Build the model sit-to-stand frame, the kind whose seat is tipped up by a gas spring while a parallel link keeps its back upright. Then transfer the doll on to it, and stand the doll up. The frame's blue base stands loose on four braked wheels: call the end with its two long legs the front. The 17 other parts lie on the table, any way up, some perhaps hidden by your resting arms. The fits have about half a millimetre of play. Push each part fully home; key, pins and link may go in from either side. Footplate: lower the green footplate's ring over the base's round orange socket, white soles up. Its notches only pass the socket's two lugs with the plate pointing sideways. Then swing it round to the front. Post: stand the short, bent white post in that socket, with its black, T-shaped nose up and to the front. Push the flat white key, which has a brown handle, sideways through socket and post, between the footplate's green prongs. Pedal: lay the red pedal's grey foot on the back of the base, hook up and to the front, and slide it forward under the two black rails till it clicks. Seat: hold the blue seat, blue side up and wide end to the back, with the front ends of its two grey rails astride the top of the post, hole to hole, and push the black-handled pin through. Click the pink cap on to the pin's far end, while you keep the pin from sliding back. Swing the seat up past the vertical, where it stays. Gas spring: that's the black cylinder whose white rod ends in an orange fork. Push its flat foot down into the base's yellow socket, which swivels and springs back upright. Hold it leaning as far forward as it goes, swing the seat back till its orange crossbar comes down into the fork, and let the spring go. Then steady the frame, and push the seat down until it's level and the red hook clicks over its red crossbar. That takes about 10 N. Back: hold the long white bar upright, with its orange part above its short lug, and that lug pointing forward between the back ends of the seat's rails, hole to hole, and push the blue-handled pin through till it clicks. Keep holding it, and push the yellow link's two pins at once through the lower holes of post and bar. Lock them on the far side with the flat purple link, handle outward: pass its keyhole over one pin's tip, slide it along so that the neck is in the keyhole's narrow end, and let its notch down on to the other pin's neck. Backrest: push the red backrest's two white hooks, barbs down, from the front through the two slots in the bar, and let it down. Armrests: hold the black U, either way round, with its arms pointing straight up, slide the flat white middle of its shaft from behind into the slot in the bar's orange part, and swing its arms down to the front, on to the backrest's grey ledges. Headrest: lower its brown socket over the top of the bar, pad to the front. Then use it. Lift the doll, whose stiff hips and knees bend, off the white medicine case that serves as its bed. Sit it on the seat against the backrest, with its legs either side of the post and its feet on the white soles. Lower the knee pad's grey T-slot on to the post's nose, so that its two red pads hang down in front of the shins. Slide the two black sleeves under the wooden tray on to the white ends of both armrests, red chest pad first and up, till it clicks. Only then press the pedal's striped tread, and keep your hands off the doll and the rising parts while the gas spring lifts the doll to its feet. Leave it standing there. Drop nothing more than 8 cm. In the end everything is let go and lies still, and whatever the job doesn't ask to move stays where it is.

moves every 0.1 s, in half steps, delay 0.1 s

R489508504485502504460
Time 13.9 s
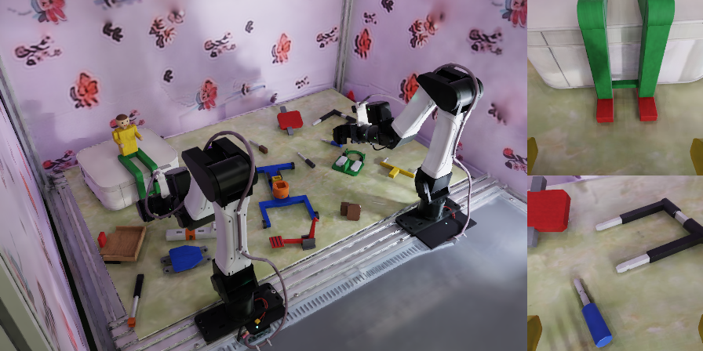C539 R571705568461544581591507540093 L429703478442543569578506562093

R480518506473506507460
R470518508460510511460
R466514511456514515472
R468518499450516513481
R473524488447516511495
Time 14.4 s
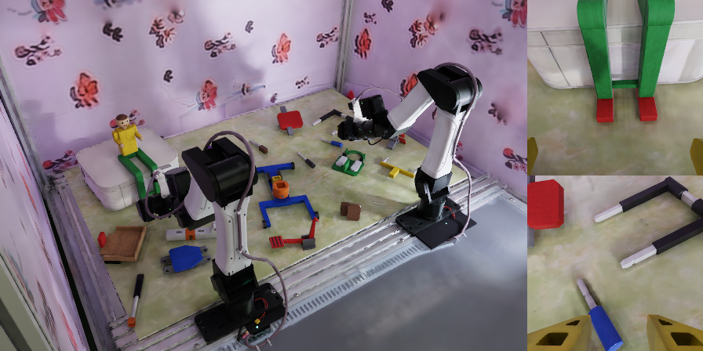C539 R568706569463555575593516534029 L429703478442543569578506562093

R478524477443518510500
R479520473444520508500
R482516466442522507500
R486514459443524505500
R493514451445526501500
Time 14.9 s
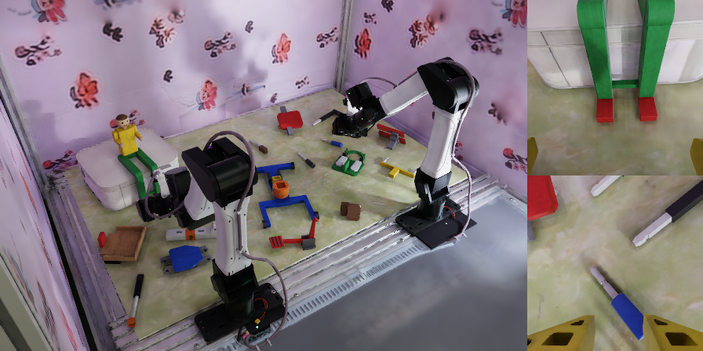C539 R564708567467573560594529517027 L429703478442543569578506562093

R497514444444528499500
R501512439444528497500
R504510436445530495500
R510506430446532493500
R511504426447532491500
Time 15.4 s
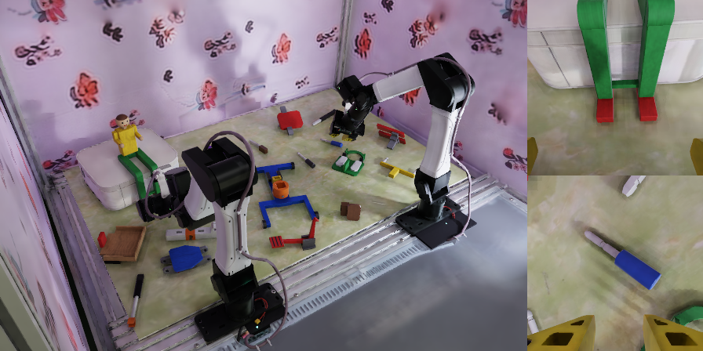C539 R562708559474587541595531494027 L429703478442543569578506562093

R515498423448534488500
R517494422449534486500
R522488422453534483500
R525486426455532482500
R526488433462528483500
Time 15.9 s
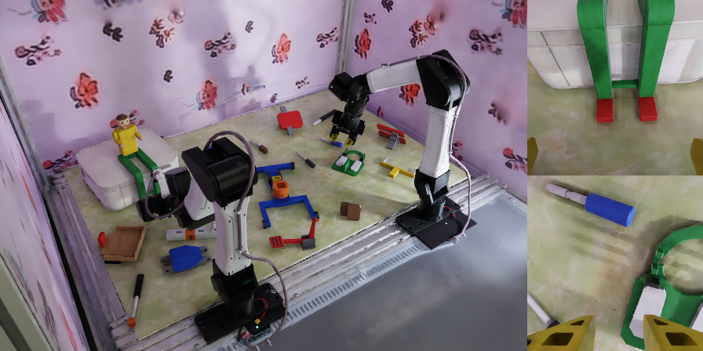C539 R563706549483596522593523470027 L429703478442543569578506562093

R524488441465524484500
R522490446472520485500
R518488455475516487500
R514488458479514488500
R515488463479514488500
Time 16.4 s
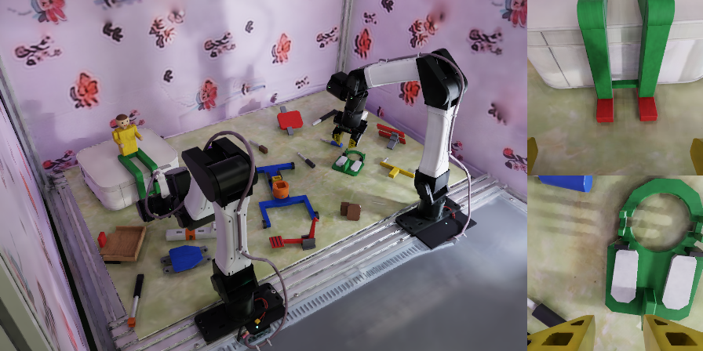C539 R565704542491599510589513456027 L429703478442543569578506562093

R515488463480512487500
R514486465482512487500
R511490470485508489500
R511492474486506492500
R512492479488504492500
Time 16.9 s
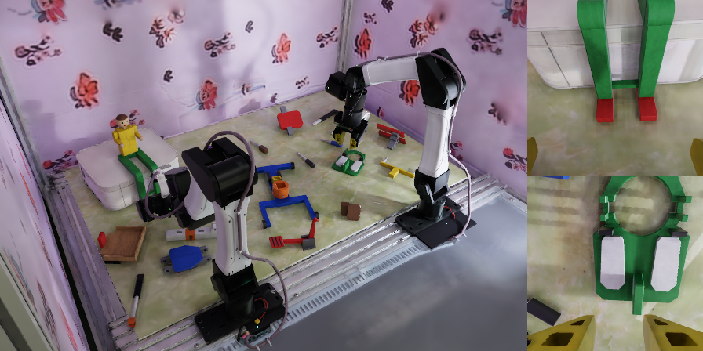C539 R566703539494600505587508452027 L429703478442543569578506562093

R508492482490504493500
R510494483490504493500
R507494484490504493500
R507496484492502494500
R508498486494502495500
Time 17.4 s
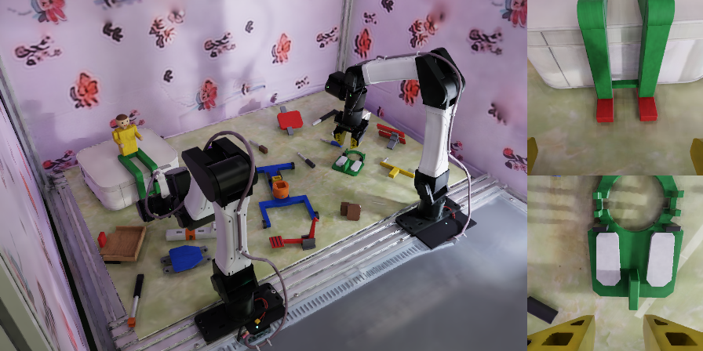C539 R566702538495600503587506450027 L429703478442543569578506562093

R508500488495500496500
R505498494
R501498498
hold
hold
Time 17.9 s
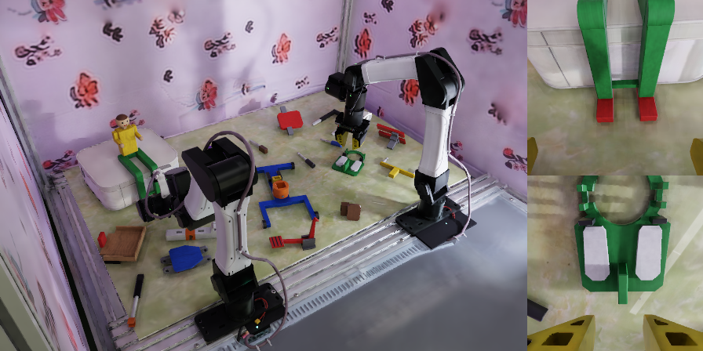C539 R567702536497600500587503450027 L429703478442543569578506562093

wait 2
R500526500
R498546499
R499562497500502500500
R502558496
R499552502
R496544505
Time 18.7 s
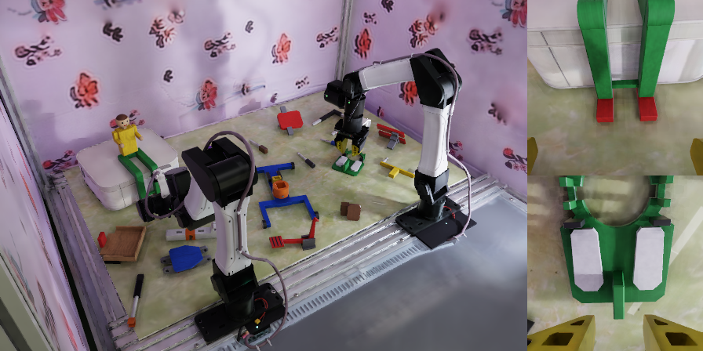C539 R568708535499600499586501450027 L429703478442543569578506562093

R498544504
R499542502
R499534502
R499532502
R502532501
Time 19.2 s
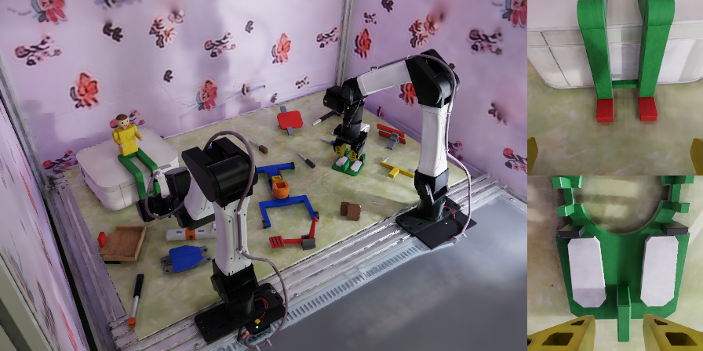C539 R567713536498600500586502449027 L429703478442543569578506562093

R503536497
R503536497
R503530497
R503522499
R503518499
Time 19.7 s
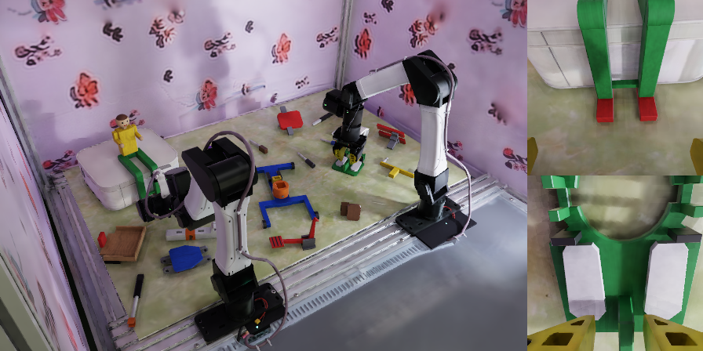C539 R567716536498600500586502449027 L429703478442543569578506562093

R503518497
R503518497
R504516495
R504514495
R503508499
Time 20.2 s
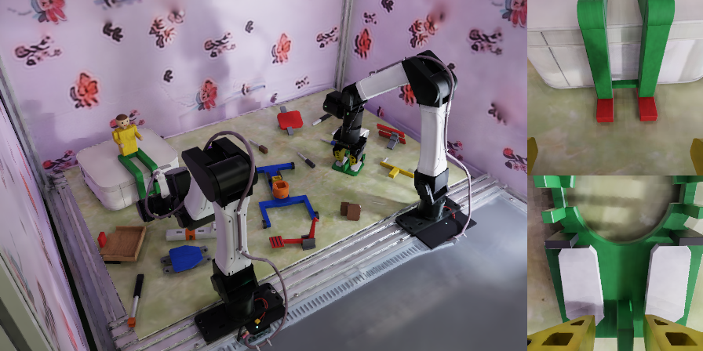C539 R567717536497600500586502449027 L429703478442543569578506562093

hold
hold
hold
hold
hold
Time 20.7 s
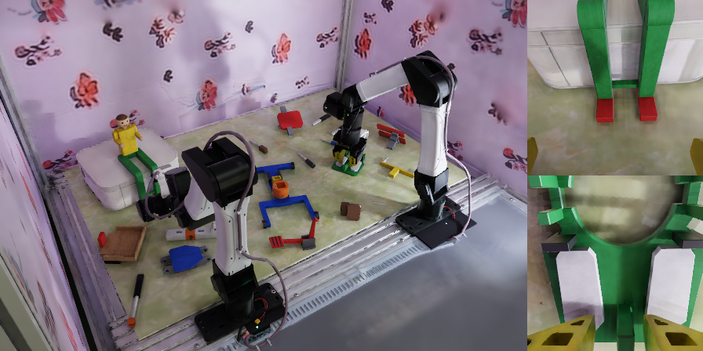C539 R567718536497600501586503449027 L429703478442543569578506562093

R503500499501500498474
R502500501501500498474
R502500501501500498491
R502500501501500498493
R502500501501500498493
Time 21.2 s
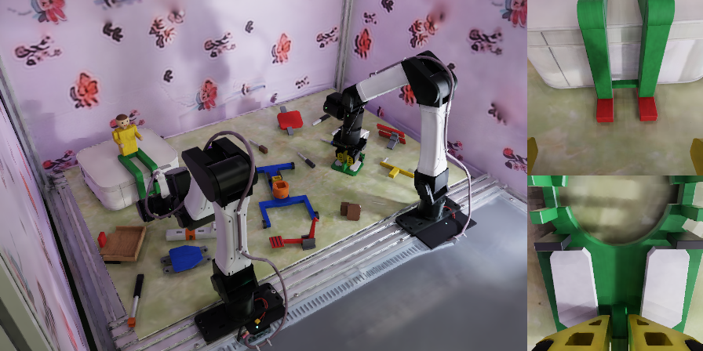C539 R567718536497600501586503449009 L429703478442543569578506562093

R502500501501500498493
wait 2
R500478500
R499456502500500500493
R501456503
R499458506
R498466505
R499468506
R497468507
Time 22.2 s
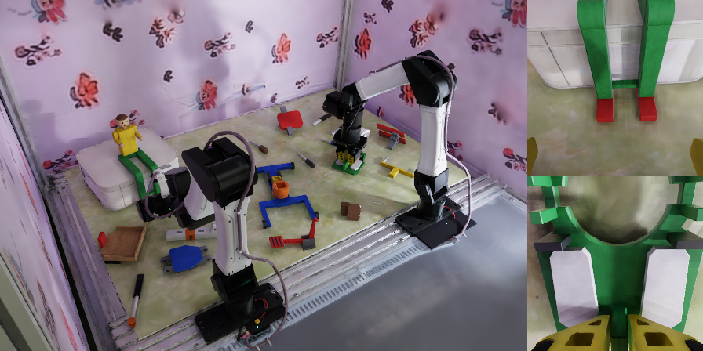C539 R568717535499600499586500449009 L429703478442543569578506562093

R496470509505500504492
R498476505505500504492
R498484504
R499494502
hold
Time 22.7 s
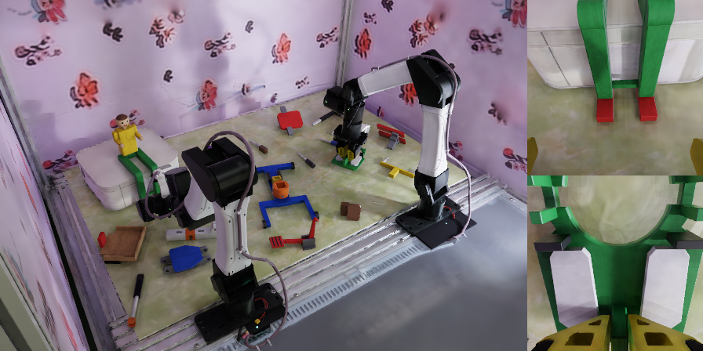C539 R567713535497600500586503449009 L429703478442543569578506562093

hold
hold
R490482498500486500492
R484464493500474500492
R476462489500460500492
R473470481500450500492
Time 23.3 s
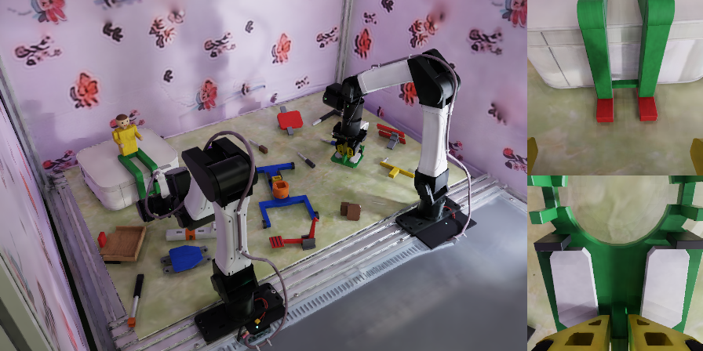C539 R566710536497600501588503453009 L429703478442543569578506562093

R474482475499446497492
R476488476497444497492
R472488479499442497492
R471492481499440497492
R472498479497440497492
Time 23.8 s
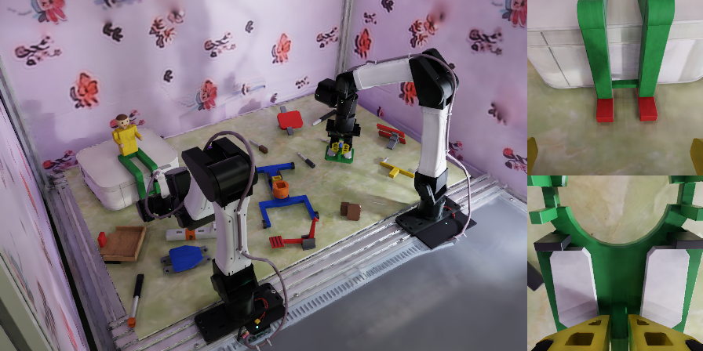C539 R560705533496600501598504483009 L429703478442543569578506562093

R472502479498440495492
R472504479496440494492
R473508477496440494492
R475512478496440494492
R476516476495440491492
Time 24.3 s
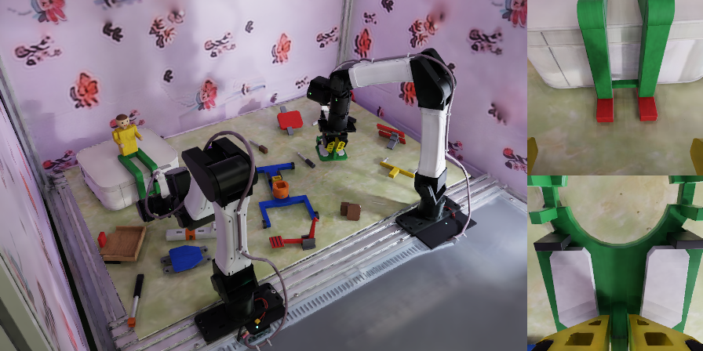C539 R553701529495600501598505518009 L429703478442543569578506562093

R473516477495440491492
R471516476497440492492
R472516474496440494492
R474516475497440492492
R474516475497440492492
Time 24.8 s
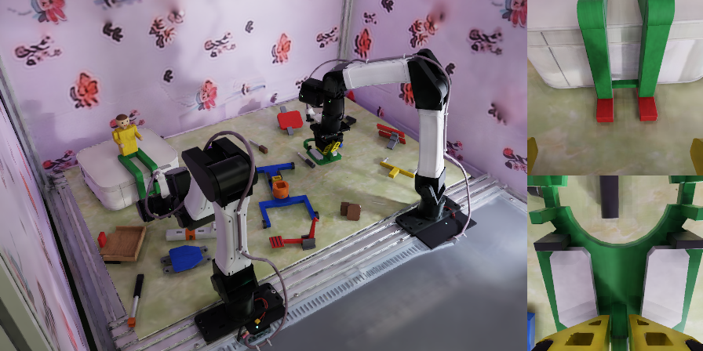C539 R548699524496600499585504553009 L429703478442543569578506562093

R472516474497440492492
R474516475497440492492
R474516475497440492492
R475516473499440493492
R476518471499440493492
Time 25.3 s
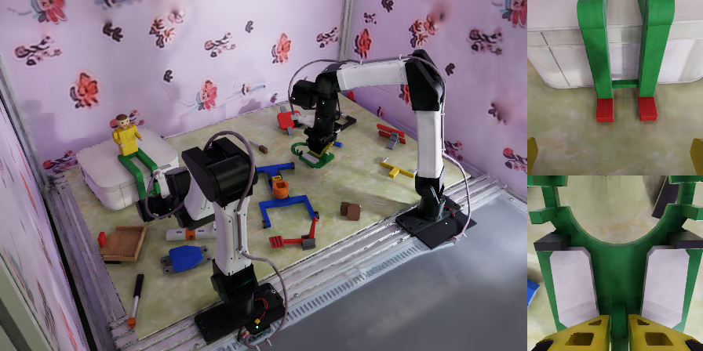C539 R543698520496600499564503577009 L429703478442543569578506562093

R476518471499440493492
R475518473499440493492
R475518473499442493492
R476518471499440493492
R476518470499440493492
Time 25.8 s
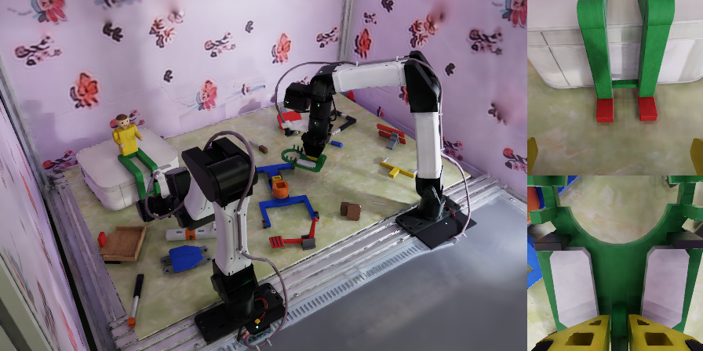C539 R538696514497600498534503594009 L429703478442543569578506562093

R476520470499440493492
R476522470499440493492
R476524470500440491492
R476530470500442491492
R480534471499446493492
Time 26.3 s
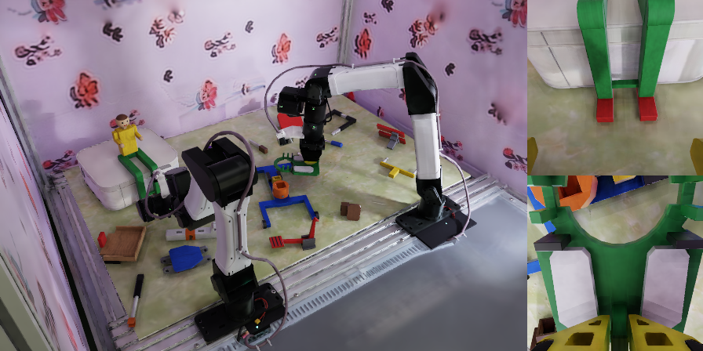C539 R533695508498600498500502600009 L429703478442543569578506562093

R486534478499456493492
R490540489499470493492
R491544496499482493492
R492550499499488493492
R492552499500490496492
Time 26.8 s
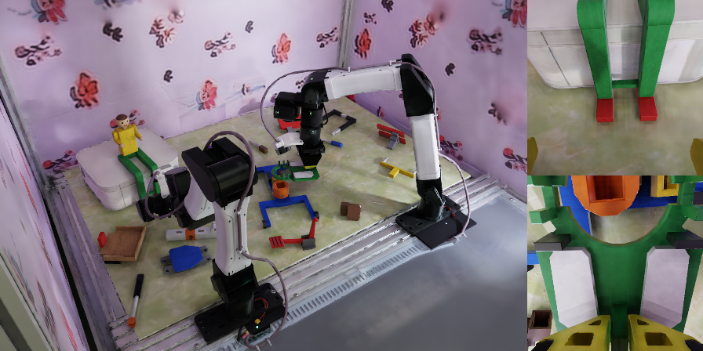C539 R532697505500600498481502598009 L429703478442543569578506562093

R490554498500492496492
R493558497500492496492
R493554497500492496492
R495550496500494496492
R495546498500494496492
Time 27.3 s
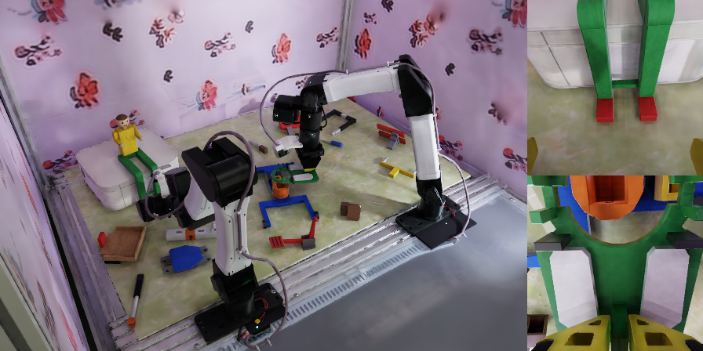C539 R531699505500600498479502598009 L429703478442543569578506562093

R495544498498494495492
R496542498498496495492
R497542497498496495492
R499536497498496495492
R499522497
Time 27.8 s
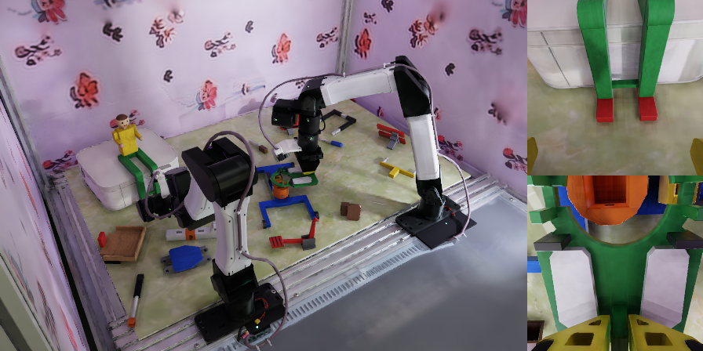C539 R531703504502600498478503597009 L429703478442543569578506562093

R496508498
hold
hold
hold
hold
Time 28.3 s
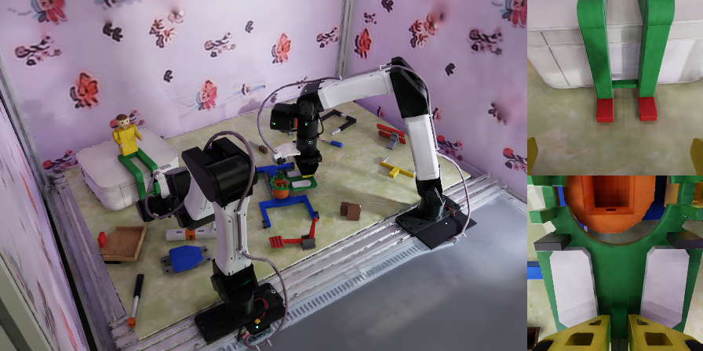C539 R530705504502600498476503597009 L429703478442543569578506562093

hold
R500498496
R496496489
R498496490
R498496495
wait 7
R500496500
R498496499
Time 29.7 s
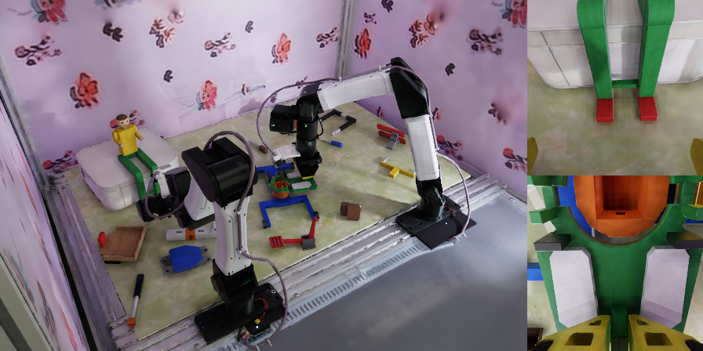C539 R530705503502600497475503597009 L429703478442543569578506562093

R498494499
R497496501
hold
hold
hold
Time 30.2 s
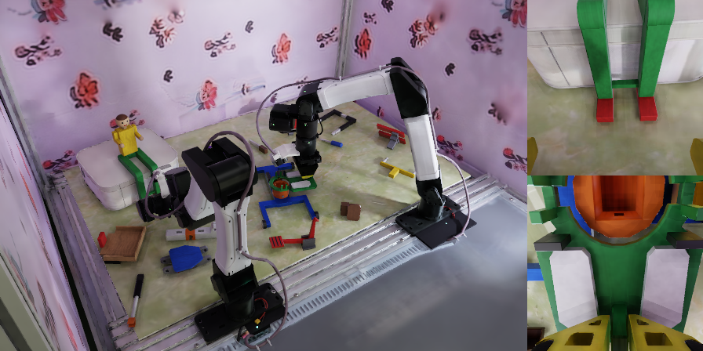C539 R530704503503600497476503597009 L429703478442543569578506562093

hold
R500502500
R500504500
R500506500
R500508500
R500510500
R500512500
R500514500
R500516500501500503492
R500518500
R500520500
R500518500
R500514500
R500514500
R500514500
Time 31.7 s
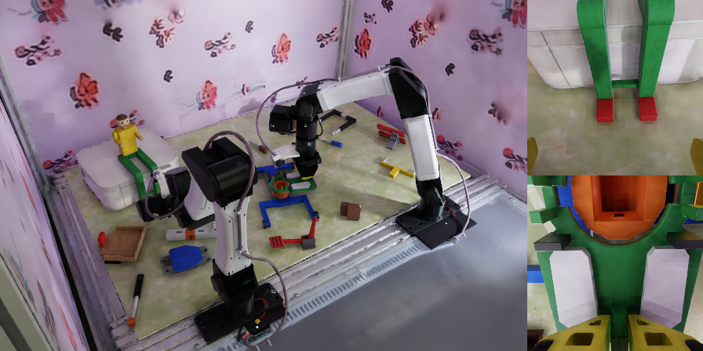C539 R530705503502600497476503597009 L429703478442543569578506562093

R500514500
R500510500
R502506501
hold
hold
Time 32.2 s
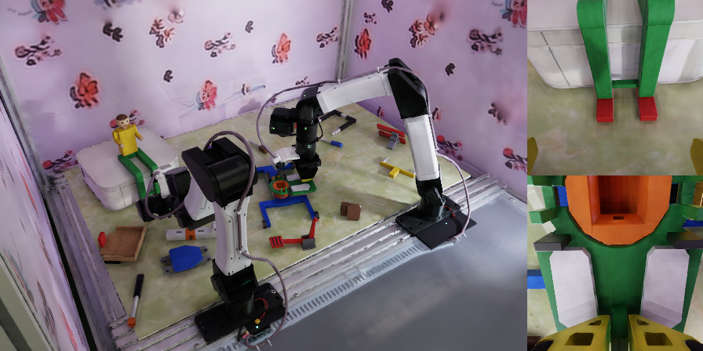C539 R530707503501600498476503597009 L429703478442543569578506562093

hold
R500496500
R500496500
R500496500
R500496500
R500496500
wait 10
R500508500
R500516500
R500524500
R500524500
R500528500
R500530500
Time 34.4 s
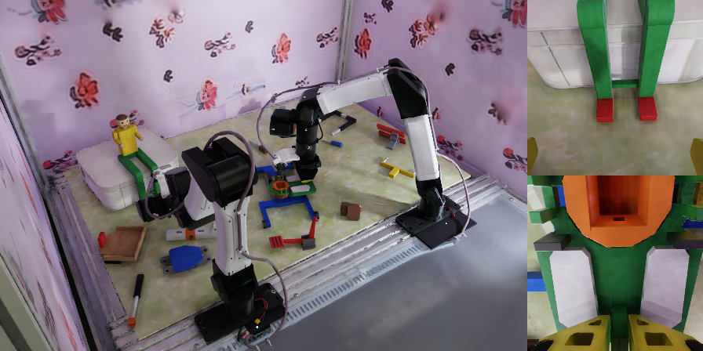C539 R530708503501600498476503597009 L429703478442543569578506562093

R500534500
R500538500
R500534500
R500532500
R500530500
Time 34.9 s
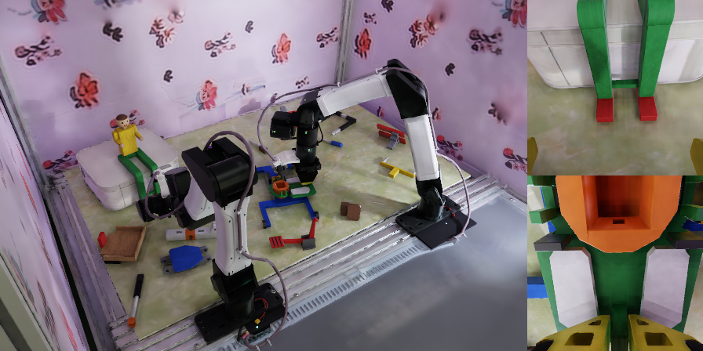C539 R530710503500600498476502597009 L429703478442543569578506562093

R500530500
R500528500
R500528500
R500526500
R500528500
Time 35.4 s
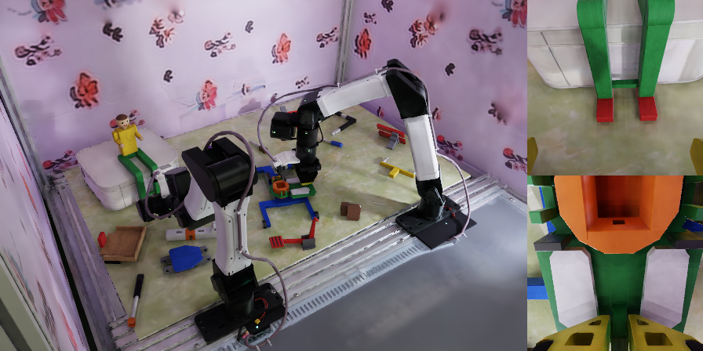C539 R530711503500600498476502597009 L429703478442543569578506562093

R500524500
R500518500
R500508500
hold
hold
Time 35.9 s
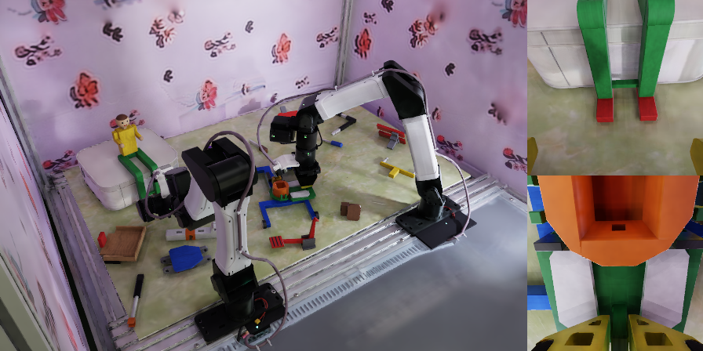C539 R530713503501600498476502597009 L429703478442543569578506562093

R500502500
R500500500
R502500490500516500492
R505500480500532500492
R503500473500548500492
R504500467500558500492
R504500462498562499492
R504500462498564499492
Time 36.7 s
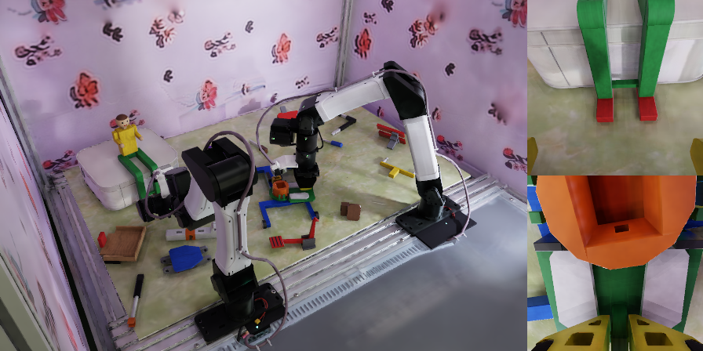C539 R530713500501600498494502600009 L429703478442543569578506562093

R499500462498566499492
R497500463500568500492
R495500463499568502492
R492500464499566502492
R488500464497566501492
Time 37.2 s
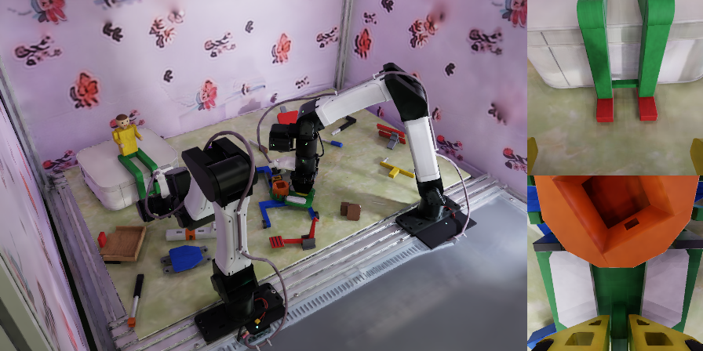C539 R530713494501600498529502596009 L429703478442543569578506562093

R485500465497568501492
R480500467497568501492
R476500470497568501492
R473500472498568499492
R471500472498568499492
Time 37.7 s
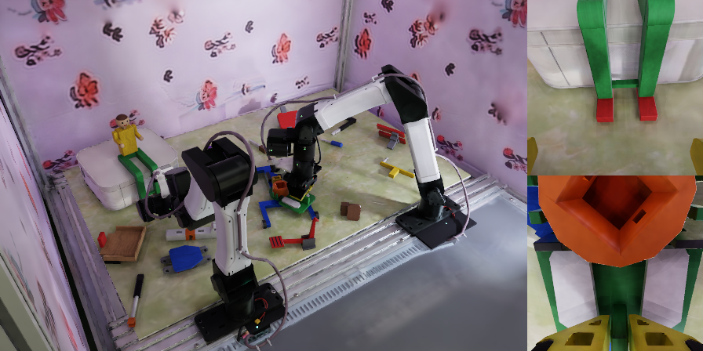C539 R527713488499600498560503580009 L429703478442543569578506562093

R468500475498568499492
R467500476497568501492
R475500482499552502492
R475500487499546502492
R474500489499544502492
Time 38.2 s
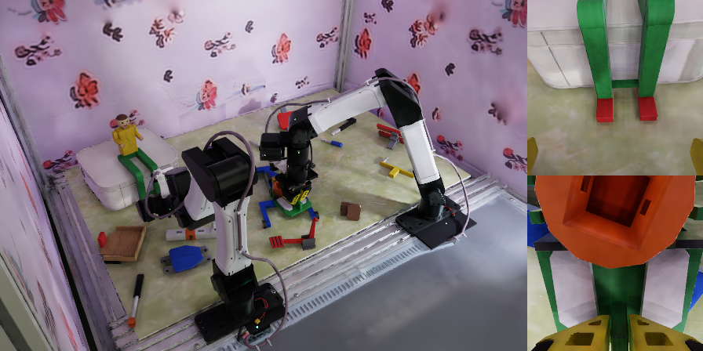C539 R523713484498600498583503556009 L429703478442543569578506562093

R474500489499544502493
R474500490499544502493
R474500490500544500493
R473500492500544500493
R476500494500538500493
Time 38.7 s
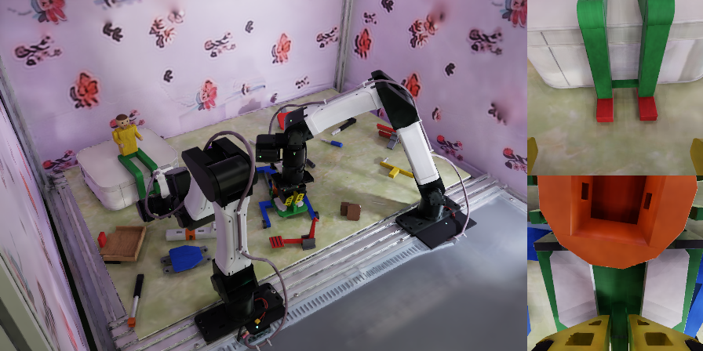C539 R519713482497600498593503537009 L429703478442543569578506562093

R485500495499526502493
R488498497499518502493
R490500498500512500493
R492500499500512500493
R492500499500510500493
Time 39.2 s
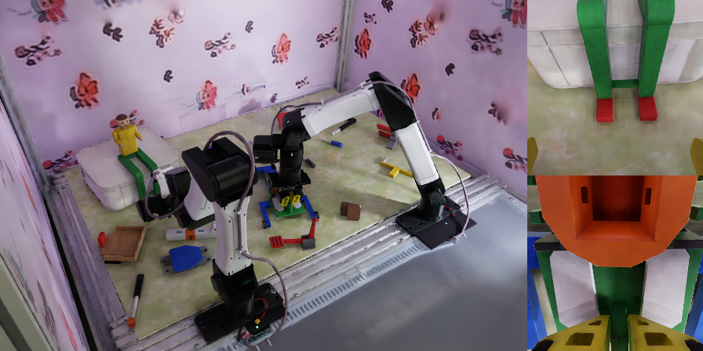C539 R518713482497600498596503527009 L429703478442543569578506562093

R494500499498506499493
hold
hold
hold
hold
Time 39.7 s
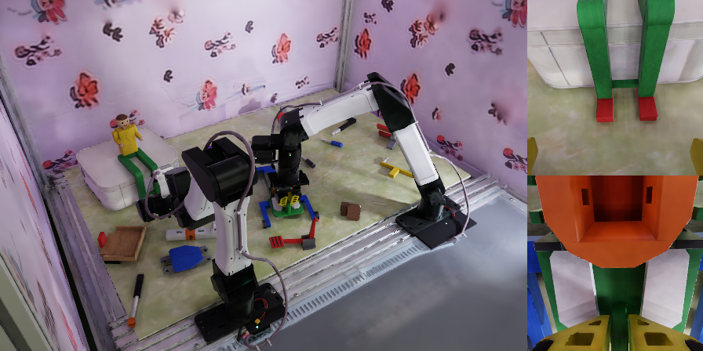C539 R517713481497600498597503524009 L429703478442543569578506562093

hold
R500500500 L507510519498496486460
R501500498500500500493 L514520537495492472460
R501500498500500500514 L523528552492486459468
R501500498500500500512 L524532555489480456488
R502500501500500500510 L532540541484474453494
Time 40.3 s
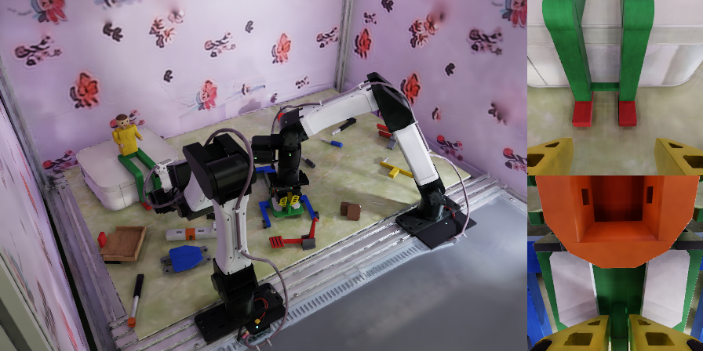C539 R517714481498600498597503524014 L432703485447549569578497563046

R502496501 L537546530478470451500
R502482501 L543542521475466454500
R500466500 L545538516473462457500
R502440501 L552530506470458460500
R506420501 L558526498466456463500
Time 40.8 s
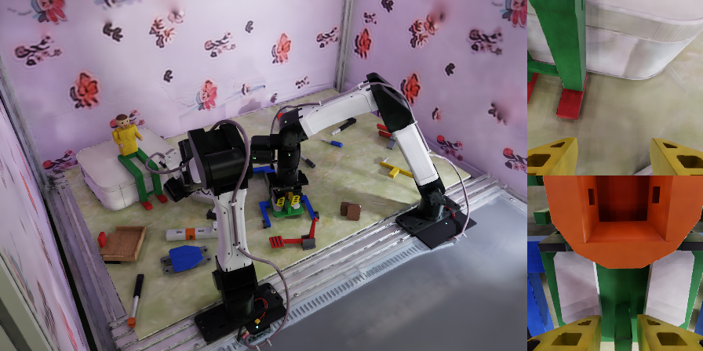C539 R516713481496600498597504524019 L440706496454568558566483573043

R523422526502498501500 L555518485465458471500
R538428552503498503500 L549514474466458478500
R550428575504496506500 L545512463465460484500
R556418586504494511500 L545504459466460489500
R560416582505490513500 L545494459466462493500
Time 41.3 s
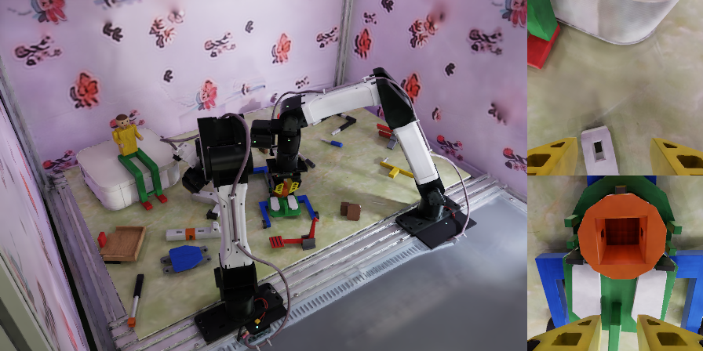C539 R516705489493600498597507522019 L452705501458582540548483586043

R559426568506488511500 L543488458467464496500
R548442544505486509500 L526494457471470500500
R544450533506486507500 L509504456474478504500
R542456528506488507500 L495510456478484505500
R544454529506490507500 L492508468482490505500
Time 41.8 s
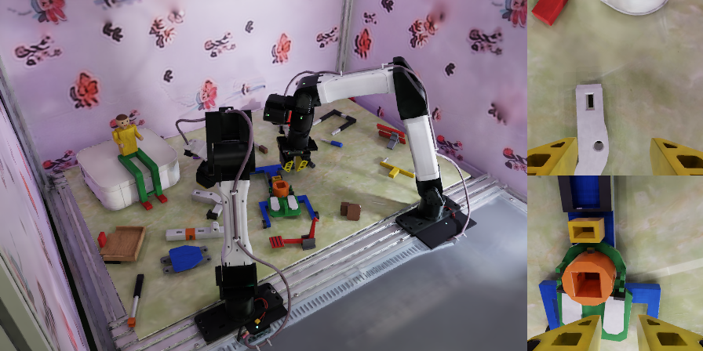C539 R522698501488599500596512524019 L460702499458587526535489593043

R538452528507492510500 L493504477486494507500
R533452524507492510500 L493502481488494508500
R529458518507492510500 L492502483489496506500
R528460515505492509500 L495502487490496507500
R527462514505494509500 L499502488492498503500
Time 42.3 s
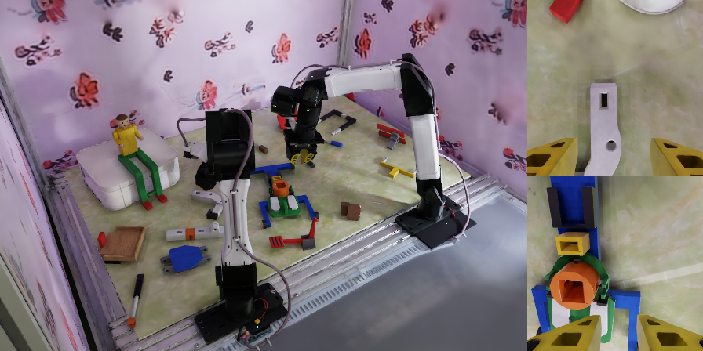C539 R526695506486599501596513526019 L459702497456587521532493594043

R524460515507494510500 L499500493
R525460513507494510500
R520462509505494509500
R517466506505494509500
R516468503505496509500
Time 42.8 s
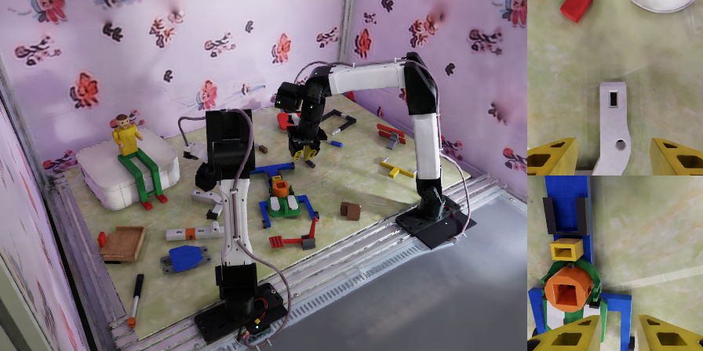C539 R527694509485599502595514527019 L459702496455587518531497595043

R515468500505496509500
R515468500503496508500
R515466500503496508500
R511468500503496508500
R508478501504498506500
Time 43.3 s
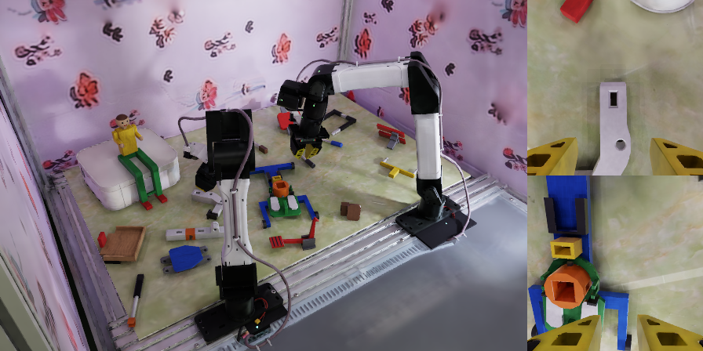C539 R529691509482598503595516528019 L459702496455587518531497595043

R504492500
R503504499
R503506499
R500504500
hold
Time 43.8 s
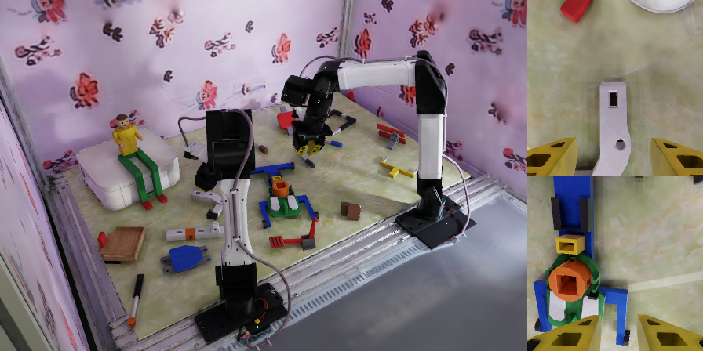C539 R530689509481598504594517529019 L459702496455587518531497595043

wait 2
L487526505
L476544509500498500500
L471558511
L474550508
L478546505
L483542503
L482544501
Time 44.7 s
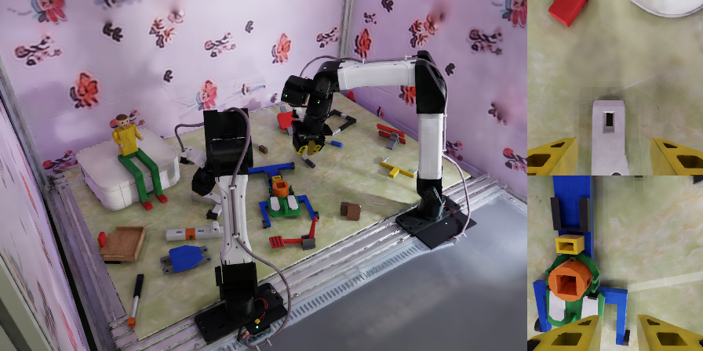C539 R530689509481598504594517529019 L455709499454587517530497595043

L484544497
L489536495
L492532494
L492532494
L490536493
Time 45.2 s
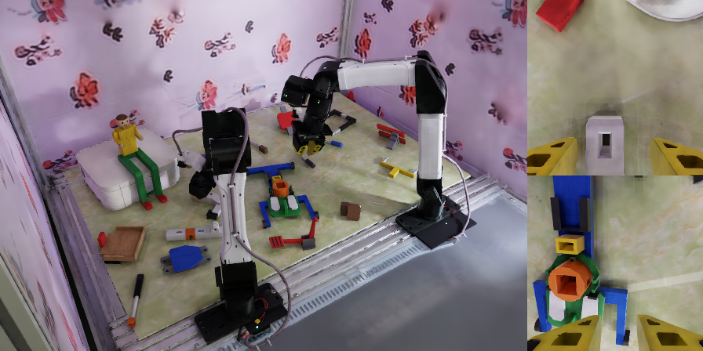C539 R530689509481598504594517529019 L453712500453587518530496595043

L490540493
L493536490
L498528490
L499522488
L500520491
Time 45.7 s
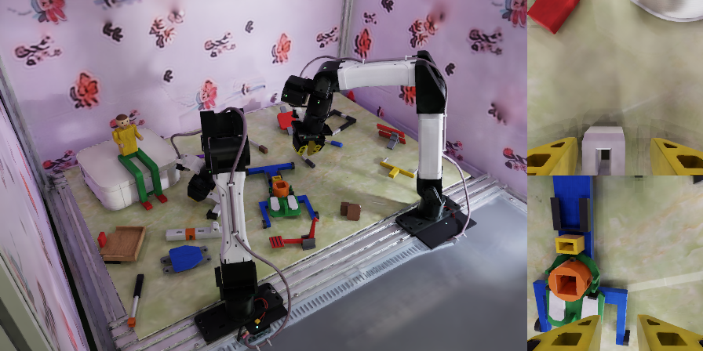C539 R530689509481598504594517529019 L451715500453587518530496595043

L499520488
L499520488
L500518491
L500510496
L502504501
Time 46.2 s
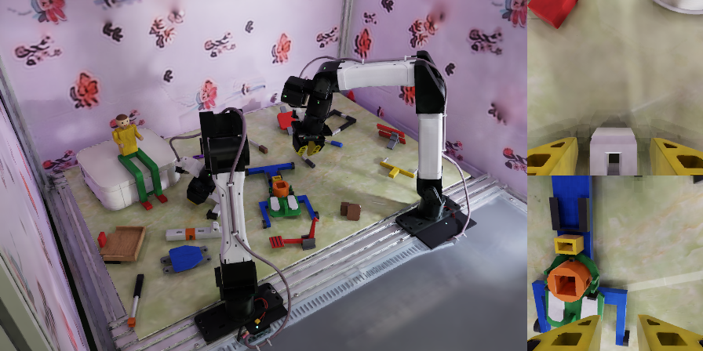C539 R530690509482598503594517529019 L451717499454587517530497595043

hold
hold
hold
L501502498499498502460
L501502498499498502460
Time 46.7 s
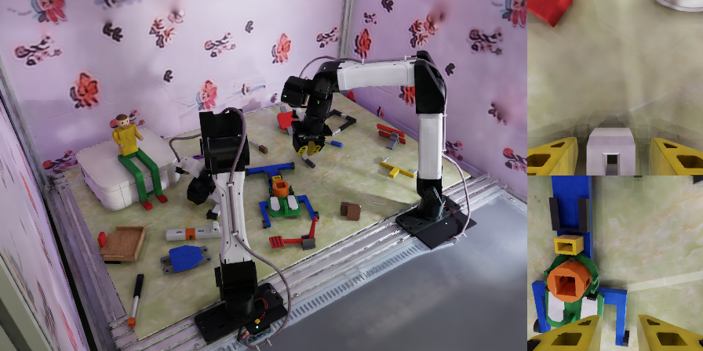C539 R530690509482598504594516529019 L451717499455587518531497595033

L499502497500498500478
L499500497500498500478
L499500497500498500478
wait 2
L500478500
L502456501500500500490
L502456501
L500456504
L500456511
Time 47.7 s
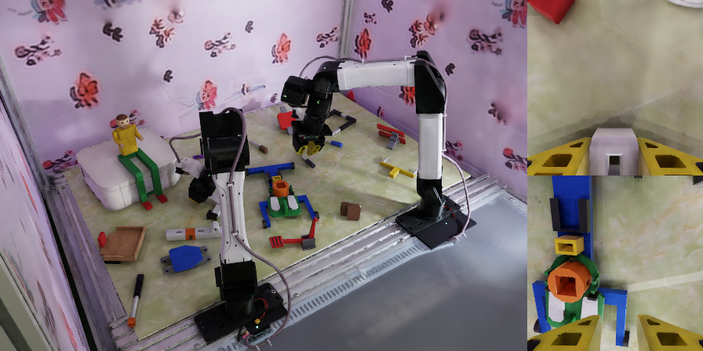C539 R529690509482598504594517529019 L451718498455588516531498595024

L499456513506500501490
L499456513506500501490
L500460515508500501490
L500466511508500501490
L501474507506500501490
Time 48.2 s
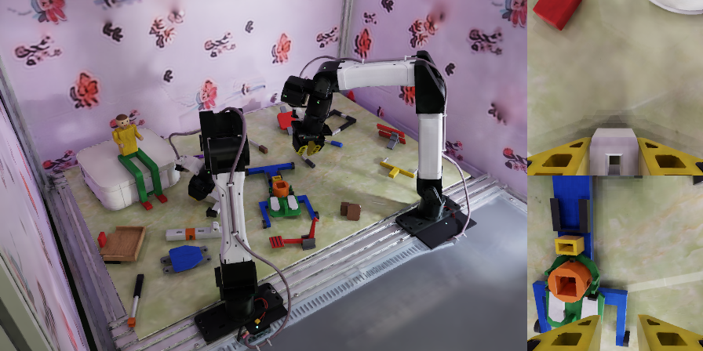C539 R529690509482598504594517529019 L451714499455588517531498595024

L500486504
L500496504
hold
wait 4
R497496497508486497507 L512482503501502494490
R493492492515470496507 L520462505501502487490
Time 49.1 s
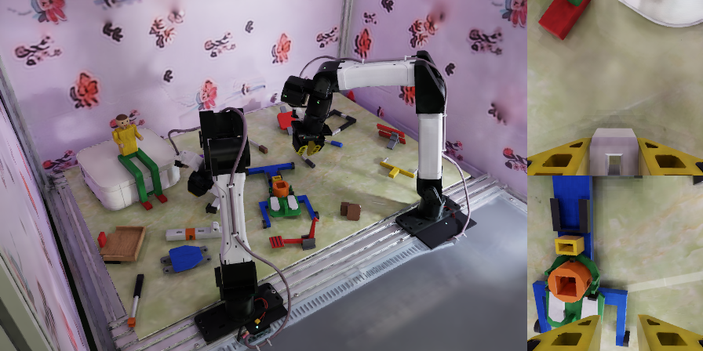C539 R529689509482598504594516529021 L451712499455587518531496595024

R489488491522458495500 L541450505502502472490
R489488486525448494500 L556448503502502461490
R491488487526446492500 L570454496501502454490
R493486492528446491500 L578462487498502451490
R493482492529446489500 L583466480495502447490
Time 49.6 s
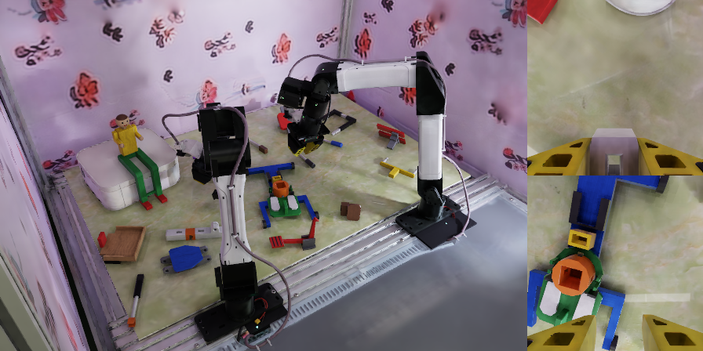C539 R527687507481598512585510551025 L457702503470593522530488594024

R493482492530446487500 L586462479496502446490
R495480491530446487500 L589454478496502446490
R497484492531446485500 L591448477496502446490
R500484491530446483500 L591442473497500444490
R498480490532446483500 L593438469495500443490
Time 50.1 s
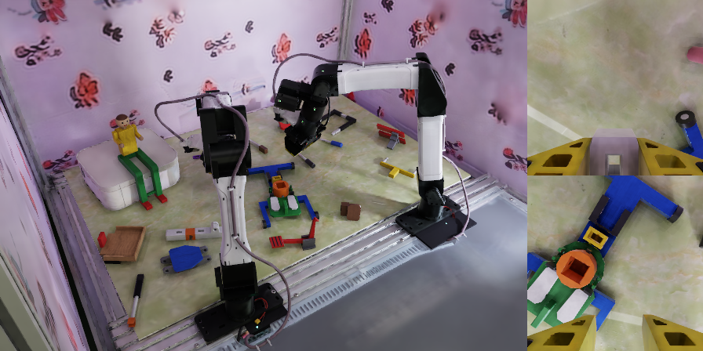C539 R524684505481596522566496575025 L470693502497598522526480594024

R495476491532448483500 L592434467493500442490
R498478490532448482500 L592432467492500444490
R500484496524462485500 L573450469494500456490
R500484496525462483500 L552470473492500468490
R500482496528458482500 L534486478494500480490
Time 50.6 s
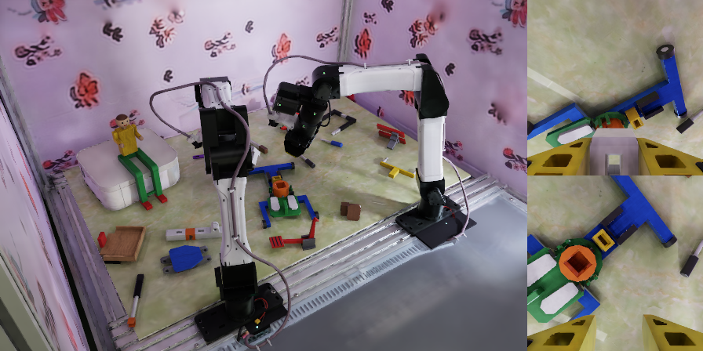C539 R522680503479592532542479588025 L481682499522595521519474595024

R496478489531452481500 L524494486496500485490
R496476485533450480500 L519496491497502488490
R495472487533450480500 L519496491499502488490
R494474489536452479500 L517496490498502490490
R492474490536452479500 L514496493497502492490
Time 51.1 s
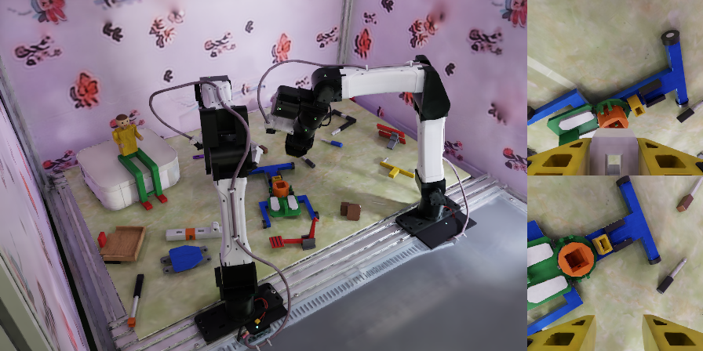C539 R519675500477588541515461591025 L483681498527594520517475595024

R492476490537452477500 L510498493
R489476486537452477500 L506498496
R487476485538454478500
R485478485539454476500
R483478484541456477500
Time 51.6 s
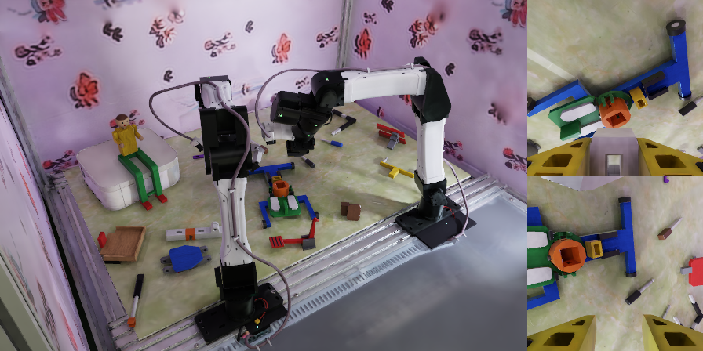C539 R517671496473582551485444582026 L484681496530594518517476596024

R481478485541456477500
R477478483540458479500
R473478481542458479500
R469480477541458481500
R463482475543460482500
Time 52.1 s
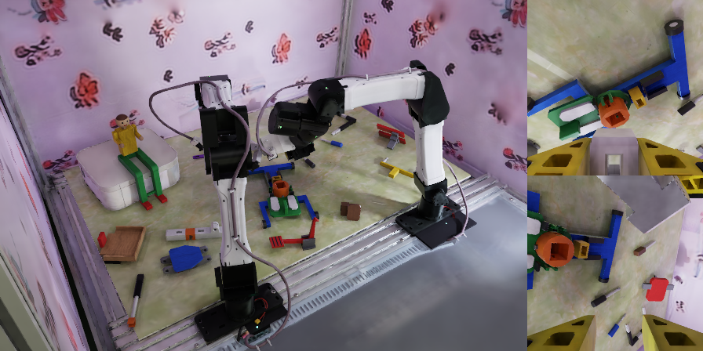C539 R513668491469574560457433560026 L484680497530594518517476595024

R460484471545460483500
R457486470545462483500
R457486468545462483500
R459486469544466485500
R463484470541472488500
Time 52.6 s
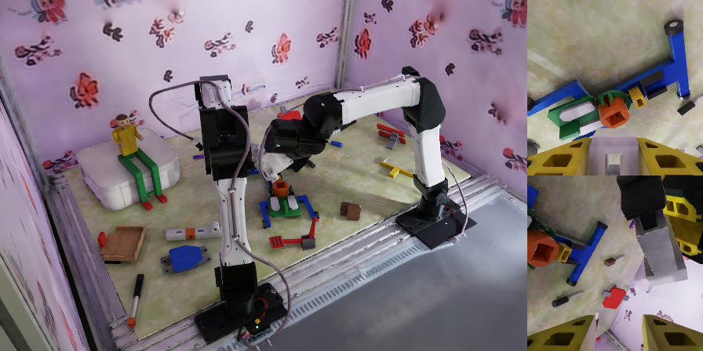C539 R507668485463563568436429530026 L484680497530594518517476595024

R468484475535476491500
R476484485526484496500
R482486487521488496500
R483488488521490496500
R483492484520488496500
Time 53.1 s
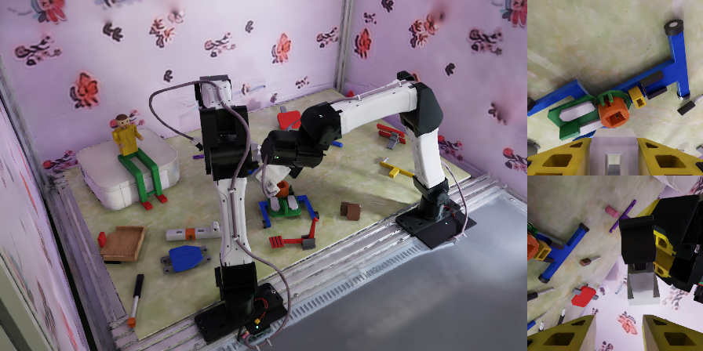C539 R502667481458554572429431511026 L484680497530594518517476595024

R484494482520488496500
R484492482520488496500
R485494485519490497500
R488496488514492498500
R492494494511496500500
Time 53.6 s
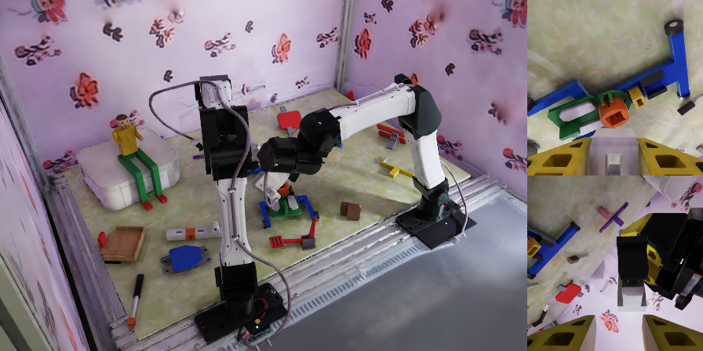C539 R500667478455550574426433500026 L484680497530594518517476595024

R495494498508498501500
R495496498506498501500
R495496496505498502500
R495498496
hold
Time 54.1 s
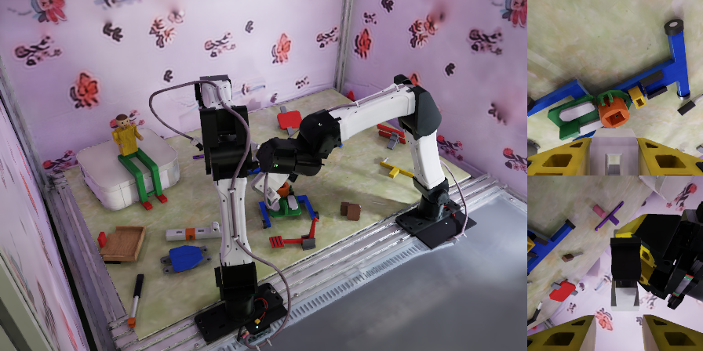C539 R500666477454548575426433497026 L485680497530594518517476595024

hold
R502506501
R504506502
R504508502
R504508502
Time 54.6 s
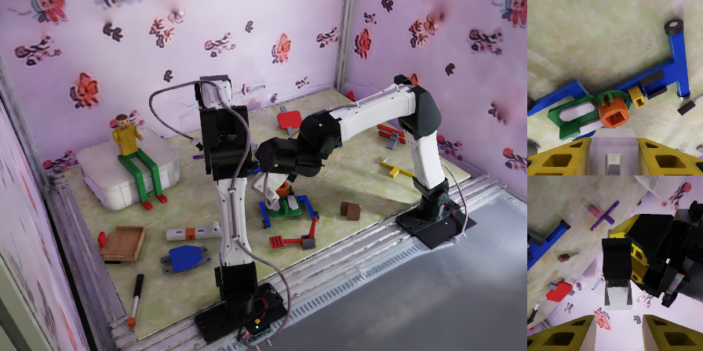C539 R499665477453546575427432496026 L485680497530594518517476595024

R504506502
R502504501
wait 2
R489510515
R480516526
R473520532
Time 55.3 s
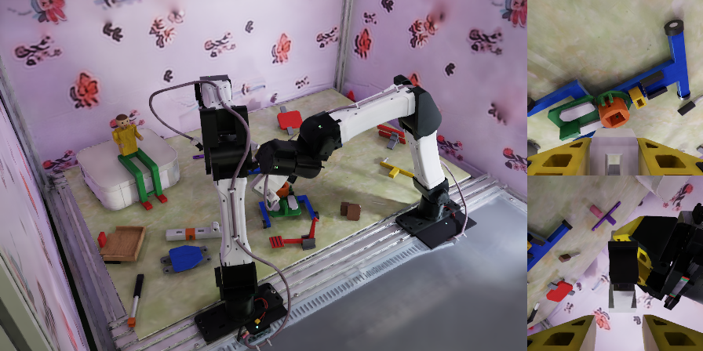C539 R499666477453546575426433495026 L484680497530594518517476595024

R477514527
R476512524
R479514517493498501500
R479514517493498501500
R481516518493498501500
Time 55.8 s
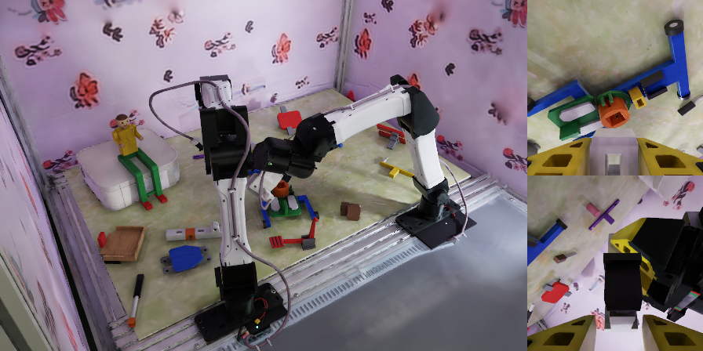C539 R496668481454545576426433494026 L484680497530594518517476595024

R484514512493498501500
R483516510491498500500
R483514510491498500500
R483516514491498500500
R484514512494498499500
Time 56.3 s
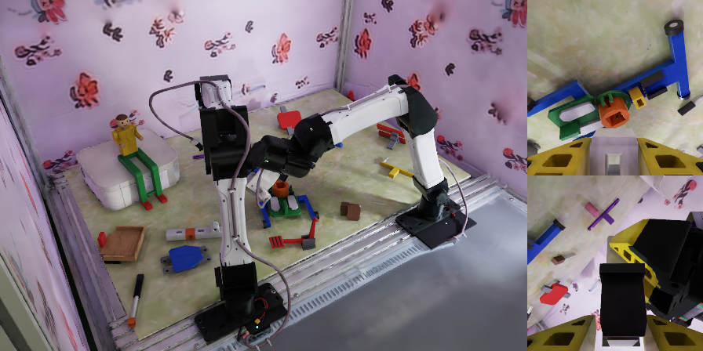C539 R494670484454545577426433494026 L484680497530594518517476595024

R488512508493498501500
R488510501491496500500
R491510500491496500500
R491508500491498500500
R493508501491498500500
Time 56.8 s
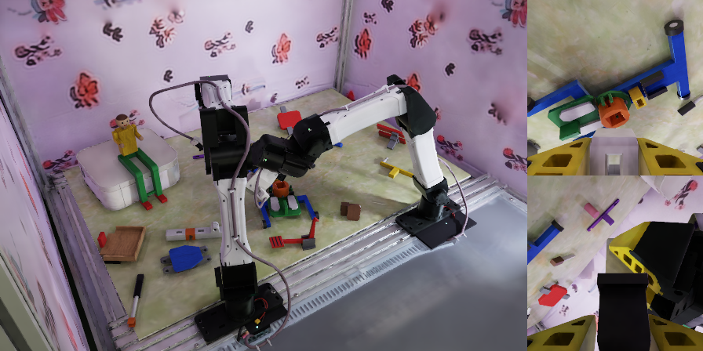C539 R493670485454545576426433494026 L484680497530594518517476595024

R493506501493498501500
R495502502
R496500500
hold
hold
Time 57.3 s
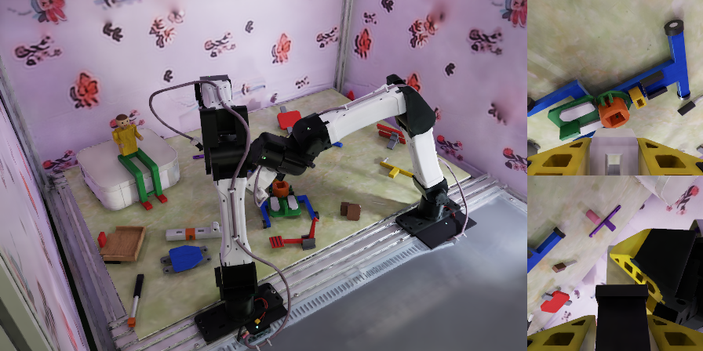C539 R492672485453547574426433496026 L484680497530594518517476595024

hold
hold
R502498501502500501474
R502498501500500500474
R502500501501500498487
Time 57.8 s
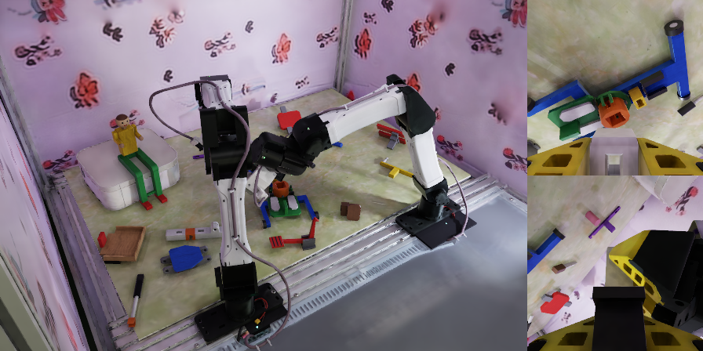C539 R492672485452547574426432496014 L484680497530594518517476595024

R502498501501500498487
R502498501501500498487
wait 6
L500500500501500498514
L500500500501500498513
L500500500501500498512
R498494499
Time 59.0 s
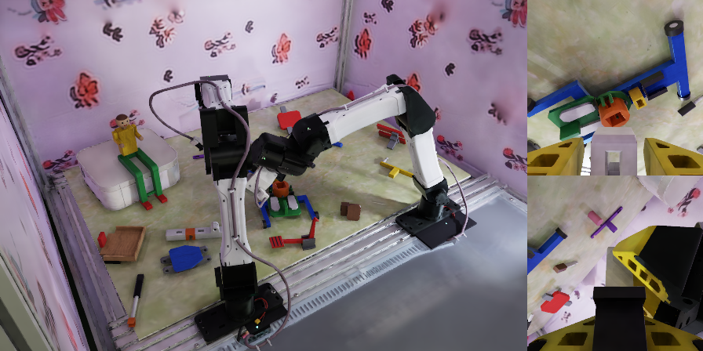C539 R493672485453548574425434495014 L484680497530594518517476595036

R496494500
R496492500499502506490
R496492500
R496492500
R496492500 L495488498
R496492500 L489474495499500502500
R496492500 L483452488
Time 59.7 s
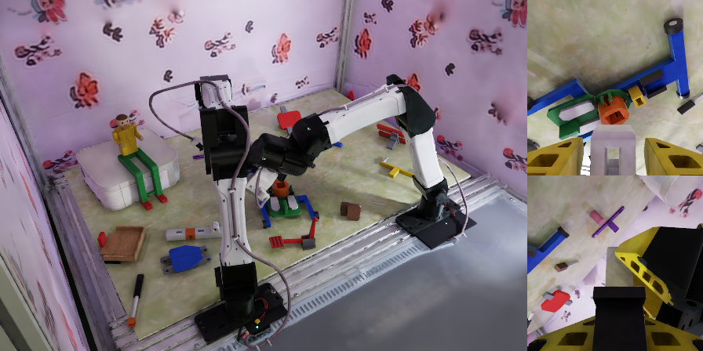C539 R493672485454548574424435495014 L485680497531593519517475595036

R496492500 L478436481
R496494498 L479458479
R496496498 L485482480
R497496497 L494506480491502500500
R499496497 L497510483491502500500
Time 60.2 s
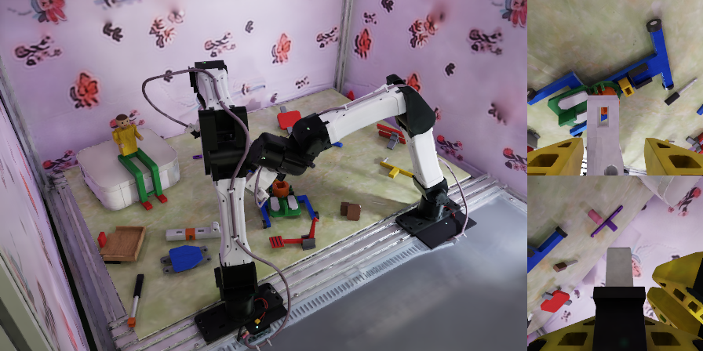C539 R493672486453548574425434495014 L482670497530593522517473595036

L497508488493502501500
L496508489493502501500
L495508491
L494506495
L494506499
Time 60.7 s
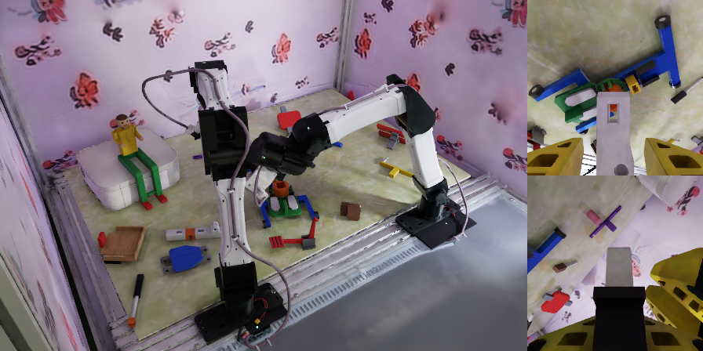C539 R493672486453548574426433496014 L483670495530593519518475595036

L495506502
L497504503
hold
L497498501
hold
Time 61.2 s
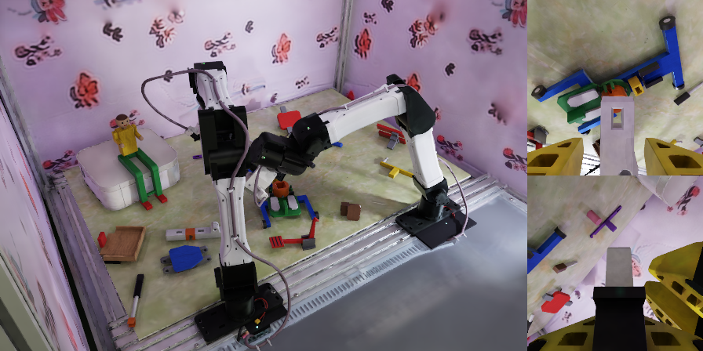C539 R493672486453548574426433496014 L482671495530594518518476595036

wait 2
R506508507498496484490
R510518511496490470490
R518526514495486458490
R528540517492480444490
R536550516491478437490
R543552511488476433490
R548552506486474433490
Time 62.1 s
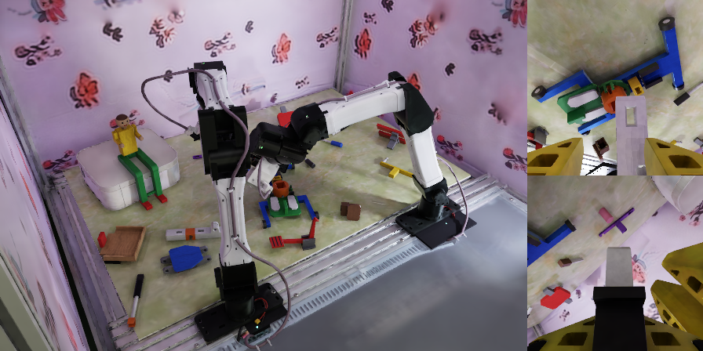C539 R494671489458556571417445494014 L482671495530594518518476595036

R553552504485474432490
R560552503483474431490
R565550503481474430490
R570550501478474431490
R575548499476474430490
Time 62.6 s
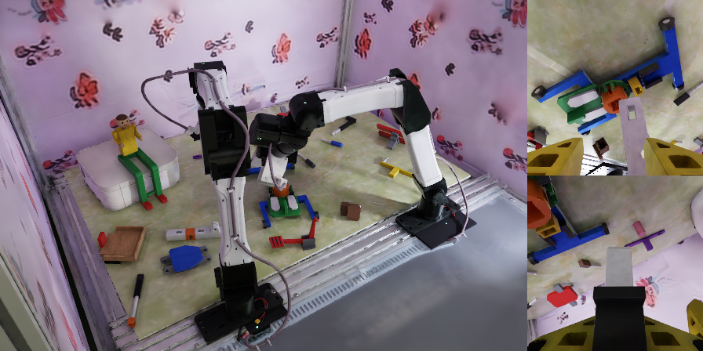C539 R500675492469571563406469488014 L482671495530594518518476595036

R577550495477476435490
R574552492477478439490
R569552487478480446490
R557544486481484454490
R548544486484488462490
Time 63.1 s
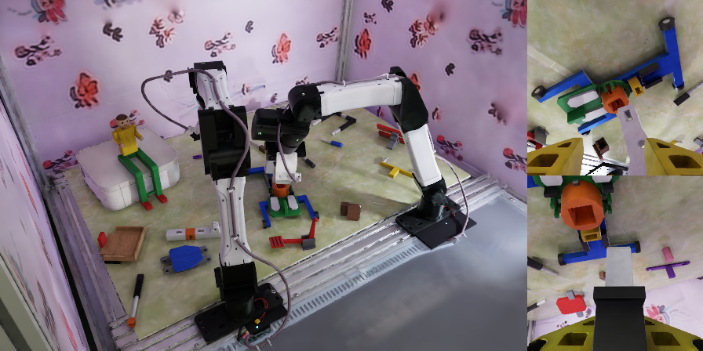C539 R508679493482582554402490481014 L482671495530594518518476595036

R541544488488490468490
R535546490488492473490
R535550491490492474490
R536554492490492474490
R535556491489492475490
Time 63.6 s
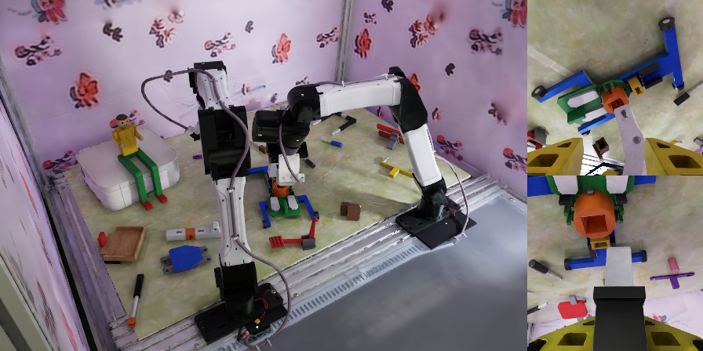C539 R509681493484584552402494480014 L482671495530594518518476595036

R533546491490494478490
R528538491489494480490
R526532490489494480490
R528532491489494480490
R528532491489494480490
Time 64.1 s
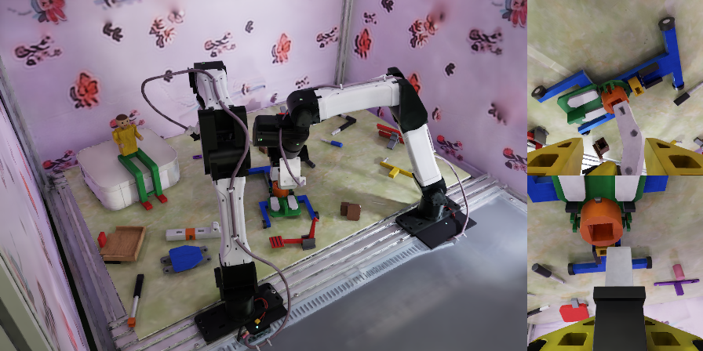C539 R510683493486584552402496480014 L482671495530594518518476595036

R528530491491494481490
R526528492492494483490
R520522494493496486490
R515512496496498489490
R511504500499500493490
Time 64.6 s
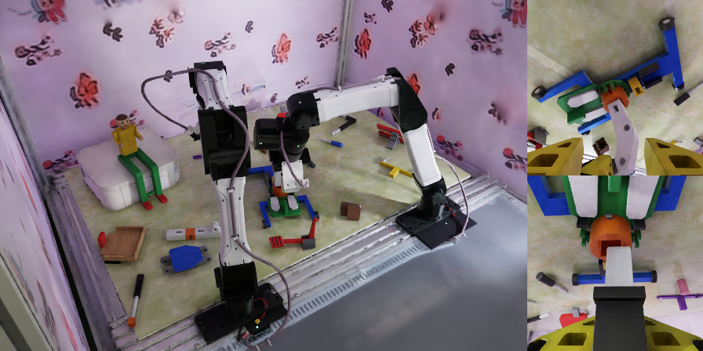C539 R512687491489587548403500477014 L482671495530594518518476595036

R510502502
R506500501
hold
hold
hold
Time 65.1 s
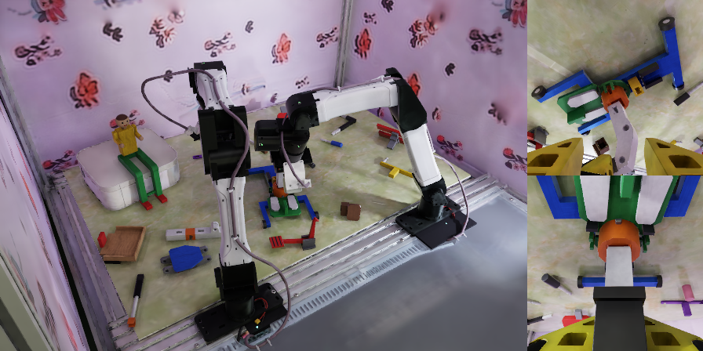C539 R514688491492588548403503477014 L482671495530594518518476595036

R497496501
R496494500
R496494500
R496494500
R496494500
R496494500
R497496501
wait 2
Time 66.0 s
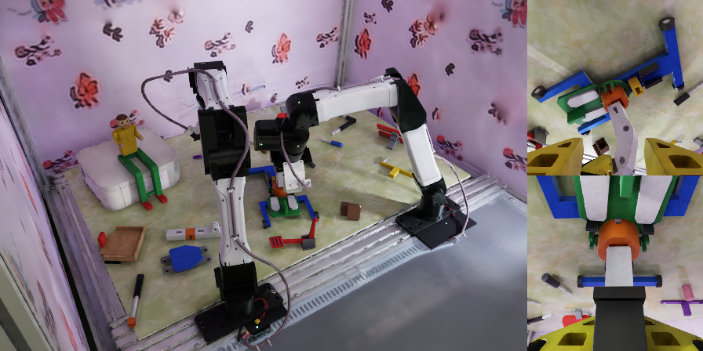C539 R513688491492587548403503477014 L482671495530594518518476595036

hold
R499500502
R498500504
R498500504
R498500504
R498500504
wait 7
R499502502502500501490
R498504504
R499506502
R499508502
R500510500
R502512501
R504514502
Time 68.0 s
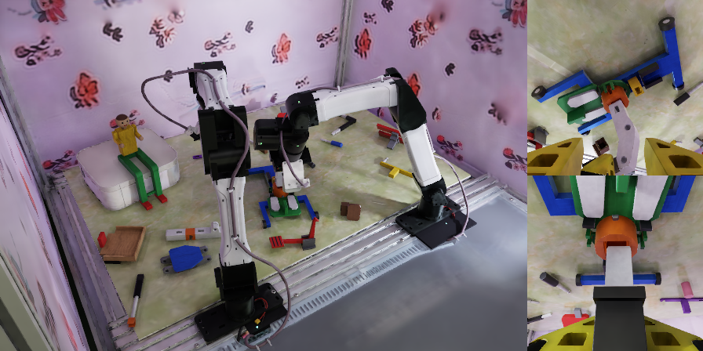C539 R513687492491587548403502478014 L482671495530594518518476595036

R504516500
R504518500
R504516500
R504516500
R504514500
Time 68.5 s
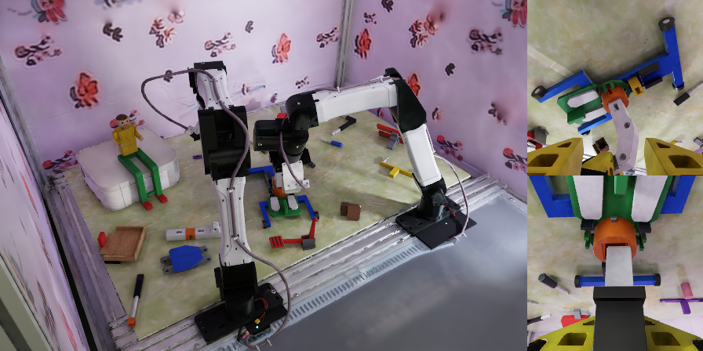C539 R513688492491587548403502478014 L482671495530594518518476595036

R504512500
R506512501
R506512501
R507512499
R505510498
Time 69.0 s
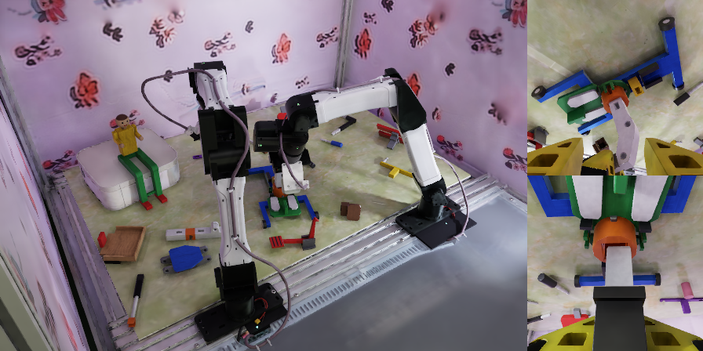C539 R512689492490587549403502478014 L482671495530594518518476595036

R505510498
R505510498
R505510498
R503504499501500498490
R499500502500500500490
R499492502
R497484501
R499478502501500498490
R499470502499498497490
R504476500
R512484499
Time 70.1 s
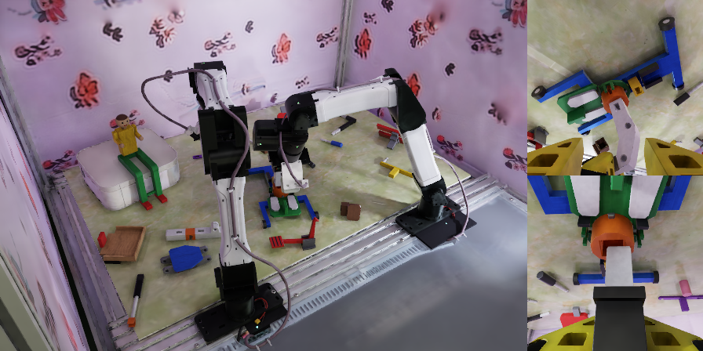C539 R512687492490586549403501478014 L482671495530594518518476595036

R514496498
R514502498
R514504498
R508500497
R503492497
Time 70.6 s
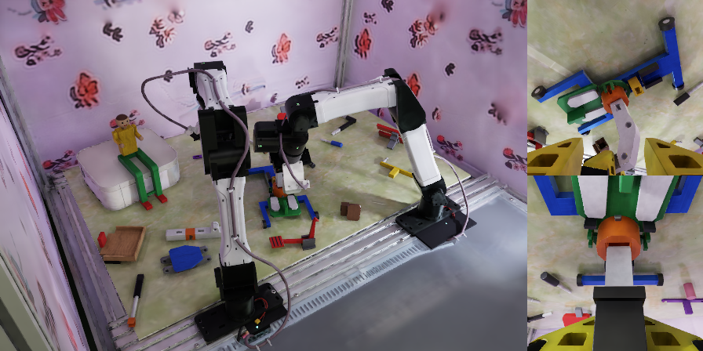C539 R513689492492587549403504478014 L482671495530594518518476595036

R502492496
R502492496
R502492496
R502492496
R503492497
R502492496
R503492497
R502492496
R503492497
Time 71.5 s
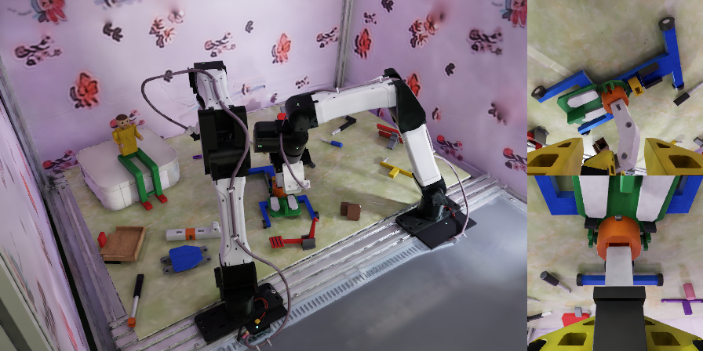C539 R513689492492587550403504477014 L482671495530594518518476595036

R503492497
R502492496
R502492496
R501494498
R501494498
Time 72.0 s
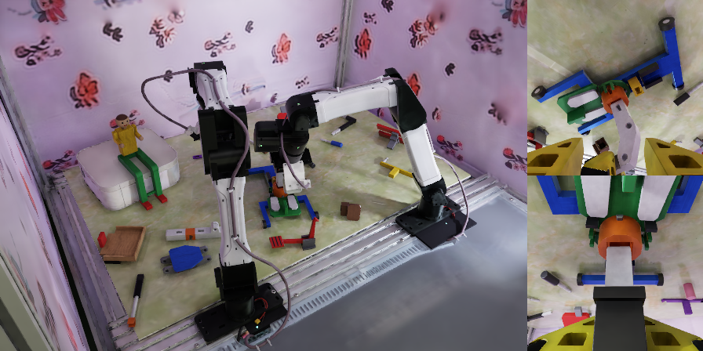C539 R513688492492586549403504477014 L482671495530594518518476595036

hold
hold
hold
hold
R500500496
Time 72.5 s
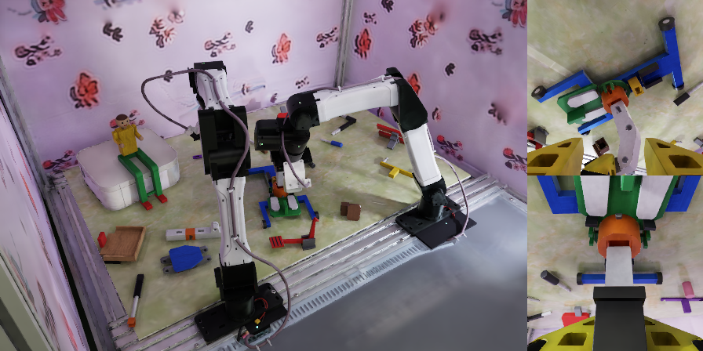C539 R514688492491587549403503477014 L482671495530594518518476595036

R501500494
R500500496
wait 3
R502502496
R502504496
R502504496
R502508496
R502510496
R502512496
R502514496
R500514496
R498514495
R497514497
R497514497
R495512496
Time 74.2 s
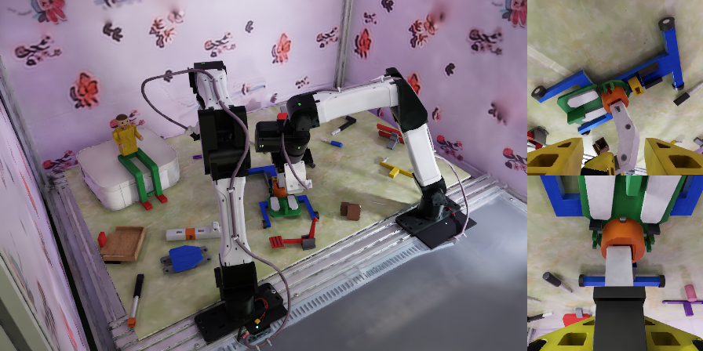C539 R514689492492587549403504477014 L482671495530594518518476595036

R495512496
R495512496
R495512496
R495512498
R495510498
R495510498
R496510498
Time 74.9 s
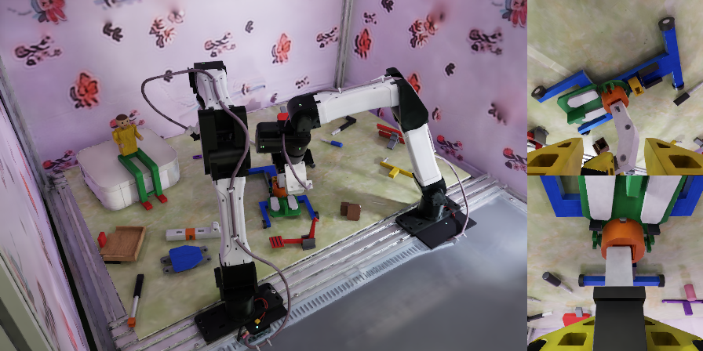C539 R514689492492586550403504477014 L482671495530594518518476595036

R498510499
R498504499
R500500500
R500492500
R500484500
R500478500
R497470501
R492474499
R490476498
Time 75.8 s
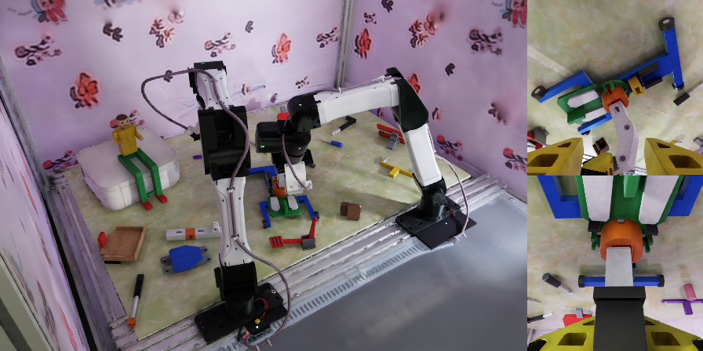C539 R514688492491587549403503477014 L482671495530594518518476595036

R496490500
R501502503
R504508502501500494490
R504508502501500494490
R503506503501500494490
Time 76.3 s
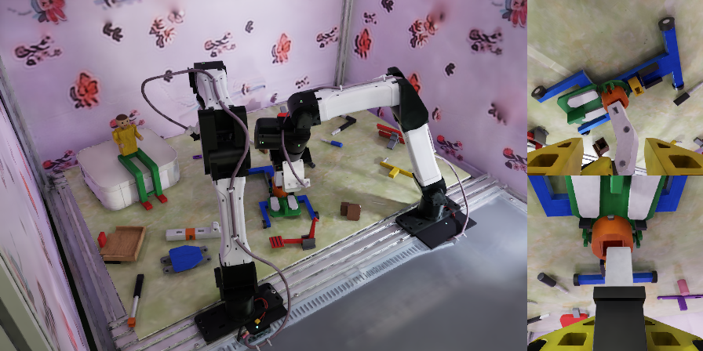C539 R512687491489587548403500478014 L482671495530594518518476595036

R503506503501500492490
R503506503503500493490
R503506503503500493490
R503500503
R503494503
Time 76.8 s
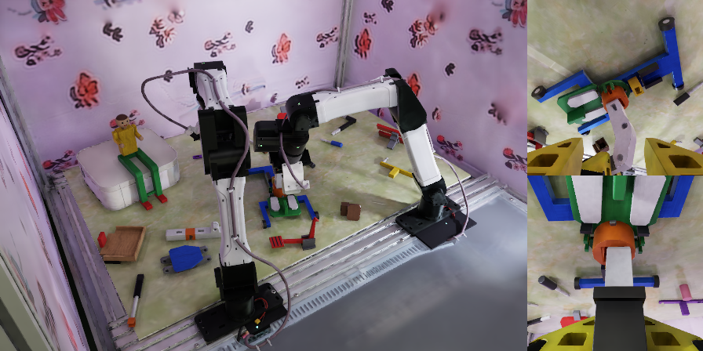C539 R513688491491587548403502478014 L482671495530594518518476595036

R503492503
R500492504
R500496504
R498496504
hold
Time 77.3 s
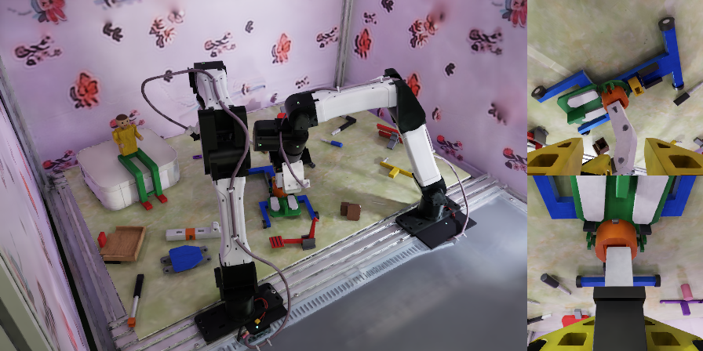C539 R513688491492587548403503478014 L482671495530594518518476595036

hold
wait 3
R500500504
R501500507
R502500505
hold
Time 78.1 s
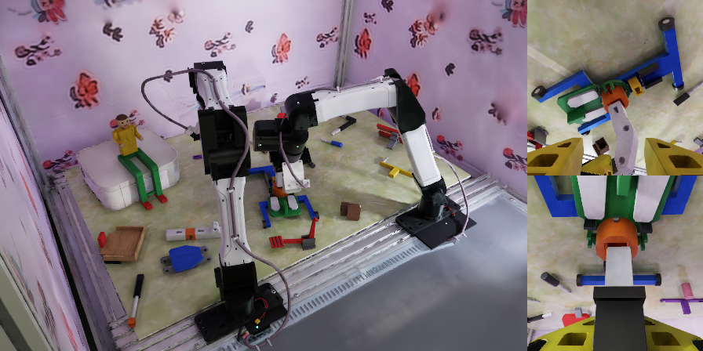C539 R513687491492587549403503478014 L482671495530594518518476595036

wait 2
R502504501
R502506501
R502508501
R502508501
R502510501
R499510502
R497508501
R497506501
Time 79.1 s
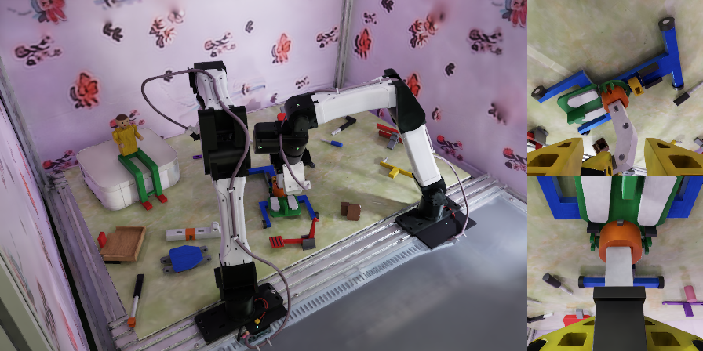C539 R514689491493587549403504478014 L482671495530594518518476595036

R498508499
R500510500
R498508499
R498504499
hold
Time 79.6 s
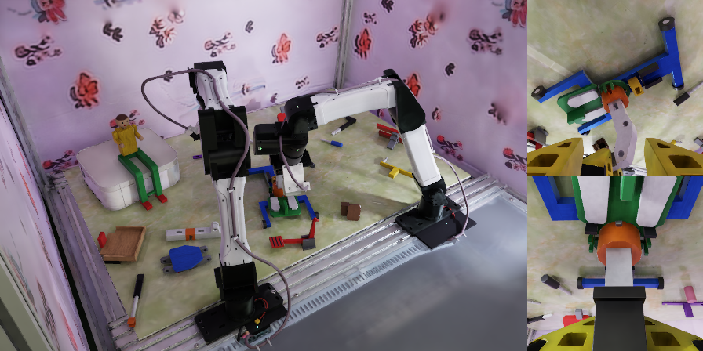C539 R513690492492587549403504478014 L482671495530594518518476595036

hold
hold
hold
hold
hold
R501496498
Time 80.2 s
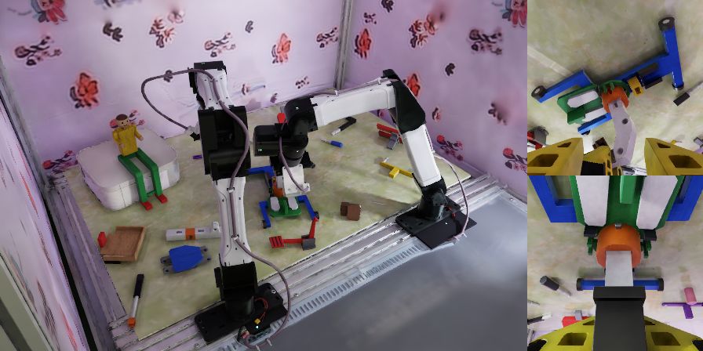C539 R513691492492587549403504478014 L482671495530594518518476595036

R501496498
R501496498
R501494498
R501494498
R501492498
R501494498
R501494498
R501496498
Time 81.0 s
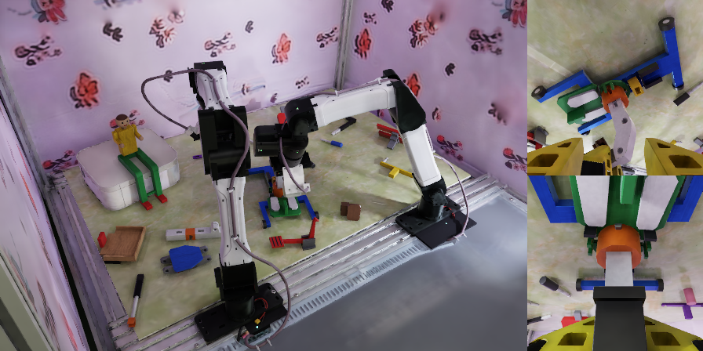C539 R513691492492587549403504477014 L482671495530594518518476595036

hold
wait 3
R500508500
R500518500
R500524500
R498528499
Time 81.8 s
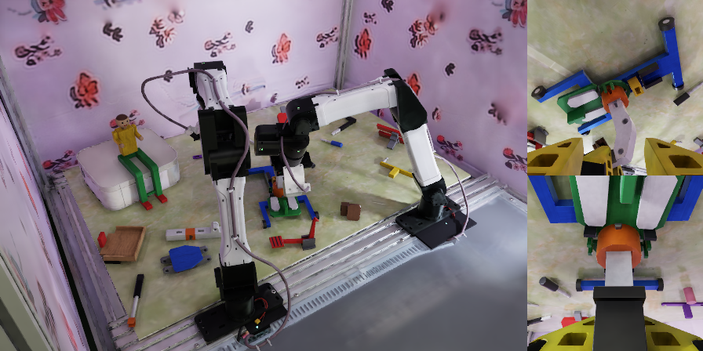C539 R513691492491587549403503477014 L482671495530594518518476595036

R498522499
R498520499
R498520499
R498522499
R498522499
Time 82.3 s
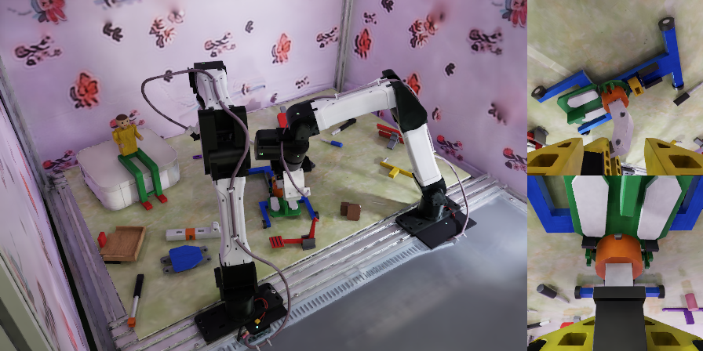C539 R513695492491587549403503477014 L482671495530594518518476595036

R498522499
R498518499
R498514499
R498510499
R498510499
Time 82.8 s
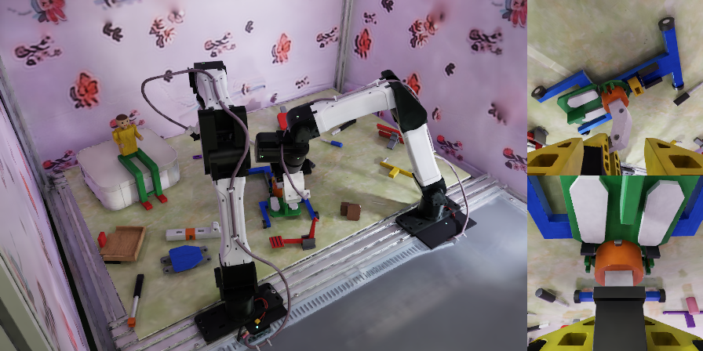C539 R513696492491587549403502477014 L482671495530594518518476595036

R498510499
R498510499
R498510499
R500508500
R500508500
R500508500
R500508500
R500508500
R500508500
R500508500
R500506500
R500506500
R500506500
R500506500
R500506500
R500506500
R500506500
R500502500 L474492484509508509500
R500500500 L450484469518514519500
L455486469516514518500
R500500500500500500514 L444484464522518525500
R500500500500500500513 L441492465522526530500
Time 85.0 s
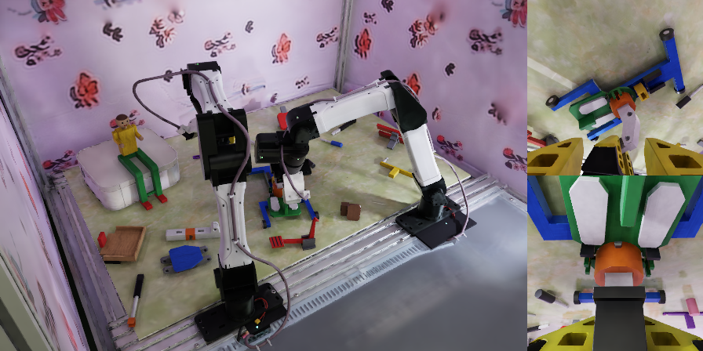C539 R513697492491587549403503477015 L477668490525594523522471593036

R500498500500500500511 L451504472515522524500
R502492501 L446498469517522530500
R502488501 L441498465519526535500
R503474493 L433500450519528541500
R505460485 L428494446519530546500
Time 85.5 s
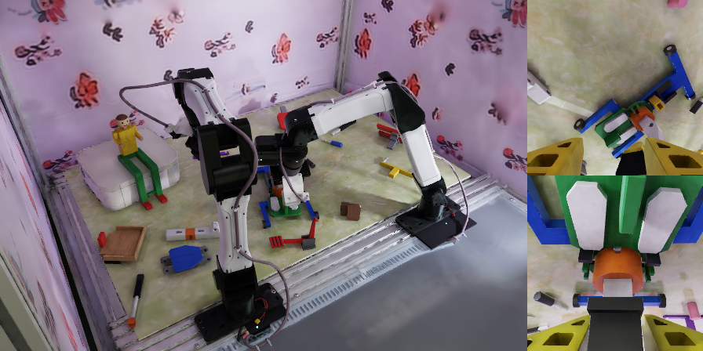C539 R513698492492587549403504477026 L468667481513594531536466587036

R508440473 L449496468515524535500
R513422466 L468502492507518523500
R507420479498510514505 L483510510503514512500
R502424501495520526505 L486514511501510507500
R492422518491530540500 L489516510500506504500
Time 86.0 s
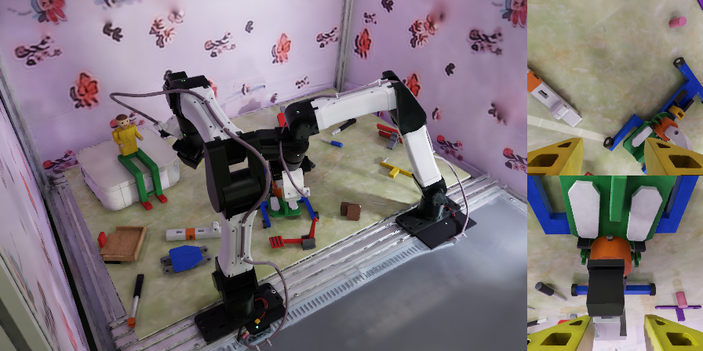C539 R512691488490587548403501477030 L462664474502592538550466580036

R485408524489534550500 L490516508
R477404531485538557500 L490514507
R470410533485540559500 L493510506
R467428529484542556500 L496508505
R464442527482542555500 L498508504
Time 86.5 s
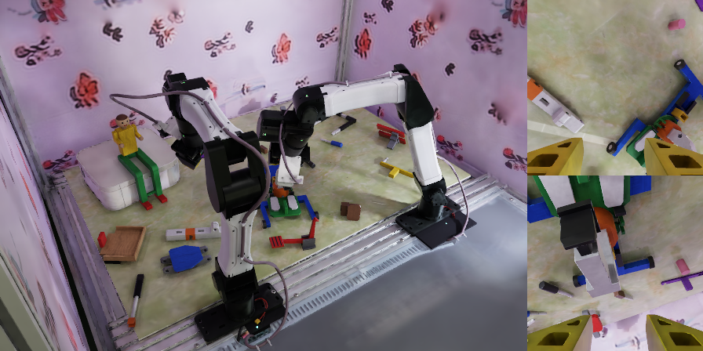C539 R511683493481586547402482494030 L461665475501592539552466578036

R462452527480544555500 L499506502
R461456528478546554500
R462464531476548553500
R464470532477550551500
R464480532477550551500
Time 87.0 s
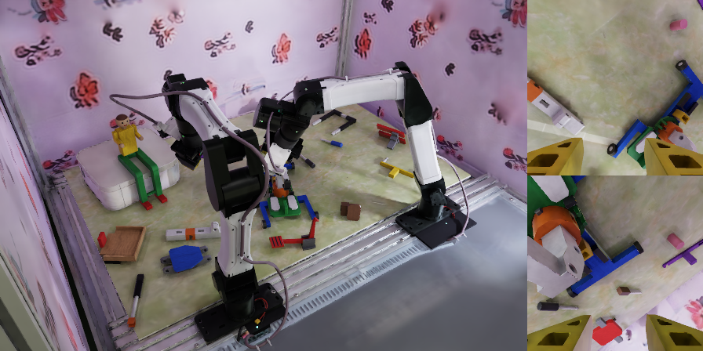C539 R505681500473585545411460524030 L460666475501592538552467579036

R464488532476550548500
R464500532475550546500
R462506536474550543500
R462518536475550541500
R462528536474550539500
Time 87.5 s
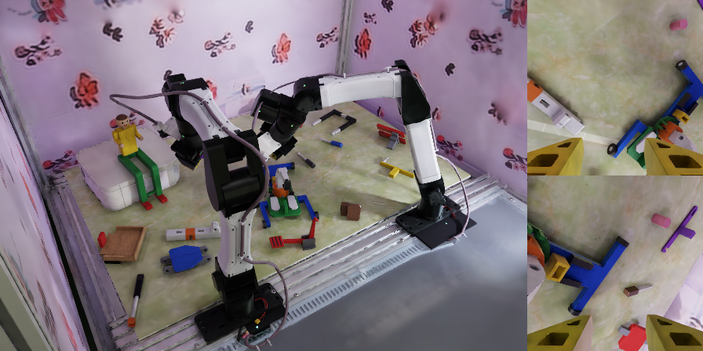C539 R501681506468584544430448549030 L460666475501592538552467579036

R462538536474550539500
R461538537474550539500
R462536540474550539500
R460532539473550541500
R464532541473552541500
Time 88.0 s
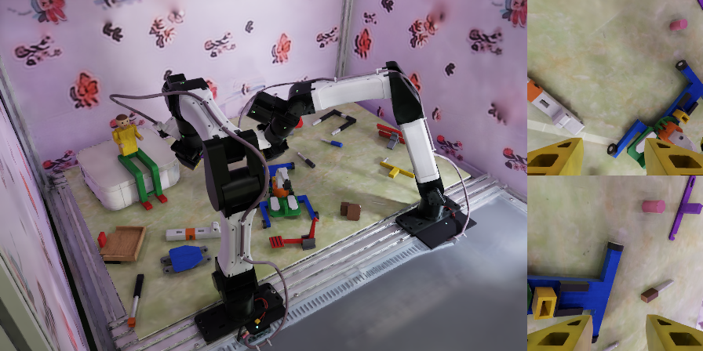C539 R497688514467584542455446572030 L460666475501592538552467579036

R466532542473552541500
R468532543476550540500
R471532544476550540500
R475530546476550540500
R476528548475550541500
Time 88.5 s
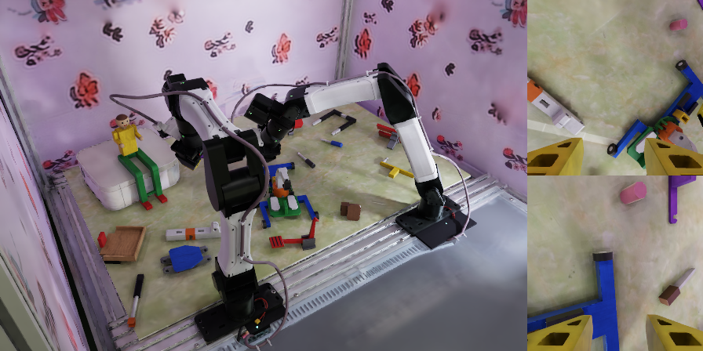C539 R495696523465584541490453588030 L460666475501592538552467579036

R478526549477552542500
R480524550477552542500
R483522552479550543500
R489522554479550543500
R494518557479550541500
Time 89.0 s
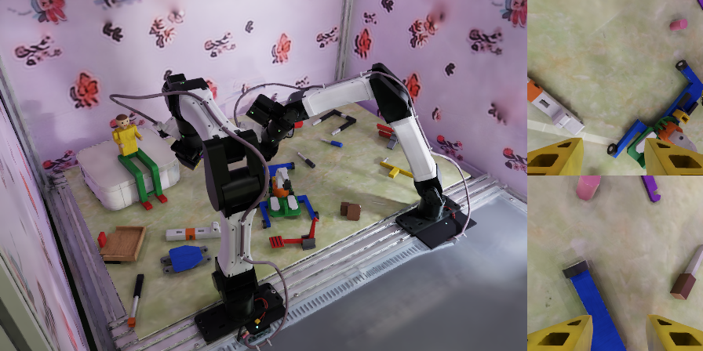C539 R495702531463583542520463591030 L460666475501592538552467579036

R498514558481552542500
R504510559483552543500
R511508558483552543500
R515502555485548544500
R510490551487544543500
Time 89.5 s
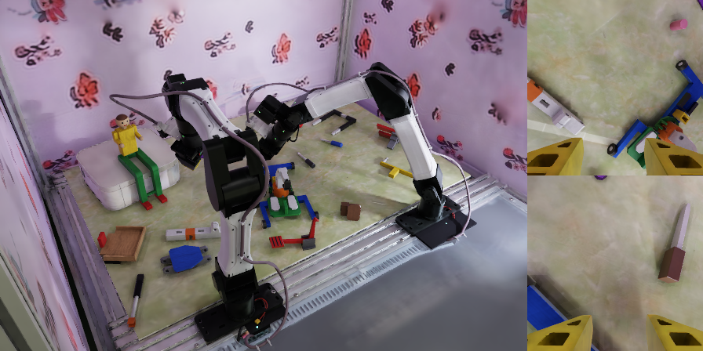C539 R501708541463582545551478583030 L460666475501592538552467579036

R505478544491538540500
R491464531497526536500
R489458526498522534500
R491458525499520530500
R493456525499520530500
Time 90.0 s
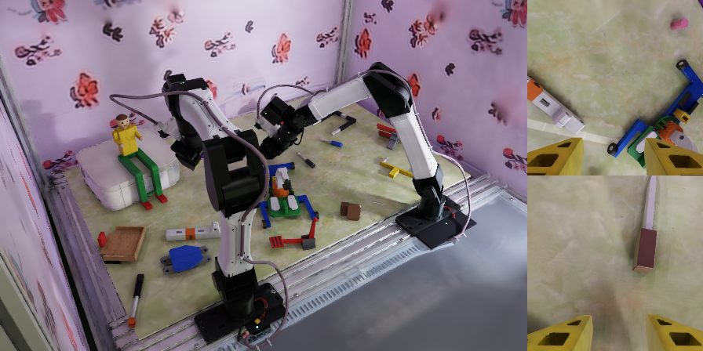C539 R505712547464581546567488573030 L461666475501592538552467579036

R497454527500520529500
R497454527502518529500
R496452524502518529500
R494448524502518529500
R488444521503514528500
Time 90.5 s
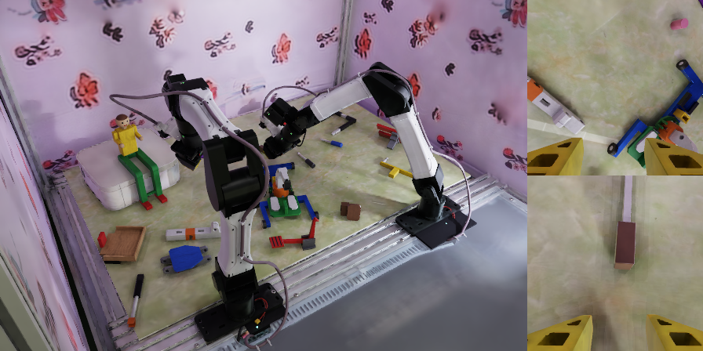C539 R508714549465581547574493567030 L461666475501592538552467579036

R484440517506510527500
R483440514506508525500
R484442512506506525500
R484440512507506523500
R484440512505506522500
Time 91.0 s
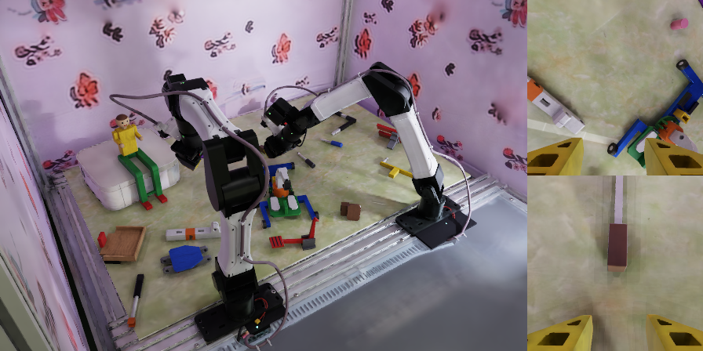C539 R508714550464580548576495565030 L461666475501592538552467579036

R484444512506504520500
R489460510504502515500
R493484506501502507500
R500504500
R503514497
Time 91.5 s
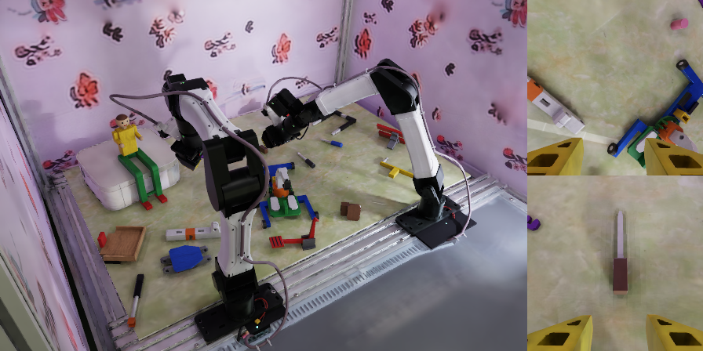C539 R506706552457574552578501563030 L461666475501592538552467579036

R502512496
R503512497
R503512497
R503512497
R503512499
R503512497
R503512499
R503512499
R503512499
R503510499
R503510499
R503510499
R501510498
R500506500
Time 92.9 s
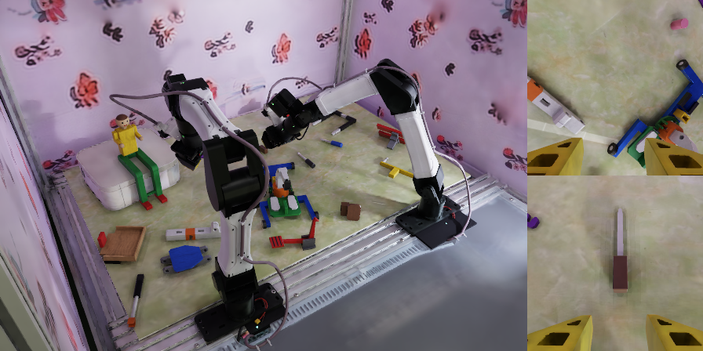C539 R506706552458575551578501563030 L461666475501592538552467579036

hold
hold
R497496501
R497496501
R486518516
R479534528
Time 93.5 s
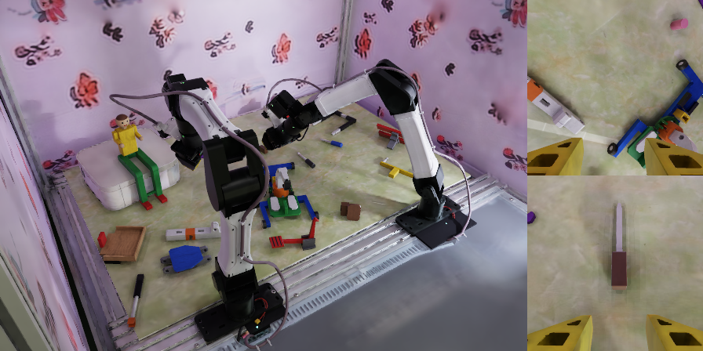C539 R506708552459576551578500563030 L460666475501592538552467579036

R470542537502502501500
R471522535504502506500
R465500535507500510500
R461486533509500513500
R458486534509500513500
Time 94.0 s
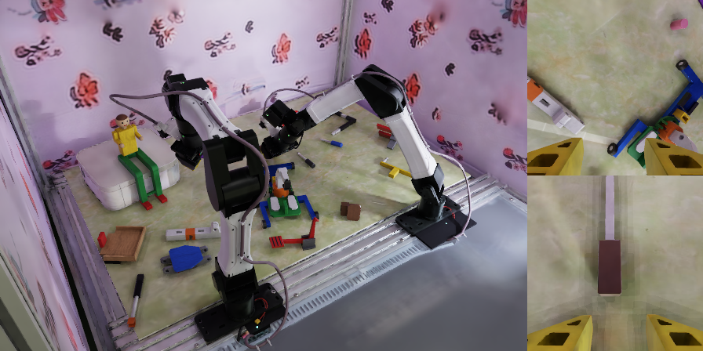C539 R505719555463579549579499562030 L460666475501592538552467579036

R466492531508498512500
R473492525507498510500
R476490524507498510500
R473488525507498510500
R474492523507498508500
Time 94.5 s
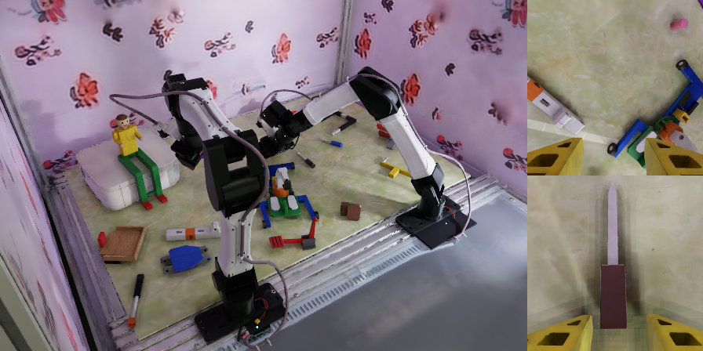C539 R502720558462578549579500561030 L460666475501592538552467579036

R474498523507498508500
R480498520506498507500
R485498515505498504500
R490498513
R491498511
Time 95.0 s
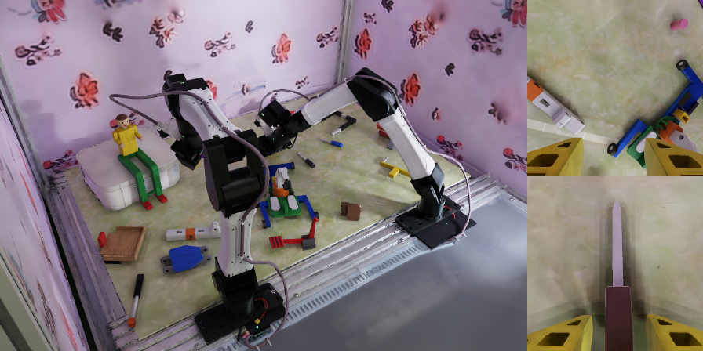C539 R500720560460577550579501562030 L460666475501592538552467579036

R491498509
R491498509
R492498507
R495498506
R497498503
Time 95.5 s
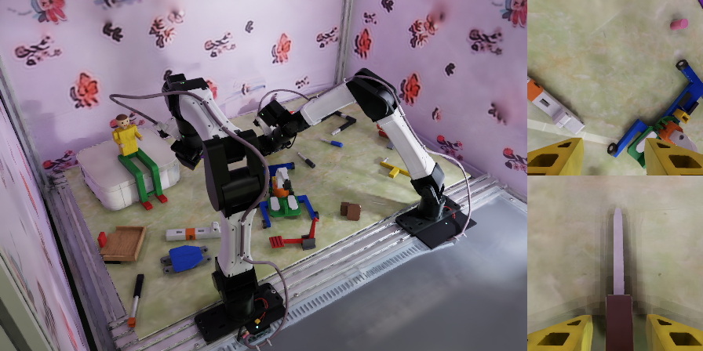C539 R499720561459576551578500562030 L460666475501592538552467579036

hold
hold
hold
R498498499499500502470
R500498500499500502470
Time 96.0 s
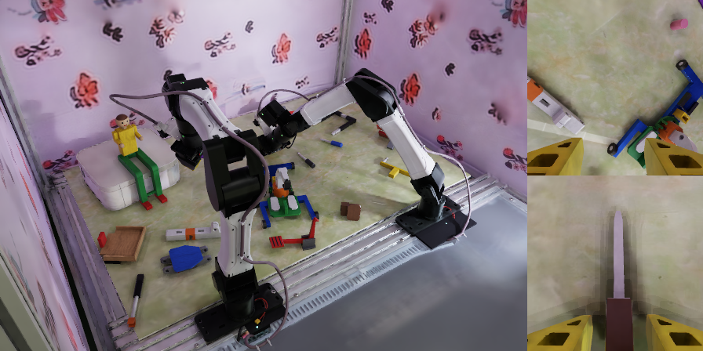C539 R499720561459576551578500562022 L460666475501592538552467579036

R500498500500502500488
R502498501500502500488
R502498501500502500488
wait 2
R501478498
R501456498501500498490
R501458498
R501460498
R501464498
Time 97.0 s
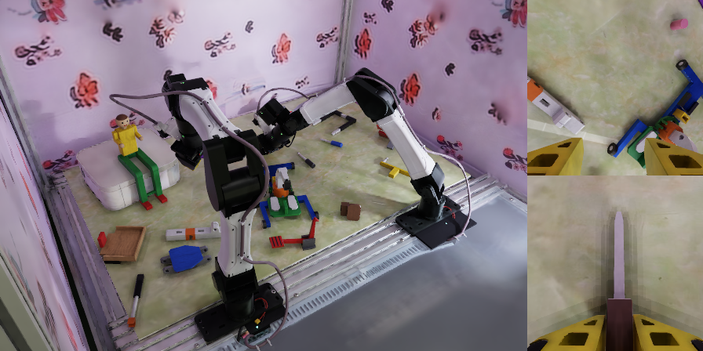C539 R499720561460577550578500562013 L460666475501592538552467579036

R500464500
R498462499
R498462499
R498462499
R498464499
R496464500505500504490
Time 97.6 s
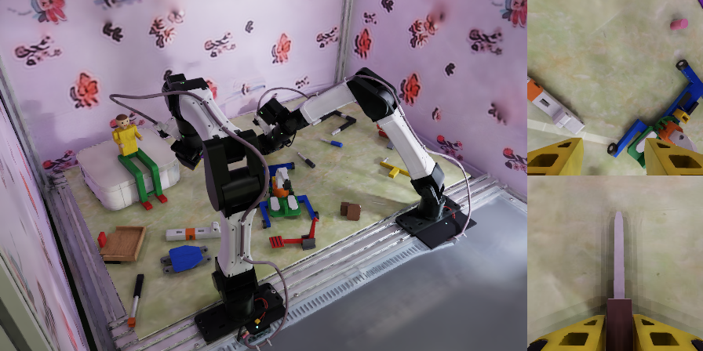C539 R500719561461578550578499562013 L460666475501592538552467579036

R494470504504500506490
R496484505
R498496504
R497502501
R497502501
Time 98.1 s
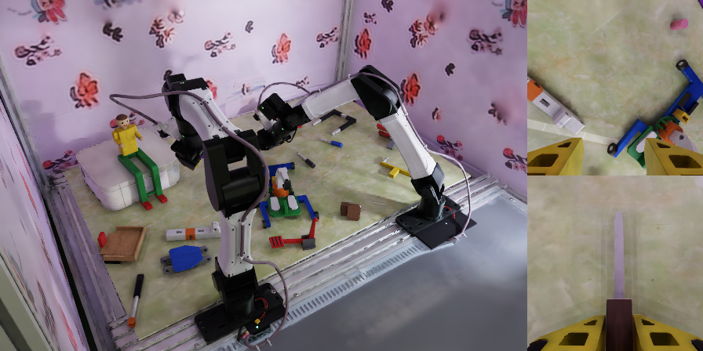C539 R499715561459576551578500562013 L460666475501592538552467579036

R497502501
R498502504
R498502504
R499502502
R497502501
R497502501
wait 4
R500504500
R500504500
R500506500
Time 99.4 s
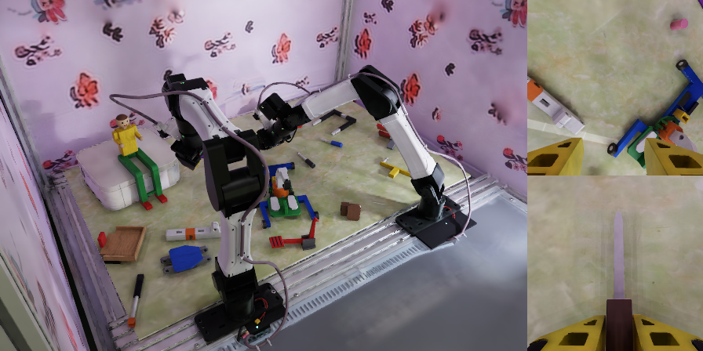C539 R499715561459575551578501562014 L460666475501592538552467579036

R502506501
R510482492499492497490 L482500477502506514500
R521460483498486495490 L464498453507514529500
R544460465495470491490 L450500430507520543500
R568466447490456489490 L448498420509524552500
R585486433487448485490 L449498427507526558500
R586504427487444485490 L449504433502528558500
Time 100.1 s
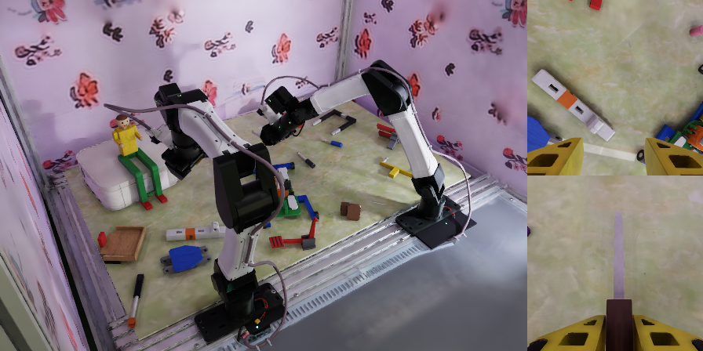C539 R504708558454576547570498571014 L454666464488591541560474575036

R562518436486454487490 L459504455499522546500
R554518428487452490490 L460506458497520547500
R556514424487450494490 L462510457496520549500
R557512427489456495490 L467512457496518544500
R557506427489454500490 L475502473499514532500
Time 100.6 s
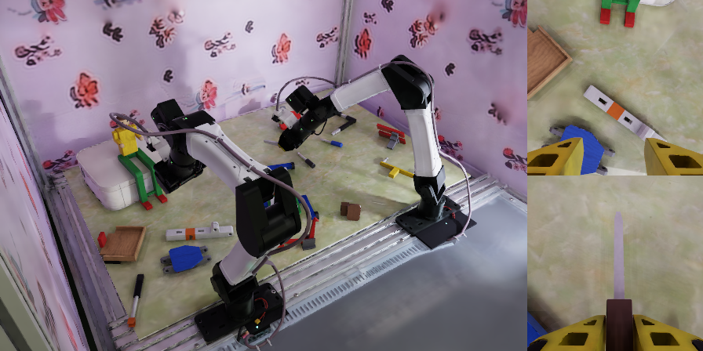C539 R517709549451581532551497586014 L449668452471586542572491569036

R555504422490452502490 L480496495501510522500
R555508422489454504490 L485500504500508515500
R555510417490452507490 L489504504500506511500
R550510413491450509490 L490504502500504509500
R544510417491454509490 L492504503500502509500
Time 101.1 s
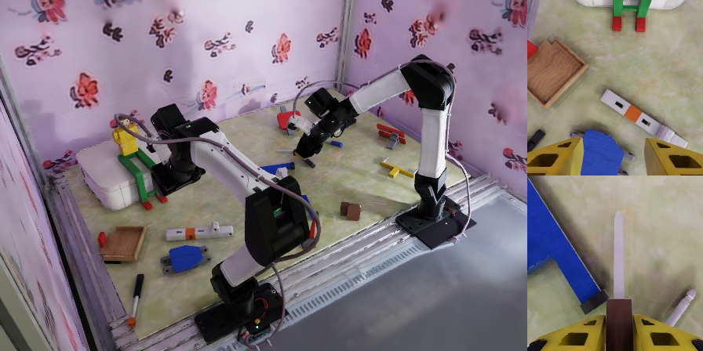C539 R528709538445582519530498595014 L447668450465584543576498566036

R542512411491452509490 L492504503501502507500
R542512407492450512490 L495500502
R542514411491454511490 L499496502
R544514408492454514490 L500496500
R543512405490454517490
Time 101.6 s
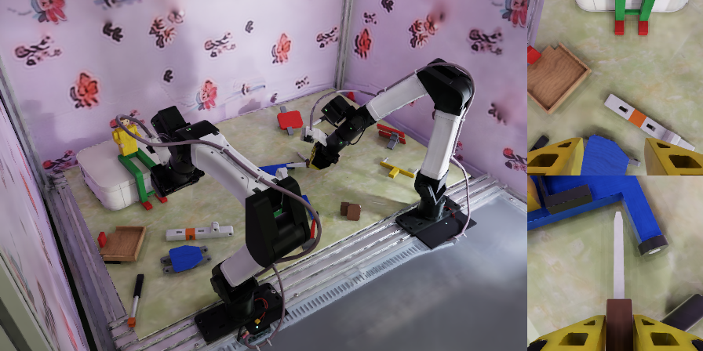C539 R536712526440580505506499600014 L446668450463582543576501565036

R544514406490456517490
R533512407490458517490
R521508415490462517490
R516508420491464516490
R514506425491468516490
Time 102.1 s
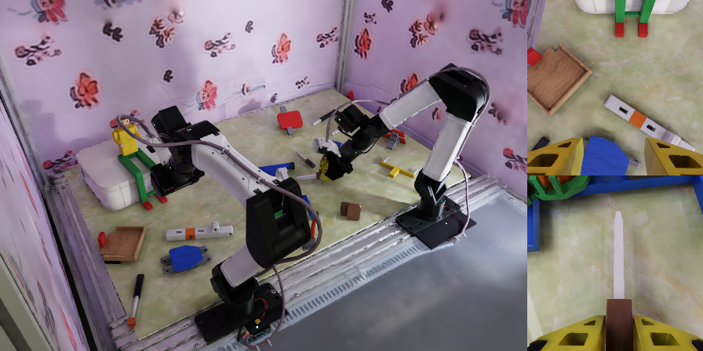C539 R543714515435576493487498599014 L446668450462582544576501565036

R512504440491476511490
R500502447490480508490
R493502453488484508490
R487504455487486505490
R488506458485490504490
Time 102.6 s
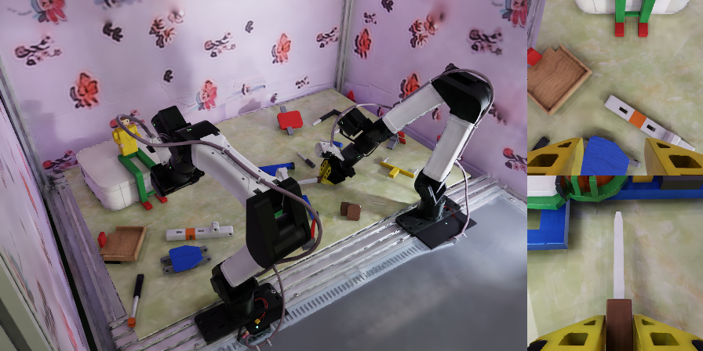C539 R542713510432573489478494597014 L446668450462582544576501565036

R489508460484492502490
R489510462483494499490
R493514466483496499490
R497514472484496497490
R501512478486498498490
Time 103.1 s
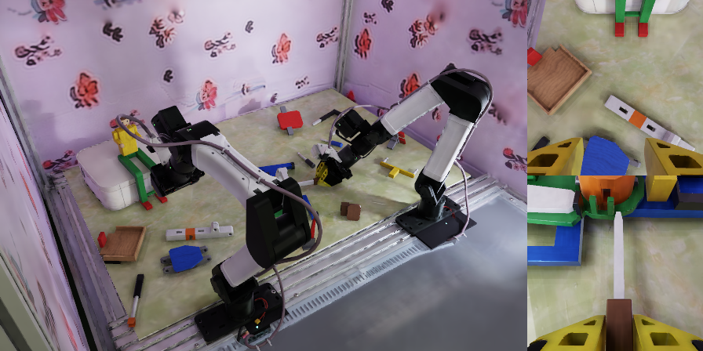C539 R539713508431572487476494597014 L446668450462582544576501565036

R503512479486498498490
R503510479486498498490
R504512477486498498490
R504510477486496498490
R505506480487496499490
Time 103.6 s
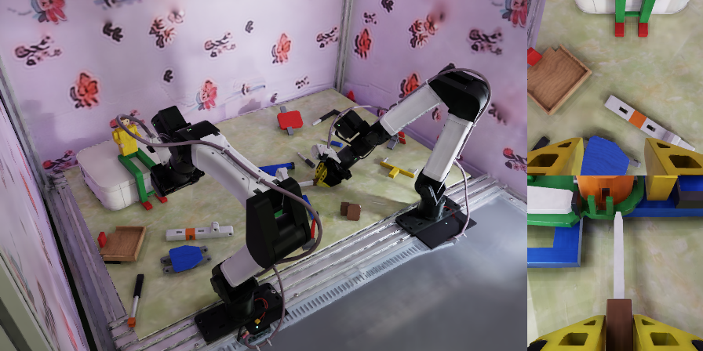C539 R539714507432572486476497597014 L446668450462582544576501565036

R505504485492496499490
R505504489494498499490
R506504492
R505506494
R506506496
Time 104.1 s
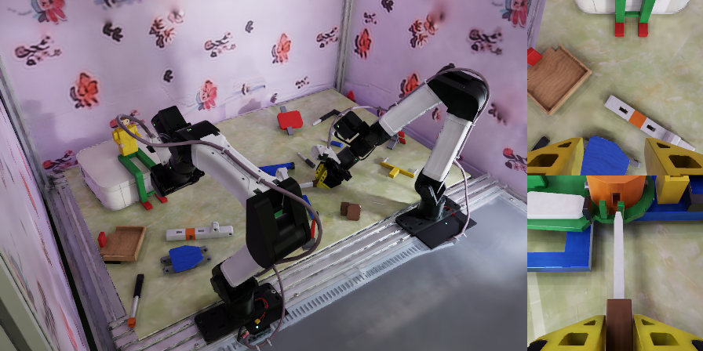C539 R538713505431570482475500597014 L446668450462582544576501565036

R506506496
R506506496
R506506496
R506506496
R506506496
R505506498
R503504499
hold
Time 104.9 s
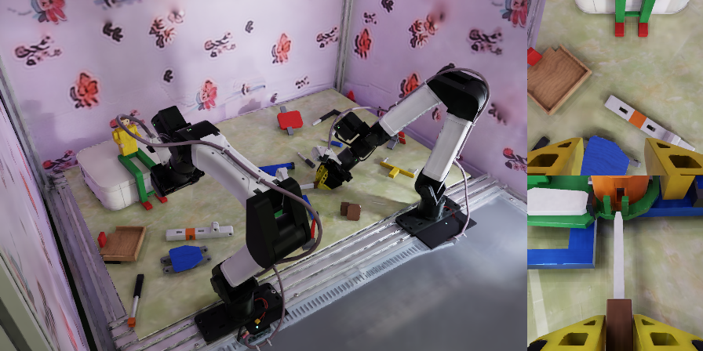C539 R539714505432571482475501597014 L446668450462582544576501565036

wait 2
R501498503
R502494501502498501490
R502494501
R499494502
R498492504
R498492504
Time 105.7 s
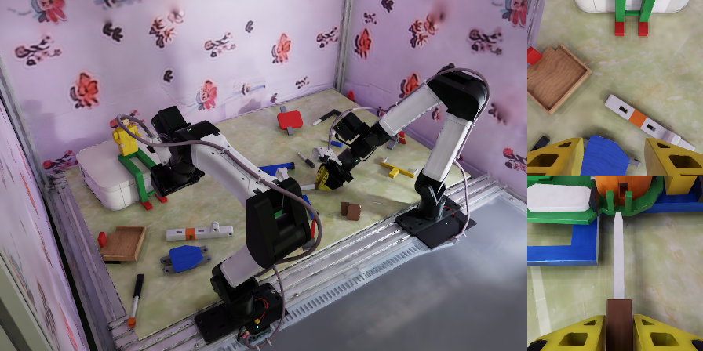C539 R540715504433571481475502597014 L446668450463582543576501565036

R497490503
R497490503
R496492505
R496490505
R496490505
R497490503
R497492503
R495490502
R495492502
R495494502
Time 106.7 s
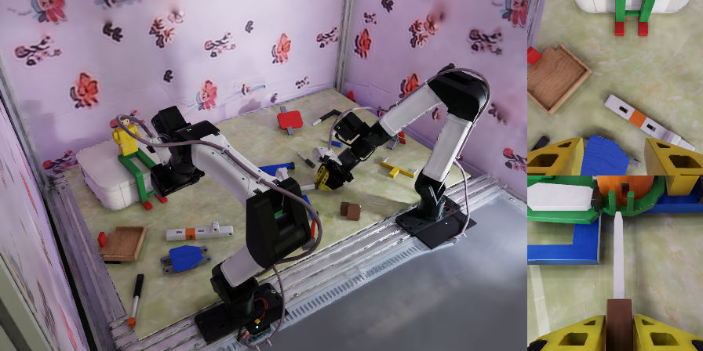C539 R540714504433571481474501597014 L446668450463582543576501565036

R497494503
R497496503
R497496503
R497496503
R497496501
R497496503
R497496501
R497498501
hold
hold
hold
R499500502
R498498504499502502490
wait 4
R499498502
R500498504
R500498504
R500498504
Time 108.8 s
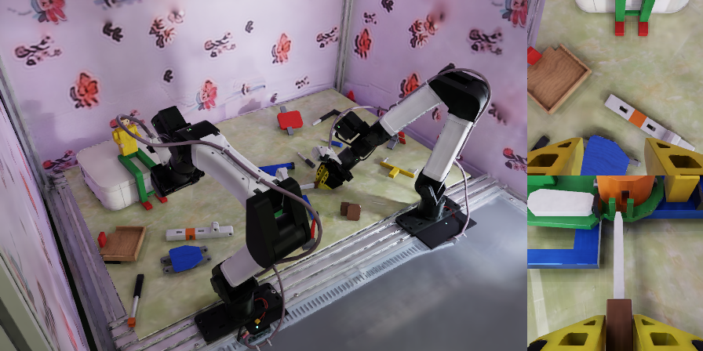C539 R539713504432570481474501596014 L446668450463582543576501565036

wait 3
R496500500
R494500499
R490500498
R488500497
R488502497
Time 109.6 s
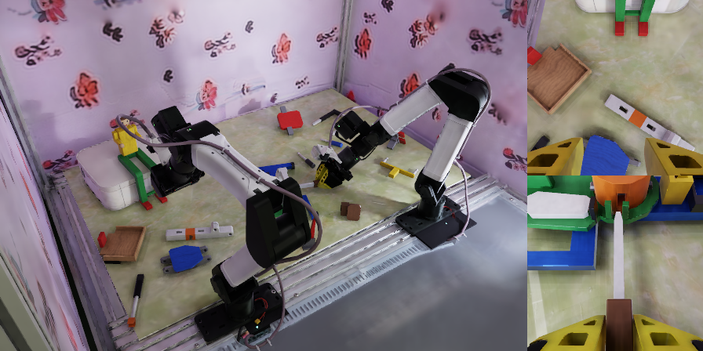C539 R539713505431570481474500597014 L446668450463582543576501565036

R486502498499502497490
R486504498
R486508498
R488512501501502494490
R488516501501502494490
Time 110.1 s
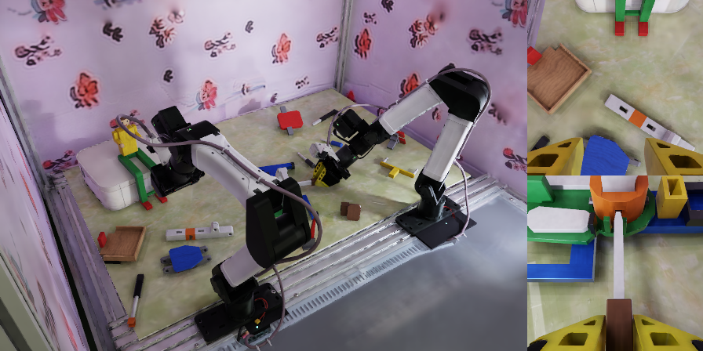C539 R537711505430569481474500597014 L446668450463582543576501565036

R492518503499502493490
R497520503500504491490
R499520502500504491490
R499520502500504491490
R499520502501502492490
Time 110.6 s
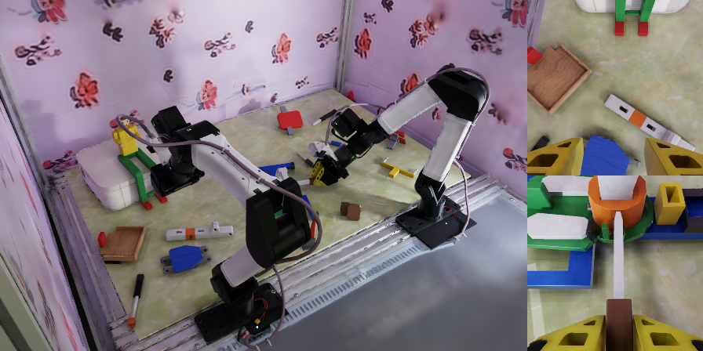C539 R536711505429568481474500597014 L446668450463582543576501565036

R499520502501502492490
R501518503501502494490
R503514503501504494490
R505514502501504494490
R505514502501504494490
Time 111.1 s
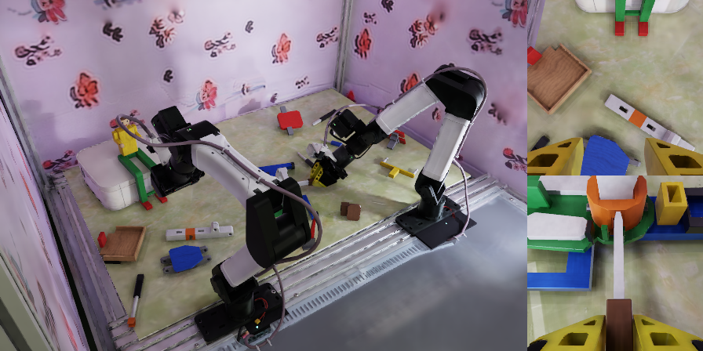C539 R535711505430569481474500596014 L446668450463582543576501565036

R505506502501502498490
R505500502500500500490
R506506501501502498490
R508512501501502494490
R509516500501502494490
R511516500501502494490
R511516500501502494490
R511514500501502494490
R511516500501502494490
R511516500501502494490
R509514500501502494490
R509514500501502494490
R509514500501502494490
R506506501499502497490
R505500502500500500490
R508504501501502498490
R511510500500502496490
R514516498501502494490
R515516500501502494490
R515514500501502494490
R515514500501502494490
R515514500501502494490
R515514500501502494490
R515514500501502494490
R513514499501502494490
R514514498499502493490
R510510498500502496490
R506508501
R511512500
R515514500501502494490
R515514500501502494490
R514516498499502493490
R514514498499502493490
R514514498499502493490
R514514498499502493490
R513514499499502493490
R513514499499502493490
R513514499499502493490
R511510500501502494490
R506508501500502496490
R511512500501502494490
R515514500500502491490
R515514500500502491490
R515514500500502491490
R515514500500502491490
R513514499500502491490
R513514499500502491490
R513514499500502491490
R513514499500502491490
R513514499499502493490
R506510501
R501506498500502496490
R496504498499502497490
R496506498
R497508501
R496510500499502493490
R494512499499504493490
R494514499499504493490
R493516497500504491490
R493516497498504490490
R495514498497504492490
R496514498497504492490
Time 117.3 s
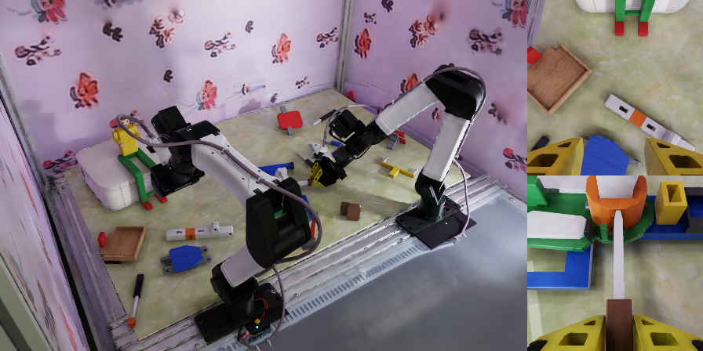C539 R534712505430569482474498596014 L446668450463582543576501565036

R497514497497504492490
R497514497497504492490
R497514497497504492490
R499514497496504494490
R499514497496504494490
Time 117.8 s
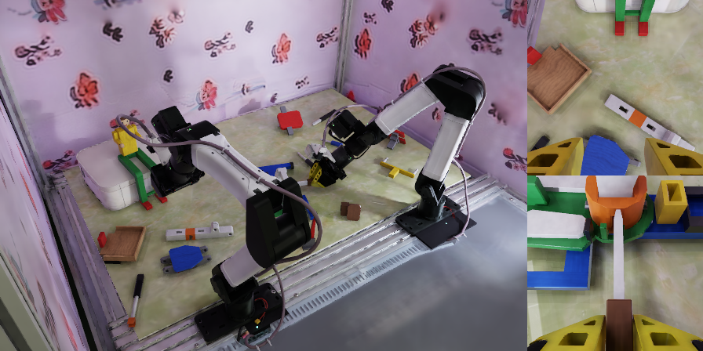C539 R534712505430569482474498597014 L446668450463582543576501565036

R498508499497502497490
R499500502500500500490
R506500501499500497490
R514498502498502495490
R520498500497500492490
R526494501497500492490
R526498501497500492490
R524504495495500491490
R515508491496500494490
R511512490496500494490
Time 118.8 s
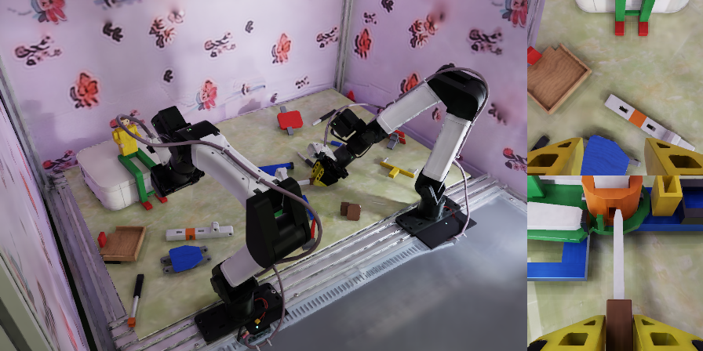C539 R536712506431571484475498597014 L446668450463582543576501565036

R505512489494500493490
R500512489494500495490
R498512490494500493490
R500514491494500493490
R500514489494502493490
R501512492494502493490
R502514490494502493490
R504514491493502492490
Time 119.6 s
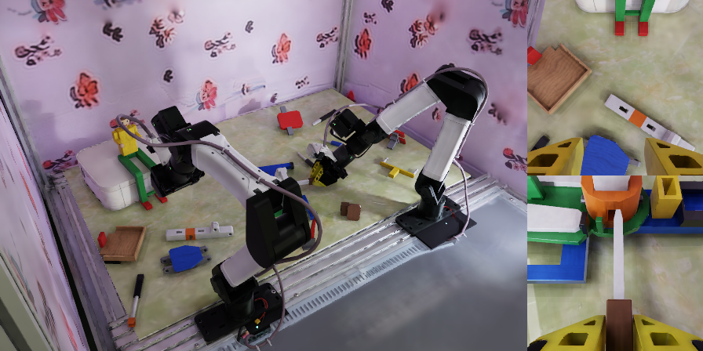C539 R535712506431570484475497597014 L446668450463582543576501565036

R505514489493502492490
R505514489493502492490
R505514489493502492490
R507514490493500490490
R506514492493500490490
R504514491493500490490
R503512493494500493490
R504512491494500493490
R504512491494500493490
R504512491494500493490
R504512491494502493490
R504512491494500493490
R504512491495500491490
R507514490493500490490
R506514492493502490490
R504512491495502491490
R504512491495502491490
R506512492495502491490
R506512492493502490490
R506512492493502490490
R506512492493502490490
R506512492493502490490
R506512492493502490490
R501508494496500494490
R496502498499500497490
R495504498
R494506495
R494508493496500494490
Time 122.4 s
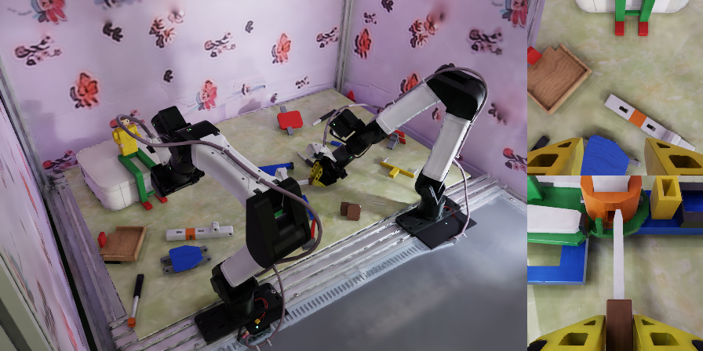C539 R535712506431571484475497597014 L446668450463582543576501565036

R493510490494500493490
R493510490493502492490
R494512489493502492490
R497514488491502491490
R495514487492502490490
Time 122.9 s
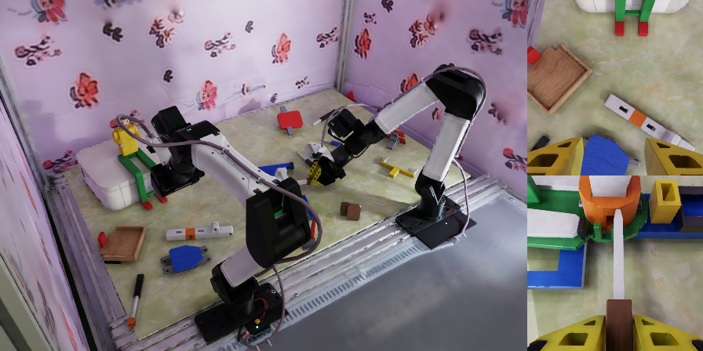C539 R534712506431571485475496597014 L446668450463582543576501565036

R496516485492500490490
R494516484492500490490
R496516485491500491490
R498514486491500491490
R498514484491500491490
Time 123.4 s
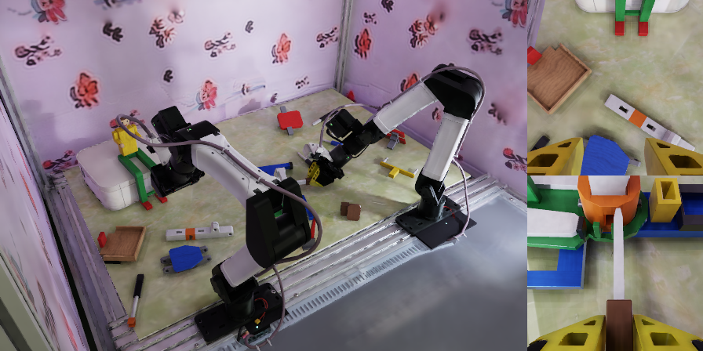C539 R533712506431571485475497597014 L446668450463582543576501565036

R500514485491500491490
R499514487493500492490
R499514487493500492490
R499514487493500492490
R500514485493500492490
R499508493495500496490
R499502502500500500490
R505500502499500497490
R514498502498500495490
R522496501495500491490
R525494503493498490490
R527498499493498490490
R524502491493498490490
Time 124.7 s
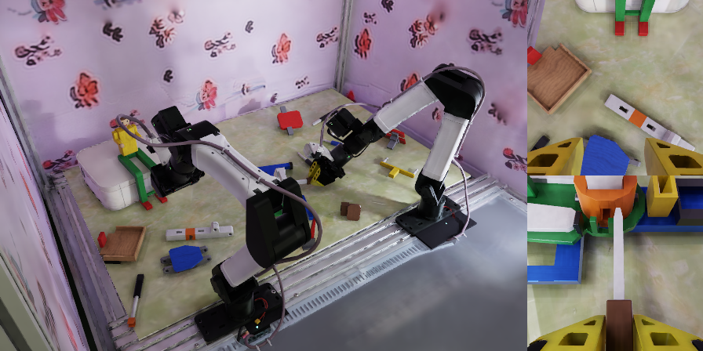C539 R536713507434574486477498597014 L446668450463582543576501565036

R499490482496494505490
R485486480497492512490
R482482481496492514490
R470474484497492516490
R461470485496492518490
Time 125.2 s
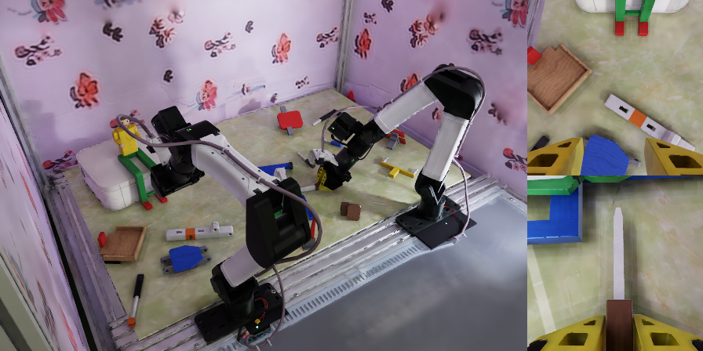C539 R541717506441580486479502598014 L446668450463582543576501565036

R456468485496492518490
R458468490496494518490
R459466495495494520490
R460462497497496521490
R460462497497496521490
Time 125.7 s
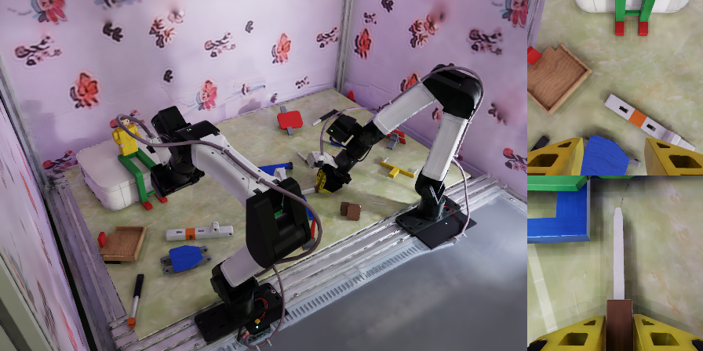C539 R541719505443581485478502597014 L446668450463582543576501565036

R458460496496496523490
R458460496496494523490
R460462495497494521490
R468464494496494518490
R475472493495494515490
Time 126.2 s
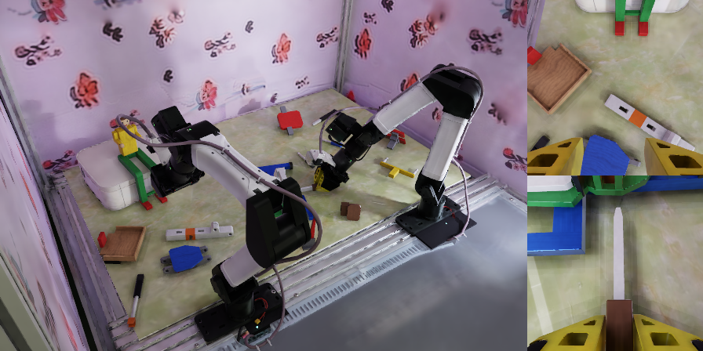C539 R538717506440578486478500598014 L446668450463582543576501565036

R485482493496496509490
R494490495498496505490
R495490496498496505490
R495490496498496504490
R495490496
R495492496
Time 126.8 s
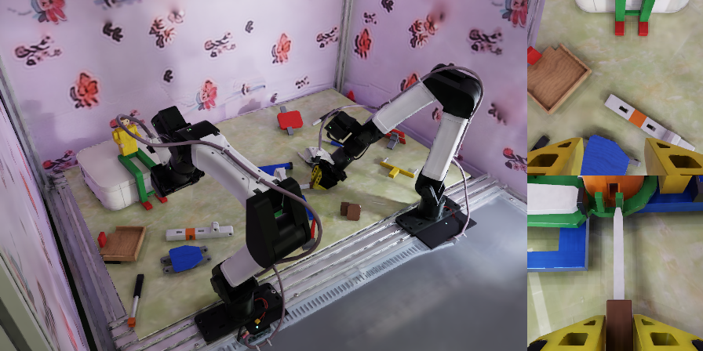C539 R536715505437576484477501597014 L446668450463582543576501565036

R495492498
R495492498
R496492500
R503502503
R511512505504504495490
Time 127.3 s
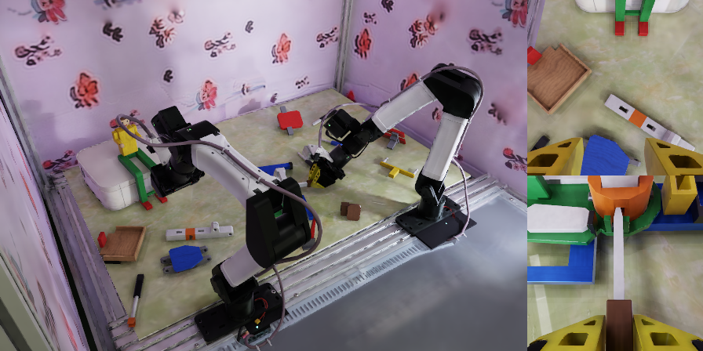C539 R534712504435573481474502597014 L446668450463582543576501565036

R513512506504504495490
R511512505504504495490
R511512505504504495490
R511514505502504495490
R511514505502504495490
R510512502502502495490
R508508501
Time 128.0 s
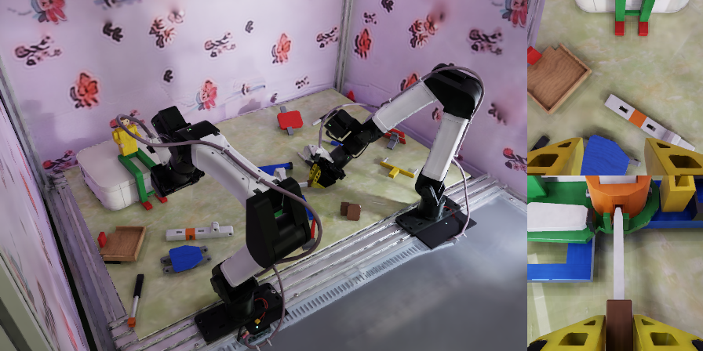C539 R535713504435574482475501597014 L446668450463582543576501565036

R504504502
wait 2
R503504499
R503504499
R503504499
R504504500
R503504499
R503504497
R503504497
R503504499
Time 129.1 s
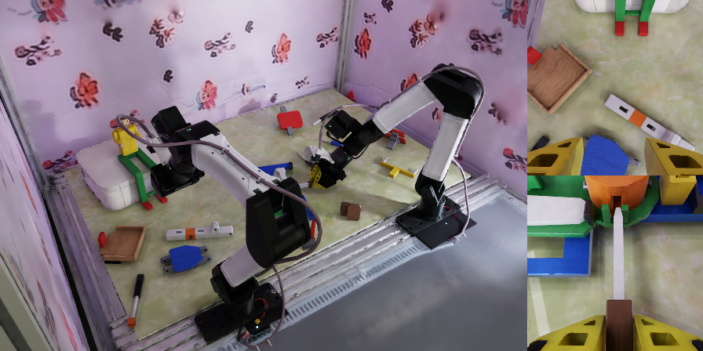C539 R535714505436575483475500597014 L446668450463582543576501565036

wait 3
R499498497
R500496496
R500496496
R499496497
R499496497
R501496498
R499496497
R499496497
R498496499
R498494499
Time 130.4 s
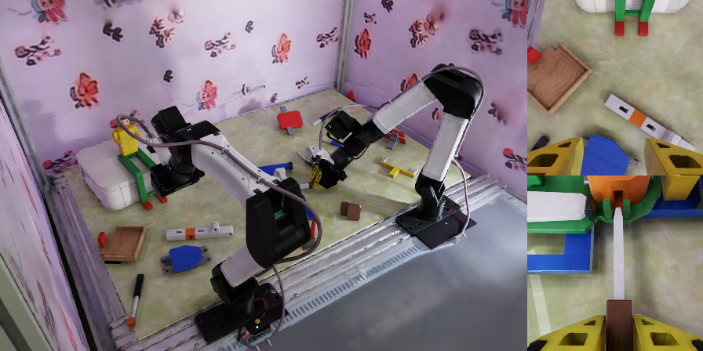C539 R536714504436575483475501597014 L446668450463582543576501565036

R498494499
R497494501
R496496500
hold
hold
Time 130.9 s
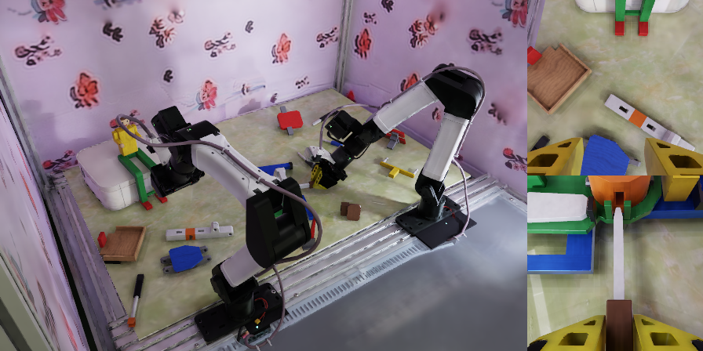C539 R536714504436575483475501597014 L446668450463582543576501565036

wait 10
R498502499
R496500500
R494500499
R492502499
R495504498
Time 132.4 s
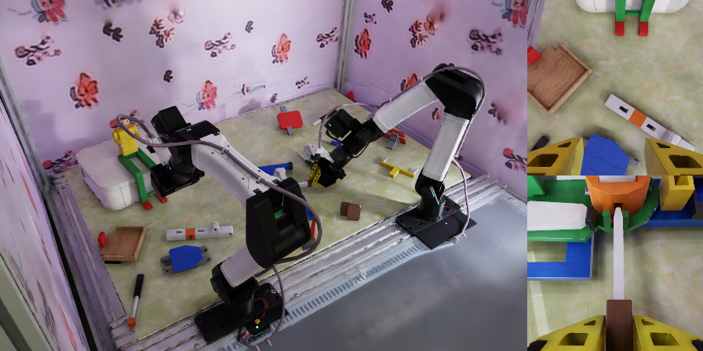C539 R534712504435574483475500597014 L446668450463582543576501565036

R494506499
R493508501
R494510499
R494512499
R491510500
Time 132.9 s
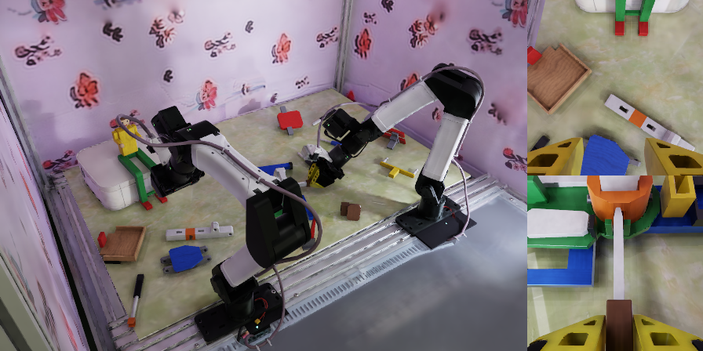C539 R533712504435574483475501597014 L446668450463582543576501565036

R488508501
R486504502503500499490
R488502503
R490502502
R492502503
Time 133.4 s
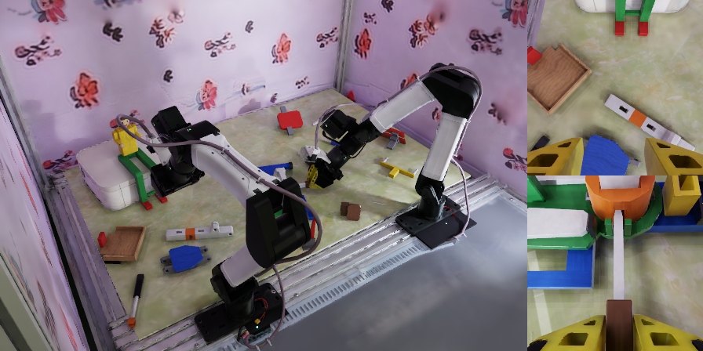C539 R533713504437576483475501597014 L446668450463582543576501565036

R492502503
R492502503
R495502502
R497502503
hold
hold
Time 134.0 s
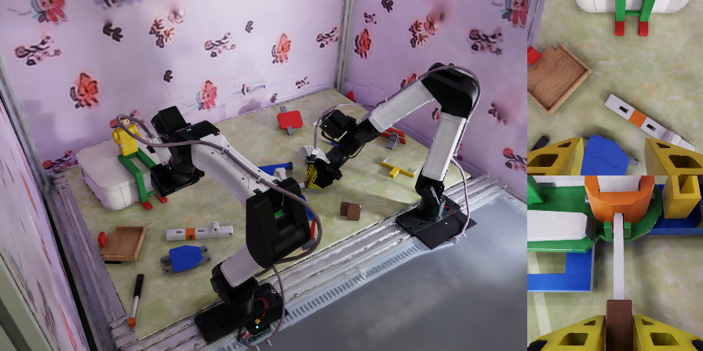C539 R532713504437575483475501597014 L446668450463582543576501565036

hold
hold
hold
R489500500
R477500496
R468500494
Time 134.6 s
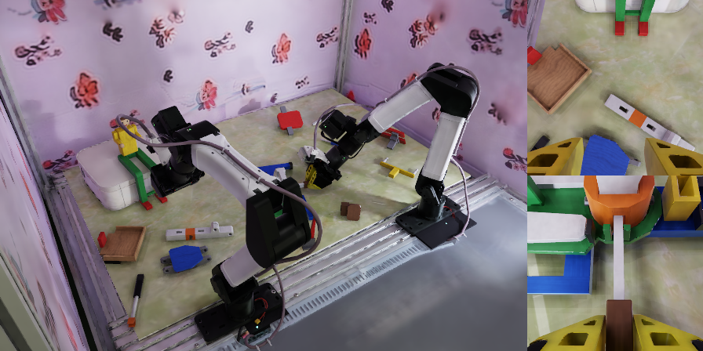C539 R531713504436575483475501597014 L446668450463582543576501565036

R464498493501502498490
R467496492
R470498493
R478498495
R480498495
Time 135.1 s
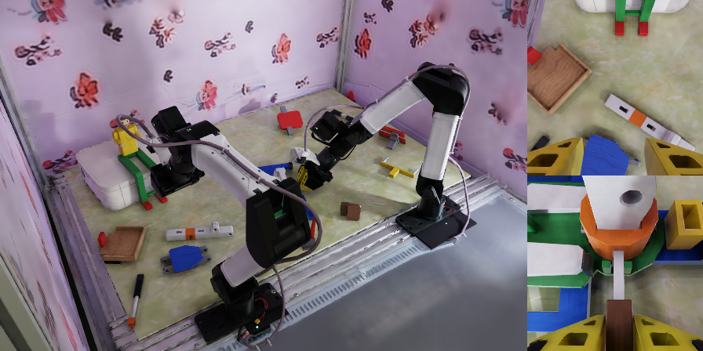C539 R524714502437576484475500597014 L446668450463582543576501565036

R482498496
R480498495
R480496495
R484496497
R487496499
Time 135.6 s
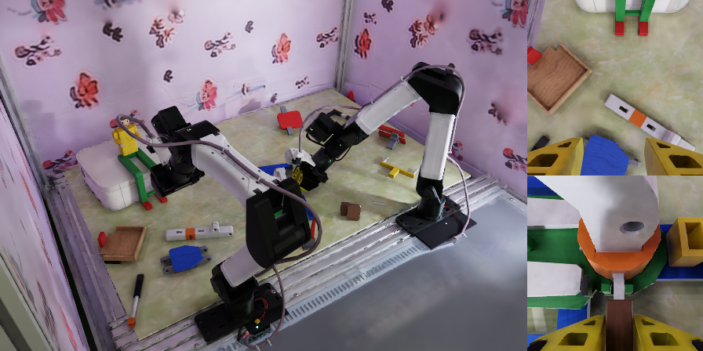C539 R522714501437576484475500597014 L446668450463582543576501565036

R492496499
R494496499
R496496500
R496496500
R496496500
R496496500
R496496500
R496496500
R496496500
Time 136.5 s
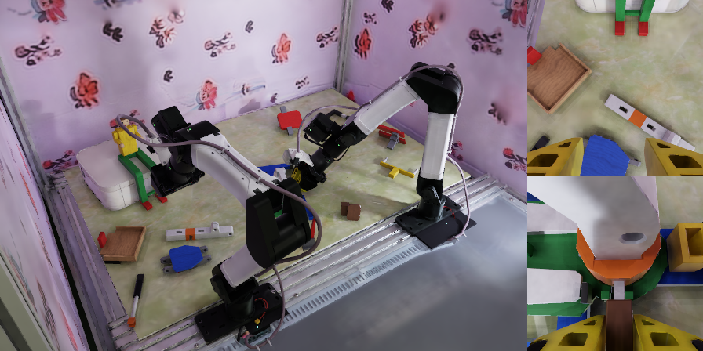C539 R521714501437576484476500597014 L446668450463582543576501565036

R496496500
R496496500
R496496500
R496496500
R496496500
R496496500
R496496500
R496496500
R497496501
R497498501
R497498501
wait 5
R499500502
R502504501500500500490
R500502500500500500514
R500502500500500500512
R502502501500500500511
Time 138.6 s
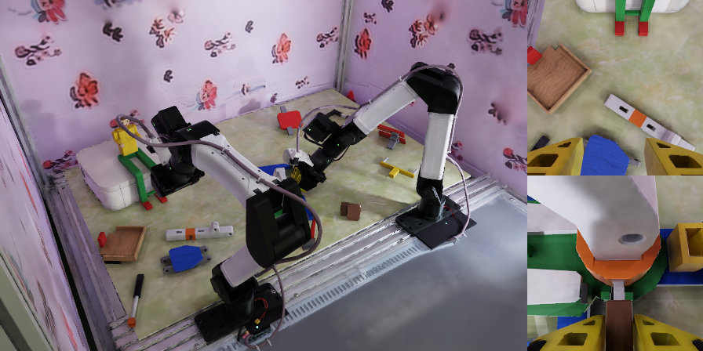C539 R520713502436576484476500597020 L446668450463582543576501565036

R515516496497500492500
R520520494496500489500
R522520495496500489500
R522520495496500489500
R520520494496500489500
R532510497496502489500
R542500499497502488500
R556480501496500489500
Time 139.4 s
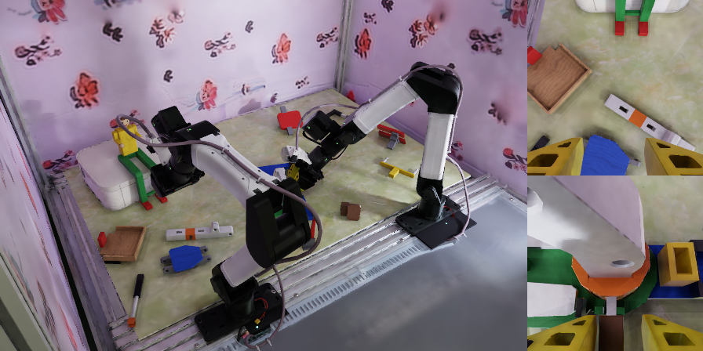C539 R519712502435575485475499597025 L446668450463582543576501565036

R563456506498500495500
R549440478501498494500
R532444444501496487500
R524470443500496485500
R518472440502500481500
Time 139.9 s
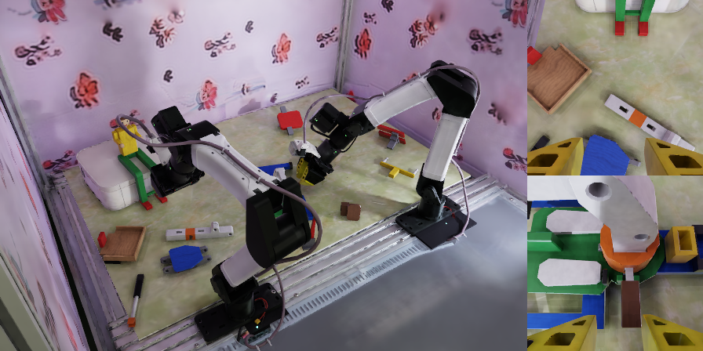C539 R525705495440578480471502596025 L446668450463582543576501565036

R519466447506508483500
R518454440507510484500
R519450429508510488500
R525456434508514488500
R530466439508516488500
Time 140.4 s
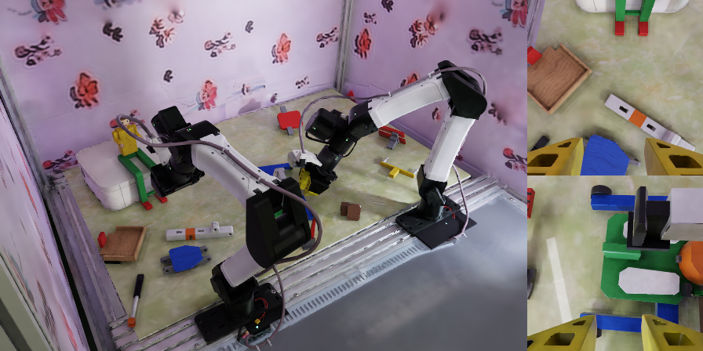C539 R527701481448583479469505595025 L446668450463582543576501565036

R533468440509518489500
R533468440510518493500
R532466449510520498500
R523468473509520500500
R520468485508520501500
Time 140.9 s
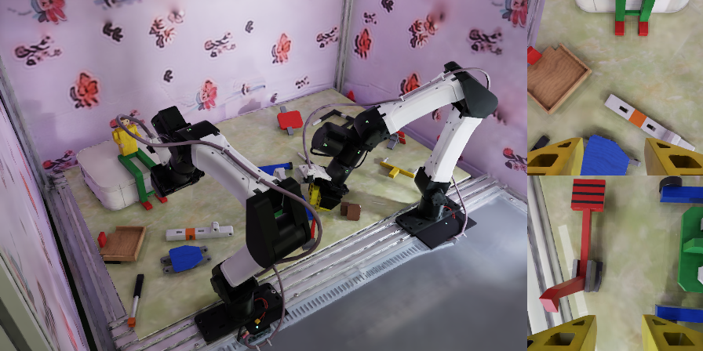C539 R533699463455587480469506595025 L446668450463582543576501565036

R517470490507518503500
R517468490508516506500
R516466489507514508500
R512468497507514508500
R510470502506514507500
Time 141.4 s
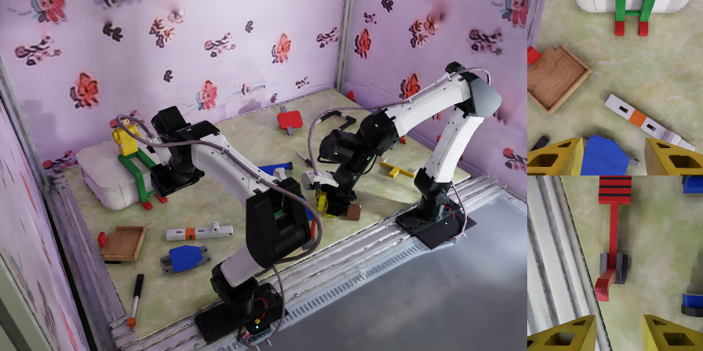C539 R536698456456588483472505596025 L446668450463582543576501565036

R509472504506512507500
R506472505507512508500
R507470503507510508500
R505470502507510508500
R502470510507510510500
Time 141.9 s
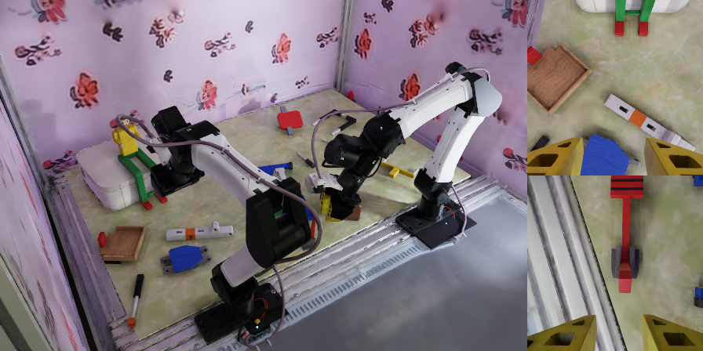C539 R539698453457589484474505596025 L446668450463582543576501565036

R498470514507510510500
R496470518505510509500
R497472516505508509500
R497470516505508509500
R497472516505508509500
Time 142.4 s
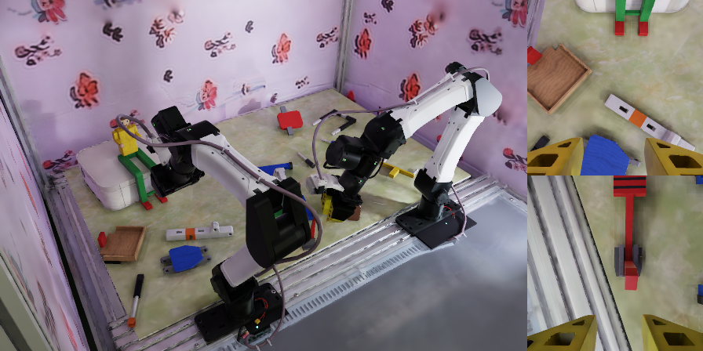C539 R539697453457589485475504597025 L446668450463582543576501565036

R496474514505506509500
R498484510504504506500
R499496506
hold
hold
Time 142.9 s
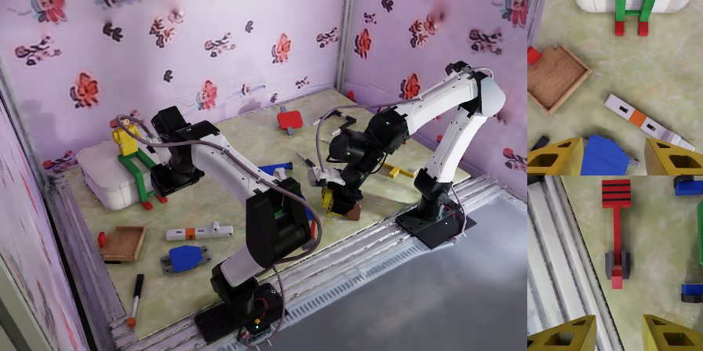C539 R538693455452587488478501598025 L446668450463582543576501565036

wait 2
R487526494
R475544491
R468560488
R472558490
R477558492
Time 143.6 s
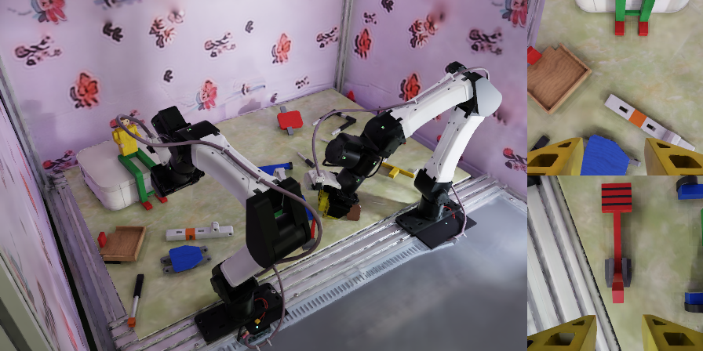C539 R536696454452587488478501598025 L446668450463582543576501565036

R478550495
R480552495
R486552498
R489546500
R491542500
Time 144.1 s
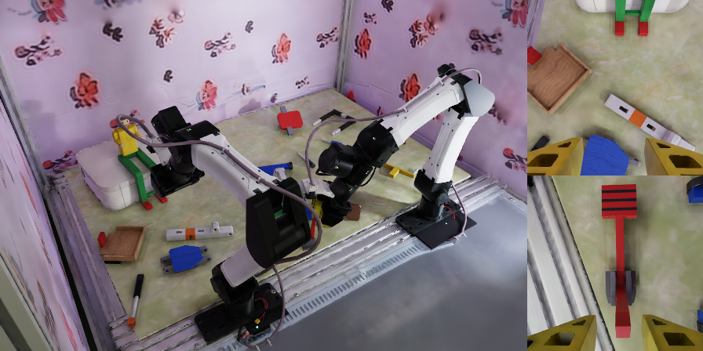C539 R532701452452587488478501598025 L446668450463582543576501565036

R491544500
R493548501
R495550502
R497544501
R499538502
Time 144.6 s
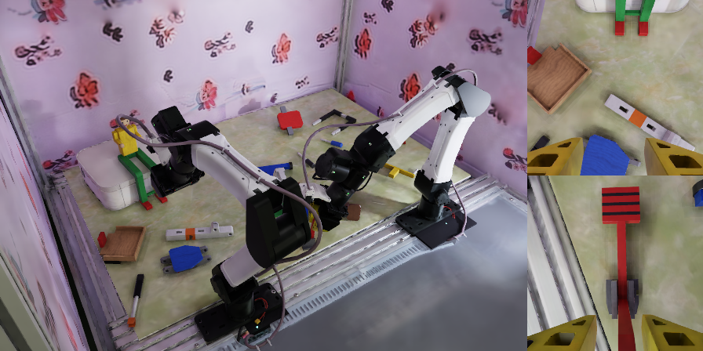C539 R530704452451586488478501598025 L446668450463582543576501565036

R501534503
R503534503
R505534504
R505534504501498494500
R506530505501498494500
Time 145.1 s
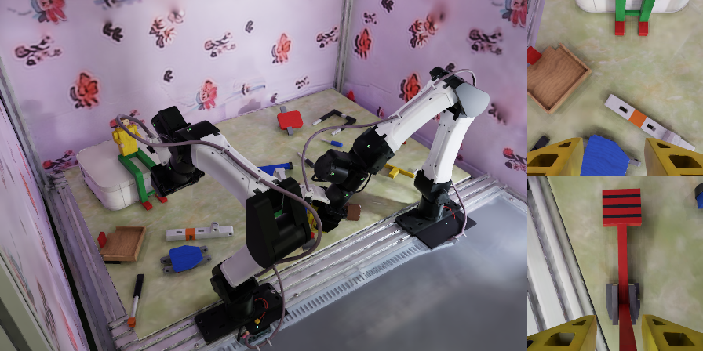C539 R530706452451586488478501598025 L446668450463582543576501565036

R503516503
hold
R498498495
R500500496
hold
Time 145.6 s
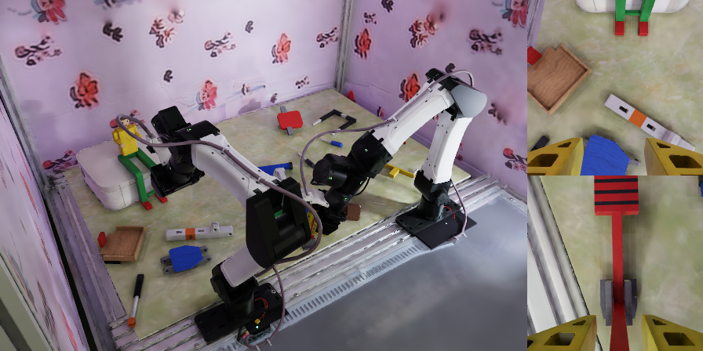C539 R530709453452587489478501598025 L446668450463582543576501565036

hold
hold
hold
hold
hold
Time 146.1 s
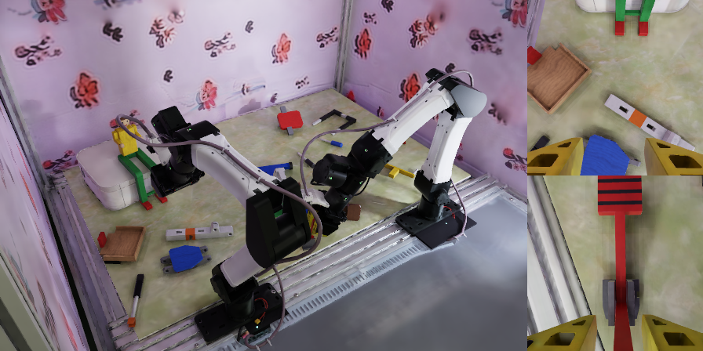C539 R530709452453587488477501597025 L446668450463582543576501565036

R502500501500500500475
R500500500500500500475
R500500500500500500491
R500498500502500501494
R500498500502500501494
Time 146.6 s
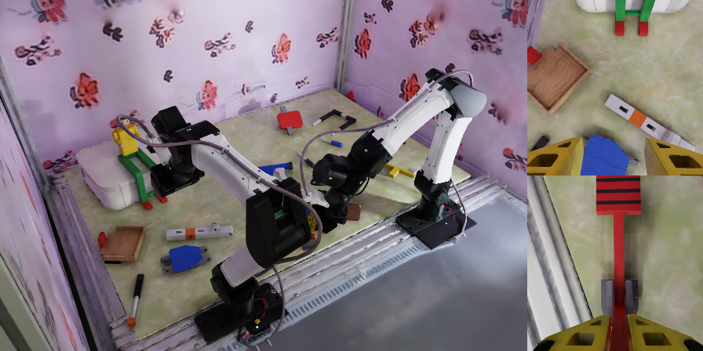C539 R530709452453587488477502597008 L446668450463582543576501565036

R500498500500500500494
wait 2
R500478500
R502456501
R502456501
R498458499
R492460499499500506494
R490460498499500508494
R488460497498500510494
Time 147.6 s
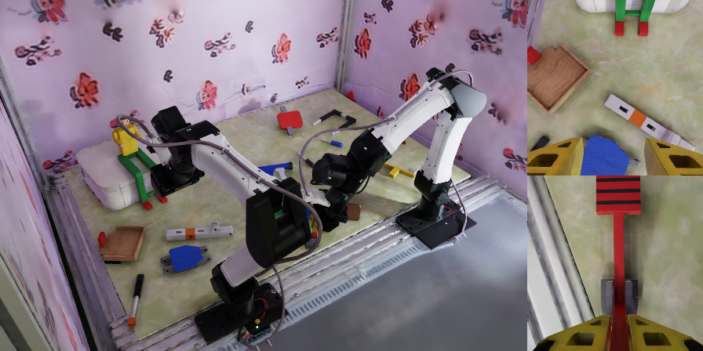C539 R532709453456589489477501597008 L446668450463582543576501565036

R489460495496500509493
R487462494496500509494
R487470494497500507493
R493486497
hold
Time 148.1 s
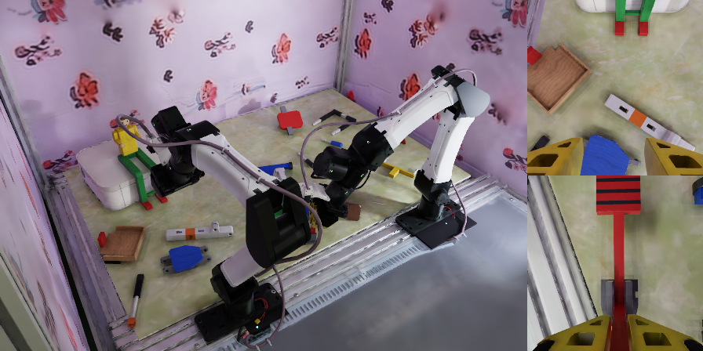C539 R530703452453587488477502597008 L446668450463582543576501565036

R502504501
hold
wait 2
R488480508498508499493
R474456515497514497493
R451444526495526496493
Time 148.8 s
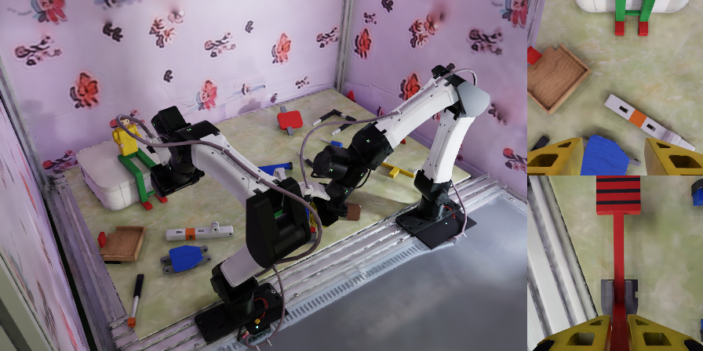C539 R530702452453588488478501598008 L446668450463582543576501565036

R435450537492536494493
R451484537492536488493
R458510545494540480493
R460514550492542479493
R461510544495538482493
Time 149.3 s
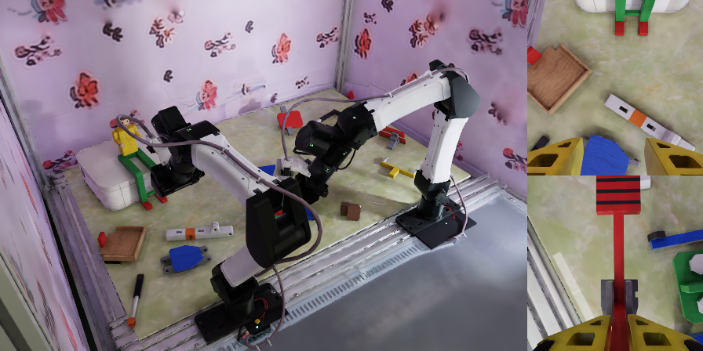C539 R518690458450586492495506600008 L446668450463582543576501565036

R456504550493542486493
R455504556493544486493
R464512552495538487493
R462518564496542485493
R466522570496546485493
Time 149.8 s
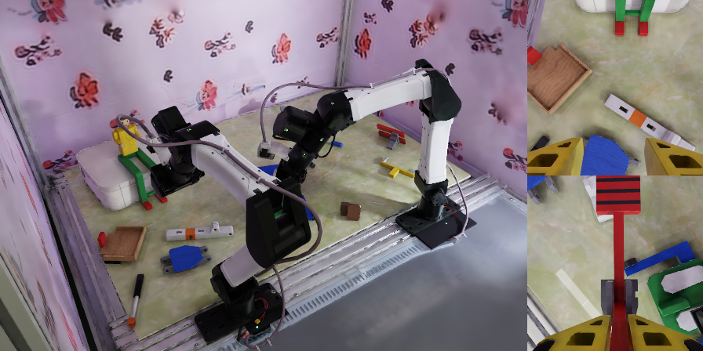C539 R507685467452588497517512598008 L446668450463582543576501565036

R471524559498540486493
R475526570499544487493
R478530578502548486493
R481530566504540486493
R484534579504546486493
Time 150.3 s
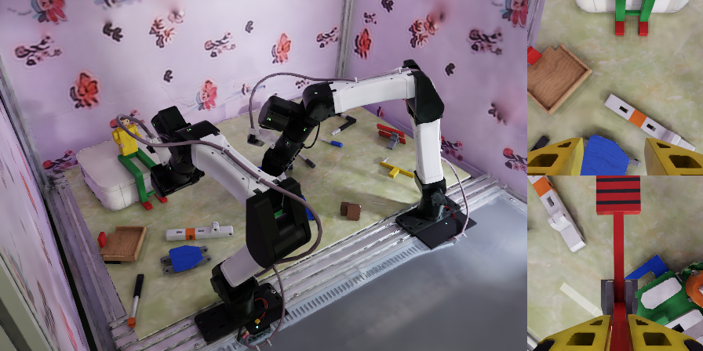C539 R501684478455589504539515591008 L446668450463582543576501565036

R490538585504548486493
R491536573504542486493
R494540583508546488494
R498542587508548486494
R500540572508540488493
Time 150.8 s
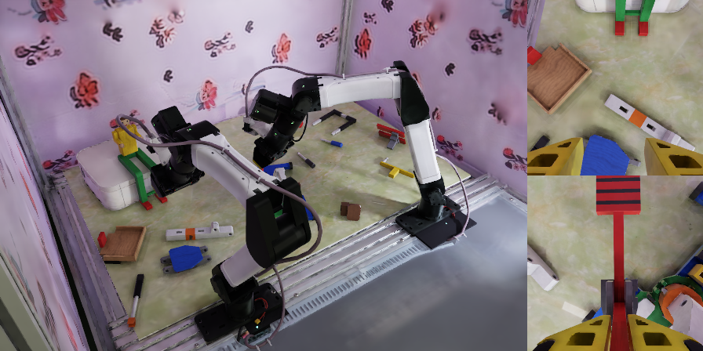C539 R497685490459590513559515580008 L446668450463582543576501565036

R506544584510544487493
R512548591510548487493
R511544577510542487493
R514546585512546488493
R521548590515548487493
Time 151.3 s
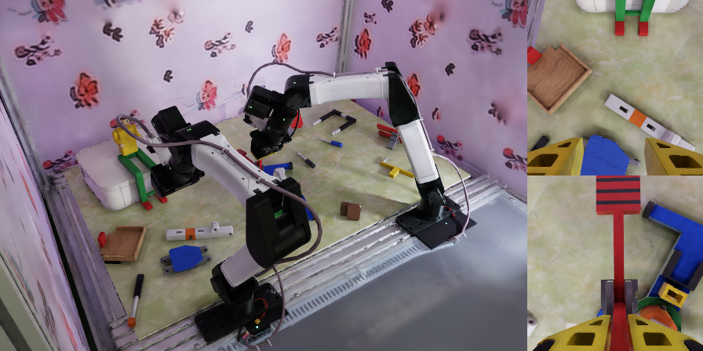C539 R497687504465591524575513565008 L446668450463582543576501565036

R518544576513542486493
R523548585515544487493
R528550589515546487493
R528548578515542487493
R528550574515540487493
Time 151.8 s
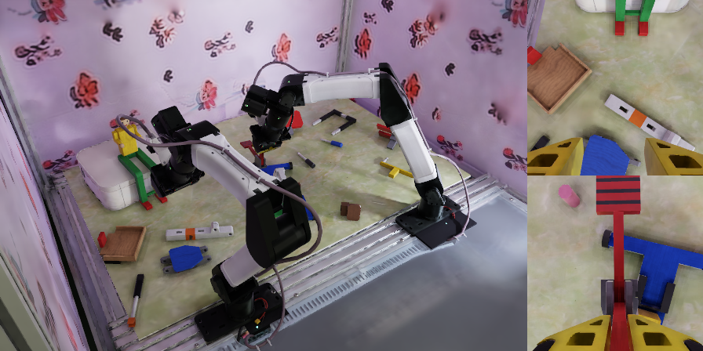C539 R499690516472590534588509547008 L446668450463582543576501565036

R528550565515536487493
R527550558515534487493
R526548554512530488493
R523542546512526488493
R520542533511520490493
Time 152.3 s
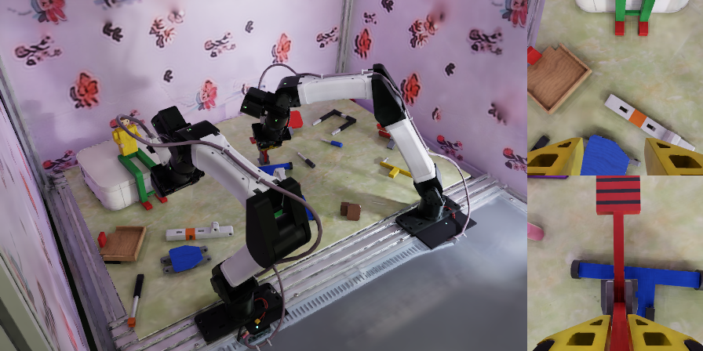C539 R502694525480589541595507531008 L446668450463582543576501565036

R517546521509514489493
R517552516509512489493
R518558514510512487493
R518562513508510486493
R517562510508510486493
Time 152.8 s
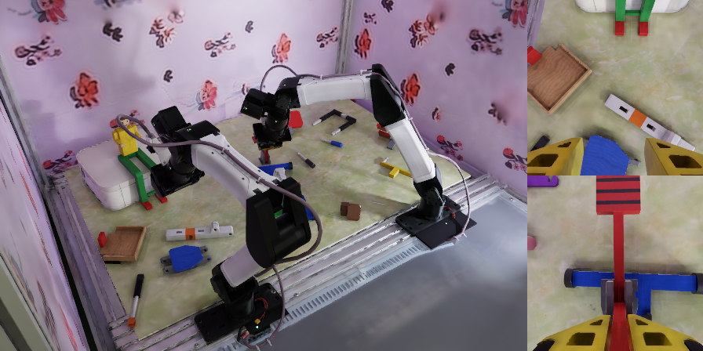C539 R502695526481589542596507528008 L446668450463582543576501565036

R517558512508510488493
R517554512508510488493
R516550514508508486493
R517546512510508487493
R517548512508508486493
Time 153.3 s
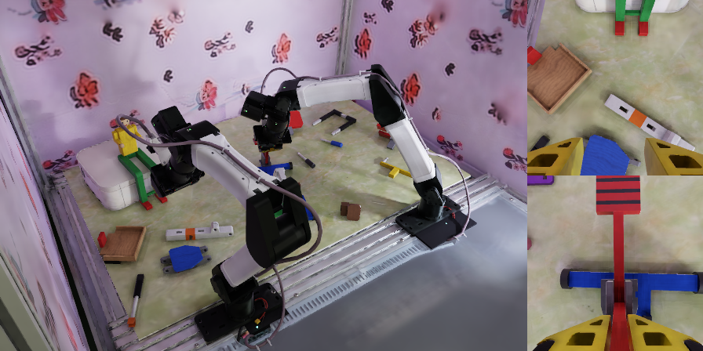C539 R503697526481589542596507527008 L446668450463582543576501565036

R518548514508508486493
R517542512508508488493
R512528508506504492493
R506508505
R499496502
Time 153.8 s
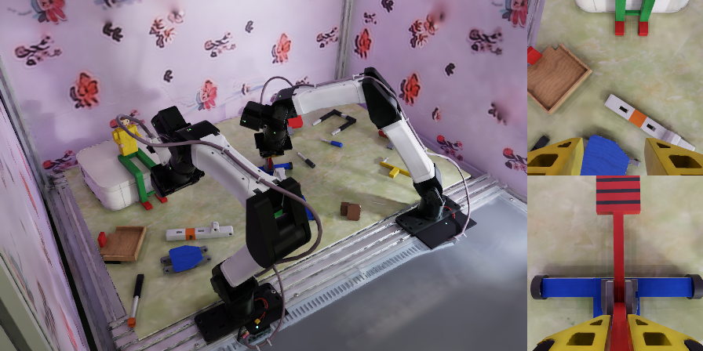C539 R505703528488588546597501524008 L446668450463582543576501565036

R497494501
R501496498
R502496496
R502496496
R499496497
R499496497
R499496497
R499496497
R499496497
R499496497
R499496497
R499496497
R501496498
R501496498
hold
R500496500
R499492497
R497490497
R497490497
R497490497
R498490499
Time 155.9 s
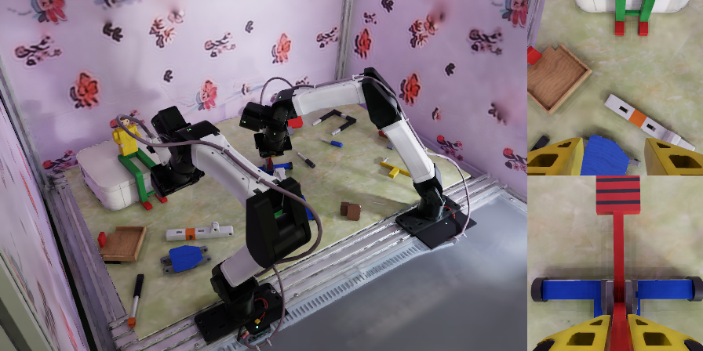C539 R505703528488587547597500524008 L446668450463582543576501565036

R498490499
R496488500
R496490500
R496492500
hold
hold
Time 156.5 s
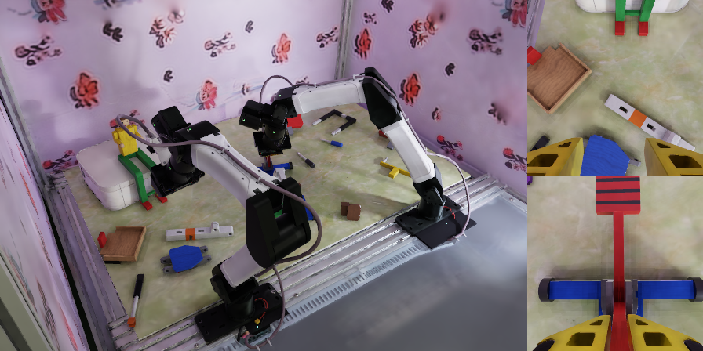C539 R504702528487587547597501525008 L446668450463582543576501565036

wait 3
R501504498
R501506498
R503506499
R503506499
R505506498
R505506498
R505506498
R505506498
R505506498
R505506498
R503506497
R503502499
hold
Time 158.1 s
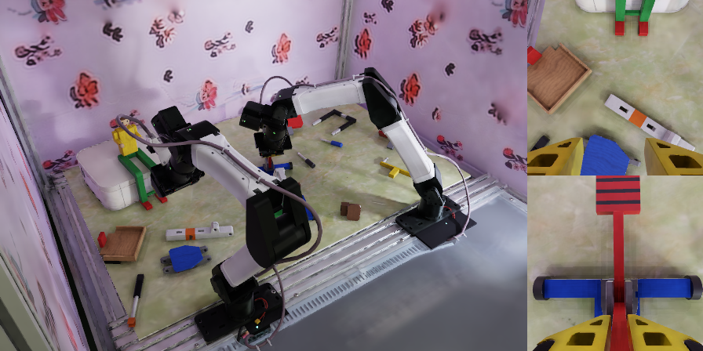C539 R505703528488588547597500524008 L446668450463582543576501565036

hold
R496496500
R496496500
R496496500
R496496500
R497496501
R497496501
R497496501
R497496501
R497496501
R497496501
R498496499
R500496500
hold
R498494499
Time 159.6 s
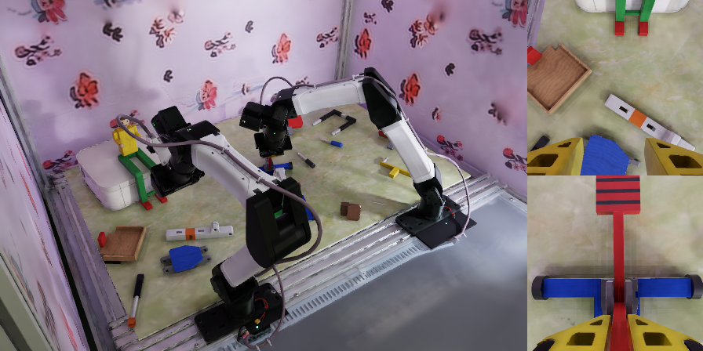C539 R505703528488588547597500524008 L446668450463582543576501565036

R496494498499500502494
hold
R498496499
R497496501
R497496501
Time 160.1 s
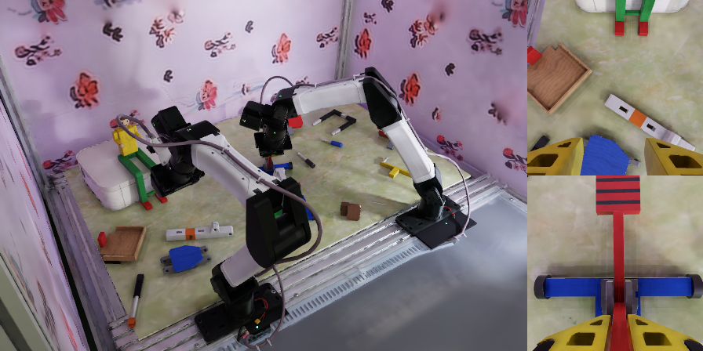C539 R505702528487588546597501524008 L446668450463582543576501565036

R497496501
R497496501
R497496501
hold
R497496501
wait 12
R502504501
R504508502
R504510500
R504512500
R505514498
R505516498
R506516496
R506516492
R507516490
R508516488
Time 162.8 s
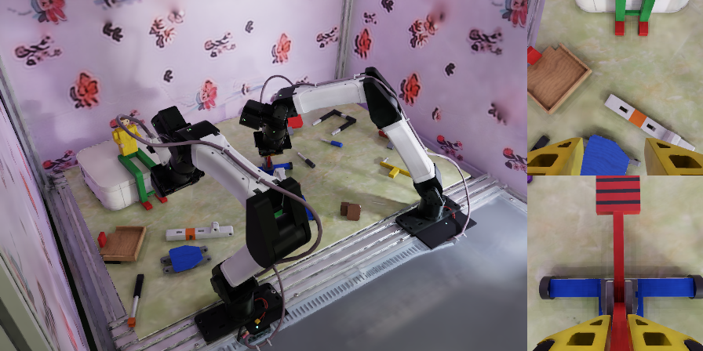C539 R504702528487588546597502524008 L446668450463582543576501565036

R508516488
R507514490
R509512491
R509510491
R509510491
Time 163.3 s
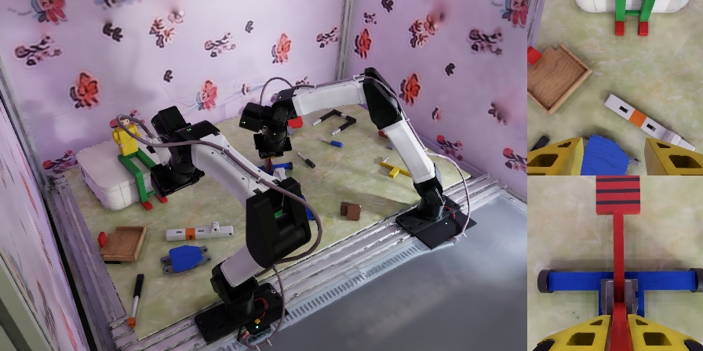C539 R504703526487588546597501524008 L446668450463582543576501565036

R507508490
R507508490
R507508490
R507508490
R507508490
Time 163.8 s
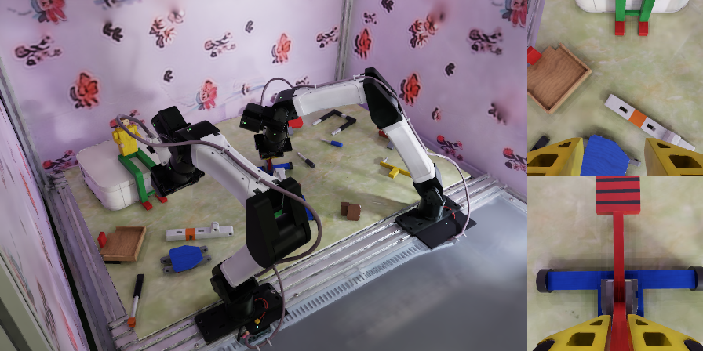C539 R505703526487588546597502524008 L446668450463582543576501565036

R504506491
hold
R501502507
R500502509
R501502507
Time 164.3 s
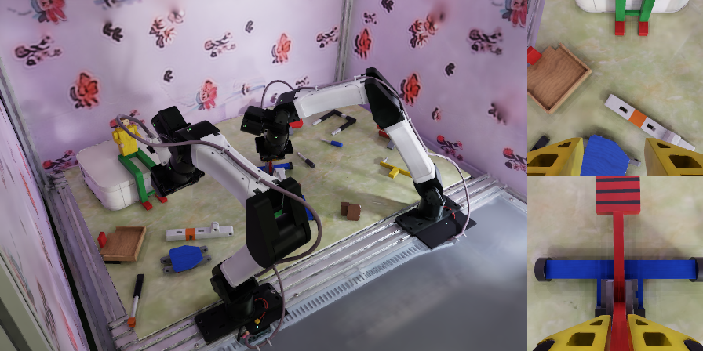C539 R505704523487588546597501525008 L446668450463582543576501565036

R501502507
R500502504
R500502504
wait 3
R504502491
R506502481503502499494
R509502475
R511502474
R511502470
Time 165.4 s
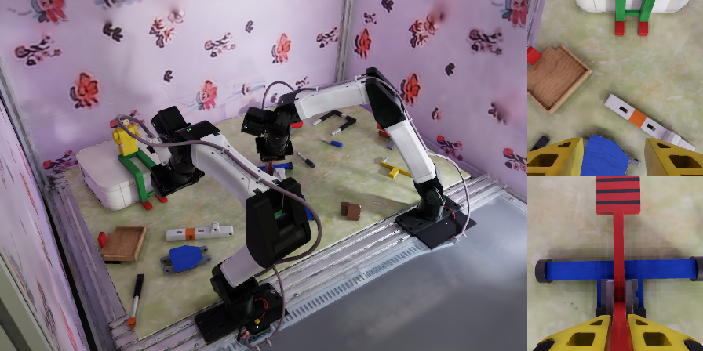C539 R505704523486587548597502524008 L446668450463582543576501565036

R511502470
R511502470
R511502470
R512500468
R511500470495498496494
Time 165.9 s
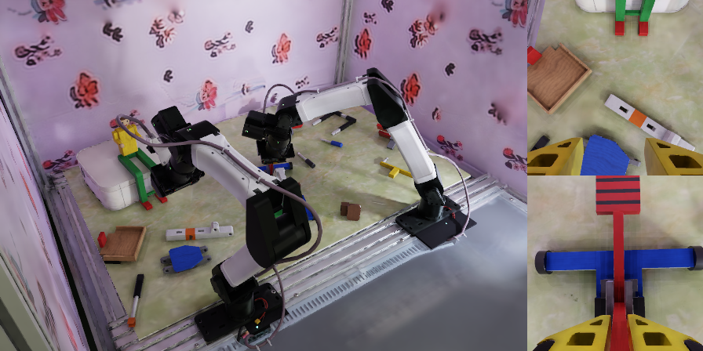C539 R506704521486586549597503522008 L446668450463582543576501565036

R510502472494498495494
R510502472494498495494
R510502472494498495493
R510502472494498495494
R510502472494498495493
R508500473493498497493
R507500475493498497494
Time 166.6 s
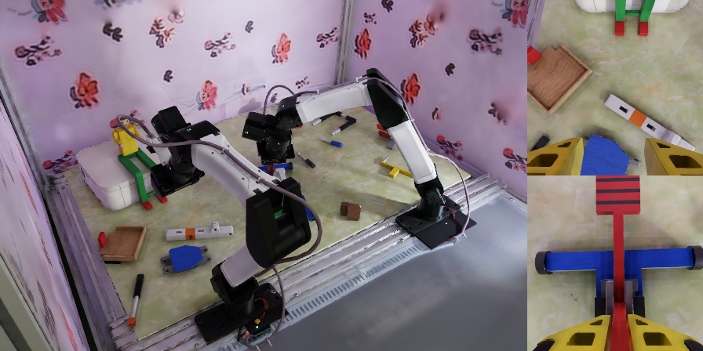C539 R506704520486585550597502522008 L446668450463582543576501565036

R505500478493498497494
R506500483493496497493
R504500486493496497494
R505500489495496498493
hold
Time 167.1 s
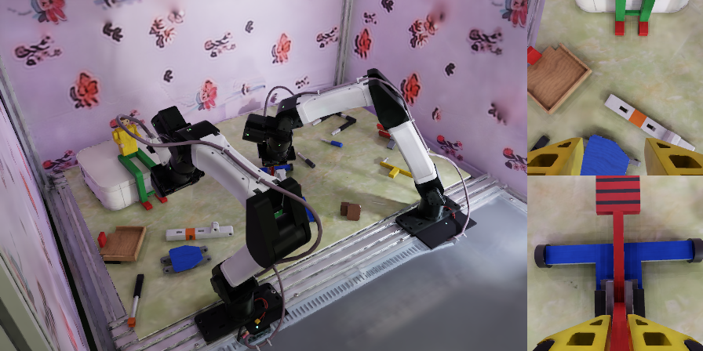C539 R507704516487587548597502523008 L446668450463582543576501565036

R500500511
R500500511
R498500510
R500500504
R501500498
R501500498500500500514
R500500500500500500513
R500500500500500500511
R503504503
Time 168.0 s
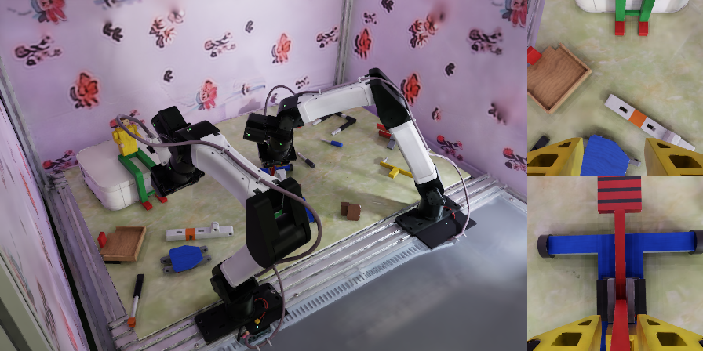C539 R507703515486588546597503524019 L446668450463582543576501565036

R503508503
R505510504
R502510505
R502510505
R504496500
R507484494
R508462482
R508440473
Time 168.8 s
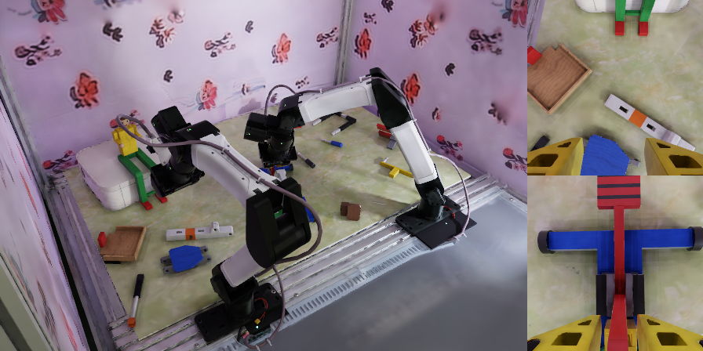C539 R508703513488589545597501525019 L446668450463582543576501565036

R476436465501498507500
R447438461499492517500
R451456473499494517500
R447474467496490514500
R437486459492486514500
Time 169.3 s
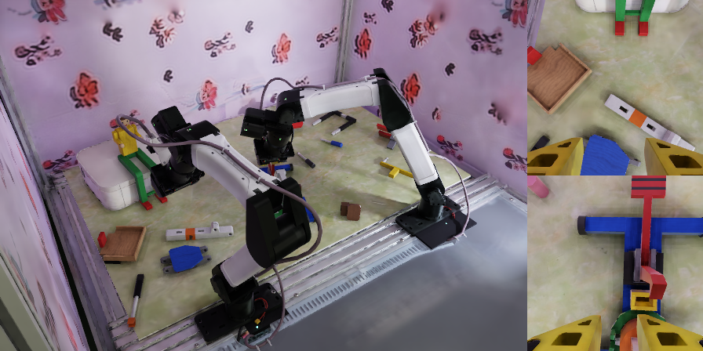C539 R503694506480588544595507529019 L446668450463582543576501565036

R422484445488480517500
R436504456491482509500
R439518451491474505500
R434522446492466507500
R435518453494470508500
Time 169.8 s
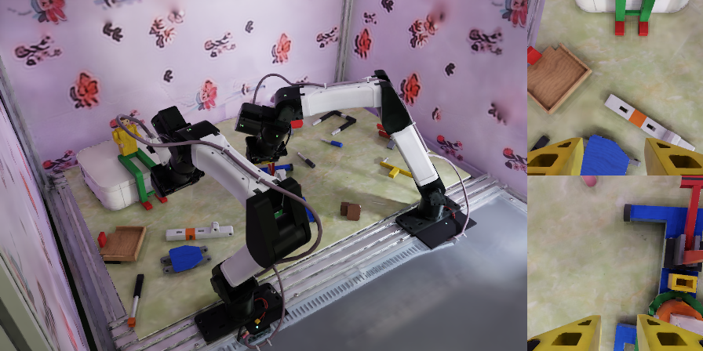C539 R495689498470587538591514538019 L446668450463582543576501565036

R429510448493462515500
R425508447495456515500
R426508445498450519500
R433508444501446518500
R445508442503444519500
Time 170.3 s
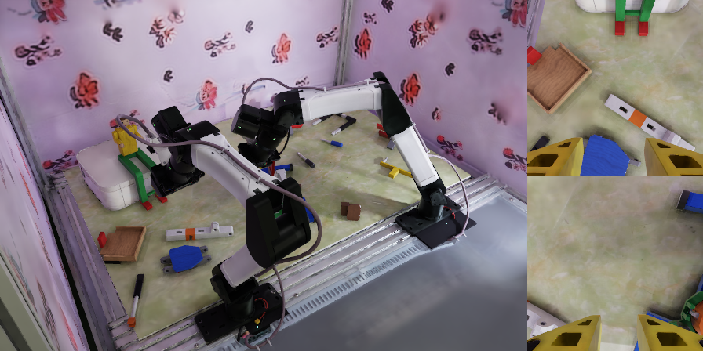C539 R488690489459587529580519557019 L446668450463582543576501565036

R448490446504444521500
R449474448505444528500
R448458450507442534500
R449454448508442536500
R445458447510442537500
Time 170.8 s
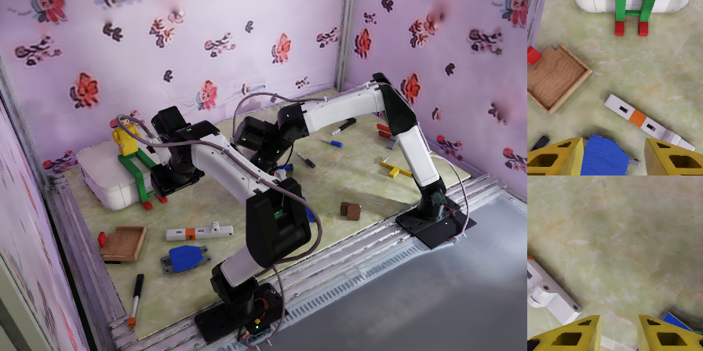C539 R485695481450585517558518580019 L446668450463582543576501565036

R445466442510442537500
R446472441510444537500
R445474438511444540500
R443472437510444542500
R443476433509444543500
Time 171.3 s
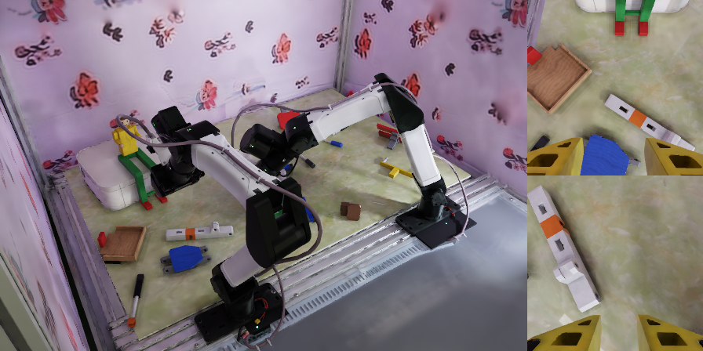C539 R482699473440580505529516594019 L446668450463582543576501565036

R442476430510444546500
R441484425509444548500
R442492424509444548500
R446486441504458541500
R450496445503462538500
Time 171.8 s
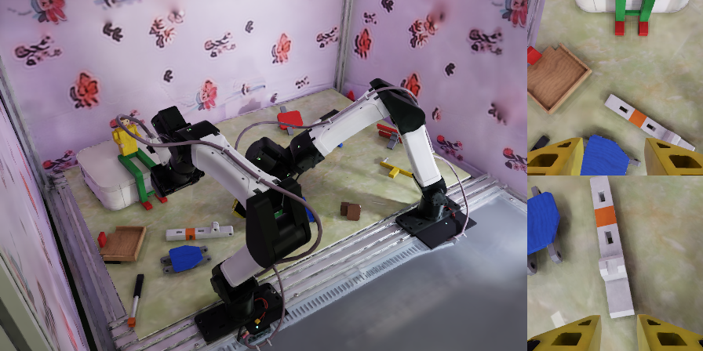C539 R479702463430570491498511599019 L446668450463582543576501565036

R458510448504464535500
R466528448504464530500
R472530455503470523500
R473522457503474523500
R473510462502476525500
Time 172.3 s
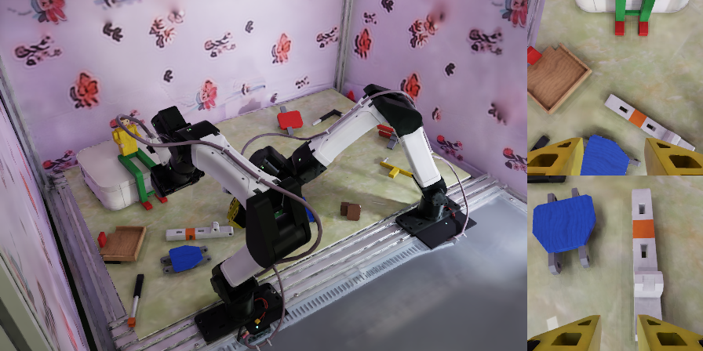C539 R476705457425563481481506598019 L446668450463582543576501565036

R475510463500478524500
R478514466500478520500
R480518467500480520500
R482518468501480518500
R482518466500480520500
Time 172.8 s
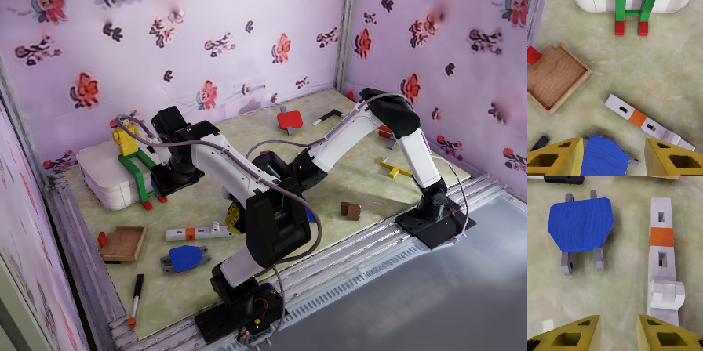C539 R475707453422558476472502596019 L446668450463582543576501565036

R483514470499482517500
R482508477498486514500
R482506481498488514500
R481504483496490514500
R483506484497490512500
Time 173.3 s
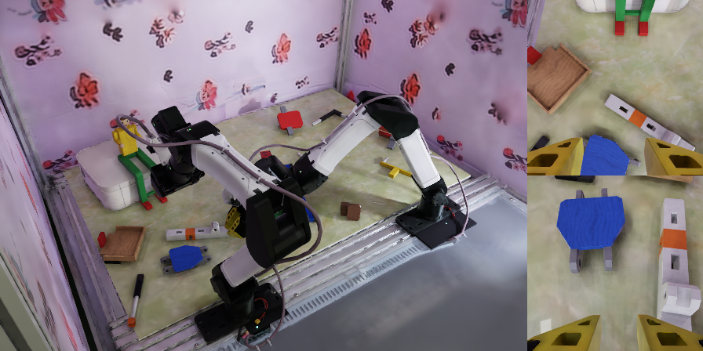C539 R475708451422557474469500595019 L446668450463582543576501565036

R485508485497490512500
R486506487498492510500
R487496490498494510500
R489486495498498510500
R490484498499500508500
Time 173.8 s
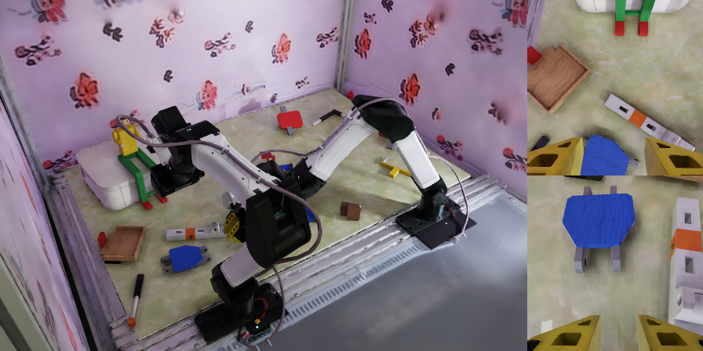C539 R474710449422555470465500593019 L446668450463582543576501565036

R494490499
hold
hold
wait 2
R492512474499498497506
R484522453498498499506
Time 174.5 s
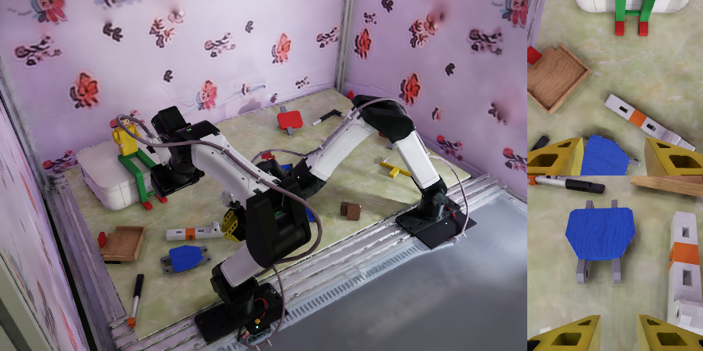C539 R473709449420552470464499593020 L446668450463582543576501565036

R477526439
R477512454
R465494476498504505500
R454484495497508507500
R451486498497510507500
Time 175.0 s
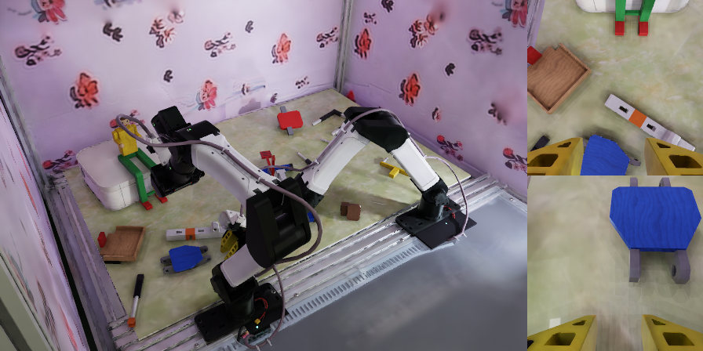C539 R472716437424554464457500590025 L446668450463582543576501565036

R461496500498510505500
R469500506498510504500
R471498507498510504500
R467492505498510504500
R466488502498510505500
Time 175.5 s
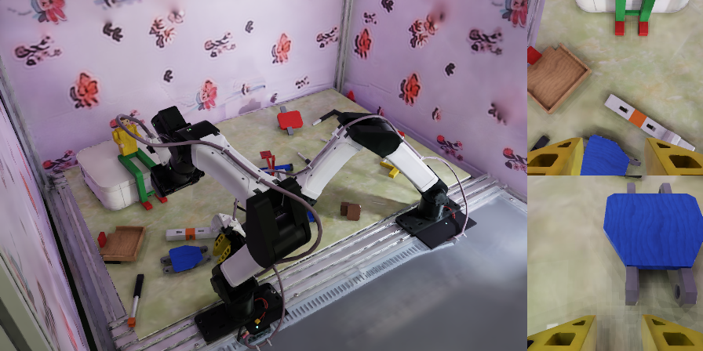C539 R468718436423553464458500591025 L446668450463582543576501565036

R466490502498510504500
R471494502497510503500
R476494505497510501500
R482492505497510501500
R484490506497508501500
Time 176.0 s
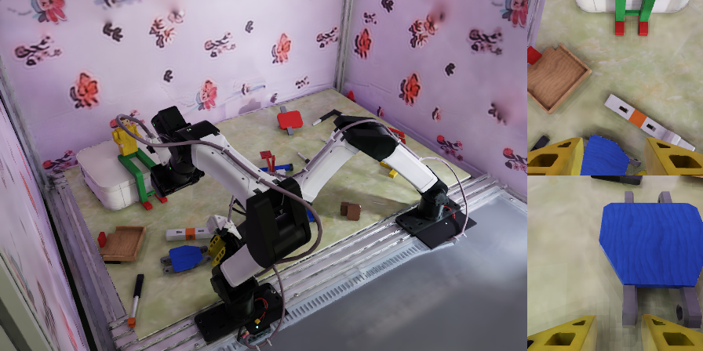C539 R465718435422552465458500591025 L446668450463582543576501565036

R484488506499508502500
R484488506499508502500
R484488506499508502500
R488492508498508499500
R495500506499506497500
R502508505
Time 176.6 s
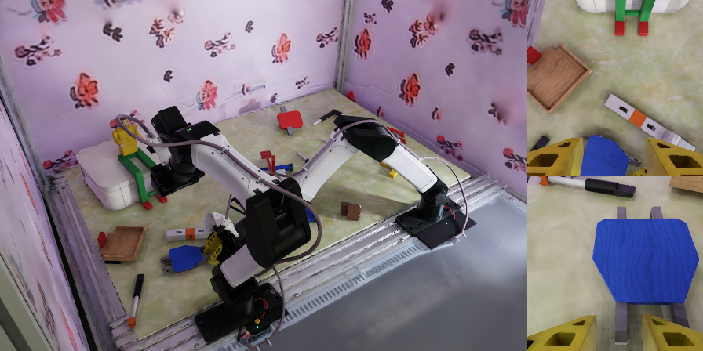C539 R463716436420550466461500592025 L446668450463582543576501565036

R505512504
R504510502
R504506502
hold
hold
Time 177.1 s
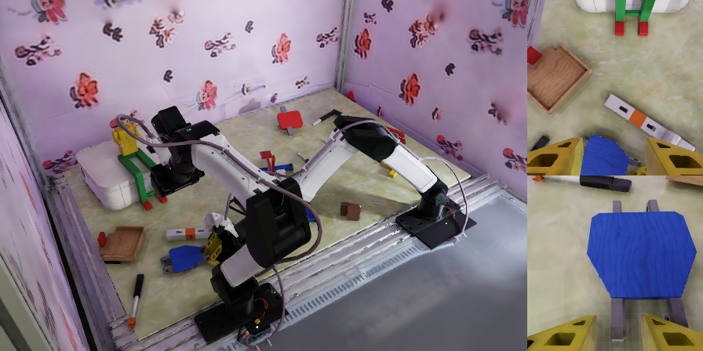C539 R463717436421552468462500593025 L446668450463582543576501565036

hold
hold
R500498500499500502475
R500498500500500500475
R500498500500500500491
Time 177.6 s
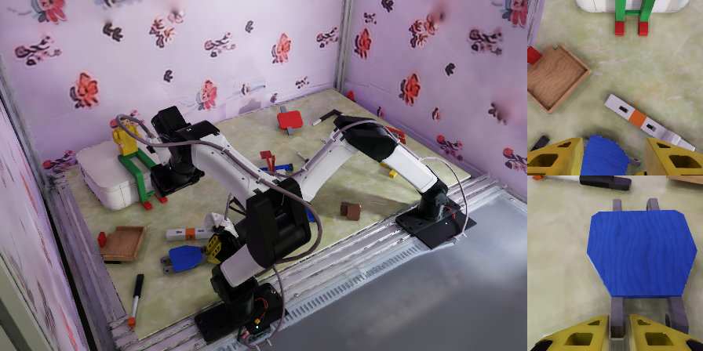C539 R463717436421552468462500593009 L446668450463582543576501565036

R500498500499500502493
R500498500499500502493
R500498500499500502493
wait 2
R500478500
R501456503500500500493
R501458503
R501458503
R501458503
R501458503
R501458503
R501458503
R499460502
R495464502
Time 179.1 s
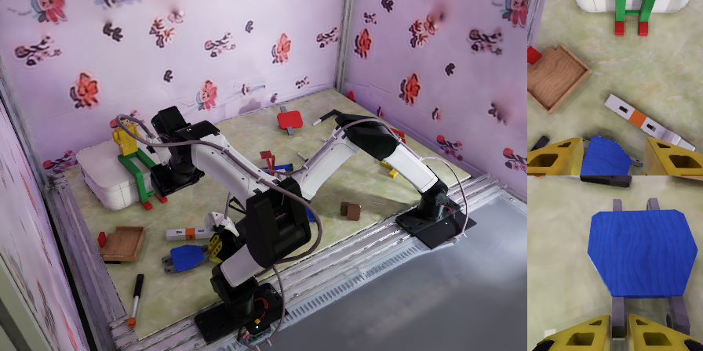C539 R464717437423555468462501593008 L446668450463582543576501565036

R489466500499500508493
R488470497498500510493
R486472496498500510493
R488478497499500508493
R490482498499500508493
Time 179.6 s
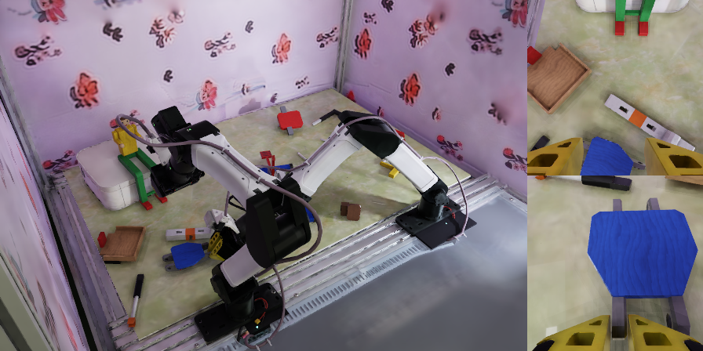C539 R464714437423555468462501593008 L446668450463582543576501565036

R494488499499500506493
R496490500
R496492500
R498496499
hold
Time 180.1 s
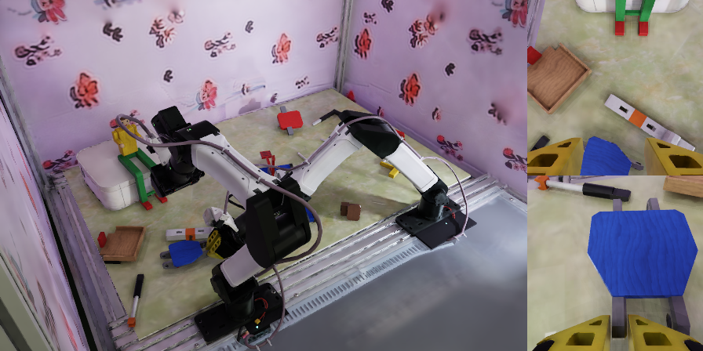C539 R463712436421553468462500593008 L446668450463582543576501565036

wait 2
R502504501
R502506501
R502504501
R502504501
R501506503
R504482515500504496493
R505458528500506496493
R513446550499510488493
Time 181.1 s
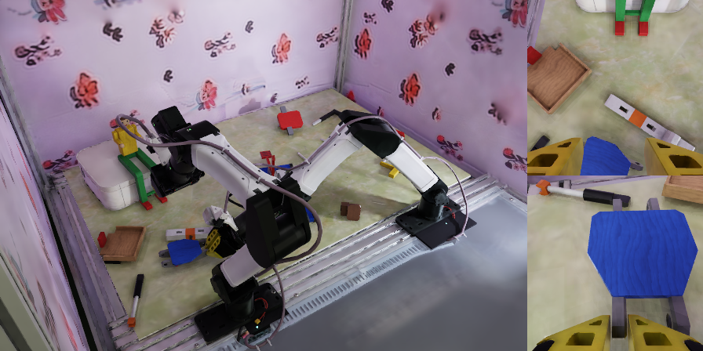C539 R463711436421552468462500593008 L446668450463582543576501565036

R518448572497514483493
R521468584495516476493
R531490586493516471493 L494506524505508502481
R543504581494516464493 L490510546512518503481
R548506570492514464493 L486516561517526506490
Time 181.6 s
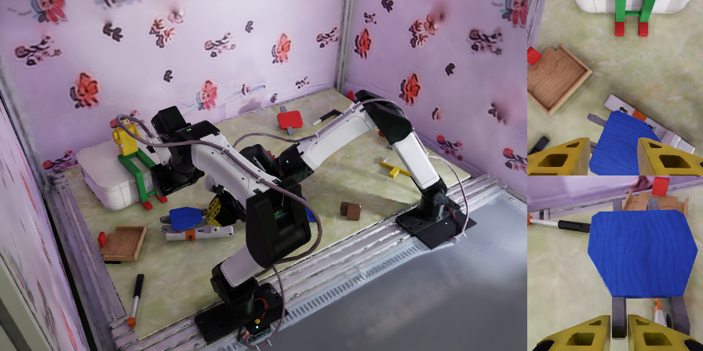C539 R464696450419553475471502596008 L446668451463582544577500564023

R555502564491514465493 L488518571519532506500
R558496566489514466493 L486514575522534510500
R560498562488512468493 L486506575525534513500
R566502563487512466493 L487504573526536516500
R572506559485512465493 L490502572526536516500
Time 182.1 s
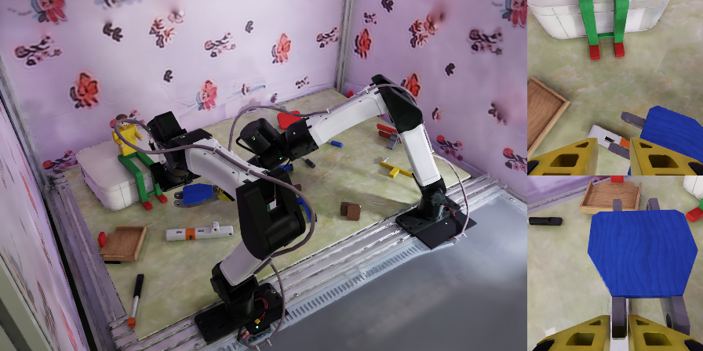C539 R470688465422560482483507598008 L444673461469576557586497551018

R574512551485512465493 L489500568526534516500
R580512547483512464493 L493498565526536516500
R585514545483512464493 L495498561527536519500
R586518543482512461493 L498496558527534519500
R591520541482514461493 L501496555526536520500
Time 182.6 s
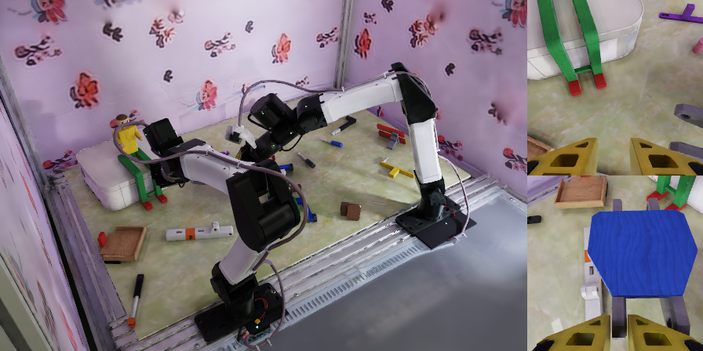C539 R481679480427567488496513599008 L443676471476566572594498533018

R597522537480514461493 L502494554526536520500
R595520532480514462493 L502494549525534522500
R576528517482508468493 L507494549529538524500
R555540500484502473493 L511494549532542527500
R539552487485498474493 L514492546534544531500
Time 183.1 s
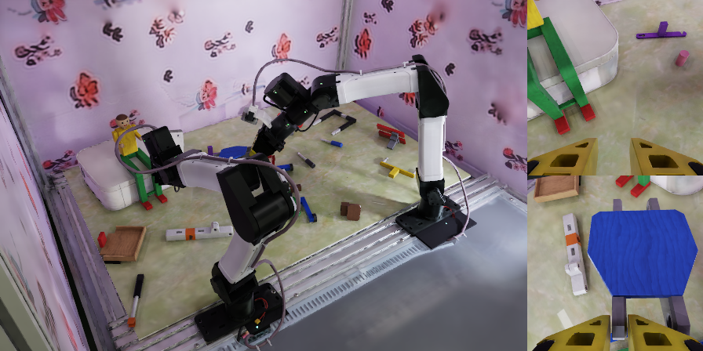C539 R491674488431572492506517598008 L443677478484556582598503517018

R532554482486496476493 L520490544535546533500
R529552484488498477493 L524486539536546536500
R526550485489498480493 L526482534537546539500
R523546488491498481493 L531482525537544541500
R517538492493498486493 L533482519537544541500
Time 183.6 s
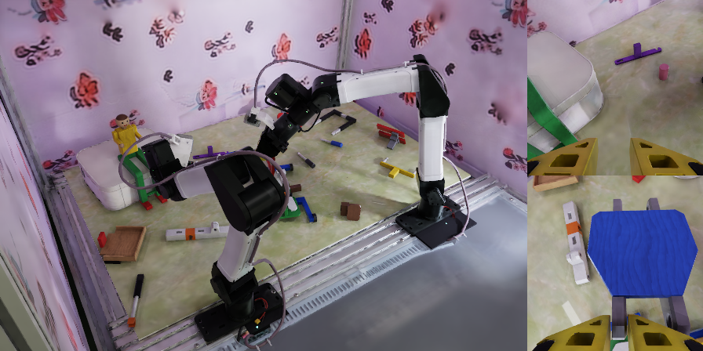C539 R494677487435575489507520598008 L446680484497540592598518495018

R507526494495500491493 L538484513537544541500
R501520498 L539486506537544541500
R497514501 L545488498536542542500
R497512503 L546488494538542543500
R497512503 L551490488538542543500
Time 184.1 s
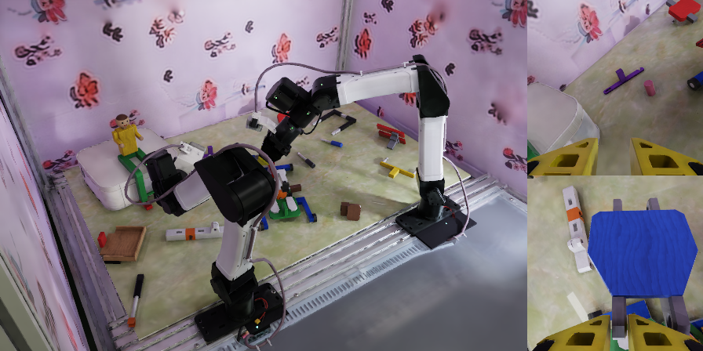C539 R496679486438577487507523597008 L451680485513524596590539479018

R497508503 L551490484537540545500
R497504501 L555492476537540545500
L556490473537538545500
L558496469535538544500
L559498465535538544500
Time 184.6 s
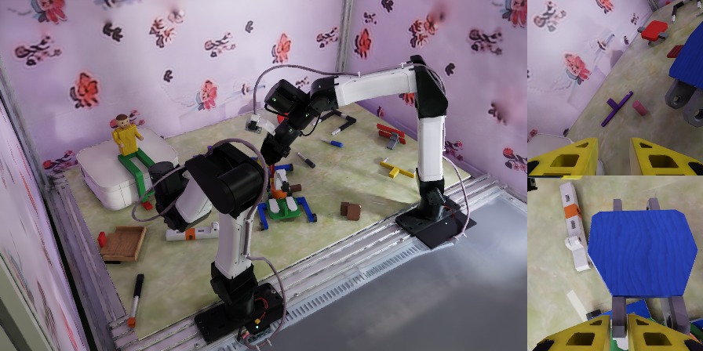C539 R496681486439578486508523597008 L459681482529510595573562471018

L558500463533536543500
L554502463528532539500
L547500464525526533500
L540502470521522527500
R497496501 L532508473517518521500
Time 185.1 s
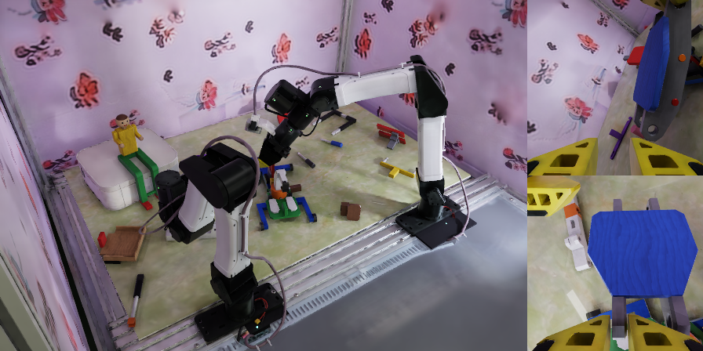C539 R496681486439578486508523597008 L468680477545502589552581472018

R497496501 L529510476512516516500
R497496501 L523510478511512516500
R497496501 L523508478509512515500
R497496501 L522510479508512512500
R497496501 L520512480507510510500
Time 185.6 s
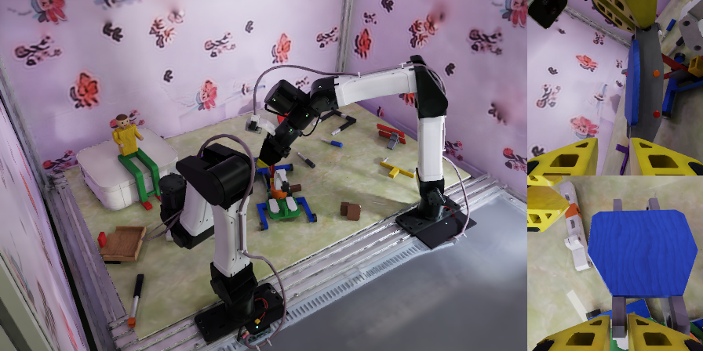C539 R496681486439578486508523597008 L471680475552500586541588476018

R497498501 L514512484504506506500
R497498501 L510512487
L507510490
L506510492
L506510492
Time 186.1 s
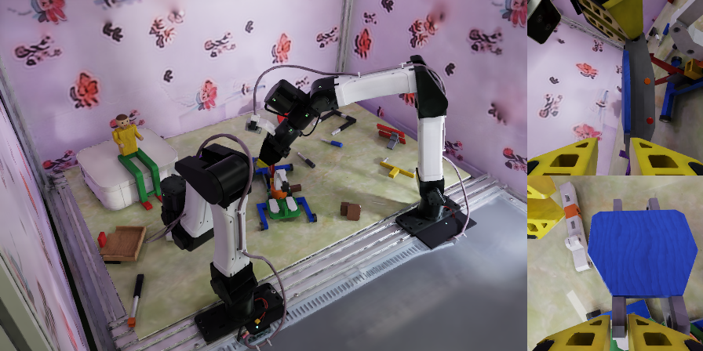C539 R496681486439578486508523597008 L473681473554499584537590477018

L506510492
L503510493
L502506496
hold
hold
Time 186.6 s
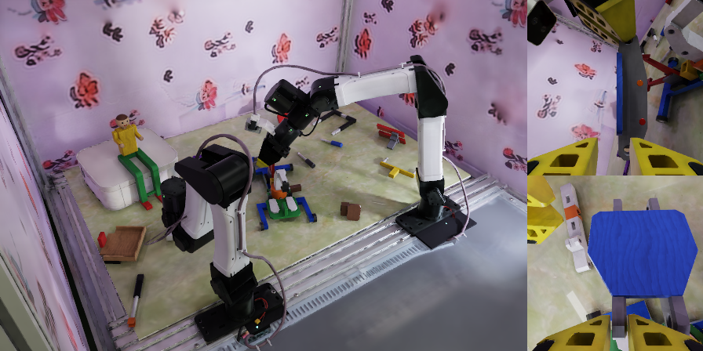C539 R496681486439578486508523597008 L473681472554499584537590477018

hold
L511504516
L520504529
L525502537
L519500541
L508498541
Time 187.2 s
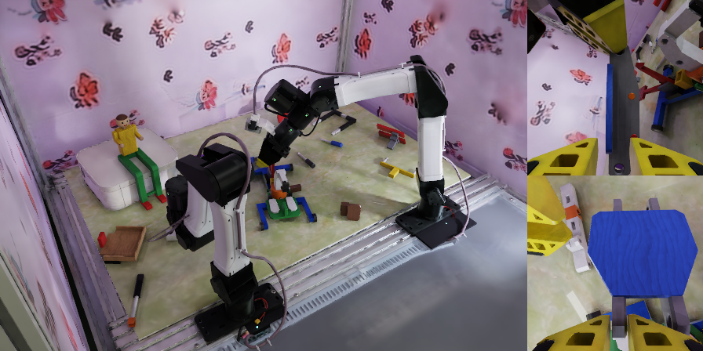C539 R496681486439578486508523597008 L477683474557500582536590475018

L501496538500492500500
L499492537502494501500
L495490531502494501500
L497492531
L499490530
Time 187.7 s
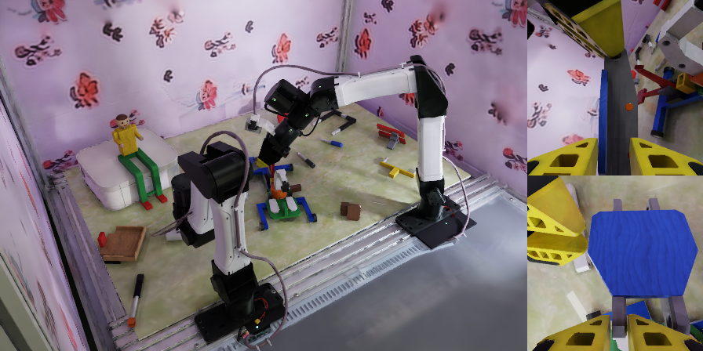C539 R496681486439578486508523597008 L480683478557500582537589475018

L502490534
L499492530
L497492527
R500498496 L494494524
R500498496 L493494521
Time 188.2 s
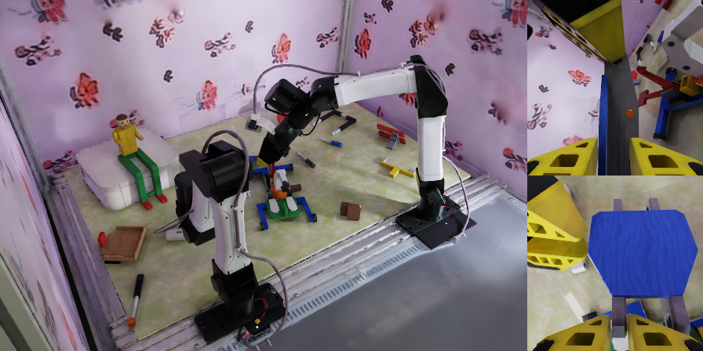C539 R496681487439578488509522597008 L481683480556500583537590475018

L493492521
R500498496 L494492519
R500498496 L494494517
R500498491 L494496513
R500500489 L494496508
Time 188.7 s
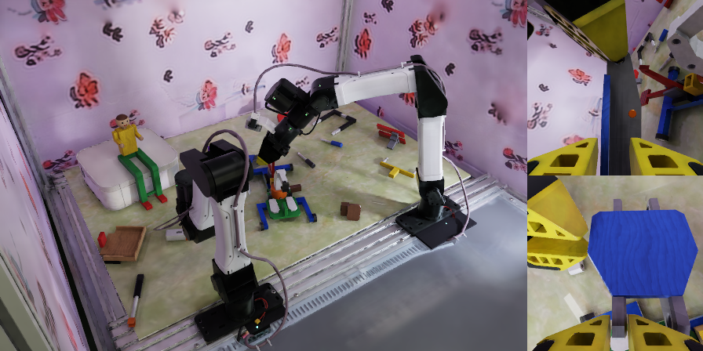C539 R496681488439578488510522597008 L480682482555500583537590476018

R501500494
L502504496
L504502495
L504502495
L504502495
L504502495
L502502495
L503502497
L503502497
L502502496
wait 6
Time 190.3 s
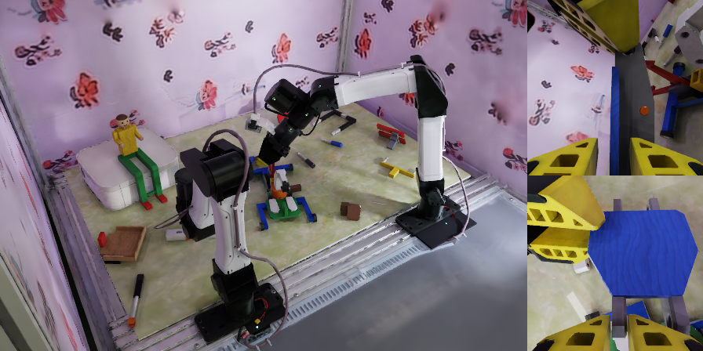C539 R496681487439578487508523597008 L480682483554500584537590476018

hold
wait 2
L500498500500500500483
L500498500500500500483
L500500500500500500495
hold
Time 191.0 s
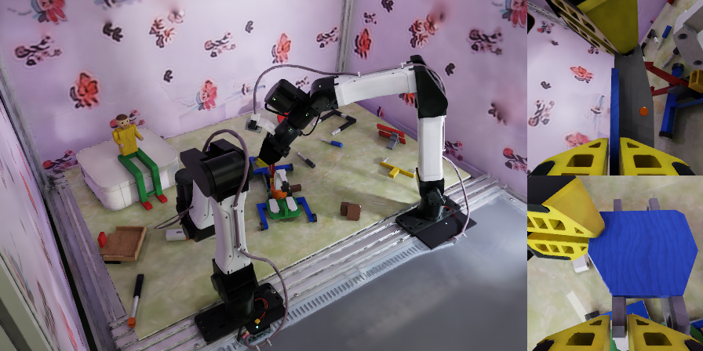C539 R496681486439578487508523597008 L480682482555500584537590476005

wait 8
R500498500500500500514
R500498500500500500513
R500498500500500500510
hold
hold
hold
hold
hold
R511488500
R521478503
R535460505
R550440505
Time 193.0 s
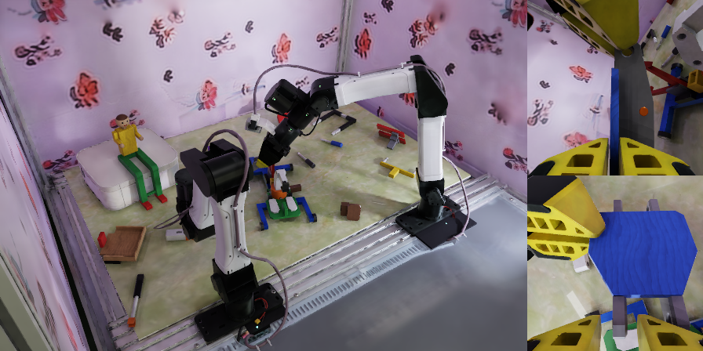C539 R496681486439578487508523597019 L480683482555500584537589475005

R546440505
R535450505
R521468503
R515482500
R514482502
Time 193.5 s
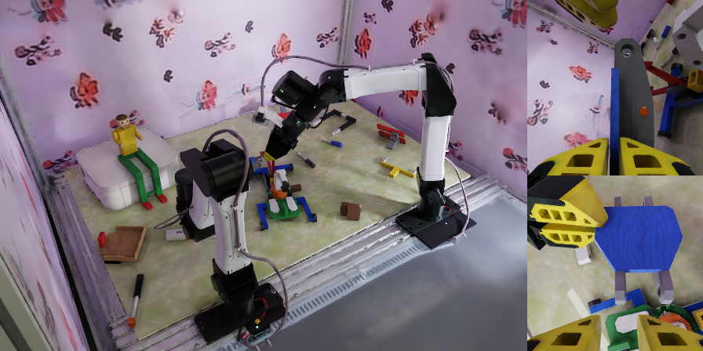C539 R501676487439578487508522597019 L480683482555500584537589475005

R513482501
R510480502
R506480501
R503484499
R500492496
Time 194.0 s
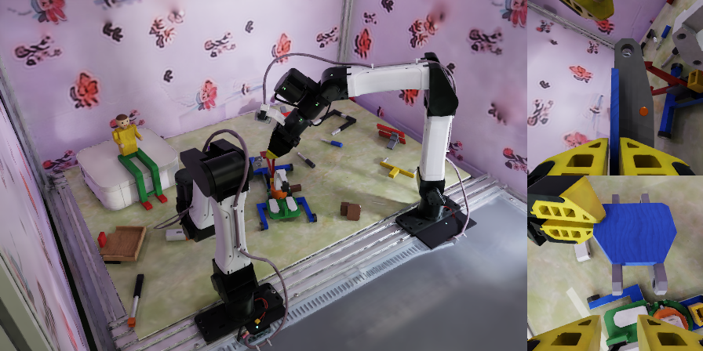C539 R502674488439578488509522597019 L480683482555500584537589475005

hold
R499504497
R499504497
hold
hold
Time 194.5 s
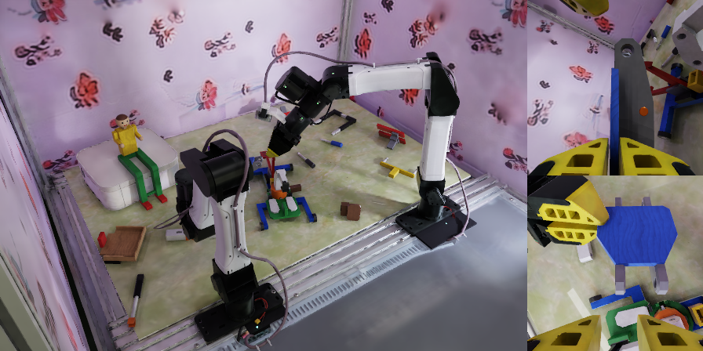C539 R502673487439578487508523597019 L480683482555500584537589475005

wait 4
R515498526501506498500 L499502506493500492496
R529496552503514499500 L496506514484500482496
R541492571505520498500 L492508518478500475496
R554492575505522498500 L491508525472500470496
R562500572505522494500 L491508531469500466497
R564510573507522490500 L491510529467500466497
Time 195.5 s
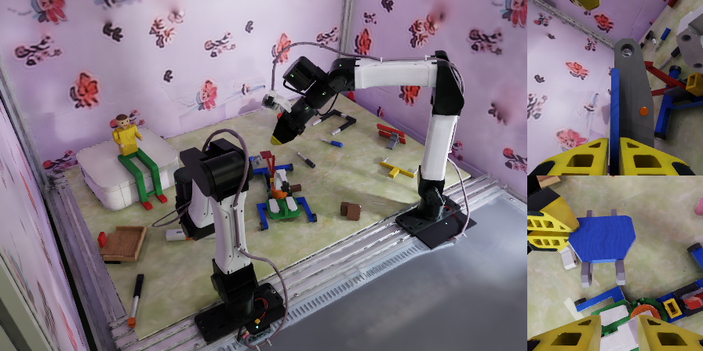C539 R506669498436576493516522596019 L479683484555501584544585470005

R568516574508524488500 L494512528466500463497
R571518571508524488500 L493512530464500462496
R574520568508524488500 L493512530464500464497
R576516569508526488500 L493510530464500464497
R579516568508526488500 L496512529464498464496
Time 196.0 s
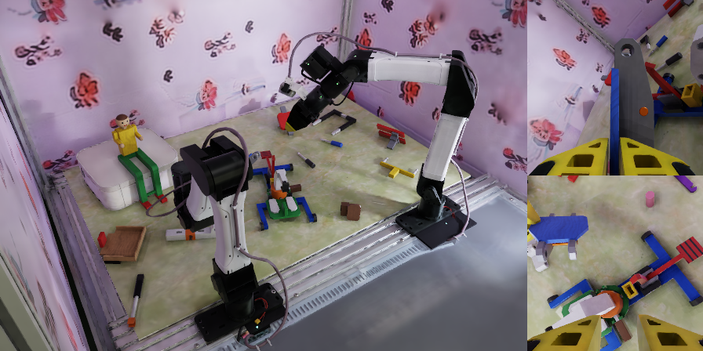C539 R517667511436577504530521593019 L479684487556505583556571458005

R580518566508526488500 L497512527464498464496
R584520562508528486500 L497512527464498464496
R588522559507528485500 L494510528464498464496
R587522556507528485500 L494510528463496466497
R562552543506530483515 L497510527463496466496
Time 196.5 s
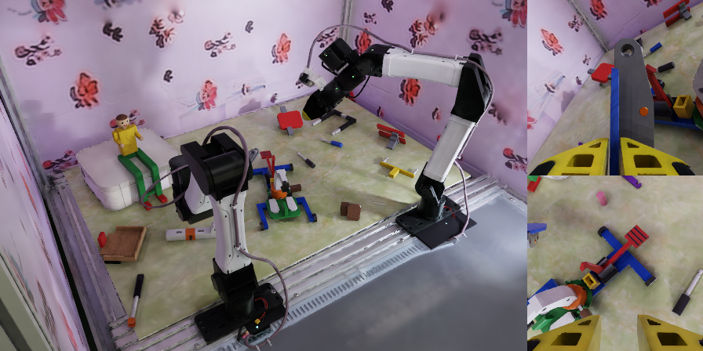C539 R531665524438577516545518587019 L479684490558508581567553447005

R534584531506532481515 L497510527463496466497
R516606523505534480508 L497508525465496467496
R505608524508540486500 L497508527463496466497
R499602530512544492500 L497508525461496465497
R499596532513546495500 L497508525463496466497
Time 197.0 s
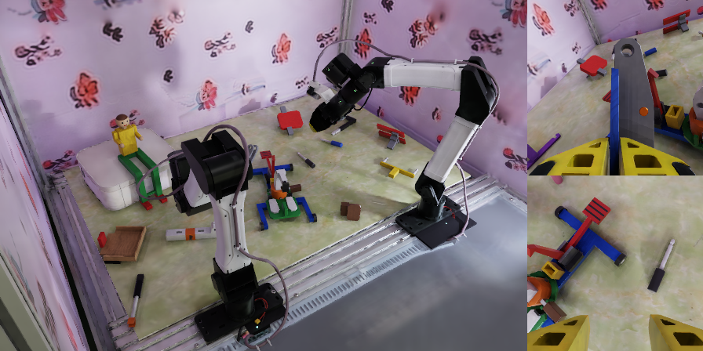C539 R538679527449582526559512580033 L479685493559512580574531441005

R505598533515548496500 L500508524463496466496
R510598531516550498500 L503510523461496465497
R514588528518548499500 L501508522464496468496
R524586524520550500500 L501504522462494468497
R530584522523550504500 L501504522460494467496
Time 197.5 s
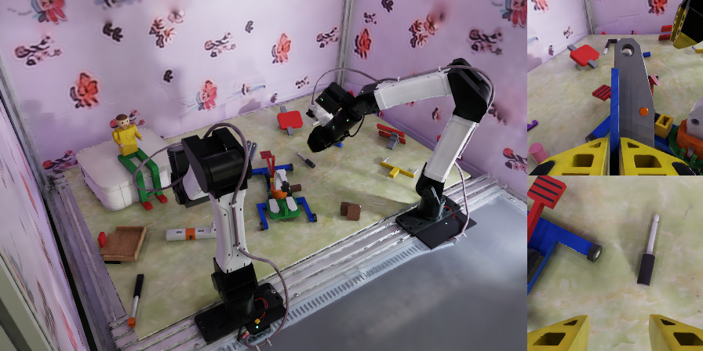C539 R540696528459582539575506566033 L479685496560516578578508438005

R530574520523546504500 L502504521463496470497
R523550521518536504500 L504504520460496467497
R511522525514526504500 L506504520455494464497
R507508523512520503500 L509504519452494461496
R511514516509516500500 L509502519448494459496
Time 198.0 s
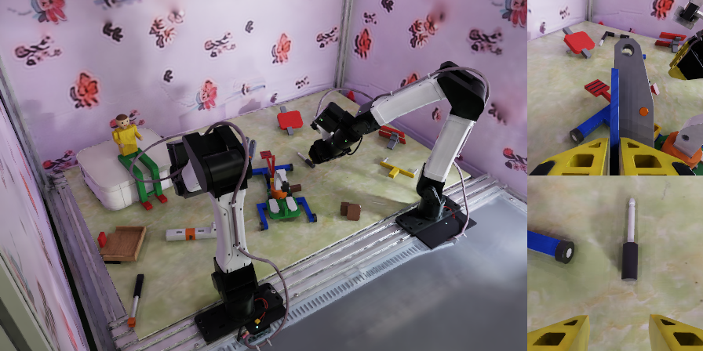C539 R542704529464578551585504553033 L480684499562521576579480442005

R514516513508514497500 L510504517446492458497
R515518511507512494500 L511504516446492458496
R514518508505508494500 L514502513446492458497
R514516504505506494500 L514502513446492458496
R508508501 L515498511446492460496
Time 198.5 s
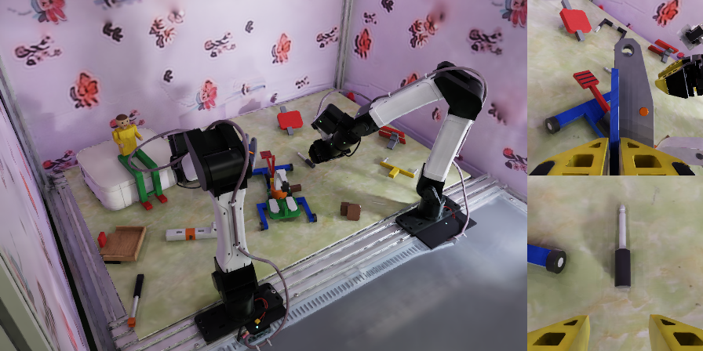C539 R543705530467577555587502549033 L481684501564527572574452452005

R504502502 L516496509446492460497
L516496507444490459496
L518496504444490459496
L519496502443490461497
L519494502443490461496
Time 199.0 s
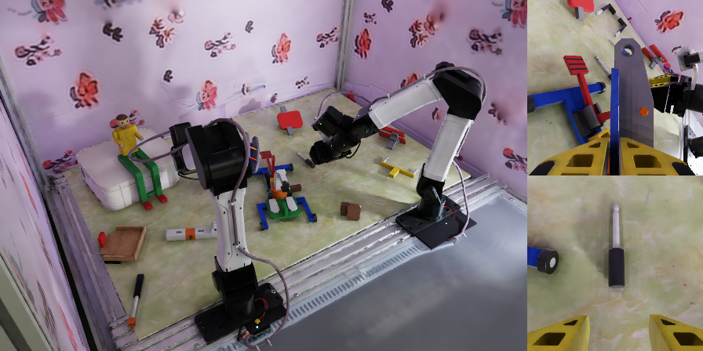C539 R544706530469576557588500548033 L483682502566532567563427473005

L520492500444490464497
L521492498442490463497
L522490495442490463496
L523490493442490463496
L524488491441490465496
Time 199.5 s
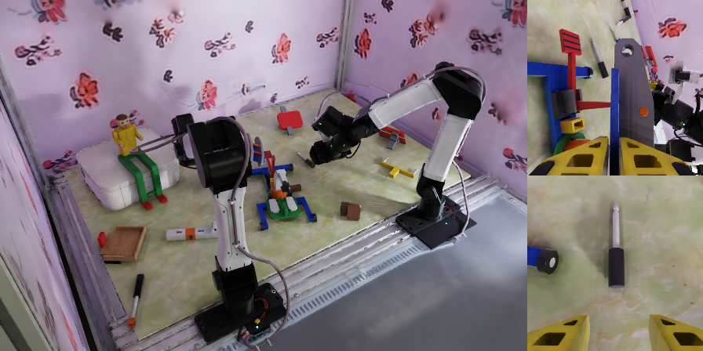C539 R544706530469576557588500548033 L486679503569538562548412500005

L525486489441490465496
L525484487440488467497
L526484485440488467497
L527484484440488467496
L528482482440488469496
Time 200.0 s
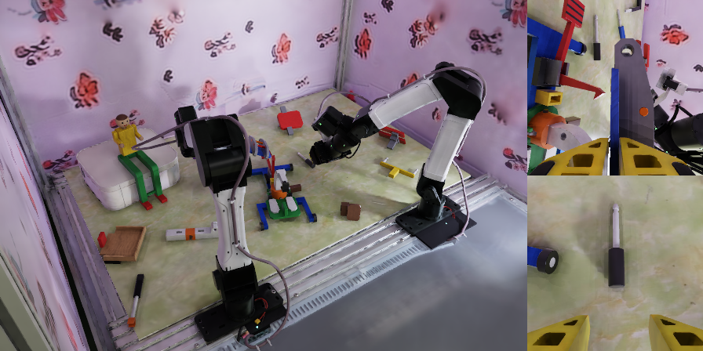C539 R544706530469576557588500548033 L489676502572543555531410529005

L527482479438488468496
L528482477438486468497
L529482476437486470496
L529480474437486470496
L531478475437488470497
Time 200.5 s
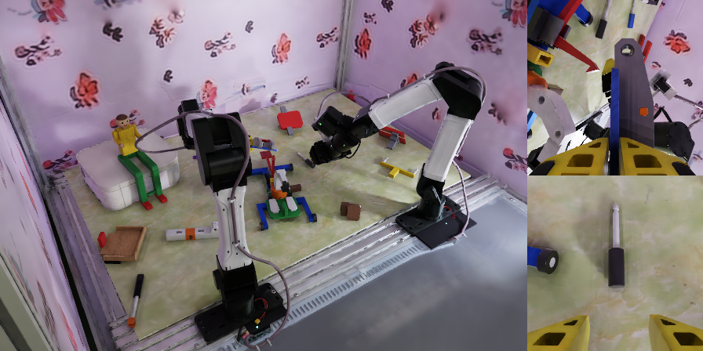C539 R544706530469576557588500548033 L492673500575547547514419557005

L529478474436488471497
L530480472436486471496
L532478468433486472496
L533478466433486472497
L533474466433486472497
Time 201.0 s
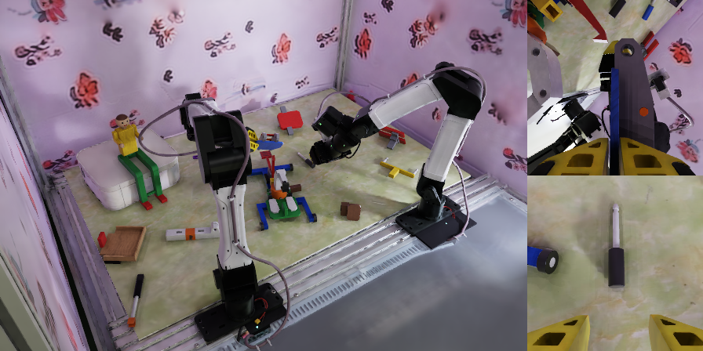C539 R544706530469576557588500548033 L495669498578549539499438579005

L532476464433486474496
L532476462433486474496
L531474461432486476496
L531476459430486475497
L531482459429486477496
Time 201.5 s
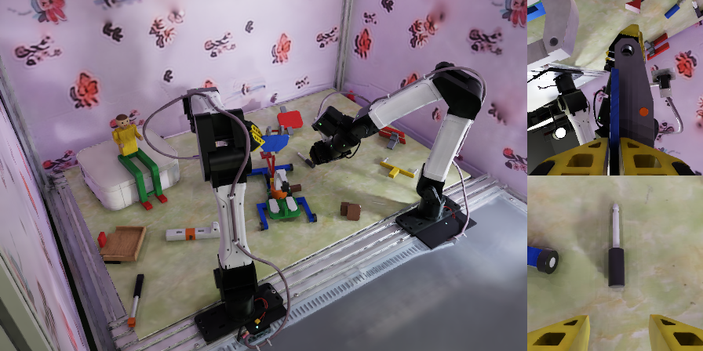C539 R544706530469576557588500548033 L499665495581551531487465593005

L532490457427484476496
L527500464443488481496
L519506471458492486496
L514510478470496489496
L514516478474498490497
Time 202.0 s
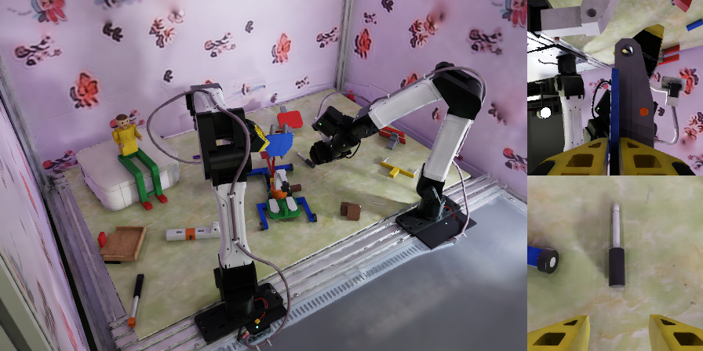C539 R544706530469576556588500548033 L502665493582551524478489597005

L512522477475498491497
L513526480475500491496
L512520483479500493497
L511512485484500493496
L511508485484500493496
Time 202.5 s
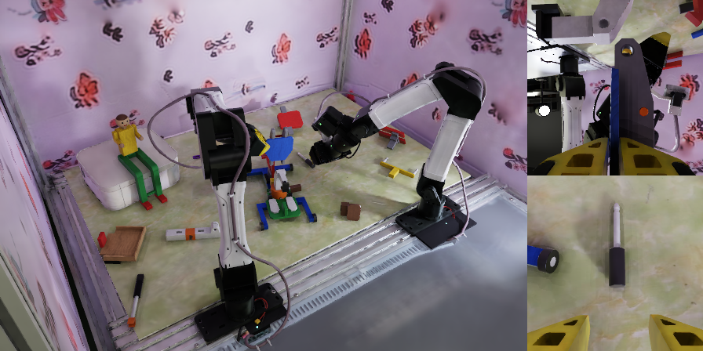C539 R544706530469576556588500548033 L502667492583551522477494597005

L511506485484500493496
L513504486485500493496
L511504485485500493496
L510504487485500493496
L508502488487500494497
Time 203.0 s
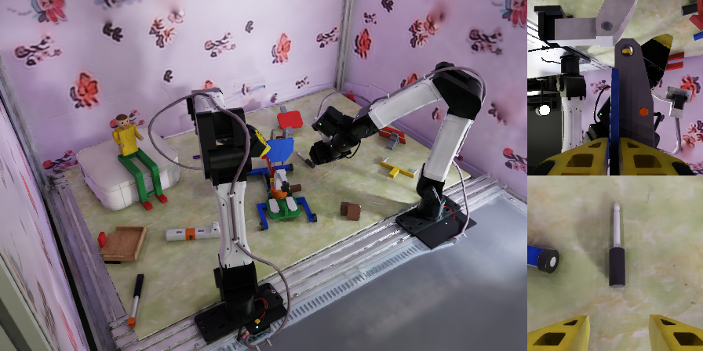C539 R544706530469576556588500548033 L502668491583551521477496597005

L507500490489500495496
L506496492494500495496
L505494494
L503494497
L503494499
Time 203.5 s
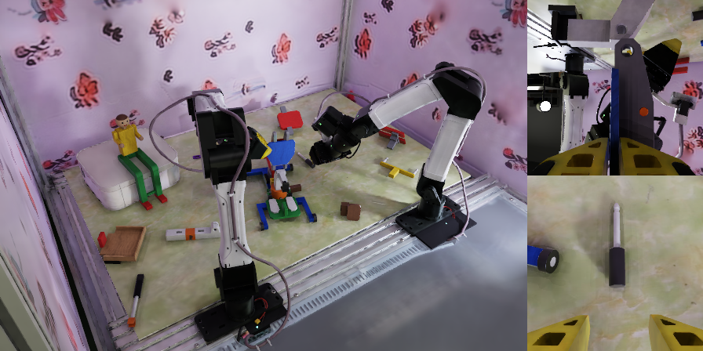C539 R544706530469576556588500548033 L503669490584551519477502597005

L502496501
hold
hold
hold
hold
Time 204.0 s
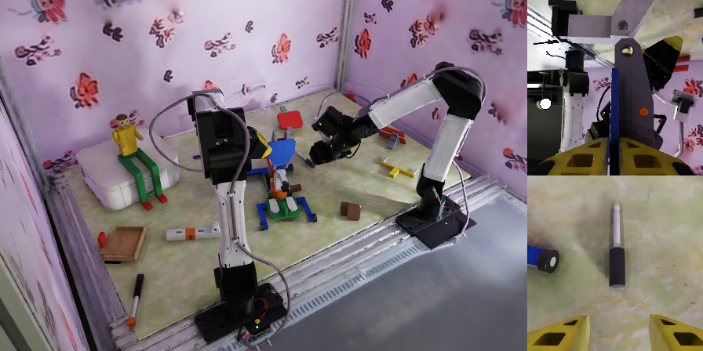C539 R544706530469576556588500548034 L503669490585550519477502597005

hold
R491522516
R483538528
R475546537
R474524534503500508500
R468510532505500513500
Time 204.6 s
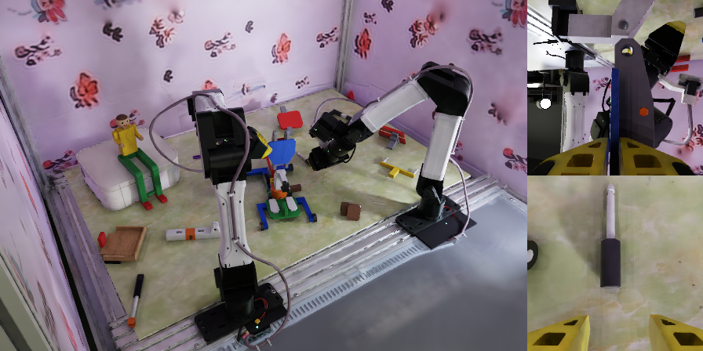C539 R544714532473580554587496548034 L504669490585550519477502597005

R467502529506498516500
R469506530505500513500
R473506530504500511500
R476500524504500511500
R474494523505500513500
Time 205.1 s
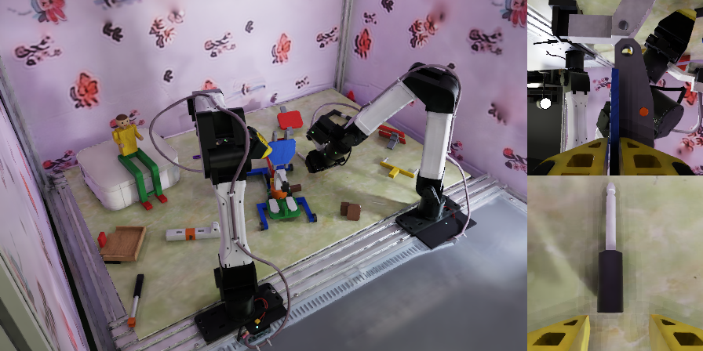C539 R542719536473580554587497549034 L504669490585550519477502597005

R471492524505500513500
R473494525505500513500
R473498525506500511500
R477494522506500511500
R479494517505500509500
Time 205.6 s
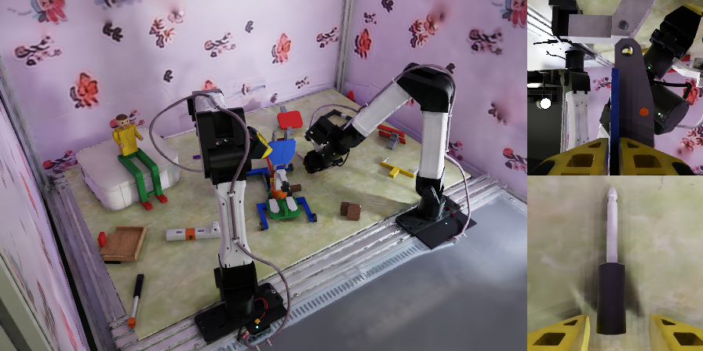C539 R541720538471579554587499549034 L504669490585550519477502597005

R485494513504502506500
R488494512502502505500
R489494510502502505500
R489494510502502505500
R491494509
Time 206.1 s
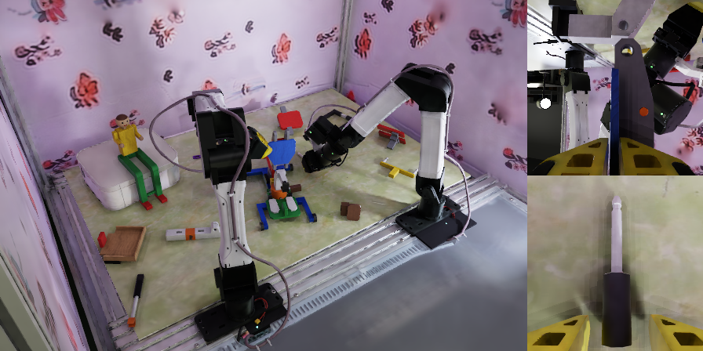C539 R539720539470578555587499549034 L504669490585550519477502597005

R492494507
R495494506
R494494504
R494494504
R495494502
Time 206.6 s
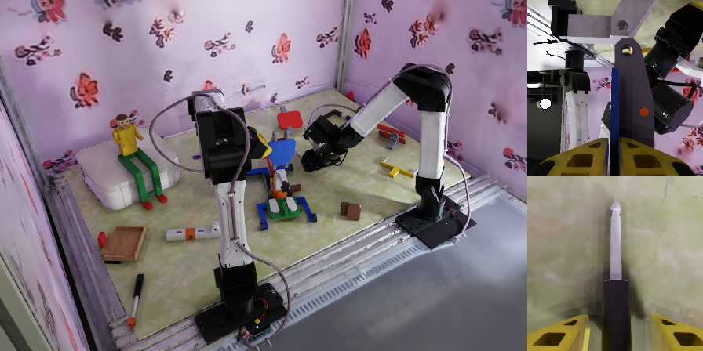C539 R539720540469577556588500548034 L503669490585550519477502597005

R497496501
hold
hold
R500498500499500502467
R500498500500500500467
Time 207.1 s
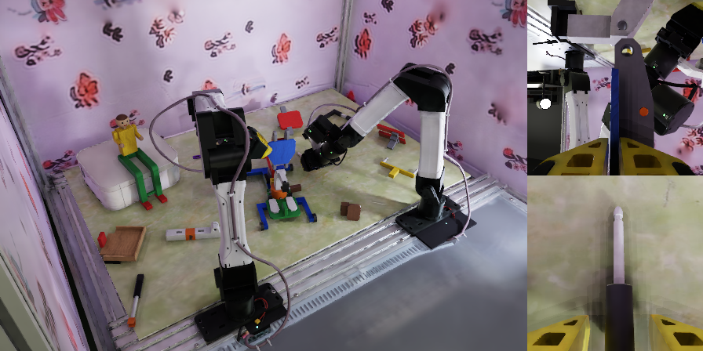C539 R538720540469577556587500548024 L503669490585550519477502597005

R500498500500500500486
R500498500500500500486
R501498498500500500486
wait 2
R501478498
R503456499
R503458499
R503462499
R506480496
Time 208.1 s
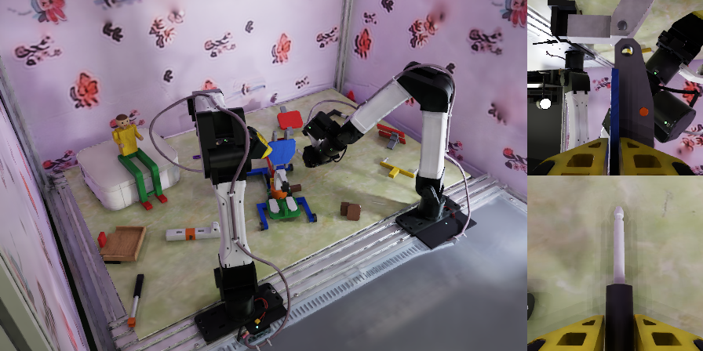C539 R538716540468576556587501549015 L503669490585550519477502597005

R510492493
R509492495
R506490496
R505490498
R503490499
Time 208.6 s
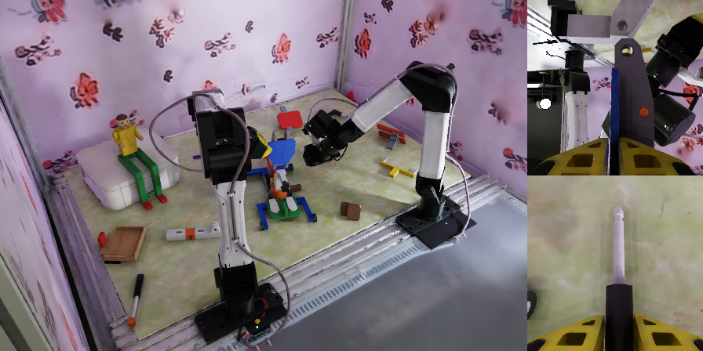C539 R538716540469577555587500549015 L503669490585550519477502597005

R500494500
hold
hold
hold
hold
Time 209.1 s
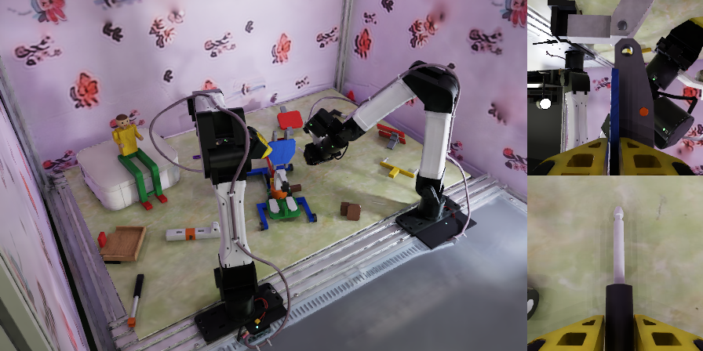C539 R539715540469577556587501549015 L503669490585550519477502597005

R501478494497494497490
R503456488493488492490
R506446476483476488490
R512450468479466484490
R524478456471460476490
R534502443467454472490
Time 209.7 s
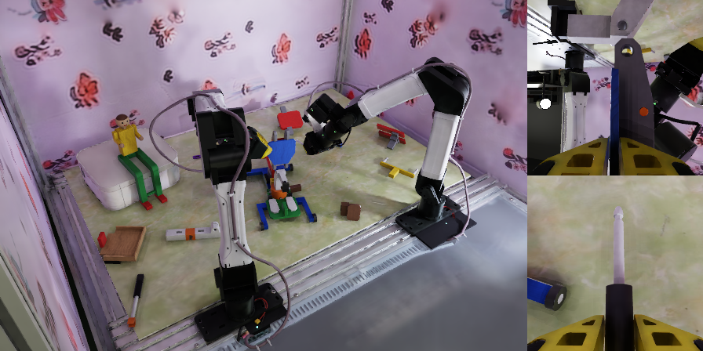C539 R538704538465580549583503556015 L503669490585550519477502597005

R538514436464452473490
R537514433463450475490
R533512431464448482490
R528510432465448486490
R530510428463448490490
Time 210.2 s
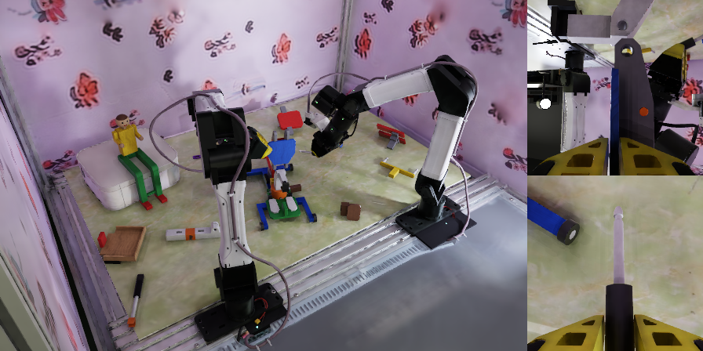C539 R543704530467592523567505574015 L503669490585550519477502597005

R530506428461448494490
R526502426461448500490
R525500426459450504490
R524496423459450508490
R520490421458450512490
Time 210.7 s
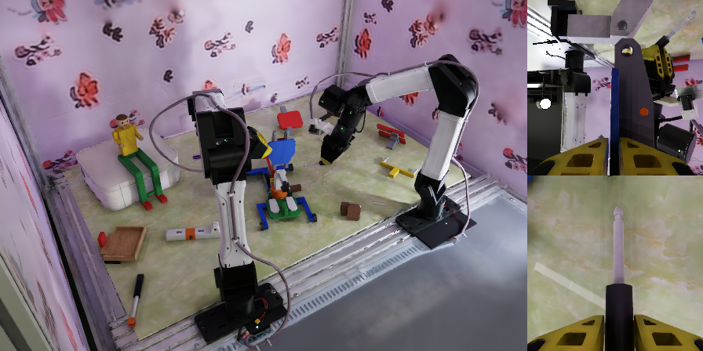C539 R549705520467594496547520586015 L503669490585550519477502597005

R517486422455452517490
R516480421455454522490
R513478422454458525490
R509474421452460529490
R502470426452464533490
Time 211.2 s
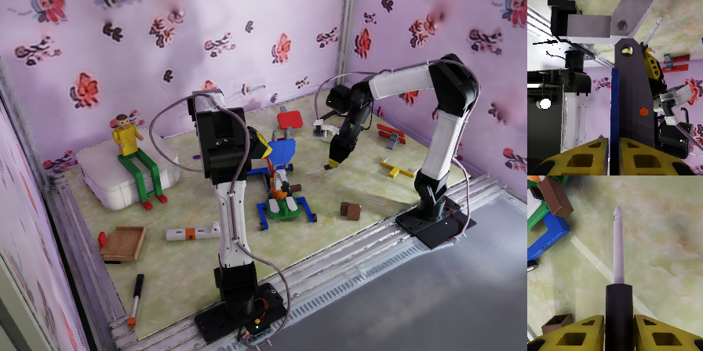C539 R551701510460585467520543588015 L503669490585550519477502597005

R500468432451468535490
R490468439452472540490
R483470446451474541490
R470472454456480539490
R463476461459484537490
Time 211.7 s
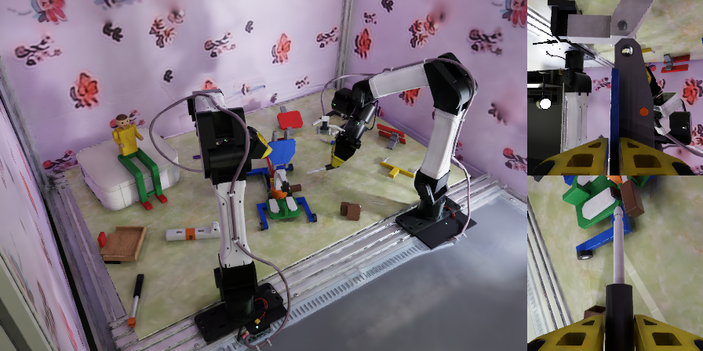C539 R549696504451569447498559581015 L503669490585550519477502597005

R460478467464490532490
R468484473470492524490
R471490476476494515490
R472492479482496512490
R470496478483496510490
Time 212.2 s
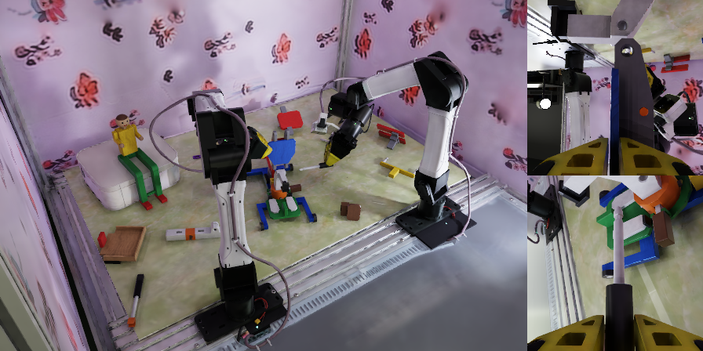C539 R544694502445556439486566574015 L503669490585550519477502597005

R472500479484498506490
R473500481483500503490
R473502481481500503490
R477502483481500503490
R483502484481500503490
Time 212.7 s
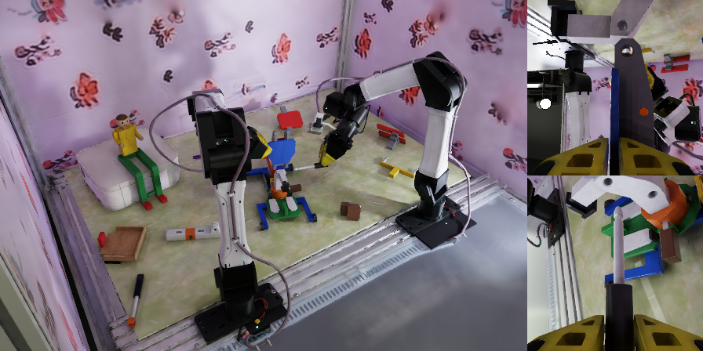C539 R540693500444555438483565574015 L503669490585550519477502597005

R489504486482500501490
R491504485482500501490
R492504483482498501490
R492504483482498501490
R493504486485498500490
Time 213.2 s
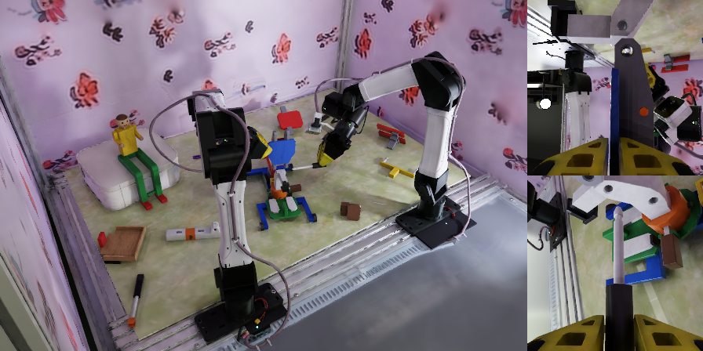C539 R539693500444553437483567572015 L503669490585550519477502597005

R496500489491500500490
R498496495
R501496498
hold
hold
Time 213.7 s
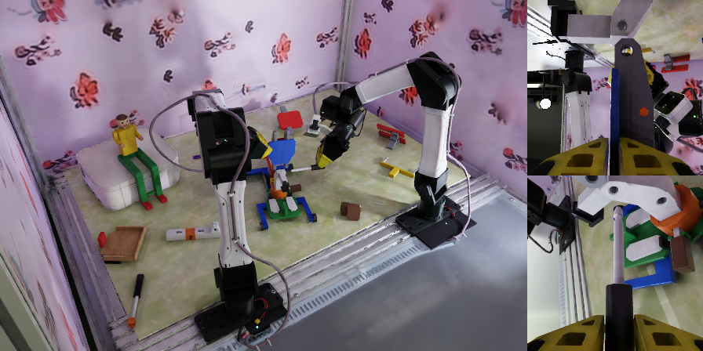C539 R538693499444550434482571568015 L503669490585550519477502597005

hold
L501498498
L502498496502500501496
L502498495504500502496
L503498493506498501496
L502496495
L502498496
L501498503
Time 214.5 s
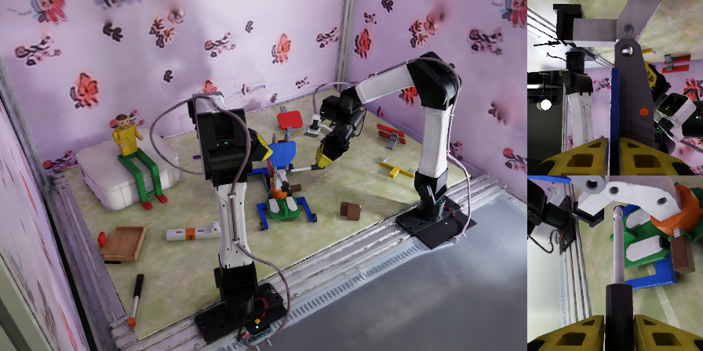C539 R538693499444549434482571568015 L504669489584550520477500597005

L501502503
hold
hold
hold
hold
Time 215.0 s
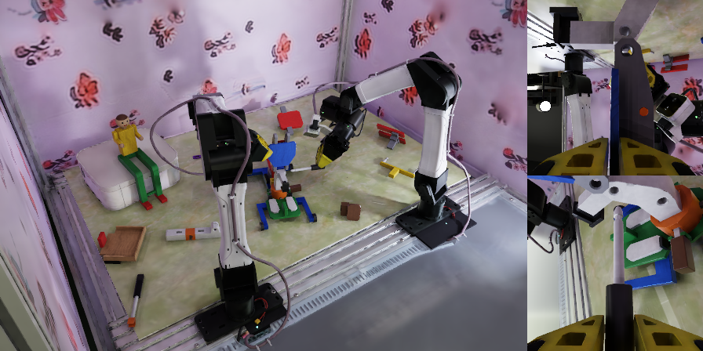C539 R538693499444549434482571568015 L504670489584550520477499597005

hold
hold
hold
hold
hold
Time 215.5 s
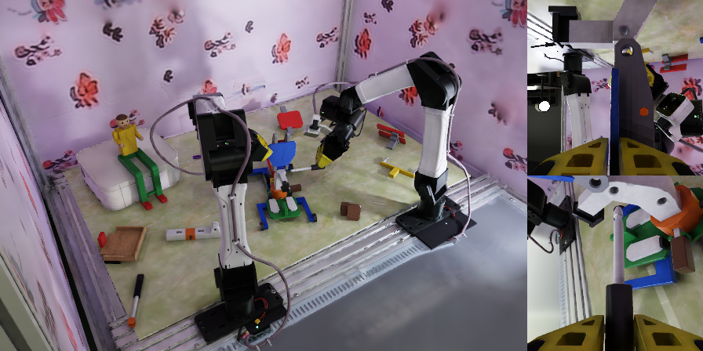C539 R538693499444549434482571568015 L504670489584550521476499597005

hold
hold
hold
L501498498
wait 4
L503500499
L503502499
hold
hold
hold
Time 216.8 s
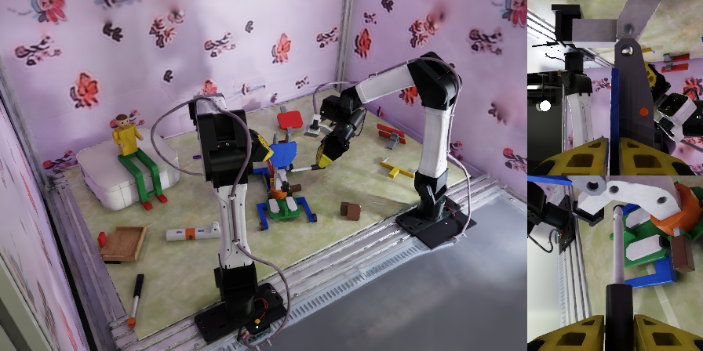C539 R538693499444550434482571569016 L504670488584550521477499597005

hold
L499502502
L499504502
L499506502
L499508502
L498508504
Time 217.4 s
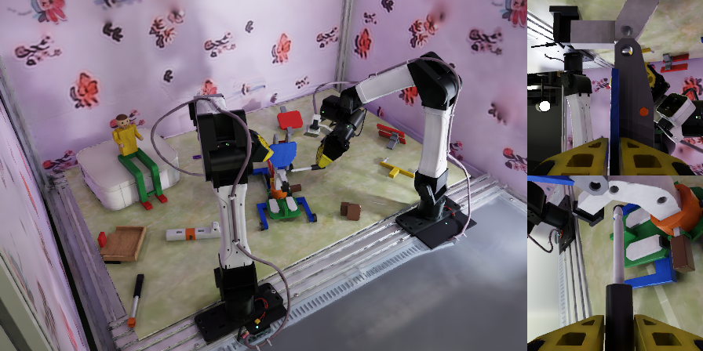C539 R538693499444550434482571569016 L504670489584550521477499597005

L498508504497500501496
L498508504
L499508502
L499508502
L498508504
L498508504
L499506502
L499506502
L498506504
L498506504
L498506504
L498506504
L498506504
L499504502
L499504502
L499504502
L499504502
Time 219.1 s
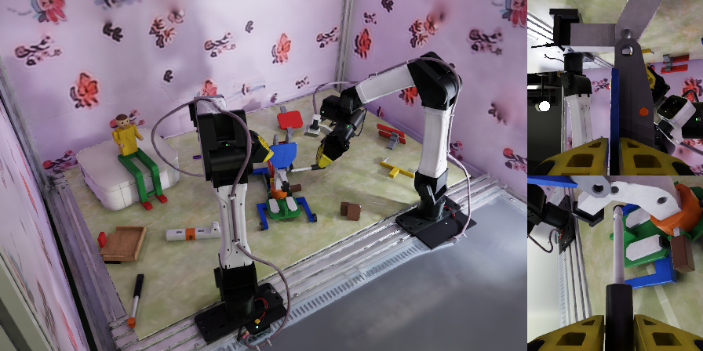C539 R538693499444550434482571569016 L504671489584550521476500597005

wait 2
L498494499
L498494499
L498494499
L498494499
L498494499
L500494500
L500494500
L499500502
L499506502
L499510502
L500516500
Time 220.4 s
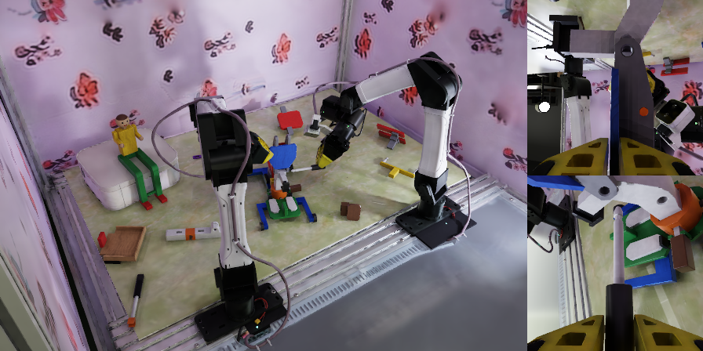C539 R538693498444550434482571569016 L504672489584550520477500597005

L501522498
L502522496
L501520492
L501518492
L502518490
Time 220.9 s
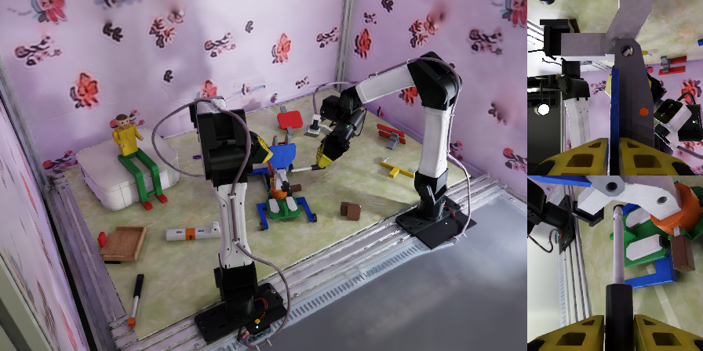C539 R538693498444550434482571569016 L504672490584550521477498597005

L502518490
L502518490
L501512492
L502506496
hold
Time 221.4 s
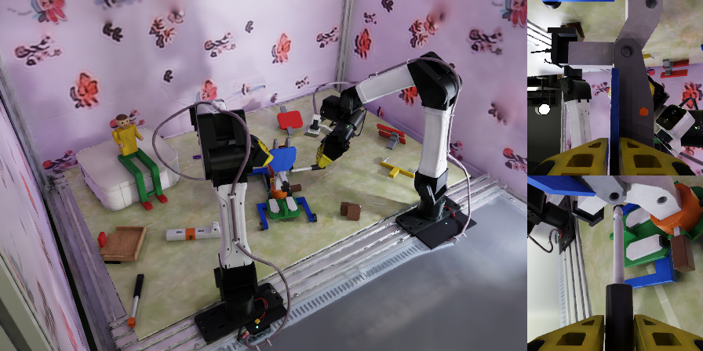C539 R538693498444550434482571569016 L504674489584550520477500597005

hold
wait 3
R499500497501498503490
R500502496503498503490
R497502497
R492500499505498504490
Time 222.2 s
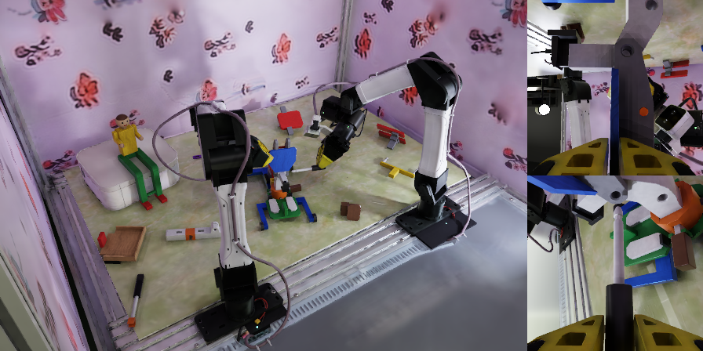C539 R539694498444550434483571568016 L504675489584550520477500597005

R485496500504498506490
R482496501504498506490
R481496503506500507490
R482496505506500507490
R486496507506500507490
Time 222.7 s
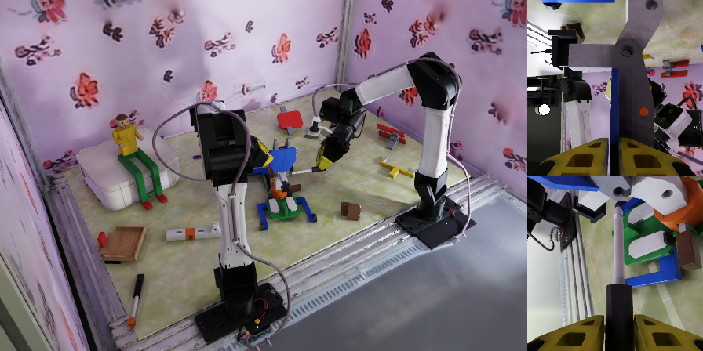C539 R538694497445550433483571568016 L504675489584550520477500597005

R489496506506500507490
R489496506506500507490
R489496506506500507490
R489496504505498504490
R493498501
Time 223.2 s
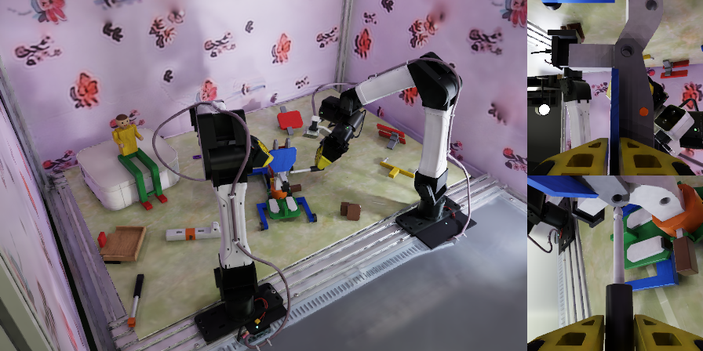C539 R538694498444550434482570569016 L504675489584550520476500597005

R495498502
R496498505
R496498505
R497498503
R496498505
R496498505
R498498504
hold
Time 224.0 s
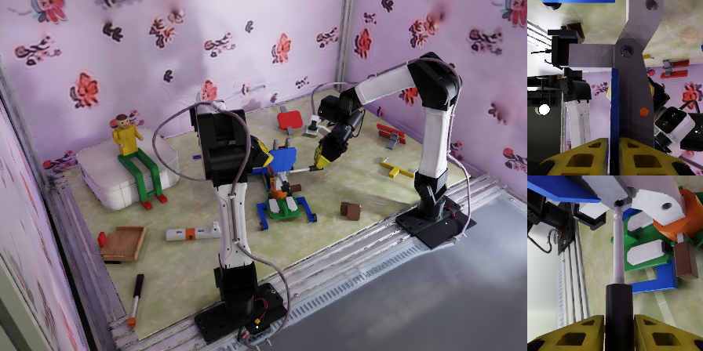C539 R537693498443550434480569570016 L504675489584550520476500597005

hold
hold
hold
hold
R501502498
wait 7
R499502497
R496502498
R495502498
R492502499
R491502500
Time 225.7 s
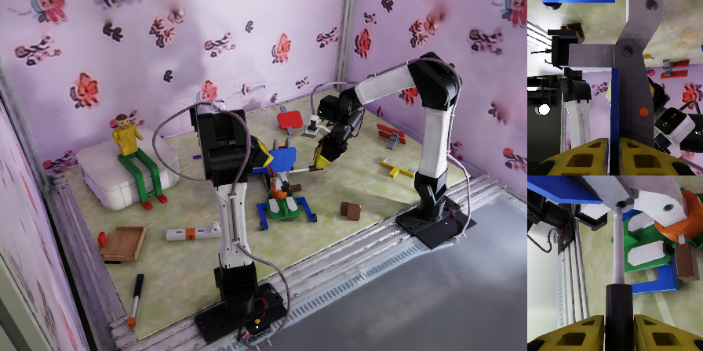C539 R537693497444550434480569570016 L504675489584550520476500597005

R488502501
R488504503499504502490
R486504502
R488504503
R490502502
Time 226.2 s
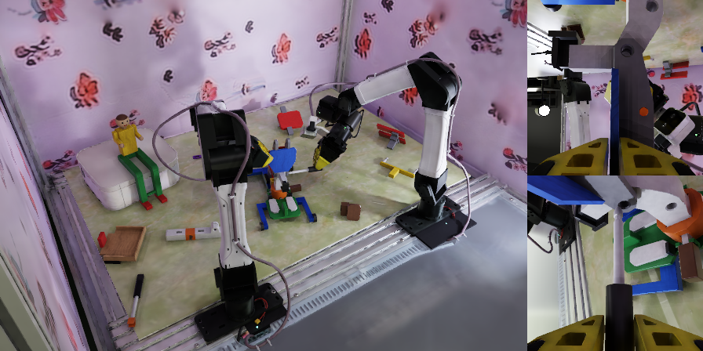C539 R536693496445550434481570569016 L504675489584551520476500597005

R490502502
R490502502
R489502504
R491502505
R492502503
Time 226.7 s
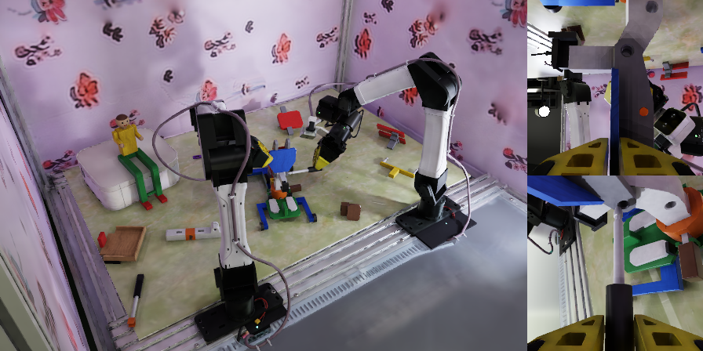C539 R536693496445551434483571568015 L504675489583551520476500597005

R492502503502500505490
R492502503502500505490
R492502503502500505490
R497502503501500503490
R500500500500500500490
R508502501
R514504502501500503490
R521504503
R527504503503500503490
R525500507
R522498510
R514496504
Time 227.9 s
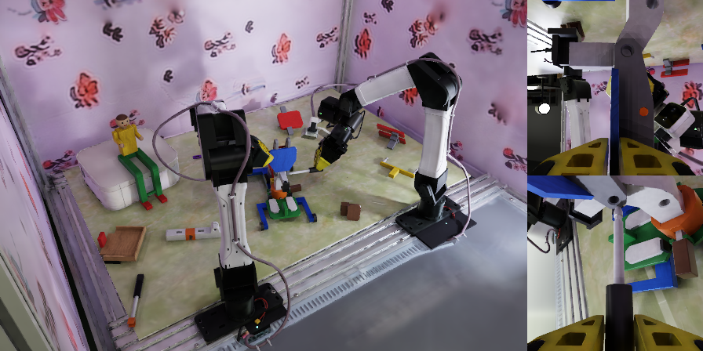C539 R537694497444551435481569570015 L504674489584550521477500597005

R507496499
R503496497
R500496496
R495494498
R495496496
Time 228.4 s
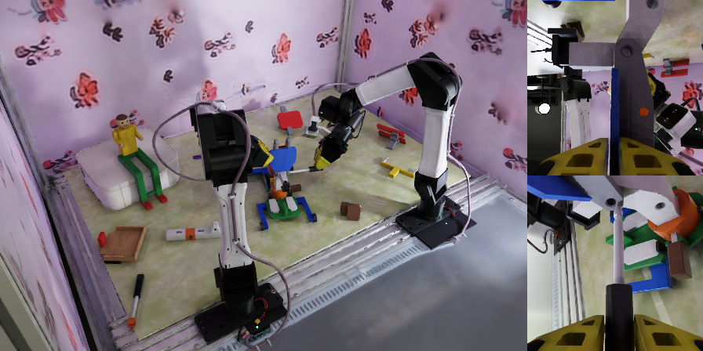C539 R537694498443551435480568571015 L504674489584550521477500597005

R497496497
R500496500
R501496498
R501496498
R501496498
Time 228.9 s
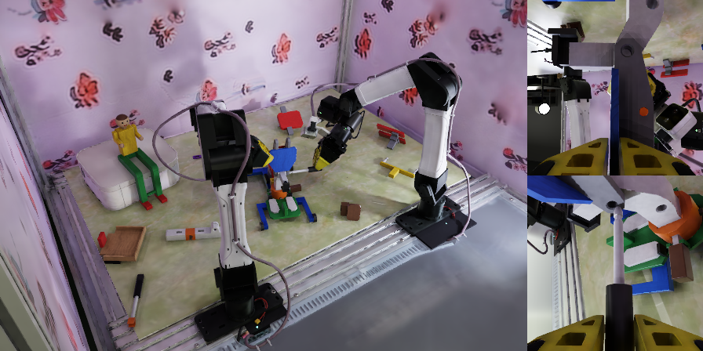C539 R536694498443551435481568570015 L504674489584550520476500597005

R501496498
R500496500
R500496500
R500496500
hold
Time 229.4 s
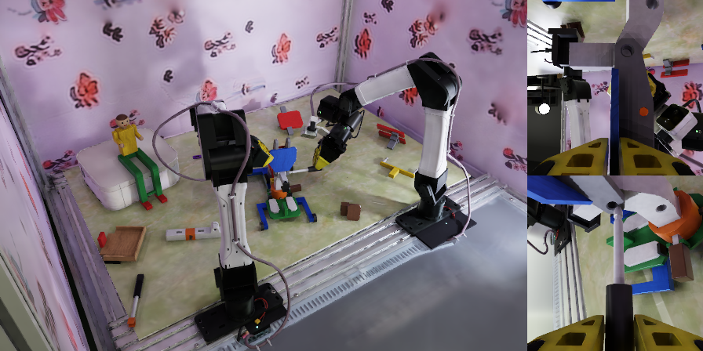C539 R536694498443551435481569570015 L504674489584550520476500597005

hold
hold
R503494499497500501490
R505490498
R505492498
R505494498
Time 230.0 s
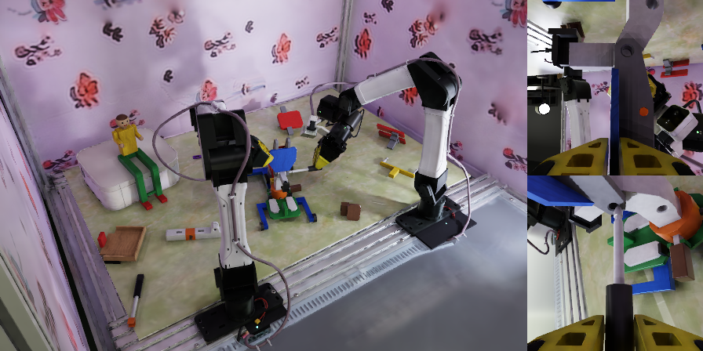C539 R536694498444551435482569570015 L504674489584550520476500597005

R505494498
R505494498
R505494498
R503496497
R504496495
R503496497
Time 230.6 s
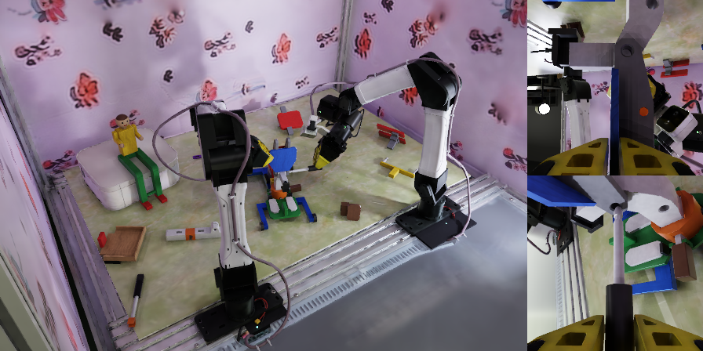C539 R536693498444551435482570569015 L504674489584550520476500597005

R503498497
R502498496
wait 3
R498500499
R496500498
R494500499
R493500501501502503490
R491500500
R489500500
R487500499
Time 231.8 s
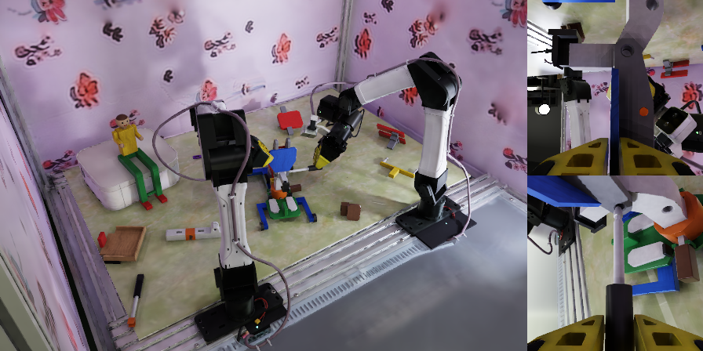C539 R536693497444550434481570569015 L504675489584550520476500597005

R489502500
R491502500
R491502500
R491502500
R493502501
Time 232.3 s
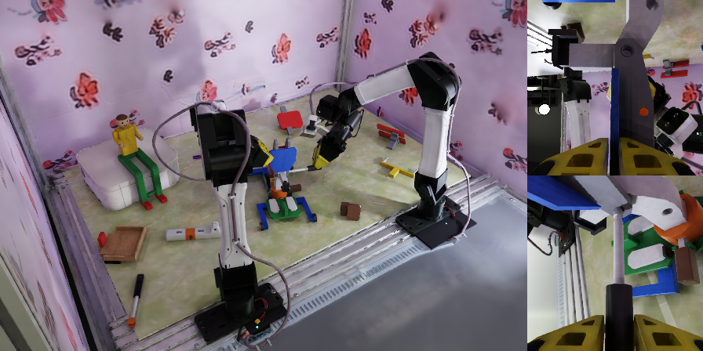C539 R536693497443550434481570569015 L504675489584550520476500597005

R494502499
R496502500
hold
hold
hold
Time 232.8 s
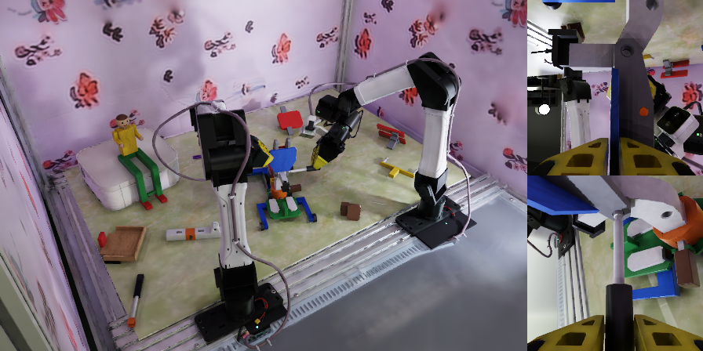C539 R535693497443550434481570569015 L504675489584550520476500597005

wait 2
R496500498 L499500502
R491500496
R486500496501500503490 L501500503
R484500497 L503500503
R488500497 L503500503
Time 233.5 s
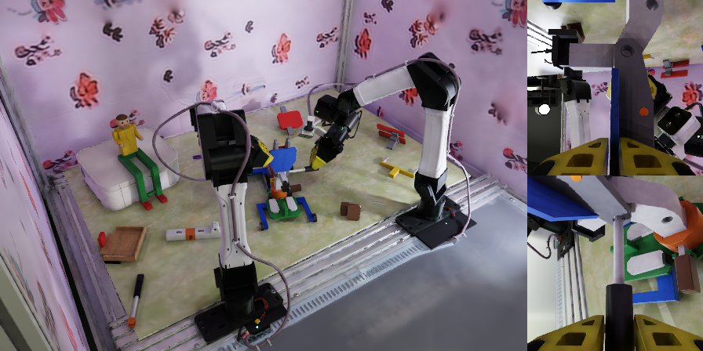C539 R533693497443550435481569569015 L504675489584550520477500597005

R492500499 L503500503
R496500500
hold
hold
hold
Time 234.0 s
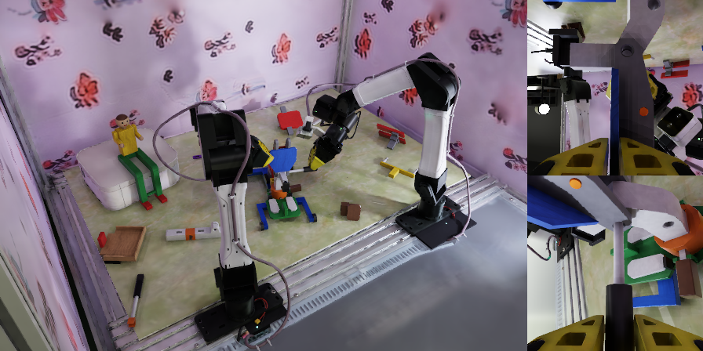C539 R533693496443549435481569569015 L505675489584550520476500597005

hold
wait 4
R494500499
R493500497
R486498496
R485500495
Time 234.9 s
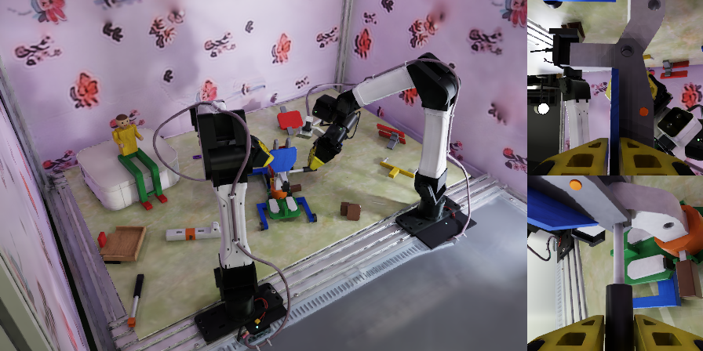C539 R532693496442550435481569570015 L505675489584550520476501597005

R482500496
R482498496
R480498495
R478498495
R476500496
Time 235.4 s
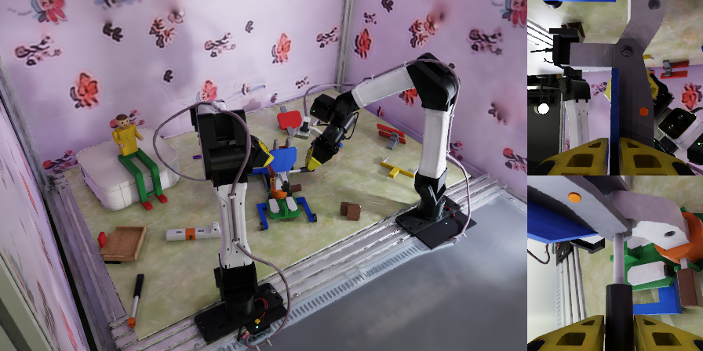C539 R530693496442550435481569570015 L505674489584550520476501597005

R476500496
R476500496
R473498497
R473498497
R471498496
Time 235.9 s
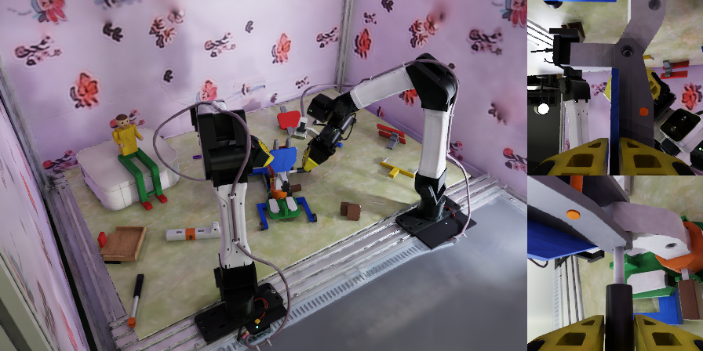C539 R528693495442550436481568570015 L505674489584550520476501597005

R471498496
R469498497
R500500500500500500490
R500500500
hold
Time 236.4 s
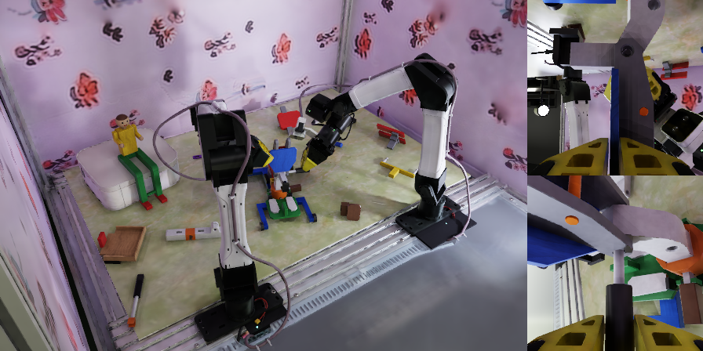C539 R527693495442550436481569570015 L504674489583551520476500597005

hold
L501500503
L499500502500500500497
R503500499498498499490
R506500501 L498500504503502499497
R506500501
R506500501
R506500501 L498500504
R506500501 L498500504
R506500501 L498500504
R506500501 L498500504
R504498500 L498500505
L496500505
L496500505
L497500503
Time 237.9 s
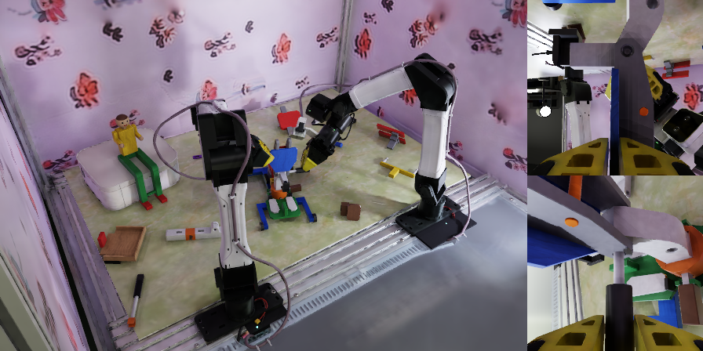C539 R527693495442550436480568571015 L505674489584551520477499597005

hold
hold
hold
hold
hold
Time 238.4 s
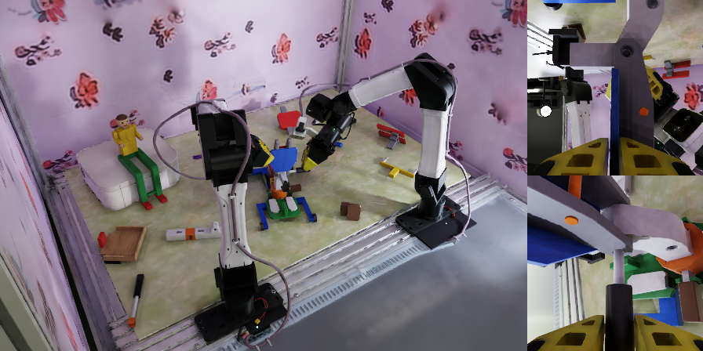C539 R527693495442550435481569570015 L505674489584551520477499597005

R496500498 L499500502
R492500499 L497500501
R487500499 L499500502
R484498497497498501490 L502500501
R479498497
R476498496
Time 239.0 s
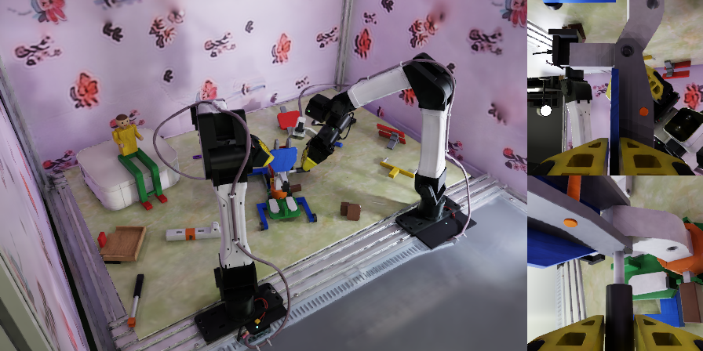C539 R527693495443549434481570569015 L505674489584551520477500597005

R476500496
R474500495
R472500494
R470500493
R472500494
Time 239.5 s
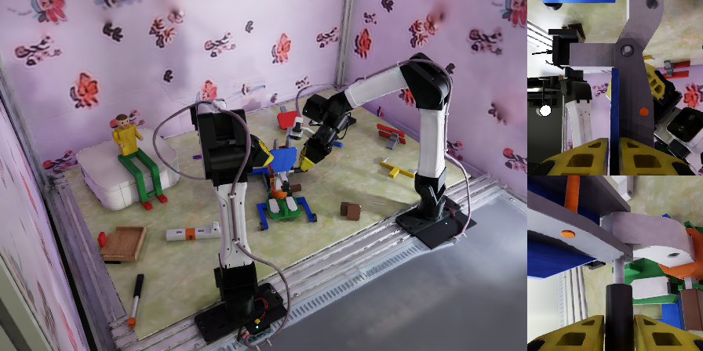C539 R526693495444549433481571568015 L504674489584551520477500597005

R475500493
R475500491
R475500491
R475500493
R500500500500500500490 L500500500
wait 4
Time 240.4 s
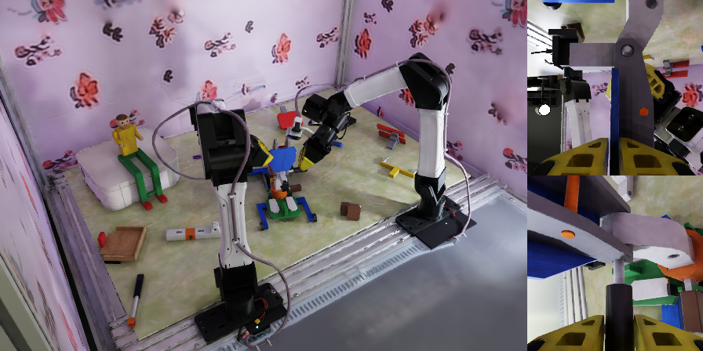C539 R525693495444549433481571568015 L504674489584551520477500597005

R494500499
R489500500
R486500498
R482500496
R480500495
R480500495
R478500495
R476500494504500502490
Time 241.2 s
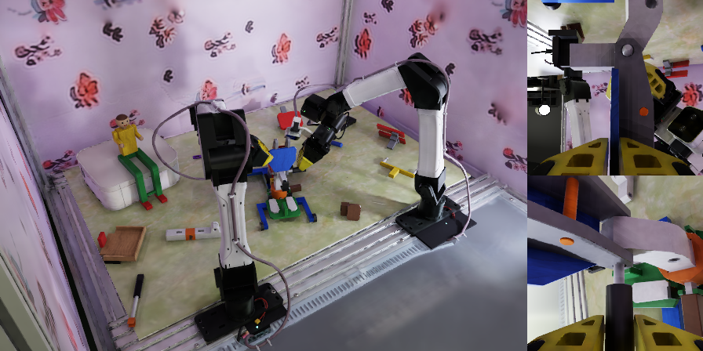C539 R524693495444548433481572567015 L504674489584551520477500597005

R476500494
R478500495
R478500495
R480500495
R480500495
R480500495
R480500495
R480500495
R486500498
R492500499502500501490 L500500500
R496500500
R500500500 L497500501499498497497
R503500499504500500490 L496502500498498495497
L496500500
hold
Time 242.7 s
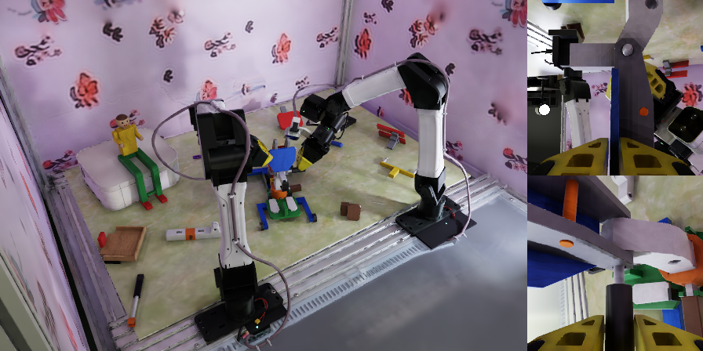C539 R524693495444548433482572567015 L504674489584550520477500597005

hold
hold
hold
R497500501
R496500500 L498500499
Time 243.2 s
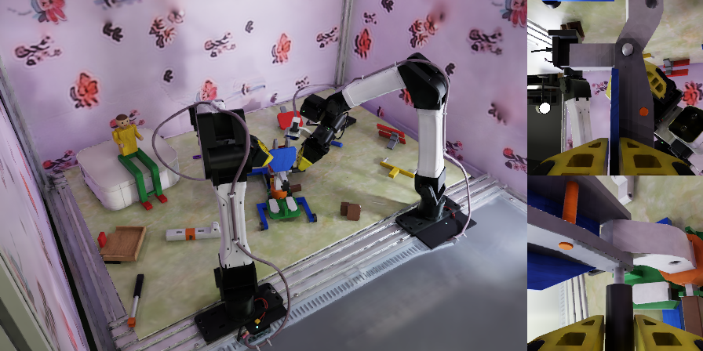C539 R524693495444548433482572567015 L504674489585549520477500597005

R492500499 L500500500
R489500500506500501490 L502500501
R486500498506498501490
R484500497506500501490
R486500498
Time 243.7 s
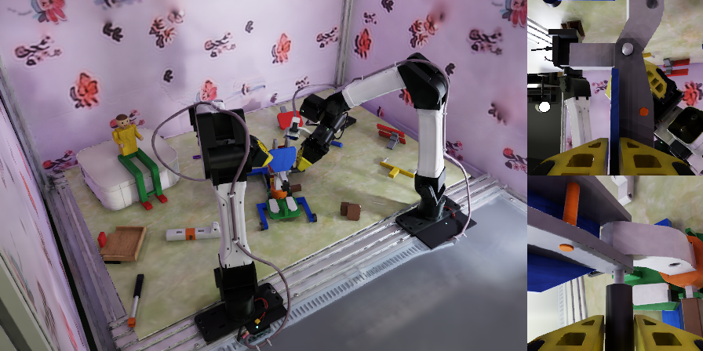C539 R524693495444549433481571568015 L504674489585549520477501597005

R487500499
R490500498
R492500499
R494500499
R496500500
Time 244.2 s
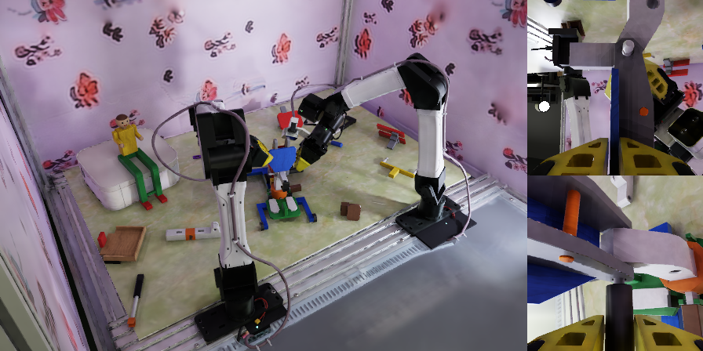C539 R522693494444550434481570569015 L504674489585549520476501597005

hold
hold
hold
hold
hold
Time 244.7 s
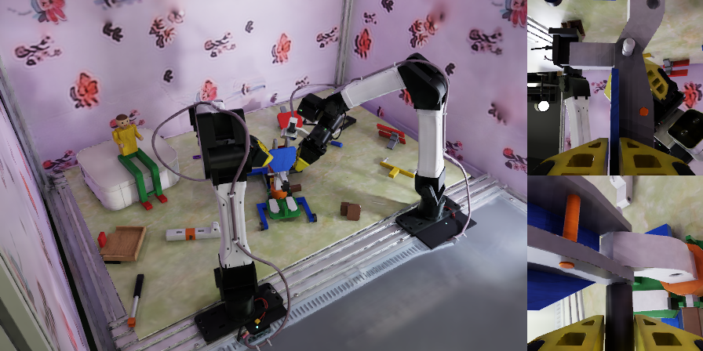C539 R522693494444550434481570569015 L504674489585549520476502597005

L502502495509498504497
R500500500502500501490 L502502490516498507497
L501502487520496509497
L499504487524496511497
L502504486526496511497
L501504487524498511497
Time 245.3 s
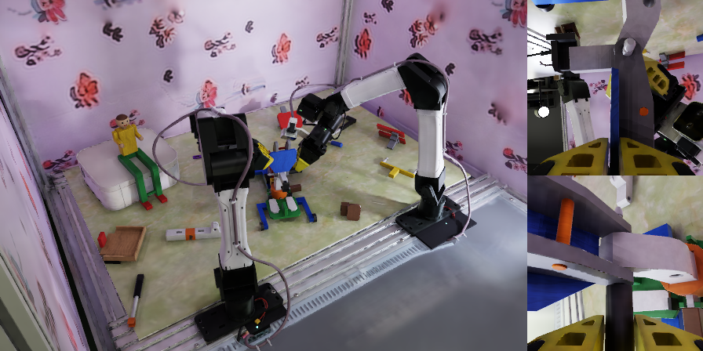C539 R522693494444550434481570569015 L505675487584548527475490596005

L499502493514498508497
L499502497506496507497
L498500499502496505497
L498500499502498505497
L498500499499498506497
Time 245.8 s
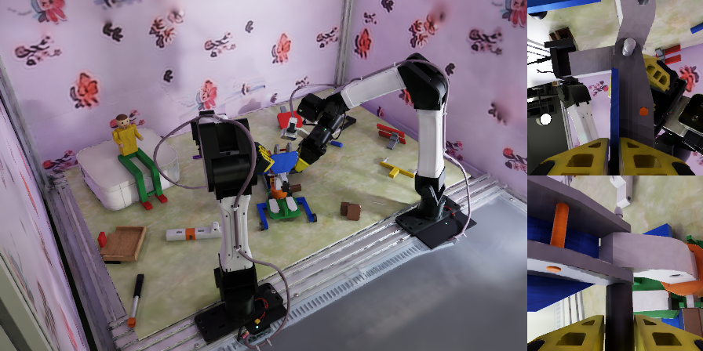C539 R522693494444550434481570569015 L505675486583547531475481595005

L498500499499498506497
L498500499499498502497
L500500500498500499497
L501500498500500500514
L501500498498500499513
L499502497498500499510
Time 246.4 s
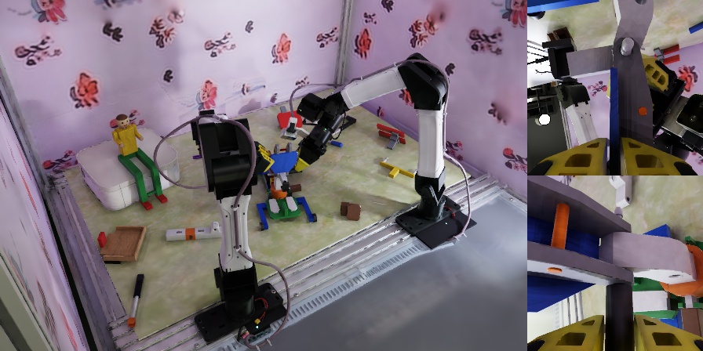C539 R522693494444551434481569570015 L505675487583547532475480595012

L502504490
L503504488494502499500
L501504487494502499500
L503504488494502499500
L502504490
L489496486
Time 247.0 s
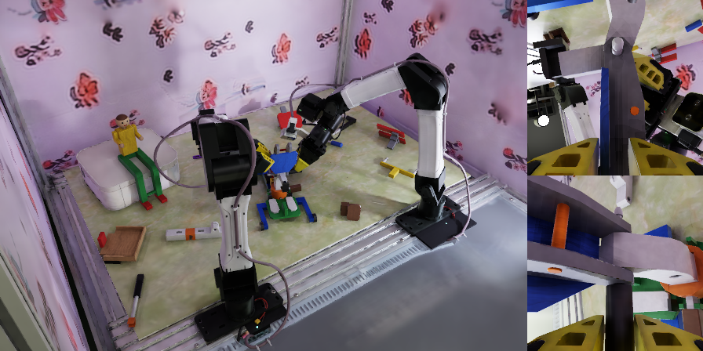C539 R522693494444551434480569570015 L505675487583547532475480595016

L477490483
L461476480
L443464481
L449484497509508513520
L466516507514514524520
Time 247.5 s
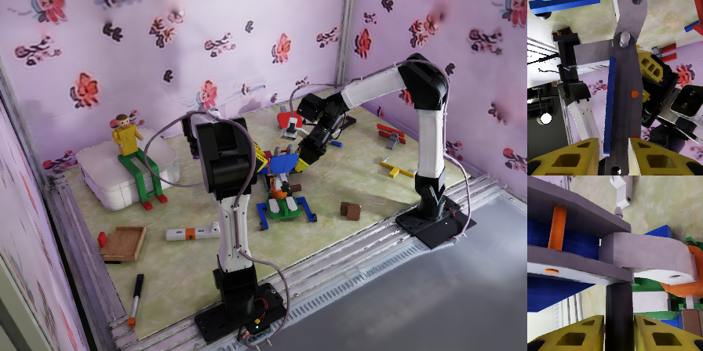C539 R522693494444551434480569570015 L499671484582547532475479594021

L477542516517520532510
L474552523520522539500
L470552533523522546500
L470552537526524549500
L468550543530524551500
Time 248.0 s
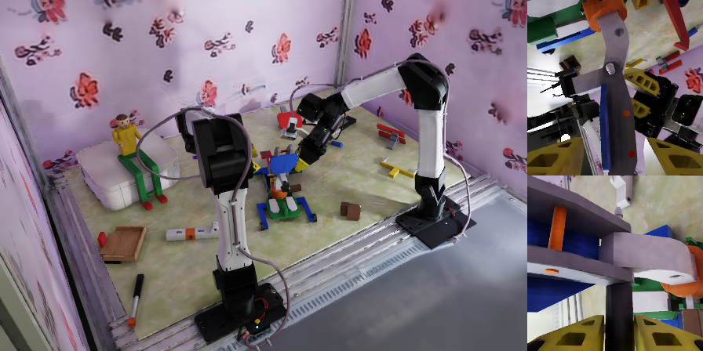C539 R522693494444551434480569570015 L495676486577556530488467593036

L463550549532526551500
L458550554531526553500
L458550555533526554500
L457548557531526553500
L456546559533526554500
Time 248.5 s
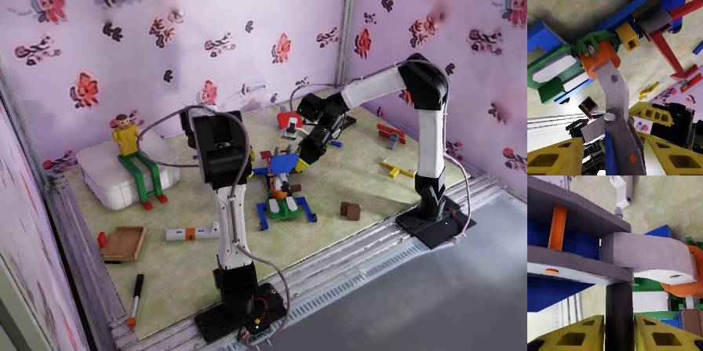C539 R522693494444551434480569570015 L492683490566569528512453588036

L454544563532526556500
L452542564532528556500
L450538567530528555500
L447538568530528555500
L447536568529526557500
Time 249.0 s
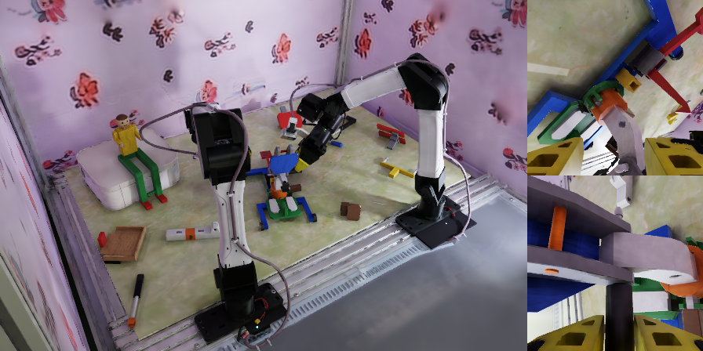C539 R522693494444551434480569570015 L487690497551581530540447575036

L449534569529526557500
L448530573529528557500
L444526576528528559500
L443524578527526558500
L443522578526526560500
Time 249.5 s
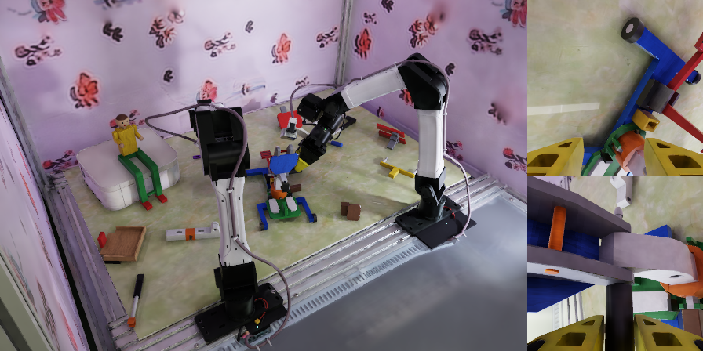C539 R522693494444551434480569570015 L482695503536588533563452561036

L443520578526526560500
L443518578526526560500
L442514579525526562500
L442510581525526562500
L451502570520518548500
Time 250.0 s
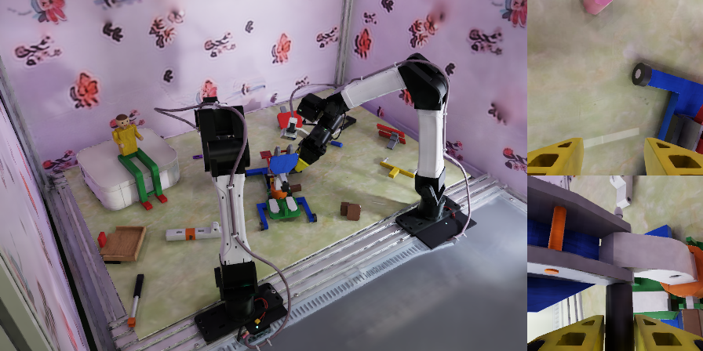C539 R522693494444551434480569570015 L477699511518591537583466544036

L453500566519516546500
L453498565518512543500
L458498564518512543500
L463498558517508536500
L467496555516508533500
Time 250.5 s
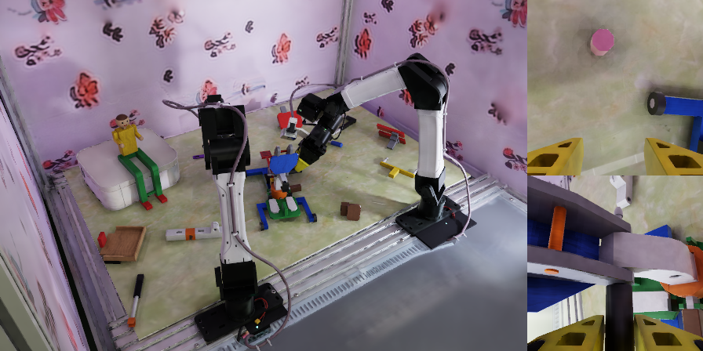C539 R522693494444551434480569570015 L473701516505591541592480533036

L465494554514506533500
L466494557514506533500
L466496557514506533500
L467496555516506533500
L468494551513504530500
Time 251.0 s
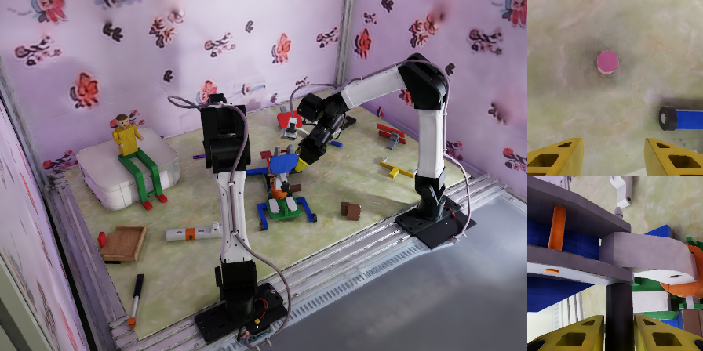C539 R522693494444551434480569570015 L471701519498590542596490527036

L472492547513502525500
L475492541513500521500
L478492539512498516500
L478494539511498516500
L479494537511496514500
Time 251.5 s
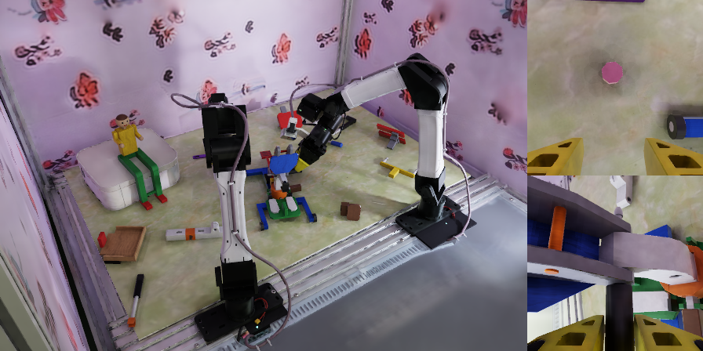C539 R522693494444551434480569570015 L470701521494590544597495524036

L483494532509498513500
L488494523507498508500
L492494514506498505500
L494496508
hold
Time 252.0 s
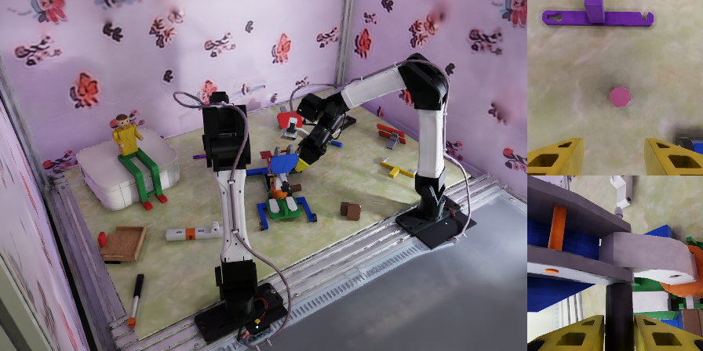C539 R522693494444551434480569570015 L468701525488587548597499524036

hold
L502504495
L502504495
L502504495
L502504495
L502504495
L502504495
L502504495
L502504495
L502504496
L502504496
L502504496
L502504496
L502502496
hold
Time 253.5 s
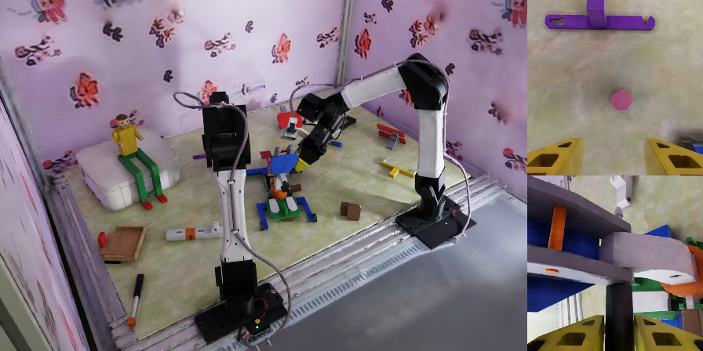C539 R522693494444550434480569570015 L467701525488587548597500525036

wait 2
L508500497498490499500
L512500497498480499500
L515500496498476499500
L512498492497470501500
L504496491497464501500
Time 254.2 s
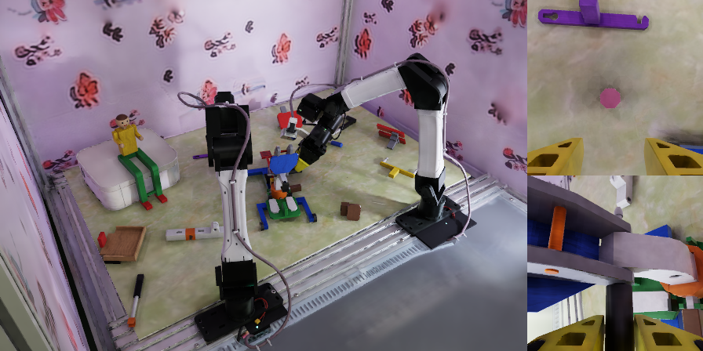C539 R522693494444550434480569570015 L471701526487587548595498530036

L500494491497464503500
L494494493498472504500
L490492498500482504500
L486490502500488504500
L486490502500490504500
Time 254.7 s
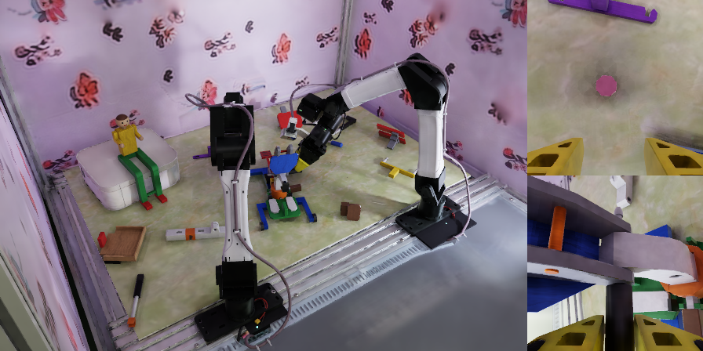C539 R522693494444550434480569570015 L473701524481587545590498543036

L488490503500492504500
L489490504500494504500
L491490505
L494494504
hold
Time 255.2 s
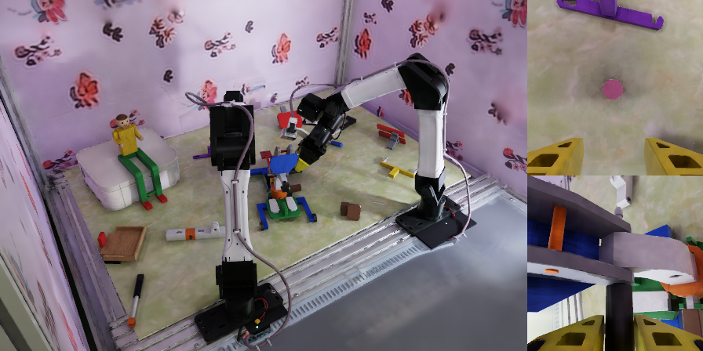C539 R522693494444550434480569570015 L472700525478587545589499545036

L498504499
L500504500
hold
hold
hold
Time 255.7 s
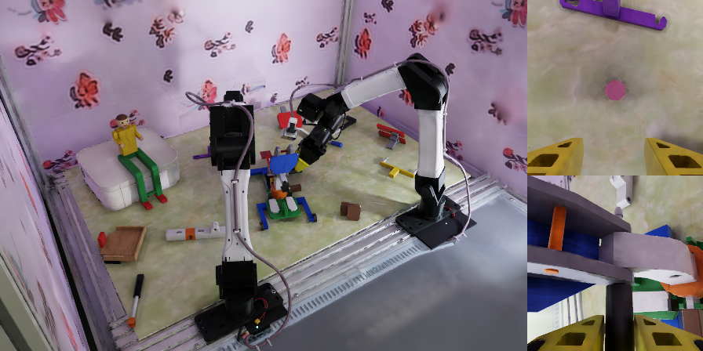C539 R522693494444550434480569570015 L471700525477587544589500546036

hold
L493522515500508500500
L487540525500514500500
L483552532502518501500
L488538532504518500500
L487524534510514498500
L489514534510512498500
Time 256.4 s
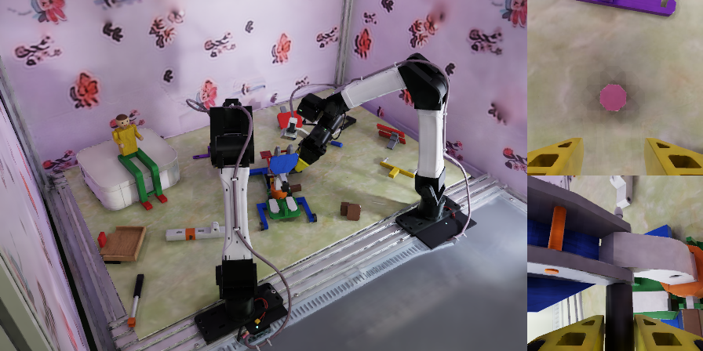C539 R522693494444550434480569570015 L470709526479589541591503541036

L490516533510510498500
L491518531508508497500
L490512526508508497500
L490506526510506498500
L491504525510506498500
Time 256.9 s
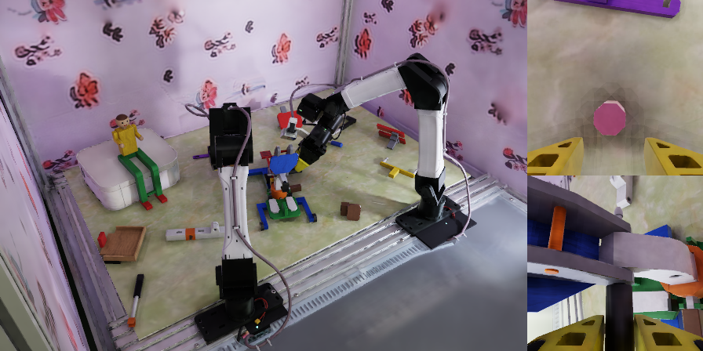C539 R522693494444550434480569570015 L470713529480588542592502539036

L490506526510506498500
L491510525508506497500
L490506522508506497500
L492500518508506497500
L492494518508506497500
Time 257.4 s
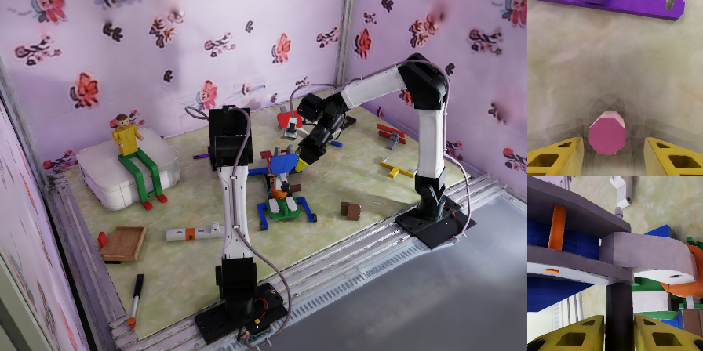C539 R522693494444550434480569570015 L469716530480588543592502539036

L494494517508506497500
L494494517508506497500
L494496513507504499500
L497500507
L500502504
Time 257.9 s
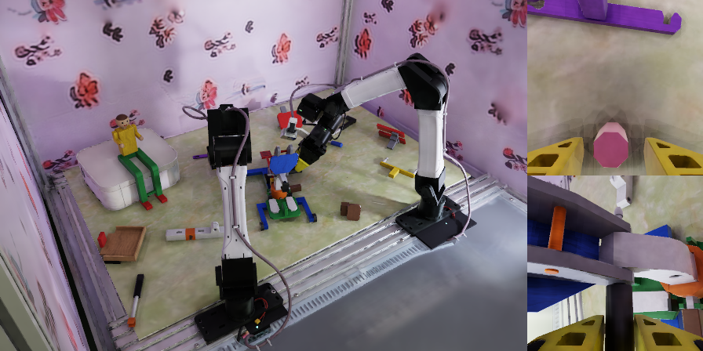C539 R522693494444550434480569570015 L468714533481587546593500537036

L503504499
L502506496
L501506494
L501506494
L501506494
L501506494
L501506494
L501506494
L502506495
L502506495
L502504496
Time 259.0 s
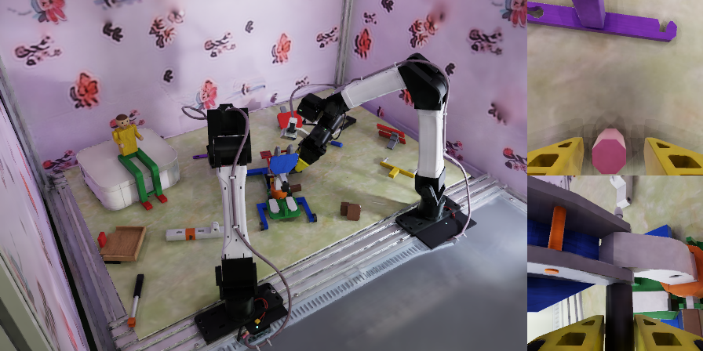C539 R522693494444550434480569570015 L468714533482586547593500537036

L502502496
hold
hold
hold
hold
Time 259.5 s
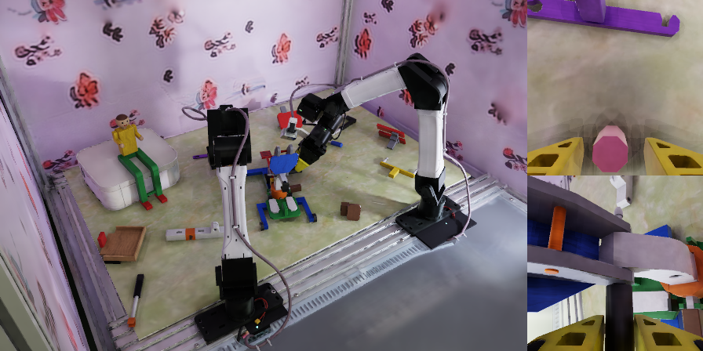C539 R522693494444550434480569570015 L468715533482587547593500537036

hold
L502498501500500500464
L502500501500500500464
L500498500500500500485
L502498501500500500484
L502498501500500500484
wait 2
L500478500
L503456499
L503458499
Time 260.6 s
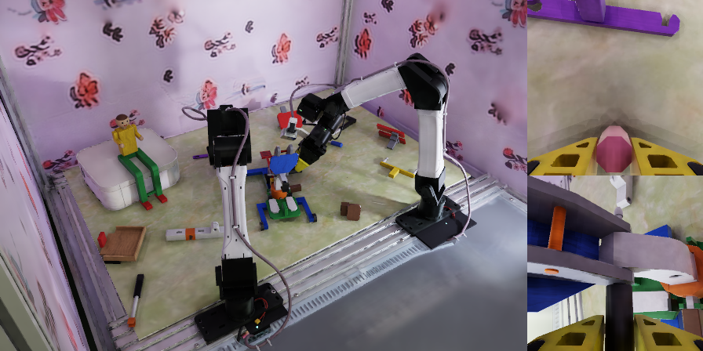C539 R522693494444550434480569570015 L468715532482587546593500536017

L502458501
L499458506
L499458508
L499458508
L499458508
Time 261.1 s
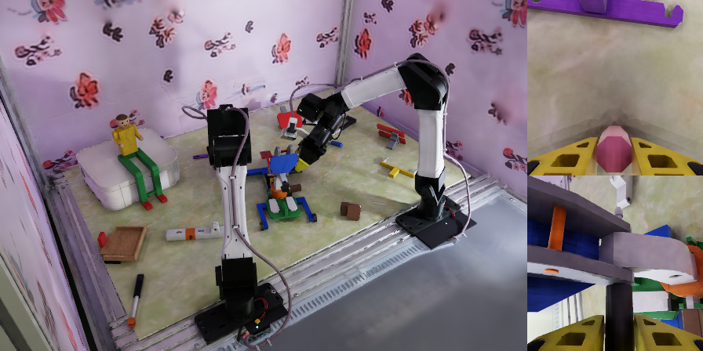C539 R522693494444550434480569570015 L468715531482588544593501536017

L500460509506500501490
L500464509506500501490
L499468506506500501490
L498476505
L498488504
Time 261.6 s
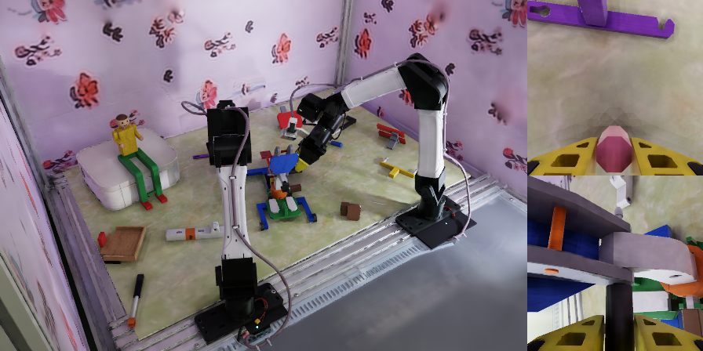C539 R522693494444550434480569570015 L468711532482587545593500536017

hold
L502504501
L500506500
L500506500
L500504500
L500504500
L500504500
L500504500
L500504500
L500504500
L500504500
L500504500
L500504500
L500504500
L505492489495498491490
L508480477493494481490
L515484461487488470490
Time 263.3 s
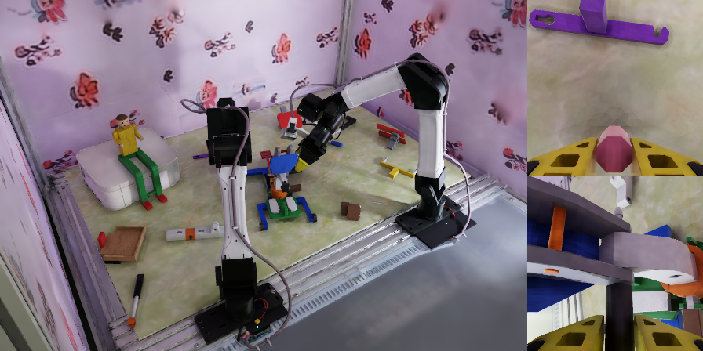C539 R522693494444550434480569570015 L468709532483587546593499537018

L517490448485482460490
L515494437483476455490
L519494434482474452490
L525498430480474452490
L530506424476474450490
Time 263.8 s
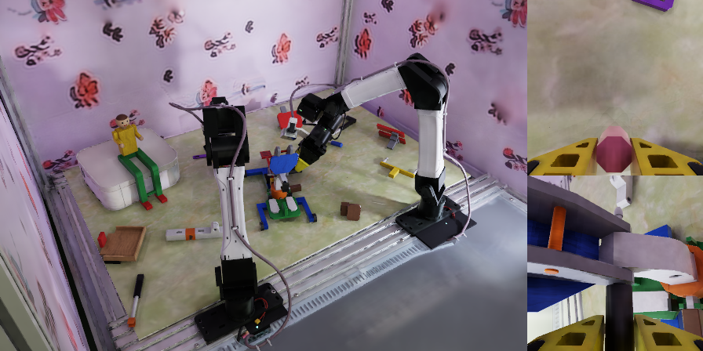C539 R522693494444550434480569570015 L471708525500593538586480548018

L535510417472474450490
L534512414470474449490
L535506417469472451490
L537502418469472451490
L538496421469470451490
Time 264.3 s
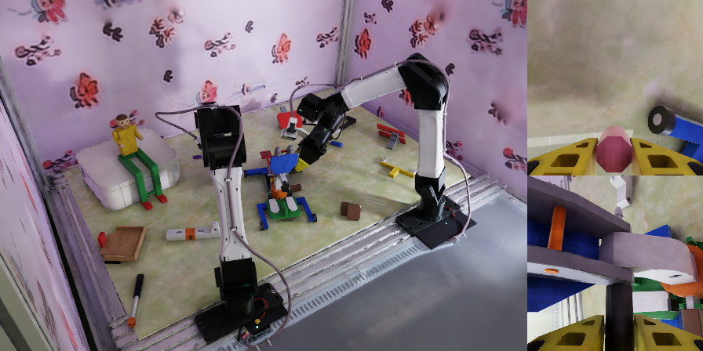C539 R522693494444550434480569570015 L475709516519594529572467561018

L539492419469470451490
L538490421467470450490
L538486421466470450490
L538484425465468451490
L539482423463468451490
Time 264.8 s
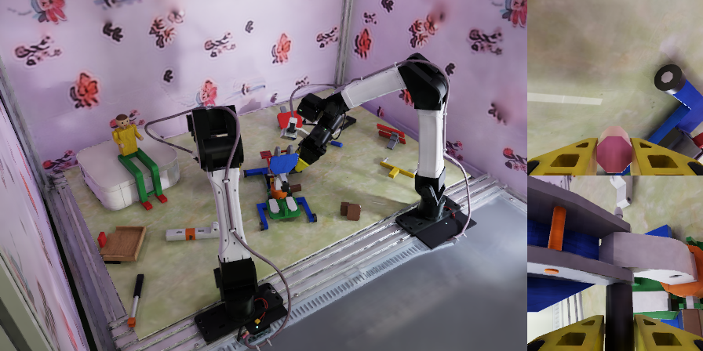C539 R522693494444550434480569570015 L479707508538590522550460577018

L540478426463468451490
L539474428463468451490
L538470429463468451490
L537468431461468450490
L537464433461468450490
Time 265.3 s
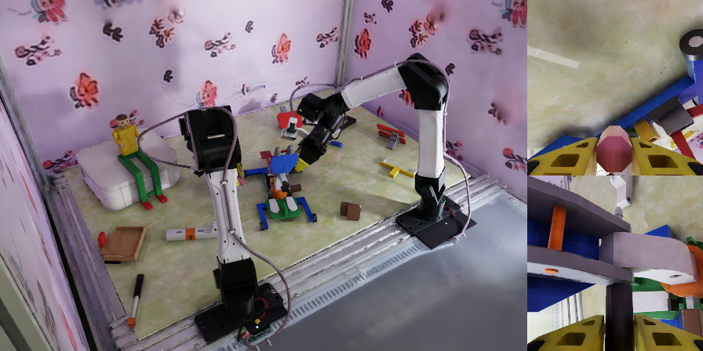C539 R522693494444550434480569570015 L482703500557581518524464590018

L537462438459468449490
L536460439459468449490
L537458442459468449490
L536456444458468448490
L537452447458468448490
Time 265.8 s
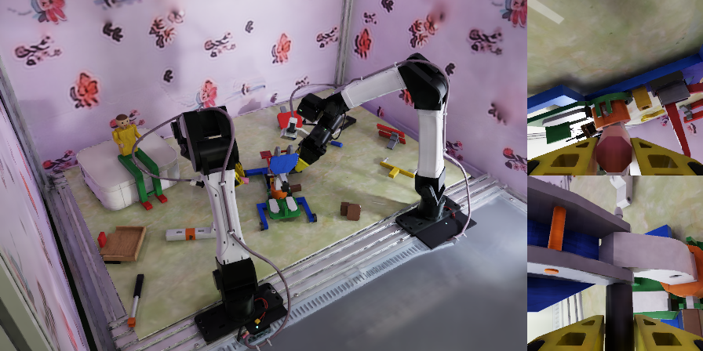C539 R522693494444550434480569570015 L485698496570570517502474597018

L541450453458468448490
L546448455456466447490
L547458464462474457490
L542468470471482467490
L537478475478490475490
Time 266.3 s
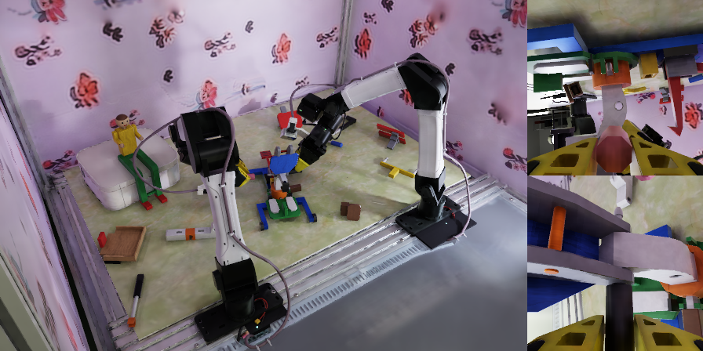C539 R522693494444550434480569570015 L489693492580557520482490598018

L537484477480492480490
L539488480484494482490
L540488483487496485490
L533488484491498487490
L526490485491498487490
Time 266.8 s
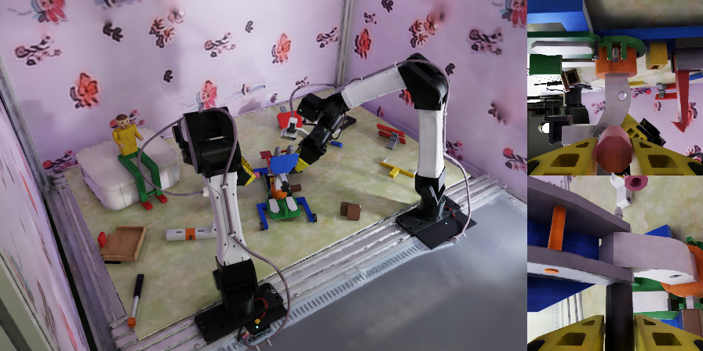C539 R522693494444550434480569570015 L492691492582554520478497598018

L521492483491498487490
L519494482491498487490
L519494482491498487490
L520494480492500490490
L516494483493500490490
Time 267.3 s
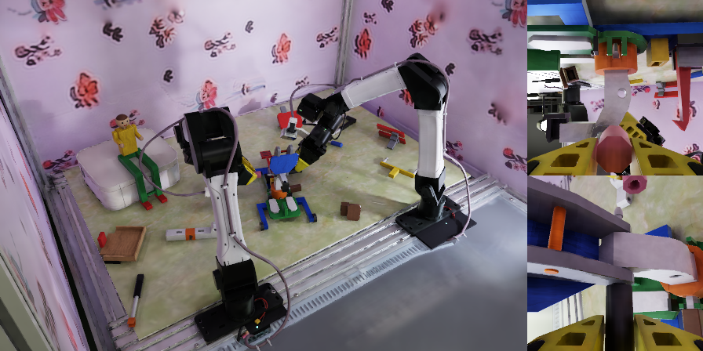C539 R522693494444550434480569570015 L493691492583552520478498597018

L512492488494500493490
L506494492495500496490
L503498493495500498490
L503500493
L502500495
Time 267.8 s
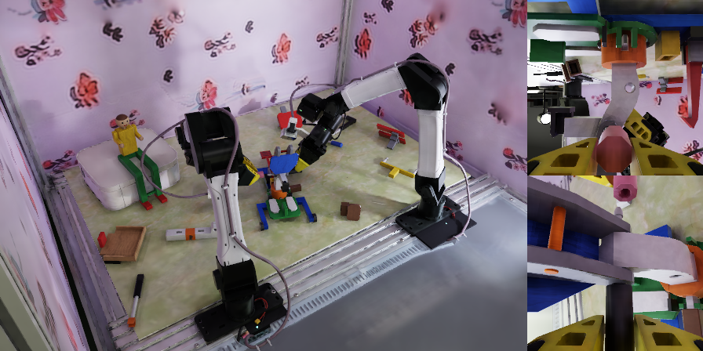C539 R522693494444550434480569570015 L495690490584550520477500597018

L502500496
hold
hold
hold
hold
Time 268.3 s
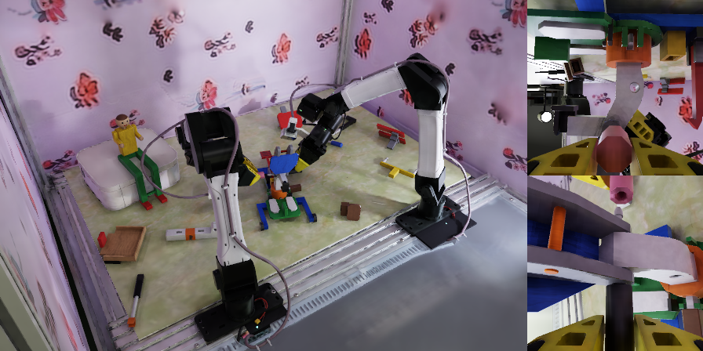C539 R522693494444550434480569570015 L495690490585550519478502597018

R497500501
R497500501502502501490
R496500500
R496500500
R497500503
R497500503
R497500503
R497500503
R497500503
R497500503
hold
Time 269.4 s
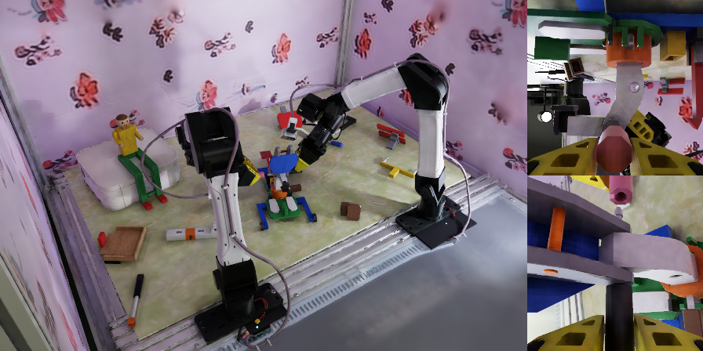C539 R522693494444550434481570569015 L495690490585550519478502597018

hold
hold
hold
hold
R499500502
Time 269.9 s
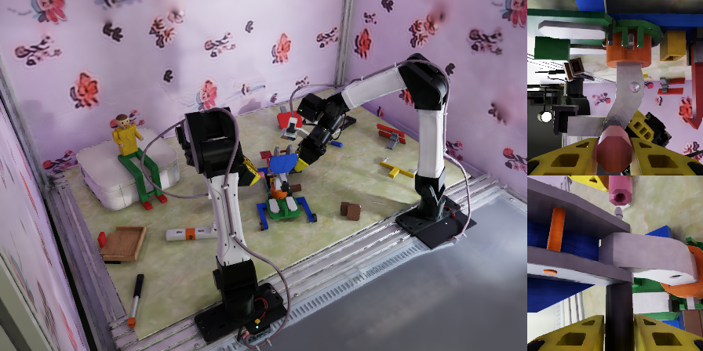C539 R521693494443550434481570569015 L495690490585550519478502597018

hold
R497500501502502501490
R496500500
R491500500
R493500501
R495500502
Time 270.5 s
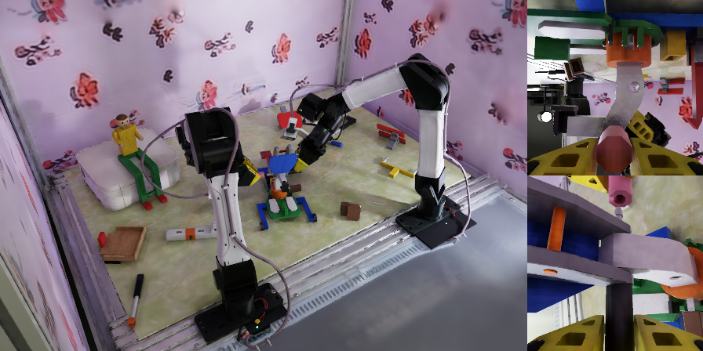C539 R521693494443550435482569570015 L495690490585550519478502597018

R495500502
R495500502
R495500502
R495500502
R495500502
R497500503
R497500503
R497500503
R497500503
R497500503
R497500503
R497500501
R497500501
R497500503
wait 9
R497500501
R499500502
hold
hold
hold
hold
L501500498
L502502496
L505502498
L510502498
L507502499
L505502498
L502504496
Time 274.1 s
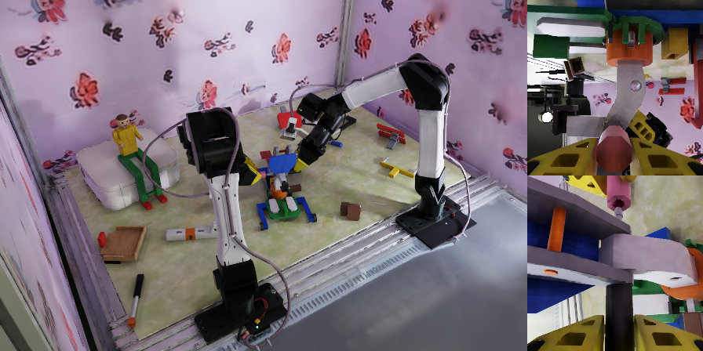C539 R521693494443550435482569570015 L496690490585550518478502598018

L502504496
L502504496
L502506496
L502506496
L502506496
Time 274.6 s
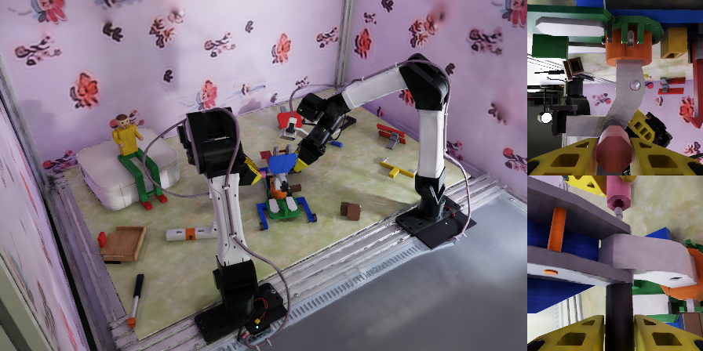C539 R521693494443550435482569570015 L496690490584550519478501597018

hold
hold
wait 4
L502500501
L504500502
L505500502
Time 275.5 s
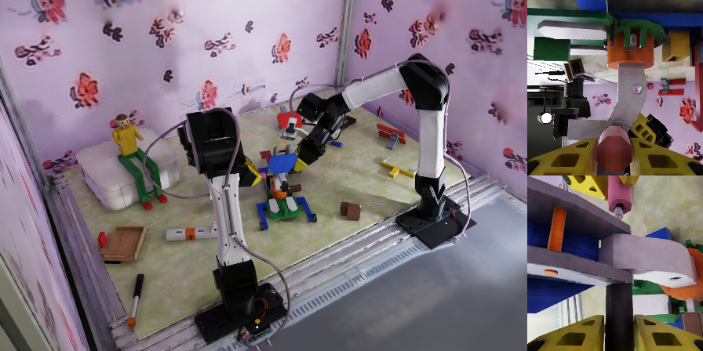C539 R521693494443550435482569570015 L496690490584550519478502597018

L508500501
L508498501
L507498503
L508498501
L505500502
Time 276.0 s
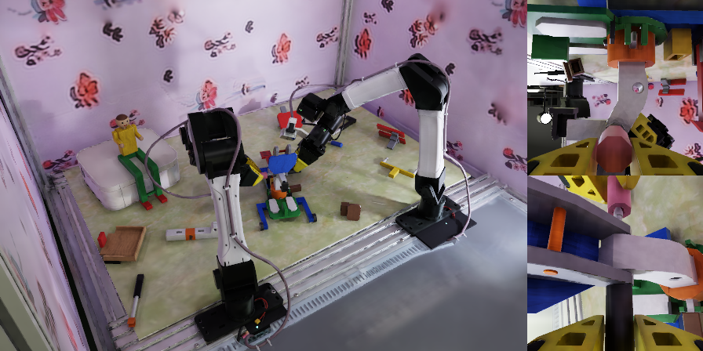C539 R521693494443550435482569570015 L497690490584550519478501597018

hold
hold
hold
R500500500502500501490 L508502501
R499500502 L514502504
L517502506
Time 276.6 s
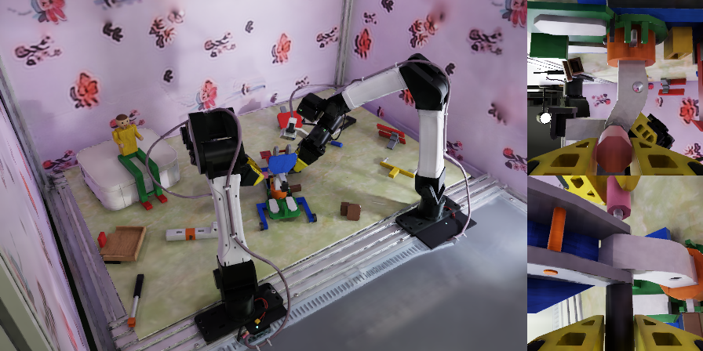C539 R521693494443550435482569570015 L498690490584550519477501597018

R497500501 L520502505
L514502504
L512504503
L510502502
L505502502
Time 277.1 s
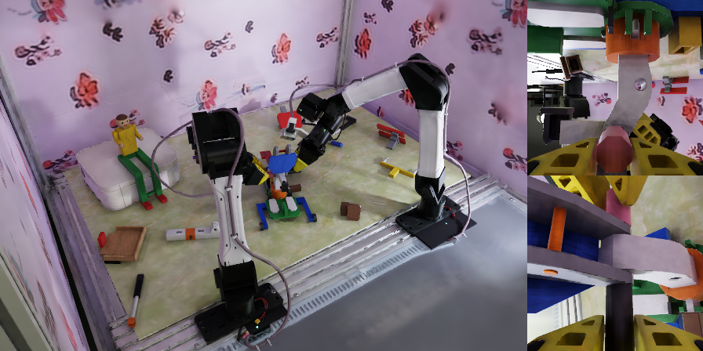C539 R521693494443550435482569570015 L501690491585550519478501598018

L504502502
L504502502
L504502502
L504502502
L504502502
L504502502
L504502502
hold
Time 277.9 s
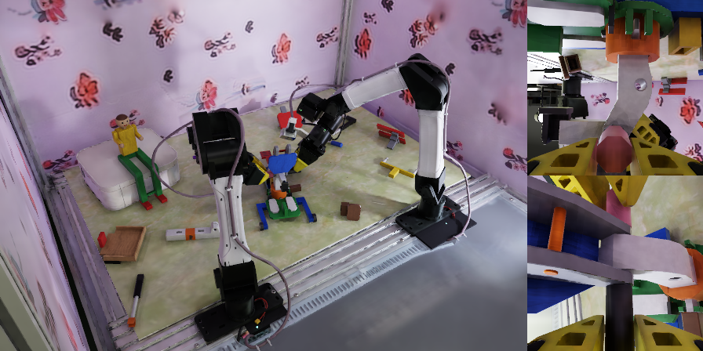C539 R521693494443550436482569570015 L501690491585550519477502597018

L503502499
L503502499
L503502499
hold
R499500502 L500500500500500500490
R499500502502500501514 L500502500500500500514
R499500502502500501514 L500502500500500500514
R499500502502500501512 L500500500500500500512
R515512491495500491500 L496500500
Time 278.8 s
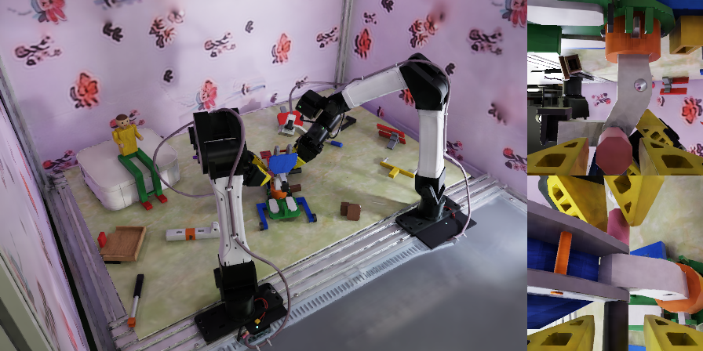C539 R518691496439549438478565573027 L502690491585550519478501598030

R526520485491500485500 L491500500
R527520484492500483500 L491500500
R527520484492500483500 L494500499
R524520485491500485500 L496500498
R532510497495500487500 L482492496
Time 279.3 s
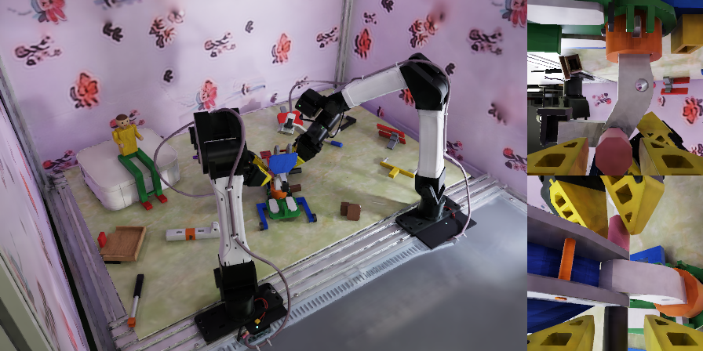C539 R518691496440550437478565573028 L503690491585550518478501598030

R536498512498500490500 L468484494
R542480530 L448472488
R546462545 L438460487
R544456557511512496500 L435480479509508513500
R546456564521520492500 L439510470516514523500
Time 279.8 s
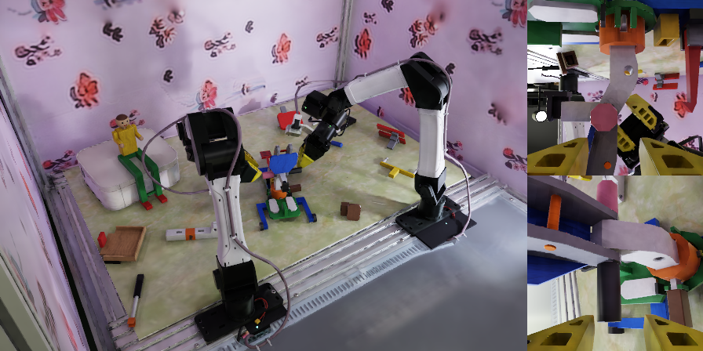C539 R526692499443552437483568571028 L494685491584550523475498597030

R552462565528528486500 L440534462518522532500
R557462569534534482500 L437538461523526537500
R560468571533540480500 L434538457524528539500
R567478572531544475500 L431538454525530542500
R572488570528546473500 L431536449524532544500
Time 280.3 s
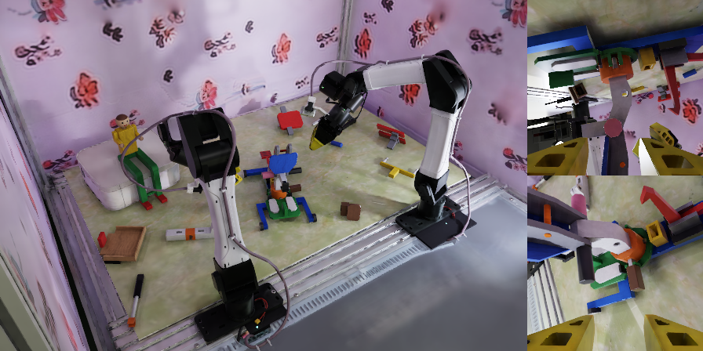C539 R535685512437564457500556583028 L482689487575561525485480597030

R574490568526548472500 L432532446523536546500
R580488566525550474500 L431526443523538546500
R581484565525552474500 L430526442521540547500
R583482564526554477500 L429526438519542546500
R584480562526554477500 L430526436517544545500
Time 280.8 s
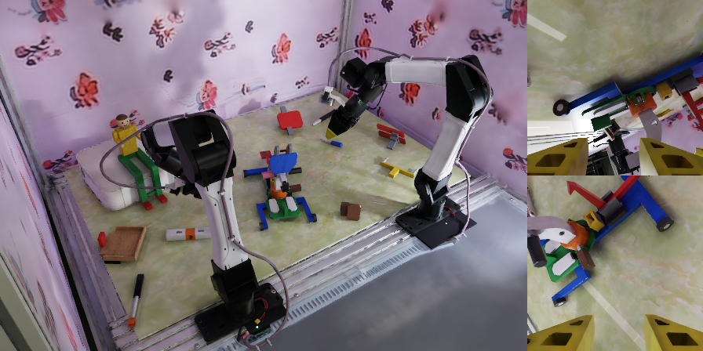C539 R548682523438577484528541586028 L468694479561575524507464593030

R589482560525556478500 L430526431513546545500
R590480558524556480500 L429524429511548544500
R594478553524556480500 L428522426508550545500
R595474552526558481500 L429520424506552544500
R598472546525558483500 L430518421503556543500
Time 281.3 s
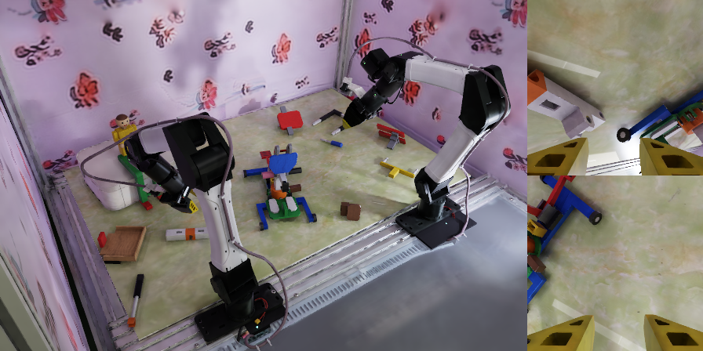C539 R563679532446583512556525579028 L456698468546587520536461585030

R599472542525558483500 L429516418501556542500
R601472539524560485500 L431516414497558540500
R602472537524560485500 L432514412494558537500
R577478528520546489500 L452510437494546528500
R578476526520546489500 L453508435490548526500
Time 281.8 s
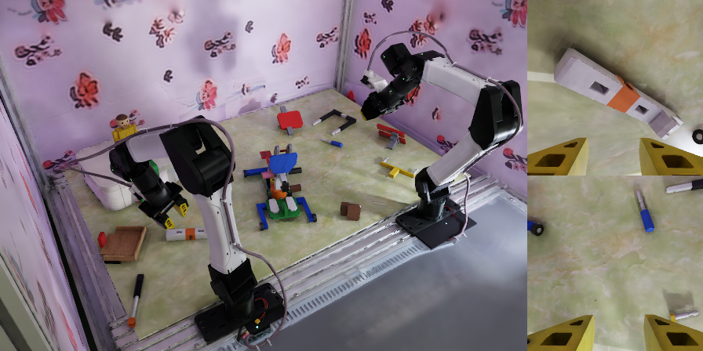C539 R579674537459584536578511562028 L444701454530595511564471571030

R582472523522550490500 L451506428489550526500
R570476520519544491500 L457504439490540522500
R549478518516532494500 L455500429488544523500
R530484516512522497500 L456500423486548522500
R524488515510518498500 L463500435487542518500
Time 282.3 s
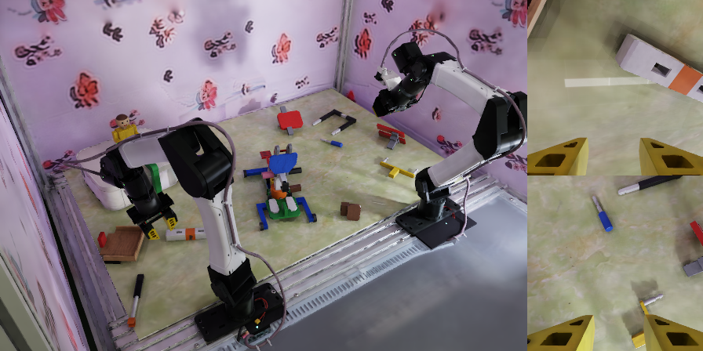C539 R588672539470583547587504549028 L438702444521598502581481556030

R522488514510516498500 L458498428483544519500
R519488515510516498500 L456498421481548518500
R516488514509514500500 L464498433483540514500
R508488510508508501500 L466496430481542513500
R504490511506504501500 L468494435479542513500
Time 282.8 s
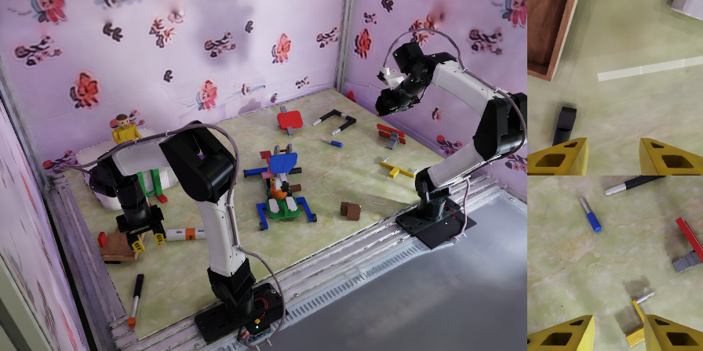C539 R591671540475583550590502543028 L432701432512599492593492537030

R499492508 L469494431480540511500
R496494509 L474494445483532510500
R495494506 L477494453484528506500
R496496505 L480494456484526506500
R497498503 L482494457485524504500
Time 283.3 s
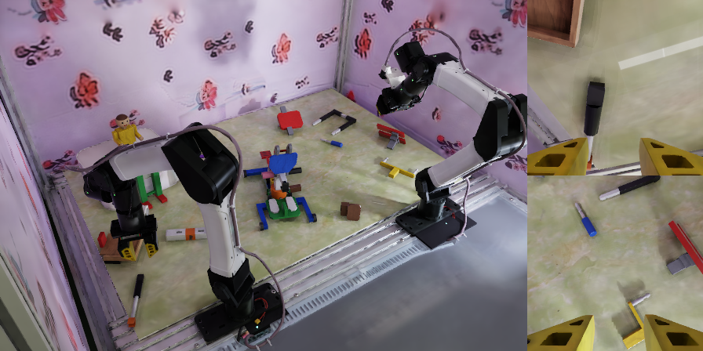C539 R592671540475582552591501542028 L429701424507599484597497523030

L483494460485522504500
L486492463485520504500
L487494466485518504500
L487494466487518505500
L487494466488516503500
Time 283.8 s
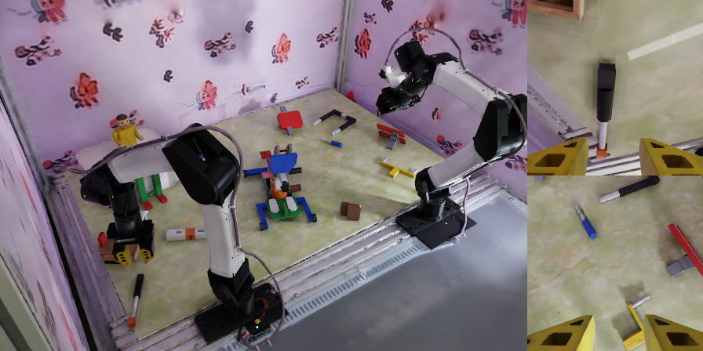C539 R591670541475581553591501542028 L427701419504598479599499514030

L487494470488514503500
L489494475489512504500
L491494481490510502500
L492494483492508503500
L492494483492506503500
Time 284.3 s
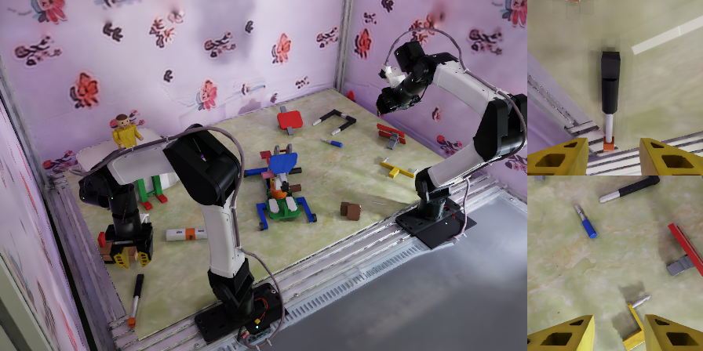C539 R591670541475581553591501542028 L427700418503597477599499510030

L491496485492506503500
L492496488495504502500
L495496491
L495498496
hold
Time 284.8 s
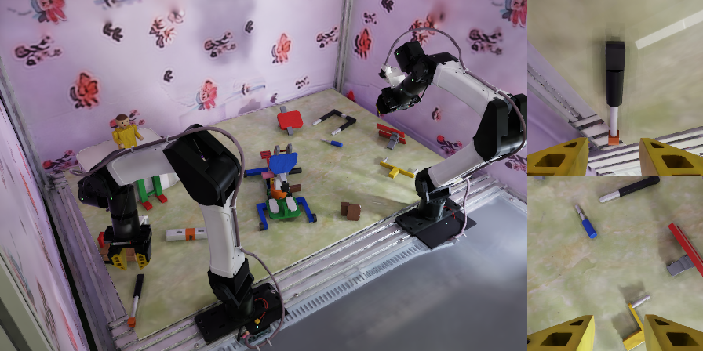C539 R591670541475581553591501542028 L426700416502597474600500508030

hold
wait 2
L500526496
L500548491
L501562487
L500550491
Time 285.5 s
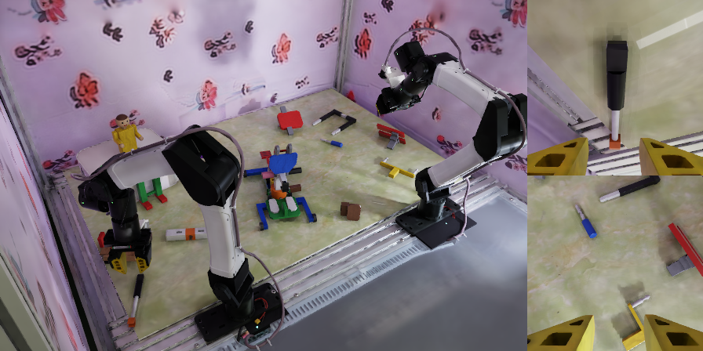C539 R591670541475581553591501542028 L426703414501597474600501508030

L494544493
L494544493500502500500
L500546491
L501544492
L502538495
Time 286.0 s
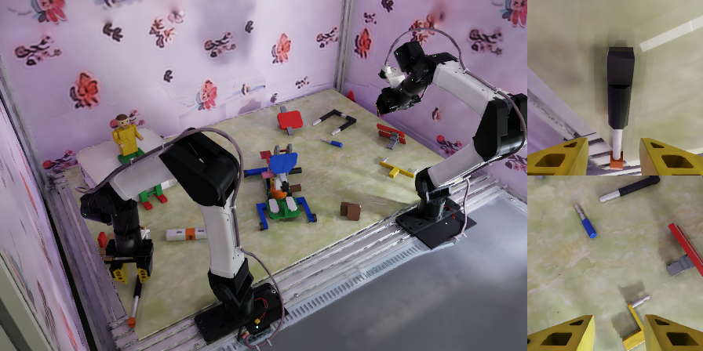C539 R591670541475581553591501542028 L425709413499597475600503508030

L502538495498502495500
L505536494496500494500
L508538493496500494500
L509538491497500492500
L509534491497500492500
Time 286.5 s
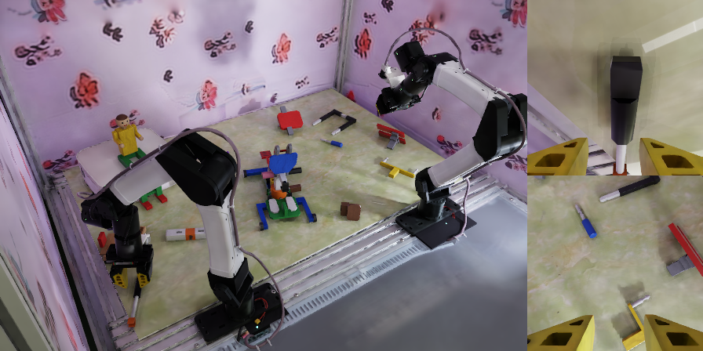C539 R591670541475581553591501542028 L425712412498597475600504507030

L508528493497500492500
L509524495496500494500
L511522496497500492500
L511522496497500492500
L510516498498500495500
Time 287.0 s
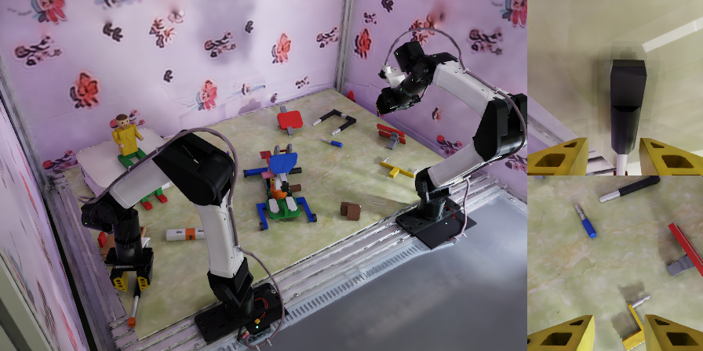C539 R591670541475581553591501542028 L425715411500597474600502507030

L505510498
hold
hold
hold
hold
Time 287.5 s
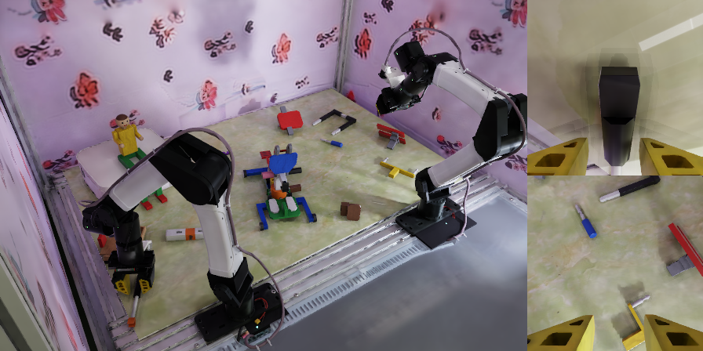C539 R591670541475581553591501542028 L426716411500597474600502507030

hold
L502500501501500498470
L502500501501500498470
L502500501501500498486
L502500501501500498486
L502500501501500498486
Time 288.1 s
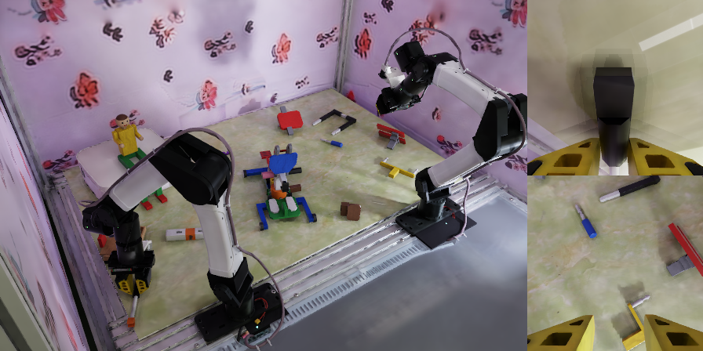C539 R591670541475581553591501542028 L426716411500597474600502507015

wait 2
L502476501
L502454501500500500490
L500456500
L497460503
L497468503
L497470503
L494472504501500507490
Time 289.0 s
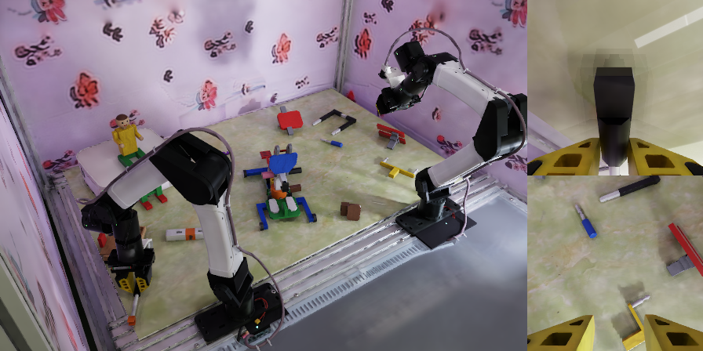C539 R591670541475581553591501542028 L427715411503596473600499507015

L492472503501500507490
L492474503501500507490
L495484502
L499494502
hold
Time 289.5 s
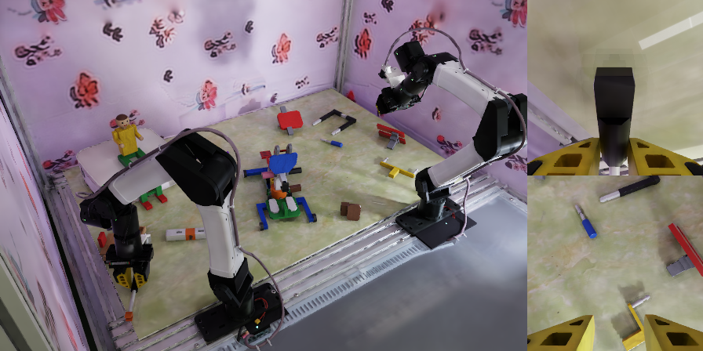C539 R591670541475581553591501542028 L426711411500597474600502507015

hold
hold
hold
R483494494503486493500 L502482516505494502490
R467488490508472488500 L504464535511490505490
R457486487510462483500 L512460562521482507490
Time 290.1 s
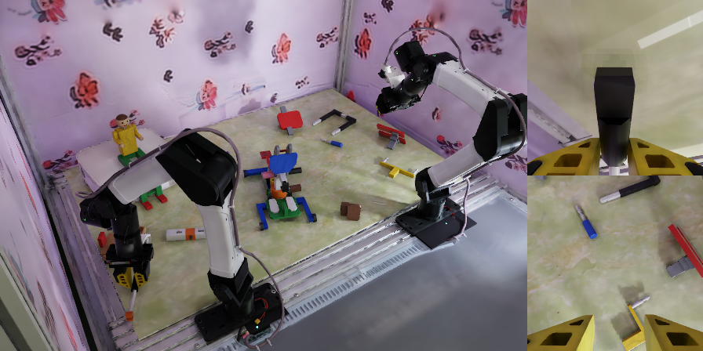C539 R590670541474581553590500544028 L426710411500597474600502508015

R458488486510460478500 L521466586530476507490
R473494488509468480500 L527482578530476502490
R479494488510470478500 L531490582532472497490
R480494487511470476500 L533488587535468496490
R481494489510474478500 L529486583534472498490
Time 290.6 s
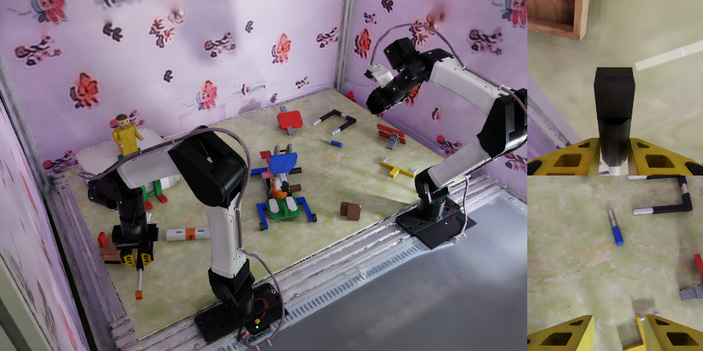C539 R581667538467580550576491565028 L428705423498599485598505519015

R481494489511472476500 L532480589537470495490
R482496487511472474500 L535478593538470493490
R484496486511474476500 L535480588535472491490
R482496486512472477500 L541478589536472488490
R484496486512472477500 L545474590537470486490
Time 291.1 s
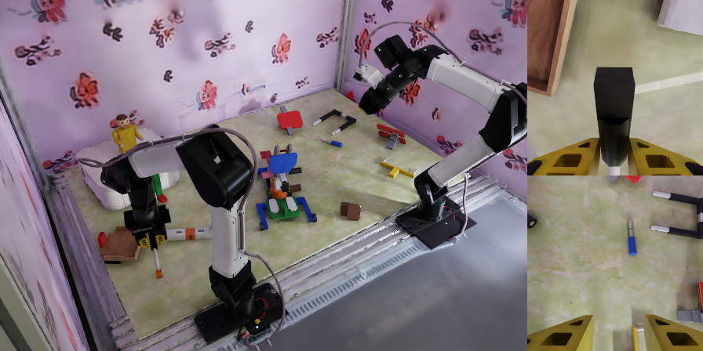C539 R573664535464580547558479579028 L435701438501600503594498534015

R484496486512474477500 L543472585535472485490
R482494486512472477500 L548468589536474483490
R482494486514472478500 L552464589536474479490
R485496485514474478500 L552466585536476479490
R483496484514472478500 L556462584535476476490
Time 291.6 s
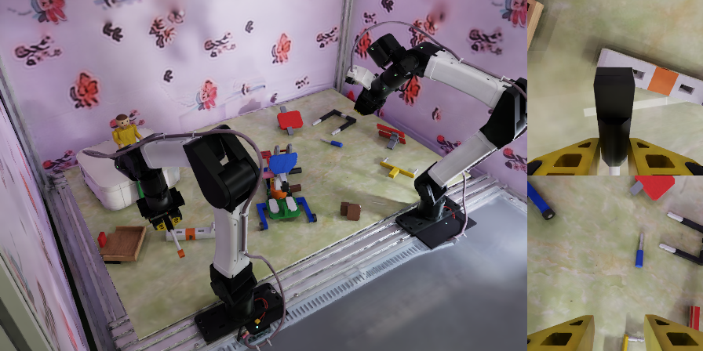C539 R567662532461580545540471587028 L442698449507598516588486545015

R481496483514472478500 L562458582534474474490
R485496485513474480500 L559458579532478473490
R484496482516472479500 L563454579531478470490
R485494480516472479500 L566450578533478466490
R484496482516474479500 L564452573530482467490
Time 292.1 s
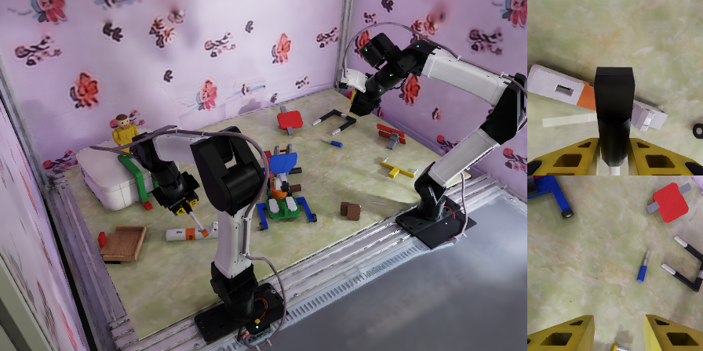C539 R561659527458580543517461590028 L454692460519593530578467554016

R484496482516472479500 L569446571529482465490
R485496480518472480500 L572442570528484462490
R487496481517474481500 L570444564527486464490
R485494480518472480500 L574440560526486461490
R485494480520472480500 L578438557523488458490
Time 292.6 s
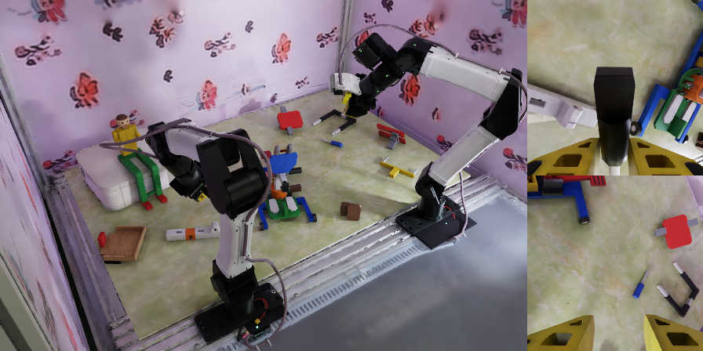C539 R555657522455580540498454589028 L465686467531587539566451557016

R487496481520474480500 L573440552520490461490
R487498479520472480500 L577436548519492458490
R486496476520472480500 L581432545518492455490
R487496479519474482500 L574434540519494458490
R486496476521472483500 L577430534515496456490
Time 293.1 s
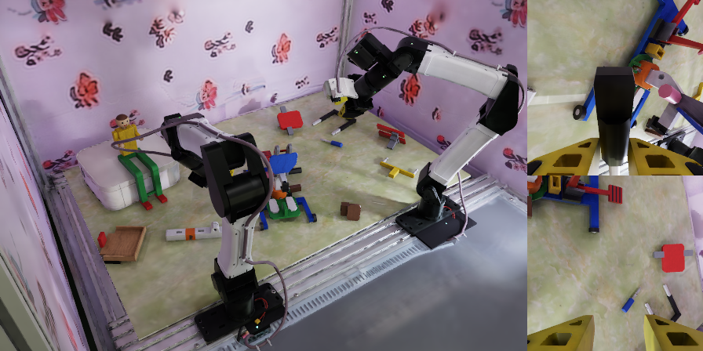C539 R550655516453579538476447581028 L479679471545578543550438560016

R486494476522472481500 L579426533514496454490
R487496479521474483500 L574430531514498458490
R486494476521474483500 L577426524512500455490
R488496473523472482500 L579422520511502452490
R491496476520474485500 L570428520513504457490
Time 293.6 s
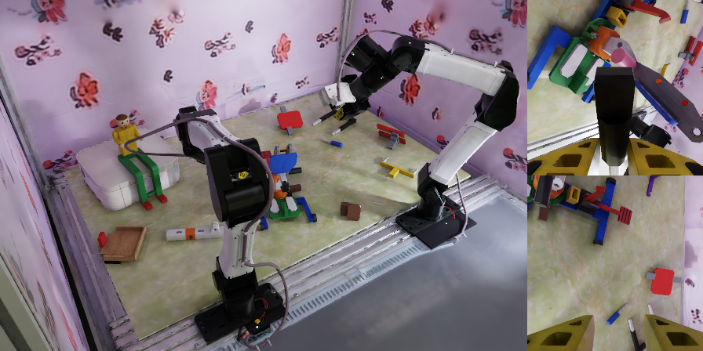C539 R544653510450579535457442569028 L491671473560568543533430563016

R492496474523472484500 L575424514509506456490
R491496472524472485500 L577418508507506455490
R492498474522474486500 L568424509507506459490
R490498474523472484500 L570420501506508457490
R491496472524472485500 L571418497503510453490
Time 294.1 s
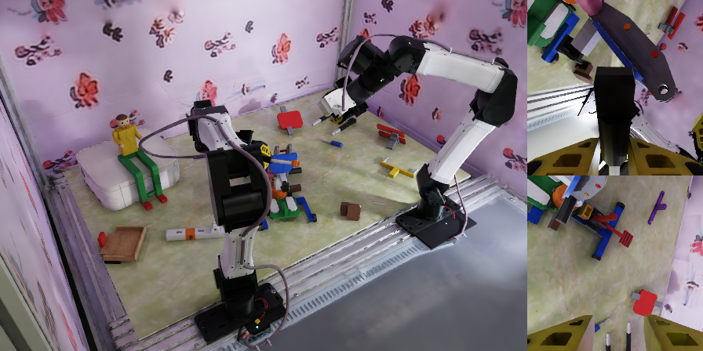C539 R540650502447578532441438552028 L503663472573556540518429568016

R492496474524476486500 L563426497505512459490
R492496468525472487500 L542440504509510469490
R493496466529468484500 L524454511512508479490
R489492456531462485500 L517462512515506485490
R489492451533460484500 L514464513517506486490
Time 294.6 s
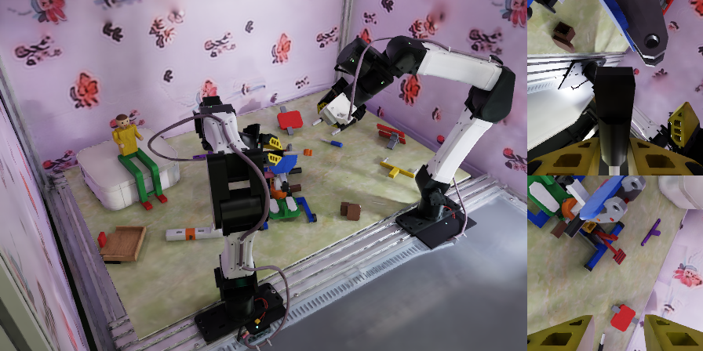C539 R536648493443577529429436531028 L510657470580547536509431571016

R491494452535460485500 L515468511516506488490
R493494451535460485500 L515470511518508488490
R495494452536460488500 L511474509516508489490
R497492453536460488500 L507480508512506492490
R498492451538460489500 L505486504509504495490
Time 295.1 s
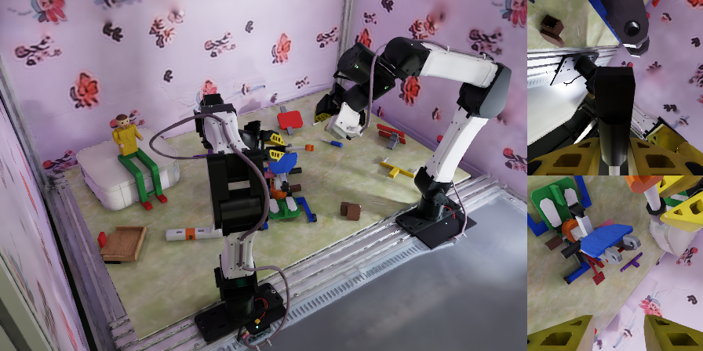C539 R532645479439576523422438498028 L511655471583542536507427568016

R499492449537460490500 L503492503505502498490
R502496452537462490500 L501498503
R505498460535468491500
R506498472532474492500
R505502489525484494500
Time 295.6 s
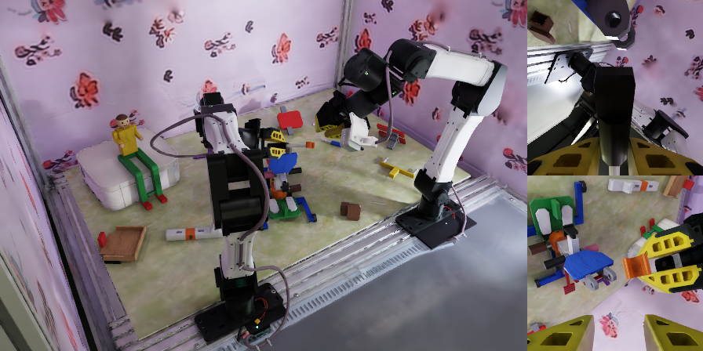C539 R531642466435574517425442467028 L511653471584539536507425566016

R507504494522488495500
R507504494521490496500
R507504490520490496500
R504504491520490496500
R502504495519492497500
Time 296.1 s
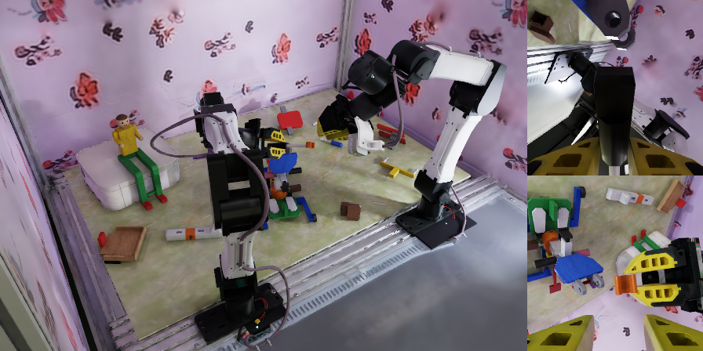C539 R531641461434573515430446454028 L511653471584539536507425566016

R504504495519492497500
R505504494517492497500
R503504499515496496500
R503506503514500498500
R505508509512502497500
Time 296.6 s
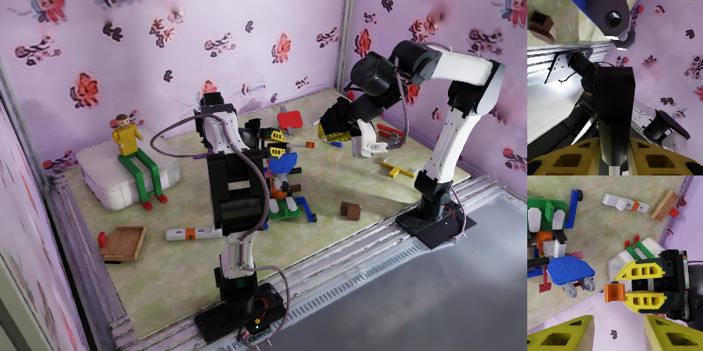C539 R531640458433573514433448448028 L511653471584539536507425566016

R504508511512502497500
R504510511511504496500
R506508511511504496500
R505508509510504498500
R503506508507502499500
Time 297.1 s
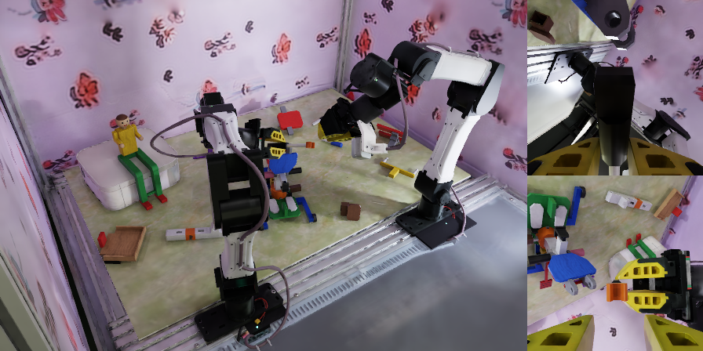C539 R532641459434573517432451446028 L511653471584539536507425566016

R502504505
R501504503
R502506501
R500506500
R500506500
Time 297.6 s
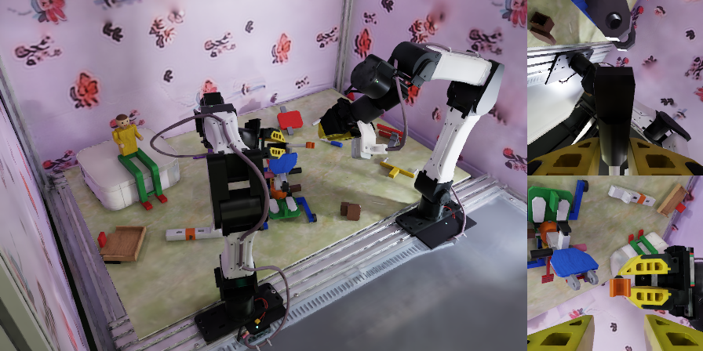C539 R532641460434573519432451446028 L511653472584540537507425566016

R501506498
R501506498
R501504498
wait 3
R486516502498500499500
R474526504496500498500
R465530504
R459520499492498503500
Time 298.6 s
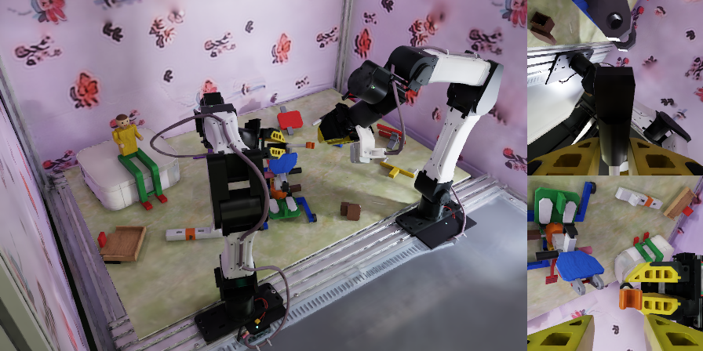C539 R532644461436574520430455445028 L511653471584540537507425566016

R460514495490498507500
R464510493490496507500
R468508492490496507500
R470502493490498507500 L501496498
R469502495490500507500 L503494497
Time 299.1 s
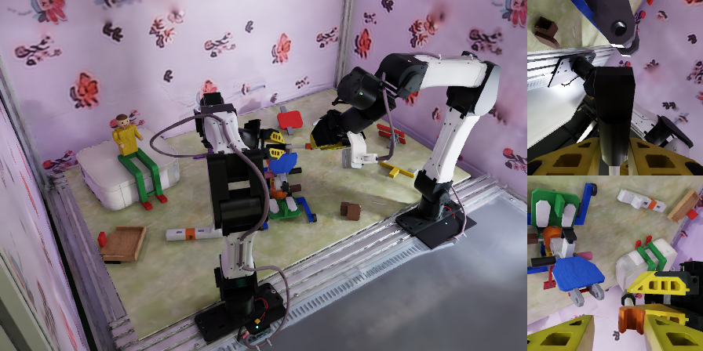C539 R528649461436575519430455444028 L511654472583542537508426566016

R470506498493500506500 L503492497
R472510498494498504500 L503494499
R476510496494498504500 L503496499
R482506496494498504500
R485504495493498501500
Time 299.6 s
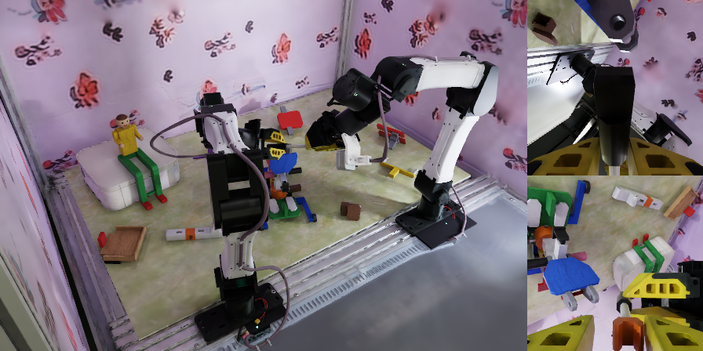C539 R525650462435574519431453445028 L511653471584540536507425566016

R486502496493498501500
R488500497493500501500
R488500497495500502500
R491500496
R493498497
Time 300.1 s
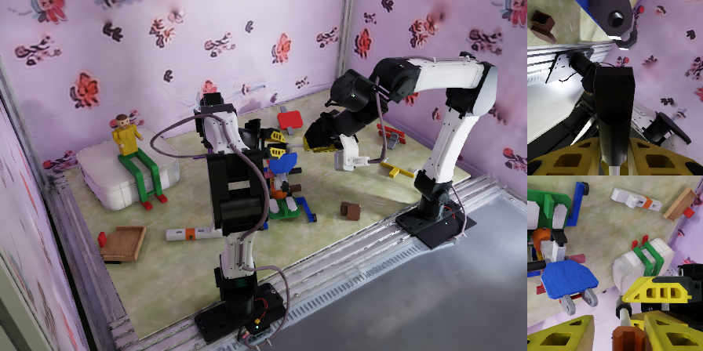C539 R524651462435574518431453445028 L511653471584540536507425566016

R495496496
R497496497
R496496498
R498498499
hold
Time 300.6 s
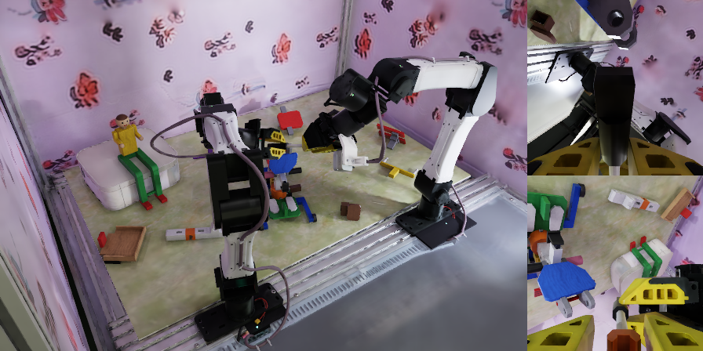C539 R524650461435574517431452446028 L512653471584540536507425566016

hold
hold
R500498500500500500472
R500498500500500500472
R502500501500500500485
R502500501500500500485
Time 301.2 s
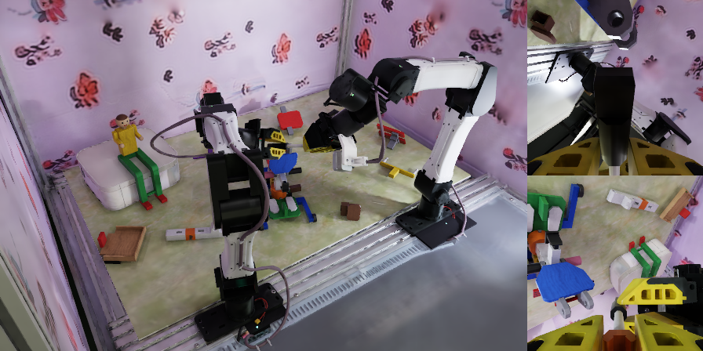C539 R523650461434573517432451446016 L512653471584540536507425566016

R502500501500500500485
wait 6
L497500501502500501514
L497500501502500501514
L499500502502500501512
hold
hold
hold
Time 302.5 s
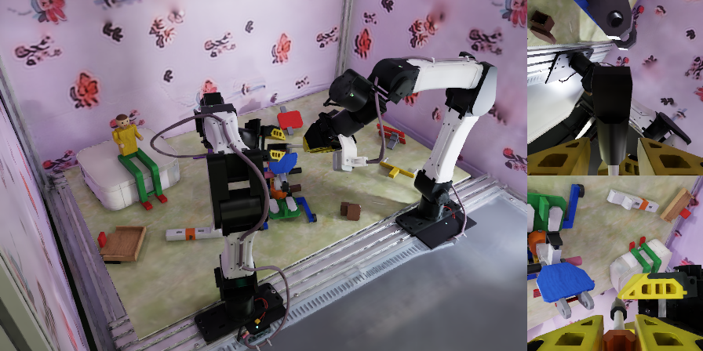C539 R523650461434574517432451446016 L511653471584540536507425566028

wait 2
L485496493498500499500
L475492487
L472490483
L475490482493502497500
L483492479492502494500
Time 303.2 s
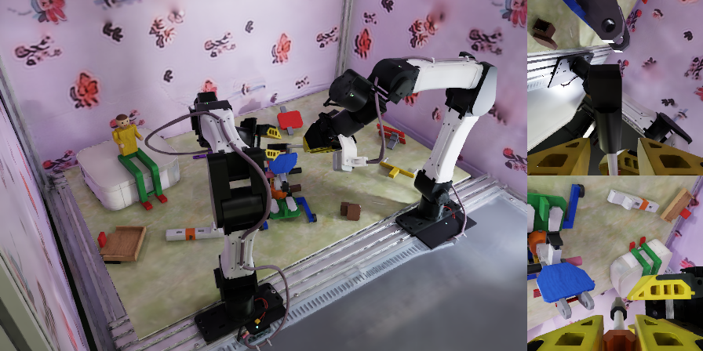C539 R523651461434574517432451446016 L508652471583541538509423563028

L485490480490502493500
L487490479491502491500
L486488483491502491500
L488490484491502491500
L490490483491502491500
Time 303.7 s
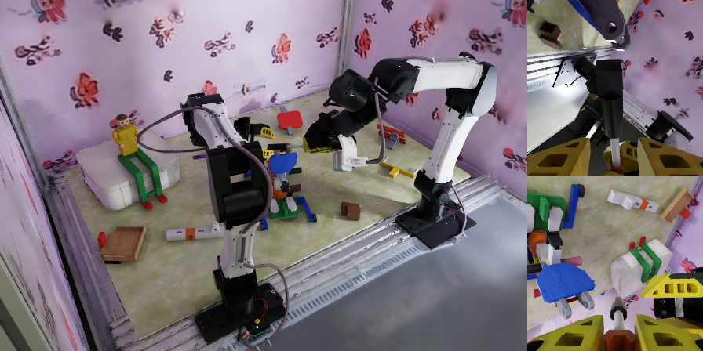C539 R523651461434574517432451446016 L504651469583542537510423564028

L496490485492502490500
L499492487492500490500
L500492489492500490500
L501492492492500490500
L501492494492498490500
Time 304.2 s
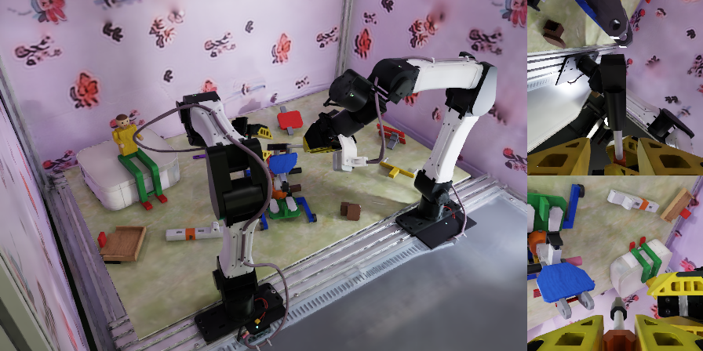C539 R523651461434574517432451446016 L503650468583542536511424564028

L500492496492498490500
L500494496493498492500
L502496496494500495500
hold
hold
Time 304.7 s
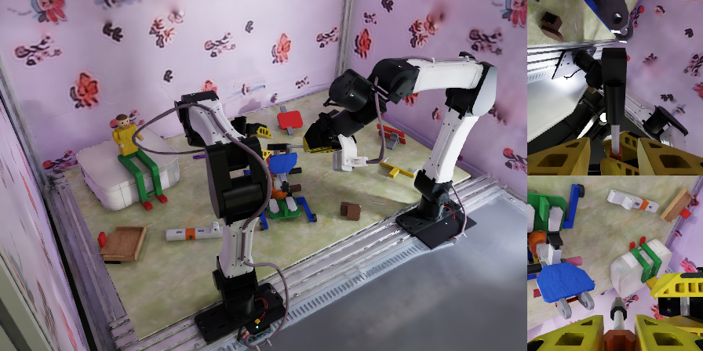C539 R523651461434574517432451446016 L503649468585540535508425566028

hold
hold
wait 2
R488478517500504500490 L491510500505500509500
R474456534498506499490 L481520498507498519500
R463436549498510499490 L475528497510498526500
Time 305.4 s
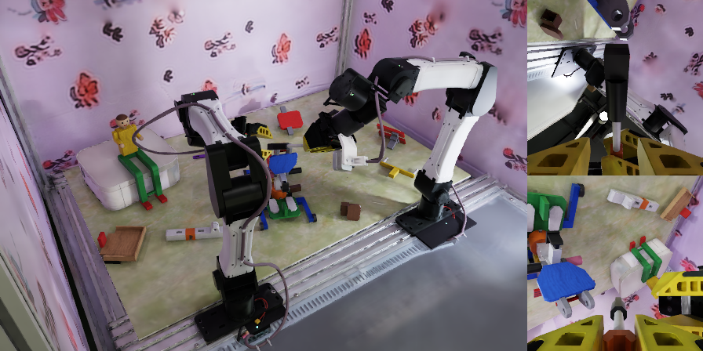C539 R523648463434573517431450448016 L503649468584540536508425566028

R455450548488516497490 L463540494513496539500
R457486542481520489490 L457548494515498549500
R465522535472526483490 L449552492519496555500
R465534528465530484490 L442556492518496558500
R470538522461534489490 L438558492517496560500
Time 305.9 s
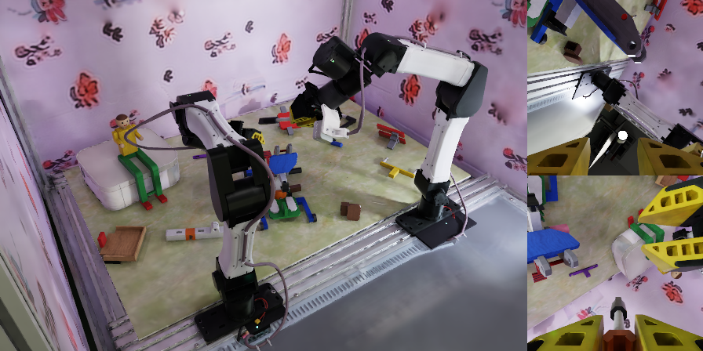C539 R515640474435574520426445462016 L498654467575552540521424561028

R469534519458536492490 L433556494516496562500
R469534519457538494490 L428554494514496561500
R466534518457538494490 L424552494513496563500
R468536518457538494490 L443540496511498549500
R468538517457538494490 L461530498509498535500
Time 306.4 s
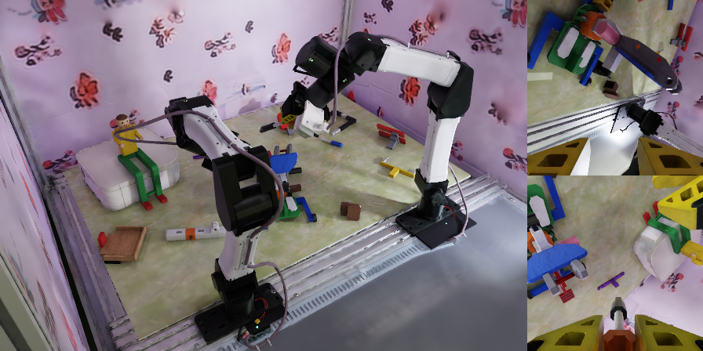C539 R511645480442580516419442492016 L488660465557569546541428556028

R470538517457540494490 L476522500506498525500
R468536517457540494490 L480518500505498518500
R468536518457542494490 L482514501504498515500
R469538519457542494490 L484514502504498515500
R473538521457542494490 L487510501503498512500
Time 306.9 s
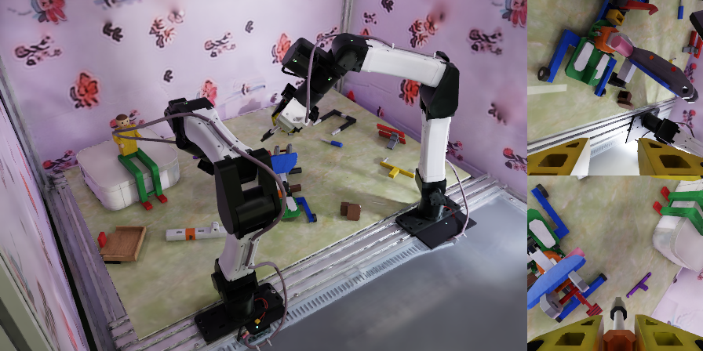C539 R507651486446584511420446524016 L486663464551572547547431555028

R473538521457542494490 L490506502503498508500
R473538521457542494490 L495502502
R471538520457542494490
R473538521457542494490
R472538523457542494490
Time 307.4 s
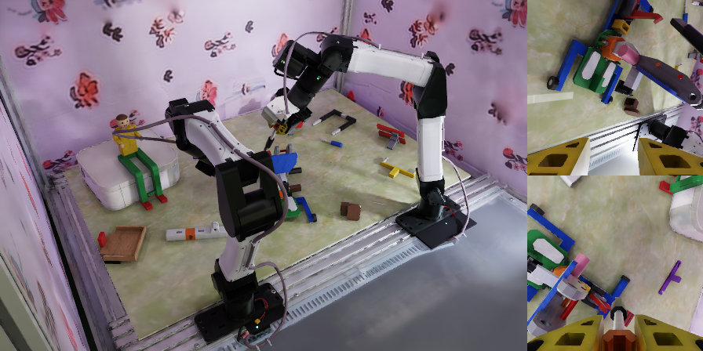C539 R505658493451587504430458558016 L484664465547574548550433554028

R474538523457542494490
R473538525457542494490
R473538525457542494490
R473540525459542495490
R478542525458542496490
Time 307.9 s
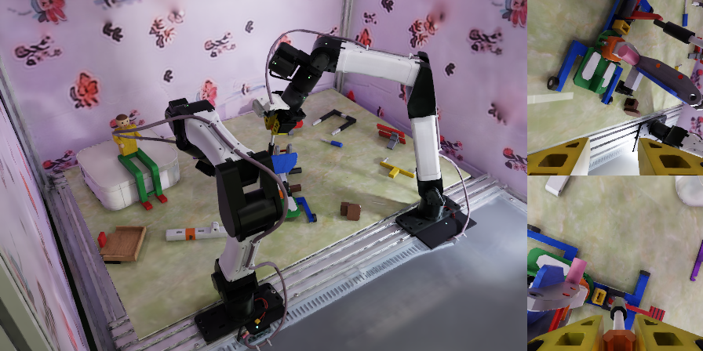C539 R503663499454589498446473579016 L484664465547574548550433554028

R479544528458542496490
R484552526462538496490
R488564521467532496490
R492568514472524494490
R489552510477518496490
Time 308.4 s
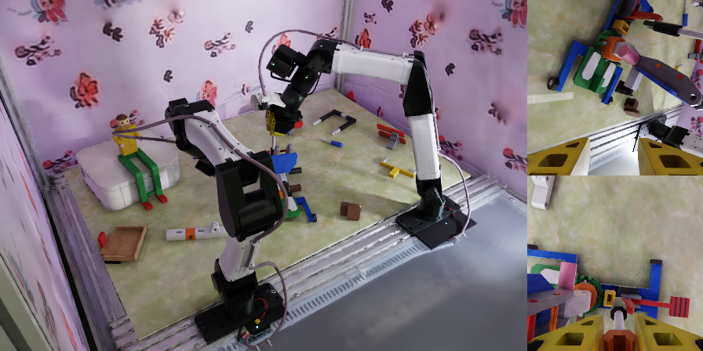C539 R504669506454589493466490593016 L484664465547574548550433554028

R488532508484514502490
R489526504488510503490
R496528500488508501490
R497520501489506504490
R497510503490506507490
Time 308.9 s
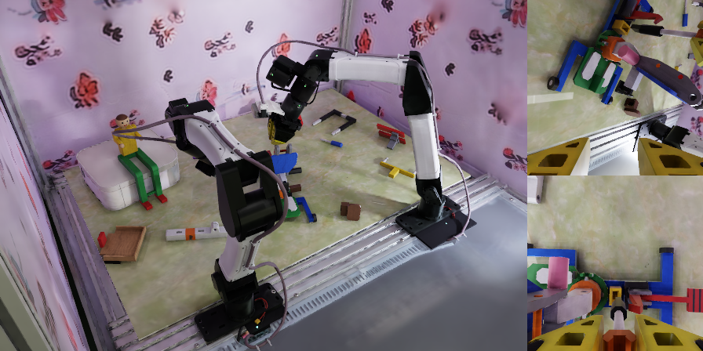C539 R505677507456589490472497596016 L484664465547574548550433554028

R497504503492506507490
R496494500494504508490
R493490497494502508490
R494490495495502506490
R494490495495502506490
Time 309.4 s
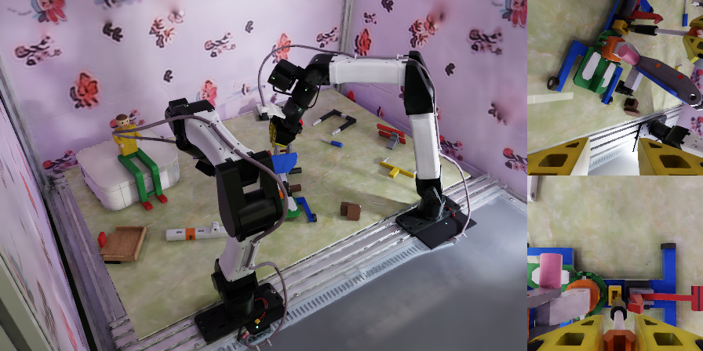C539 R506680508455589490474498597016 L484664465547574548550433554028

R495490496496502505490
R495490496494502504490
R495490496496502505490
R495490498
R496492498
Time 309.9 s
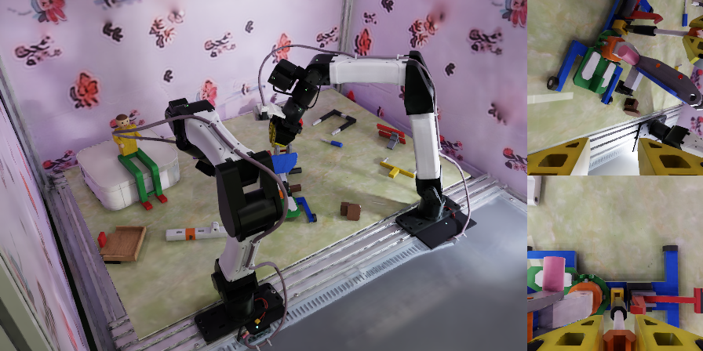C539 R505679508454588488475500597016 L484664465547574548550433554028

R498496499
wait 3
R499502502
R499506502
R499508502
R499510502
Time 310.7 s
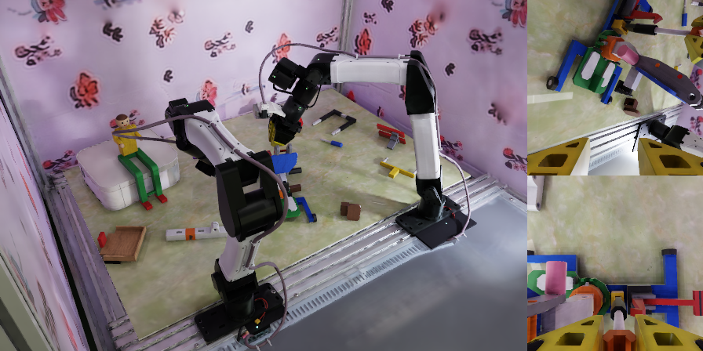C539 R505678508453587488475500597016 L484664465547574548550432554028

R500512500
R502510501
R502508501
R502506501
R502506501
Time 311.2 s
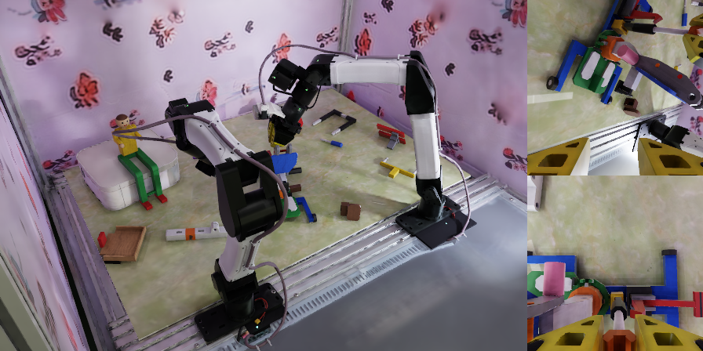C539 R505679508453587488475500597016 L484664465547574548550432554028

R502506501
R502506501
hold
hold
hold
hold
R500500500
hold
hold
hold
hold
R501502498
R501502498498500499490
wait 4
R501504498
R501506498
R503508499
R503510499
R501510498
R500506500
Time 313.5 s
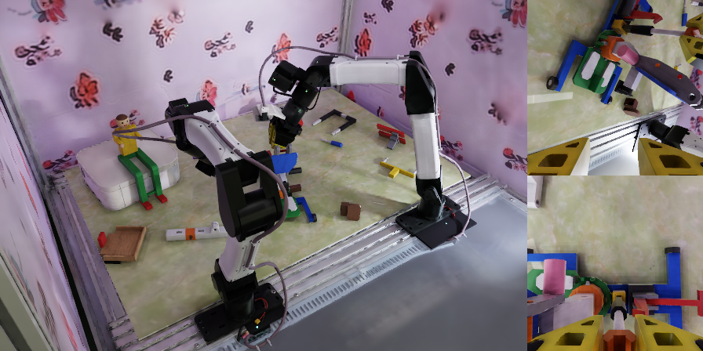C539 R505680508453588487475501597016 L484664465547574548550432554028

R500504500
hold
hold
hold
R501510498
R503516499
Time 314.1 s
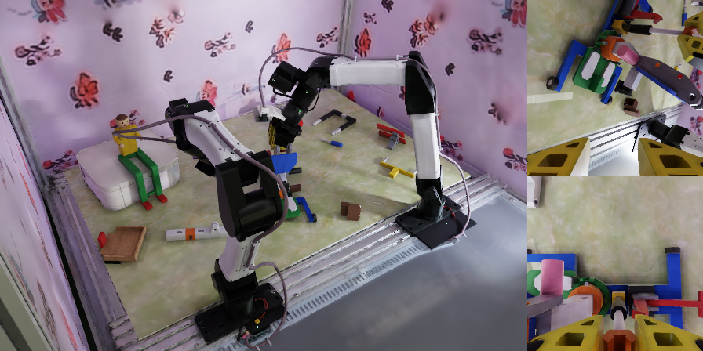C539 R505681508453588488475501597016 L484664465547574548550432554028

R503514499
R502510501
R503510499
R503512499
R503510499
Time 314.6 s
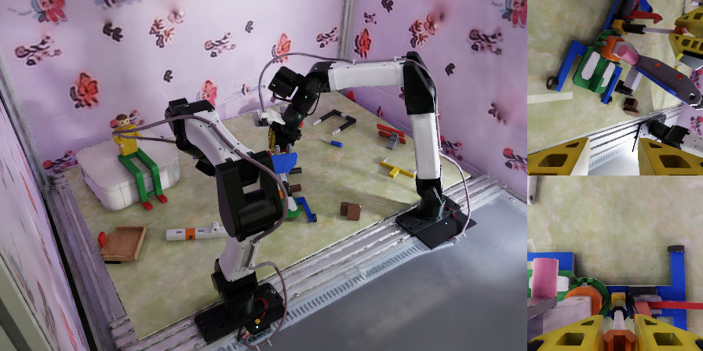C539 R505685508453588487475501597016 L484664465547574548550432554028

R503508499
R501508498
R500508500
R500508500
R500508500
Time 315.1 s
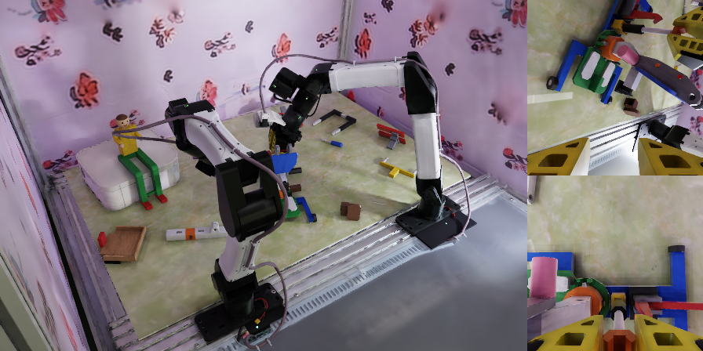C539 R505685508452587488475500597016 L484664465547574548550432554028

R500508500
R500508500
R500508500
R500508500
R500506500
R500506500
R500506500
R500506500
R500504500 L507518503498508514472
R500500500 L512538508498516530472
R500500500500500500514 L515552511498520543490
R500500500500500500510 L511554520503522552500
R502500501500500500508 L500546529511518558500
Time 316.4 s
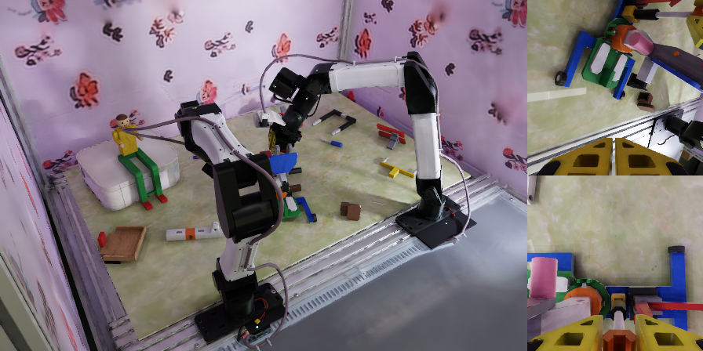C539 R505686508453587487475500597022 L489669464545579541560439552000

R499494502 L495540535515516559500
R505478504 L493534541519514559500
R513466506 L493528545524514559500
R525444509 L495522550528512559500
R536424507 L499514552533512559500
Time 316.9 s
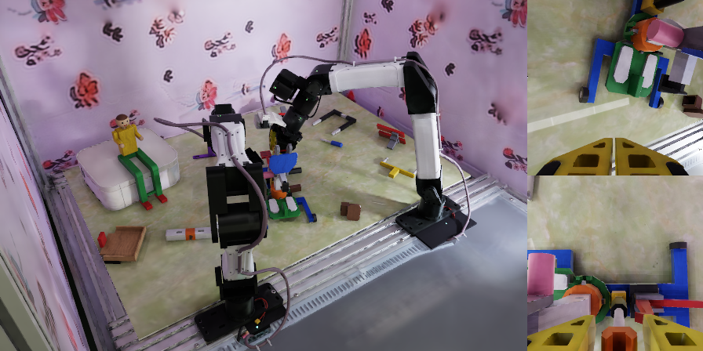C539 R507687508454588487476502597026 L494680465525589538585461536000

R546416514500496511540 L501504555537510558500
R549414522499492522540 L505496557541506556500
R539454526492488532540 L509486559546504554500
R524504524484484536528 L513478559550502549500
R507540519480480544519 L518468558556500545500
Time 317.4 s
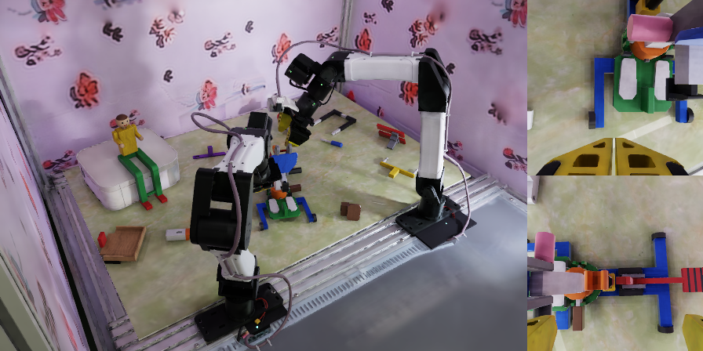C539 R514679514447583485478503597081 L501685468508588547596481520000

R493544516482478551505 L522458558560498542500
R493526515488476560500 L530448555565494536500
R494508513491476568500 L536438551569490531500
R506498507497474571500 L540428547573486524500
R515492500500474572500 L542418543574484516500
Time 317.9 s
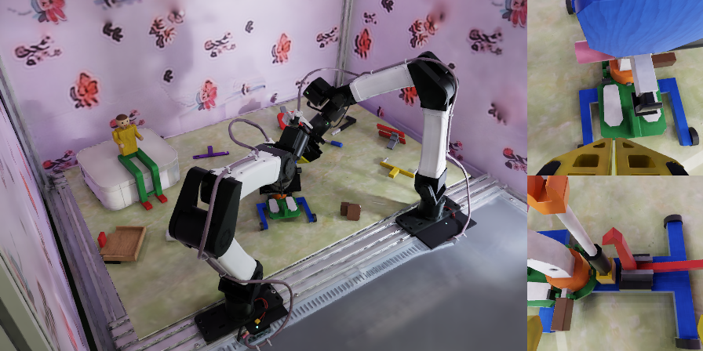C539 R520696518432567469472515595092 L510685471495573568600500508000

R523486488504474574500 L522418554564482509500
R529484480507474573500 L503420567551480503500
R527480470510476570500 L492436558539482500500
R520476465514476567500 L491452544528486502500
R492478459515480555500 L494456532523490502500
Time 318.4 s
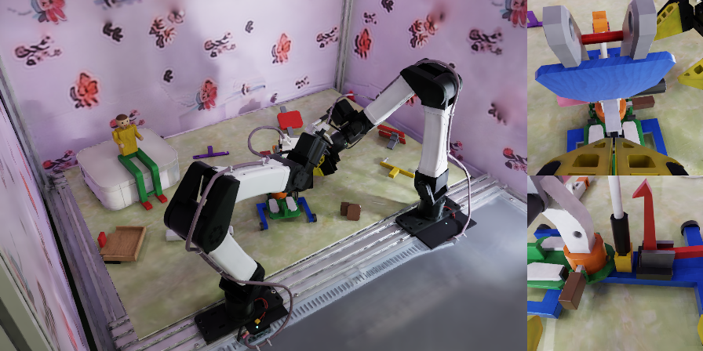C539 R529703514417539461461508592092 L516679476491556583600502510000

R468484459511484544500 L493462525519490502500
R449486462506488531500 L492466523518490504500
R447486463503492523500 L492466523516490503500
R451482473503496517500 L494470519514492502500
R459486484503500512500 L495474515512494503500
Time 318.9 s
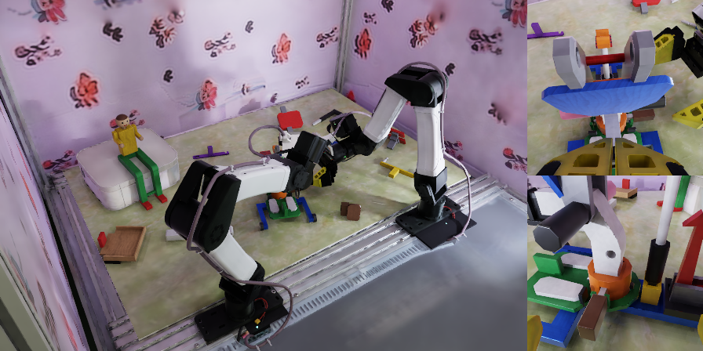C539 R523702505414522454452496588092 L515677478488551585599502512000

R470494493501504507500 L498478510509496500500
R472502498501506503500 L501484507504498500500
R474504499502506501500 L502490505
R474508499 L503494503
R472508498
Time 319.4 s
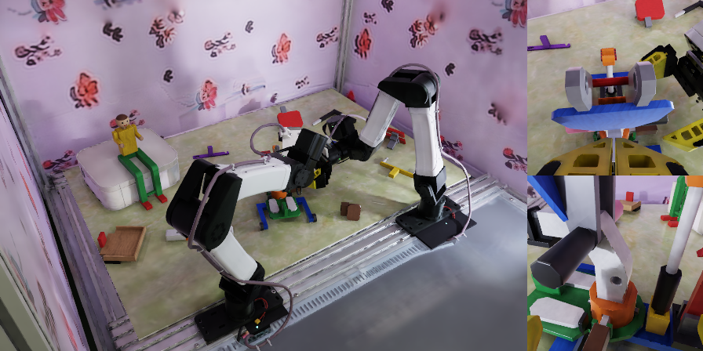C539 R520701503414519453451494587092 L515674480486547587599502514000

R471506500501506498500
R469504501502506501500
R473502506502506501500
R475500511504506502500
R479496513504506502500 L501504498
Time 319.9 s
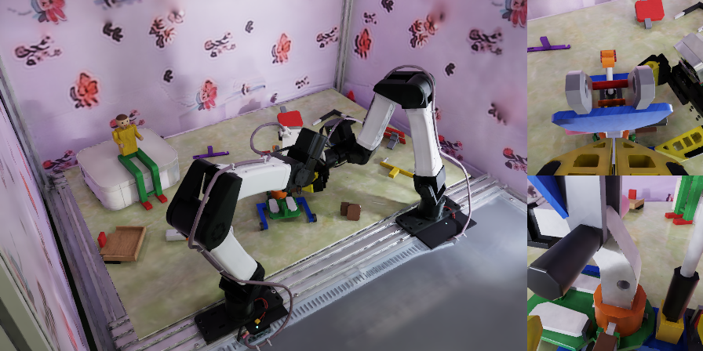C539 R518703501414520453451496587092 L515674480486547587599502515000

R479494513505506502500 L502504496
R479494513505506502500 L501504498
R479494513505504502500 L501504498
R483496510 L501504498
R490500507 L501504498
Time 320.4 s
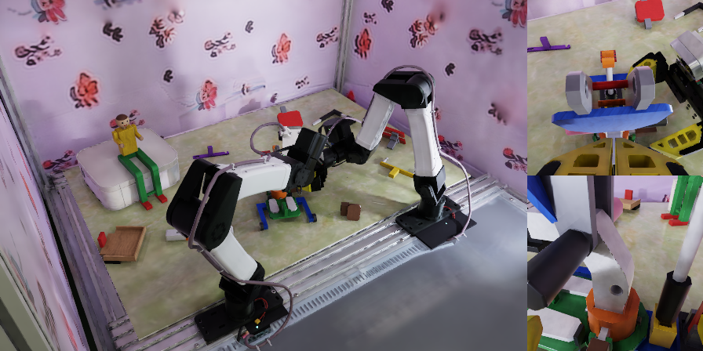C539 R516702502413520454452494588092 L515674480486547587599502515000

R497504503 L501504498
L501504498
L501504498
hold
hold
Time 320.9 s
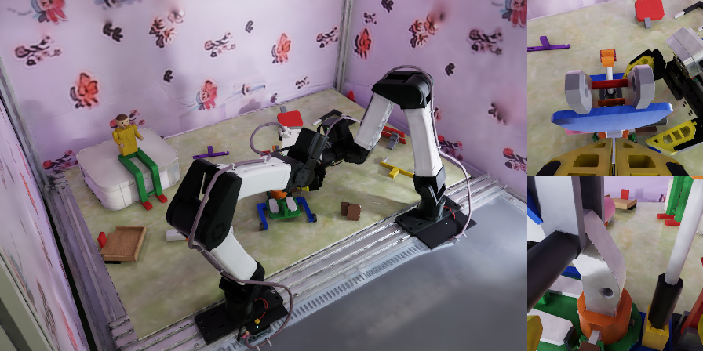C539 R515702503413520455453493588092 L515674480486548587599502514000

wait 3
R494502493
R488502488
R482504486
R480502487
R486498496
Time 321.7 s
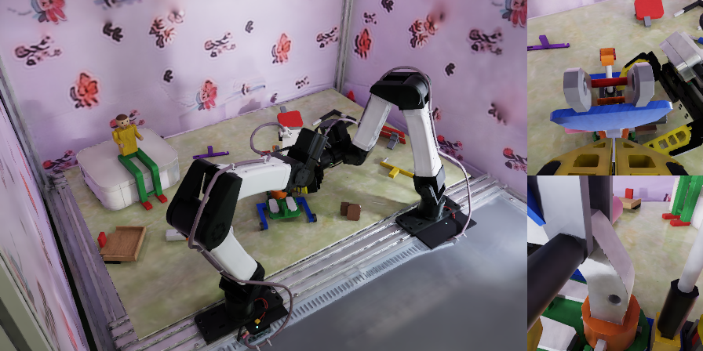C539 R514703500414521454452494587092 L515674480487548587599502514000

R492496503
R496496505
R496496505
R497496497
R497496488
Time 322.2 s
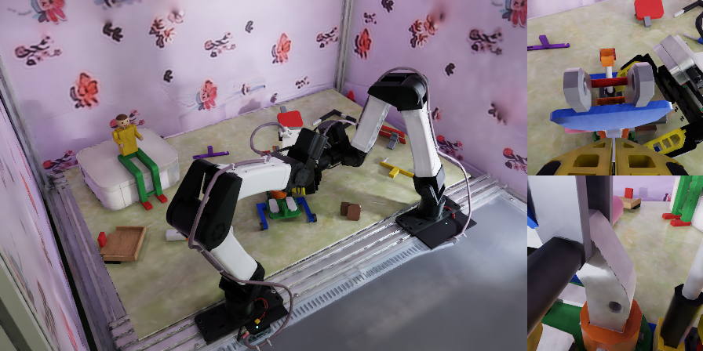C539 R512704500413521454452493588092 L515674480487548587599502514000

R497496483
R497498481
R500498480
R504500477
R509502475
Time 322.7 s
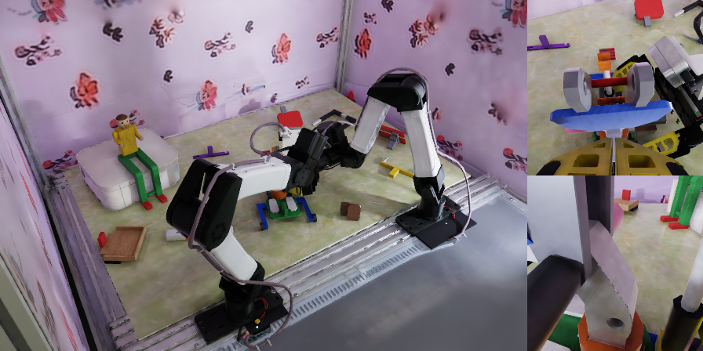C539 R511703498412520456454492588092 L515674480487548587599502514000

R511502474
R511502474
R512502477496496500500
R513502480496496500500
R514502482496494500500
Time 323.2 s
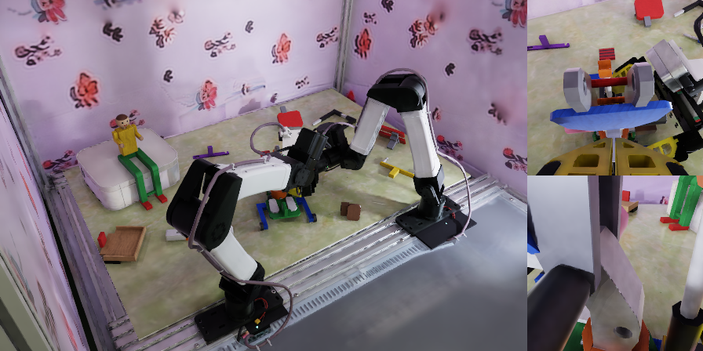C539 R510703497412520457455492589092 L515674480487548587599502514000

R514504482496494498500
R514504484496494498500
R514504484496494498500
R511504485496494498500
R510504487496496498500
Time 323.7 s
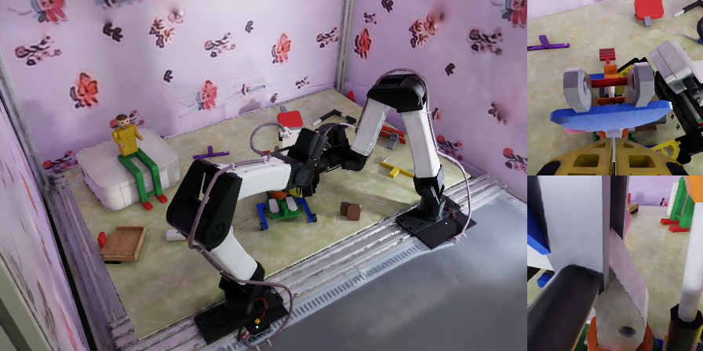C539 R511702496412519457455491589092 L515674480487548587599502514000

R507504490497496497500
R506504492497496497500
R504504495
R503504497
R503504499
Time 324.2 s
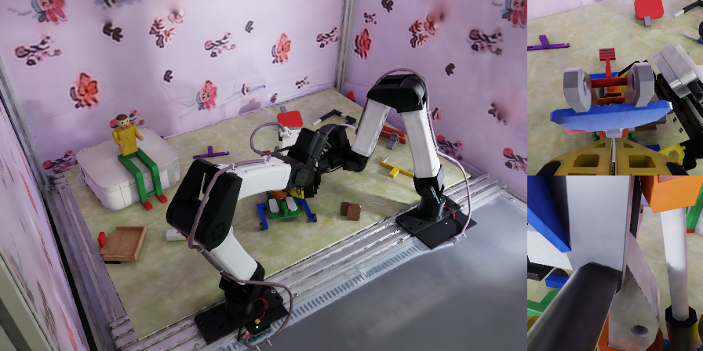C539 R511703495413519455453492588092 L515674480487548587599502514000

hold
hold
hold
R501502503
R501502503
hold
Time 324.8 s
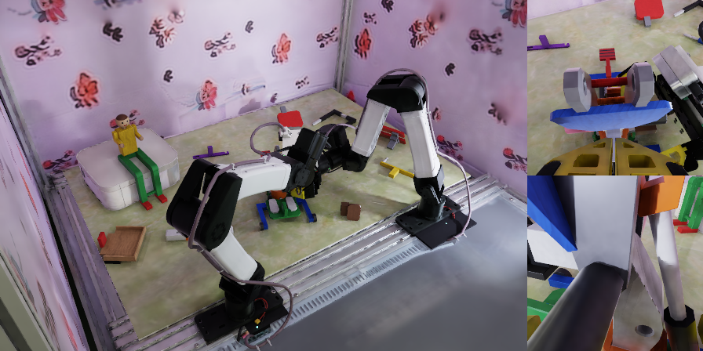C539 R512703494413519454452493588092 L515674480487548587599502514000

hold
R499502502
R499502502
hold
hold
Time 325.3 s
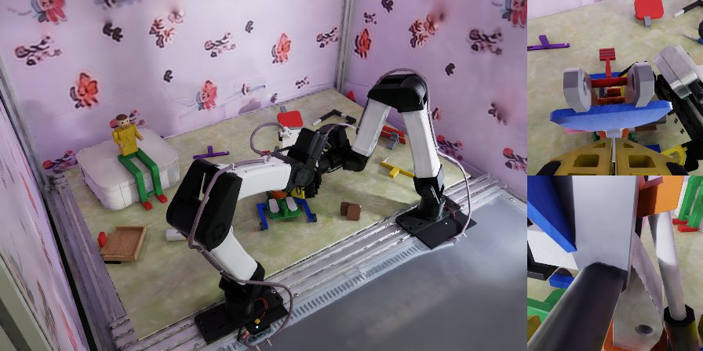C539 R512703494413519454452493588092 L515674480487548587599502514000

L499496508502498501500
L495494515
L494490524499496497500
L496480529497496492500
L501474531495496487500
L501480527491498485500
L501492522485498485500
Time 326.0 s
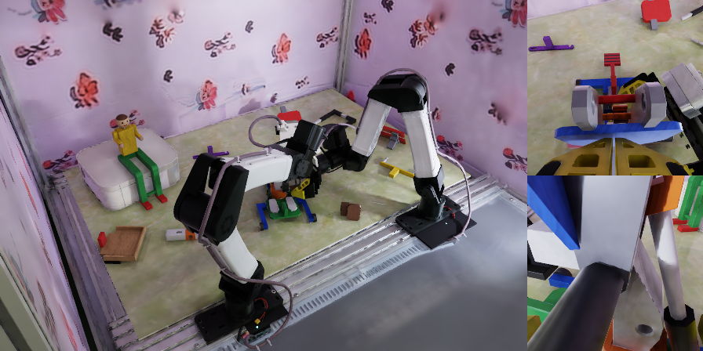C539 R512703494413519454452493588092 L513672485484550585598500518000

L500498520482498486500
L503502512485498489500
L505504502491500491500
L506504496494502493500
L503502497
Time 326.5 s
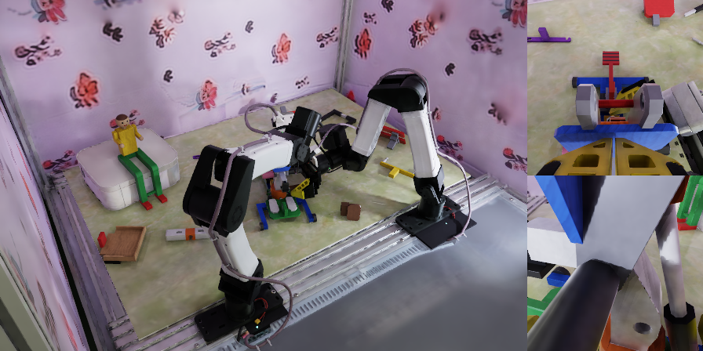C539 R512703495413520455453493588092 L513671489486557581598496520000

hold
R500500500 L501498503498498495500
R501498503 L500496509496498494500
R500500504 L499494513494496493500
R499500506 L497496516493496492500
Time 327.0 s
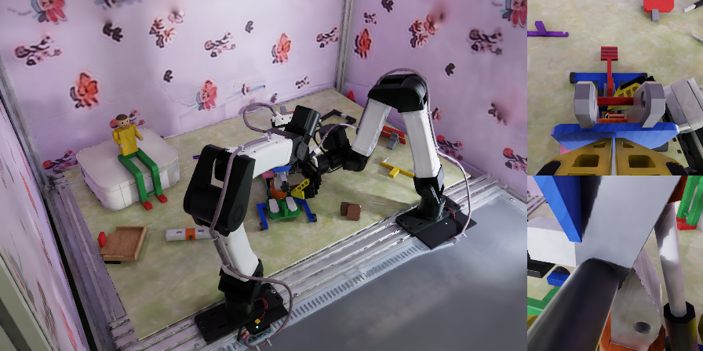C539 R512703495413520455453493588092 L513672489487559580598494520000

R499500506 L498498514493496492500
R500500504 L498498514493498492500
L500500509494498495500
L502500505
hold
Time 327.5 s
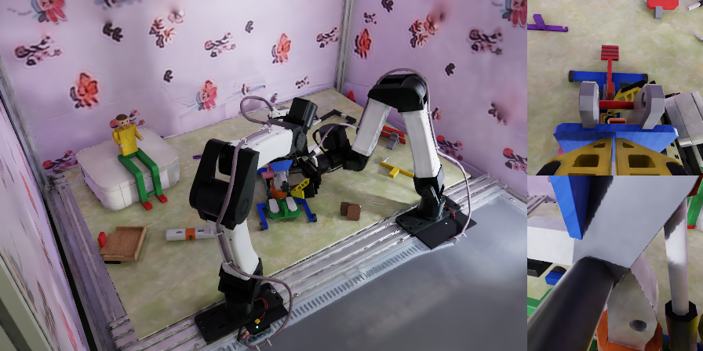C539 R512703495413520456454493588092 L512671492487563577597492523000

hold
hold
hold
hold
hold
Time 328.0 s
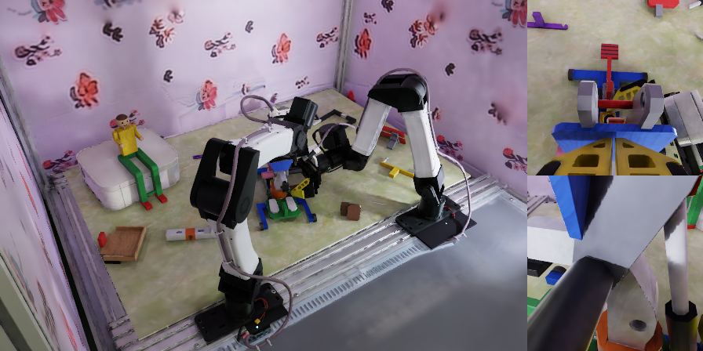C539 R512703495413520455453494588092 L512671492487564576597491523000

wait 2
R507498508
R517496516
R529492519
R537490521
R540482522505502504500
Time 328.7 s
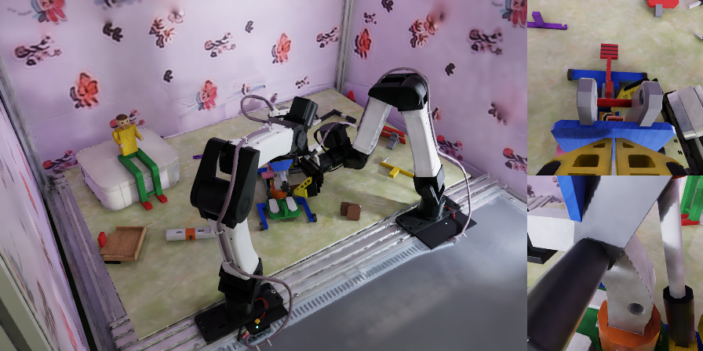C539 R514704497414521453451497587093 L513671492487564576597491523000

R542474523507502508500
R539442520521504522460
R537422515531504534460
R536410494539500544460
R530402483546496549460
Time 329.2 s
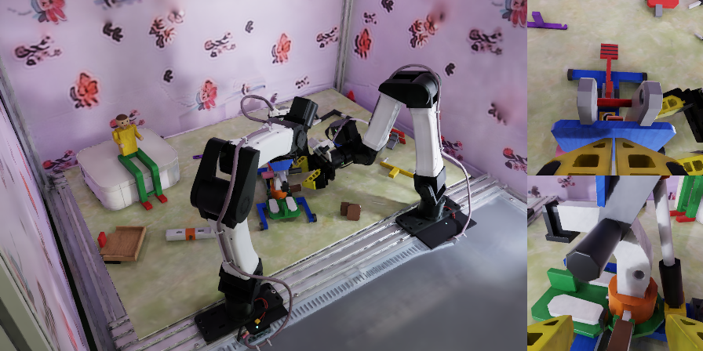C539 R523701499414519453451495587049 L513671492487564576597491523000

R522408460545490551460
R516412444541486549475
R512426444536486542493
R512436433529484537500
R515442428524484535500
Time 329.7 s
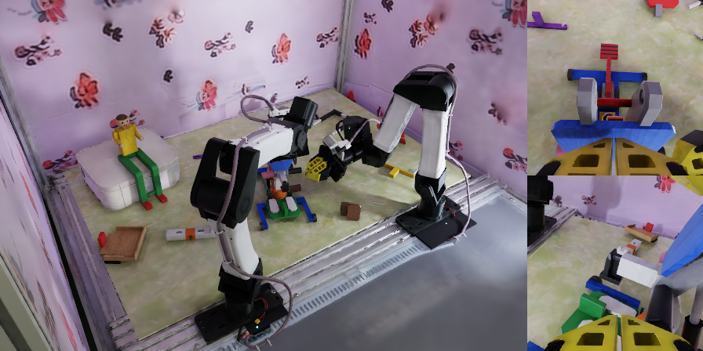C539 R527691489416510446445472579000 L513671492487564576597491523000

R514452440520488529500
R512468440508490517500
R508482438498492505500
R506488443493494501500
R508494442487496494500
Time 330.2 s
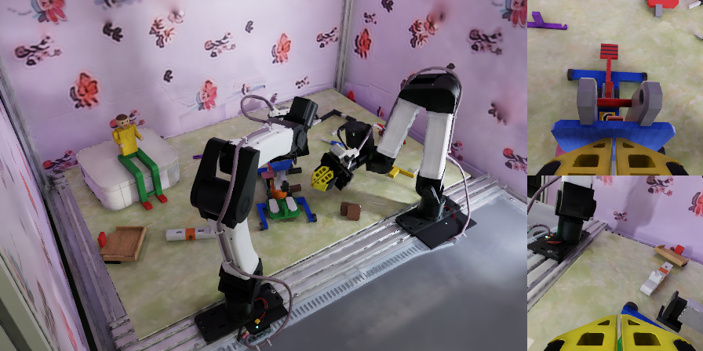C539 R531690474426508433435469569000 L513671492487564576597491523000

R507500446483500488500
R506504452486502487500
R508510453484502482500
R510512454483504479500
R508510458486504483500
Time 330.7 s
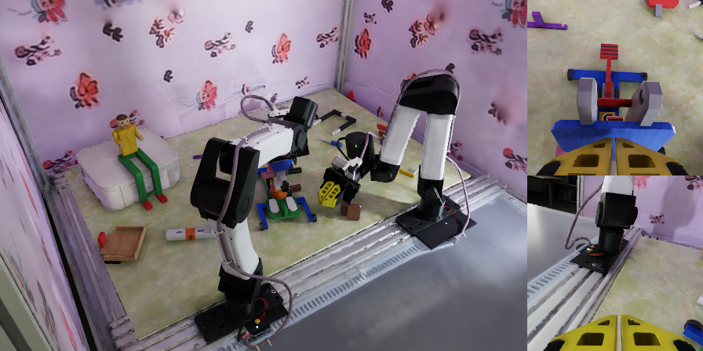C539 R535693459436509423423485562000 L513671492487564576597491523000

R486510472487516479500
R464508488490528478500
R444512499493540471500
R431518508493548466500
R422518518497556463500
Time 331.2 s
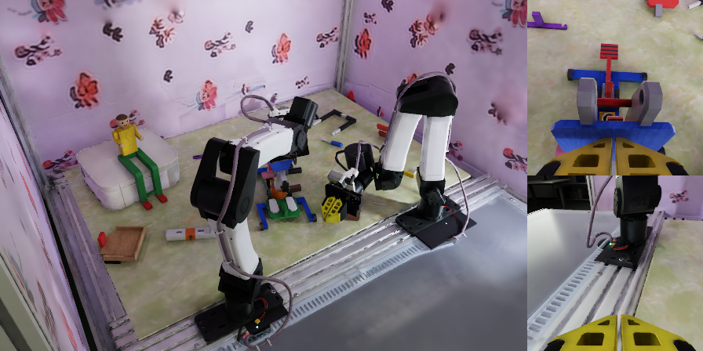C539 R535699449438518423423508564000 L513671492487564576597491523000

R422512522500560467500
R428508525503562469500
R433504527506562472500
R439502529510564474500
R446502533511564474500
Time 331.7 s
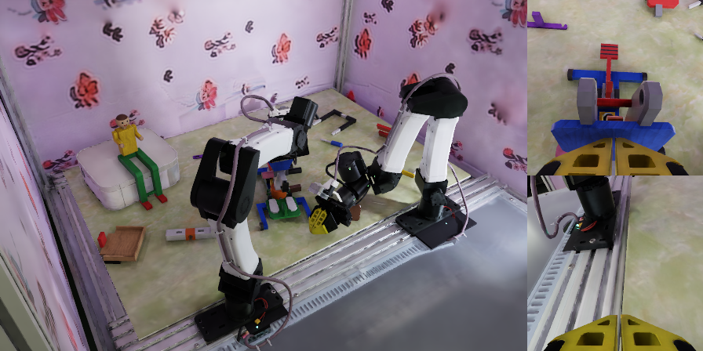C539 R527707447430537439444525579000 L513671492487564576597491523000

R448498547515566481500
R451494561518568484500
R450488576522570490500
R453480584522570495500
R457472590525570498500
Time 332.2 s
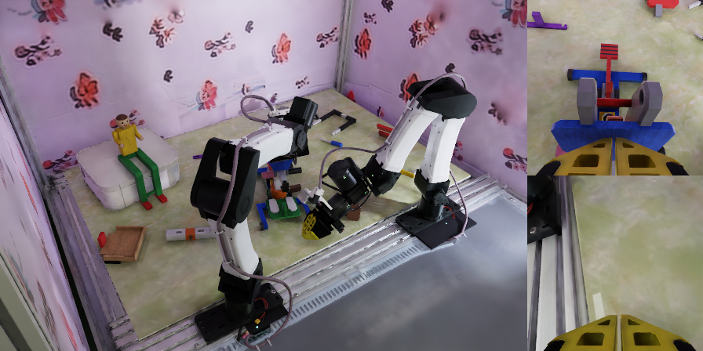C539 R524713451427556462471524593000 L513671492487564576597491523000

R462464590528568502500
R468454591531566505500
R472448591532566508500
R474448591534566507500
R475448590534566507500
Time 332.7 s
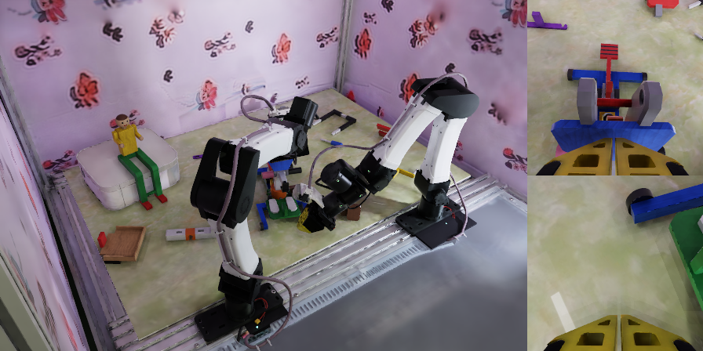C539 R522715463427568494501509600000 L513671492487564576597491523000

R476450573527552512500
R482456569528550510500
R488466565527546508500
R486464561528544506500
R485462553524536511500
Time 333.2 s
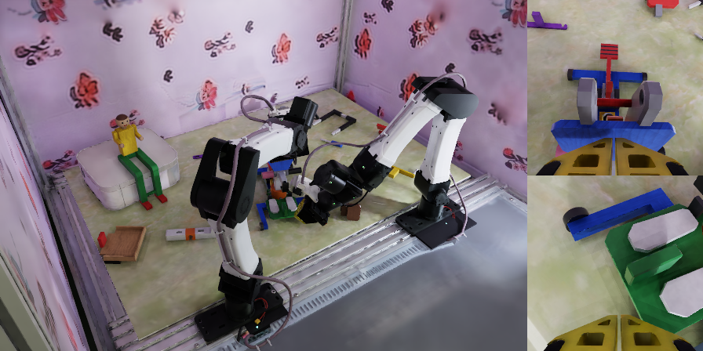C539 R521713472432571521523494597000 L513671492487564576597491523000

R487462549523534512500
R488462545523532512500
R487458544525532513500
R485454544524532515500
R487454544524534515500
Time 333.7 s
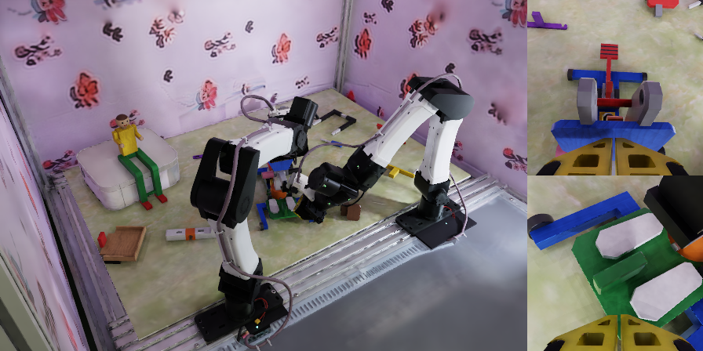C539 R521712476437570532531485594000 L513671492487564576597491523000

R489458539522530514500
R490460533518524514500
R491462529515520515500
R489462526514518517500
R488462523513516519500
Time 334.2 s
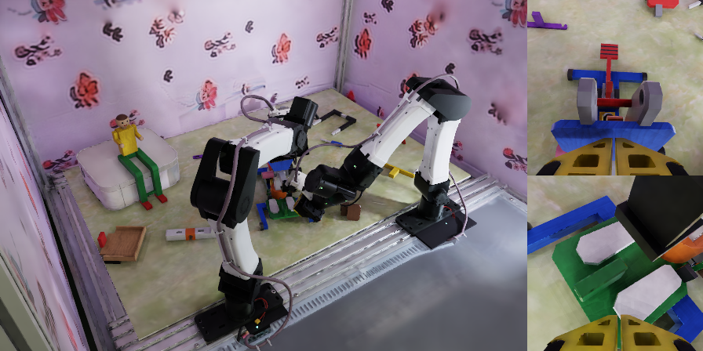C539 R521711478440570540537480591000 L513671492487564576597491523000

R486462522512516518500
R487464520512514518500
R486466518509512515500
R489474515508510512500
R491480509504506511500
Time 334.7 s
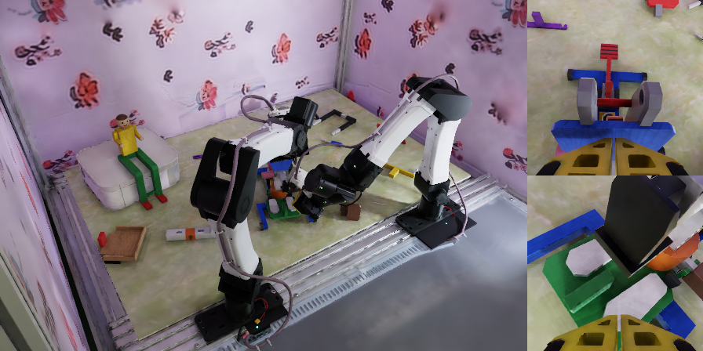C539 R520708481439565546543478588000 L513671492487564576597491523000

R495488506504504506500
R499494502
hold
hold
hold
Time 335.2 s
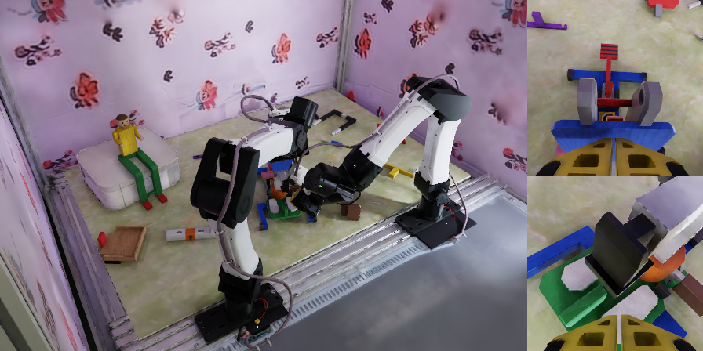C539 R519707481438562548545478586000 L513671492487564576597491523000

hold
R503510499
R503520499
R503528497
R507540499
R513552499501498492500
R517560501502498490500
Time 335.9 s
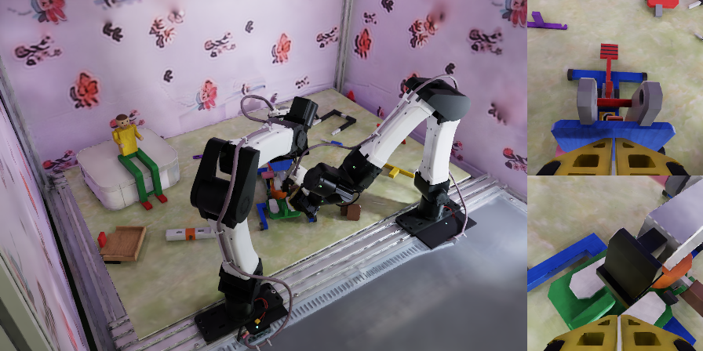C539 R518707481436560547546481587000 L513671492487564576597491523000

R529568504502498481500
R538574504503496475500
R547580503502494470500
R554586502502494466500
R551580503501494468500
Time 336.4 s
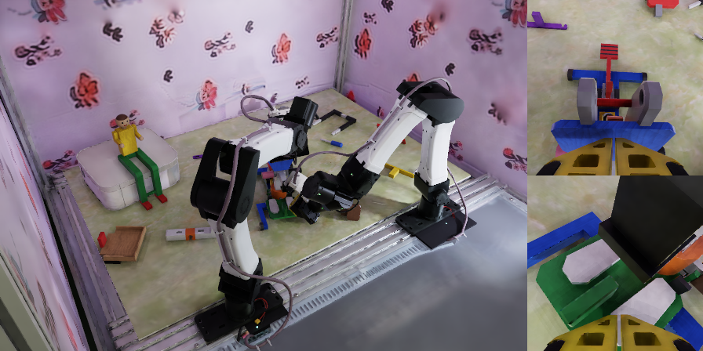C539 R519712481438562548545478586000 L513671492487564576597491523000

R551580503500494467500 L500500500502502501500
R552580501498492466500 L498502505498500499500
R552580501498492466500 L496504514495498496500
R552580501498492466500 L494506519492496494500
R552580501499492464500 L493508521490496493500
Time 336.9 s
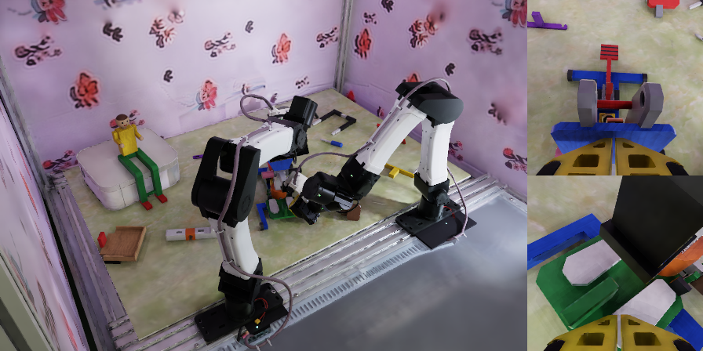C539 R518712481438561549546478586000 L512671493487564576597491524000

R552580501499492464500 L494512517488496492500
R552580501499492464500 L494516519487494490500
R554580502499492464500 L492518523487492490500
R552580501499492464500 L492520523487492490500
R552580501499492464500 L493522521489492491500
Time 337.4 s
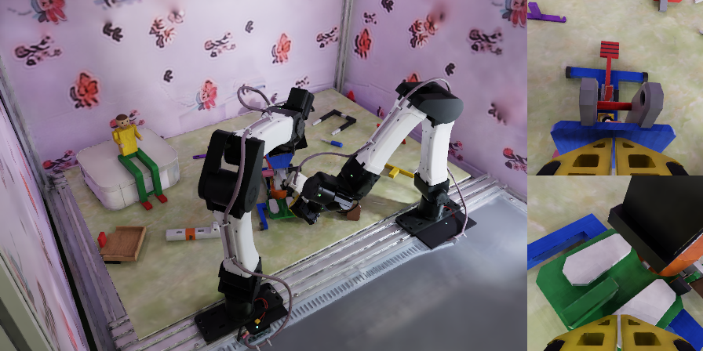C539 R518712481438561549546478586000 L512671496489570571596489526000

R552580501499492464500 L493524521489492491500
R552580501499492464500 L493526521487492490500
R554580502499492464500 L492528523487492490500
R554580502499492464500 L493530521486492492500
R552580501499492464500 L493534521486492492500
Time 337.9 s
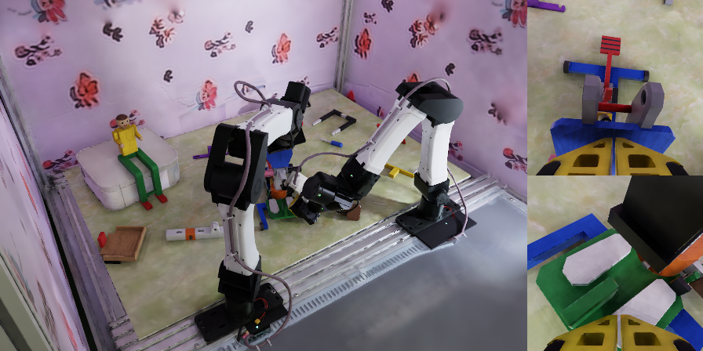C539 R518712481438561549546478586000 L511672499490575565594486530000

R554580502499492464500 L493536521484490491500
R552580501499492464500 L494538519484490491500
R552580501499492464500 L494540519484490491500
R552580501499492464500 L494542519484492491500
R552580501499492464500 L494544517484492491500
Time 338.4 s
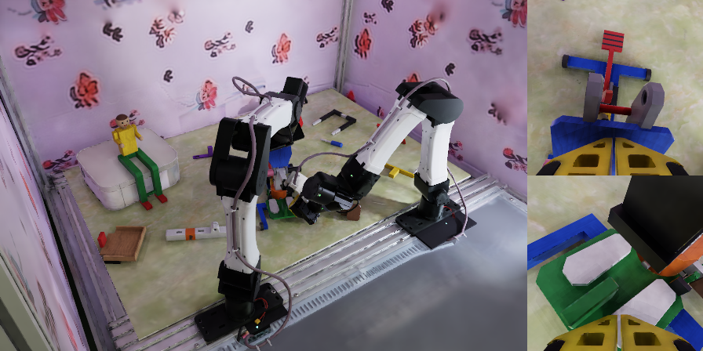C539 R518712481438561549546478586000 L510673502491579560593485535000

R552580501499492464500 L493546516484492493500
R552580501499492464500 L493548516482490492500
R552580501499492464500 L493550515482490492500
R552580501499492464500 L493552515482490492500
R552580501499492464500 L493554515482490492500
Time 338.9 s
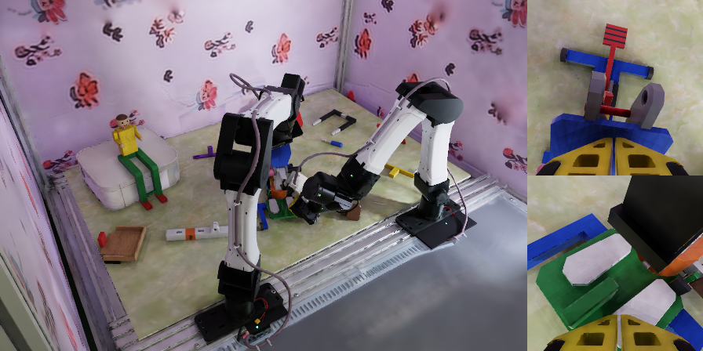C539 R518712481438561549546478586000 L510675504492583554591484539000

R552580501499492464500 L493560515479490493500
R552580501499492464500 L493564515475488491500
R552580501499492464500 L494568513474488490500
R552580501499492464500 L495572511474488490500
R552580501499492464500 L495566506479490493500
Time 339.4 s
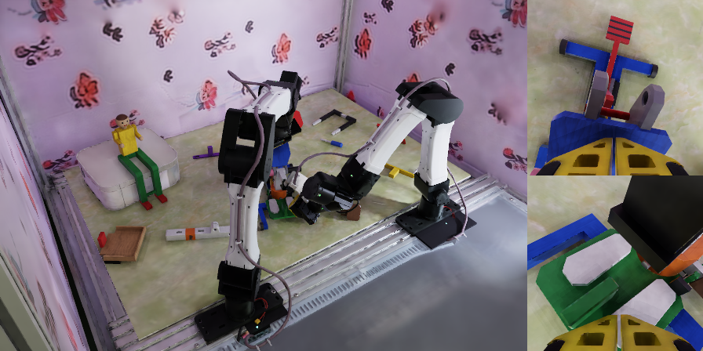C539 R518712481438561549546478586000 L510677507493588547588483544000

R552580501499492464500 L496568505479490493500
R552580501499492464500 L497570503477490492500
R554580502499492464500 L497572503476490494500
R552580501499492464500 L497574501475490493500
R552580501499492464500 L498576499474490495500
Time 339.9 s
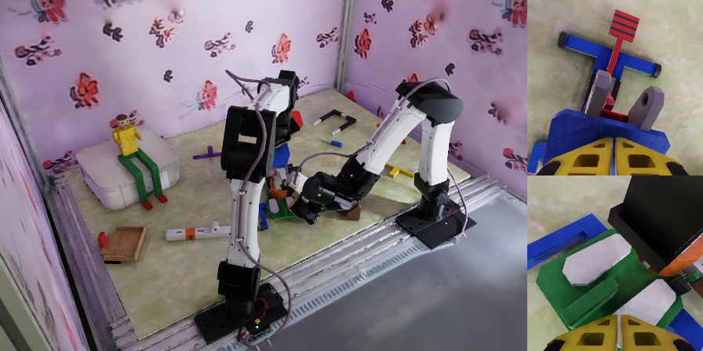C539 R518712481438561549546478586000 L509679508494591542585482550000

R552580501499492464500 L496578498472492494500
R552580501499492464500 L497576497476492496500
R552580501499492464500 L498574495480494495500
R552580501499492464500 L498570495481496498500
R552580501499492464500 L498570495481496498500
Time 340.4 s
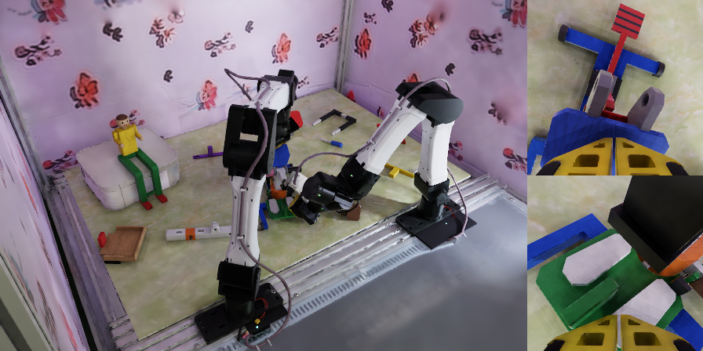C539 R518712481438561549546478586000 L509680509495592538583483552000

R552580501499492464500 L498570495481496498500
R552580501499492464500 L496568494483496499500
R554580502499492464500 L496568494483498499500
R554580502499492464500 L497568492483498499500
R552580501499492464500 L498556490485498500500
R554580502499492464500 L499544488486500502500
R552580501499492464500 L500554489484500502500
R552580501499492464500 L500564489482500501500
R552580501499492464500 L500574489479500502500
R552580501499492464500 L500582489478500501500
R552580501499492464500 L500590489477500503500
R552580501499492464500 L500600489475500502500
R552580501498492466500 L500606489473498501500
R554580502499492464500 L501612487471498500500
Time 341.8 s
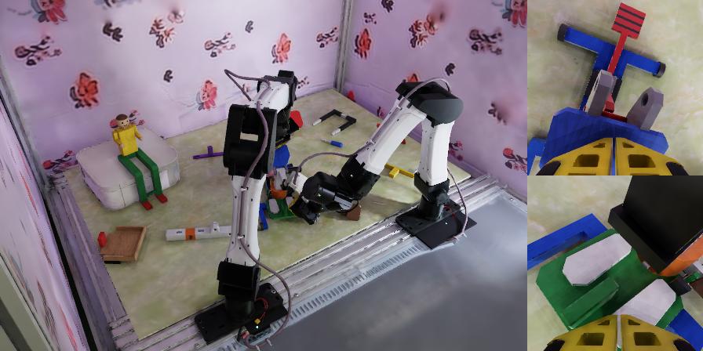C539 R518712481438561549546478586000 L509681509495593537583483553000

R552580501499492464500 L502608486471500500500
R554580502499492464500 L503610484471500500500
R552580501499492464500 L502610481471500502500
R552580501499492464500 L502610481471500502500
R552580501499492464500 L502614481469498501500
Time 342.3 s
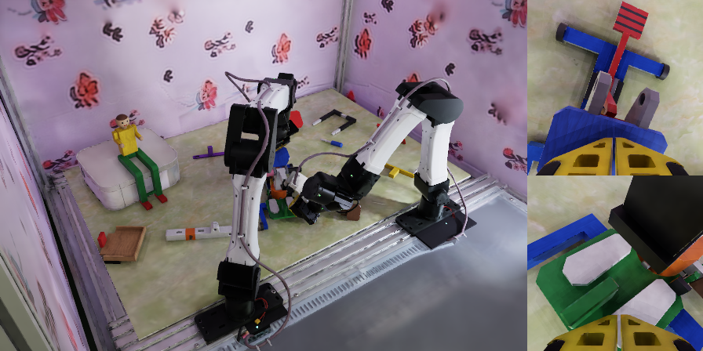C539 R518712481438561549546478586000 L509683510495593536583484553000

R552580501499492464500 L503618479469498501500
R554580502499492464500 L503620479469498501500
R554580502499492464500 L503618479470498499500
R552580501499492464500 L501614478470500499500
R552580501499492464500 L502606477471500500500
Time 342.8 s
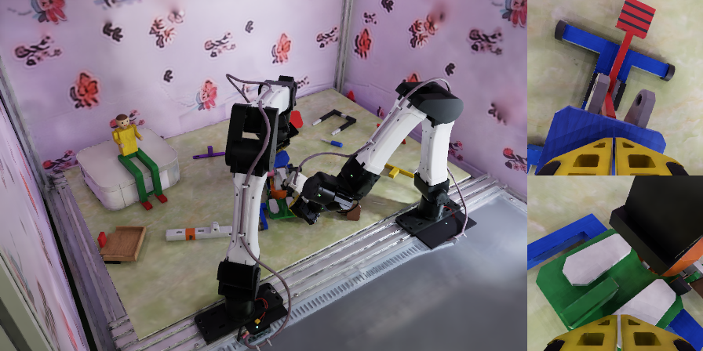C539 R518712481438561549546478586000 L509686511494594534583486554000

R554580502499492464500 L503598475474500499500
R554580502499492464500 L503598473472500498500
R552580501499492464500 L502598472471500500500
R552580501499492464500 L501598470471500500500
R552580501499492464500 L501596470471500500500
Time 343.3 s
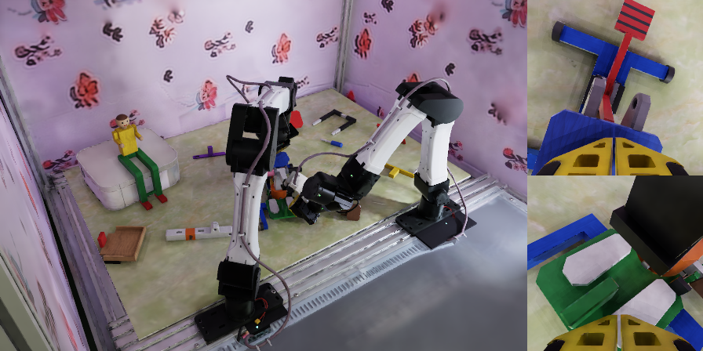C539 R518712481438561549546478586000 L509687512494594535583485554000

R554580502499492464500 L502572477478500499500
R554580502499492464500 L500550485485500500500
R554580502499492464500 L500526491491500500500
R554580502499492464500 L498504499500500500500
R552580501499492464500 L498500495
R552580501499492464500 L499498488
R552580501499492464500 L498494484495500498500
R552580501499492464500 L497486481
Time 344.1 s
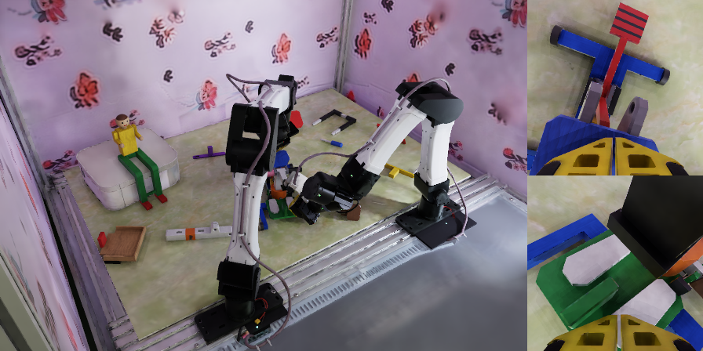C539 R518712481438561549546478586000 L509686512494593536583484554000

R552580501499492464500 L499480478495500496500
R552580501499492464500 L498474475495500496500
R554580502499492464500 L498478475
R554580502499492464500 L496476479
R554580502499492464500 L496478480
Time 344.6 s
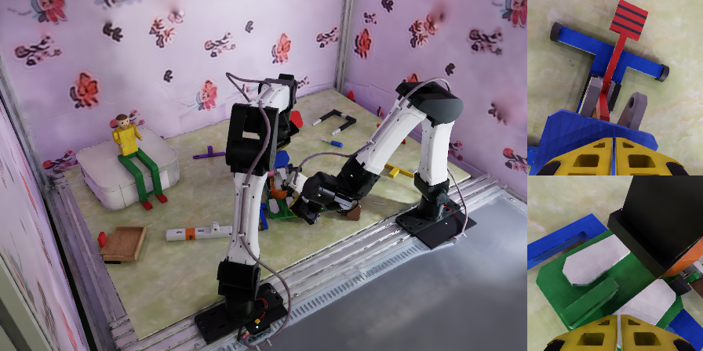C539 R518712481438561549546478586000 L510685512495594535583484554000

R554580502499492464500 L496478480
R554580502499492464500 L496480480
R552580501499492464500 L496480480
R554580502499492464500 L496482485
R552580501499492464500 L498484490
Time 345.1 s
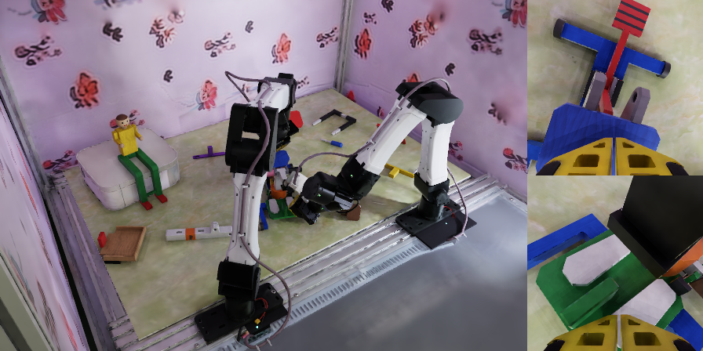C539 R518712481438561549546478586000 L509684510496594534583484554000

R554580502499492464500 L501492494
R554580502499492464500
R552580501499492464500
R552580501499492464500
R554580502499492464500
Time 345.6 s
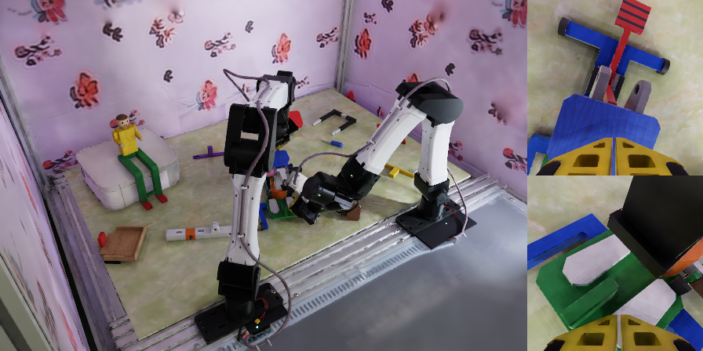C539 R518712481438561549546478586000 L509682509496594534583484554000

R539560500499494473500 L503488499
R526540501499496482500 L503472497498502499500
R513520499500498491500 L503460497
R503502499500500500500 L503458497
R502486501 L501482492495502502500
R501472503 L500506489492502503500
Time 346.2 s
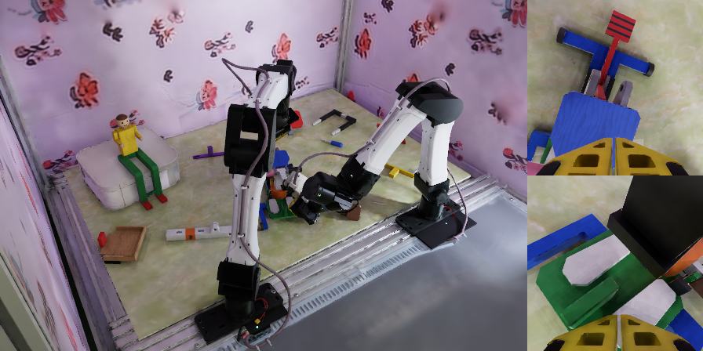C539 R518712481438561549546478586000 L509673510498593537582481553000

R501458503 L500522491489502504500
R503446503 L501522494492502503500
R525460527495512496536 L501520498494502504500
R549484553489524491536 L502518501495502502500
R551504552490522489524 L502518501
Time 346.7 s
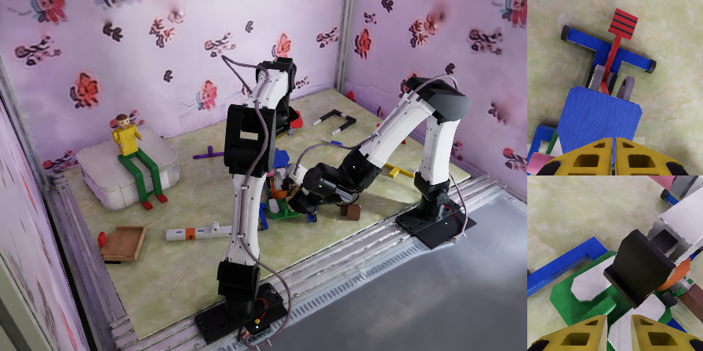C539 R518705481436560549548481586024 L509672509497593535582482554000

R563514561488528488500 L502518501
R573520561486530487500 L502516501
R576524556486528487500 L501516503
R585528560482532486500 L501514503
R591532561481536485500 L500508500
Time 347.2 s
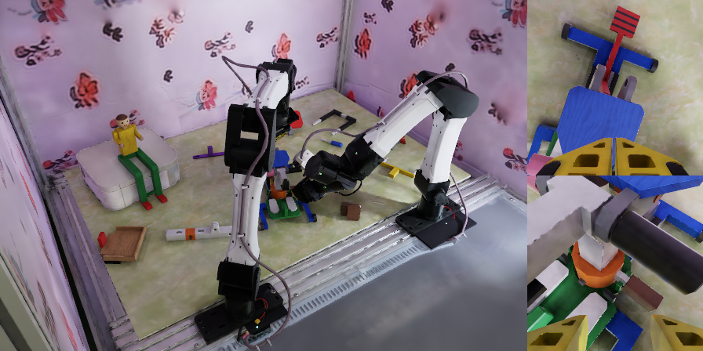C539 R525703492446563556563487576035 L509674509497594534583483554000

R583532550483530484500
R590532549481532485500
R594532549481534485500
R585530540482530486500
R589530540481532485500
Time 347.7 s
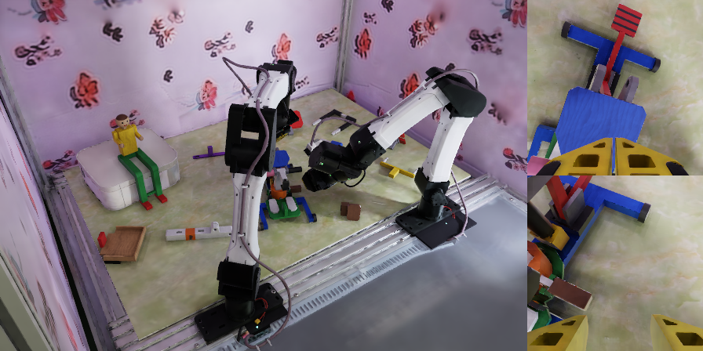C539 R537703504460568562581494559035 L509675509497594533583484554000

R596532541478536486500
R588530533481530485500
R595528532482534487500
R601530530480536487500
R613530537477544488500
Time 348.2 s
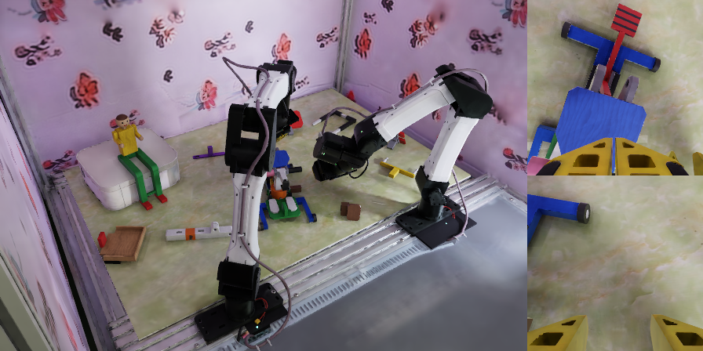C539 R546704511471572564590499543036 L509675509497594533583484554000

R619528538477548488500
R620526525476548489500
R622526517474548489500
R624526512474550489500
R624526507474550489500
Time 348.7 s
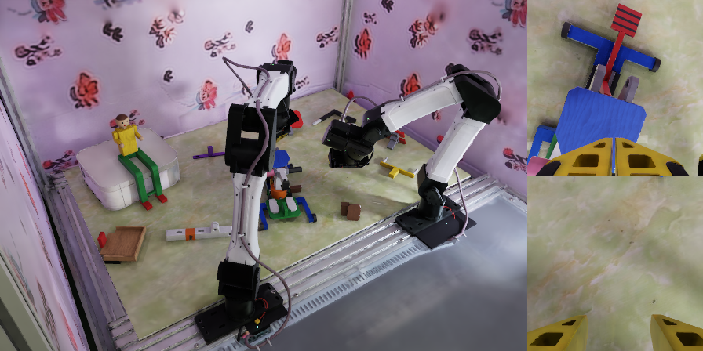C539 R561703521488576564599506512036 L509675509497594533583484554000

R625528499474550489500
R624526492474550489500
R624524483474550489500
R622524478474550490500
R598524472476536489500
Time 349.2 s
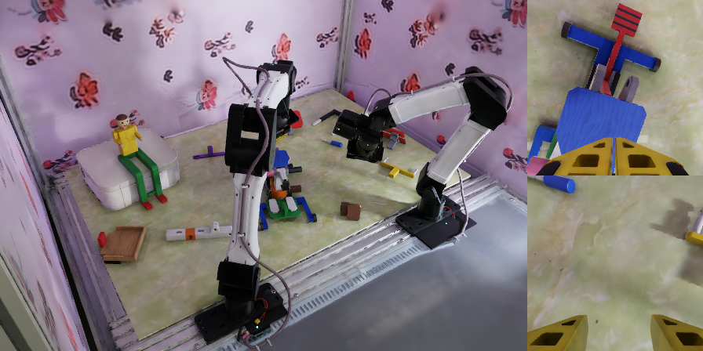C539 R577703526505580559597510478036 L509675509497594533583484554000

R592524467477534488500
R584524463477530488500
R588522465476532489500
R575520466479524488500
R567520462479520488500
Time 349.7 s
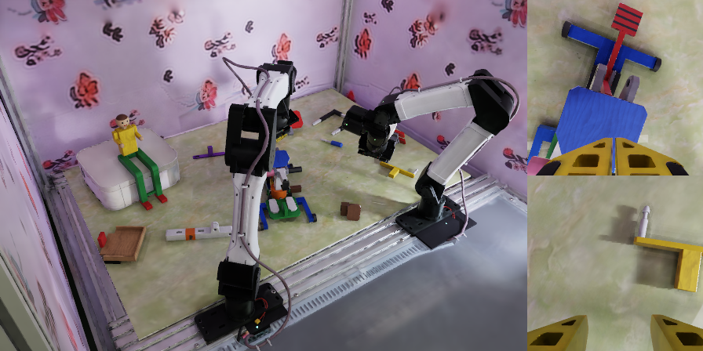C539 R587703526515583554590511457036 L509675509497594533583484554000

R562522460477518488500
R564522461477518488500
R562520460479516488500
R559518461479516488500
R560520459479516488500
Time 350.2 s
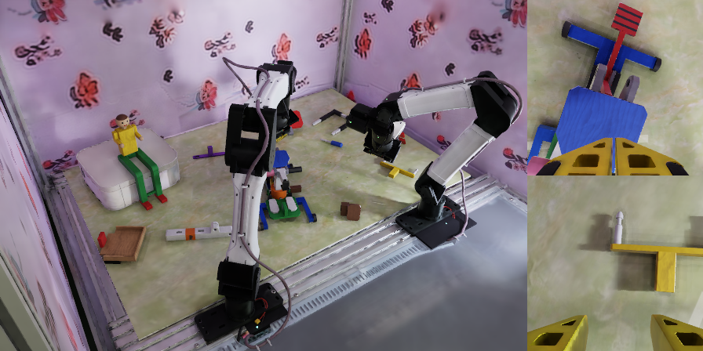C539 R592703526520584550585511448036 L509675509497594533583484554000

R560520459479516488500
R553520460479512488500
R546520461479506488500
R541522462480504487500
R540520461480502487500
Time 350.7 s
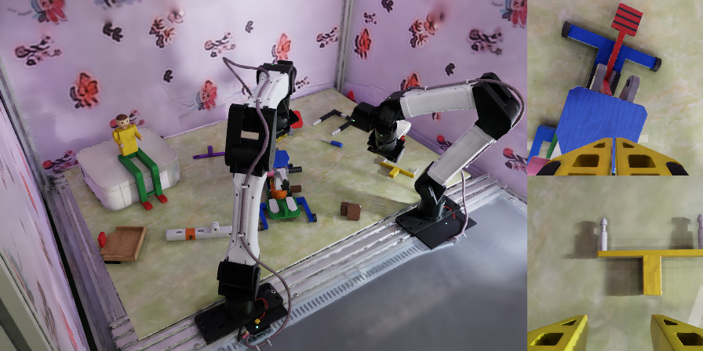C539 R595703526522585548581512443036 L509675509497594533583484554000

R539520463480502487500
R539520463480502487500
R534518467482502487500
R525510474487500490500
R516504483492500494500
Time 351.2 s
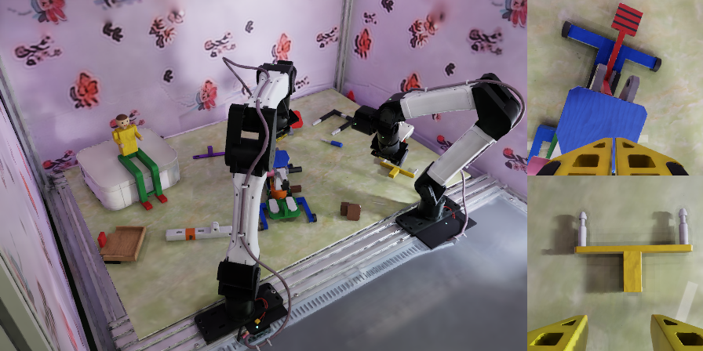C539 R598705522526587543581505441036 L509675509497594533583484554000

R509502491
R503500497
hold
hold
hold
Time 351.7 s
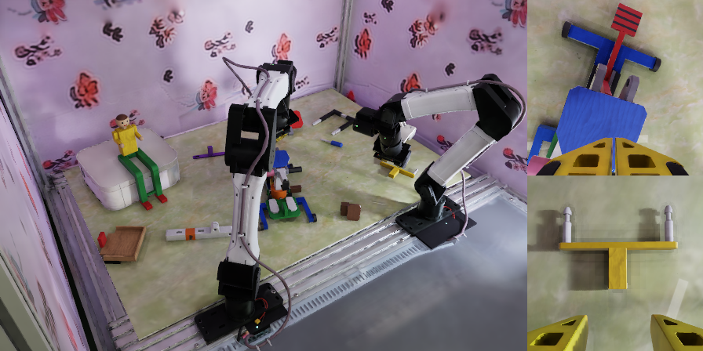C539 R600705520527587540581502441036 L509675509497594533583484554000

hold
R507524514
R514544524
R512556532
R494538532505494502500
R484530536506492505500
R482526536508492506500
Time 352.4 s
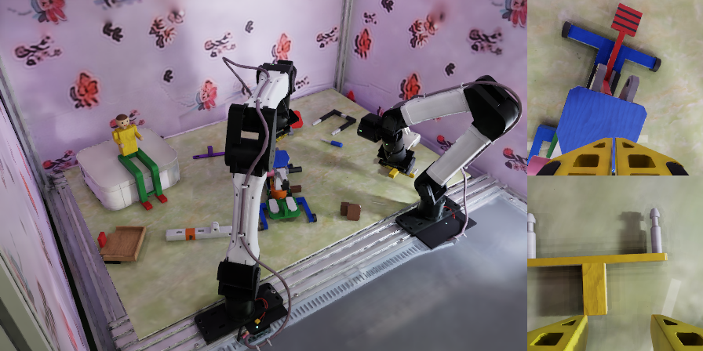C539 R605712521531587537578498438036 L509675509497594533583484554000

R489530534506494505500
R489526530505492502500
R487518529506492505500
R486514527506492505500
R489516526505494504500
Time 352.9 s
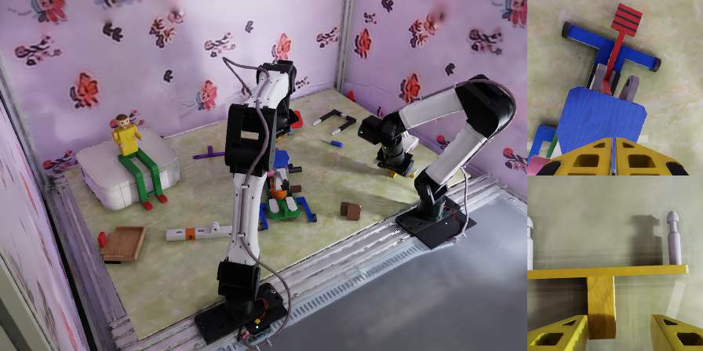C539 R606717524531587538579499439036 L509675509497594533583484554000

R489518524505494502500
R493524521504494502500
R494520517504494502500
R489510519505494504500
R485504519505494504500
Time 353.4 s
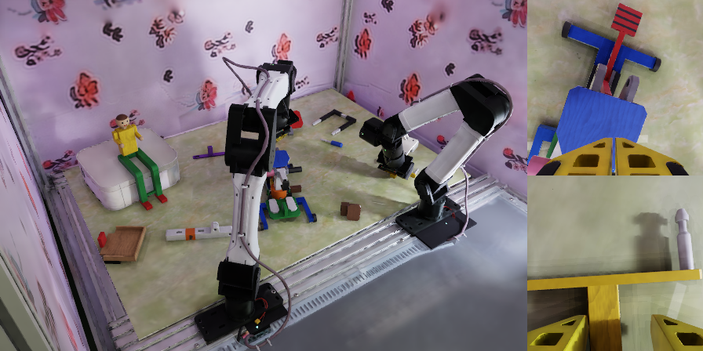C539 R607720525531587538579499439036 L509675509497594533583484554000

R486502518505494504500
R486502516505496504500
R487502514503496503500
R489502510
R492502507
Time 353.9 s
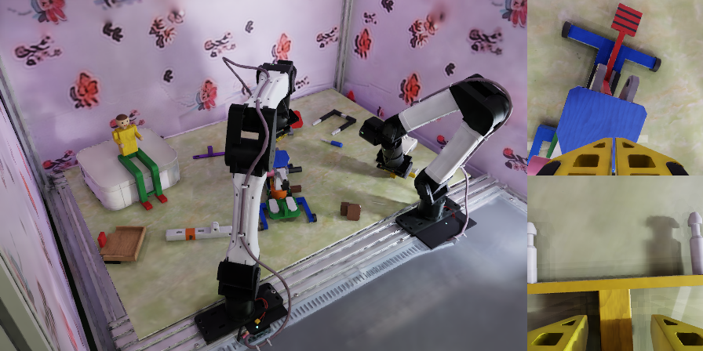C539 R606720527529587540580501440036 L509675509497594533583484554000

R495500506
R496498505
hold
hold
hold
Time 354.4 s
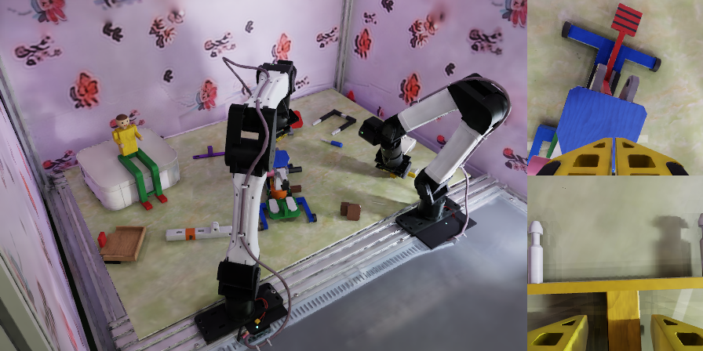C539 R605721528528587540581502441036 L509675509497594533583484554000

R499498502502500501464
R499498502502500501464
R499498502502500501484
R500498500502500501484
R499498502502500501484
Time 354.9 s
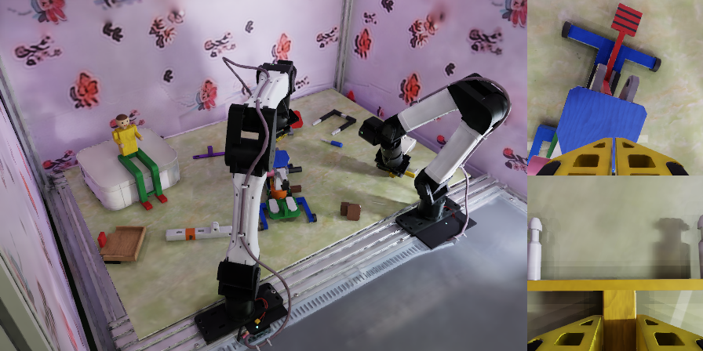C539 R605721528528587540581502441017 L509675509497594533583484554000

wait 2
R500476500
R498456499
R498458499
R501468498
R506486492495500496490
R509492491494500495490
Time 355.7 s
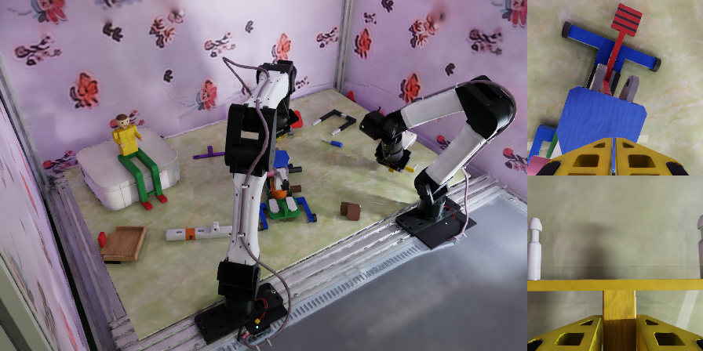C539 R604716529526587542581504441017 L509675509497594533583484554000

R504492495
R501490498
R499492497
R501496498
hold
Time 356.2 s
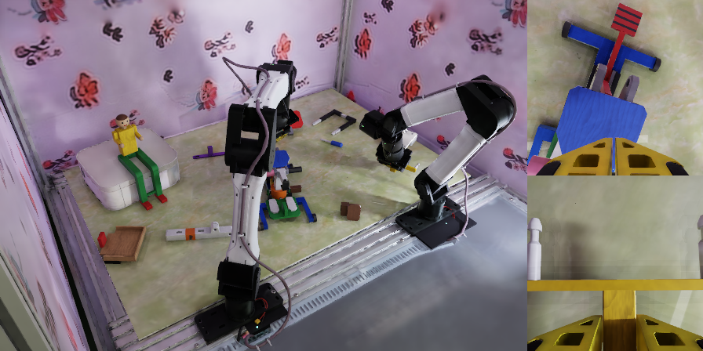C539 R605715528528587541581502441017 L509675509497594533583484554000

hold
hold
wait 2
R489488506499494502490 L473492492502500501500
R477476512497488501490 L446486484503498503500
R471466516495484502490 L422476478505498504500
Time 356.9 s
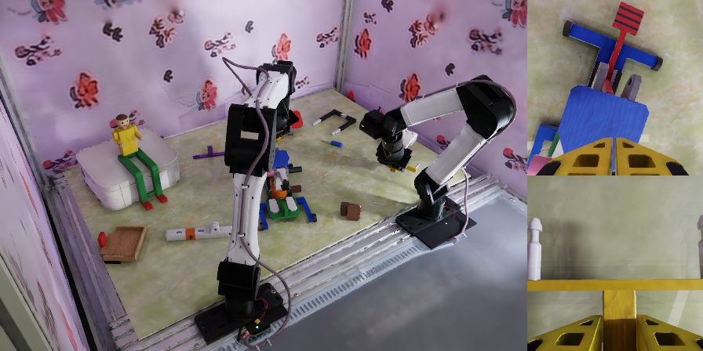C539 R604714528528587540581501442017 L508675508496595532583485554000

R480476511496488500490 L437474489508500501500
R474490508492482499490 L440474488508502501500
R467498509488476497490 L441480485507502503500
R452498518487468499490 L428482479507502503500
R460500517489474500490 L445484486507502503500
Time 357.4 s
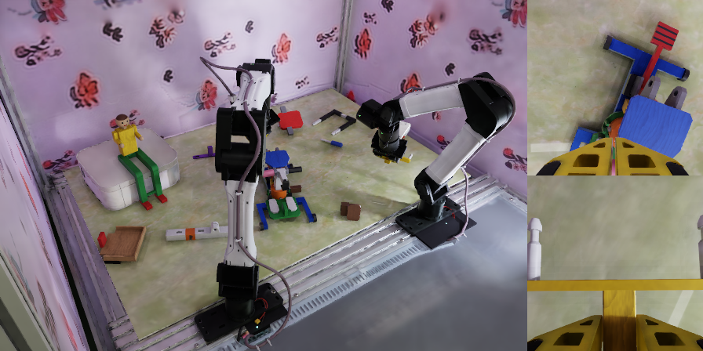C539 R599709532522588541587502450017 L494671502493594534581486556000

R457502518491472500490 L446480484510502502500
R449504521493470501490 L445482480509504504500
R439502528492466503490 L431484469509502504500
R450504524495474502490 L445484482507502503500
R446504526496472505490 L448482479509502504500
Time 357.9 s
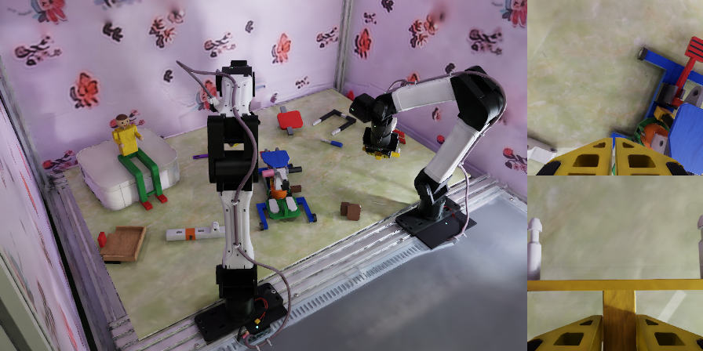C539 R592708535516591538594498465017 L480668495489592536580487558000

R441504528498470505490 L451486473509504504500
R430504534498466505490 L437490461508502506500
R440504530501472507490 L451486473508502506500
R439504529501472507490 L454484475510502507500
R439504529501470507490 L455490469508504506500
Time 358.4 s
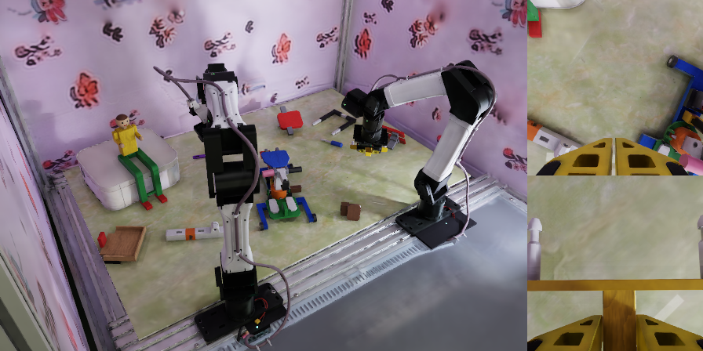C539 R584707538509592537598498481018 L470666487485591539579488560000

R427504535499466506490 L442496454507500508500
R439504529501472507490 L455492469508502506500
R437506529503470508490 L459492469509504509500
R435506528502468510490 L459496464508504510500
R424506534500466509490 L450500449508502512500
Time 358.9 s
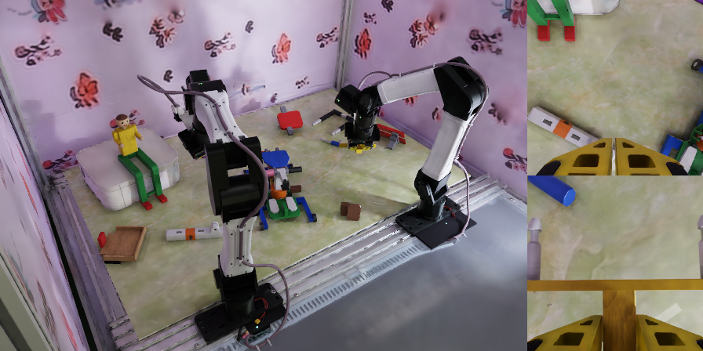C539 R576707542502593536600499498018 L460665476479589540578490561000

R433506531502472510490 L462494468507502510500
R431506531505472509490 L465494467508502510500
R433508527505468509490 L465500460508502512500
R423508531505464509490 L456510441505500513500
R432506529504472511490 L467500461506502511500
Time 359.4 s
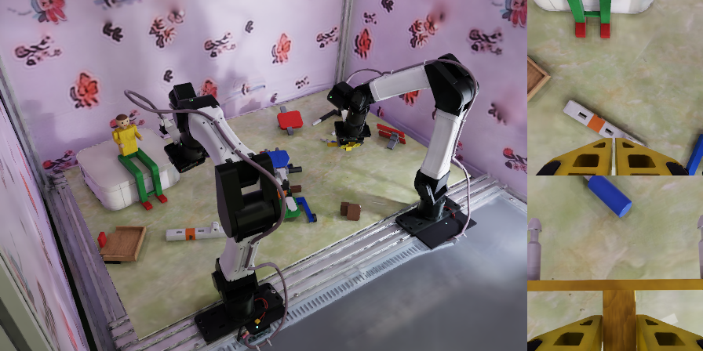C539 R567707546495594535599500516018 L452666464472587540576495564000

R432506529504470511490 L470500465508504512500
R429506527504468511490 L472508459507504514500
R421508530507464510490 L467516441504500515500
R431508526507472510490 L476504461505502513500
R422508528506466511490 L484494493506506511500
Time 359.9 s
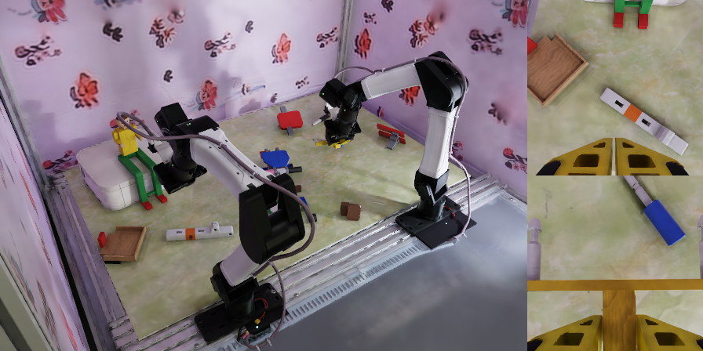C539 R557707550486593533594501534018 L447669448463584539573501568000

R408508533508458512490 L491494516506510507500
R391510539511450514490 L491498520505508502500
R382514537513444515490 L492498518504506502500
R382516533513442515490 L492496518506504501500
R382516533515442515490 L492496518504504500500
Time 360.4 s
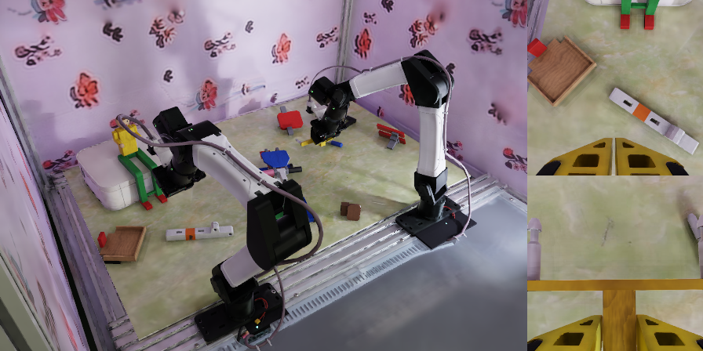C539 R545709554477592531583502555018 L447669448462583541575502566000

R388520531515444515490 L493498515
R396524526515450515490 L493500510
R410524521513456515490 L495498506
R431530517511468514490 L498496504
R446532513509480515490 L499496502
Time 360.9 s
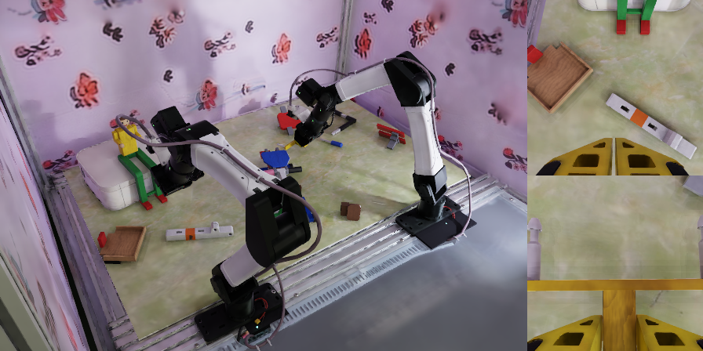C539 R531712558467590528564500577018 L446669450463582543576501565000

R458532512507486514490
R463534510505490513490
R469532506504492511490
R475536502502494510490 L500496500
R478540499501496507490 L500496500
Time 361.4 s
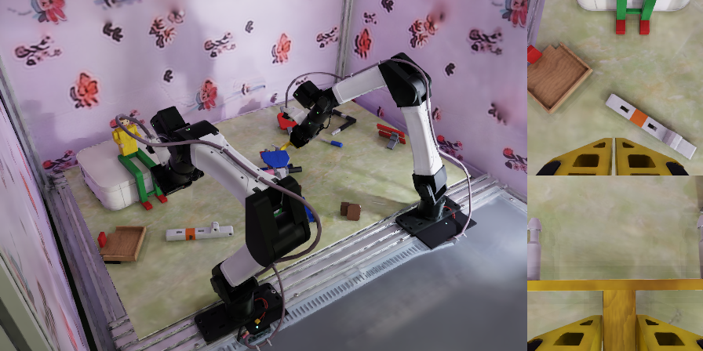C539 R527714560462588529560499580018 L446669450463583543576501565000

R481540498499496506490 L500496500
R483548494499496506490 L500496500
R485550495499496506490 L500496500
R485546495499496506490 L500496500
R485540495499496506490
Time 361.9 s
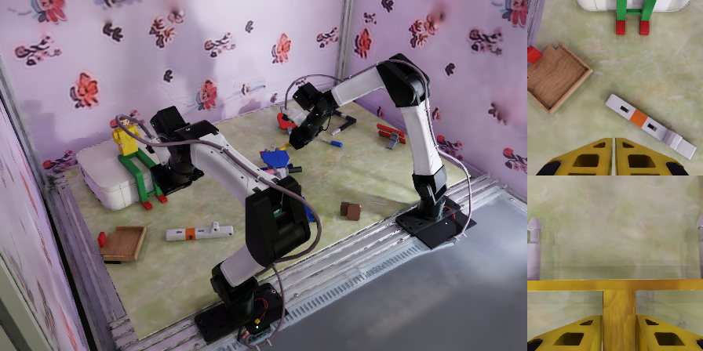C539 R527716560462588529560499580018 L446669450463582543576501565000

R485534495499496506490
R485532495499496506490
R485532493499496506490
R485532493498496505490
R487528494498496504490
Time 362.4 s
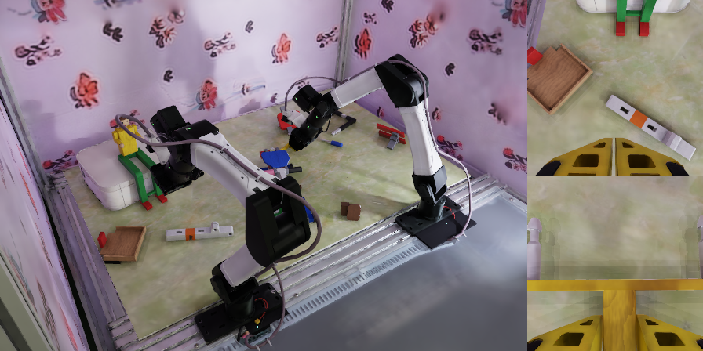C539 R527718560461588529559500580018 L446668450463582543576501565000

R487514501500496504490
R490502502
R496502500
hold
hold
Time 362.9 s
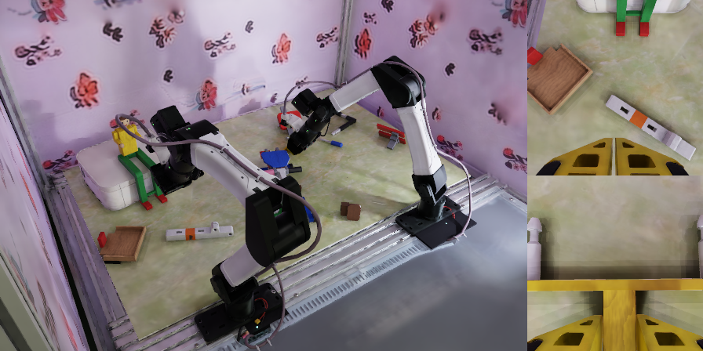C539 R525721560459587528558501582017 L446668450463582543576501565000

hold
hold
R502500501 L496512505497490488540
R500498500 L491524511496480474540
R500498500500500500514 L487536514492470464527
R502500501500500500514 L489544510493464457500
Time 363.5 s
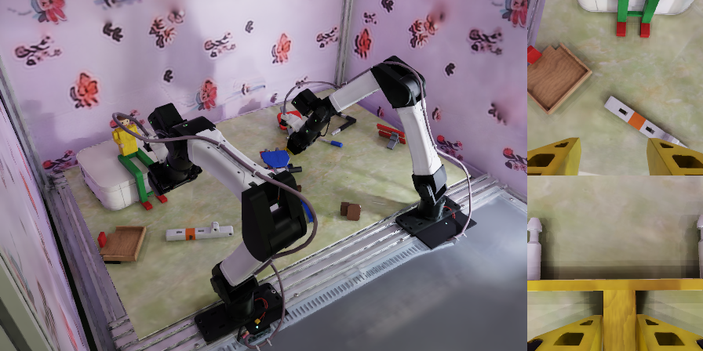C539 R525721560459587528558501582018 L444669452465584540574498568040

R500498500500500500512 L492548503491460457500
L495544502491458457500
R508486497 L497546501489458456500
R514474493 L498550499489456456500
R524452485 L500552496487456455500
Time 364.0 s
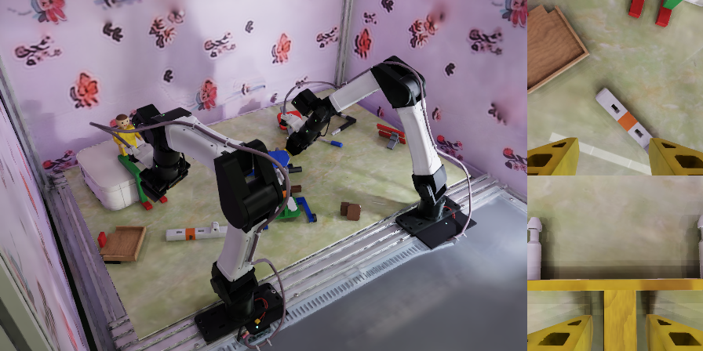C539 R525721560459587528558501582030 L440677456478594528555488583042

R534432478 L502550496487454455500
R531432481 L502550495485454456500
R519438491 L505550494482454457500
R512454497 L509552491482454457500
R512468497 L509552489479452458500
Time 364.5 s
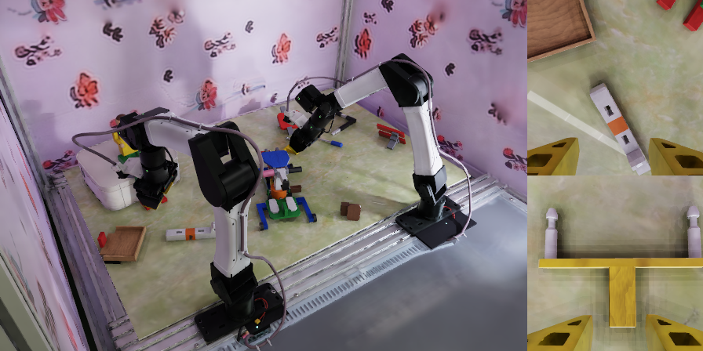C539 R527716557459587527557501582030 L435686459495598517527485595042

R512470497 L511550485479454460500
R512468499 L514544484480458462500
R509470500 L517538481481464465500
R504476500 L520526480484474473500
R503490499 L522524479485478476500
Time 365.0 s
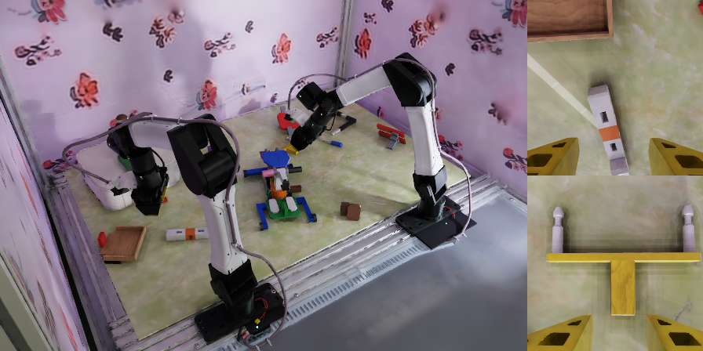C539 R528713556459587527557501582030 L433693460507599510505490599042

L522522479485478476500
R503506499 L521526479483478475500
R502504501 L521528479484478473500
L521528479484478473500
L523522478485482476500
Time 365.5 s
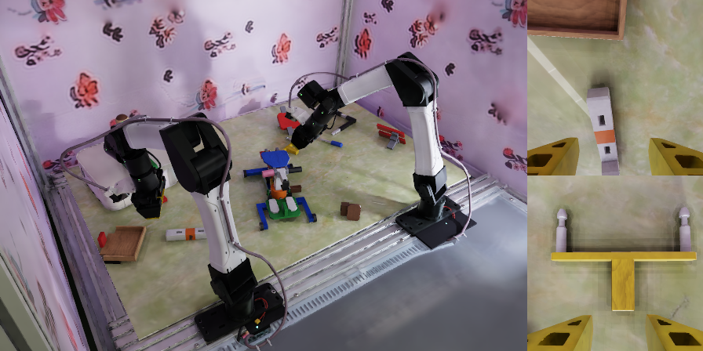C539 R528712556459587527557501582030 L432696460512599507494494600042

L523516478487486481500
L526510477488490482500
L526508477488492484500
L526508477488494484500
L523508478489494484500
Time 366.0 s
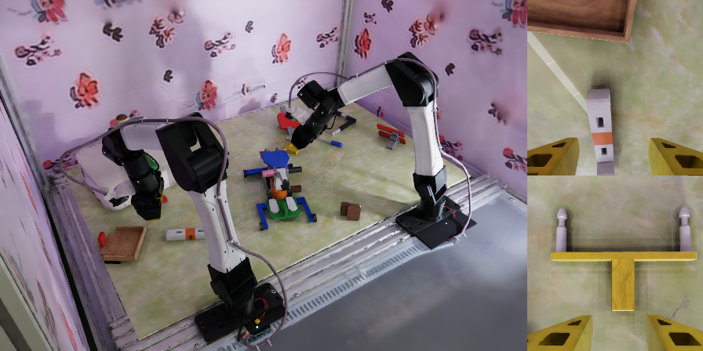C539 R528712556459587527557501582030 L432697460515599506490496599042

L522508479491494485500
L515506485493496490500
L511504490494498493500
L509504495
L505504498
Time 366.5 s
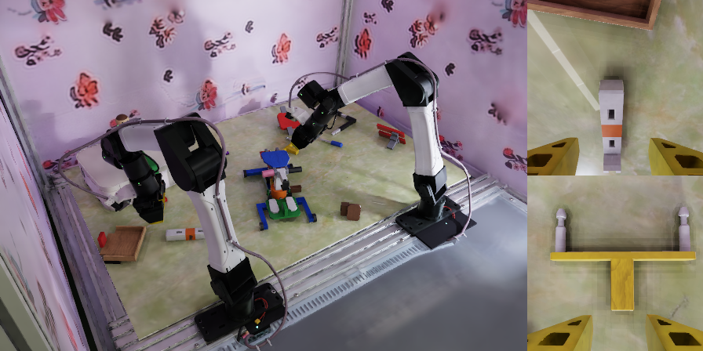C539 R529712556459587527557501582030 L435698457521598502487501599042

hold
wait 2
L506528501
L510550502
L514566504
L505554509
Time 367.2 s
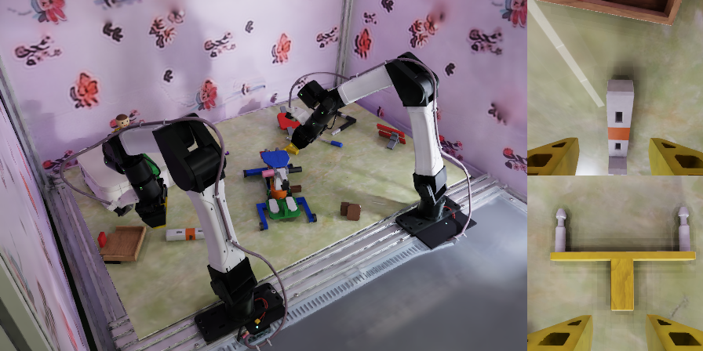C539 R529712556459587527557501582030 L436702456524597500486503599042

L500546515506500507500
L498542519507502508500
L501542518506502507500
L502538516506502505500
L500530515506502505500
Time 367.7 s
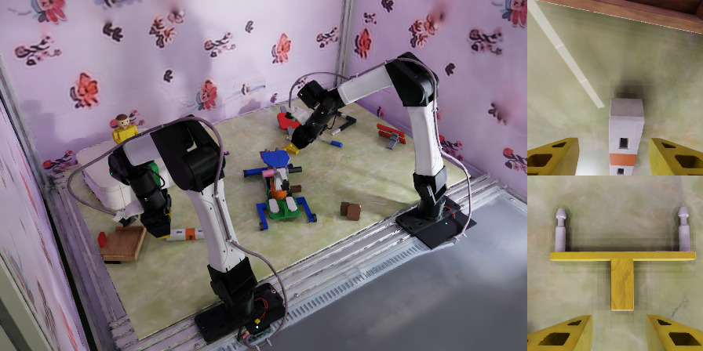C539 R529712556459587527557501582030 L438709456523597500485504599042

L501528513505502504500
L501528513505502504500
L503530512505502504500
L504530511
L502524510
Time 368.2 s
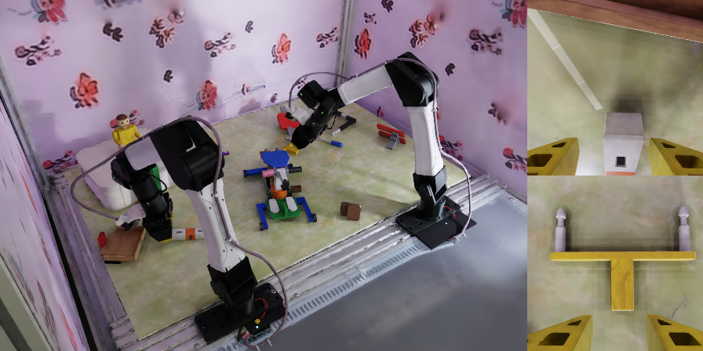C539 R529712556459587527557501582030 L438713456523597501485503599042

L501518512503502503500
L501514512
L502514510
L500512509
L500512509503504503500
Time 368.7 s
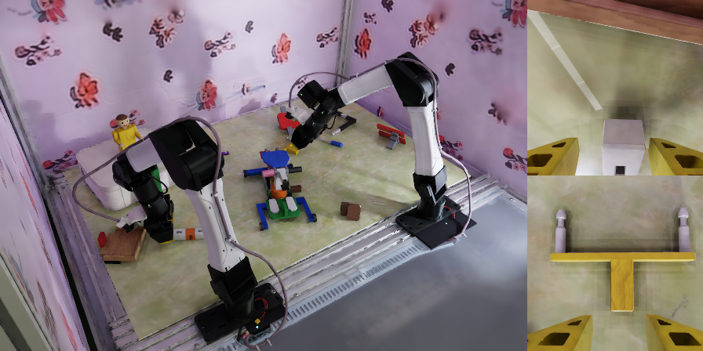C539 R528712556459587528557501582030 L438714457523597501484502599042

L501510507
L500506504
hold
hold
hold
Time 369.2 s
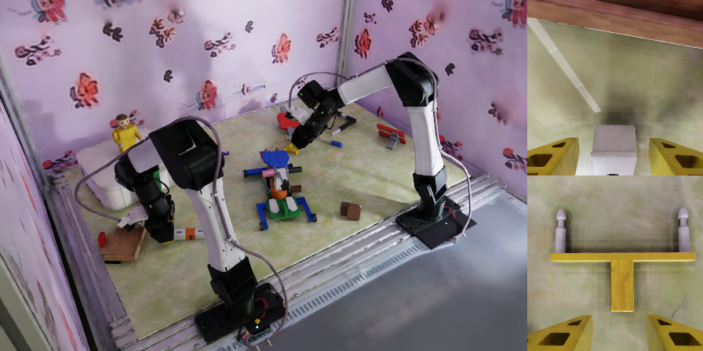C539 R528712556458587528557501582030 L438715458521598502486501599042

hold
hold
L501500498500500500460
L501500498500500500460
L501500498500500500479
L501500498500500500478
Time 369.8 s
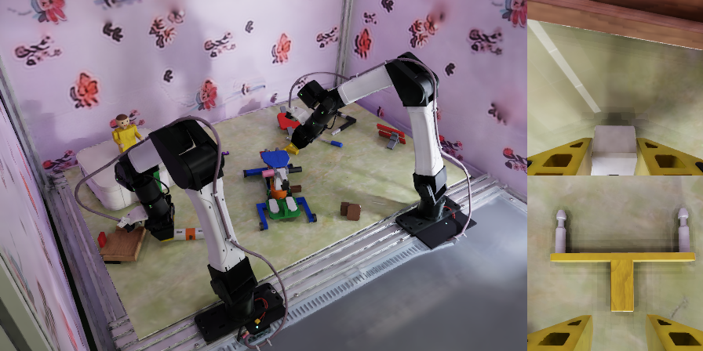C539 R528712556458587528557501582030 L438715458521598502486501599024

L501500498500500500477
L501500498500500500477
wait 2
L501478498
L498456499
L498458499
L498458499
L494462504
L493462506
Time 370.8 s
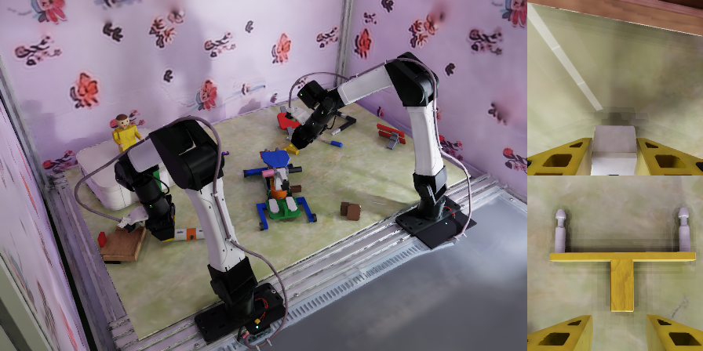C539 R528712556459587528557501582030 L439715457523597501486503599024

L492462507
L492462507
L493468506
L497478501
L501488498
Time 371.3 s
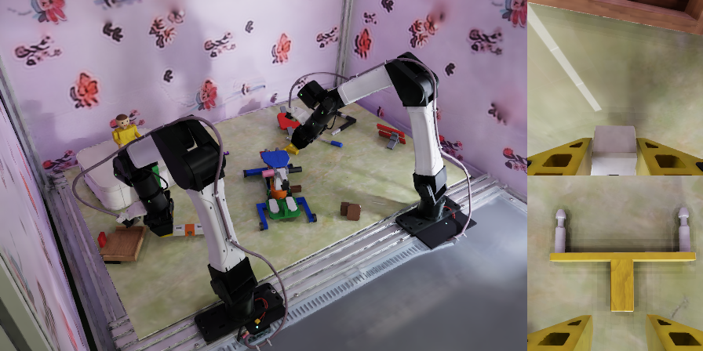C539 R528712556459587528557501582030 L438711458522598502486501599024

hold
hold
L497500503
L497500503
L497502503
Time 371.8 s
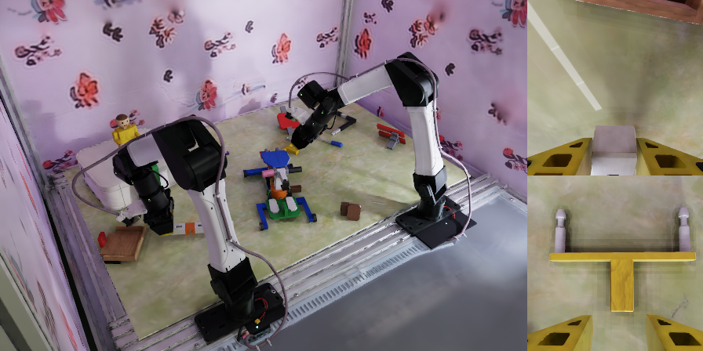C539 R528712556459587528557501582030 L438710458522598502486501599024

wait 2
R527498512502502505500 L497486507501502503490
R554496522505504513500 L496472514502506505490
R578490531507504519500 L496458518504510506490
R551466527511502520500 L501466512502510505490
R533436530520498529500 L504472520503516508490
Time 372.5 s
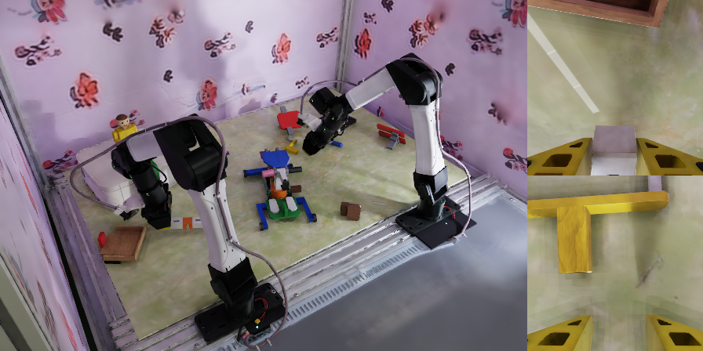C539 R543720558461588526563505578030 L437705461519598505488498599024

R532428527527496532500 L503478528503520512490
R553438519525496531500 L500480539506524516490
R543446521522498525500 L497484531504520515490
R539444520526498525500 L492484533506520516490
R541444512530496527500 L488482541509522519490
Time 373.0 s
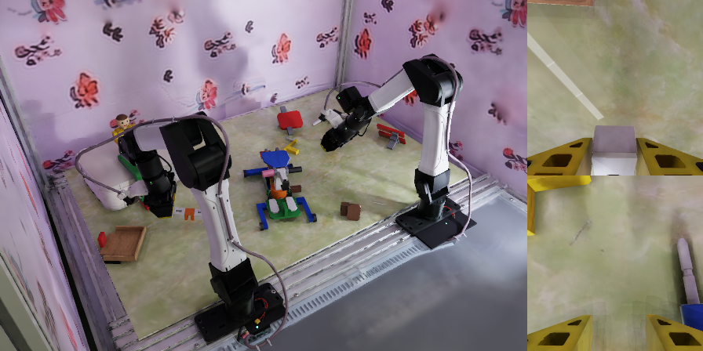C539 R554717561452581534565506576030 L438702466515599505498495600024

R557446504530496527500 L488480552510526522490
R543444513527496523500 L489486543509522519490
R537442510531496523500 L487486549510522522490
R538444497536494523500 L485484553512522523490
R555450485538496523500 L484480565515524526490
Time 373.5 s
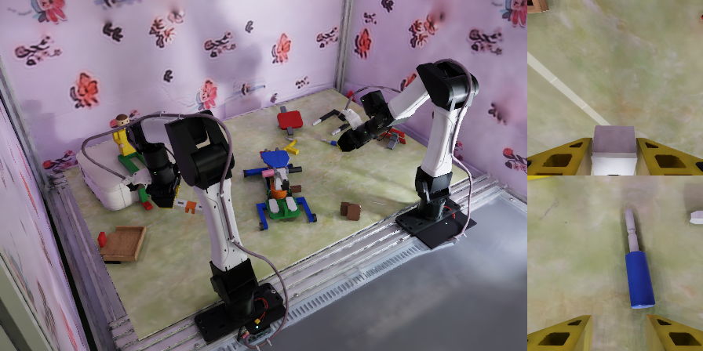C539 R568716559445572543566506575030 L439699472508599507513492599024

R541448496533496519500 L483484558515520524490
R511446509529494513500 L485480568516524527490
R485446515526490511500 L488474580519530531490
R482452512520490509500 L487476573518524528490
R484460506516492507500 L490472581520526529490
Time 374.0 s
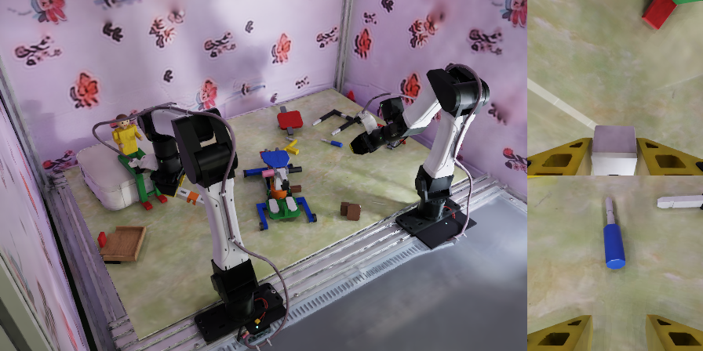C539 R575714559442565550567503574030 L441694482499599514530487595024

R485464504515492507500 L491472584521528531490
R487466505513494506500 L490474577520524529490
R489470504511496505500 L496470586522526530490
R494480504507498503500 L499464590524526530490
R497492501 L497466584522524530490
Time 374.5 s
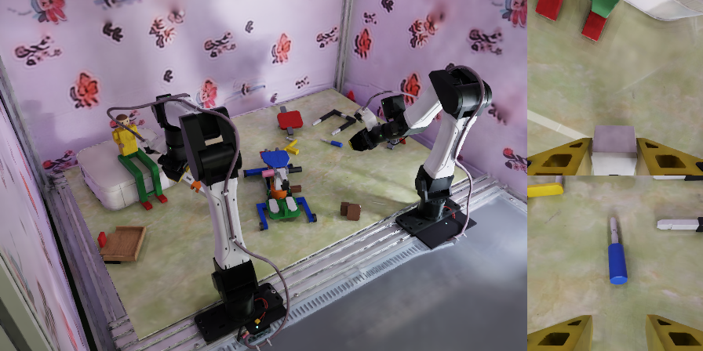C539 R574710559440560552566501576030 L444690491491597521544484588024

L503464591524526530490
L507462593525526531490
L505466588524522529490
L510462594526524529490
L514458596528524530490
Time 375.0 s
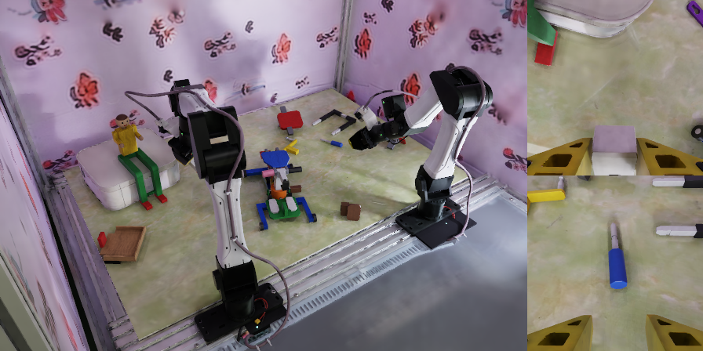C539 R574709560439559552565500576030 L450683502484593534562483577024

L511460593528520530490
L518460596530522531490
L522456598532522532490
L519454594531520529490
L526448597534520531490
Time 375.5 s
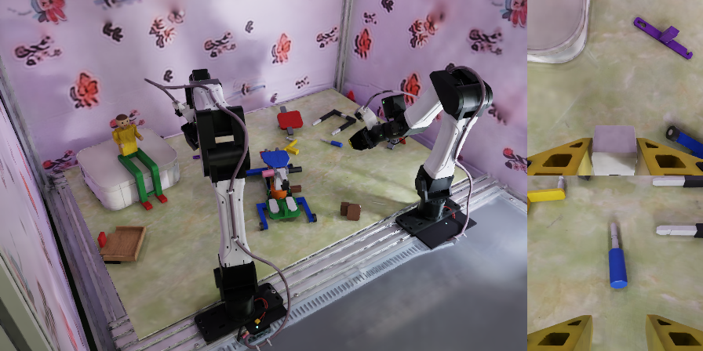C539 R574709559439560552565500576030 L457678511480587544574484565024

L530446599536520532490
L530452595535518529490
L537448593538518528490
L541444595540518529490
L538444592540516529490
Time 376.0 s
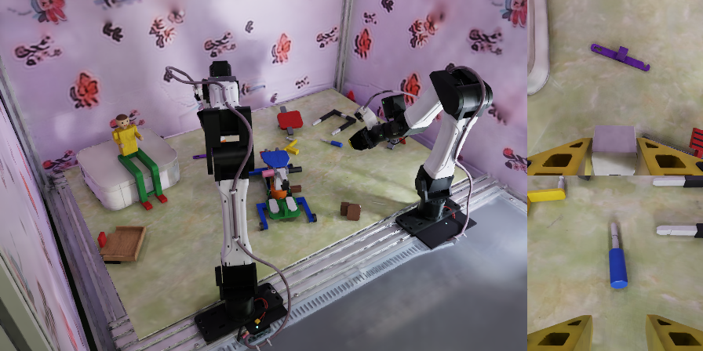C539 R573709559439560552565500576030 L467672521478579557585487551024

L548444589542516528490
L553444587544514529490
L549450581543512526490
L558460572545512527490
L563472565545512527490
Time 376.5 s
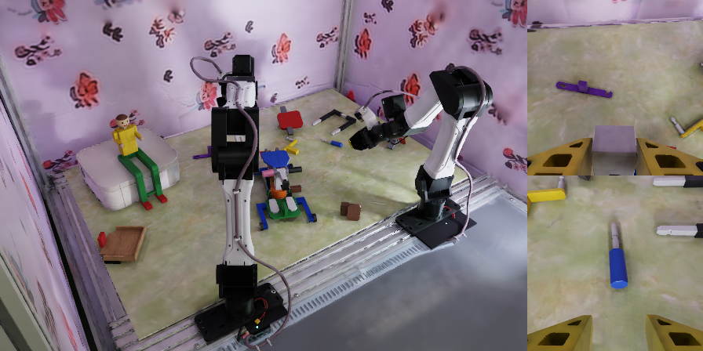C539 R573709559439560552565500576030 L480664530478566572592491537024

L552476554542508523490
L560464547549508522490
L565456540556506523490
L559456531553504519490
L554440517554504516490
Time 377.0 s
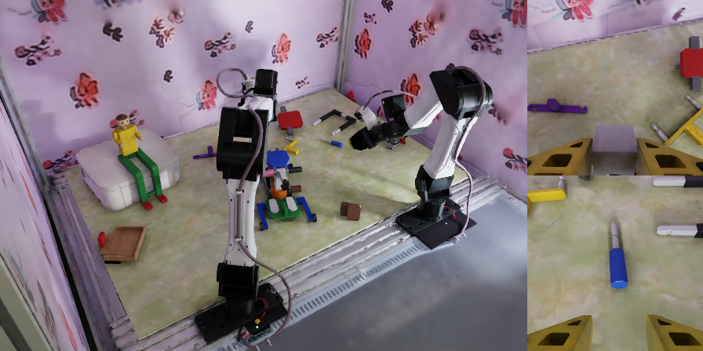C539 R573709559439560552565500576030 L494670534479555581597500526024

L540424509555500509490
L530420502554498507490
L526420501550496505490
L520424505545496503490
L514428502540496498490
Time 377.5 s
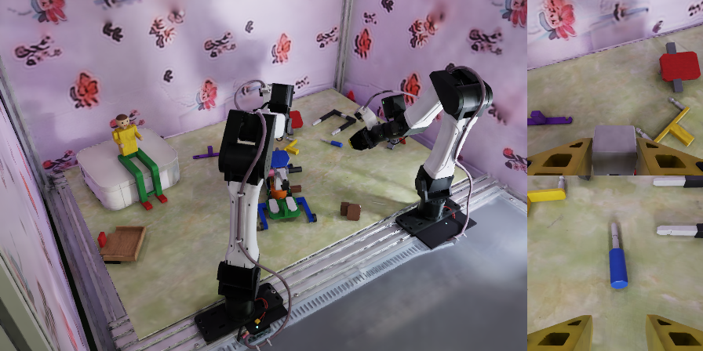C539 R573709559439560552565500576030 L502671532479542588598506521024

L512430499537496495490
L511432494536496494490
L512436492534498493490
L513442491531498494490
L513446491529498493490
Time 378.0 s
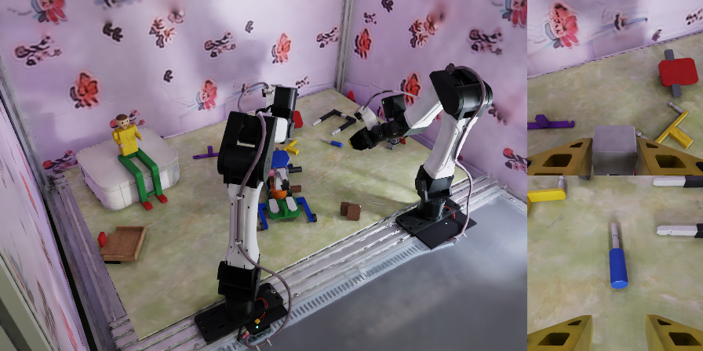C539 R573709559439560552565500576030 L503669529478538590597506521024

L511448496527498493490
L510448502527498493490
L508450506527498493490
L508452506527498493490
L508452506527498493490
L507452508526498492490
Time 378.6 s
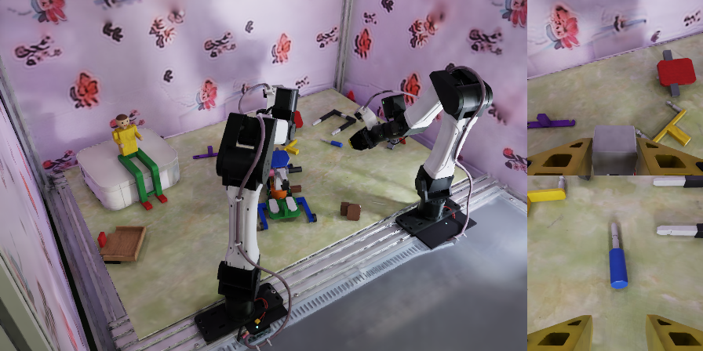C539 R573709559439560552565500576030 L504668528478537590597506521024

L507452508526498492490
L506452511524498491490
L508454512523500493490
L508458512521500492490
L507466510517500492490
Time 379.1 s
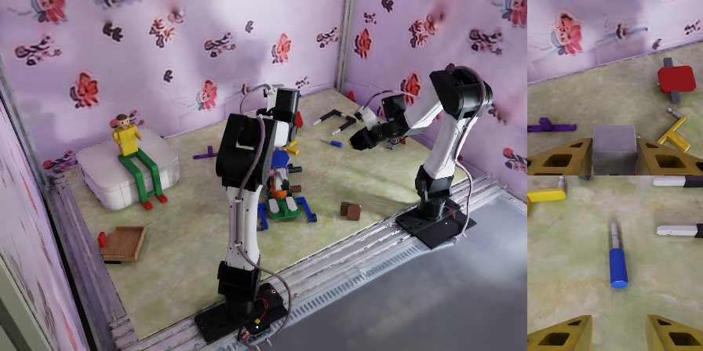C539 R573709559439560552565500576030 L504666528477533592597505523024

L506476507511500494490
L498490504506500496490
L495500502
L495506502
L496510500
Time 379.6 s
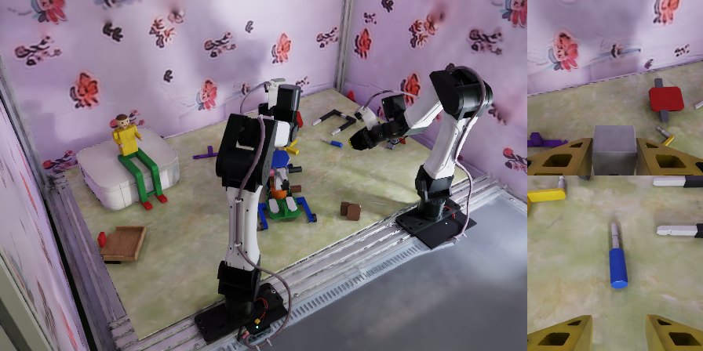C539 R573709559439560552565500576030 L505661529478525594597500523024

L496512500
L496512500
L498510499
L498510499
L498510499
L498510499
L498510499
L498510499
L498510499
L498508499
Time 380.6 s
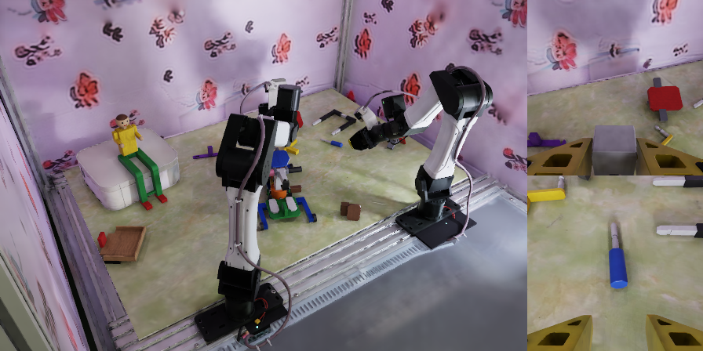C539 R573709559439560552565500576030 L506661529479526594598500522024

L498506499
L498504499
hold
hold
hold
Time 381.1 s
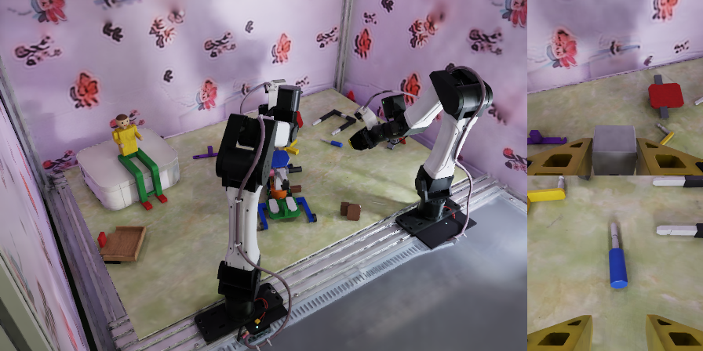C539 R573709559439560552565500576030 L506662529479527594598500522024

hold
R482516516500494500500
R469528530500490500500
R460534541500486500500
R464506545508488501500
R463484549515490505500
R463482543515492507500
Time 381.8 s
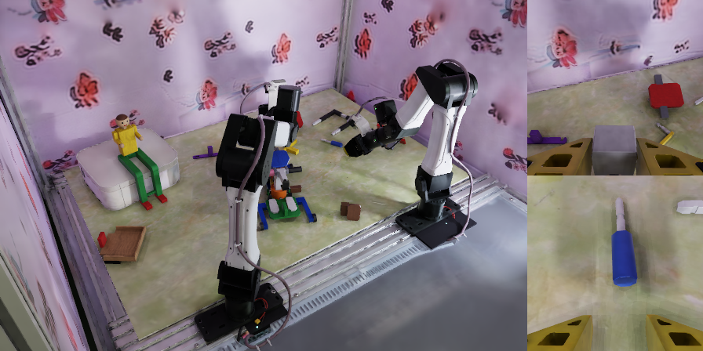C539 R570718561439564546563503578030 L506662529479527594598500522024

R464492536511492505500
R469494534509494504500
R475490531509496504500
R479486532511498505500
R480490530509498504500
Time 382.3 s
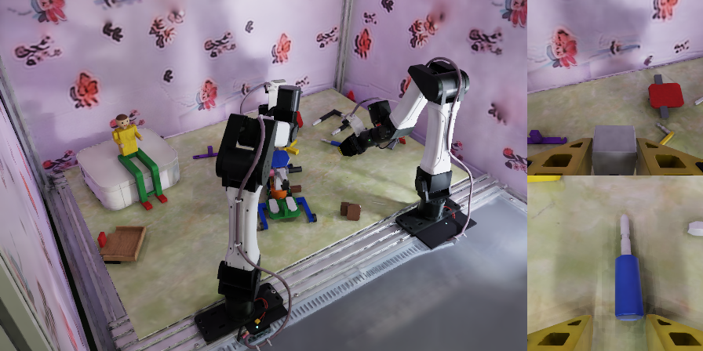C539 R566720564437563546560502580030 L506662529479527594598500522024

R479494532507498503500
R480496530505500502500
R482498525
R489498519
R493498516
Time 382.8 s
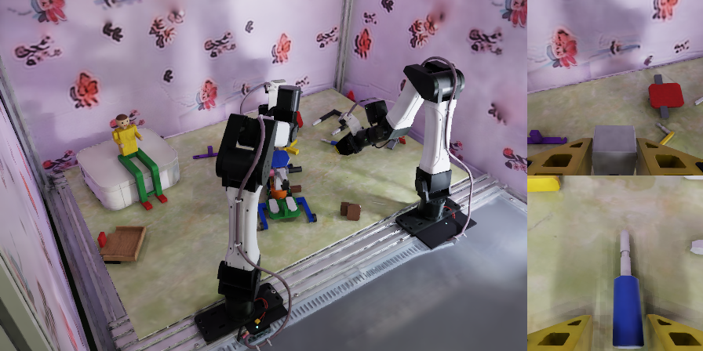C539 R563720567436561547559500581030 L505662529479527594598500522024

R495498515
R495498515
R495498515
R496498514
R497498507
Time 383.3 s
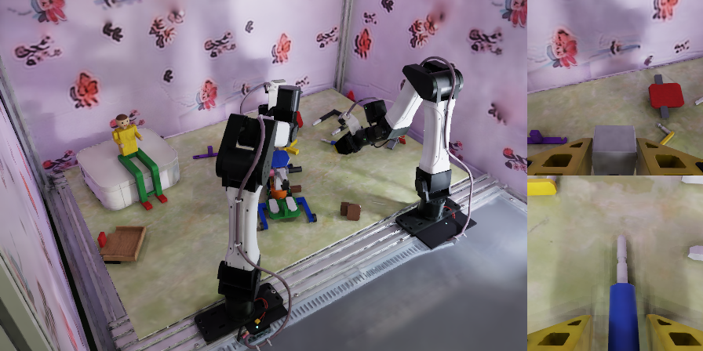C539 R563720568436560547559500581030 L505662529479527594598500522024

R498498504
hold
hold
R498498499500500500470
R500500500500500500470
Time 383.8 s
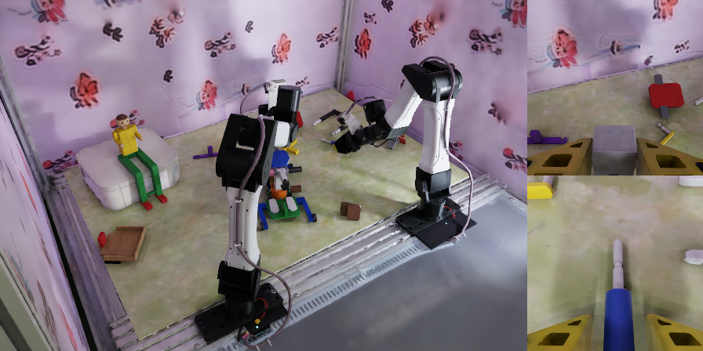C539 R562720569436560548560500580022 L505662529479527594598500522024

R500500500500498500486
R500500500500500500486
R500500500500500500486
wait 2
R501478498
R503458499
R503458499
R502460501
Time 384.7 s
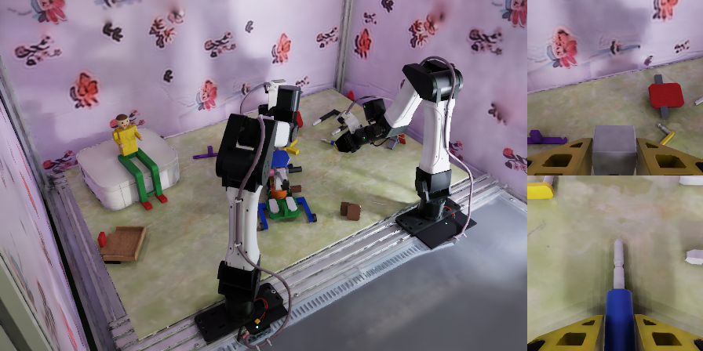C539 R562719569436561547560501580015 L505662529479527594598500522024

R501470503
R502478501
R502478501
R501476503
R500476504505500502490
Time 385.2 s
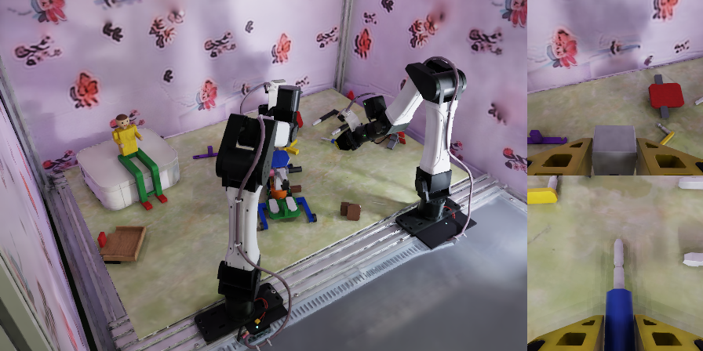C539 R563717569437562546560501580015 L505662529479527594598500522024

R499482502
R500492500
hold
hold
hold
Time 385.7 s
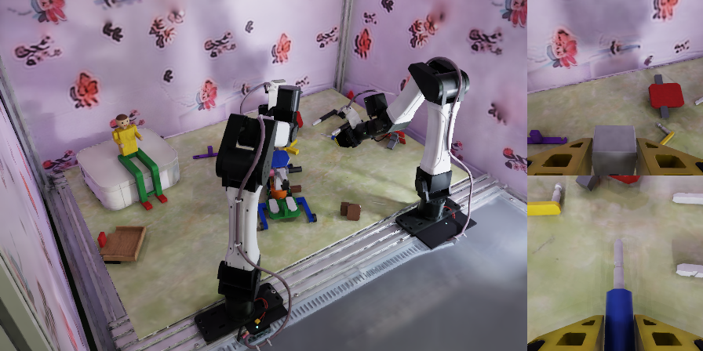C539 R562714569436560548560500580015 L505662529479527594598500522024

hold
R489480491505492498490
R480460482510486498490
R466450469521474496490
R452452456529462493490
R447468443532456492490
R447482432530454492490
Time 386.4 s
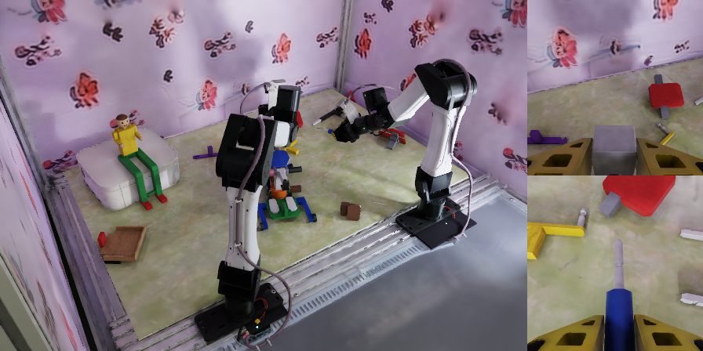C539 R556704566431555547549488586015 L505662529479527594598500522024

R452492426530454492490
R455490425535452491490
R456484428539452496490
R455478429543452497490
R456476428544454500490
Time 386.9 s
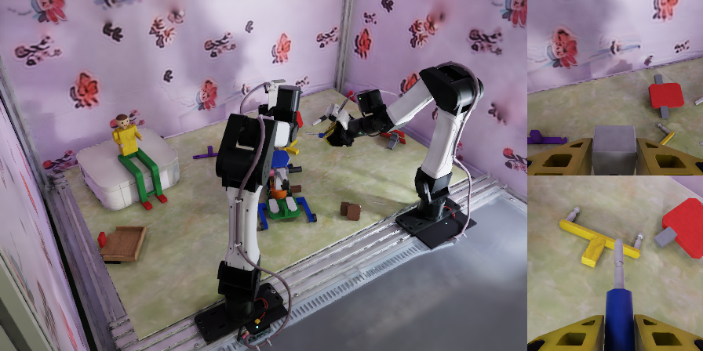C539 R548702554424552538527472592015 L505662529479527594598500522024

R458476427544454500490
R461476426545454503490
R463476426545454503490
R465478423544454504490
R465478423544456504490
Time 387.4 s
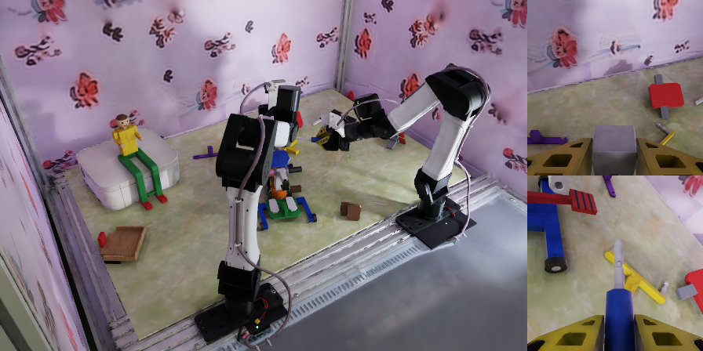C539 R540697541415545528502451587015 L505662529479527594598500522024

R476484441535466505490
R477486448531472505490
R479490453528476506490
R478492451526476505490
R482494457524478506490
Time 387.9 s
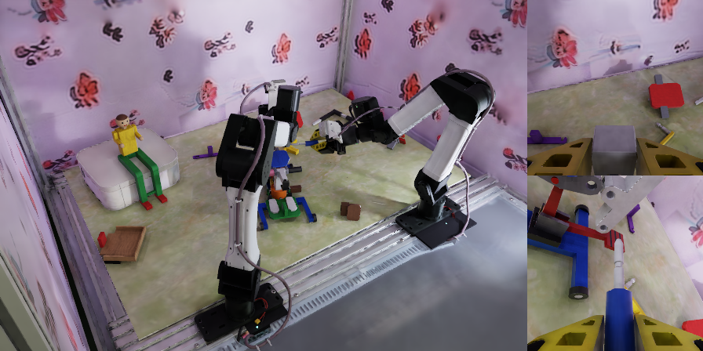C539 R534693531410540519488436576015 L505662529479527594598500522024

R483494470517484506490
R482496477513490506490
R480500480509492504490
R482502486507494503490
R484506493506498501490
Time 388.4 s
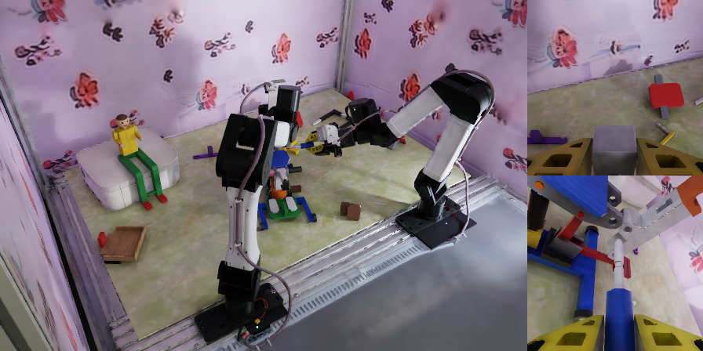C539 R530691526408537515483430570015 L505662529479527594598500522024

R482508496
R485510500
R489508506
R491508511
R491506511
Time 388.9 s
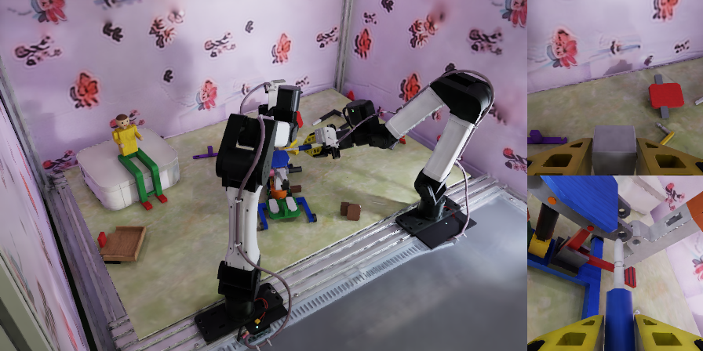C539 R529691524408537513482430569015 L505662529479527594598500522024

R491506509
R491504509
R492502507
R495498506
R497496503
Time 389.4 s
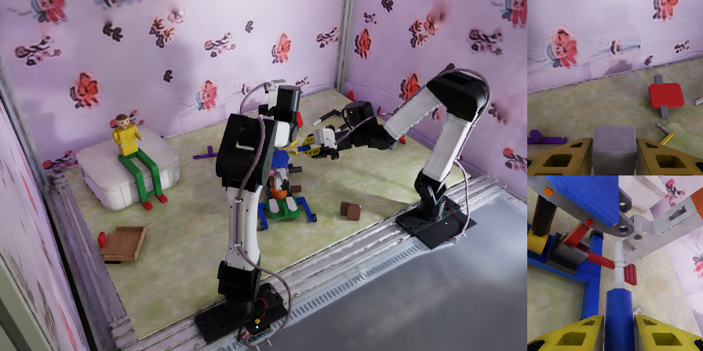C539 R528693525408537514482429569015 L505662529479527594598500522024

R497496501
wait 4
L497502501499498502490
L495502502501496503490
L494502499
L495502496
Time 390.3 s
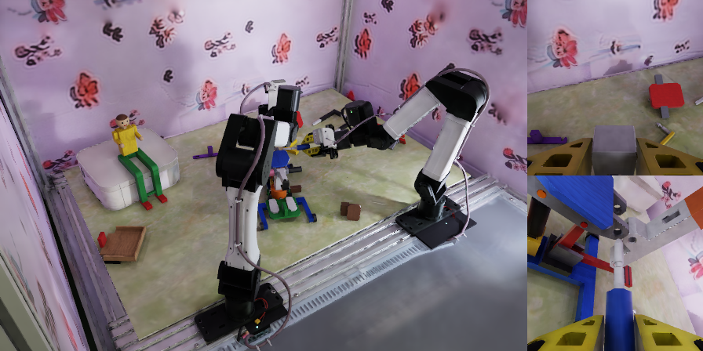C539 R528692525408536515483428568015 L505662529478527594597500522024

L498502495
L499502493
L501496494
L500492496
L502488496
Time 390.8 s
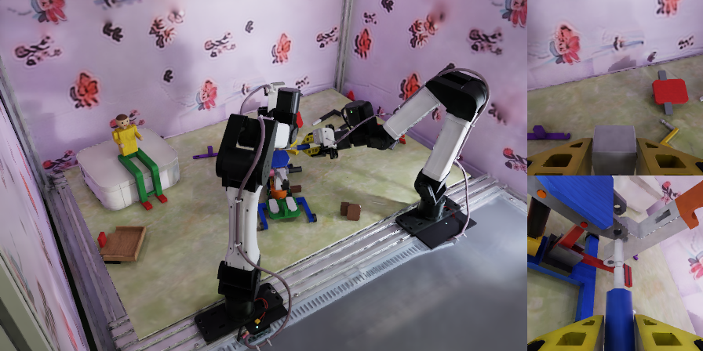C539 R528692525408536515483428568015 L505664528477528593597501523024

L502488496
L502488496
L502488496
L501488498
L501488498
L501490498
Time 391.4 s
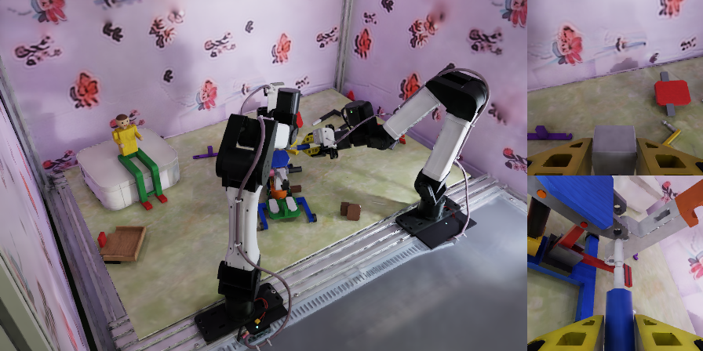C539 R528692525408536515483428568015 L504664528476527593597501524024

L501492498
L501494498
L503494499
hold
hold
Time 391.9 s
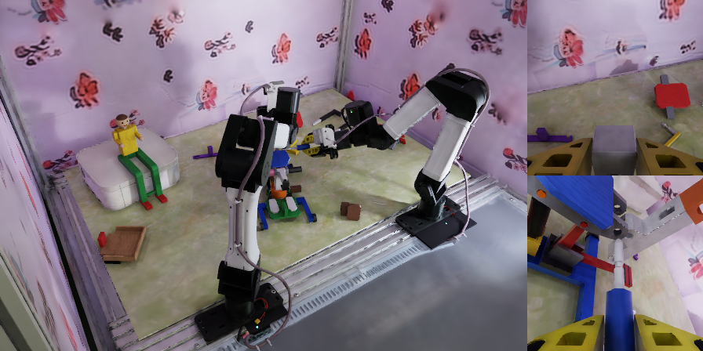C539 R528692525408536515483428568015 L504663528476526593597501525024

hold
hold
hold
L504500500
L504500500
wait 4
L499500502
L499500506
L500496504
L503492503
L503492503
L503494503
L501494503
L500494504
L500492504
L500494504
L500494504
L501496503
hold
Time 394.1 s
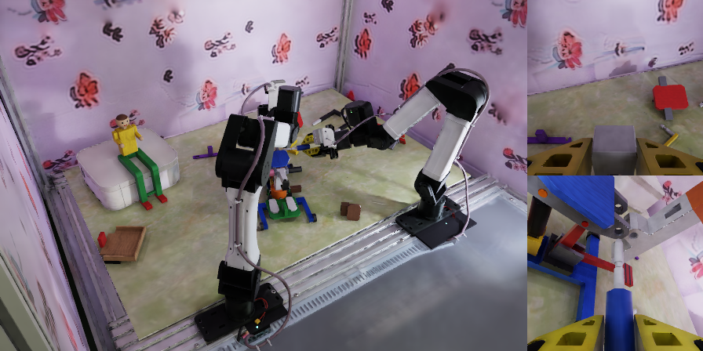C539 R528692525408536515483428568015 L505662528476526594597501524024

hold
L500504500
hold
hold
hold
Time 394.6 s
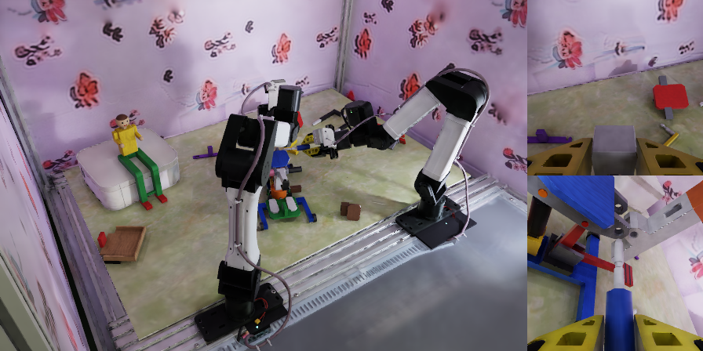C539 R528692525408536515483428568015 L505662528476526594597501524024

hold
L502502501
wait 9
L501502498
L502502496
L502504495
L501504494
L500504491
L500504491
L499504488
L499506488
L497504488
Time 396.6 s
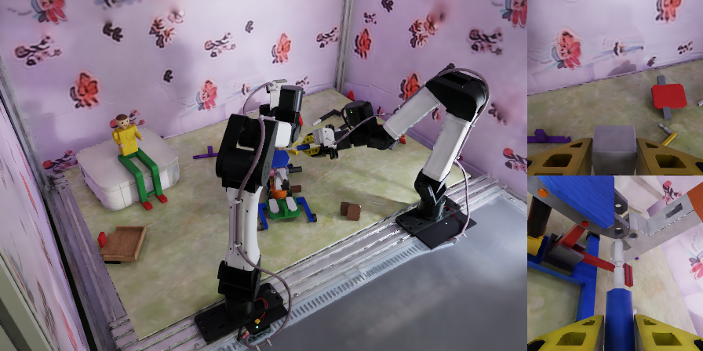C539 R528692525408536515483428568015 L506661528476526594597502524024

L497506488
L496506489
L496506489
L496506489
L496506489
L496504489
L497500492
L499496497
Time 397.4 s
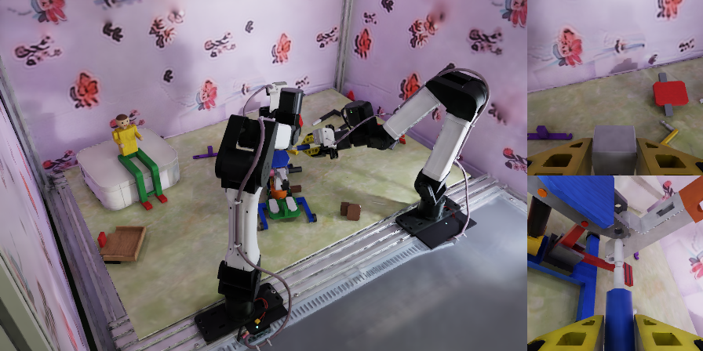C539 R528692525408536515483428568015 L505663526476526593597502524024

L500494500
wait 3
L502500495
L503502488
L503504488
L504504486
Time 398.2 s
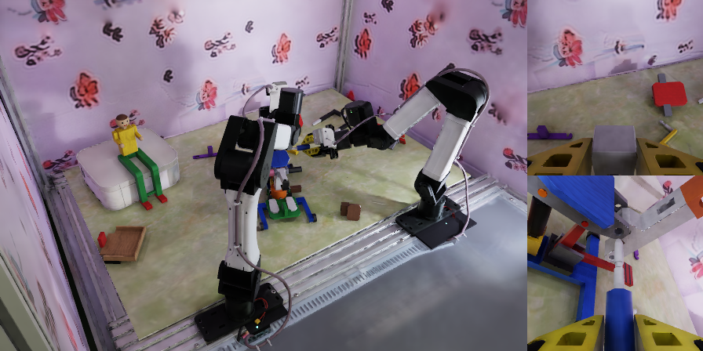C539 R528692525408536515483428568015 L506662525476526594597501524024

L504504486
L503504488
L501504492
L499502497
L499504497
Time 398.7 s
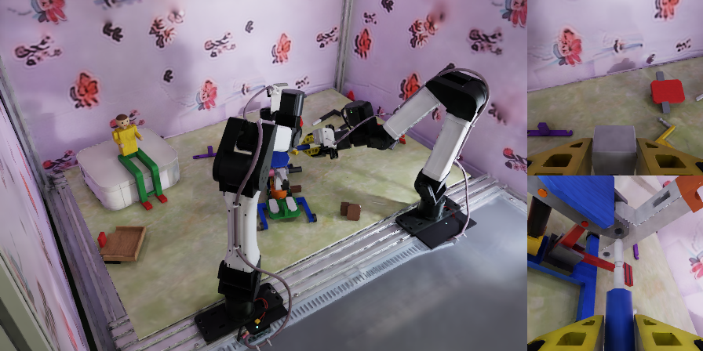C539 R528692525408536515483428568015 L506662523477526594597502524024

L499504497
L499504497
hold
hold
hold
hold
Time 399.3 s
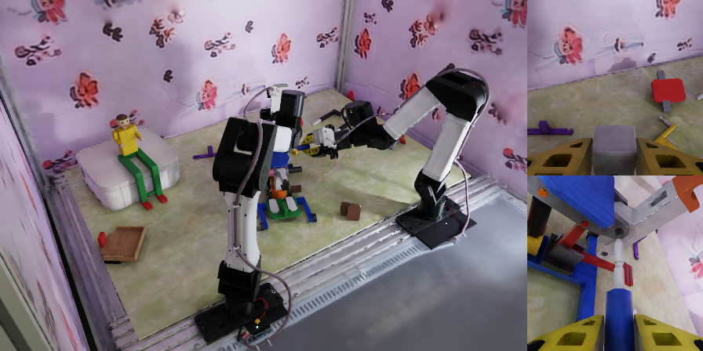C539 R528692525408536515483428568015 L506662523476526593597502524024

R498500499497502497490
R496502500494502493490 L499498502
R494500499491504491490
R490492502491506491490
R492490503493506497490
R496490505494504499490
R498488505495504502490
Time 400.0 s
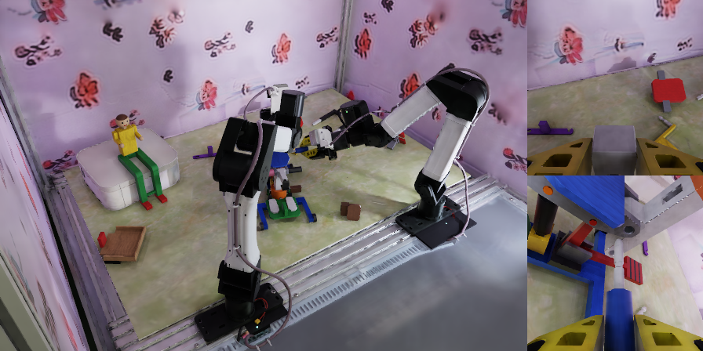C539 R527694524410542514479432570015 L506662523476526593597502524024

R498486505497504503490
R498484505497504503490
R498482505497504503490
R496482505
R498484504
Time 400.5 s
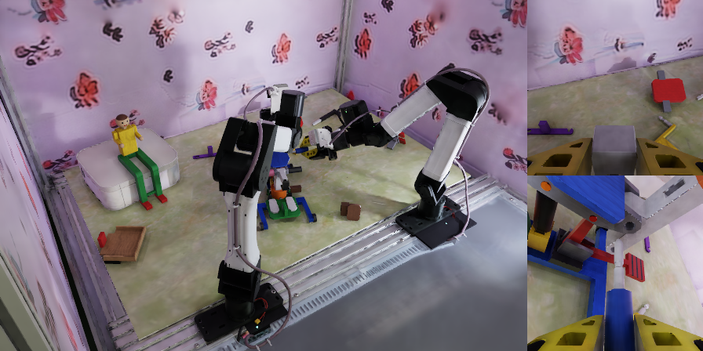C539 R527694525411543515480433572015 L506662523476526593597502524024

R499486502
R500490500
R500492500
hold
hold
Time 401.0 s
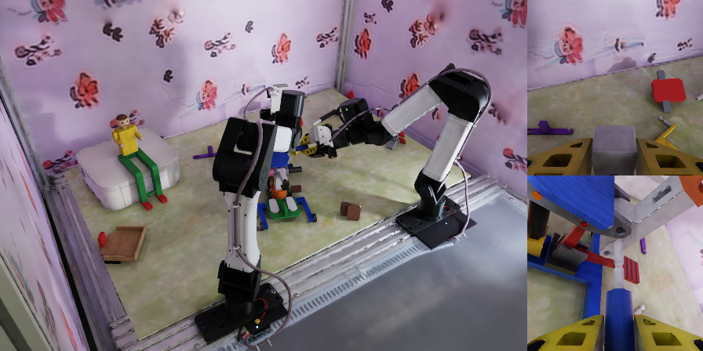C539 R526693525411542515481433572015 L506662523476526593597502524024

hold
hold
L500496500
L500492500
L500494500
L500494500
L500492500
L500492500
L500492500
L500492500
L500494500
L500494500
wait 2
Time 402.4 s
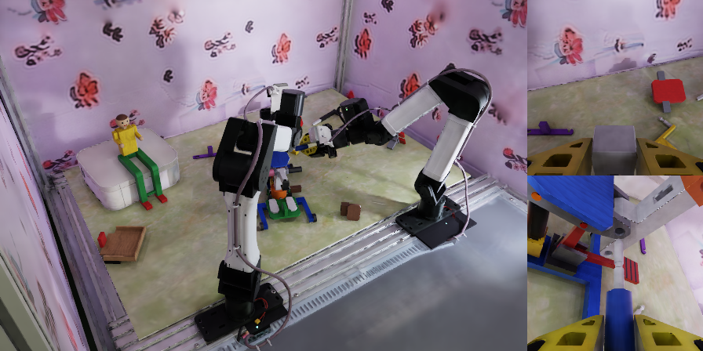C539 R526692525411542515481433572015 L506662523476526593597502524024

hold
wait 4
R497498501
R496498500
R494498499
R495502498
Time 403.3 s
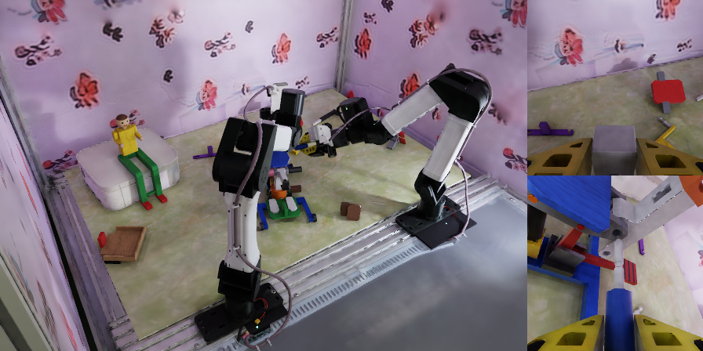C539 R526692525410541516481433572015 L506662523476526594597501524024

R494504495
R494506495
R495506496
R497508497
R499508497
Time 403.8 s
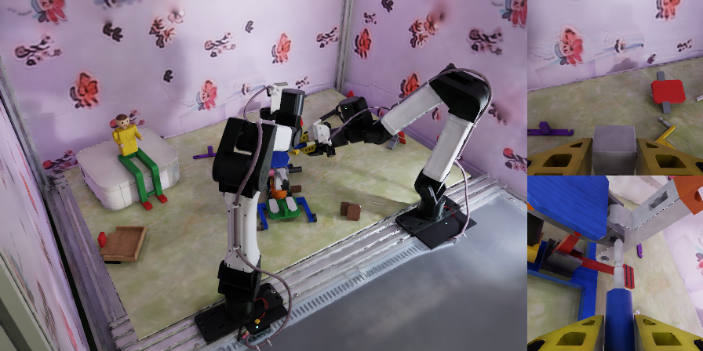C539 R525691525410541515481432571015 L506662523476526594597501524024

R499510497
R499510497
R499508497
R499508497
R499508497
R500508500
R500508500
R500508500
R502508501
R500504500
hold
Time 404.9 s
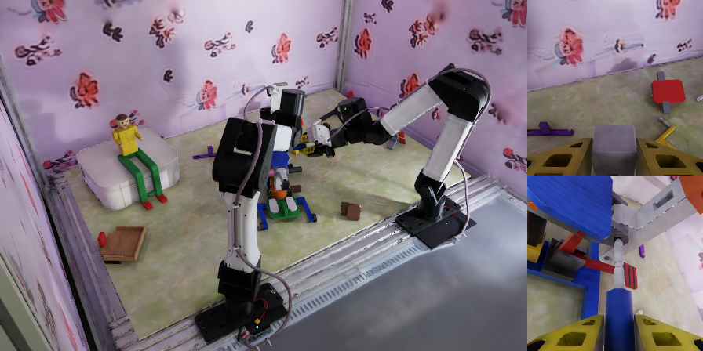C539 R525692525410542515481433571015 L506662523476526594597501524024

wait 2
R497500501
R496500500
R494500499
R492496499
R491494500
R491494500
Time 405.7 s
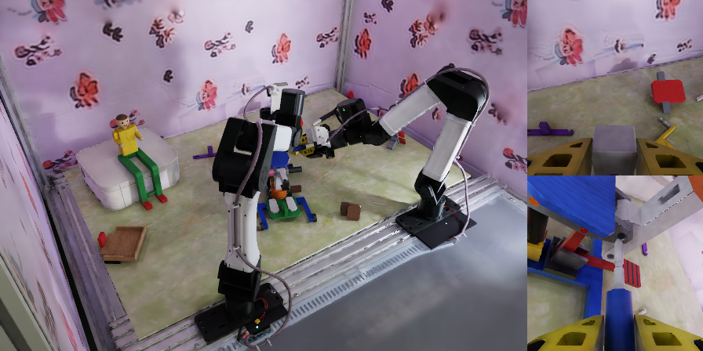C539 R525693525411543515481434572015 L506662523476526594597501524024

R489494500
R488492497
R488492497
R488490497
R491488496502498505490
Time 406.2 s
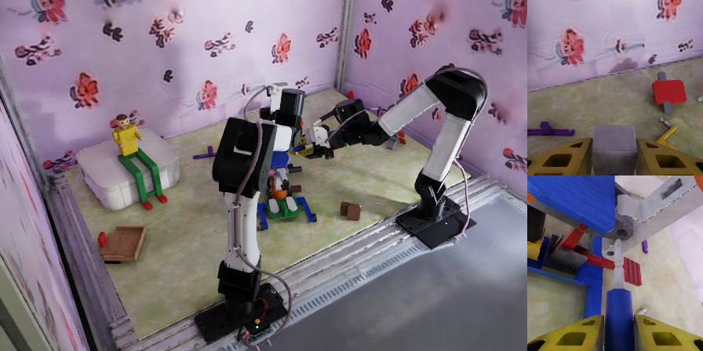C539 R524694525412544516481434573015 L506661523476526593597502525024

R489488495502496505490
R491486496502496505490
R491486496504496506490
R491486496504496506490
R491486496504496506490
R491488496504496506490
R491486496502496505490
R493486497502496505490
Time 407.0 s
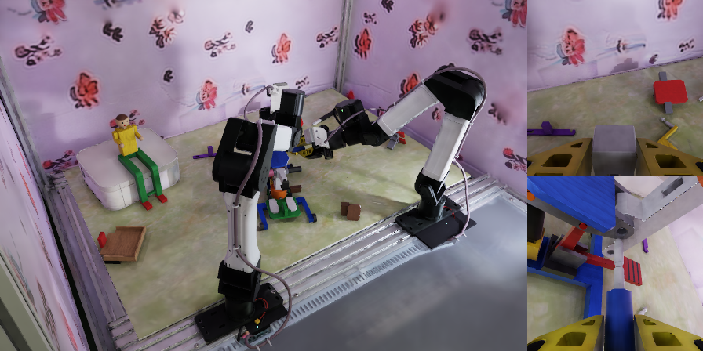C539 R524694525412544517481434573015 L506661523475526593597502525024

R493488497502498505490
R493488497502498505490
R495488498
R495488498
R495488498
R498494499501498503490
R500500500500500500490
R507500503502498501490
R515500507
R522500510502494501490
R528502510504492502490
R525494503504492502490
R523492497
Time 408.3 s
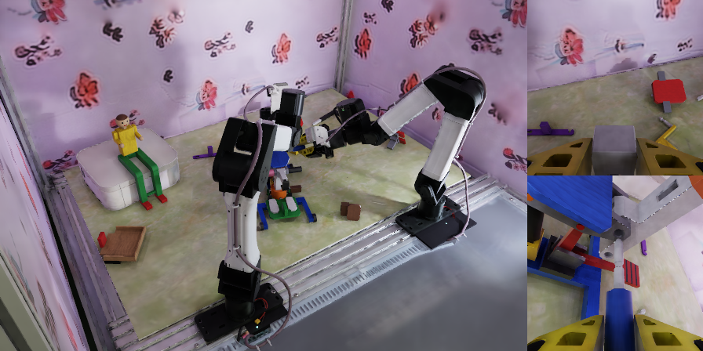C539 R524693526410542515481433572015 L506662523476526593597502524024

R519496493
R512494492
R510500493499500493490
R504502495499502493490
R501502494499502493490
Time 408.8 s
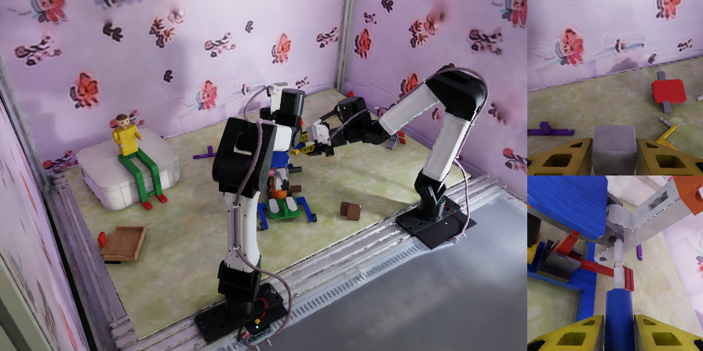C539 R524691526410540514481432571015 L506662523476526593597502525024

R502504495498502495490
R504504495
R506504496
R506504496
R506504496
R506504496
R506504496
R506504496
R506504496
R506504496
R507502499499500497490
R505500502500500500490
R509502500499500497490
R511504496498500495490
R510504498498500495490
R510504498
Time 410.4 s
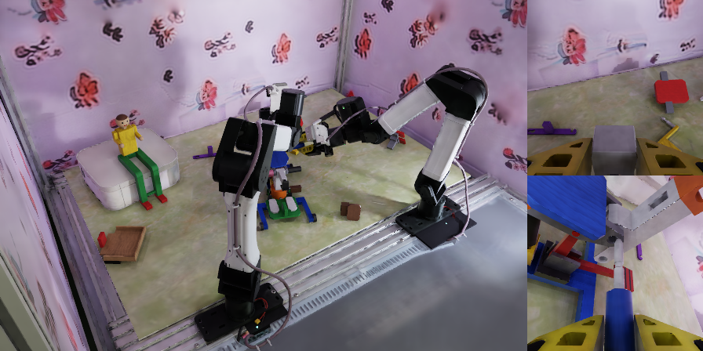C539 R524691525410541515481432570015 L505662523475526593597502525024

R510504498
R510504498
R510504498
R510504498
R509504500
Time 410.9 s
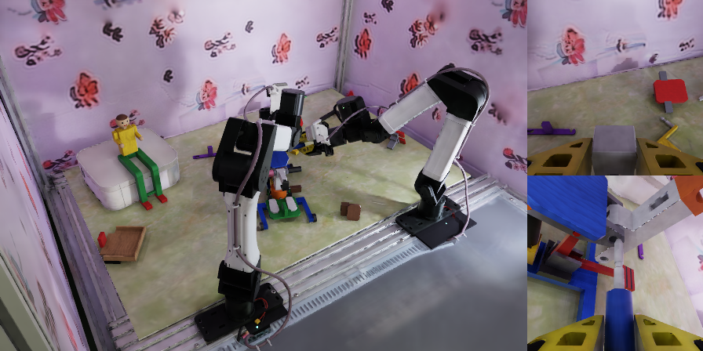C539 R524691525410542515480432571015 L506662523475526593597502525024

R506504501
R504504500
R504504502
R504504502
R504504502
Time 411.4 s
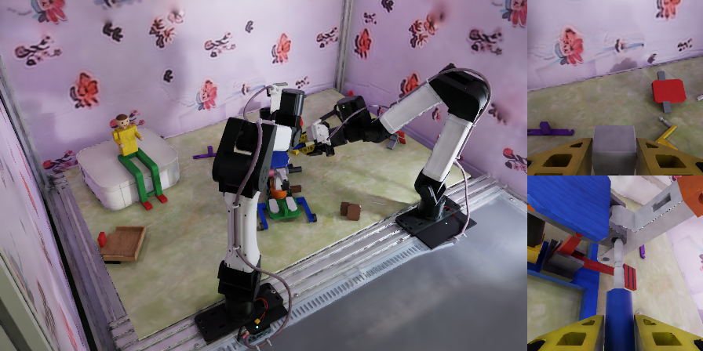C539 R524691525411543514479433571015 L506662523476526593597502524024

R504504502
R504504502
R502504501
R502504501
R502504501
R502504501
R502504501
R502504501
R502504501
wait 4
R506506501500502500490
R510510502499504502490
R508508501
R505502504
R500494509500504504490
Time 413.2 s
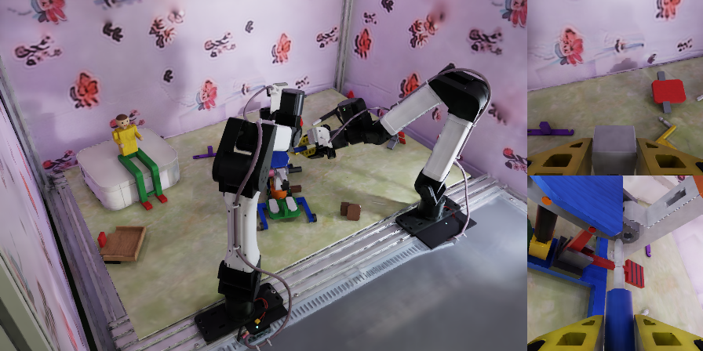C539 R525693524411544513478434571015 L506662523476526593597502524024

R500494509
R501496507
R501496507
R501498507
R502500505
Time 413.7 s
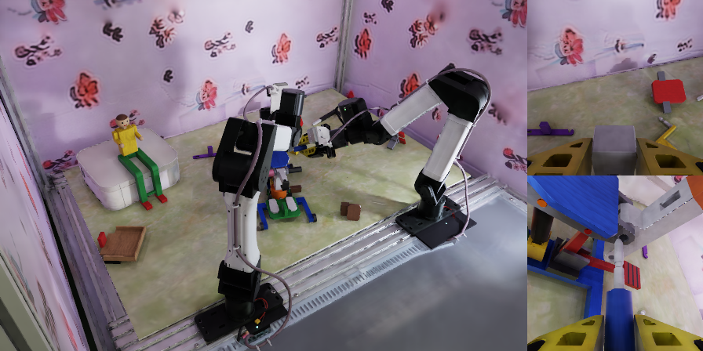C539 R525692524410542514479432571015 L506662523476526593597502524024

hold
hold
hold
hold
hold
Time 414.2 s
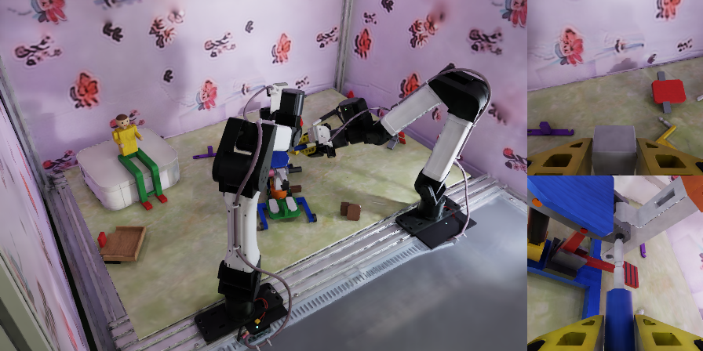C539 R525692525410542514480433572015 L506662523476526593597502524024

R501500503
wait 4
R497500501
R496500500
R494500499
R492500499
R488500497
R487500499
R486500498
R484500497
R482498496
R479498497
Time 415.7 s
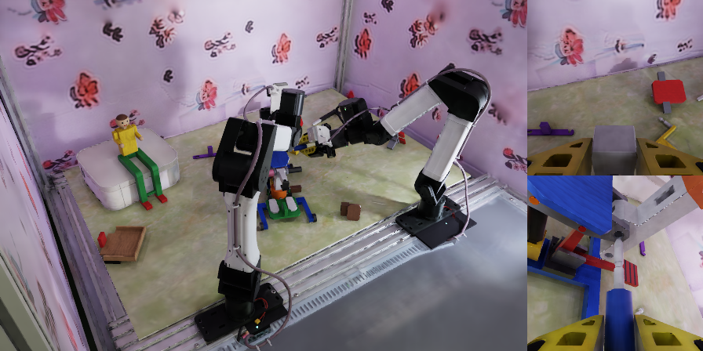C539 R525692525411542515481433572015 L506661523476526593597502524024

R480496500
R482494501
R483490503
R481490503
R482490501
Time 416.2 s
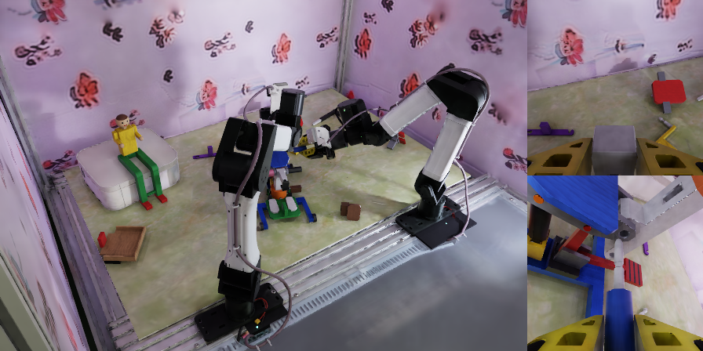C539 R525693524411543515480434572015 L506661523476526593597502524024

R487490501
R489490500
R490490498
R492490499
R494490499
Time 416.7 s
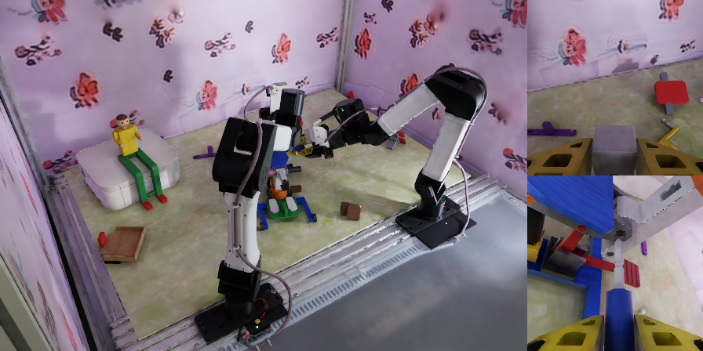C539 R524693525411543516481434572015 L505661523475526593597502526024

R495492498
R495492498
R495492498
R495492498
R495492498
R495492498
R495492498
R495492498
R495492498
R495492498
R495492498
R498496499
R500502500500500500490
R507502503
R515502507502498501490
R521502507
R527502508503494499490
R528498502503492499490
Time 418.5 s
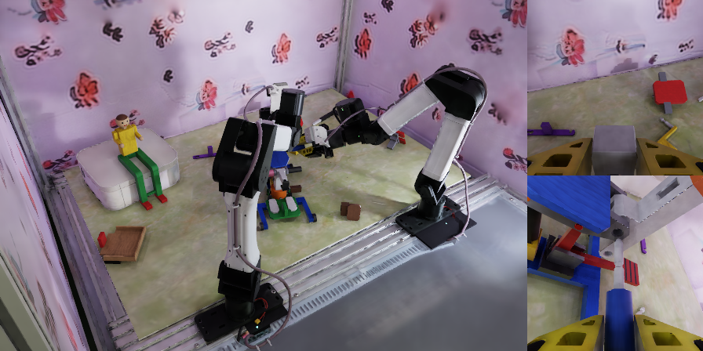C539 R524693526411543517481434573015 L506661523476526594597502524024

R527494494503490499490 L496500500
R517494486503492499490 L496500500
R510494483501492498490 L496500500
R504500482502494496490
R500502485502494496490
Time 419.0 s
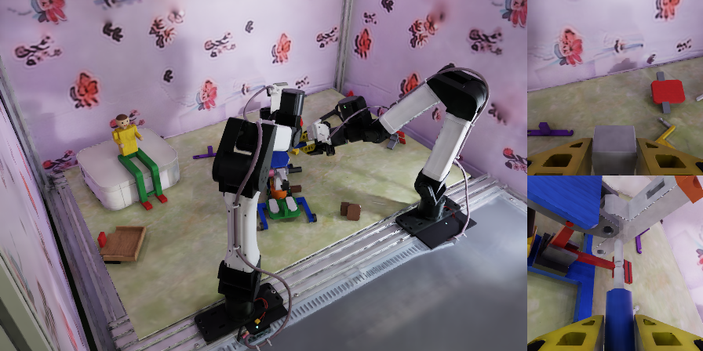C539 R525692527411542516482433572015 L506661523476526594597502524024

R500502485502494496490
R506506492
R506506492
R506508492
R506508492
R506508492
R506508492
R506508492
R506506492
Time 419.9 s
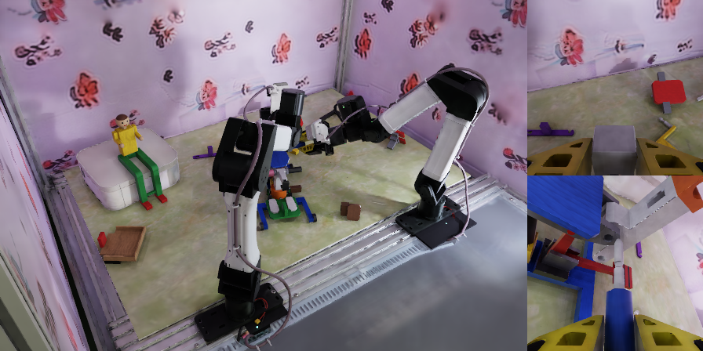C539 R524691526410542515481432571015 L506661523476526594597502524024

R506506492
R505504494
R506500496
R505498498
R504498500
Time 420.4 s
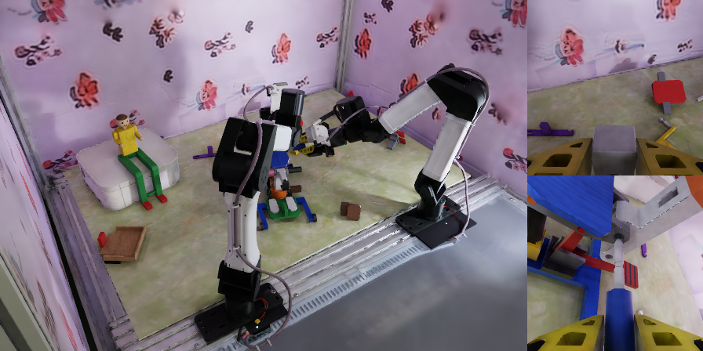C539 R524692525411543514478433571015 L506661523476526593597502524024

hold
R503504499
R504504500
R504504500
R504504500
R503504499
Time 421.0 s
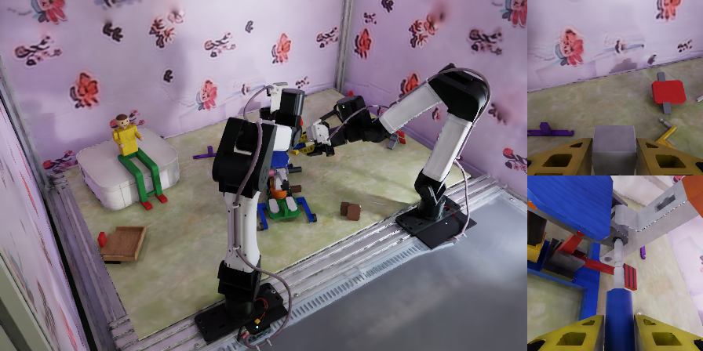C539 R524691525411543514478432570015 L506661523476526594597502524024

R503504499
R503504499
hold
hold
hold
hold
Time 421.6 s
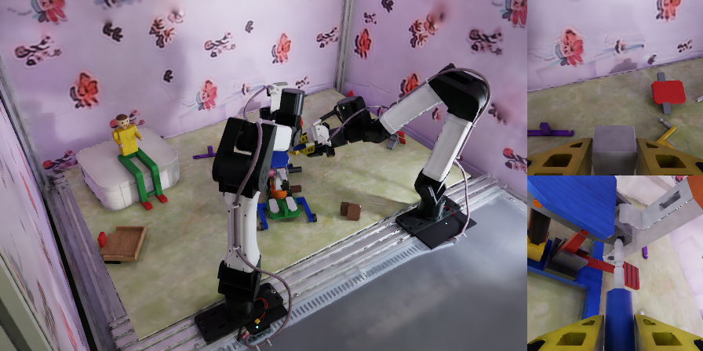C539 R525692524411543513478433571015 L506661523476526594597502524024

R501498503499504502490
R503498503
R503498503
R500496504
R499496506
R499494506
R499494506
R499494506
R499494508
R499496506
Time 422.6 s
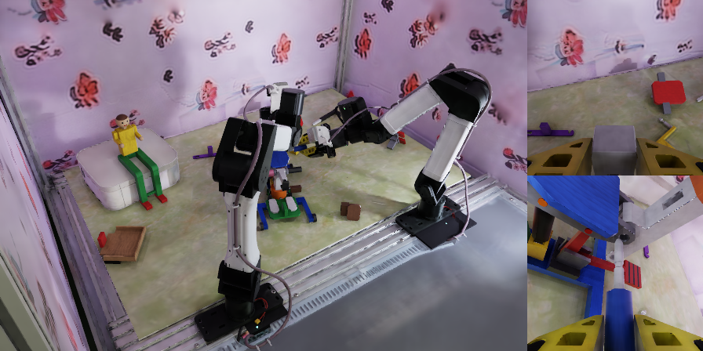C539 R525692524411543513478433571015 L506661523476526594597502524024

R499498506
R500498504
R500500504
R500502504
R500502504
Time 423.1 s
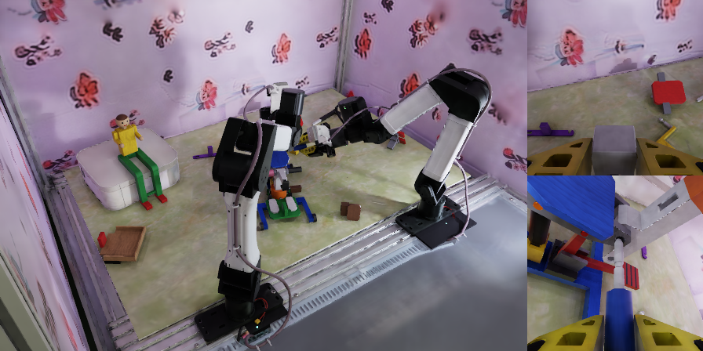C539 R525691524410542514479433571015 L506661523476526594597502524024

hold
R501502503500502500490
R502504505
R503504503
R502506501
R501508498
R501506498
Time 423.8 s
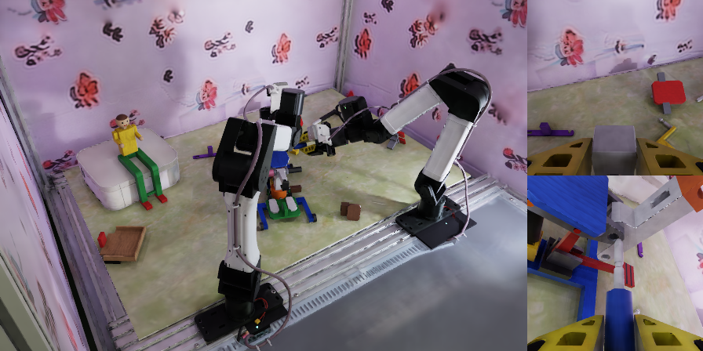C539 R525691525410542515481432571015 L506661523476526594597502524024

R501508498
R501508498
R501508498
R501506498
R500506500
R500506500
R500506500
R500506500
R500506500
R500506500
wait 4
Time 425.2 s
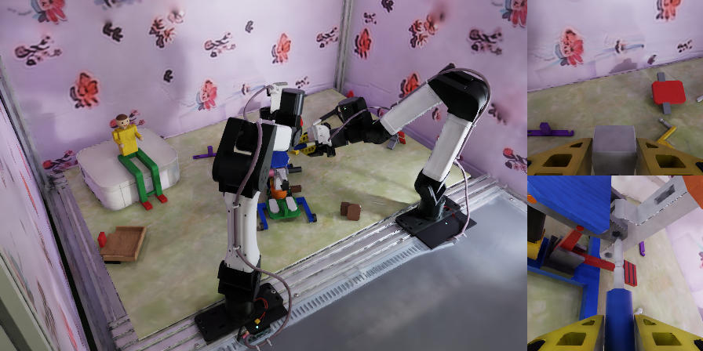C539 R525692525411542515480433571015 L506661523476526594597502524024

hold
R498500499
R496500498
R495500498
R493498497
R489496495
R489494495
R487494494
R485492493
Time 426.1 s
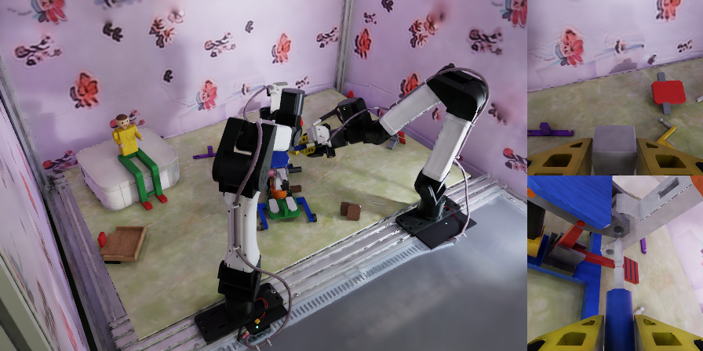C539 R525693526411543516480433572015 L506661523476526594597502524024

R484490493
R484488493
R485486495
R485484495
R486484498
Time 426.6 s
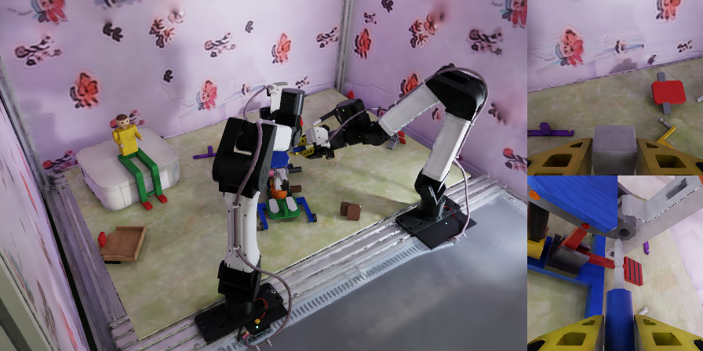C539 R525694525411544515480434572015 L506661523476526594597502524024

R486484498
R486482498
R486482498
R487482499
R489482500
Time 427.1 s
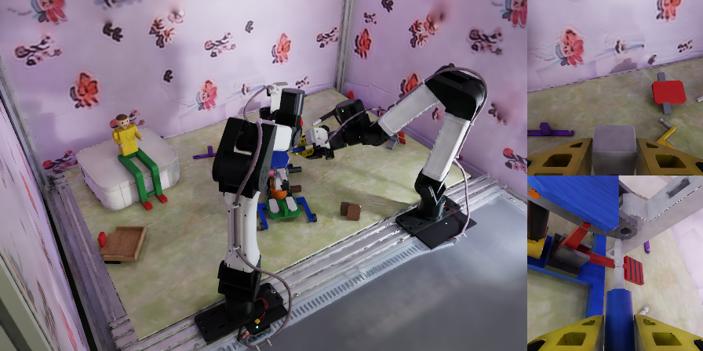C539 R524694525412544516480434572015 L506661523476526593597502525024

R489482500
R489482500
R489482500
R492484499502498505490
R492486499502498505490
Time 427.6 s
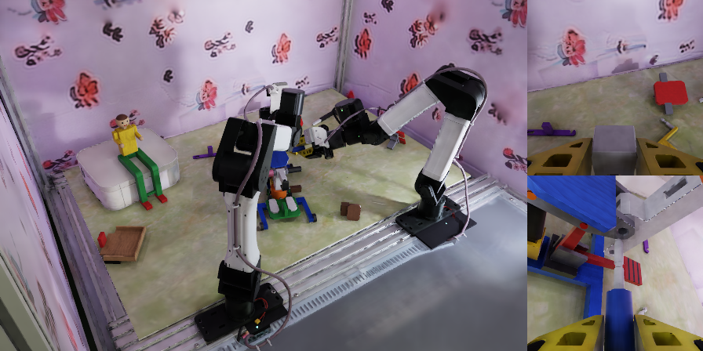C539 R524694525412544516480434572015 L506661523475526593597502525024

R495488498502498505490
R495488498502498505490
R495488498502498505490
R498494499501498503490
R499502502500500500490
R507500503
R515502507502498501490
R523502508501496503490
R528502510503494503490
R529498504504494502490
R529500498503494499490
R526508492501496494490
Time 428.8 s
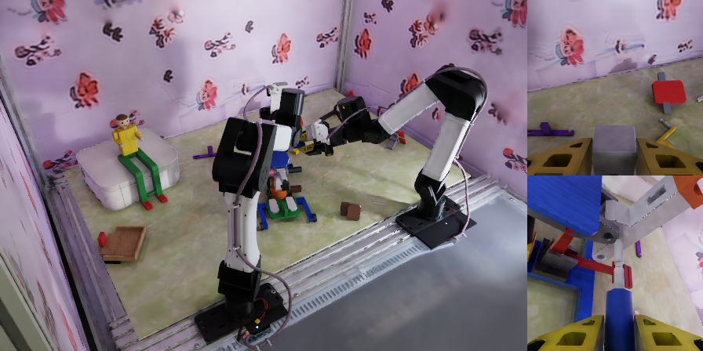C539 R524691526410540515482432571015 L506661523476526593597501525024

R520510489501498494490
R513518491500500491490
R510522492498500490490
R509522495498502490490
R513526499499504488490
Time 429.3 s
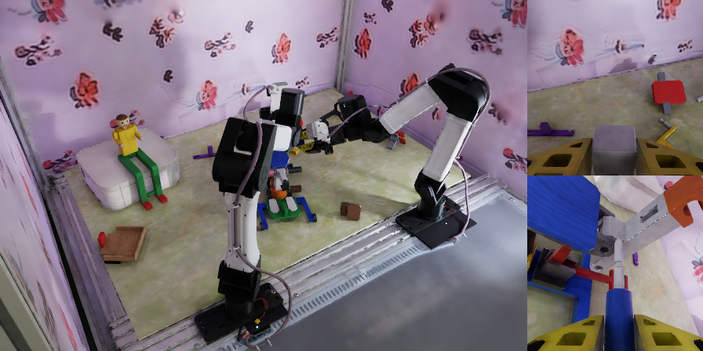C539 R523688525409538513482431570015 L506661523476526593597501525024

R518530504497504488490
R522534505497506488490
R524536506497506488490
R524536506497506488490
R524536506497506488490
R522536505497506488490
R522536501497504488490
R520536500497504488490
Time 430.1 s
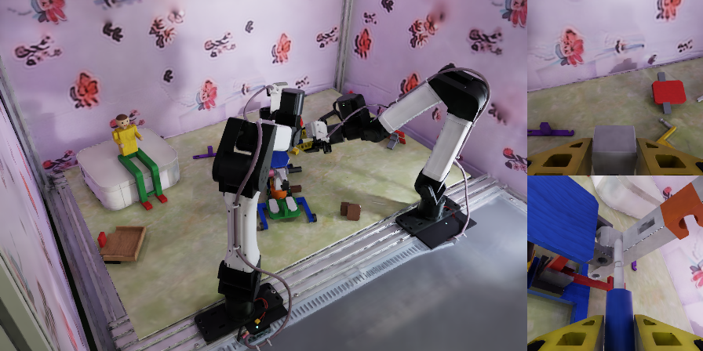C539 R522688524408538513481431570015 L506661523476526593597501525024

R518530499496504489490
R513520499497502492490
R513520499497502492490
R512520499497502492490
R510520498497502492490
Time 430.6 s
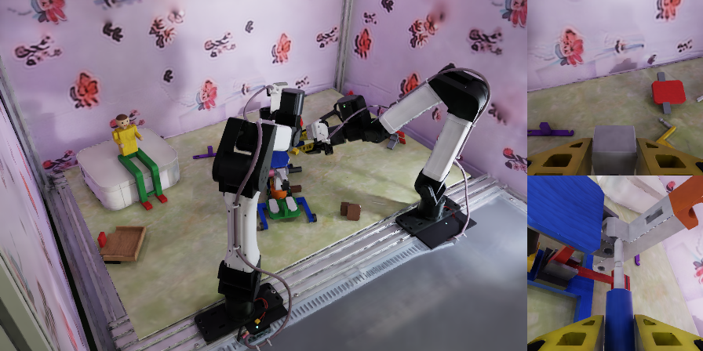C539 R523689525409539514481431570015 L506661523476526594597501524024

R508520497496502494490
R508520497496502494490
R505518498496500494490
R503518497496500494490
R503516497496500494490
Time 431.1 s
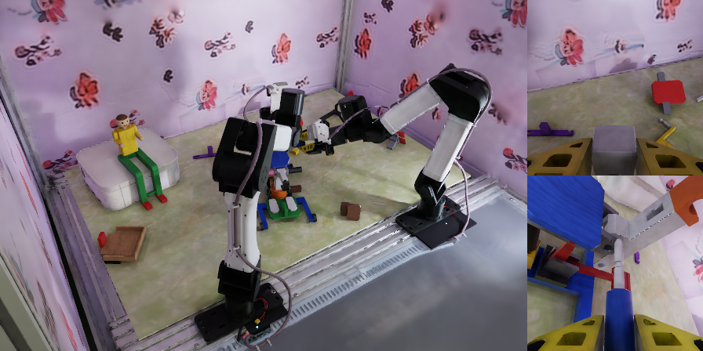C539 R524689525409539514481431570015 L506661523476526594597501524024

R503514499
R503514499
R509506500497502497490
R515498500497504497490
R519502502497504497490
R520508500
R500472504506500511490
R482442512514498524490
R474434515516496529490
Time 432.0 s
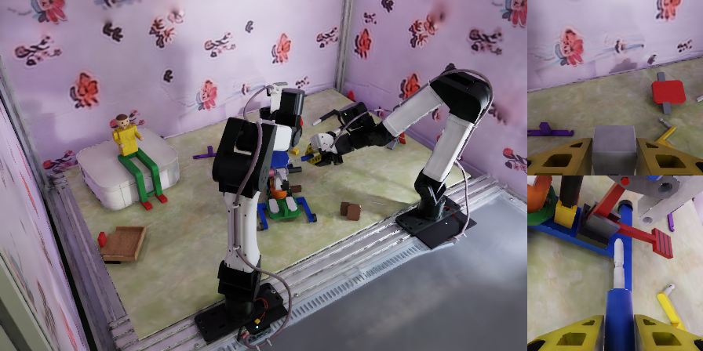C539 R532701523417554514474441577015 L506661523476526594597501524024

R473434516516496529490
R465428515517494530490
R459424514518494532490
R454424514518494532490
R450424513518494532490
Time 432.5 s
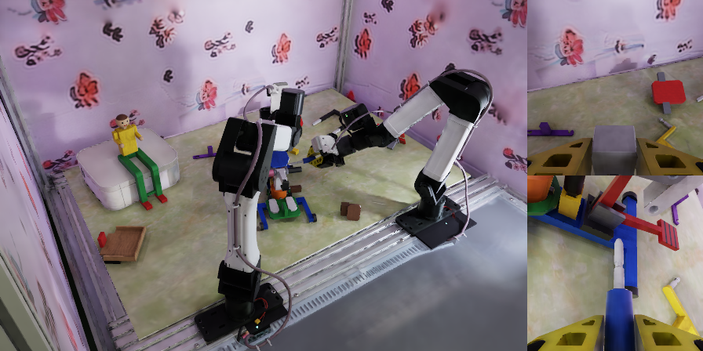C539 R533703523418556514474442577015 L506661523476526594597501524024

R450420513518494532490
R453416516520494533490
R451412515519492535490
R452412514519492535490
R452412514519492535490
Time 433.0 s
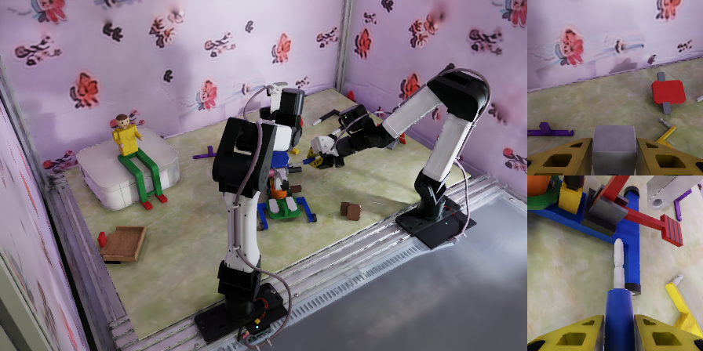C539 R533704524419556515474442578015 L506661523476526594597501524024

R452414514518492532490
R457420513517492532490
R462428511514494528490
R474446508512496523490
R482462505508498517490
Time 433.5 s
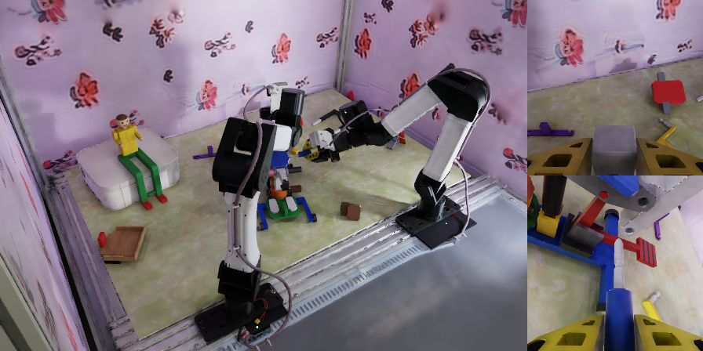C539 R529697525414548515478436574015 L506661523476526594597501524024

R489474504506500511490
R494482504504500506490
R498492504
R501496503
hold
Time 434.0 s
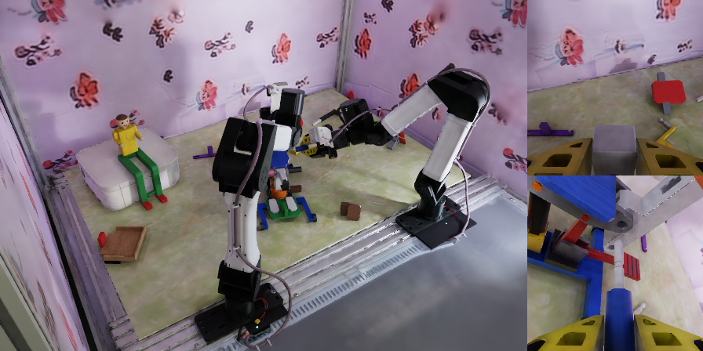C539 R527693526411542515480433572015 L506661523476526594597501524024

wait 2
R500496500
R498490499499500502490
R498492499
R499494497
R502496496
R502496496
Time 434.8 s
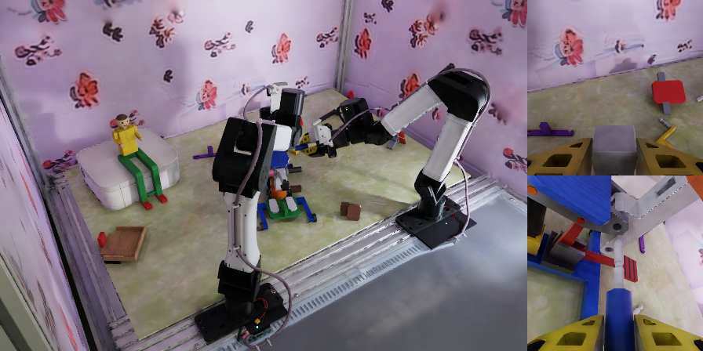C539 R526693526411542516481433572015 L506661523476526594597501524024

R502496496
R500496496
R500496496
R501498498
hold
hold
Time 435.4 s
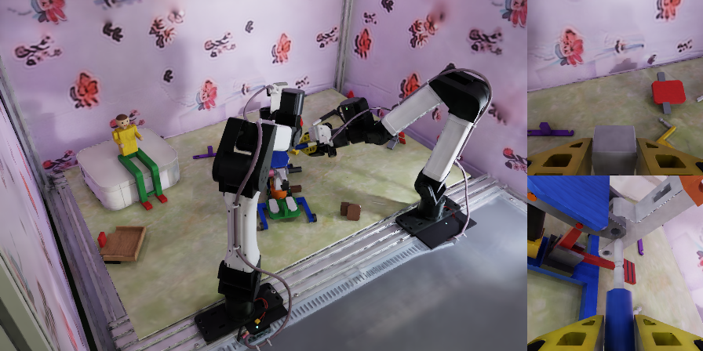C539 R526692525410541516481433571015 L506661523476526594597501524024

R503504499
R503504499
R502504501
R502504501
R502504501
R500504500
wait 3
R498502499
R498504499
R495504498
R492502499
R490504498
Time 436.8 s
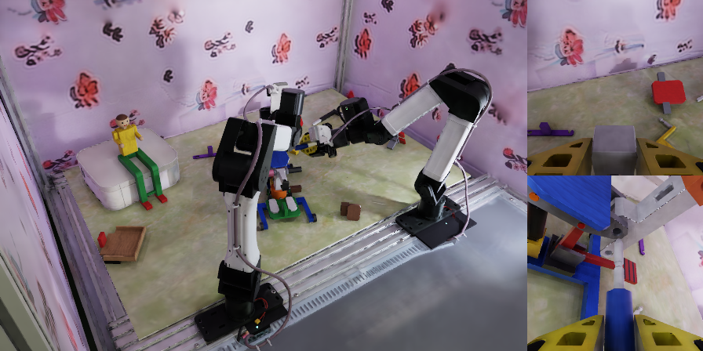C539 R526692525410542515481433572015 L506661523476526594597501524024

R491504500
R493506501
R496508505
R498510505
R498510505
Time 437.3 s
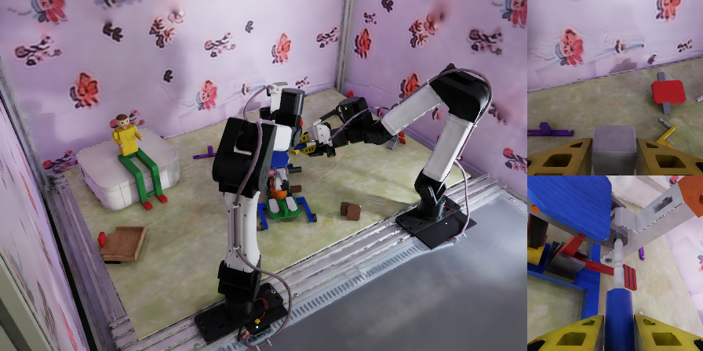C539 R525691524410541514481433571015 L506661523476526594597501524024

R498510505
R498510505
R499508506
R499502506
R500498504
R498496504
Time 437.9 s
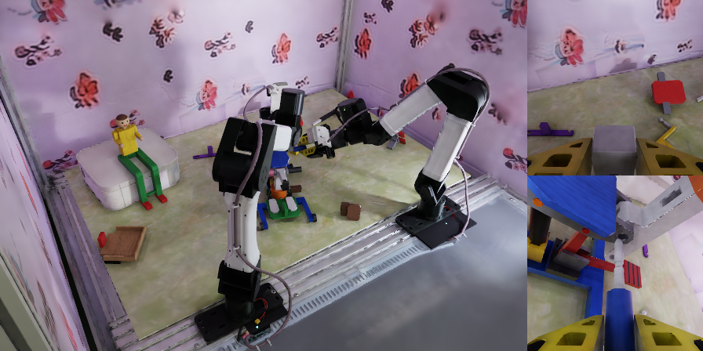C539 R525693524411542514480434572015 L506661523476526594597501524024

R499496502
hold
hold
hold
hold
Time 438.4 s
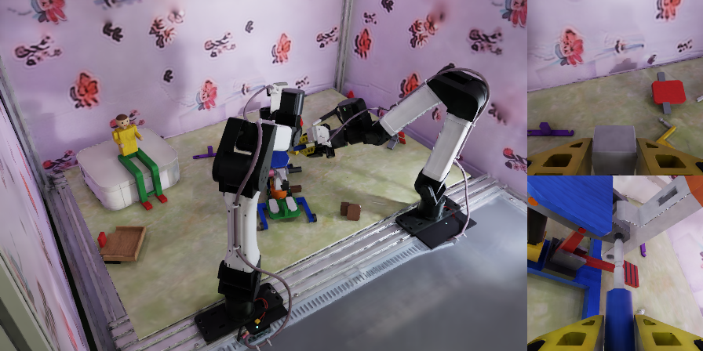C539 R525692525410542515481433572015 L506661523476526594597501524024

hold
hold
hold
R500502500503502499490
hold
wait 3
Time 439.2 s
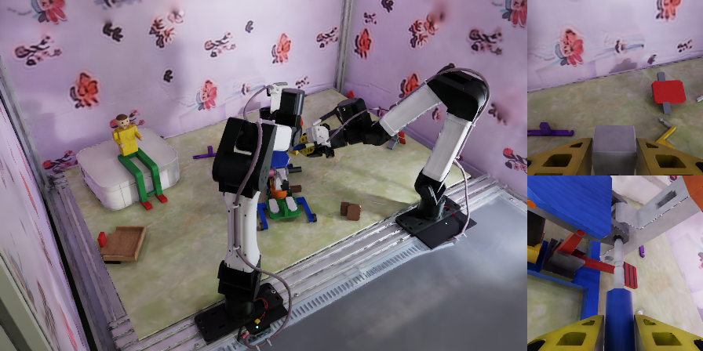C539 R525692525410542516481432571015 L506661523476526594597502524024

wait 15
R500502500
R498500499
R496500498
R495500498
R492500499
R491500500
R489500500
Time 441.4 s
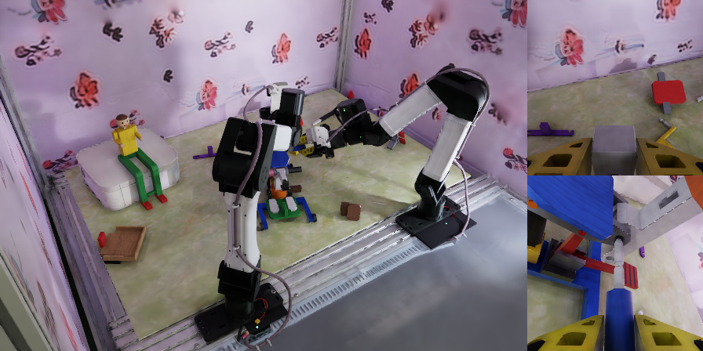C539 R524692524411542516481432571015 L506661523476526593597502524024

R489502500498498499490
R491502500
R492502503
R492502503
R492502503
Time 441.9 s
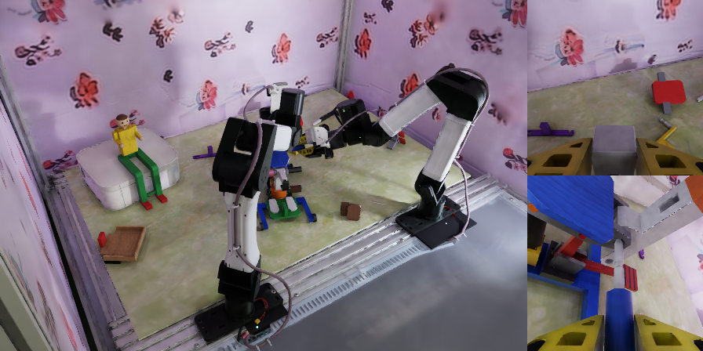C539 R524692524410541516481432571015 L506661523476526593597502525024

R494502504
R495502502
R495504502
R497504501
R501504503
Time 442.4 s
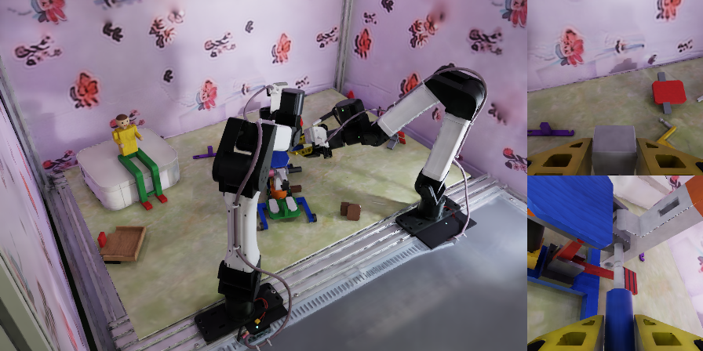C539 R522692524410541515481432570015 L506661523476526593597502525024

R504502502
R504502502
R503504499
R503502499
R503504499
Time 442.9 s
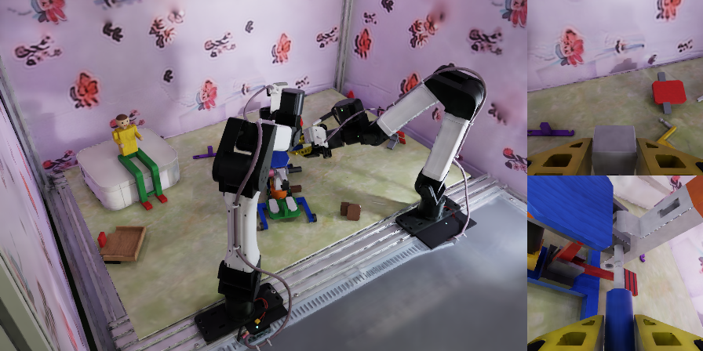C539 R522692524410541515480432571015 L506661523476526593597502525024

R504504500
R498502499
R493502497 L500498500
R489500495 L502498501
R486502496 L504498502
R488502497 L504498502
R490502498 L504496502
R494502499 L504494502
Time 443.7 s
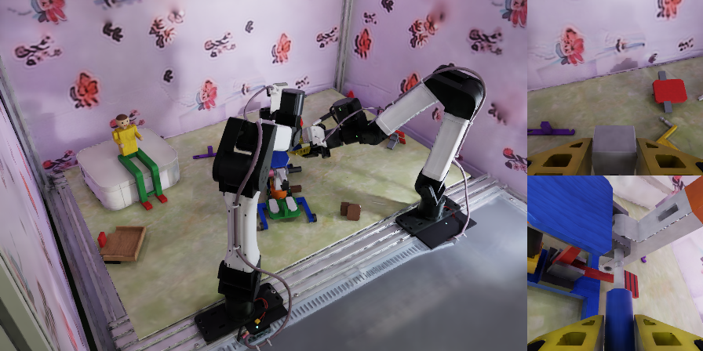C539 R521692524411542515480433571015 L506662523476527593597502525024

R496502500 L504494502
R496502500 L504494502
R496502500 L504494502
R496502500 L504494502
L502494501
L502494501
L502494501
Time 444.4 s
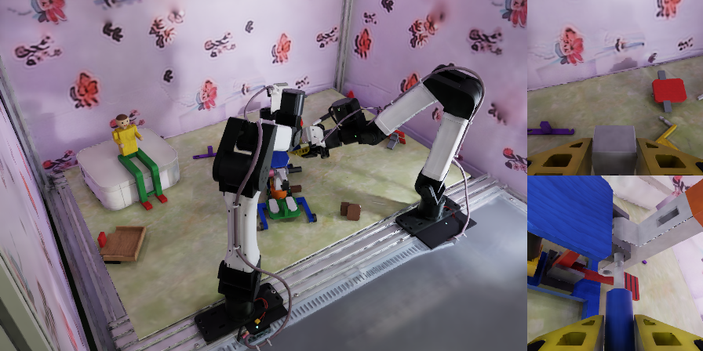C539 R521692524410542515480433571015 L506662523476527593597502524024

L502494501
L502494501
L502494501
L502494501
L502494501
L502494501
L500494500
L500494500
L500496500
L500496500
L500496500
L502496501
L500496500
L500496500
L500496500
R496502498 L500496500
R493502497 L500496500
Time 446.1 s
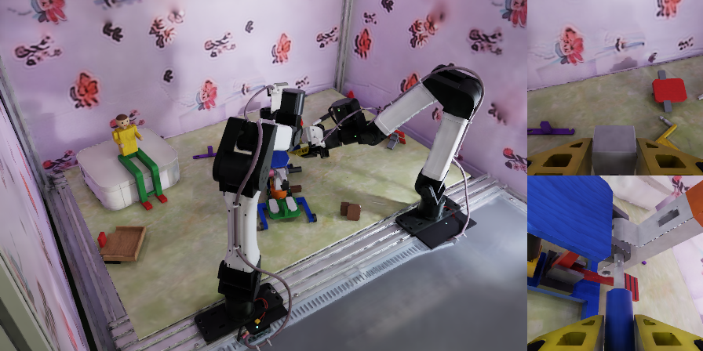C539 R520692524410542515480433571015 L506662523476527593597502525024

R488502497
R486502496 L500496500
R485500495 L502496501
R482500496 L502496501
R480500495 L500496500
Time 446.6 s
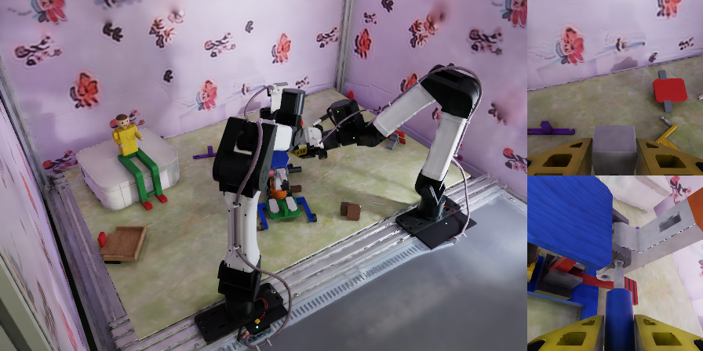C539 R519692523410541516481432570015 L506662523475527593597502525024

R476500494 L500496500
R500500500500500500490 L502496501
R500500500 L504496502
L504496502
L504496502
L502498501500500500490
L500500500
R504500502497498497490 L498500499
R505498502497496492490 L495498498502500496490
R504498500497496492490 L494498495502500495490
R503498497497494492490 L492498494505500494490
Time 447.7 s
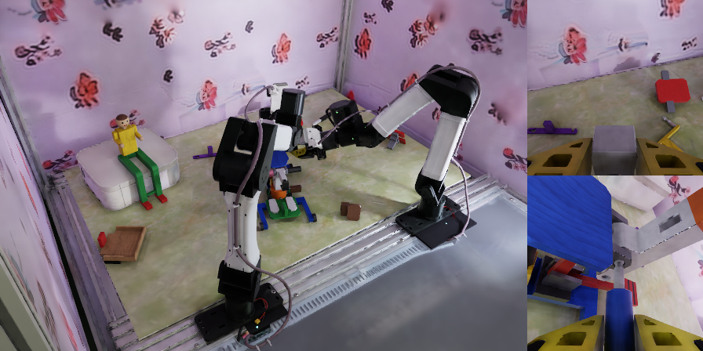C539 R518692523410541517482431570015 L506662523474527593597503526024

R503498497497494492490 L492498494505500494490
R503500497497494492490 L492498494505500494490
R503500497496494494490 L494498495505500494490
R503500497496496494490 L492498494504500495490
R503498497499496493490 L492498494504500495490
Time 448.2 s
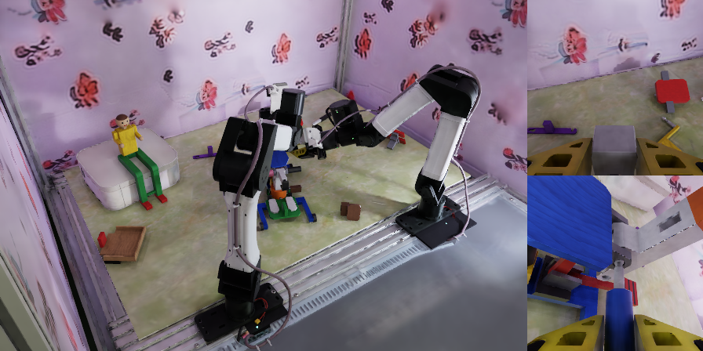C539 R518692523410541516482432571015 L505662523474527593596502526024

R502498496499494493490 L494498495
R502498496499494493490 L494498495
R502498496498494495490 L495498498
R502498496498494495490 L496500498
R502498496498494495490
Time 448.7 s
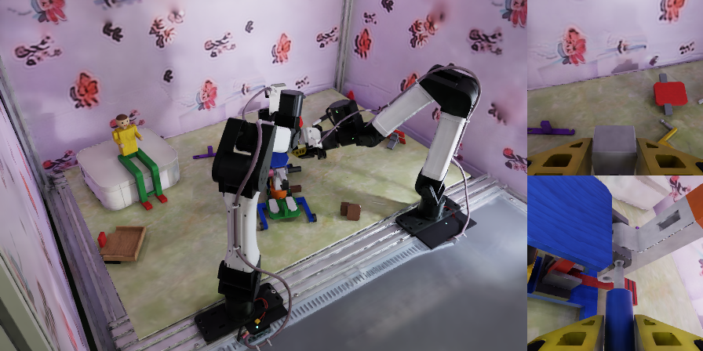C539 R519692523410541516482432571015 L505662523475525593597500526024

R502498496498494495490
R502498496498496495490
R502498495498496495490
R502498495498496495490
R502500495498496495490
R498500495498496495490
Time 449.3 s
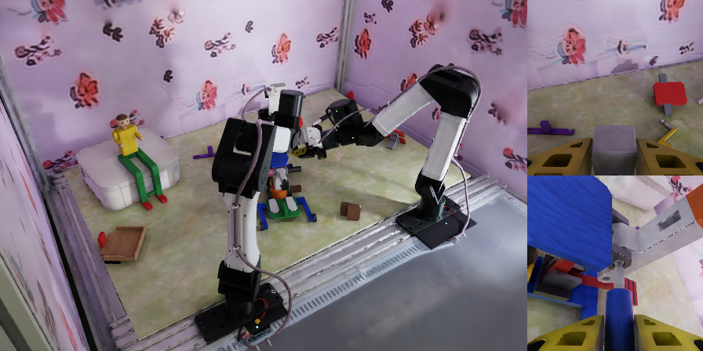C539 R519692523410541516481432571015 L505662523475526593597499526024

R494500493
R491500491 L500500500
R486500492 L503500499
R484500493
R481500494499500497490
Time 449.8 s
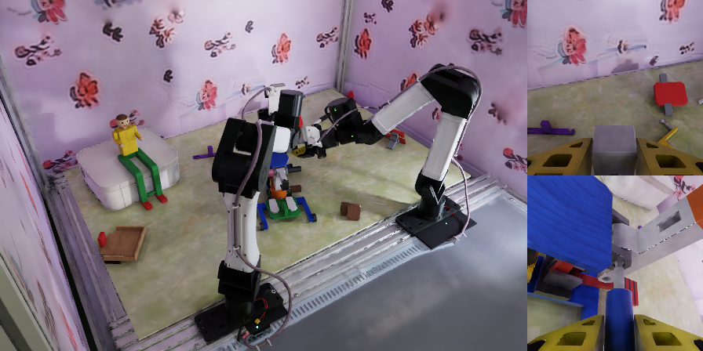C539 R518692523411543515480433571015 L505662523475526593597499526024

R477500492
R474500490
R472500490 L504498500
R467500490498498499490 L506498501
R468500488 L509498500
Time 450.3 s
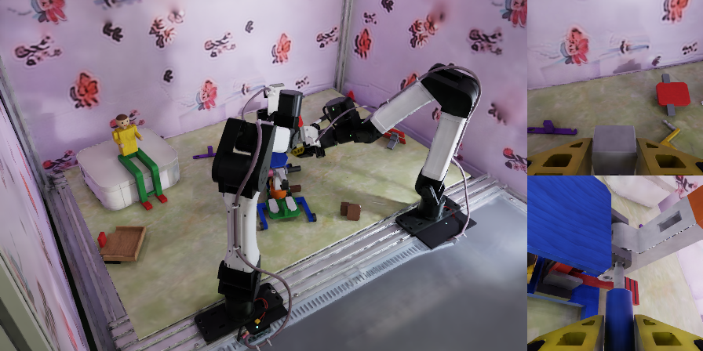C539 R517692523412545516479433571015 L504662523474525593596500527024

R500500500500500500490 L500500500500500500490
R500500500 L500500500
hold
R498500495
R502500496500494500490
R503500497500490500490
R503500497500490500490 L498500499501498498490
R502500496500492500490 L494500499
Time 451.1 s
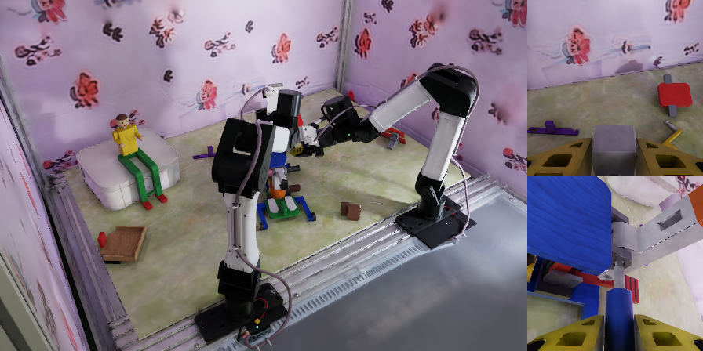C539 R517692524412545515478433571015 L503662523474525593596499527024

R501500494500494500490 L492500499
R500500496 L492500499
R500500496 L494500499
R500500496 L494500499
R500500496 L494500499
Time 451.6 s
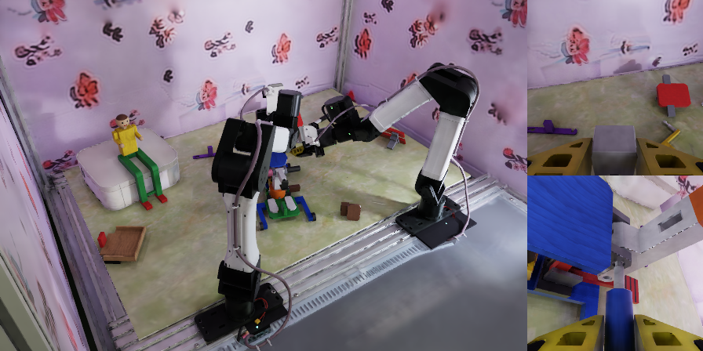C539 R517692524412545514477433570015 L503662523474525593596498527024

R500500496 L494500499
R500500496 L494500499
R500500496 L494500499
R500500496 L496500500
R500500496
R500500496
R500500496
R500500496
R500500496
R500500496
R500500496
R500500496
R500500496
hold
hold
R500500496
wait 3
R495500496
R491500496
R488500497
R486500498499502502490 L502500501
R480500495
R476500494
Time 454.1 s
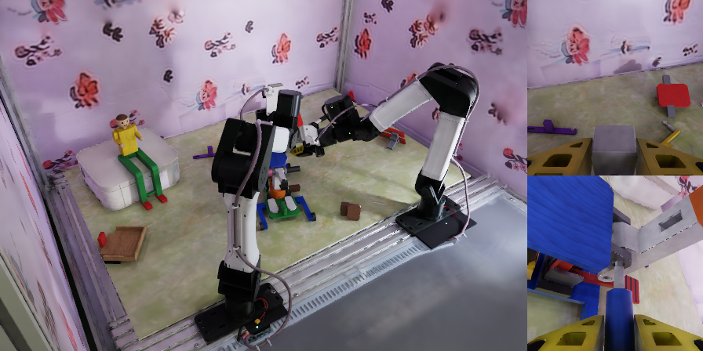C539 R517692524412545514476433570015 L503662523474525593596498528024

R475500493
R470500493499504502490
R469500491
R467500492498504504490
R468500492498504504490 L505500502
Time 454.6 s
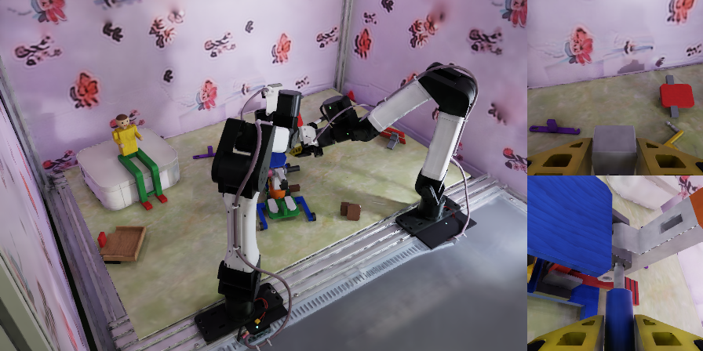C539 R516692524412546514476433570015 L502662522472525593596499529024

R468500492 L505500502
R500500500500500500490 L500500500500500500490
R500500500
hold
hold
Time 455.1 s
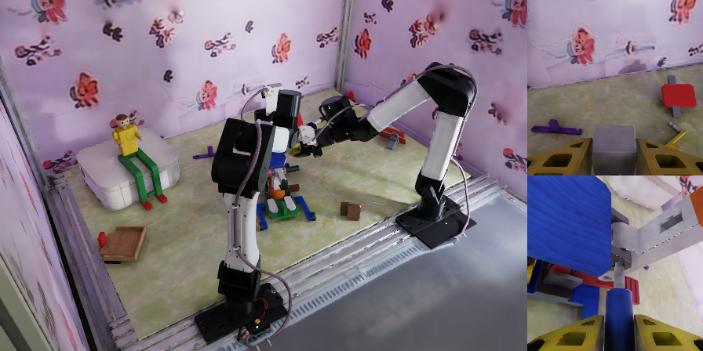C539 R515692524412546514476433571015 L502662522472525592596499530024

hold
R502502501
R505502504502498501490
R504502502 L498500499
R504502502 L497500497
L497500497
L496500498
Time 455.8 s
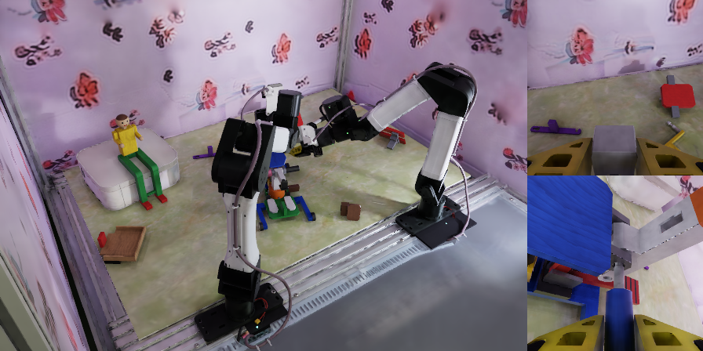C539 R515692524412546513476433570015 L502662522472525593596499529024

L496500498
L497500497
L496500498
L496500498
L497500497
hold
hold
L497500497
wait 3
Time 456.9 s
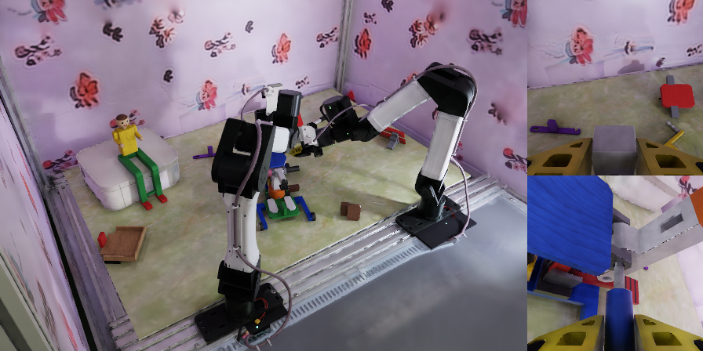C539 R516692524412545513476432570015 L503662522472525593596499529024

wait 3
R497502501
R494500499
R490502498 L500502500
R486500498498502499490 L502502501
R482500496
R477500496
R474500495499504502490
R472500494
R468500492
R468500492
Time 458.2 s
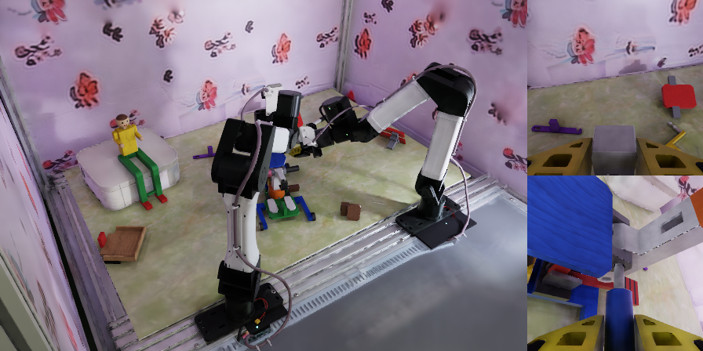C539 R515692524412545514477432569015 L502662522471525592595499530024

R468500494 L504500502
R468500494 L505500502
R468500494 L505500502
R470498493 L505500502
R472498494 L505500502
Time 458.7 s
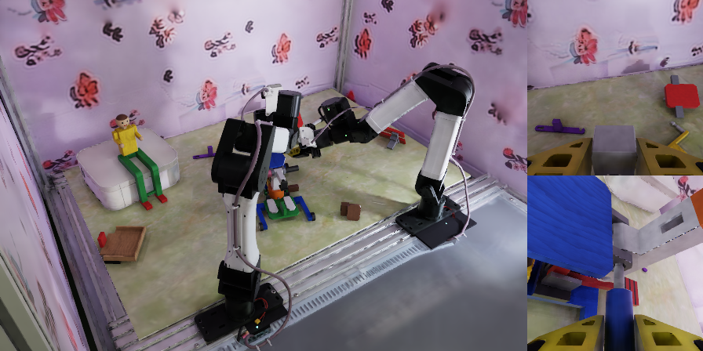C539 R514692523412544515477432569015 L502662522470525592595500531024

R472498494 L507500503
R472498494 L505498502
R472498494 L505498502
R472498494 L505498502
R472498494 L504498502
R480498495 L504500502
R486500498 L502500501
R490500498 L500500500
R496500498500500500490 L498500499500500500490
R500500500
R503500503499498497490 L495500498501498498490
R504500506497494497490 L493500497502498496490
R504500506497496497490 L491500496
R499500502497496497490 L491500496
L491500496
L491502496
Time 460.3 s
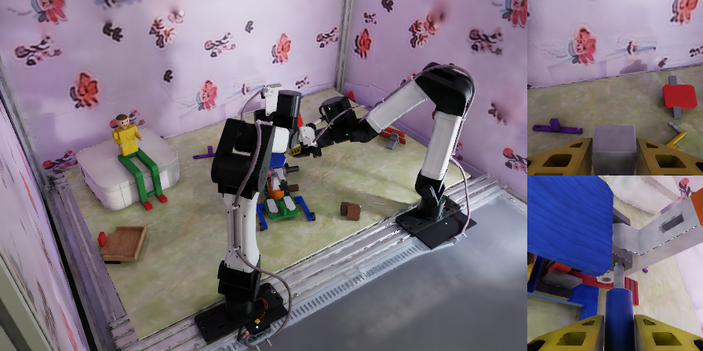C539 R515692524411544513476432569015 L502662522471525592595499530024

L491502496
L491502496
L494502495
L495502496
L497502497
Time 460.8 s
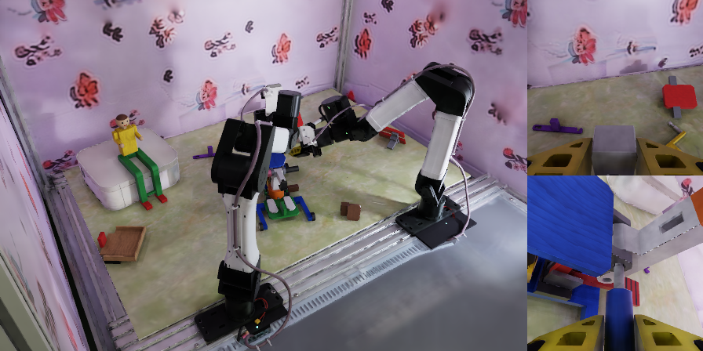C539 R515692524412545511475433569015 L502662522471525592595498530024

R500502504
R500502504
R500502504
R500502504
R500502504
R500502504
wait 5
R496500500
R491500500
R487500499500504500490
R484500497 L502502501
R480500495502506501490
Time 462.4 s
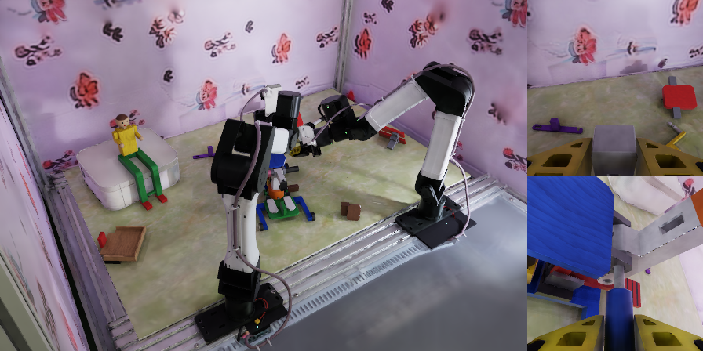C539 R514692523412546511474433569015 L502662521471525592595498531024

R480500495502506501490
R478500495501506503490
R478500495499506502490
R478500495498506504490
R480500495497504503490
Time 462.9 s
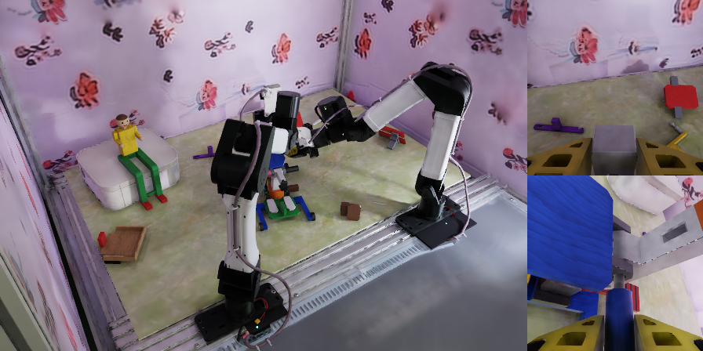C539 R512692523412546514475432568015 L501662521470525592595498531024

R481500494
R483500494 L504500500
R483500494 L506500501
R485500495 L506500501
R483500494 L506500501
R485500495 L506500501
R485500493 L506500501
R485500493 L506500501
R490500498499502502490 L502500501
R496500500 L500500500
R499500502500500500490 L498500499
R503500503 L498500499500500500490
R504500506498498499490
R505500504
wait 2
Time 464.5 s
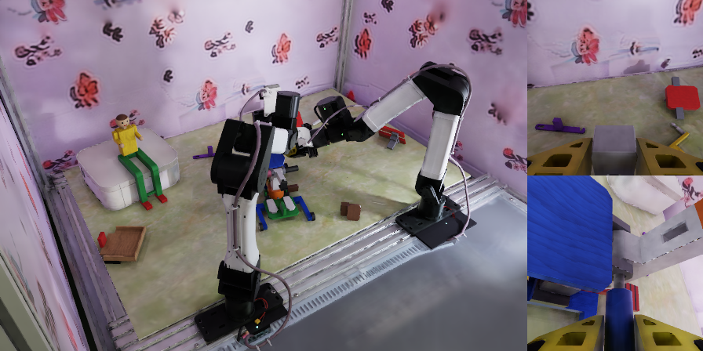C539 R512692523412546513474432568015 L501662521470525592595498532024

hold
hold
hold
hold
hold
hold
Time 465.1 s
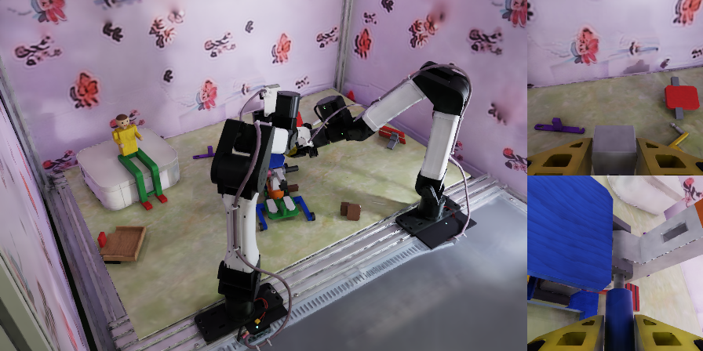C539 R512692523412546513474432569015 L501662521470525592595498531024

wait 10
R498500499
R494502499
R490500498499500502490 L500500500
R486502496 L502500501
R483502494
R480502495
R479502497
R477502496
R482502496
R482502496
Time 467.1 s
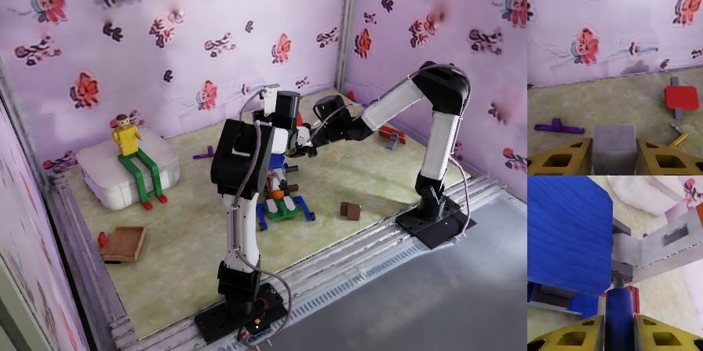C539 R511692523412547512473432569015 L501662521470525592595498531024

R484502497
R484502497
R484502497
R486502498
R486500498
R486502498
R486500498
R486500498 L504502502
R486500498 L504502502
R486498498 L504504502
R488498497 L502504501
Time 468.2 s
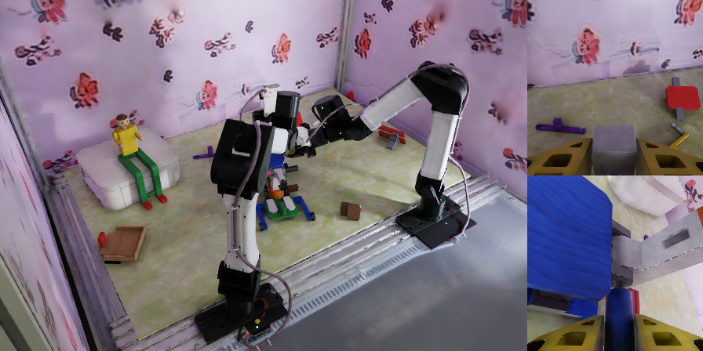C539 R510692523412547512473432569015 L501662521470525592595498532024

R490498498 L504504502
R490498498 L504506502
R490498498 L504506502
R490498498 L502504501
R490498498 L504504502
R490498498 L502504501
R490496498 L502504501
R492498499 L502504501
R492498499 L502504501
R492498499 L502504501
R490498498 L502504501
R492498499 L502504501
R492498499 L502504501
R492498499 L502504501
R492498499 L502504501
R490498498 L502504501
R492498499 L502504501
R492498499 L502504501
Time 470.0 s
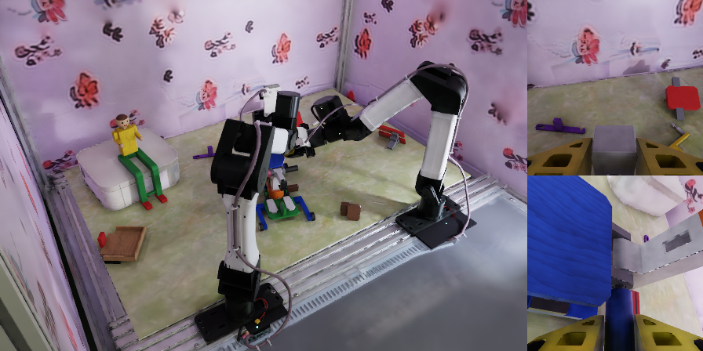C539 R510692522412547512473432569015 L501662521470525592595498532024

R492498499 L502504501
R492498499 L502504501
R494498499 L502504501
R494498499
R494498499 L501504503
R494498499 L499504502
R494498499 L499504502
R496498498 L500504500
R496498498 L500504500
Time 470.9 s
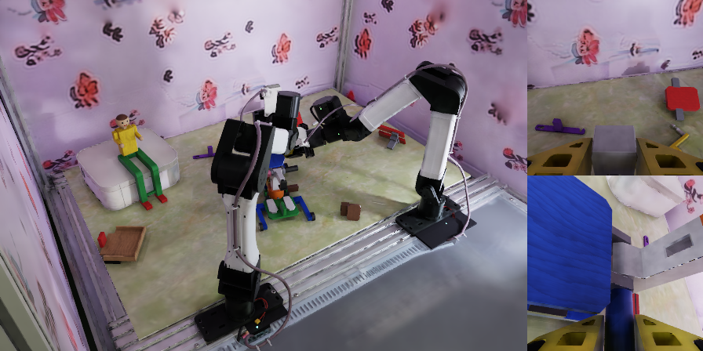C539 R509692522412546512474432569015 L501662521470524592595498532024

R496496498
R498498499 L498502499
R499502502500500500490 L498500499
R499500502500500500514
R500500500500500500514
R500500500500500500512
R499484502 L496500498
R499482502502498505500 L496500498
R497482501502498505500 L496500498
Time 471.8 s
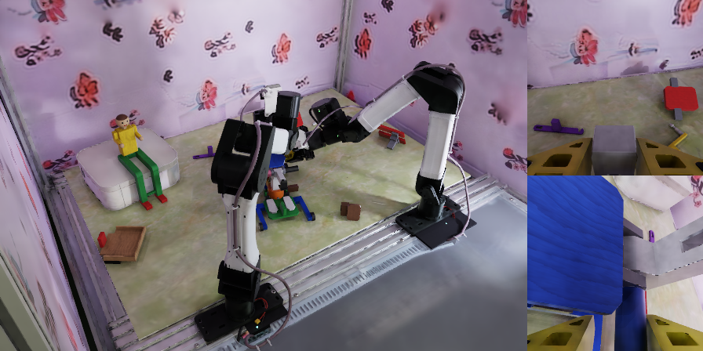C539 R509695522414549513473434570028 L501662522470524592595498531024

R499482502 L496500498
R499482502 L496500498
R511476500502498505500 L496500498
R523468497502498505500 L496500498
R546458490502498505500
R565454487502498505500
R560484503492508503508
R541510516481516503508
R528538530471524502505
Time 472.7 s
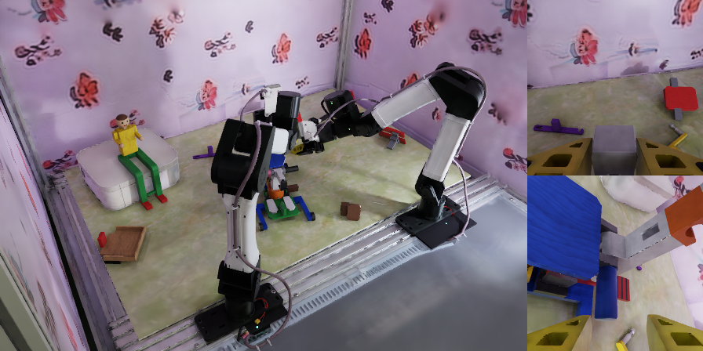C539 R517687523413546516478432570033 L501662522470524592595498531024

R527550536463532503500
R525550542463536505500
R523546546464540508500
R525538551466542511500
R526534554467544514500
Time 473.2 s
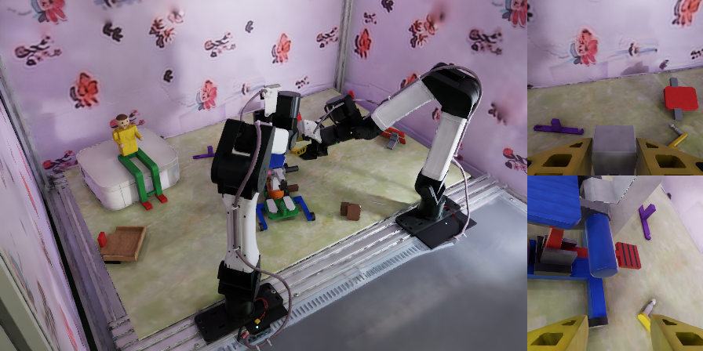C539 R521695529416550521491449586035 L501662522470524592595498531024

R531534553467546514500
R531534553469546515500
R532532551469546515500
R534534552470546517500
R535532549470546517500
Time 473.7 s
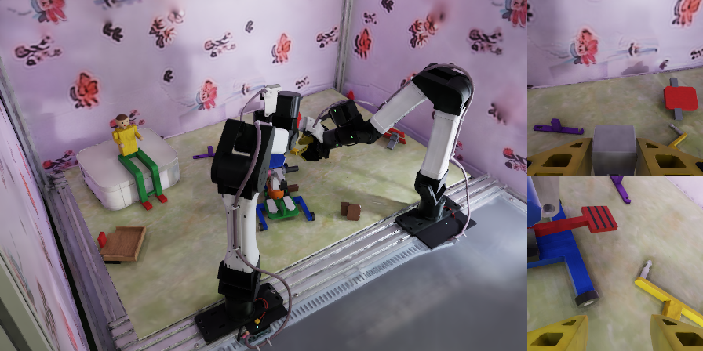C539 R527702538421552532518470594035 L501662522470524592595498531024

R538532548472546518500
R527520536482536516500
R526518534485534515500
R527516532485532515500
R529518533485532513500
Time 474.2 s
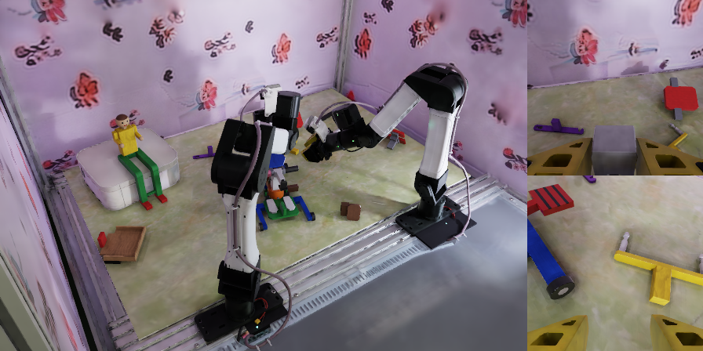C539 R531707543424552539537485592035 L501662522470524592595498531024

R525516527491524511500
R522514523491522509500
R521512521494520508500
R523514521494522508500
R524516520494522508500
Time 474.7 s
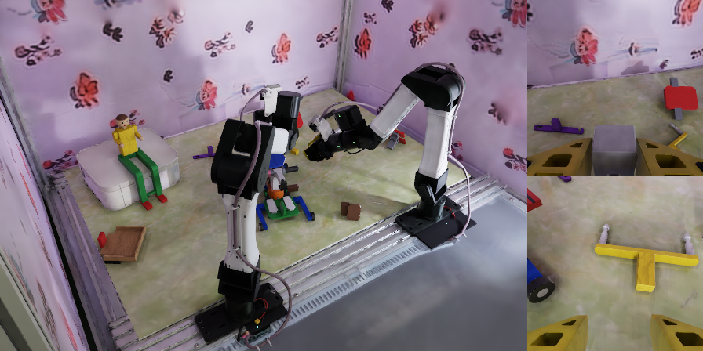C539 R534709546427552543548494588035 L501662521470524592595498531024

R526518520492522507500
R523514521494520508500
R520510518497516507500
R516508514500512504500
R514506508501508503500
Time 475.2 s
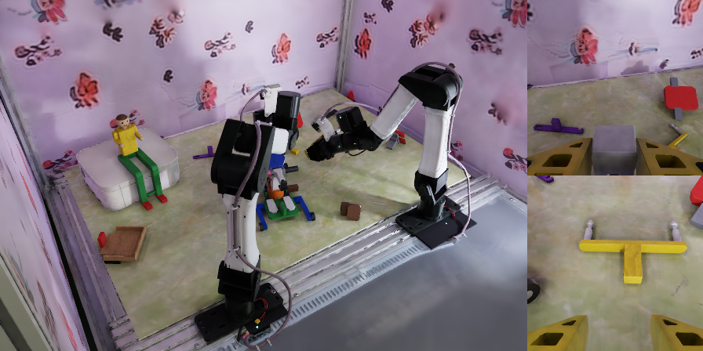C539 R536710548429552546554500584035 L501662521470524592595498531024

R514506508503508503500
R514506508503508503500
R514506508503508503500
R509504509502506501500
R505498509
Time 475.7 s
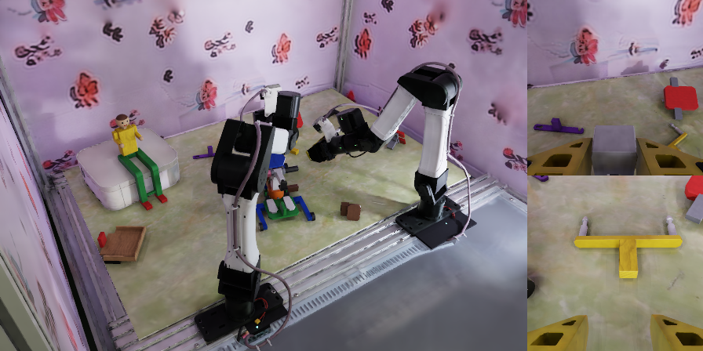C539 R537712548430552548557501582035 L501662521470525592595498531024

R502496505
hold
hold
hold
hold
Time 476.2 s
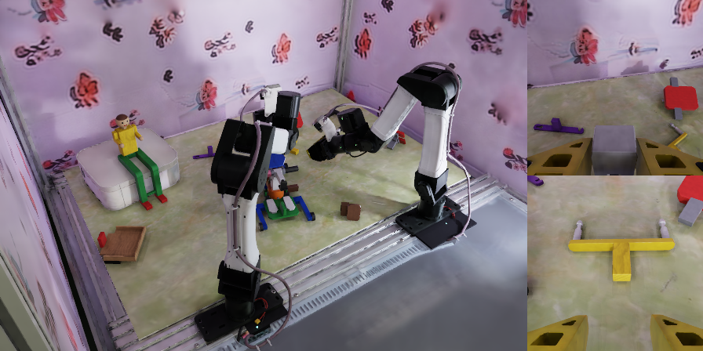C539 R538711549430551550558500582035 L501662521470525592595498531024

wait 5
R483516514
R468528527
R455530537
R454500539506500507500
R452480540510500511500
R457482533508500510500
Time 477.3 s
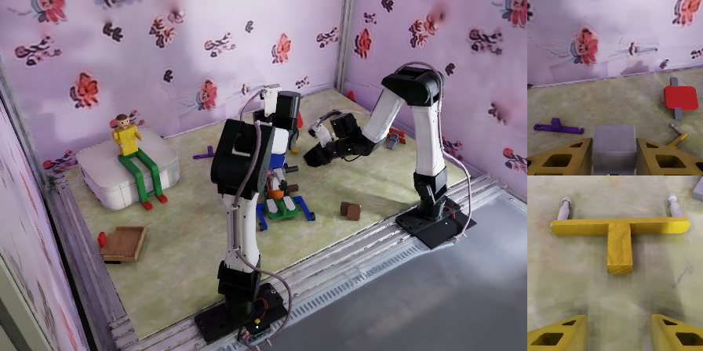C539 R534719552431555548558501582035 L501662521470525592595498531024

R458490530507500508500
R462490527507500508500
R469488521506500507500
R471492520505500504500
R473496516
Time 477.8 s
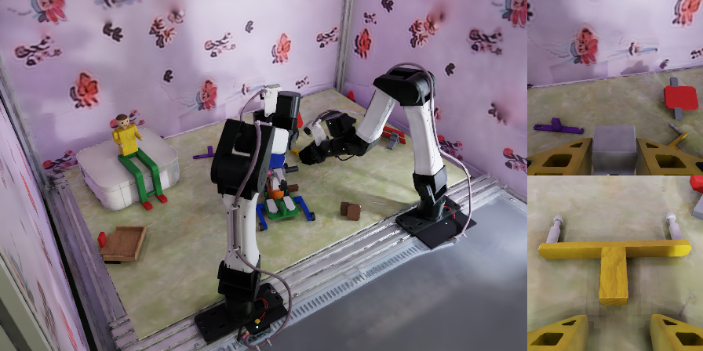C539 R531720556431552549558500581035 L501662521470525592595498531024

R470498517
R471502516
R475502511
R480502506
R484502502
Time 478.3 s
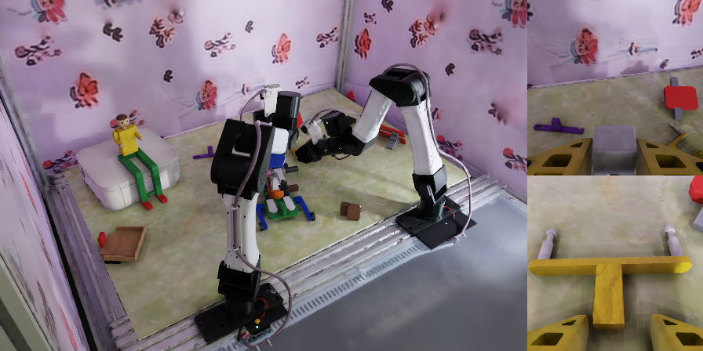C539 R528720559430551551559500581035 L501662521470525592595498531024

R484502502
R484502502
R484502502
R487502499
R495504498
R498502499
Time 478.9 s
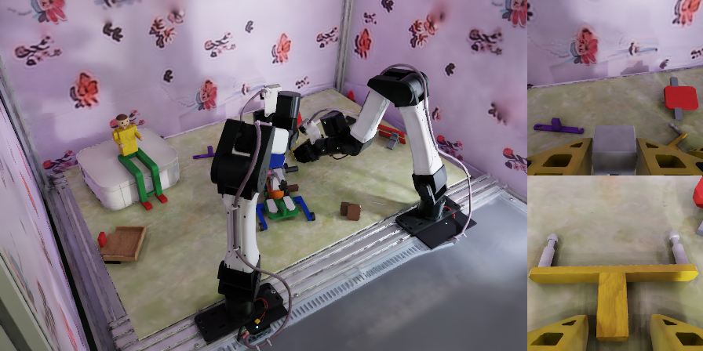C539 R527720559430550551558500581035 L501662521470525592595498531024

R500502500
hold
hold
hold
R501502498498500499465
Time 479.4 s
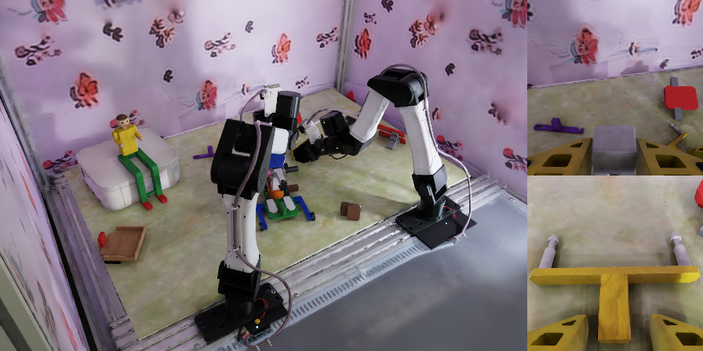C539 R526720559430550550558500581035 L501662521470525592595498531024

R501502498498500499465
R503504499500500500484
R503502499500500500484
R501502498500500500484
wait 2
R503480499
R504458502
R502458501
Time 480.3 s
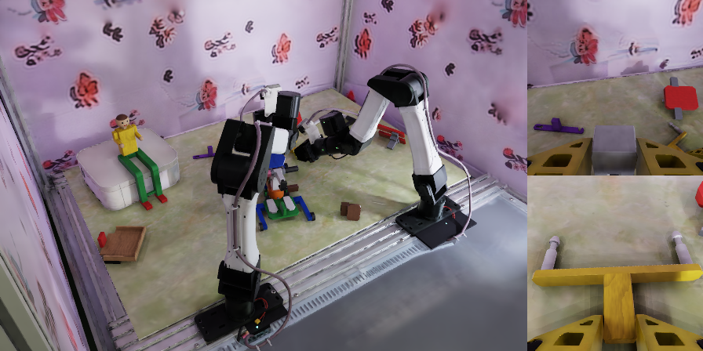C539 R526720559430551550558500581017 L501662521470525592595498531024

R502460501
R498462505
R497462507504500506490
R495462506504500506490
R495462506504500506490
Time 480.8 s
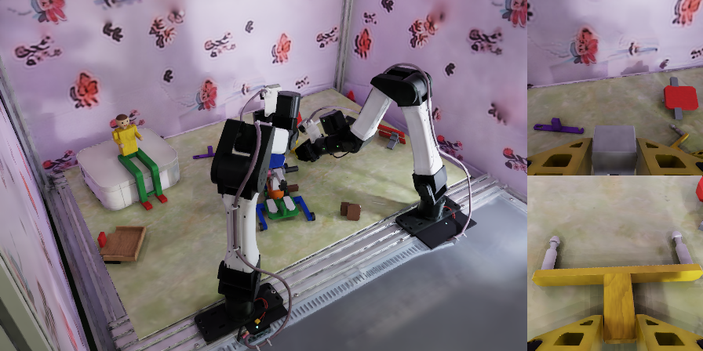C539 R527719558431554549558500581017 L501662521470525592595498531024

R492464507506500507490
R491466509507500508490
R490472508506500507490
R492478507506500507490
R493484506505500504490
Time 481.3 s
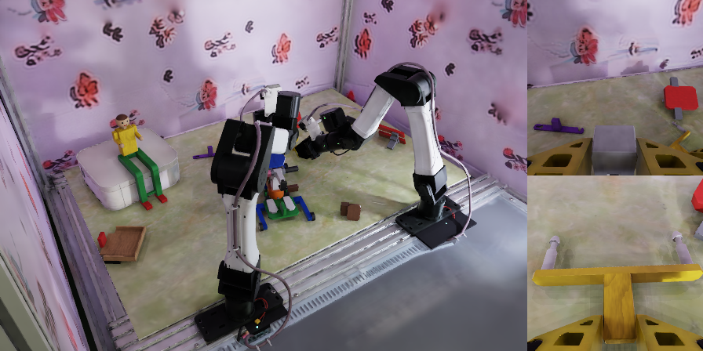C539 R527716559431553549558500581017 L501662521470525592595498531024

R497490503
R497492503
R497492503
R497492503
R497492503
R498494504
R499496502
hold
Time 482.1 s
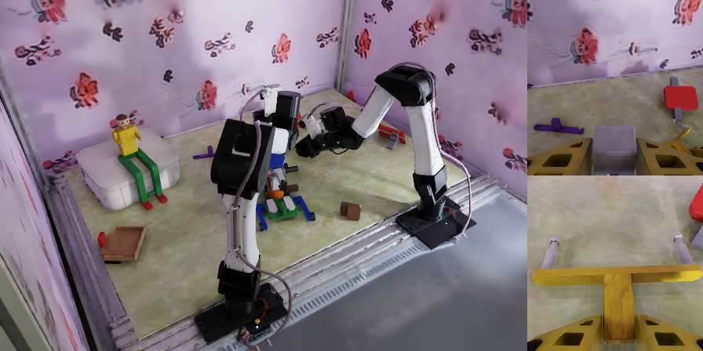C539 R527715559430551550558500581017 L501662521470525592595498531024

hold
hold
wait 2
R502482495499494497490
R502462490498488495490
R503466475497474488490
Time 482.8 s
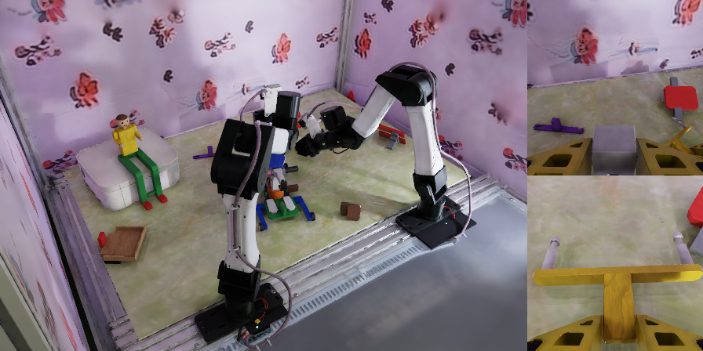C539 R526713559430550550558500581017 L501662521470525592595498531024

R503484460496460480490
R510514443492450474490
R515536428487444470490
R518532420485440474490
R518518416486436478490
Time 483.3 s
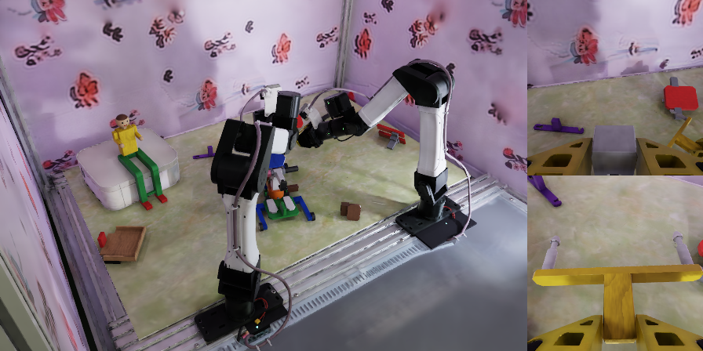C539 R526705555424553538541494591017 L501662521470525592595498531024

R519512408487434485490
R521514400487434490490
R524520388485434493490
R526524383485434495490
R533522377482434501490
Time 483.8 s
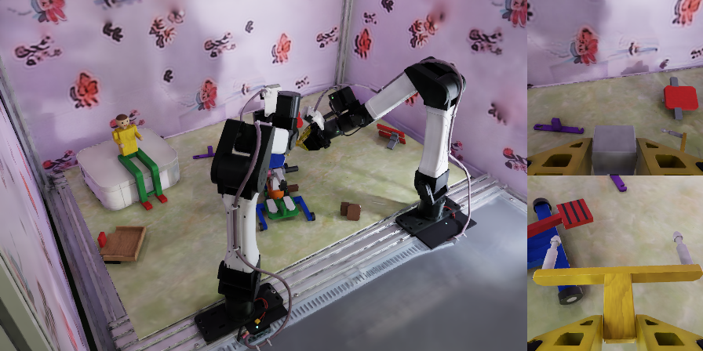C539 R528702543418557512509493599017 L501662521470525592595498531024

R538522377481438503490
R539528395480452500490
R529526401478458501490
R521524409478462501490
R518524412478466501490
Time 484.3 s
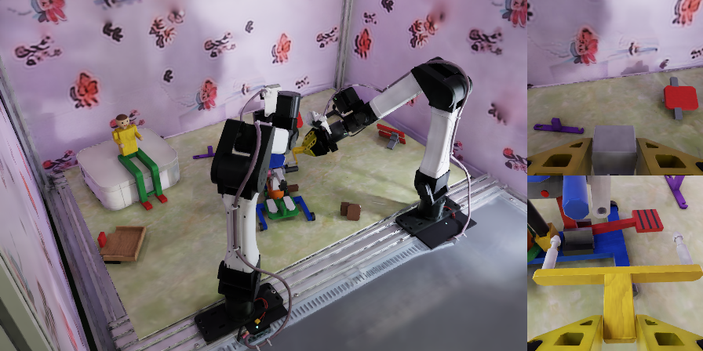C539 R529700531416553490483491598017 L501662521470525592595498531024

R518524416478470499490
R513526427477478496490
R508526433478482495490
R505528441478484495490
R502528446479488493490
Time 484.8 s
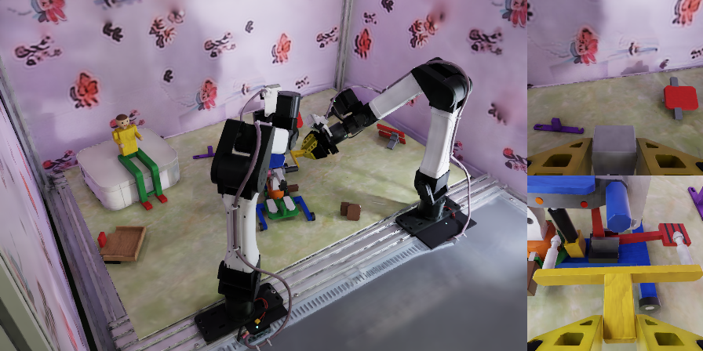C539 R528699526416551482474491596017 L501662521470525592595498531024

R501528450479490493490
R499528453479492493490
R502528461481494494490
R508530468481494494490
R510532472482496492490
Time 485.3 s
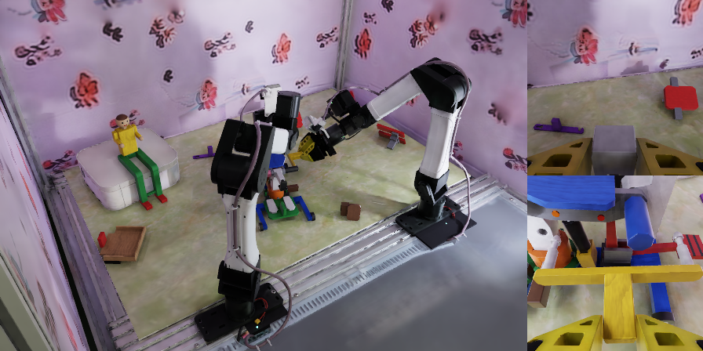C539 R525698522416550479471492595017 L501662521470525592595498531024

R513534471482494492490
R513534471482494492490
R513534471482494492490
R513534471482494492490
R512532473483496490490
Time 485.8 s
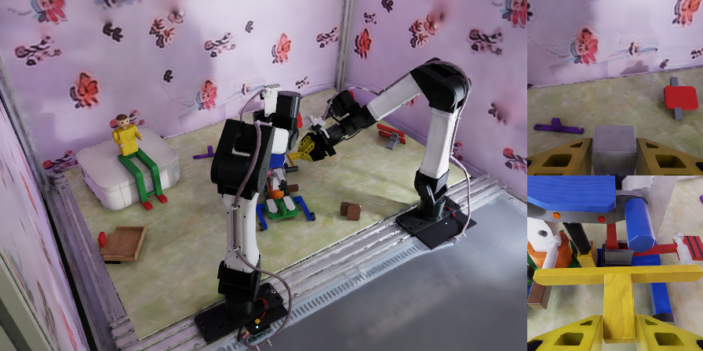C539 R526699522416549478471493595017 L501662521470525592595498531024

R510524478486496492490
R507514485492498494490
R505506494495498498490
R504504495
R503504499
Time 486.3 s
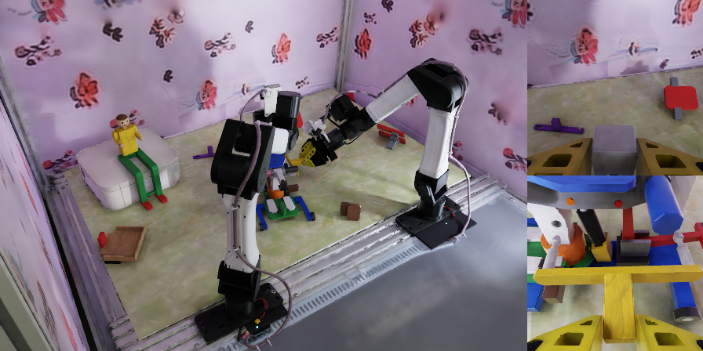C539 R527702519418550473469500595017 L501662521470525592595498531024

hold
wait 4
R497498501
R498498499500502500490 L502500501
R496498498
R496498498502506501490 L502500501
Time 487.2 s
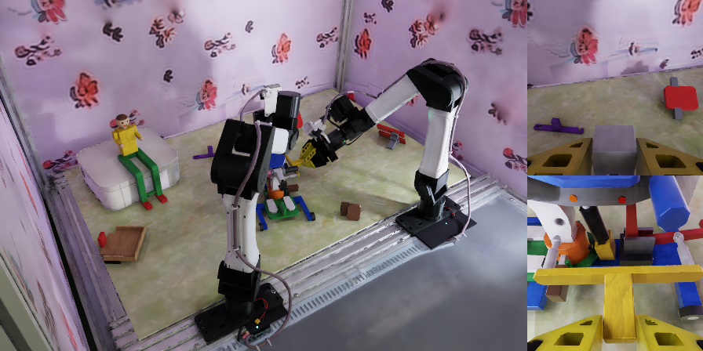C539 R527703518418550472469501595017 L501662521470525592595498531024

R495498498 L502500501500502500490
R492494499504506502490 L504500502
R489486506507506503490 L504500502
R487484509509508504490 L505500502500504500490
R489486510511508505490 L505500502
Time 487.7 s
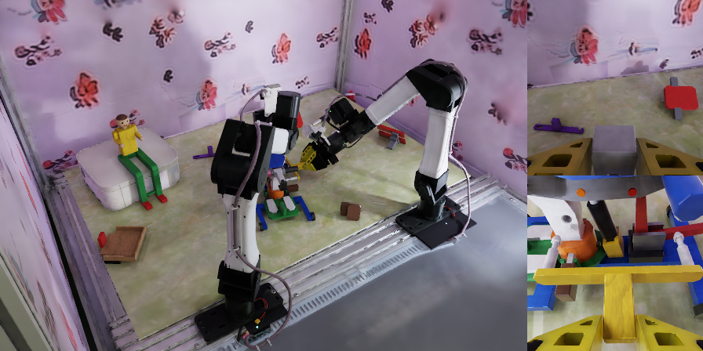C539 R527704516419551471469506595017 L501662521470525592595498531024

R490486513511508505490 L505500502500506500490
R491484516511506505490 L505500502
R490482517511506505490 L505500502
R490482517513506506490 L508500501
R491482516511506505490 L506500501
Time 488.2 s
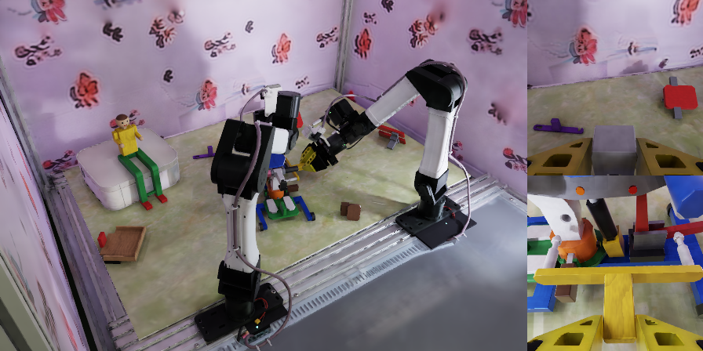C539 R527704516419551472470506595017 L501662521471525592595498531024

R493482510509504504490 L505500502
R496486505505502502490 L504500502
R497492501
hold
hold
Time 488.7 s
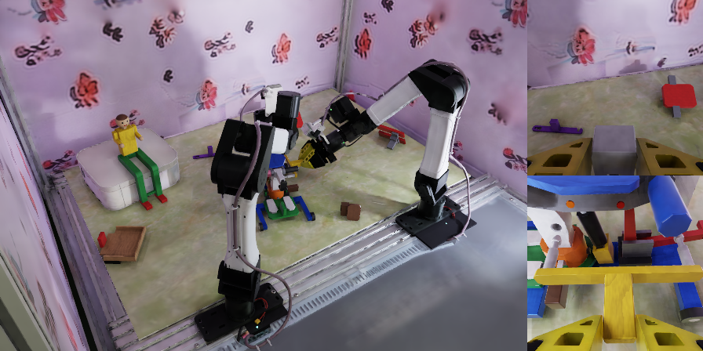C539 R526702518417551476472501596017 L502662522472525593596499529024

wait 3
R498500499
R496500498
R495500498
R494500499
R494500499499500502490
R493498501
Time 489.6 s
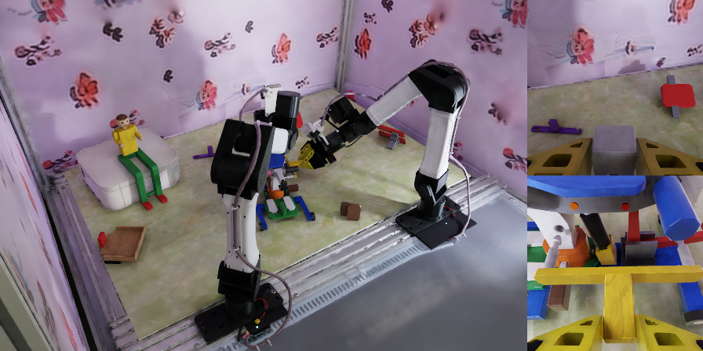C539 R526702517418551475472501596017 L502662522472525593596499529024

R493498501
R493500501
R495502502
R497502503
R497502503
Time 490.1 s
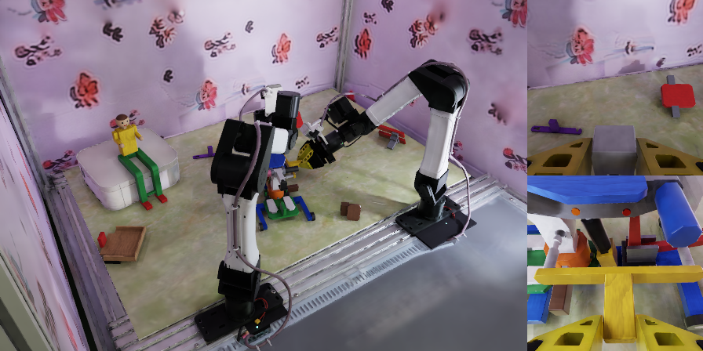C539 R525702516417550475472501596017 L502662522472525593596499529024

R497504503
R498504504
R498504504
R499504502
R499506502
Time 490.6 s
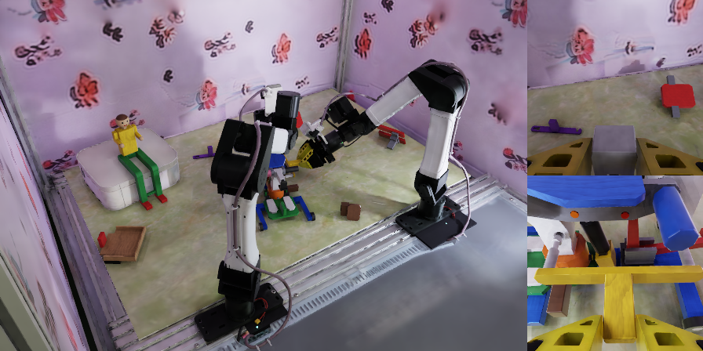C539 R525702517417550476472500596017 L502662522472525593596499529024

R499506502
R499506502
R499504502
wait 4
R497498501
R496498500
R494498499
R494498499
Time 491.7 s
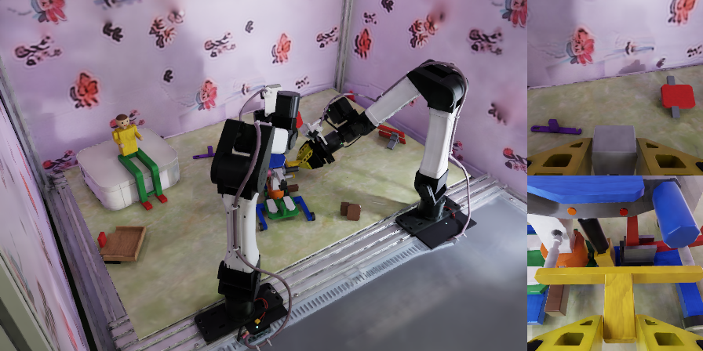C539 R524702517417550475472501596017 L502662522472525593596498529024

R493498497
R493498497
R491498496
R490498498
R489496500
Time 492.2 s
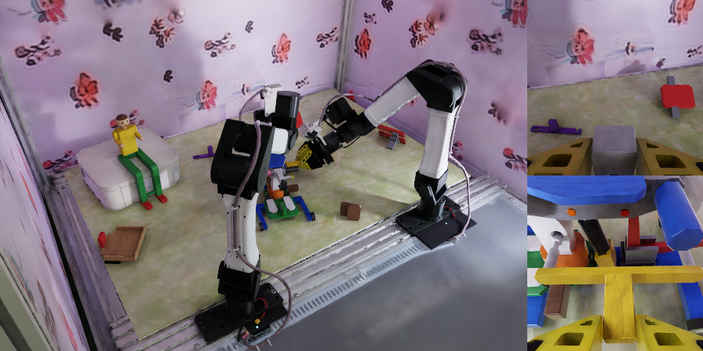C539 R524703516417551475472502596017 L502662522472525593596498529024

R489496500
R487496499
R487498499
R492500499
R494500499
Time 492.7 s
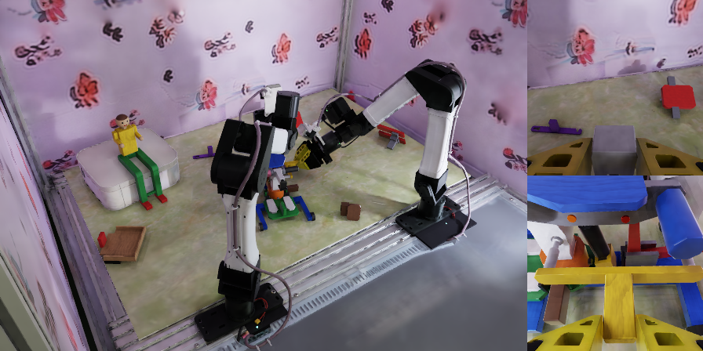C539 R523702516417550475472501596017 L502662522472525593596498529024

R494500499
R494500499
R496500500
R496500500
R496500500
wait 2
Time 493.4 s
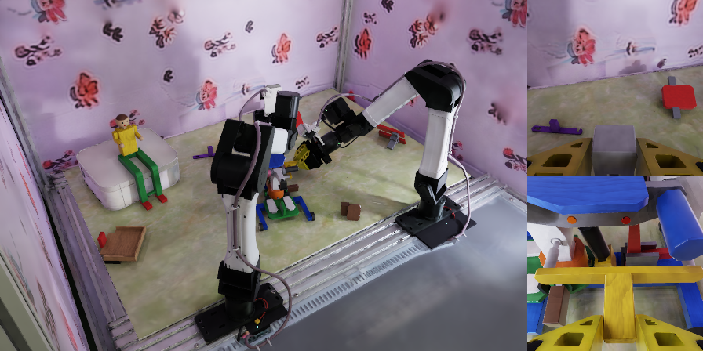C539 R522702516417550475472501596017 L501662522472525593596498530024

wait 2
R503500503
R503500503
R503500503
hold
R499500502 L499500502498500499490
R496500498
R495500498
R492500499
R490500498
R490498498
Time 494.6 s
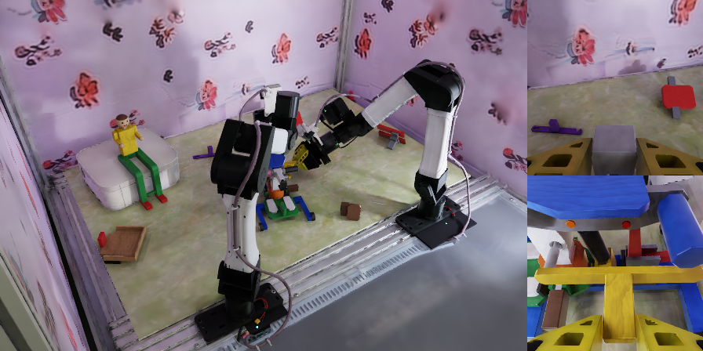C539 R521702516417550475472501596017 L501662522472525593596498529024

R490500498
R490500498
R488500497
R490498498
R492498499
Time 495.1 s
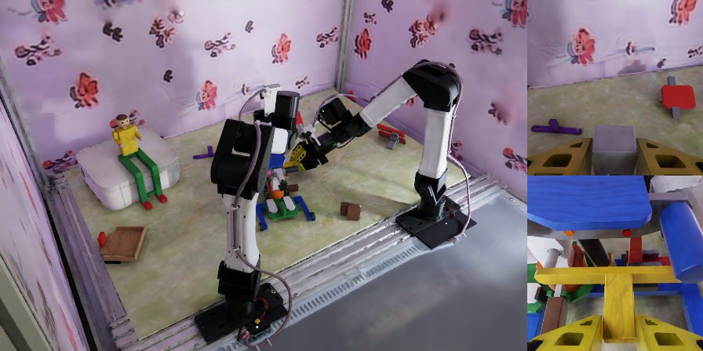C539 R519702515417550475472501596017 L501662522472525593596498530024

R494500499
hold
hold
hold
hold
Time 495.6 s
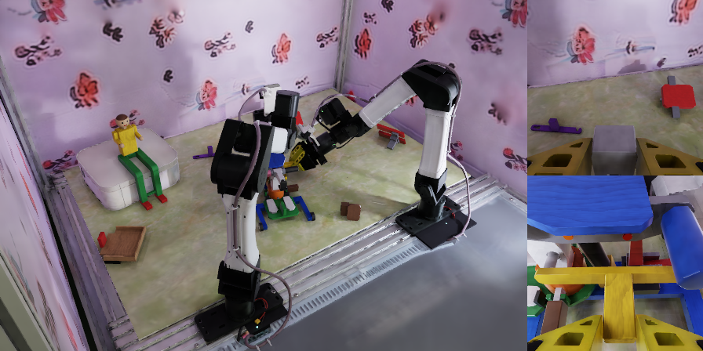C539 R519702515417550475472501596017 L501662522472525593596498529024

hold
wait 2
R497498501
R496500500
R492500499
R492498499
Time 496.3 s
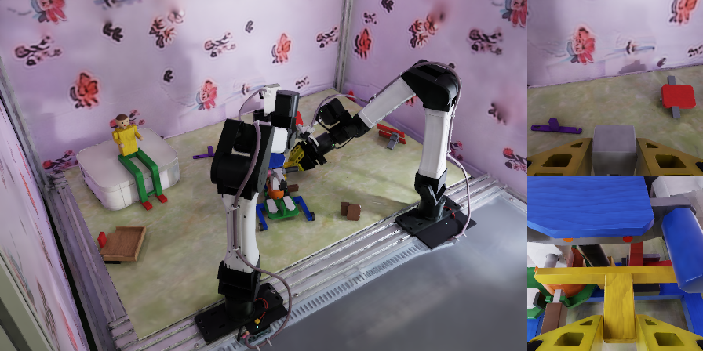C539 R518702515417550475472501596017 L501662522472525593596498529024

R490498498
R489498500
R489500500
R487498499
R488498497
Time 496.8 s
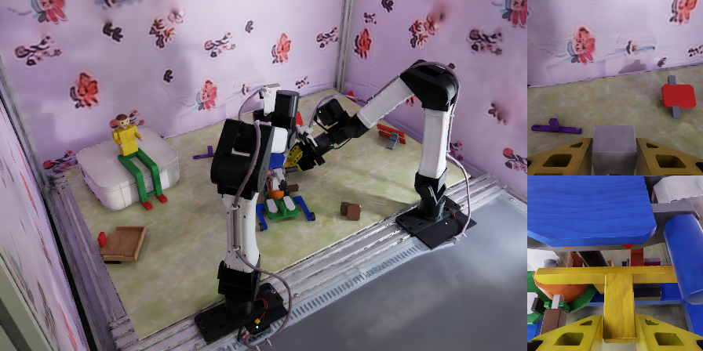C539 R517702514417550475472501596017 L501662522472526593596498529024

R486498496
R484498497
R484498497
R486498498
R492498499
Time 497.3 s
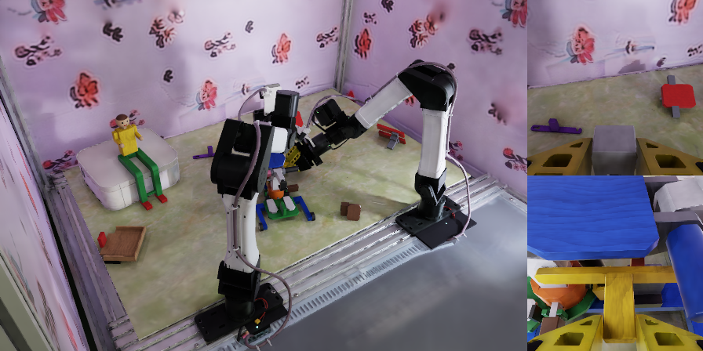C539 R515702514417550475472501596017 L501662522472526593596498529024

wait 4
R496498498
hold
R498500499
R499500502
L500500500500500500514
L500500500500500500513
L500500500500500500512
L498504499
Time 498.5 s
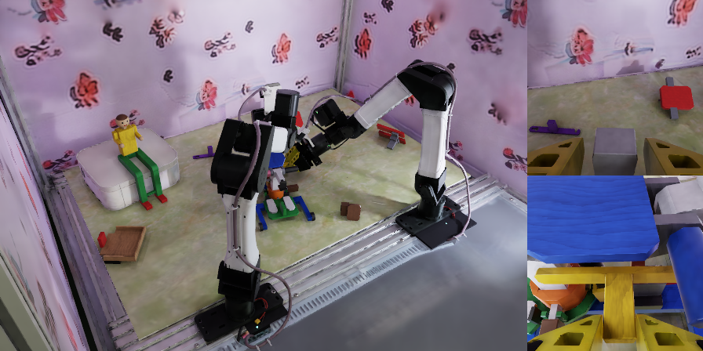C539 R515702514417550475472501596017 L502661522473525593596497529036

L497508497
L497510497
L497510497
L497508497
L501506483
L502504470
L510498448
L511492426
L473484433488496503500
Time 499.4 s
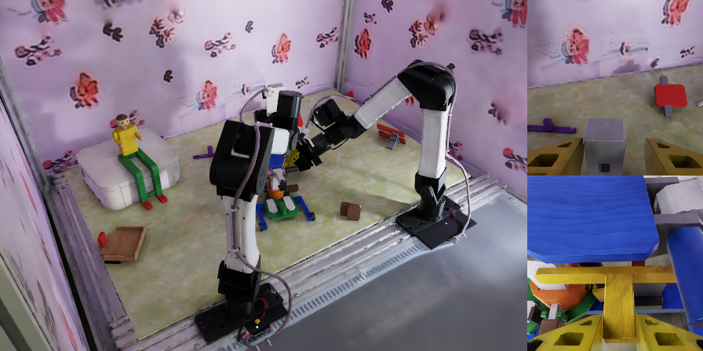C539 R515702514417550475472501596017 L504660519475524594596497526036

L433484448476492505500
L410496462469492506500
L402520484463494503500
L410534499462498503500
L422542507462502501500
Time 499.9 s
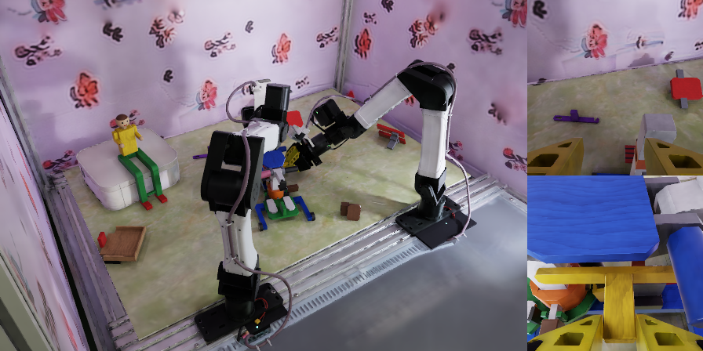C539 R515702514417550475472501596017 L493656513472533590595499530036

L428556514462504501500
L432574520461506500500
L435580519461506500500
L435578519463506499500
L434572516467506496500
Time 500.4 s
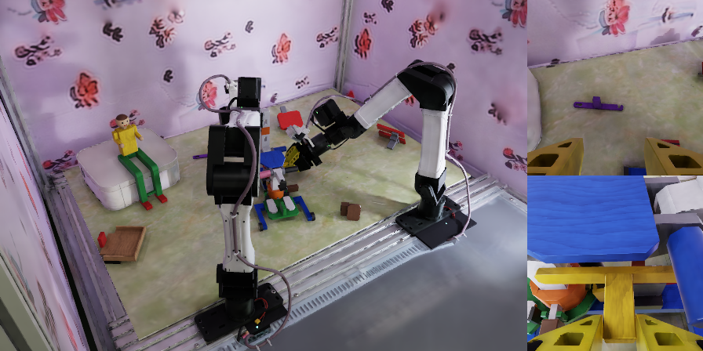C539 R515702514417550475472501596017 L478663518472548583595502531036

L434566516471506496500
L432570515472506494500
L434572514473506492500
L439572514474506490500
L443576518475508491500
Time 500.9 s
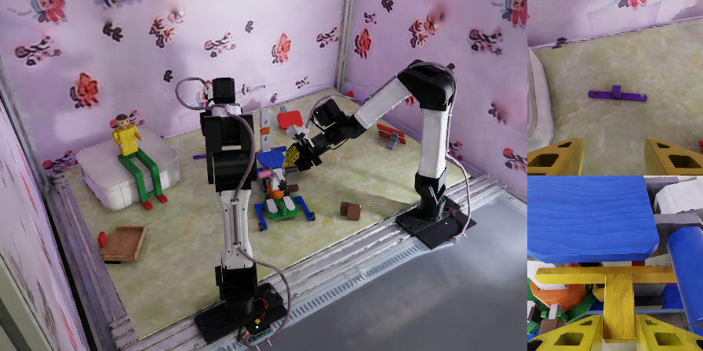C539 R515702514417550475472501596017 L464673523474559576595501531036

L446580522478508490500
L453580523478508490500
L471584531481508494500
L487580538485508495500
L499576541488510497500
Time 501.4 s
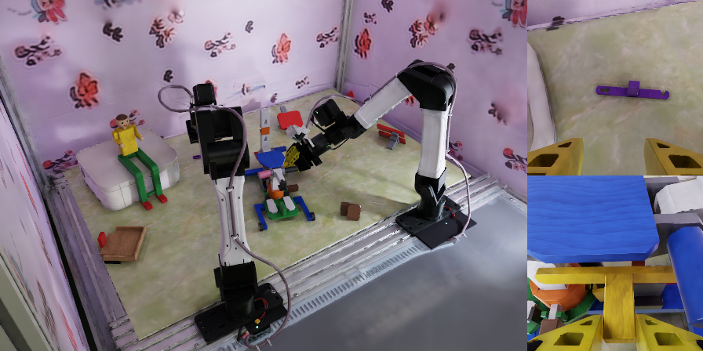C539 R515702514417550475472502596017 L455685530479568571595498530036

L499554530492508499500
L503542528496506500500
L505530528499506502500
L508528532501506503500
L511532529498506504500
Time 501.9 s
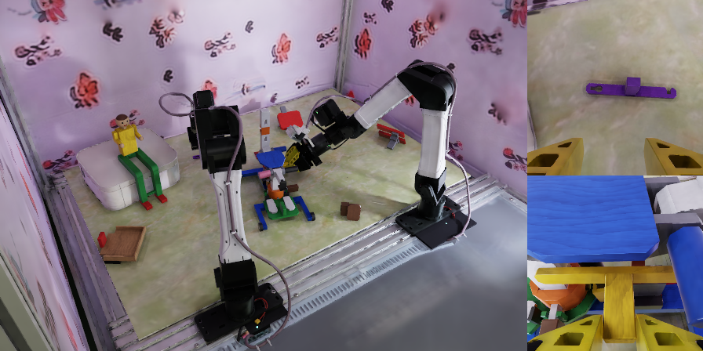C539 R515702514417550475472502596017 L455694535482571568596498528036

L513532525497506503500
L510526522498504504500
L504522520
L503524517
L503526517498504504500
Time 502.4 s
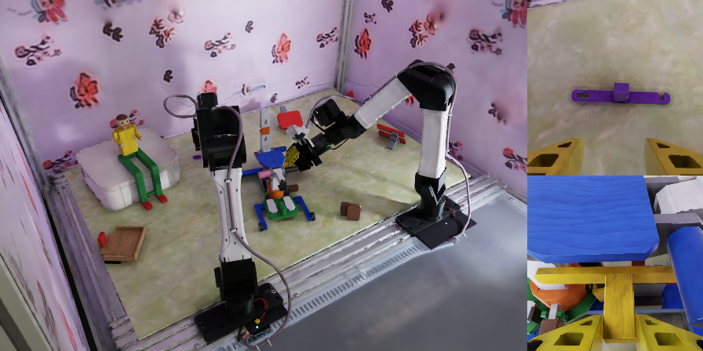C539 R515702514417550475472502596017 L458698538483571569597498526036

L504526515
L501522512
L500516509
L499512508
L499512506
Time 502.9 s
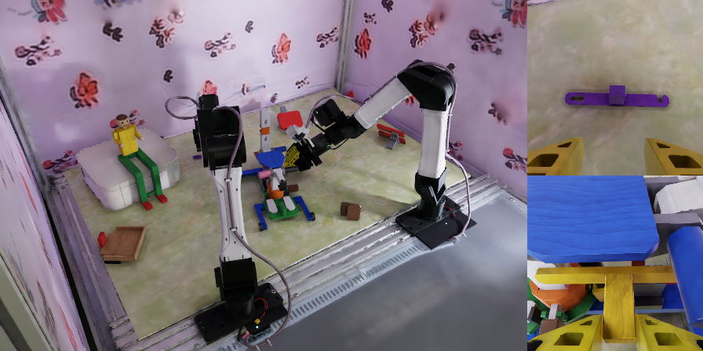C539 R515702514417550475472502596017 L458699540484571569597498525036

L499514506
L500516504
L500514504
L499510502
hold
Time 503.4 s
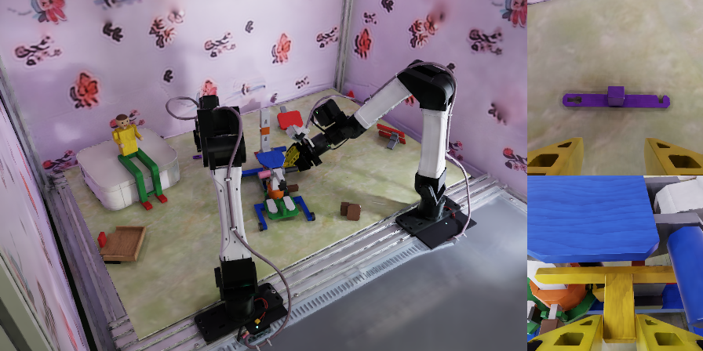C539 R515702514417550475472502596017 L459701541484571569597499524036

hold
hold
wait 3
L494518519
L491532535
L489544543
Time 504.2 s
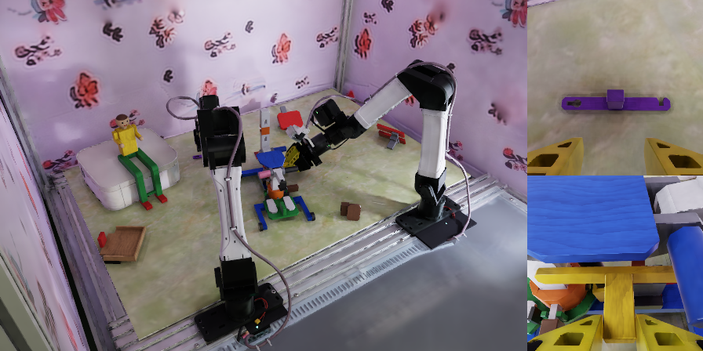C539 R515702514417550475472502596017 L458701543484570569597499523036

L492540527
L493532521
L493518521
L492514523
L494518519
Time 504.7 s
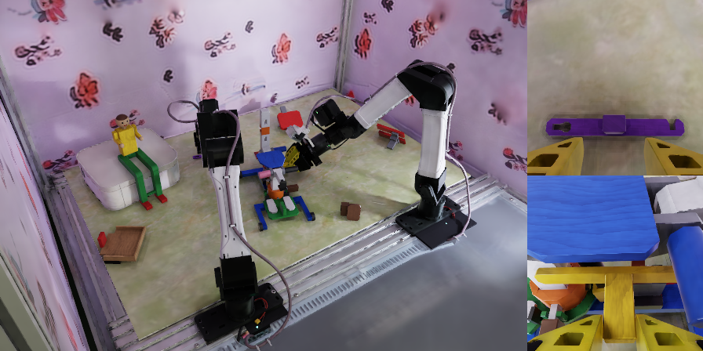C539 R515702514417550475472502596017 L457708549484571569597499523036

L495520511
L494518508
L494516508
L493516510
L495518511
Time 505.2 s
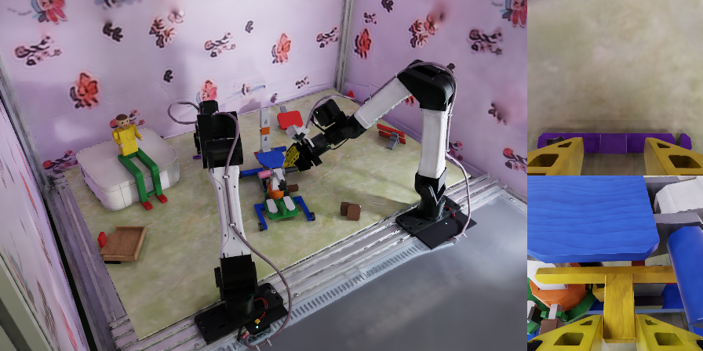C539 R515702514417550475472502596017 L456711552484571569597499523036

L496518505
L495514502
L496508498
L496504500
L496504500
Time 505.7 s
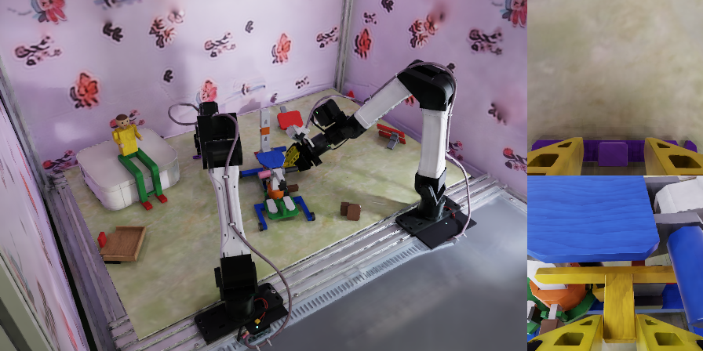C539 R515702514417550475472502596017 L456712553484571569597499523036

L496504500
L496506498
L496506498
L496504498
hold
hold
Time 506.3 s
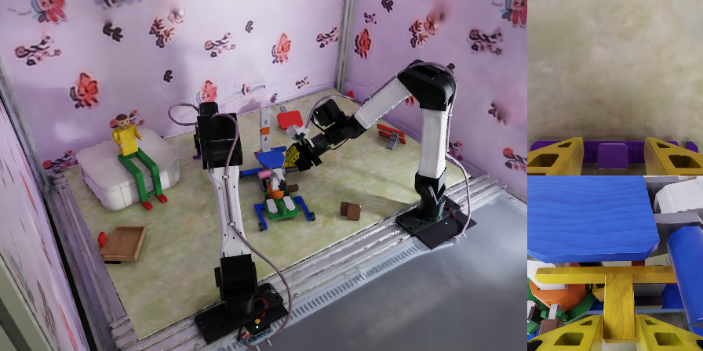C539 R515702514417550475472502596017 L456713553484571569597499523036

hold
L498500499500500500464
L500500500500500500464
L500500500500500500485
L501500498500500500486
L500500500500500500486
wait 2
L501478498
L501456498
L501456498
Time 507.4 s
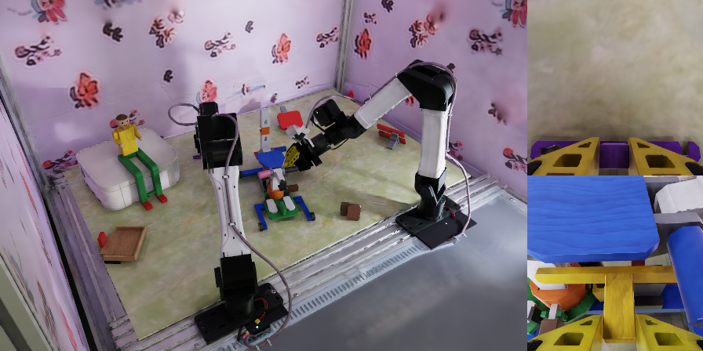C539 R515702514417550475472502596017 L456713553484571569597499523016

L502460496
L503470493
L502474490
L501472492
L501472494
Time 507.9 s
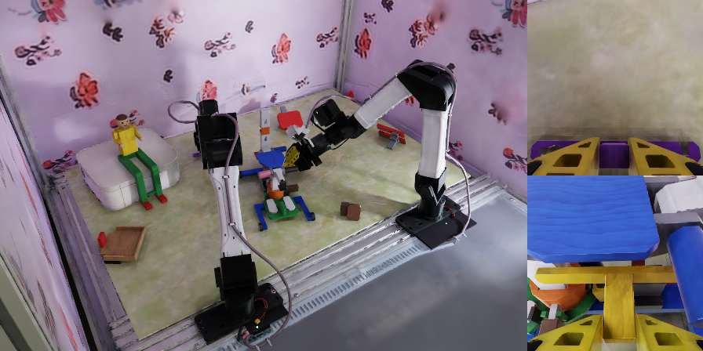C539 R515702514417550475472502596017 L456711554484571569597499523016

L501470494
L501468498
L499466502
L500468504
L498476504
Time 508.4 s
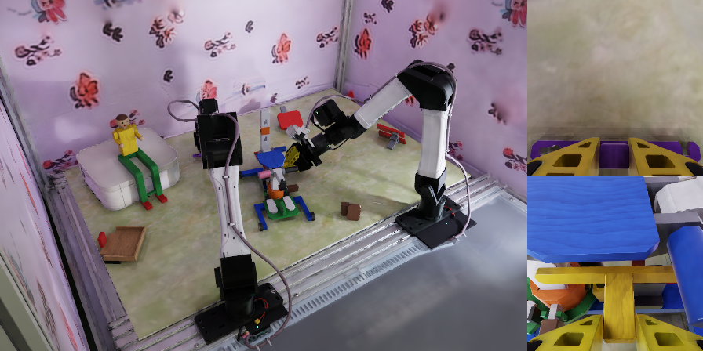C539 R515702514417550475472502596017 L456710553484572567597499523016

L499490502
hold
L502508501
L502508501
L500508500
L498508499
L500508500
L500508500
L500508500
L500508500
L500508500
L500508500
L500506500
L500506500
L506490492498496490490
L512472483496494480490
L522472470492488468490
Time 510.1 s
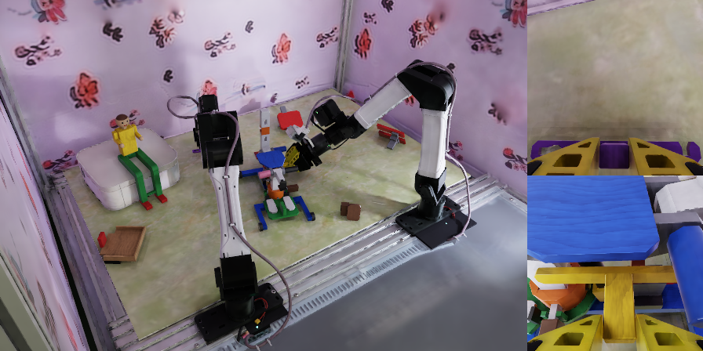C539 R515702514417550475472502596017 L456707553484571568597499524016

L532468462492484455490
L540464454492480448490
L542464451492478444490
L541472444489476440490
L542490436484476438490
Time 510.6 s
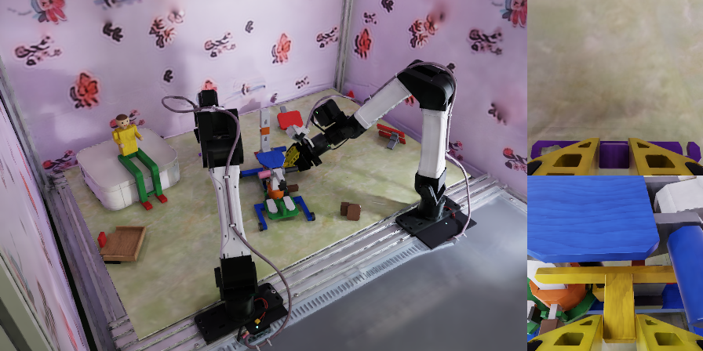C539 R515702514417550475472502596017 L461703548493576565592480534016

L541502428478476437490
L542506427475474438490
L543502425472474439490
L545496424474472440490
L545492424474472440490
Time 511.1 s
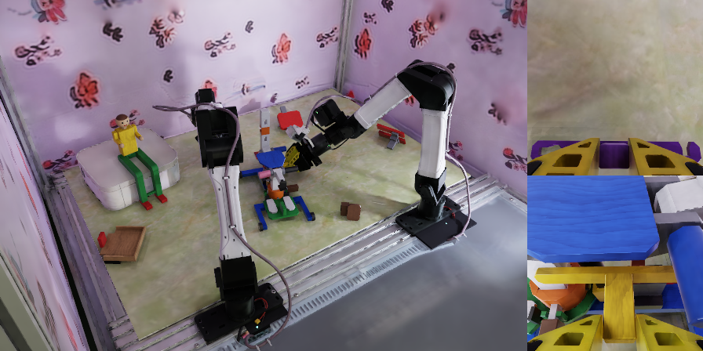C539 R515702514417550475472502596017 L466701540508581558576458549016

L545492424472472439490
L543492425472470441490
L543492423469470442490
L542494420466470443490
L544492421466470443490
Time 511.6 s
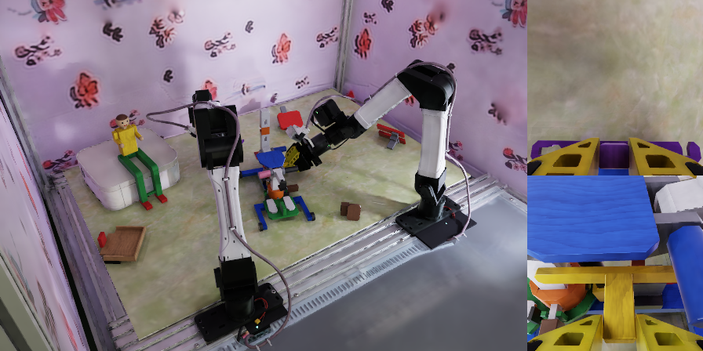C539 R515702514417550475472502596017 L472699532523583550553446566016

L542492420464470442490
L541494418462470443490
L540494420462470443490
L541494418461470445490
L541494418459468444490
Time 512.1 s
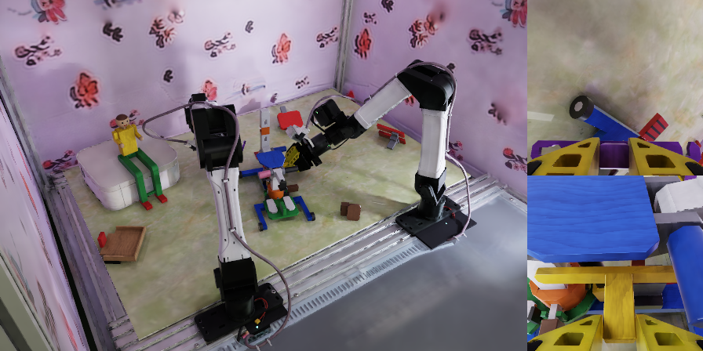C539 R515702514417550475472502596017 L476698523536583543526447581016

L539494419459468444490
L539496419457468445490
L537500418457468445490
L536502420456468447490
L538500421454468446490
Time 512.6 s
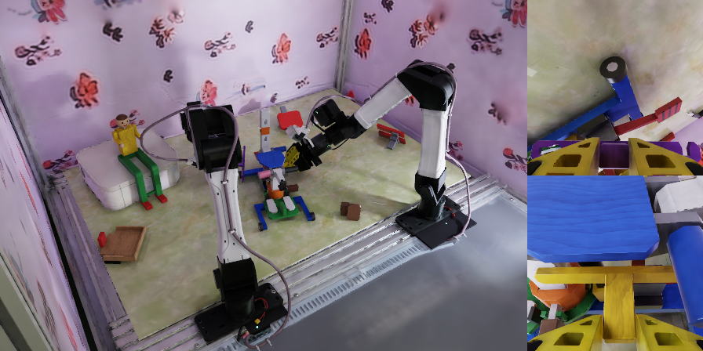C539 R515702514417550475472502596017 L479699514548580536499459591016

L544496426456470447490
L548494432459472451490
L548490438463476455490
L545488452472482465490
L542486464477488472490
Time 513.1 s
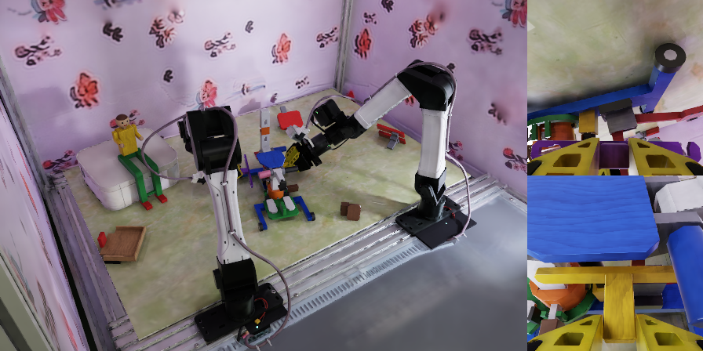C539 R515702514417550475472502596017 L483701507559575531478478595016

L542486470482492477490
L542488475485494480490
L546488475487496481490
L548488476488498482490
L543488478489498484490
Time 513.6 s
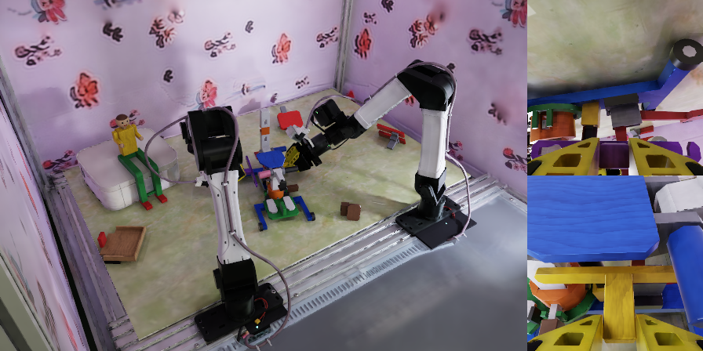C539 R515702514417550475472502596017 L485701506560574530473484595016

L534488478491500485490
L529490476491500485490
L527490475491500485490
L527490475491500485490
L527490475491500485490
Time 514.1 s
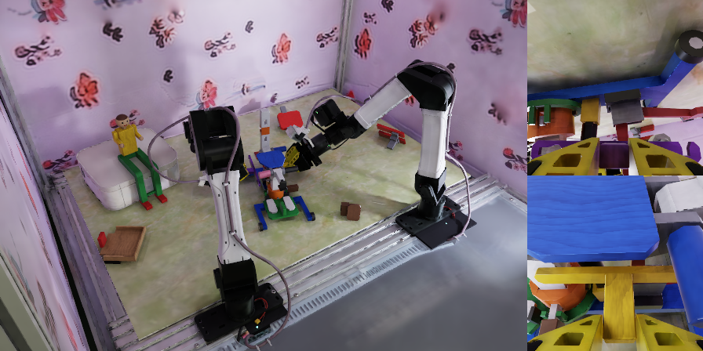C539 R515702514417550475472502596017 L487700507561573530472485595016

L523492478492500488490
L517494486493500490490
L510498487494500493490
L505500489495500496490
L502502490
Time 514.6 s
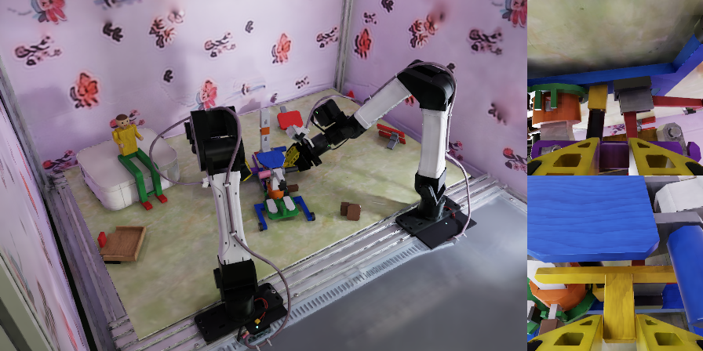C539 R515702514417550475472502596017 L490699505565570529471487595016

L501502494
hold
hold
hold
hold
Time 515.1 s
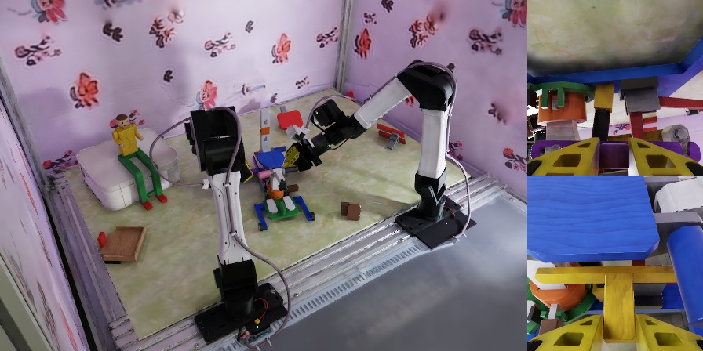C539 R515702514417550475472502596017 L490699504566570528471489595016

hold
L499500502
L502500501
L504500502
L505500502
L507502503
L509502504
L506502505
L502502505
L499502506
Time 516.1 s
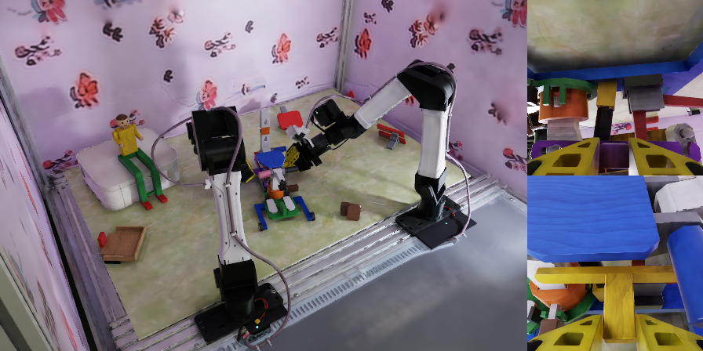C539 R515702514417550475472502596017 L491699504566570527471490595016

L499502506
L499502506
L499502506
L499500506
L499502506
L498502504
L497502503
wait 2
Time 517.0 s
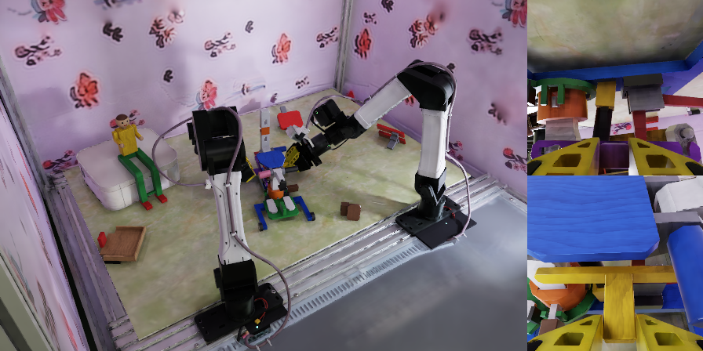C539 R515702514417550475472502596017 L492699504566570527471490595016

L499500502
L498500504
L498500504
L499500506
L502500505
L504500506
L504500506
L504500506
L504500506
L504500506
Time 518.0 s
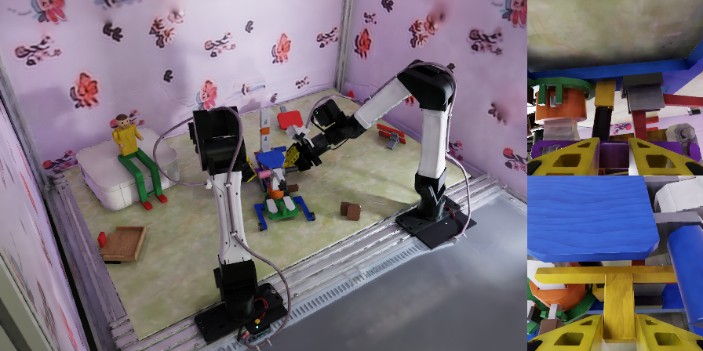C539 R515702514417550475472502596017 L492699504566570527471490595016

L506500507
L506500507
L505500504
L503500503
hold
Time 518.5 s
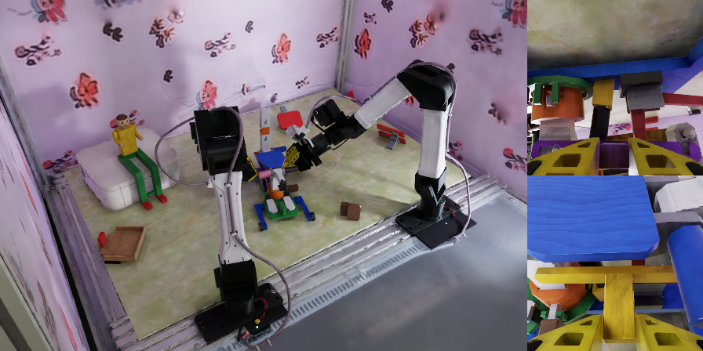C539 R515702514417550475472502596017 L493699505566570528471489595016

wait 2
L504500502
L505500502
L510500502498502499490
L510500502
L509500504
L506500505
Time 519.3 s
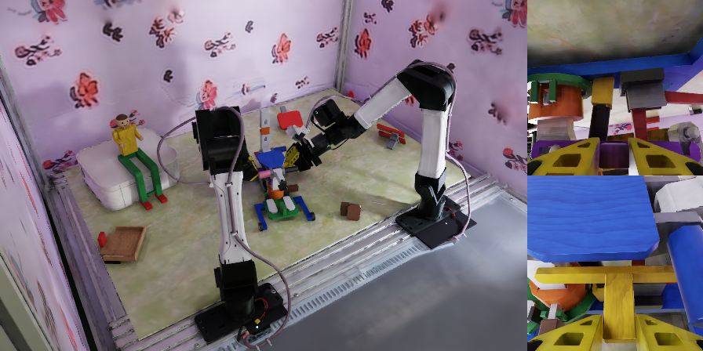C539 R515702514417550475472502596017 L495699505566570527472489595016

L505500504
L501500503
L500500504
L500500504
L500500504
L500500504
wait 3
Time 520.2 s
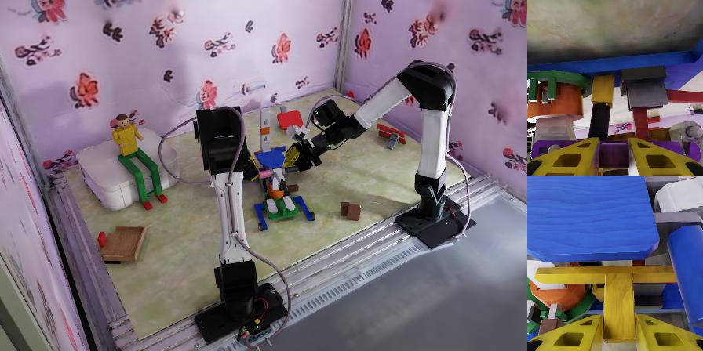C539 R515703514417550475472502596017 L495699506566570527472489595016

hold
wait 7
L498502504
L497502507496502498490
L497502512
L497502512497502497490
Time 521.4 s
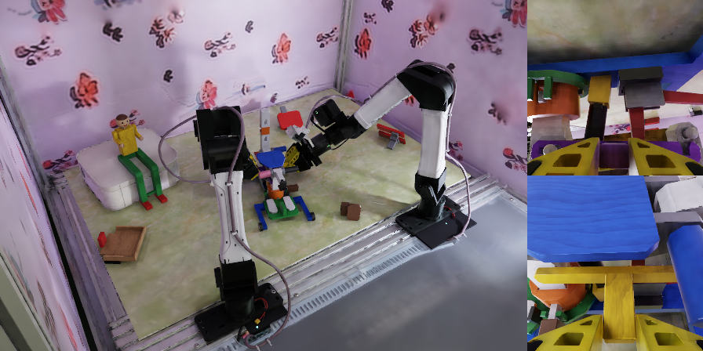C539 R515703514417550475472502596017 L495699507566571526472491596016

L500500504
hold
hold
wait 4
L501500503497504497490
L503502503494506495490
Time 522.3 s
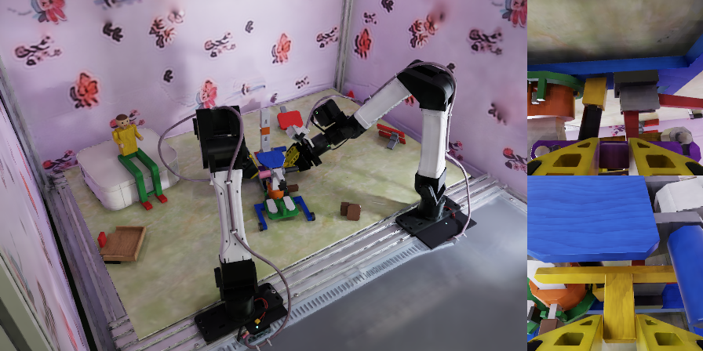C539 R515703514417550475472502596017 L495699508566571524472493596016

L502506501484506493490
L502510496477504492490
L502508496483502494490
L501506492486500496490
L502506490490498498490
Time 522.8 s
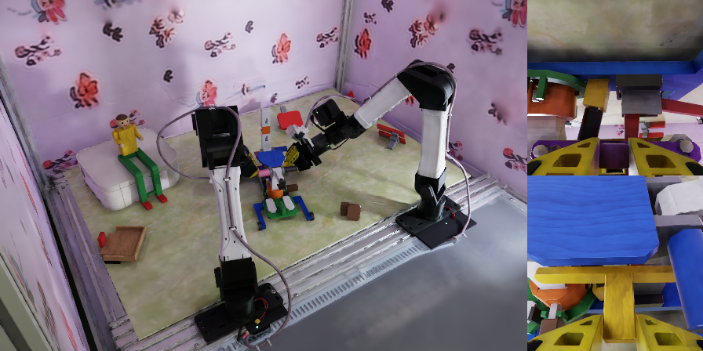C539 R515703514417551476474503596017 L495700509569570517476501597016

L501506492490496498490
L501506492490496498490
L501506492490496498490
L501506492490496498490
L501506492490496498490
L501506492490496498490
L502508490488496497490
L502508490486496496490
L502508490486496496490
L502508490485496495490
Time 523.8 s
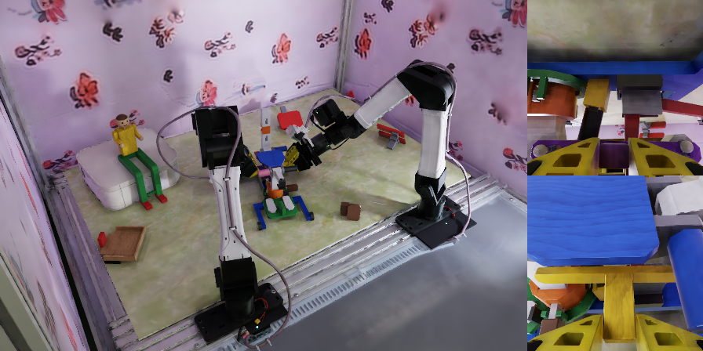C539 R515703514417551476474503596017 L495700509569570516476501597016

L502510490485496495490
L502510490485496495490
L502510490483494494490
L502510490485494495490
L502510490485494495490
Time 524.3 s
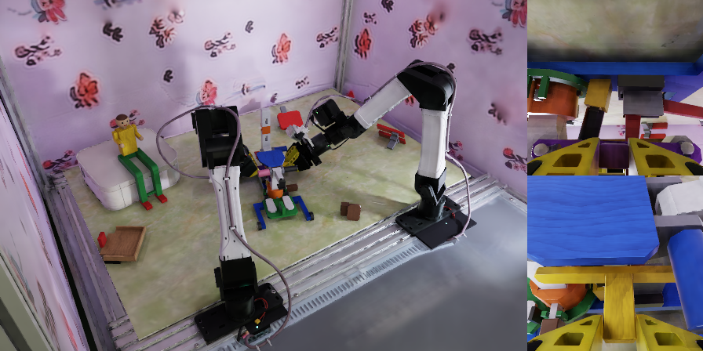C539 R515703514417551476474503597017 L495700510570570514477503597015

L502510490485494495490
L502510490486494496490
L502510490486494496490
L502510490486494496490
L502510490486494496490
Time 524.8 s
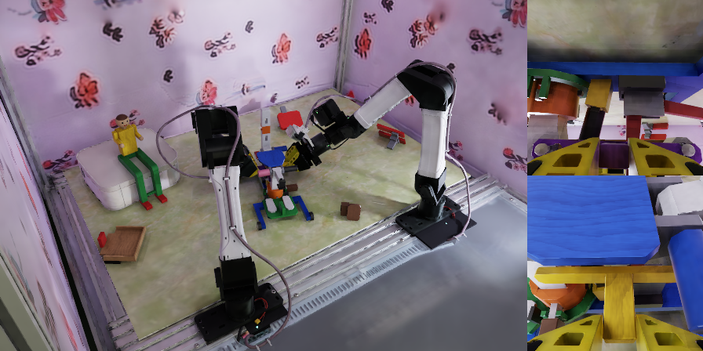C539 R515703515417550476473502596017 L495701509570570514477504597015

R502500496 L504508491488494497490
R502500496 L504508491488494497490
R502500496 L502508490488494497490
L504508491488494497490
R502500496 L504508491488494497490
L502508490488494497490
L502508490488494497490
L504508491488494497490
R502502496 L504508491488496497490
L502508490490496498490
L502508490490496498490
L504508491490496498490
L504508491490496498490
L502508490490496498490
L502508490490496498490
L504508491490496498490
L502508490490496498490
L501508492490496498490
R501500498 L500504496494498499490
R499500502 L498500499500500500490
R499500502500500500514 L498500499500500500514
R499500502500500500514 L498500499500500500514
R499500502500500500512 L498500499500500500512
R503506503495504496500
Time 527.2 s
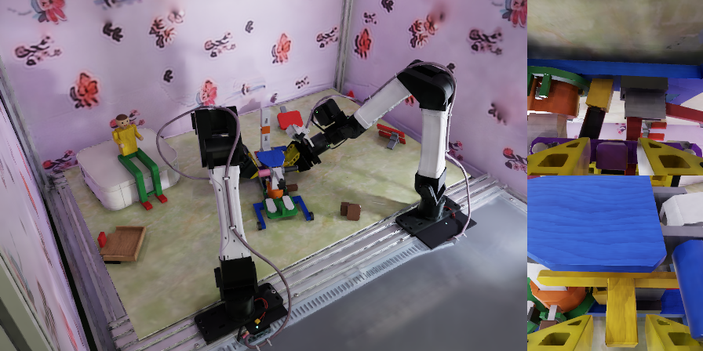C539 R514702514417549475470498596029 L495701509571569513476506597028

R505506504494506495500 L496500500
R505506504494506495500 L496500500
R503506503494506495500 L496500500
R503506503494506495500 L496500500
R518500508494506495500 L484490497
R532494512494506495500 L474478495
R551482514495504496500 L458462490
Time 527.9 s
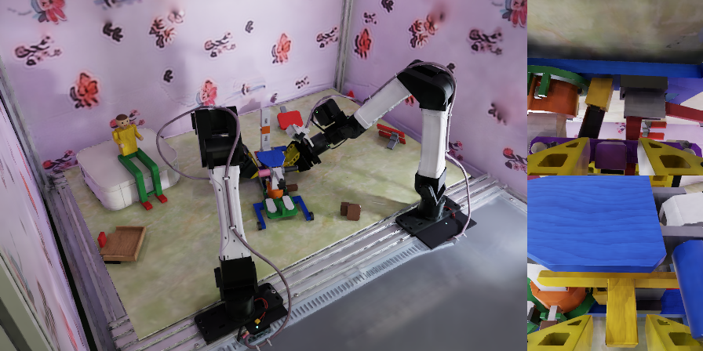C539 R514702514417549475471499596029 L495700510571569514476505597028

R570468516497504497500 L445452482
R554460522488510492540 L441458469504504511500
R532462527478518490540 L442466463513510519500
R512472532467524485535 L451472452517516525500
R503468543461532485514 L457460450524518530500
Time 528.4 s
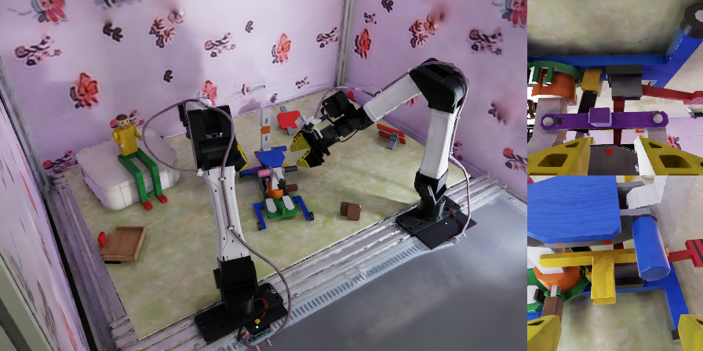C539 R521698520416550478478506597072 L486694510568571517478499597028

R499464550459536484507 L454450446527518532500
R502470554457540483500 L451448447530518535500
R507478553455542482500 L462464459521514527500
R509488554454544480500 L476480471513510519500
R511494558455546478500 L487492481506506511500
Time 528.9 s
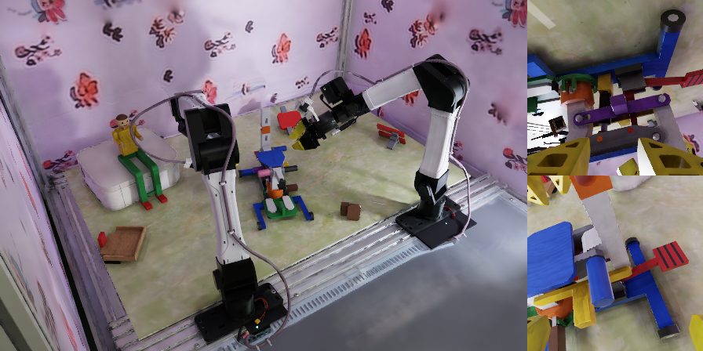C539 R520690528415549483497528596082 L480687503559578522488481597028

R510494561455546478500 L490496483503504508500
R512496562454548480500 L492494483501502507500
R513498563456548480500 L492494483501502507500
R514502561456548480500 L493492486502502505500
R513502563456548480500 L493488490
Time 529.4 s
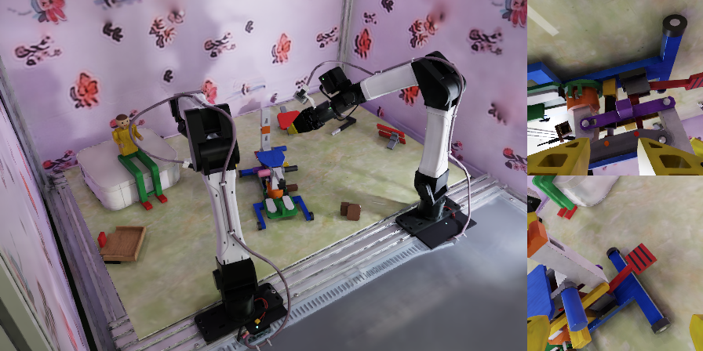C539 R520686537415552490521551583082 L479688502557579521491480598028

R515502564458548481500 L496490494
R517504565457548483500 L500496496
R519508565459548484500 L502502496
R519512565459548484500 L502502496
R520514564459548484500 L502504496
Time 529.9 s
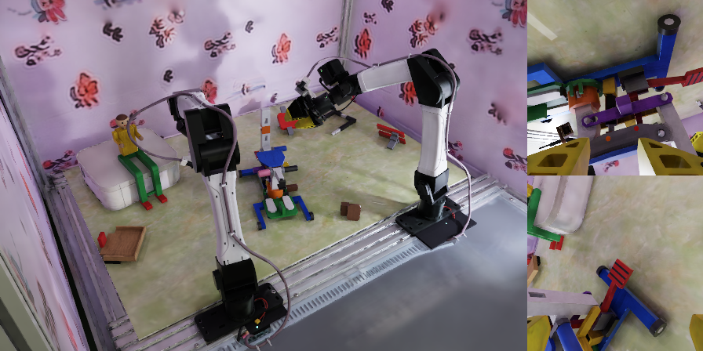C539 R520685548417555497544569558082 L478686501556580523491478597028

R520514564459550484500
R522516564458550486500
R523518565460550486500
R525522566460550486500
R525522566460550486500
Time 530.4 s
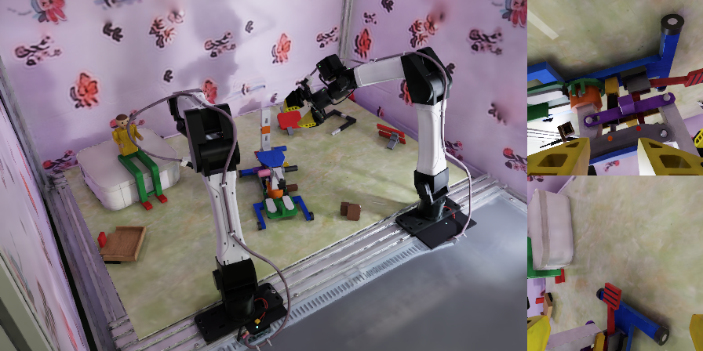C539 R521687557419558503557577530082 L478686501556580522491479597028

R525522566460550486500
R528522565462552487500
R530524564462552487500
R533526563462552487500
R533526563461552489500
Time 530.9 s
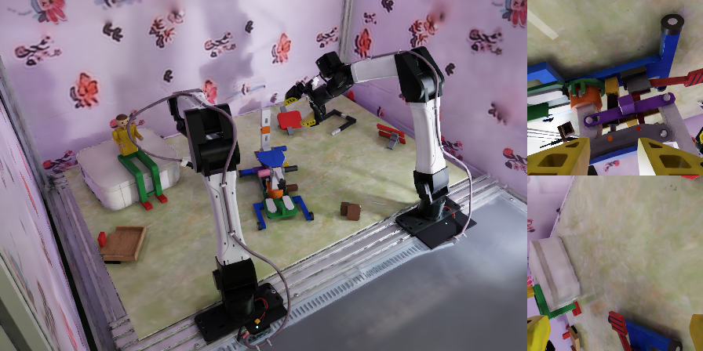C539 R523690568423563510562578493082 L478686501556580522491479597028

R536526562461552489500
R537528560461552489500
R538528561463552490500
R539530559463552490500
R540532557463554490500
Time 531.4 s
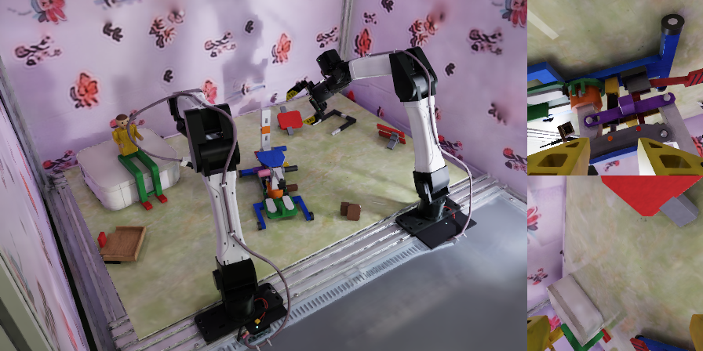C539 R525692577426565515557573463082 L478686501556580522491479597028

R543532556463554490500
R543532556463554490500
R544532553465552491500
R544532548469548491500
R542530539472542490500
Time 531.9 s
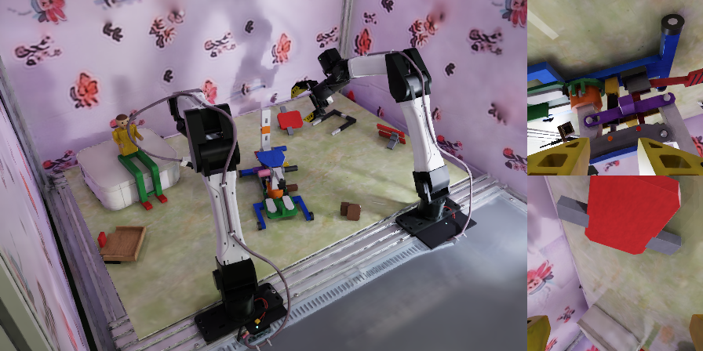C539 R529696587430569521543563435082 L478686501556580522491479597028

R534524526481532489500
R531522523483526490500
R532520521484524491500
R532522525484526491500
R536524527485526489500
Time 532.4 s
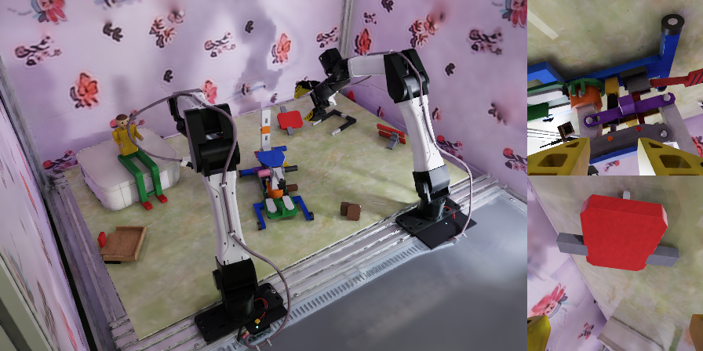C539 R531697590433571523533556424082 L478686501556580522491479597028

R535524524485526489500
R533524524487524490500
R531520518490518489500
R528518515492514488500
R527516512494512489500
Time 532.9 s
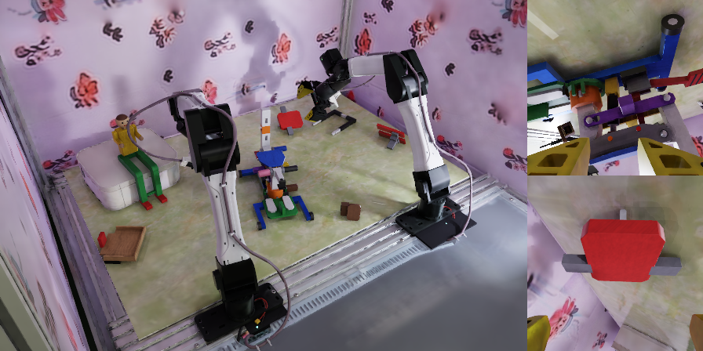C539 R532699593435572525526551418082 L478686501556580522491479597028

R526516510494510489500
R525516509494510489500
R525516509496510489500
R523516508496508489500
R518512504497506492500
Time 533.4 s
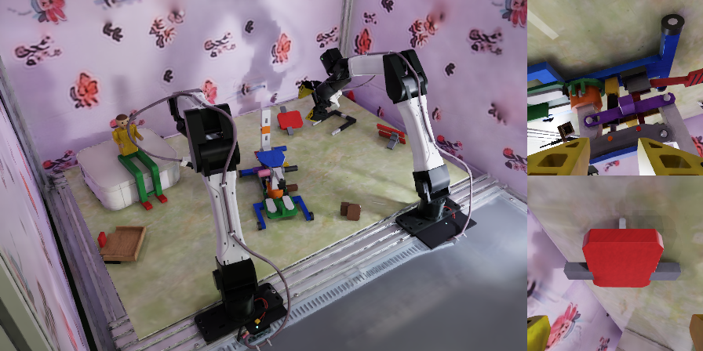C539 R534699594437574525524549417082 L478686501556580522491479597028

R508508501
hold
hold
R496498498
R496498498
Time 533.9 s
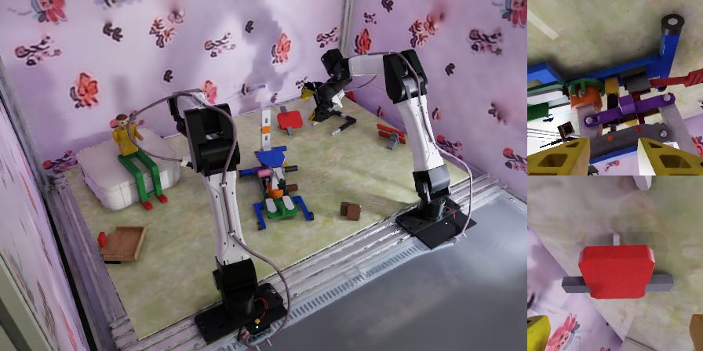C539 R536701594441576526524547415082 L478686501556580522491479597028

R496498498
R496498498
R496498498
R496498498
hold
R481518507
R467534514
R461544520
R464536517
R465522515505498502500
R469510519509500504500
R472506523511500505500
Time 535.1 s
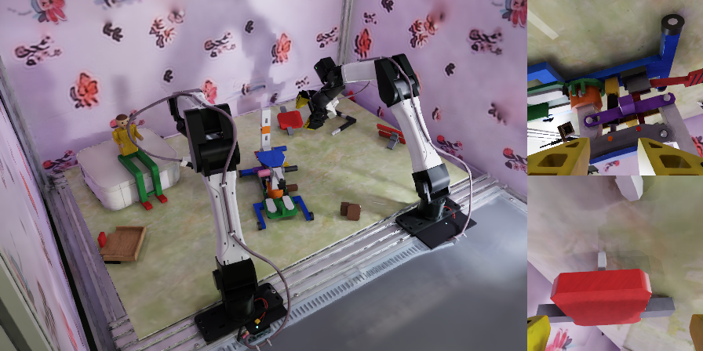C539 R532710596441578523525544414082 L478686501556580522491479597028

R474510519509500504500
R477508516507500503500
R478506514507500503500
R478504514507500503500
R478506514505500502500
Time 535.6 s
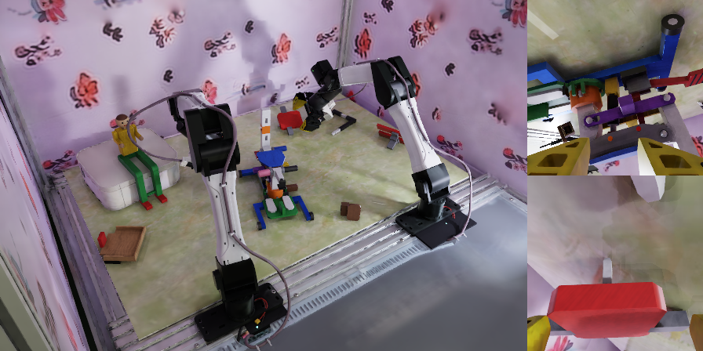C539 R529712597441577524524546414082 L478686501556580522491479597028

R478508514505500502500
R482506512505500502500
R485502509
R487498509505500502500
R487496509505500502500
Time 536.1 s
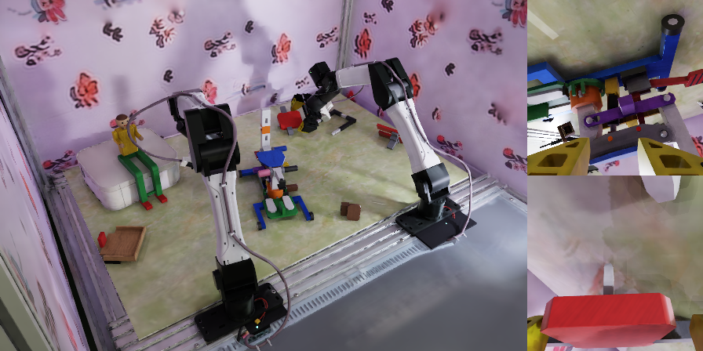C539 R528714598440577524524546414082 L478686501556580522491479597028

R490496508506500501500
R490496508506500501500
R490498507
R493498506
R498498504
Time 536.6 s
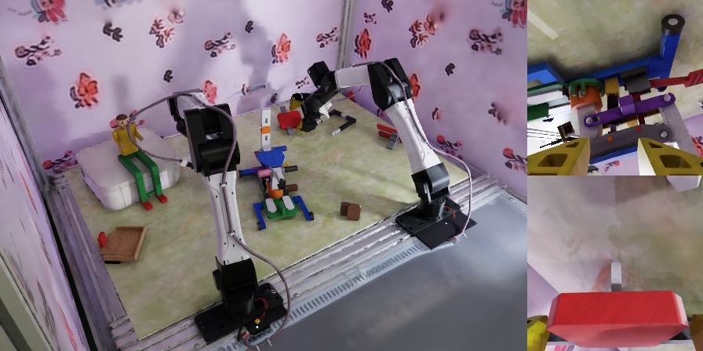C539 R526714599440576526524548415082 L478686501556580522491479597028

hold
hold
hold
hold
R500500500500500500460
R500500500500500500460
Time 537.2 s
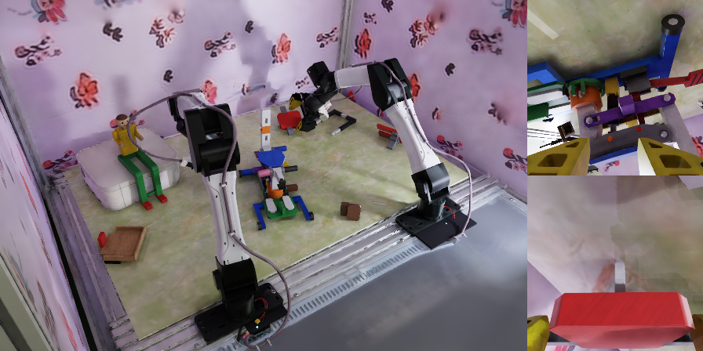C539 R526714599440576526524548416074 L478686501556580522491479597028

R500500500500500500460
R500500500500498500460
R500500500500498500460
hold
hold
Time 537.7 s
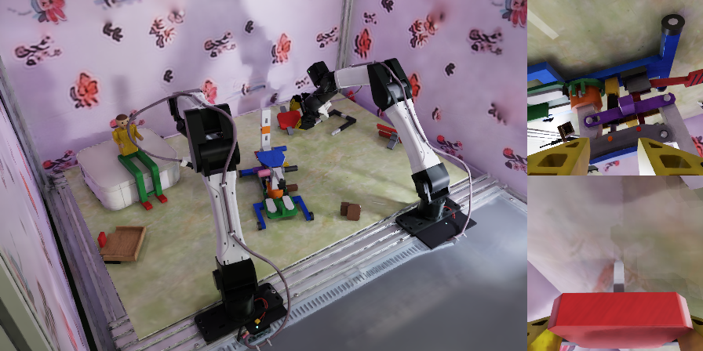C539 R526714599440576527524548416065 L478686501556580522491479597028

R503478499
R503458499498500499490
R503462497
R505474494
R508492486
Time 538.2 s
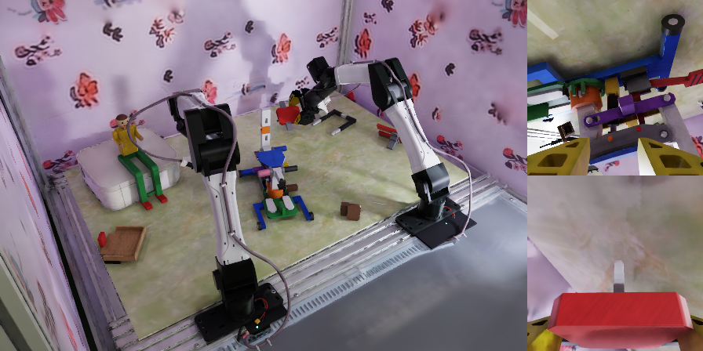C539 R525709601439574528523550417065 L478686501556580522491479597028

R508496486
R507492490
R507492490
R506490492
R504488495
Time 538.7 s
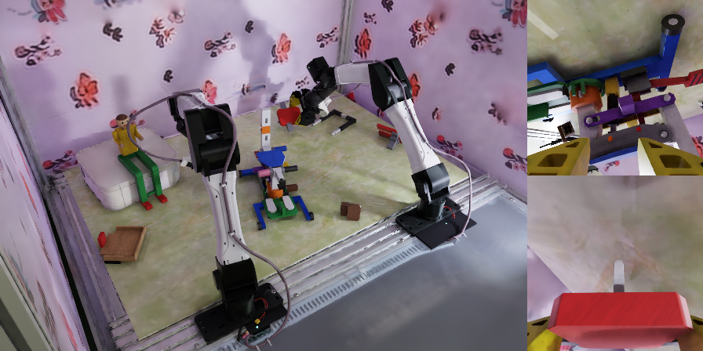C539 R526710600440576526524548415065 L478686501556580522491479597028

R502488496
R501486498
R500486500
R500486500
R500486500
R500486500
R500486500
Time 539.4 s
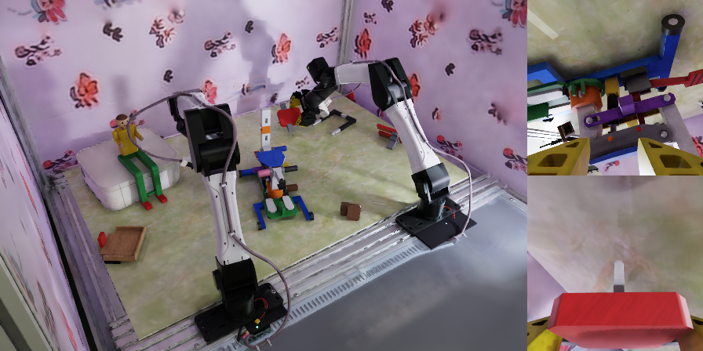C539 R526710599441577525524547415065 L478686501556580522491479597028

R500490500
hold
hold
R501508498
R501506498
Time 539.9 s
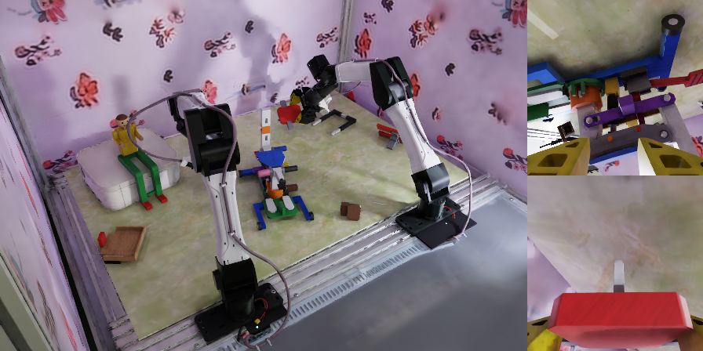C539 R526708599440576526524548416065 L478686501556580522491479597028

R501506498
R501506498
R501506498
R501506498
R500504500
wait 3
R499484482500498491490 L504494506512508499522
R497466462498496484490 L506490511524518495522
R498462436500492471490 L508488517534524493511
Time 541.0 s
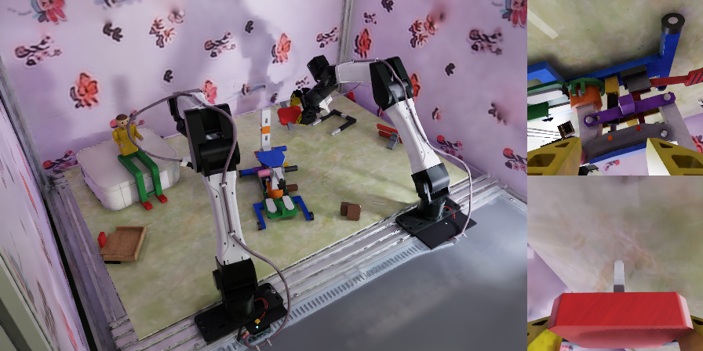C539 R527709598442577525525546415065 L478686501557579522492478597044

R497454418505488465490 L506484520542528495500
R497458429508488468490 L504484520538524497500
R502460431511486466490 L506482520540526498500
R509470432515484463490 L507476523545526498500
R515484443511486466490 L504478520538522499500
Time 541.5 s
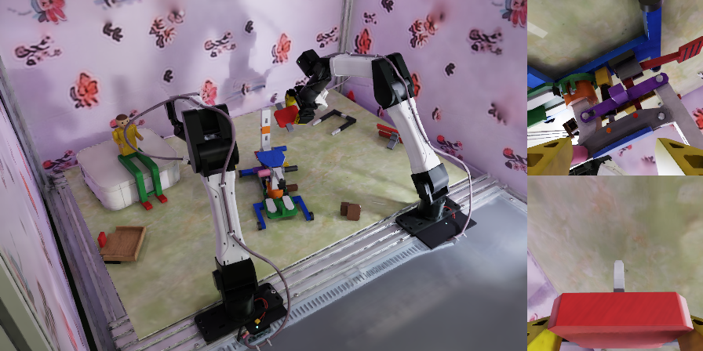C539 R524700583455586524540543419065 L480685503564571528504460591050

R508470444517484468490 L504478520540522498500
R497452448524480471490 L504474520544524500500
R497452457524482476490 L503476517539522500500
R493442457527480479490 L503476517541522501500
R494438460531480481490 L503474517544522500500
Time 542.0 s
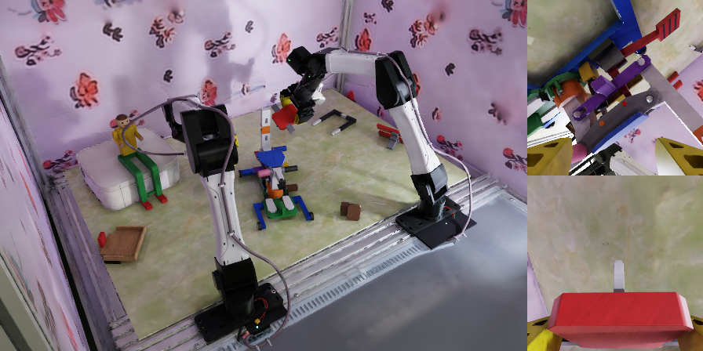C539 R520692573463588530555546431065 L480683504569564533513444582050

R498446466529482480490 L504476515542520499500
R492440464530482483490 L504474515544520500500
R490434465532480483490 L504472515546520501500
R491434467532482483490 L503470517545518503500
R491426467534482487490 L502468516547518503500
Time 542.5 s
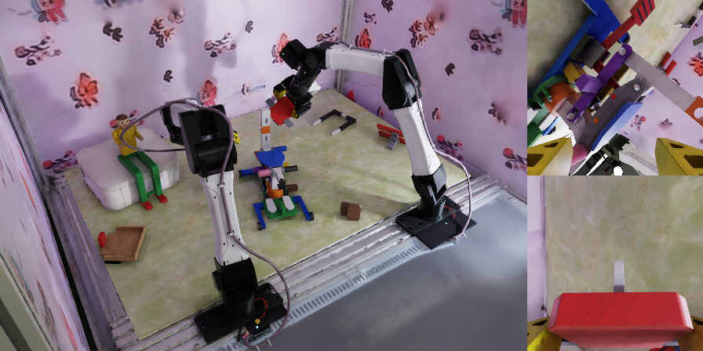C539 R517682565465585538566552445065 L481681505573557537519431570050

R491418467535482490490 L502466514547518503500
R490412469537482490490 L502464514549518504500
R492408468538484493490 L501462512549518504500
R493408466538484493490 L501462512549516504500
R493406466538486493490 L502460510549516504500
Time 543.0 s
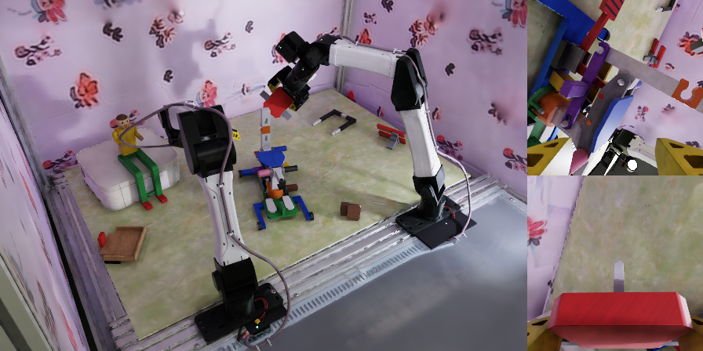C539 R513669556462579548574557464065 L481679507577549541524419553050

R497428481531490494490 L502464510540512503500
R500426480530492496490 L503464508533510504500
R499418478532492497490 L501468507526506505500
R499402469538490499490 L502470505520504505500
R497410472532490501490 L500472504518504504500
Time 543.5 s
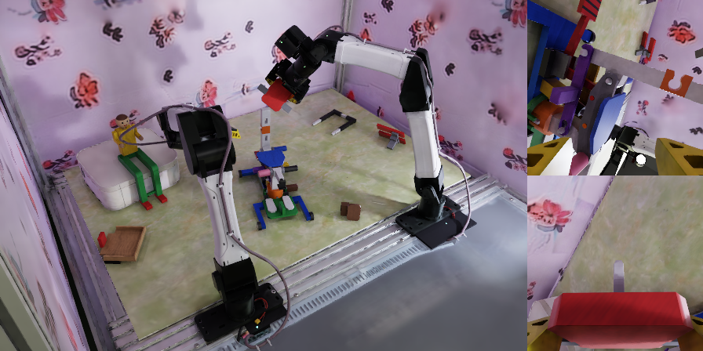C539 R511658549460572556578559480065 L481678507579544543526413542050

R502406472534492502490 L501472503518504504500
R503404473534494502490 L501474503516502503500
R503400464537492501490 L501476503512502503500
R502414472532494501490 L500480500508500501500
R508414467532494501490 L500486500
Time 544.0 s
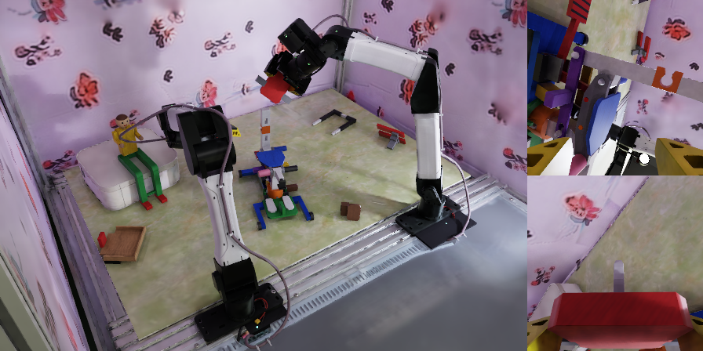C539 R510646539454563562580560497065 L481676507579542544527411536050

R512414464536496499490 L500492500
R512410453538494497490
R510426463531496499490
R510442458532498492490
R511458452535498485490
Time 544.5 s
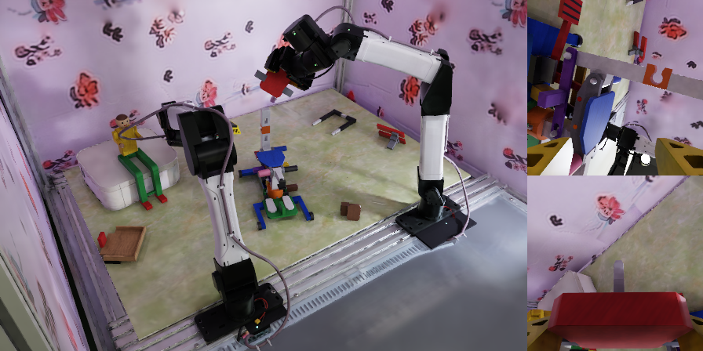C539 R510635528449554567580558514065 L481675508579541545528410534050

R508468453533500484490
R501498454529500480490
R501526470525504474490
R495552476523506469490
R489578480521506463490
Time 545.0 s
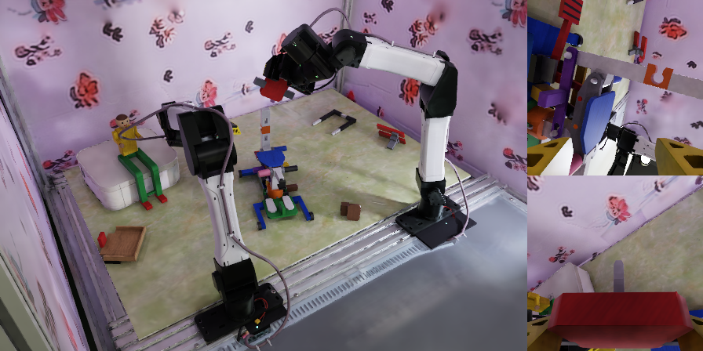C539 R510634517451549572584547525065 L481675507579541545527410534050

R480602480520506461490
R476618485517508457490
R482596492515508467490
R485588493514508469490
R493588492516508470490
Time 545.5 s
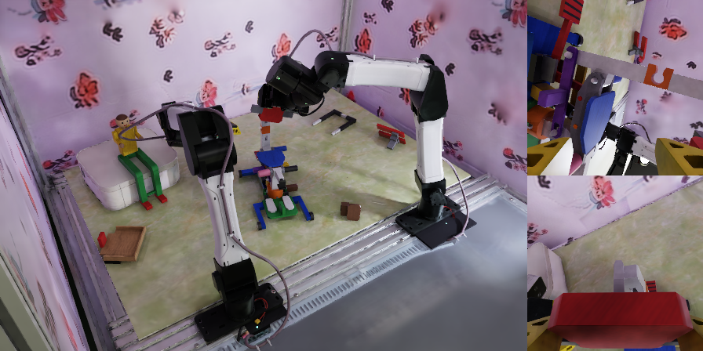C539 R507648512459553574591530529065 L481675507579541545527410535050

R492598490517508466490
R493592490516508470490
R495588496516506470490
R499576502518506475490
R500568504518506475490
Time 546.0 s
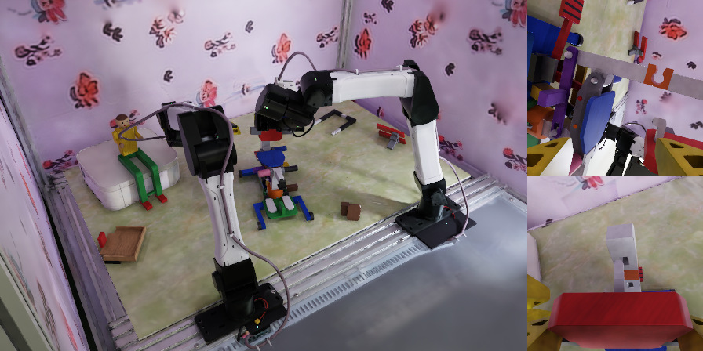C539 R506662509468556576594514530065 L481675507579541545527410535050

R497566503517506477490
R494556504515506481490
R497544512515506485490
R498534519515506487490
R497530525514504489490
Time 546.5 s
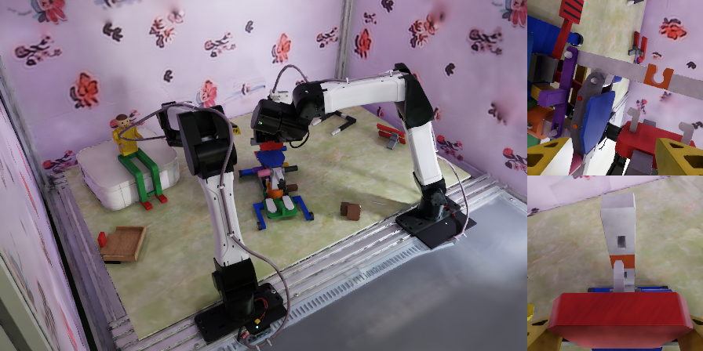C539 R506668509472556578595507530065 L481675507579541545527410535050

R494526528513504491490
R491526529513504491490
R489520534513504491490
R491520529512504492490
R492522523510504492490
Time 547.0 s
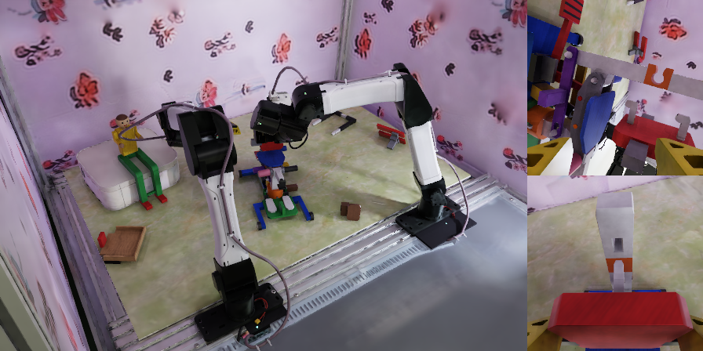C539 R506669511472555578595506530065 L481675507579541545527410535050

R493522516510504492490
R493520515510504492490
R493520515510504492490
R493522515510504492490
R494518513510504493490
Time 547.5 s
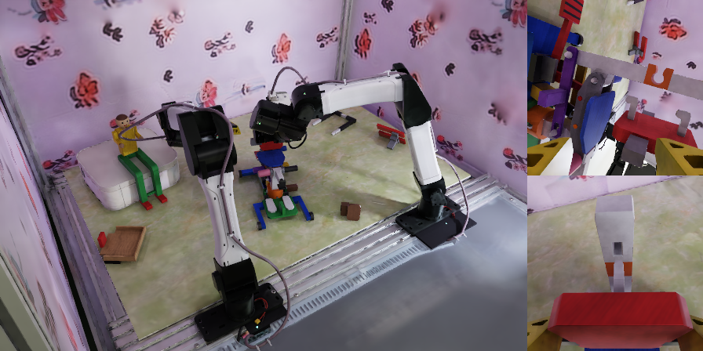C539 R506670512473555579595504530065 L481675507579541545527410535050

R496510509509502495490
R498498505
R498494504
hold
hold
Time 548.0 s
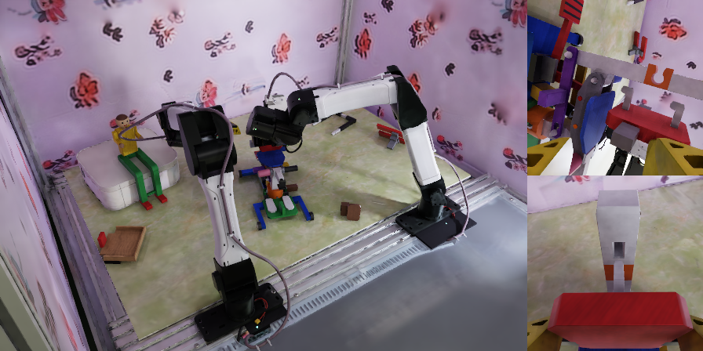C539 R505671513475552582596500529065 L481675507579541545527410535050

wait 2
R499502502497500501490
R499500506
R499500508
R497500507496498500490
R498502505494498499490
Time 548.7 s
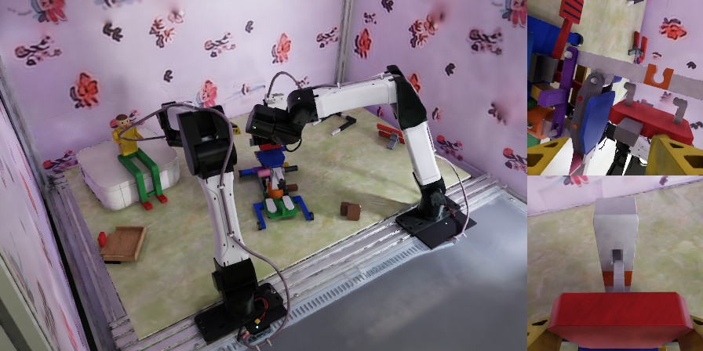C539 R505671515476552582596501528065 L481675507579541545527410535050

R496502505493498501490
R496502500493498501490
R495502496493498501490
R495502496493498501490
R495502496493498501490
R495502496493498501490
R495500496493498501490
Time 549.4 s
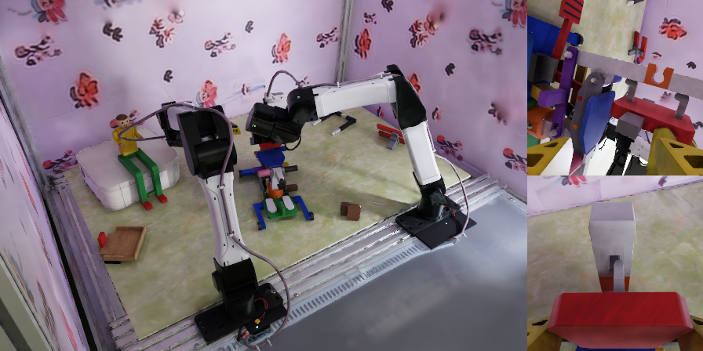C539 R505671516476552582596500528065 L481675507579541545527410535050

R495498496495498502490
R497498497
hold
hold
hold
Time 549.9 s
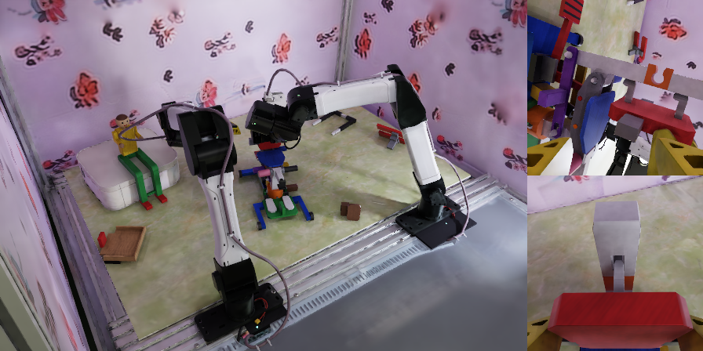C539 R504671516475554580596502528065 L481675507579541545527410535050

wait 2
R500498500
R499498502
R498498504
R498496504503498499490
R499496508
R497498512
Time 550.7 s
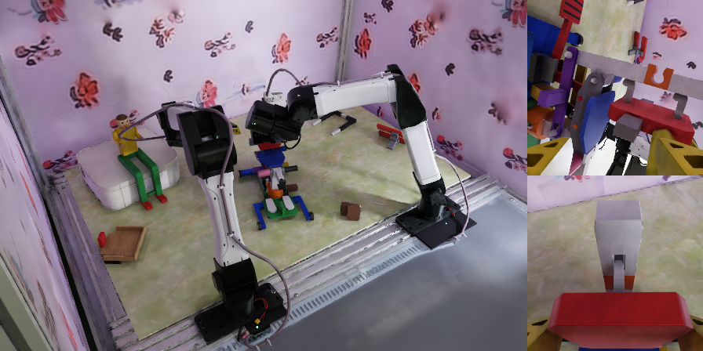C539 R504672516475554580596500529065 L481675507579541545527410535050

R496498514
R493498515
R495498515
R494500517
R496500514
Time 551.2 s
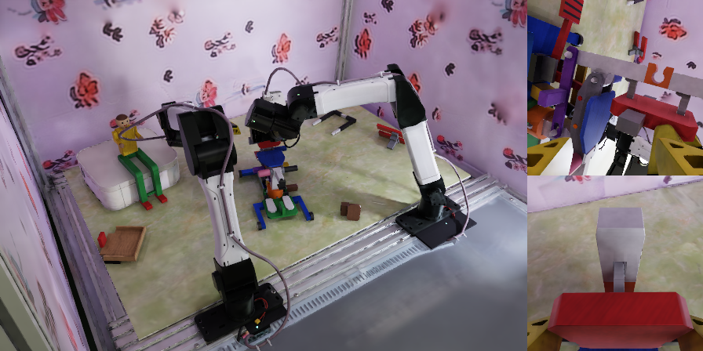C539 R504671517475554580595499530065 L481675507579541545527410535050

R497500512
R500500511
R500500511
R500500511
R500500511
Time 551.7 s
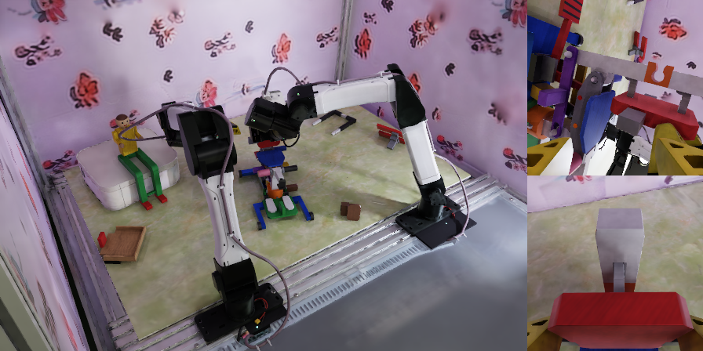C539 R503671517475554580595499530065 L481675507579541545527410535050

R500500511
R500502504
hold
R500502496
R502500496
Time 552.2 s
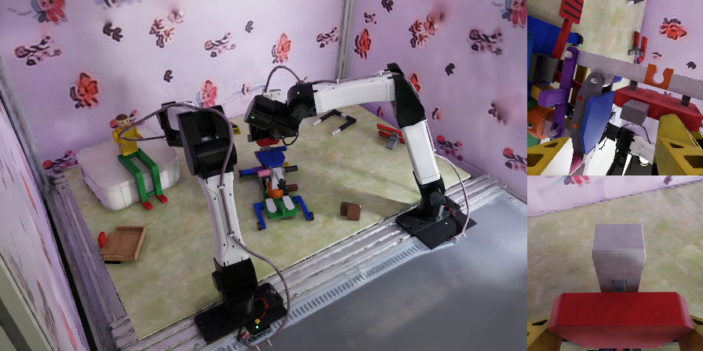C539 R503671519475554580596501529065 L481675507579541545527410535050

R502500495
R502500496
R503500497
hold
hold
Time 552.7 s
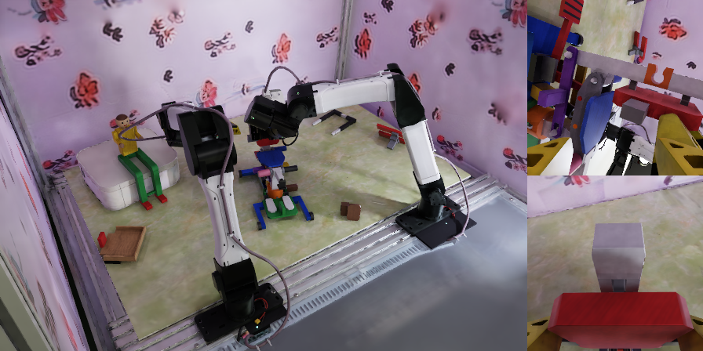C539 R503671520475553581596501529065 L481675507579541545527410535050

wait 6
R502500501
R502500505
R500500509
R499500508
R496500509498500499490
R495500511
R495500515
R494500517
R494500517
R493500515
R494500513
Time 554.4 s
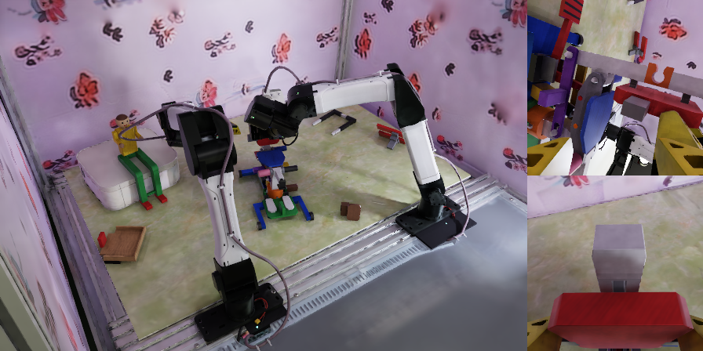C539 R503671520475553581596501529065 L481675507579541545527410535050

R494500513
R494500513
R495498511
R496500509
R496498505
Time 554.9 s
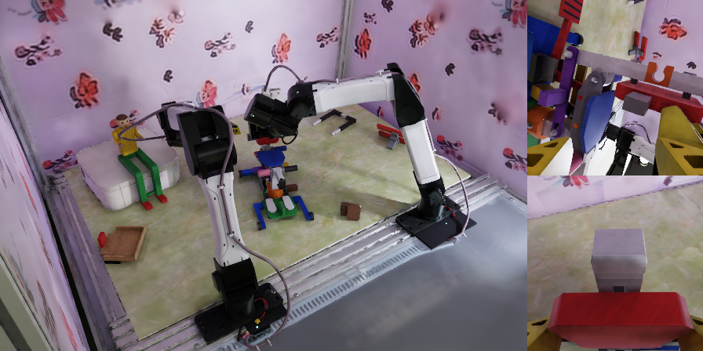C539 R503671522475554580596501529065 L481675507579541545527410535050

R497498503
hold
hold
hold
hold
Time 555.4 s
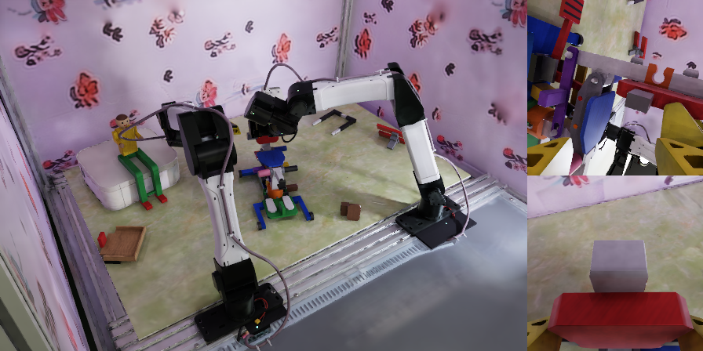C539 R503671522475554580596501529066 L481675507579541545527410535050

hold
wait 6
R499500502504502502490
hold
R499500506505502502490
R500502504505502502490
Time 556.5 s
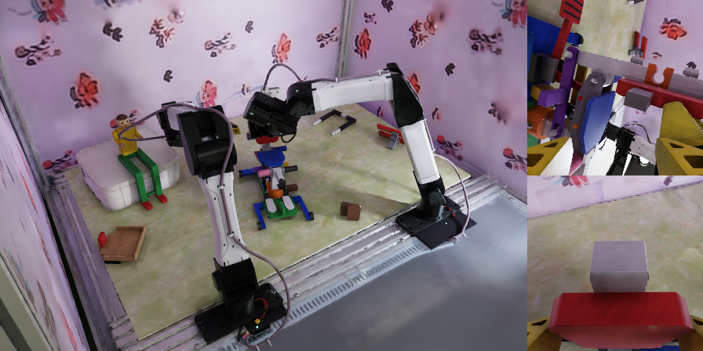C539 R502671522475554581596501529066 L481675507579541545527410535050

R498504504
R499508502
R501510503
R499512502
R499514502
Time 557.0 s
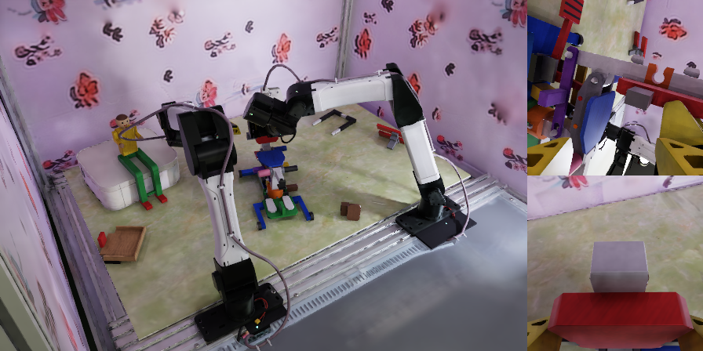C539 R502671522476553581596500529066 L481675507579541545527410535050

R499514502
R499518502
R500516500
R500516500
R500514500
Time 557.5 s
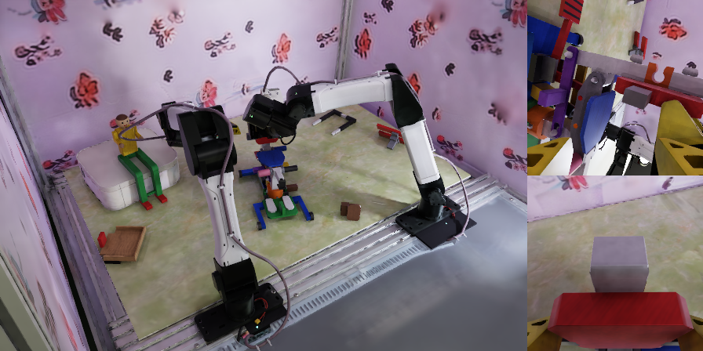C539 R502672522476552582596500528066 L481675507579541545527410535050

R500514500
R500514500
R500514500
R500510500
R499508502
R501508503
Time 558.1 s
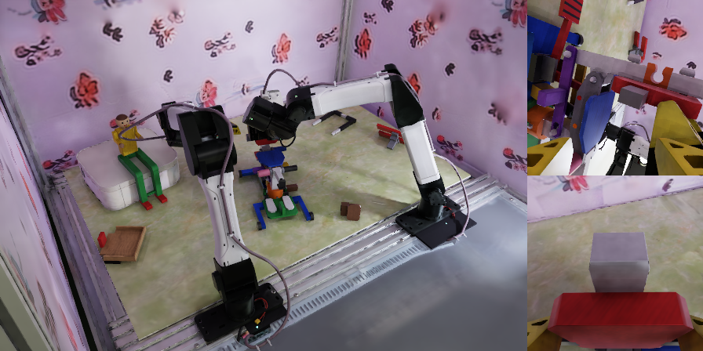C539 R502672522475551583596500528066 L481675507579541545527410535050

R501508503
R501508503493500501490
R501508503493500501490
R502508505491500500490
R502508505489500500490
R502506505489500500490
R501506507487500499490
R501506507487500499490
R502508505487500499490
R502508505487500499490
R501508503490500498490
R502508501494500499490
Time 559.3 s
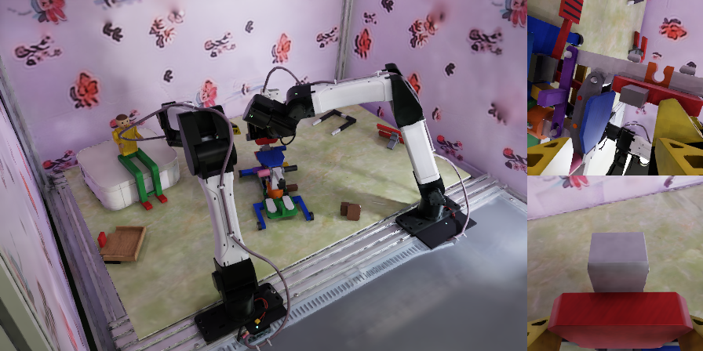C539 R502672523475553581596501529066 L481675507579541545527410535050

hold
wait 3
R500500500
hold
R500500500500500500514
R500500500500500500513
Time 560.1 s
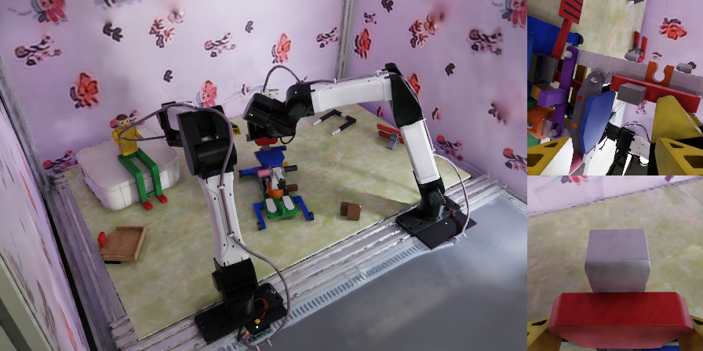C539 R502673523475555580596502528066 L481675507579541545527410535050

R500500500500500500511
hold
R496500494
R496500494
R496500494
R496500494
R499492482
R502482470500498500500
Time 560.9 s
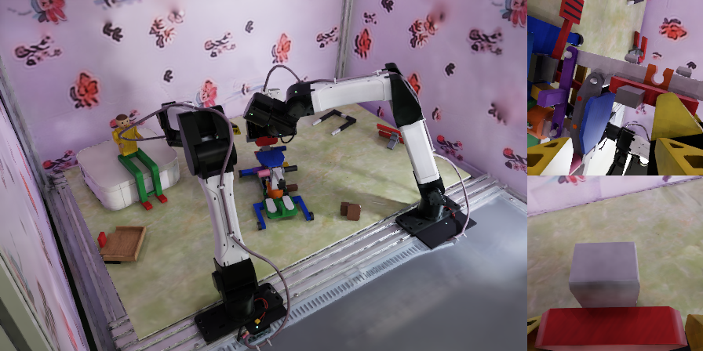C539 R503673524476555580596501528077 L481675507579541545527410535050

R508468453
R512454440
R537452442499498497460
R563454452497498492460
R566460475499500493471
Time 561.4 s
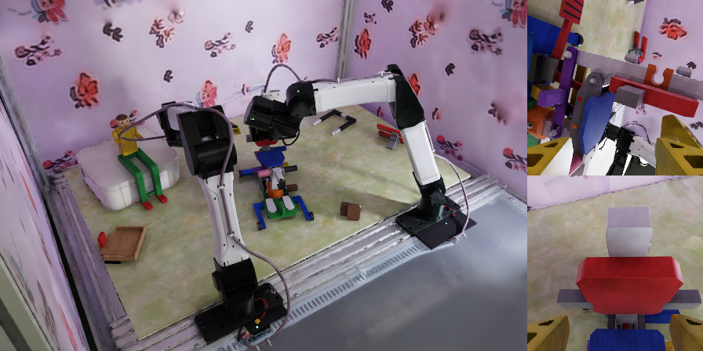C539 R504671513475558578595500531038 L481675507579541545527410535050

R583448482497500492492
R595442483494498489500
R601446480492496483500
R595458494493490473500
R589472511493486462500
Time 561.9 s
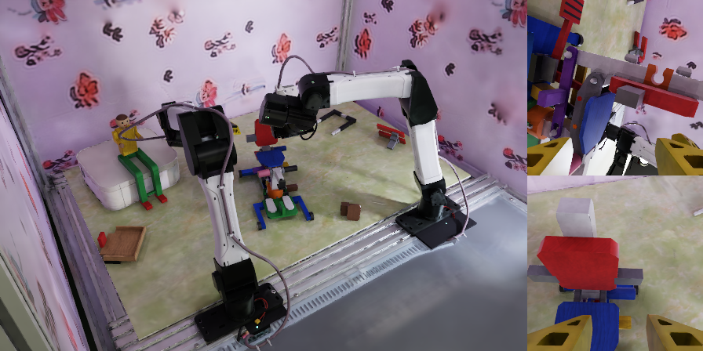C539 R515665510478561576595494531030 L481675507579541545527410535050

R576486532493482451500
R565492547494478445500
R555492558494474445500
R544490557493472447500
R536488558492468448500
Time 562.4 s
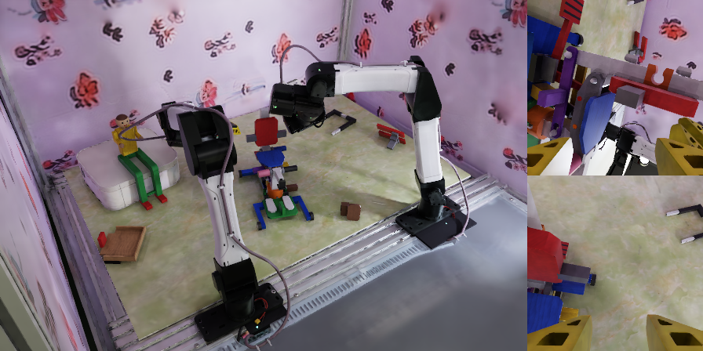C539 R525665518491569572587470539030 L481675507579541545527410535050

R529486557492466450500
R526490560490464449500
R524496559488464449500
R524504559486462448500
R524508559484460447500
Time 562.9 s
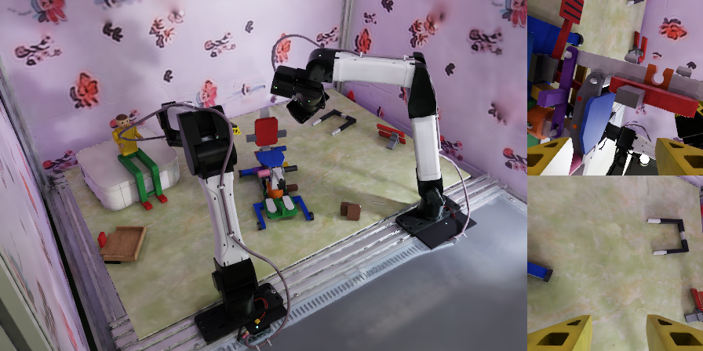C539 R531664531500573568569451553030 L481675507579541545527410535050

R528508559484460449500
R528504559482458452500
R530504560481458454500
R530504560481458454500
R531506558478456455500
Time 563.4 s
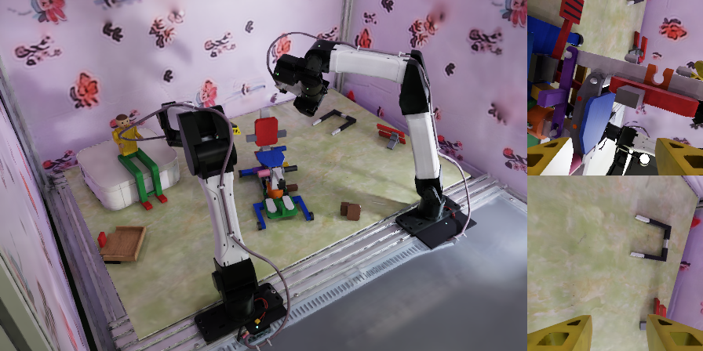C539 R537667545511578562542440568030 L481675507579541545527410535050

R534506557478454457500
R538506557475454458500
R540504557476454461500
R538506557475452463500
R539510555473452464500
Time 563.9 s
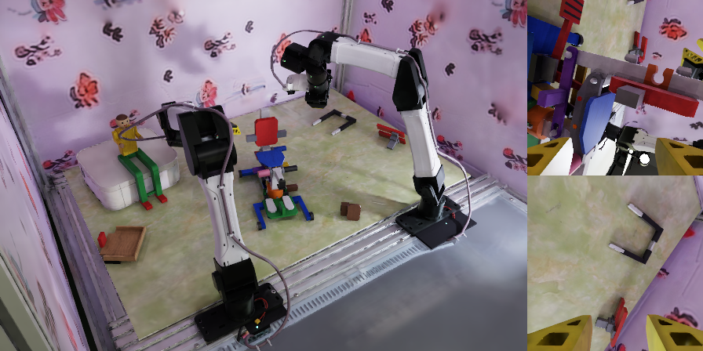C539 R546669558519581555512443581030 L481675507579541545527410535050

R536516556472450465500
R536520556471450467500
R535530555467450470500
R530534555468448475500
R527542556467448476500
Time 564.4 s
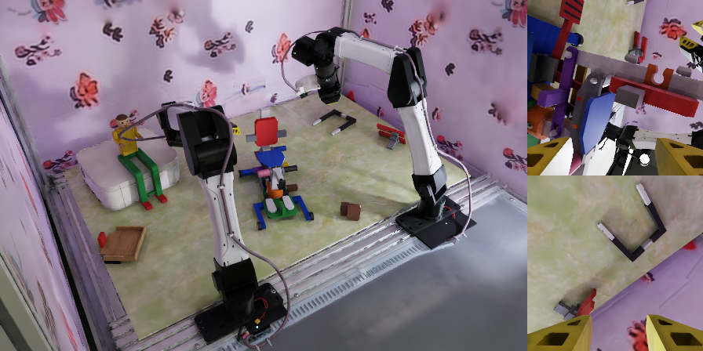C539 R555674571525585546481458589030 L481675507579541545527410535050

R526548554465448480500
R510532537474460489500
R506538536475460491500
R503544537475460493500
R501540536477464496500
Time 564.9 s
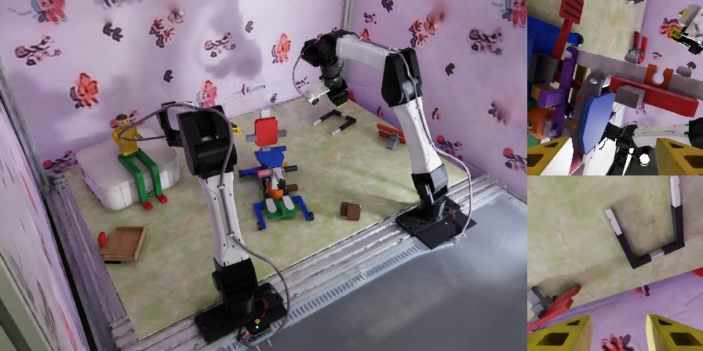C539 R562684580528590534456481587030 L481675507579541545527410535050

R510552542477466498500
R511552540477466498500
R506550540478466501500
R496532529485472504500
R496528523487474505500
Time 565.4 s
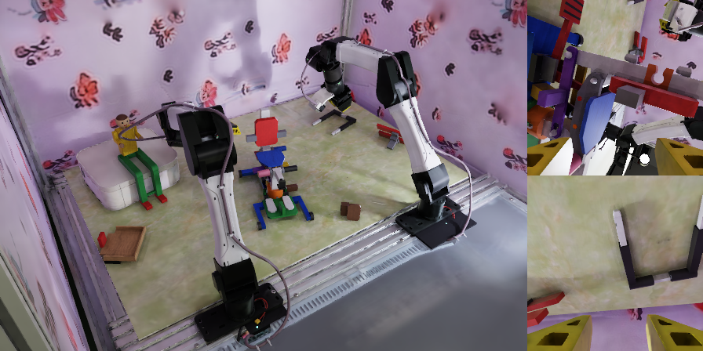C539 R566694587529592526444494583030 L481675507579541545527410535050

R496522518489476506500
R497524521489478506500
R500526520490482507500
R498522519491484505500
R495516515493486506500
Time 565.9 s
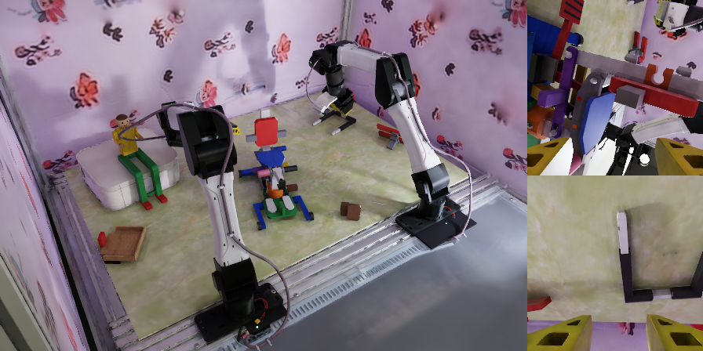C539 R568700590527594522436500577030 L481675507579541545527410535050

R494516513493486506500
R495516511493486506500
R499514513493486506500
R497512512493488506500
R495508511495490506500
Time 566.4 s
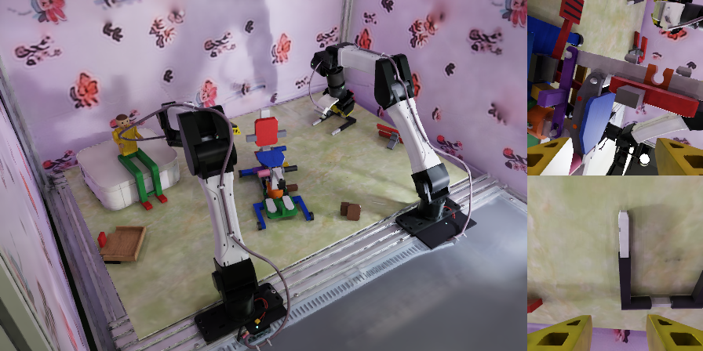C539 R569703591527594520433503574030 L481675507579541545527410535050

R492504507497492507500
R492500503497494507500
R492500503498494505500
R492498503498494505500
R492498503499496506500
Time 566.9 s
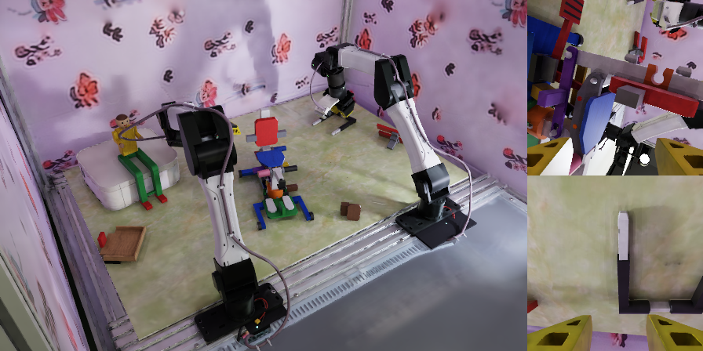C539 R569703592525595519431504572030 L481675507579541545527410535050

R495500502
hold
hold
hold
hold
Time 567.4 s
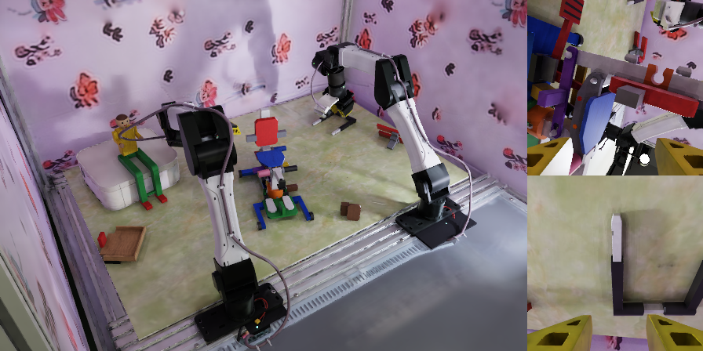C539 R568703592523595520430502571030 L481675507579541545527410535050

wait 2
R509528504
R513550510
R517562512
R511544516
R506538516
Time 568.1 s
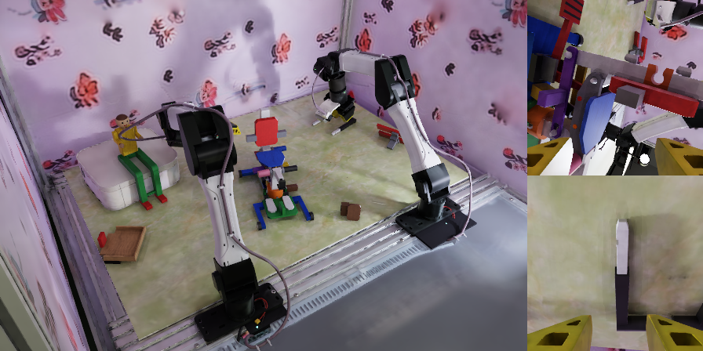C539 R571710593523595519431503572030 L481675507579541545527410535050

R503538512
R506544507
R507544503
R505536502
R505532502
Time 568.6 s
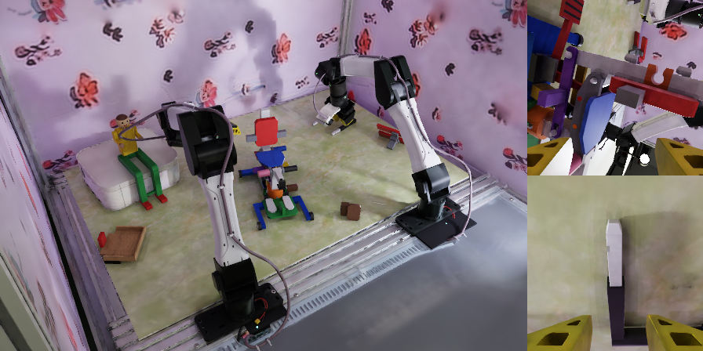C539 R571715595522595520430501572030 L481675507579541545527410535050

R504530502
R506532501
R507536499
R508532497495500498500
R506526496
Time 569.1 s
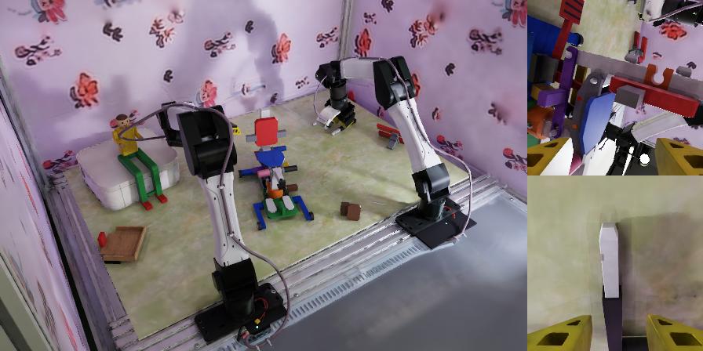C539 R572718596522595521430500572030 L481675507579541545527410535050

R504520495
R502516495
R502512496
R502514496
R502512496
R502508496
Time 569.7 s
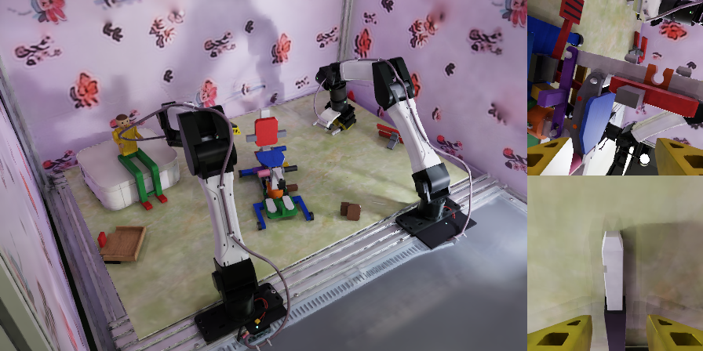C539 R572719596523595520430502572030 L481675507579541545527410535050

hold
hold
hold
R501500498500500500470
R501500498500500500470
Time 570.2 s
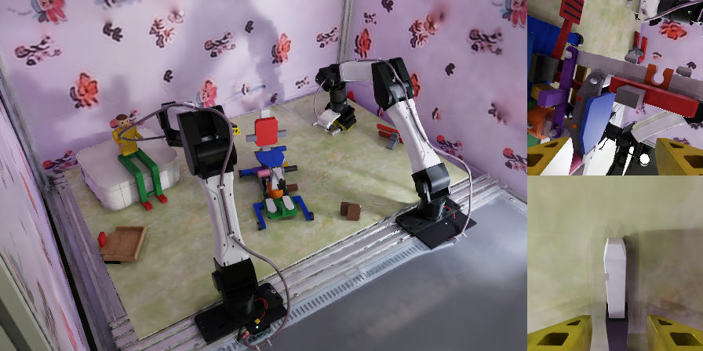C539 R572720596523595519430502572021 L481675507579541545527410535050

R501500498500500500489
R500500500500500500490
R500498500500500500490
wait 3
R500478500
R498456499
R498456499
R497458501
R497466503
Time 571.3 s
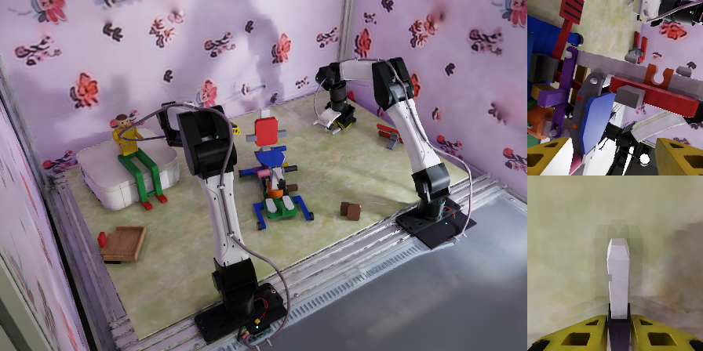C539 R572719595523596518430503572012 L481675507579541545527410535050

R498468504
R498472505
R498480504
R498488499
R497490501
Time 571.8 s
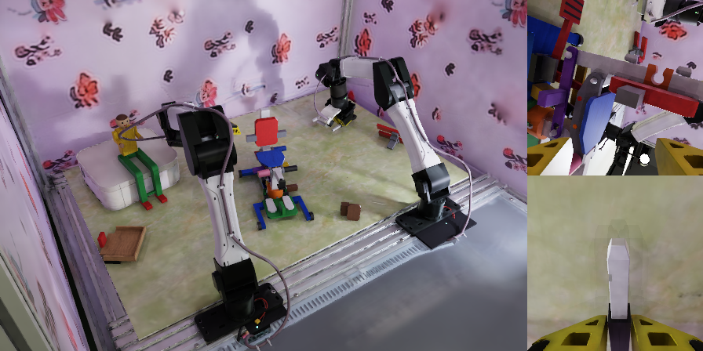C539 R572716596523596518430504572012 L481675507579541545527410535050

R497490503
R497490503
R497492503
R498492504
R498492504
R498492504
R498492504
R498492504
R498494504
R498494504
R498494504
R498494504
R498494504
R499496502
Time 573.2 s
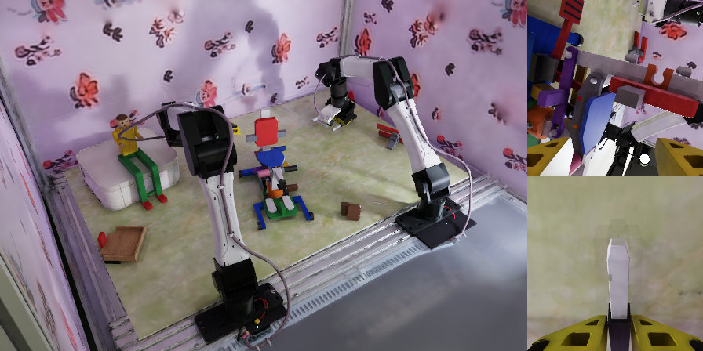C539 R572715596523596518430503572012 L481675507579541545527410535050

R497500501
hold
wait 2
R481480498508510501490 L498502505512504508500
R459458495516520503490 L496504509522508514500
R462458496517522501490 L496504509522508514500
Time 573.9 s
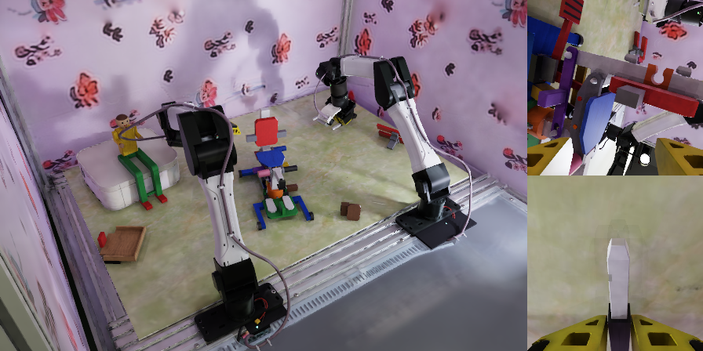C539 R571714596522596519432502573012 L481675508579541546528410533050

R454442490523528502490 L495506511529510518500
R460438482524534500490 L493508515534512522500
R479450484519532497490 L494508513530510520500
R473444486523536502490 L493508515534512522500
R470442484527540503490 L493510515537512525500
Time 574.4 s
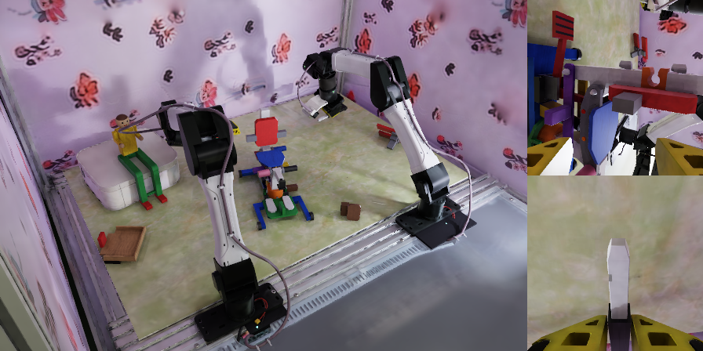C539 R559705595519594529442487580012 L480675509578541548537409517050

R482454487523534502490 L494508513530510522500
R470448484526534505490 L493510515533510524500
R465446484531536509490 L493506516539512526500
R457440483535540514490 L492506518543514530500
R449434482540542518490 L491504520547516532500
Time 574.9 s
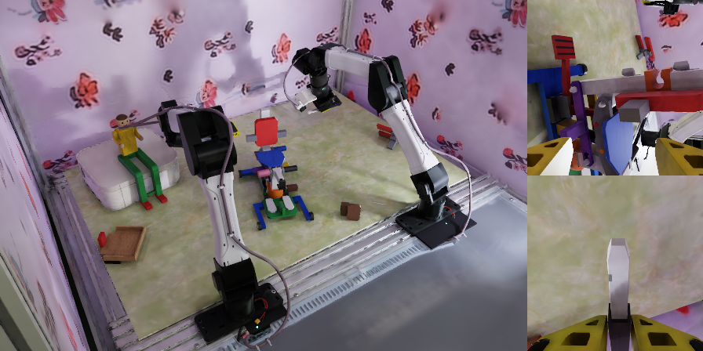C539 R550696591519591538458472586012 L479676511576541551548412498050

R446434483540542522490 L491502520548516535500
R447434485541544527490 L491502520550516536500
R450434489543544532490 L491504520548516535500
R448432490544542535490 L491502520550516536500
R448430490544542539490 L491500520550516536500
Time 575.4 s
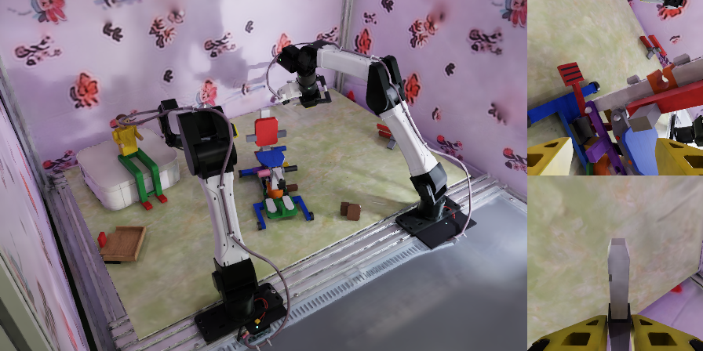C539 R538686584514585551481452586012 L477677514574540554561425472050

R447436485541540540490 L491500520549516537500
R450444484538540541490 L491498520549516537500
R452450481537540541490 L491498520549514537500
R454452480536538542490 L491498520549514537500
R455450478535538544490 L493498521549514537500
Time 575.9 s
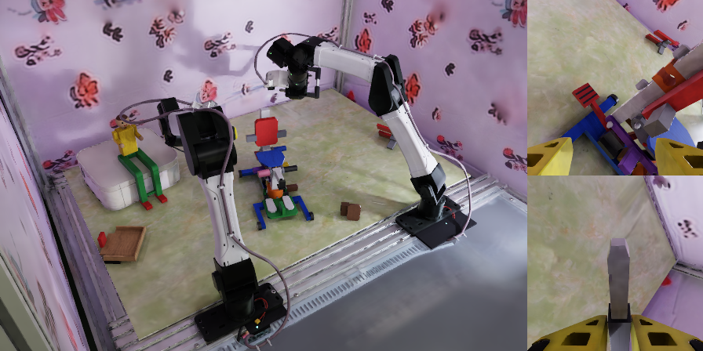C539 R526673577504576564510436576012 L476677516572539558569448450050

R458446477533536548490 L492492523551514538500
R458442477532536551490 L493490521551514538500
R461442474529536552490 L495492515537510530500
R462442472528534554490 L497492512526506520500
R464444468528534554490 L499492508518504514500
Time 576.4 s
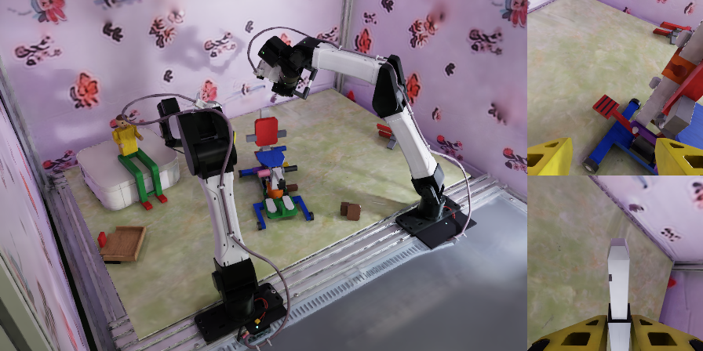C539 R516663568493567574542434563012 L474678519570537562571474435050

R466444467526532555490 L499494506511502509500
R466442467525532557490 L500494504509502509500
R469444466522532558490 L500496504507500508500
R472448465521532560490 L500496504506500505500
R471452463519530559490 L499496502
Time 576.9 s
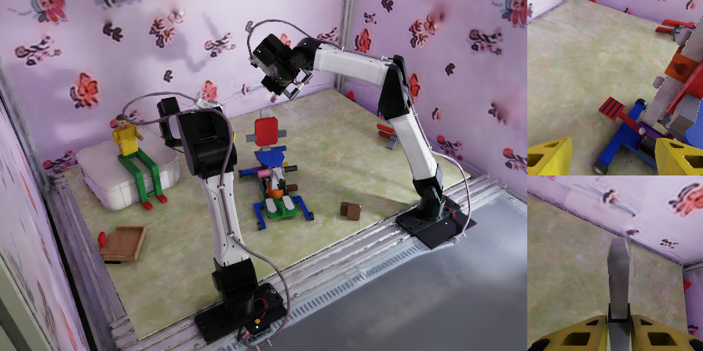C539 R509654559484557580566445552012 L474678519569536562571479433050

R472456461517530560490 L500494500
R470456458516528562490 L500492500
R469466456516528562490 L503494499
R467472452513528563490 L501496498
R460492452512526560490
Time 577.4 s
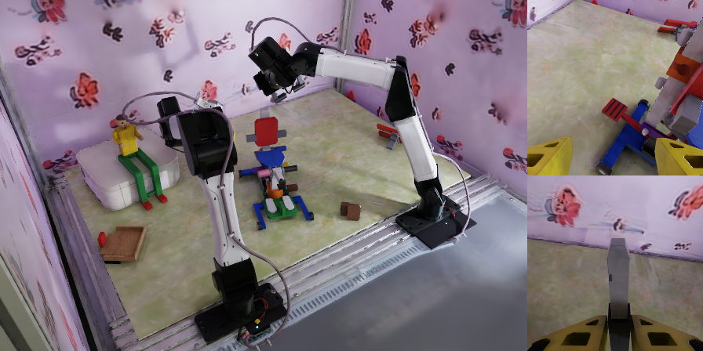C539 R502647547475547585585468543012 L474677520568536563572482433050

R456512452512526556490
R460524462511524544490
R464530473510522535490
R467542485510520526490
R471560491509518515490
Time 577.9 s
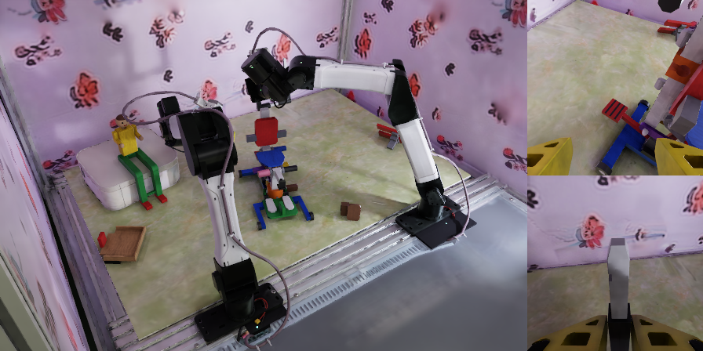C539 R494646536468537587593493537012 L474677520568536563572482433050

R470572493507516508490
R472572494507514503490
R474572495509512500490
R477570496508512497490
R479568497508512497490
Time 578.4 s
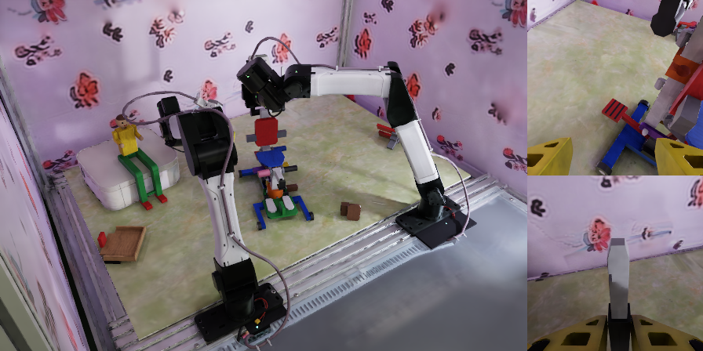C539 R491649533468534588594501534012 L474677520568536563572482433050

R479566497508512497490
R479566497508510497490
R480566495508510497490
R483566499509510495490
R486560502509510495490
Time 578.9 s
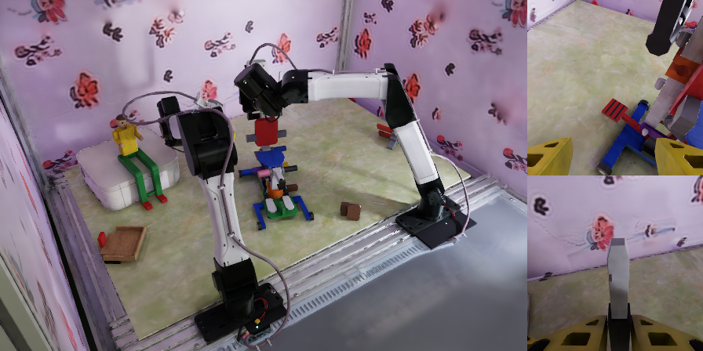C539 R490651532468533589594503533012 L474677520568536563572482433050

R488558503507510494490
R489556506508510493490
R489554506508510493490
R489554504508510493490
R492552503506508492490
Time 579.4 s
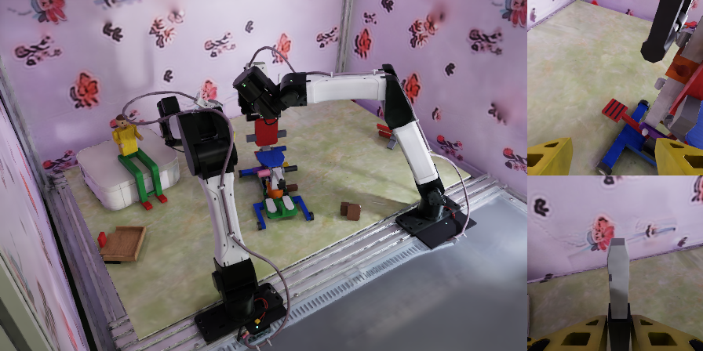C539 R489653532469532589595503532012 L474677520568536563572482433050

R495536502503506493490
R499512502
R499508502
R497510501
R496510500
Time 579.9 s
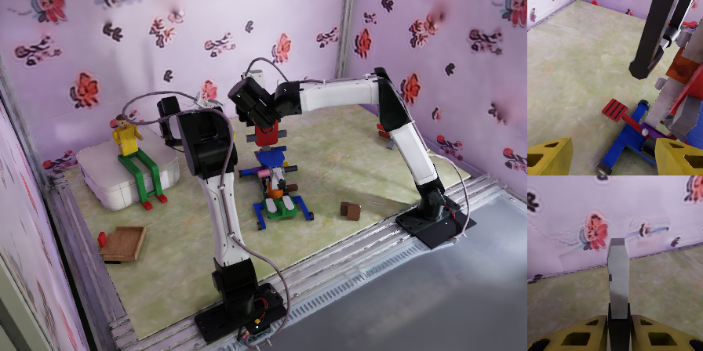C539 R489657532473530592596500528012 L474677520568536563572482433050

R496510500
R498510499
R500510500
R500510500
R500510500
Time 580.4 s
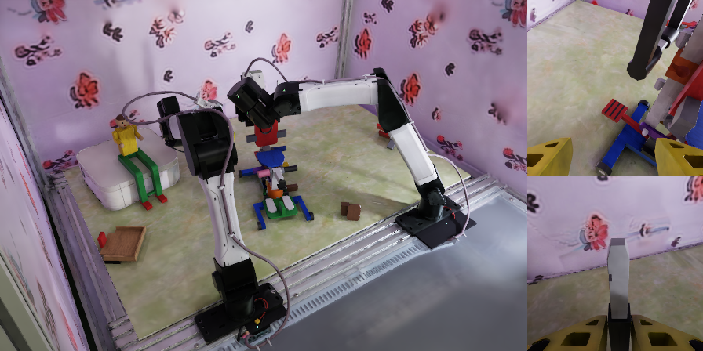C539 R488657532473529592596501528012 L474677520568536563572482433050

R499510497
R497508497
R497508497
R496506498
R498506499
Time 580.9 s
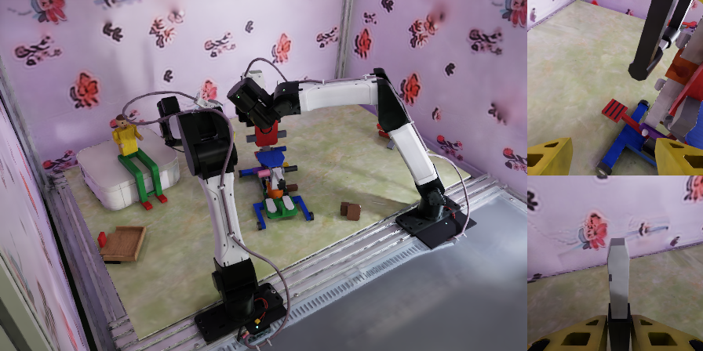C539 R488657532473530592596500528012 L474677520568536563572482433050

R498506499
R498506499
R498504499
R498504499
R497504497
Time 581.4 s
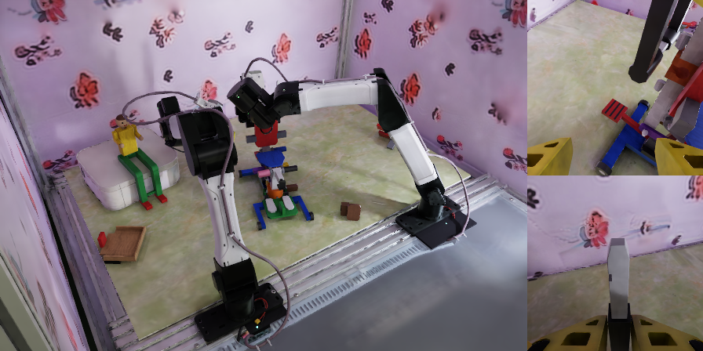C539 R488658532473531591596500529012 L474677520568536563572482433050

R494502493503500499490
R493502490
R493500490
R494500489
R499498488
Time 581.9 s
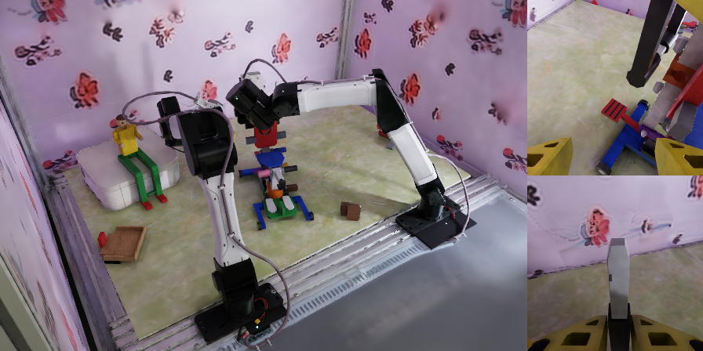C539 R487659531473531591596499529012 L474677520568536563572482433050

R501498487
R503498488
R502498490
R502498490
R503498493
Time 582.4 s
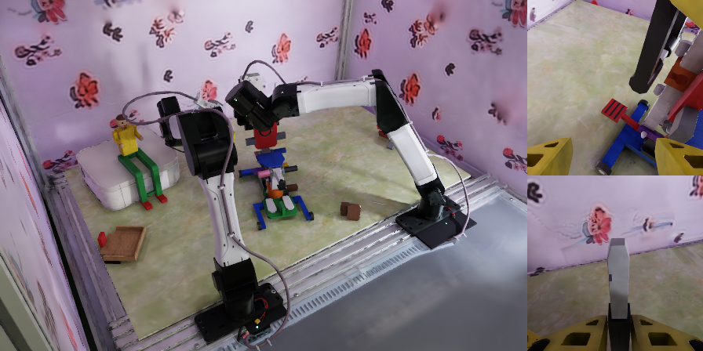C539 R487659530472532591595499530012 L474677520568536563572482433050

R503498493
R503498493
R503498493
R503498493
R503498493
R503494493
R503492493
R503488493
R502484495
R501486494
R497486492
R493486490
R492486490505502504490
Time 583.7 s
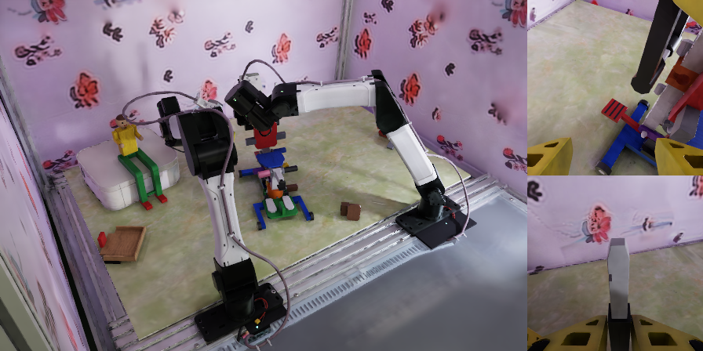C539 R487659530472532591595497530012 L474677520568536563572482433050

R493486490505500504490
R497486492505502504490
R497486492505502504490
R497486492505502504490
R497486492505502504490
R499488493505502504490
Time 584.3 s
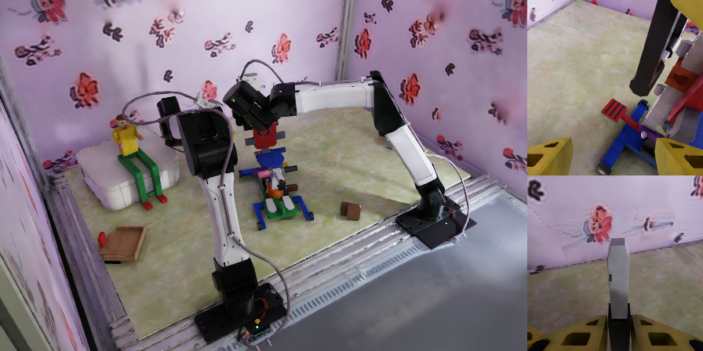C539 R486659529472532591595497530012 L474677520568536563572482433050

R500488496505502504490
R504482502504502506490
R509470509503504508490
R510468511505504509490
R511468509503504508490
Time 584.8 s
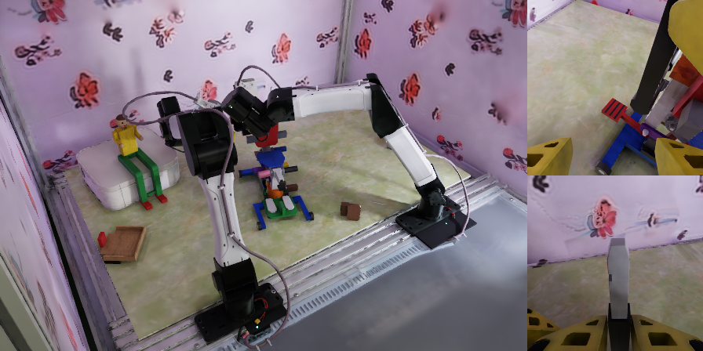C539 R485662527472532590595496531012 L474677520568536563572482433050

R510468507503504508490
R511470505504502506490
R509470504504502506490
R509472504502502505490
R507476503
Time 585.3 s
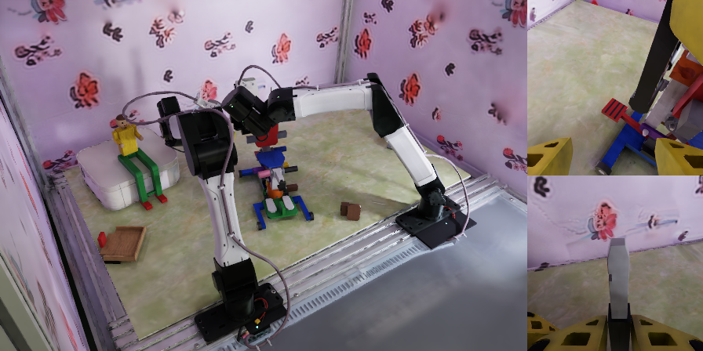C539 R485660527471531591595498531012 L474677520568536563572482433050

R505484502
R503492503
R501496503
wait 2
R504498502503500499490
R506498501
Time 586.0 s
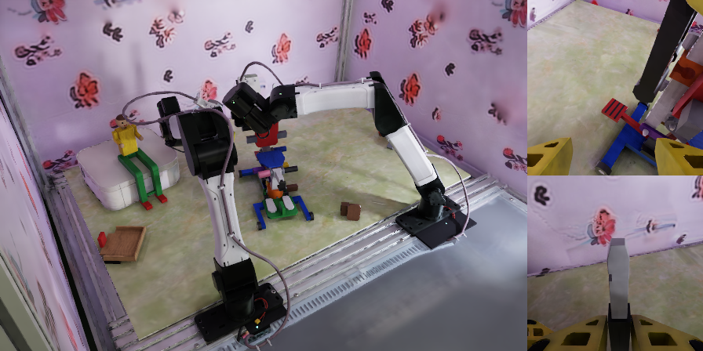C539 R485658528471530591595499530012 L474677520568536563572482433050

R509496500506500501490
R510502498506500501490
R510506498506500501490
R506510496506500501490
R502510495
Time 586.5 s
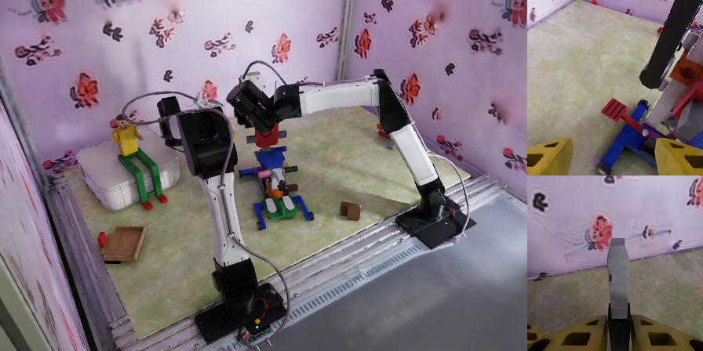C539 R488656528472527592595498530012 L474677520568536563572482433050

R500510496
R496508494
R496512494
R498512495
R499514493
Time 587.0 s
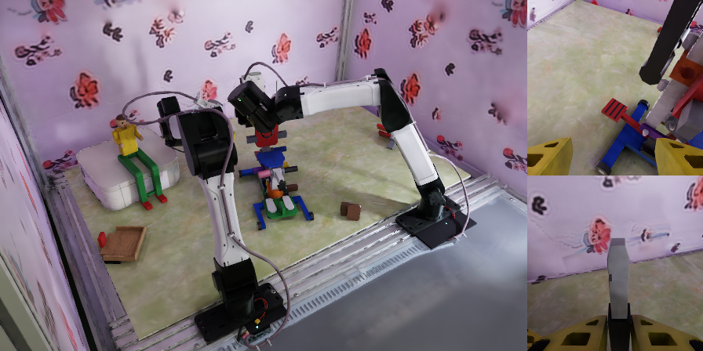C539 R488656528472526593596498530012 L474677520568536563572482433050

R498512495
R497506497
R498500499
hold
hold
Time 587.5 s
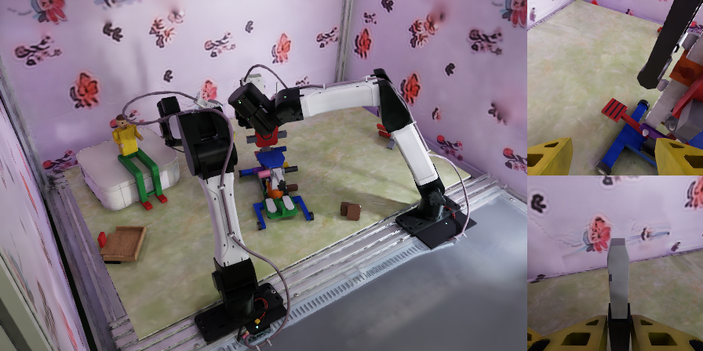C539 R488657528472526593596498530012 L474677520568536563572482433050

R501504498
R500506496
R500506496
R501506494
R499506493
R500508491499500502490
R500506491
R500506491
R499504493
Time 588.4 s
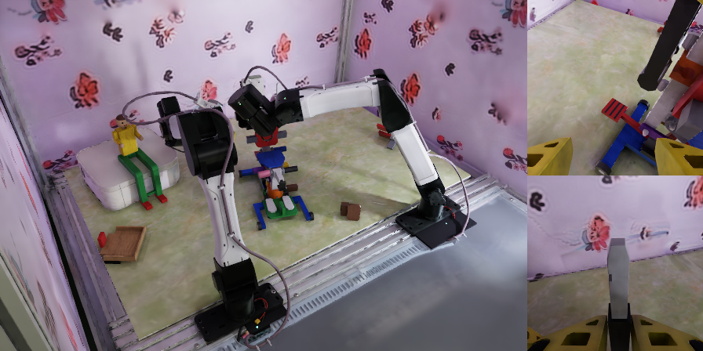C539 R488658528472526593596497529012 L474677520568536563572482433050

R499502493
R499500493
R498500495
hold
hold
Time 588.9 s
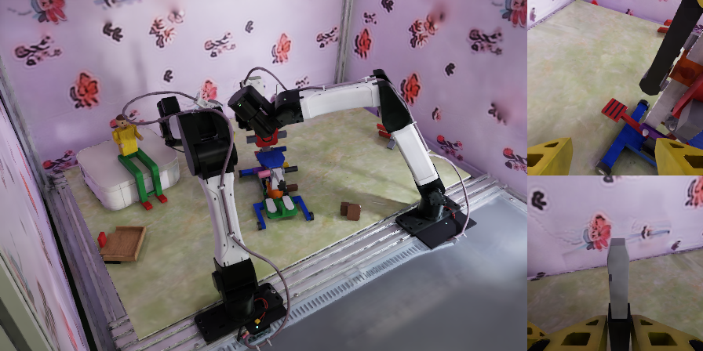C539 R488658527472526592595498530012 L474677520568536563572482433050

hold
hold
R501500498
R502500495
R503500493
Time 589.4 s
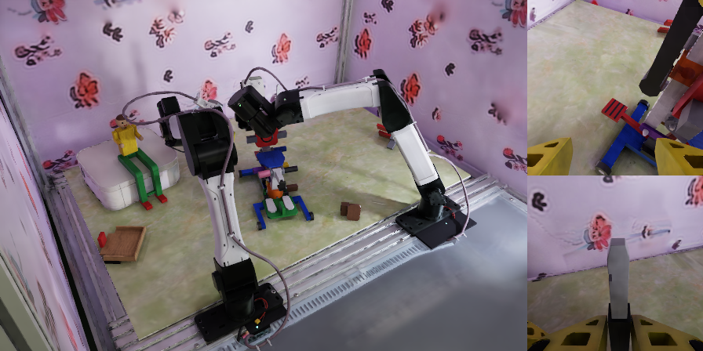C539 R488658527472526592596499529012 L474677520568536563572482433050

R502500490
R504500491499498497490
R504500491
R505502489
R506504487498498495490
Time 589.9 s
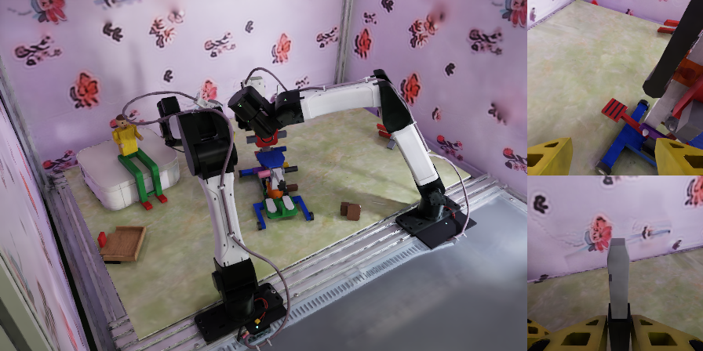C539 R488657526472525593596500529012 L474677520568536563572482433050

R505506489498498495490
R504506491499498493490
R503506493499498493490
R503506493498498495490
R502506495498498495490
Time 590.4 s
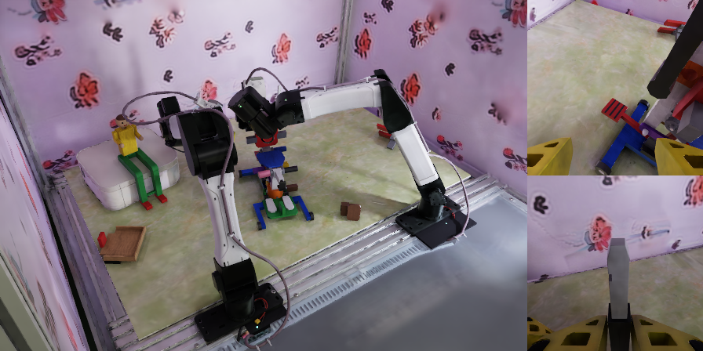C539 R489657525472525593596500529012 L474677520568536563572482433050

R501506494498498495490
R501504494498496495490
hold
hold
hold
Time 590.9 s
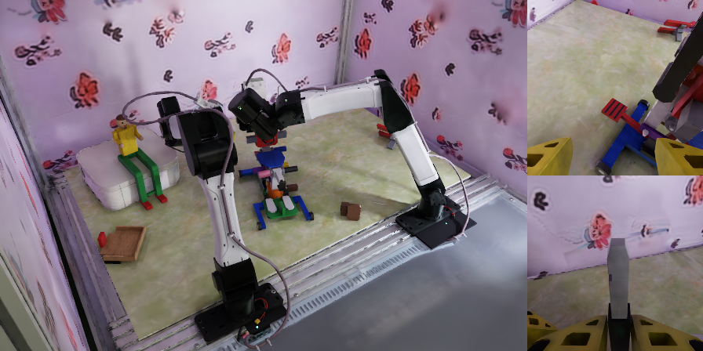C539 R489658524472525593596499529012 L474677520568536563572482433050

hold
hold
hold
hold
hold
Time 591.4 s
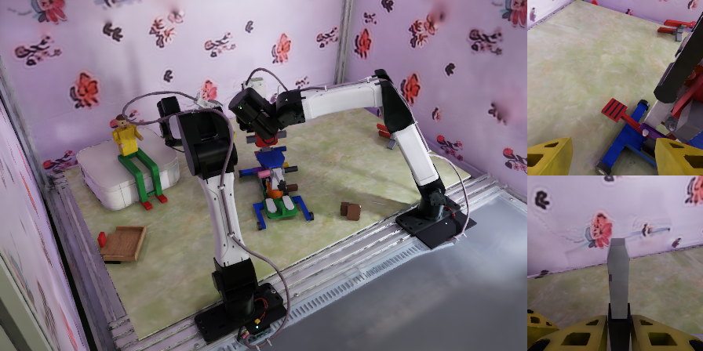C539 R489658524471526592595499530012 L474677520568536563572482433050

hold
R501502498
R500502496
R501502492
R503502493
R503502488
R504502486
R505502485
R504500486
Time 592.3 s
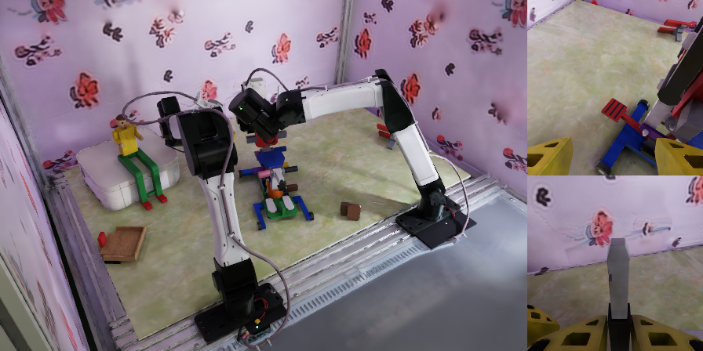C539 R489658523471527592595497531012 L474677520568536563572482433050

R505500489
R503500493
R503500493
R503500493
R503500493
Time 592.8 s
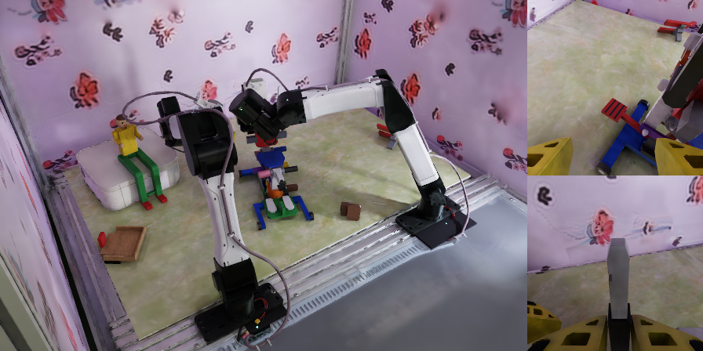C539 R489658522470527592595498531012 L474677520568536563572482433050

R502500495
hold
hold
hold
hold
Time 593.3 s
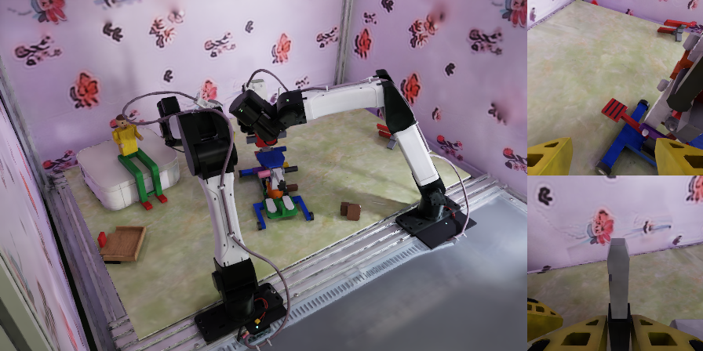C539 R489658522470527592595499531012 L474677520568536563572482433050

R501500498501502498509
R502500496
R502502490
R503502484
R504506476
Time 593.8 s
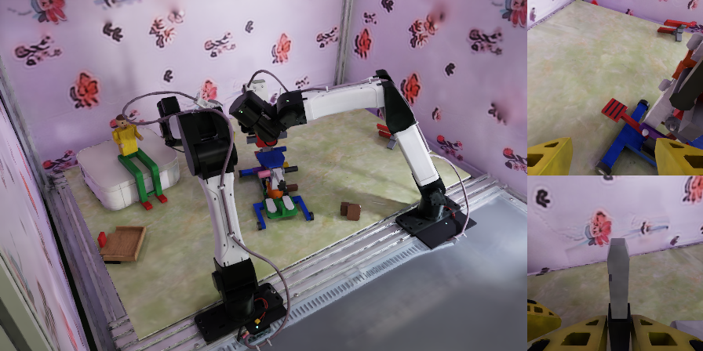C539 R490658521472526592596499529012 L474677520568536563572482433050

R504508467
R503508473
R502510477
R504510482
R502512481
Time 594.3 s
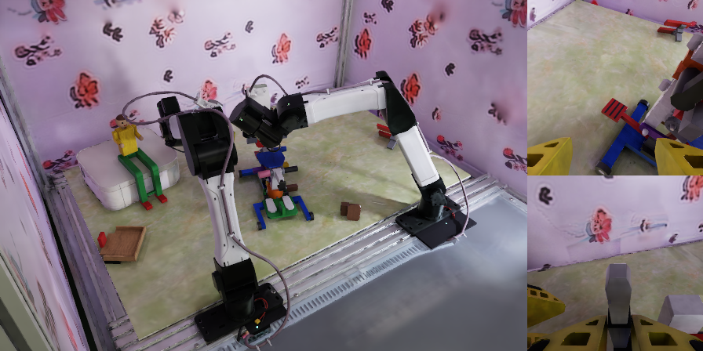C539 R491658517472526592596499529012 L474677520568536563572482433050

R500512480
R501512483
R501514483
R501516483
R499516482
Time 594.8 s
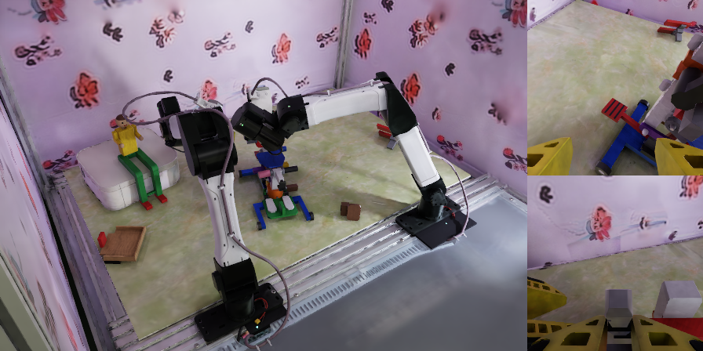C539 R492659513471526592596500529012 L474677520568536563572482433050

R499514488
R497514492
R496512494
R496512494
R496512494
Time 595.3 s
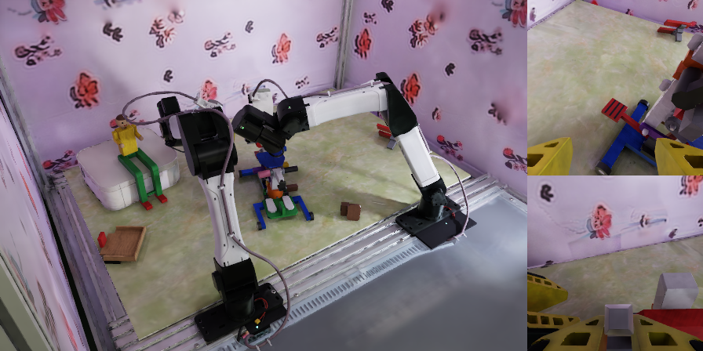C539 R493660513471526592596501529012 L474677520568536563572482433050

R496512494
R495512496
R495510496
R495510498
R495510498
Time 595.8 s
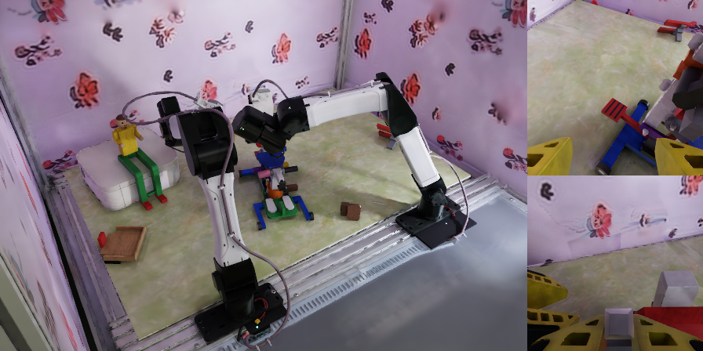C539 R493660512471526592595500530012 L474677520568536563572481433050

R494510499
R494508499
R496506500
R497506501
R499506502
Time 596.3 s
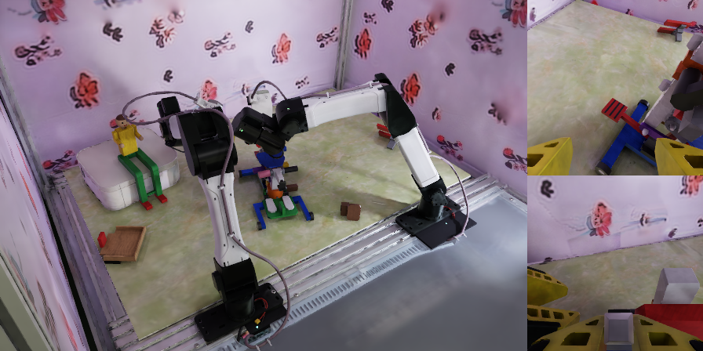C539 R493660512472526592595499530012 L474677519568536563572481433050

R499504502
R499504502
R499504502
R500504500
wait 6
R500508496
R501512492
R505518485
R506526476
R510538472
R511546470
R512552473
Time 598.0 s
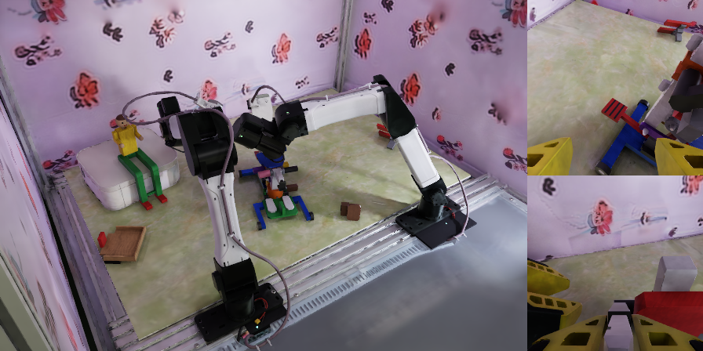C539 R493663509471526592595498530012 L474677519568536563572481433050

R512552479
R510542487
R508538493
R507536494
R507540494
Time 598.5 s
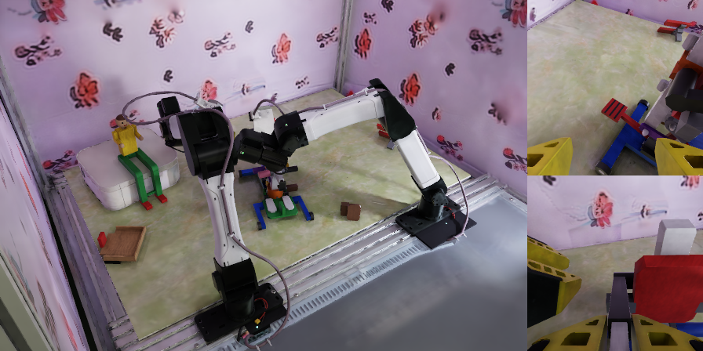C539 R494668506471525592595498530012 L474677519568536563572481433050

R504542495
R503540497
R503534499
R502532501
R502532501
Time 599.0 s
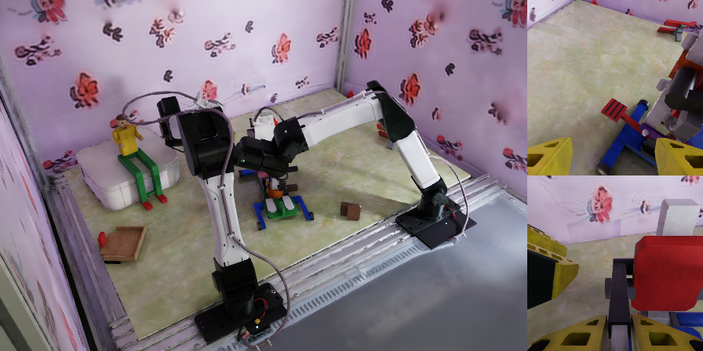C539 R495672505471525592595497530012 L474677519568536563572481433050

R501532503
R501530503
R501526503
R501524503
R502522501
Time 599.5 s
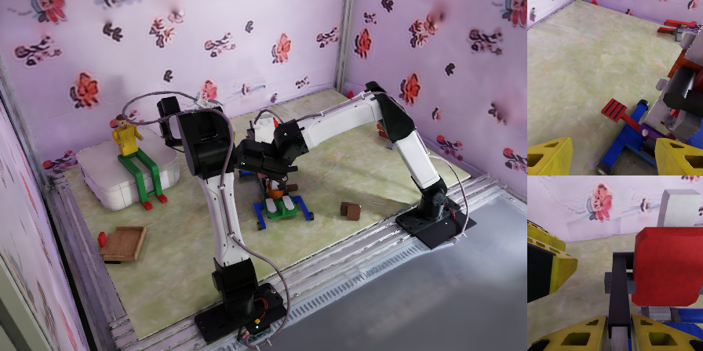C539 R495673505471525592595497530012 L474677519568536563572481433050

R501522503
R501520503
R501514503
R499506502
hold
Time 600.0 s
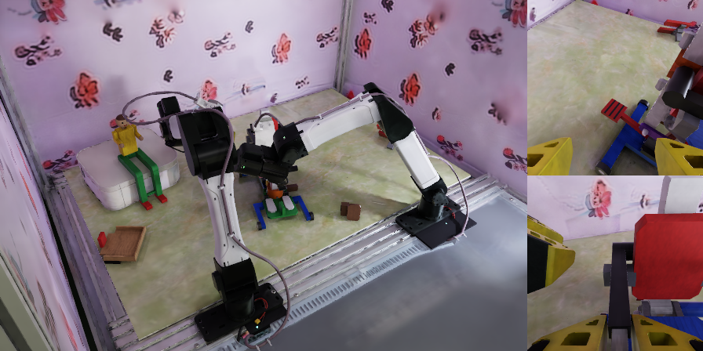C539 R495676504472525592595498530012 L474677519568536563572481433050

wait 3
R501506498
R501510498
R500510500
R502508501
R500508500
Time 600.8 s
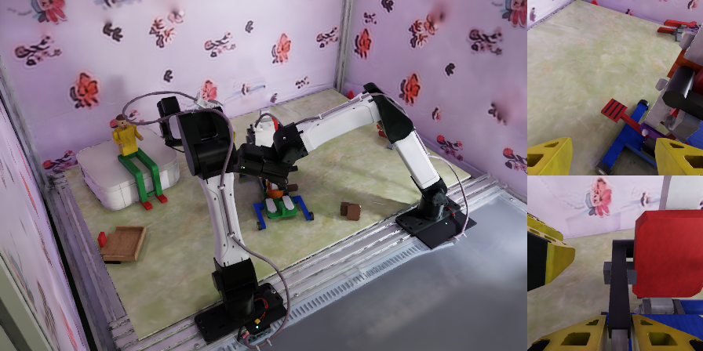C539 R495676504471526592595498530012 L474677519568536563572481433050

R500506500
R500506500
R500506500
R500504500
R500504500
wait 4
R500502500500500500490
hold
R501502498500500500515
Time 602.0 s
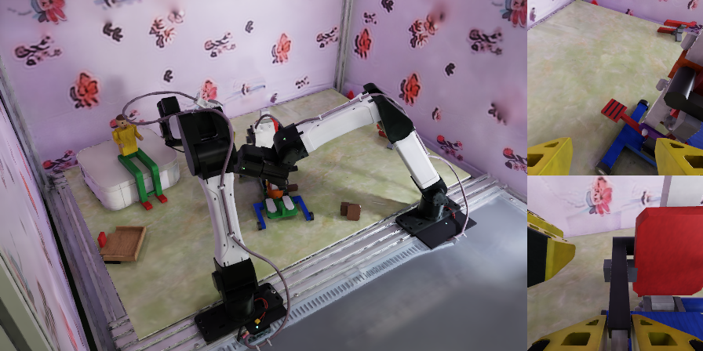C539 R495677504471526592595498530012 L474677519568536563572481433050

R501502498500500500515
R500500500500500500513
R501488503
R501478503504502506500
R501478503504502506500
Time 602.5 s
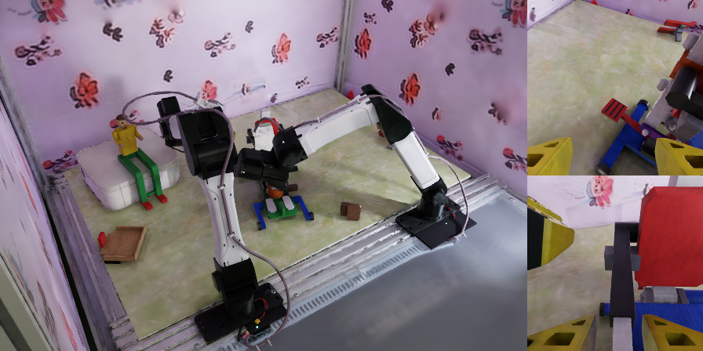C539 R495680504471528591595497531025 L474677519568536563572481433050

R501478503504502506500
R501478503504502506500
R503464497505502504500
R505450494
R508430488
R509414484
R536410512493500490500 L511454500512508503500
R566414543483500479500 L522408499525514507500
R582430567478500475500 L530380496533518508500
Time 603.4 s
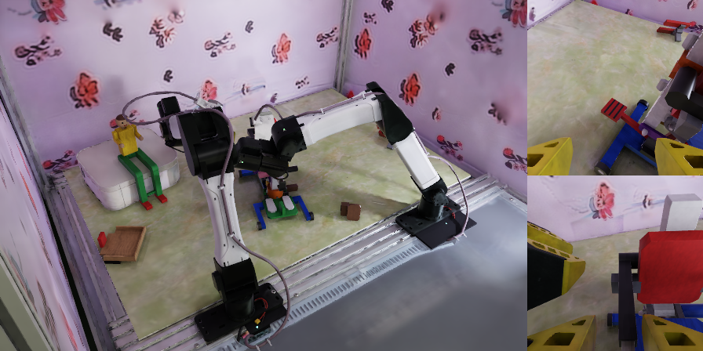C539 R495670503471529591595500530025 L474676519569536563571481433050

R585436580476502476500 L536364492539520511500
R579456577477500474500 L541362488539522511500
R555486544481496474500 L532398488531518509500
R552502536481494474500 L532408483527516508500
R559502540478494475500 L534412478527516508500
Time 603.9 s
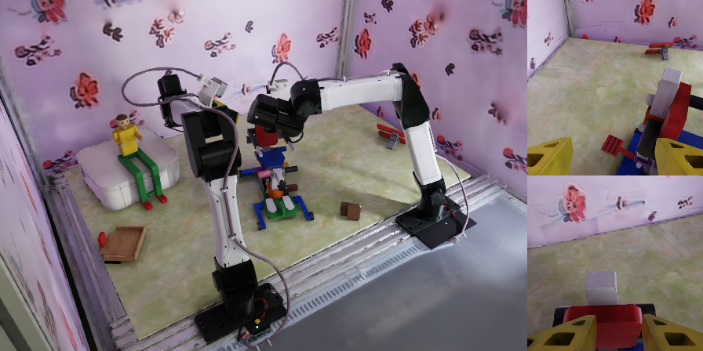C539 R507659518478540589597497526025 L478658519573528562565498424050

R572492550476496476500 L537394475531518509500
R560480542481496485500 L533404480529516509500
R563478539482496487500 L536398473531516509500
R566486534481492485500 L541404468529518509500
R572492539477492483500 L546398466529518509500
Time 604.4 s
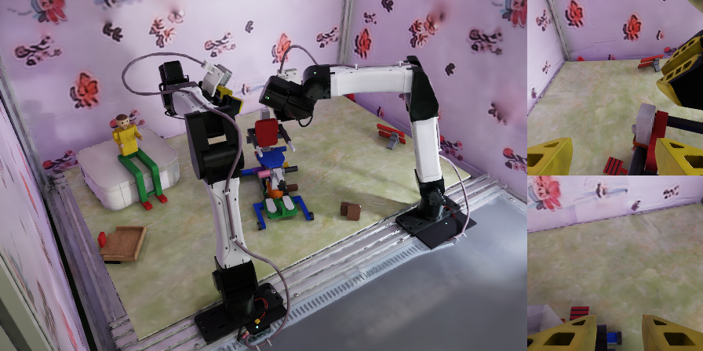C539 R518659527483551585596491525025 L482645516577522559559510420050

R559490531480494487500 L539412472525516507500
R562488528479494488500 L550416467523514508500
R568492524479492488500 L558420464520514509500
R581494530475490487500 L569416463519516511500
R565492521480492491500 L553428469518512508500
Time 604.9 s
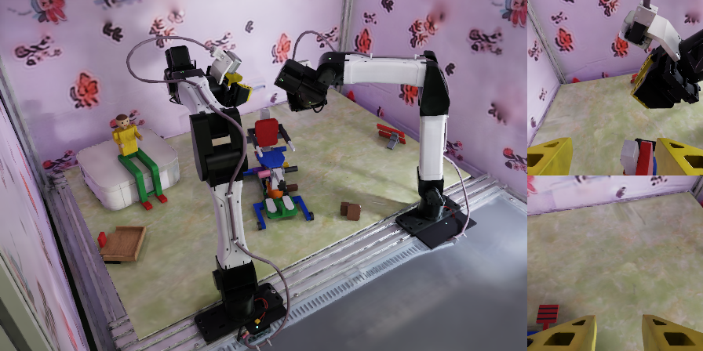C539 R528658535487559580596488524025 L489634513581518555552520417050

R565490516481490494500 L561448472507508508500
R568496511479488493500 L570468476499504508500
R581500515475488493500 L587476482491502509500
R591500521476490496500 L586496490482496512500
R590506514476486496500 L573510498475488513500
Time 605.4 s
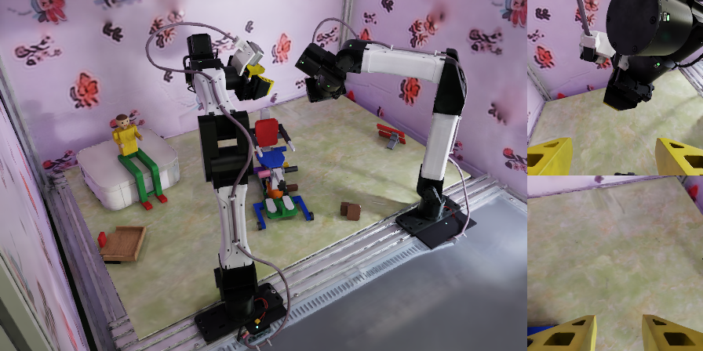C539 R543657543491567574596488524025 L504628509585521548543523413050

R583516506476484494500 L564524504470482513500
R576520501476482496500 L556534508470480513500
R573522498476480500500 L551542508470478513500
R575522494477480503500 L546550510467476514500
R573518489481478507500 L543560506467474514500
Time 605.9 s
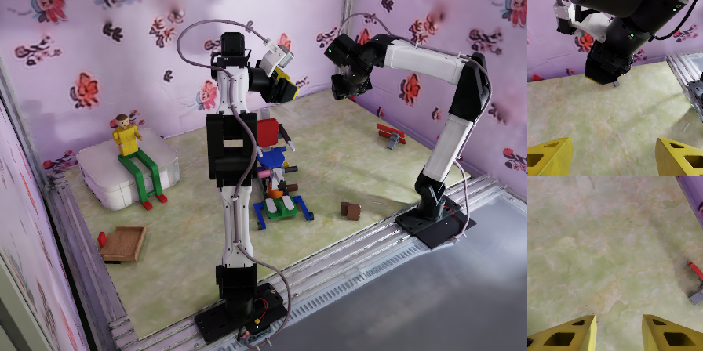C539 R563661547494576564596486525025 L520634509582534545545510411050

R566516486484476511500 L541566505467474516500
R560516483485476513500 L540572505467474516500
R526506485492478514500 L539568502468472517500
R496496489497478512500 L542576499468470518500
R475492493500480511500 L538576499469472519500
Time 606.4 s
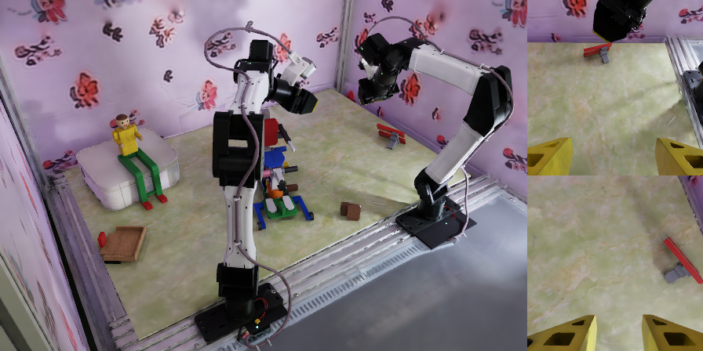C539 R581666546493583556596490528025 L531645508575549544552496415050

R474490495501482512500 L537576497473470521500
R477490496501486512500 L533578495474468523500
R479490497502488510500 L531582494474468523500
R484490497502490510500 L533578491478468525500
R488492497501494507500 L530582487479466528500
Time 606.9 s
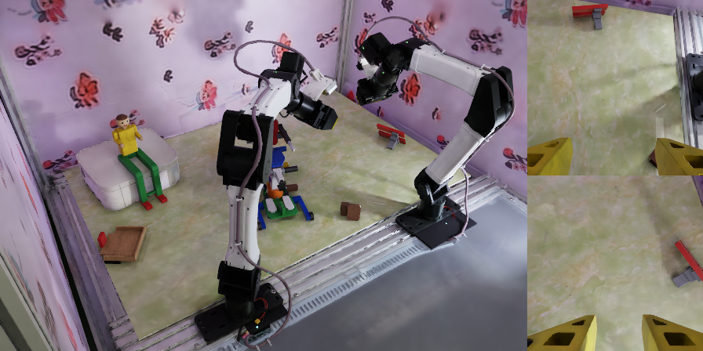C539 R578666546487583555594492534025 L542657503564564542562489422050

R495494498 L526586485481466529500
R496498498 L526588481484464530500
L522588479486462531500
L520584480488462532500
L518578480494460532500
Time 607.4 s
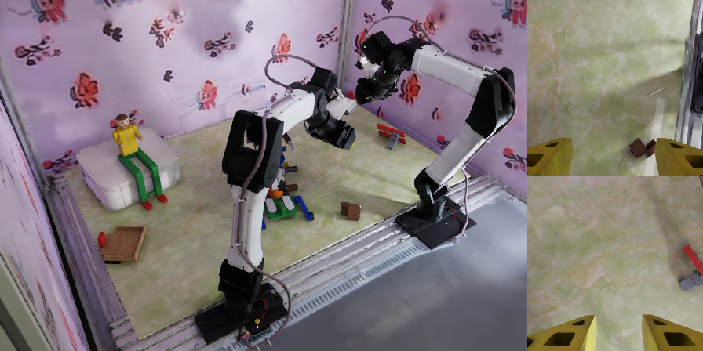C539 R577665545483582555593495536025 L552669495549577541573490432050

L514578473500458535500
L508574473502460534500
L507568470509460535500
L505562469515458535500
L500554476517460532500
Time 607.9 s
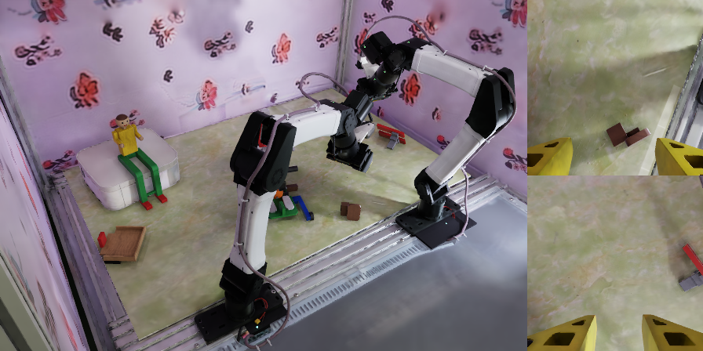C539 R577665545483582555593495536025 L561681483527585545583503445050

L501550470526460529500
L496546465533458528500
L493536477531464523500
L501526478543464513500
L503526479550462505500
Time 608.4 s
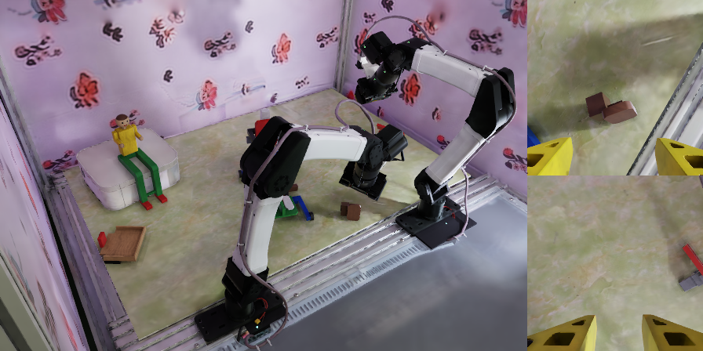C539 R577665545483582555593495536025 L564689471509584554588519456050

L499538473555460494500
L507538470556464483500
L502518496547468479500
L498510514542470470500
L498508519537472466500
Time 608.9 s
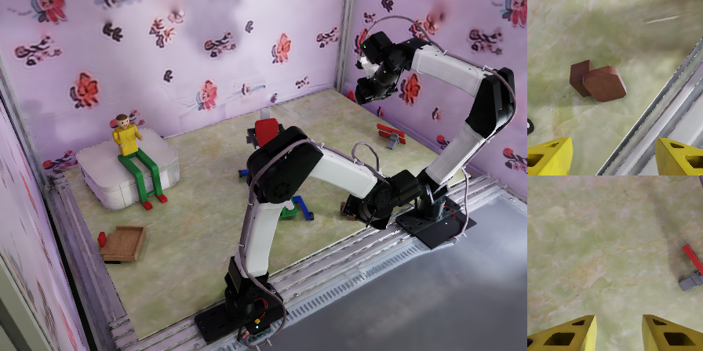C539 R577665545483582555593495536025 L565700461502572570593524472050

L493516510532476468500
L499502508528482473500
L501492512528484473500
L499488513527484475500
L493488510523484478500
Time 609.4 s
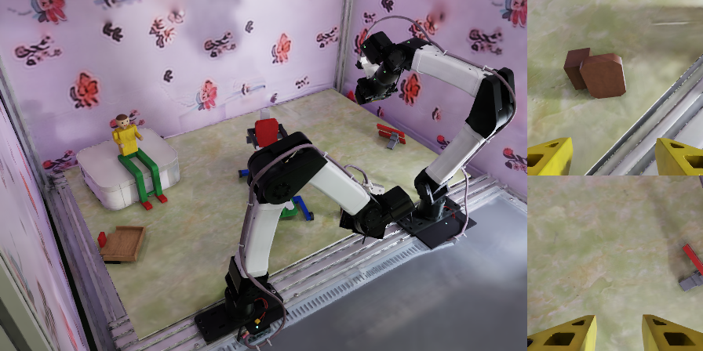C539 R577665545483582555593495536025 L564707460506566575597513481050

L494486508522486479500
L494484508522486479500
L492484507522486481500
L492482507522486479500
L495476511521488483500
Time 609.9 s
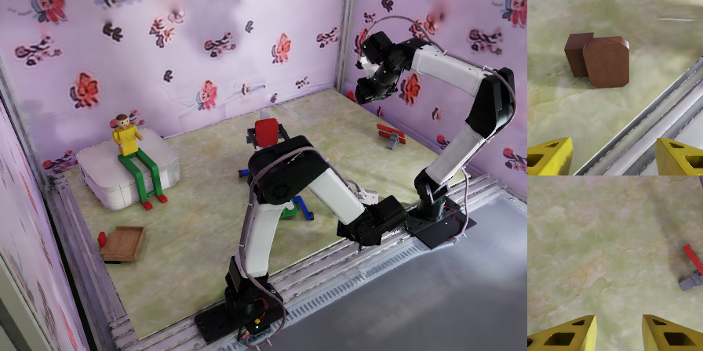C539 R577665545483582555593495536025 L562710459509563577599505485050

L497472512519488487500
L498468514517490490500
L496468514517490492500
L496470514518490495500
L494470513518490495500
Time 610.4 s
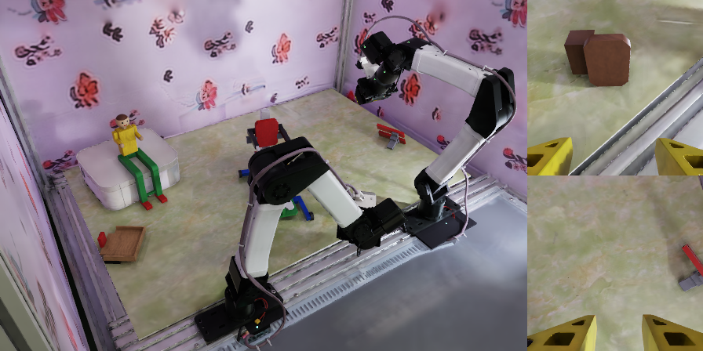C539 R577665545483582555593495536025 L563711458510561578599501486050

L495474511515492496500
L494478508512494497500
L493486506507494499500
L494494504
hold
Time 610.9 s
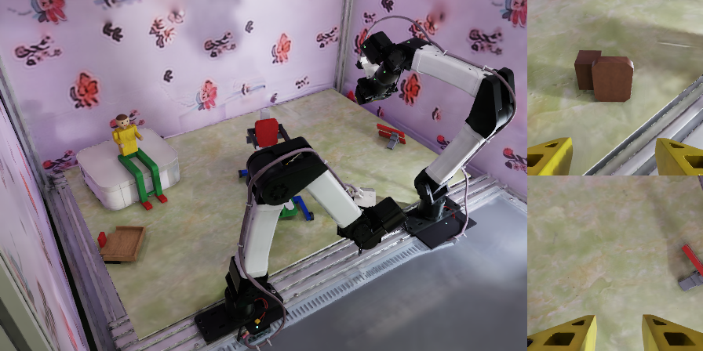C539 R577665545484582555593495536025 L562707460509555583599499490050

hold
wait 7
L504518521
L504530539
L510540551499502502500
L511538544
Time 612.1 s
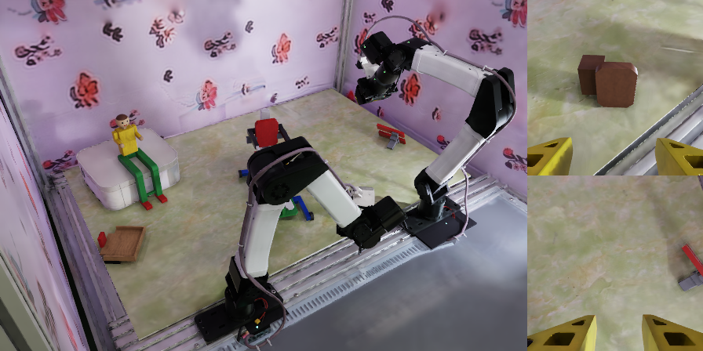C539 R577665545484582555593495536025 L562708462508555583600499491050

L518532539500506500500
L524522535501508498500
L521524536501506498500
L519524535501506498500
L520518529501506498500
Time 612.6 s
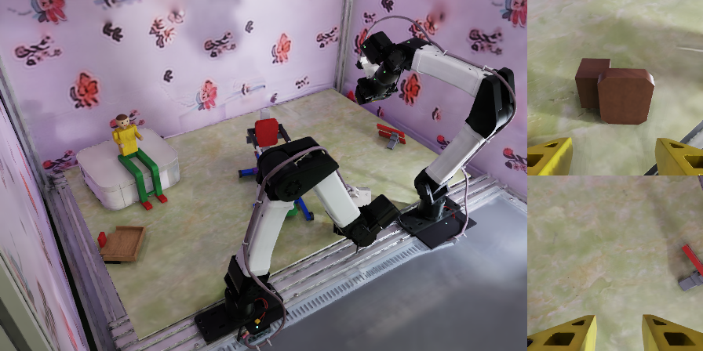C539 R577665545484582555593495536025 L561714468506555583600502492050

L523512528502506496500
L520512529500506496500
L519514531500504496500
L519516531
L520514524
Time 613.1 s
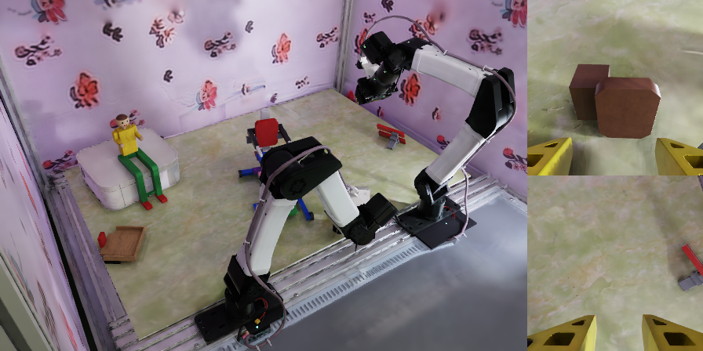C539 R577665545484582555593495536025 L561715471507555583600501491050

L520512520
L517510516
L517508516
L515508515
L515508515
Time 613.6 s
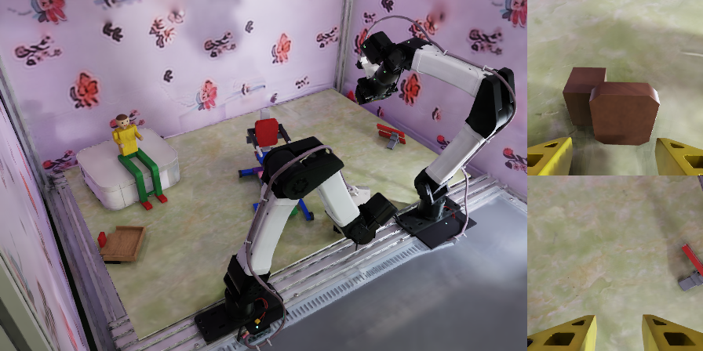C539 R577665545484582555593495536025 L562716472507555583600500491050

L512508512
L508504506
L505500502
hold
hold
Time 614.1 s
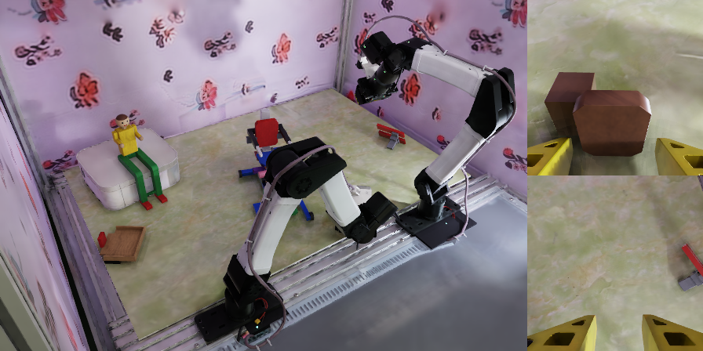C539 R577665545484582555593495536025 L564717474509555583599500489050

hold
hold
hold
L498502499499500502460
L498502499499500502460
L498502499500500500466
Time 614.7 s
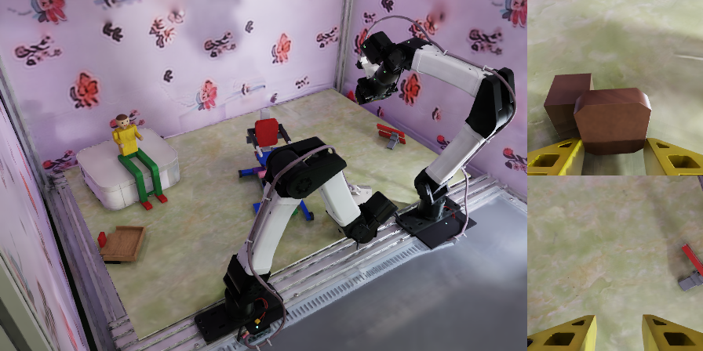C539 R577665545484582555593495536025 L564717474510555583599499489035

L498502499499500502466
L498502499499500502466
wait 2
L498480499
L499460497
L499460497
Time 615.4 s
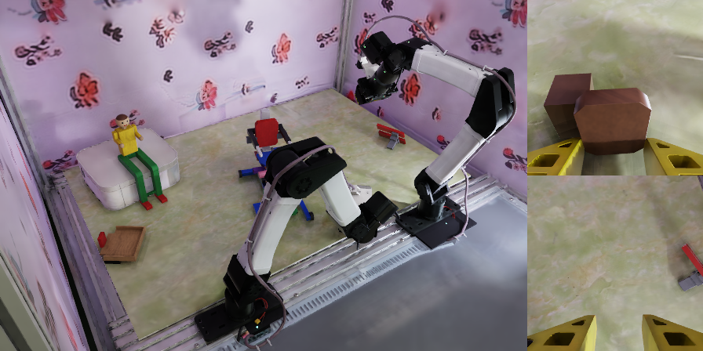C539 R577665545484582555593495536025 L564717474509555583599500489035

L499462497
L499466497
L499472497
L499472497
L501472498
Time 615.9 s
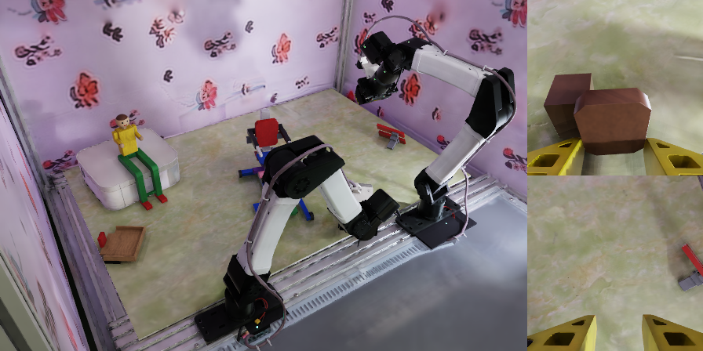C539 R577665545484582555593495536025 L564715473508556582599502489035

L503474499
L501484498
L501496498
hold
hold
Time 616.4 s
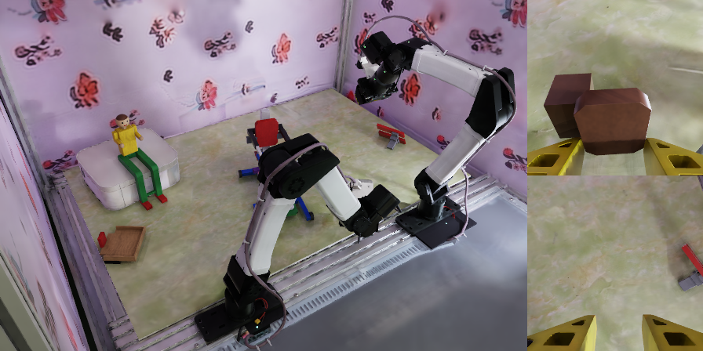C539 R577665545484582555593495536025 L564712474509555583599500489035

hold
hold
L499476508499496493490
L495452515499494488490
L492438533501488474490
L484434550502480461490
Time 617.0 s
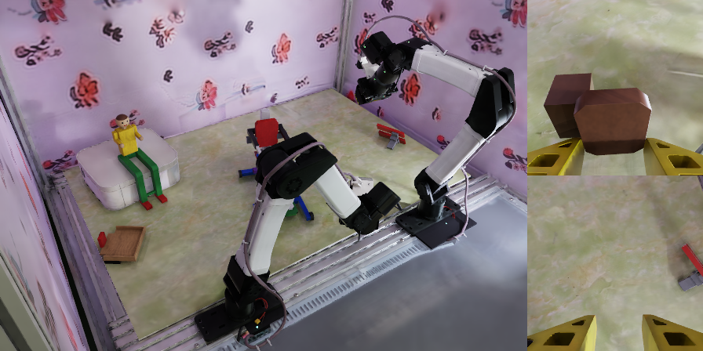C539 R577665545484582555593495536025 L564708474509555583599498490035

L477446560500476456490
L477454560500476452490
L481450557501478448490
L483442558505480445490
L483430562508480442490
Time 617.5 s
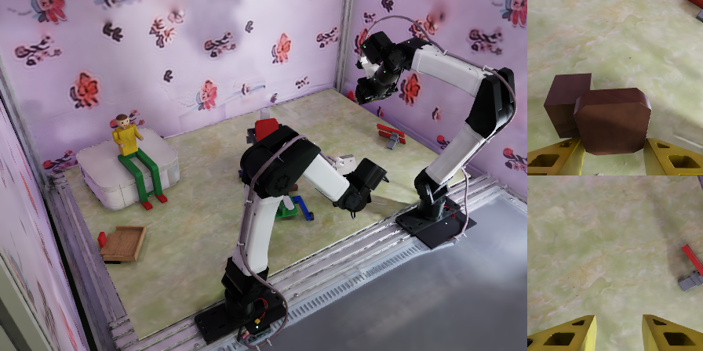C539 R577665545484582555593495536025 L557699485508553584597476506035

L484422565512480440490
L481416566514480439490
L478412563515482437490
L474410563517484438490
L472404562519484438490
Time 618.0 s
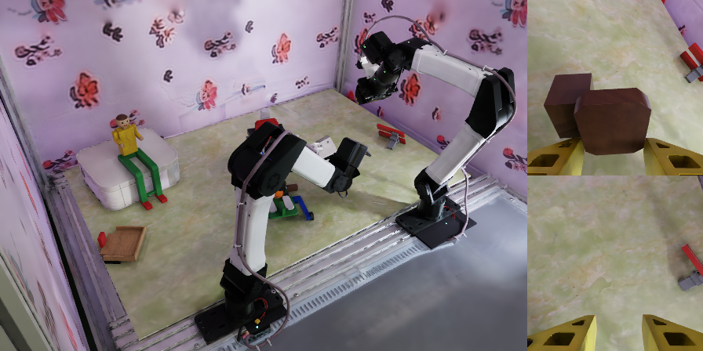C539 R577665545484582555593495536025 L550688497508547588584449519035

L467400560522484437490
L465398559523486438490
L457396557525486439490
L450394557527486440490
L445390554530488439490
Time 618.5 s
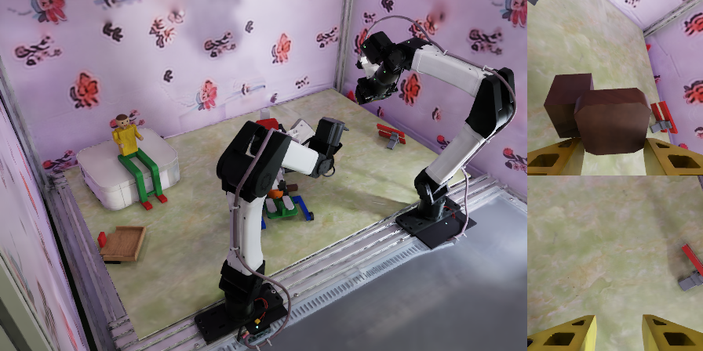C539 R577665545484582555593495536025 L539675507508537593561425525035

L440388550531490440490
L434382545533490440490
L431378541537492442490
L425374536541492444490
L406368534542488446490
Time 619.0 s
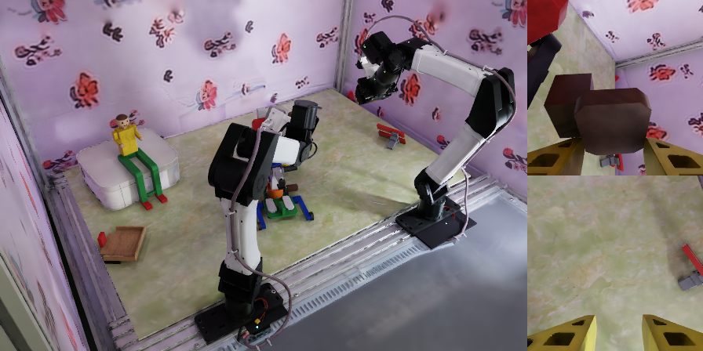C539 R577665545484582555593495536025 L525661515508524597532408520035

L401384530540486454490
L436404515537494462490
L464426506531500470490
L468440503528500477490
L473450501523500482490
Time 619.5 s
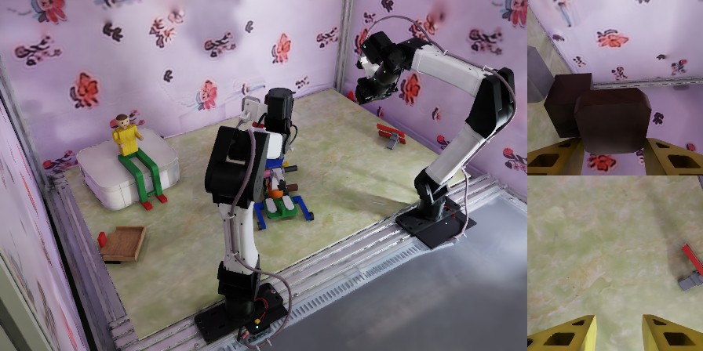C539 R577665545484582555593495536025 L510649520502509600510401509035

L483466499519502487490
L499482497517504492490
L502494495514506493490
L502504495511506494490
L502512495509506495490
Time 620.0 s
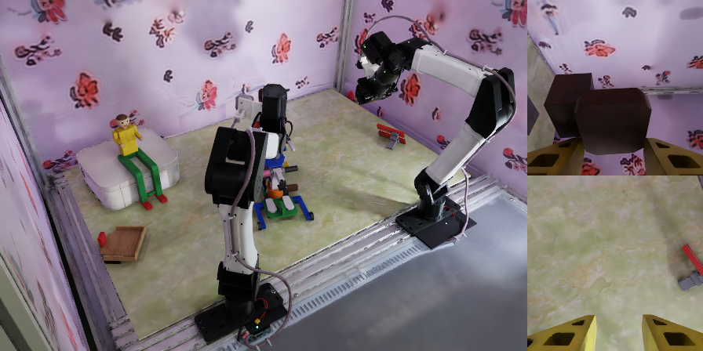C539 R577665545484582555593495536025 L507646520500504600505400504035

L503512497511506496490
L503508499510506498490
L504506500508506497490
L504506502508506497490
L504508502505506498490
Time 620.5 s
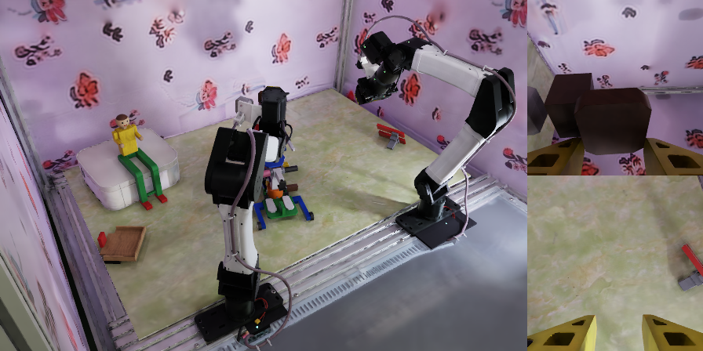C539 R577665545484582555593495536025 L507647520500502600504400502035

L504508502505506498490
L504510502505504498490
L504510502505504498490
L504506502
L503506503
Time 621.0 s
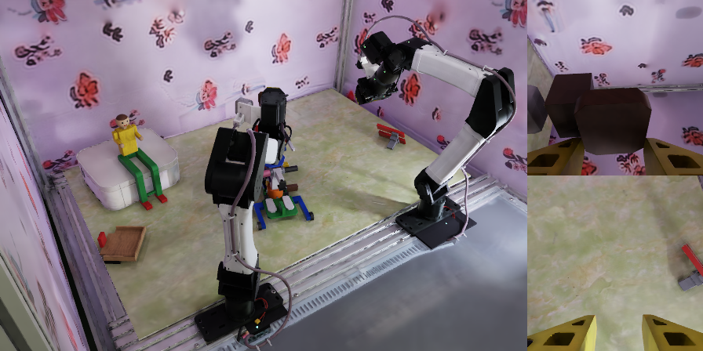C539 R577665545484582555593495536025 L507647519501500600503400500035

L501504503
hold
hold
hold
hold
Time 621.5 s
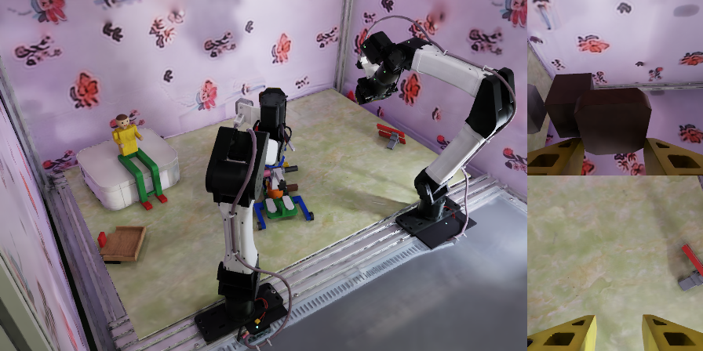C539 R577665545484582555593495536025 L507647520502498600503400498035

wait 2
L499504497
L498506495
L494506493502498501490
L495502491
L493496490506496501490
L493498490504496500490
L493498490
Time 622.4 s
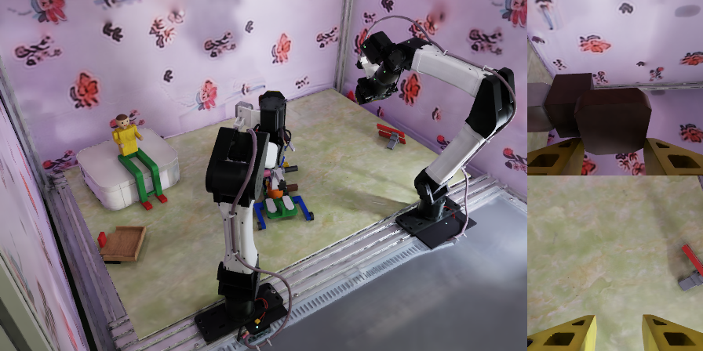C539 R577665545484582555593495536025 L507649519502497600502400497035

L496498494
L496498494
L495498496
L495498496
L495498496
L497498497
L497498497
L497498497
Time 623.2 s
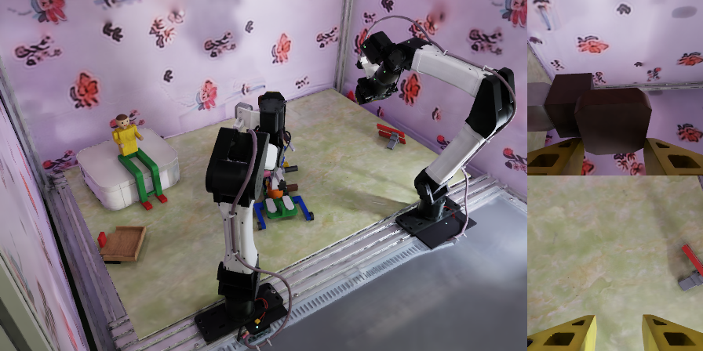C539 R577665545484582555593495536025 L506649518502496600502400496035

L500498496
L500498496
hold
hold
hold
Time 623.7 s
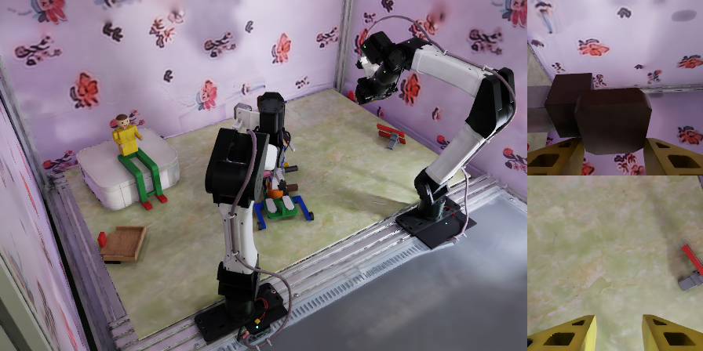C539 R577665545484582555593495536025 L506649518501497600502400497035

hold
L502496501
L502496501
L502496501
L502496501
L502496501
L500496500
L500496500
L502496501
L502496501
L502496501
L502498501504500500490
L504498500507500499490
L503502499507498499490
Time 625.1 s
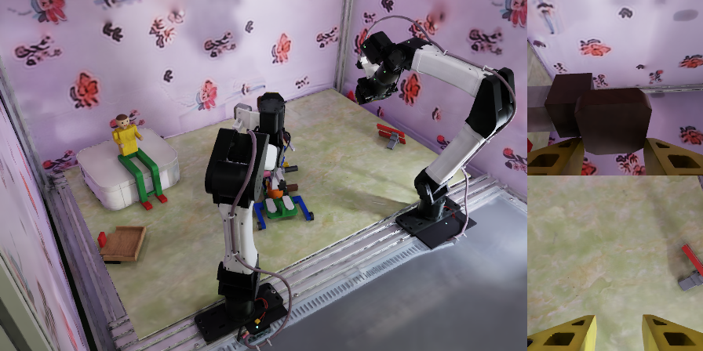C539 R577665545484582555593495536025 L506649518501497600503400497035

L503508499507498499490
L502516501
L504520502
L505524504
L506530507
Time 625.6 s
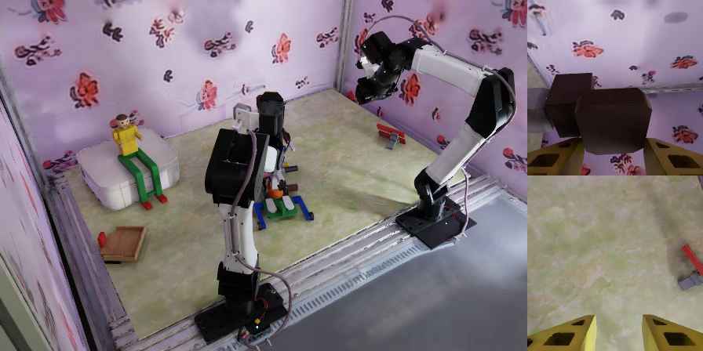C539 R577665545484582555593495536025 L505648517500493600502400493035

L506530507
L506530507
L506524505
L506522505
L506524505
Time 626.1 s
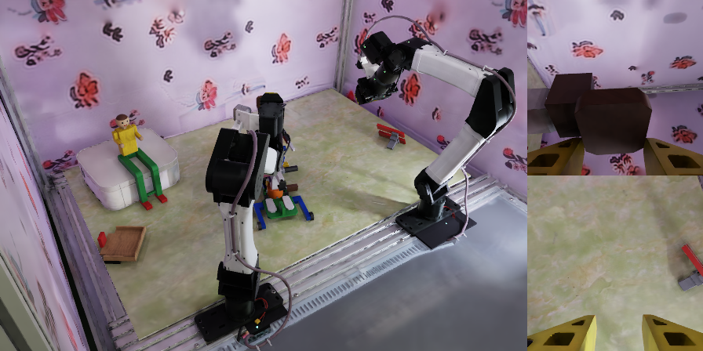C539 R577665545484582555593495536025 L505649517500492600502400492035

L506524505
L505522504
L503516503
L499506502
hold
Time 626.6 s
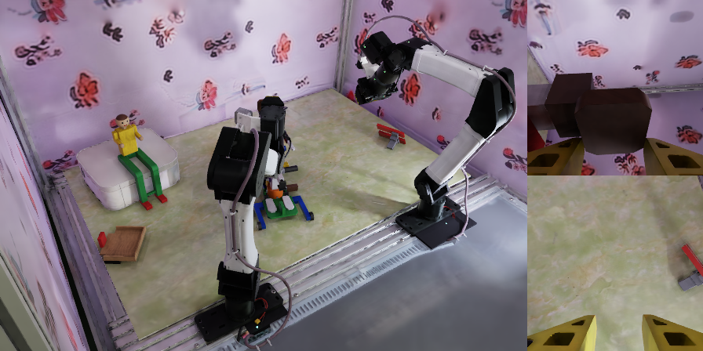C539 R577665545484582555593495536025 L506652518500494600502400494035

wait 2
L500504500500502500490
L500508500
L502512501497502501490
L501516503
L501518503
L501520503
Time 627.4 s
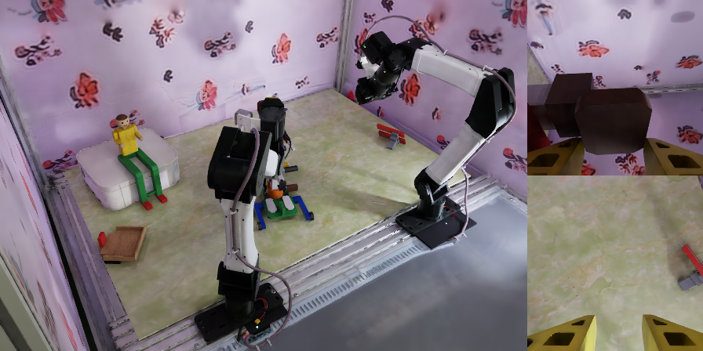C539 R577665545484582555593495536025 L506653518500494600502400494035

L502516501
L502510501
L502510501
L502510501
L501510503
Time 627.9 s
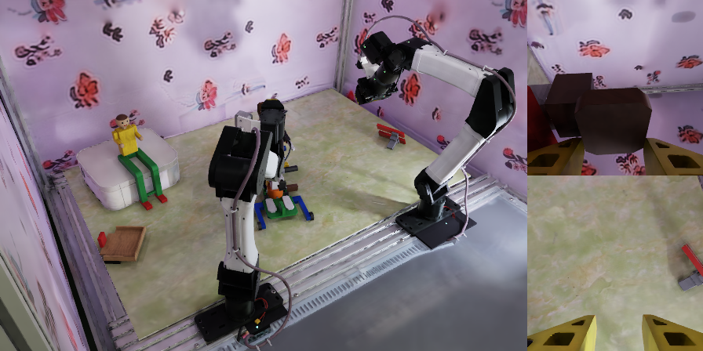C539 R577665545484582555593495536025 L506654518500493600502400493035

L502510501
L502510501
L499510502
L499510502
L499510502
L502508501
L502508501
L502508501
L500508500
L502508501
L502508501
L502508501
L500508500
L500508500
L502508501
L502508501
L500508500
L499508502
L500508500
L500506500
L500508500496500500490
L499510502
L499512502493500501490
L499514502493500501490
L501514503493500501490
L502512501493500501490
L502512501493500501490
L499512502493500501490
L499512502493500501490
L499508502
L502506501
L500506500
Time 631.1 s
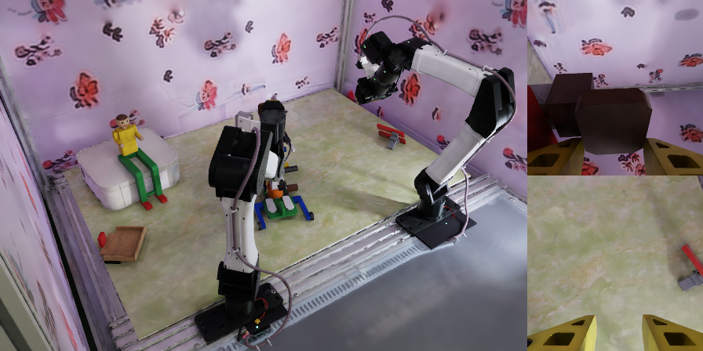C539 R577665545484582555593495536025 L506655518501494600503400494035

hold
hold
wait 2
L500494500
L500490500
L500486500502500501490
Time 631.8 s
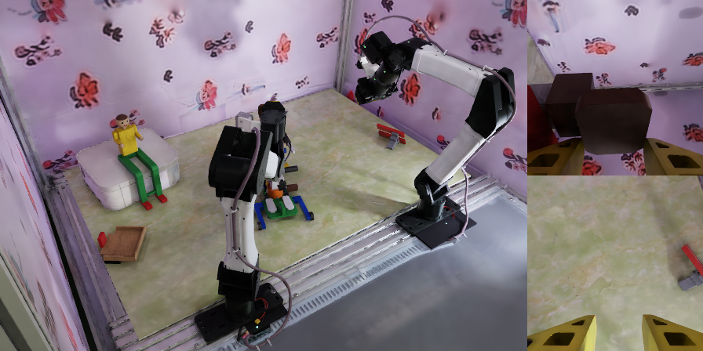C539 R577665545484582555593495536025 L507656518501496600503400496035

L498482499
L498482499
L498482499
L498482499
L498482499
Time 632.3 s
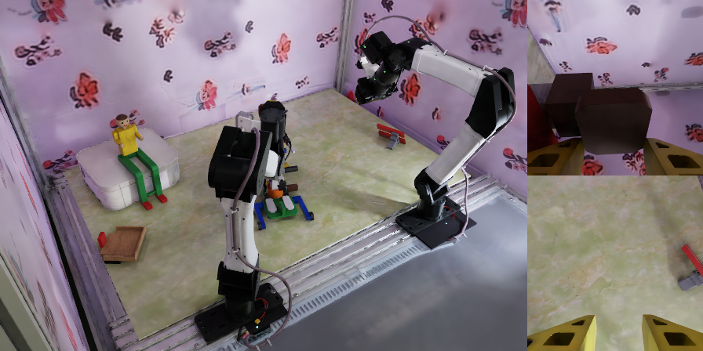C539 R577665545484582555593495536025 L507656518501497600503400497035

L499482497
L499482497
L498484499
L498484499506498501490
L498484499506498501490
L498486499
L498490499
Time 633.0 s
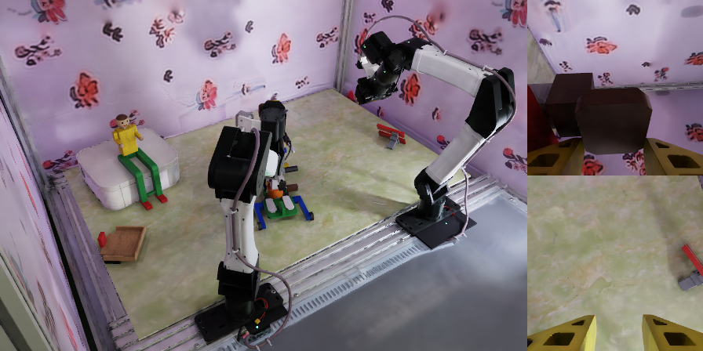C539 R577665545484582555593495536025 L507655518501497600504400497035

L498490499
L498490499
L498492499
L498492499
L498492499
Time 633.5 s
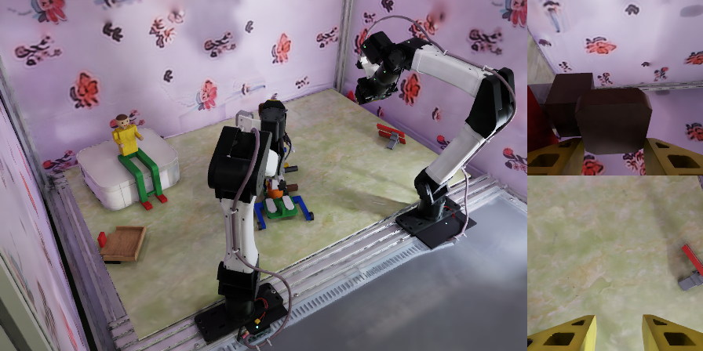C539 R577665545484582555593495536025 L507655518501497600504400497035

L498494499
L498496499
L498496499
hold
hold
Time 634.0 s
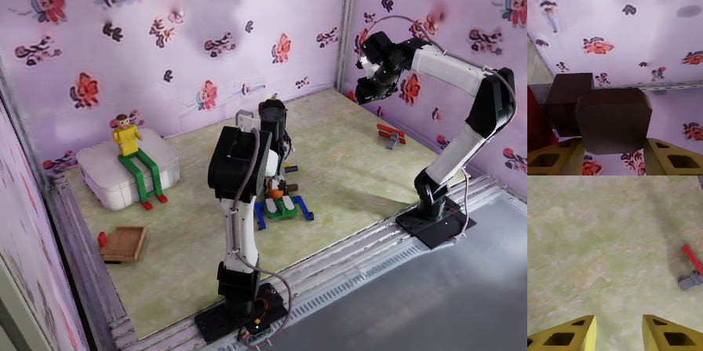C539 R577665545484582555593495536025 L507654518501496600504400496035

hold
L500500500
L500502500
L500502500500500500514
L499502502500500500512
L499502502500500500511
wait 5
L500498480
L499498462
L497500433
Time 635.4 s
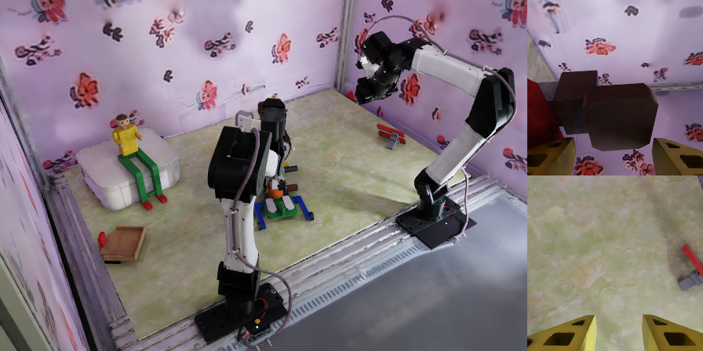C539 R577665545484582555593495536025 L506656517501497600505400497046

L498490411
L502476422508500497500
L478460462507494510540
L452460500500486524540
L428466518493482536523
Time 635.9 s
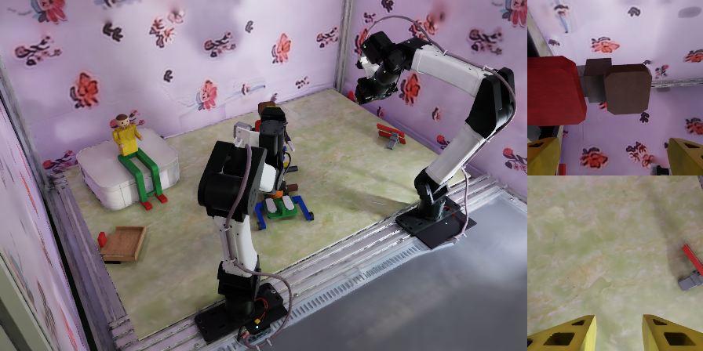C539 R577665545484582555593495536025 L505657506500498600507400498075

L412464526487478543500
L433466518492484533500
L424468514488484536500
L430468510485486537500
L441468509489490530500
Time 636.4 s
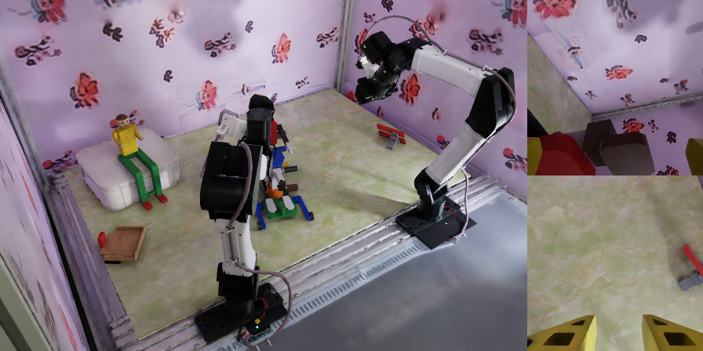C539 R577665545484582555593495536025 L492654511488505599527404508088

L438470507487490534500
L437464509485492537500
L420458512484490541500
L415460514483490543500
L447474511486496531500
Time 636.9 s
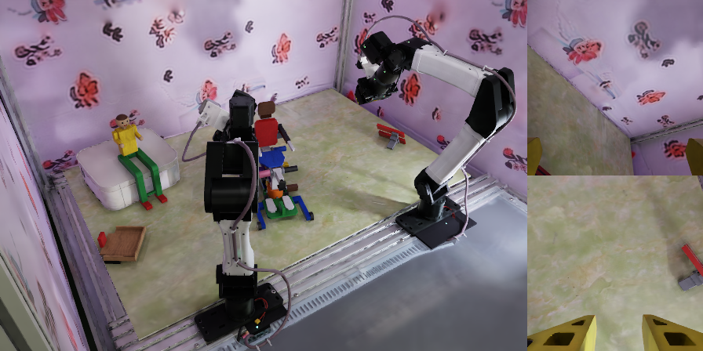C539 R577665545484582555593495536025 L476653513475513596545414524088

L449490512482500531500
L441498515476500533500
L448490514483500528500
L442488511482500529500
L439490510480500530500
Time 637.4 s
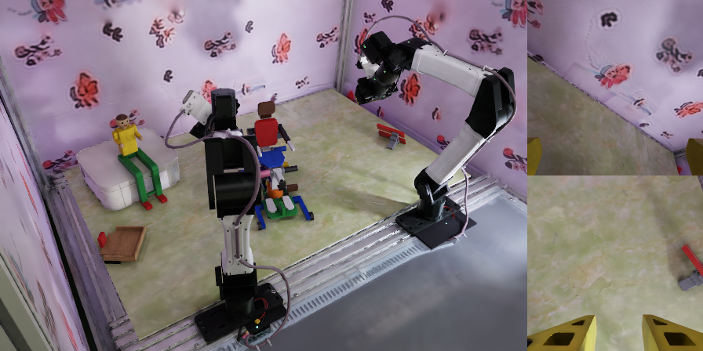C539 R577665545484582555593495536025 L463654514466521592558428538088

L447488511484500526500
L438492507481500527500
L436496506479502528500
L442492507482502525500
L435492504480502526500
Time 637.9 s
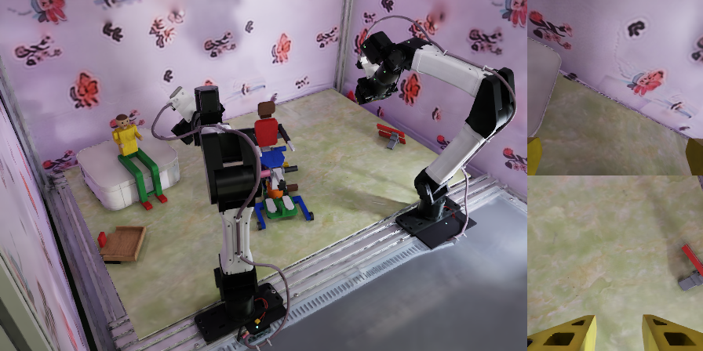C539 R577665545484582555593495536025 L450657514459529586567445551088

L433496503477504527500
L437492503480504524500
L432498500479504523500
L432502496474504523500
L435498497477506522500
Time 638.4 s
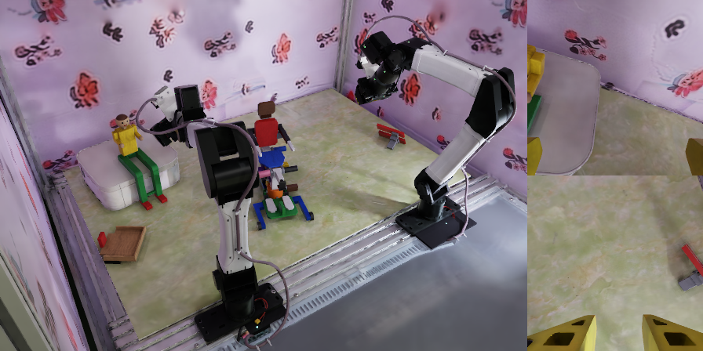C539 R577665545484582555593495536025 L436661513452537580572464560088

L429500492475506522500
L431502489476506520500
L431502489476506520500
L454496495485506515500
L464492497488508512500
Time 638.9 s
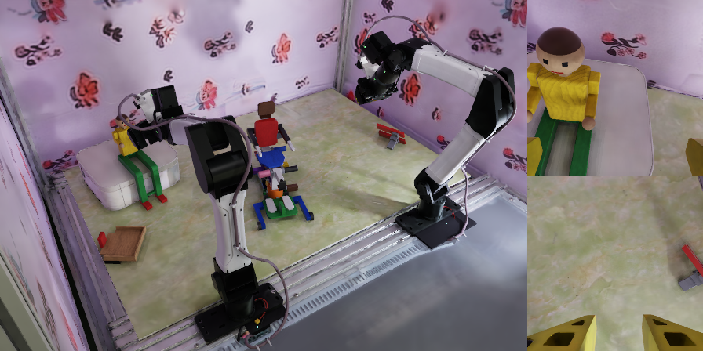C539 R577665545484582555593495536025 L422665509447545571574485565088

L470490499491508509500
L463486499491508509500
L464486497494506508500
L471486500495506506500
L477484503498506505500
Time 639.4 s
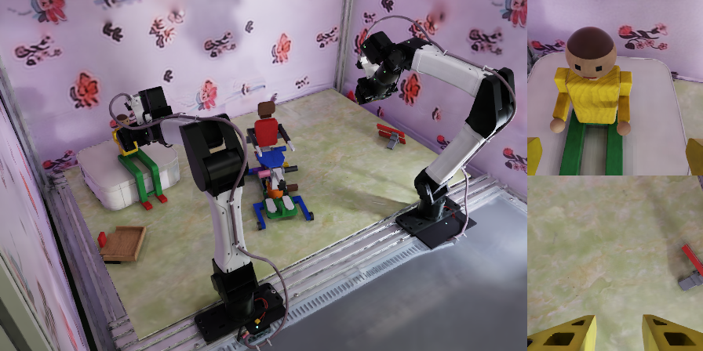C539 R577665545484582555593495536025 L415668507445550567576495565088

L480482504498506505500
L479482504500504504500
L479482504500504504500
L479482504
L484480506
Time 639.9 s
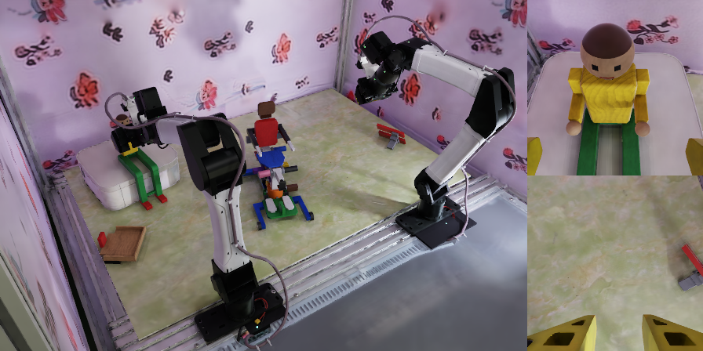C539 R577665545484582555593495536025 L412669506445552565576500565088

L490480508504504502500
L492478512505504502500
L492476512505504502500
L494476513506504501500
L494476513508504501500
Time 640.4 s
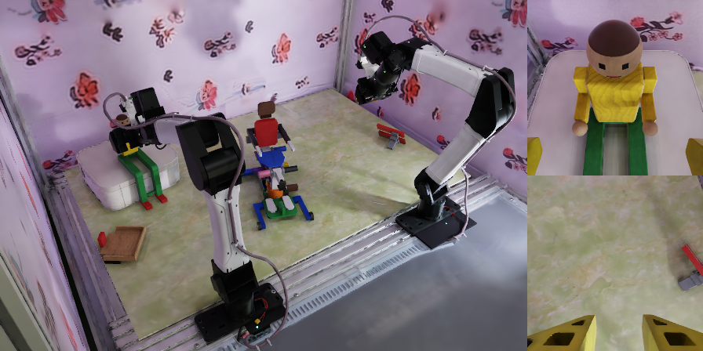C539 R577665545484582555593495536025 L411669505445552565577502564088

L494478508506502501500
L496488505
L497492503
L499496502
hold
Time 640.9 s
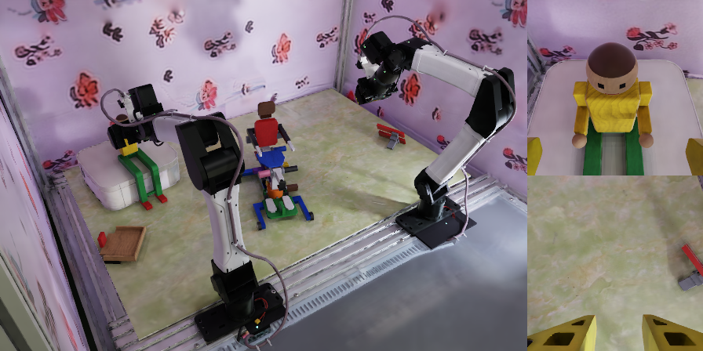C539 R577665545484582555593495536025 L411666506445551567578500563088

hold
L483514519
L470524533
L462530540
L473520530
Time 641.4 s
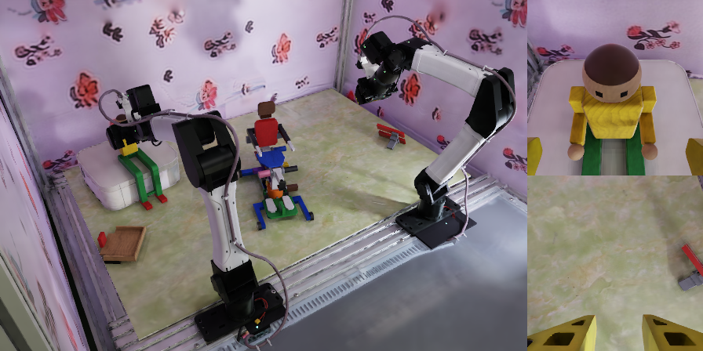C539 R577665545484582555593495536025 L408670509446552566578500563088

L477504527506498505500
L479490528510500507500
L478486530510500507500
L480492526508500506500
L485494519506500505500
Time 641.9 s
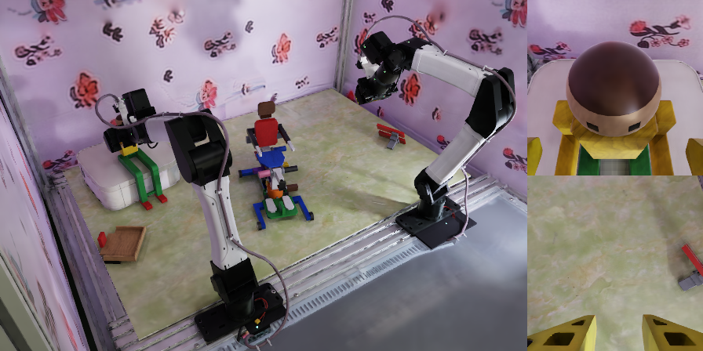C539 R577665545484582555593495536025 L404674514446553566577500563088

L486494518505500504500
L486494518505500504500
L486494518505500504500
L488498517505500504500
L490498513505500504500
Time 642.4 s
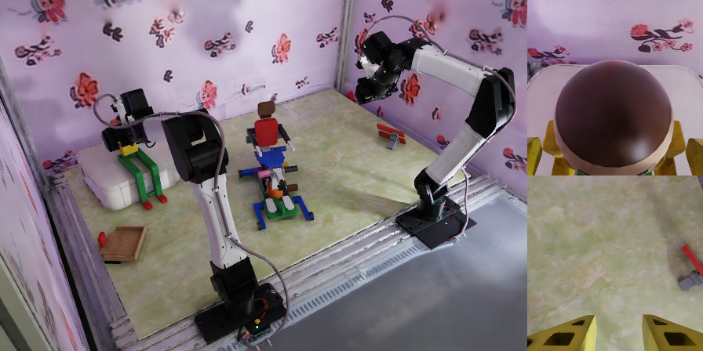C539 R577665545484582555593495536026 L402676517446552566577500563088

L492494512505500504500
L494488508505500504500
L494486508506500505500
L495486506505500504500
L495488506505500504500
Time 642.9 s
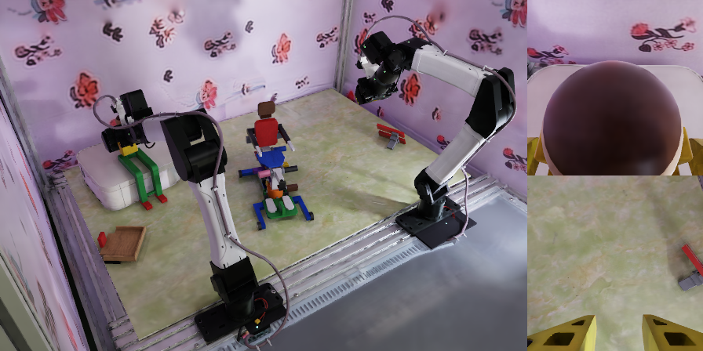C539 R577665545484582555593495536026 L401676517446552566577500563088

L496490505
L498494504
L499498502
hold
hold
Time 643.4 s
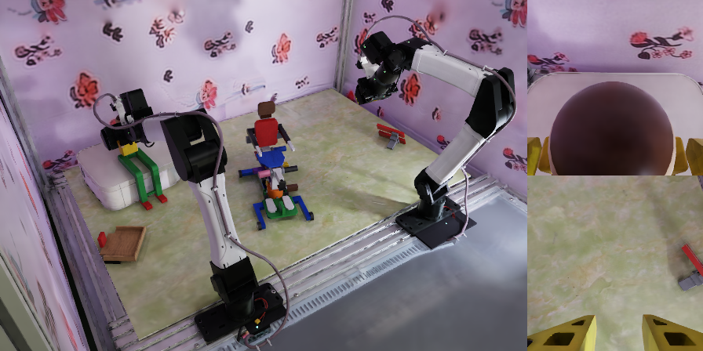C539 R577665545484582555593495536026 L401675518445550567577500563088

hold
L500504500
L501504498
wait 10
L501490498
L501476498
L509468491
L514462482
L520460474
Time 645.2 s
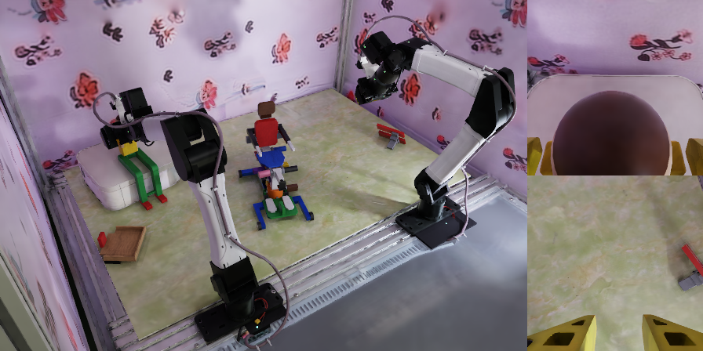C539 R577665545484582555593495536026 L401674518445550567577500563088

L525448469
L530438463
L533438460
L536450459
L535460461
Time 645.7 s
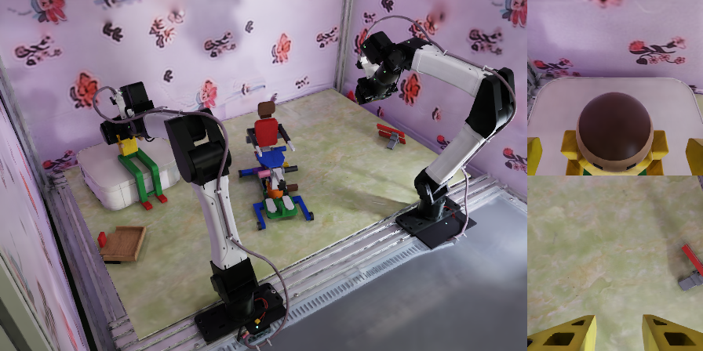C539 R577665545484582555593495536026 L403668515445549567577500563088

L530476467
L524484476
L522490481
L519492482
L519490482
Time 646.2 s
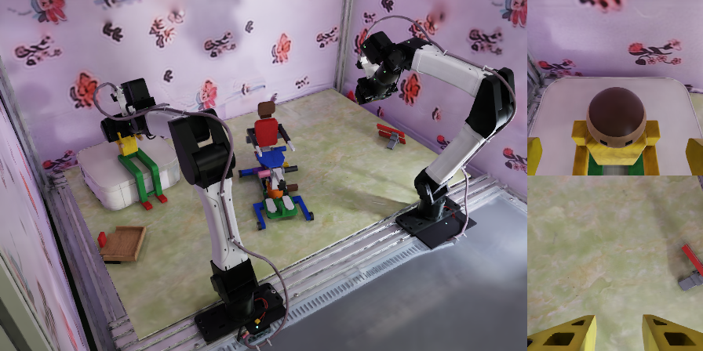C539 R577665545484582555593495536026 L405665513445549567577500563088

L518488484
L516486488
L510486493
L506494496
L501504498
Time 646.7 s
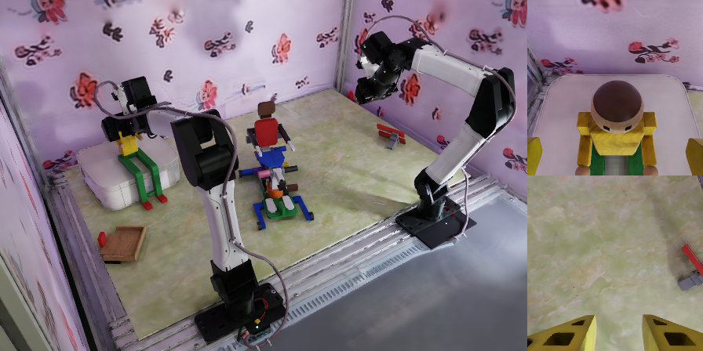C539 R577665545484582555593495536026 L406663510445549567577500563088

L500508500
L500506500
L499504502
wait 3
L504506495
L509512491
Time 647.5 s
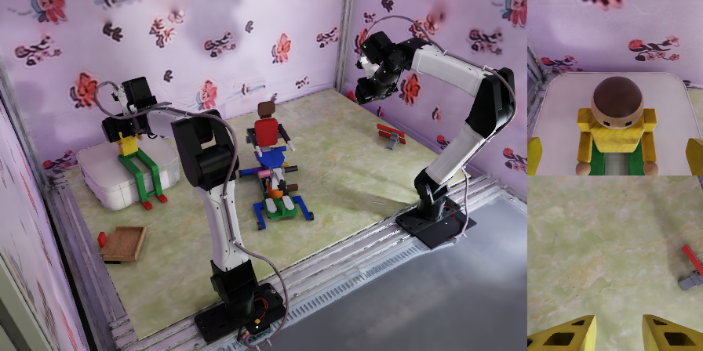C539 R577665545484582555593495536026 L407663510445550567577500563088

L512510488
L511494490505500502500
L510476493510500507500
L509472495512500508500
L508472497512500508500
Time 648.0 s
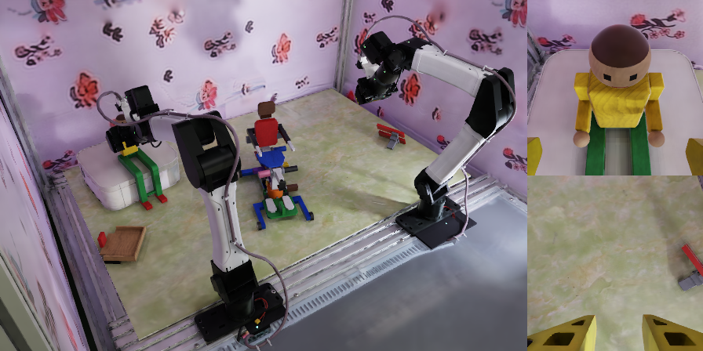C539 R577665545484582555593495536026 L409670506447555565577501563088

L504474502510500507500
L502474505510500507500
L499472508510500507500
L499472508510500507500
L500472509510500507500
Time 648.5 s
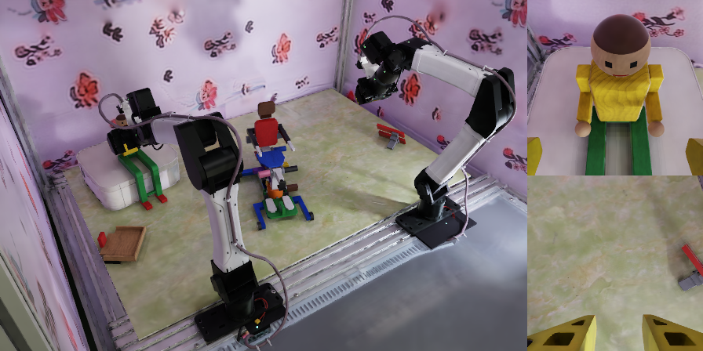C539 R577665545484582555593495536026 L410670505447554565577501563088

L500472509508500506500
L499474506509500504500
L500480504505500502500
L498488504
L499496502
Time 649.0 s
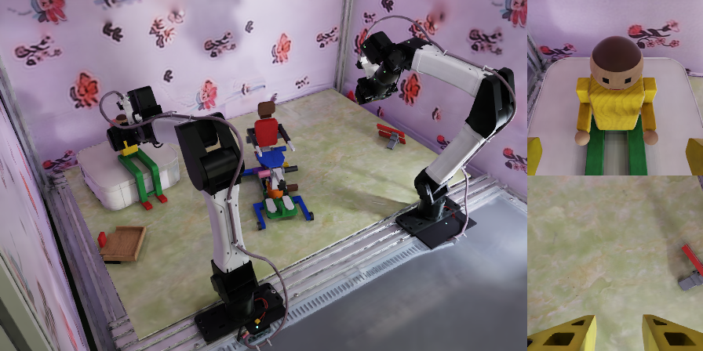C539 R577665545484582555593495536026 L410667506445551567578500563088

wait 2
L484510521
L472520538
L464528550502498501500
L467536544
L471546535
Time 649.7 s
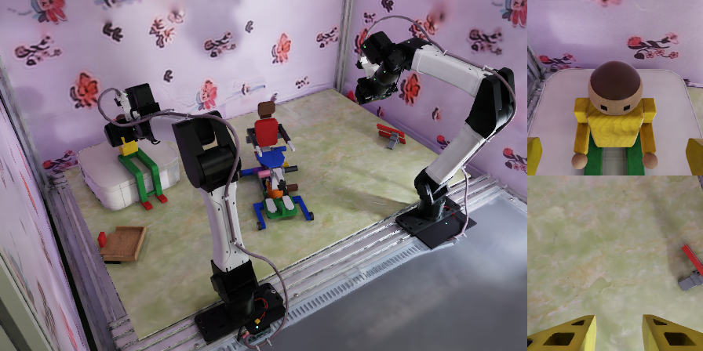C539 R577665545484582555593495536026 L407668510445548568577499563088

L475536532
L472528533
L473528532
L478530525
L479532521
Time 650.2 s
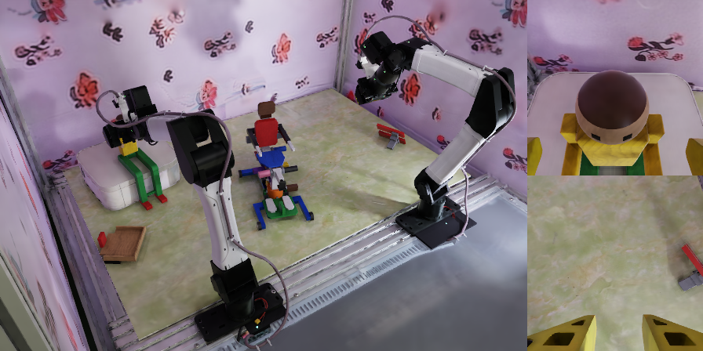C539 R577665545484582555593495536026 L404670514445548568577499564088

L479534521
L479534523
L477536522
L481534518
L485530515
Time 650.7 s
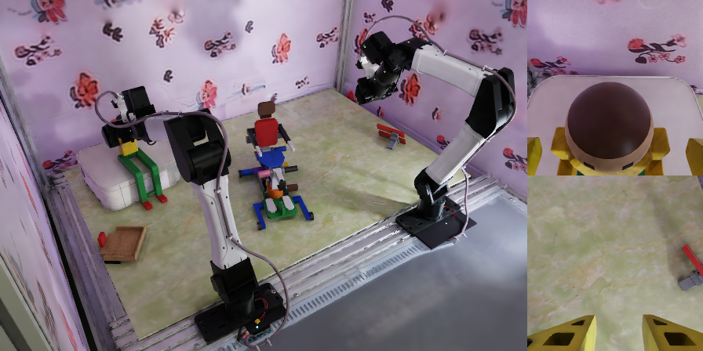C539 R577665545484582555593495536026 L403671516445548568577499564088

L486528511
L486526511
L487528509
L487528509
L489528506
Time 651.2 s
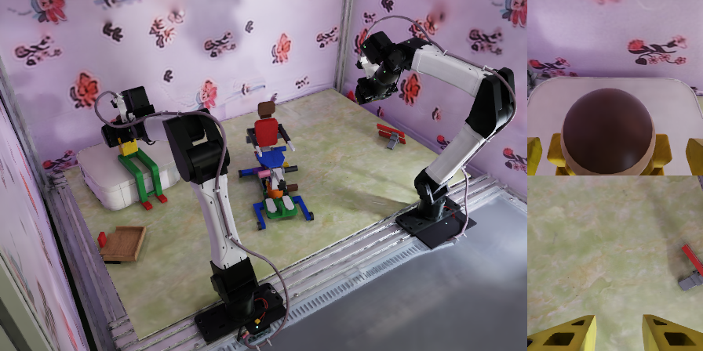C539 R577665545484582555593495536026 L402672517445548568577499564088

L493518501
L496504500
L496494498
L496496498
hold
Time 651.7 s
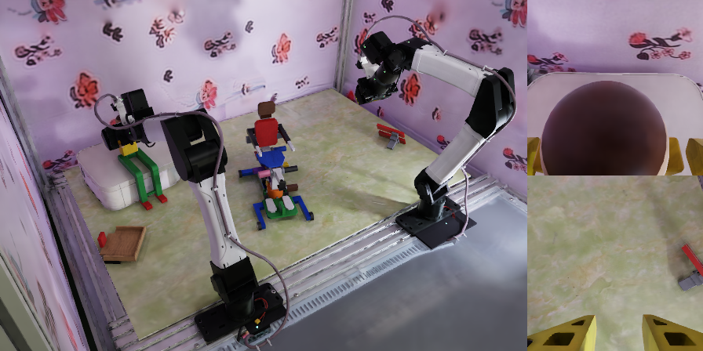C539 R577665545484582555593495536026 L401675518445550567577499564088

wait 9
L501488498
L503476499
L509468491
L514466482
L521470472
L526458466
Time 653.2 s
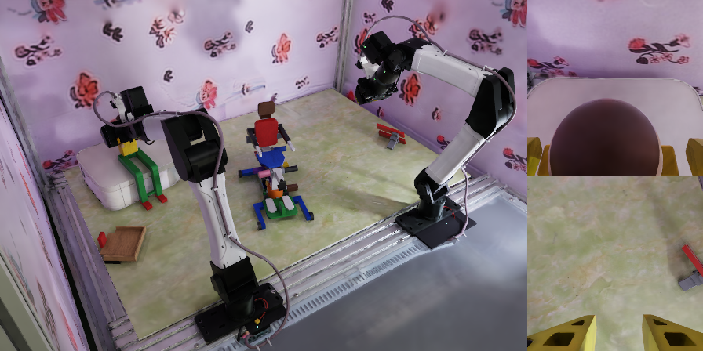C539 R577665545484582555593495536026 L401673519445549567577499564088

L531448461
L532448457
L534460454
L536474455
L530490463494500495500
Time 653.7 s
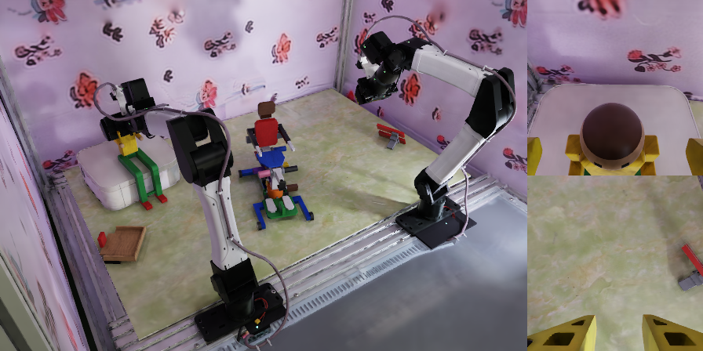C539 R577665545484582555593495536026 L404664515444547568577499564088

L524498471494500495500
L519504478495500496500
L518504480495500496500
L518502480
L517500481
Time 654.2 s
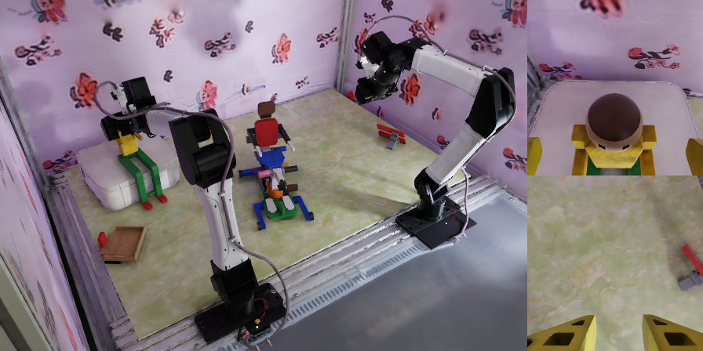C539 R577665545484582555593495536026 L405664513444548568577500564088

L515498485
L510494492
L506498496
L504504500
L502506501
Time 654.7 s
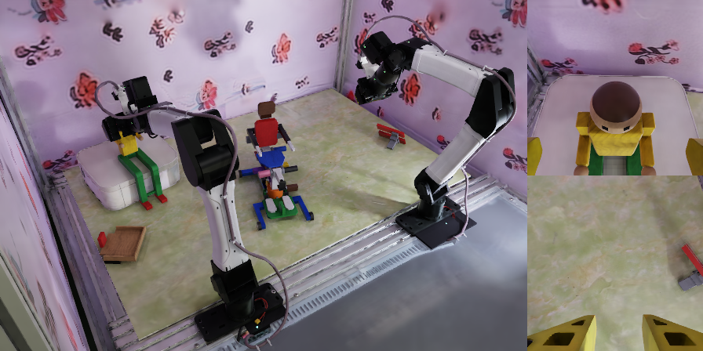C539 R577665545484582555593495536026 L407663510444549567577500564088

L502504501
hold
hold
L504506495
L509510489
L512510488
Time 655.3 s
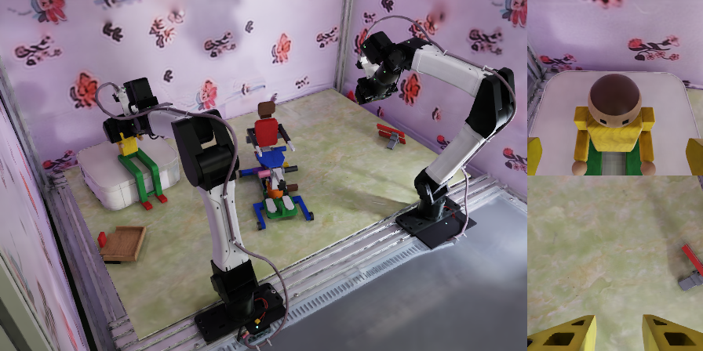C539 R577665545484582555593495536026 L407665510445551566577499564088

L510496492
L507486494506500505500
L504484495506500505500
L504484495508500506500
L501484498508500506500
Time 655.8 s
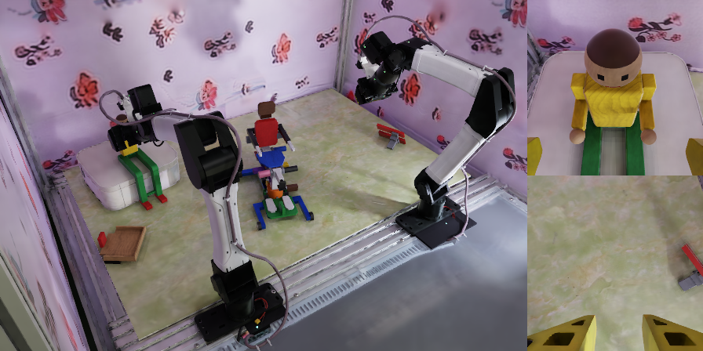C539 R577665545484582555593495536026 L411669506446554565577500564088

L498482504508500506500
L494476508508500506500
L494476508507500508500
L494476508508500506500
L494476508508500506500
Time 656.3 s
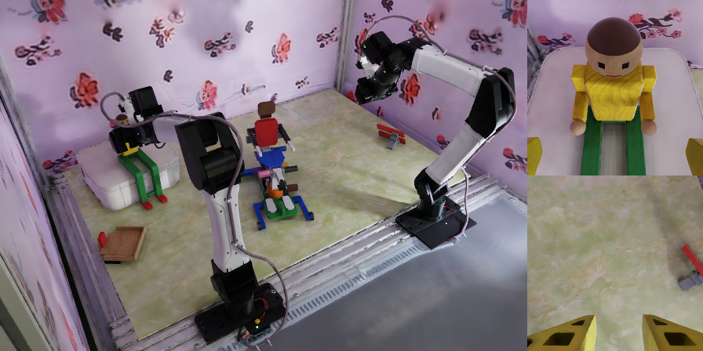C539 R577665545484582555593495536026 L411669505446554565577500564088

L494478508508500506500
L496482505506500505500
L497488503
L497494501
hold
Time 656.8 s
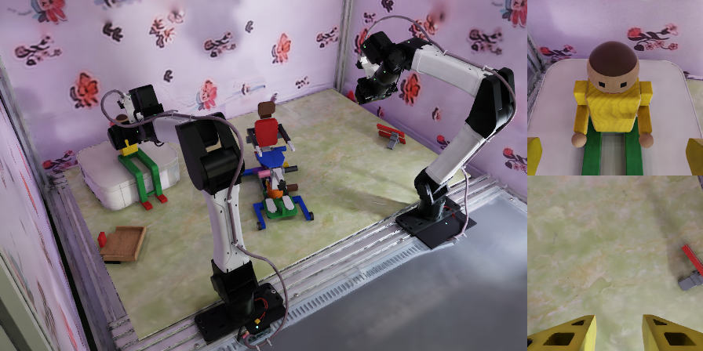C539 R577665545484582555593495536026 L411666506445550567577499564088

L500504500
L500506500
L500504500
L500504500
L500504500
L500504500
L500504500
L500504500
L500504500
L500504500
L500504500
L500504500
L500504500
hold
L500504500
L484518517
L471528531
L461536542
L462528540
L465516535
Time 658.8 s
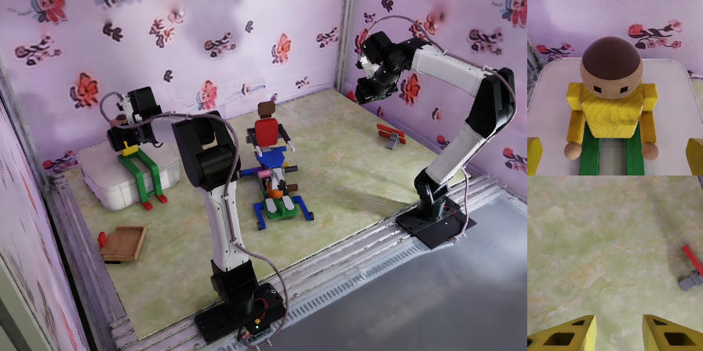C539 R577665545484582555593495536026 L408672510446552565577500564088

L467502534505502504500
L467498535506502505500
L470504533
L475508526
L476506524
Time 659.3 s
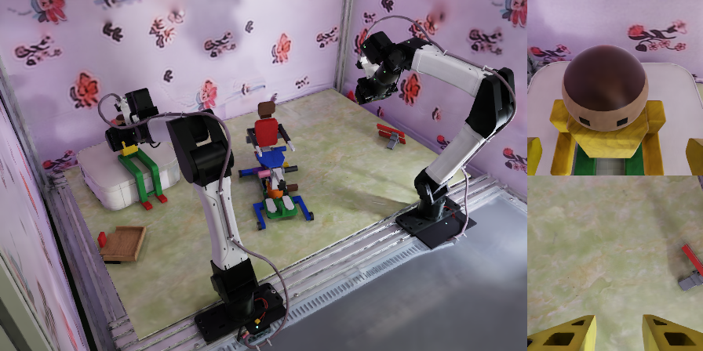C539 R577665545484582555593495536026 L405673514445551566577500564088

L476504524
L473504525
L473508525
L476508520
L480506515
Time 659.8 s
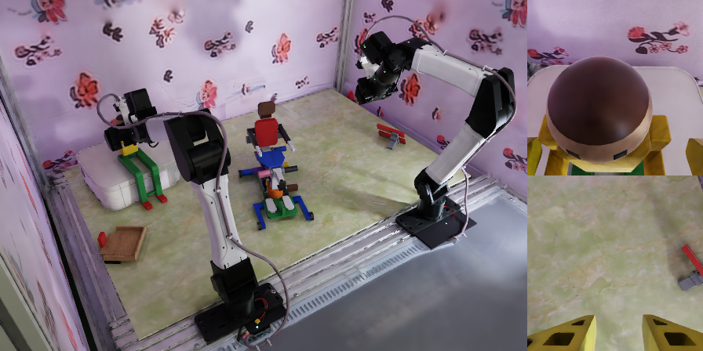C539 R577665545484582555593495536026 L403675517445551566577500564088

L482502512
L482500512
L482500512
L484500512
L485502509
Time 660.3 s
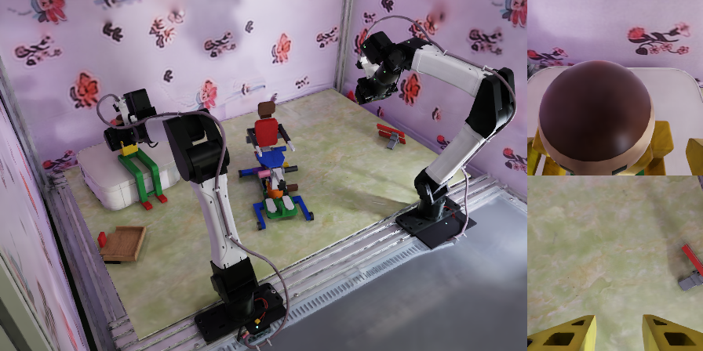C539 R577665545484582555593495536026 L403675517445551566577500564088

L488502503
L495500502
hold
L503498503
hold
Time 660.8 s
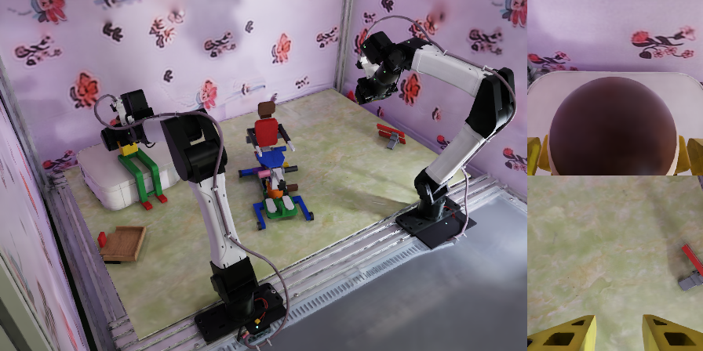C539 R577665545484582555593495536026 L401675518444550567577500564088

hold
hold
hold
L501502498498500499460
L501502498498500499460
L501502498498500499460
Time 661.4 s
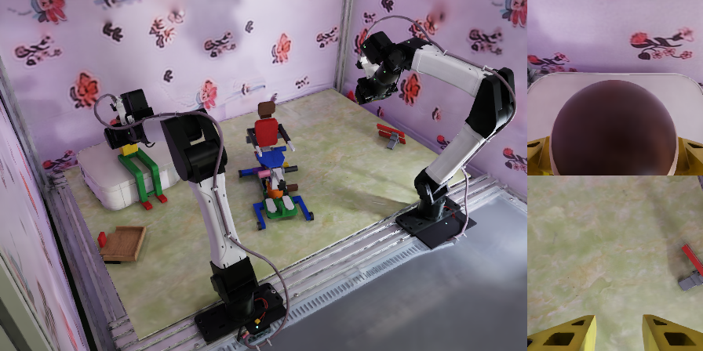C539 R577665545484582555593495536026 L401675518445550567577500564070

L503502499498500499460
L503502499498500499460
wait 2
L502480501
L502456501
L502458501
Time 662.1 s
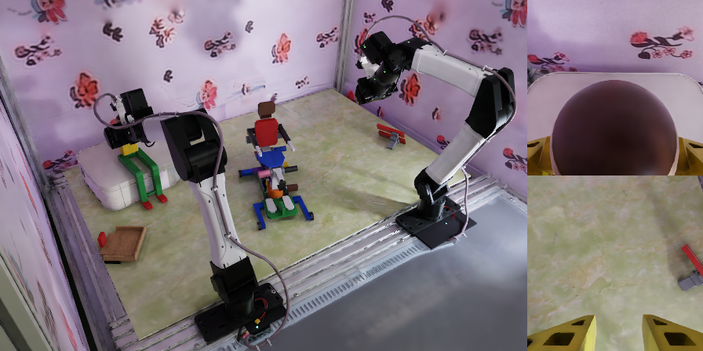C539 R577665545484582555593495536026 L401674518445550567577500564070

L503470499
L504488495
L504494495
L503490497
L503486499
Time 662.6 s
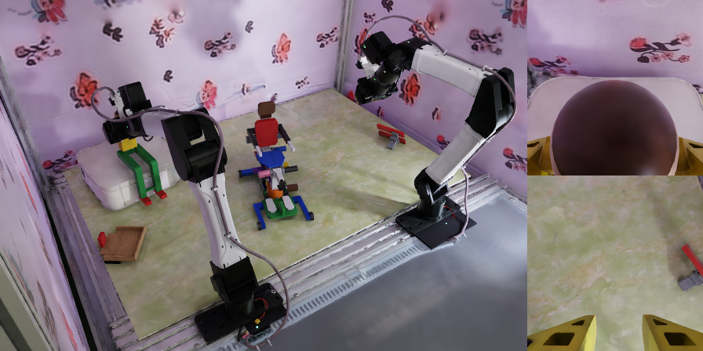C539 R577665545484582555593495536026 L401671518445552566577500564070

L503486499
L503486499
L503486499
L501486498
L501488498
L501488498
L501488498
L501488498
L501488498
L501488498
L503490499
L501490498
L500494500
hold
L499504502
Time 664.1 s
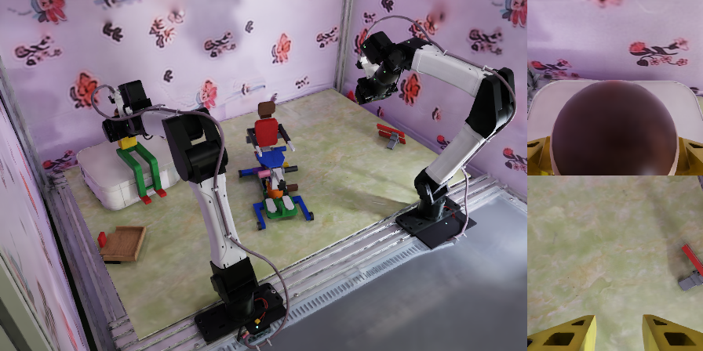C539 R577665545484582555593495536026 L401670518445550567577500564070

L499504502
L500504500
L499504502
L500504500
R478512486494492508524 L524488506499502502490
R456524471486484518524 L550474511497506501490
R450528469484482521513 L554470511497506501490
R445528462482480525500 L571460508495506502490
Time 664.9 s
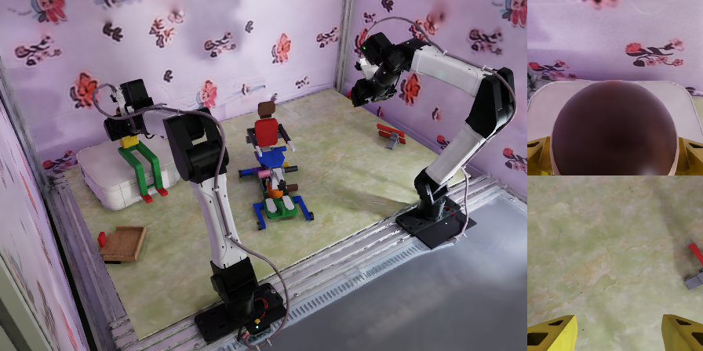C539 R575667544480583552592498539049 L404668519446550568578500562070

R439522460482480529500 L574458502495506502490
R436520456482478531500 L573460498493504501490
R435514453481478533500 L578462493490504502490
R437510450481478533500 L577466489488502501490
R438506448480478535500 L577466489488502501490
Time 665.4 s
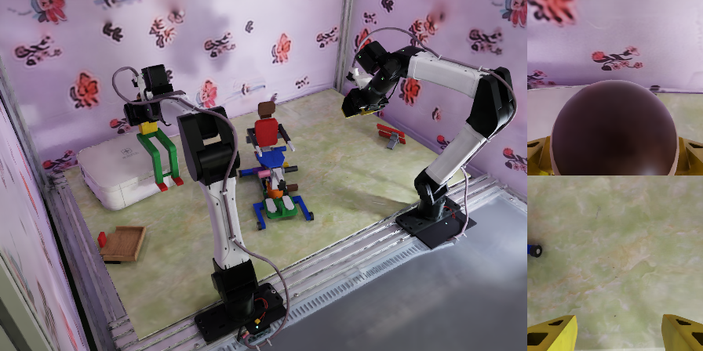C539 R566673537466586538587513548049 L419659522450549572583502556070

R439504444480478535500 L575464483490502502490
R440502443478478534500 L574460481490502502490
R441500441478476534500 L572456477492502503490
R444498440476476533500 L573456474492502503490
R447496437476476533500 L574456472494502504490
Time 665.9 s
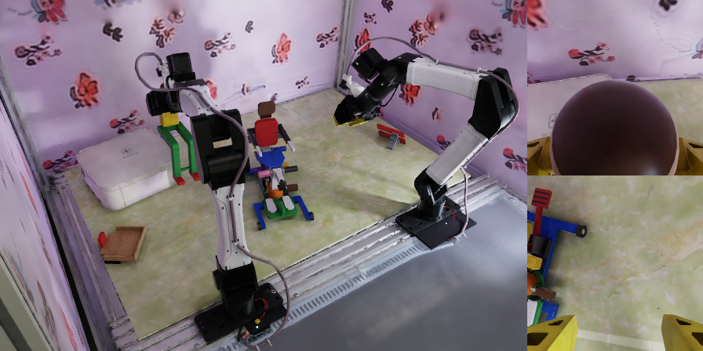C539 R558677528450584522577531555049 L436652520454551573586506550070

R450494436476476533500 L572458471495502502490
R452492432476476533500 L572462467495502502490
R454488431476476533500 L572466467493500501490
R456486432475476532500 L570470466493500501490
R461484430475476532500 L573474465494500499490
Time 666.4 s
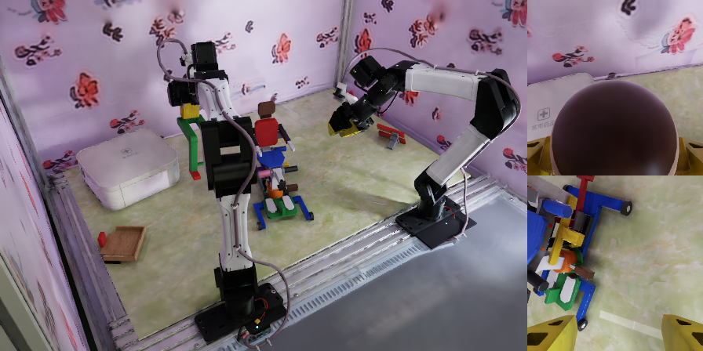C539 R550679517437577502564550559049 L454643516459551576590510542070

R464482429475474532500 L572476462496500500490
R467482428473474530500 L571476459496498498490
R469478427473474530500 L573482460496498498490
R472476426473472532500 L573490460497498497490
R476476426471472531500 L569496463495498496490
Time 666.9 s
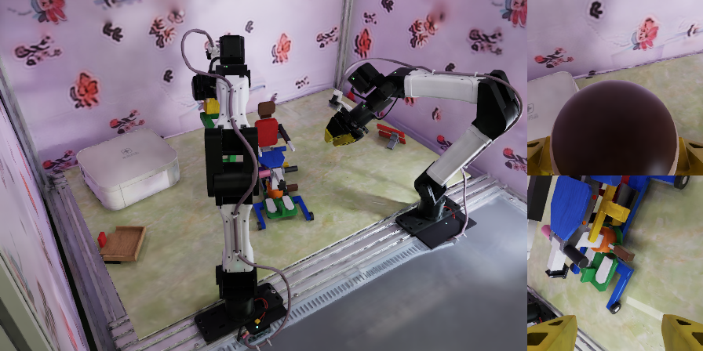C539 R546679508429569485551564558049 L470637511464550579593510536070

R481474426471472531500 L569504463495498496490
R483470425472472529500 L570510466495498496490
R488470424472472529500 L570516466496498494490
R491470441479478523500 L570524466494496493490
R494474460485484519500 L568532467494496493490
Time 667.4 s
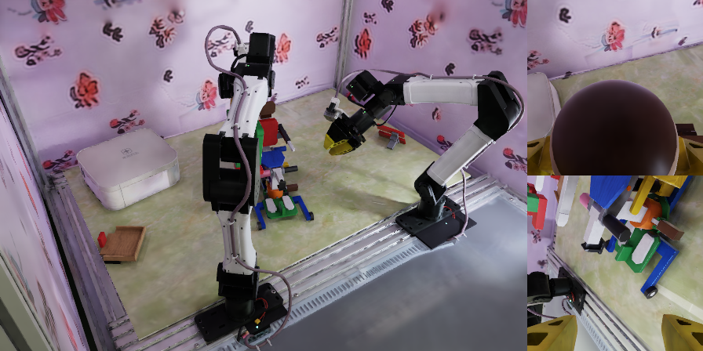C539 R543678497425558467536577553049 L488632506472548583596506529070

R496476474489490515500 L567536469494496493490
R497480477492492512500 L566536466494496493490
R498484479493492510500 L565532463494494493490
R500486480493494510500 L553528465496494494490
R500488485494494508500 L541528468495492496490
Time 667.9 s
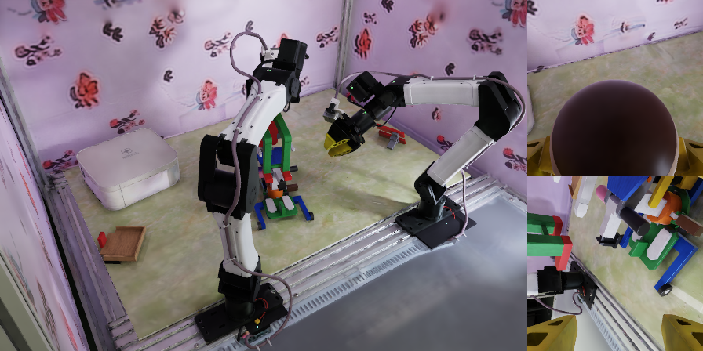C539 R542676495424553462530580551049 L505633501481548585598500522070

R500492489496496505500 L512548483495490498490
R499494493 L493560497495488502490
L484566506495488502490
L486544511499488502490
L489528515503490499490
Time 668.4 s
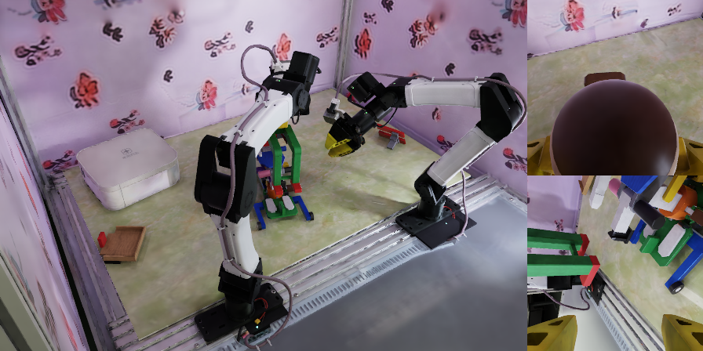C539 R542675492423550459527582550049 L510641498482551584598500521070

L489524515503490499490
L488528512503490499490
L486532511500490500490
L484532512500490500490
L484530512500490500490
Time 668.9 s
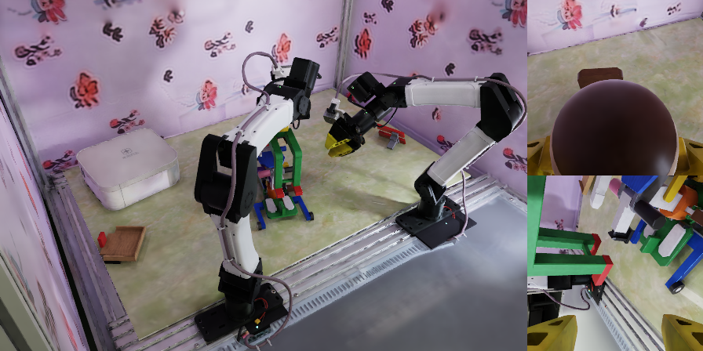C539 R542675492423550459527582550049 L511644499482550585598500521070

L484530512500490500490
L485526509499490502490
L485522509499492502490
L486518507499492502490
L484520506497492501490
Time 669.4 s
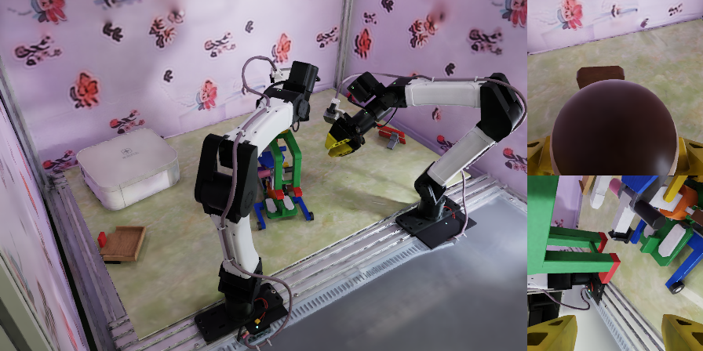C539 R542675492423550459527582550049 L510646500482549585598499522070

L485520504497492501490
L485520504497492501490
L489518504497492501490
L492512503499494502490
L494508504
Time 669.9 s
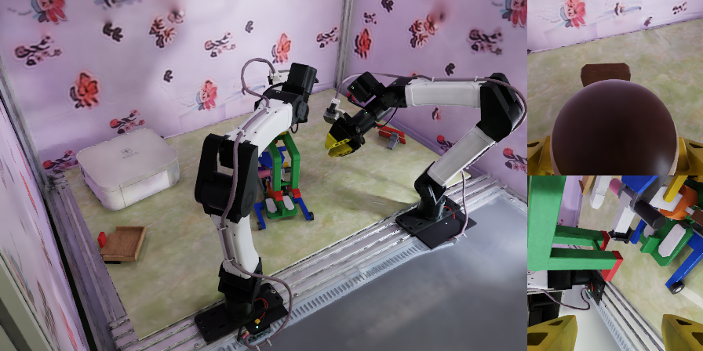C539 R542675492423550459527582550049 L509647500480550584597499523070

L497508503
L498506504
L499506502
L501506503
L501506503
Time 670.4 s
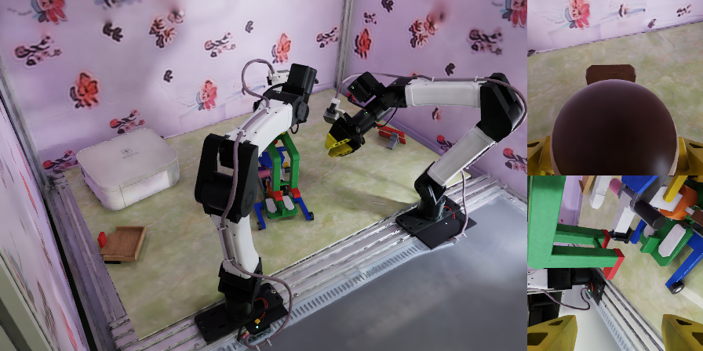C539 R542675492423550459527582550049 L508647500478549584597499525070

L501506503
L502504501
hold
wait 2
L502516501
L501530503
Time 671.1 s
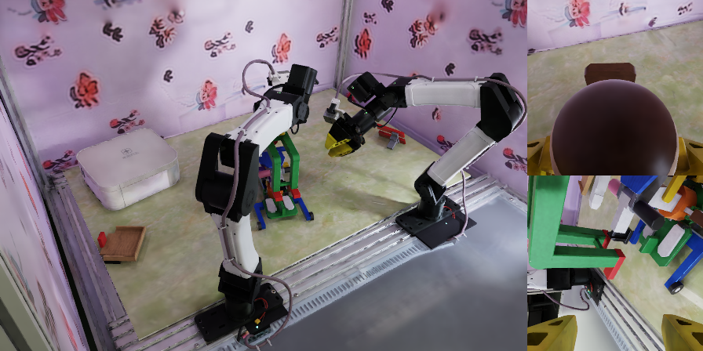C539 R542675493423550459527582550049 L508648501478550584597500525070

L501544503500498500490
L501542503
L499536506
L501534507506498496490
L498526519506498496490
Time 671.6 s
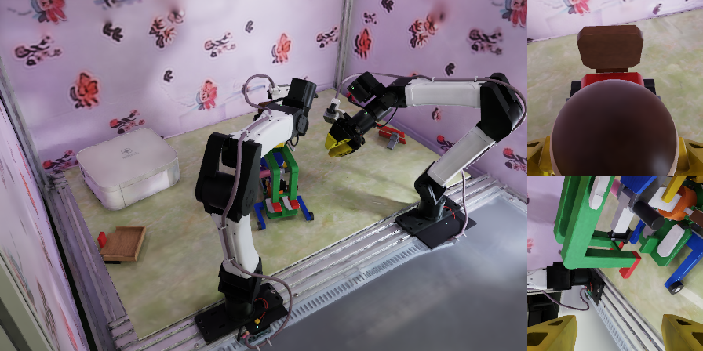C539 R542675493423550460527582550049 L508659501477551583597501526070

L494520532506498496490
L493508541505498498490
L495504540
L500500533
L506490525503506497490
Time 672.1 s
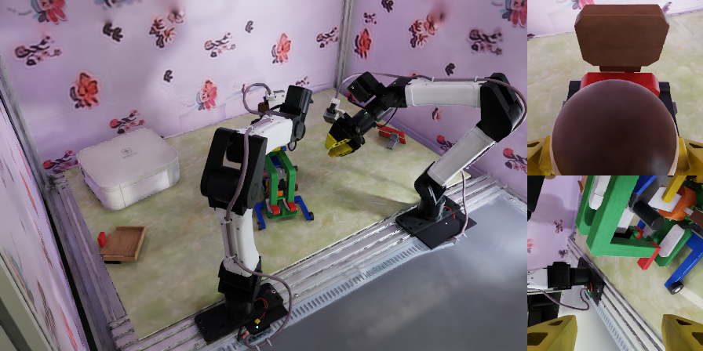C539 R542675493423550460527582550049 L505664506474551582595501530070

L509482524505508498490
L511480525505510498490
L510480526505510498490
L509480528503508497490
L509478528505508498490
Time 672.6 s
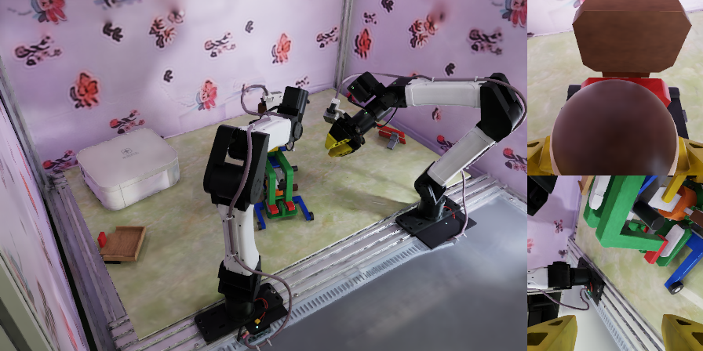C539 R542675493423550460527582550049 L504666508473551581595501531070

L513474525505510498490
L513472519505510498490
L515472515504510500490
L515472515504508500490
L515472515505508498490
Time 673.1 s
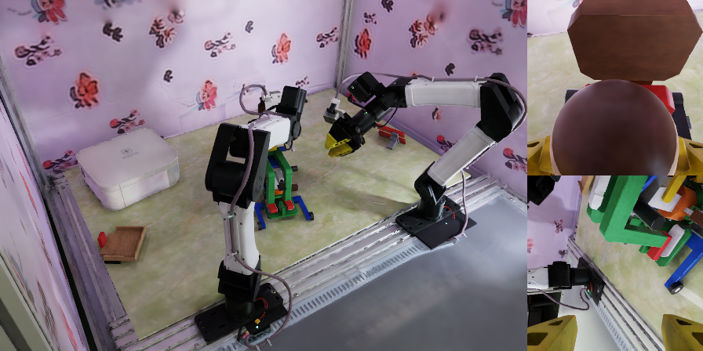C539 R542675493423550460527582550049 L503667510474552581595501531070

L516472514505508498490
L513476510504508500490
L508486506503506499490
L505494502
hold
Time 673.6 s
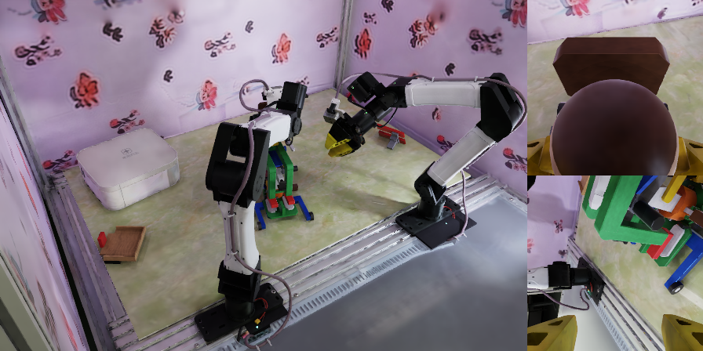C539 R542675493423550460527582550049 L505664512477550583596500527070

hold
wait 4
L497500503
L494504504
L492508507
L494512508500498500490
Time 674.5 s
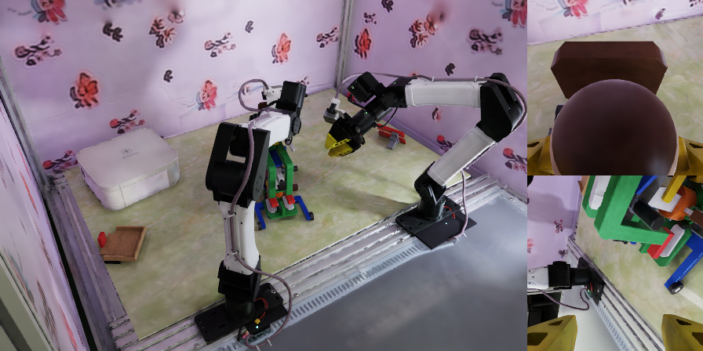C539 R542675493423550460527582550049 L505664512477550584596499527070

L497516507
L499520506
L498520505
L498520505
L498520505
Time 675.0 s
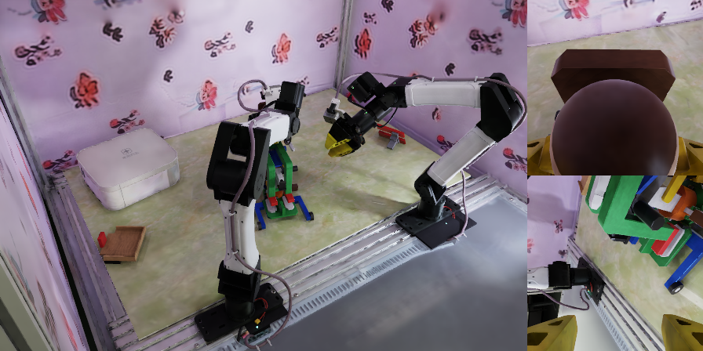C539 R542675493423550460527582550049 L504664514477549584596498528070

L499520506
L498520504
L498516504
L499512502
L499512502
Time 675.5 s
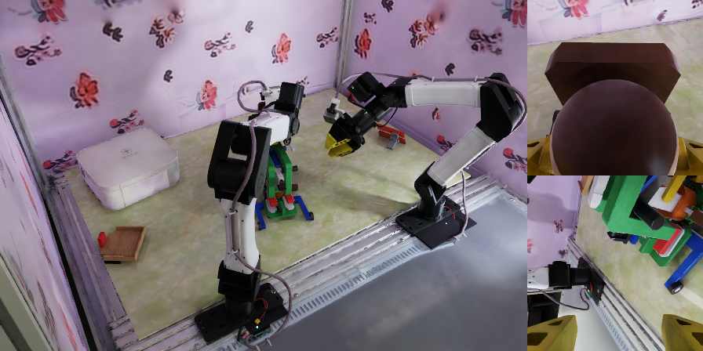C539 R542675493423550460527582550049 L504665514477549584596498528070

L499512502
L499512502
L497512501
L497510501
L498508499
L498508499
L498508499
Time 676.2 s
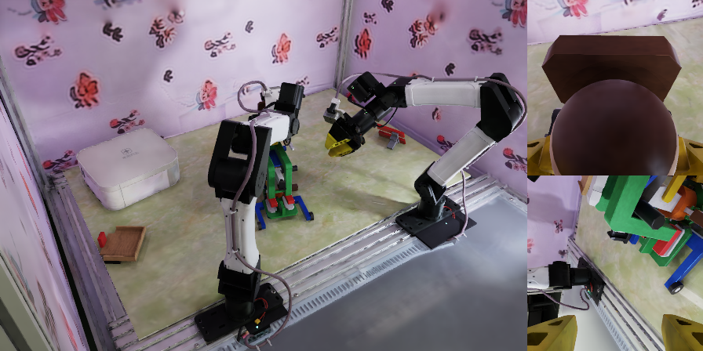C539 R542675493423550460527582550049 L504666515477549584596499527070

L499508497
L499508497
L499508497
L499506497
L499504497
L499504497
L499504497
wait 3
L498502499
L498504499501500503490
L498504499
L496504498503500503490
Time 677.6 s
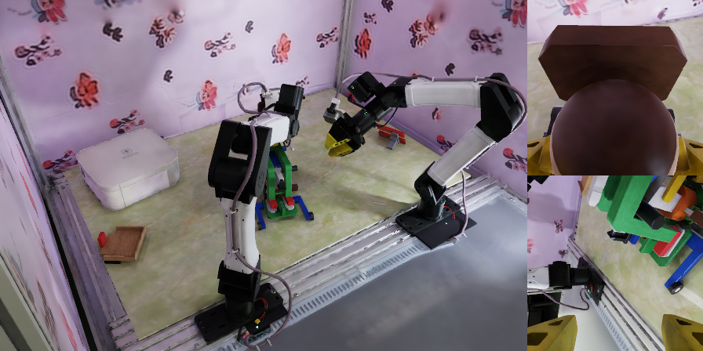C539 R542675493423550460527582550049 L504667515477549584596499527070

hold
hold
L497500497
L497500497
L497502497
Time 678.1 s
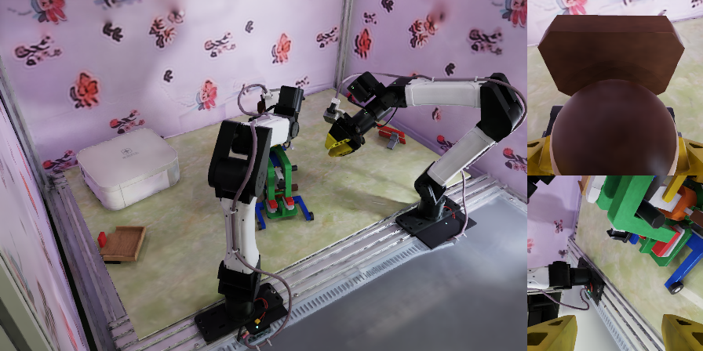C539 R542675493423550460527582550049 L504667515477548585596499527070

L497502497
L497502497
L497502497
L497502497
L497502497
L497502497
L497502497
L497502497
L497502497
L497502497
L497502497
L499502497
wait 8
L500500500
L500500500500500500521
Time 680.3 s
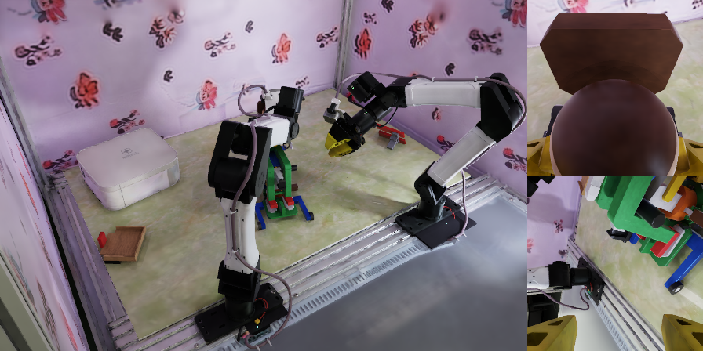C539 R542675493423550460527582550049 L504667515476548585596499527070

L500500500500500500521
L500500500500500500519
L505496504
L508496506502504495500
L508494506504504495500
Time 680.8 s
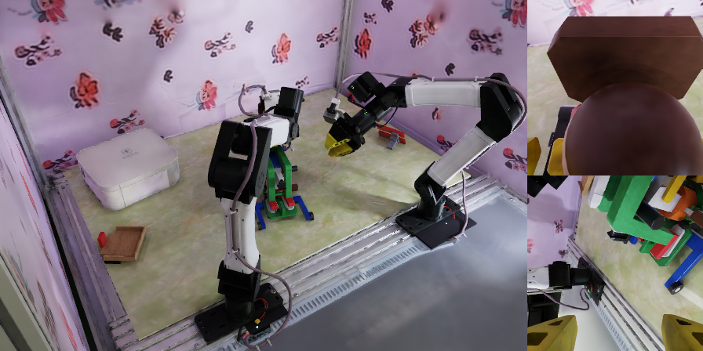C539 R542675493423550460527582550049 L503668514474548584596502529090

L508494506504504495500
L508496506502504495500
L508496506502504495500
L506494505
L509488489
L514480473
L518468451
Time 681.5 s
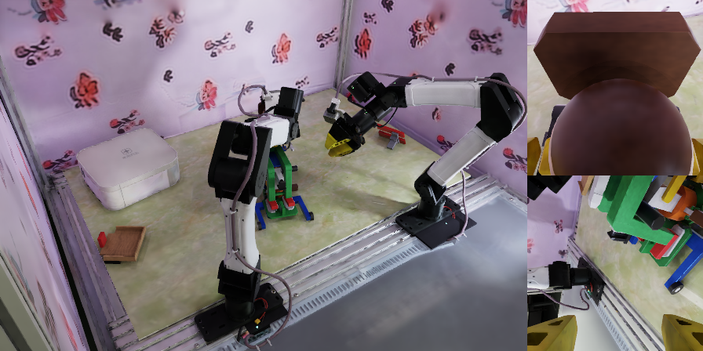C539 R542675493423550460527582550049 L504668514476549584596500527090

L519460438
L518464436
L509478441
L501494448494494504500
L501502454491494505500
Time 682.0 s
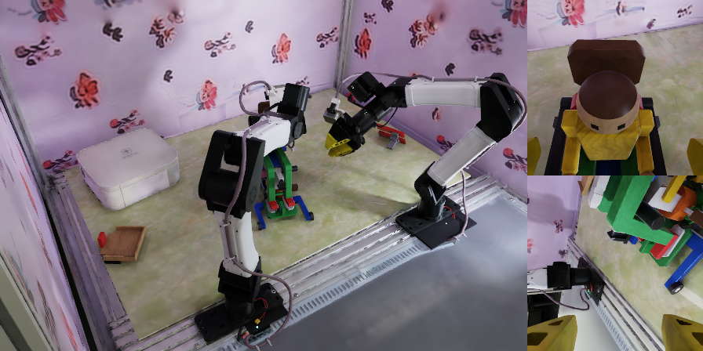C539 R542675493423550460527582550049 L507659506480545587597497524090

L500502461491494505500
L499500464494494504500
L498496466497492503500
L499494469497492503500
L499494469497494503500
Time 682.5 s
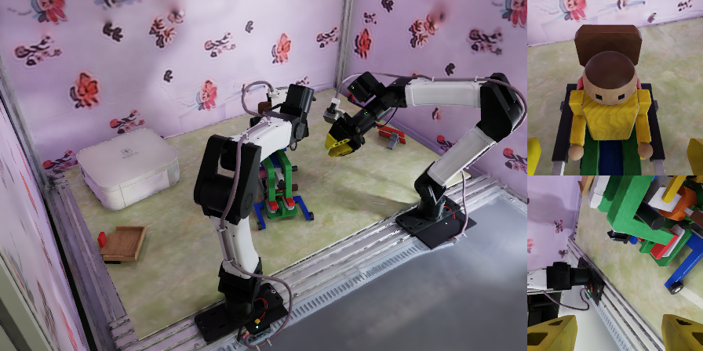C539 R542675493423550460527582550049 L509658501479547586597498525090

L498496471497494503500
L495496476497494503500
L496496480497494501500
L496500485497494503500
L497500488499494502500
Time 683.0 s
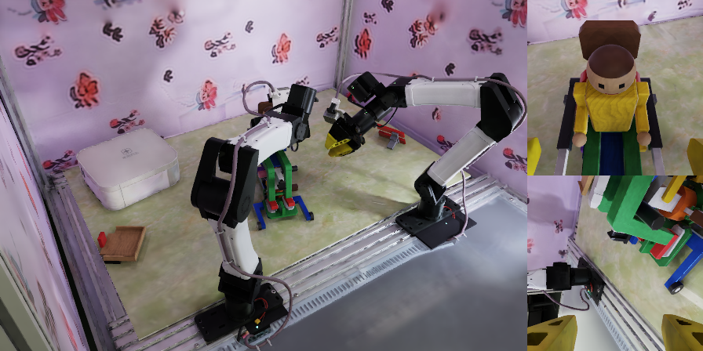C539 R542675493423550460527582550049 L509658499479548585597498525090

L497498488499494502500
L497496488499494502500
L496498489
L494496493
L497494497
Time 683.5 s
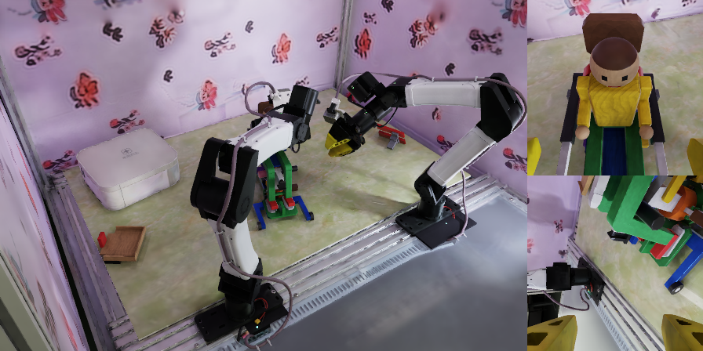C539 R542675493423550460527582550049 L509658497477549584596499527090

L500494500
L502496501
L501494503
L501494503
L503494503
L503494503
L501494503
L501494503
L502496501
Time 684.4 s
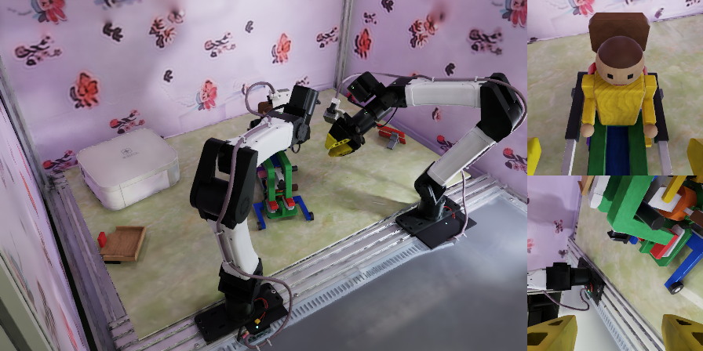C539 R542675493423550460527582550049 L508658497476549584596500528090

L502496501
hold
hold
hold
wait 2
R502512529515504500478
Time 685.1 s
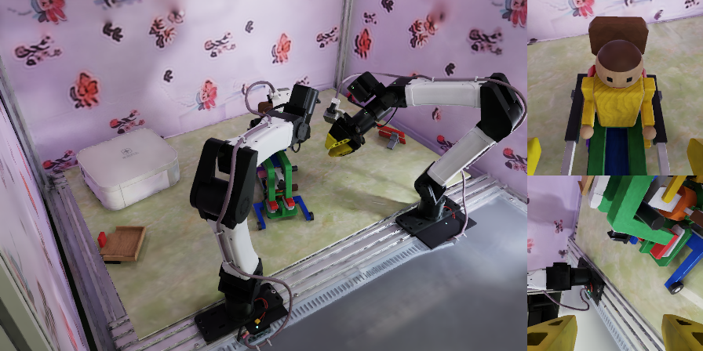C539 R542675493423550460527582550049 L508657497476548584596499528090

R504522559528510502478
R505524557530508501487
R507530571538510499500
R508536580547510499500
R505532572540508498500
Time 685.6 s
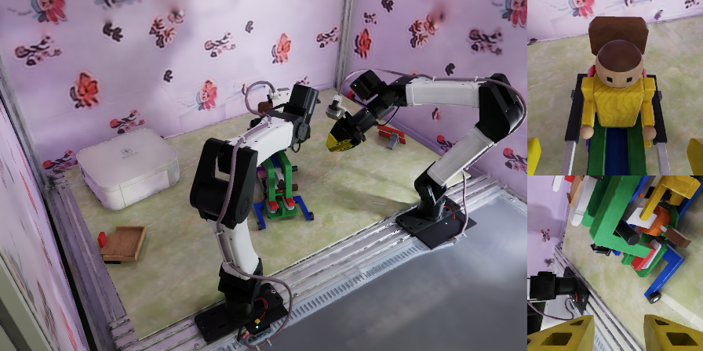C539 R544677500422554469530576558027 L508657497476548584596499528090

R510538579543508497500
R514544585546508494500
R514542576540508494500
R519546579543508491500
R526550584545508487500
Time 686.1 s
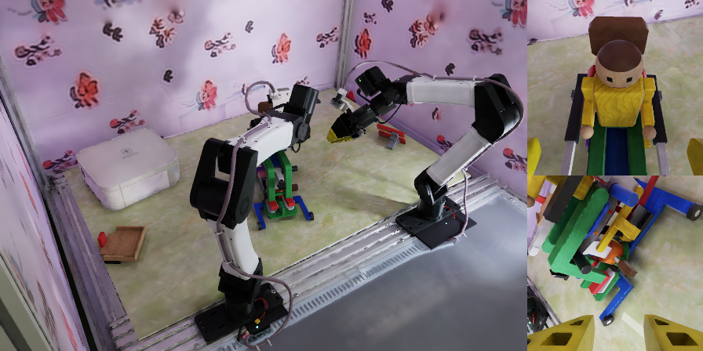C539 R546680514421560489535560572027 L508657497476548584596499528090

R524548574539506487500
R530548579540508483500
R536548582543506482500
R533544572538506484500
R541546575539506480500
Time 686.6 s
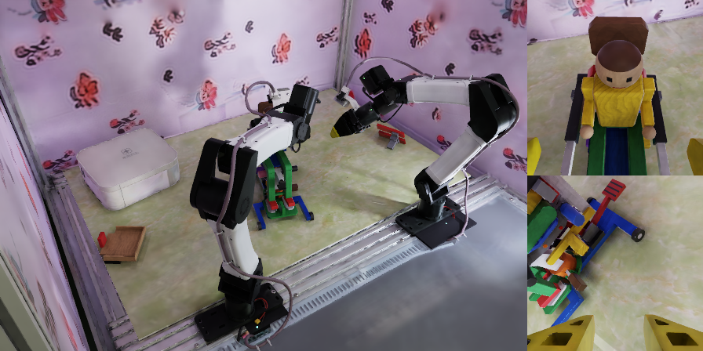C539 R551683526424565506543542580027 L508657497476548584596499528090

R544546577541506477500
R541544571536506479500
R549544572537508475500
R554544575538508473500
R551540567533506475500
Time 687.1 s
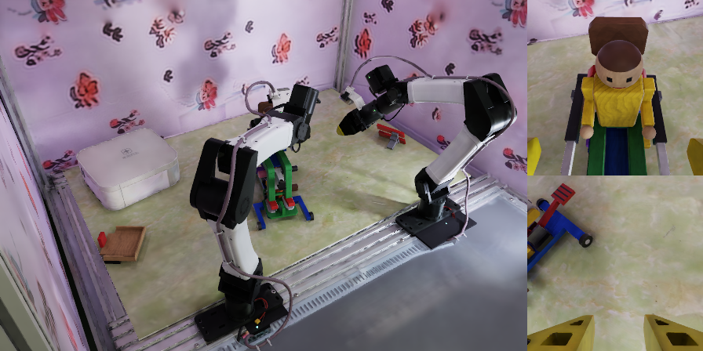C539 R559687539433570525551519584027 L508657497476548584596499528090

R558540570535506472500
R563540570536506468500
R559540564531506470500
R566540563530508467500
R572538565532508464500
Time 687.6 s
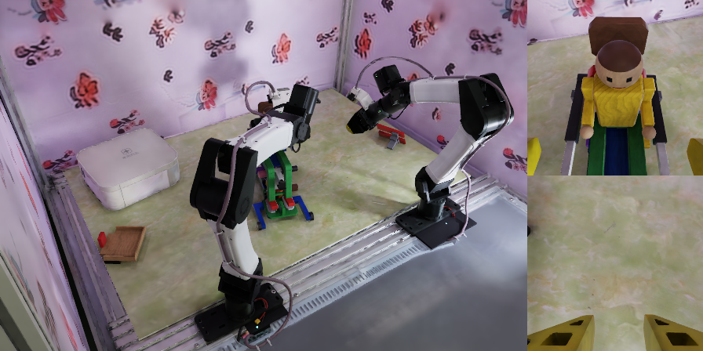C539 R568690549443573539555499583027 L508657497476548584596499528090

R567536556528508467500
R574536555527508464500
R580534556526508461500
R574534551523508464500
R579532549522508461500
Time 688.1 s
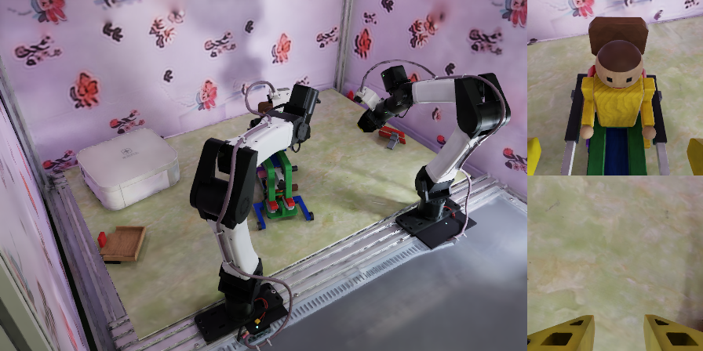C539 R580692558458574552558477578027 L508657497476548584596499528090

R577532543520506461500
R580530540518508460500
R559528529514506469500
R553528524510504472500
R550526520509504475500
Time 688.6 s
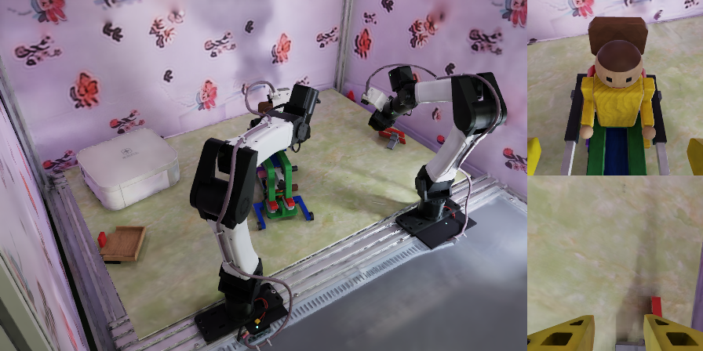C539 R592693564473575561555460573027 L508657497476548584596499528090

R550526520509506475500
R547526517506506476500
R540526514505504480500
R538526513504506482500
R538526513506506483500
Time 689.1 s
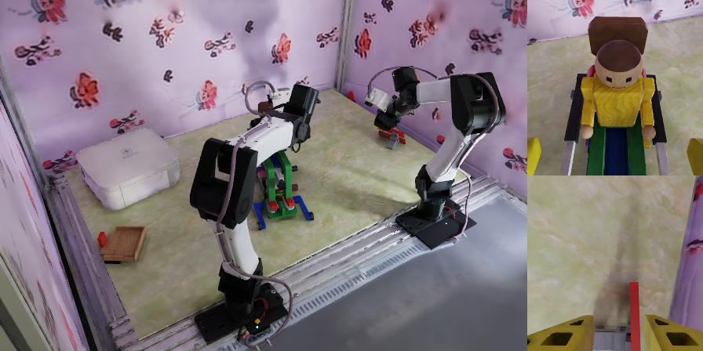C539 R597693567481574564552453571027 L508657497476548584596499528090

R536526512504506482500
R536526512503506484500
R530524511502504486500
R525522509503504488500
R519522506502504490500
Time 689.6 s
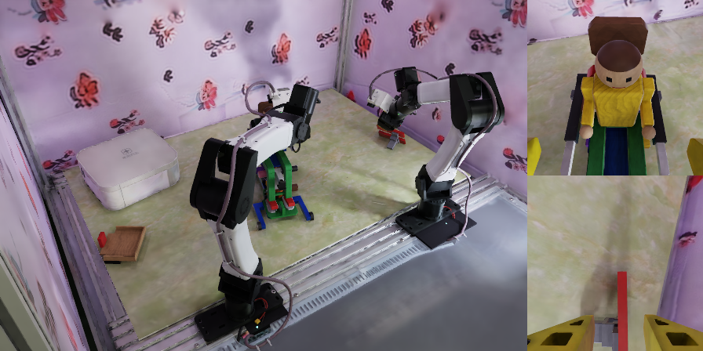C539 R601694568485574565550449570027 L508657497476548584596499528090

R517522506501504492500
R517522506501504492500
R517522506501504492500
R515520505501502494500
R511510505
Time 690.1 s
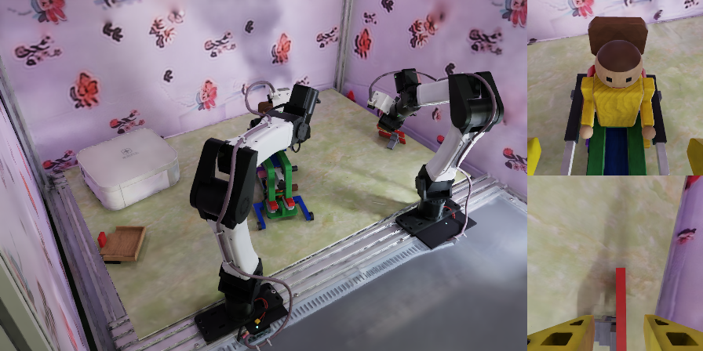C539 R603697568488575565549447569027 L508657497476548584596499528090

R505502504
hold
hold
hold
R499502497
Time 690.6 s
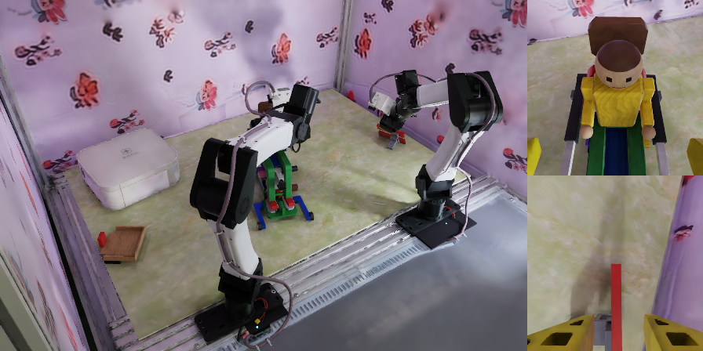C539 R603696569489574567549446568027 L508657497476548584596499528090

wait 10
R497522516
R495538531
R494546543
R494526539
R493508541511500500500
R493500541513500501500
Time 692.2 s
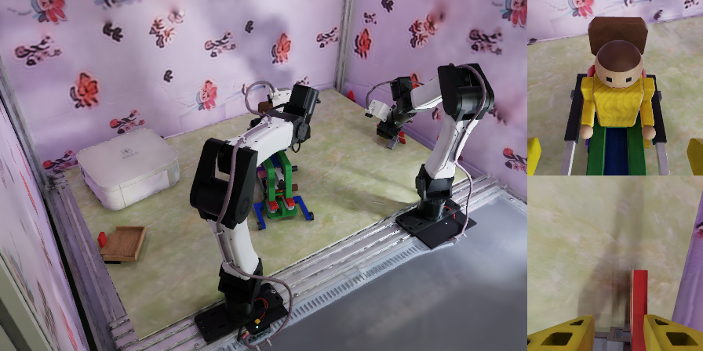C539 R603706572490577563549449571027 L508657497476548584596499528090

R494506539510500502500
R493508534508500501500
R495504526
R495498526506502501500
R493492530508500501500
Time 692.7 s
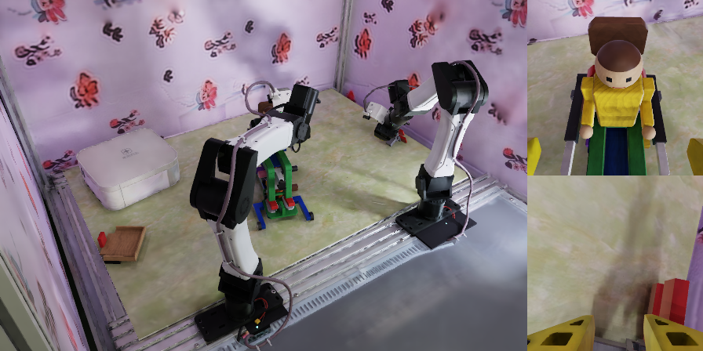C539 R602709576489577563549448571027 L508657497476548584596499528090

R494494532508500501500
R493494534508500501500
R493486534510500502500
R494478532512500503500
R494472532512500503500
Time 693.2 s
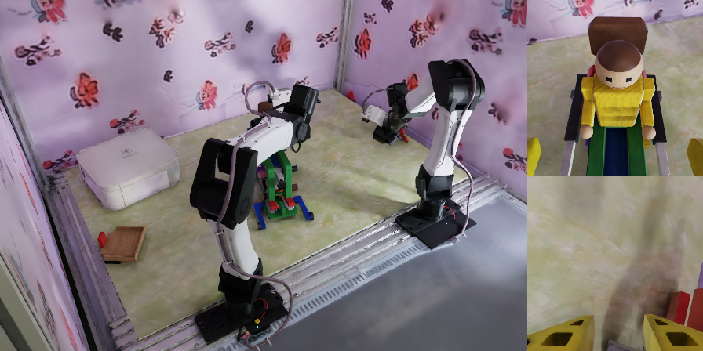C539 R602713576490578562548449571027 L508657497476548584596499528090

R495472531513502501500
R495472531513502501500
R496472529512502503500
R495476526510500502500
R497486516506500501500
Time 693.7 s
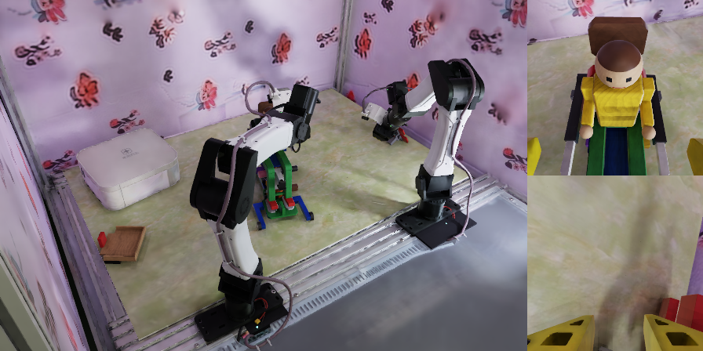C539 R602711579489575565549447570027 L508657497476548584596499528090

R497494507
R498502499
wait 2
R501486487
R504470477
R507456466
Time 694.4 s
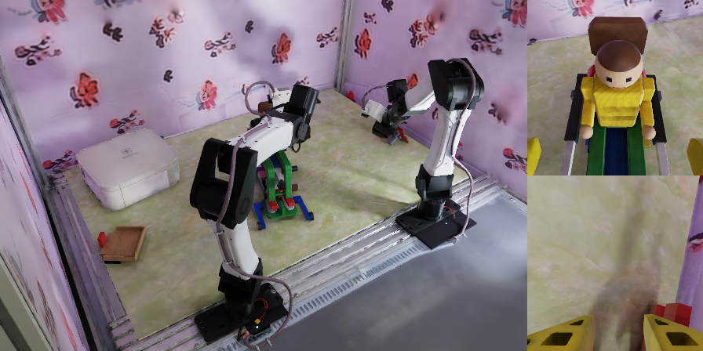C539 R602709580489574566549446569027 L508657497476548584596499528090

R508444458
R509444451
R509456445
R511464441492500499500
R510466439492500499500
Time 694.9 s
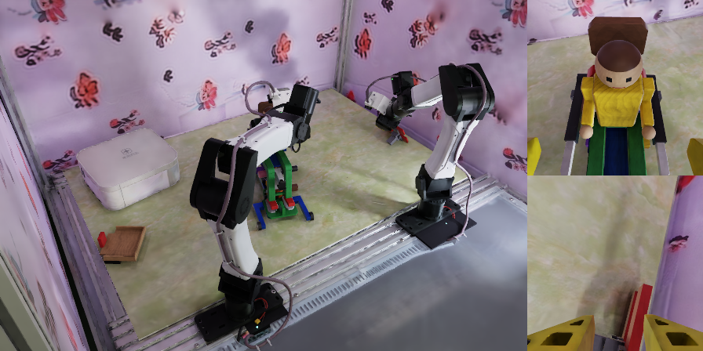C539 R602698576489571569549444566027 L508657497476548584596499528090

R507480450492500499500
R506492463492500499500
R506506472489500500500
R504508476492500499500
R503504479494500499500
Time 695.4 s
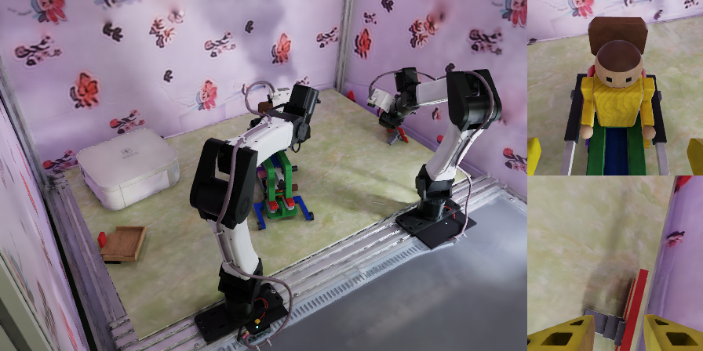C539 R603695571489572568549444567027 L508657497476548584596499528090

R501500483
R502500486
R500498489
R501500494
R500502496
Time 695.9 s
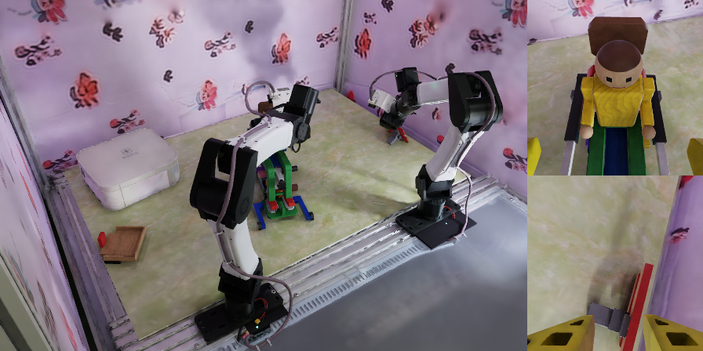C539 R603694570489574567549445568027 L508657497476548584596499528090

R501504498
hold
hold
R509516524507512508500
R517530549518524514500
R527542567526532520500
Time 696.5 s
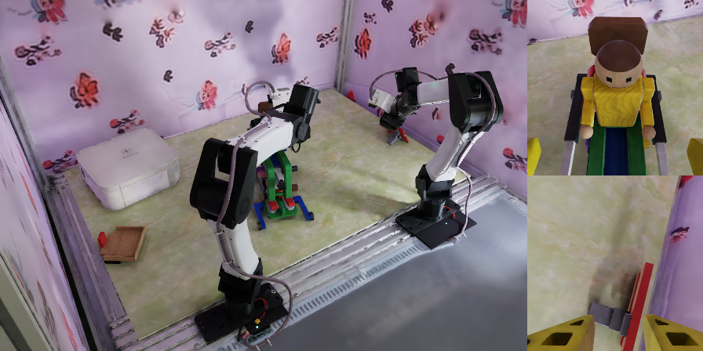C539 R603695570489573568551446567027 L508657497476548584596499528090

R533548572528536521500
R528524561527530519500
R518504563527522514500
R512498560524516511500
R513510554516512507500
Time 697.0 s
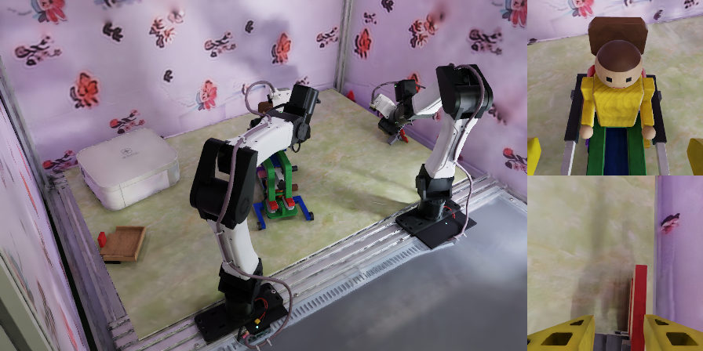C539 R607703579493565576566446552027 L508657497476548584596499528090

R513512545514510504500
R512502541514508504500
R510500537512508503500
R510504535508506501500
R509508535506506501500
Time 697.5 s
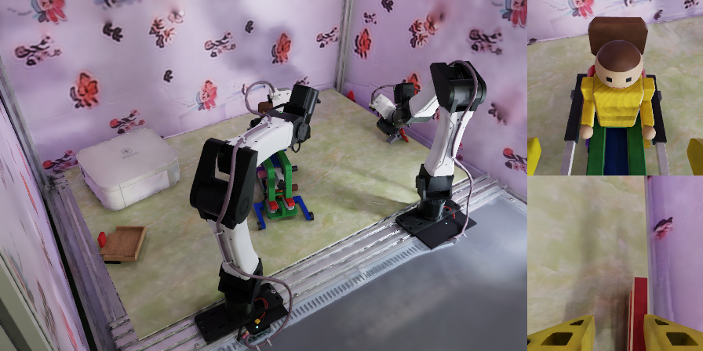C539 R607705583494562578568445549027 L508657497476548584596499528090

R509512535504506500500
R510512531504506500500
R510510526503506499500
R511508520
R511508516
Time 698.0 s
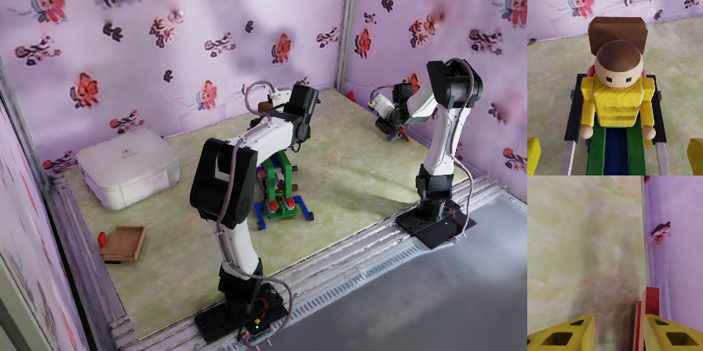C539 R607706586494561579568445548027 L508657497476548584596499528090

R511508516
R511508516
R511508516
R510506511
R508506506
R505504502
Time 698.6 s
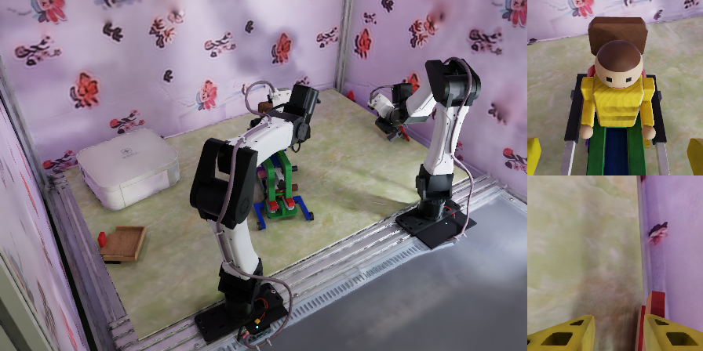C539 R608707588495560580569444546027 L508657497476548584596499528090

R504504502
R501504498
R501504498
R499504497
R499504497
R499504497
R499504497
R499504497
hold
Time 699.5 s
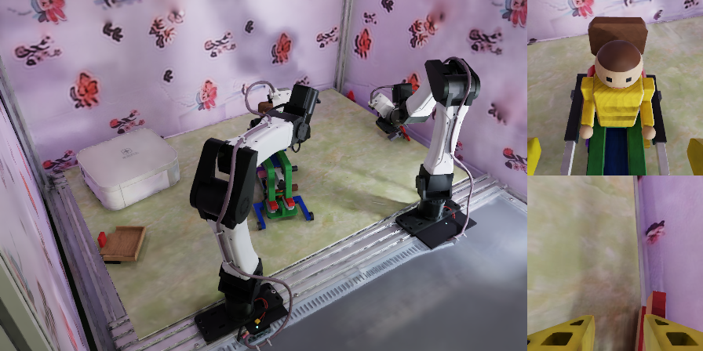C539 R608707589496560580569444545027 L508657497476548584596499528090

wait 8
R498496499
R499492488
R499488478
R499480469
R499472462
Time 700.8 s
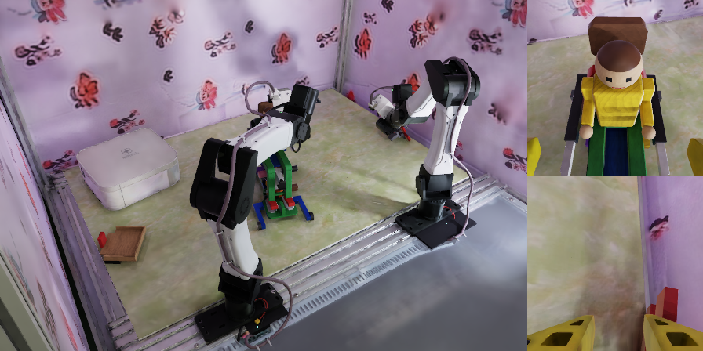C539 R609708586496562579569445546027 L508657497476548584596499528090

R507470479502514501513
R514474493502528501513
R524478504500540500508
R526468511504544502500
R523466521508536501500
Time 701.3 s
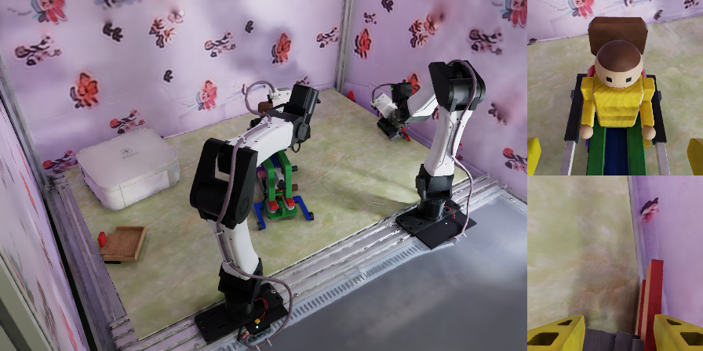C539 R611705584506563578574445539039 L508657497476548584596499528090

R521476522508528501500
R515490520504518500500
R507498519503512499500
R502500516503508499500
R500496511
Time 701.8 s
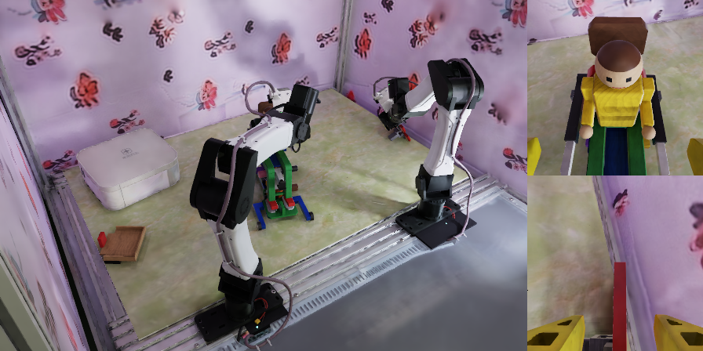C539 R615703586517561577579445526040 L508657497476548584596499528090

R497494512
R495492511
R495490511
R495492511
R497494507
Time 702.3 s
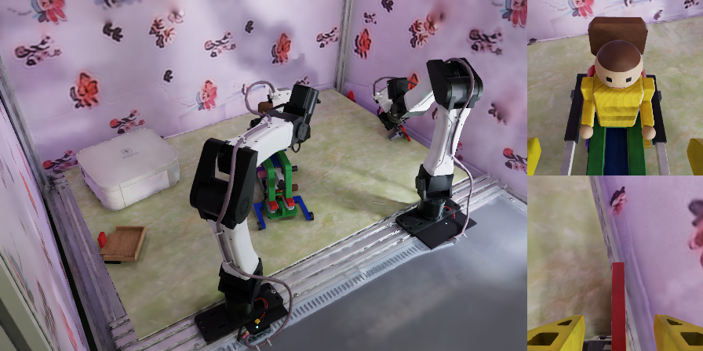C539 R615703587518561577579445525040 L508657497476548584596499528090

R498496505
R498498504
R498496504
R499496502
R498494504
R499496502
R498494504
R499496502
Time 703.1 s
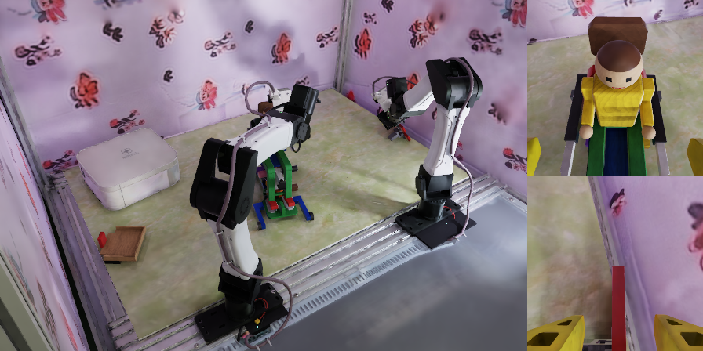C539 R615703587519561577579444525040 L508657497476548584596499528090

hold
hold
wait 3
R501504507
R502510516
R503514523
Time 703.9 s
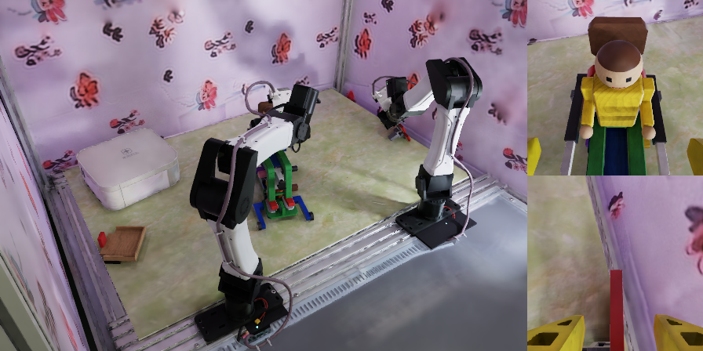C539 R615702588518560578579444524040 L508657497476548584596499528090

R504518526
R504512520
R503510517
R505508518
R507512519
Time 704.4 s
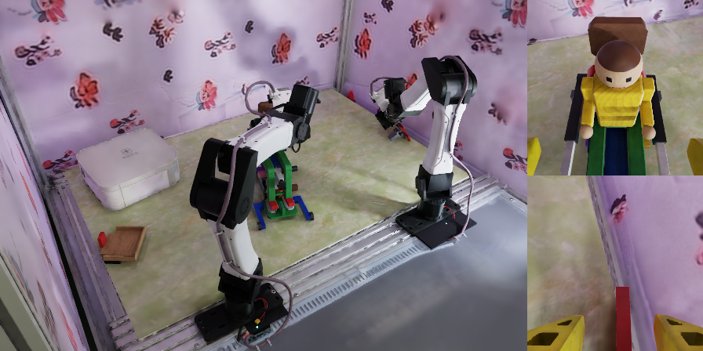C539 R614705592518560578580444524040 L508657497476548584596499528090

R508514517
R510514517
R510514517
R509512515
R507508510
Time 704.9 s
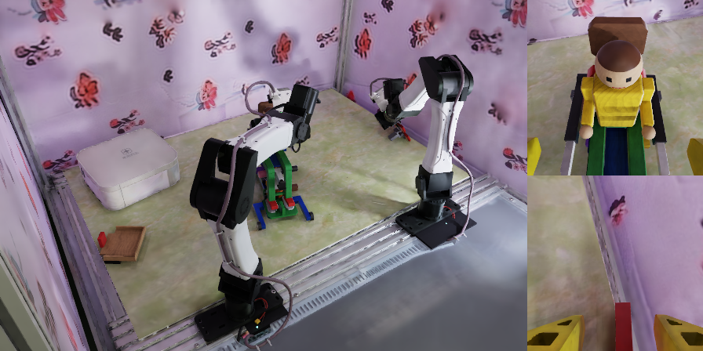C539 R615707595519559578580444523040 L508657497476548584596499528090

R505506504498494499500
R503506503498494499500
R503506503498494499500
R501506503498494499500
R502508501498494499500
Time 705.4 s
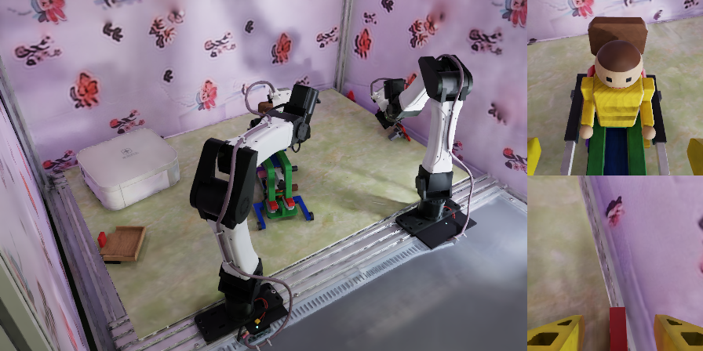C539 R616707595520559578580444522040 L508657497476548584596499528090

R498506499
R498504499
R498504499
R499504497
R501504498
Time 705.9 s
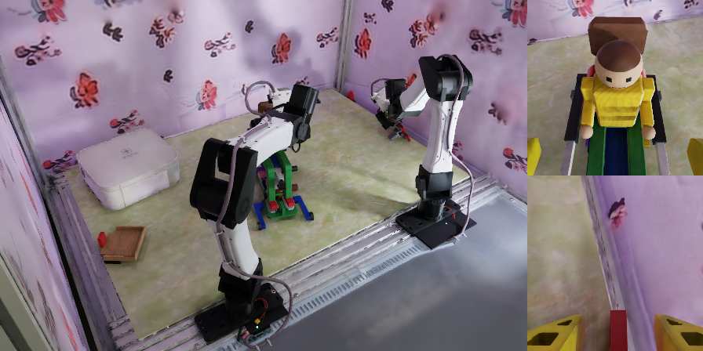C539 R616707596518559579579444525040 L508657497476548584596499528090

R502502496
R502502496
R502502496
R502502496
R502502496
hold
R502502496
R501502498
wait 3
R501504498
hold
hold
R499502497498500499460
R499502497498500499460
R499502497500500500483
R499502497497500501493
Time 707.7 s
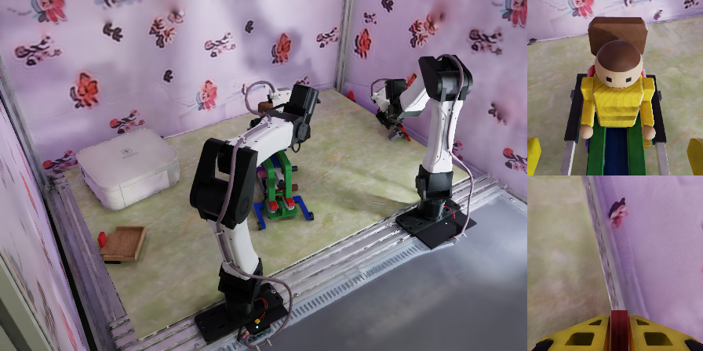C539 R616707596518559579579444525009 L508657497476548584596499528090

R499502497497500501493
R499502497498500499493
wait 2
R499480497
R498456499500500500493
R498456499
R498456504
R498456510506500501493
R496458514508500501492
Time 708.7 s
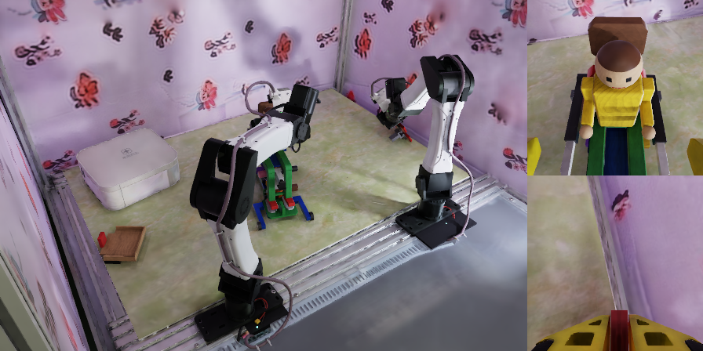C539 R616707594518562576579444527009 L508657497476548584596499528090

R496456514510500502492
R496456514510500502492
R496458514510500502492
R495462515510500502492
R497476512508500501492
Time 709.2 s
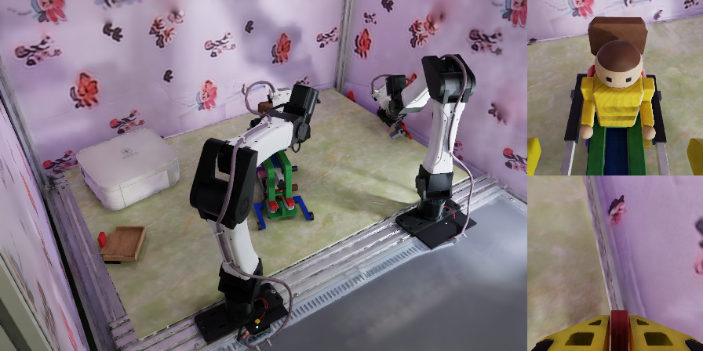C539 R616704595518561577579444526009 L508657497476548584596499528090

R498494504
R500502500
hold
R469502495494492504492 L523508504493508510460
R439502490488484508492 L546514505487514520460
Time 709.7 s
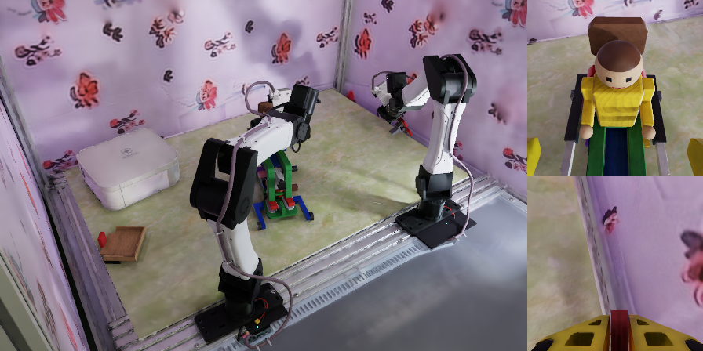C539 R616701596518559578579444525009 L509657497476548584596499527081

R440502488486486507492 L546514505487516520460
R427498482483482510492 L542516508484514526474
R424500475480482511492 L533518504483512528483
R416504467475480511492 L540516505482514529500
R434506471479484508492 L529514504486510527500
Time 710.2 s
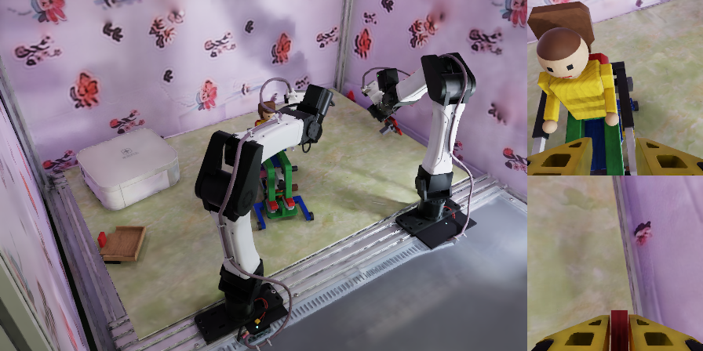C539 R603701594507566575578449537009 L518660497481552583598509516025

R436508462476484509492 L525516503486510527500
R435508453474484508492 L526516501485510528500
R423504448472480509492 L537518501485514533500
R436502456477484507492 L528516502488510527500
R441502450475484506492 L525518498487510529500
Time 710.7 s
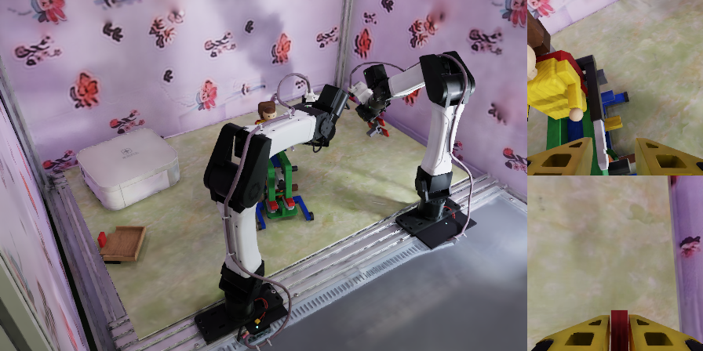C539 R589701588495574567575459552009 L527662497483555582598521506025

R446504441472486505492 L527518499486510531500
R434500431469482506492 L536518499485514533500
R445500442474486504492 L527518499488510527500
R450500436474486504492 L524522495489510530500
R456504428471486502492 L525520494488512532500
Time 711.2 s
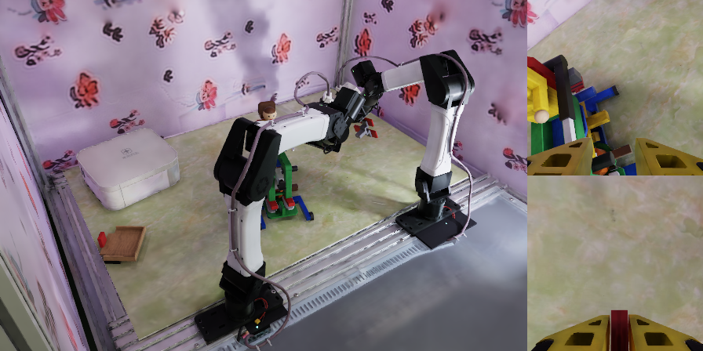C539 R576699580485581556570468564009 L534664496484558580595532495025

R447502417466484502492 L536520494487514534500
R456500432472488503492 L526518496489512530500
R463500426471488502492 L524522495489510530500
R467504417467488500492 L525524494490512533500
R460502403463484499492 L534524493489514534500
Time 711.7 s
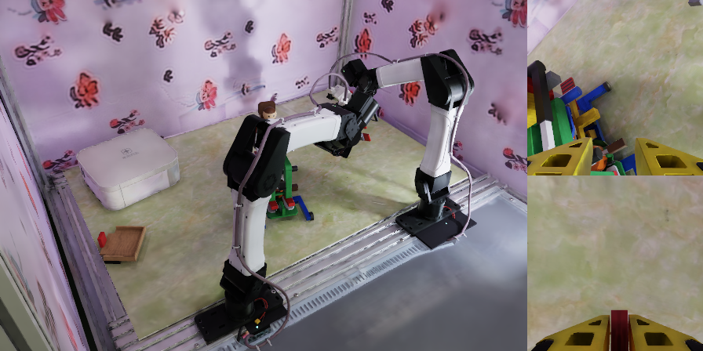C539 R567698570479587544564479574009 L541667494484560578589543485025

R468502420470488499492 L525522494491512531500
R475504414469488497492 L523524493491512531500
R480506408467490496492 L525526494490512533500
R474506396463488494492 L535528491488516536500
R480504412469490497492 L527526494491512531500
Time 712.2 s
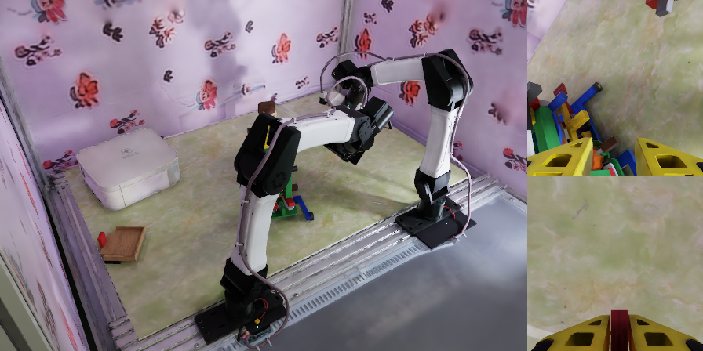C539 R559698556475593529557490582009 L549670492485562577581552474025

R487506411468490494492 L524532491490512533500
R492510405464490493492 L526534492492512533500
R490512390460488491492 L535538491490516537500
R492510406466490493492 L525534494492512532500
R500514403463492490492 L527542494490514533500
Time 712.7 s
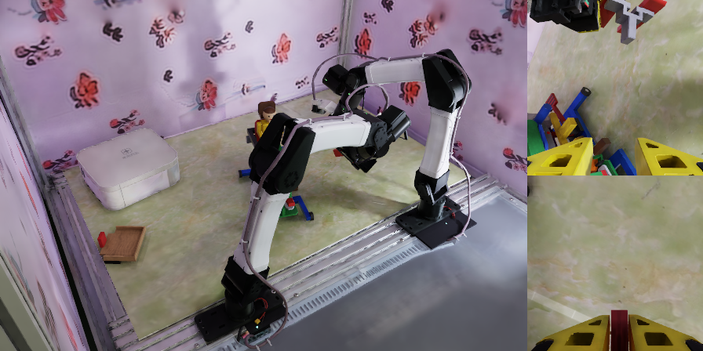C539 R553698542474596513550502587009 L557675490485564576571560463025

R506516400462494487492 L528548495490514533500
R506518393461492485492 L538554497489516534500
R506516404465492486492 L528552495491514531500
R514516414465494484492 L510536498493508525500
R519516423468498483492 L496520500495504520500
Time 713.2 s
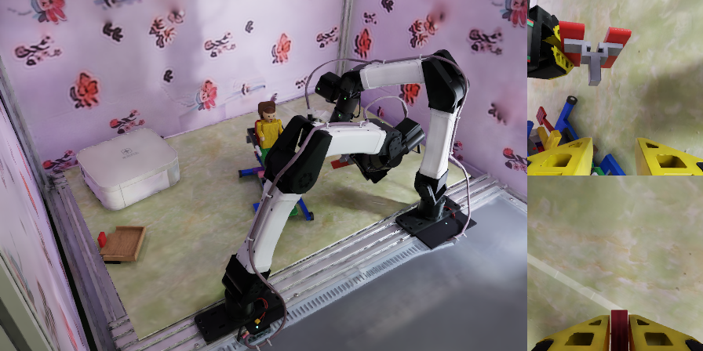C539 R549699529476597498544513589009 L565682489485566574560565454025

R521516424468498483492 L492510503497500516500
R521516428470496484492 L492512503498500514500
R524516436472498483492 L492512503498500514500
R525516443474498484492 L490516502498500514500
R525516445475498482492 L490514502498500514500
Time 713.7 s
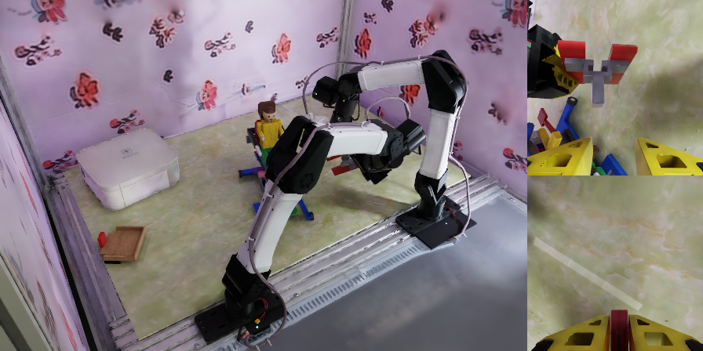C539 R549700521478597489543520588009 L565683489484566573557567452025

R526518446475498482492 L493508501498500510500
R526518446475498482492 L495502502
R526518446475498482492
R528518453477498483492
R528518458479498484492
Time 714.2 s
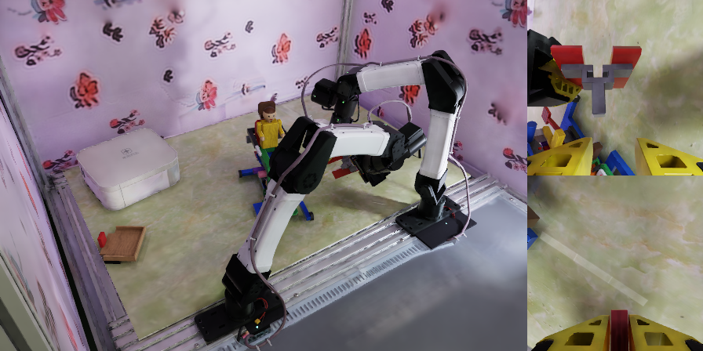C539 R548700517479597485542523588009 L564684489481566573554569452025

R528518462481500483492
R529518465481500483492
R529518465481500483492
R528518467481498483492
R527518470483498484492
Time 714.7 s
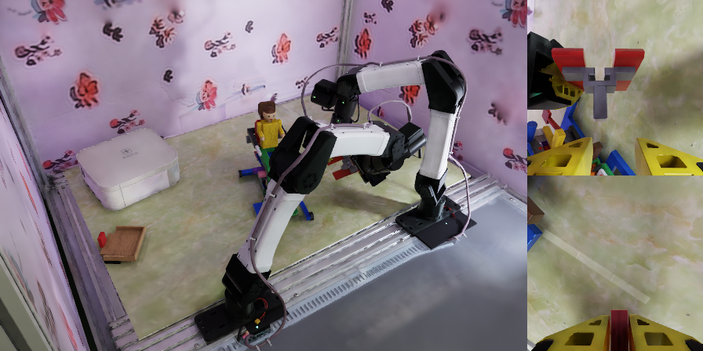C539 R549700516480596483542524588009 L564684489481566573554569452025

R522518475486500487492
R516514483492500490492
R511508490496500494492
R507508494
R506508496
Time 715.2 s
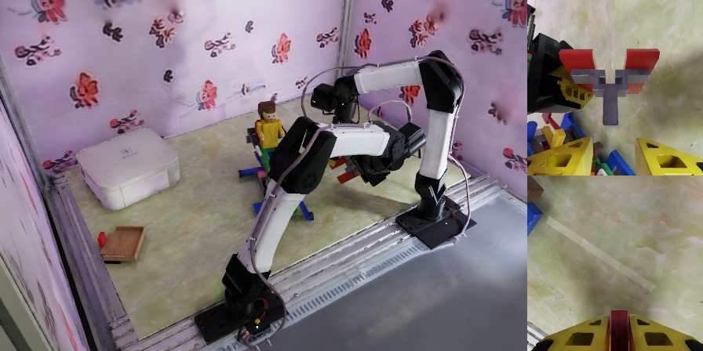C539 R551701512485596478543527586009 L564684489481566573554569452025

R504506500
R503504499
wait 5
L500504504
L500510511503500499500
L499516517
L497522521
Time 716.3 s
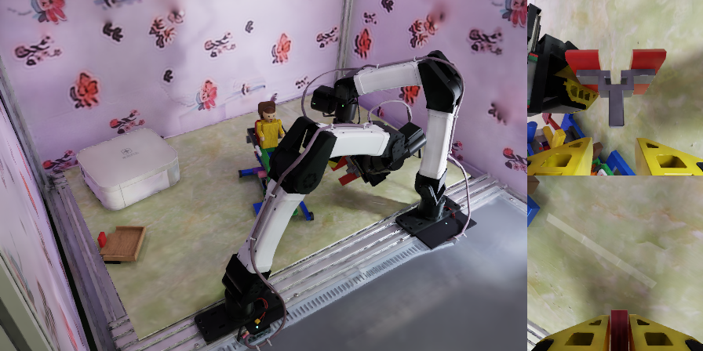C539 R552702512486596477543527586009 L565684489481566573554569452025

L494530524
L489538524502498501500
L490544522
L490546522
L490542522
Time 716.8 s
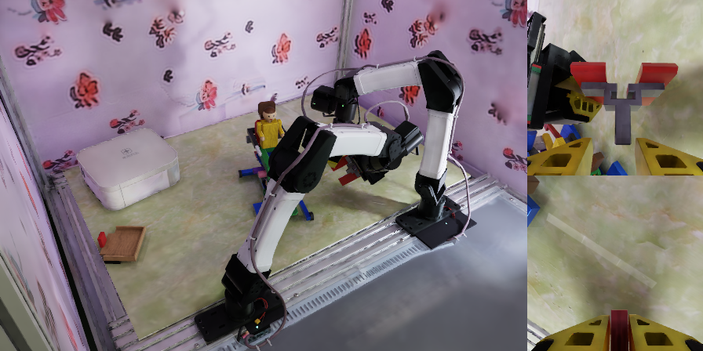C539 R552702512486596477543527586009 L565685493482564574555569454025

L491540520
L491538516
L492540514
L492542514
L491542516
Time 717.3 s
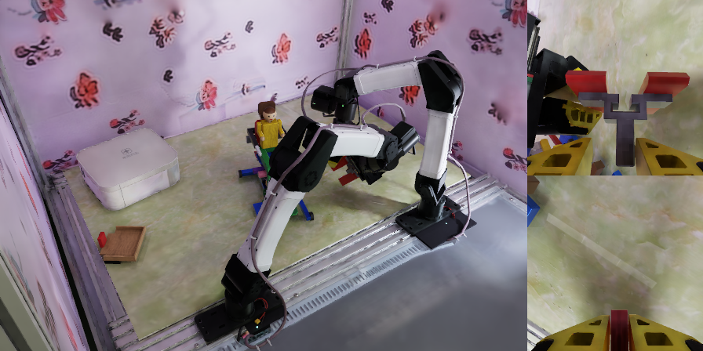C539 R552702512486596477543527586009 L564687496482563575555570454025

L491538511
L492534507
L494532504
L495530502
L495530502
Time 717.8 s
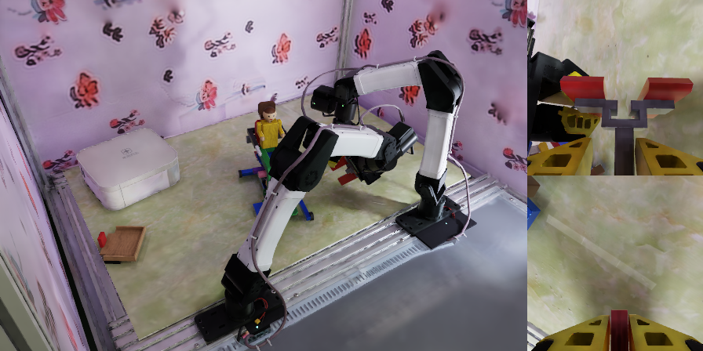C539 R552702512485596477543527586009 L564689497482563575555570454025

L493530501
L493528501
L497518501
L502508501
hold
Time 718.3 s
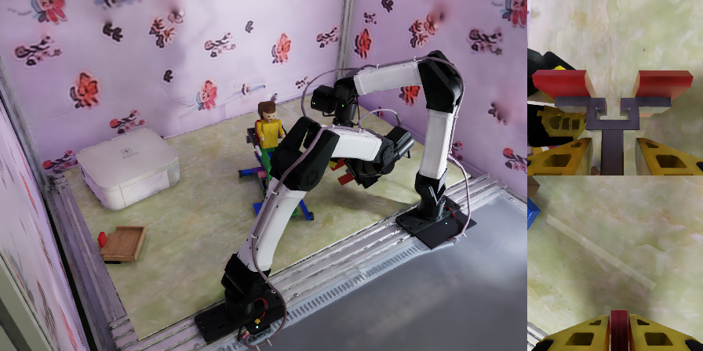C539 R552702512485596477543527586009 L562692497481564574554570453025

hold
hold
hold
hold
L499498497500500500476
L499498497500500500476
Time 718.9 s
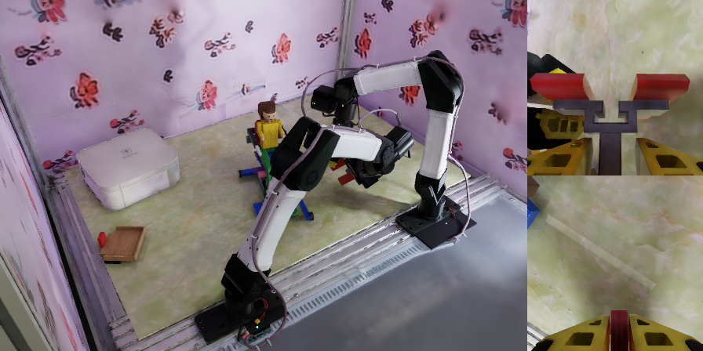C539 R552702512486596478543526586009 L563692498481564574554570454012

L499500497497500501490
L500500496498500499490
L502500496498500499490
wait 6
R500498500497500501514
R500498500497500501513
R500498500499500502511
L498492504
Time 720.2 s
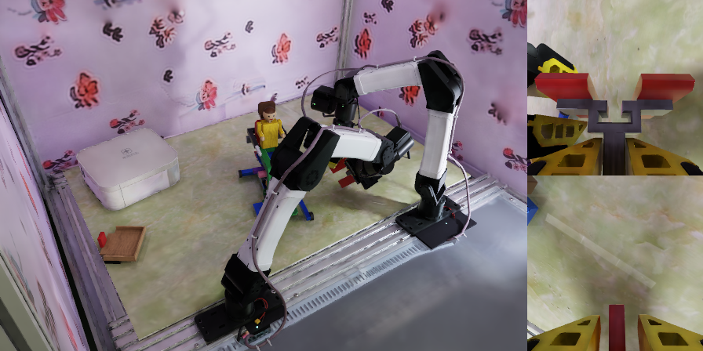C539 R552702512486596477544527586020 L563694497482566573554569451012

L499490508506498501490
L499488508506498501490
L499488508506498501490
L499490508506498501490
R498486504 L499490506506498501490
R501472507502500501500 L501490507
R503448512 L501492507
R505426518 L502494505
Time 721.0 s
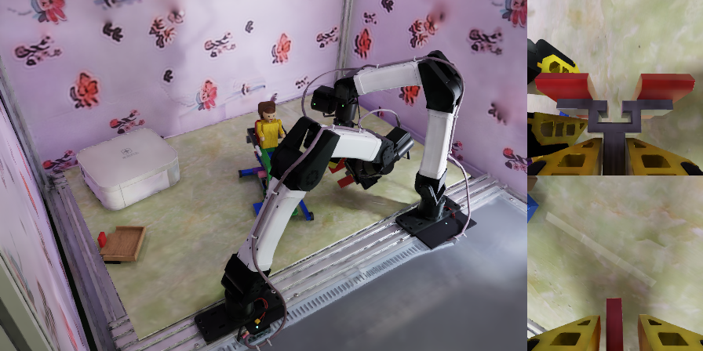C539 R553701512487596477544527586020 L562693497481566573554569452012

R506438516 L505494504
R510462507 L505496504
R512482499 L505496504
R506490501 L504496502
R502490505 L504498502
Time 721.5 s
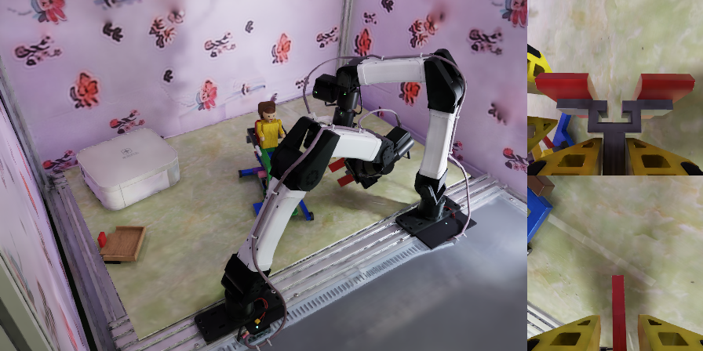C539 R553694513486596477544527586020 L562693497480565574554570453012

R499490506
R499490506
R499492506
R500496504
hold
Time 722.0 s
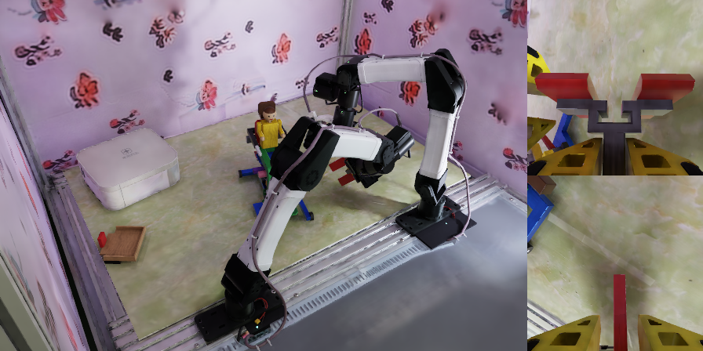C539 R553693514486596477543527586020 L562692498481565574554570453012

hold
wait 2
L492502470501494494490
L485502441501486487490
L473502418502480481490
R496500489506508507530 L462492400504476477490
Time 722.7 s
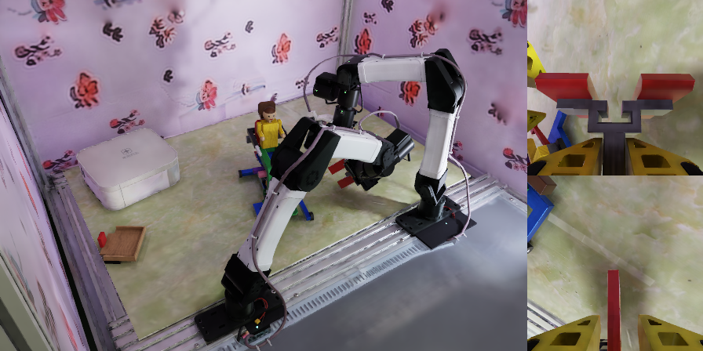C539 R553693514486596477543526586020 L562695495480565573557568455012

R491498476508518512530 L451474399508474473490
R489502466511524516516 L442468408508470473490
R483510460509530519500 L429472413509466471490
R477516459508536521500 L421478416508464473490
R475518473507534519500 L426486430505470480490
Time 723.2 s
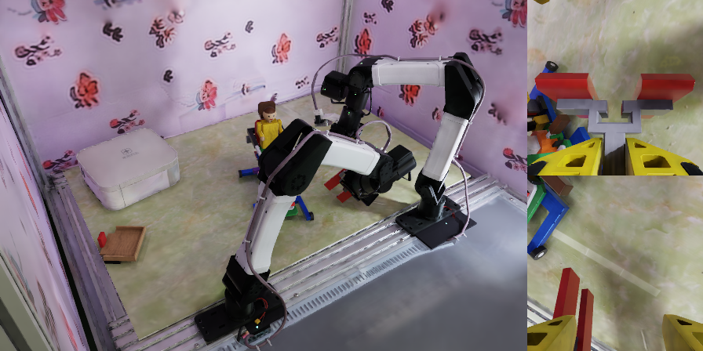C539 R554690508477596483548526584050 L557694479480566573573559466012

R470514473505538524500 L423480437506470476490
R468514473504542530500 L417478441508468473490
R473516464500544535500 L406476440507464470490
R471510463497546540500 L408472446508462468490
R466506467491546544500 L411474454506462468490
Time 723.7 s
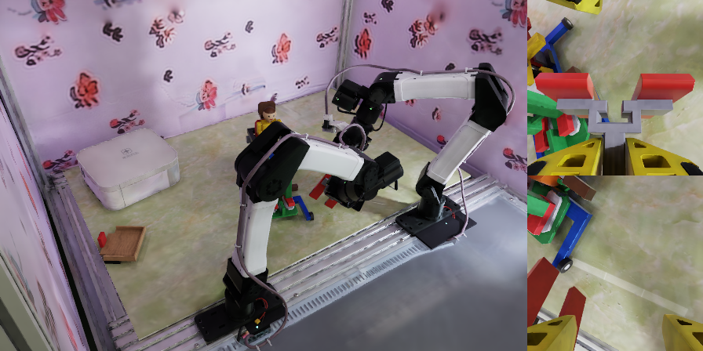C539 R553691497458590491559535572050 L545689469480566572589543486012

R464506468488544545500 L408482456504462467490
R464504468484542545500 L406486460501462468490
R464500468480540546500 L405490462500462467490
R466498469475538546500 L406496465498462466490
R467496472472536547500 L411504464497464468490
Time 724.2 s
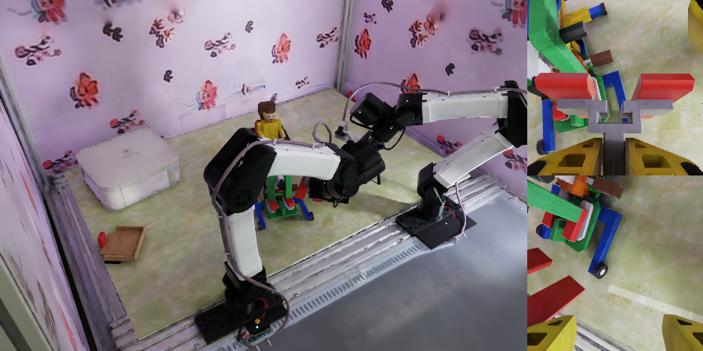C539 R552692487437577493562556556050 L533683466480566572598520508012

R468496483479528537500 L431510467495474478490
R469492497486522527500 L438514472494478480490
R468492508494516517500 L443518476493480481490
R472496509499510513500 L439518479493480481490
R477502507500508511500 L454514481494486484490
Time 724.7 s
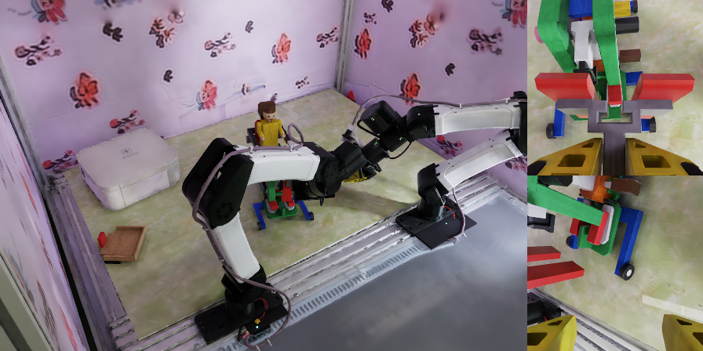C539 R551691484428569493560567544050 L524682464479568571597506522012

R480502506500506509500 L466514487493492490490
R482502505501504507500 L475518493494496495490
R482496505501502507500 L477518496493498497490
R485494504501502507500 L480516500495500498490
R490496502 L482516501494502499490
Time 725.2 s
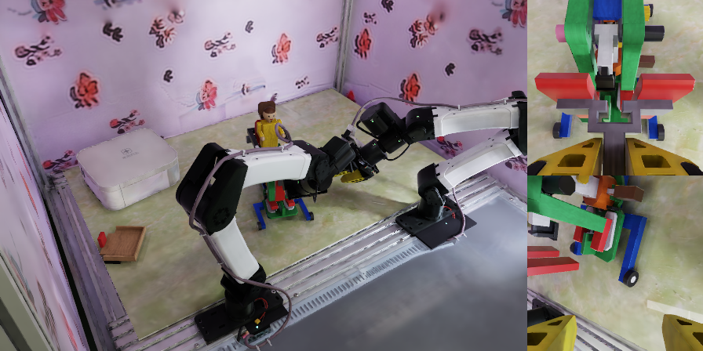C539 R549692485425566495559569542050 L520682466479569569596501529012

L484516502494502499490
L486518496494504499490
L489518491493504501490
L492518488493504501490
L491518487493504501490
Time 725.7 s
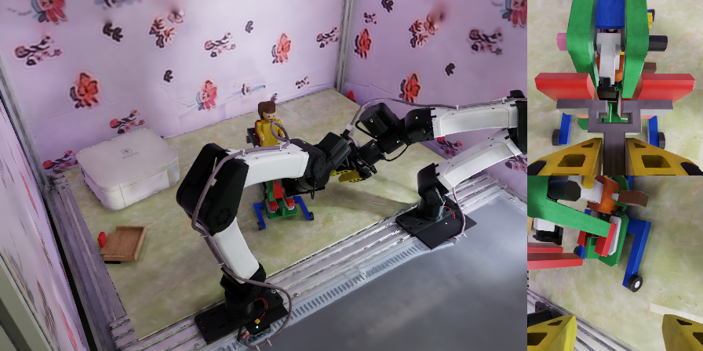C539 R547691485424565496558570542050 L519681468479569569596500529012

L491518487493504501490
L491518487493504501490
L491516487
L493506490
L496498494
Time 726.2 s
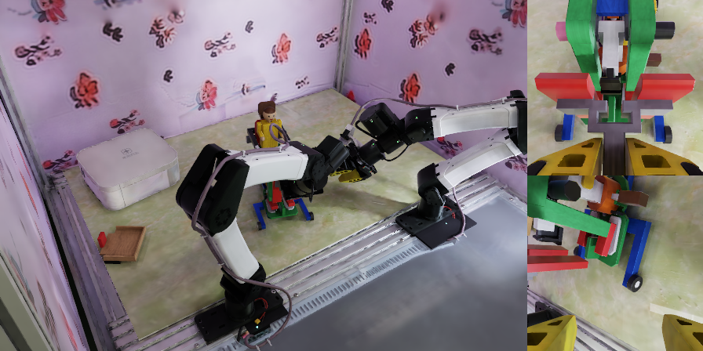C539 R547691485424565496558570542050 L518684467479571567596502528012

L499496497
hold
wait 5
L494502504502498501490
L492504507
L490502513504498500490
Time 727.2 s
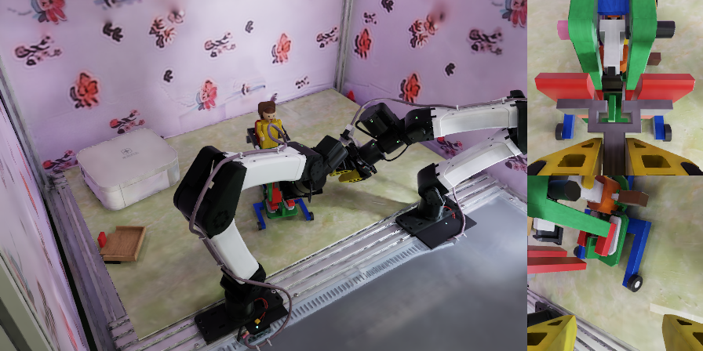C539 R547691485424565496558570542050 L517684466479571567596502528012

L492498518507500499490
L496494524508502497490
L500492529508502497490
L504490530506502496490
L505492528506502496490
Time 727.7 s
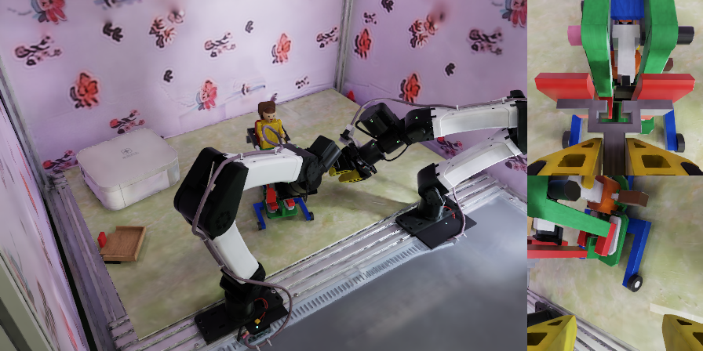C539 R548691485424565496558570542050 L515685469478570568596502529012

L505492528506502496490
L505490533506500496490
L503488537508500497490
L504488541510498498490
L504486539512496497490
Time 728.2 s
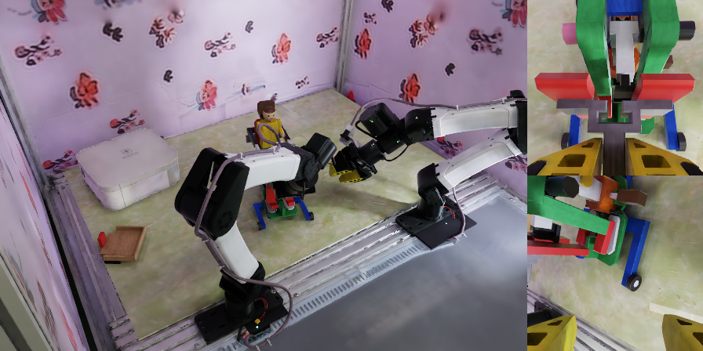C539 R548692485425566496558570542050 L514686470480573566597503526012

L505482537514496498490
L505478537515494496490
L505478537517494497490
L506478536517494497490
L506478536517492497490
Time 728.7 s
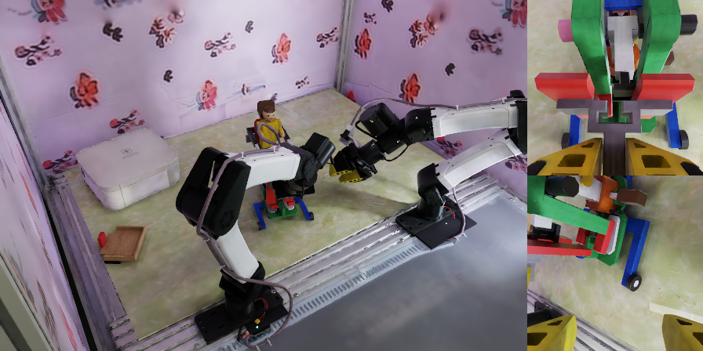C539 R548692485425566496558570542050 L514687470481574565597504524012

L506478536517492497490
L504476535517492497490
L504474535518492495490
L504474535518492495490
L507472527518492495490
L509472519518492495490
L509472513518492495490
L511472509518492495490
L508472506518492495490
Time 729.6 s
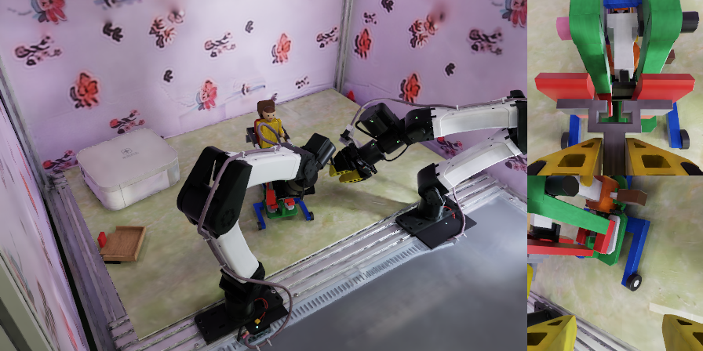C539 R548692485425566496558570542050 L514687470480574564597504525012

L509472500517494497490
L509474495515494496490
L508476493513494495490
L505480494511494496490
L504484495508496497490
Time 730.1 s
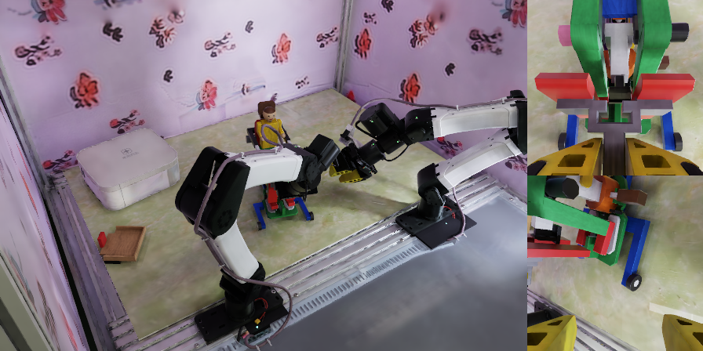C539 R548692485425566496558570542050 L515686469480571567596502527012

L502488495505496498490
L502488495505498498490
L502488495
L502488495
L502490496
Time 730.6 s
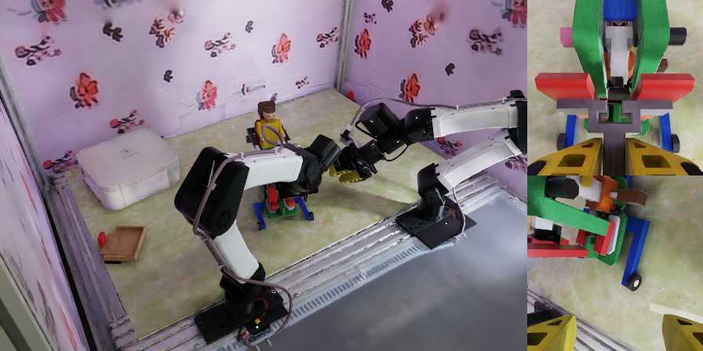C539 R548692485425566496558570542050 L516685469480570569596501528012

L500494496
L499498497
hold
hold
hold
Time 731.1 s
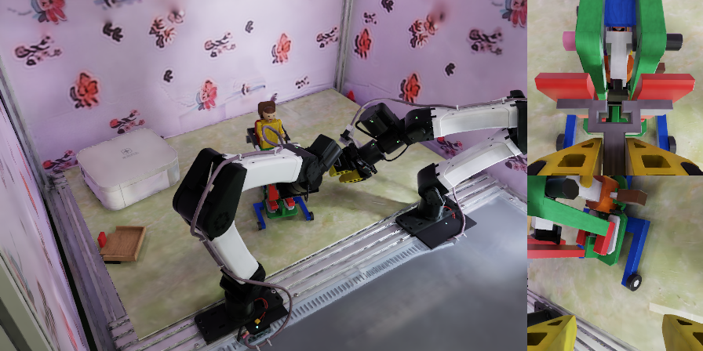C539 R548692485425566496558570542050 L516684469480569570596500528012

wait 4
L504498502
L505498502
L507500503
L507498503498502499490
L506498507
L505498509
L506498511
L504498515
L506498516
L505498518
L504500520
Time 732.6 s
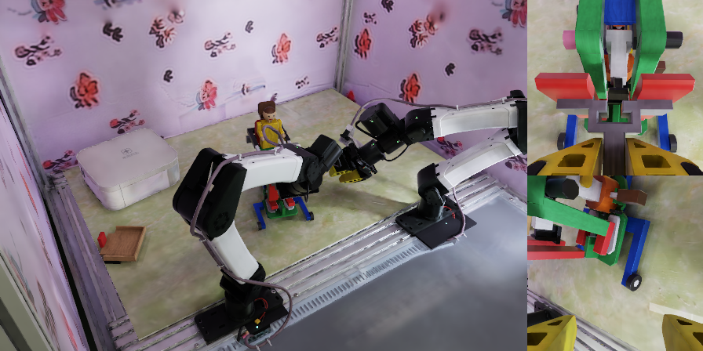C539 R548692485425566496558570542050 L516684469479569569596500528012

L504500520
L507502519
L507500519
L507500519
L507500519
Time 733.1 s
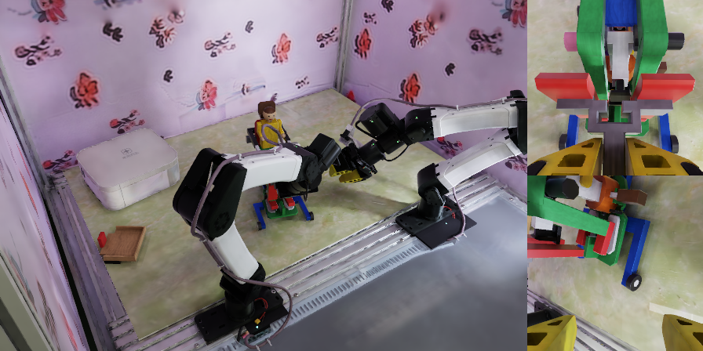C539 R548692485425566496558570542050 L515684469479569569596501528012

L508500517
L506500516
L506498511
L506498505
L505498502
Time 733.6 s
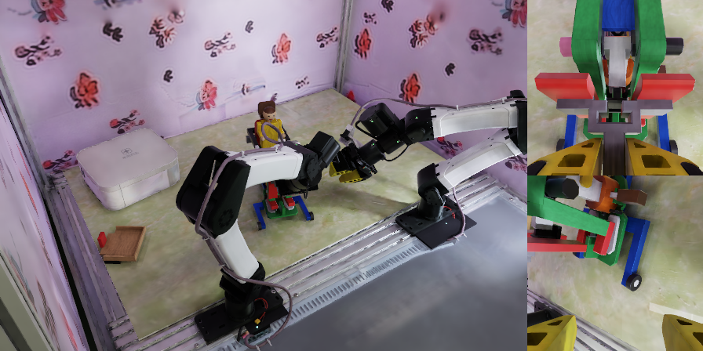C539 R548692485425566496558570542050 L516684471479570569596501528012

L504500500
hold
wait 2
L499502502
L498502505
L496502509
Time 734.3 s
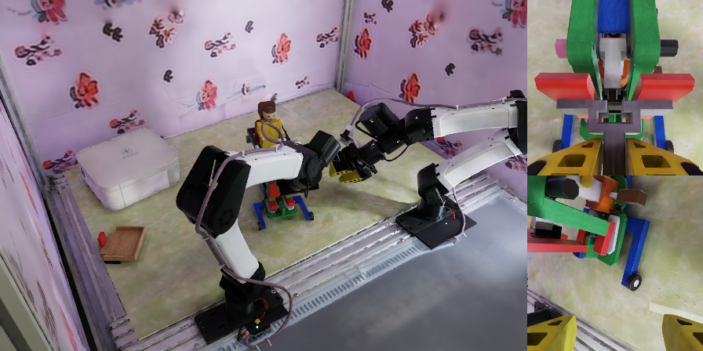C539 R548692485425566496558570542050 L516684471481570569596500527012

L495500511
L495500511
L497500512
L497500512
L497500512
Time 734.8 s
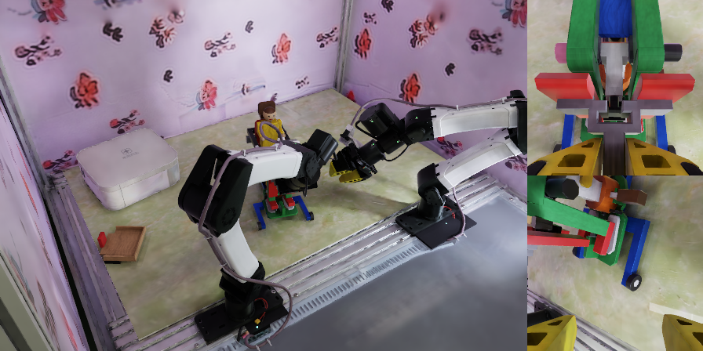C539 R548692485425566496558570542050 L515684473480570569596500527012

L497498512
L499498513503500499490
L500498511
L499498506
L500498504
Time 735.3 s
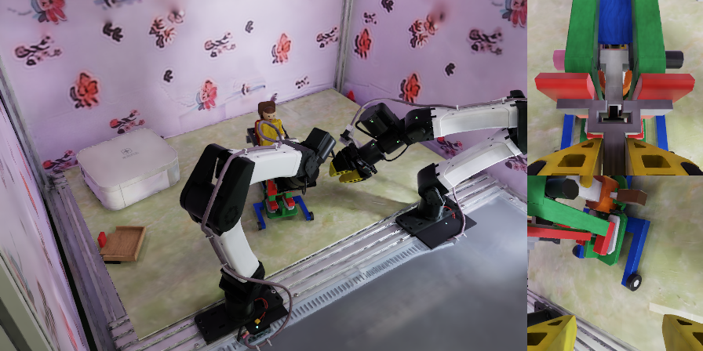C539 R548692485425566496558570542050 L515684475480570569596500527012

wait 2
L498498504
L497500503
L496500505502498501490
L497500503
hold
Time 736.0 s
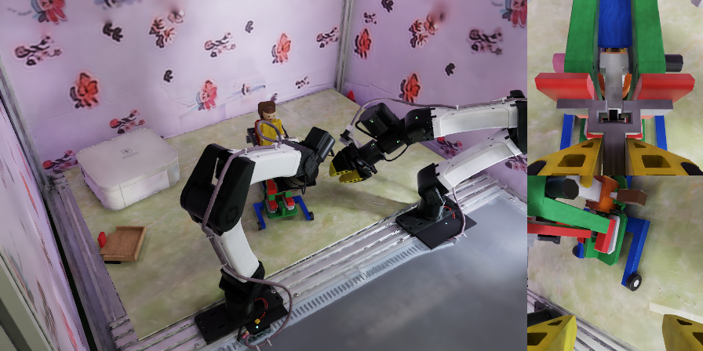C539 R548692485425566496558570542050 L515684475481569569596500527012

hold
hold
hold
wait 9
L498504499
L497504497
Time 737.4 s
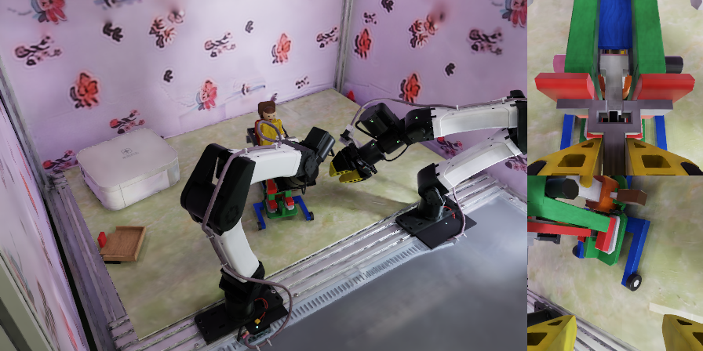C539 R548692485425566496558570542050 L515684476480569570596500528012

L497506497
L497506497
L497506497
L497506497
L498508495
L497506497
L498506495
L497504497
L499504497
hold
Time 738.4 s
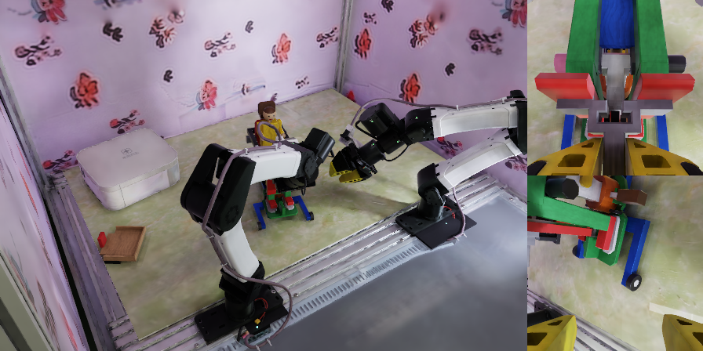C539 R548692485425566496558570542050 L515685476480569570596500528012

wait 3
L501500498
L503500497501502498490
L503502499
L503502499
L503504499
L503506499
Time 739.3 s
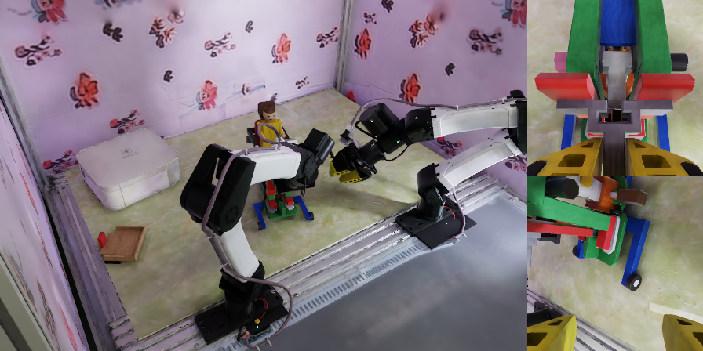C539 R548692485425566496558570542050 L514685476480569570596500528012

L503508499
L503510499
L503512499
L503514497
L503514497
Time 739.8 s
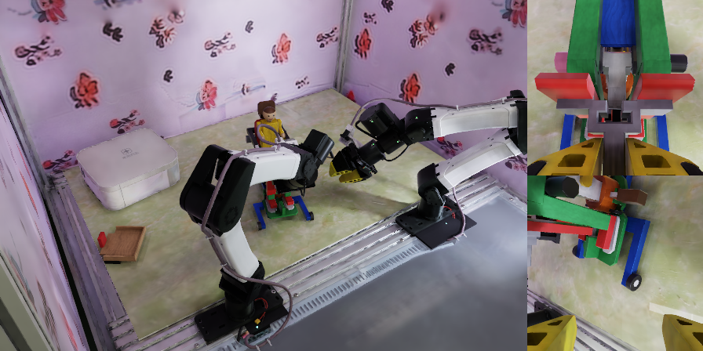C539 R548692485425566496558570542050 L514685476480568571596499528012

L503514497
L503514497
L503514497
L503514497
L503514497
L503514497
L503514497
L503510497
L504506495
L503502497
L502498495
L504498495
L505498494
L504498495
L504498495
L504498495
L502498495
L504496495
L504496495
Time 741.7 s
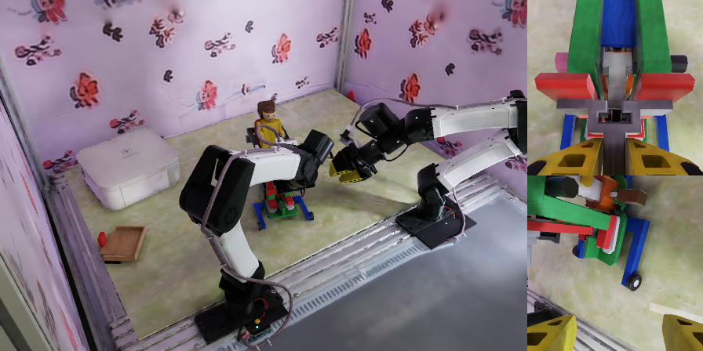C539 R548692485425566496558570542050 L514685476480568571596499528012

L503496497
L504496500
L504496500
L504496502
L502496501
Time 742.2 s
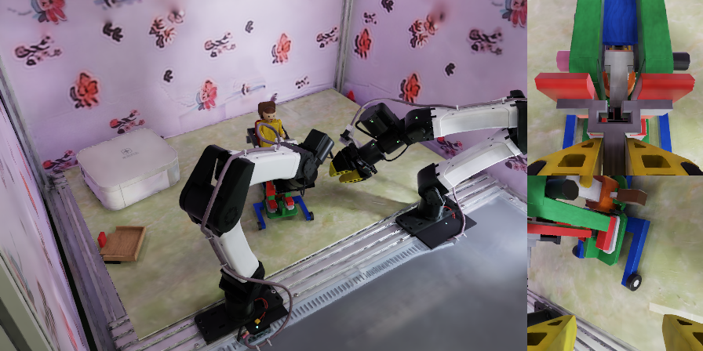C539 R548692485425566496558570542050 L514685475480569569596500528012

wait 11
L504498502
L504498502
L506498501
L506500501
L506500501
L504502500
L504502500
L504504500
L503504499
hold
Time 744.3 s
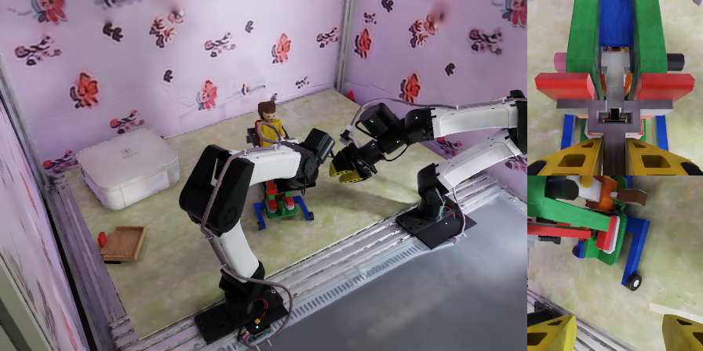C539 R548692485425566496558570542050 L515684475481569570596500527012

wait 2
L500504500
L500506500
L500506500
L497508501
L497510501
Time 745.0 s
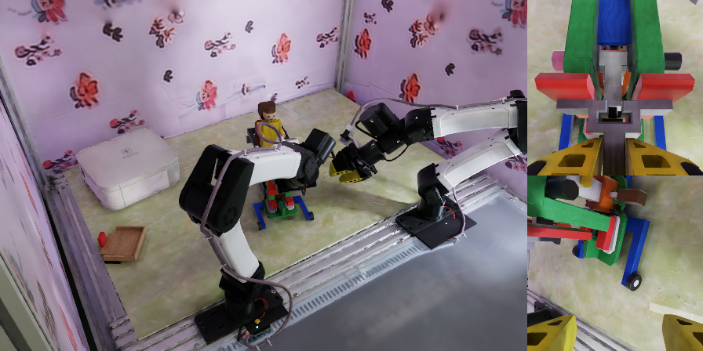C539 R548692485425566496558570542050 L515685475481569570596499527012

L497510501
L497510501
L497512501
L498514499
L496514498
L496514498
L496514498
L496514498
L496514498
L496512498
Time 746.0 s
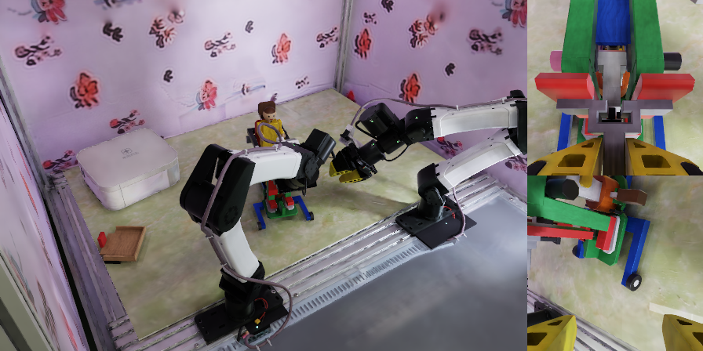C539 R548692485425566496558570542050 L515685475481569570596499527012

L496510498
L498508499
L499508497
L499506497
hold
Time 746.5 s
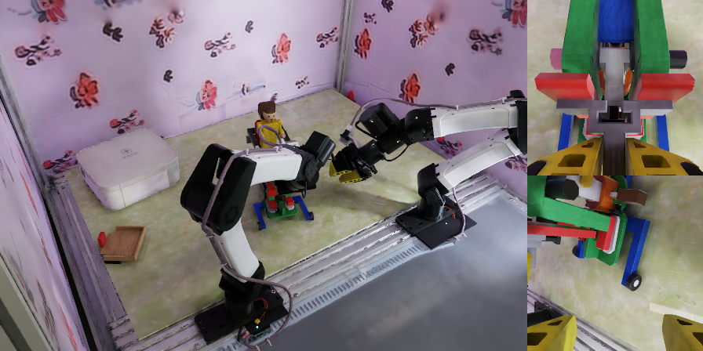C539 R548692485425566496558570542050 L515687475480568570596500528012

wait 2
L500502500
L501506498
L501508498
L501512498
L501514498
L503514499
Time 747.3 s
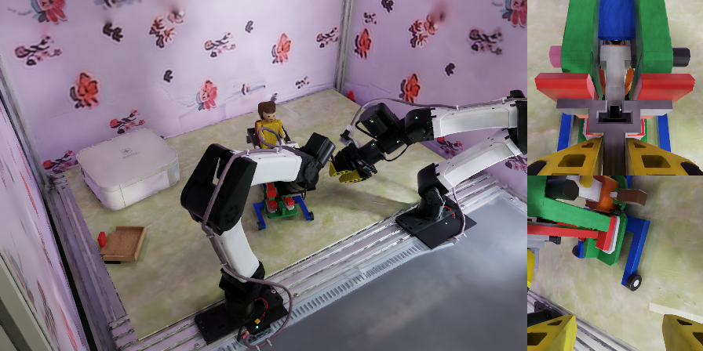C539 R548692485425566496558570542050 L515687475480568570596500528012

L501514498
L501516498
L501516498
L503518499
L503518499
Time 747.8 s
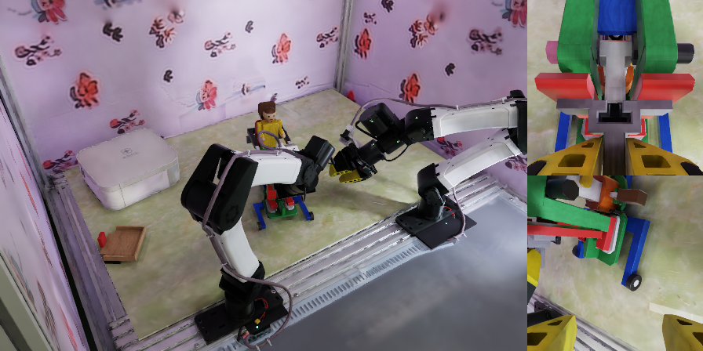C539 R548692485425566496558570542050 L515689475480568571596499528012

L501518498
L501512498
L501510498
L501508498
L501506498
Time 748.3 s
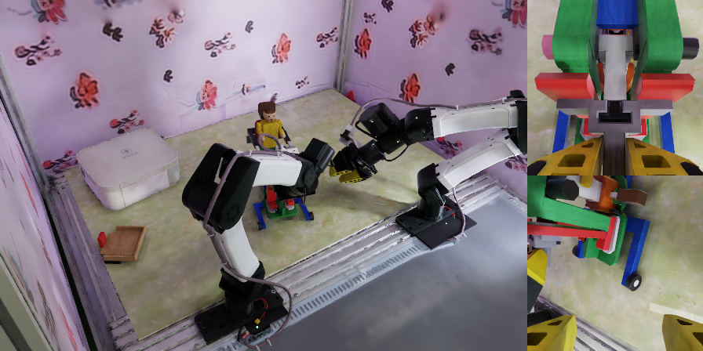C539 R548692485425566496558570542050 L515691475480568571596499528012

L501506498
L501506498
L501506498
L501506498
L501506498
L501504498
L503504499
L503504497
L503502499
L501502498
hold
L503500499
hold
L500500500500500500514
L500498500500500500513
L500498500500500500511
L495496502
L492494503503496503500
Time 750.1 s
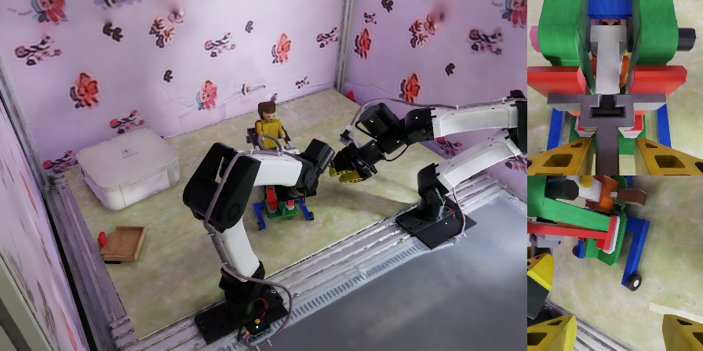C539 R548692485425566496558570542050 L516692475482570570596498527024

L492494503503496503500
L493494501503496503500
L493494501503496503500
L495486491502496505500
L498476479
L506460463
L511442452
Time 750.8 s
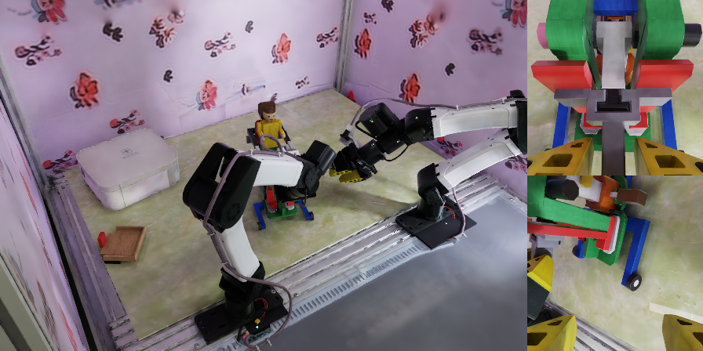C539 R548692485425566496558570542050 L516692472479570568596503527024

L481428478507488494507
L447430505509478495507
L439448514506478496500
L429458516505476498500
L425458517505476498500
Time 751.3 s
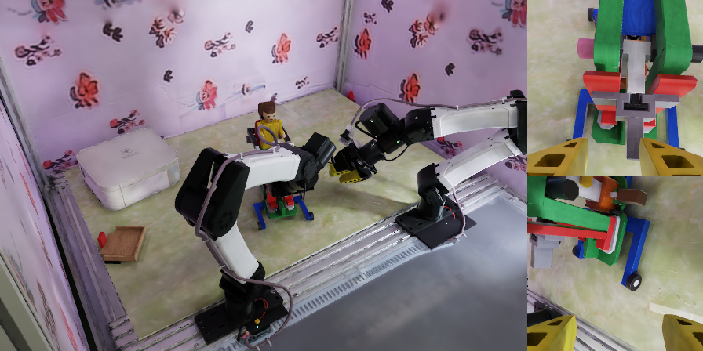C539 R548692485425566496558570542050 L511685471475569568594500534030

L415452519508474497500
L438454516507482499500
L439464508504484500500
L432474505502482501500
L414480501502476501500
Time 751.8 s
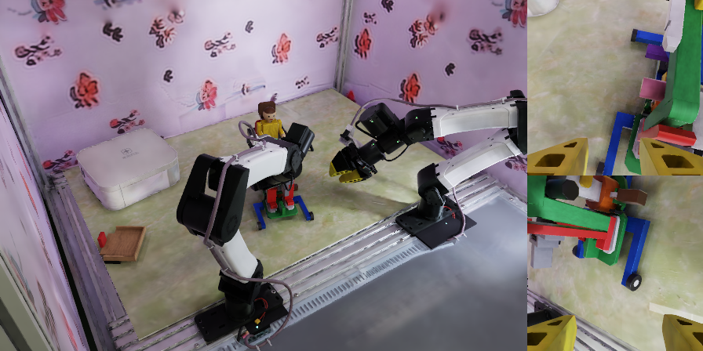C539 R548692485425566496558570542050 L497681474463568564586499550030

L436480500503484499500
L440488493501486498500
L436498487498484499500
L420506482498478499500
L442508483496484498500
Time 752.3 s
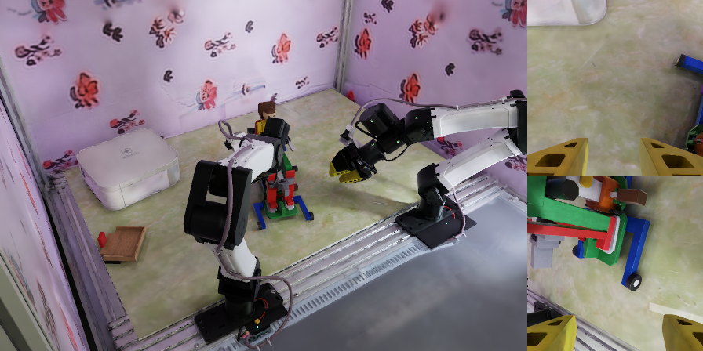C539 R548692485425566496558570542050 L479680474450567555574501567030

L444512479496484498500
L442510478499482497500
L425516471497478497500
L446510478499484497500
L449508477502484496500
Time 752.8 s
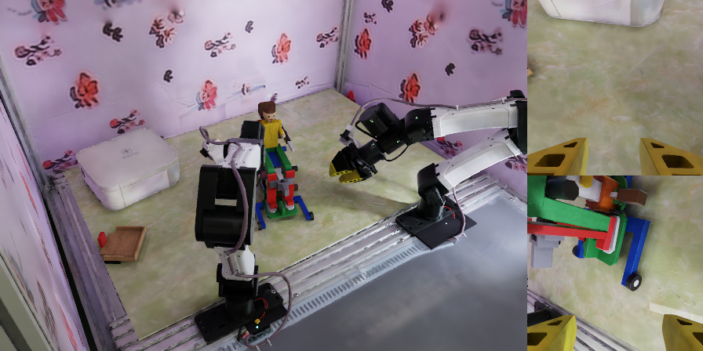C539 R548692485425566496558570542050 L466684470442569543563504578030

L446508474503484497500
L429512462502476496500
L449506473503484497500
L454508475503486497500
L450512471503484497500
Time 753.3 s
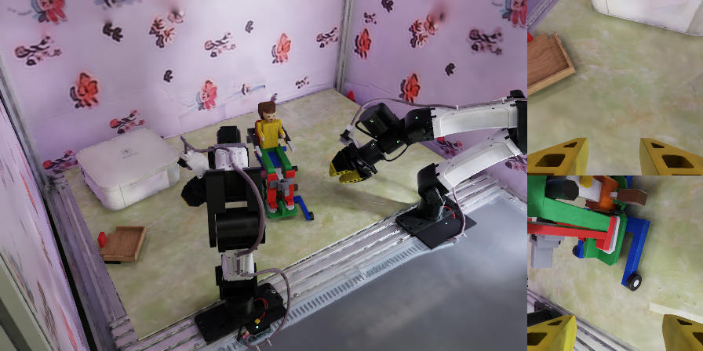C539 R548692485425566496558570542050 L454687463436570531549506587030

L436516462503478497500
L453510472505484498500
L454512475508486497500
L451516473508484497500
L437520465508478497500
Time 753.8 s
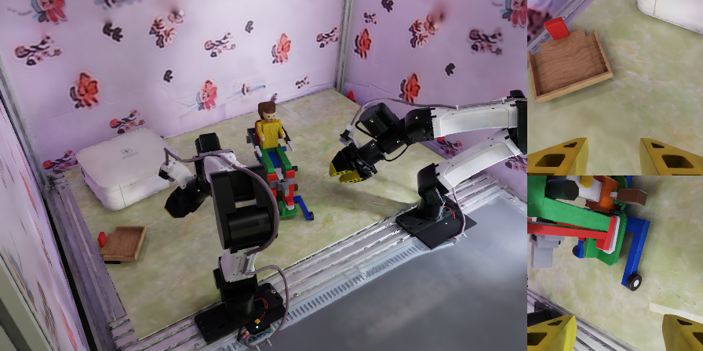C539 R548692485425566496558570542050 L442691455432571519534507594030

L453514479510486498500
L454518480510488498500
L452526474510486498500
L443530466508482497500
L455526478507488499500
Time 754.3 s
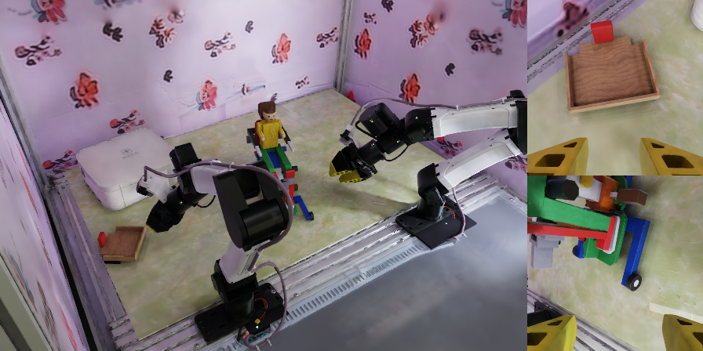C539 R548692485425566496558570542050 L431695446430571508517505598030

L462518483509492500500
L469514486510496502500
L470512484508494501500
L474512489508496501500
L478508495508498501500
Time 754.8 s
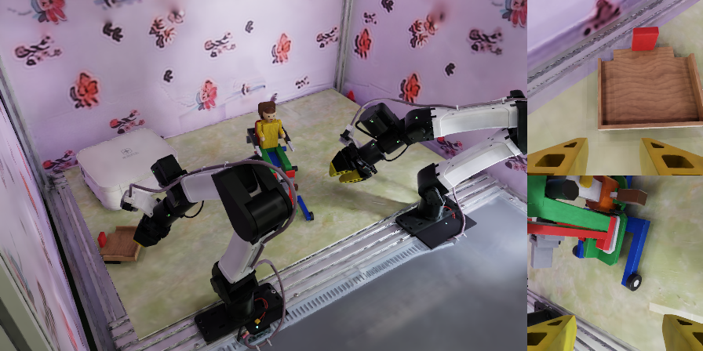C539 R548692485425566496558570542050 L424699439430571502506504600030

L482508496506500501500
L486508498506502501500
L486508498506502501500
L486508496506500501500
L486506498506500501500
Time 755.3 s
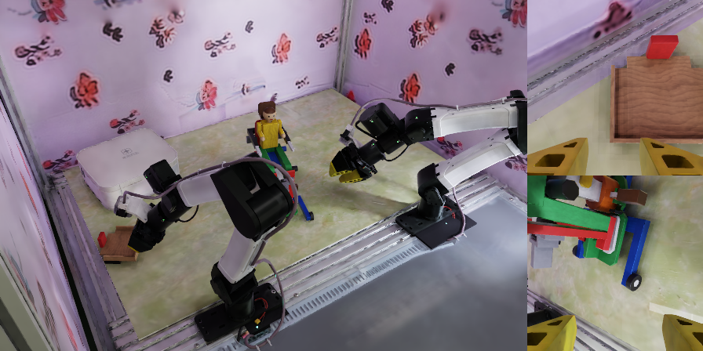C539 R548692485425566496558570542050 L421700436429571499501502600030

L488506501506502501500
L493504506504504500500
L496504509504506500500
L498502510504506500500
L498502510504506500500
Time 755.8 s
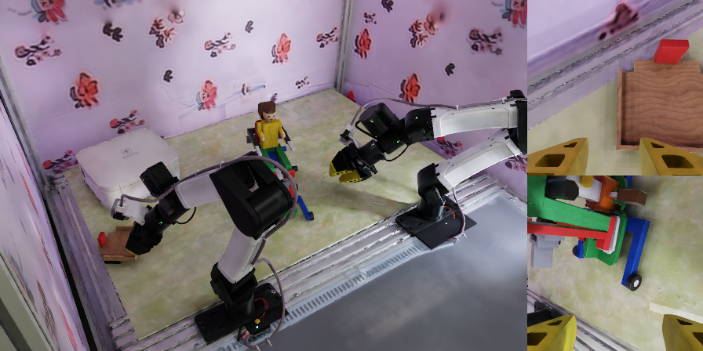C539 R548692485425566496558570542050 L420701435429571499500502600030

L498502510504504500500
L497500507
L498500504
hold
hold
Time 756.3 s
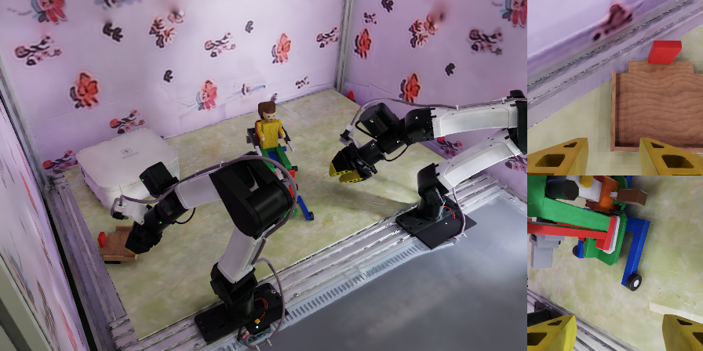C539 R548692485425566496558570542050 L419701436429571501501500600030

hold
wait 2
L493506501
L487512501
L481518503
L479520502
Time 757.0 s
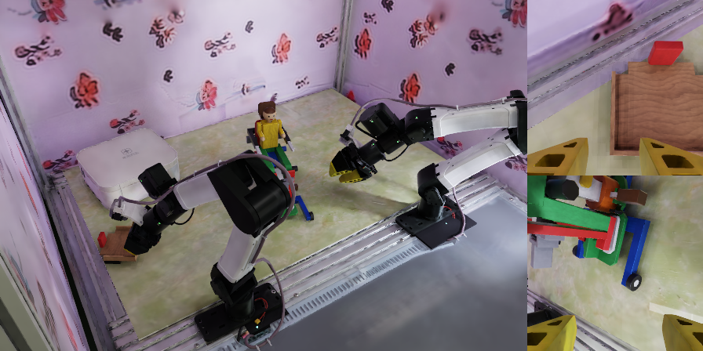C539 R548692485425566496558570542050 L418703436430571500501500600030

L479518504
L478516505
L478514505
L478516505
L478516505
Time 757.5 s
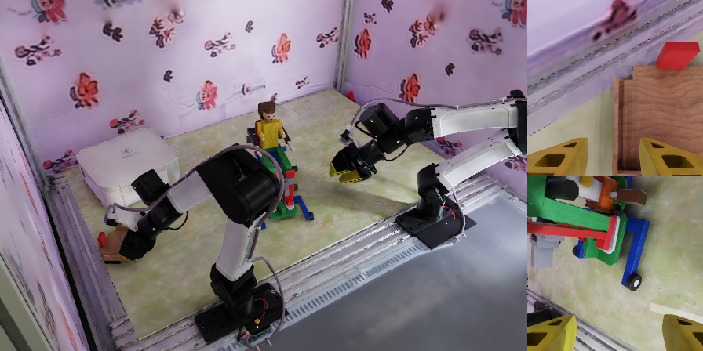C539 R548692485425566496558570542050 L415706436430571500501500600030

L478516505
L478516505
L475516506
L483510508
L484508506
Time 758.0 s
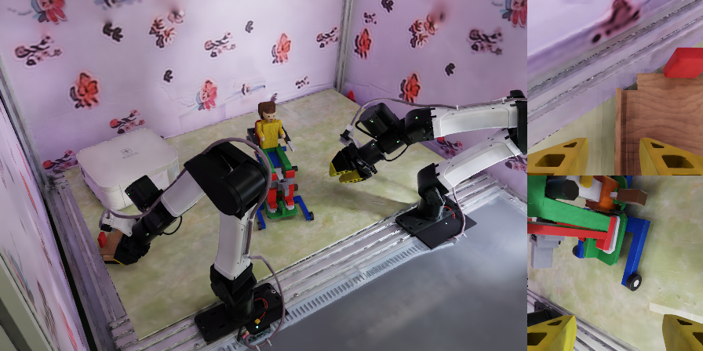C539 R548692485425566496558570542050 L411710435430572500501501600030

L483506508
L484508506
L484512506
L484508506
L482508505
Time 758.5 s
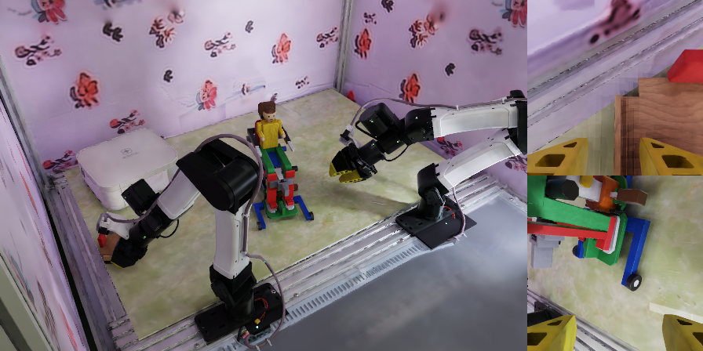C539 R548692485425566496558570542050 L409713435430572500501501600030

L486504507
L488500508
L492498507
L493498506
L495498506
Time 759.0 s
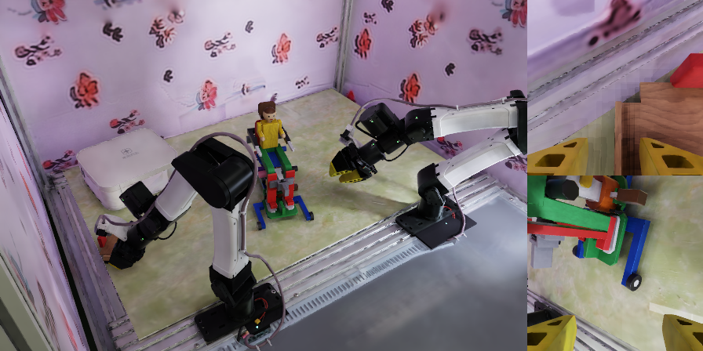C539 R548692485425566496558570542050 L407714436430571501501500600030

L495498506
L496498505
L496498505
L497498503
L497498503
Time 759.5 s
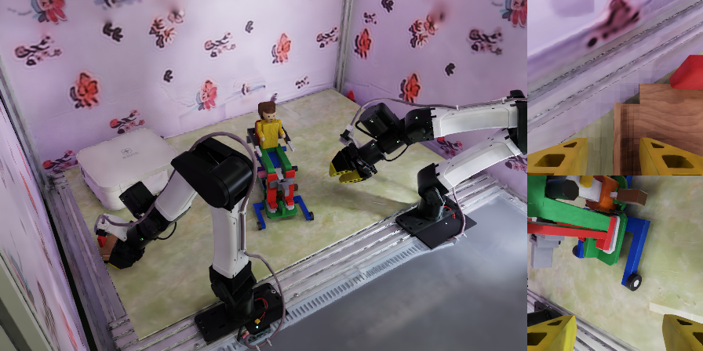C539 R548692485425566496558570542050 L407714436429571501501500600030

L498498504
L498498504
hold
hold
hold
hold
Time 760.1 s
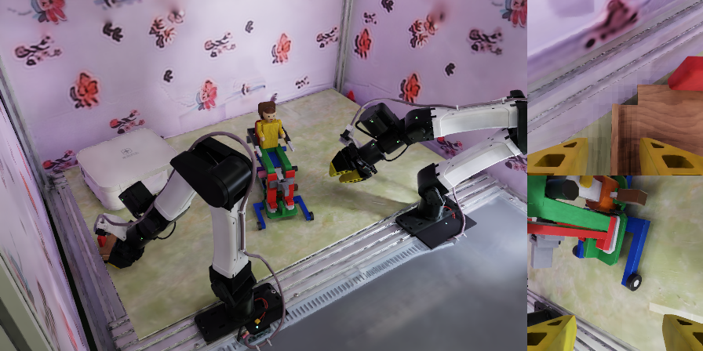C539 R548692485425566496558570542050 L407714436429571502502499600030

hold
L501500498500502500470
L501500498500502500470
L501500498500502500489
hold
hold
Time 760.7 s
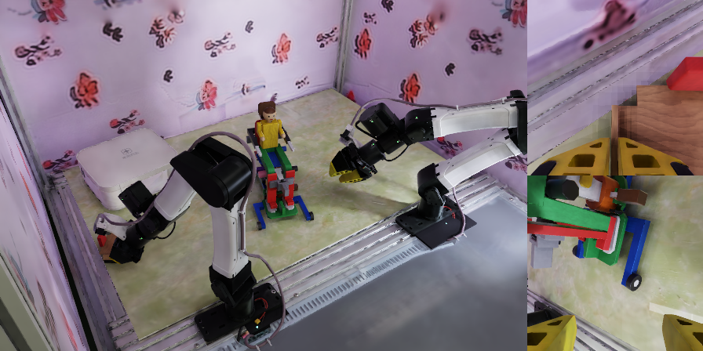C539 R548692485425566496558570542050 L406714437429571502503500600004

hold
hold
hold
L503478499
L503458499500498500498
L503458499
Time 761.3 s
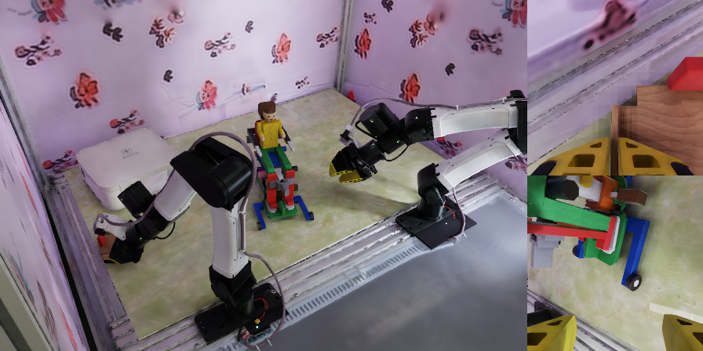C539 R548692485425566496558570542050 L407713436430571502503500600004

L496462505
L496476505
L498486504
L496484505
L493482506
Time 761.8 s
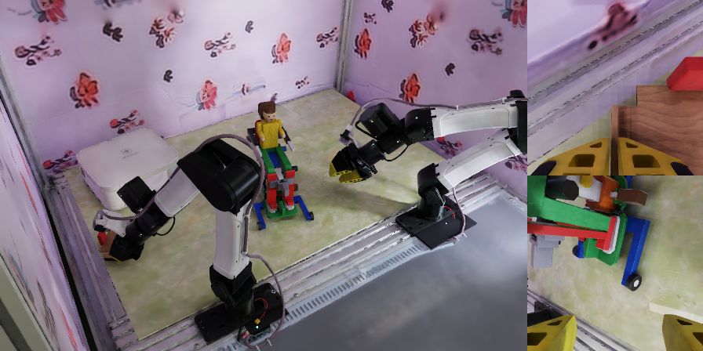C539 R548692485425566496558570542050 L408711436431572501503501600004

L493482506502498505498
L494484504502498505498
L497488503
L498494499
hold
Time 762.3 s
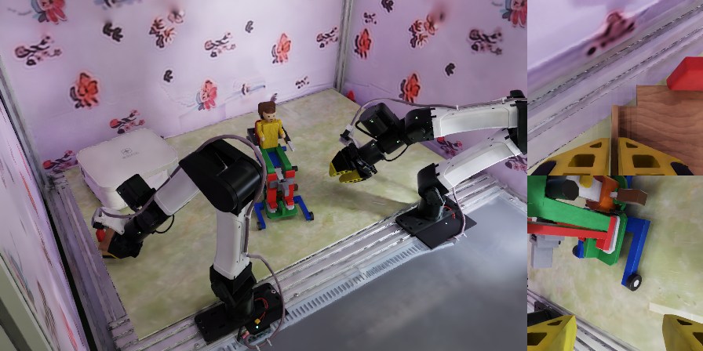C539 R548692485425566496558570542050 L407708436430571502502500600004

hold
hold
hold
hold
hold
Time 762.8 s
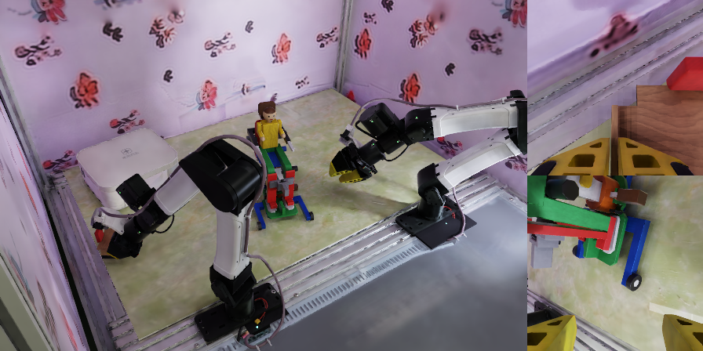C539 R548692485425566496558570542050 L406708436429571501501500600004

hold
R491488505488502508500 L512478516500508500498
R481476507476504514500 L524454530501516498498
R480476506476504515500 L524452530501516498498
R476468505472504518500 L532448532501520498498
R473464501471500520500 L544458529496524494498
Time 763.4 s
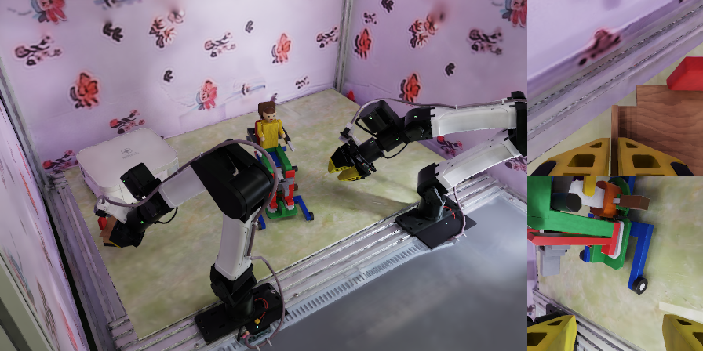C539 R547690487422563493557574535050 L408700440428569506506498600004

R473458506468502523500 L557458534495530491498
R476464500474500519500 L544470529495526491498
R478458501473498521500 L547472532495528491498
R479454504473498521500 L556480536493530490498
R478448510470500524500 L569472546493534490498
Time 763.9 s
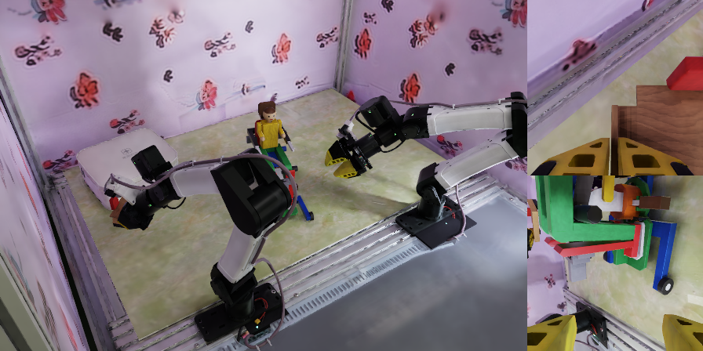C539 R544687488417555487551583522050 L416690445429568515518498598004

R480452504478498521500 L553476537496528494498
R480446504477496522500 L552476535496528494498
R483442510476494524500 L560482533494530493498
R484436517472496527500 L573476544494534493498
R484440511478494525500 L555480533496528494498
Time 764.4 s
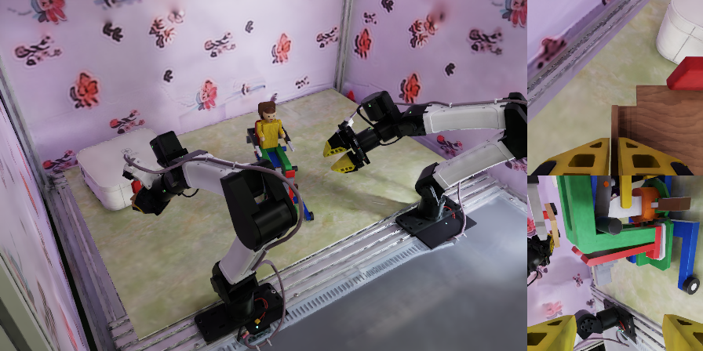C539 R542682491413545482544589508050 L427683453433569526534498594004

R487450499487492520500 L557478530496528494498
R489462495493492515500 L563482526494528493498
R491468496495494511500 L578476535494534495498
R491472500498496510500 L560482527495528496498
R493474501499498508500 L559482520497526497498
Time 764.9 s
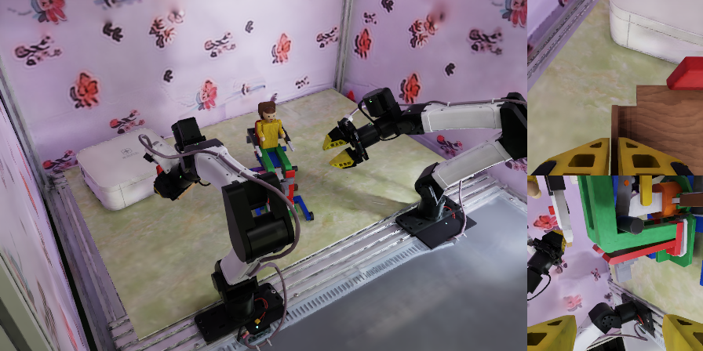C539 R541678492410538477538592502050 L440676460439569538551498586004

R493478501499498506500 L563484515495526496498
R496486500 L581476521495532496498
R497494501 L560478518497524497498
L559482511497524497498
L564484504495524498498
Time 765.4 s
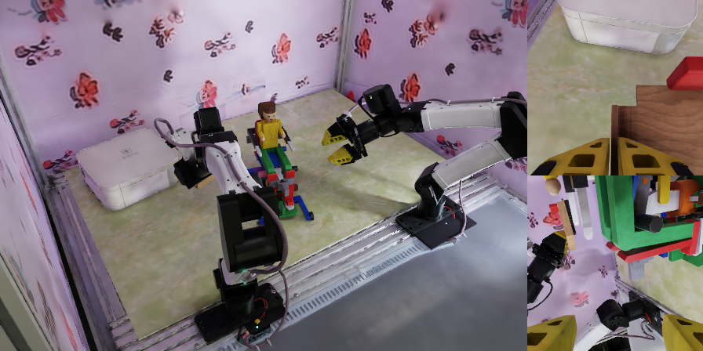C539 R540675492409534476535594502050 L452671464447569548566497575004

L580478507495530498498
L557480504496522498498
L554482498498520499498
L560486494496522498498
L574482496496528498498
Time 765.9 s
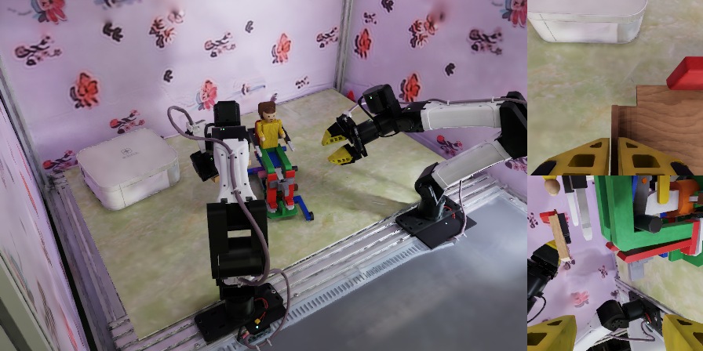C539 R540675492409534476535594502050 L465666465457570557578497563004

L579476496498530499498
L579480496496530500498
L571486493496528500498
L570498505495526502498
L571510517495524502498
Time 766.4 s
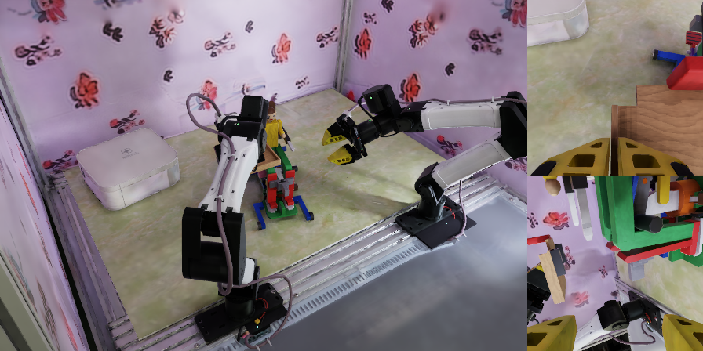C539 R540675492409534476535594502050 L482660464472569566591496542004

L572514526495524502498
L558524537495516502498
L542526543497508501498
L532526545
L529520544504502500498
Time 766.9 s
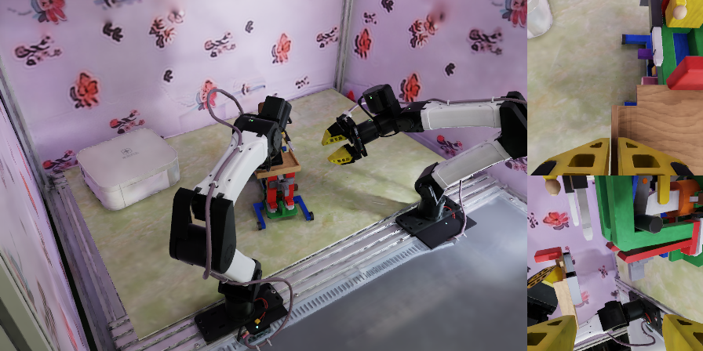C539 R540675492409534476535594502050 L494663467480572566596499529004

L522520538
L518522532
L516526529
L516528527
L515532524497502503498
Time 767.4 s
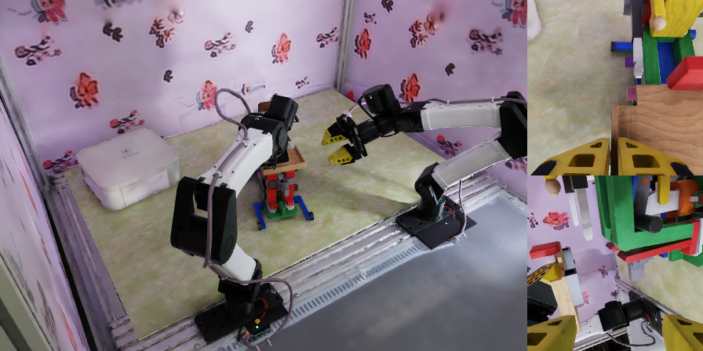C539 R540675492409534476535594502050 L498664472481570569596498528004

L516534523
L516534523
L512530518
L508528517
L503526512
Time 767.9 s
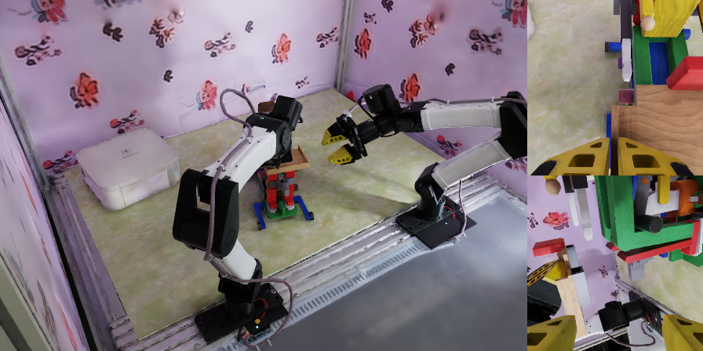C539 R540675492409534476535594502050 L500665474482570569596499527004

L504528511
L504528511
L504528511
L503524508
L502514505
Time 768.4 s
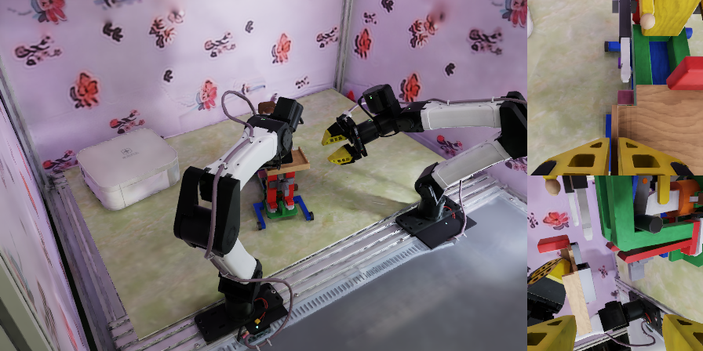C539 R540675492409534476535594502050 L500667475481571568596499527004

L501504503
hold
hold
hold
hold
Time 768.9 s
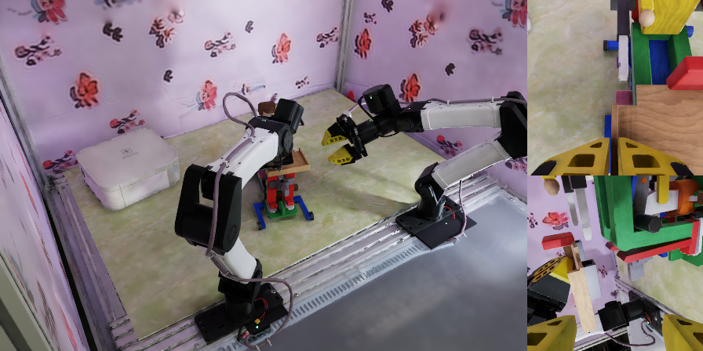C539 R540675492409535476535594501050 L501668475481571568596499527004

hold
L498504504
L496506509
L493506515
L494506517
L494502517
L493500516
L493500515
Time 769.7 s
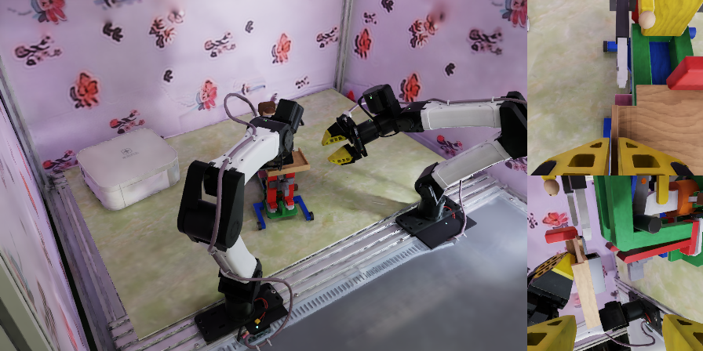C539 R540675492409535476535594501050 L500670478480571568596500528004

L495498515
L497498516498506499498
L497496516498506499498
L501494513499506497498
L502490510501506498498
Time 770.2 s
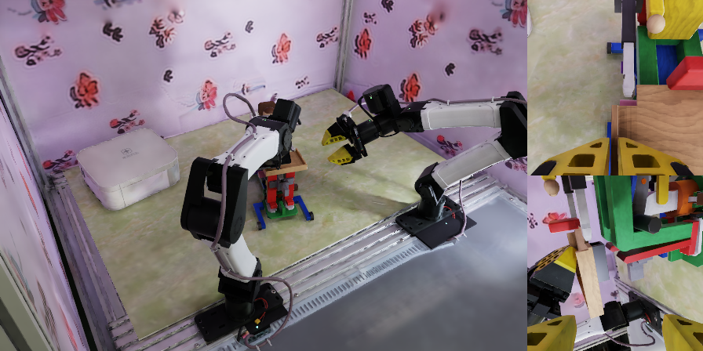C539 R540675492409535476535594501050 L499671479479572566596501529004

L505488509502506496498
L503488508502506496498
L503488508502506496498
L503488508
L504486506
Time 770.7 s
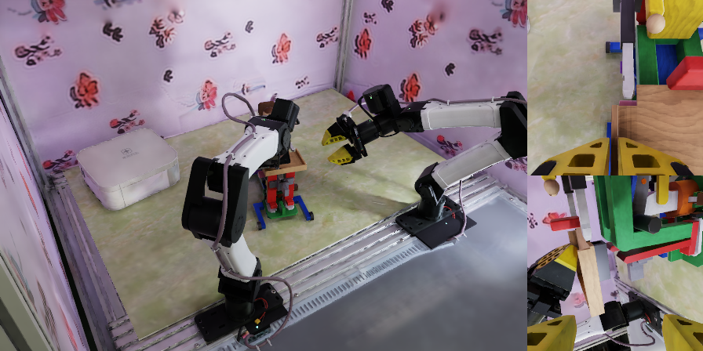C539 R540675492409535476535594502050 L499671480480572566596501528004

L504486506
L502488505
L499494502
hold
hold
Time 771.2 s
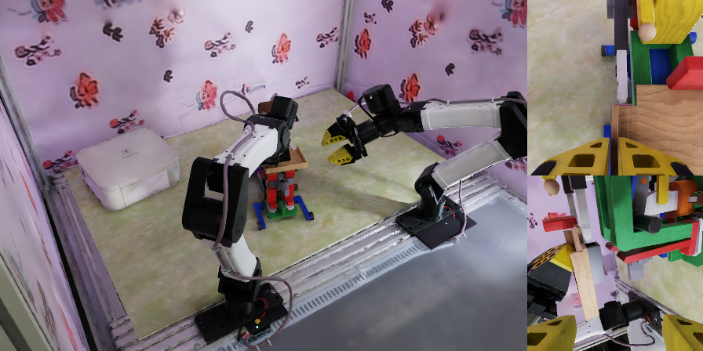C539 R540675492409535476535594502050 L499670481482572567597500526004

hold
L499498502
L497496503
L497496503499498502498
L498496505
hold
L498504499
L497506497
L497506497
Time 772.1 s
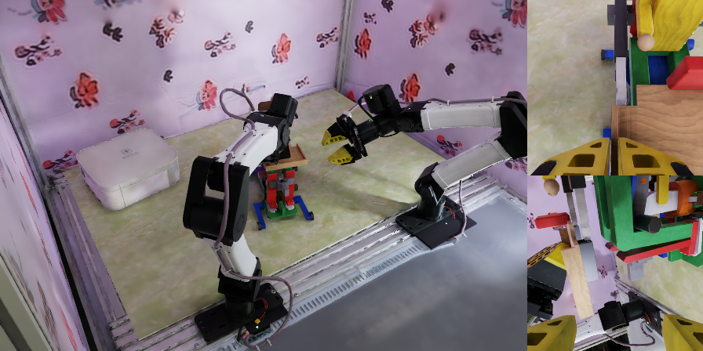C539 R540675492409535476535594502050 L499669482482571568596499526004

L497506497
L497506497
L497504497
L497502497
L497502497
L497502497
L497502497
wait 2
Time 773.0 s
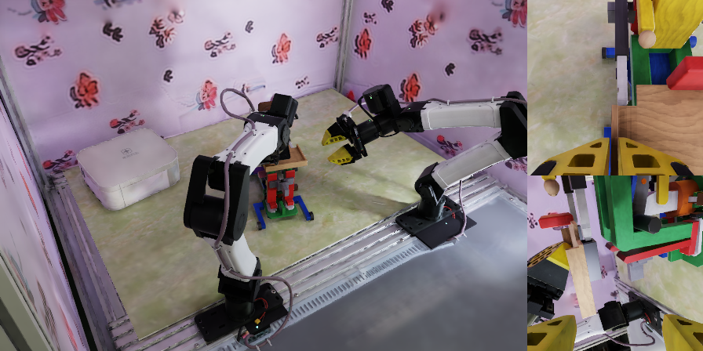C539 R540675492409535476535594502050 L499669481482572567596500526004

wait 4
L499500502
L499500506
L499500508
L497500512
L496500514
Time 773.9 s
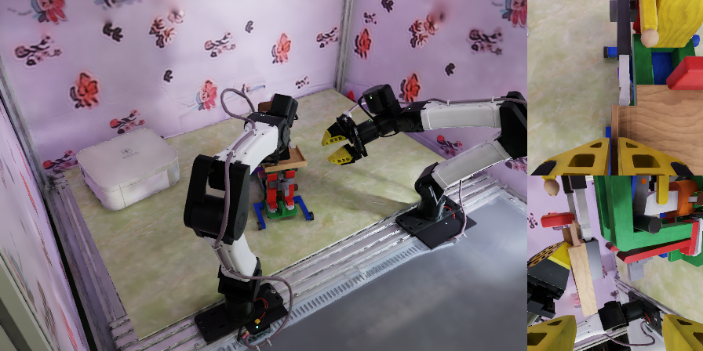C539 R540675492409535476535594502050 L499670481481572567596501527004

L498498514
L498498514
L497498516503500497498
L498500514
L498500514
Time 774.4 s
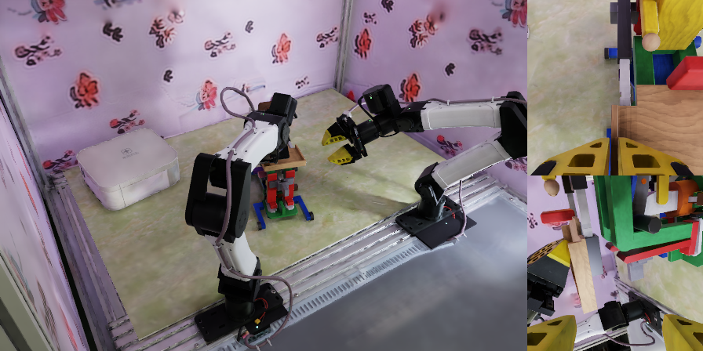C539 R540675492409535476535594502050 L499670482481572566596501527004

L499500513
L499500513
L499500513
L499500513
L498500510
L501500507
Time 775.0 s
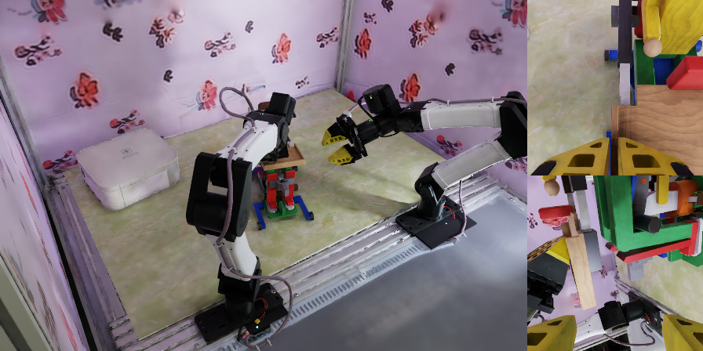C539 R540675492409535476535594502050 L498670483481572567596501527004

L504500502
L504500502
L504502500
L504502500
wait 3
L503502499
L503502499
hold
hold
R485526493501498487460 L500502500
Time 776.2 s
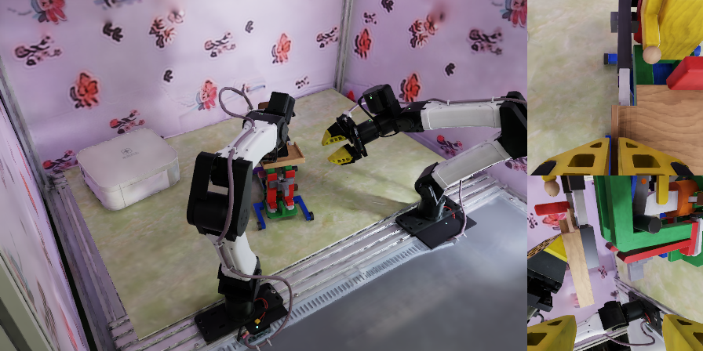C539 R540675492409535476535594502050 L498669484481571568596500527004

R472552485503494475460 L500502504
R470556484502494472469 L498502504
R472564483505494469490 L498502505
R476570485508496467500 L497500507
R476556485510494474500 L496500509
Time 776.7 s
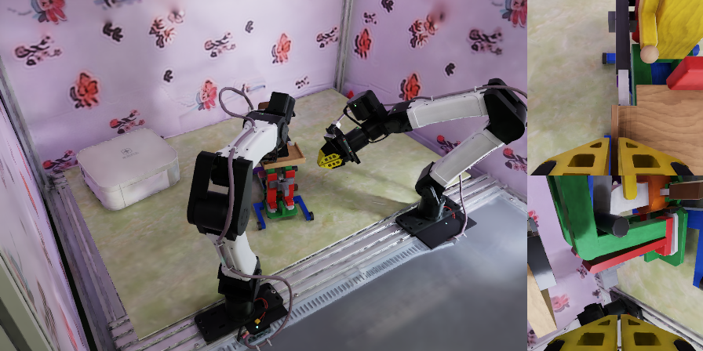C539 R535686488418550472551586504000 L498670485482571568596500527004

R480566482511494470500 L496500509
R484570482513494466500 L495498511
R486562483511494470500 L494498508498500499498
R491560485512494473500 L494496508
R497554488513494475500 L497496507
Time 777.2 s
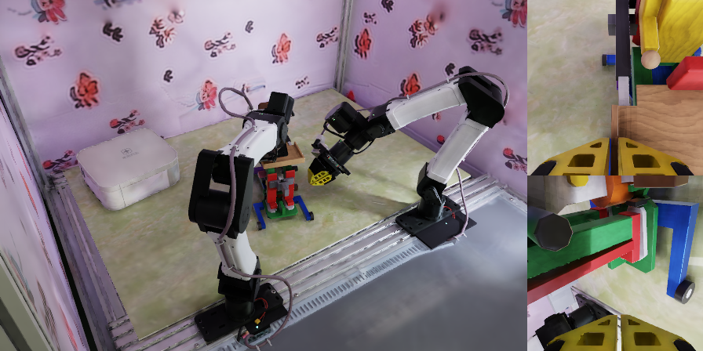C539 R531697484430564470564576511000 L498670486481571568596500527004

R498552486512494477500 L497494507
R499546488510496478500 L497494507
R502534495507498484500 L497494507
R502528495507498485500 L497494507
R502526495506498487500 L497494507
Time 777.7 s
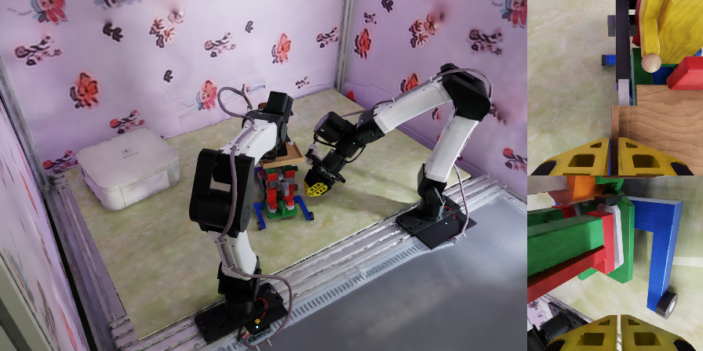C539 R529705482439573471572567518000 L498670486482572567596500526004

R504526491506496487500 L496494509
R506528492505498485500 L496494509
R506528492505498485500 L497496507
R506528492504498486500 L498496505
R509524495503498488500 L498496504
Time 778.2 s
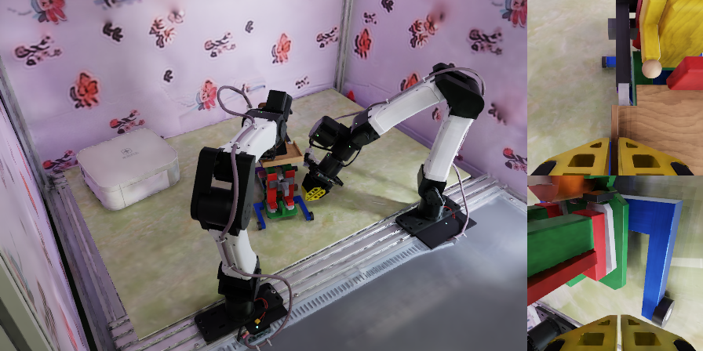C539 R528708480443577472574563522000 L497670487482572567596500526004

R511518496502498490500 L498496504
R510512498503500493500 L498496504
R508510497501500494500 L498496504
R508510497501500494500 L500498500
R508510497501500494500 L499498497
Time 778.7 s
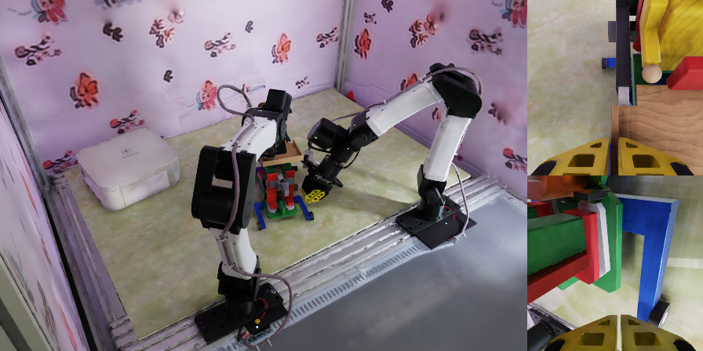C539 R529709480444578473575562523000 L497670488482572567596500527004

R508510497501500494500
R507508499
R504504500
hold
hold
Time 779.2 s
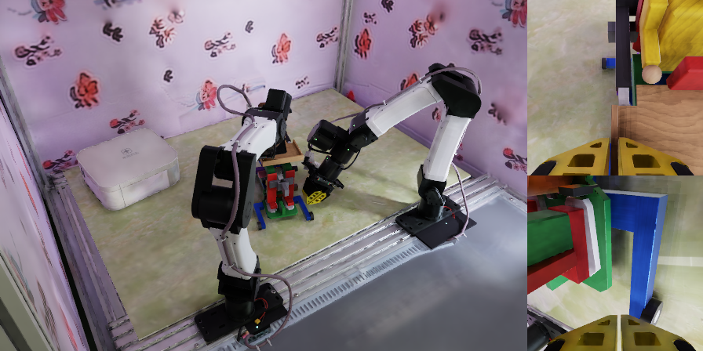C539 R530710480447580473577559523000 L497670488482572567596500527004

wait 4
R500510500
R500520500
R503528499
R501532498500500500500
R503534499
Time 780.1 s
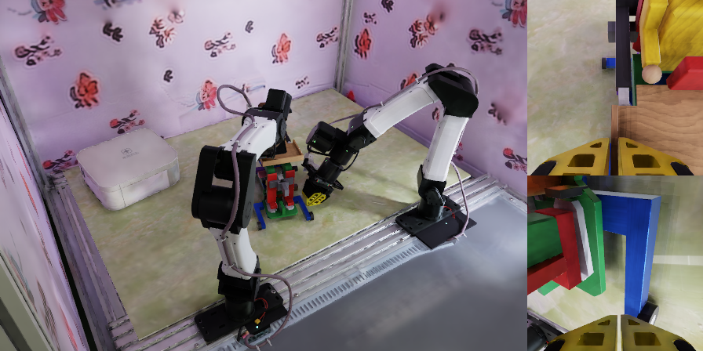C539 R530712480448581473578558523000 L497670488482572567596500527004

R505540498
R521548496501500494500
R532550497500500489500
R532542497500500489500
R541552496499502482500 L499498502
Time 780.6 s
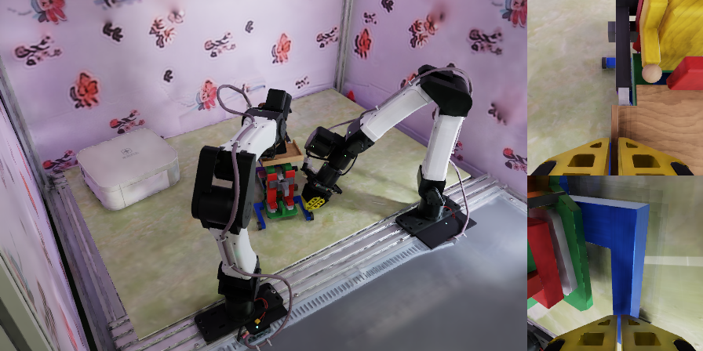C539 R529716480448581473578558523000 L497670488482572567596500527004

R550560496499502478500 L498498504
R557566495498502475500 L498498505
R562572495500502471500 L499498508
R563572496500502471500 L500498511
R564572494500502471500 L498500514
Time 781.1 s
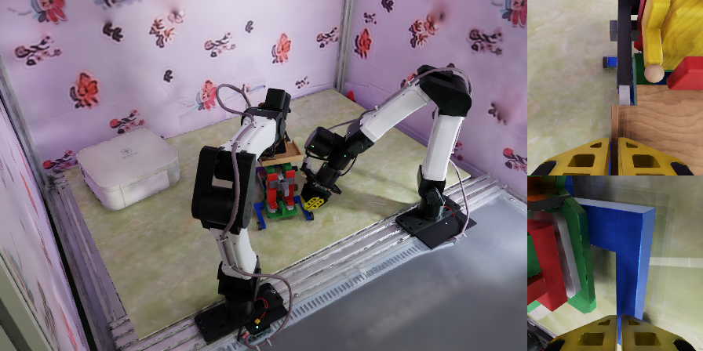C539 R529716480447580473578559523000 L497670488482572567596500527004

R566572495498502471500 L499500517
R566572495498502471500 L498502519
R566572495499502469500 L499502522501502503498
R569572494499502469500 L500504524
R569572494499502469500 L498504528
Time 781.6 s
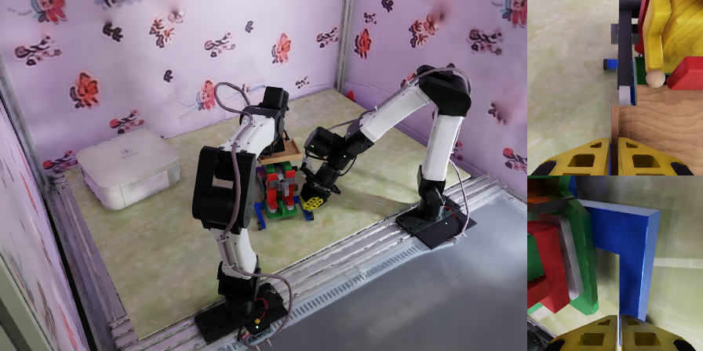C539 R528716480447580473577559523000 L496669488482572567597500526004

R566570495498502471500 L498504528
R566570495498502471500 L497504525
R568570495499502469500 L501504522
R569570494499502469500 L502506521
R568570495499502469500 L500506520
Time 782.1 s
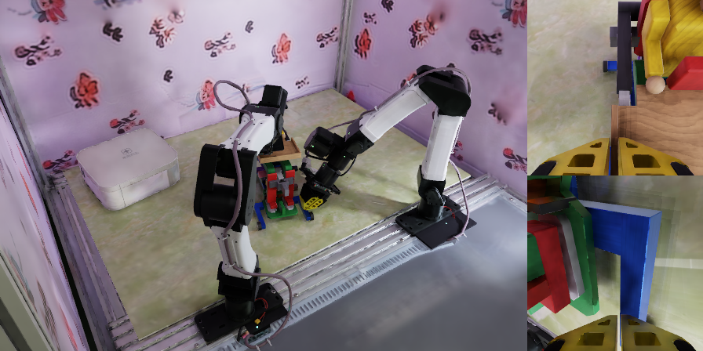C539 R528716480447580473577559523000 L496669489483573566597500525004

R566570495498502471500 L500506520
R566570495498502471500 L501504518
R566570495498502471500 L500502515
R568570495499502469500 L500500511
R569570494499502469500 L499500506
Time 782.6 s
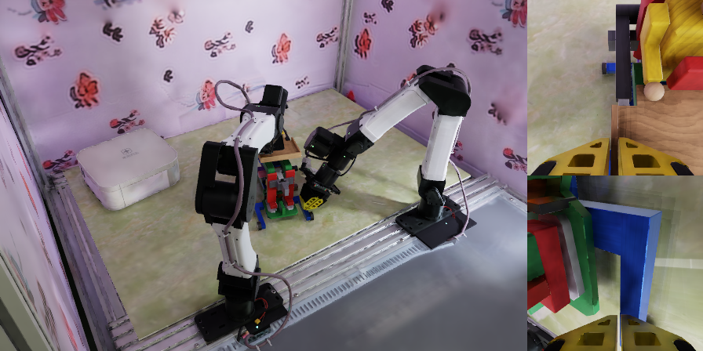C539 R528716480447580473577559523000 L496669491482573566597501525004

R568570495499502469500
R566570495498502471500
R566570495498502471500
R566570495498502471500
R568570495499502469500 L498500504
R568570495499502469500 L499500506
R568570495499502469500 L499500508500498500498
R566570495498502471500 L498500510
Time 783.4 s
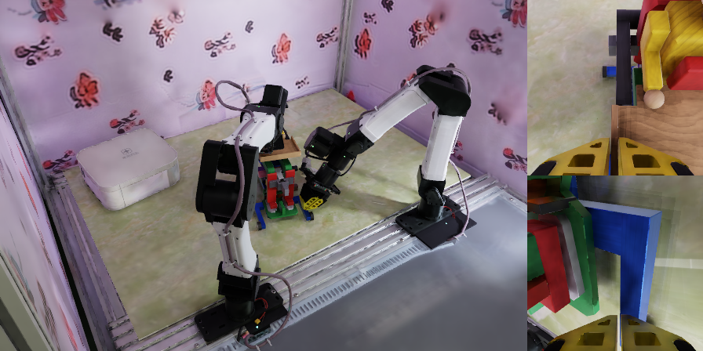C539 R528716480447580473577559523000 L496669492482572567597501526004

R566570495498502471500 L498498510
R566570495498502471500 L497498512
R568570495499502469500 L495498511
R569570494499502469500 L495498511
R569570494499502469500 L495500511
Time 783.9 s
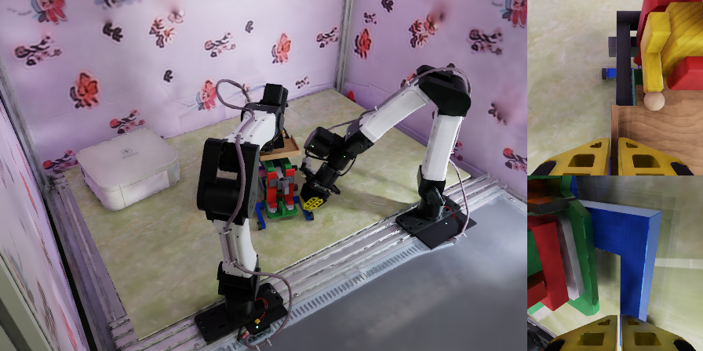C539 R528716480447580473577559523000 L496669493481572567597501526004

R566570495498502471500 L495500511
R566570495498502471500 L496500509
R566570495498502471500 L496498509
R569570494499502469500 L496498509
R569570494499502469500 L496498509
R568570495499502469500 L496500509
R566570495498502471500 L496500509
R566570495498502471500 L494500513
R566570495498502471500 L493500515
R568570495499502469500 L494500517
R569570494499502469500 L494498519
R568570495499502469500 L494498517
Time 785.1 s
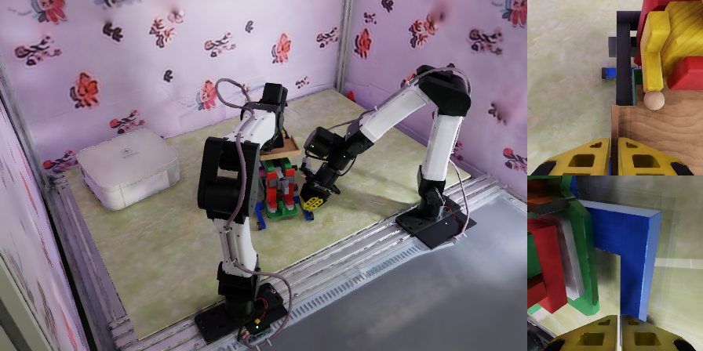C539 R528716480447580473577559523000 L496670494482573566597501525004

R566570495498502471500 L493496516
R568570495498502471500 L493496516505496498498
R568570495499502469500 L493496516505496498498
R569570494499502469500 L495496511505496498498
R568570495499502469500 L497496507505496498498
R566570495498502471500 L497496501504496500498
R566570495498502471500 L499496497504496500498
R566570495498502471500 L499496493504496500498
R568570495499502469500 L501496487504496500498
R569570494499502469500 L503496484504496500498
R568570495499502469500 L500498480504494500498
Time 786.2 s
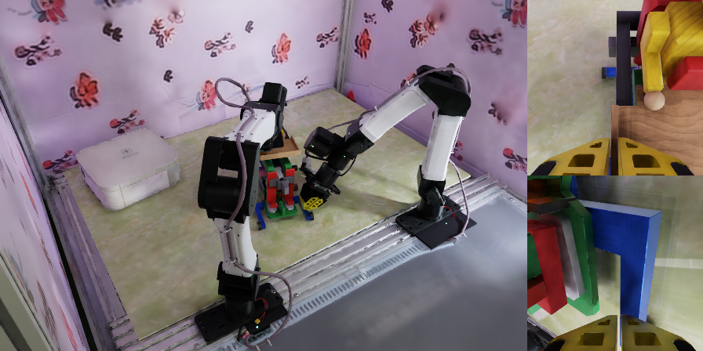C539 R528716480447580473577559523000 L496669494482573566597501525004

R566570495498502471500 L500502480503494499498
R566570495498502471500 L499502482
R566570495498502471500 L498502484
R569570494499502469500 L498502484
R569570494499502469500 L498502484
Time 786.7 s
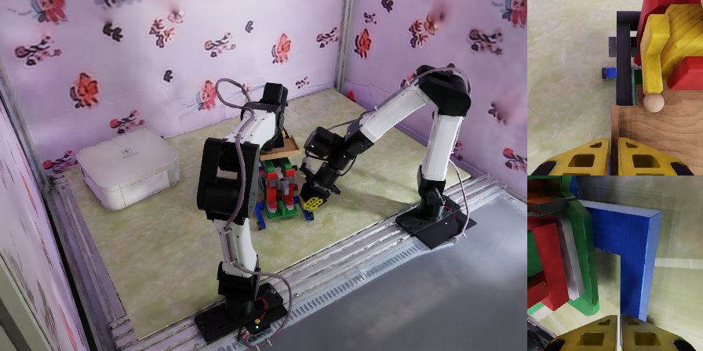C539 R528716480447580473577559523000 L496669493482572567597501526004

R568570495499502469500 L498502484
R566570495498502471500 L498500486
R566570495498502471500 L498500490
R568570495499502469500 L498498495
R568570495499502469500 L500500496
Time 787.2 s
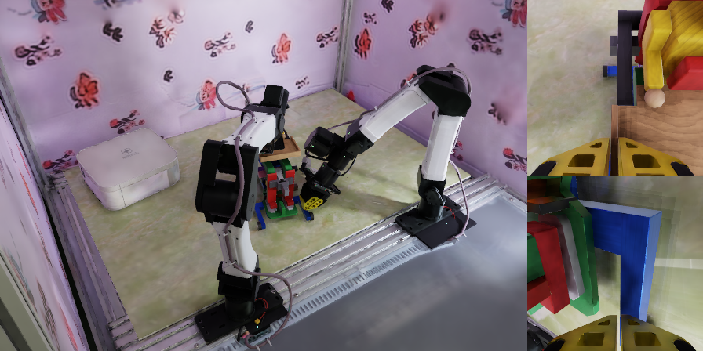C539 R528716480447580473577559523000 L496669492481572567596500527004

R568570495499502469500
R566570495498502471500
R566570495498502471500
R568570495498502471500
R568570495499502469500 L500500496
R569570494499502469500 L500500491
R569570494499502469500 L500500489
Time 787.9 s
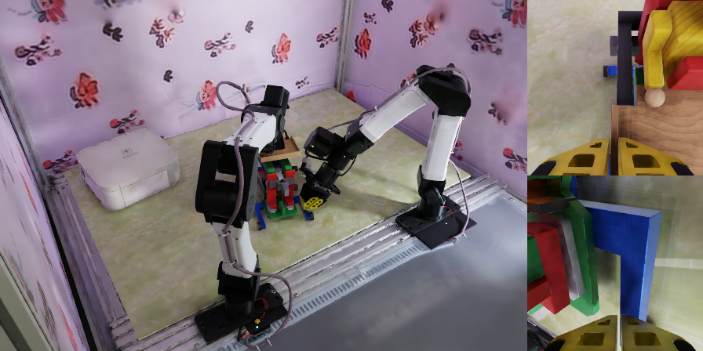C539 R528716480447580473577559523000 L496669492481572567596500528004

R568570495498502471500 L501500487
R566570495498502471500 L501500492
R566570495498502471500 L501500494
R568570495499502469500 L501500494
R569570494499502469500 L501500494
R568570495499502469500 L501500494
R566570495498502471500 L501500494
R566570495498502471500 L500500496
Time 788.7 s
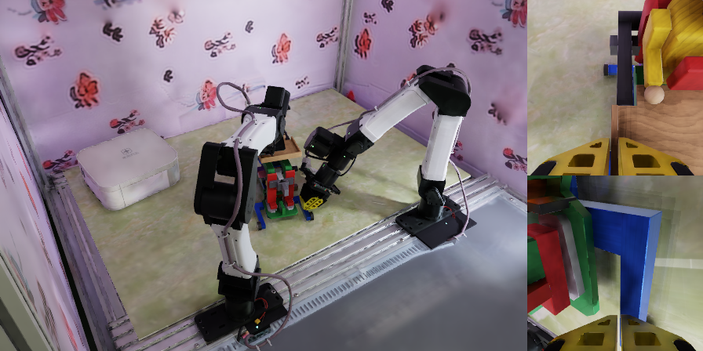C539 R528716480447580473577559523000 L496669491480571567596500528004

R566570495498502471500 L500502496
R568570495499502469500
R569570494499502469500
R568570495499502469500
R566570495498502471500
R566570495498502471500
R550552496499502478500 L498502499
R534536498500502485500 L499502502
R519520497500500491500 L498502505
R504504500501500498500 L497502507
R503488499 L497502507497502501514
R502472501 L497502507498502499513
R502458501 L499500506498502499510
R503448499 L502500510
R520448524501496498500 L503500512
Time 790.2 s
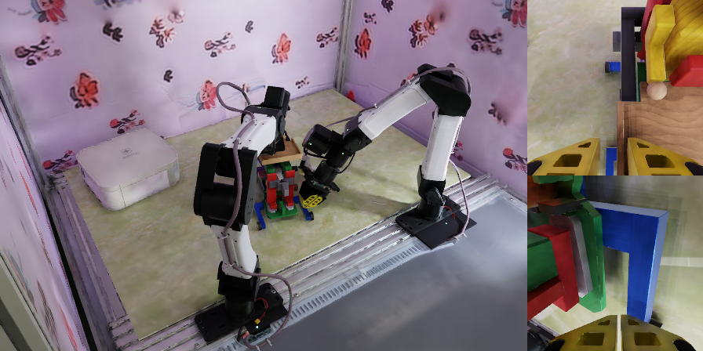C539 R528714480448581473578558523000 L496669490480572567596500528015

R535452549501492494500 L503500512
R535466544501492494500 L503500512
R547466543497488492500 L505492502
R558462532493482492500 L510486493501500498500
R563452539489480491500 L512484483
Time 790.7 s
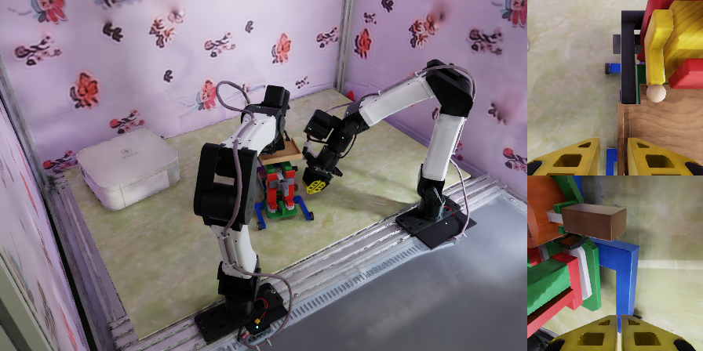C539 R532708490453585475581552526000 L496668490480572567596500528015

R549458528491486496500 L510488483
R554454516486484498500 L511478474
R565452507481482498500 L513464466
R571438517478482499500 L514454460
R554448511484486502500 L506462468505496498500
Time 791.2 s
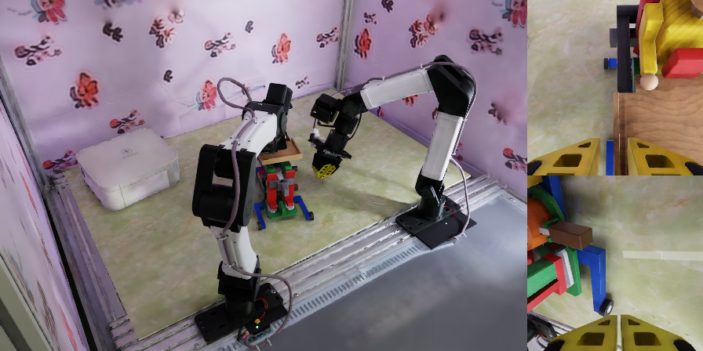C539 R540702500459586470582549528000 L498666487481573566597501526015

R550442501482484505500 L472480470501490498500
R553438500479486508500 L440496473497484501500
R557424510477488512500 L420502473495482502500
R535426529484490517500 L412508467491482500500
R515434531487490520500 L417516461489486500500
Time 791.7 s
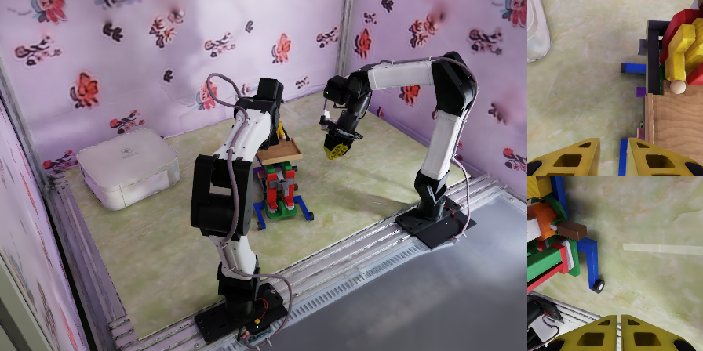C539 R549691510458584465580552529000 L489661484476571566594500535015

R497444531488490523500 L425524457486490498500
R477464536490492522500 L432532452486492498500
R460474539496494523500 L436538447485492495500
R446480542500494524500 L439542444483492494500
R459484528498498519500 L466534458487498494500
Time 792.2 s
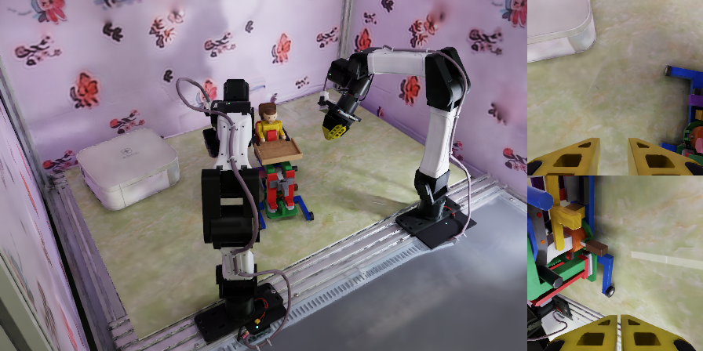C539 R546684521451580465573560534000 L471661477468574559588501547015

R449488532502500521500 L469534456487498494500
R437490538505500522500 L466536450488498492500
R420490547510500526500 L448538440486492492500
R435492537505502522500 L468532453488496492500
R430490530505502524500 L477532453488498492500
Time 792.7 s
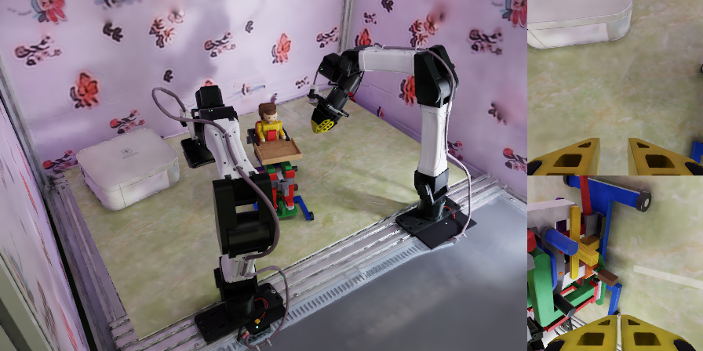C539 R537683530445578470568562539000 L459664469464577553583502555015

R423488531505504524500 L474536445489496491500
R406488539507504527500 L461538430490490489500
R423490529505502524500 L476532445491496491500
R422490528505504524500 L484526449493498492500
R417488529504504526500 L483524446493498490500
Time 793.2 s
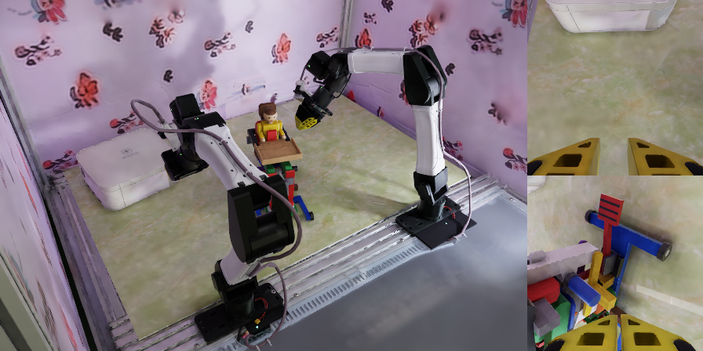C539 R525684536439575476563565543000 L450665460461579547578502562015

R401486535505504528500 L470524430493492490500
R422486527503504523500 L484524447494496493500
R420488523501506522500 L508526473495506491500
R416490521498508523500 L520526494495510491500
R399492525500510524500 L521526498497510492500
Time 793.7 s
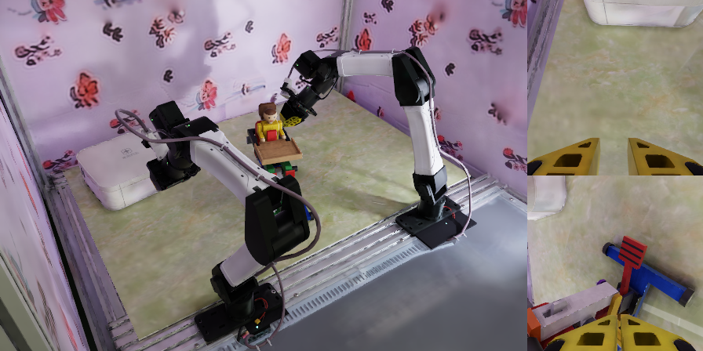C539 R512684541432571481558568544000 L443665451458580543574503567015

R421494519500508520500 L519524497497506492500
R424506514492516514500 L517524497497506492500
R424516514483524510500 L514518498498504495500
R427516516483524508500 L509510500
R447530507478528499500 L504504500
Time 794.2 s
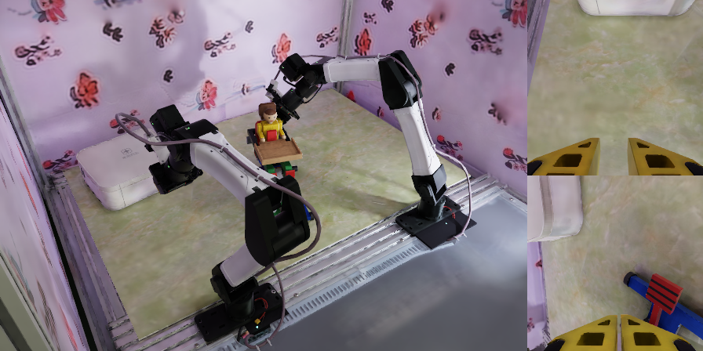C539 R498687543427566483557573538000 L445668450462582543576501565015

R469534501474532490500
R485536500472534485500
R495540498469536482500
R499532497475526487500
R505536494474526484500
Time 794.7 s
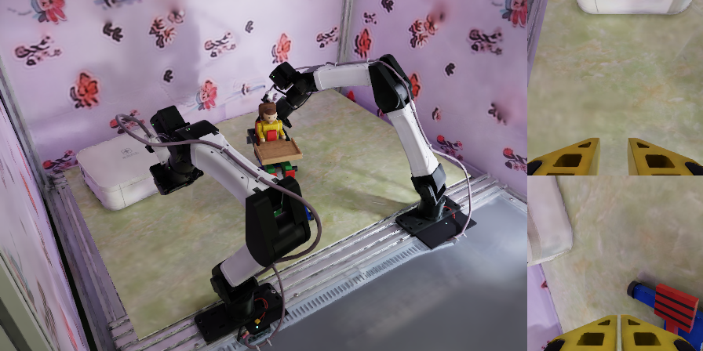C539 R494694542430570485567572517000 L445668450462582543576501565015

R509536491475524482500
R510540487476524480500
R509536489481518485500
R509532489482516486500
R509530491484516486500
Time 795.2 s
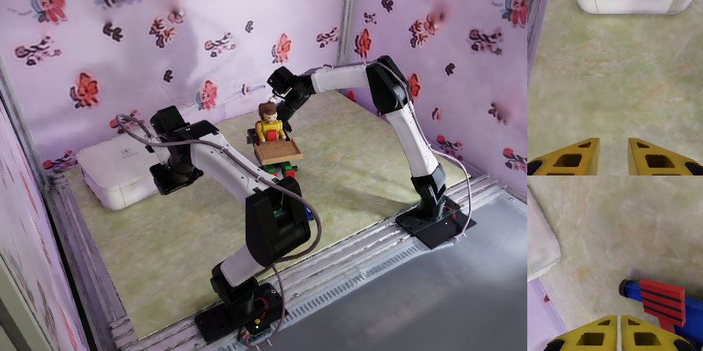C539 R495698540434574486574567502000 L445668450462582543576501565015

R511534490482516486500
R510536487482516486500
R512534488482514486500
R511532490484514486500
R509528491488510488500
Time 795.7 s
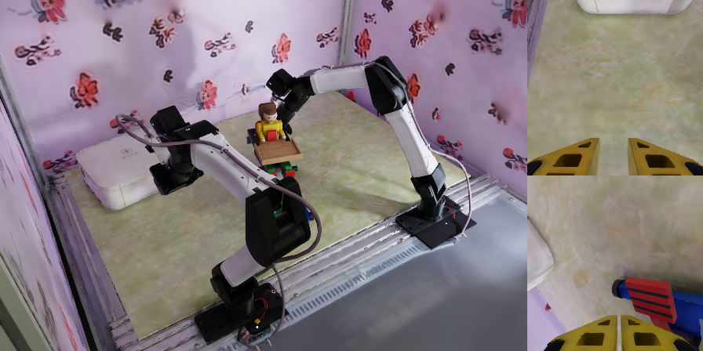C539 R496700539437577486578562493000 L445668450462582543576501565015

R506524492491508491500
R503518493492506494500
R502516495493504497500
R502516495493504497500
R502516495493504497500
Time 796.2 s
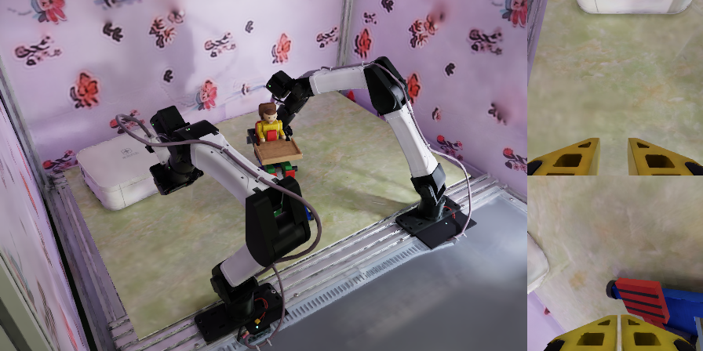C539 R497701539439578486579560489000 L445668450462582543576501565015

R502516495495502496500
R502512495
R502508496
R502504496
R503502497
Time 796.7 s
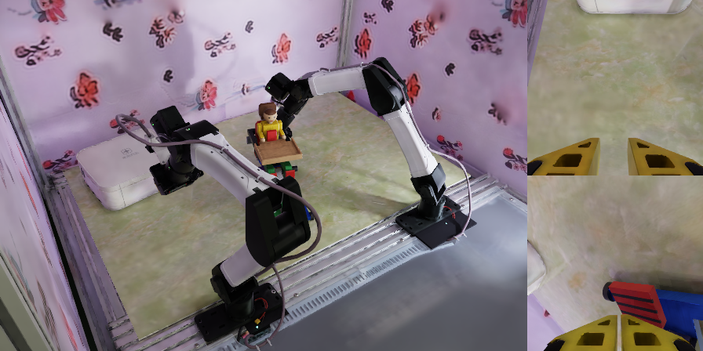C539 R497703538440579485580559487000 L445668450462582543576501565015

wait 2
R502512496
R501524494
R508542493497500497500
R509554495496500494500
R507554499496502494500
R505550502498502495500
R511548500497502492500
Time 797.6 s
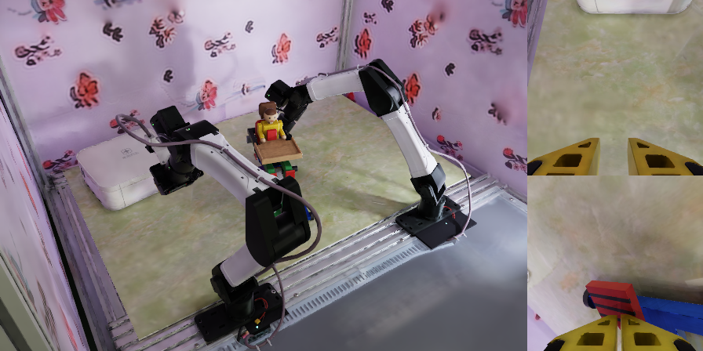C539 R499710537443580482582555485000 L445668450462582543576501565015

R509538500498502495500
R512538499499502493500
R514544498497502492500
R517548497496502489500
R518554495496502489500
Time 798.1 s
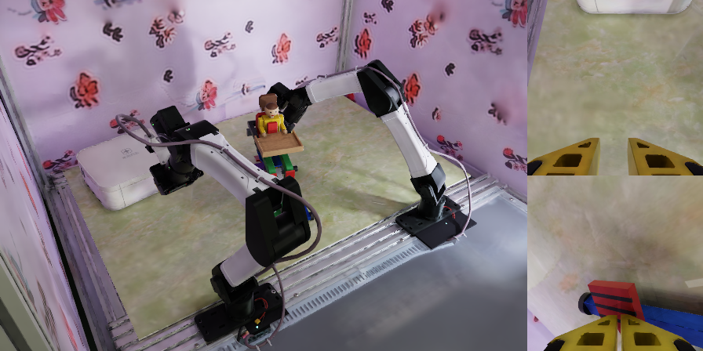C539 R498711537443580482582555485000 L445668450462582543576501565015

R520560494495502487500
R523564493493502486500
R523564493493502486500
R524564491493502486500
R526564492494502484500
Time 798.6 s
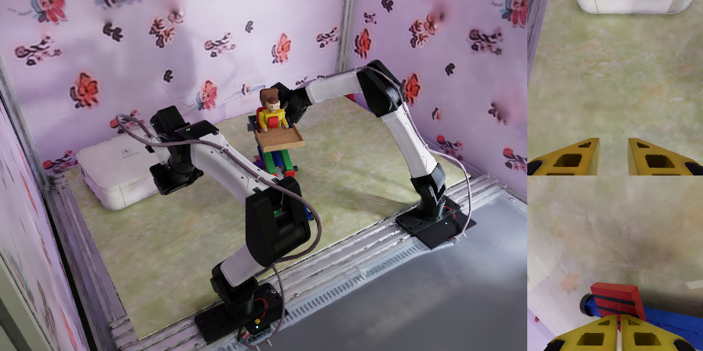C539 R498711537442580483582556486000 L445668450462582543576501565015

R526564490492502483500
R526564490492502483500
R526564490492502483500
R526562490492502483500
R526562490492502483500
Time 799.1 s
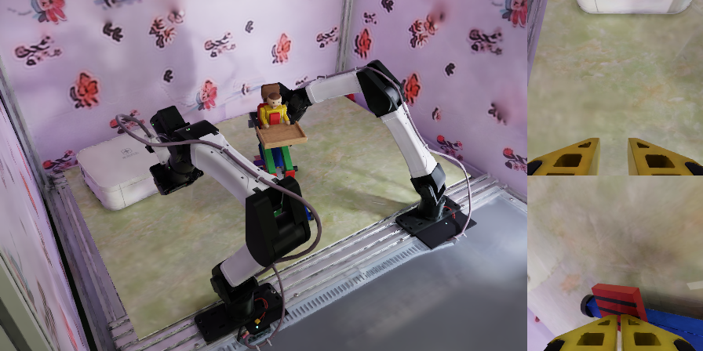C539 R498711537442580483581556486000 L445668450462582543576501565015

R526564490492502483500
R526564490492502483500
R526562490492502483500
R526562490492502483500
R526562490492502483500
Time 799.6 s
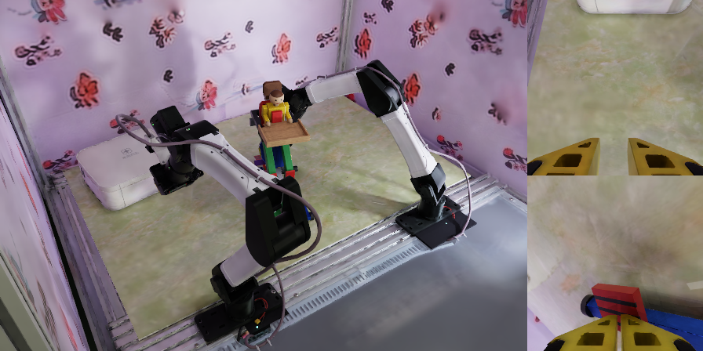C539 R498711537442580483581556486000 L445668450462582543576501565015

R526564490492502483500
R526564490492502483500
R526562490492502483500
R526564490492502483500
R526564490492502483500
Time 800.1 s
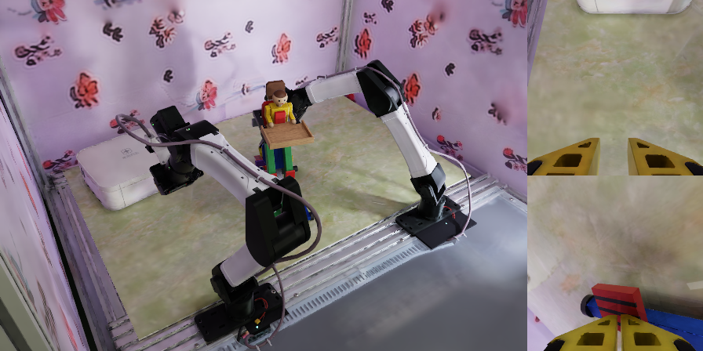C539 R498711537442580483581556486000 L445668450462582543576501565015

R526564490492502483500
R526562490492502483500
R526564490492502483500
R521548492494502489500
R513532495497500492500
R508516497498500495500
R500502500500500500500
R500490500
R501480503
R500468504501500503500
R498458504
R498450505503500503500
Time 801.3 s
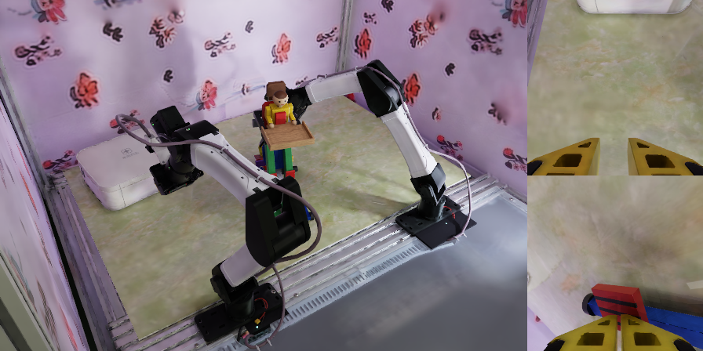C539 R498710537442580483582556486000 L445668450462582543576501565015

R498442505504500506500
R506420507504500506540
R514400508504498506540
R540392509502488510525
R566394503499476513500
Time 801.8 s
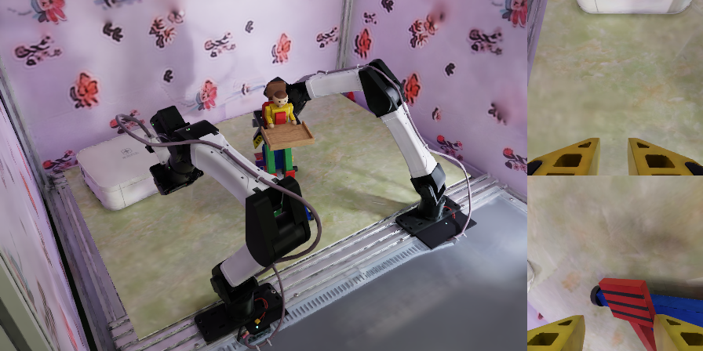C539 R498706537444581482583555486039 L445668450462582543576501565015

R571404503500474515500
R580412498496468523500
R584420485496460529500
R568434476495462526500
R572436471494462532500
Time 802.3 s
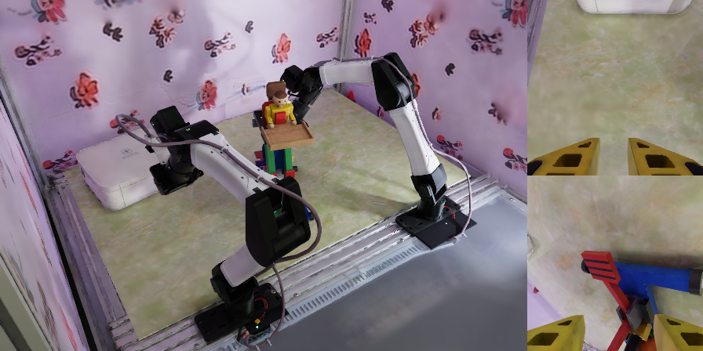C539 R511698540443577472581558494039 L445668450462582543576501565015

R576434468494460539500
R558436469495468535500
R560426474496472542500
R562420469496472549500
R571414464495472555500
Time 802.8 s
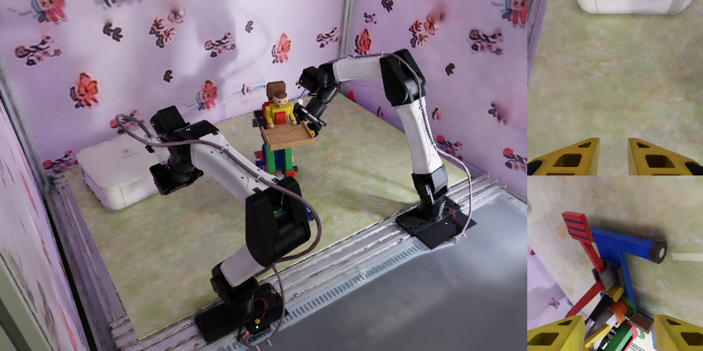C539 R524695538439568459574567503039 L445668450462582543576501565015

R574408472497476560500
R567404473501482566500
R561402471503486567500
R555398470505492568500
R550396476508498569500
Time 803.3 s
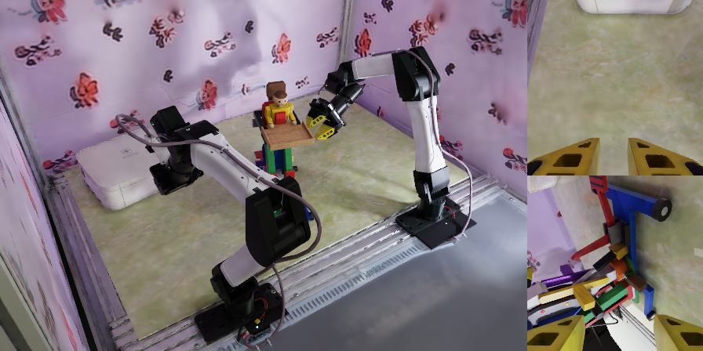C539 R537688536428549451553585507039 L445668450462582543576501565015

R548396482511504568500
R546398486512508567500
R532412488509508552500
R516428488507506538500
R505440485506502527500
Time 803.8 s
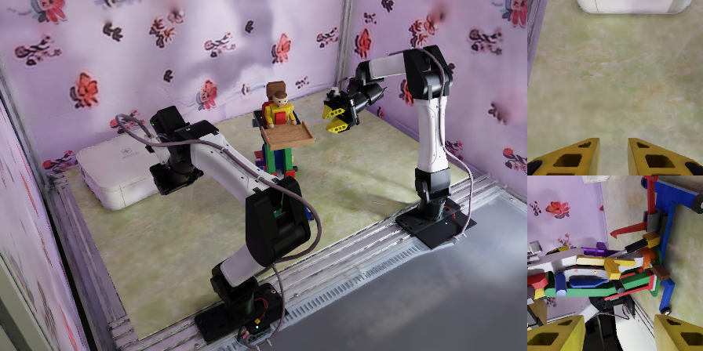C539 R545679535416529454527596510039 L445668450462582543576501565015

R502446486504502521500
R504450486503504519500
R503452488502504516500
R504458491501504513500
R502472496500504509500
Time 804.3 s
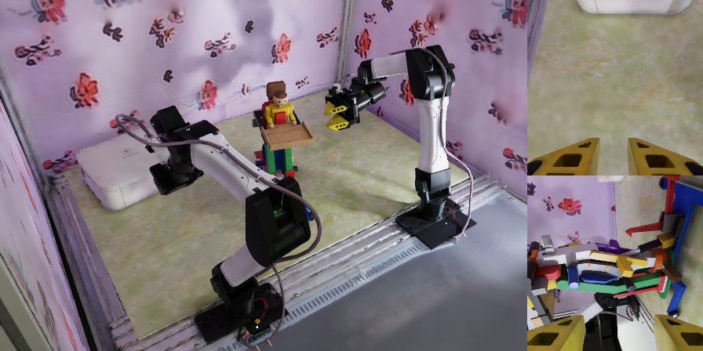C539 R545674534414524454520597513039 L445668450462582543576501565015

R502490501498502505500
hold
R501504503
R501506503
R499508502
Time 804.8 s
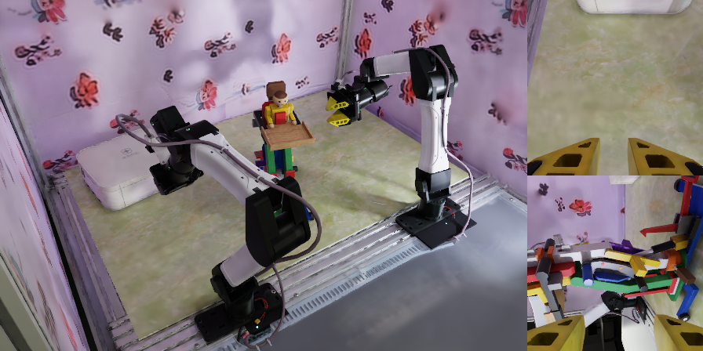C539 R546671533413520455516598513039 L445668450462582543576501565015

R499508502
R499508502
R499506502
R499506502
R499506502
R499506502
R499506502
R499506502
R499506502
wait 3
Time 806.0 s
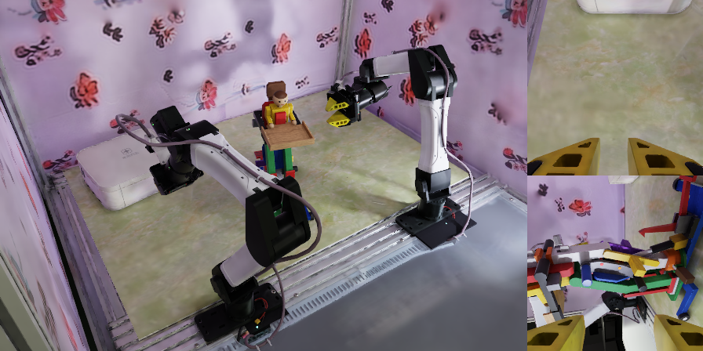C539 R546672533413520455516598512039 L445668450462582543576501565015

hold
hold
hold
hold
hold
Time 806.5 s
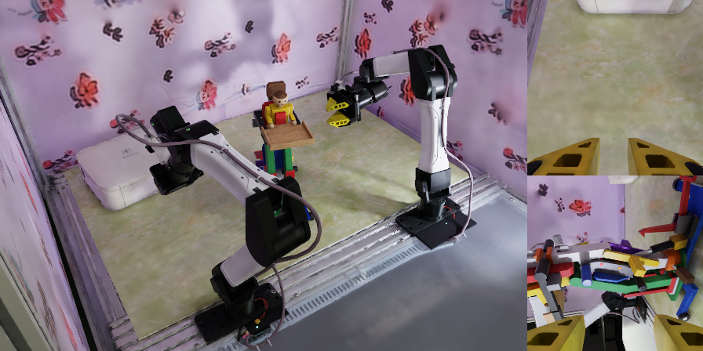C539 R546672533413520455516598512039 L445668450462582543576501565015

hold
hold
hold
hold
hold
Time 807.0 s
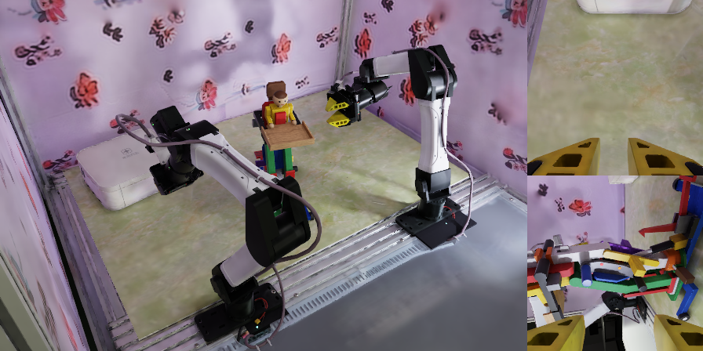C539 R546672533413520455516598512039 L445668450462582543576501565015

done
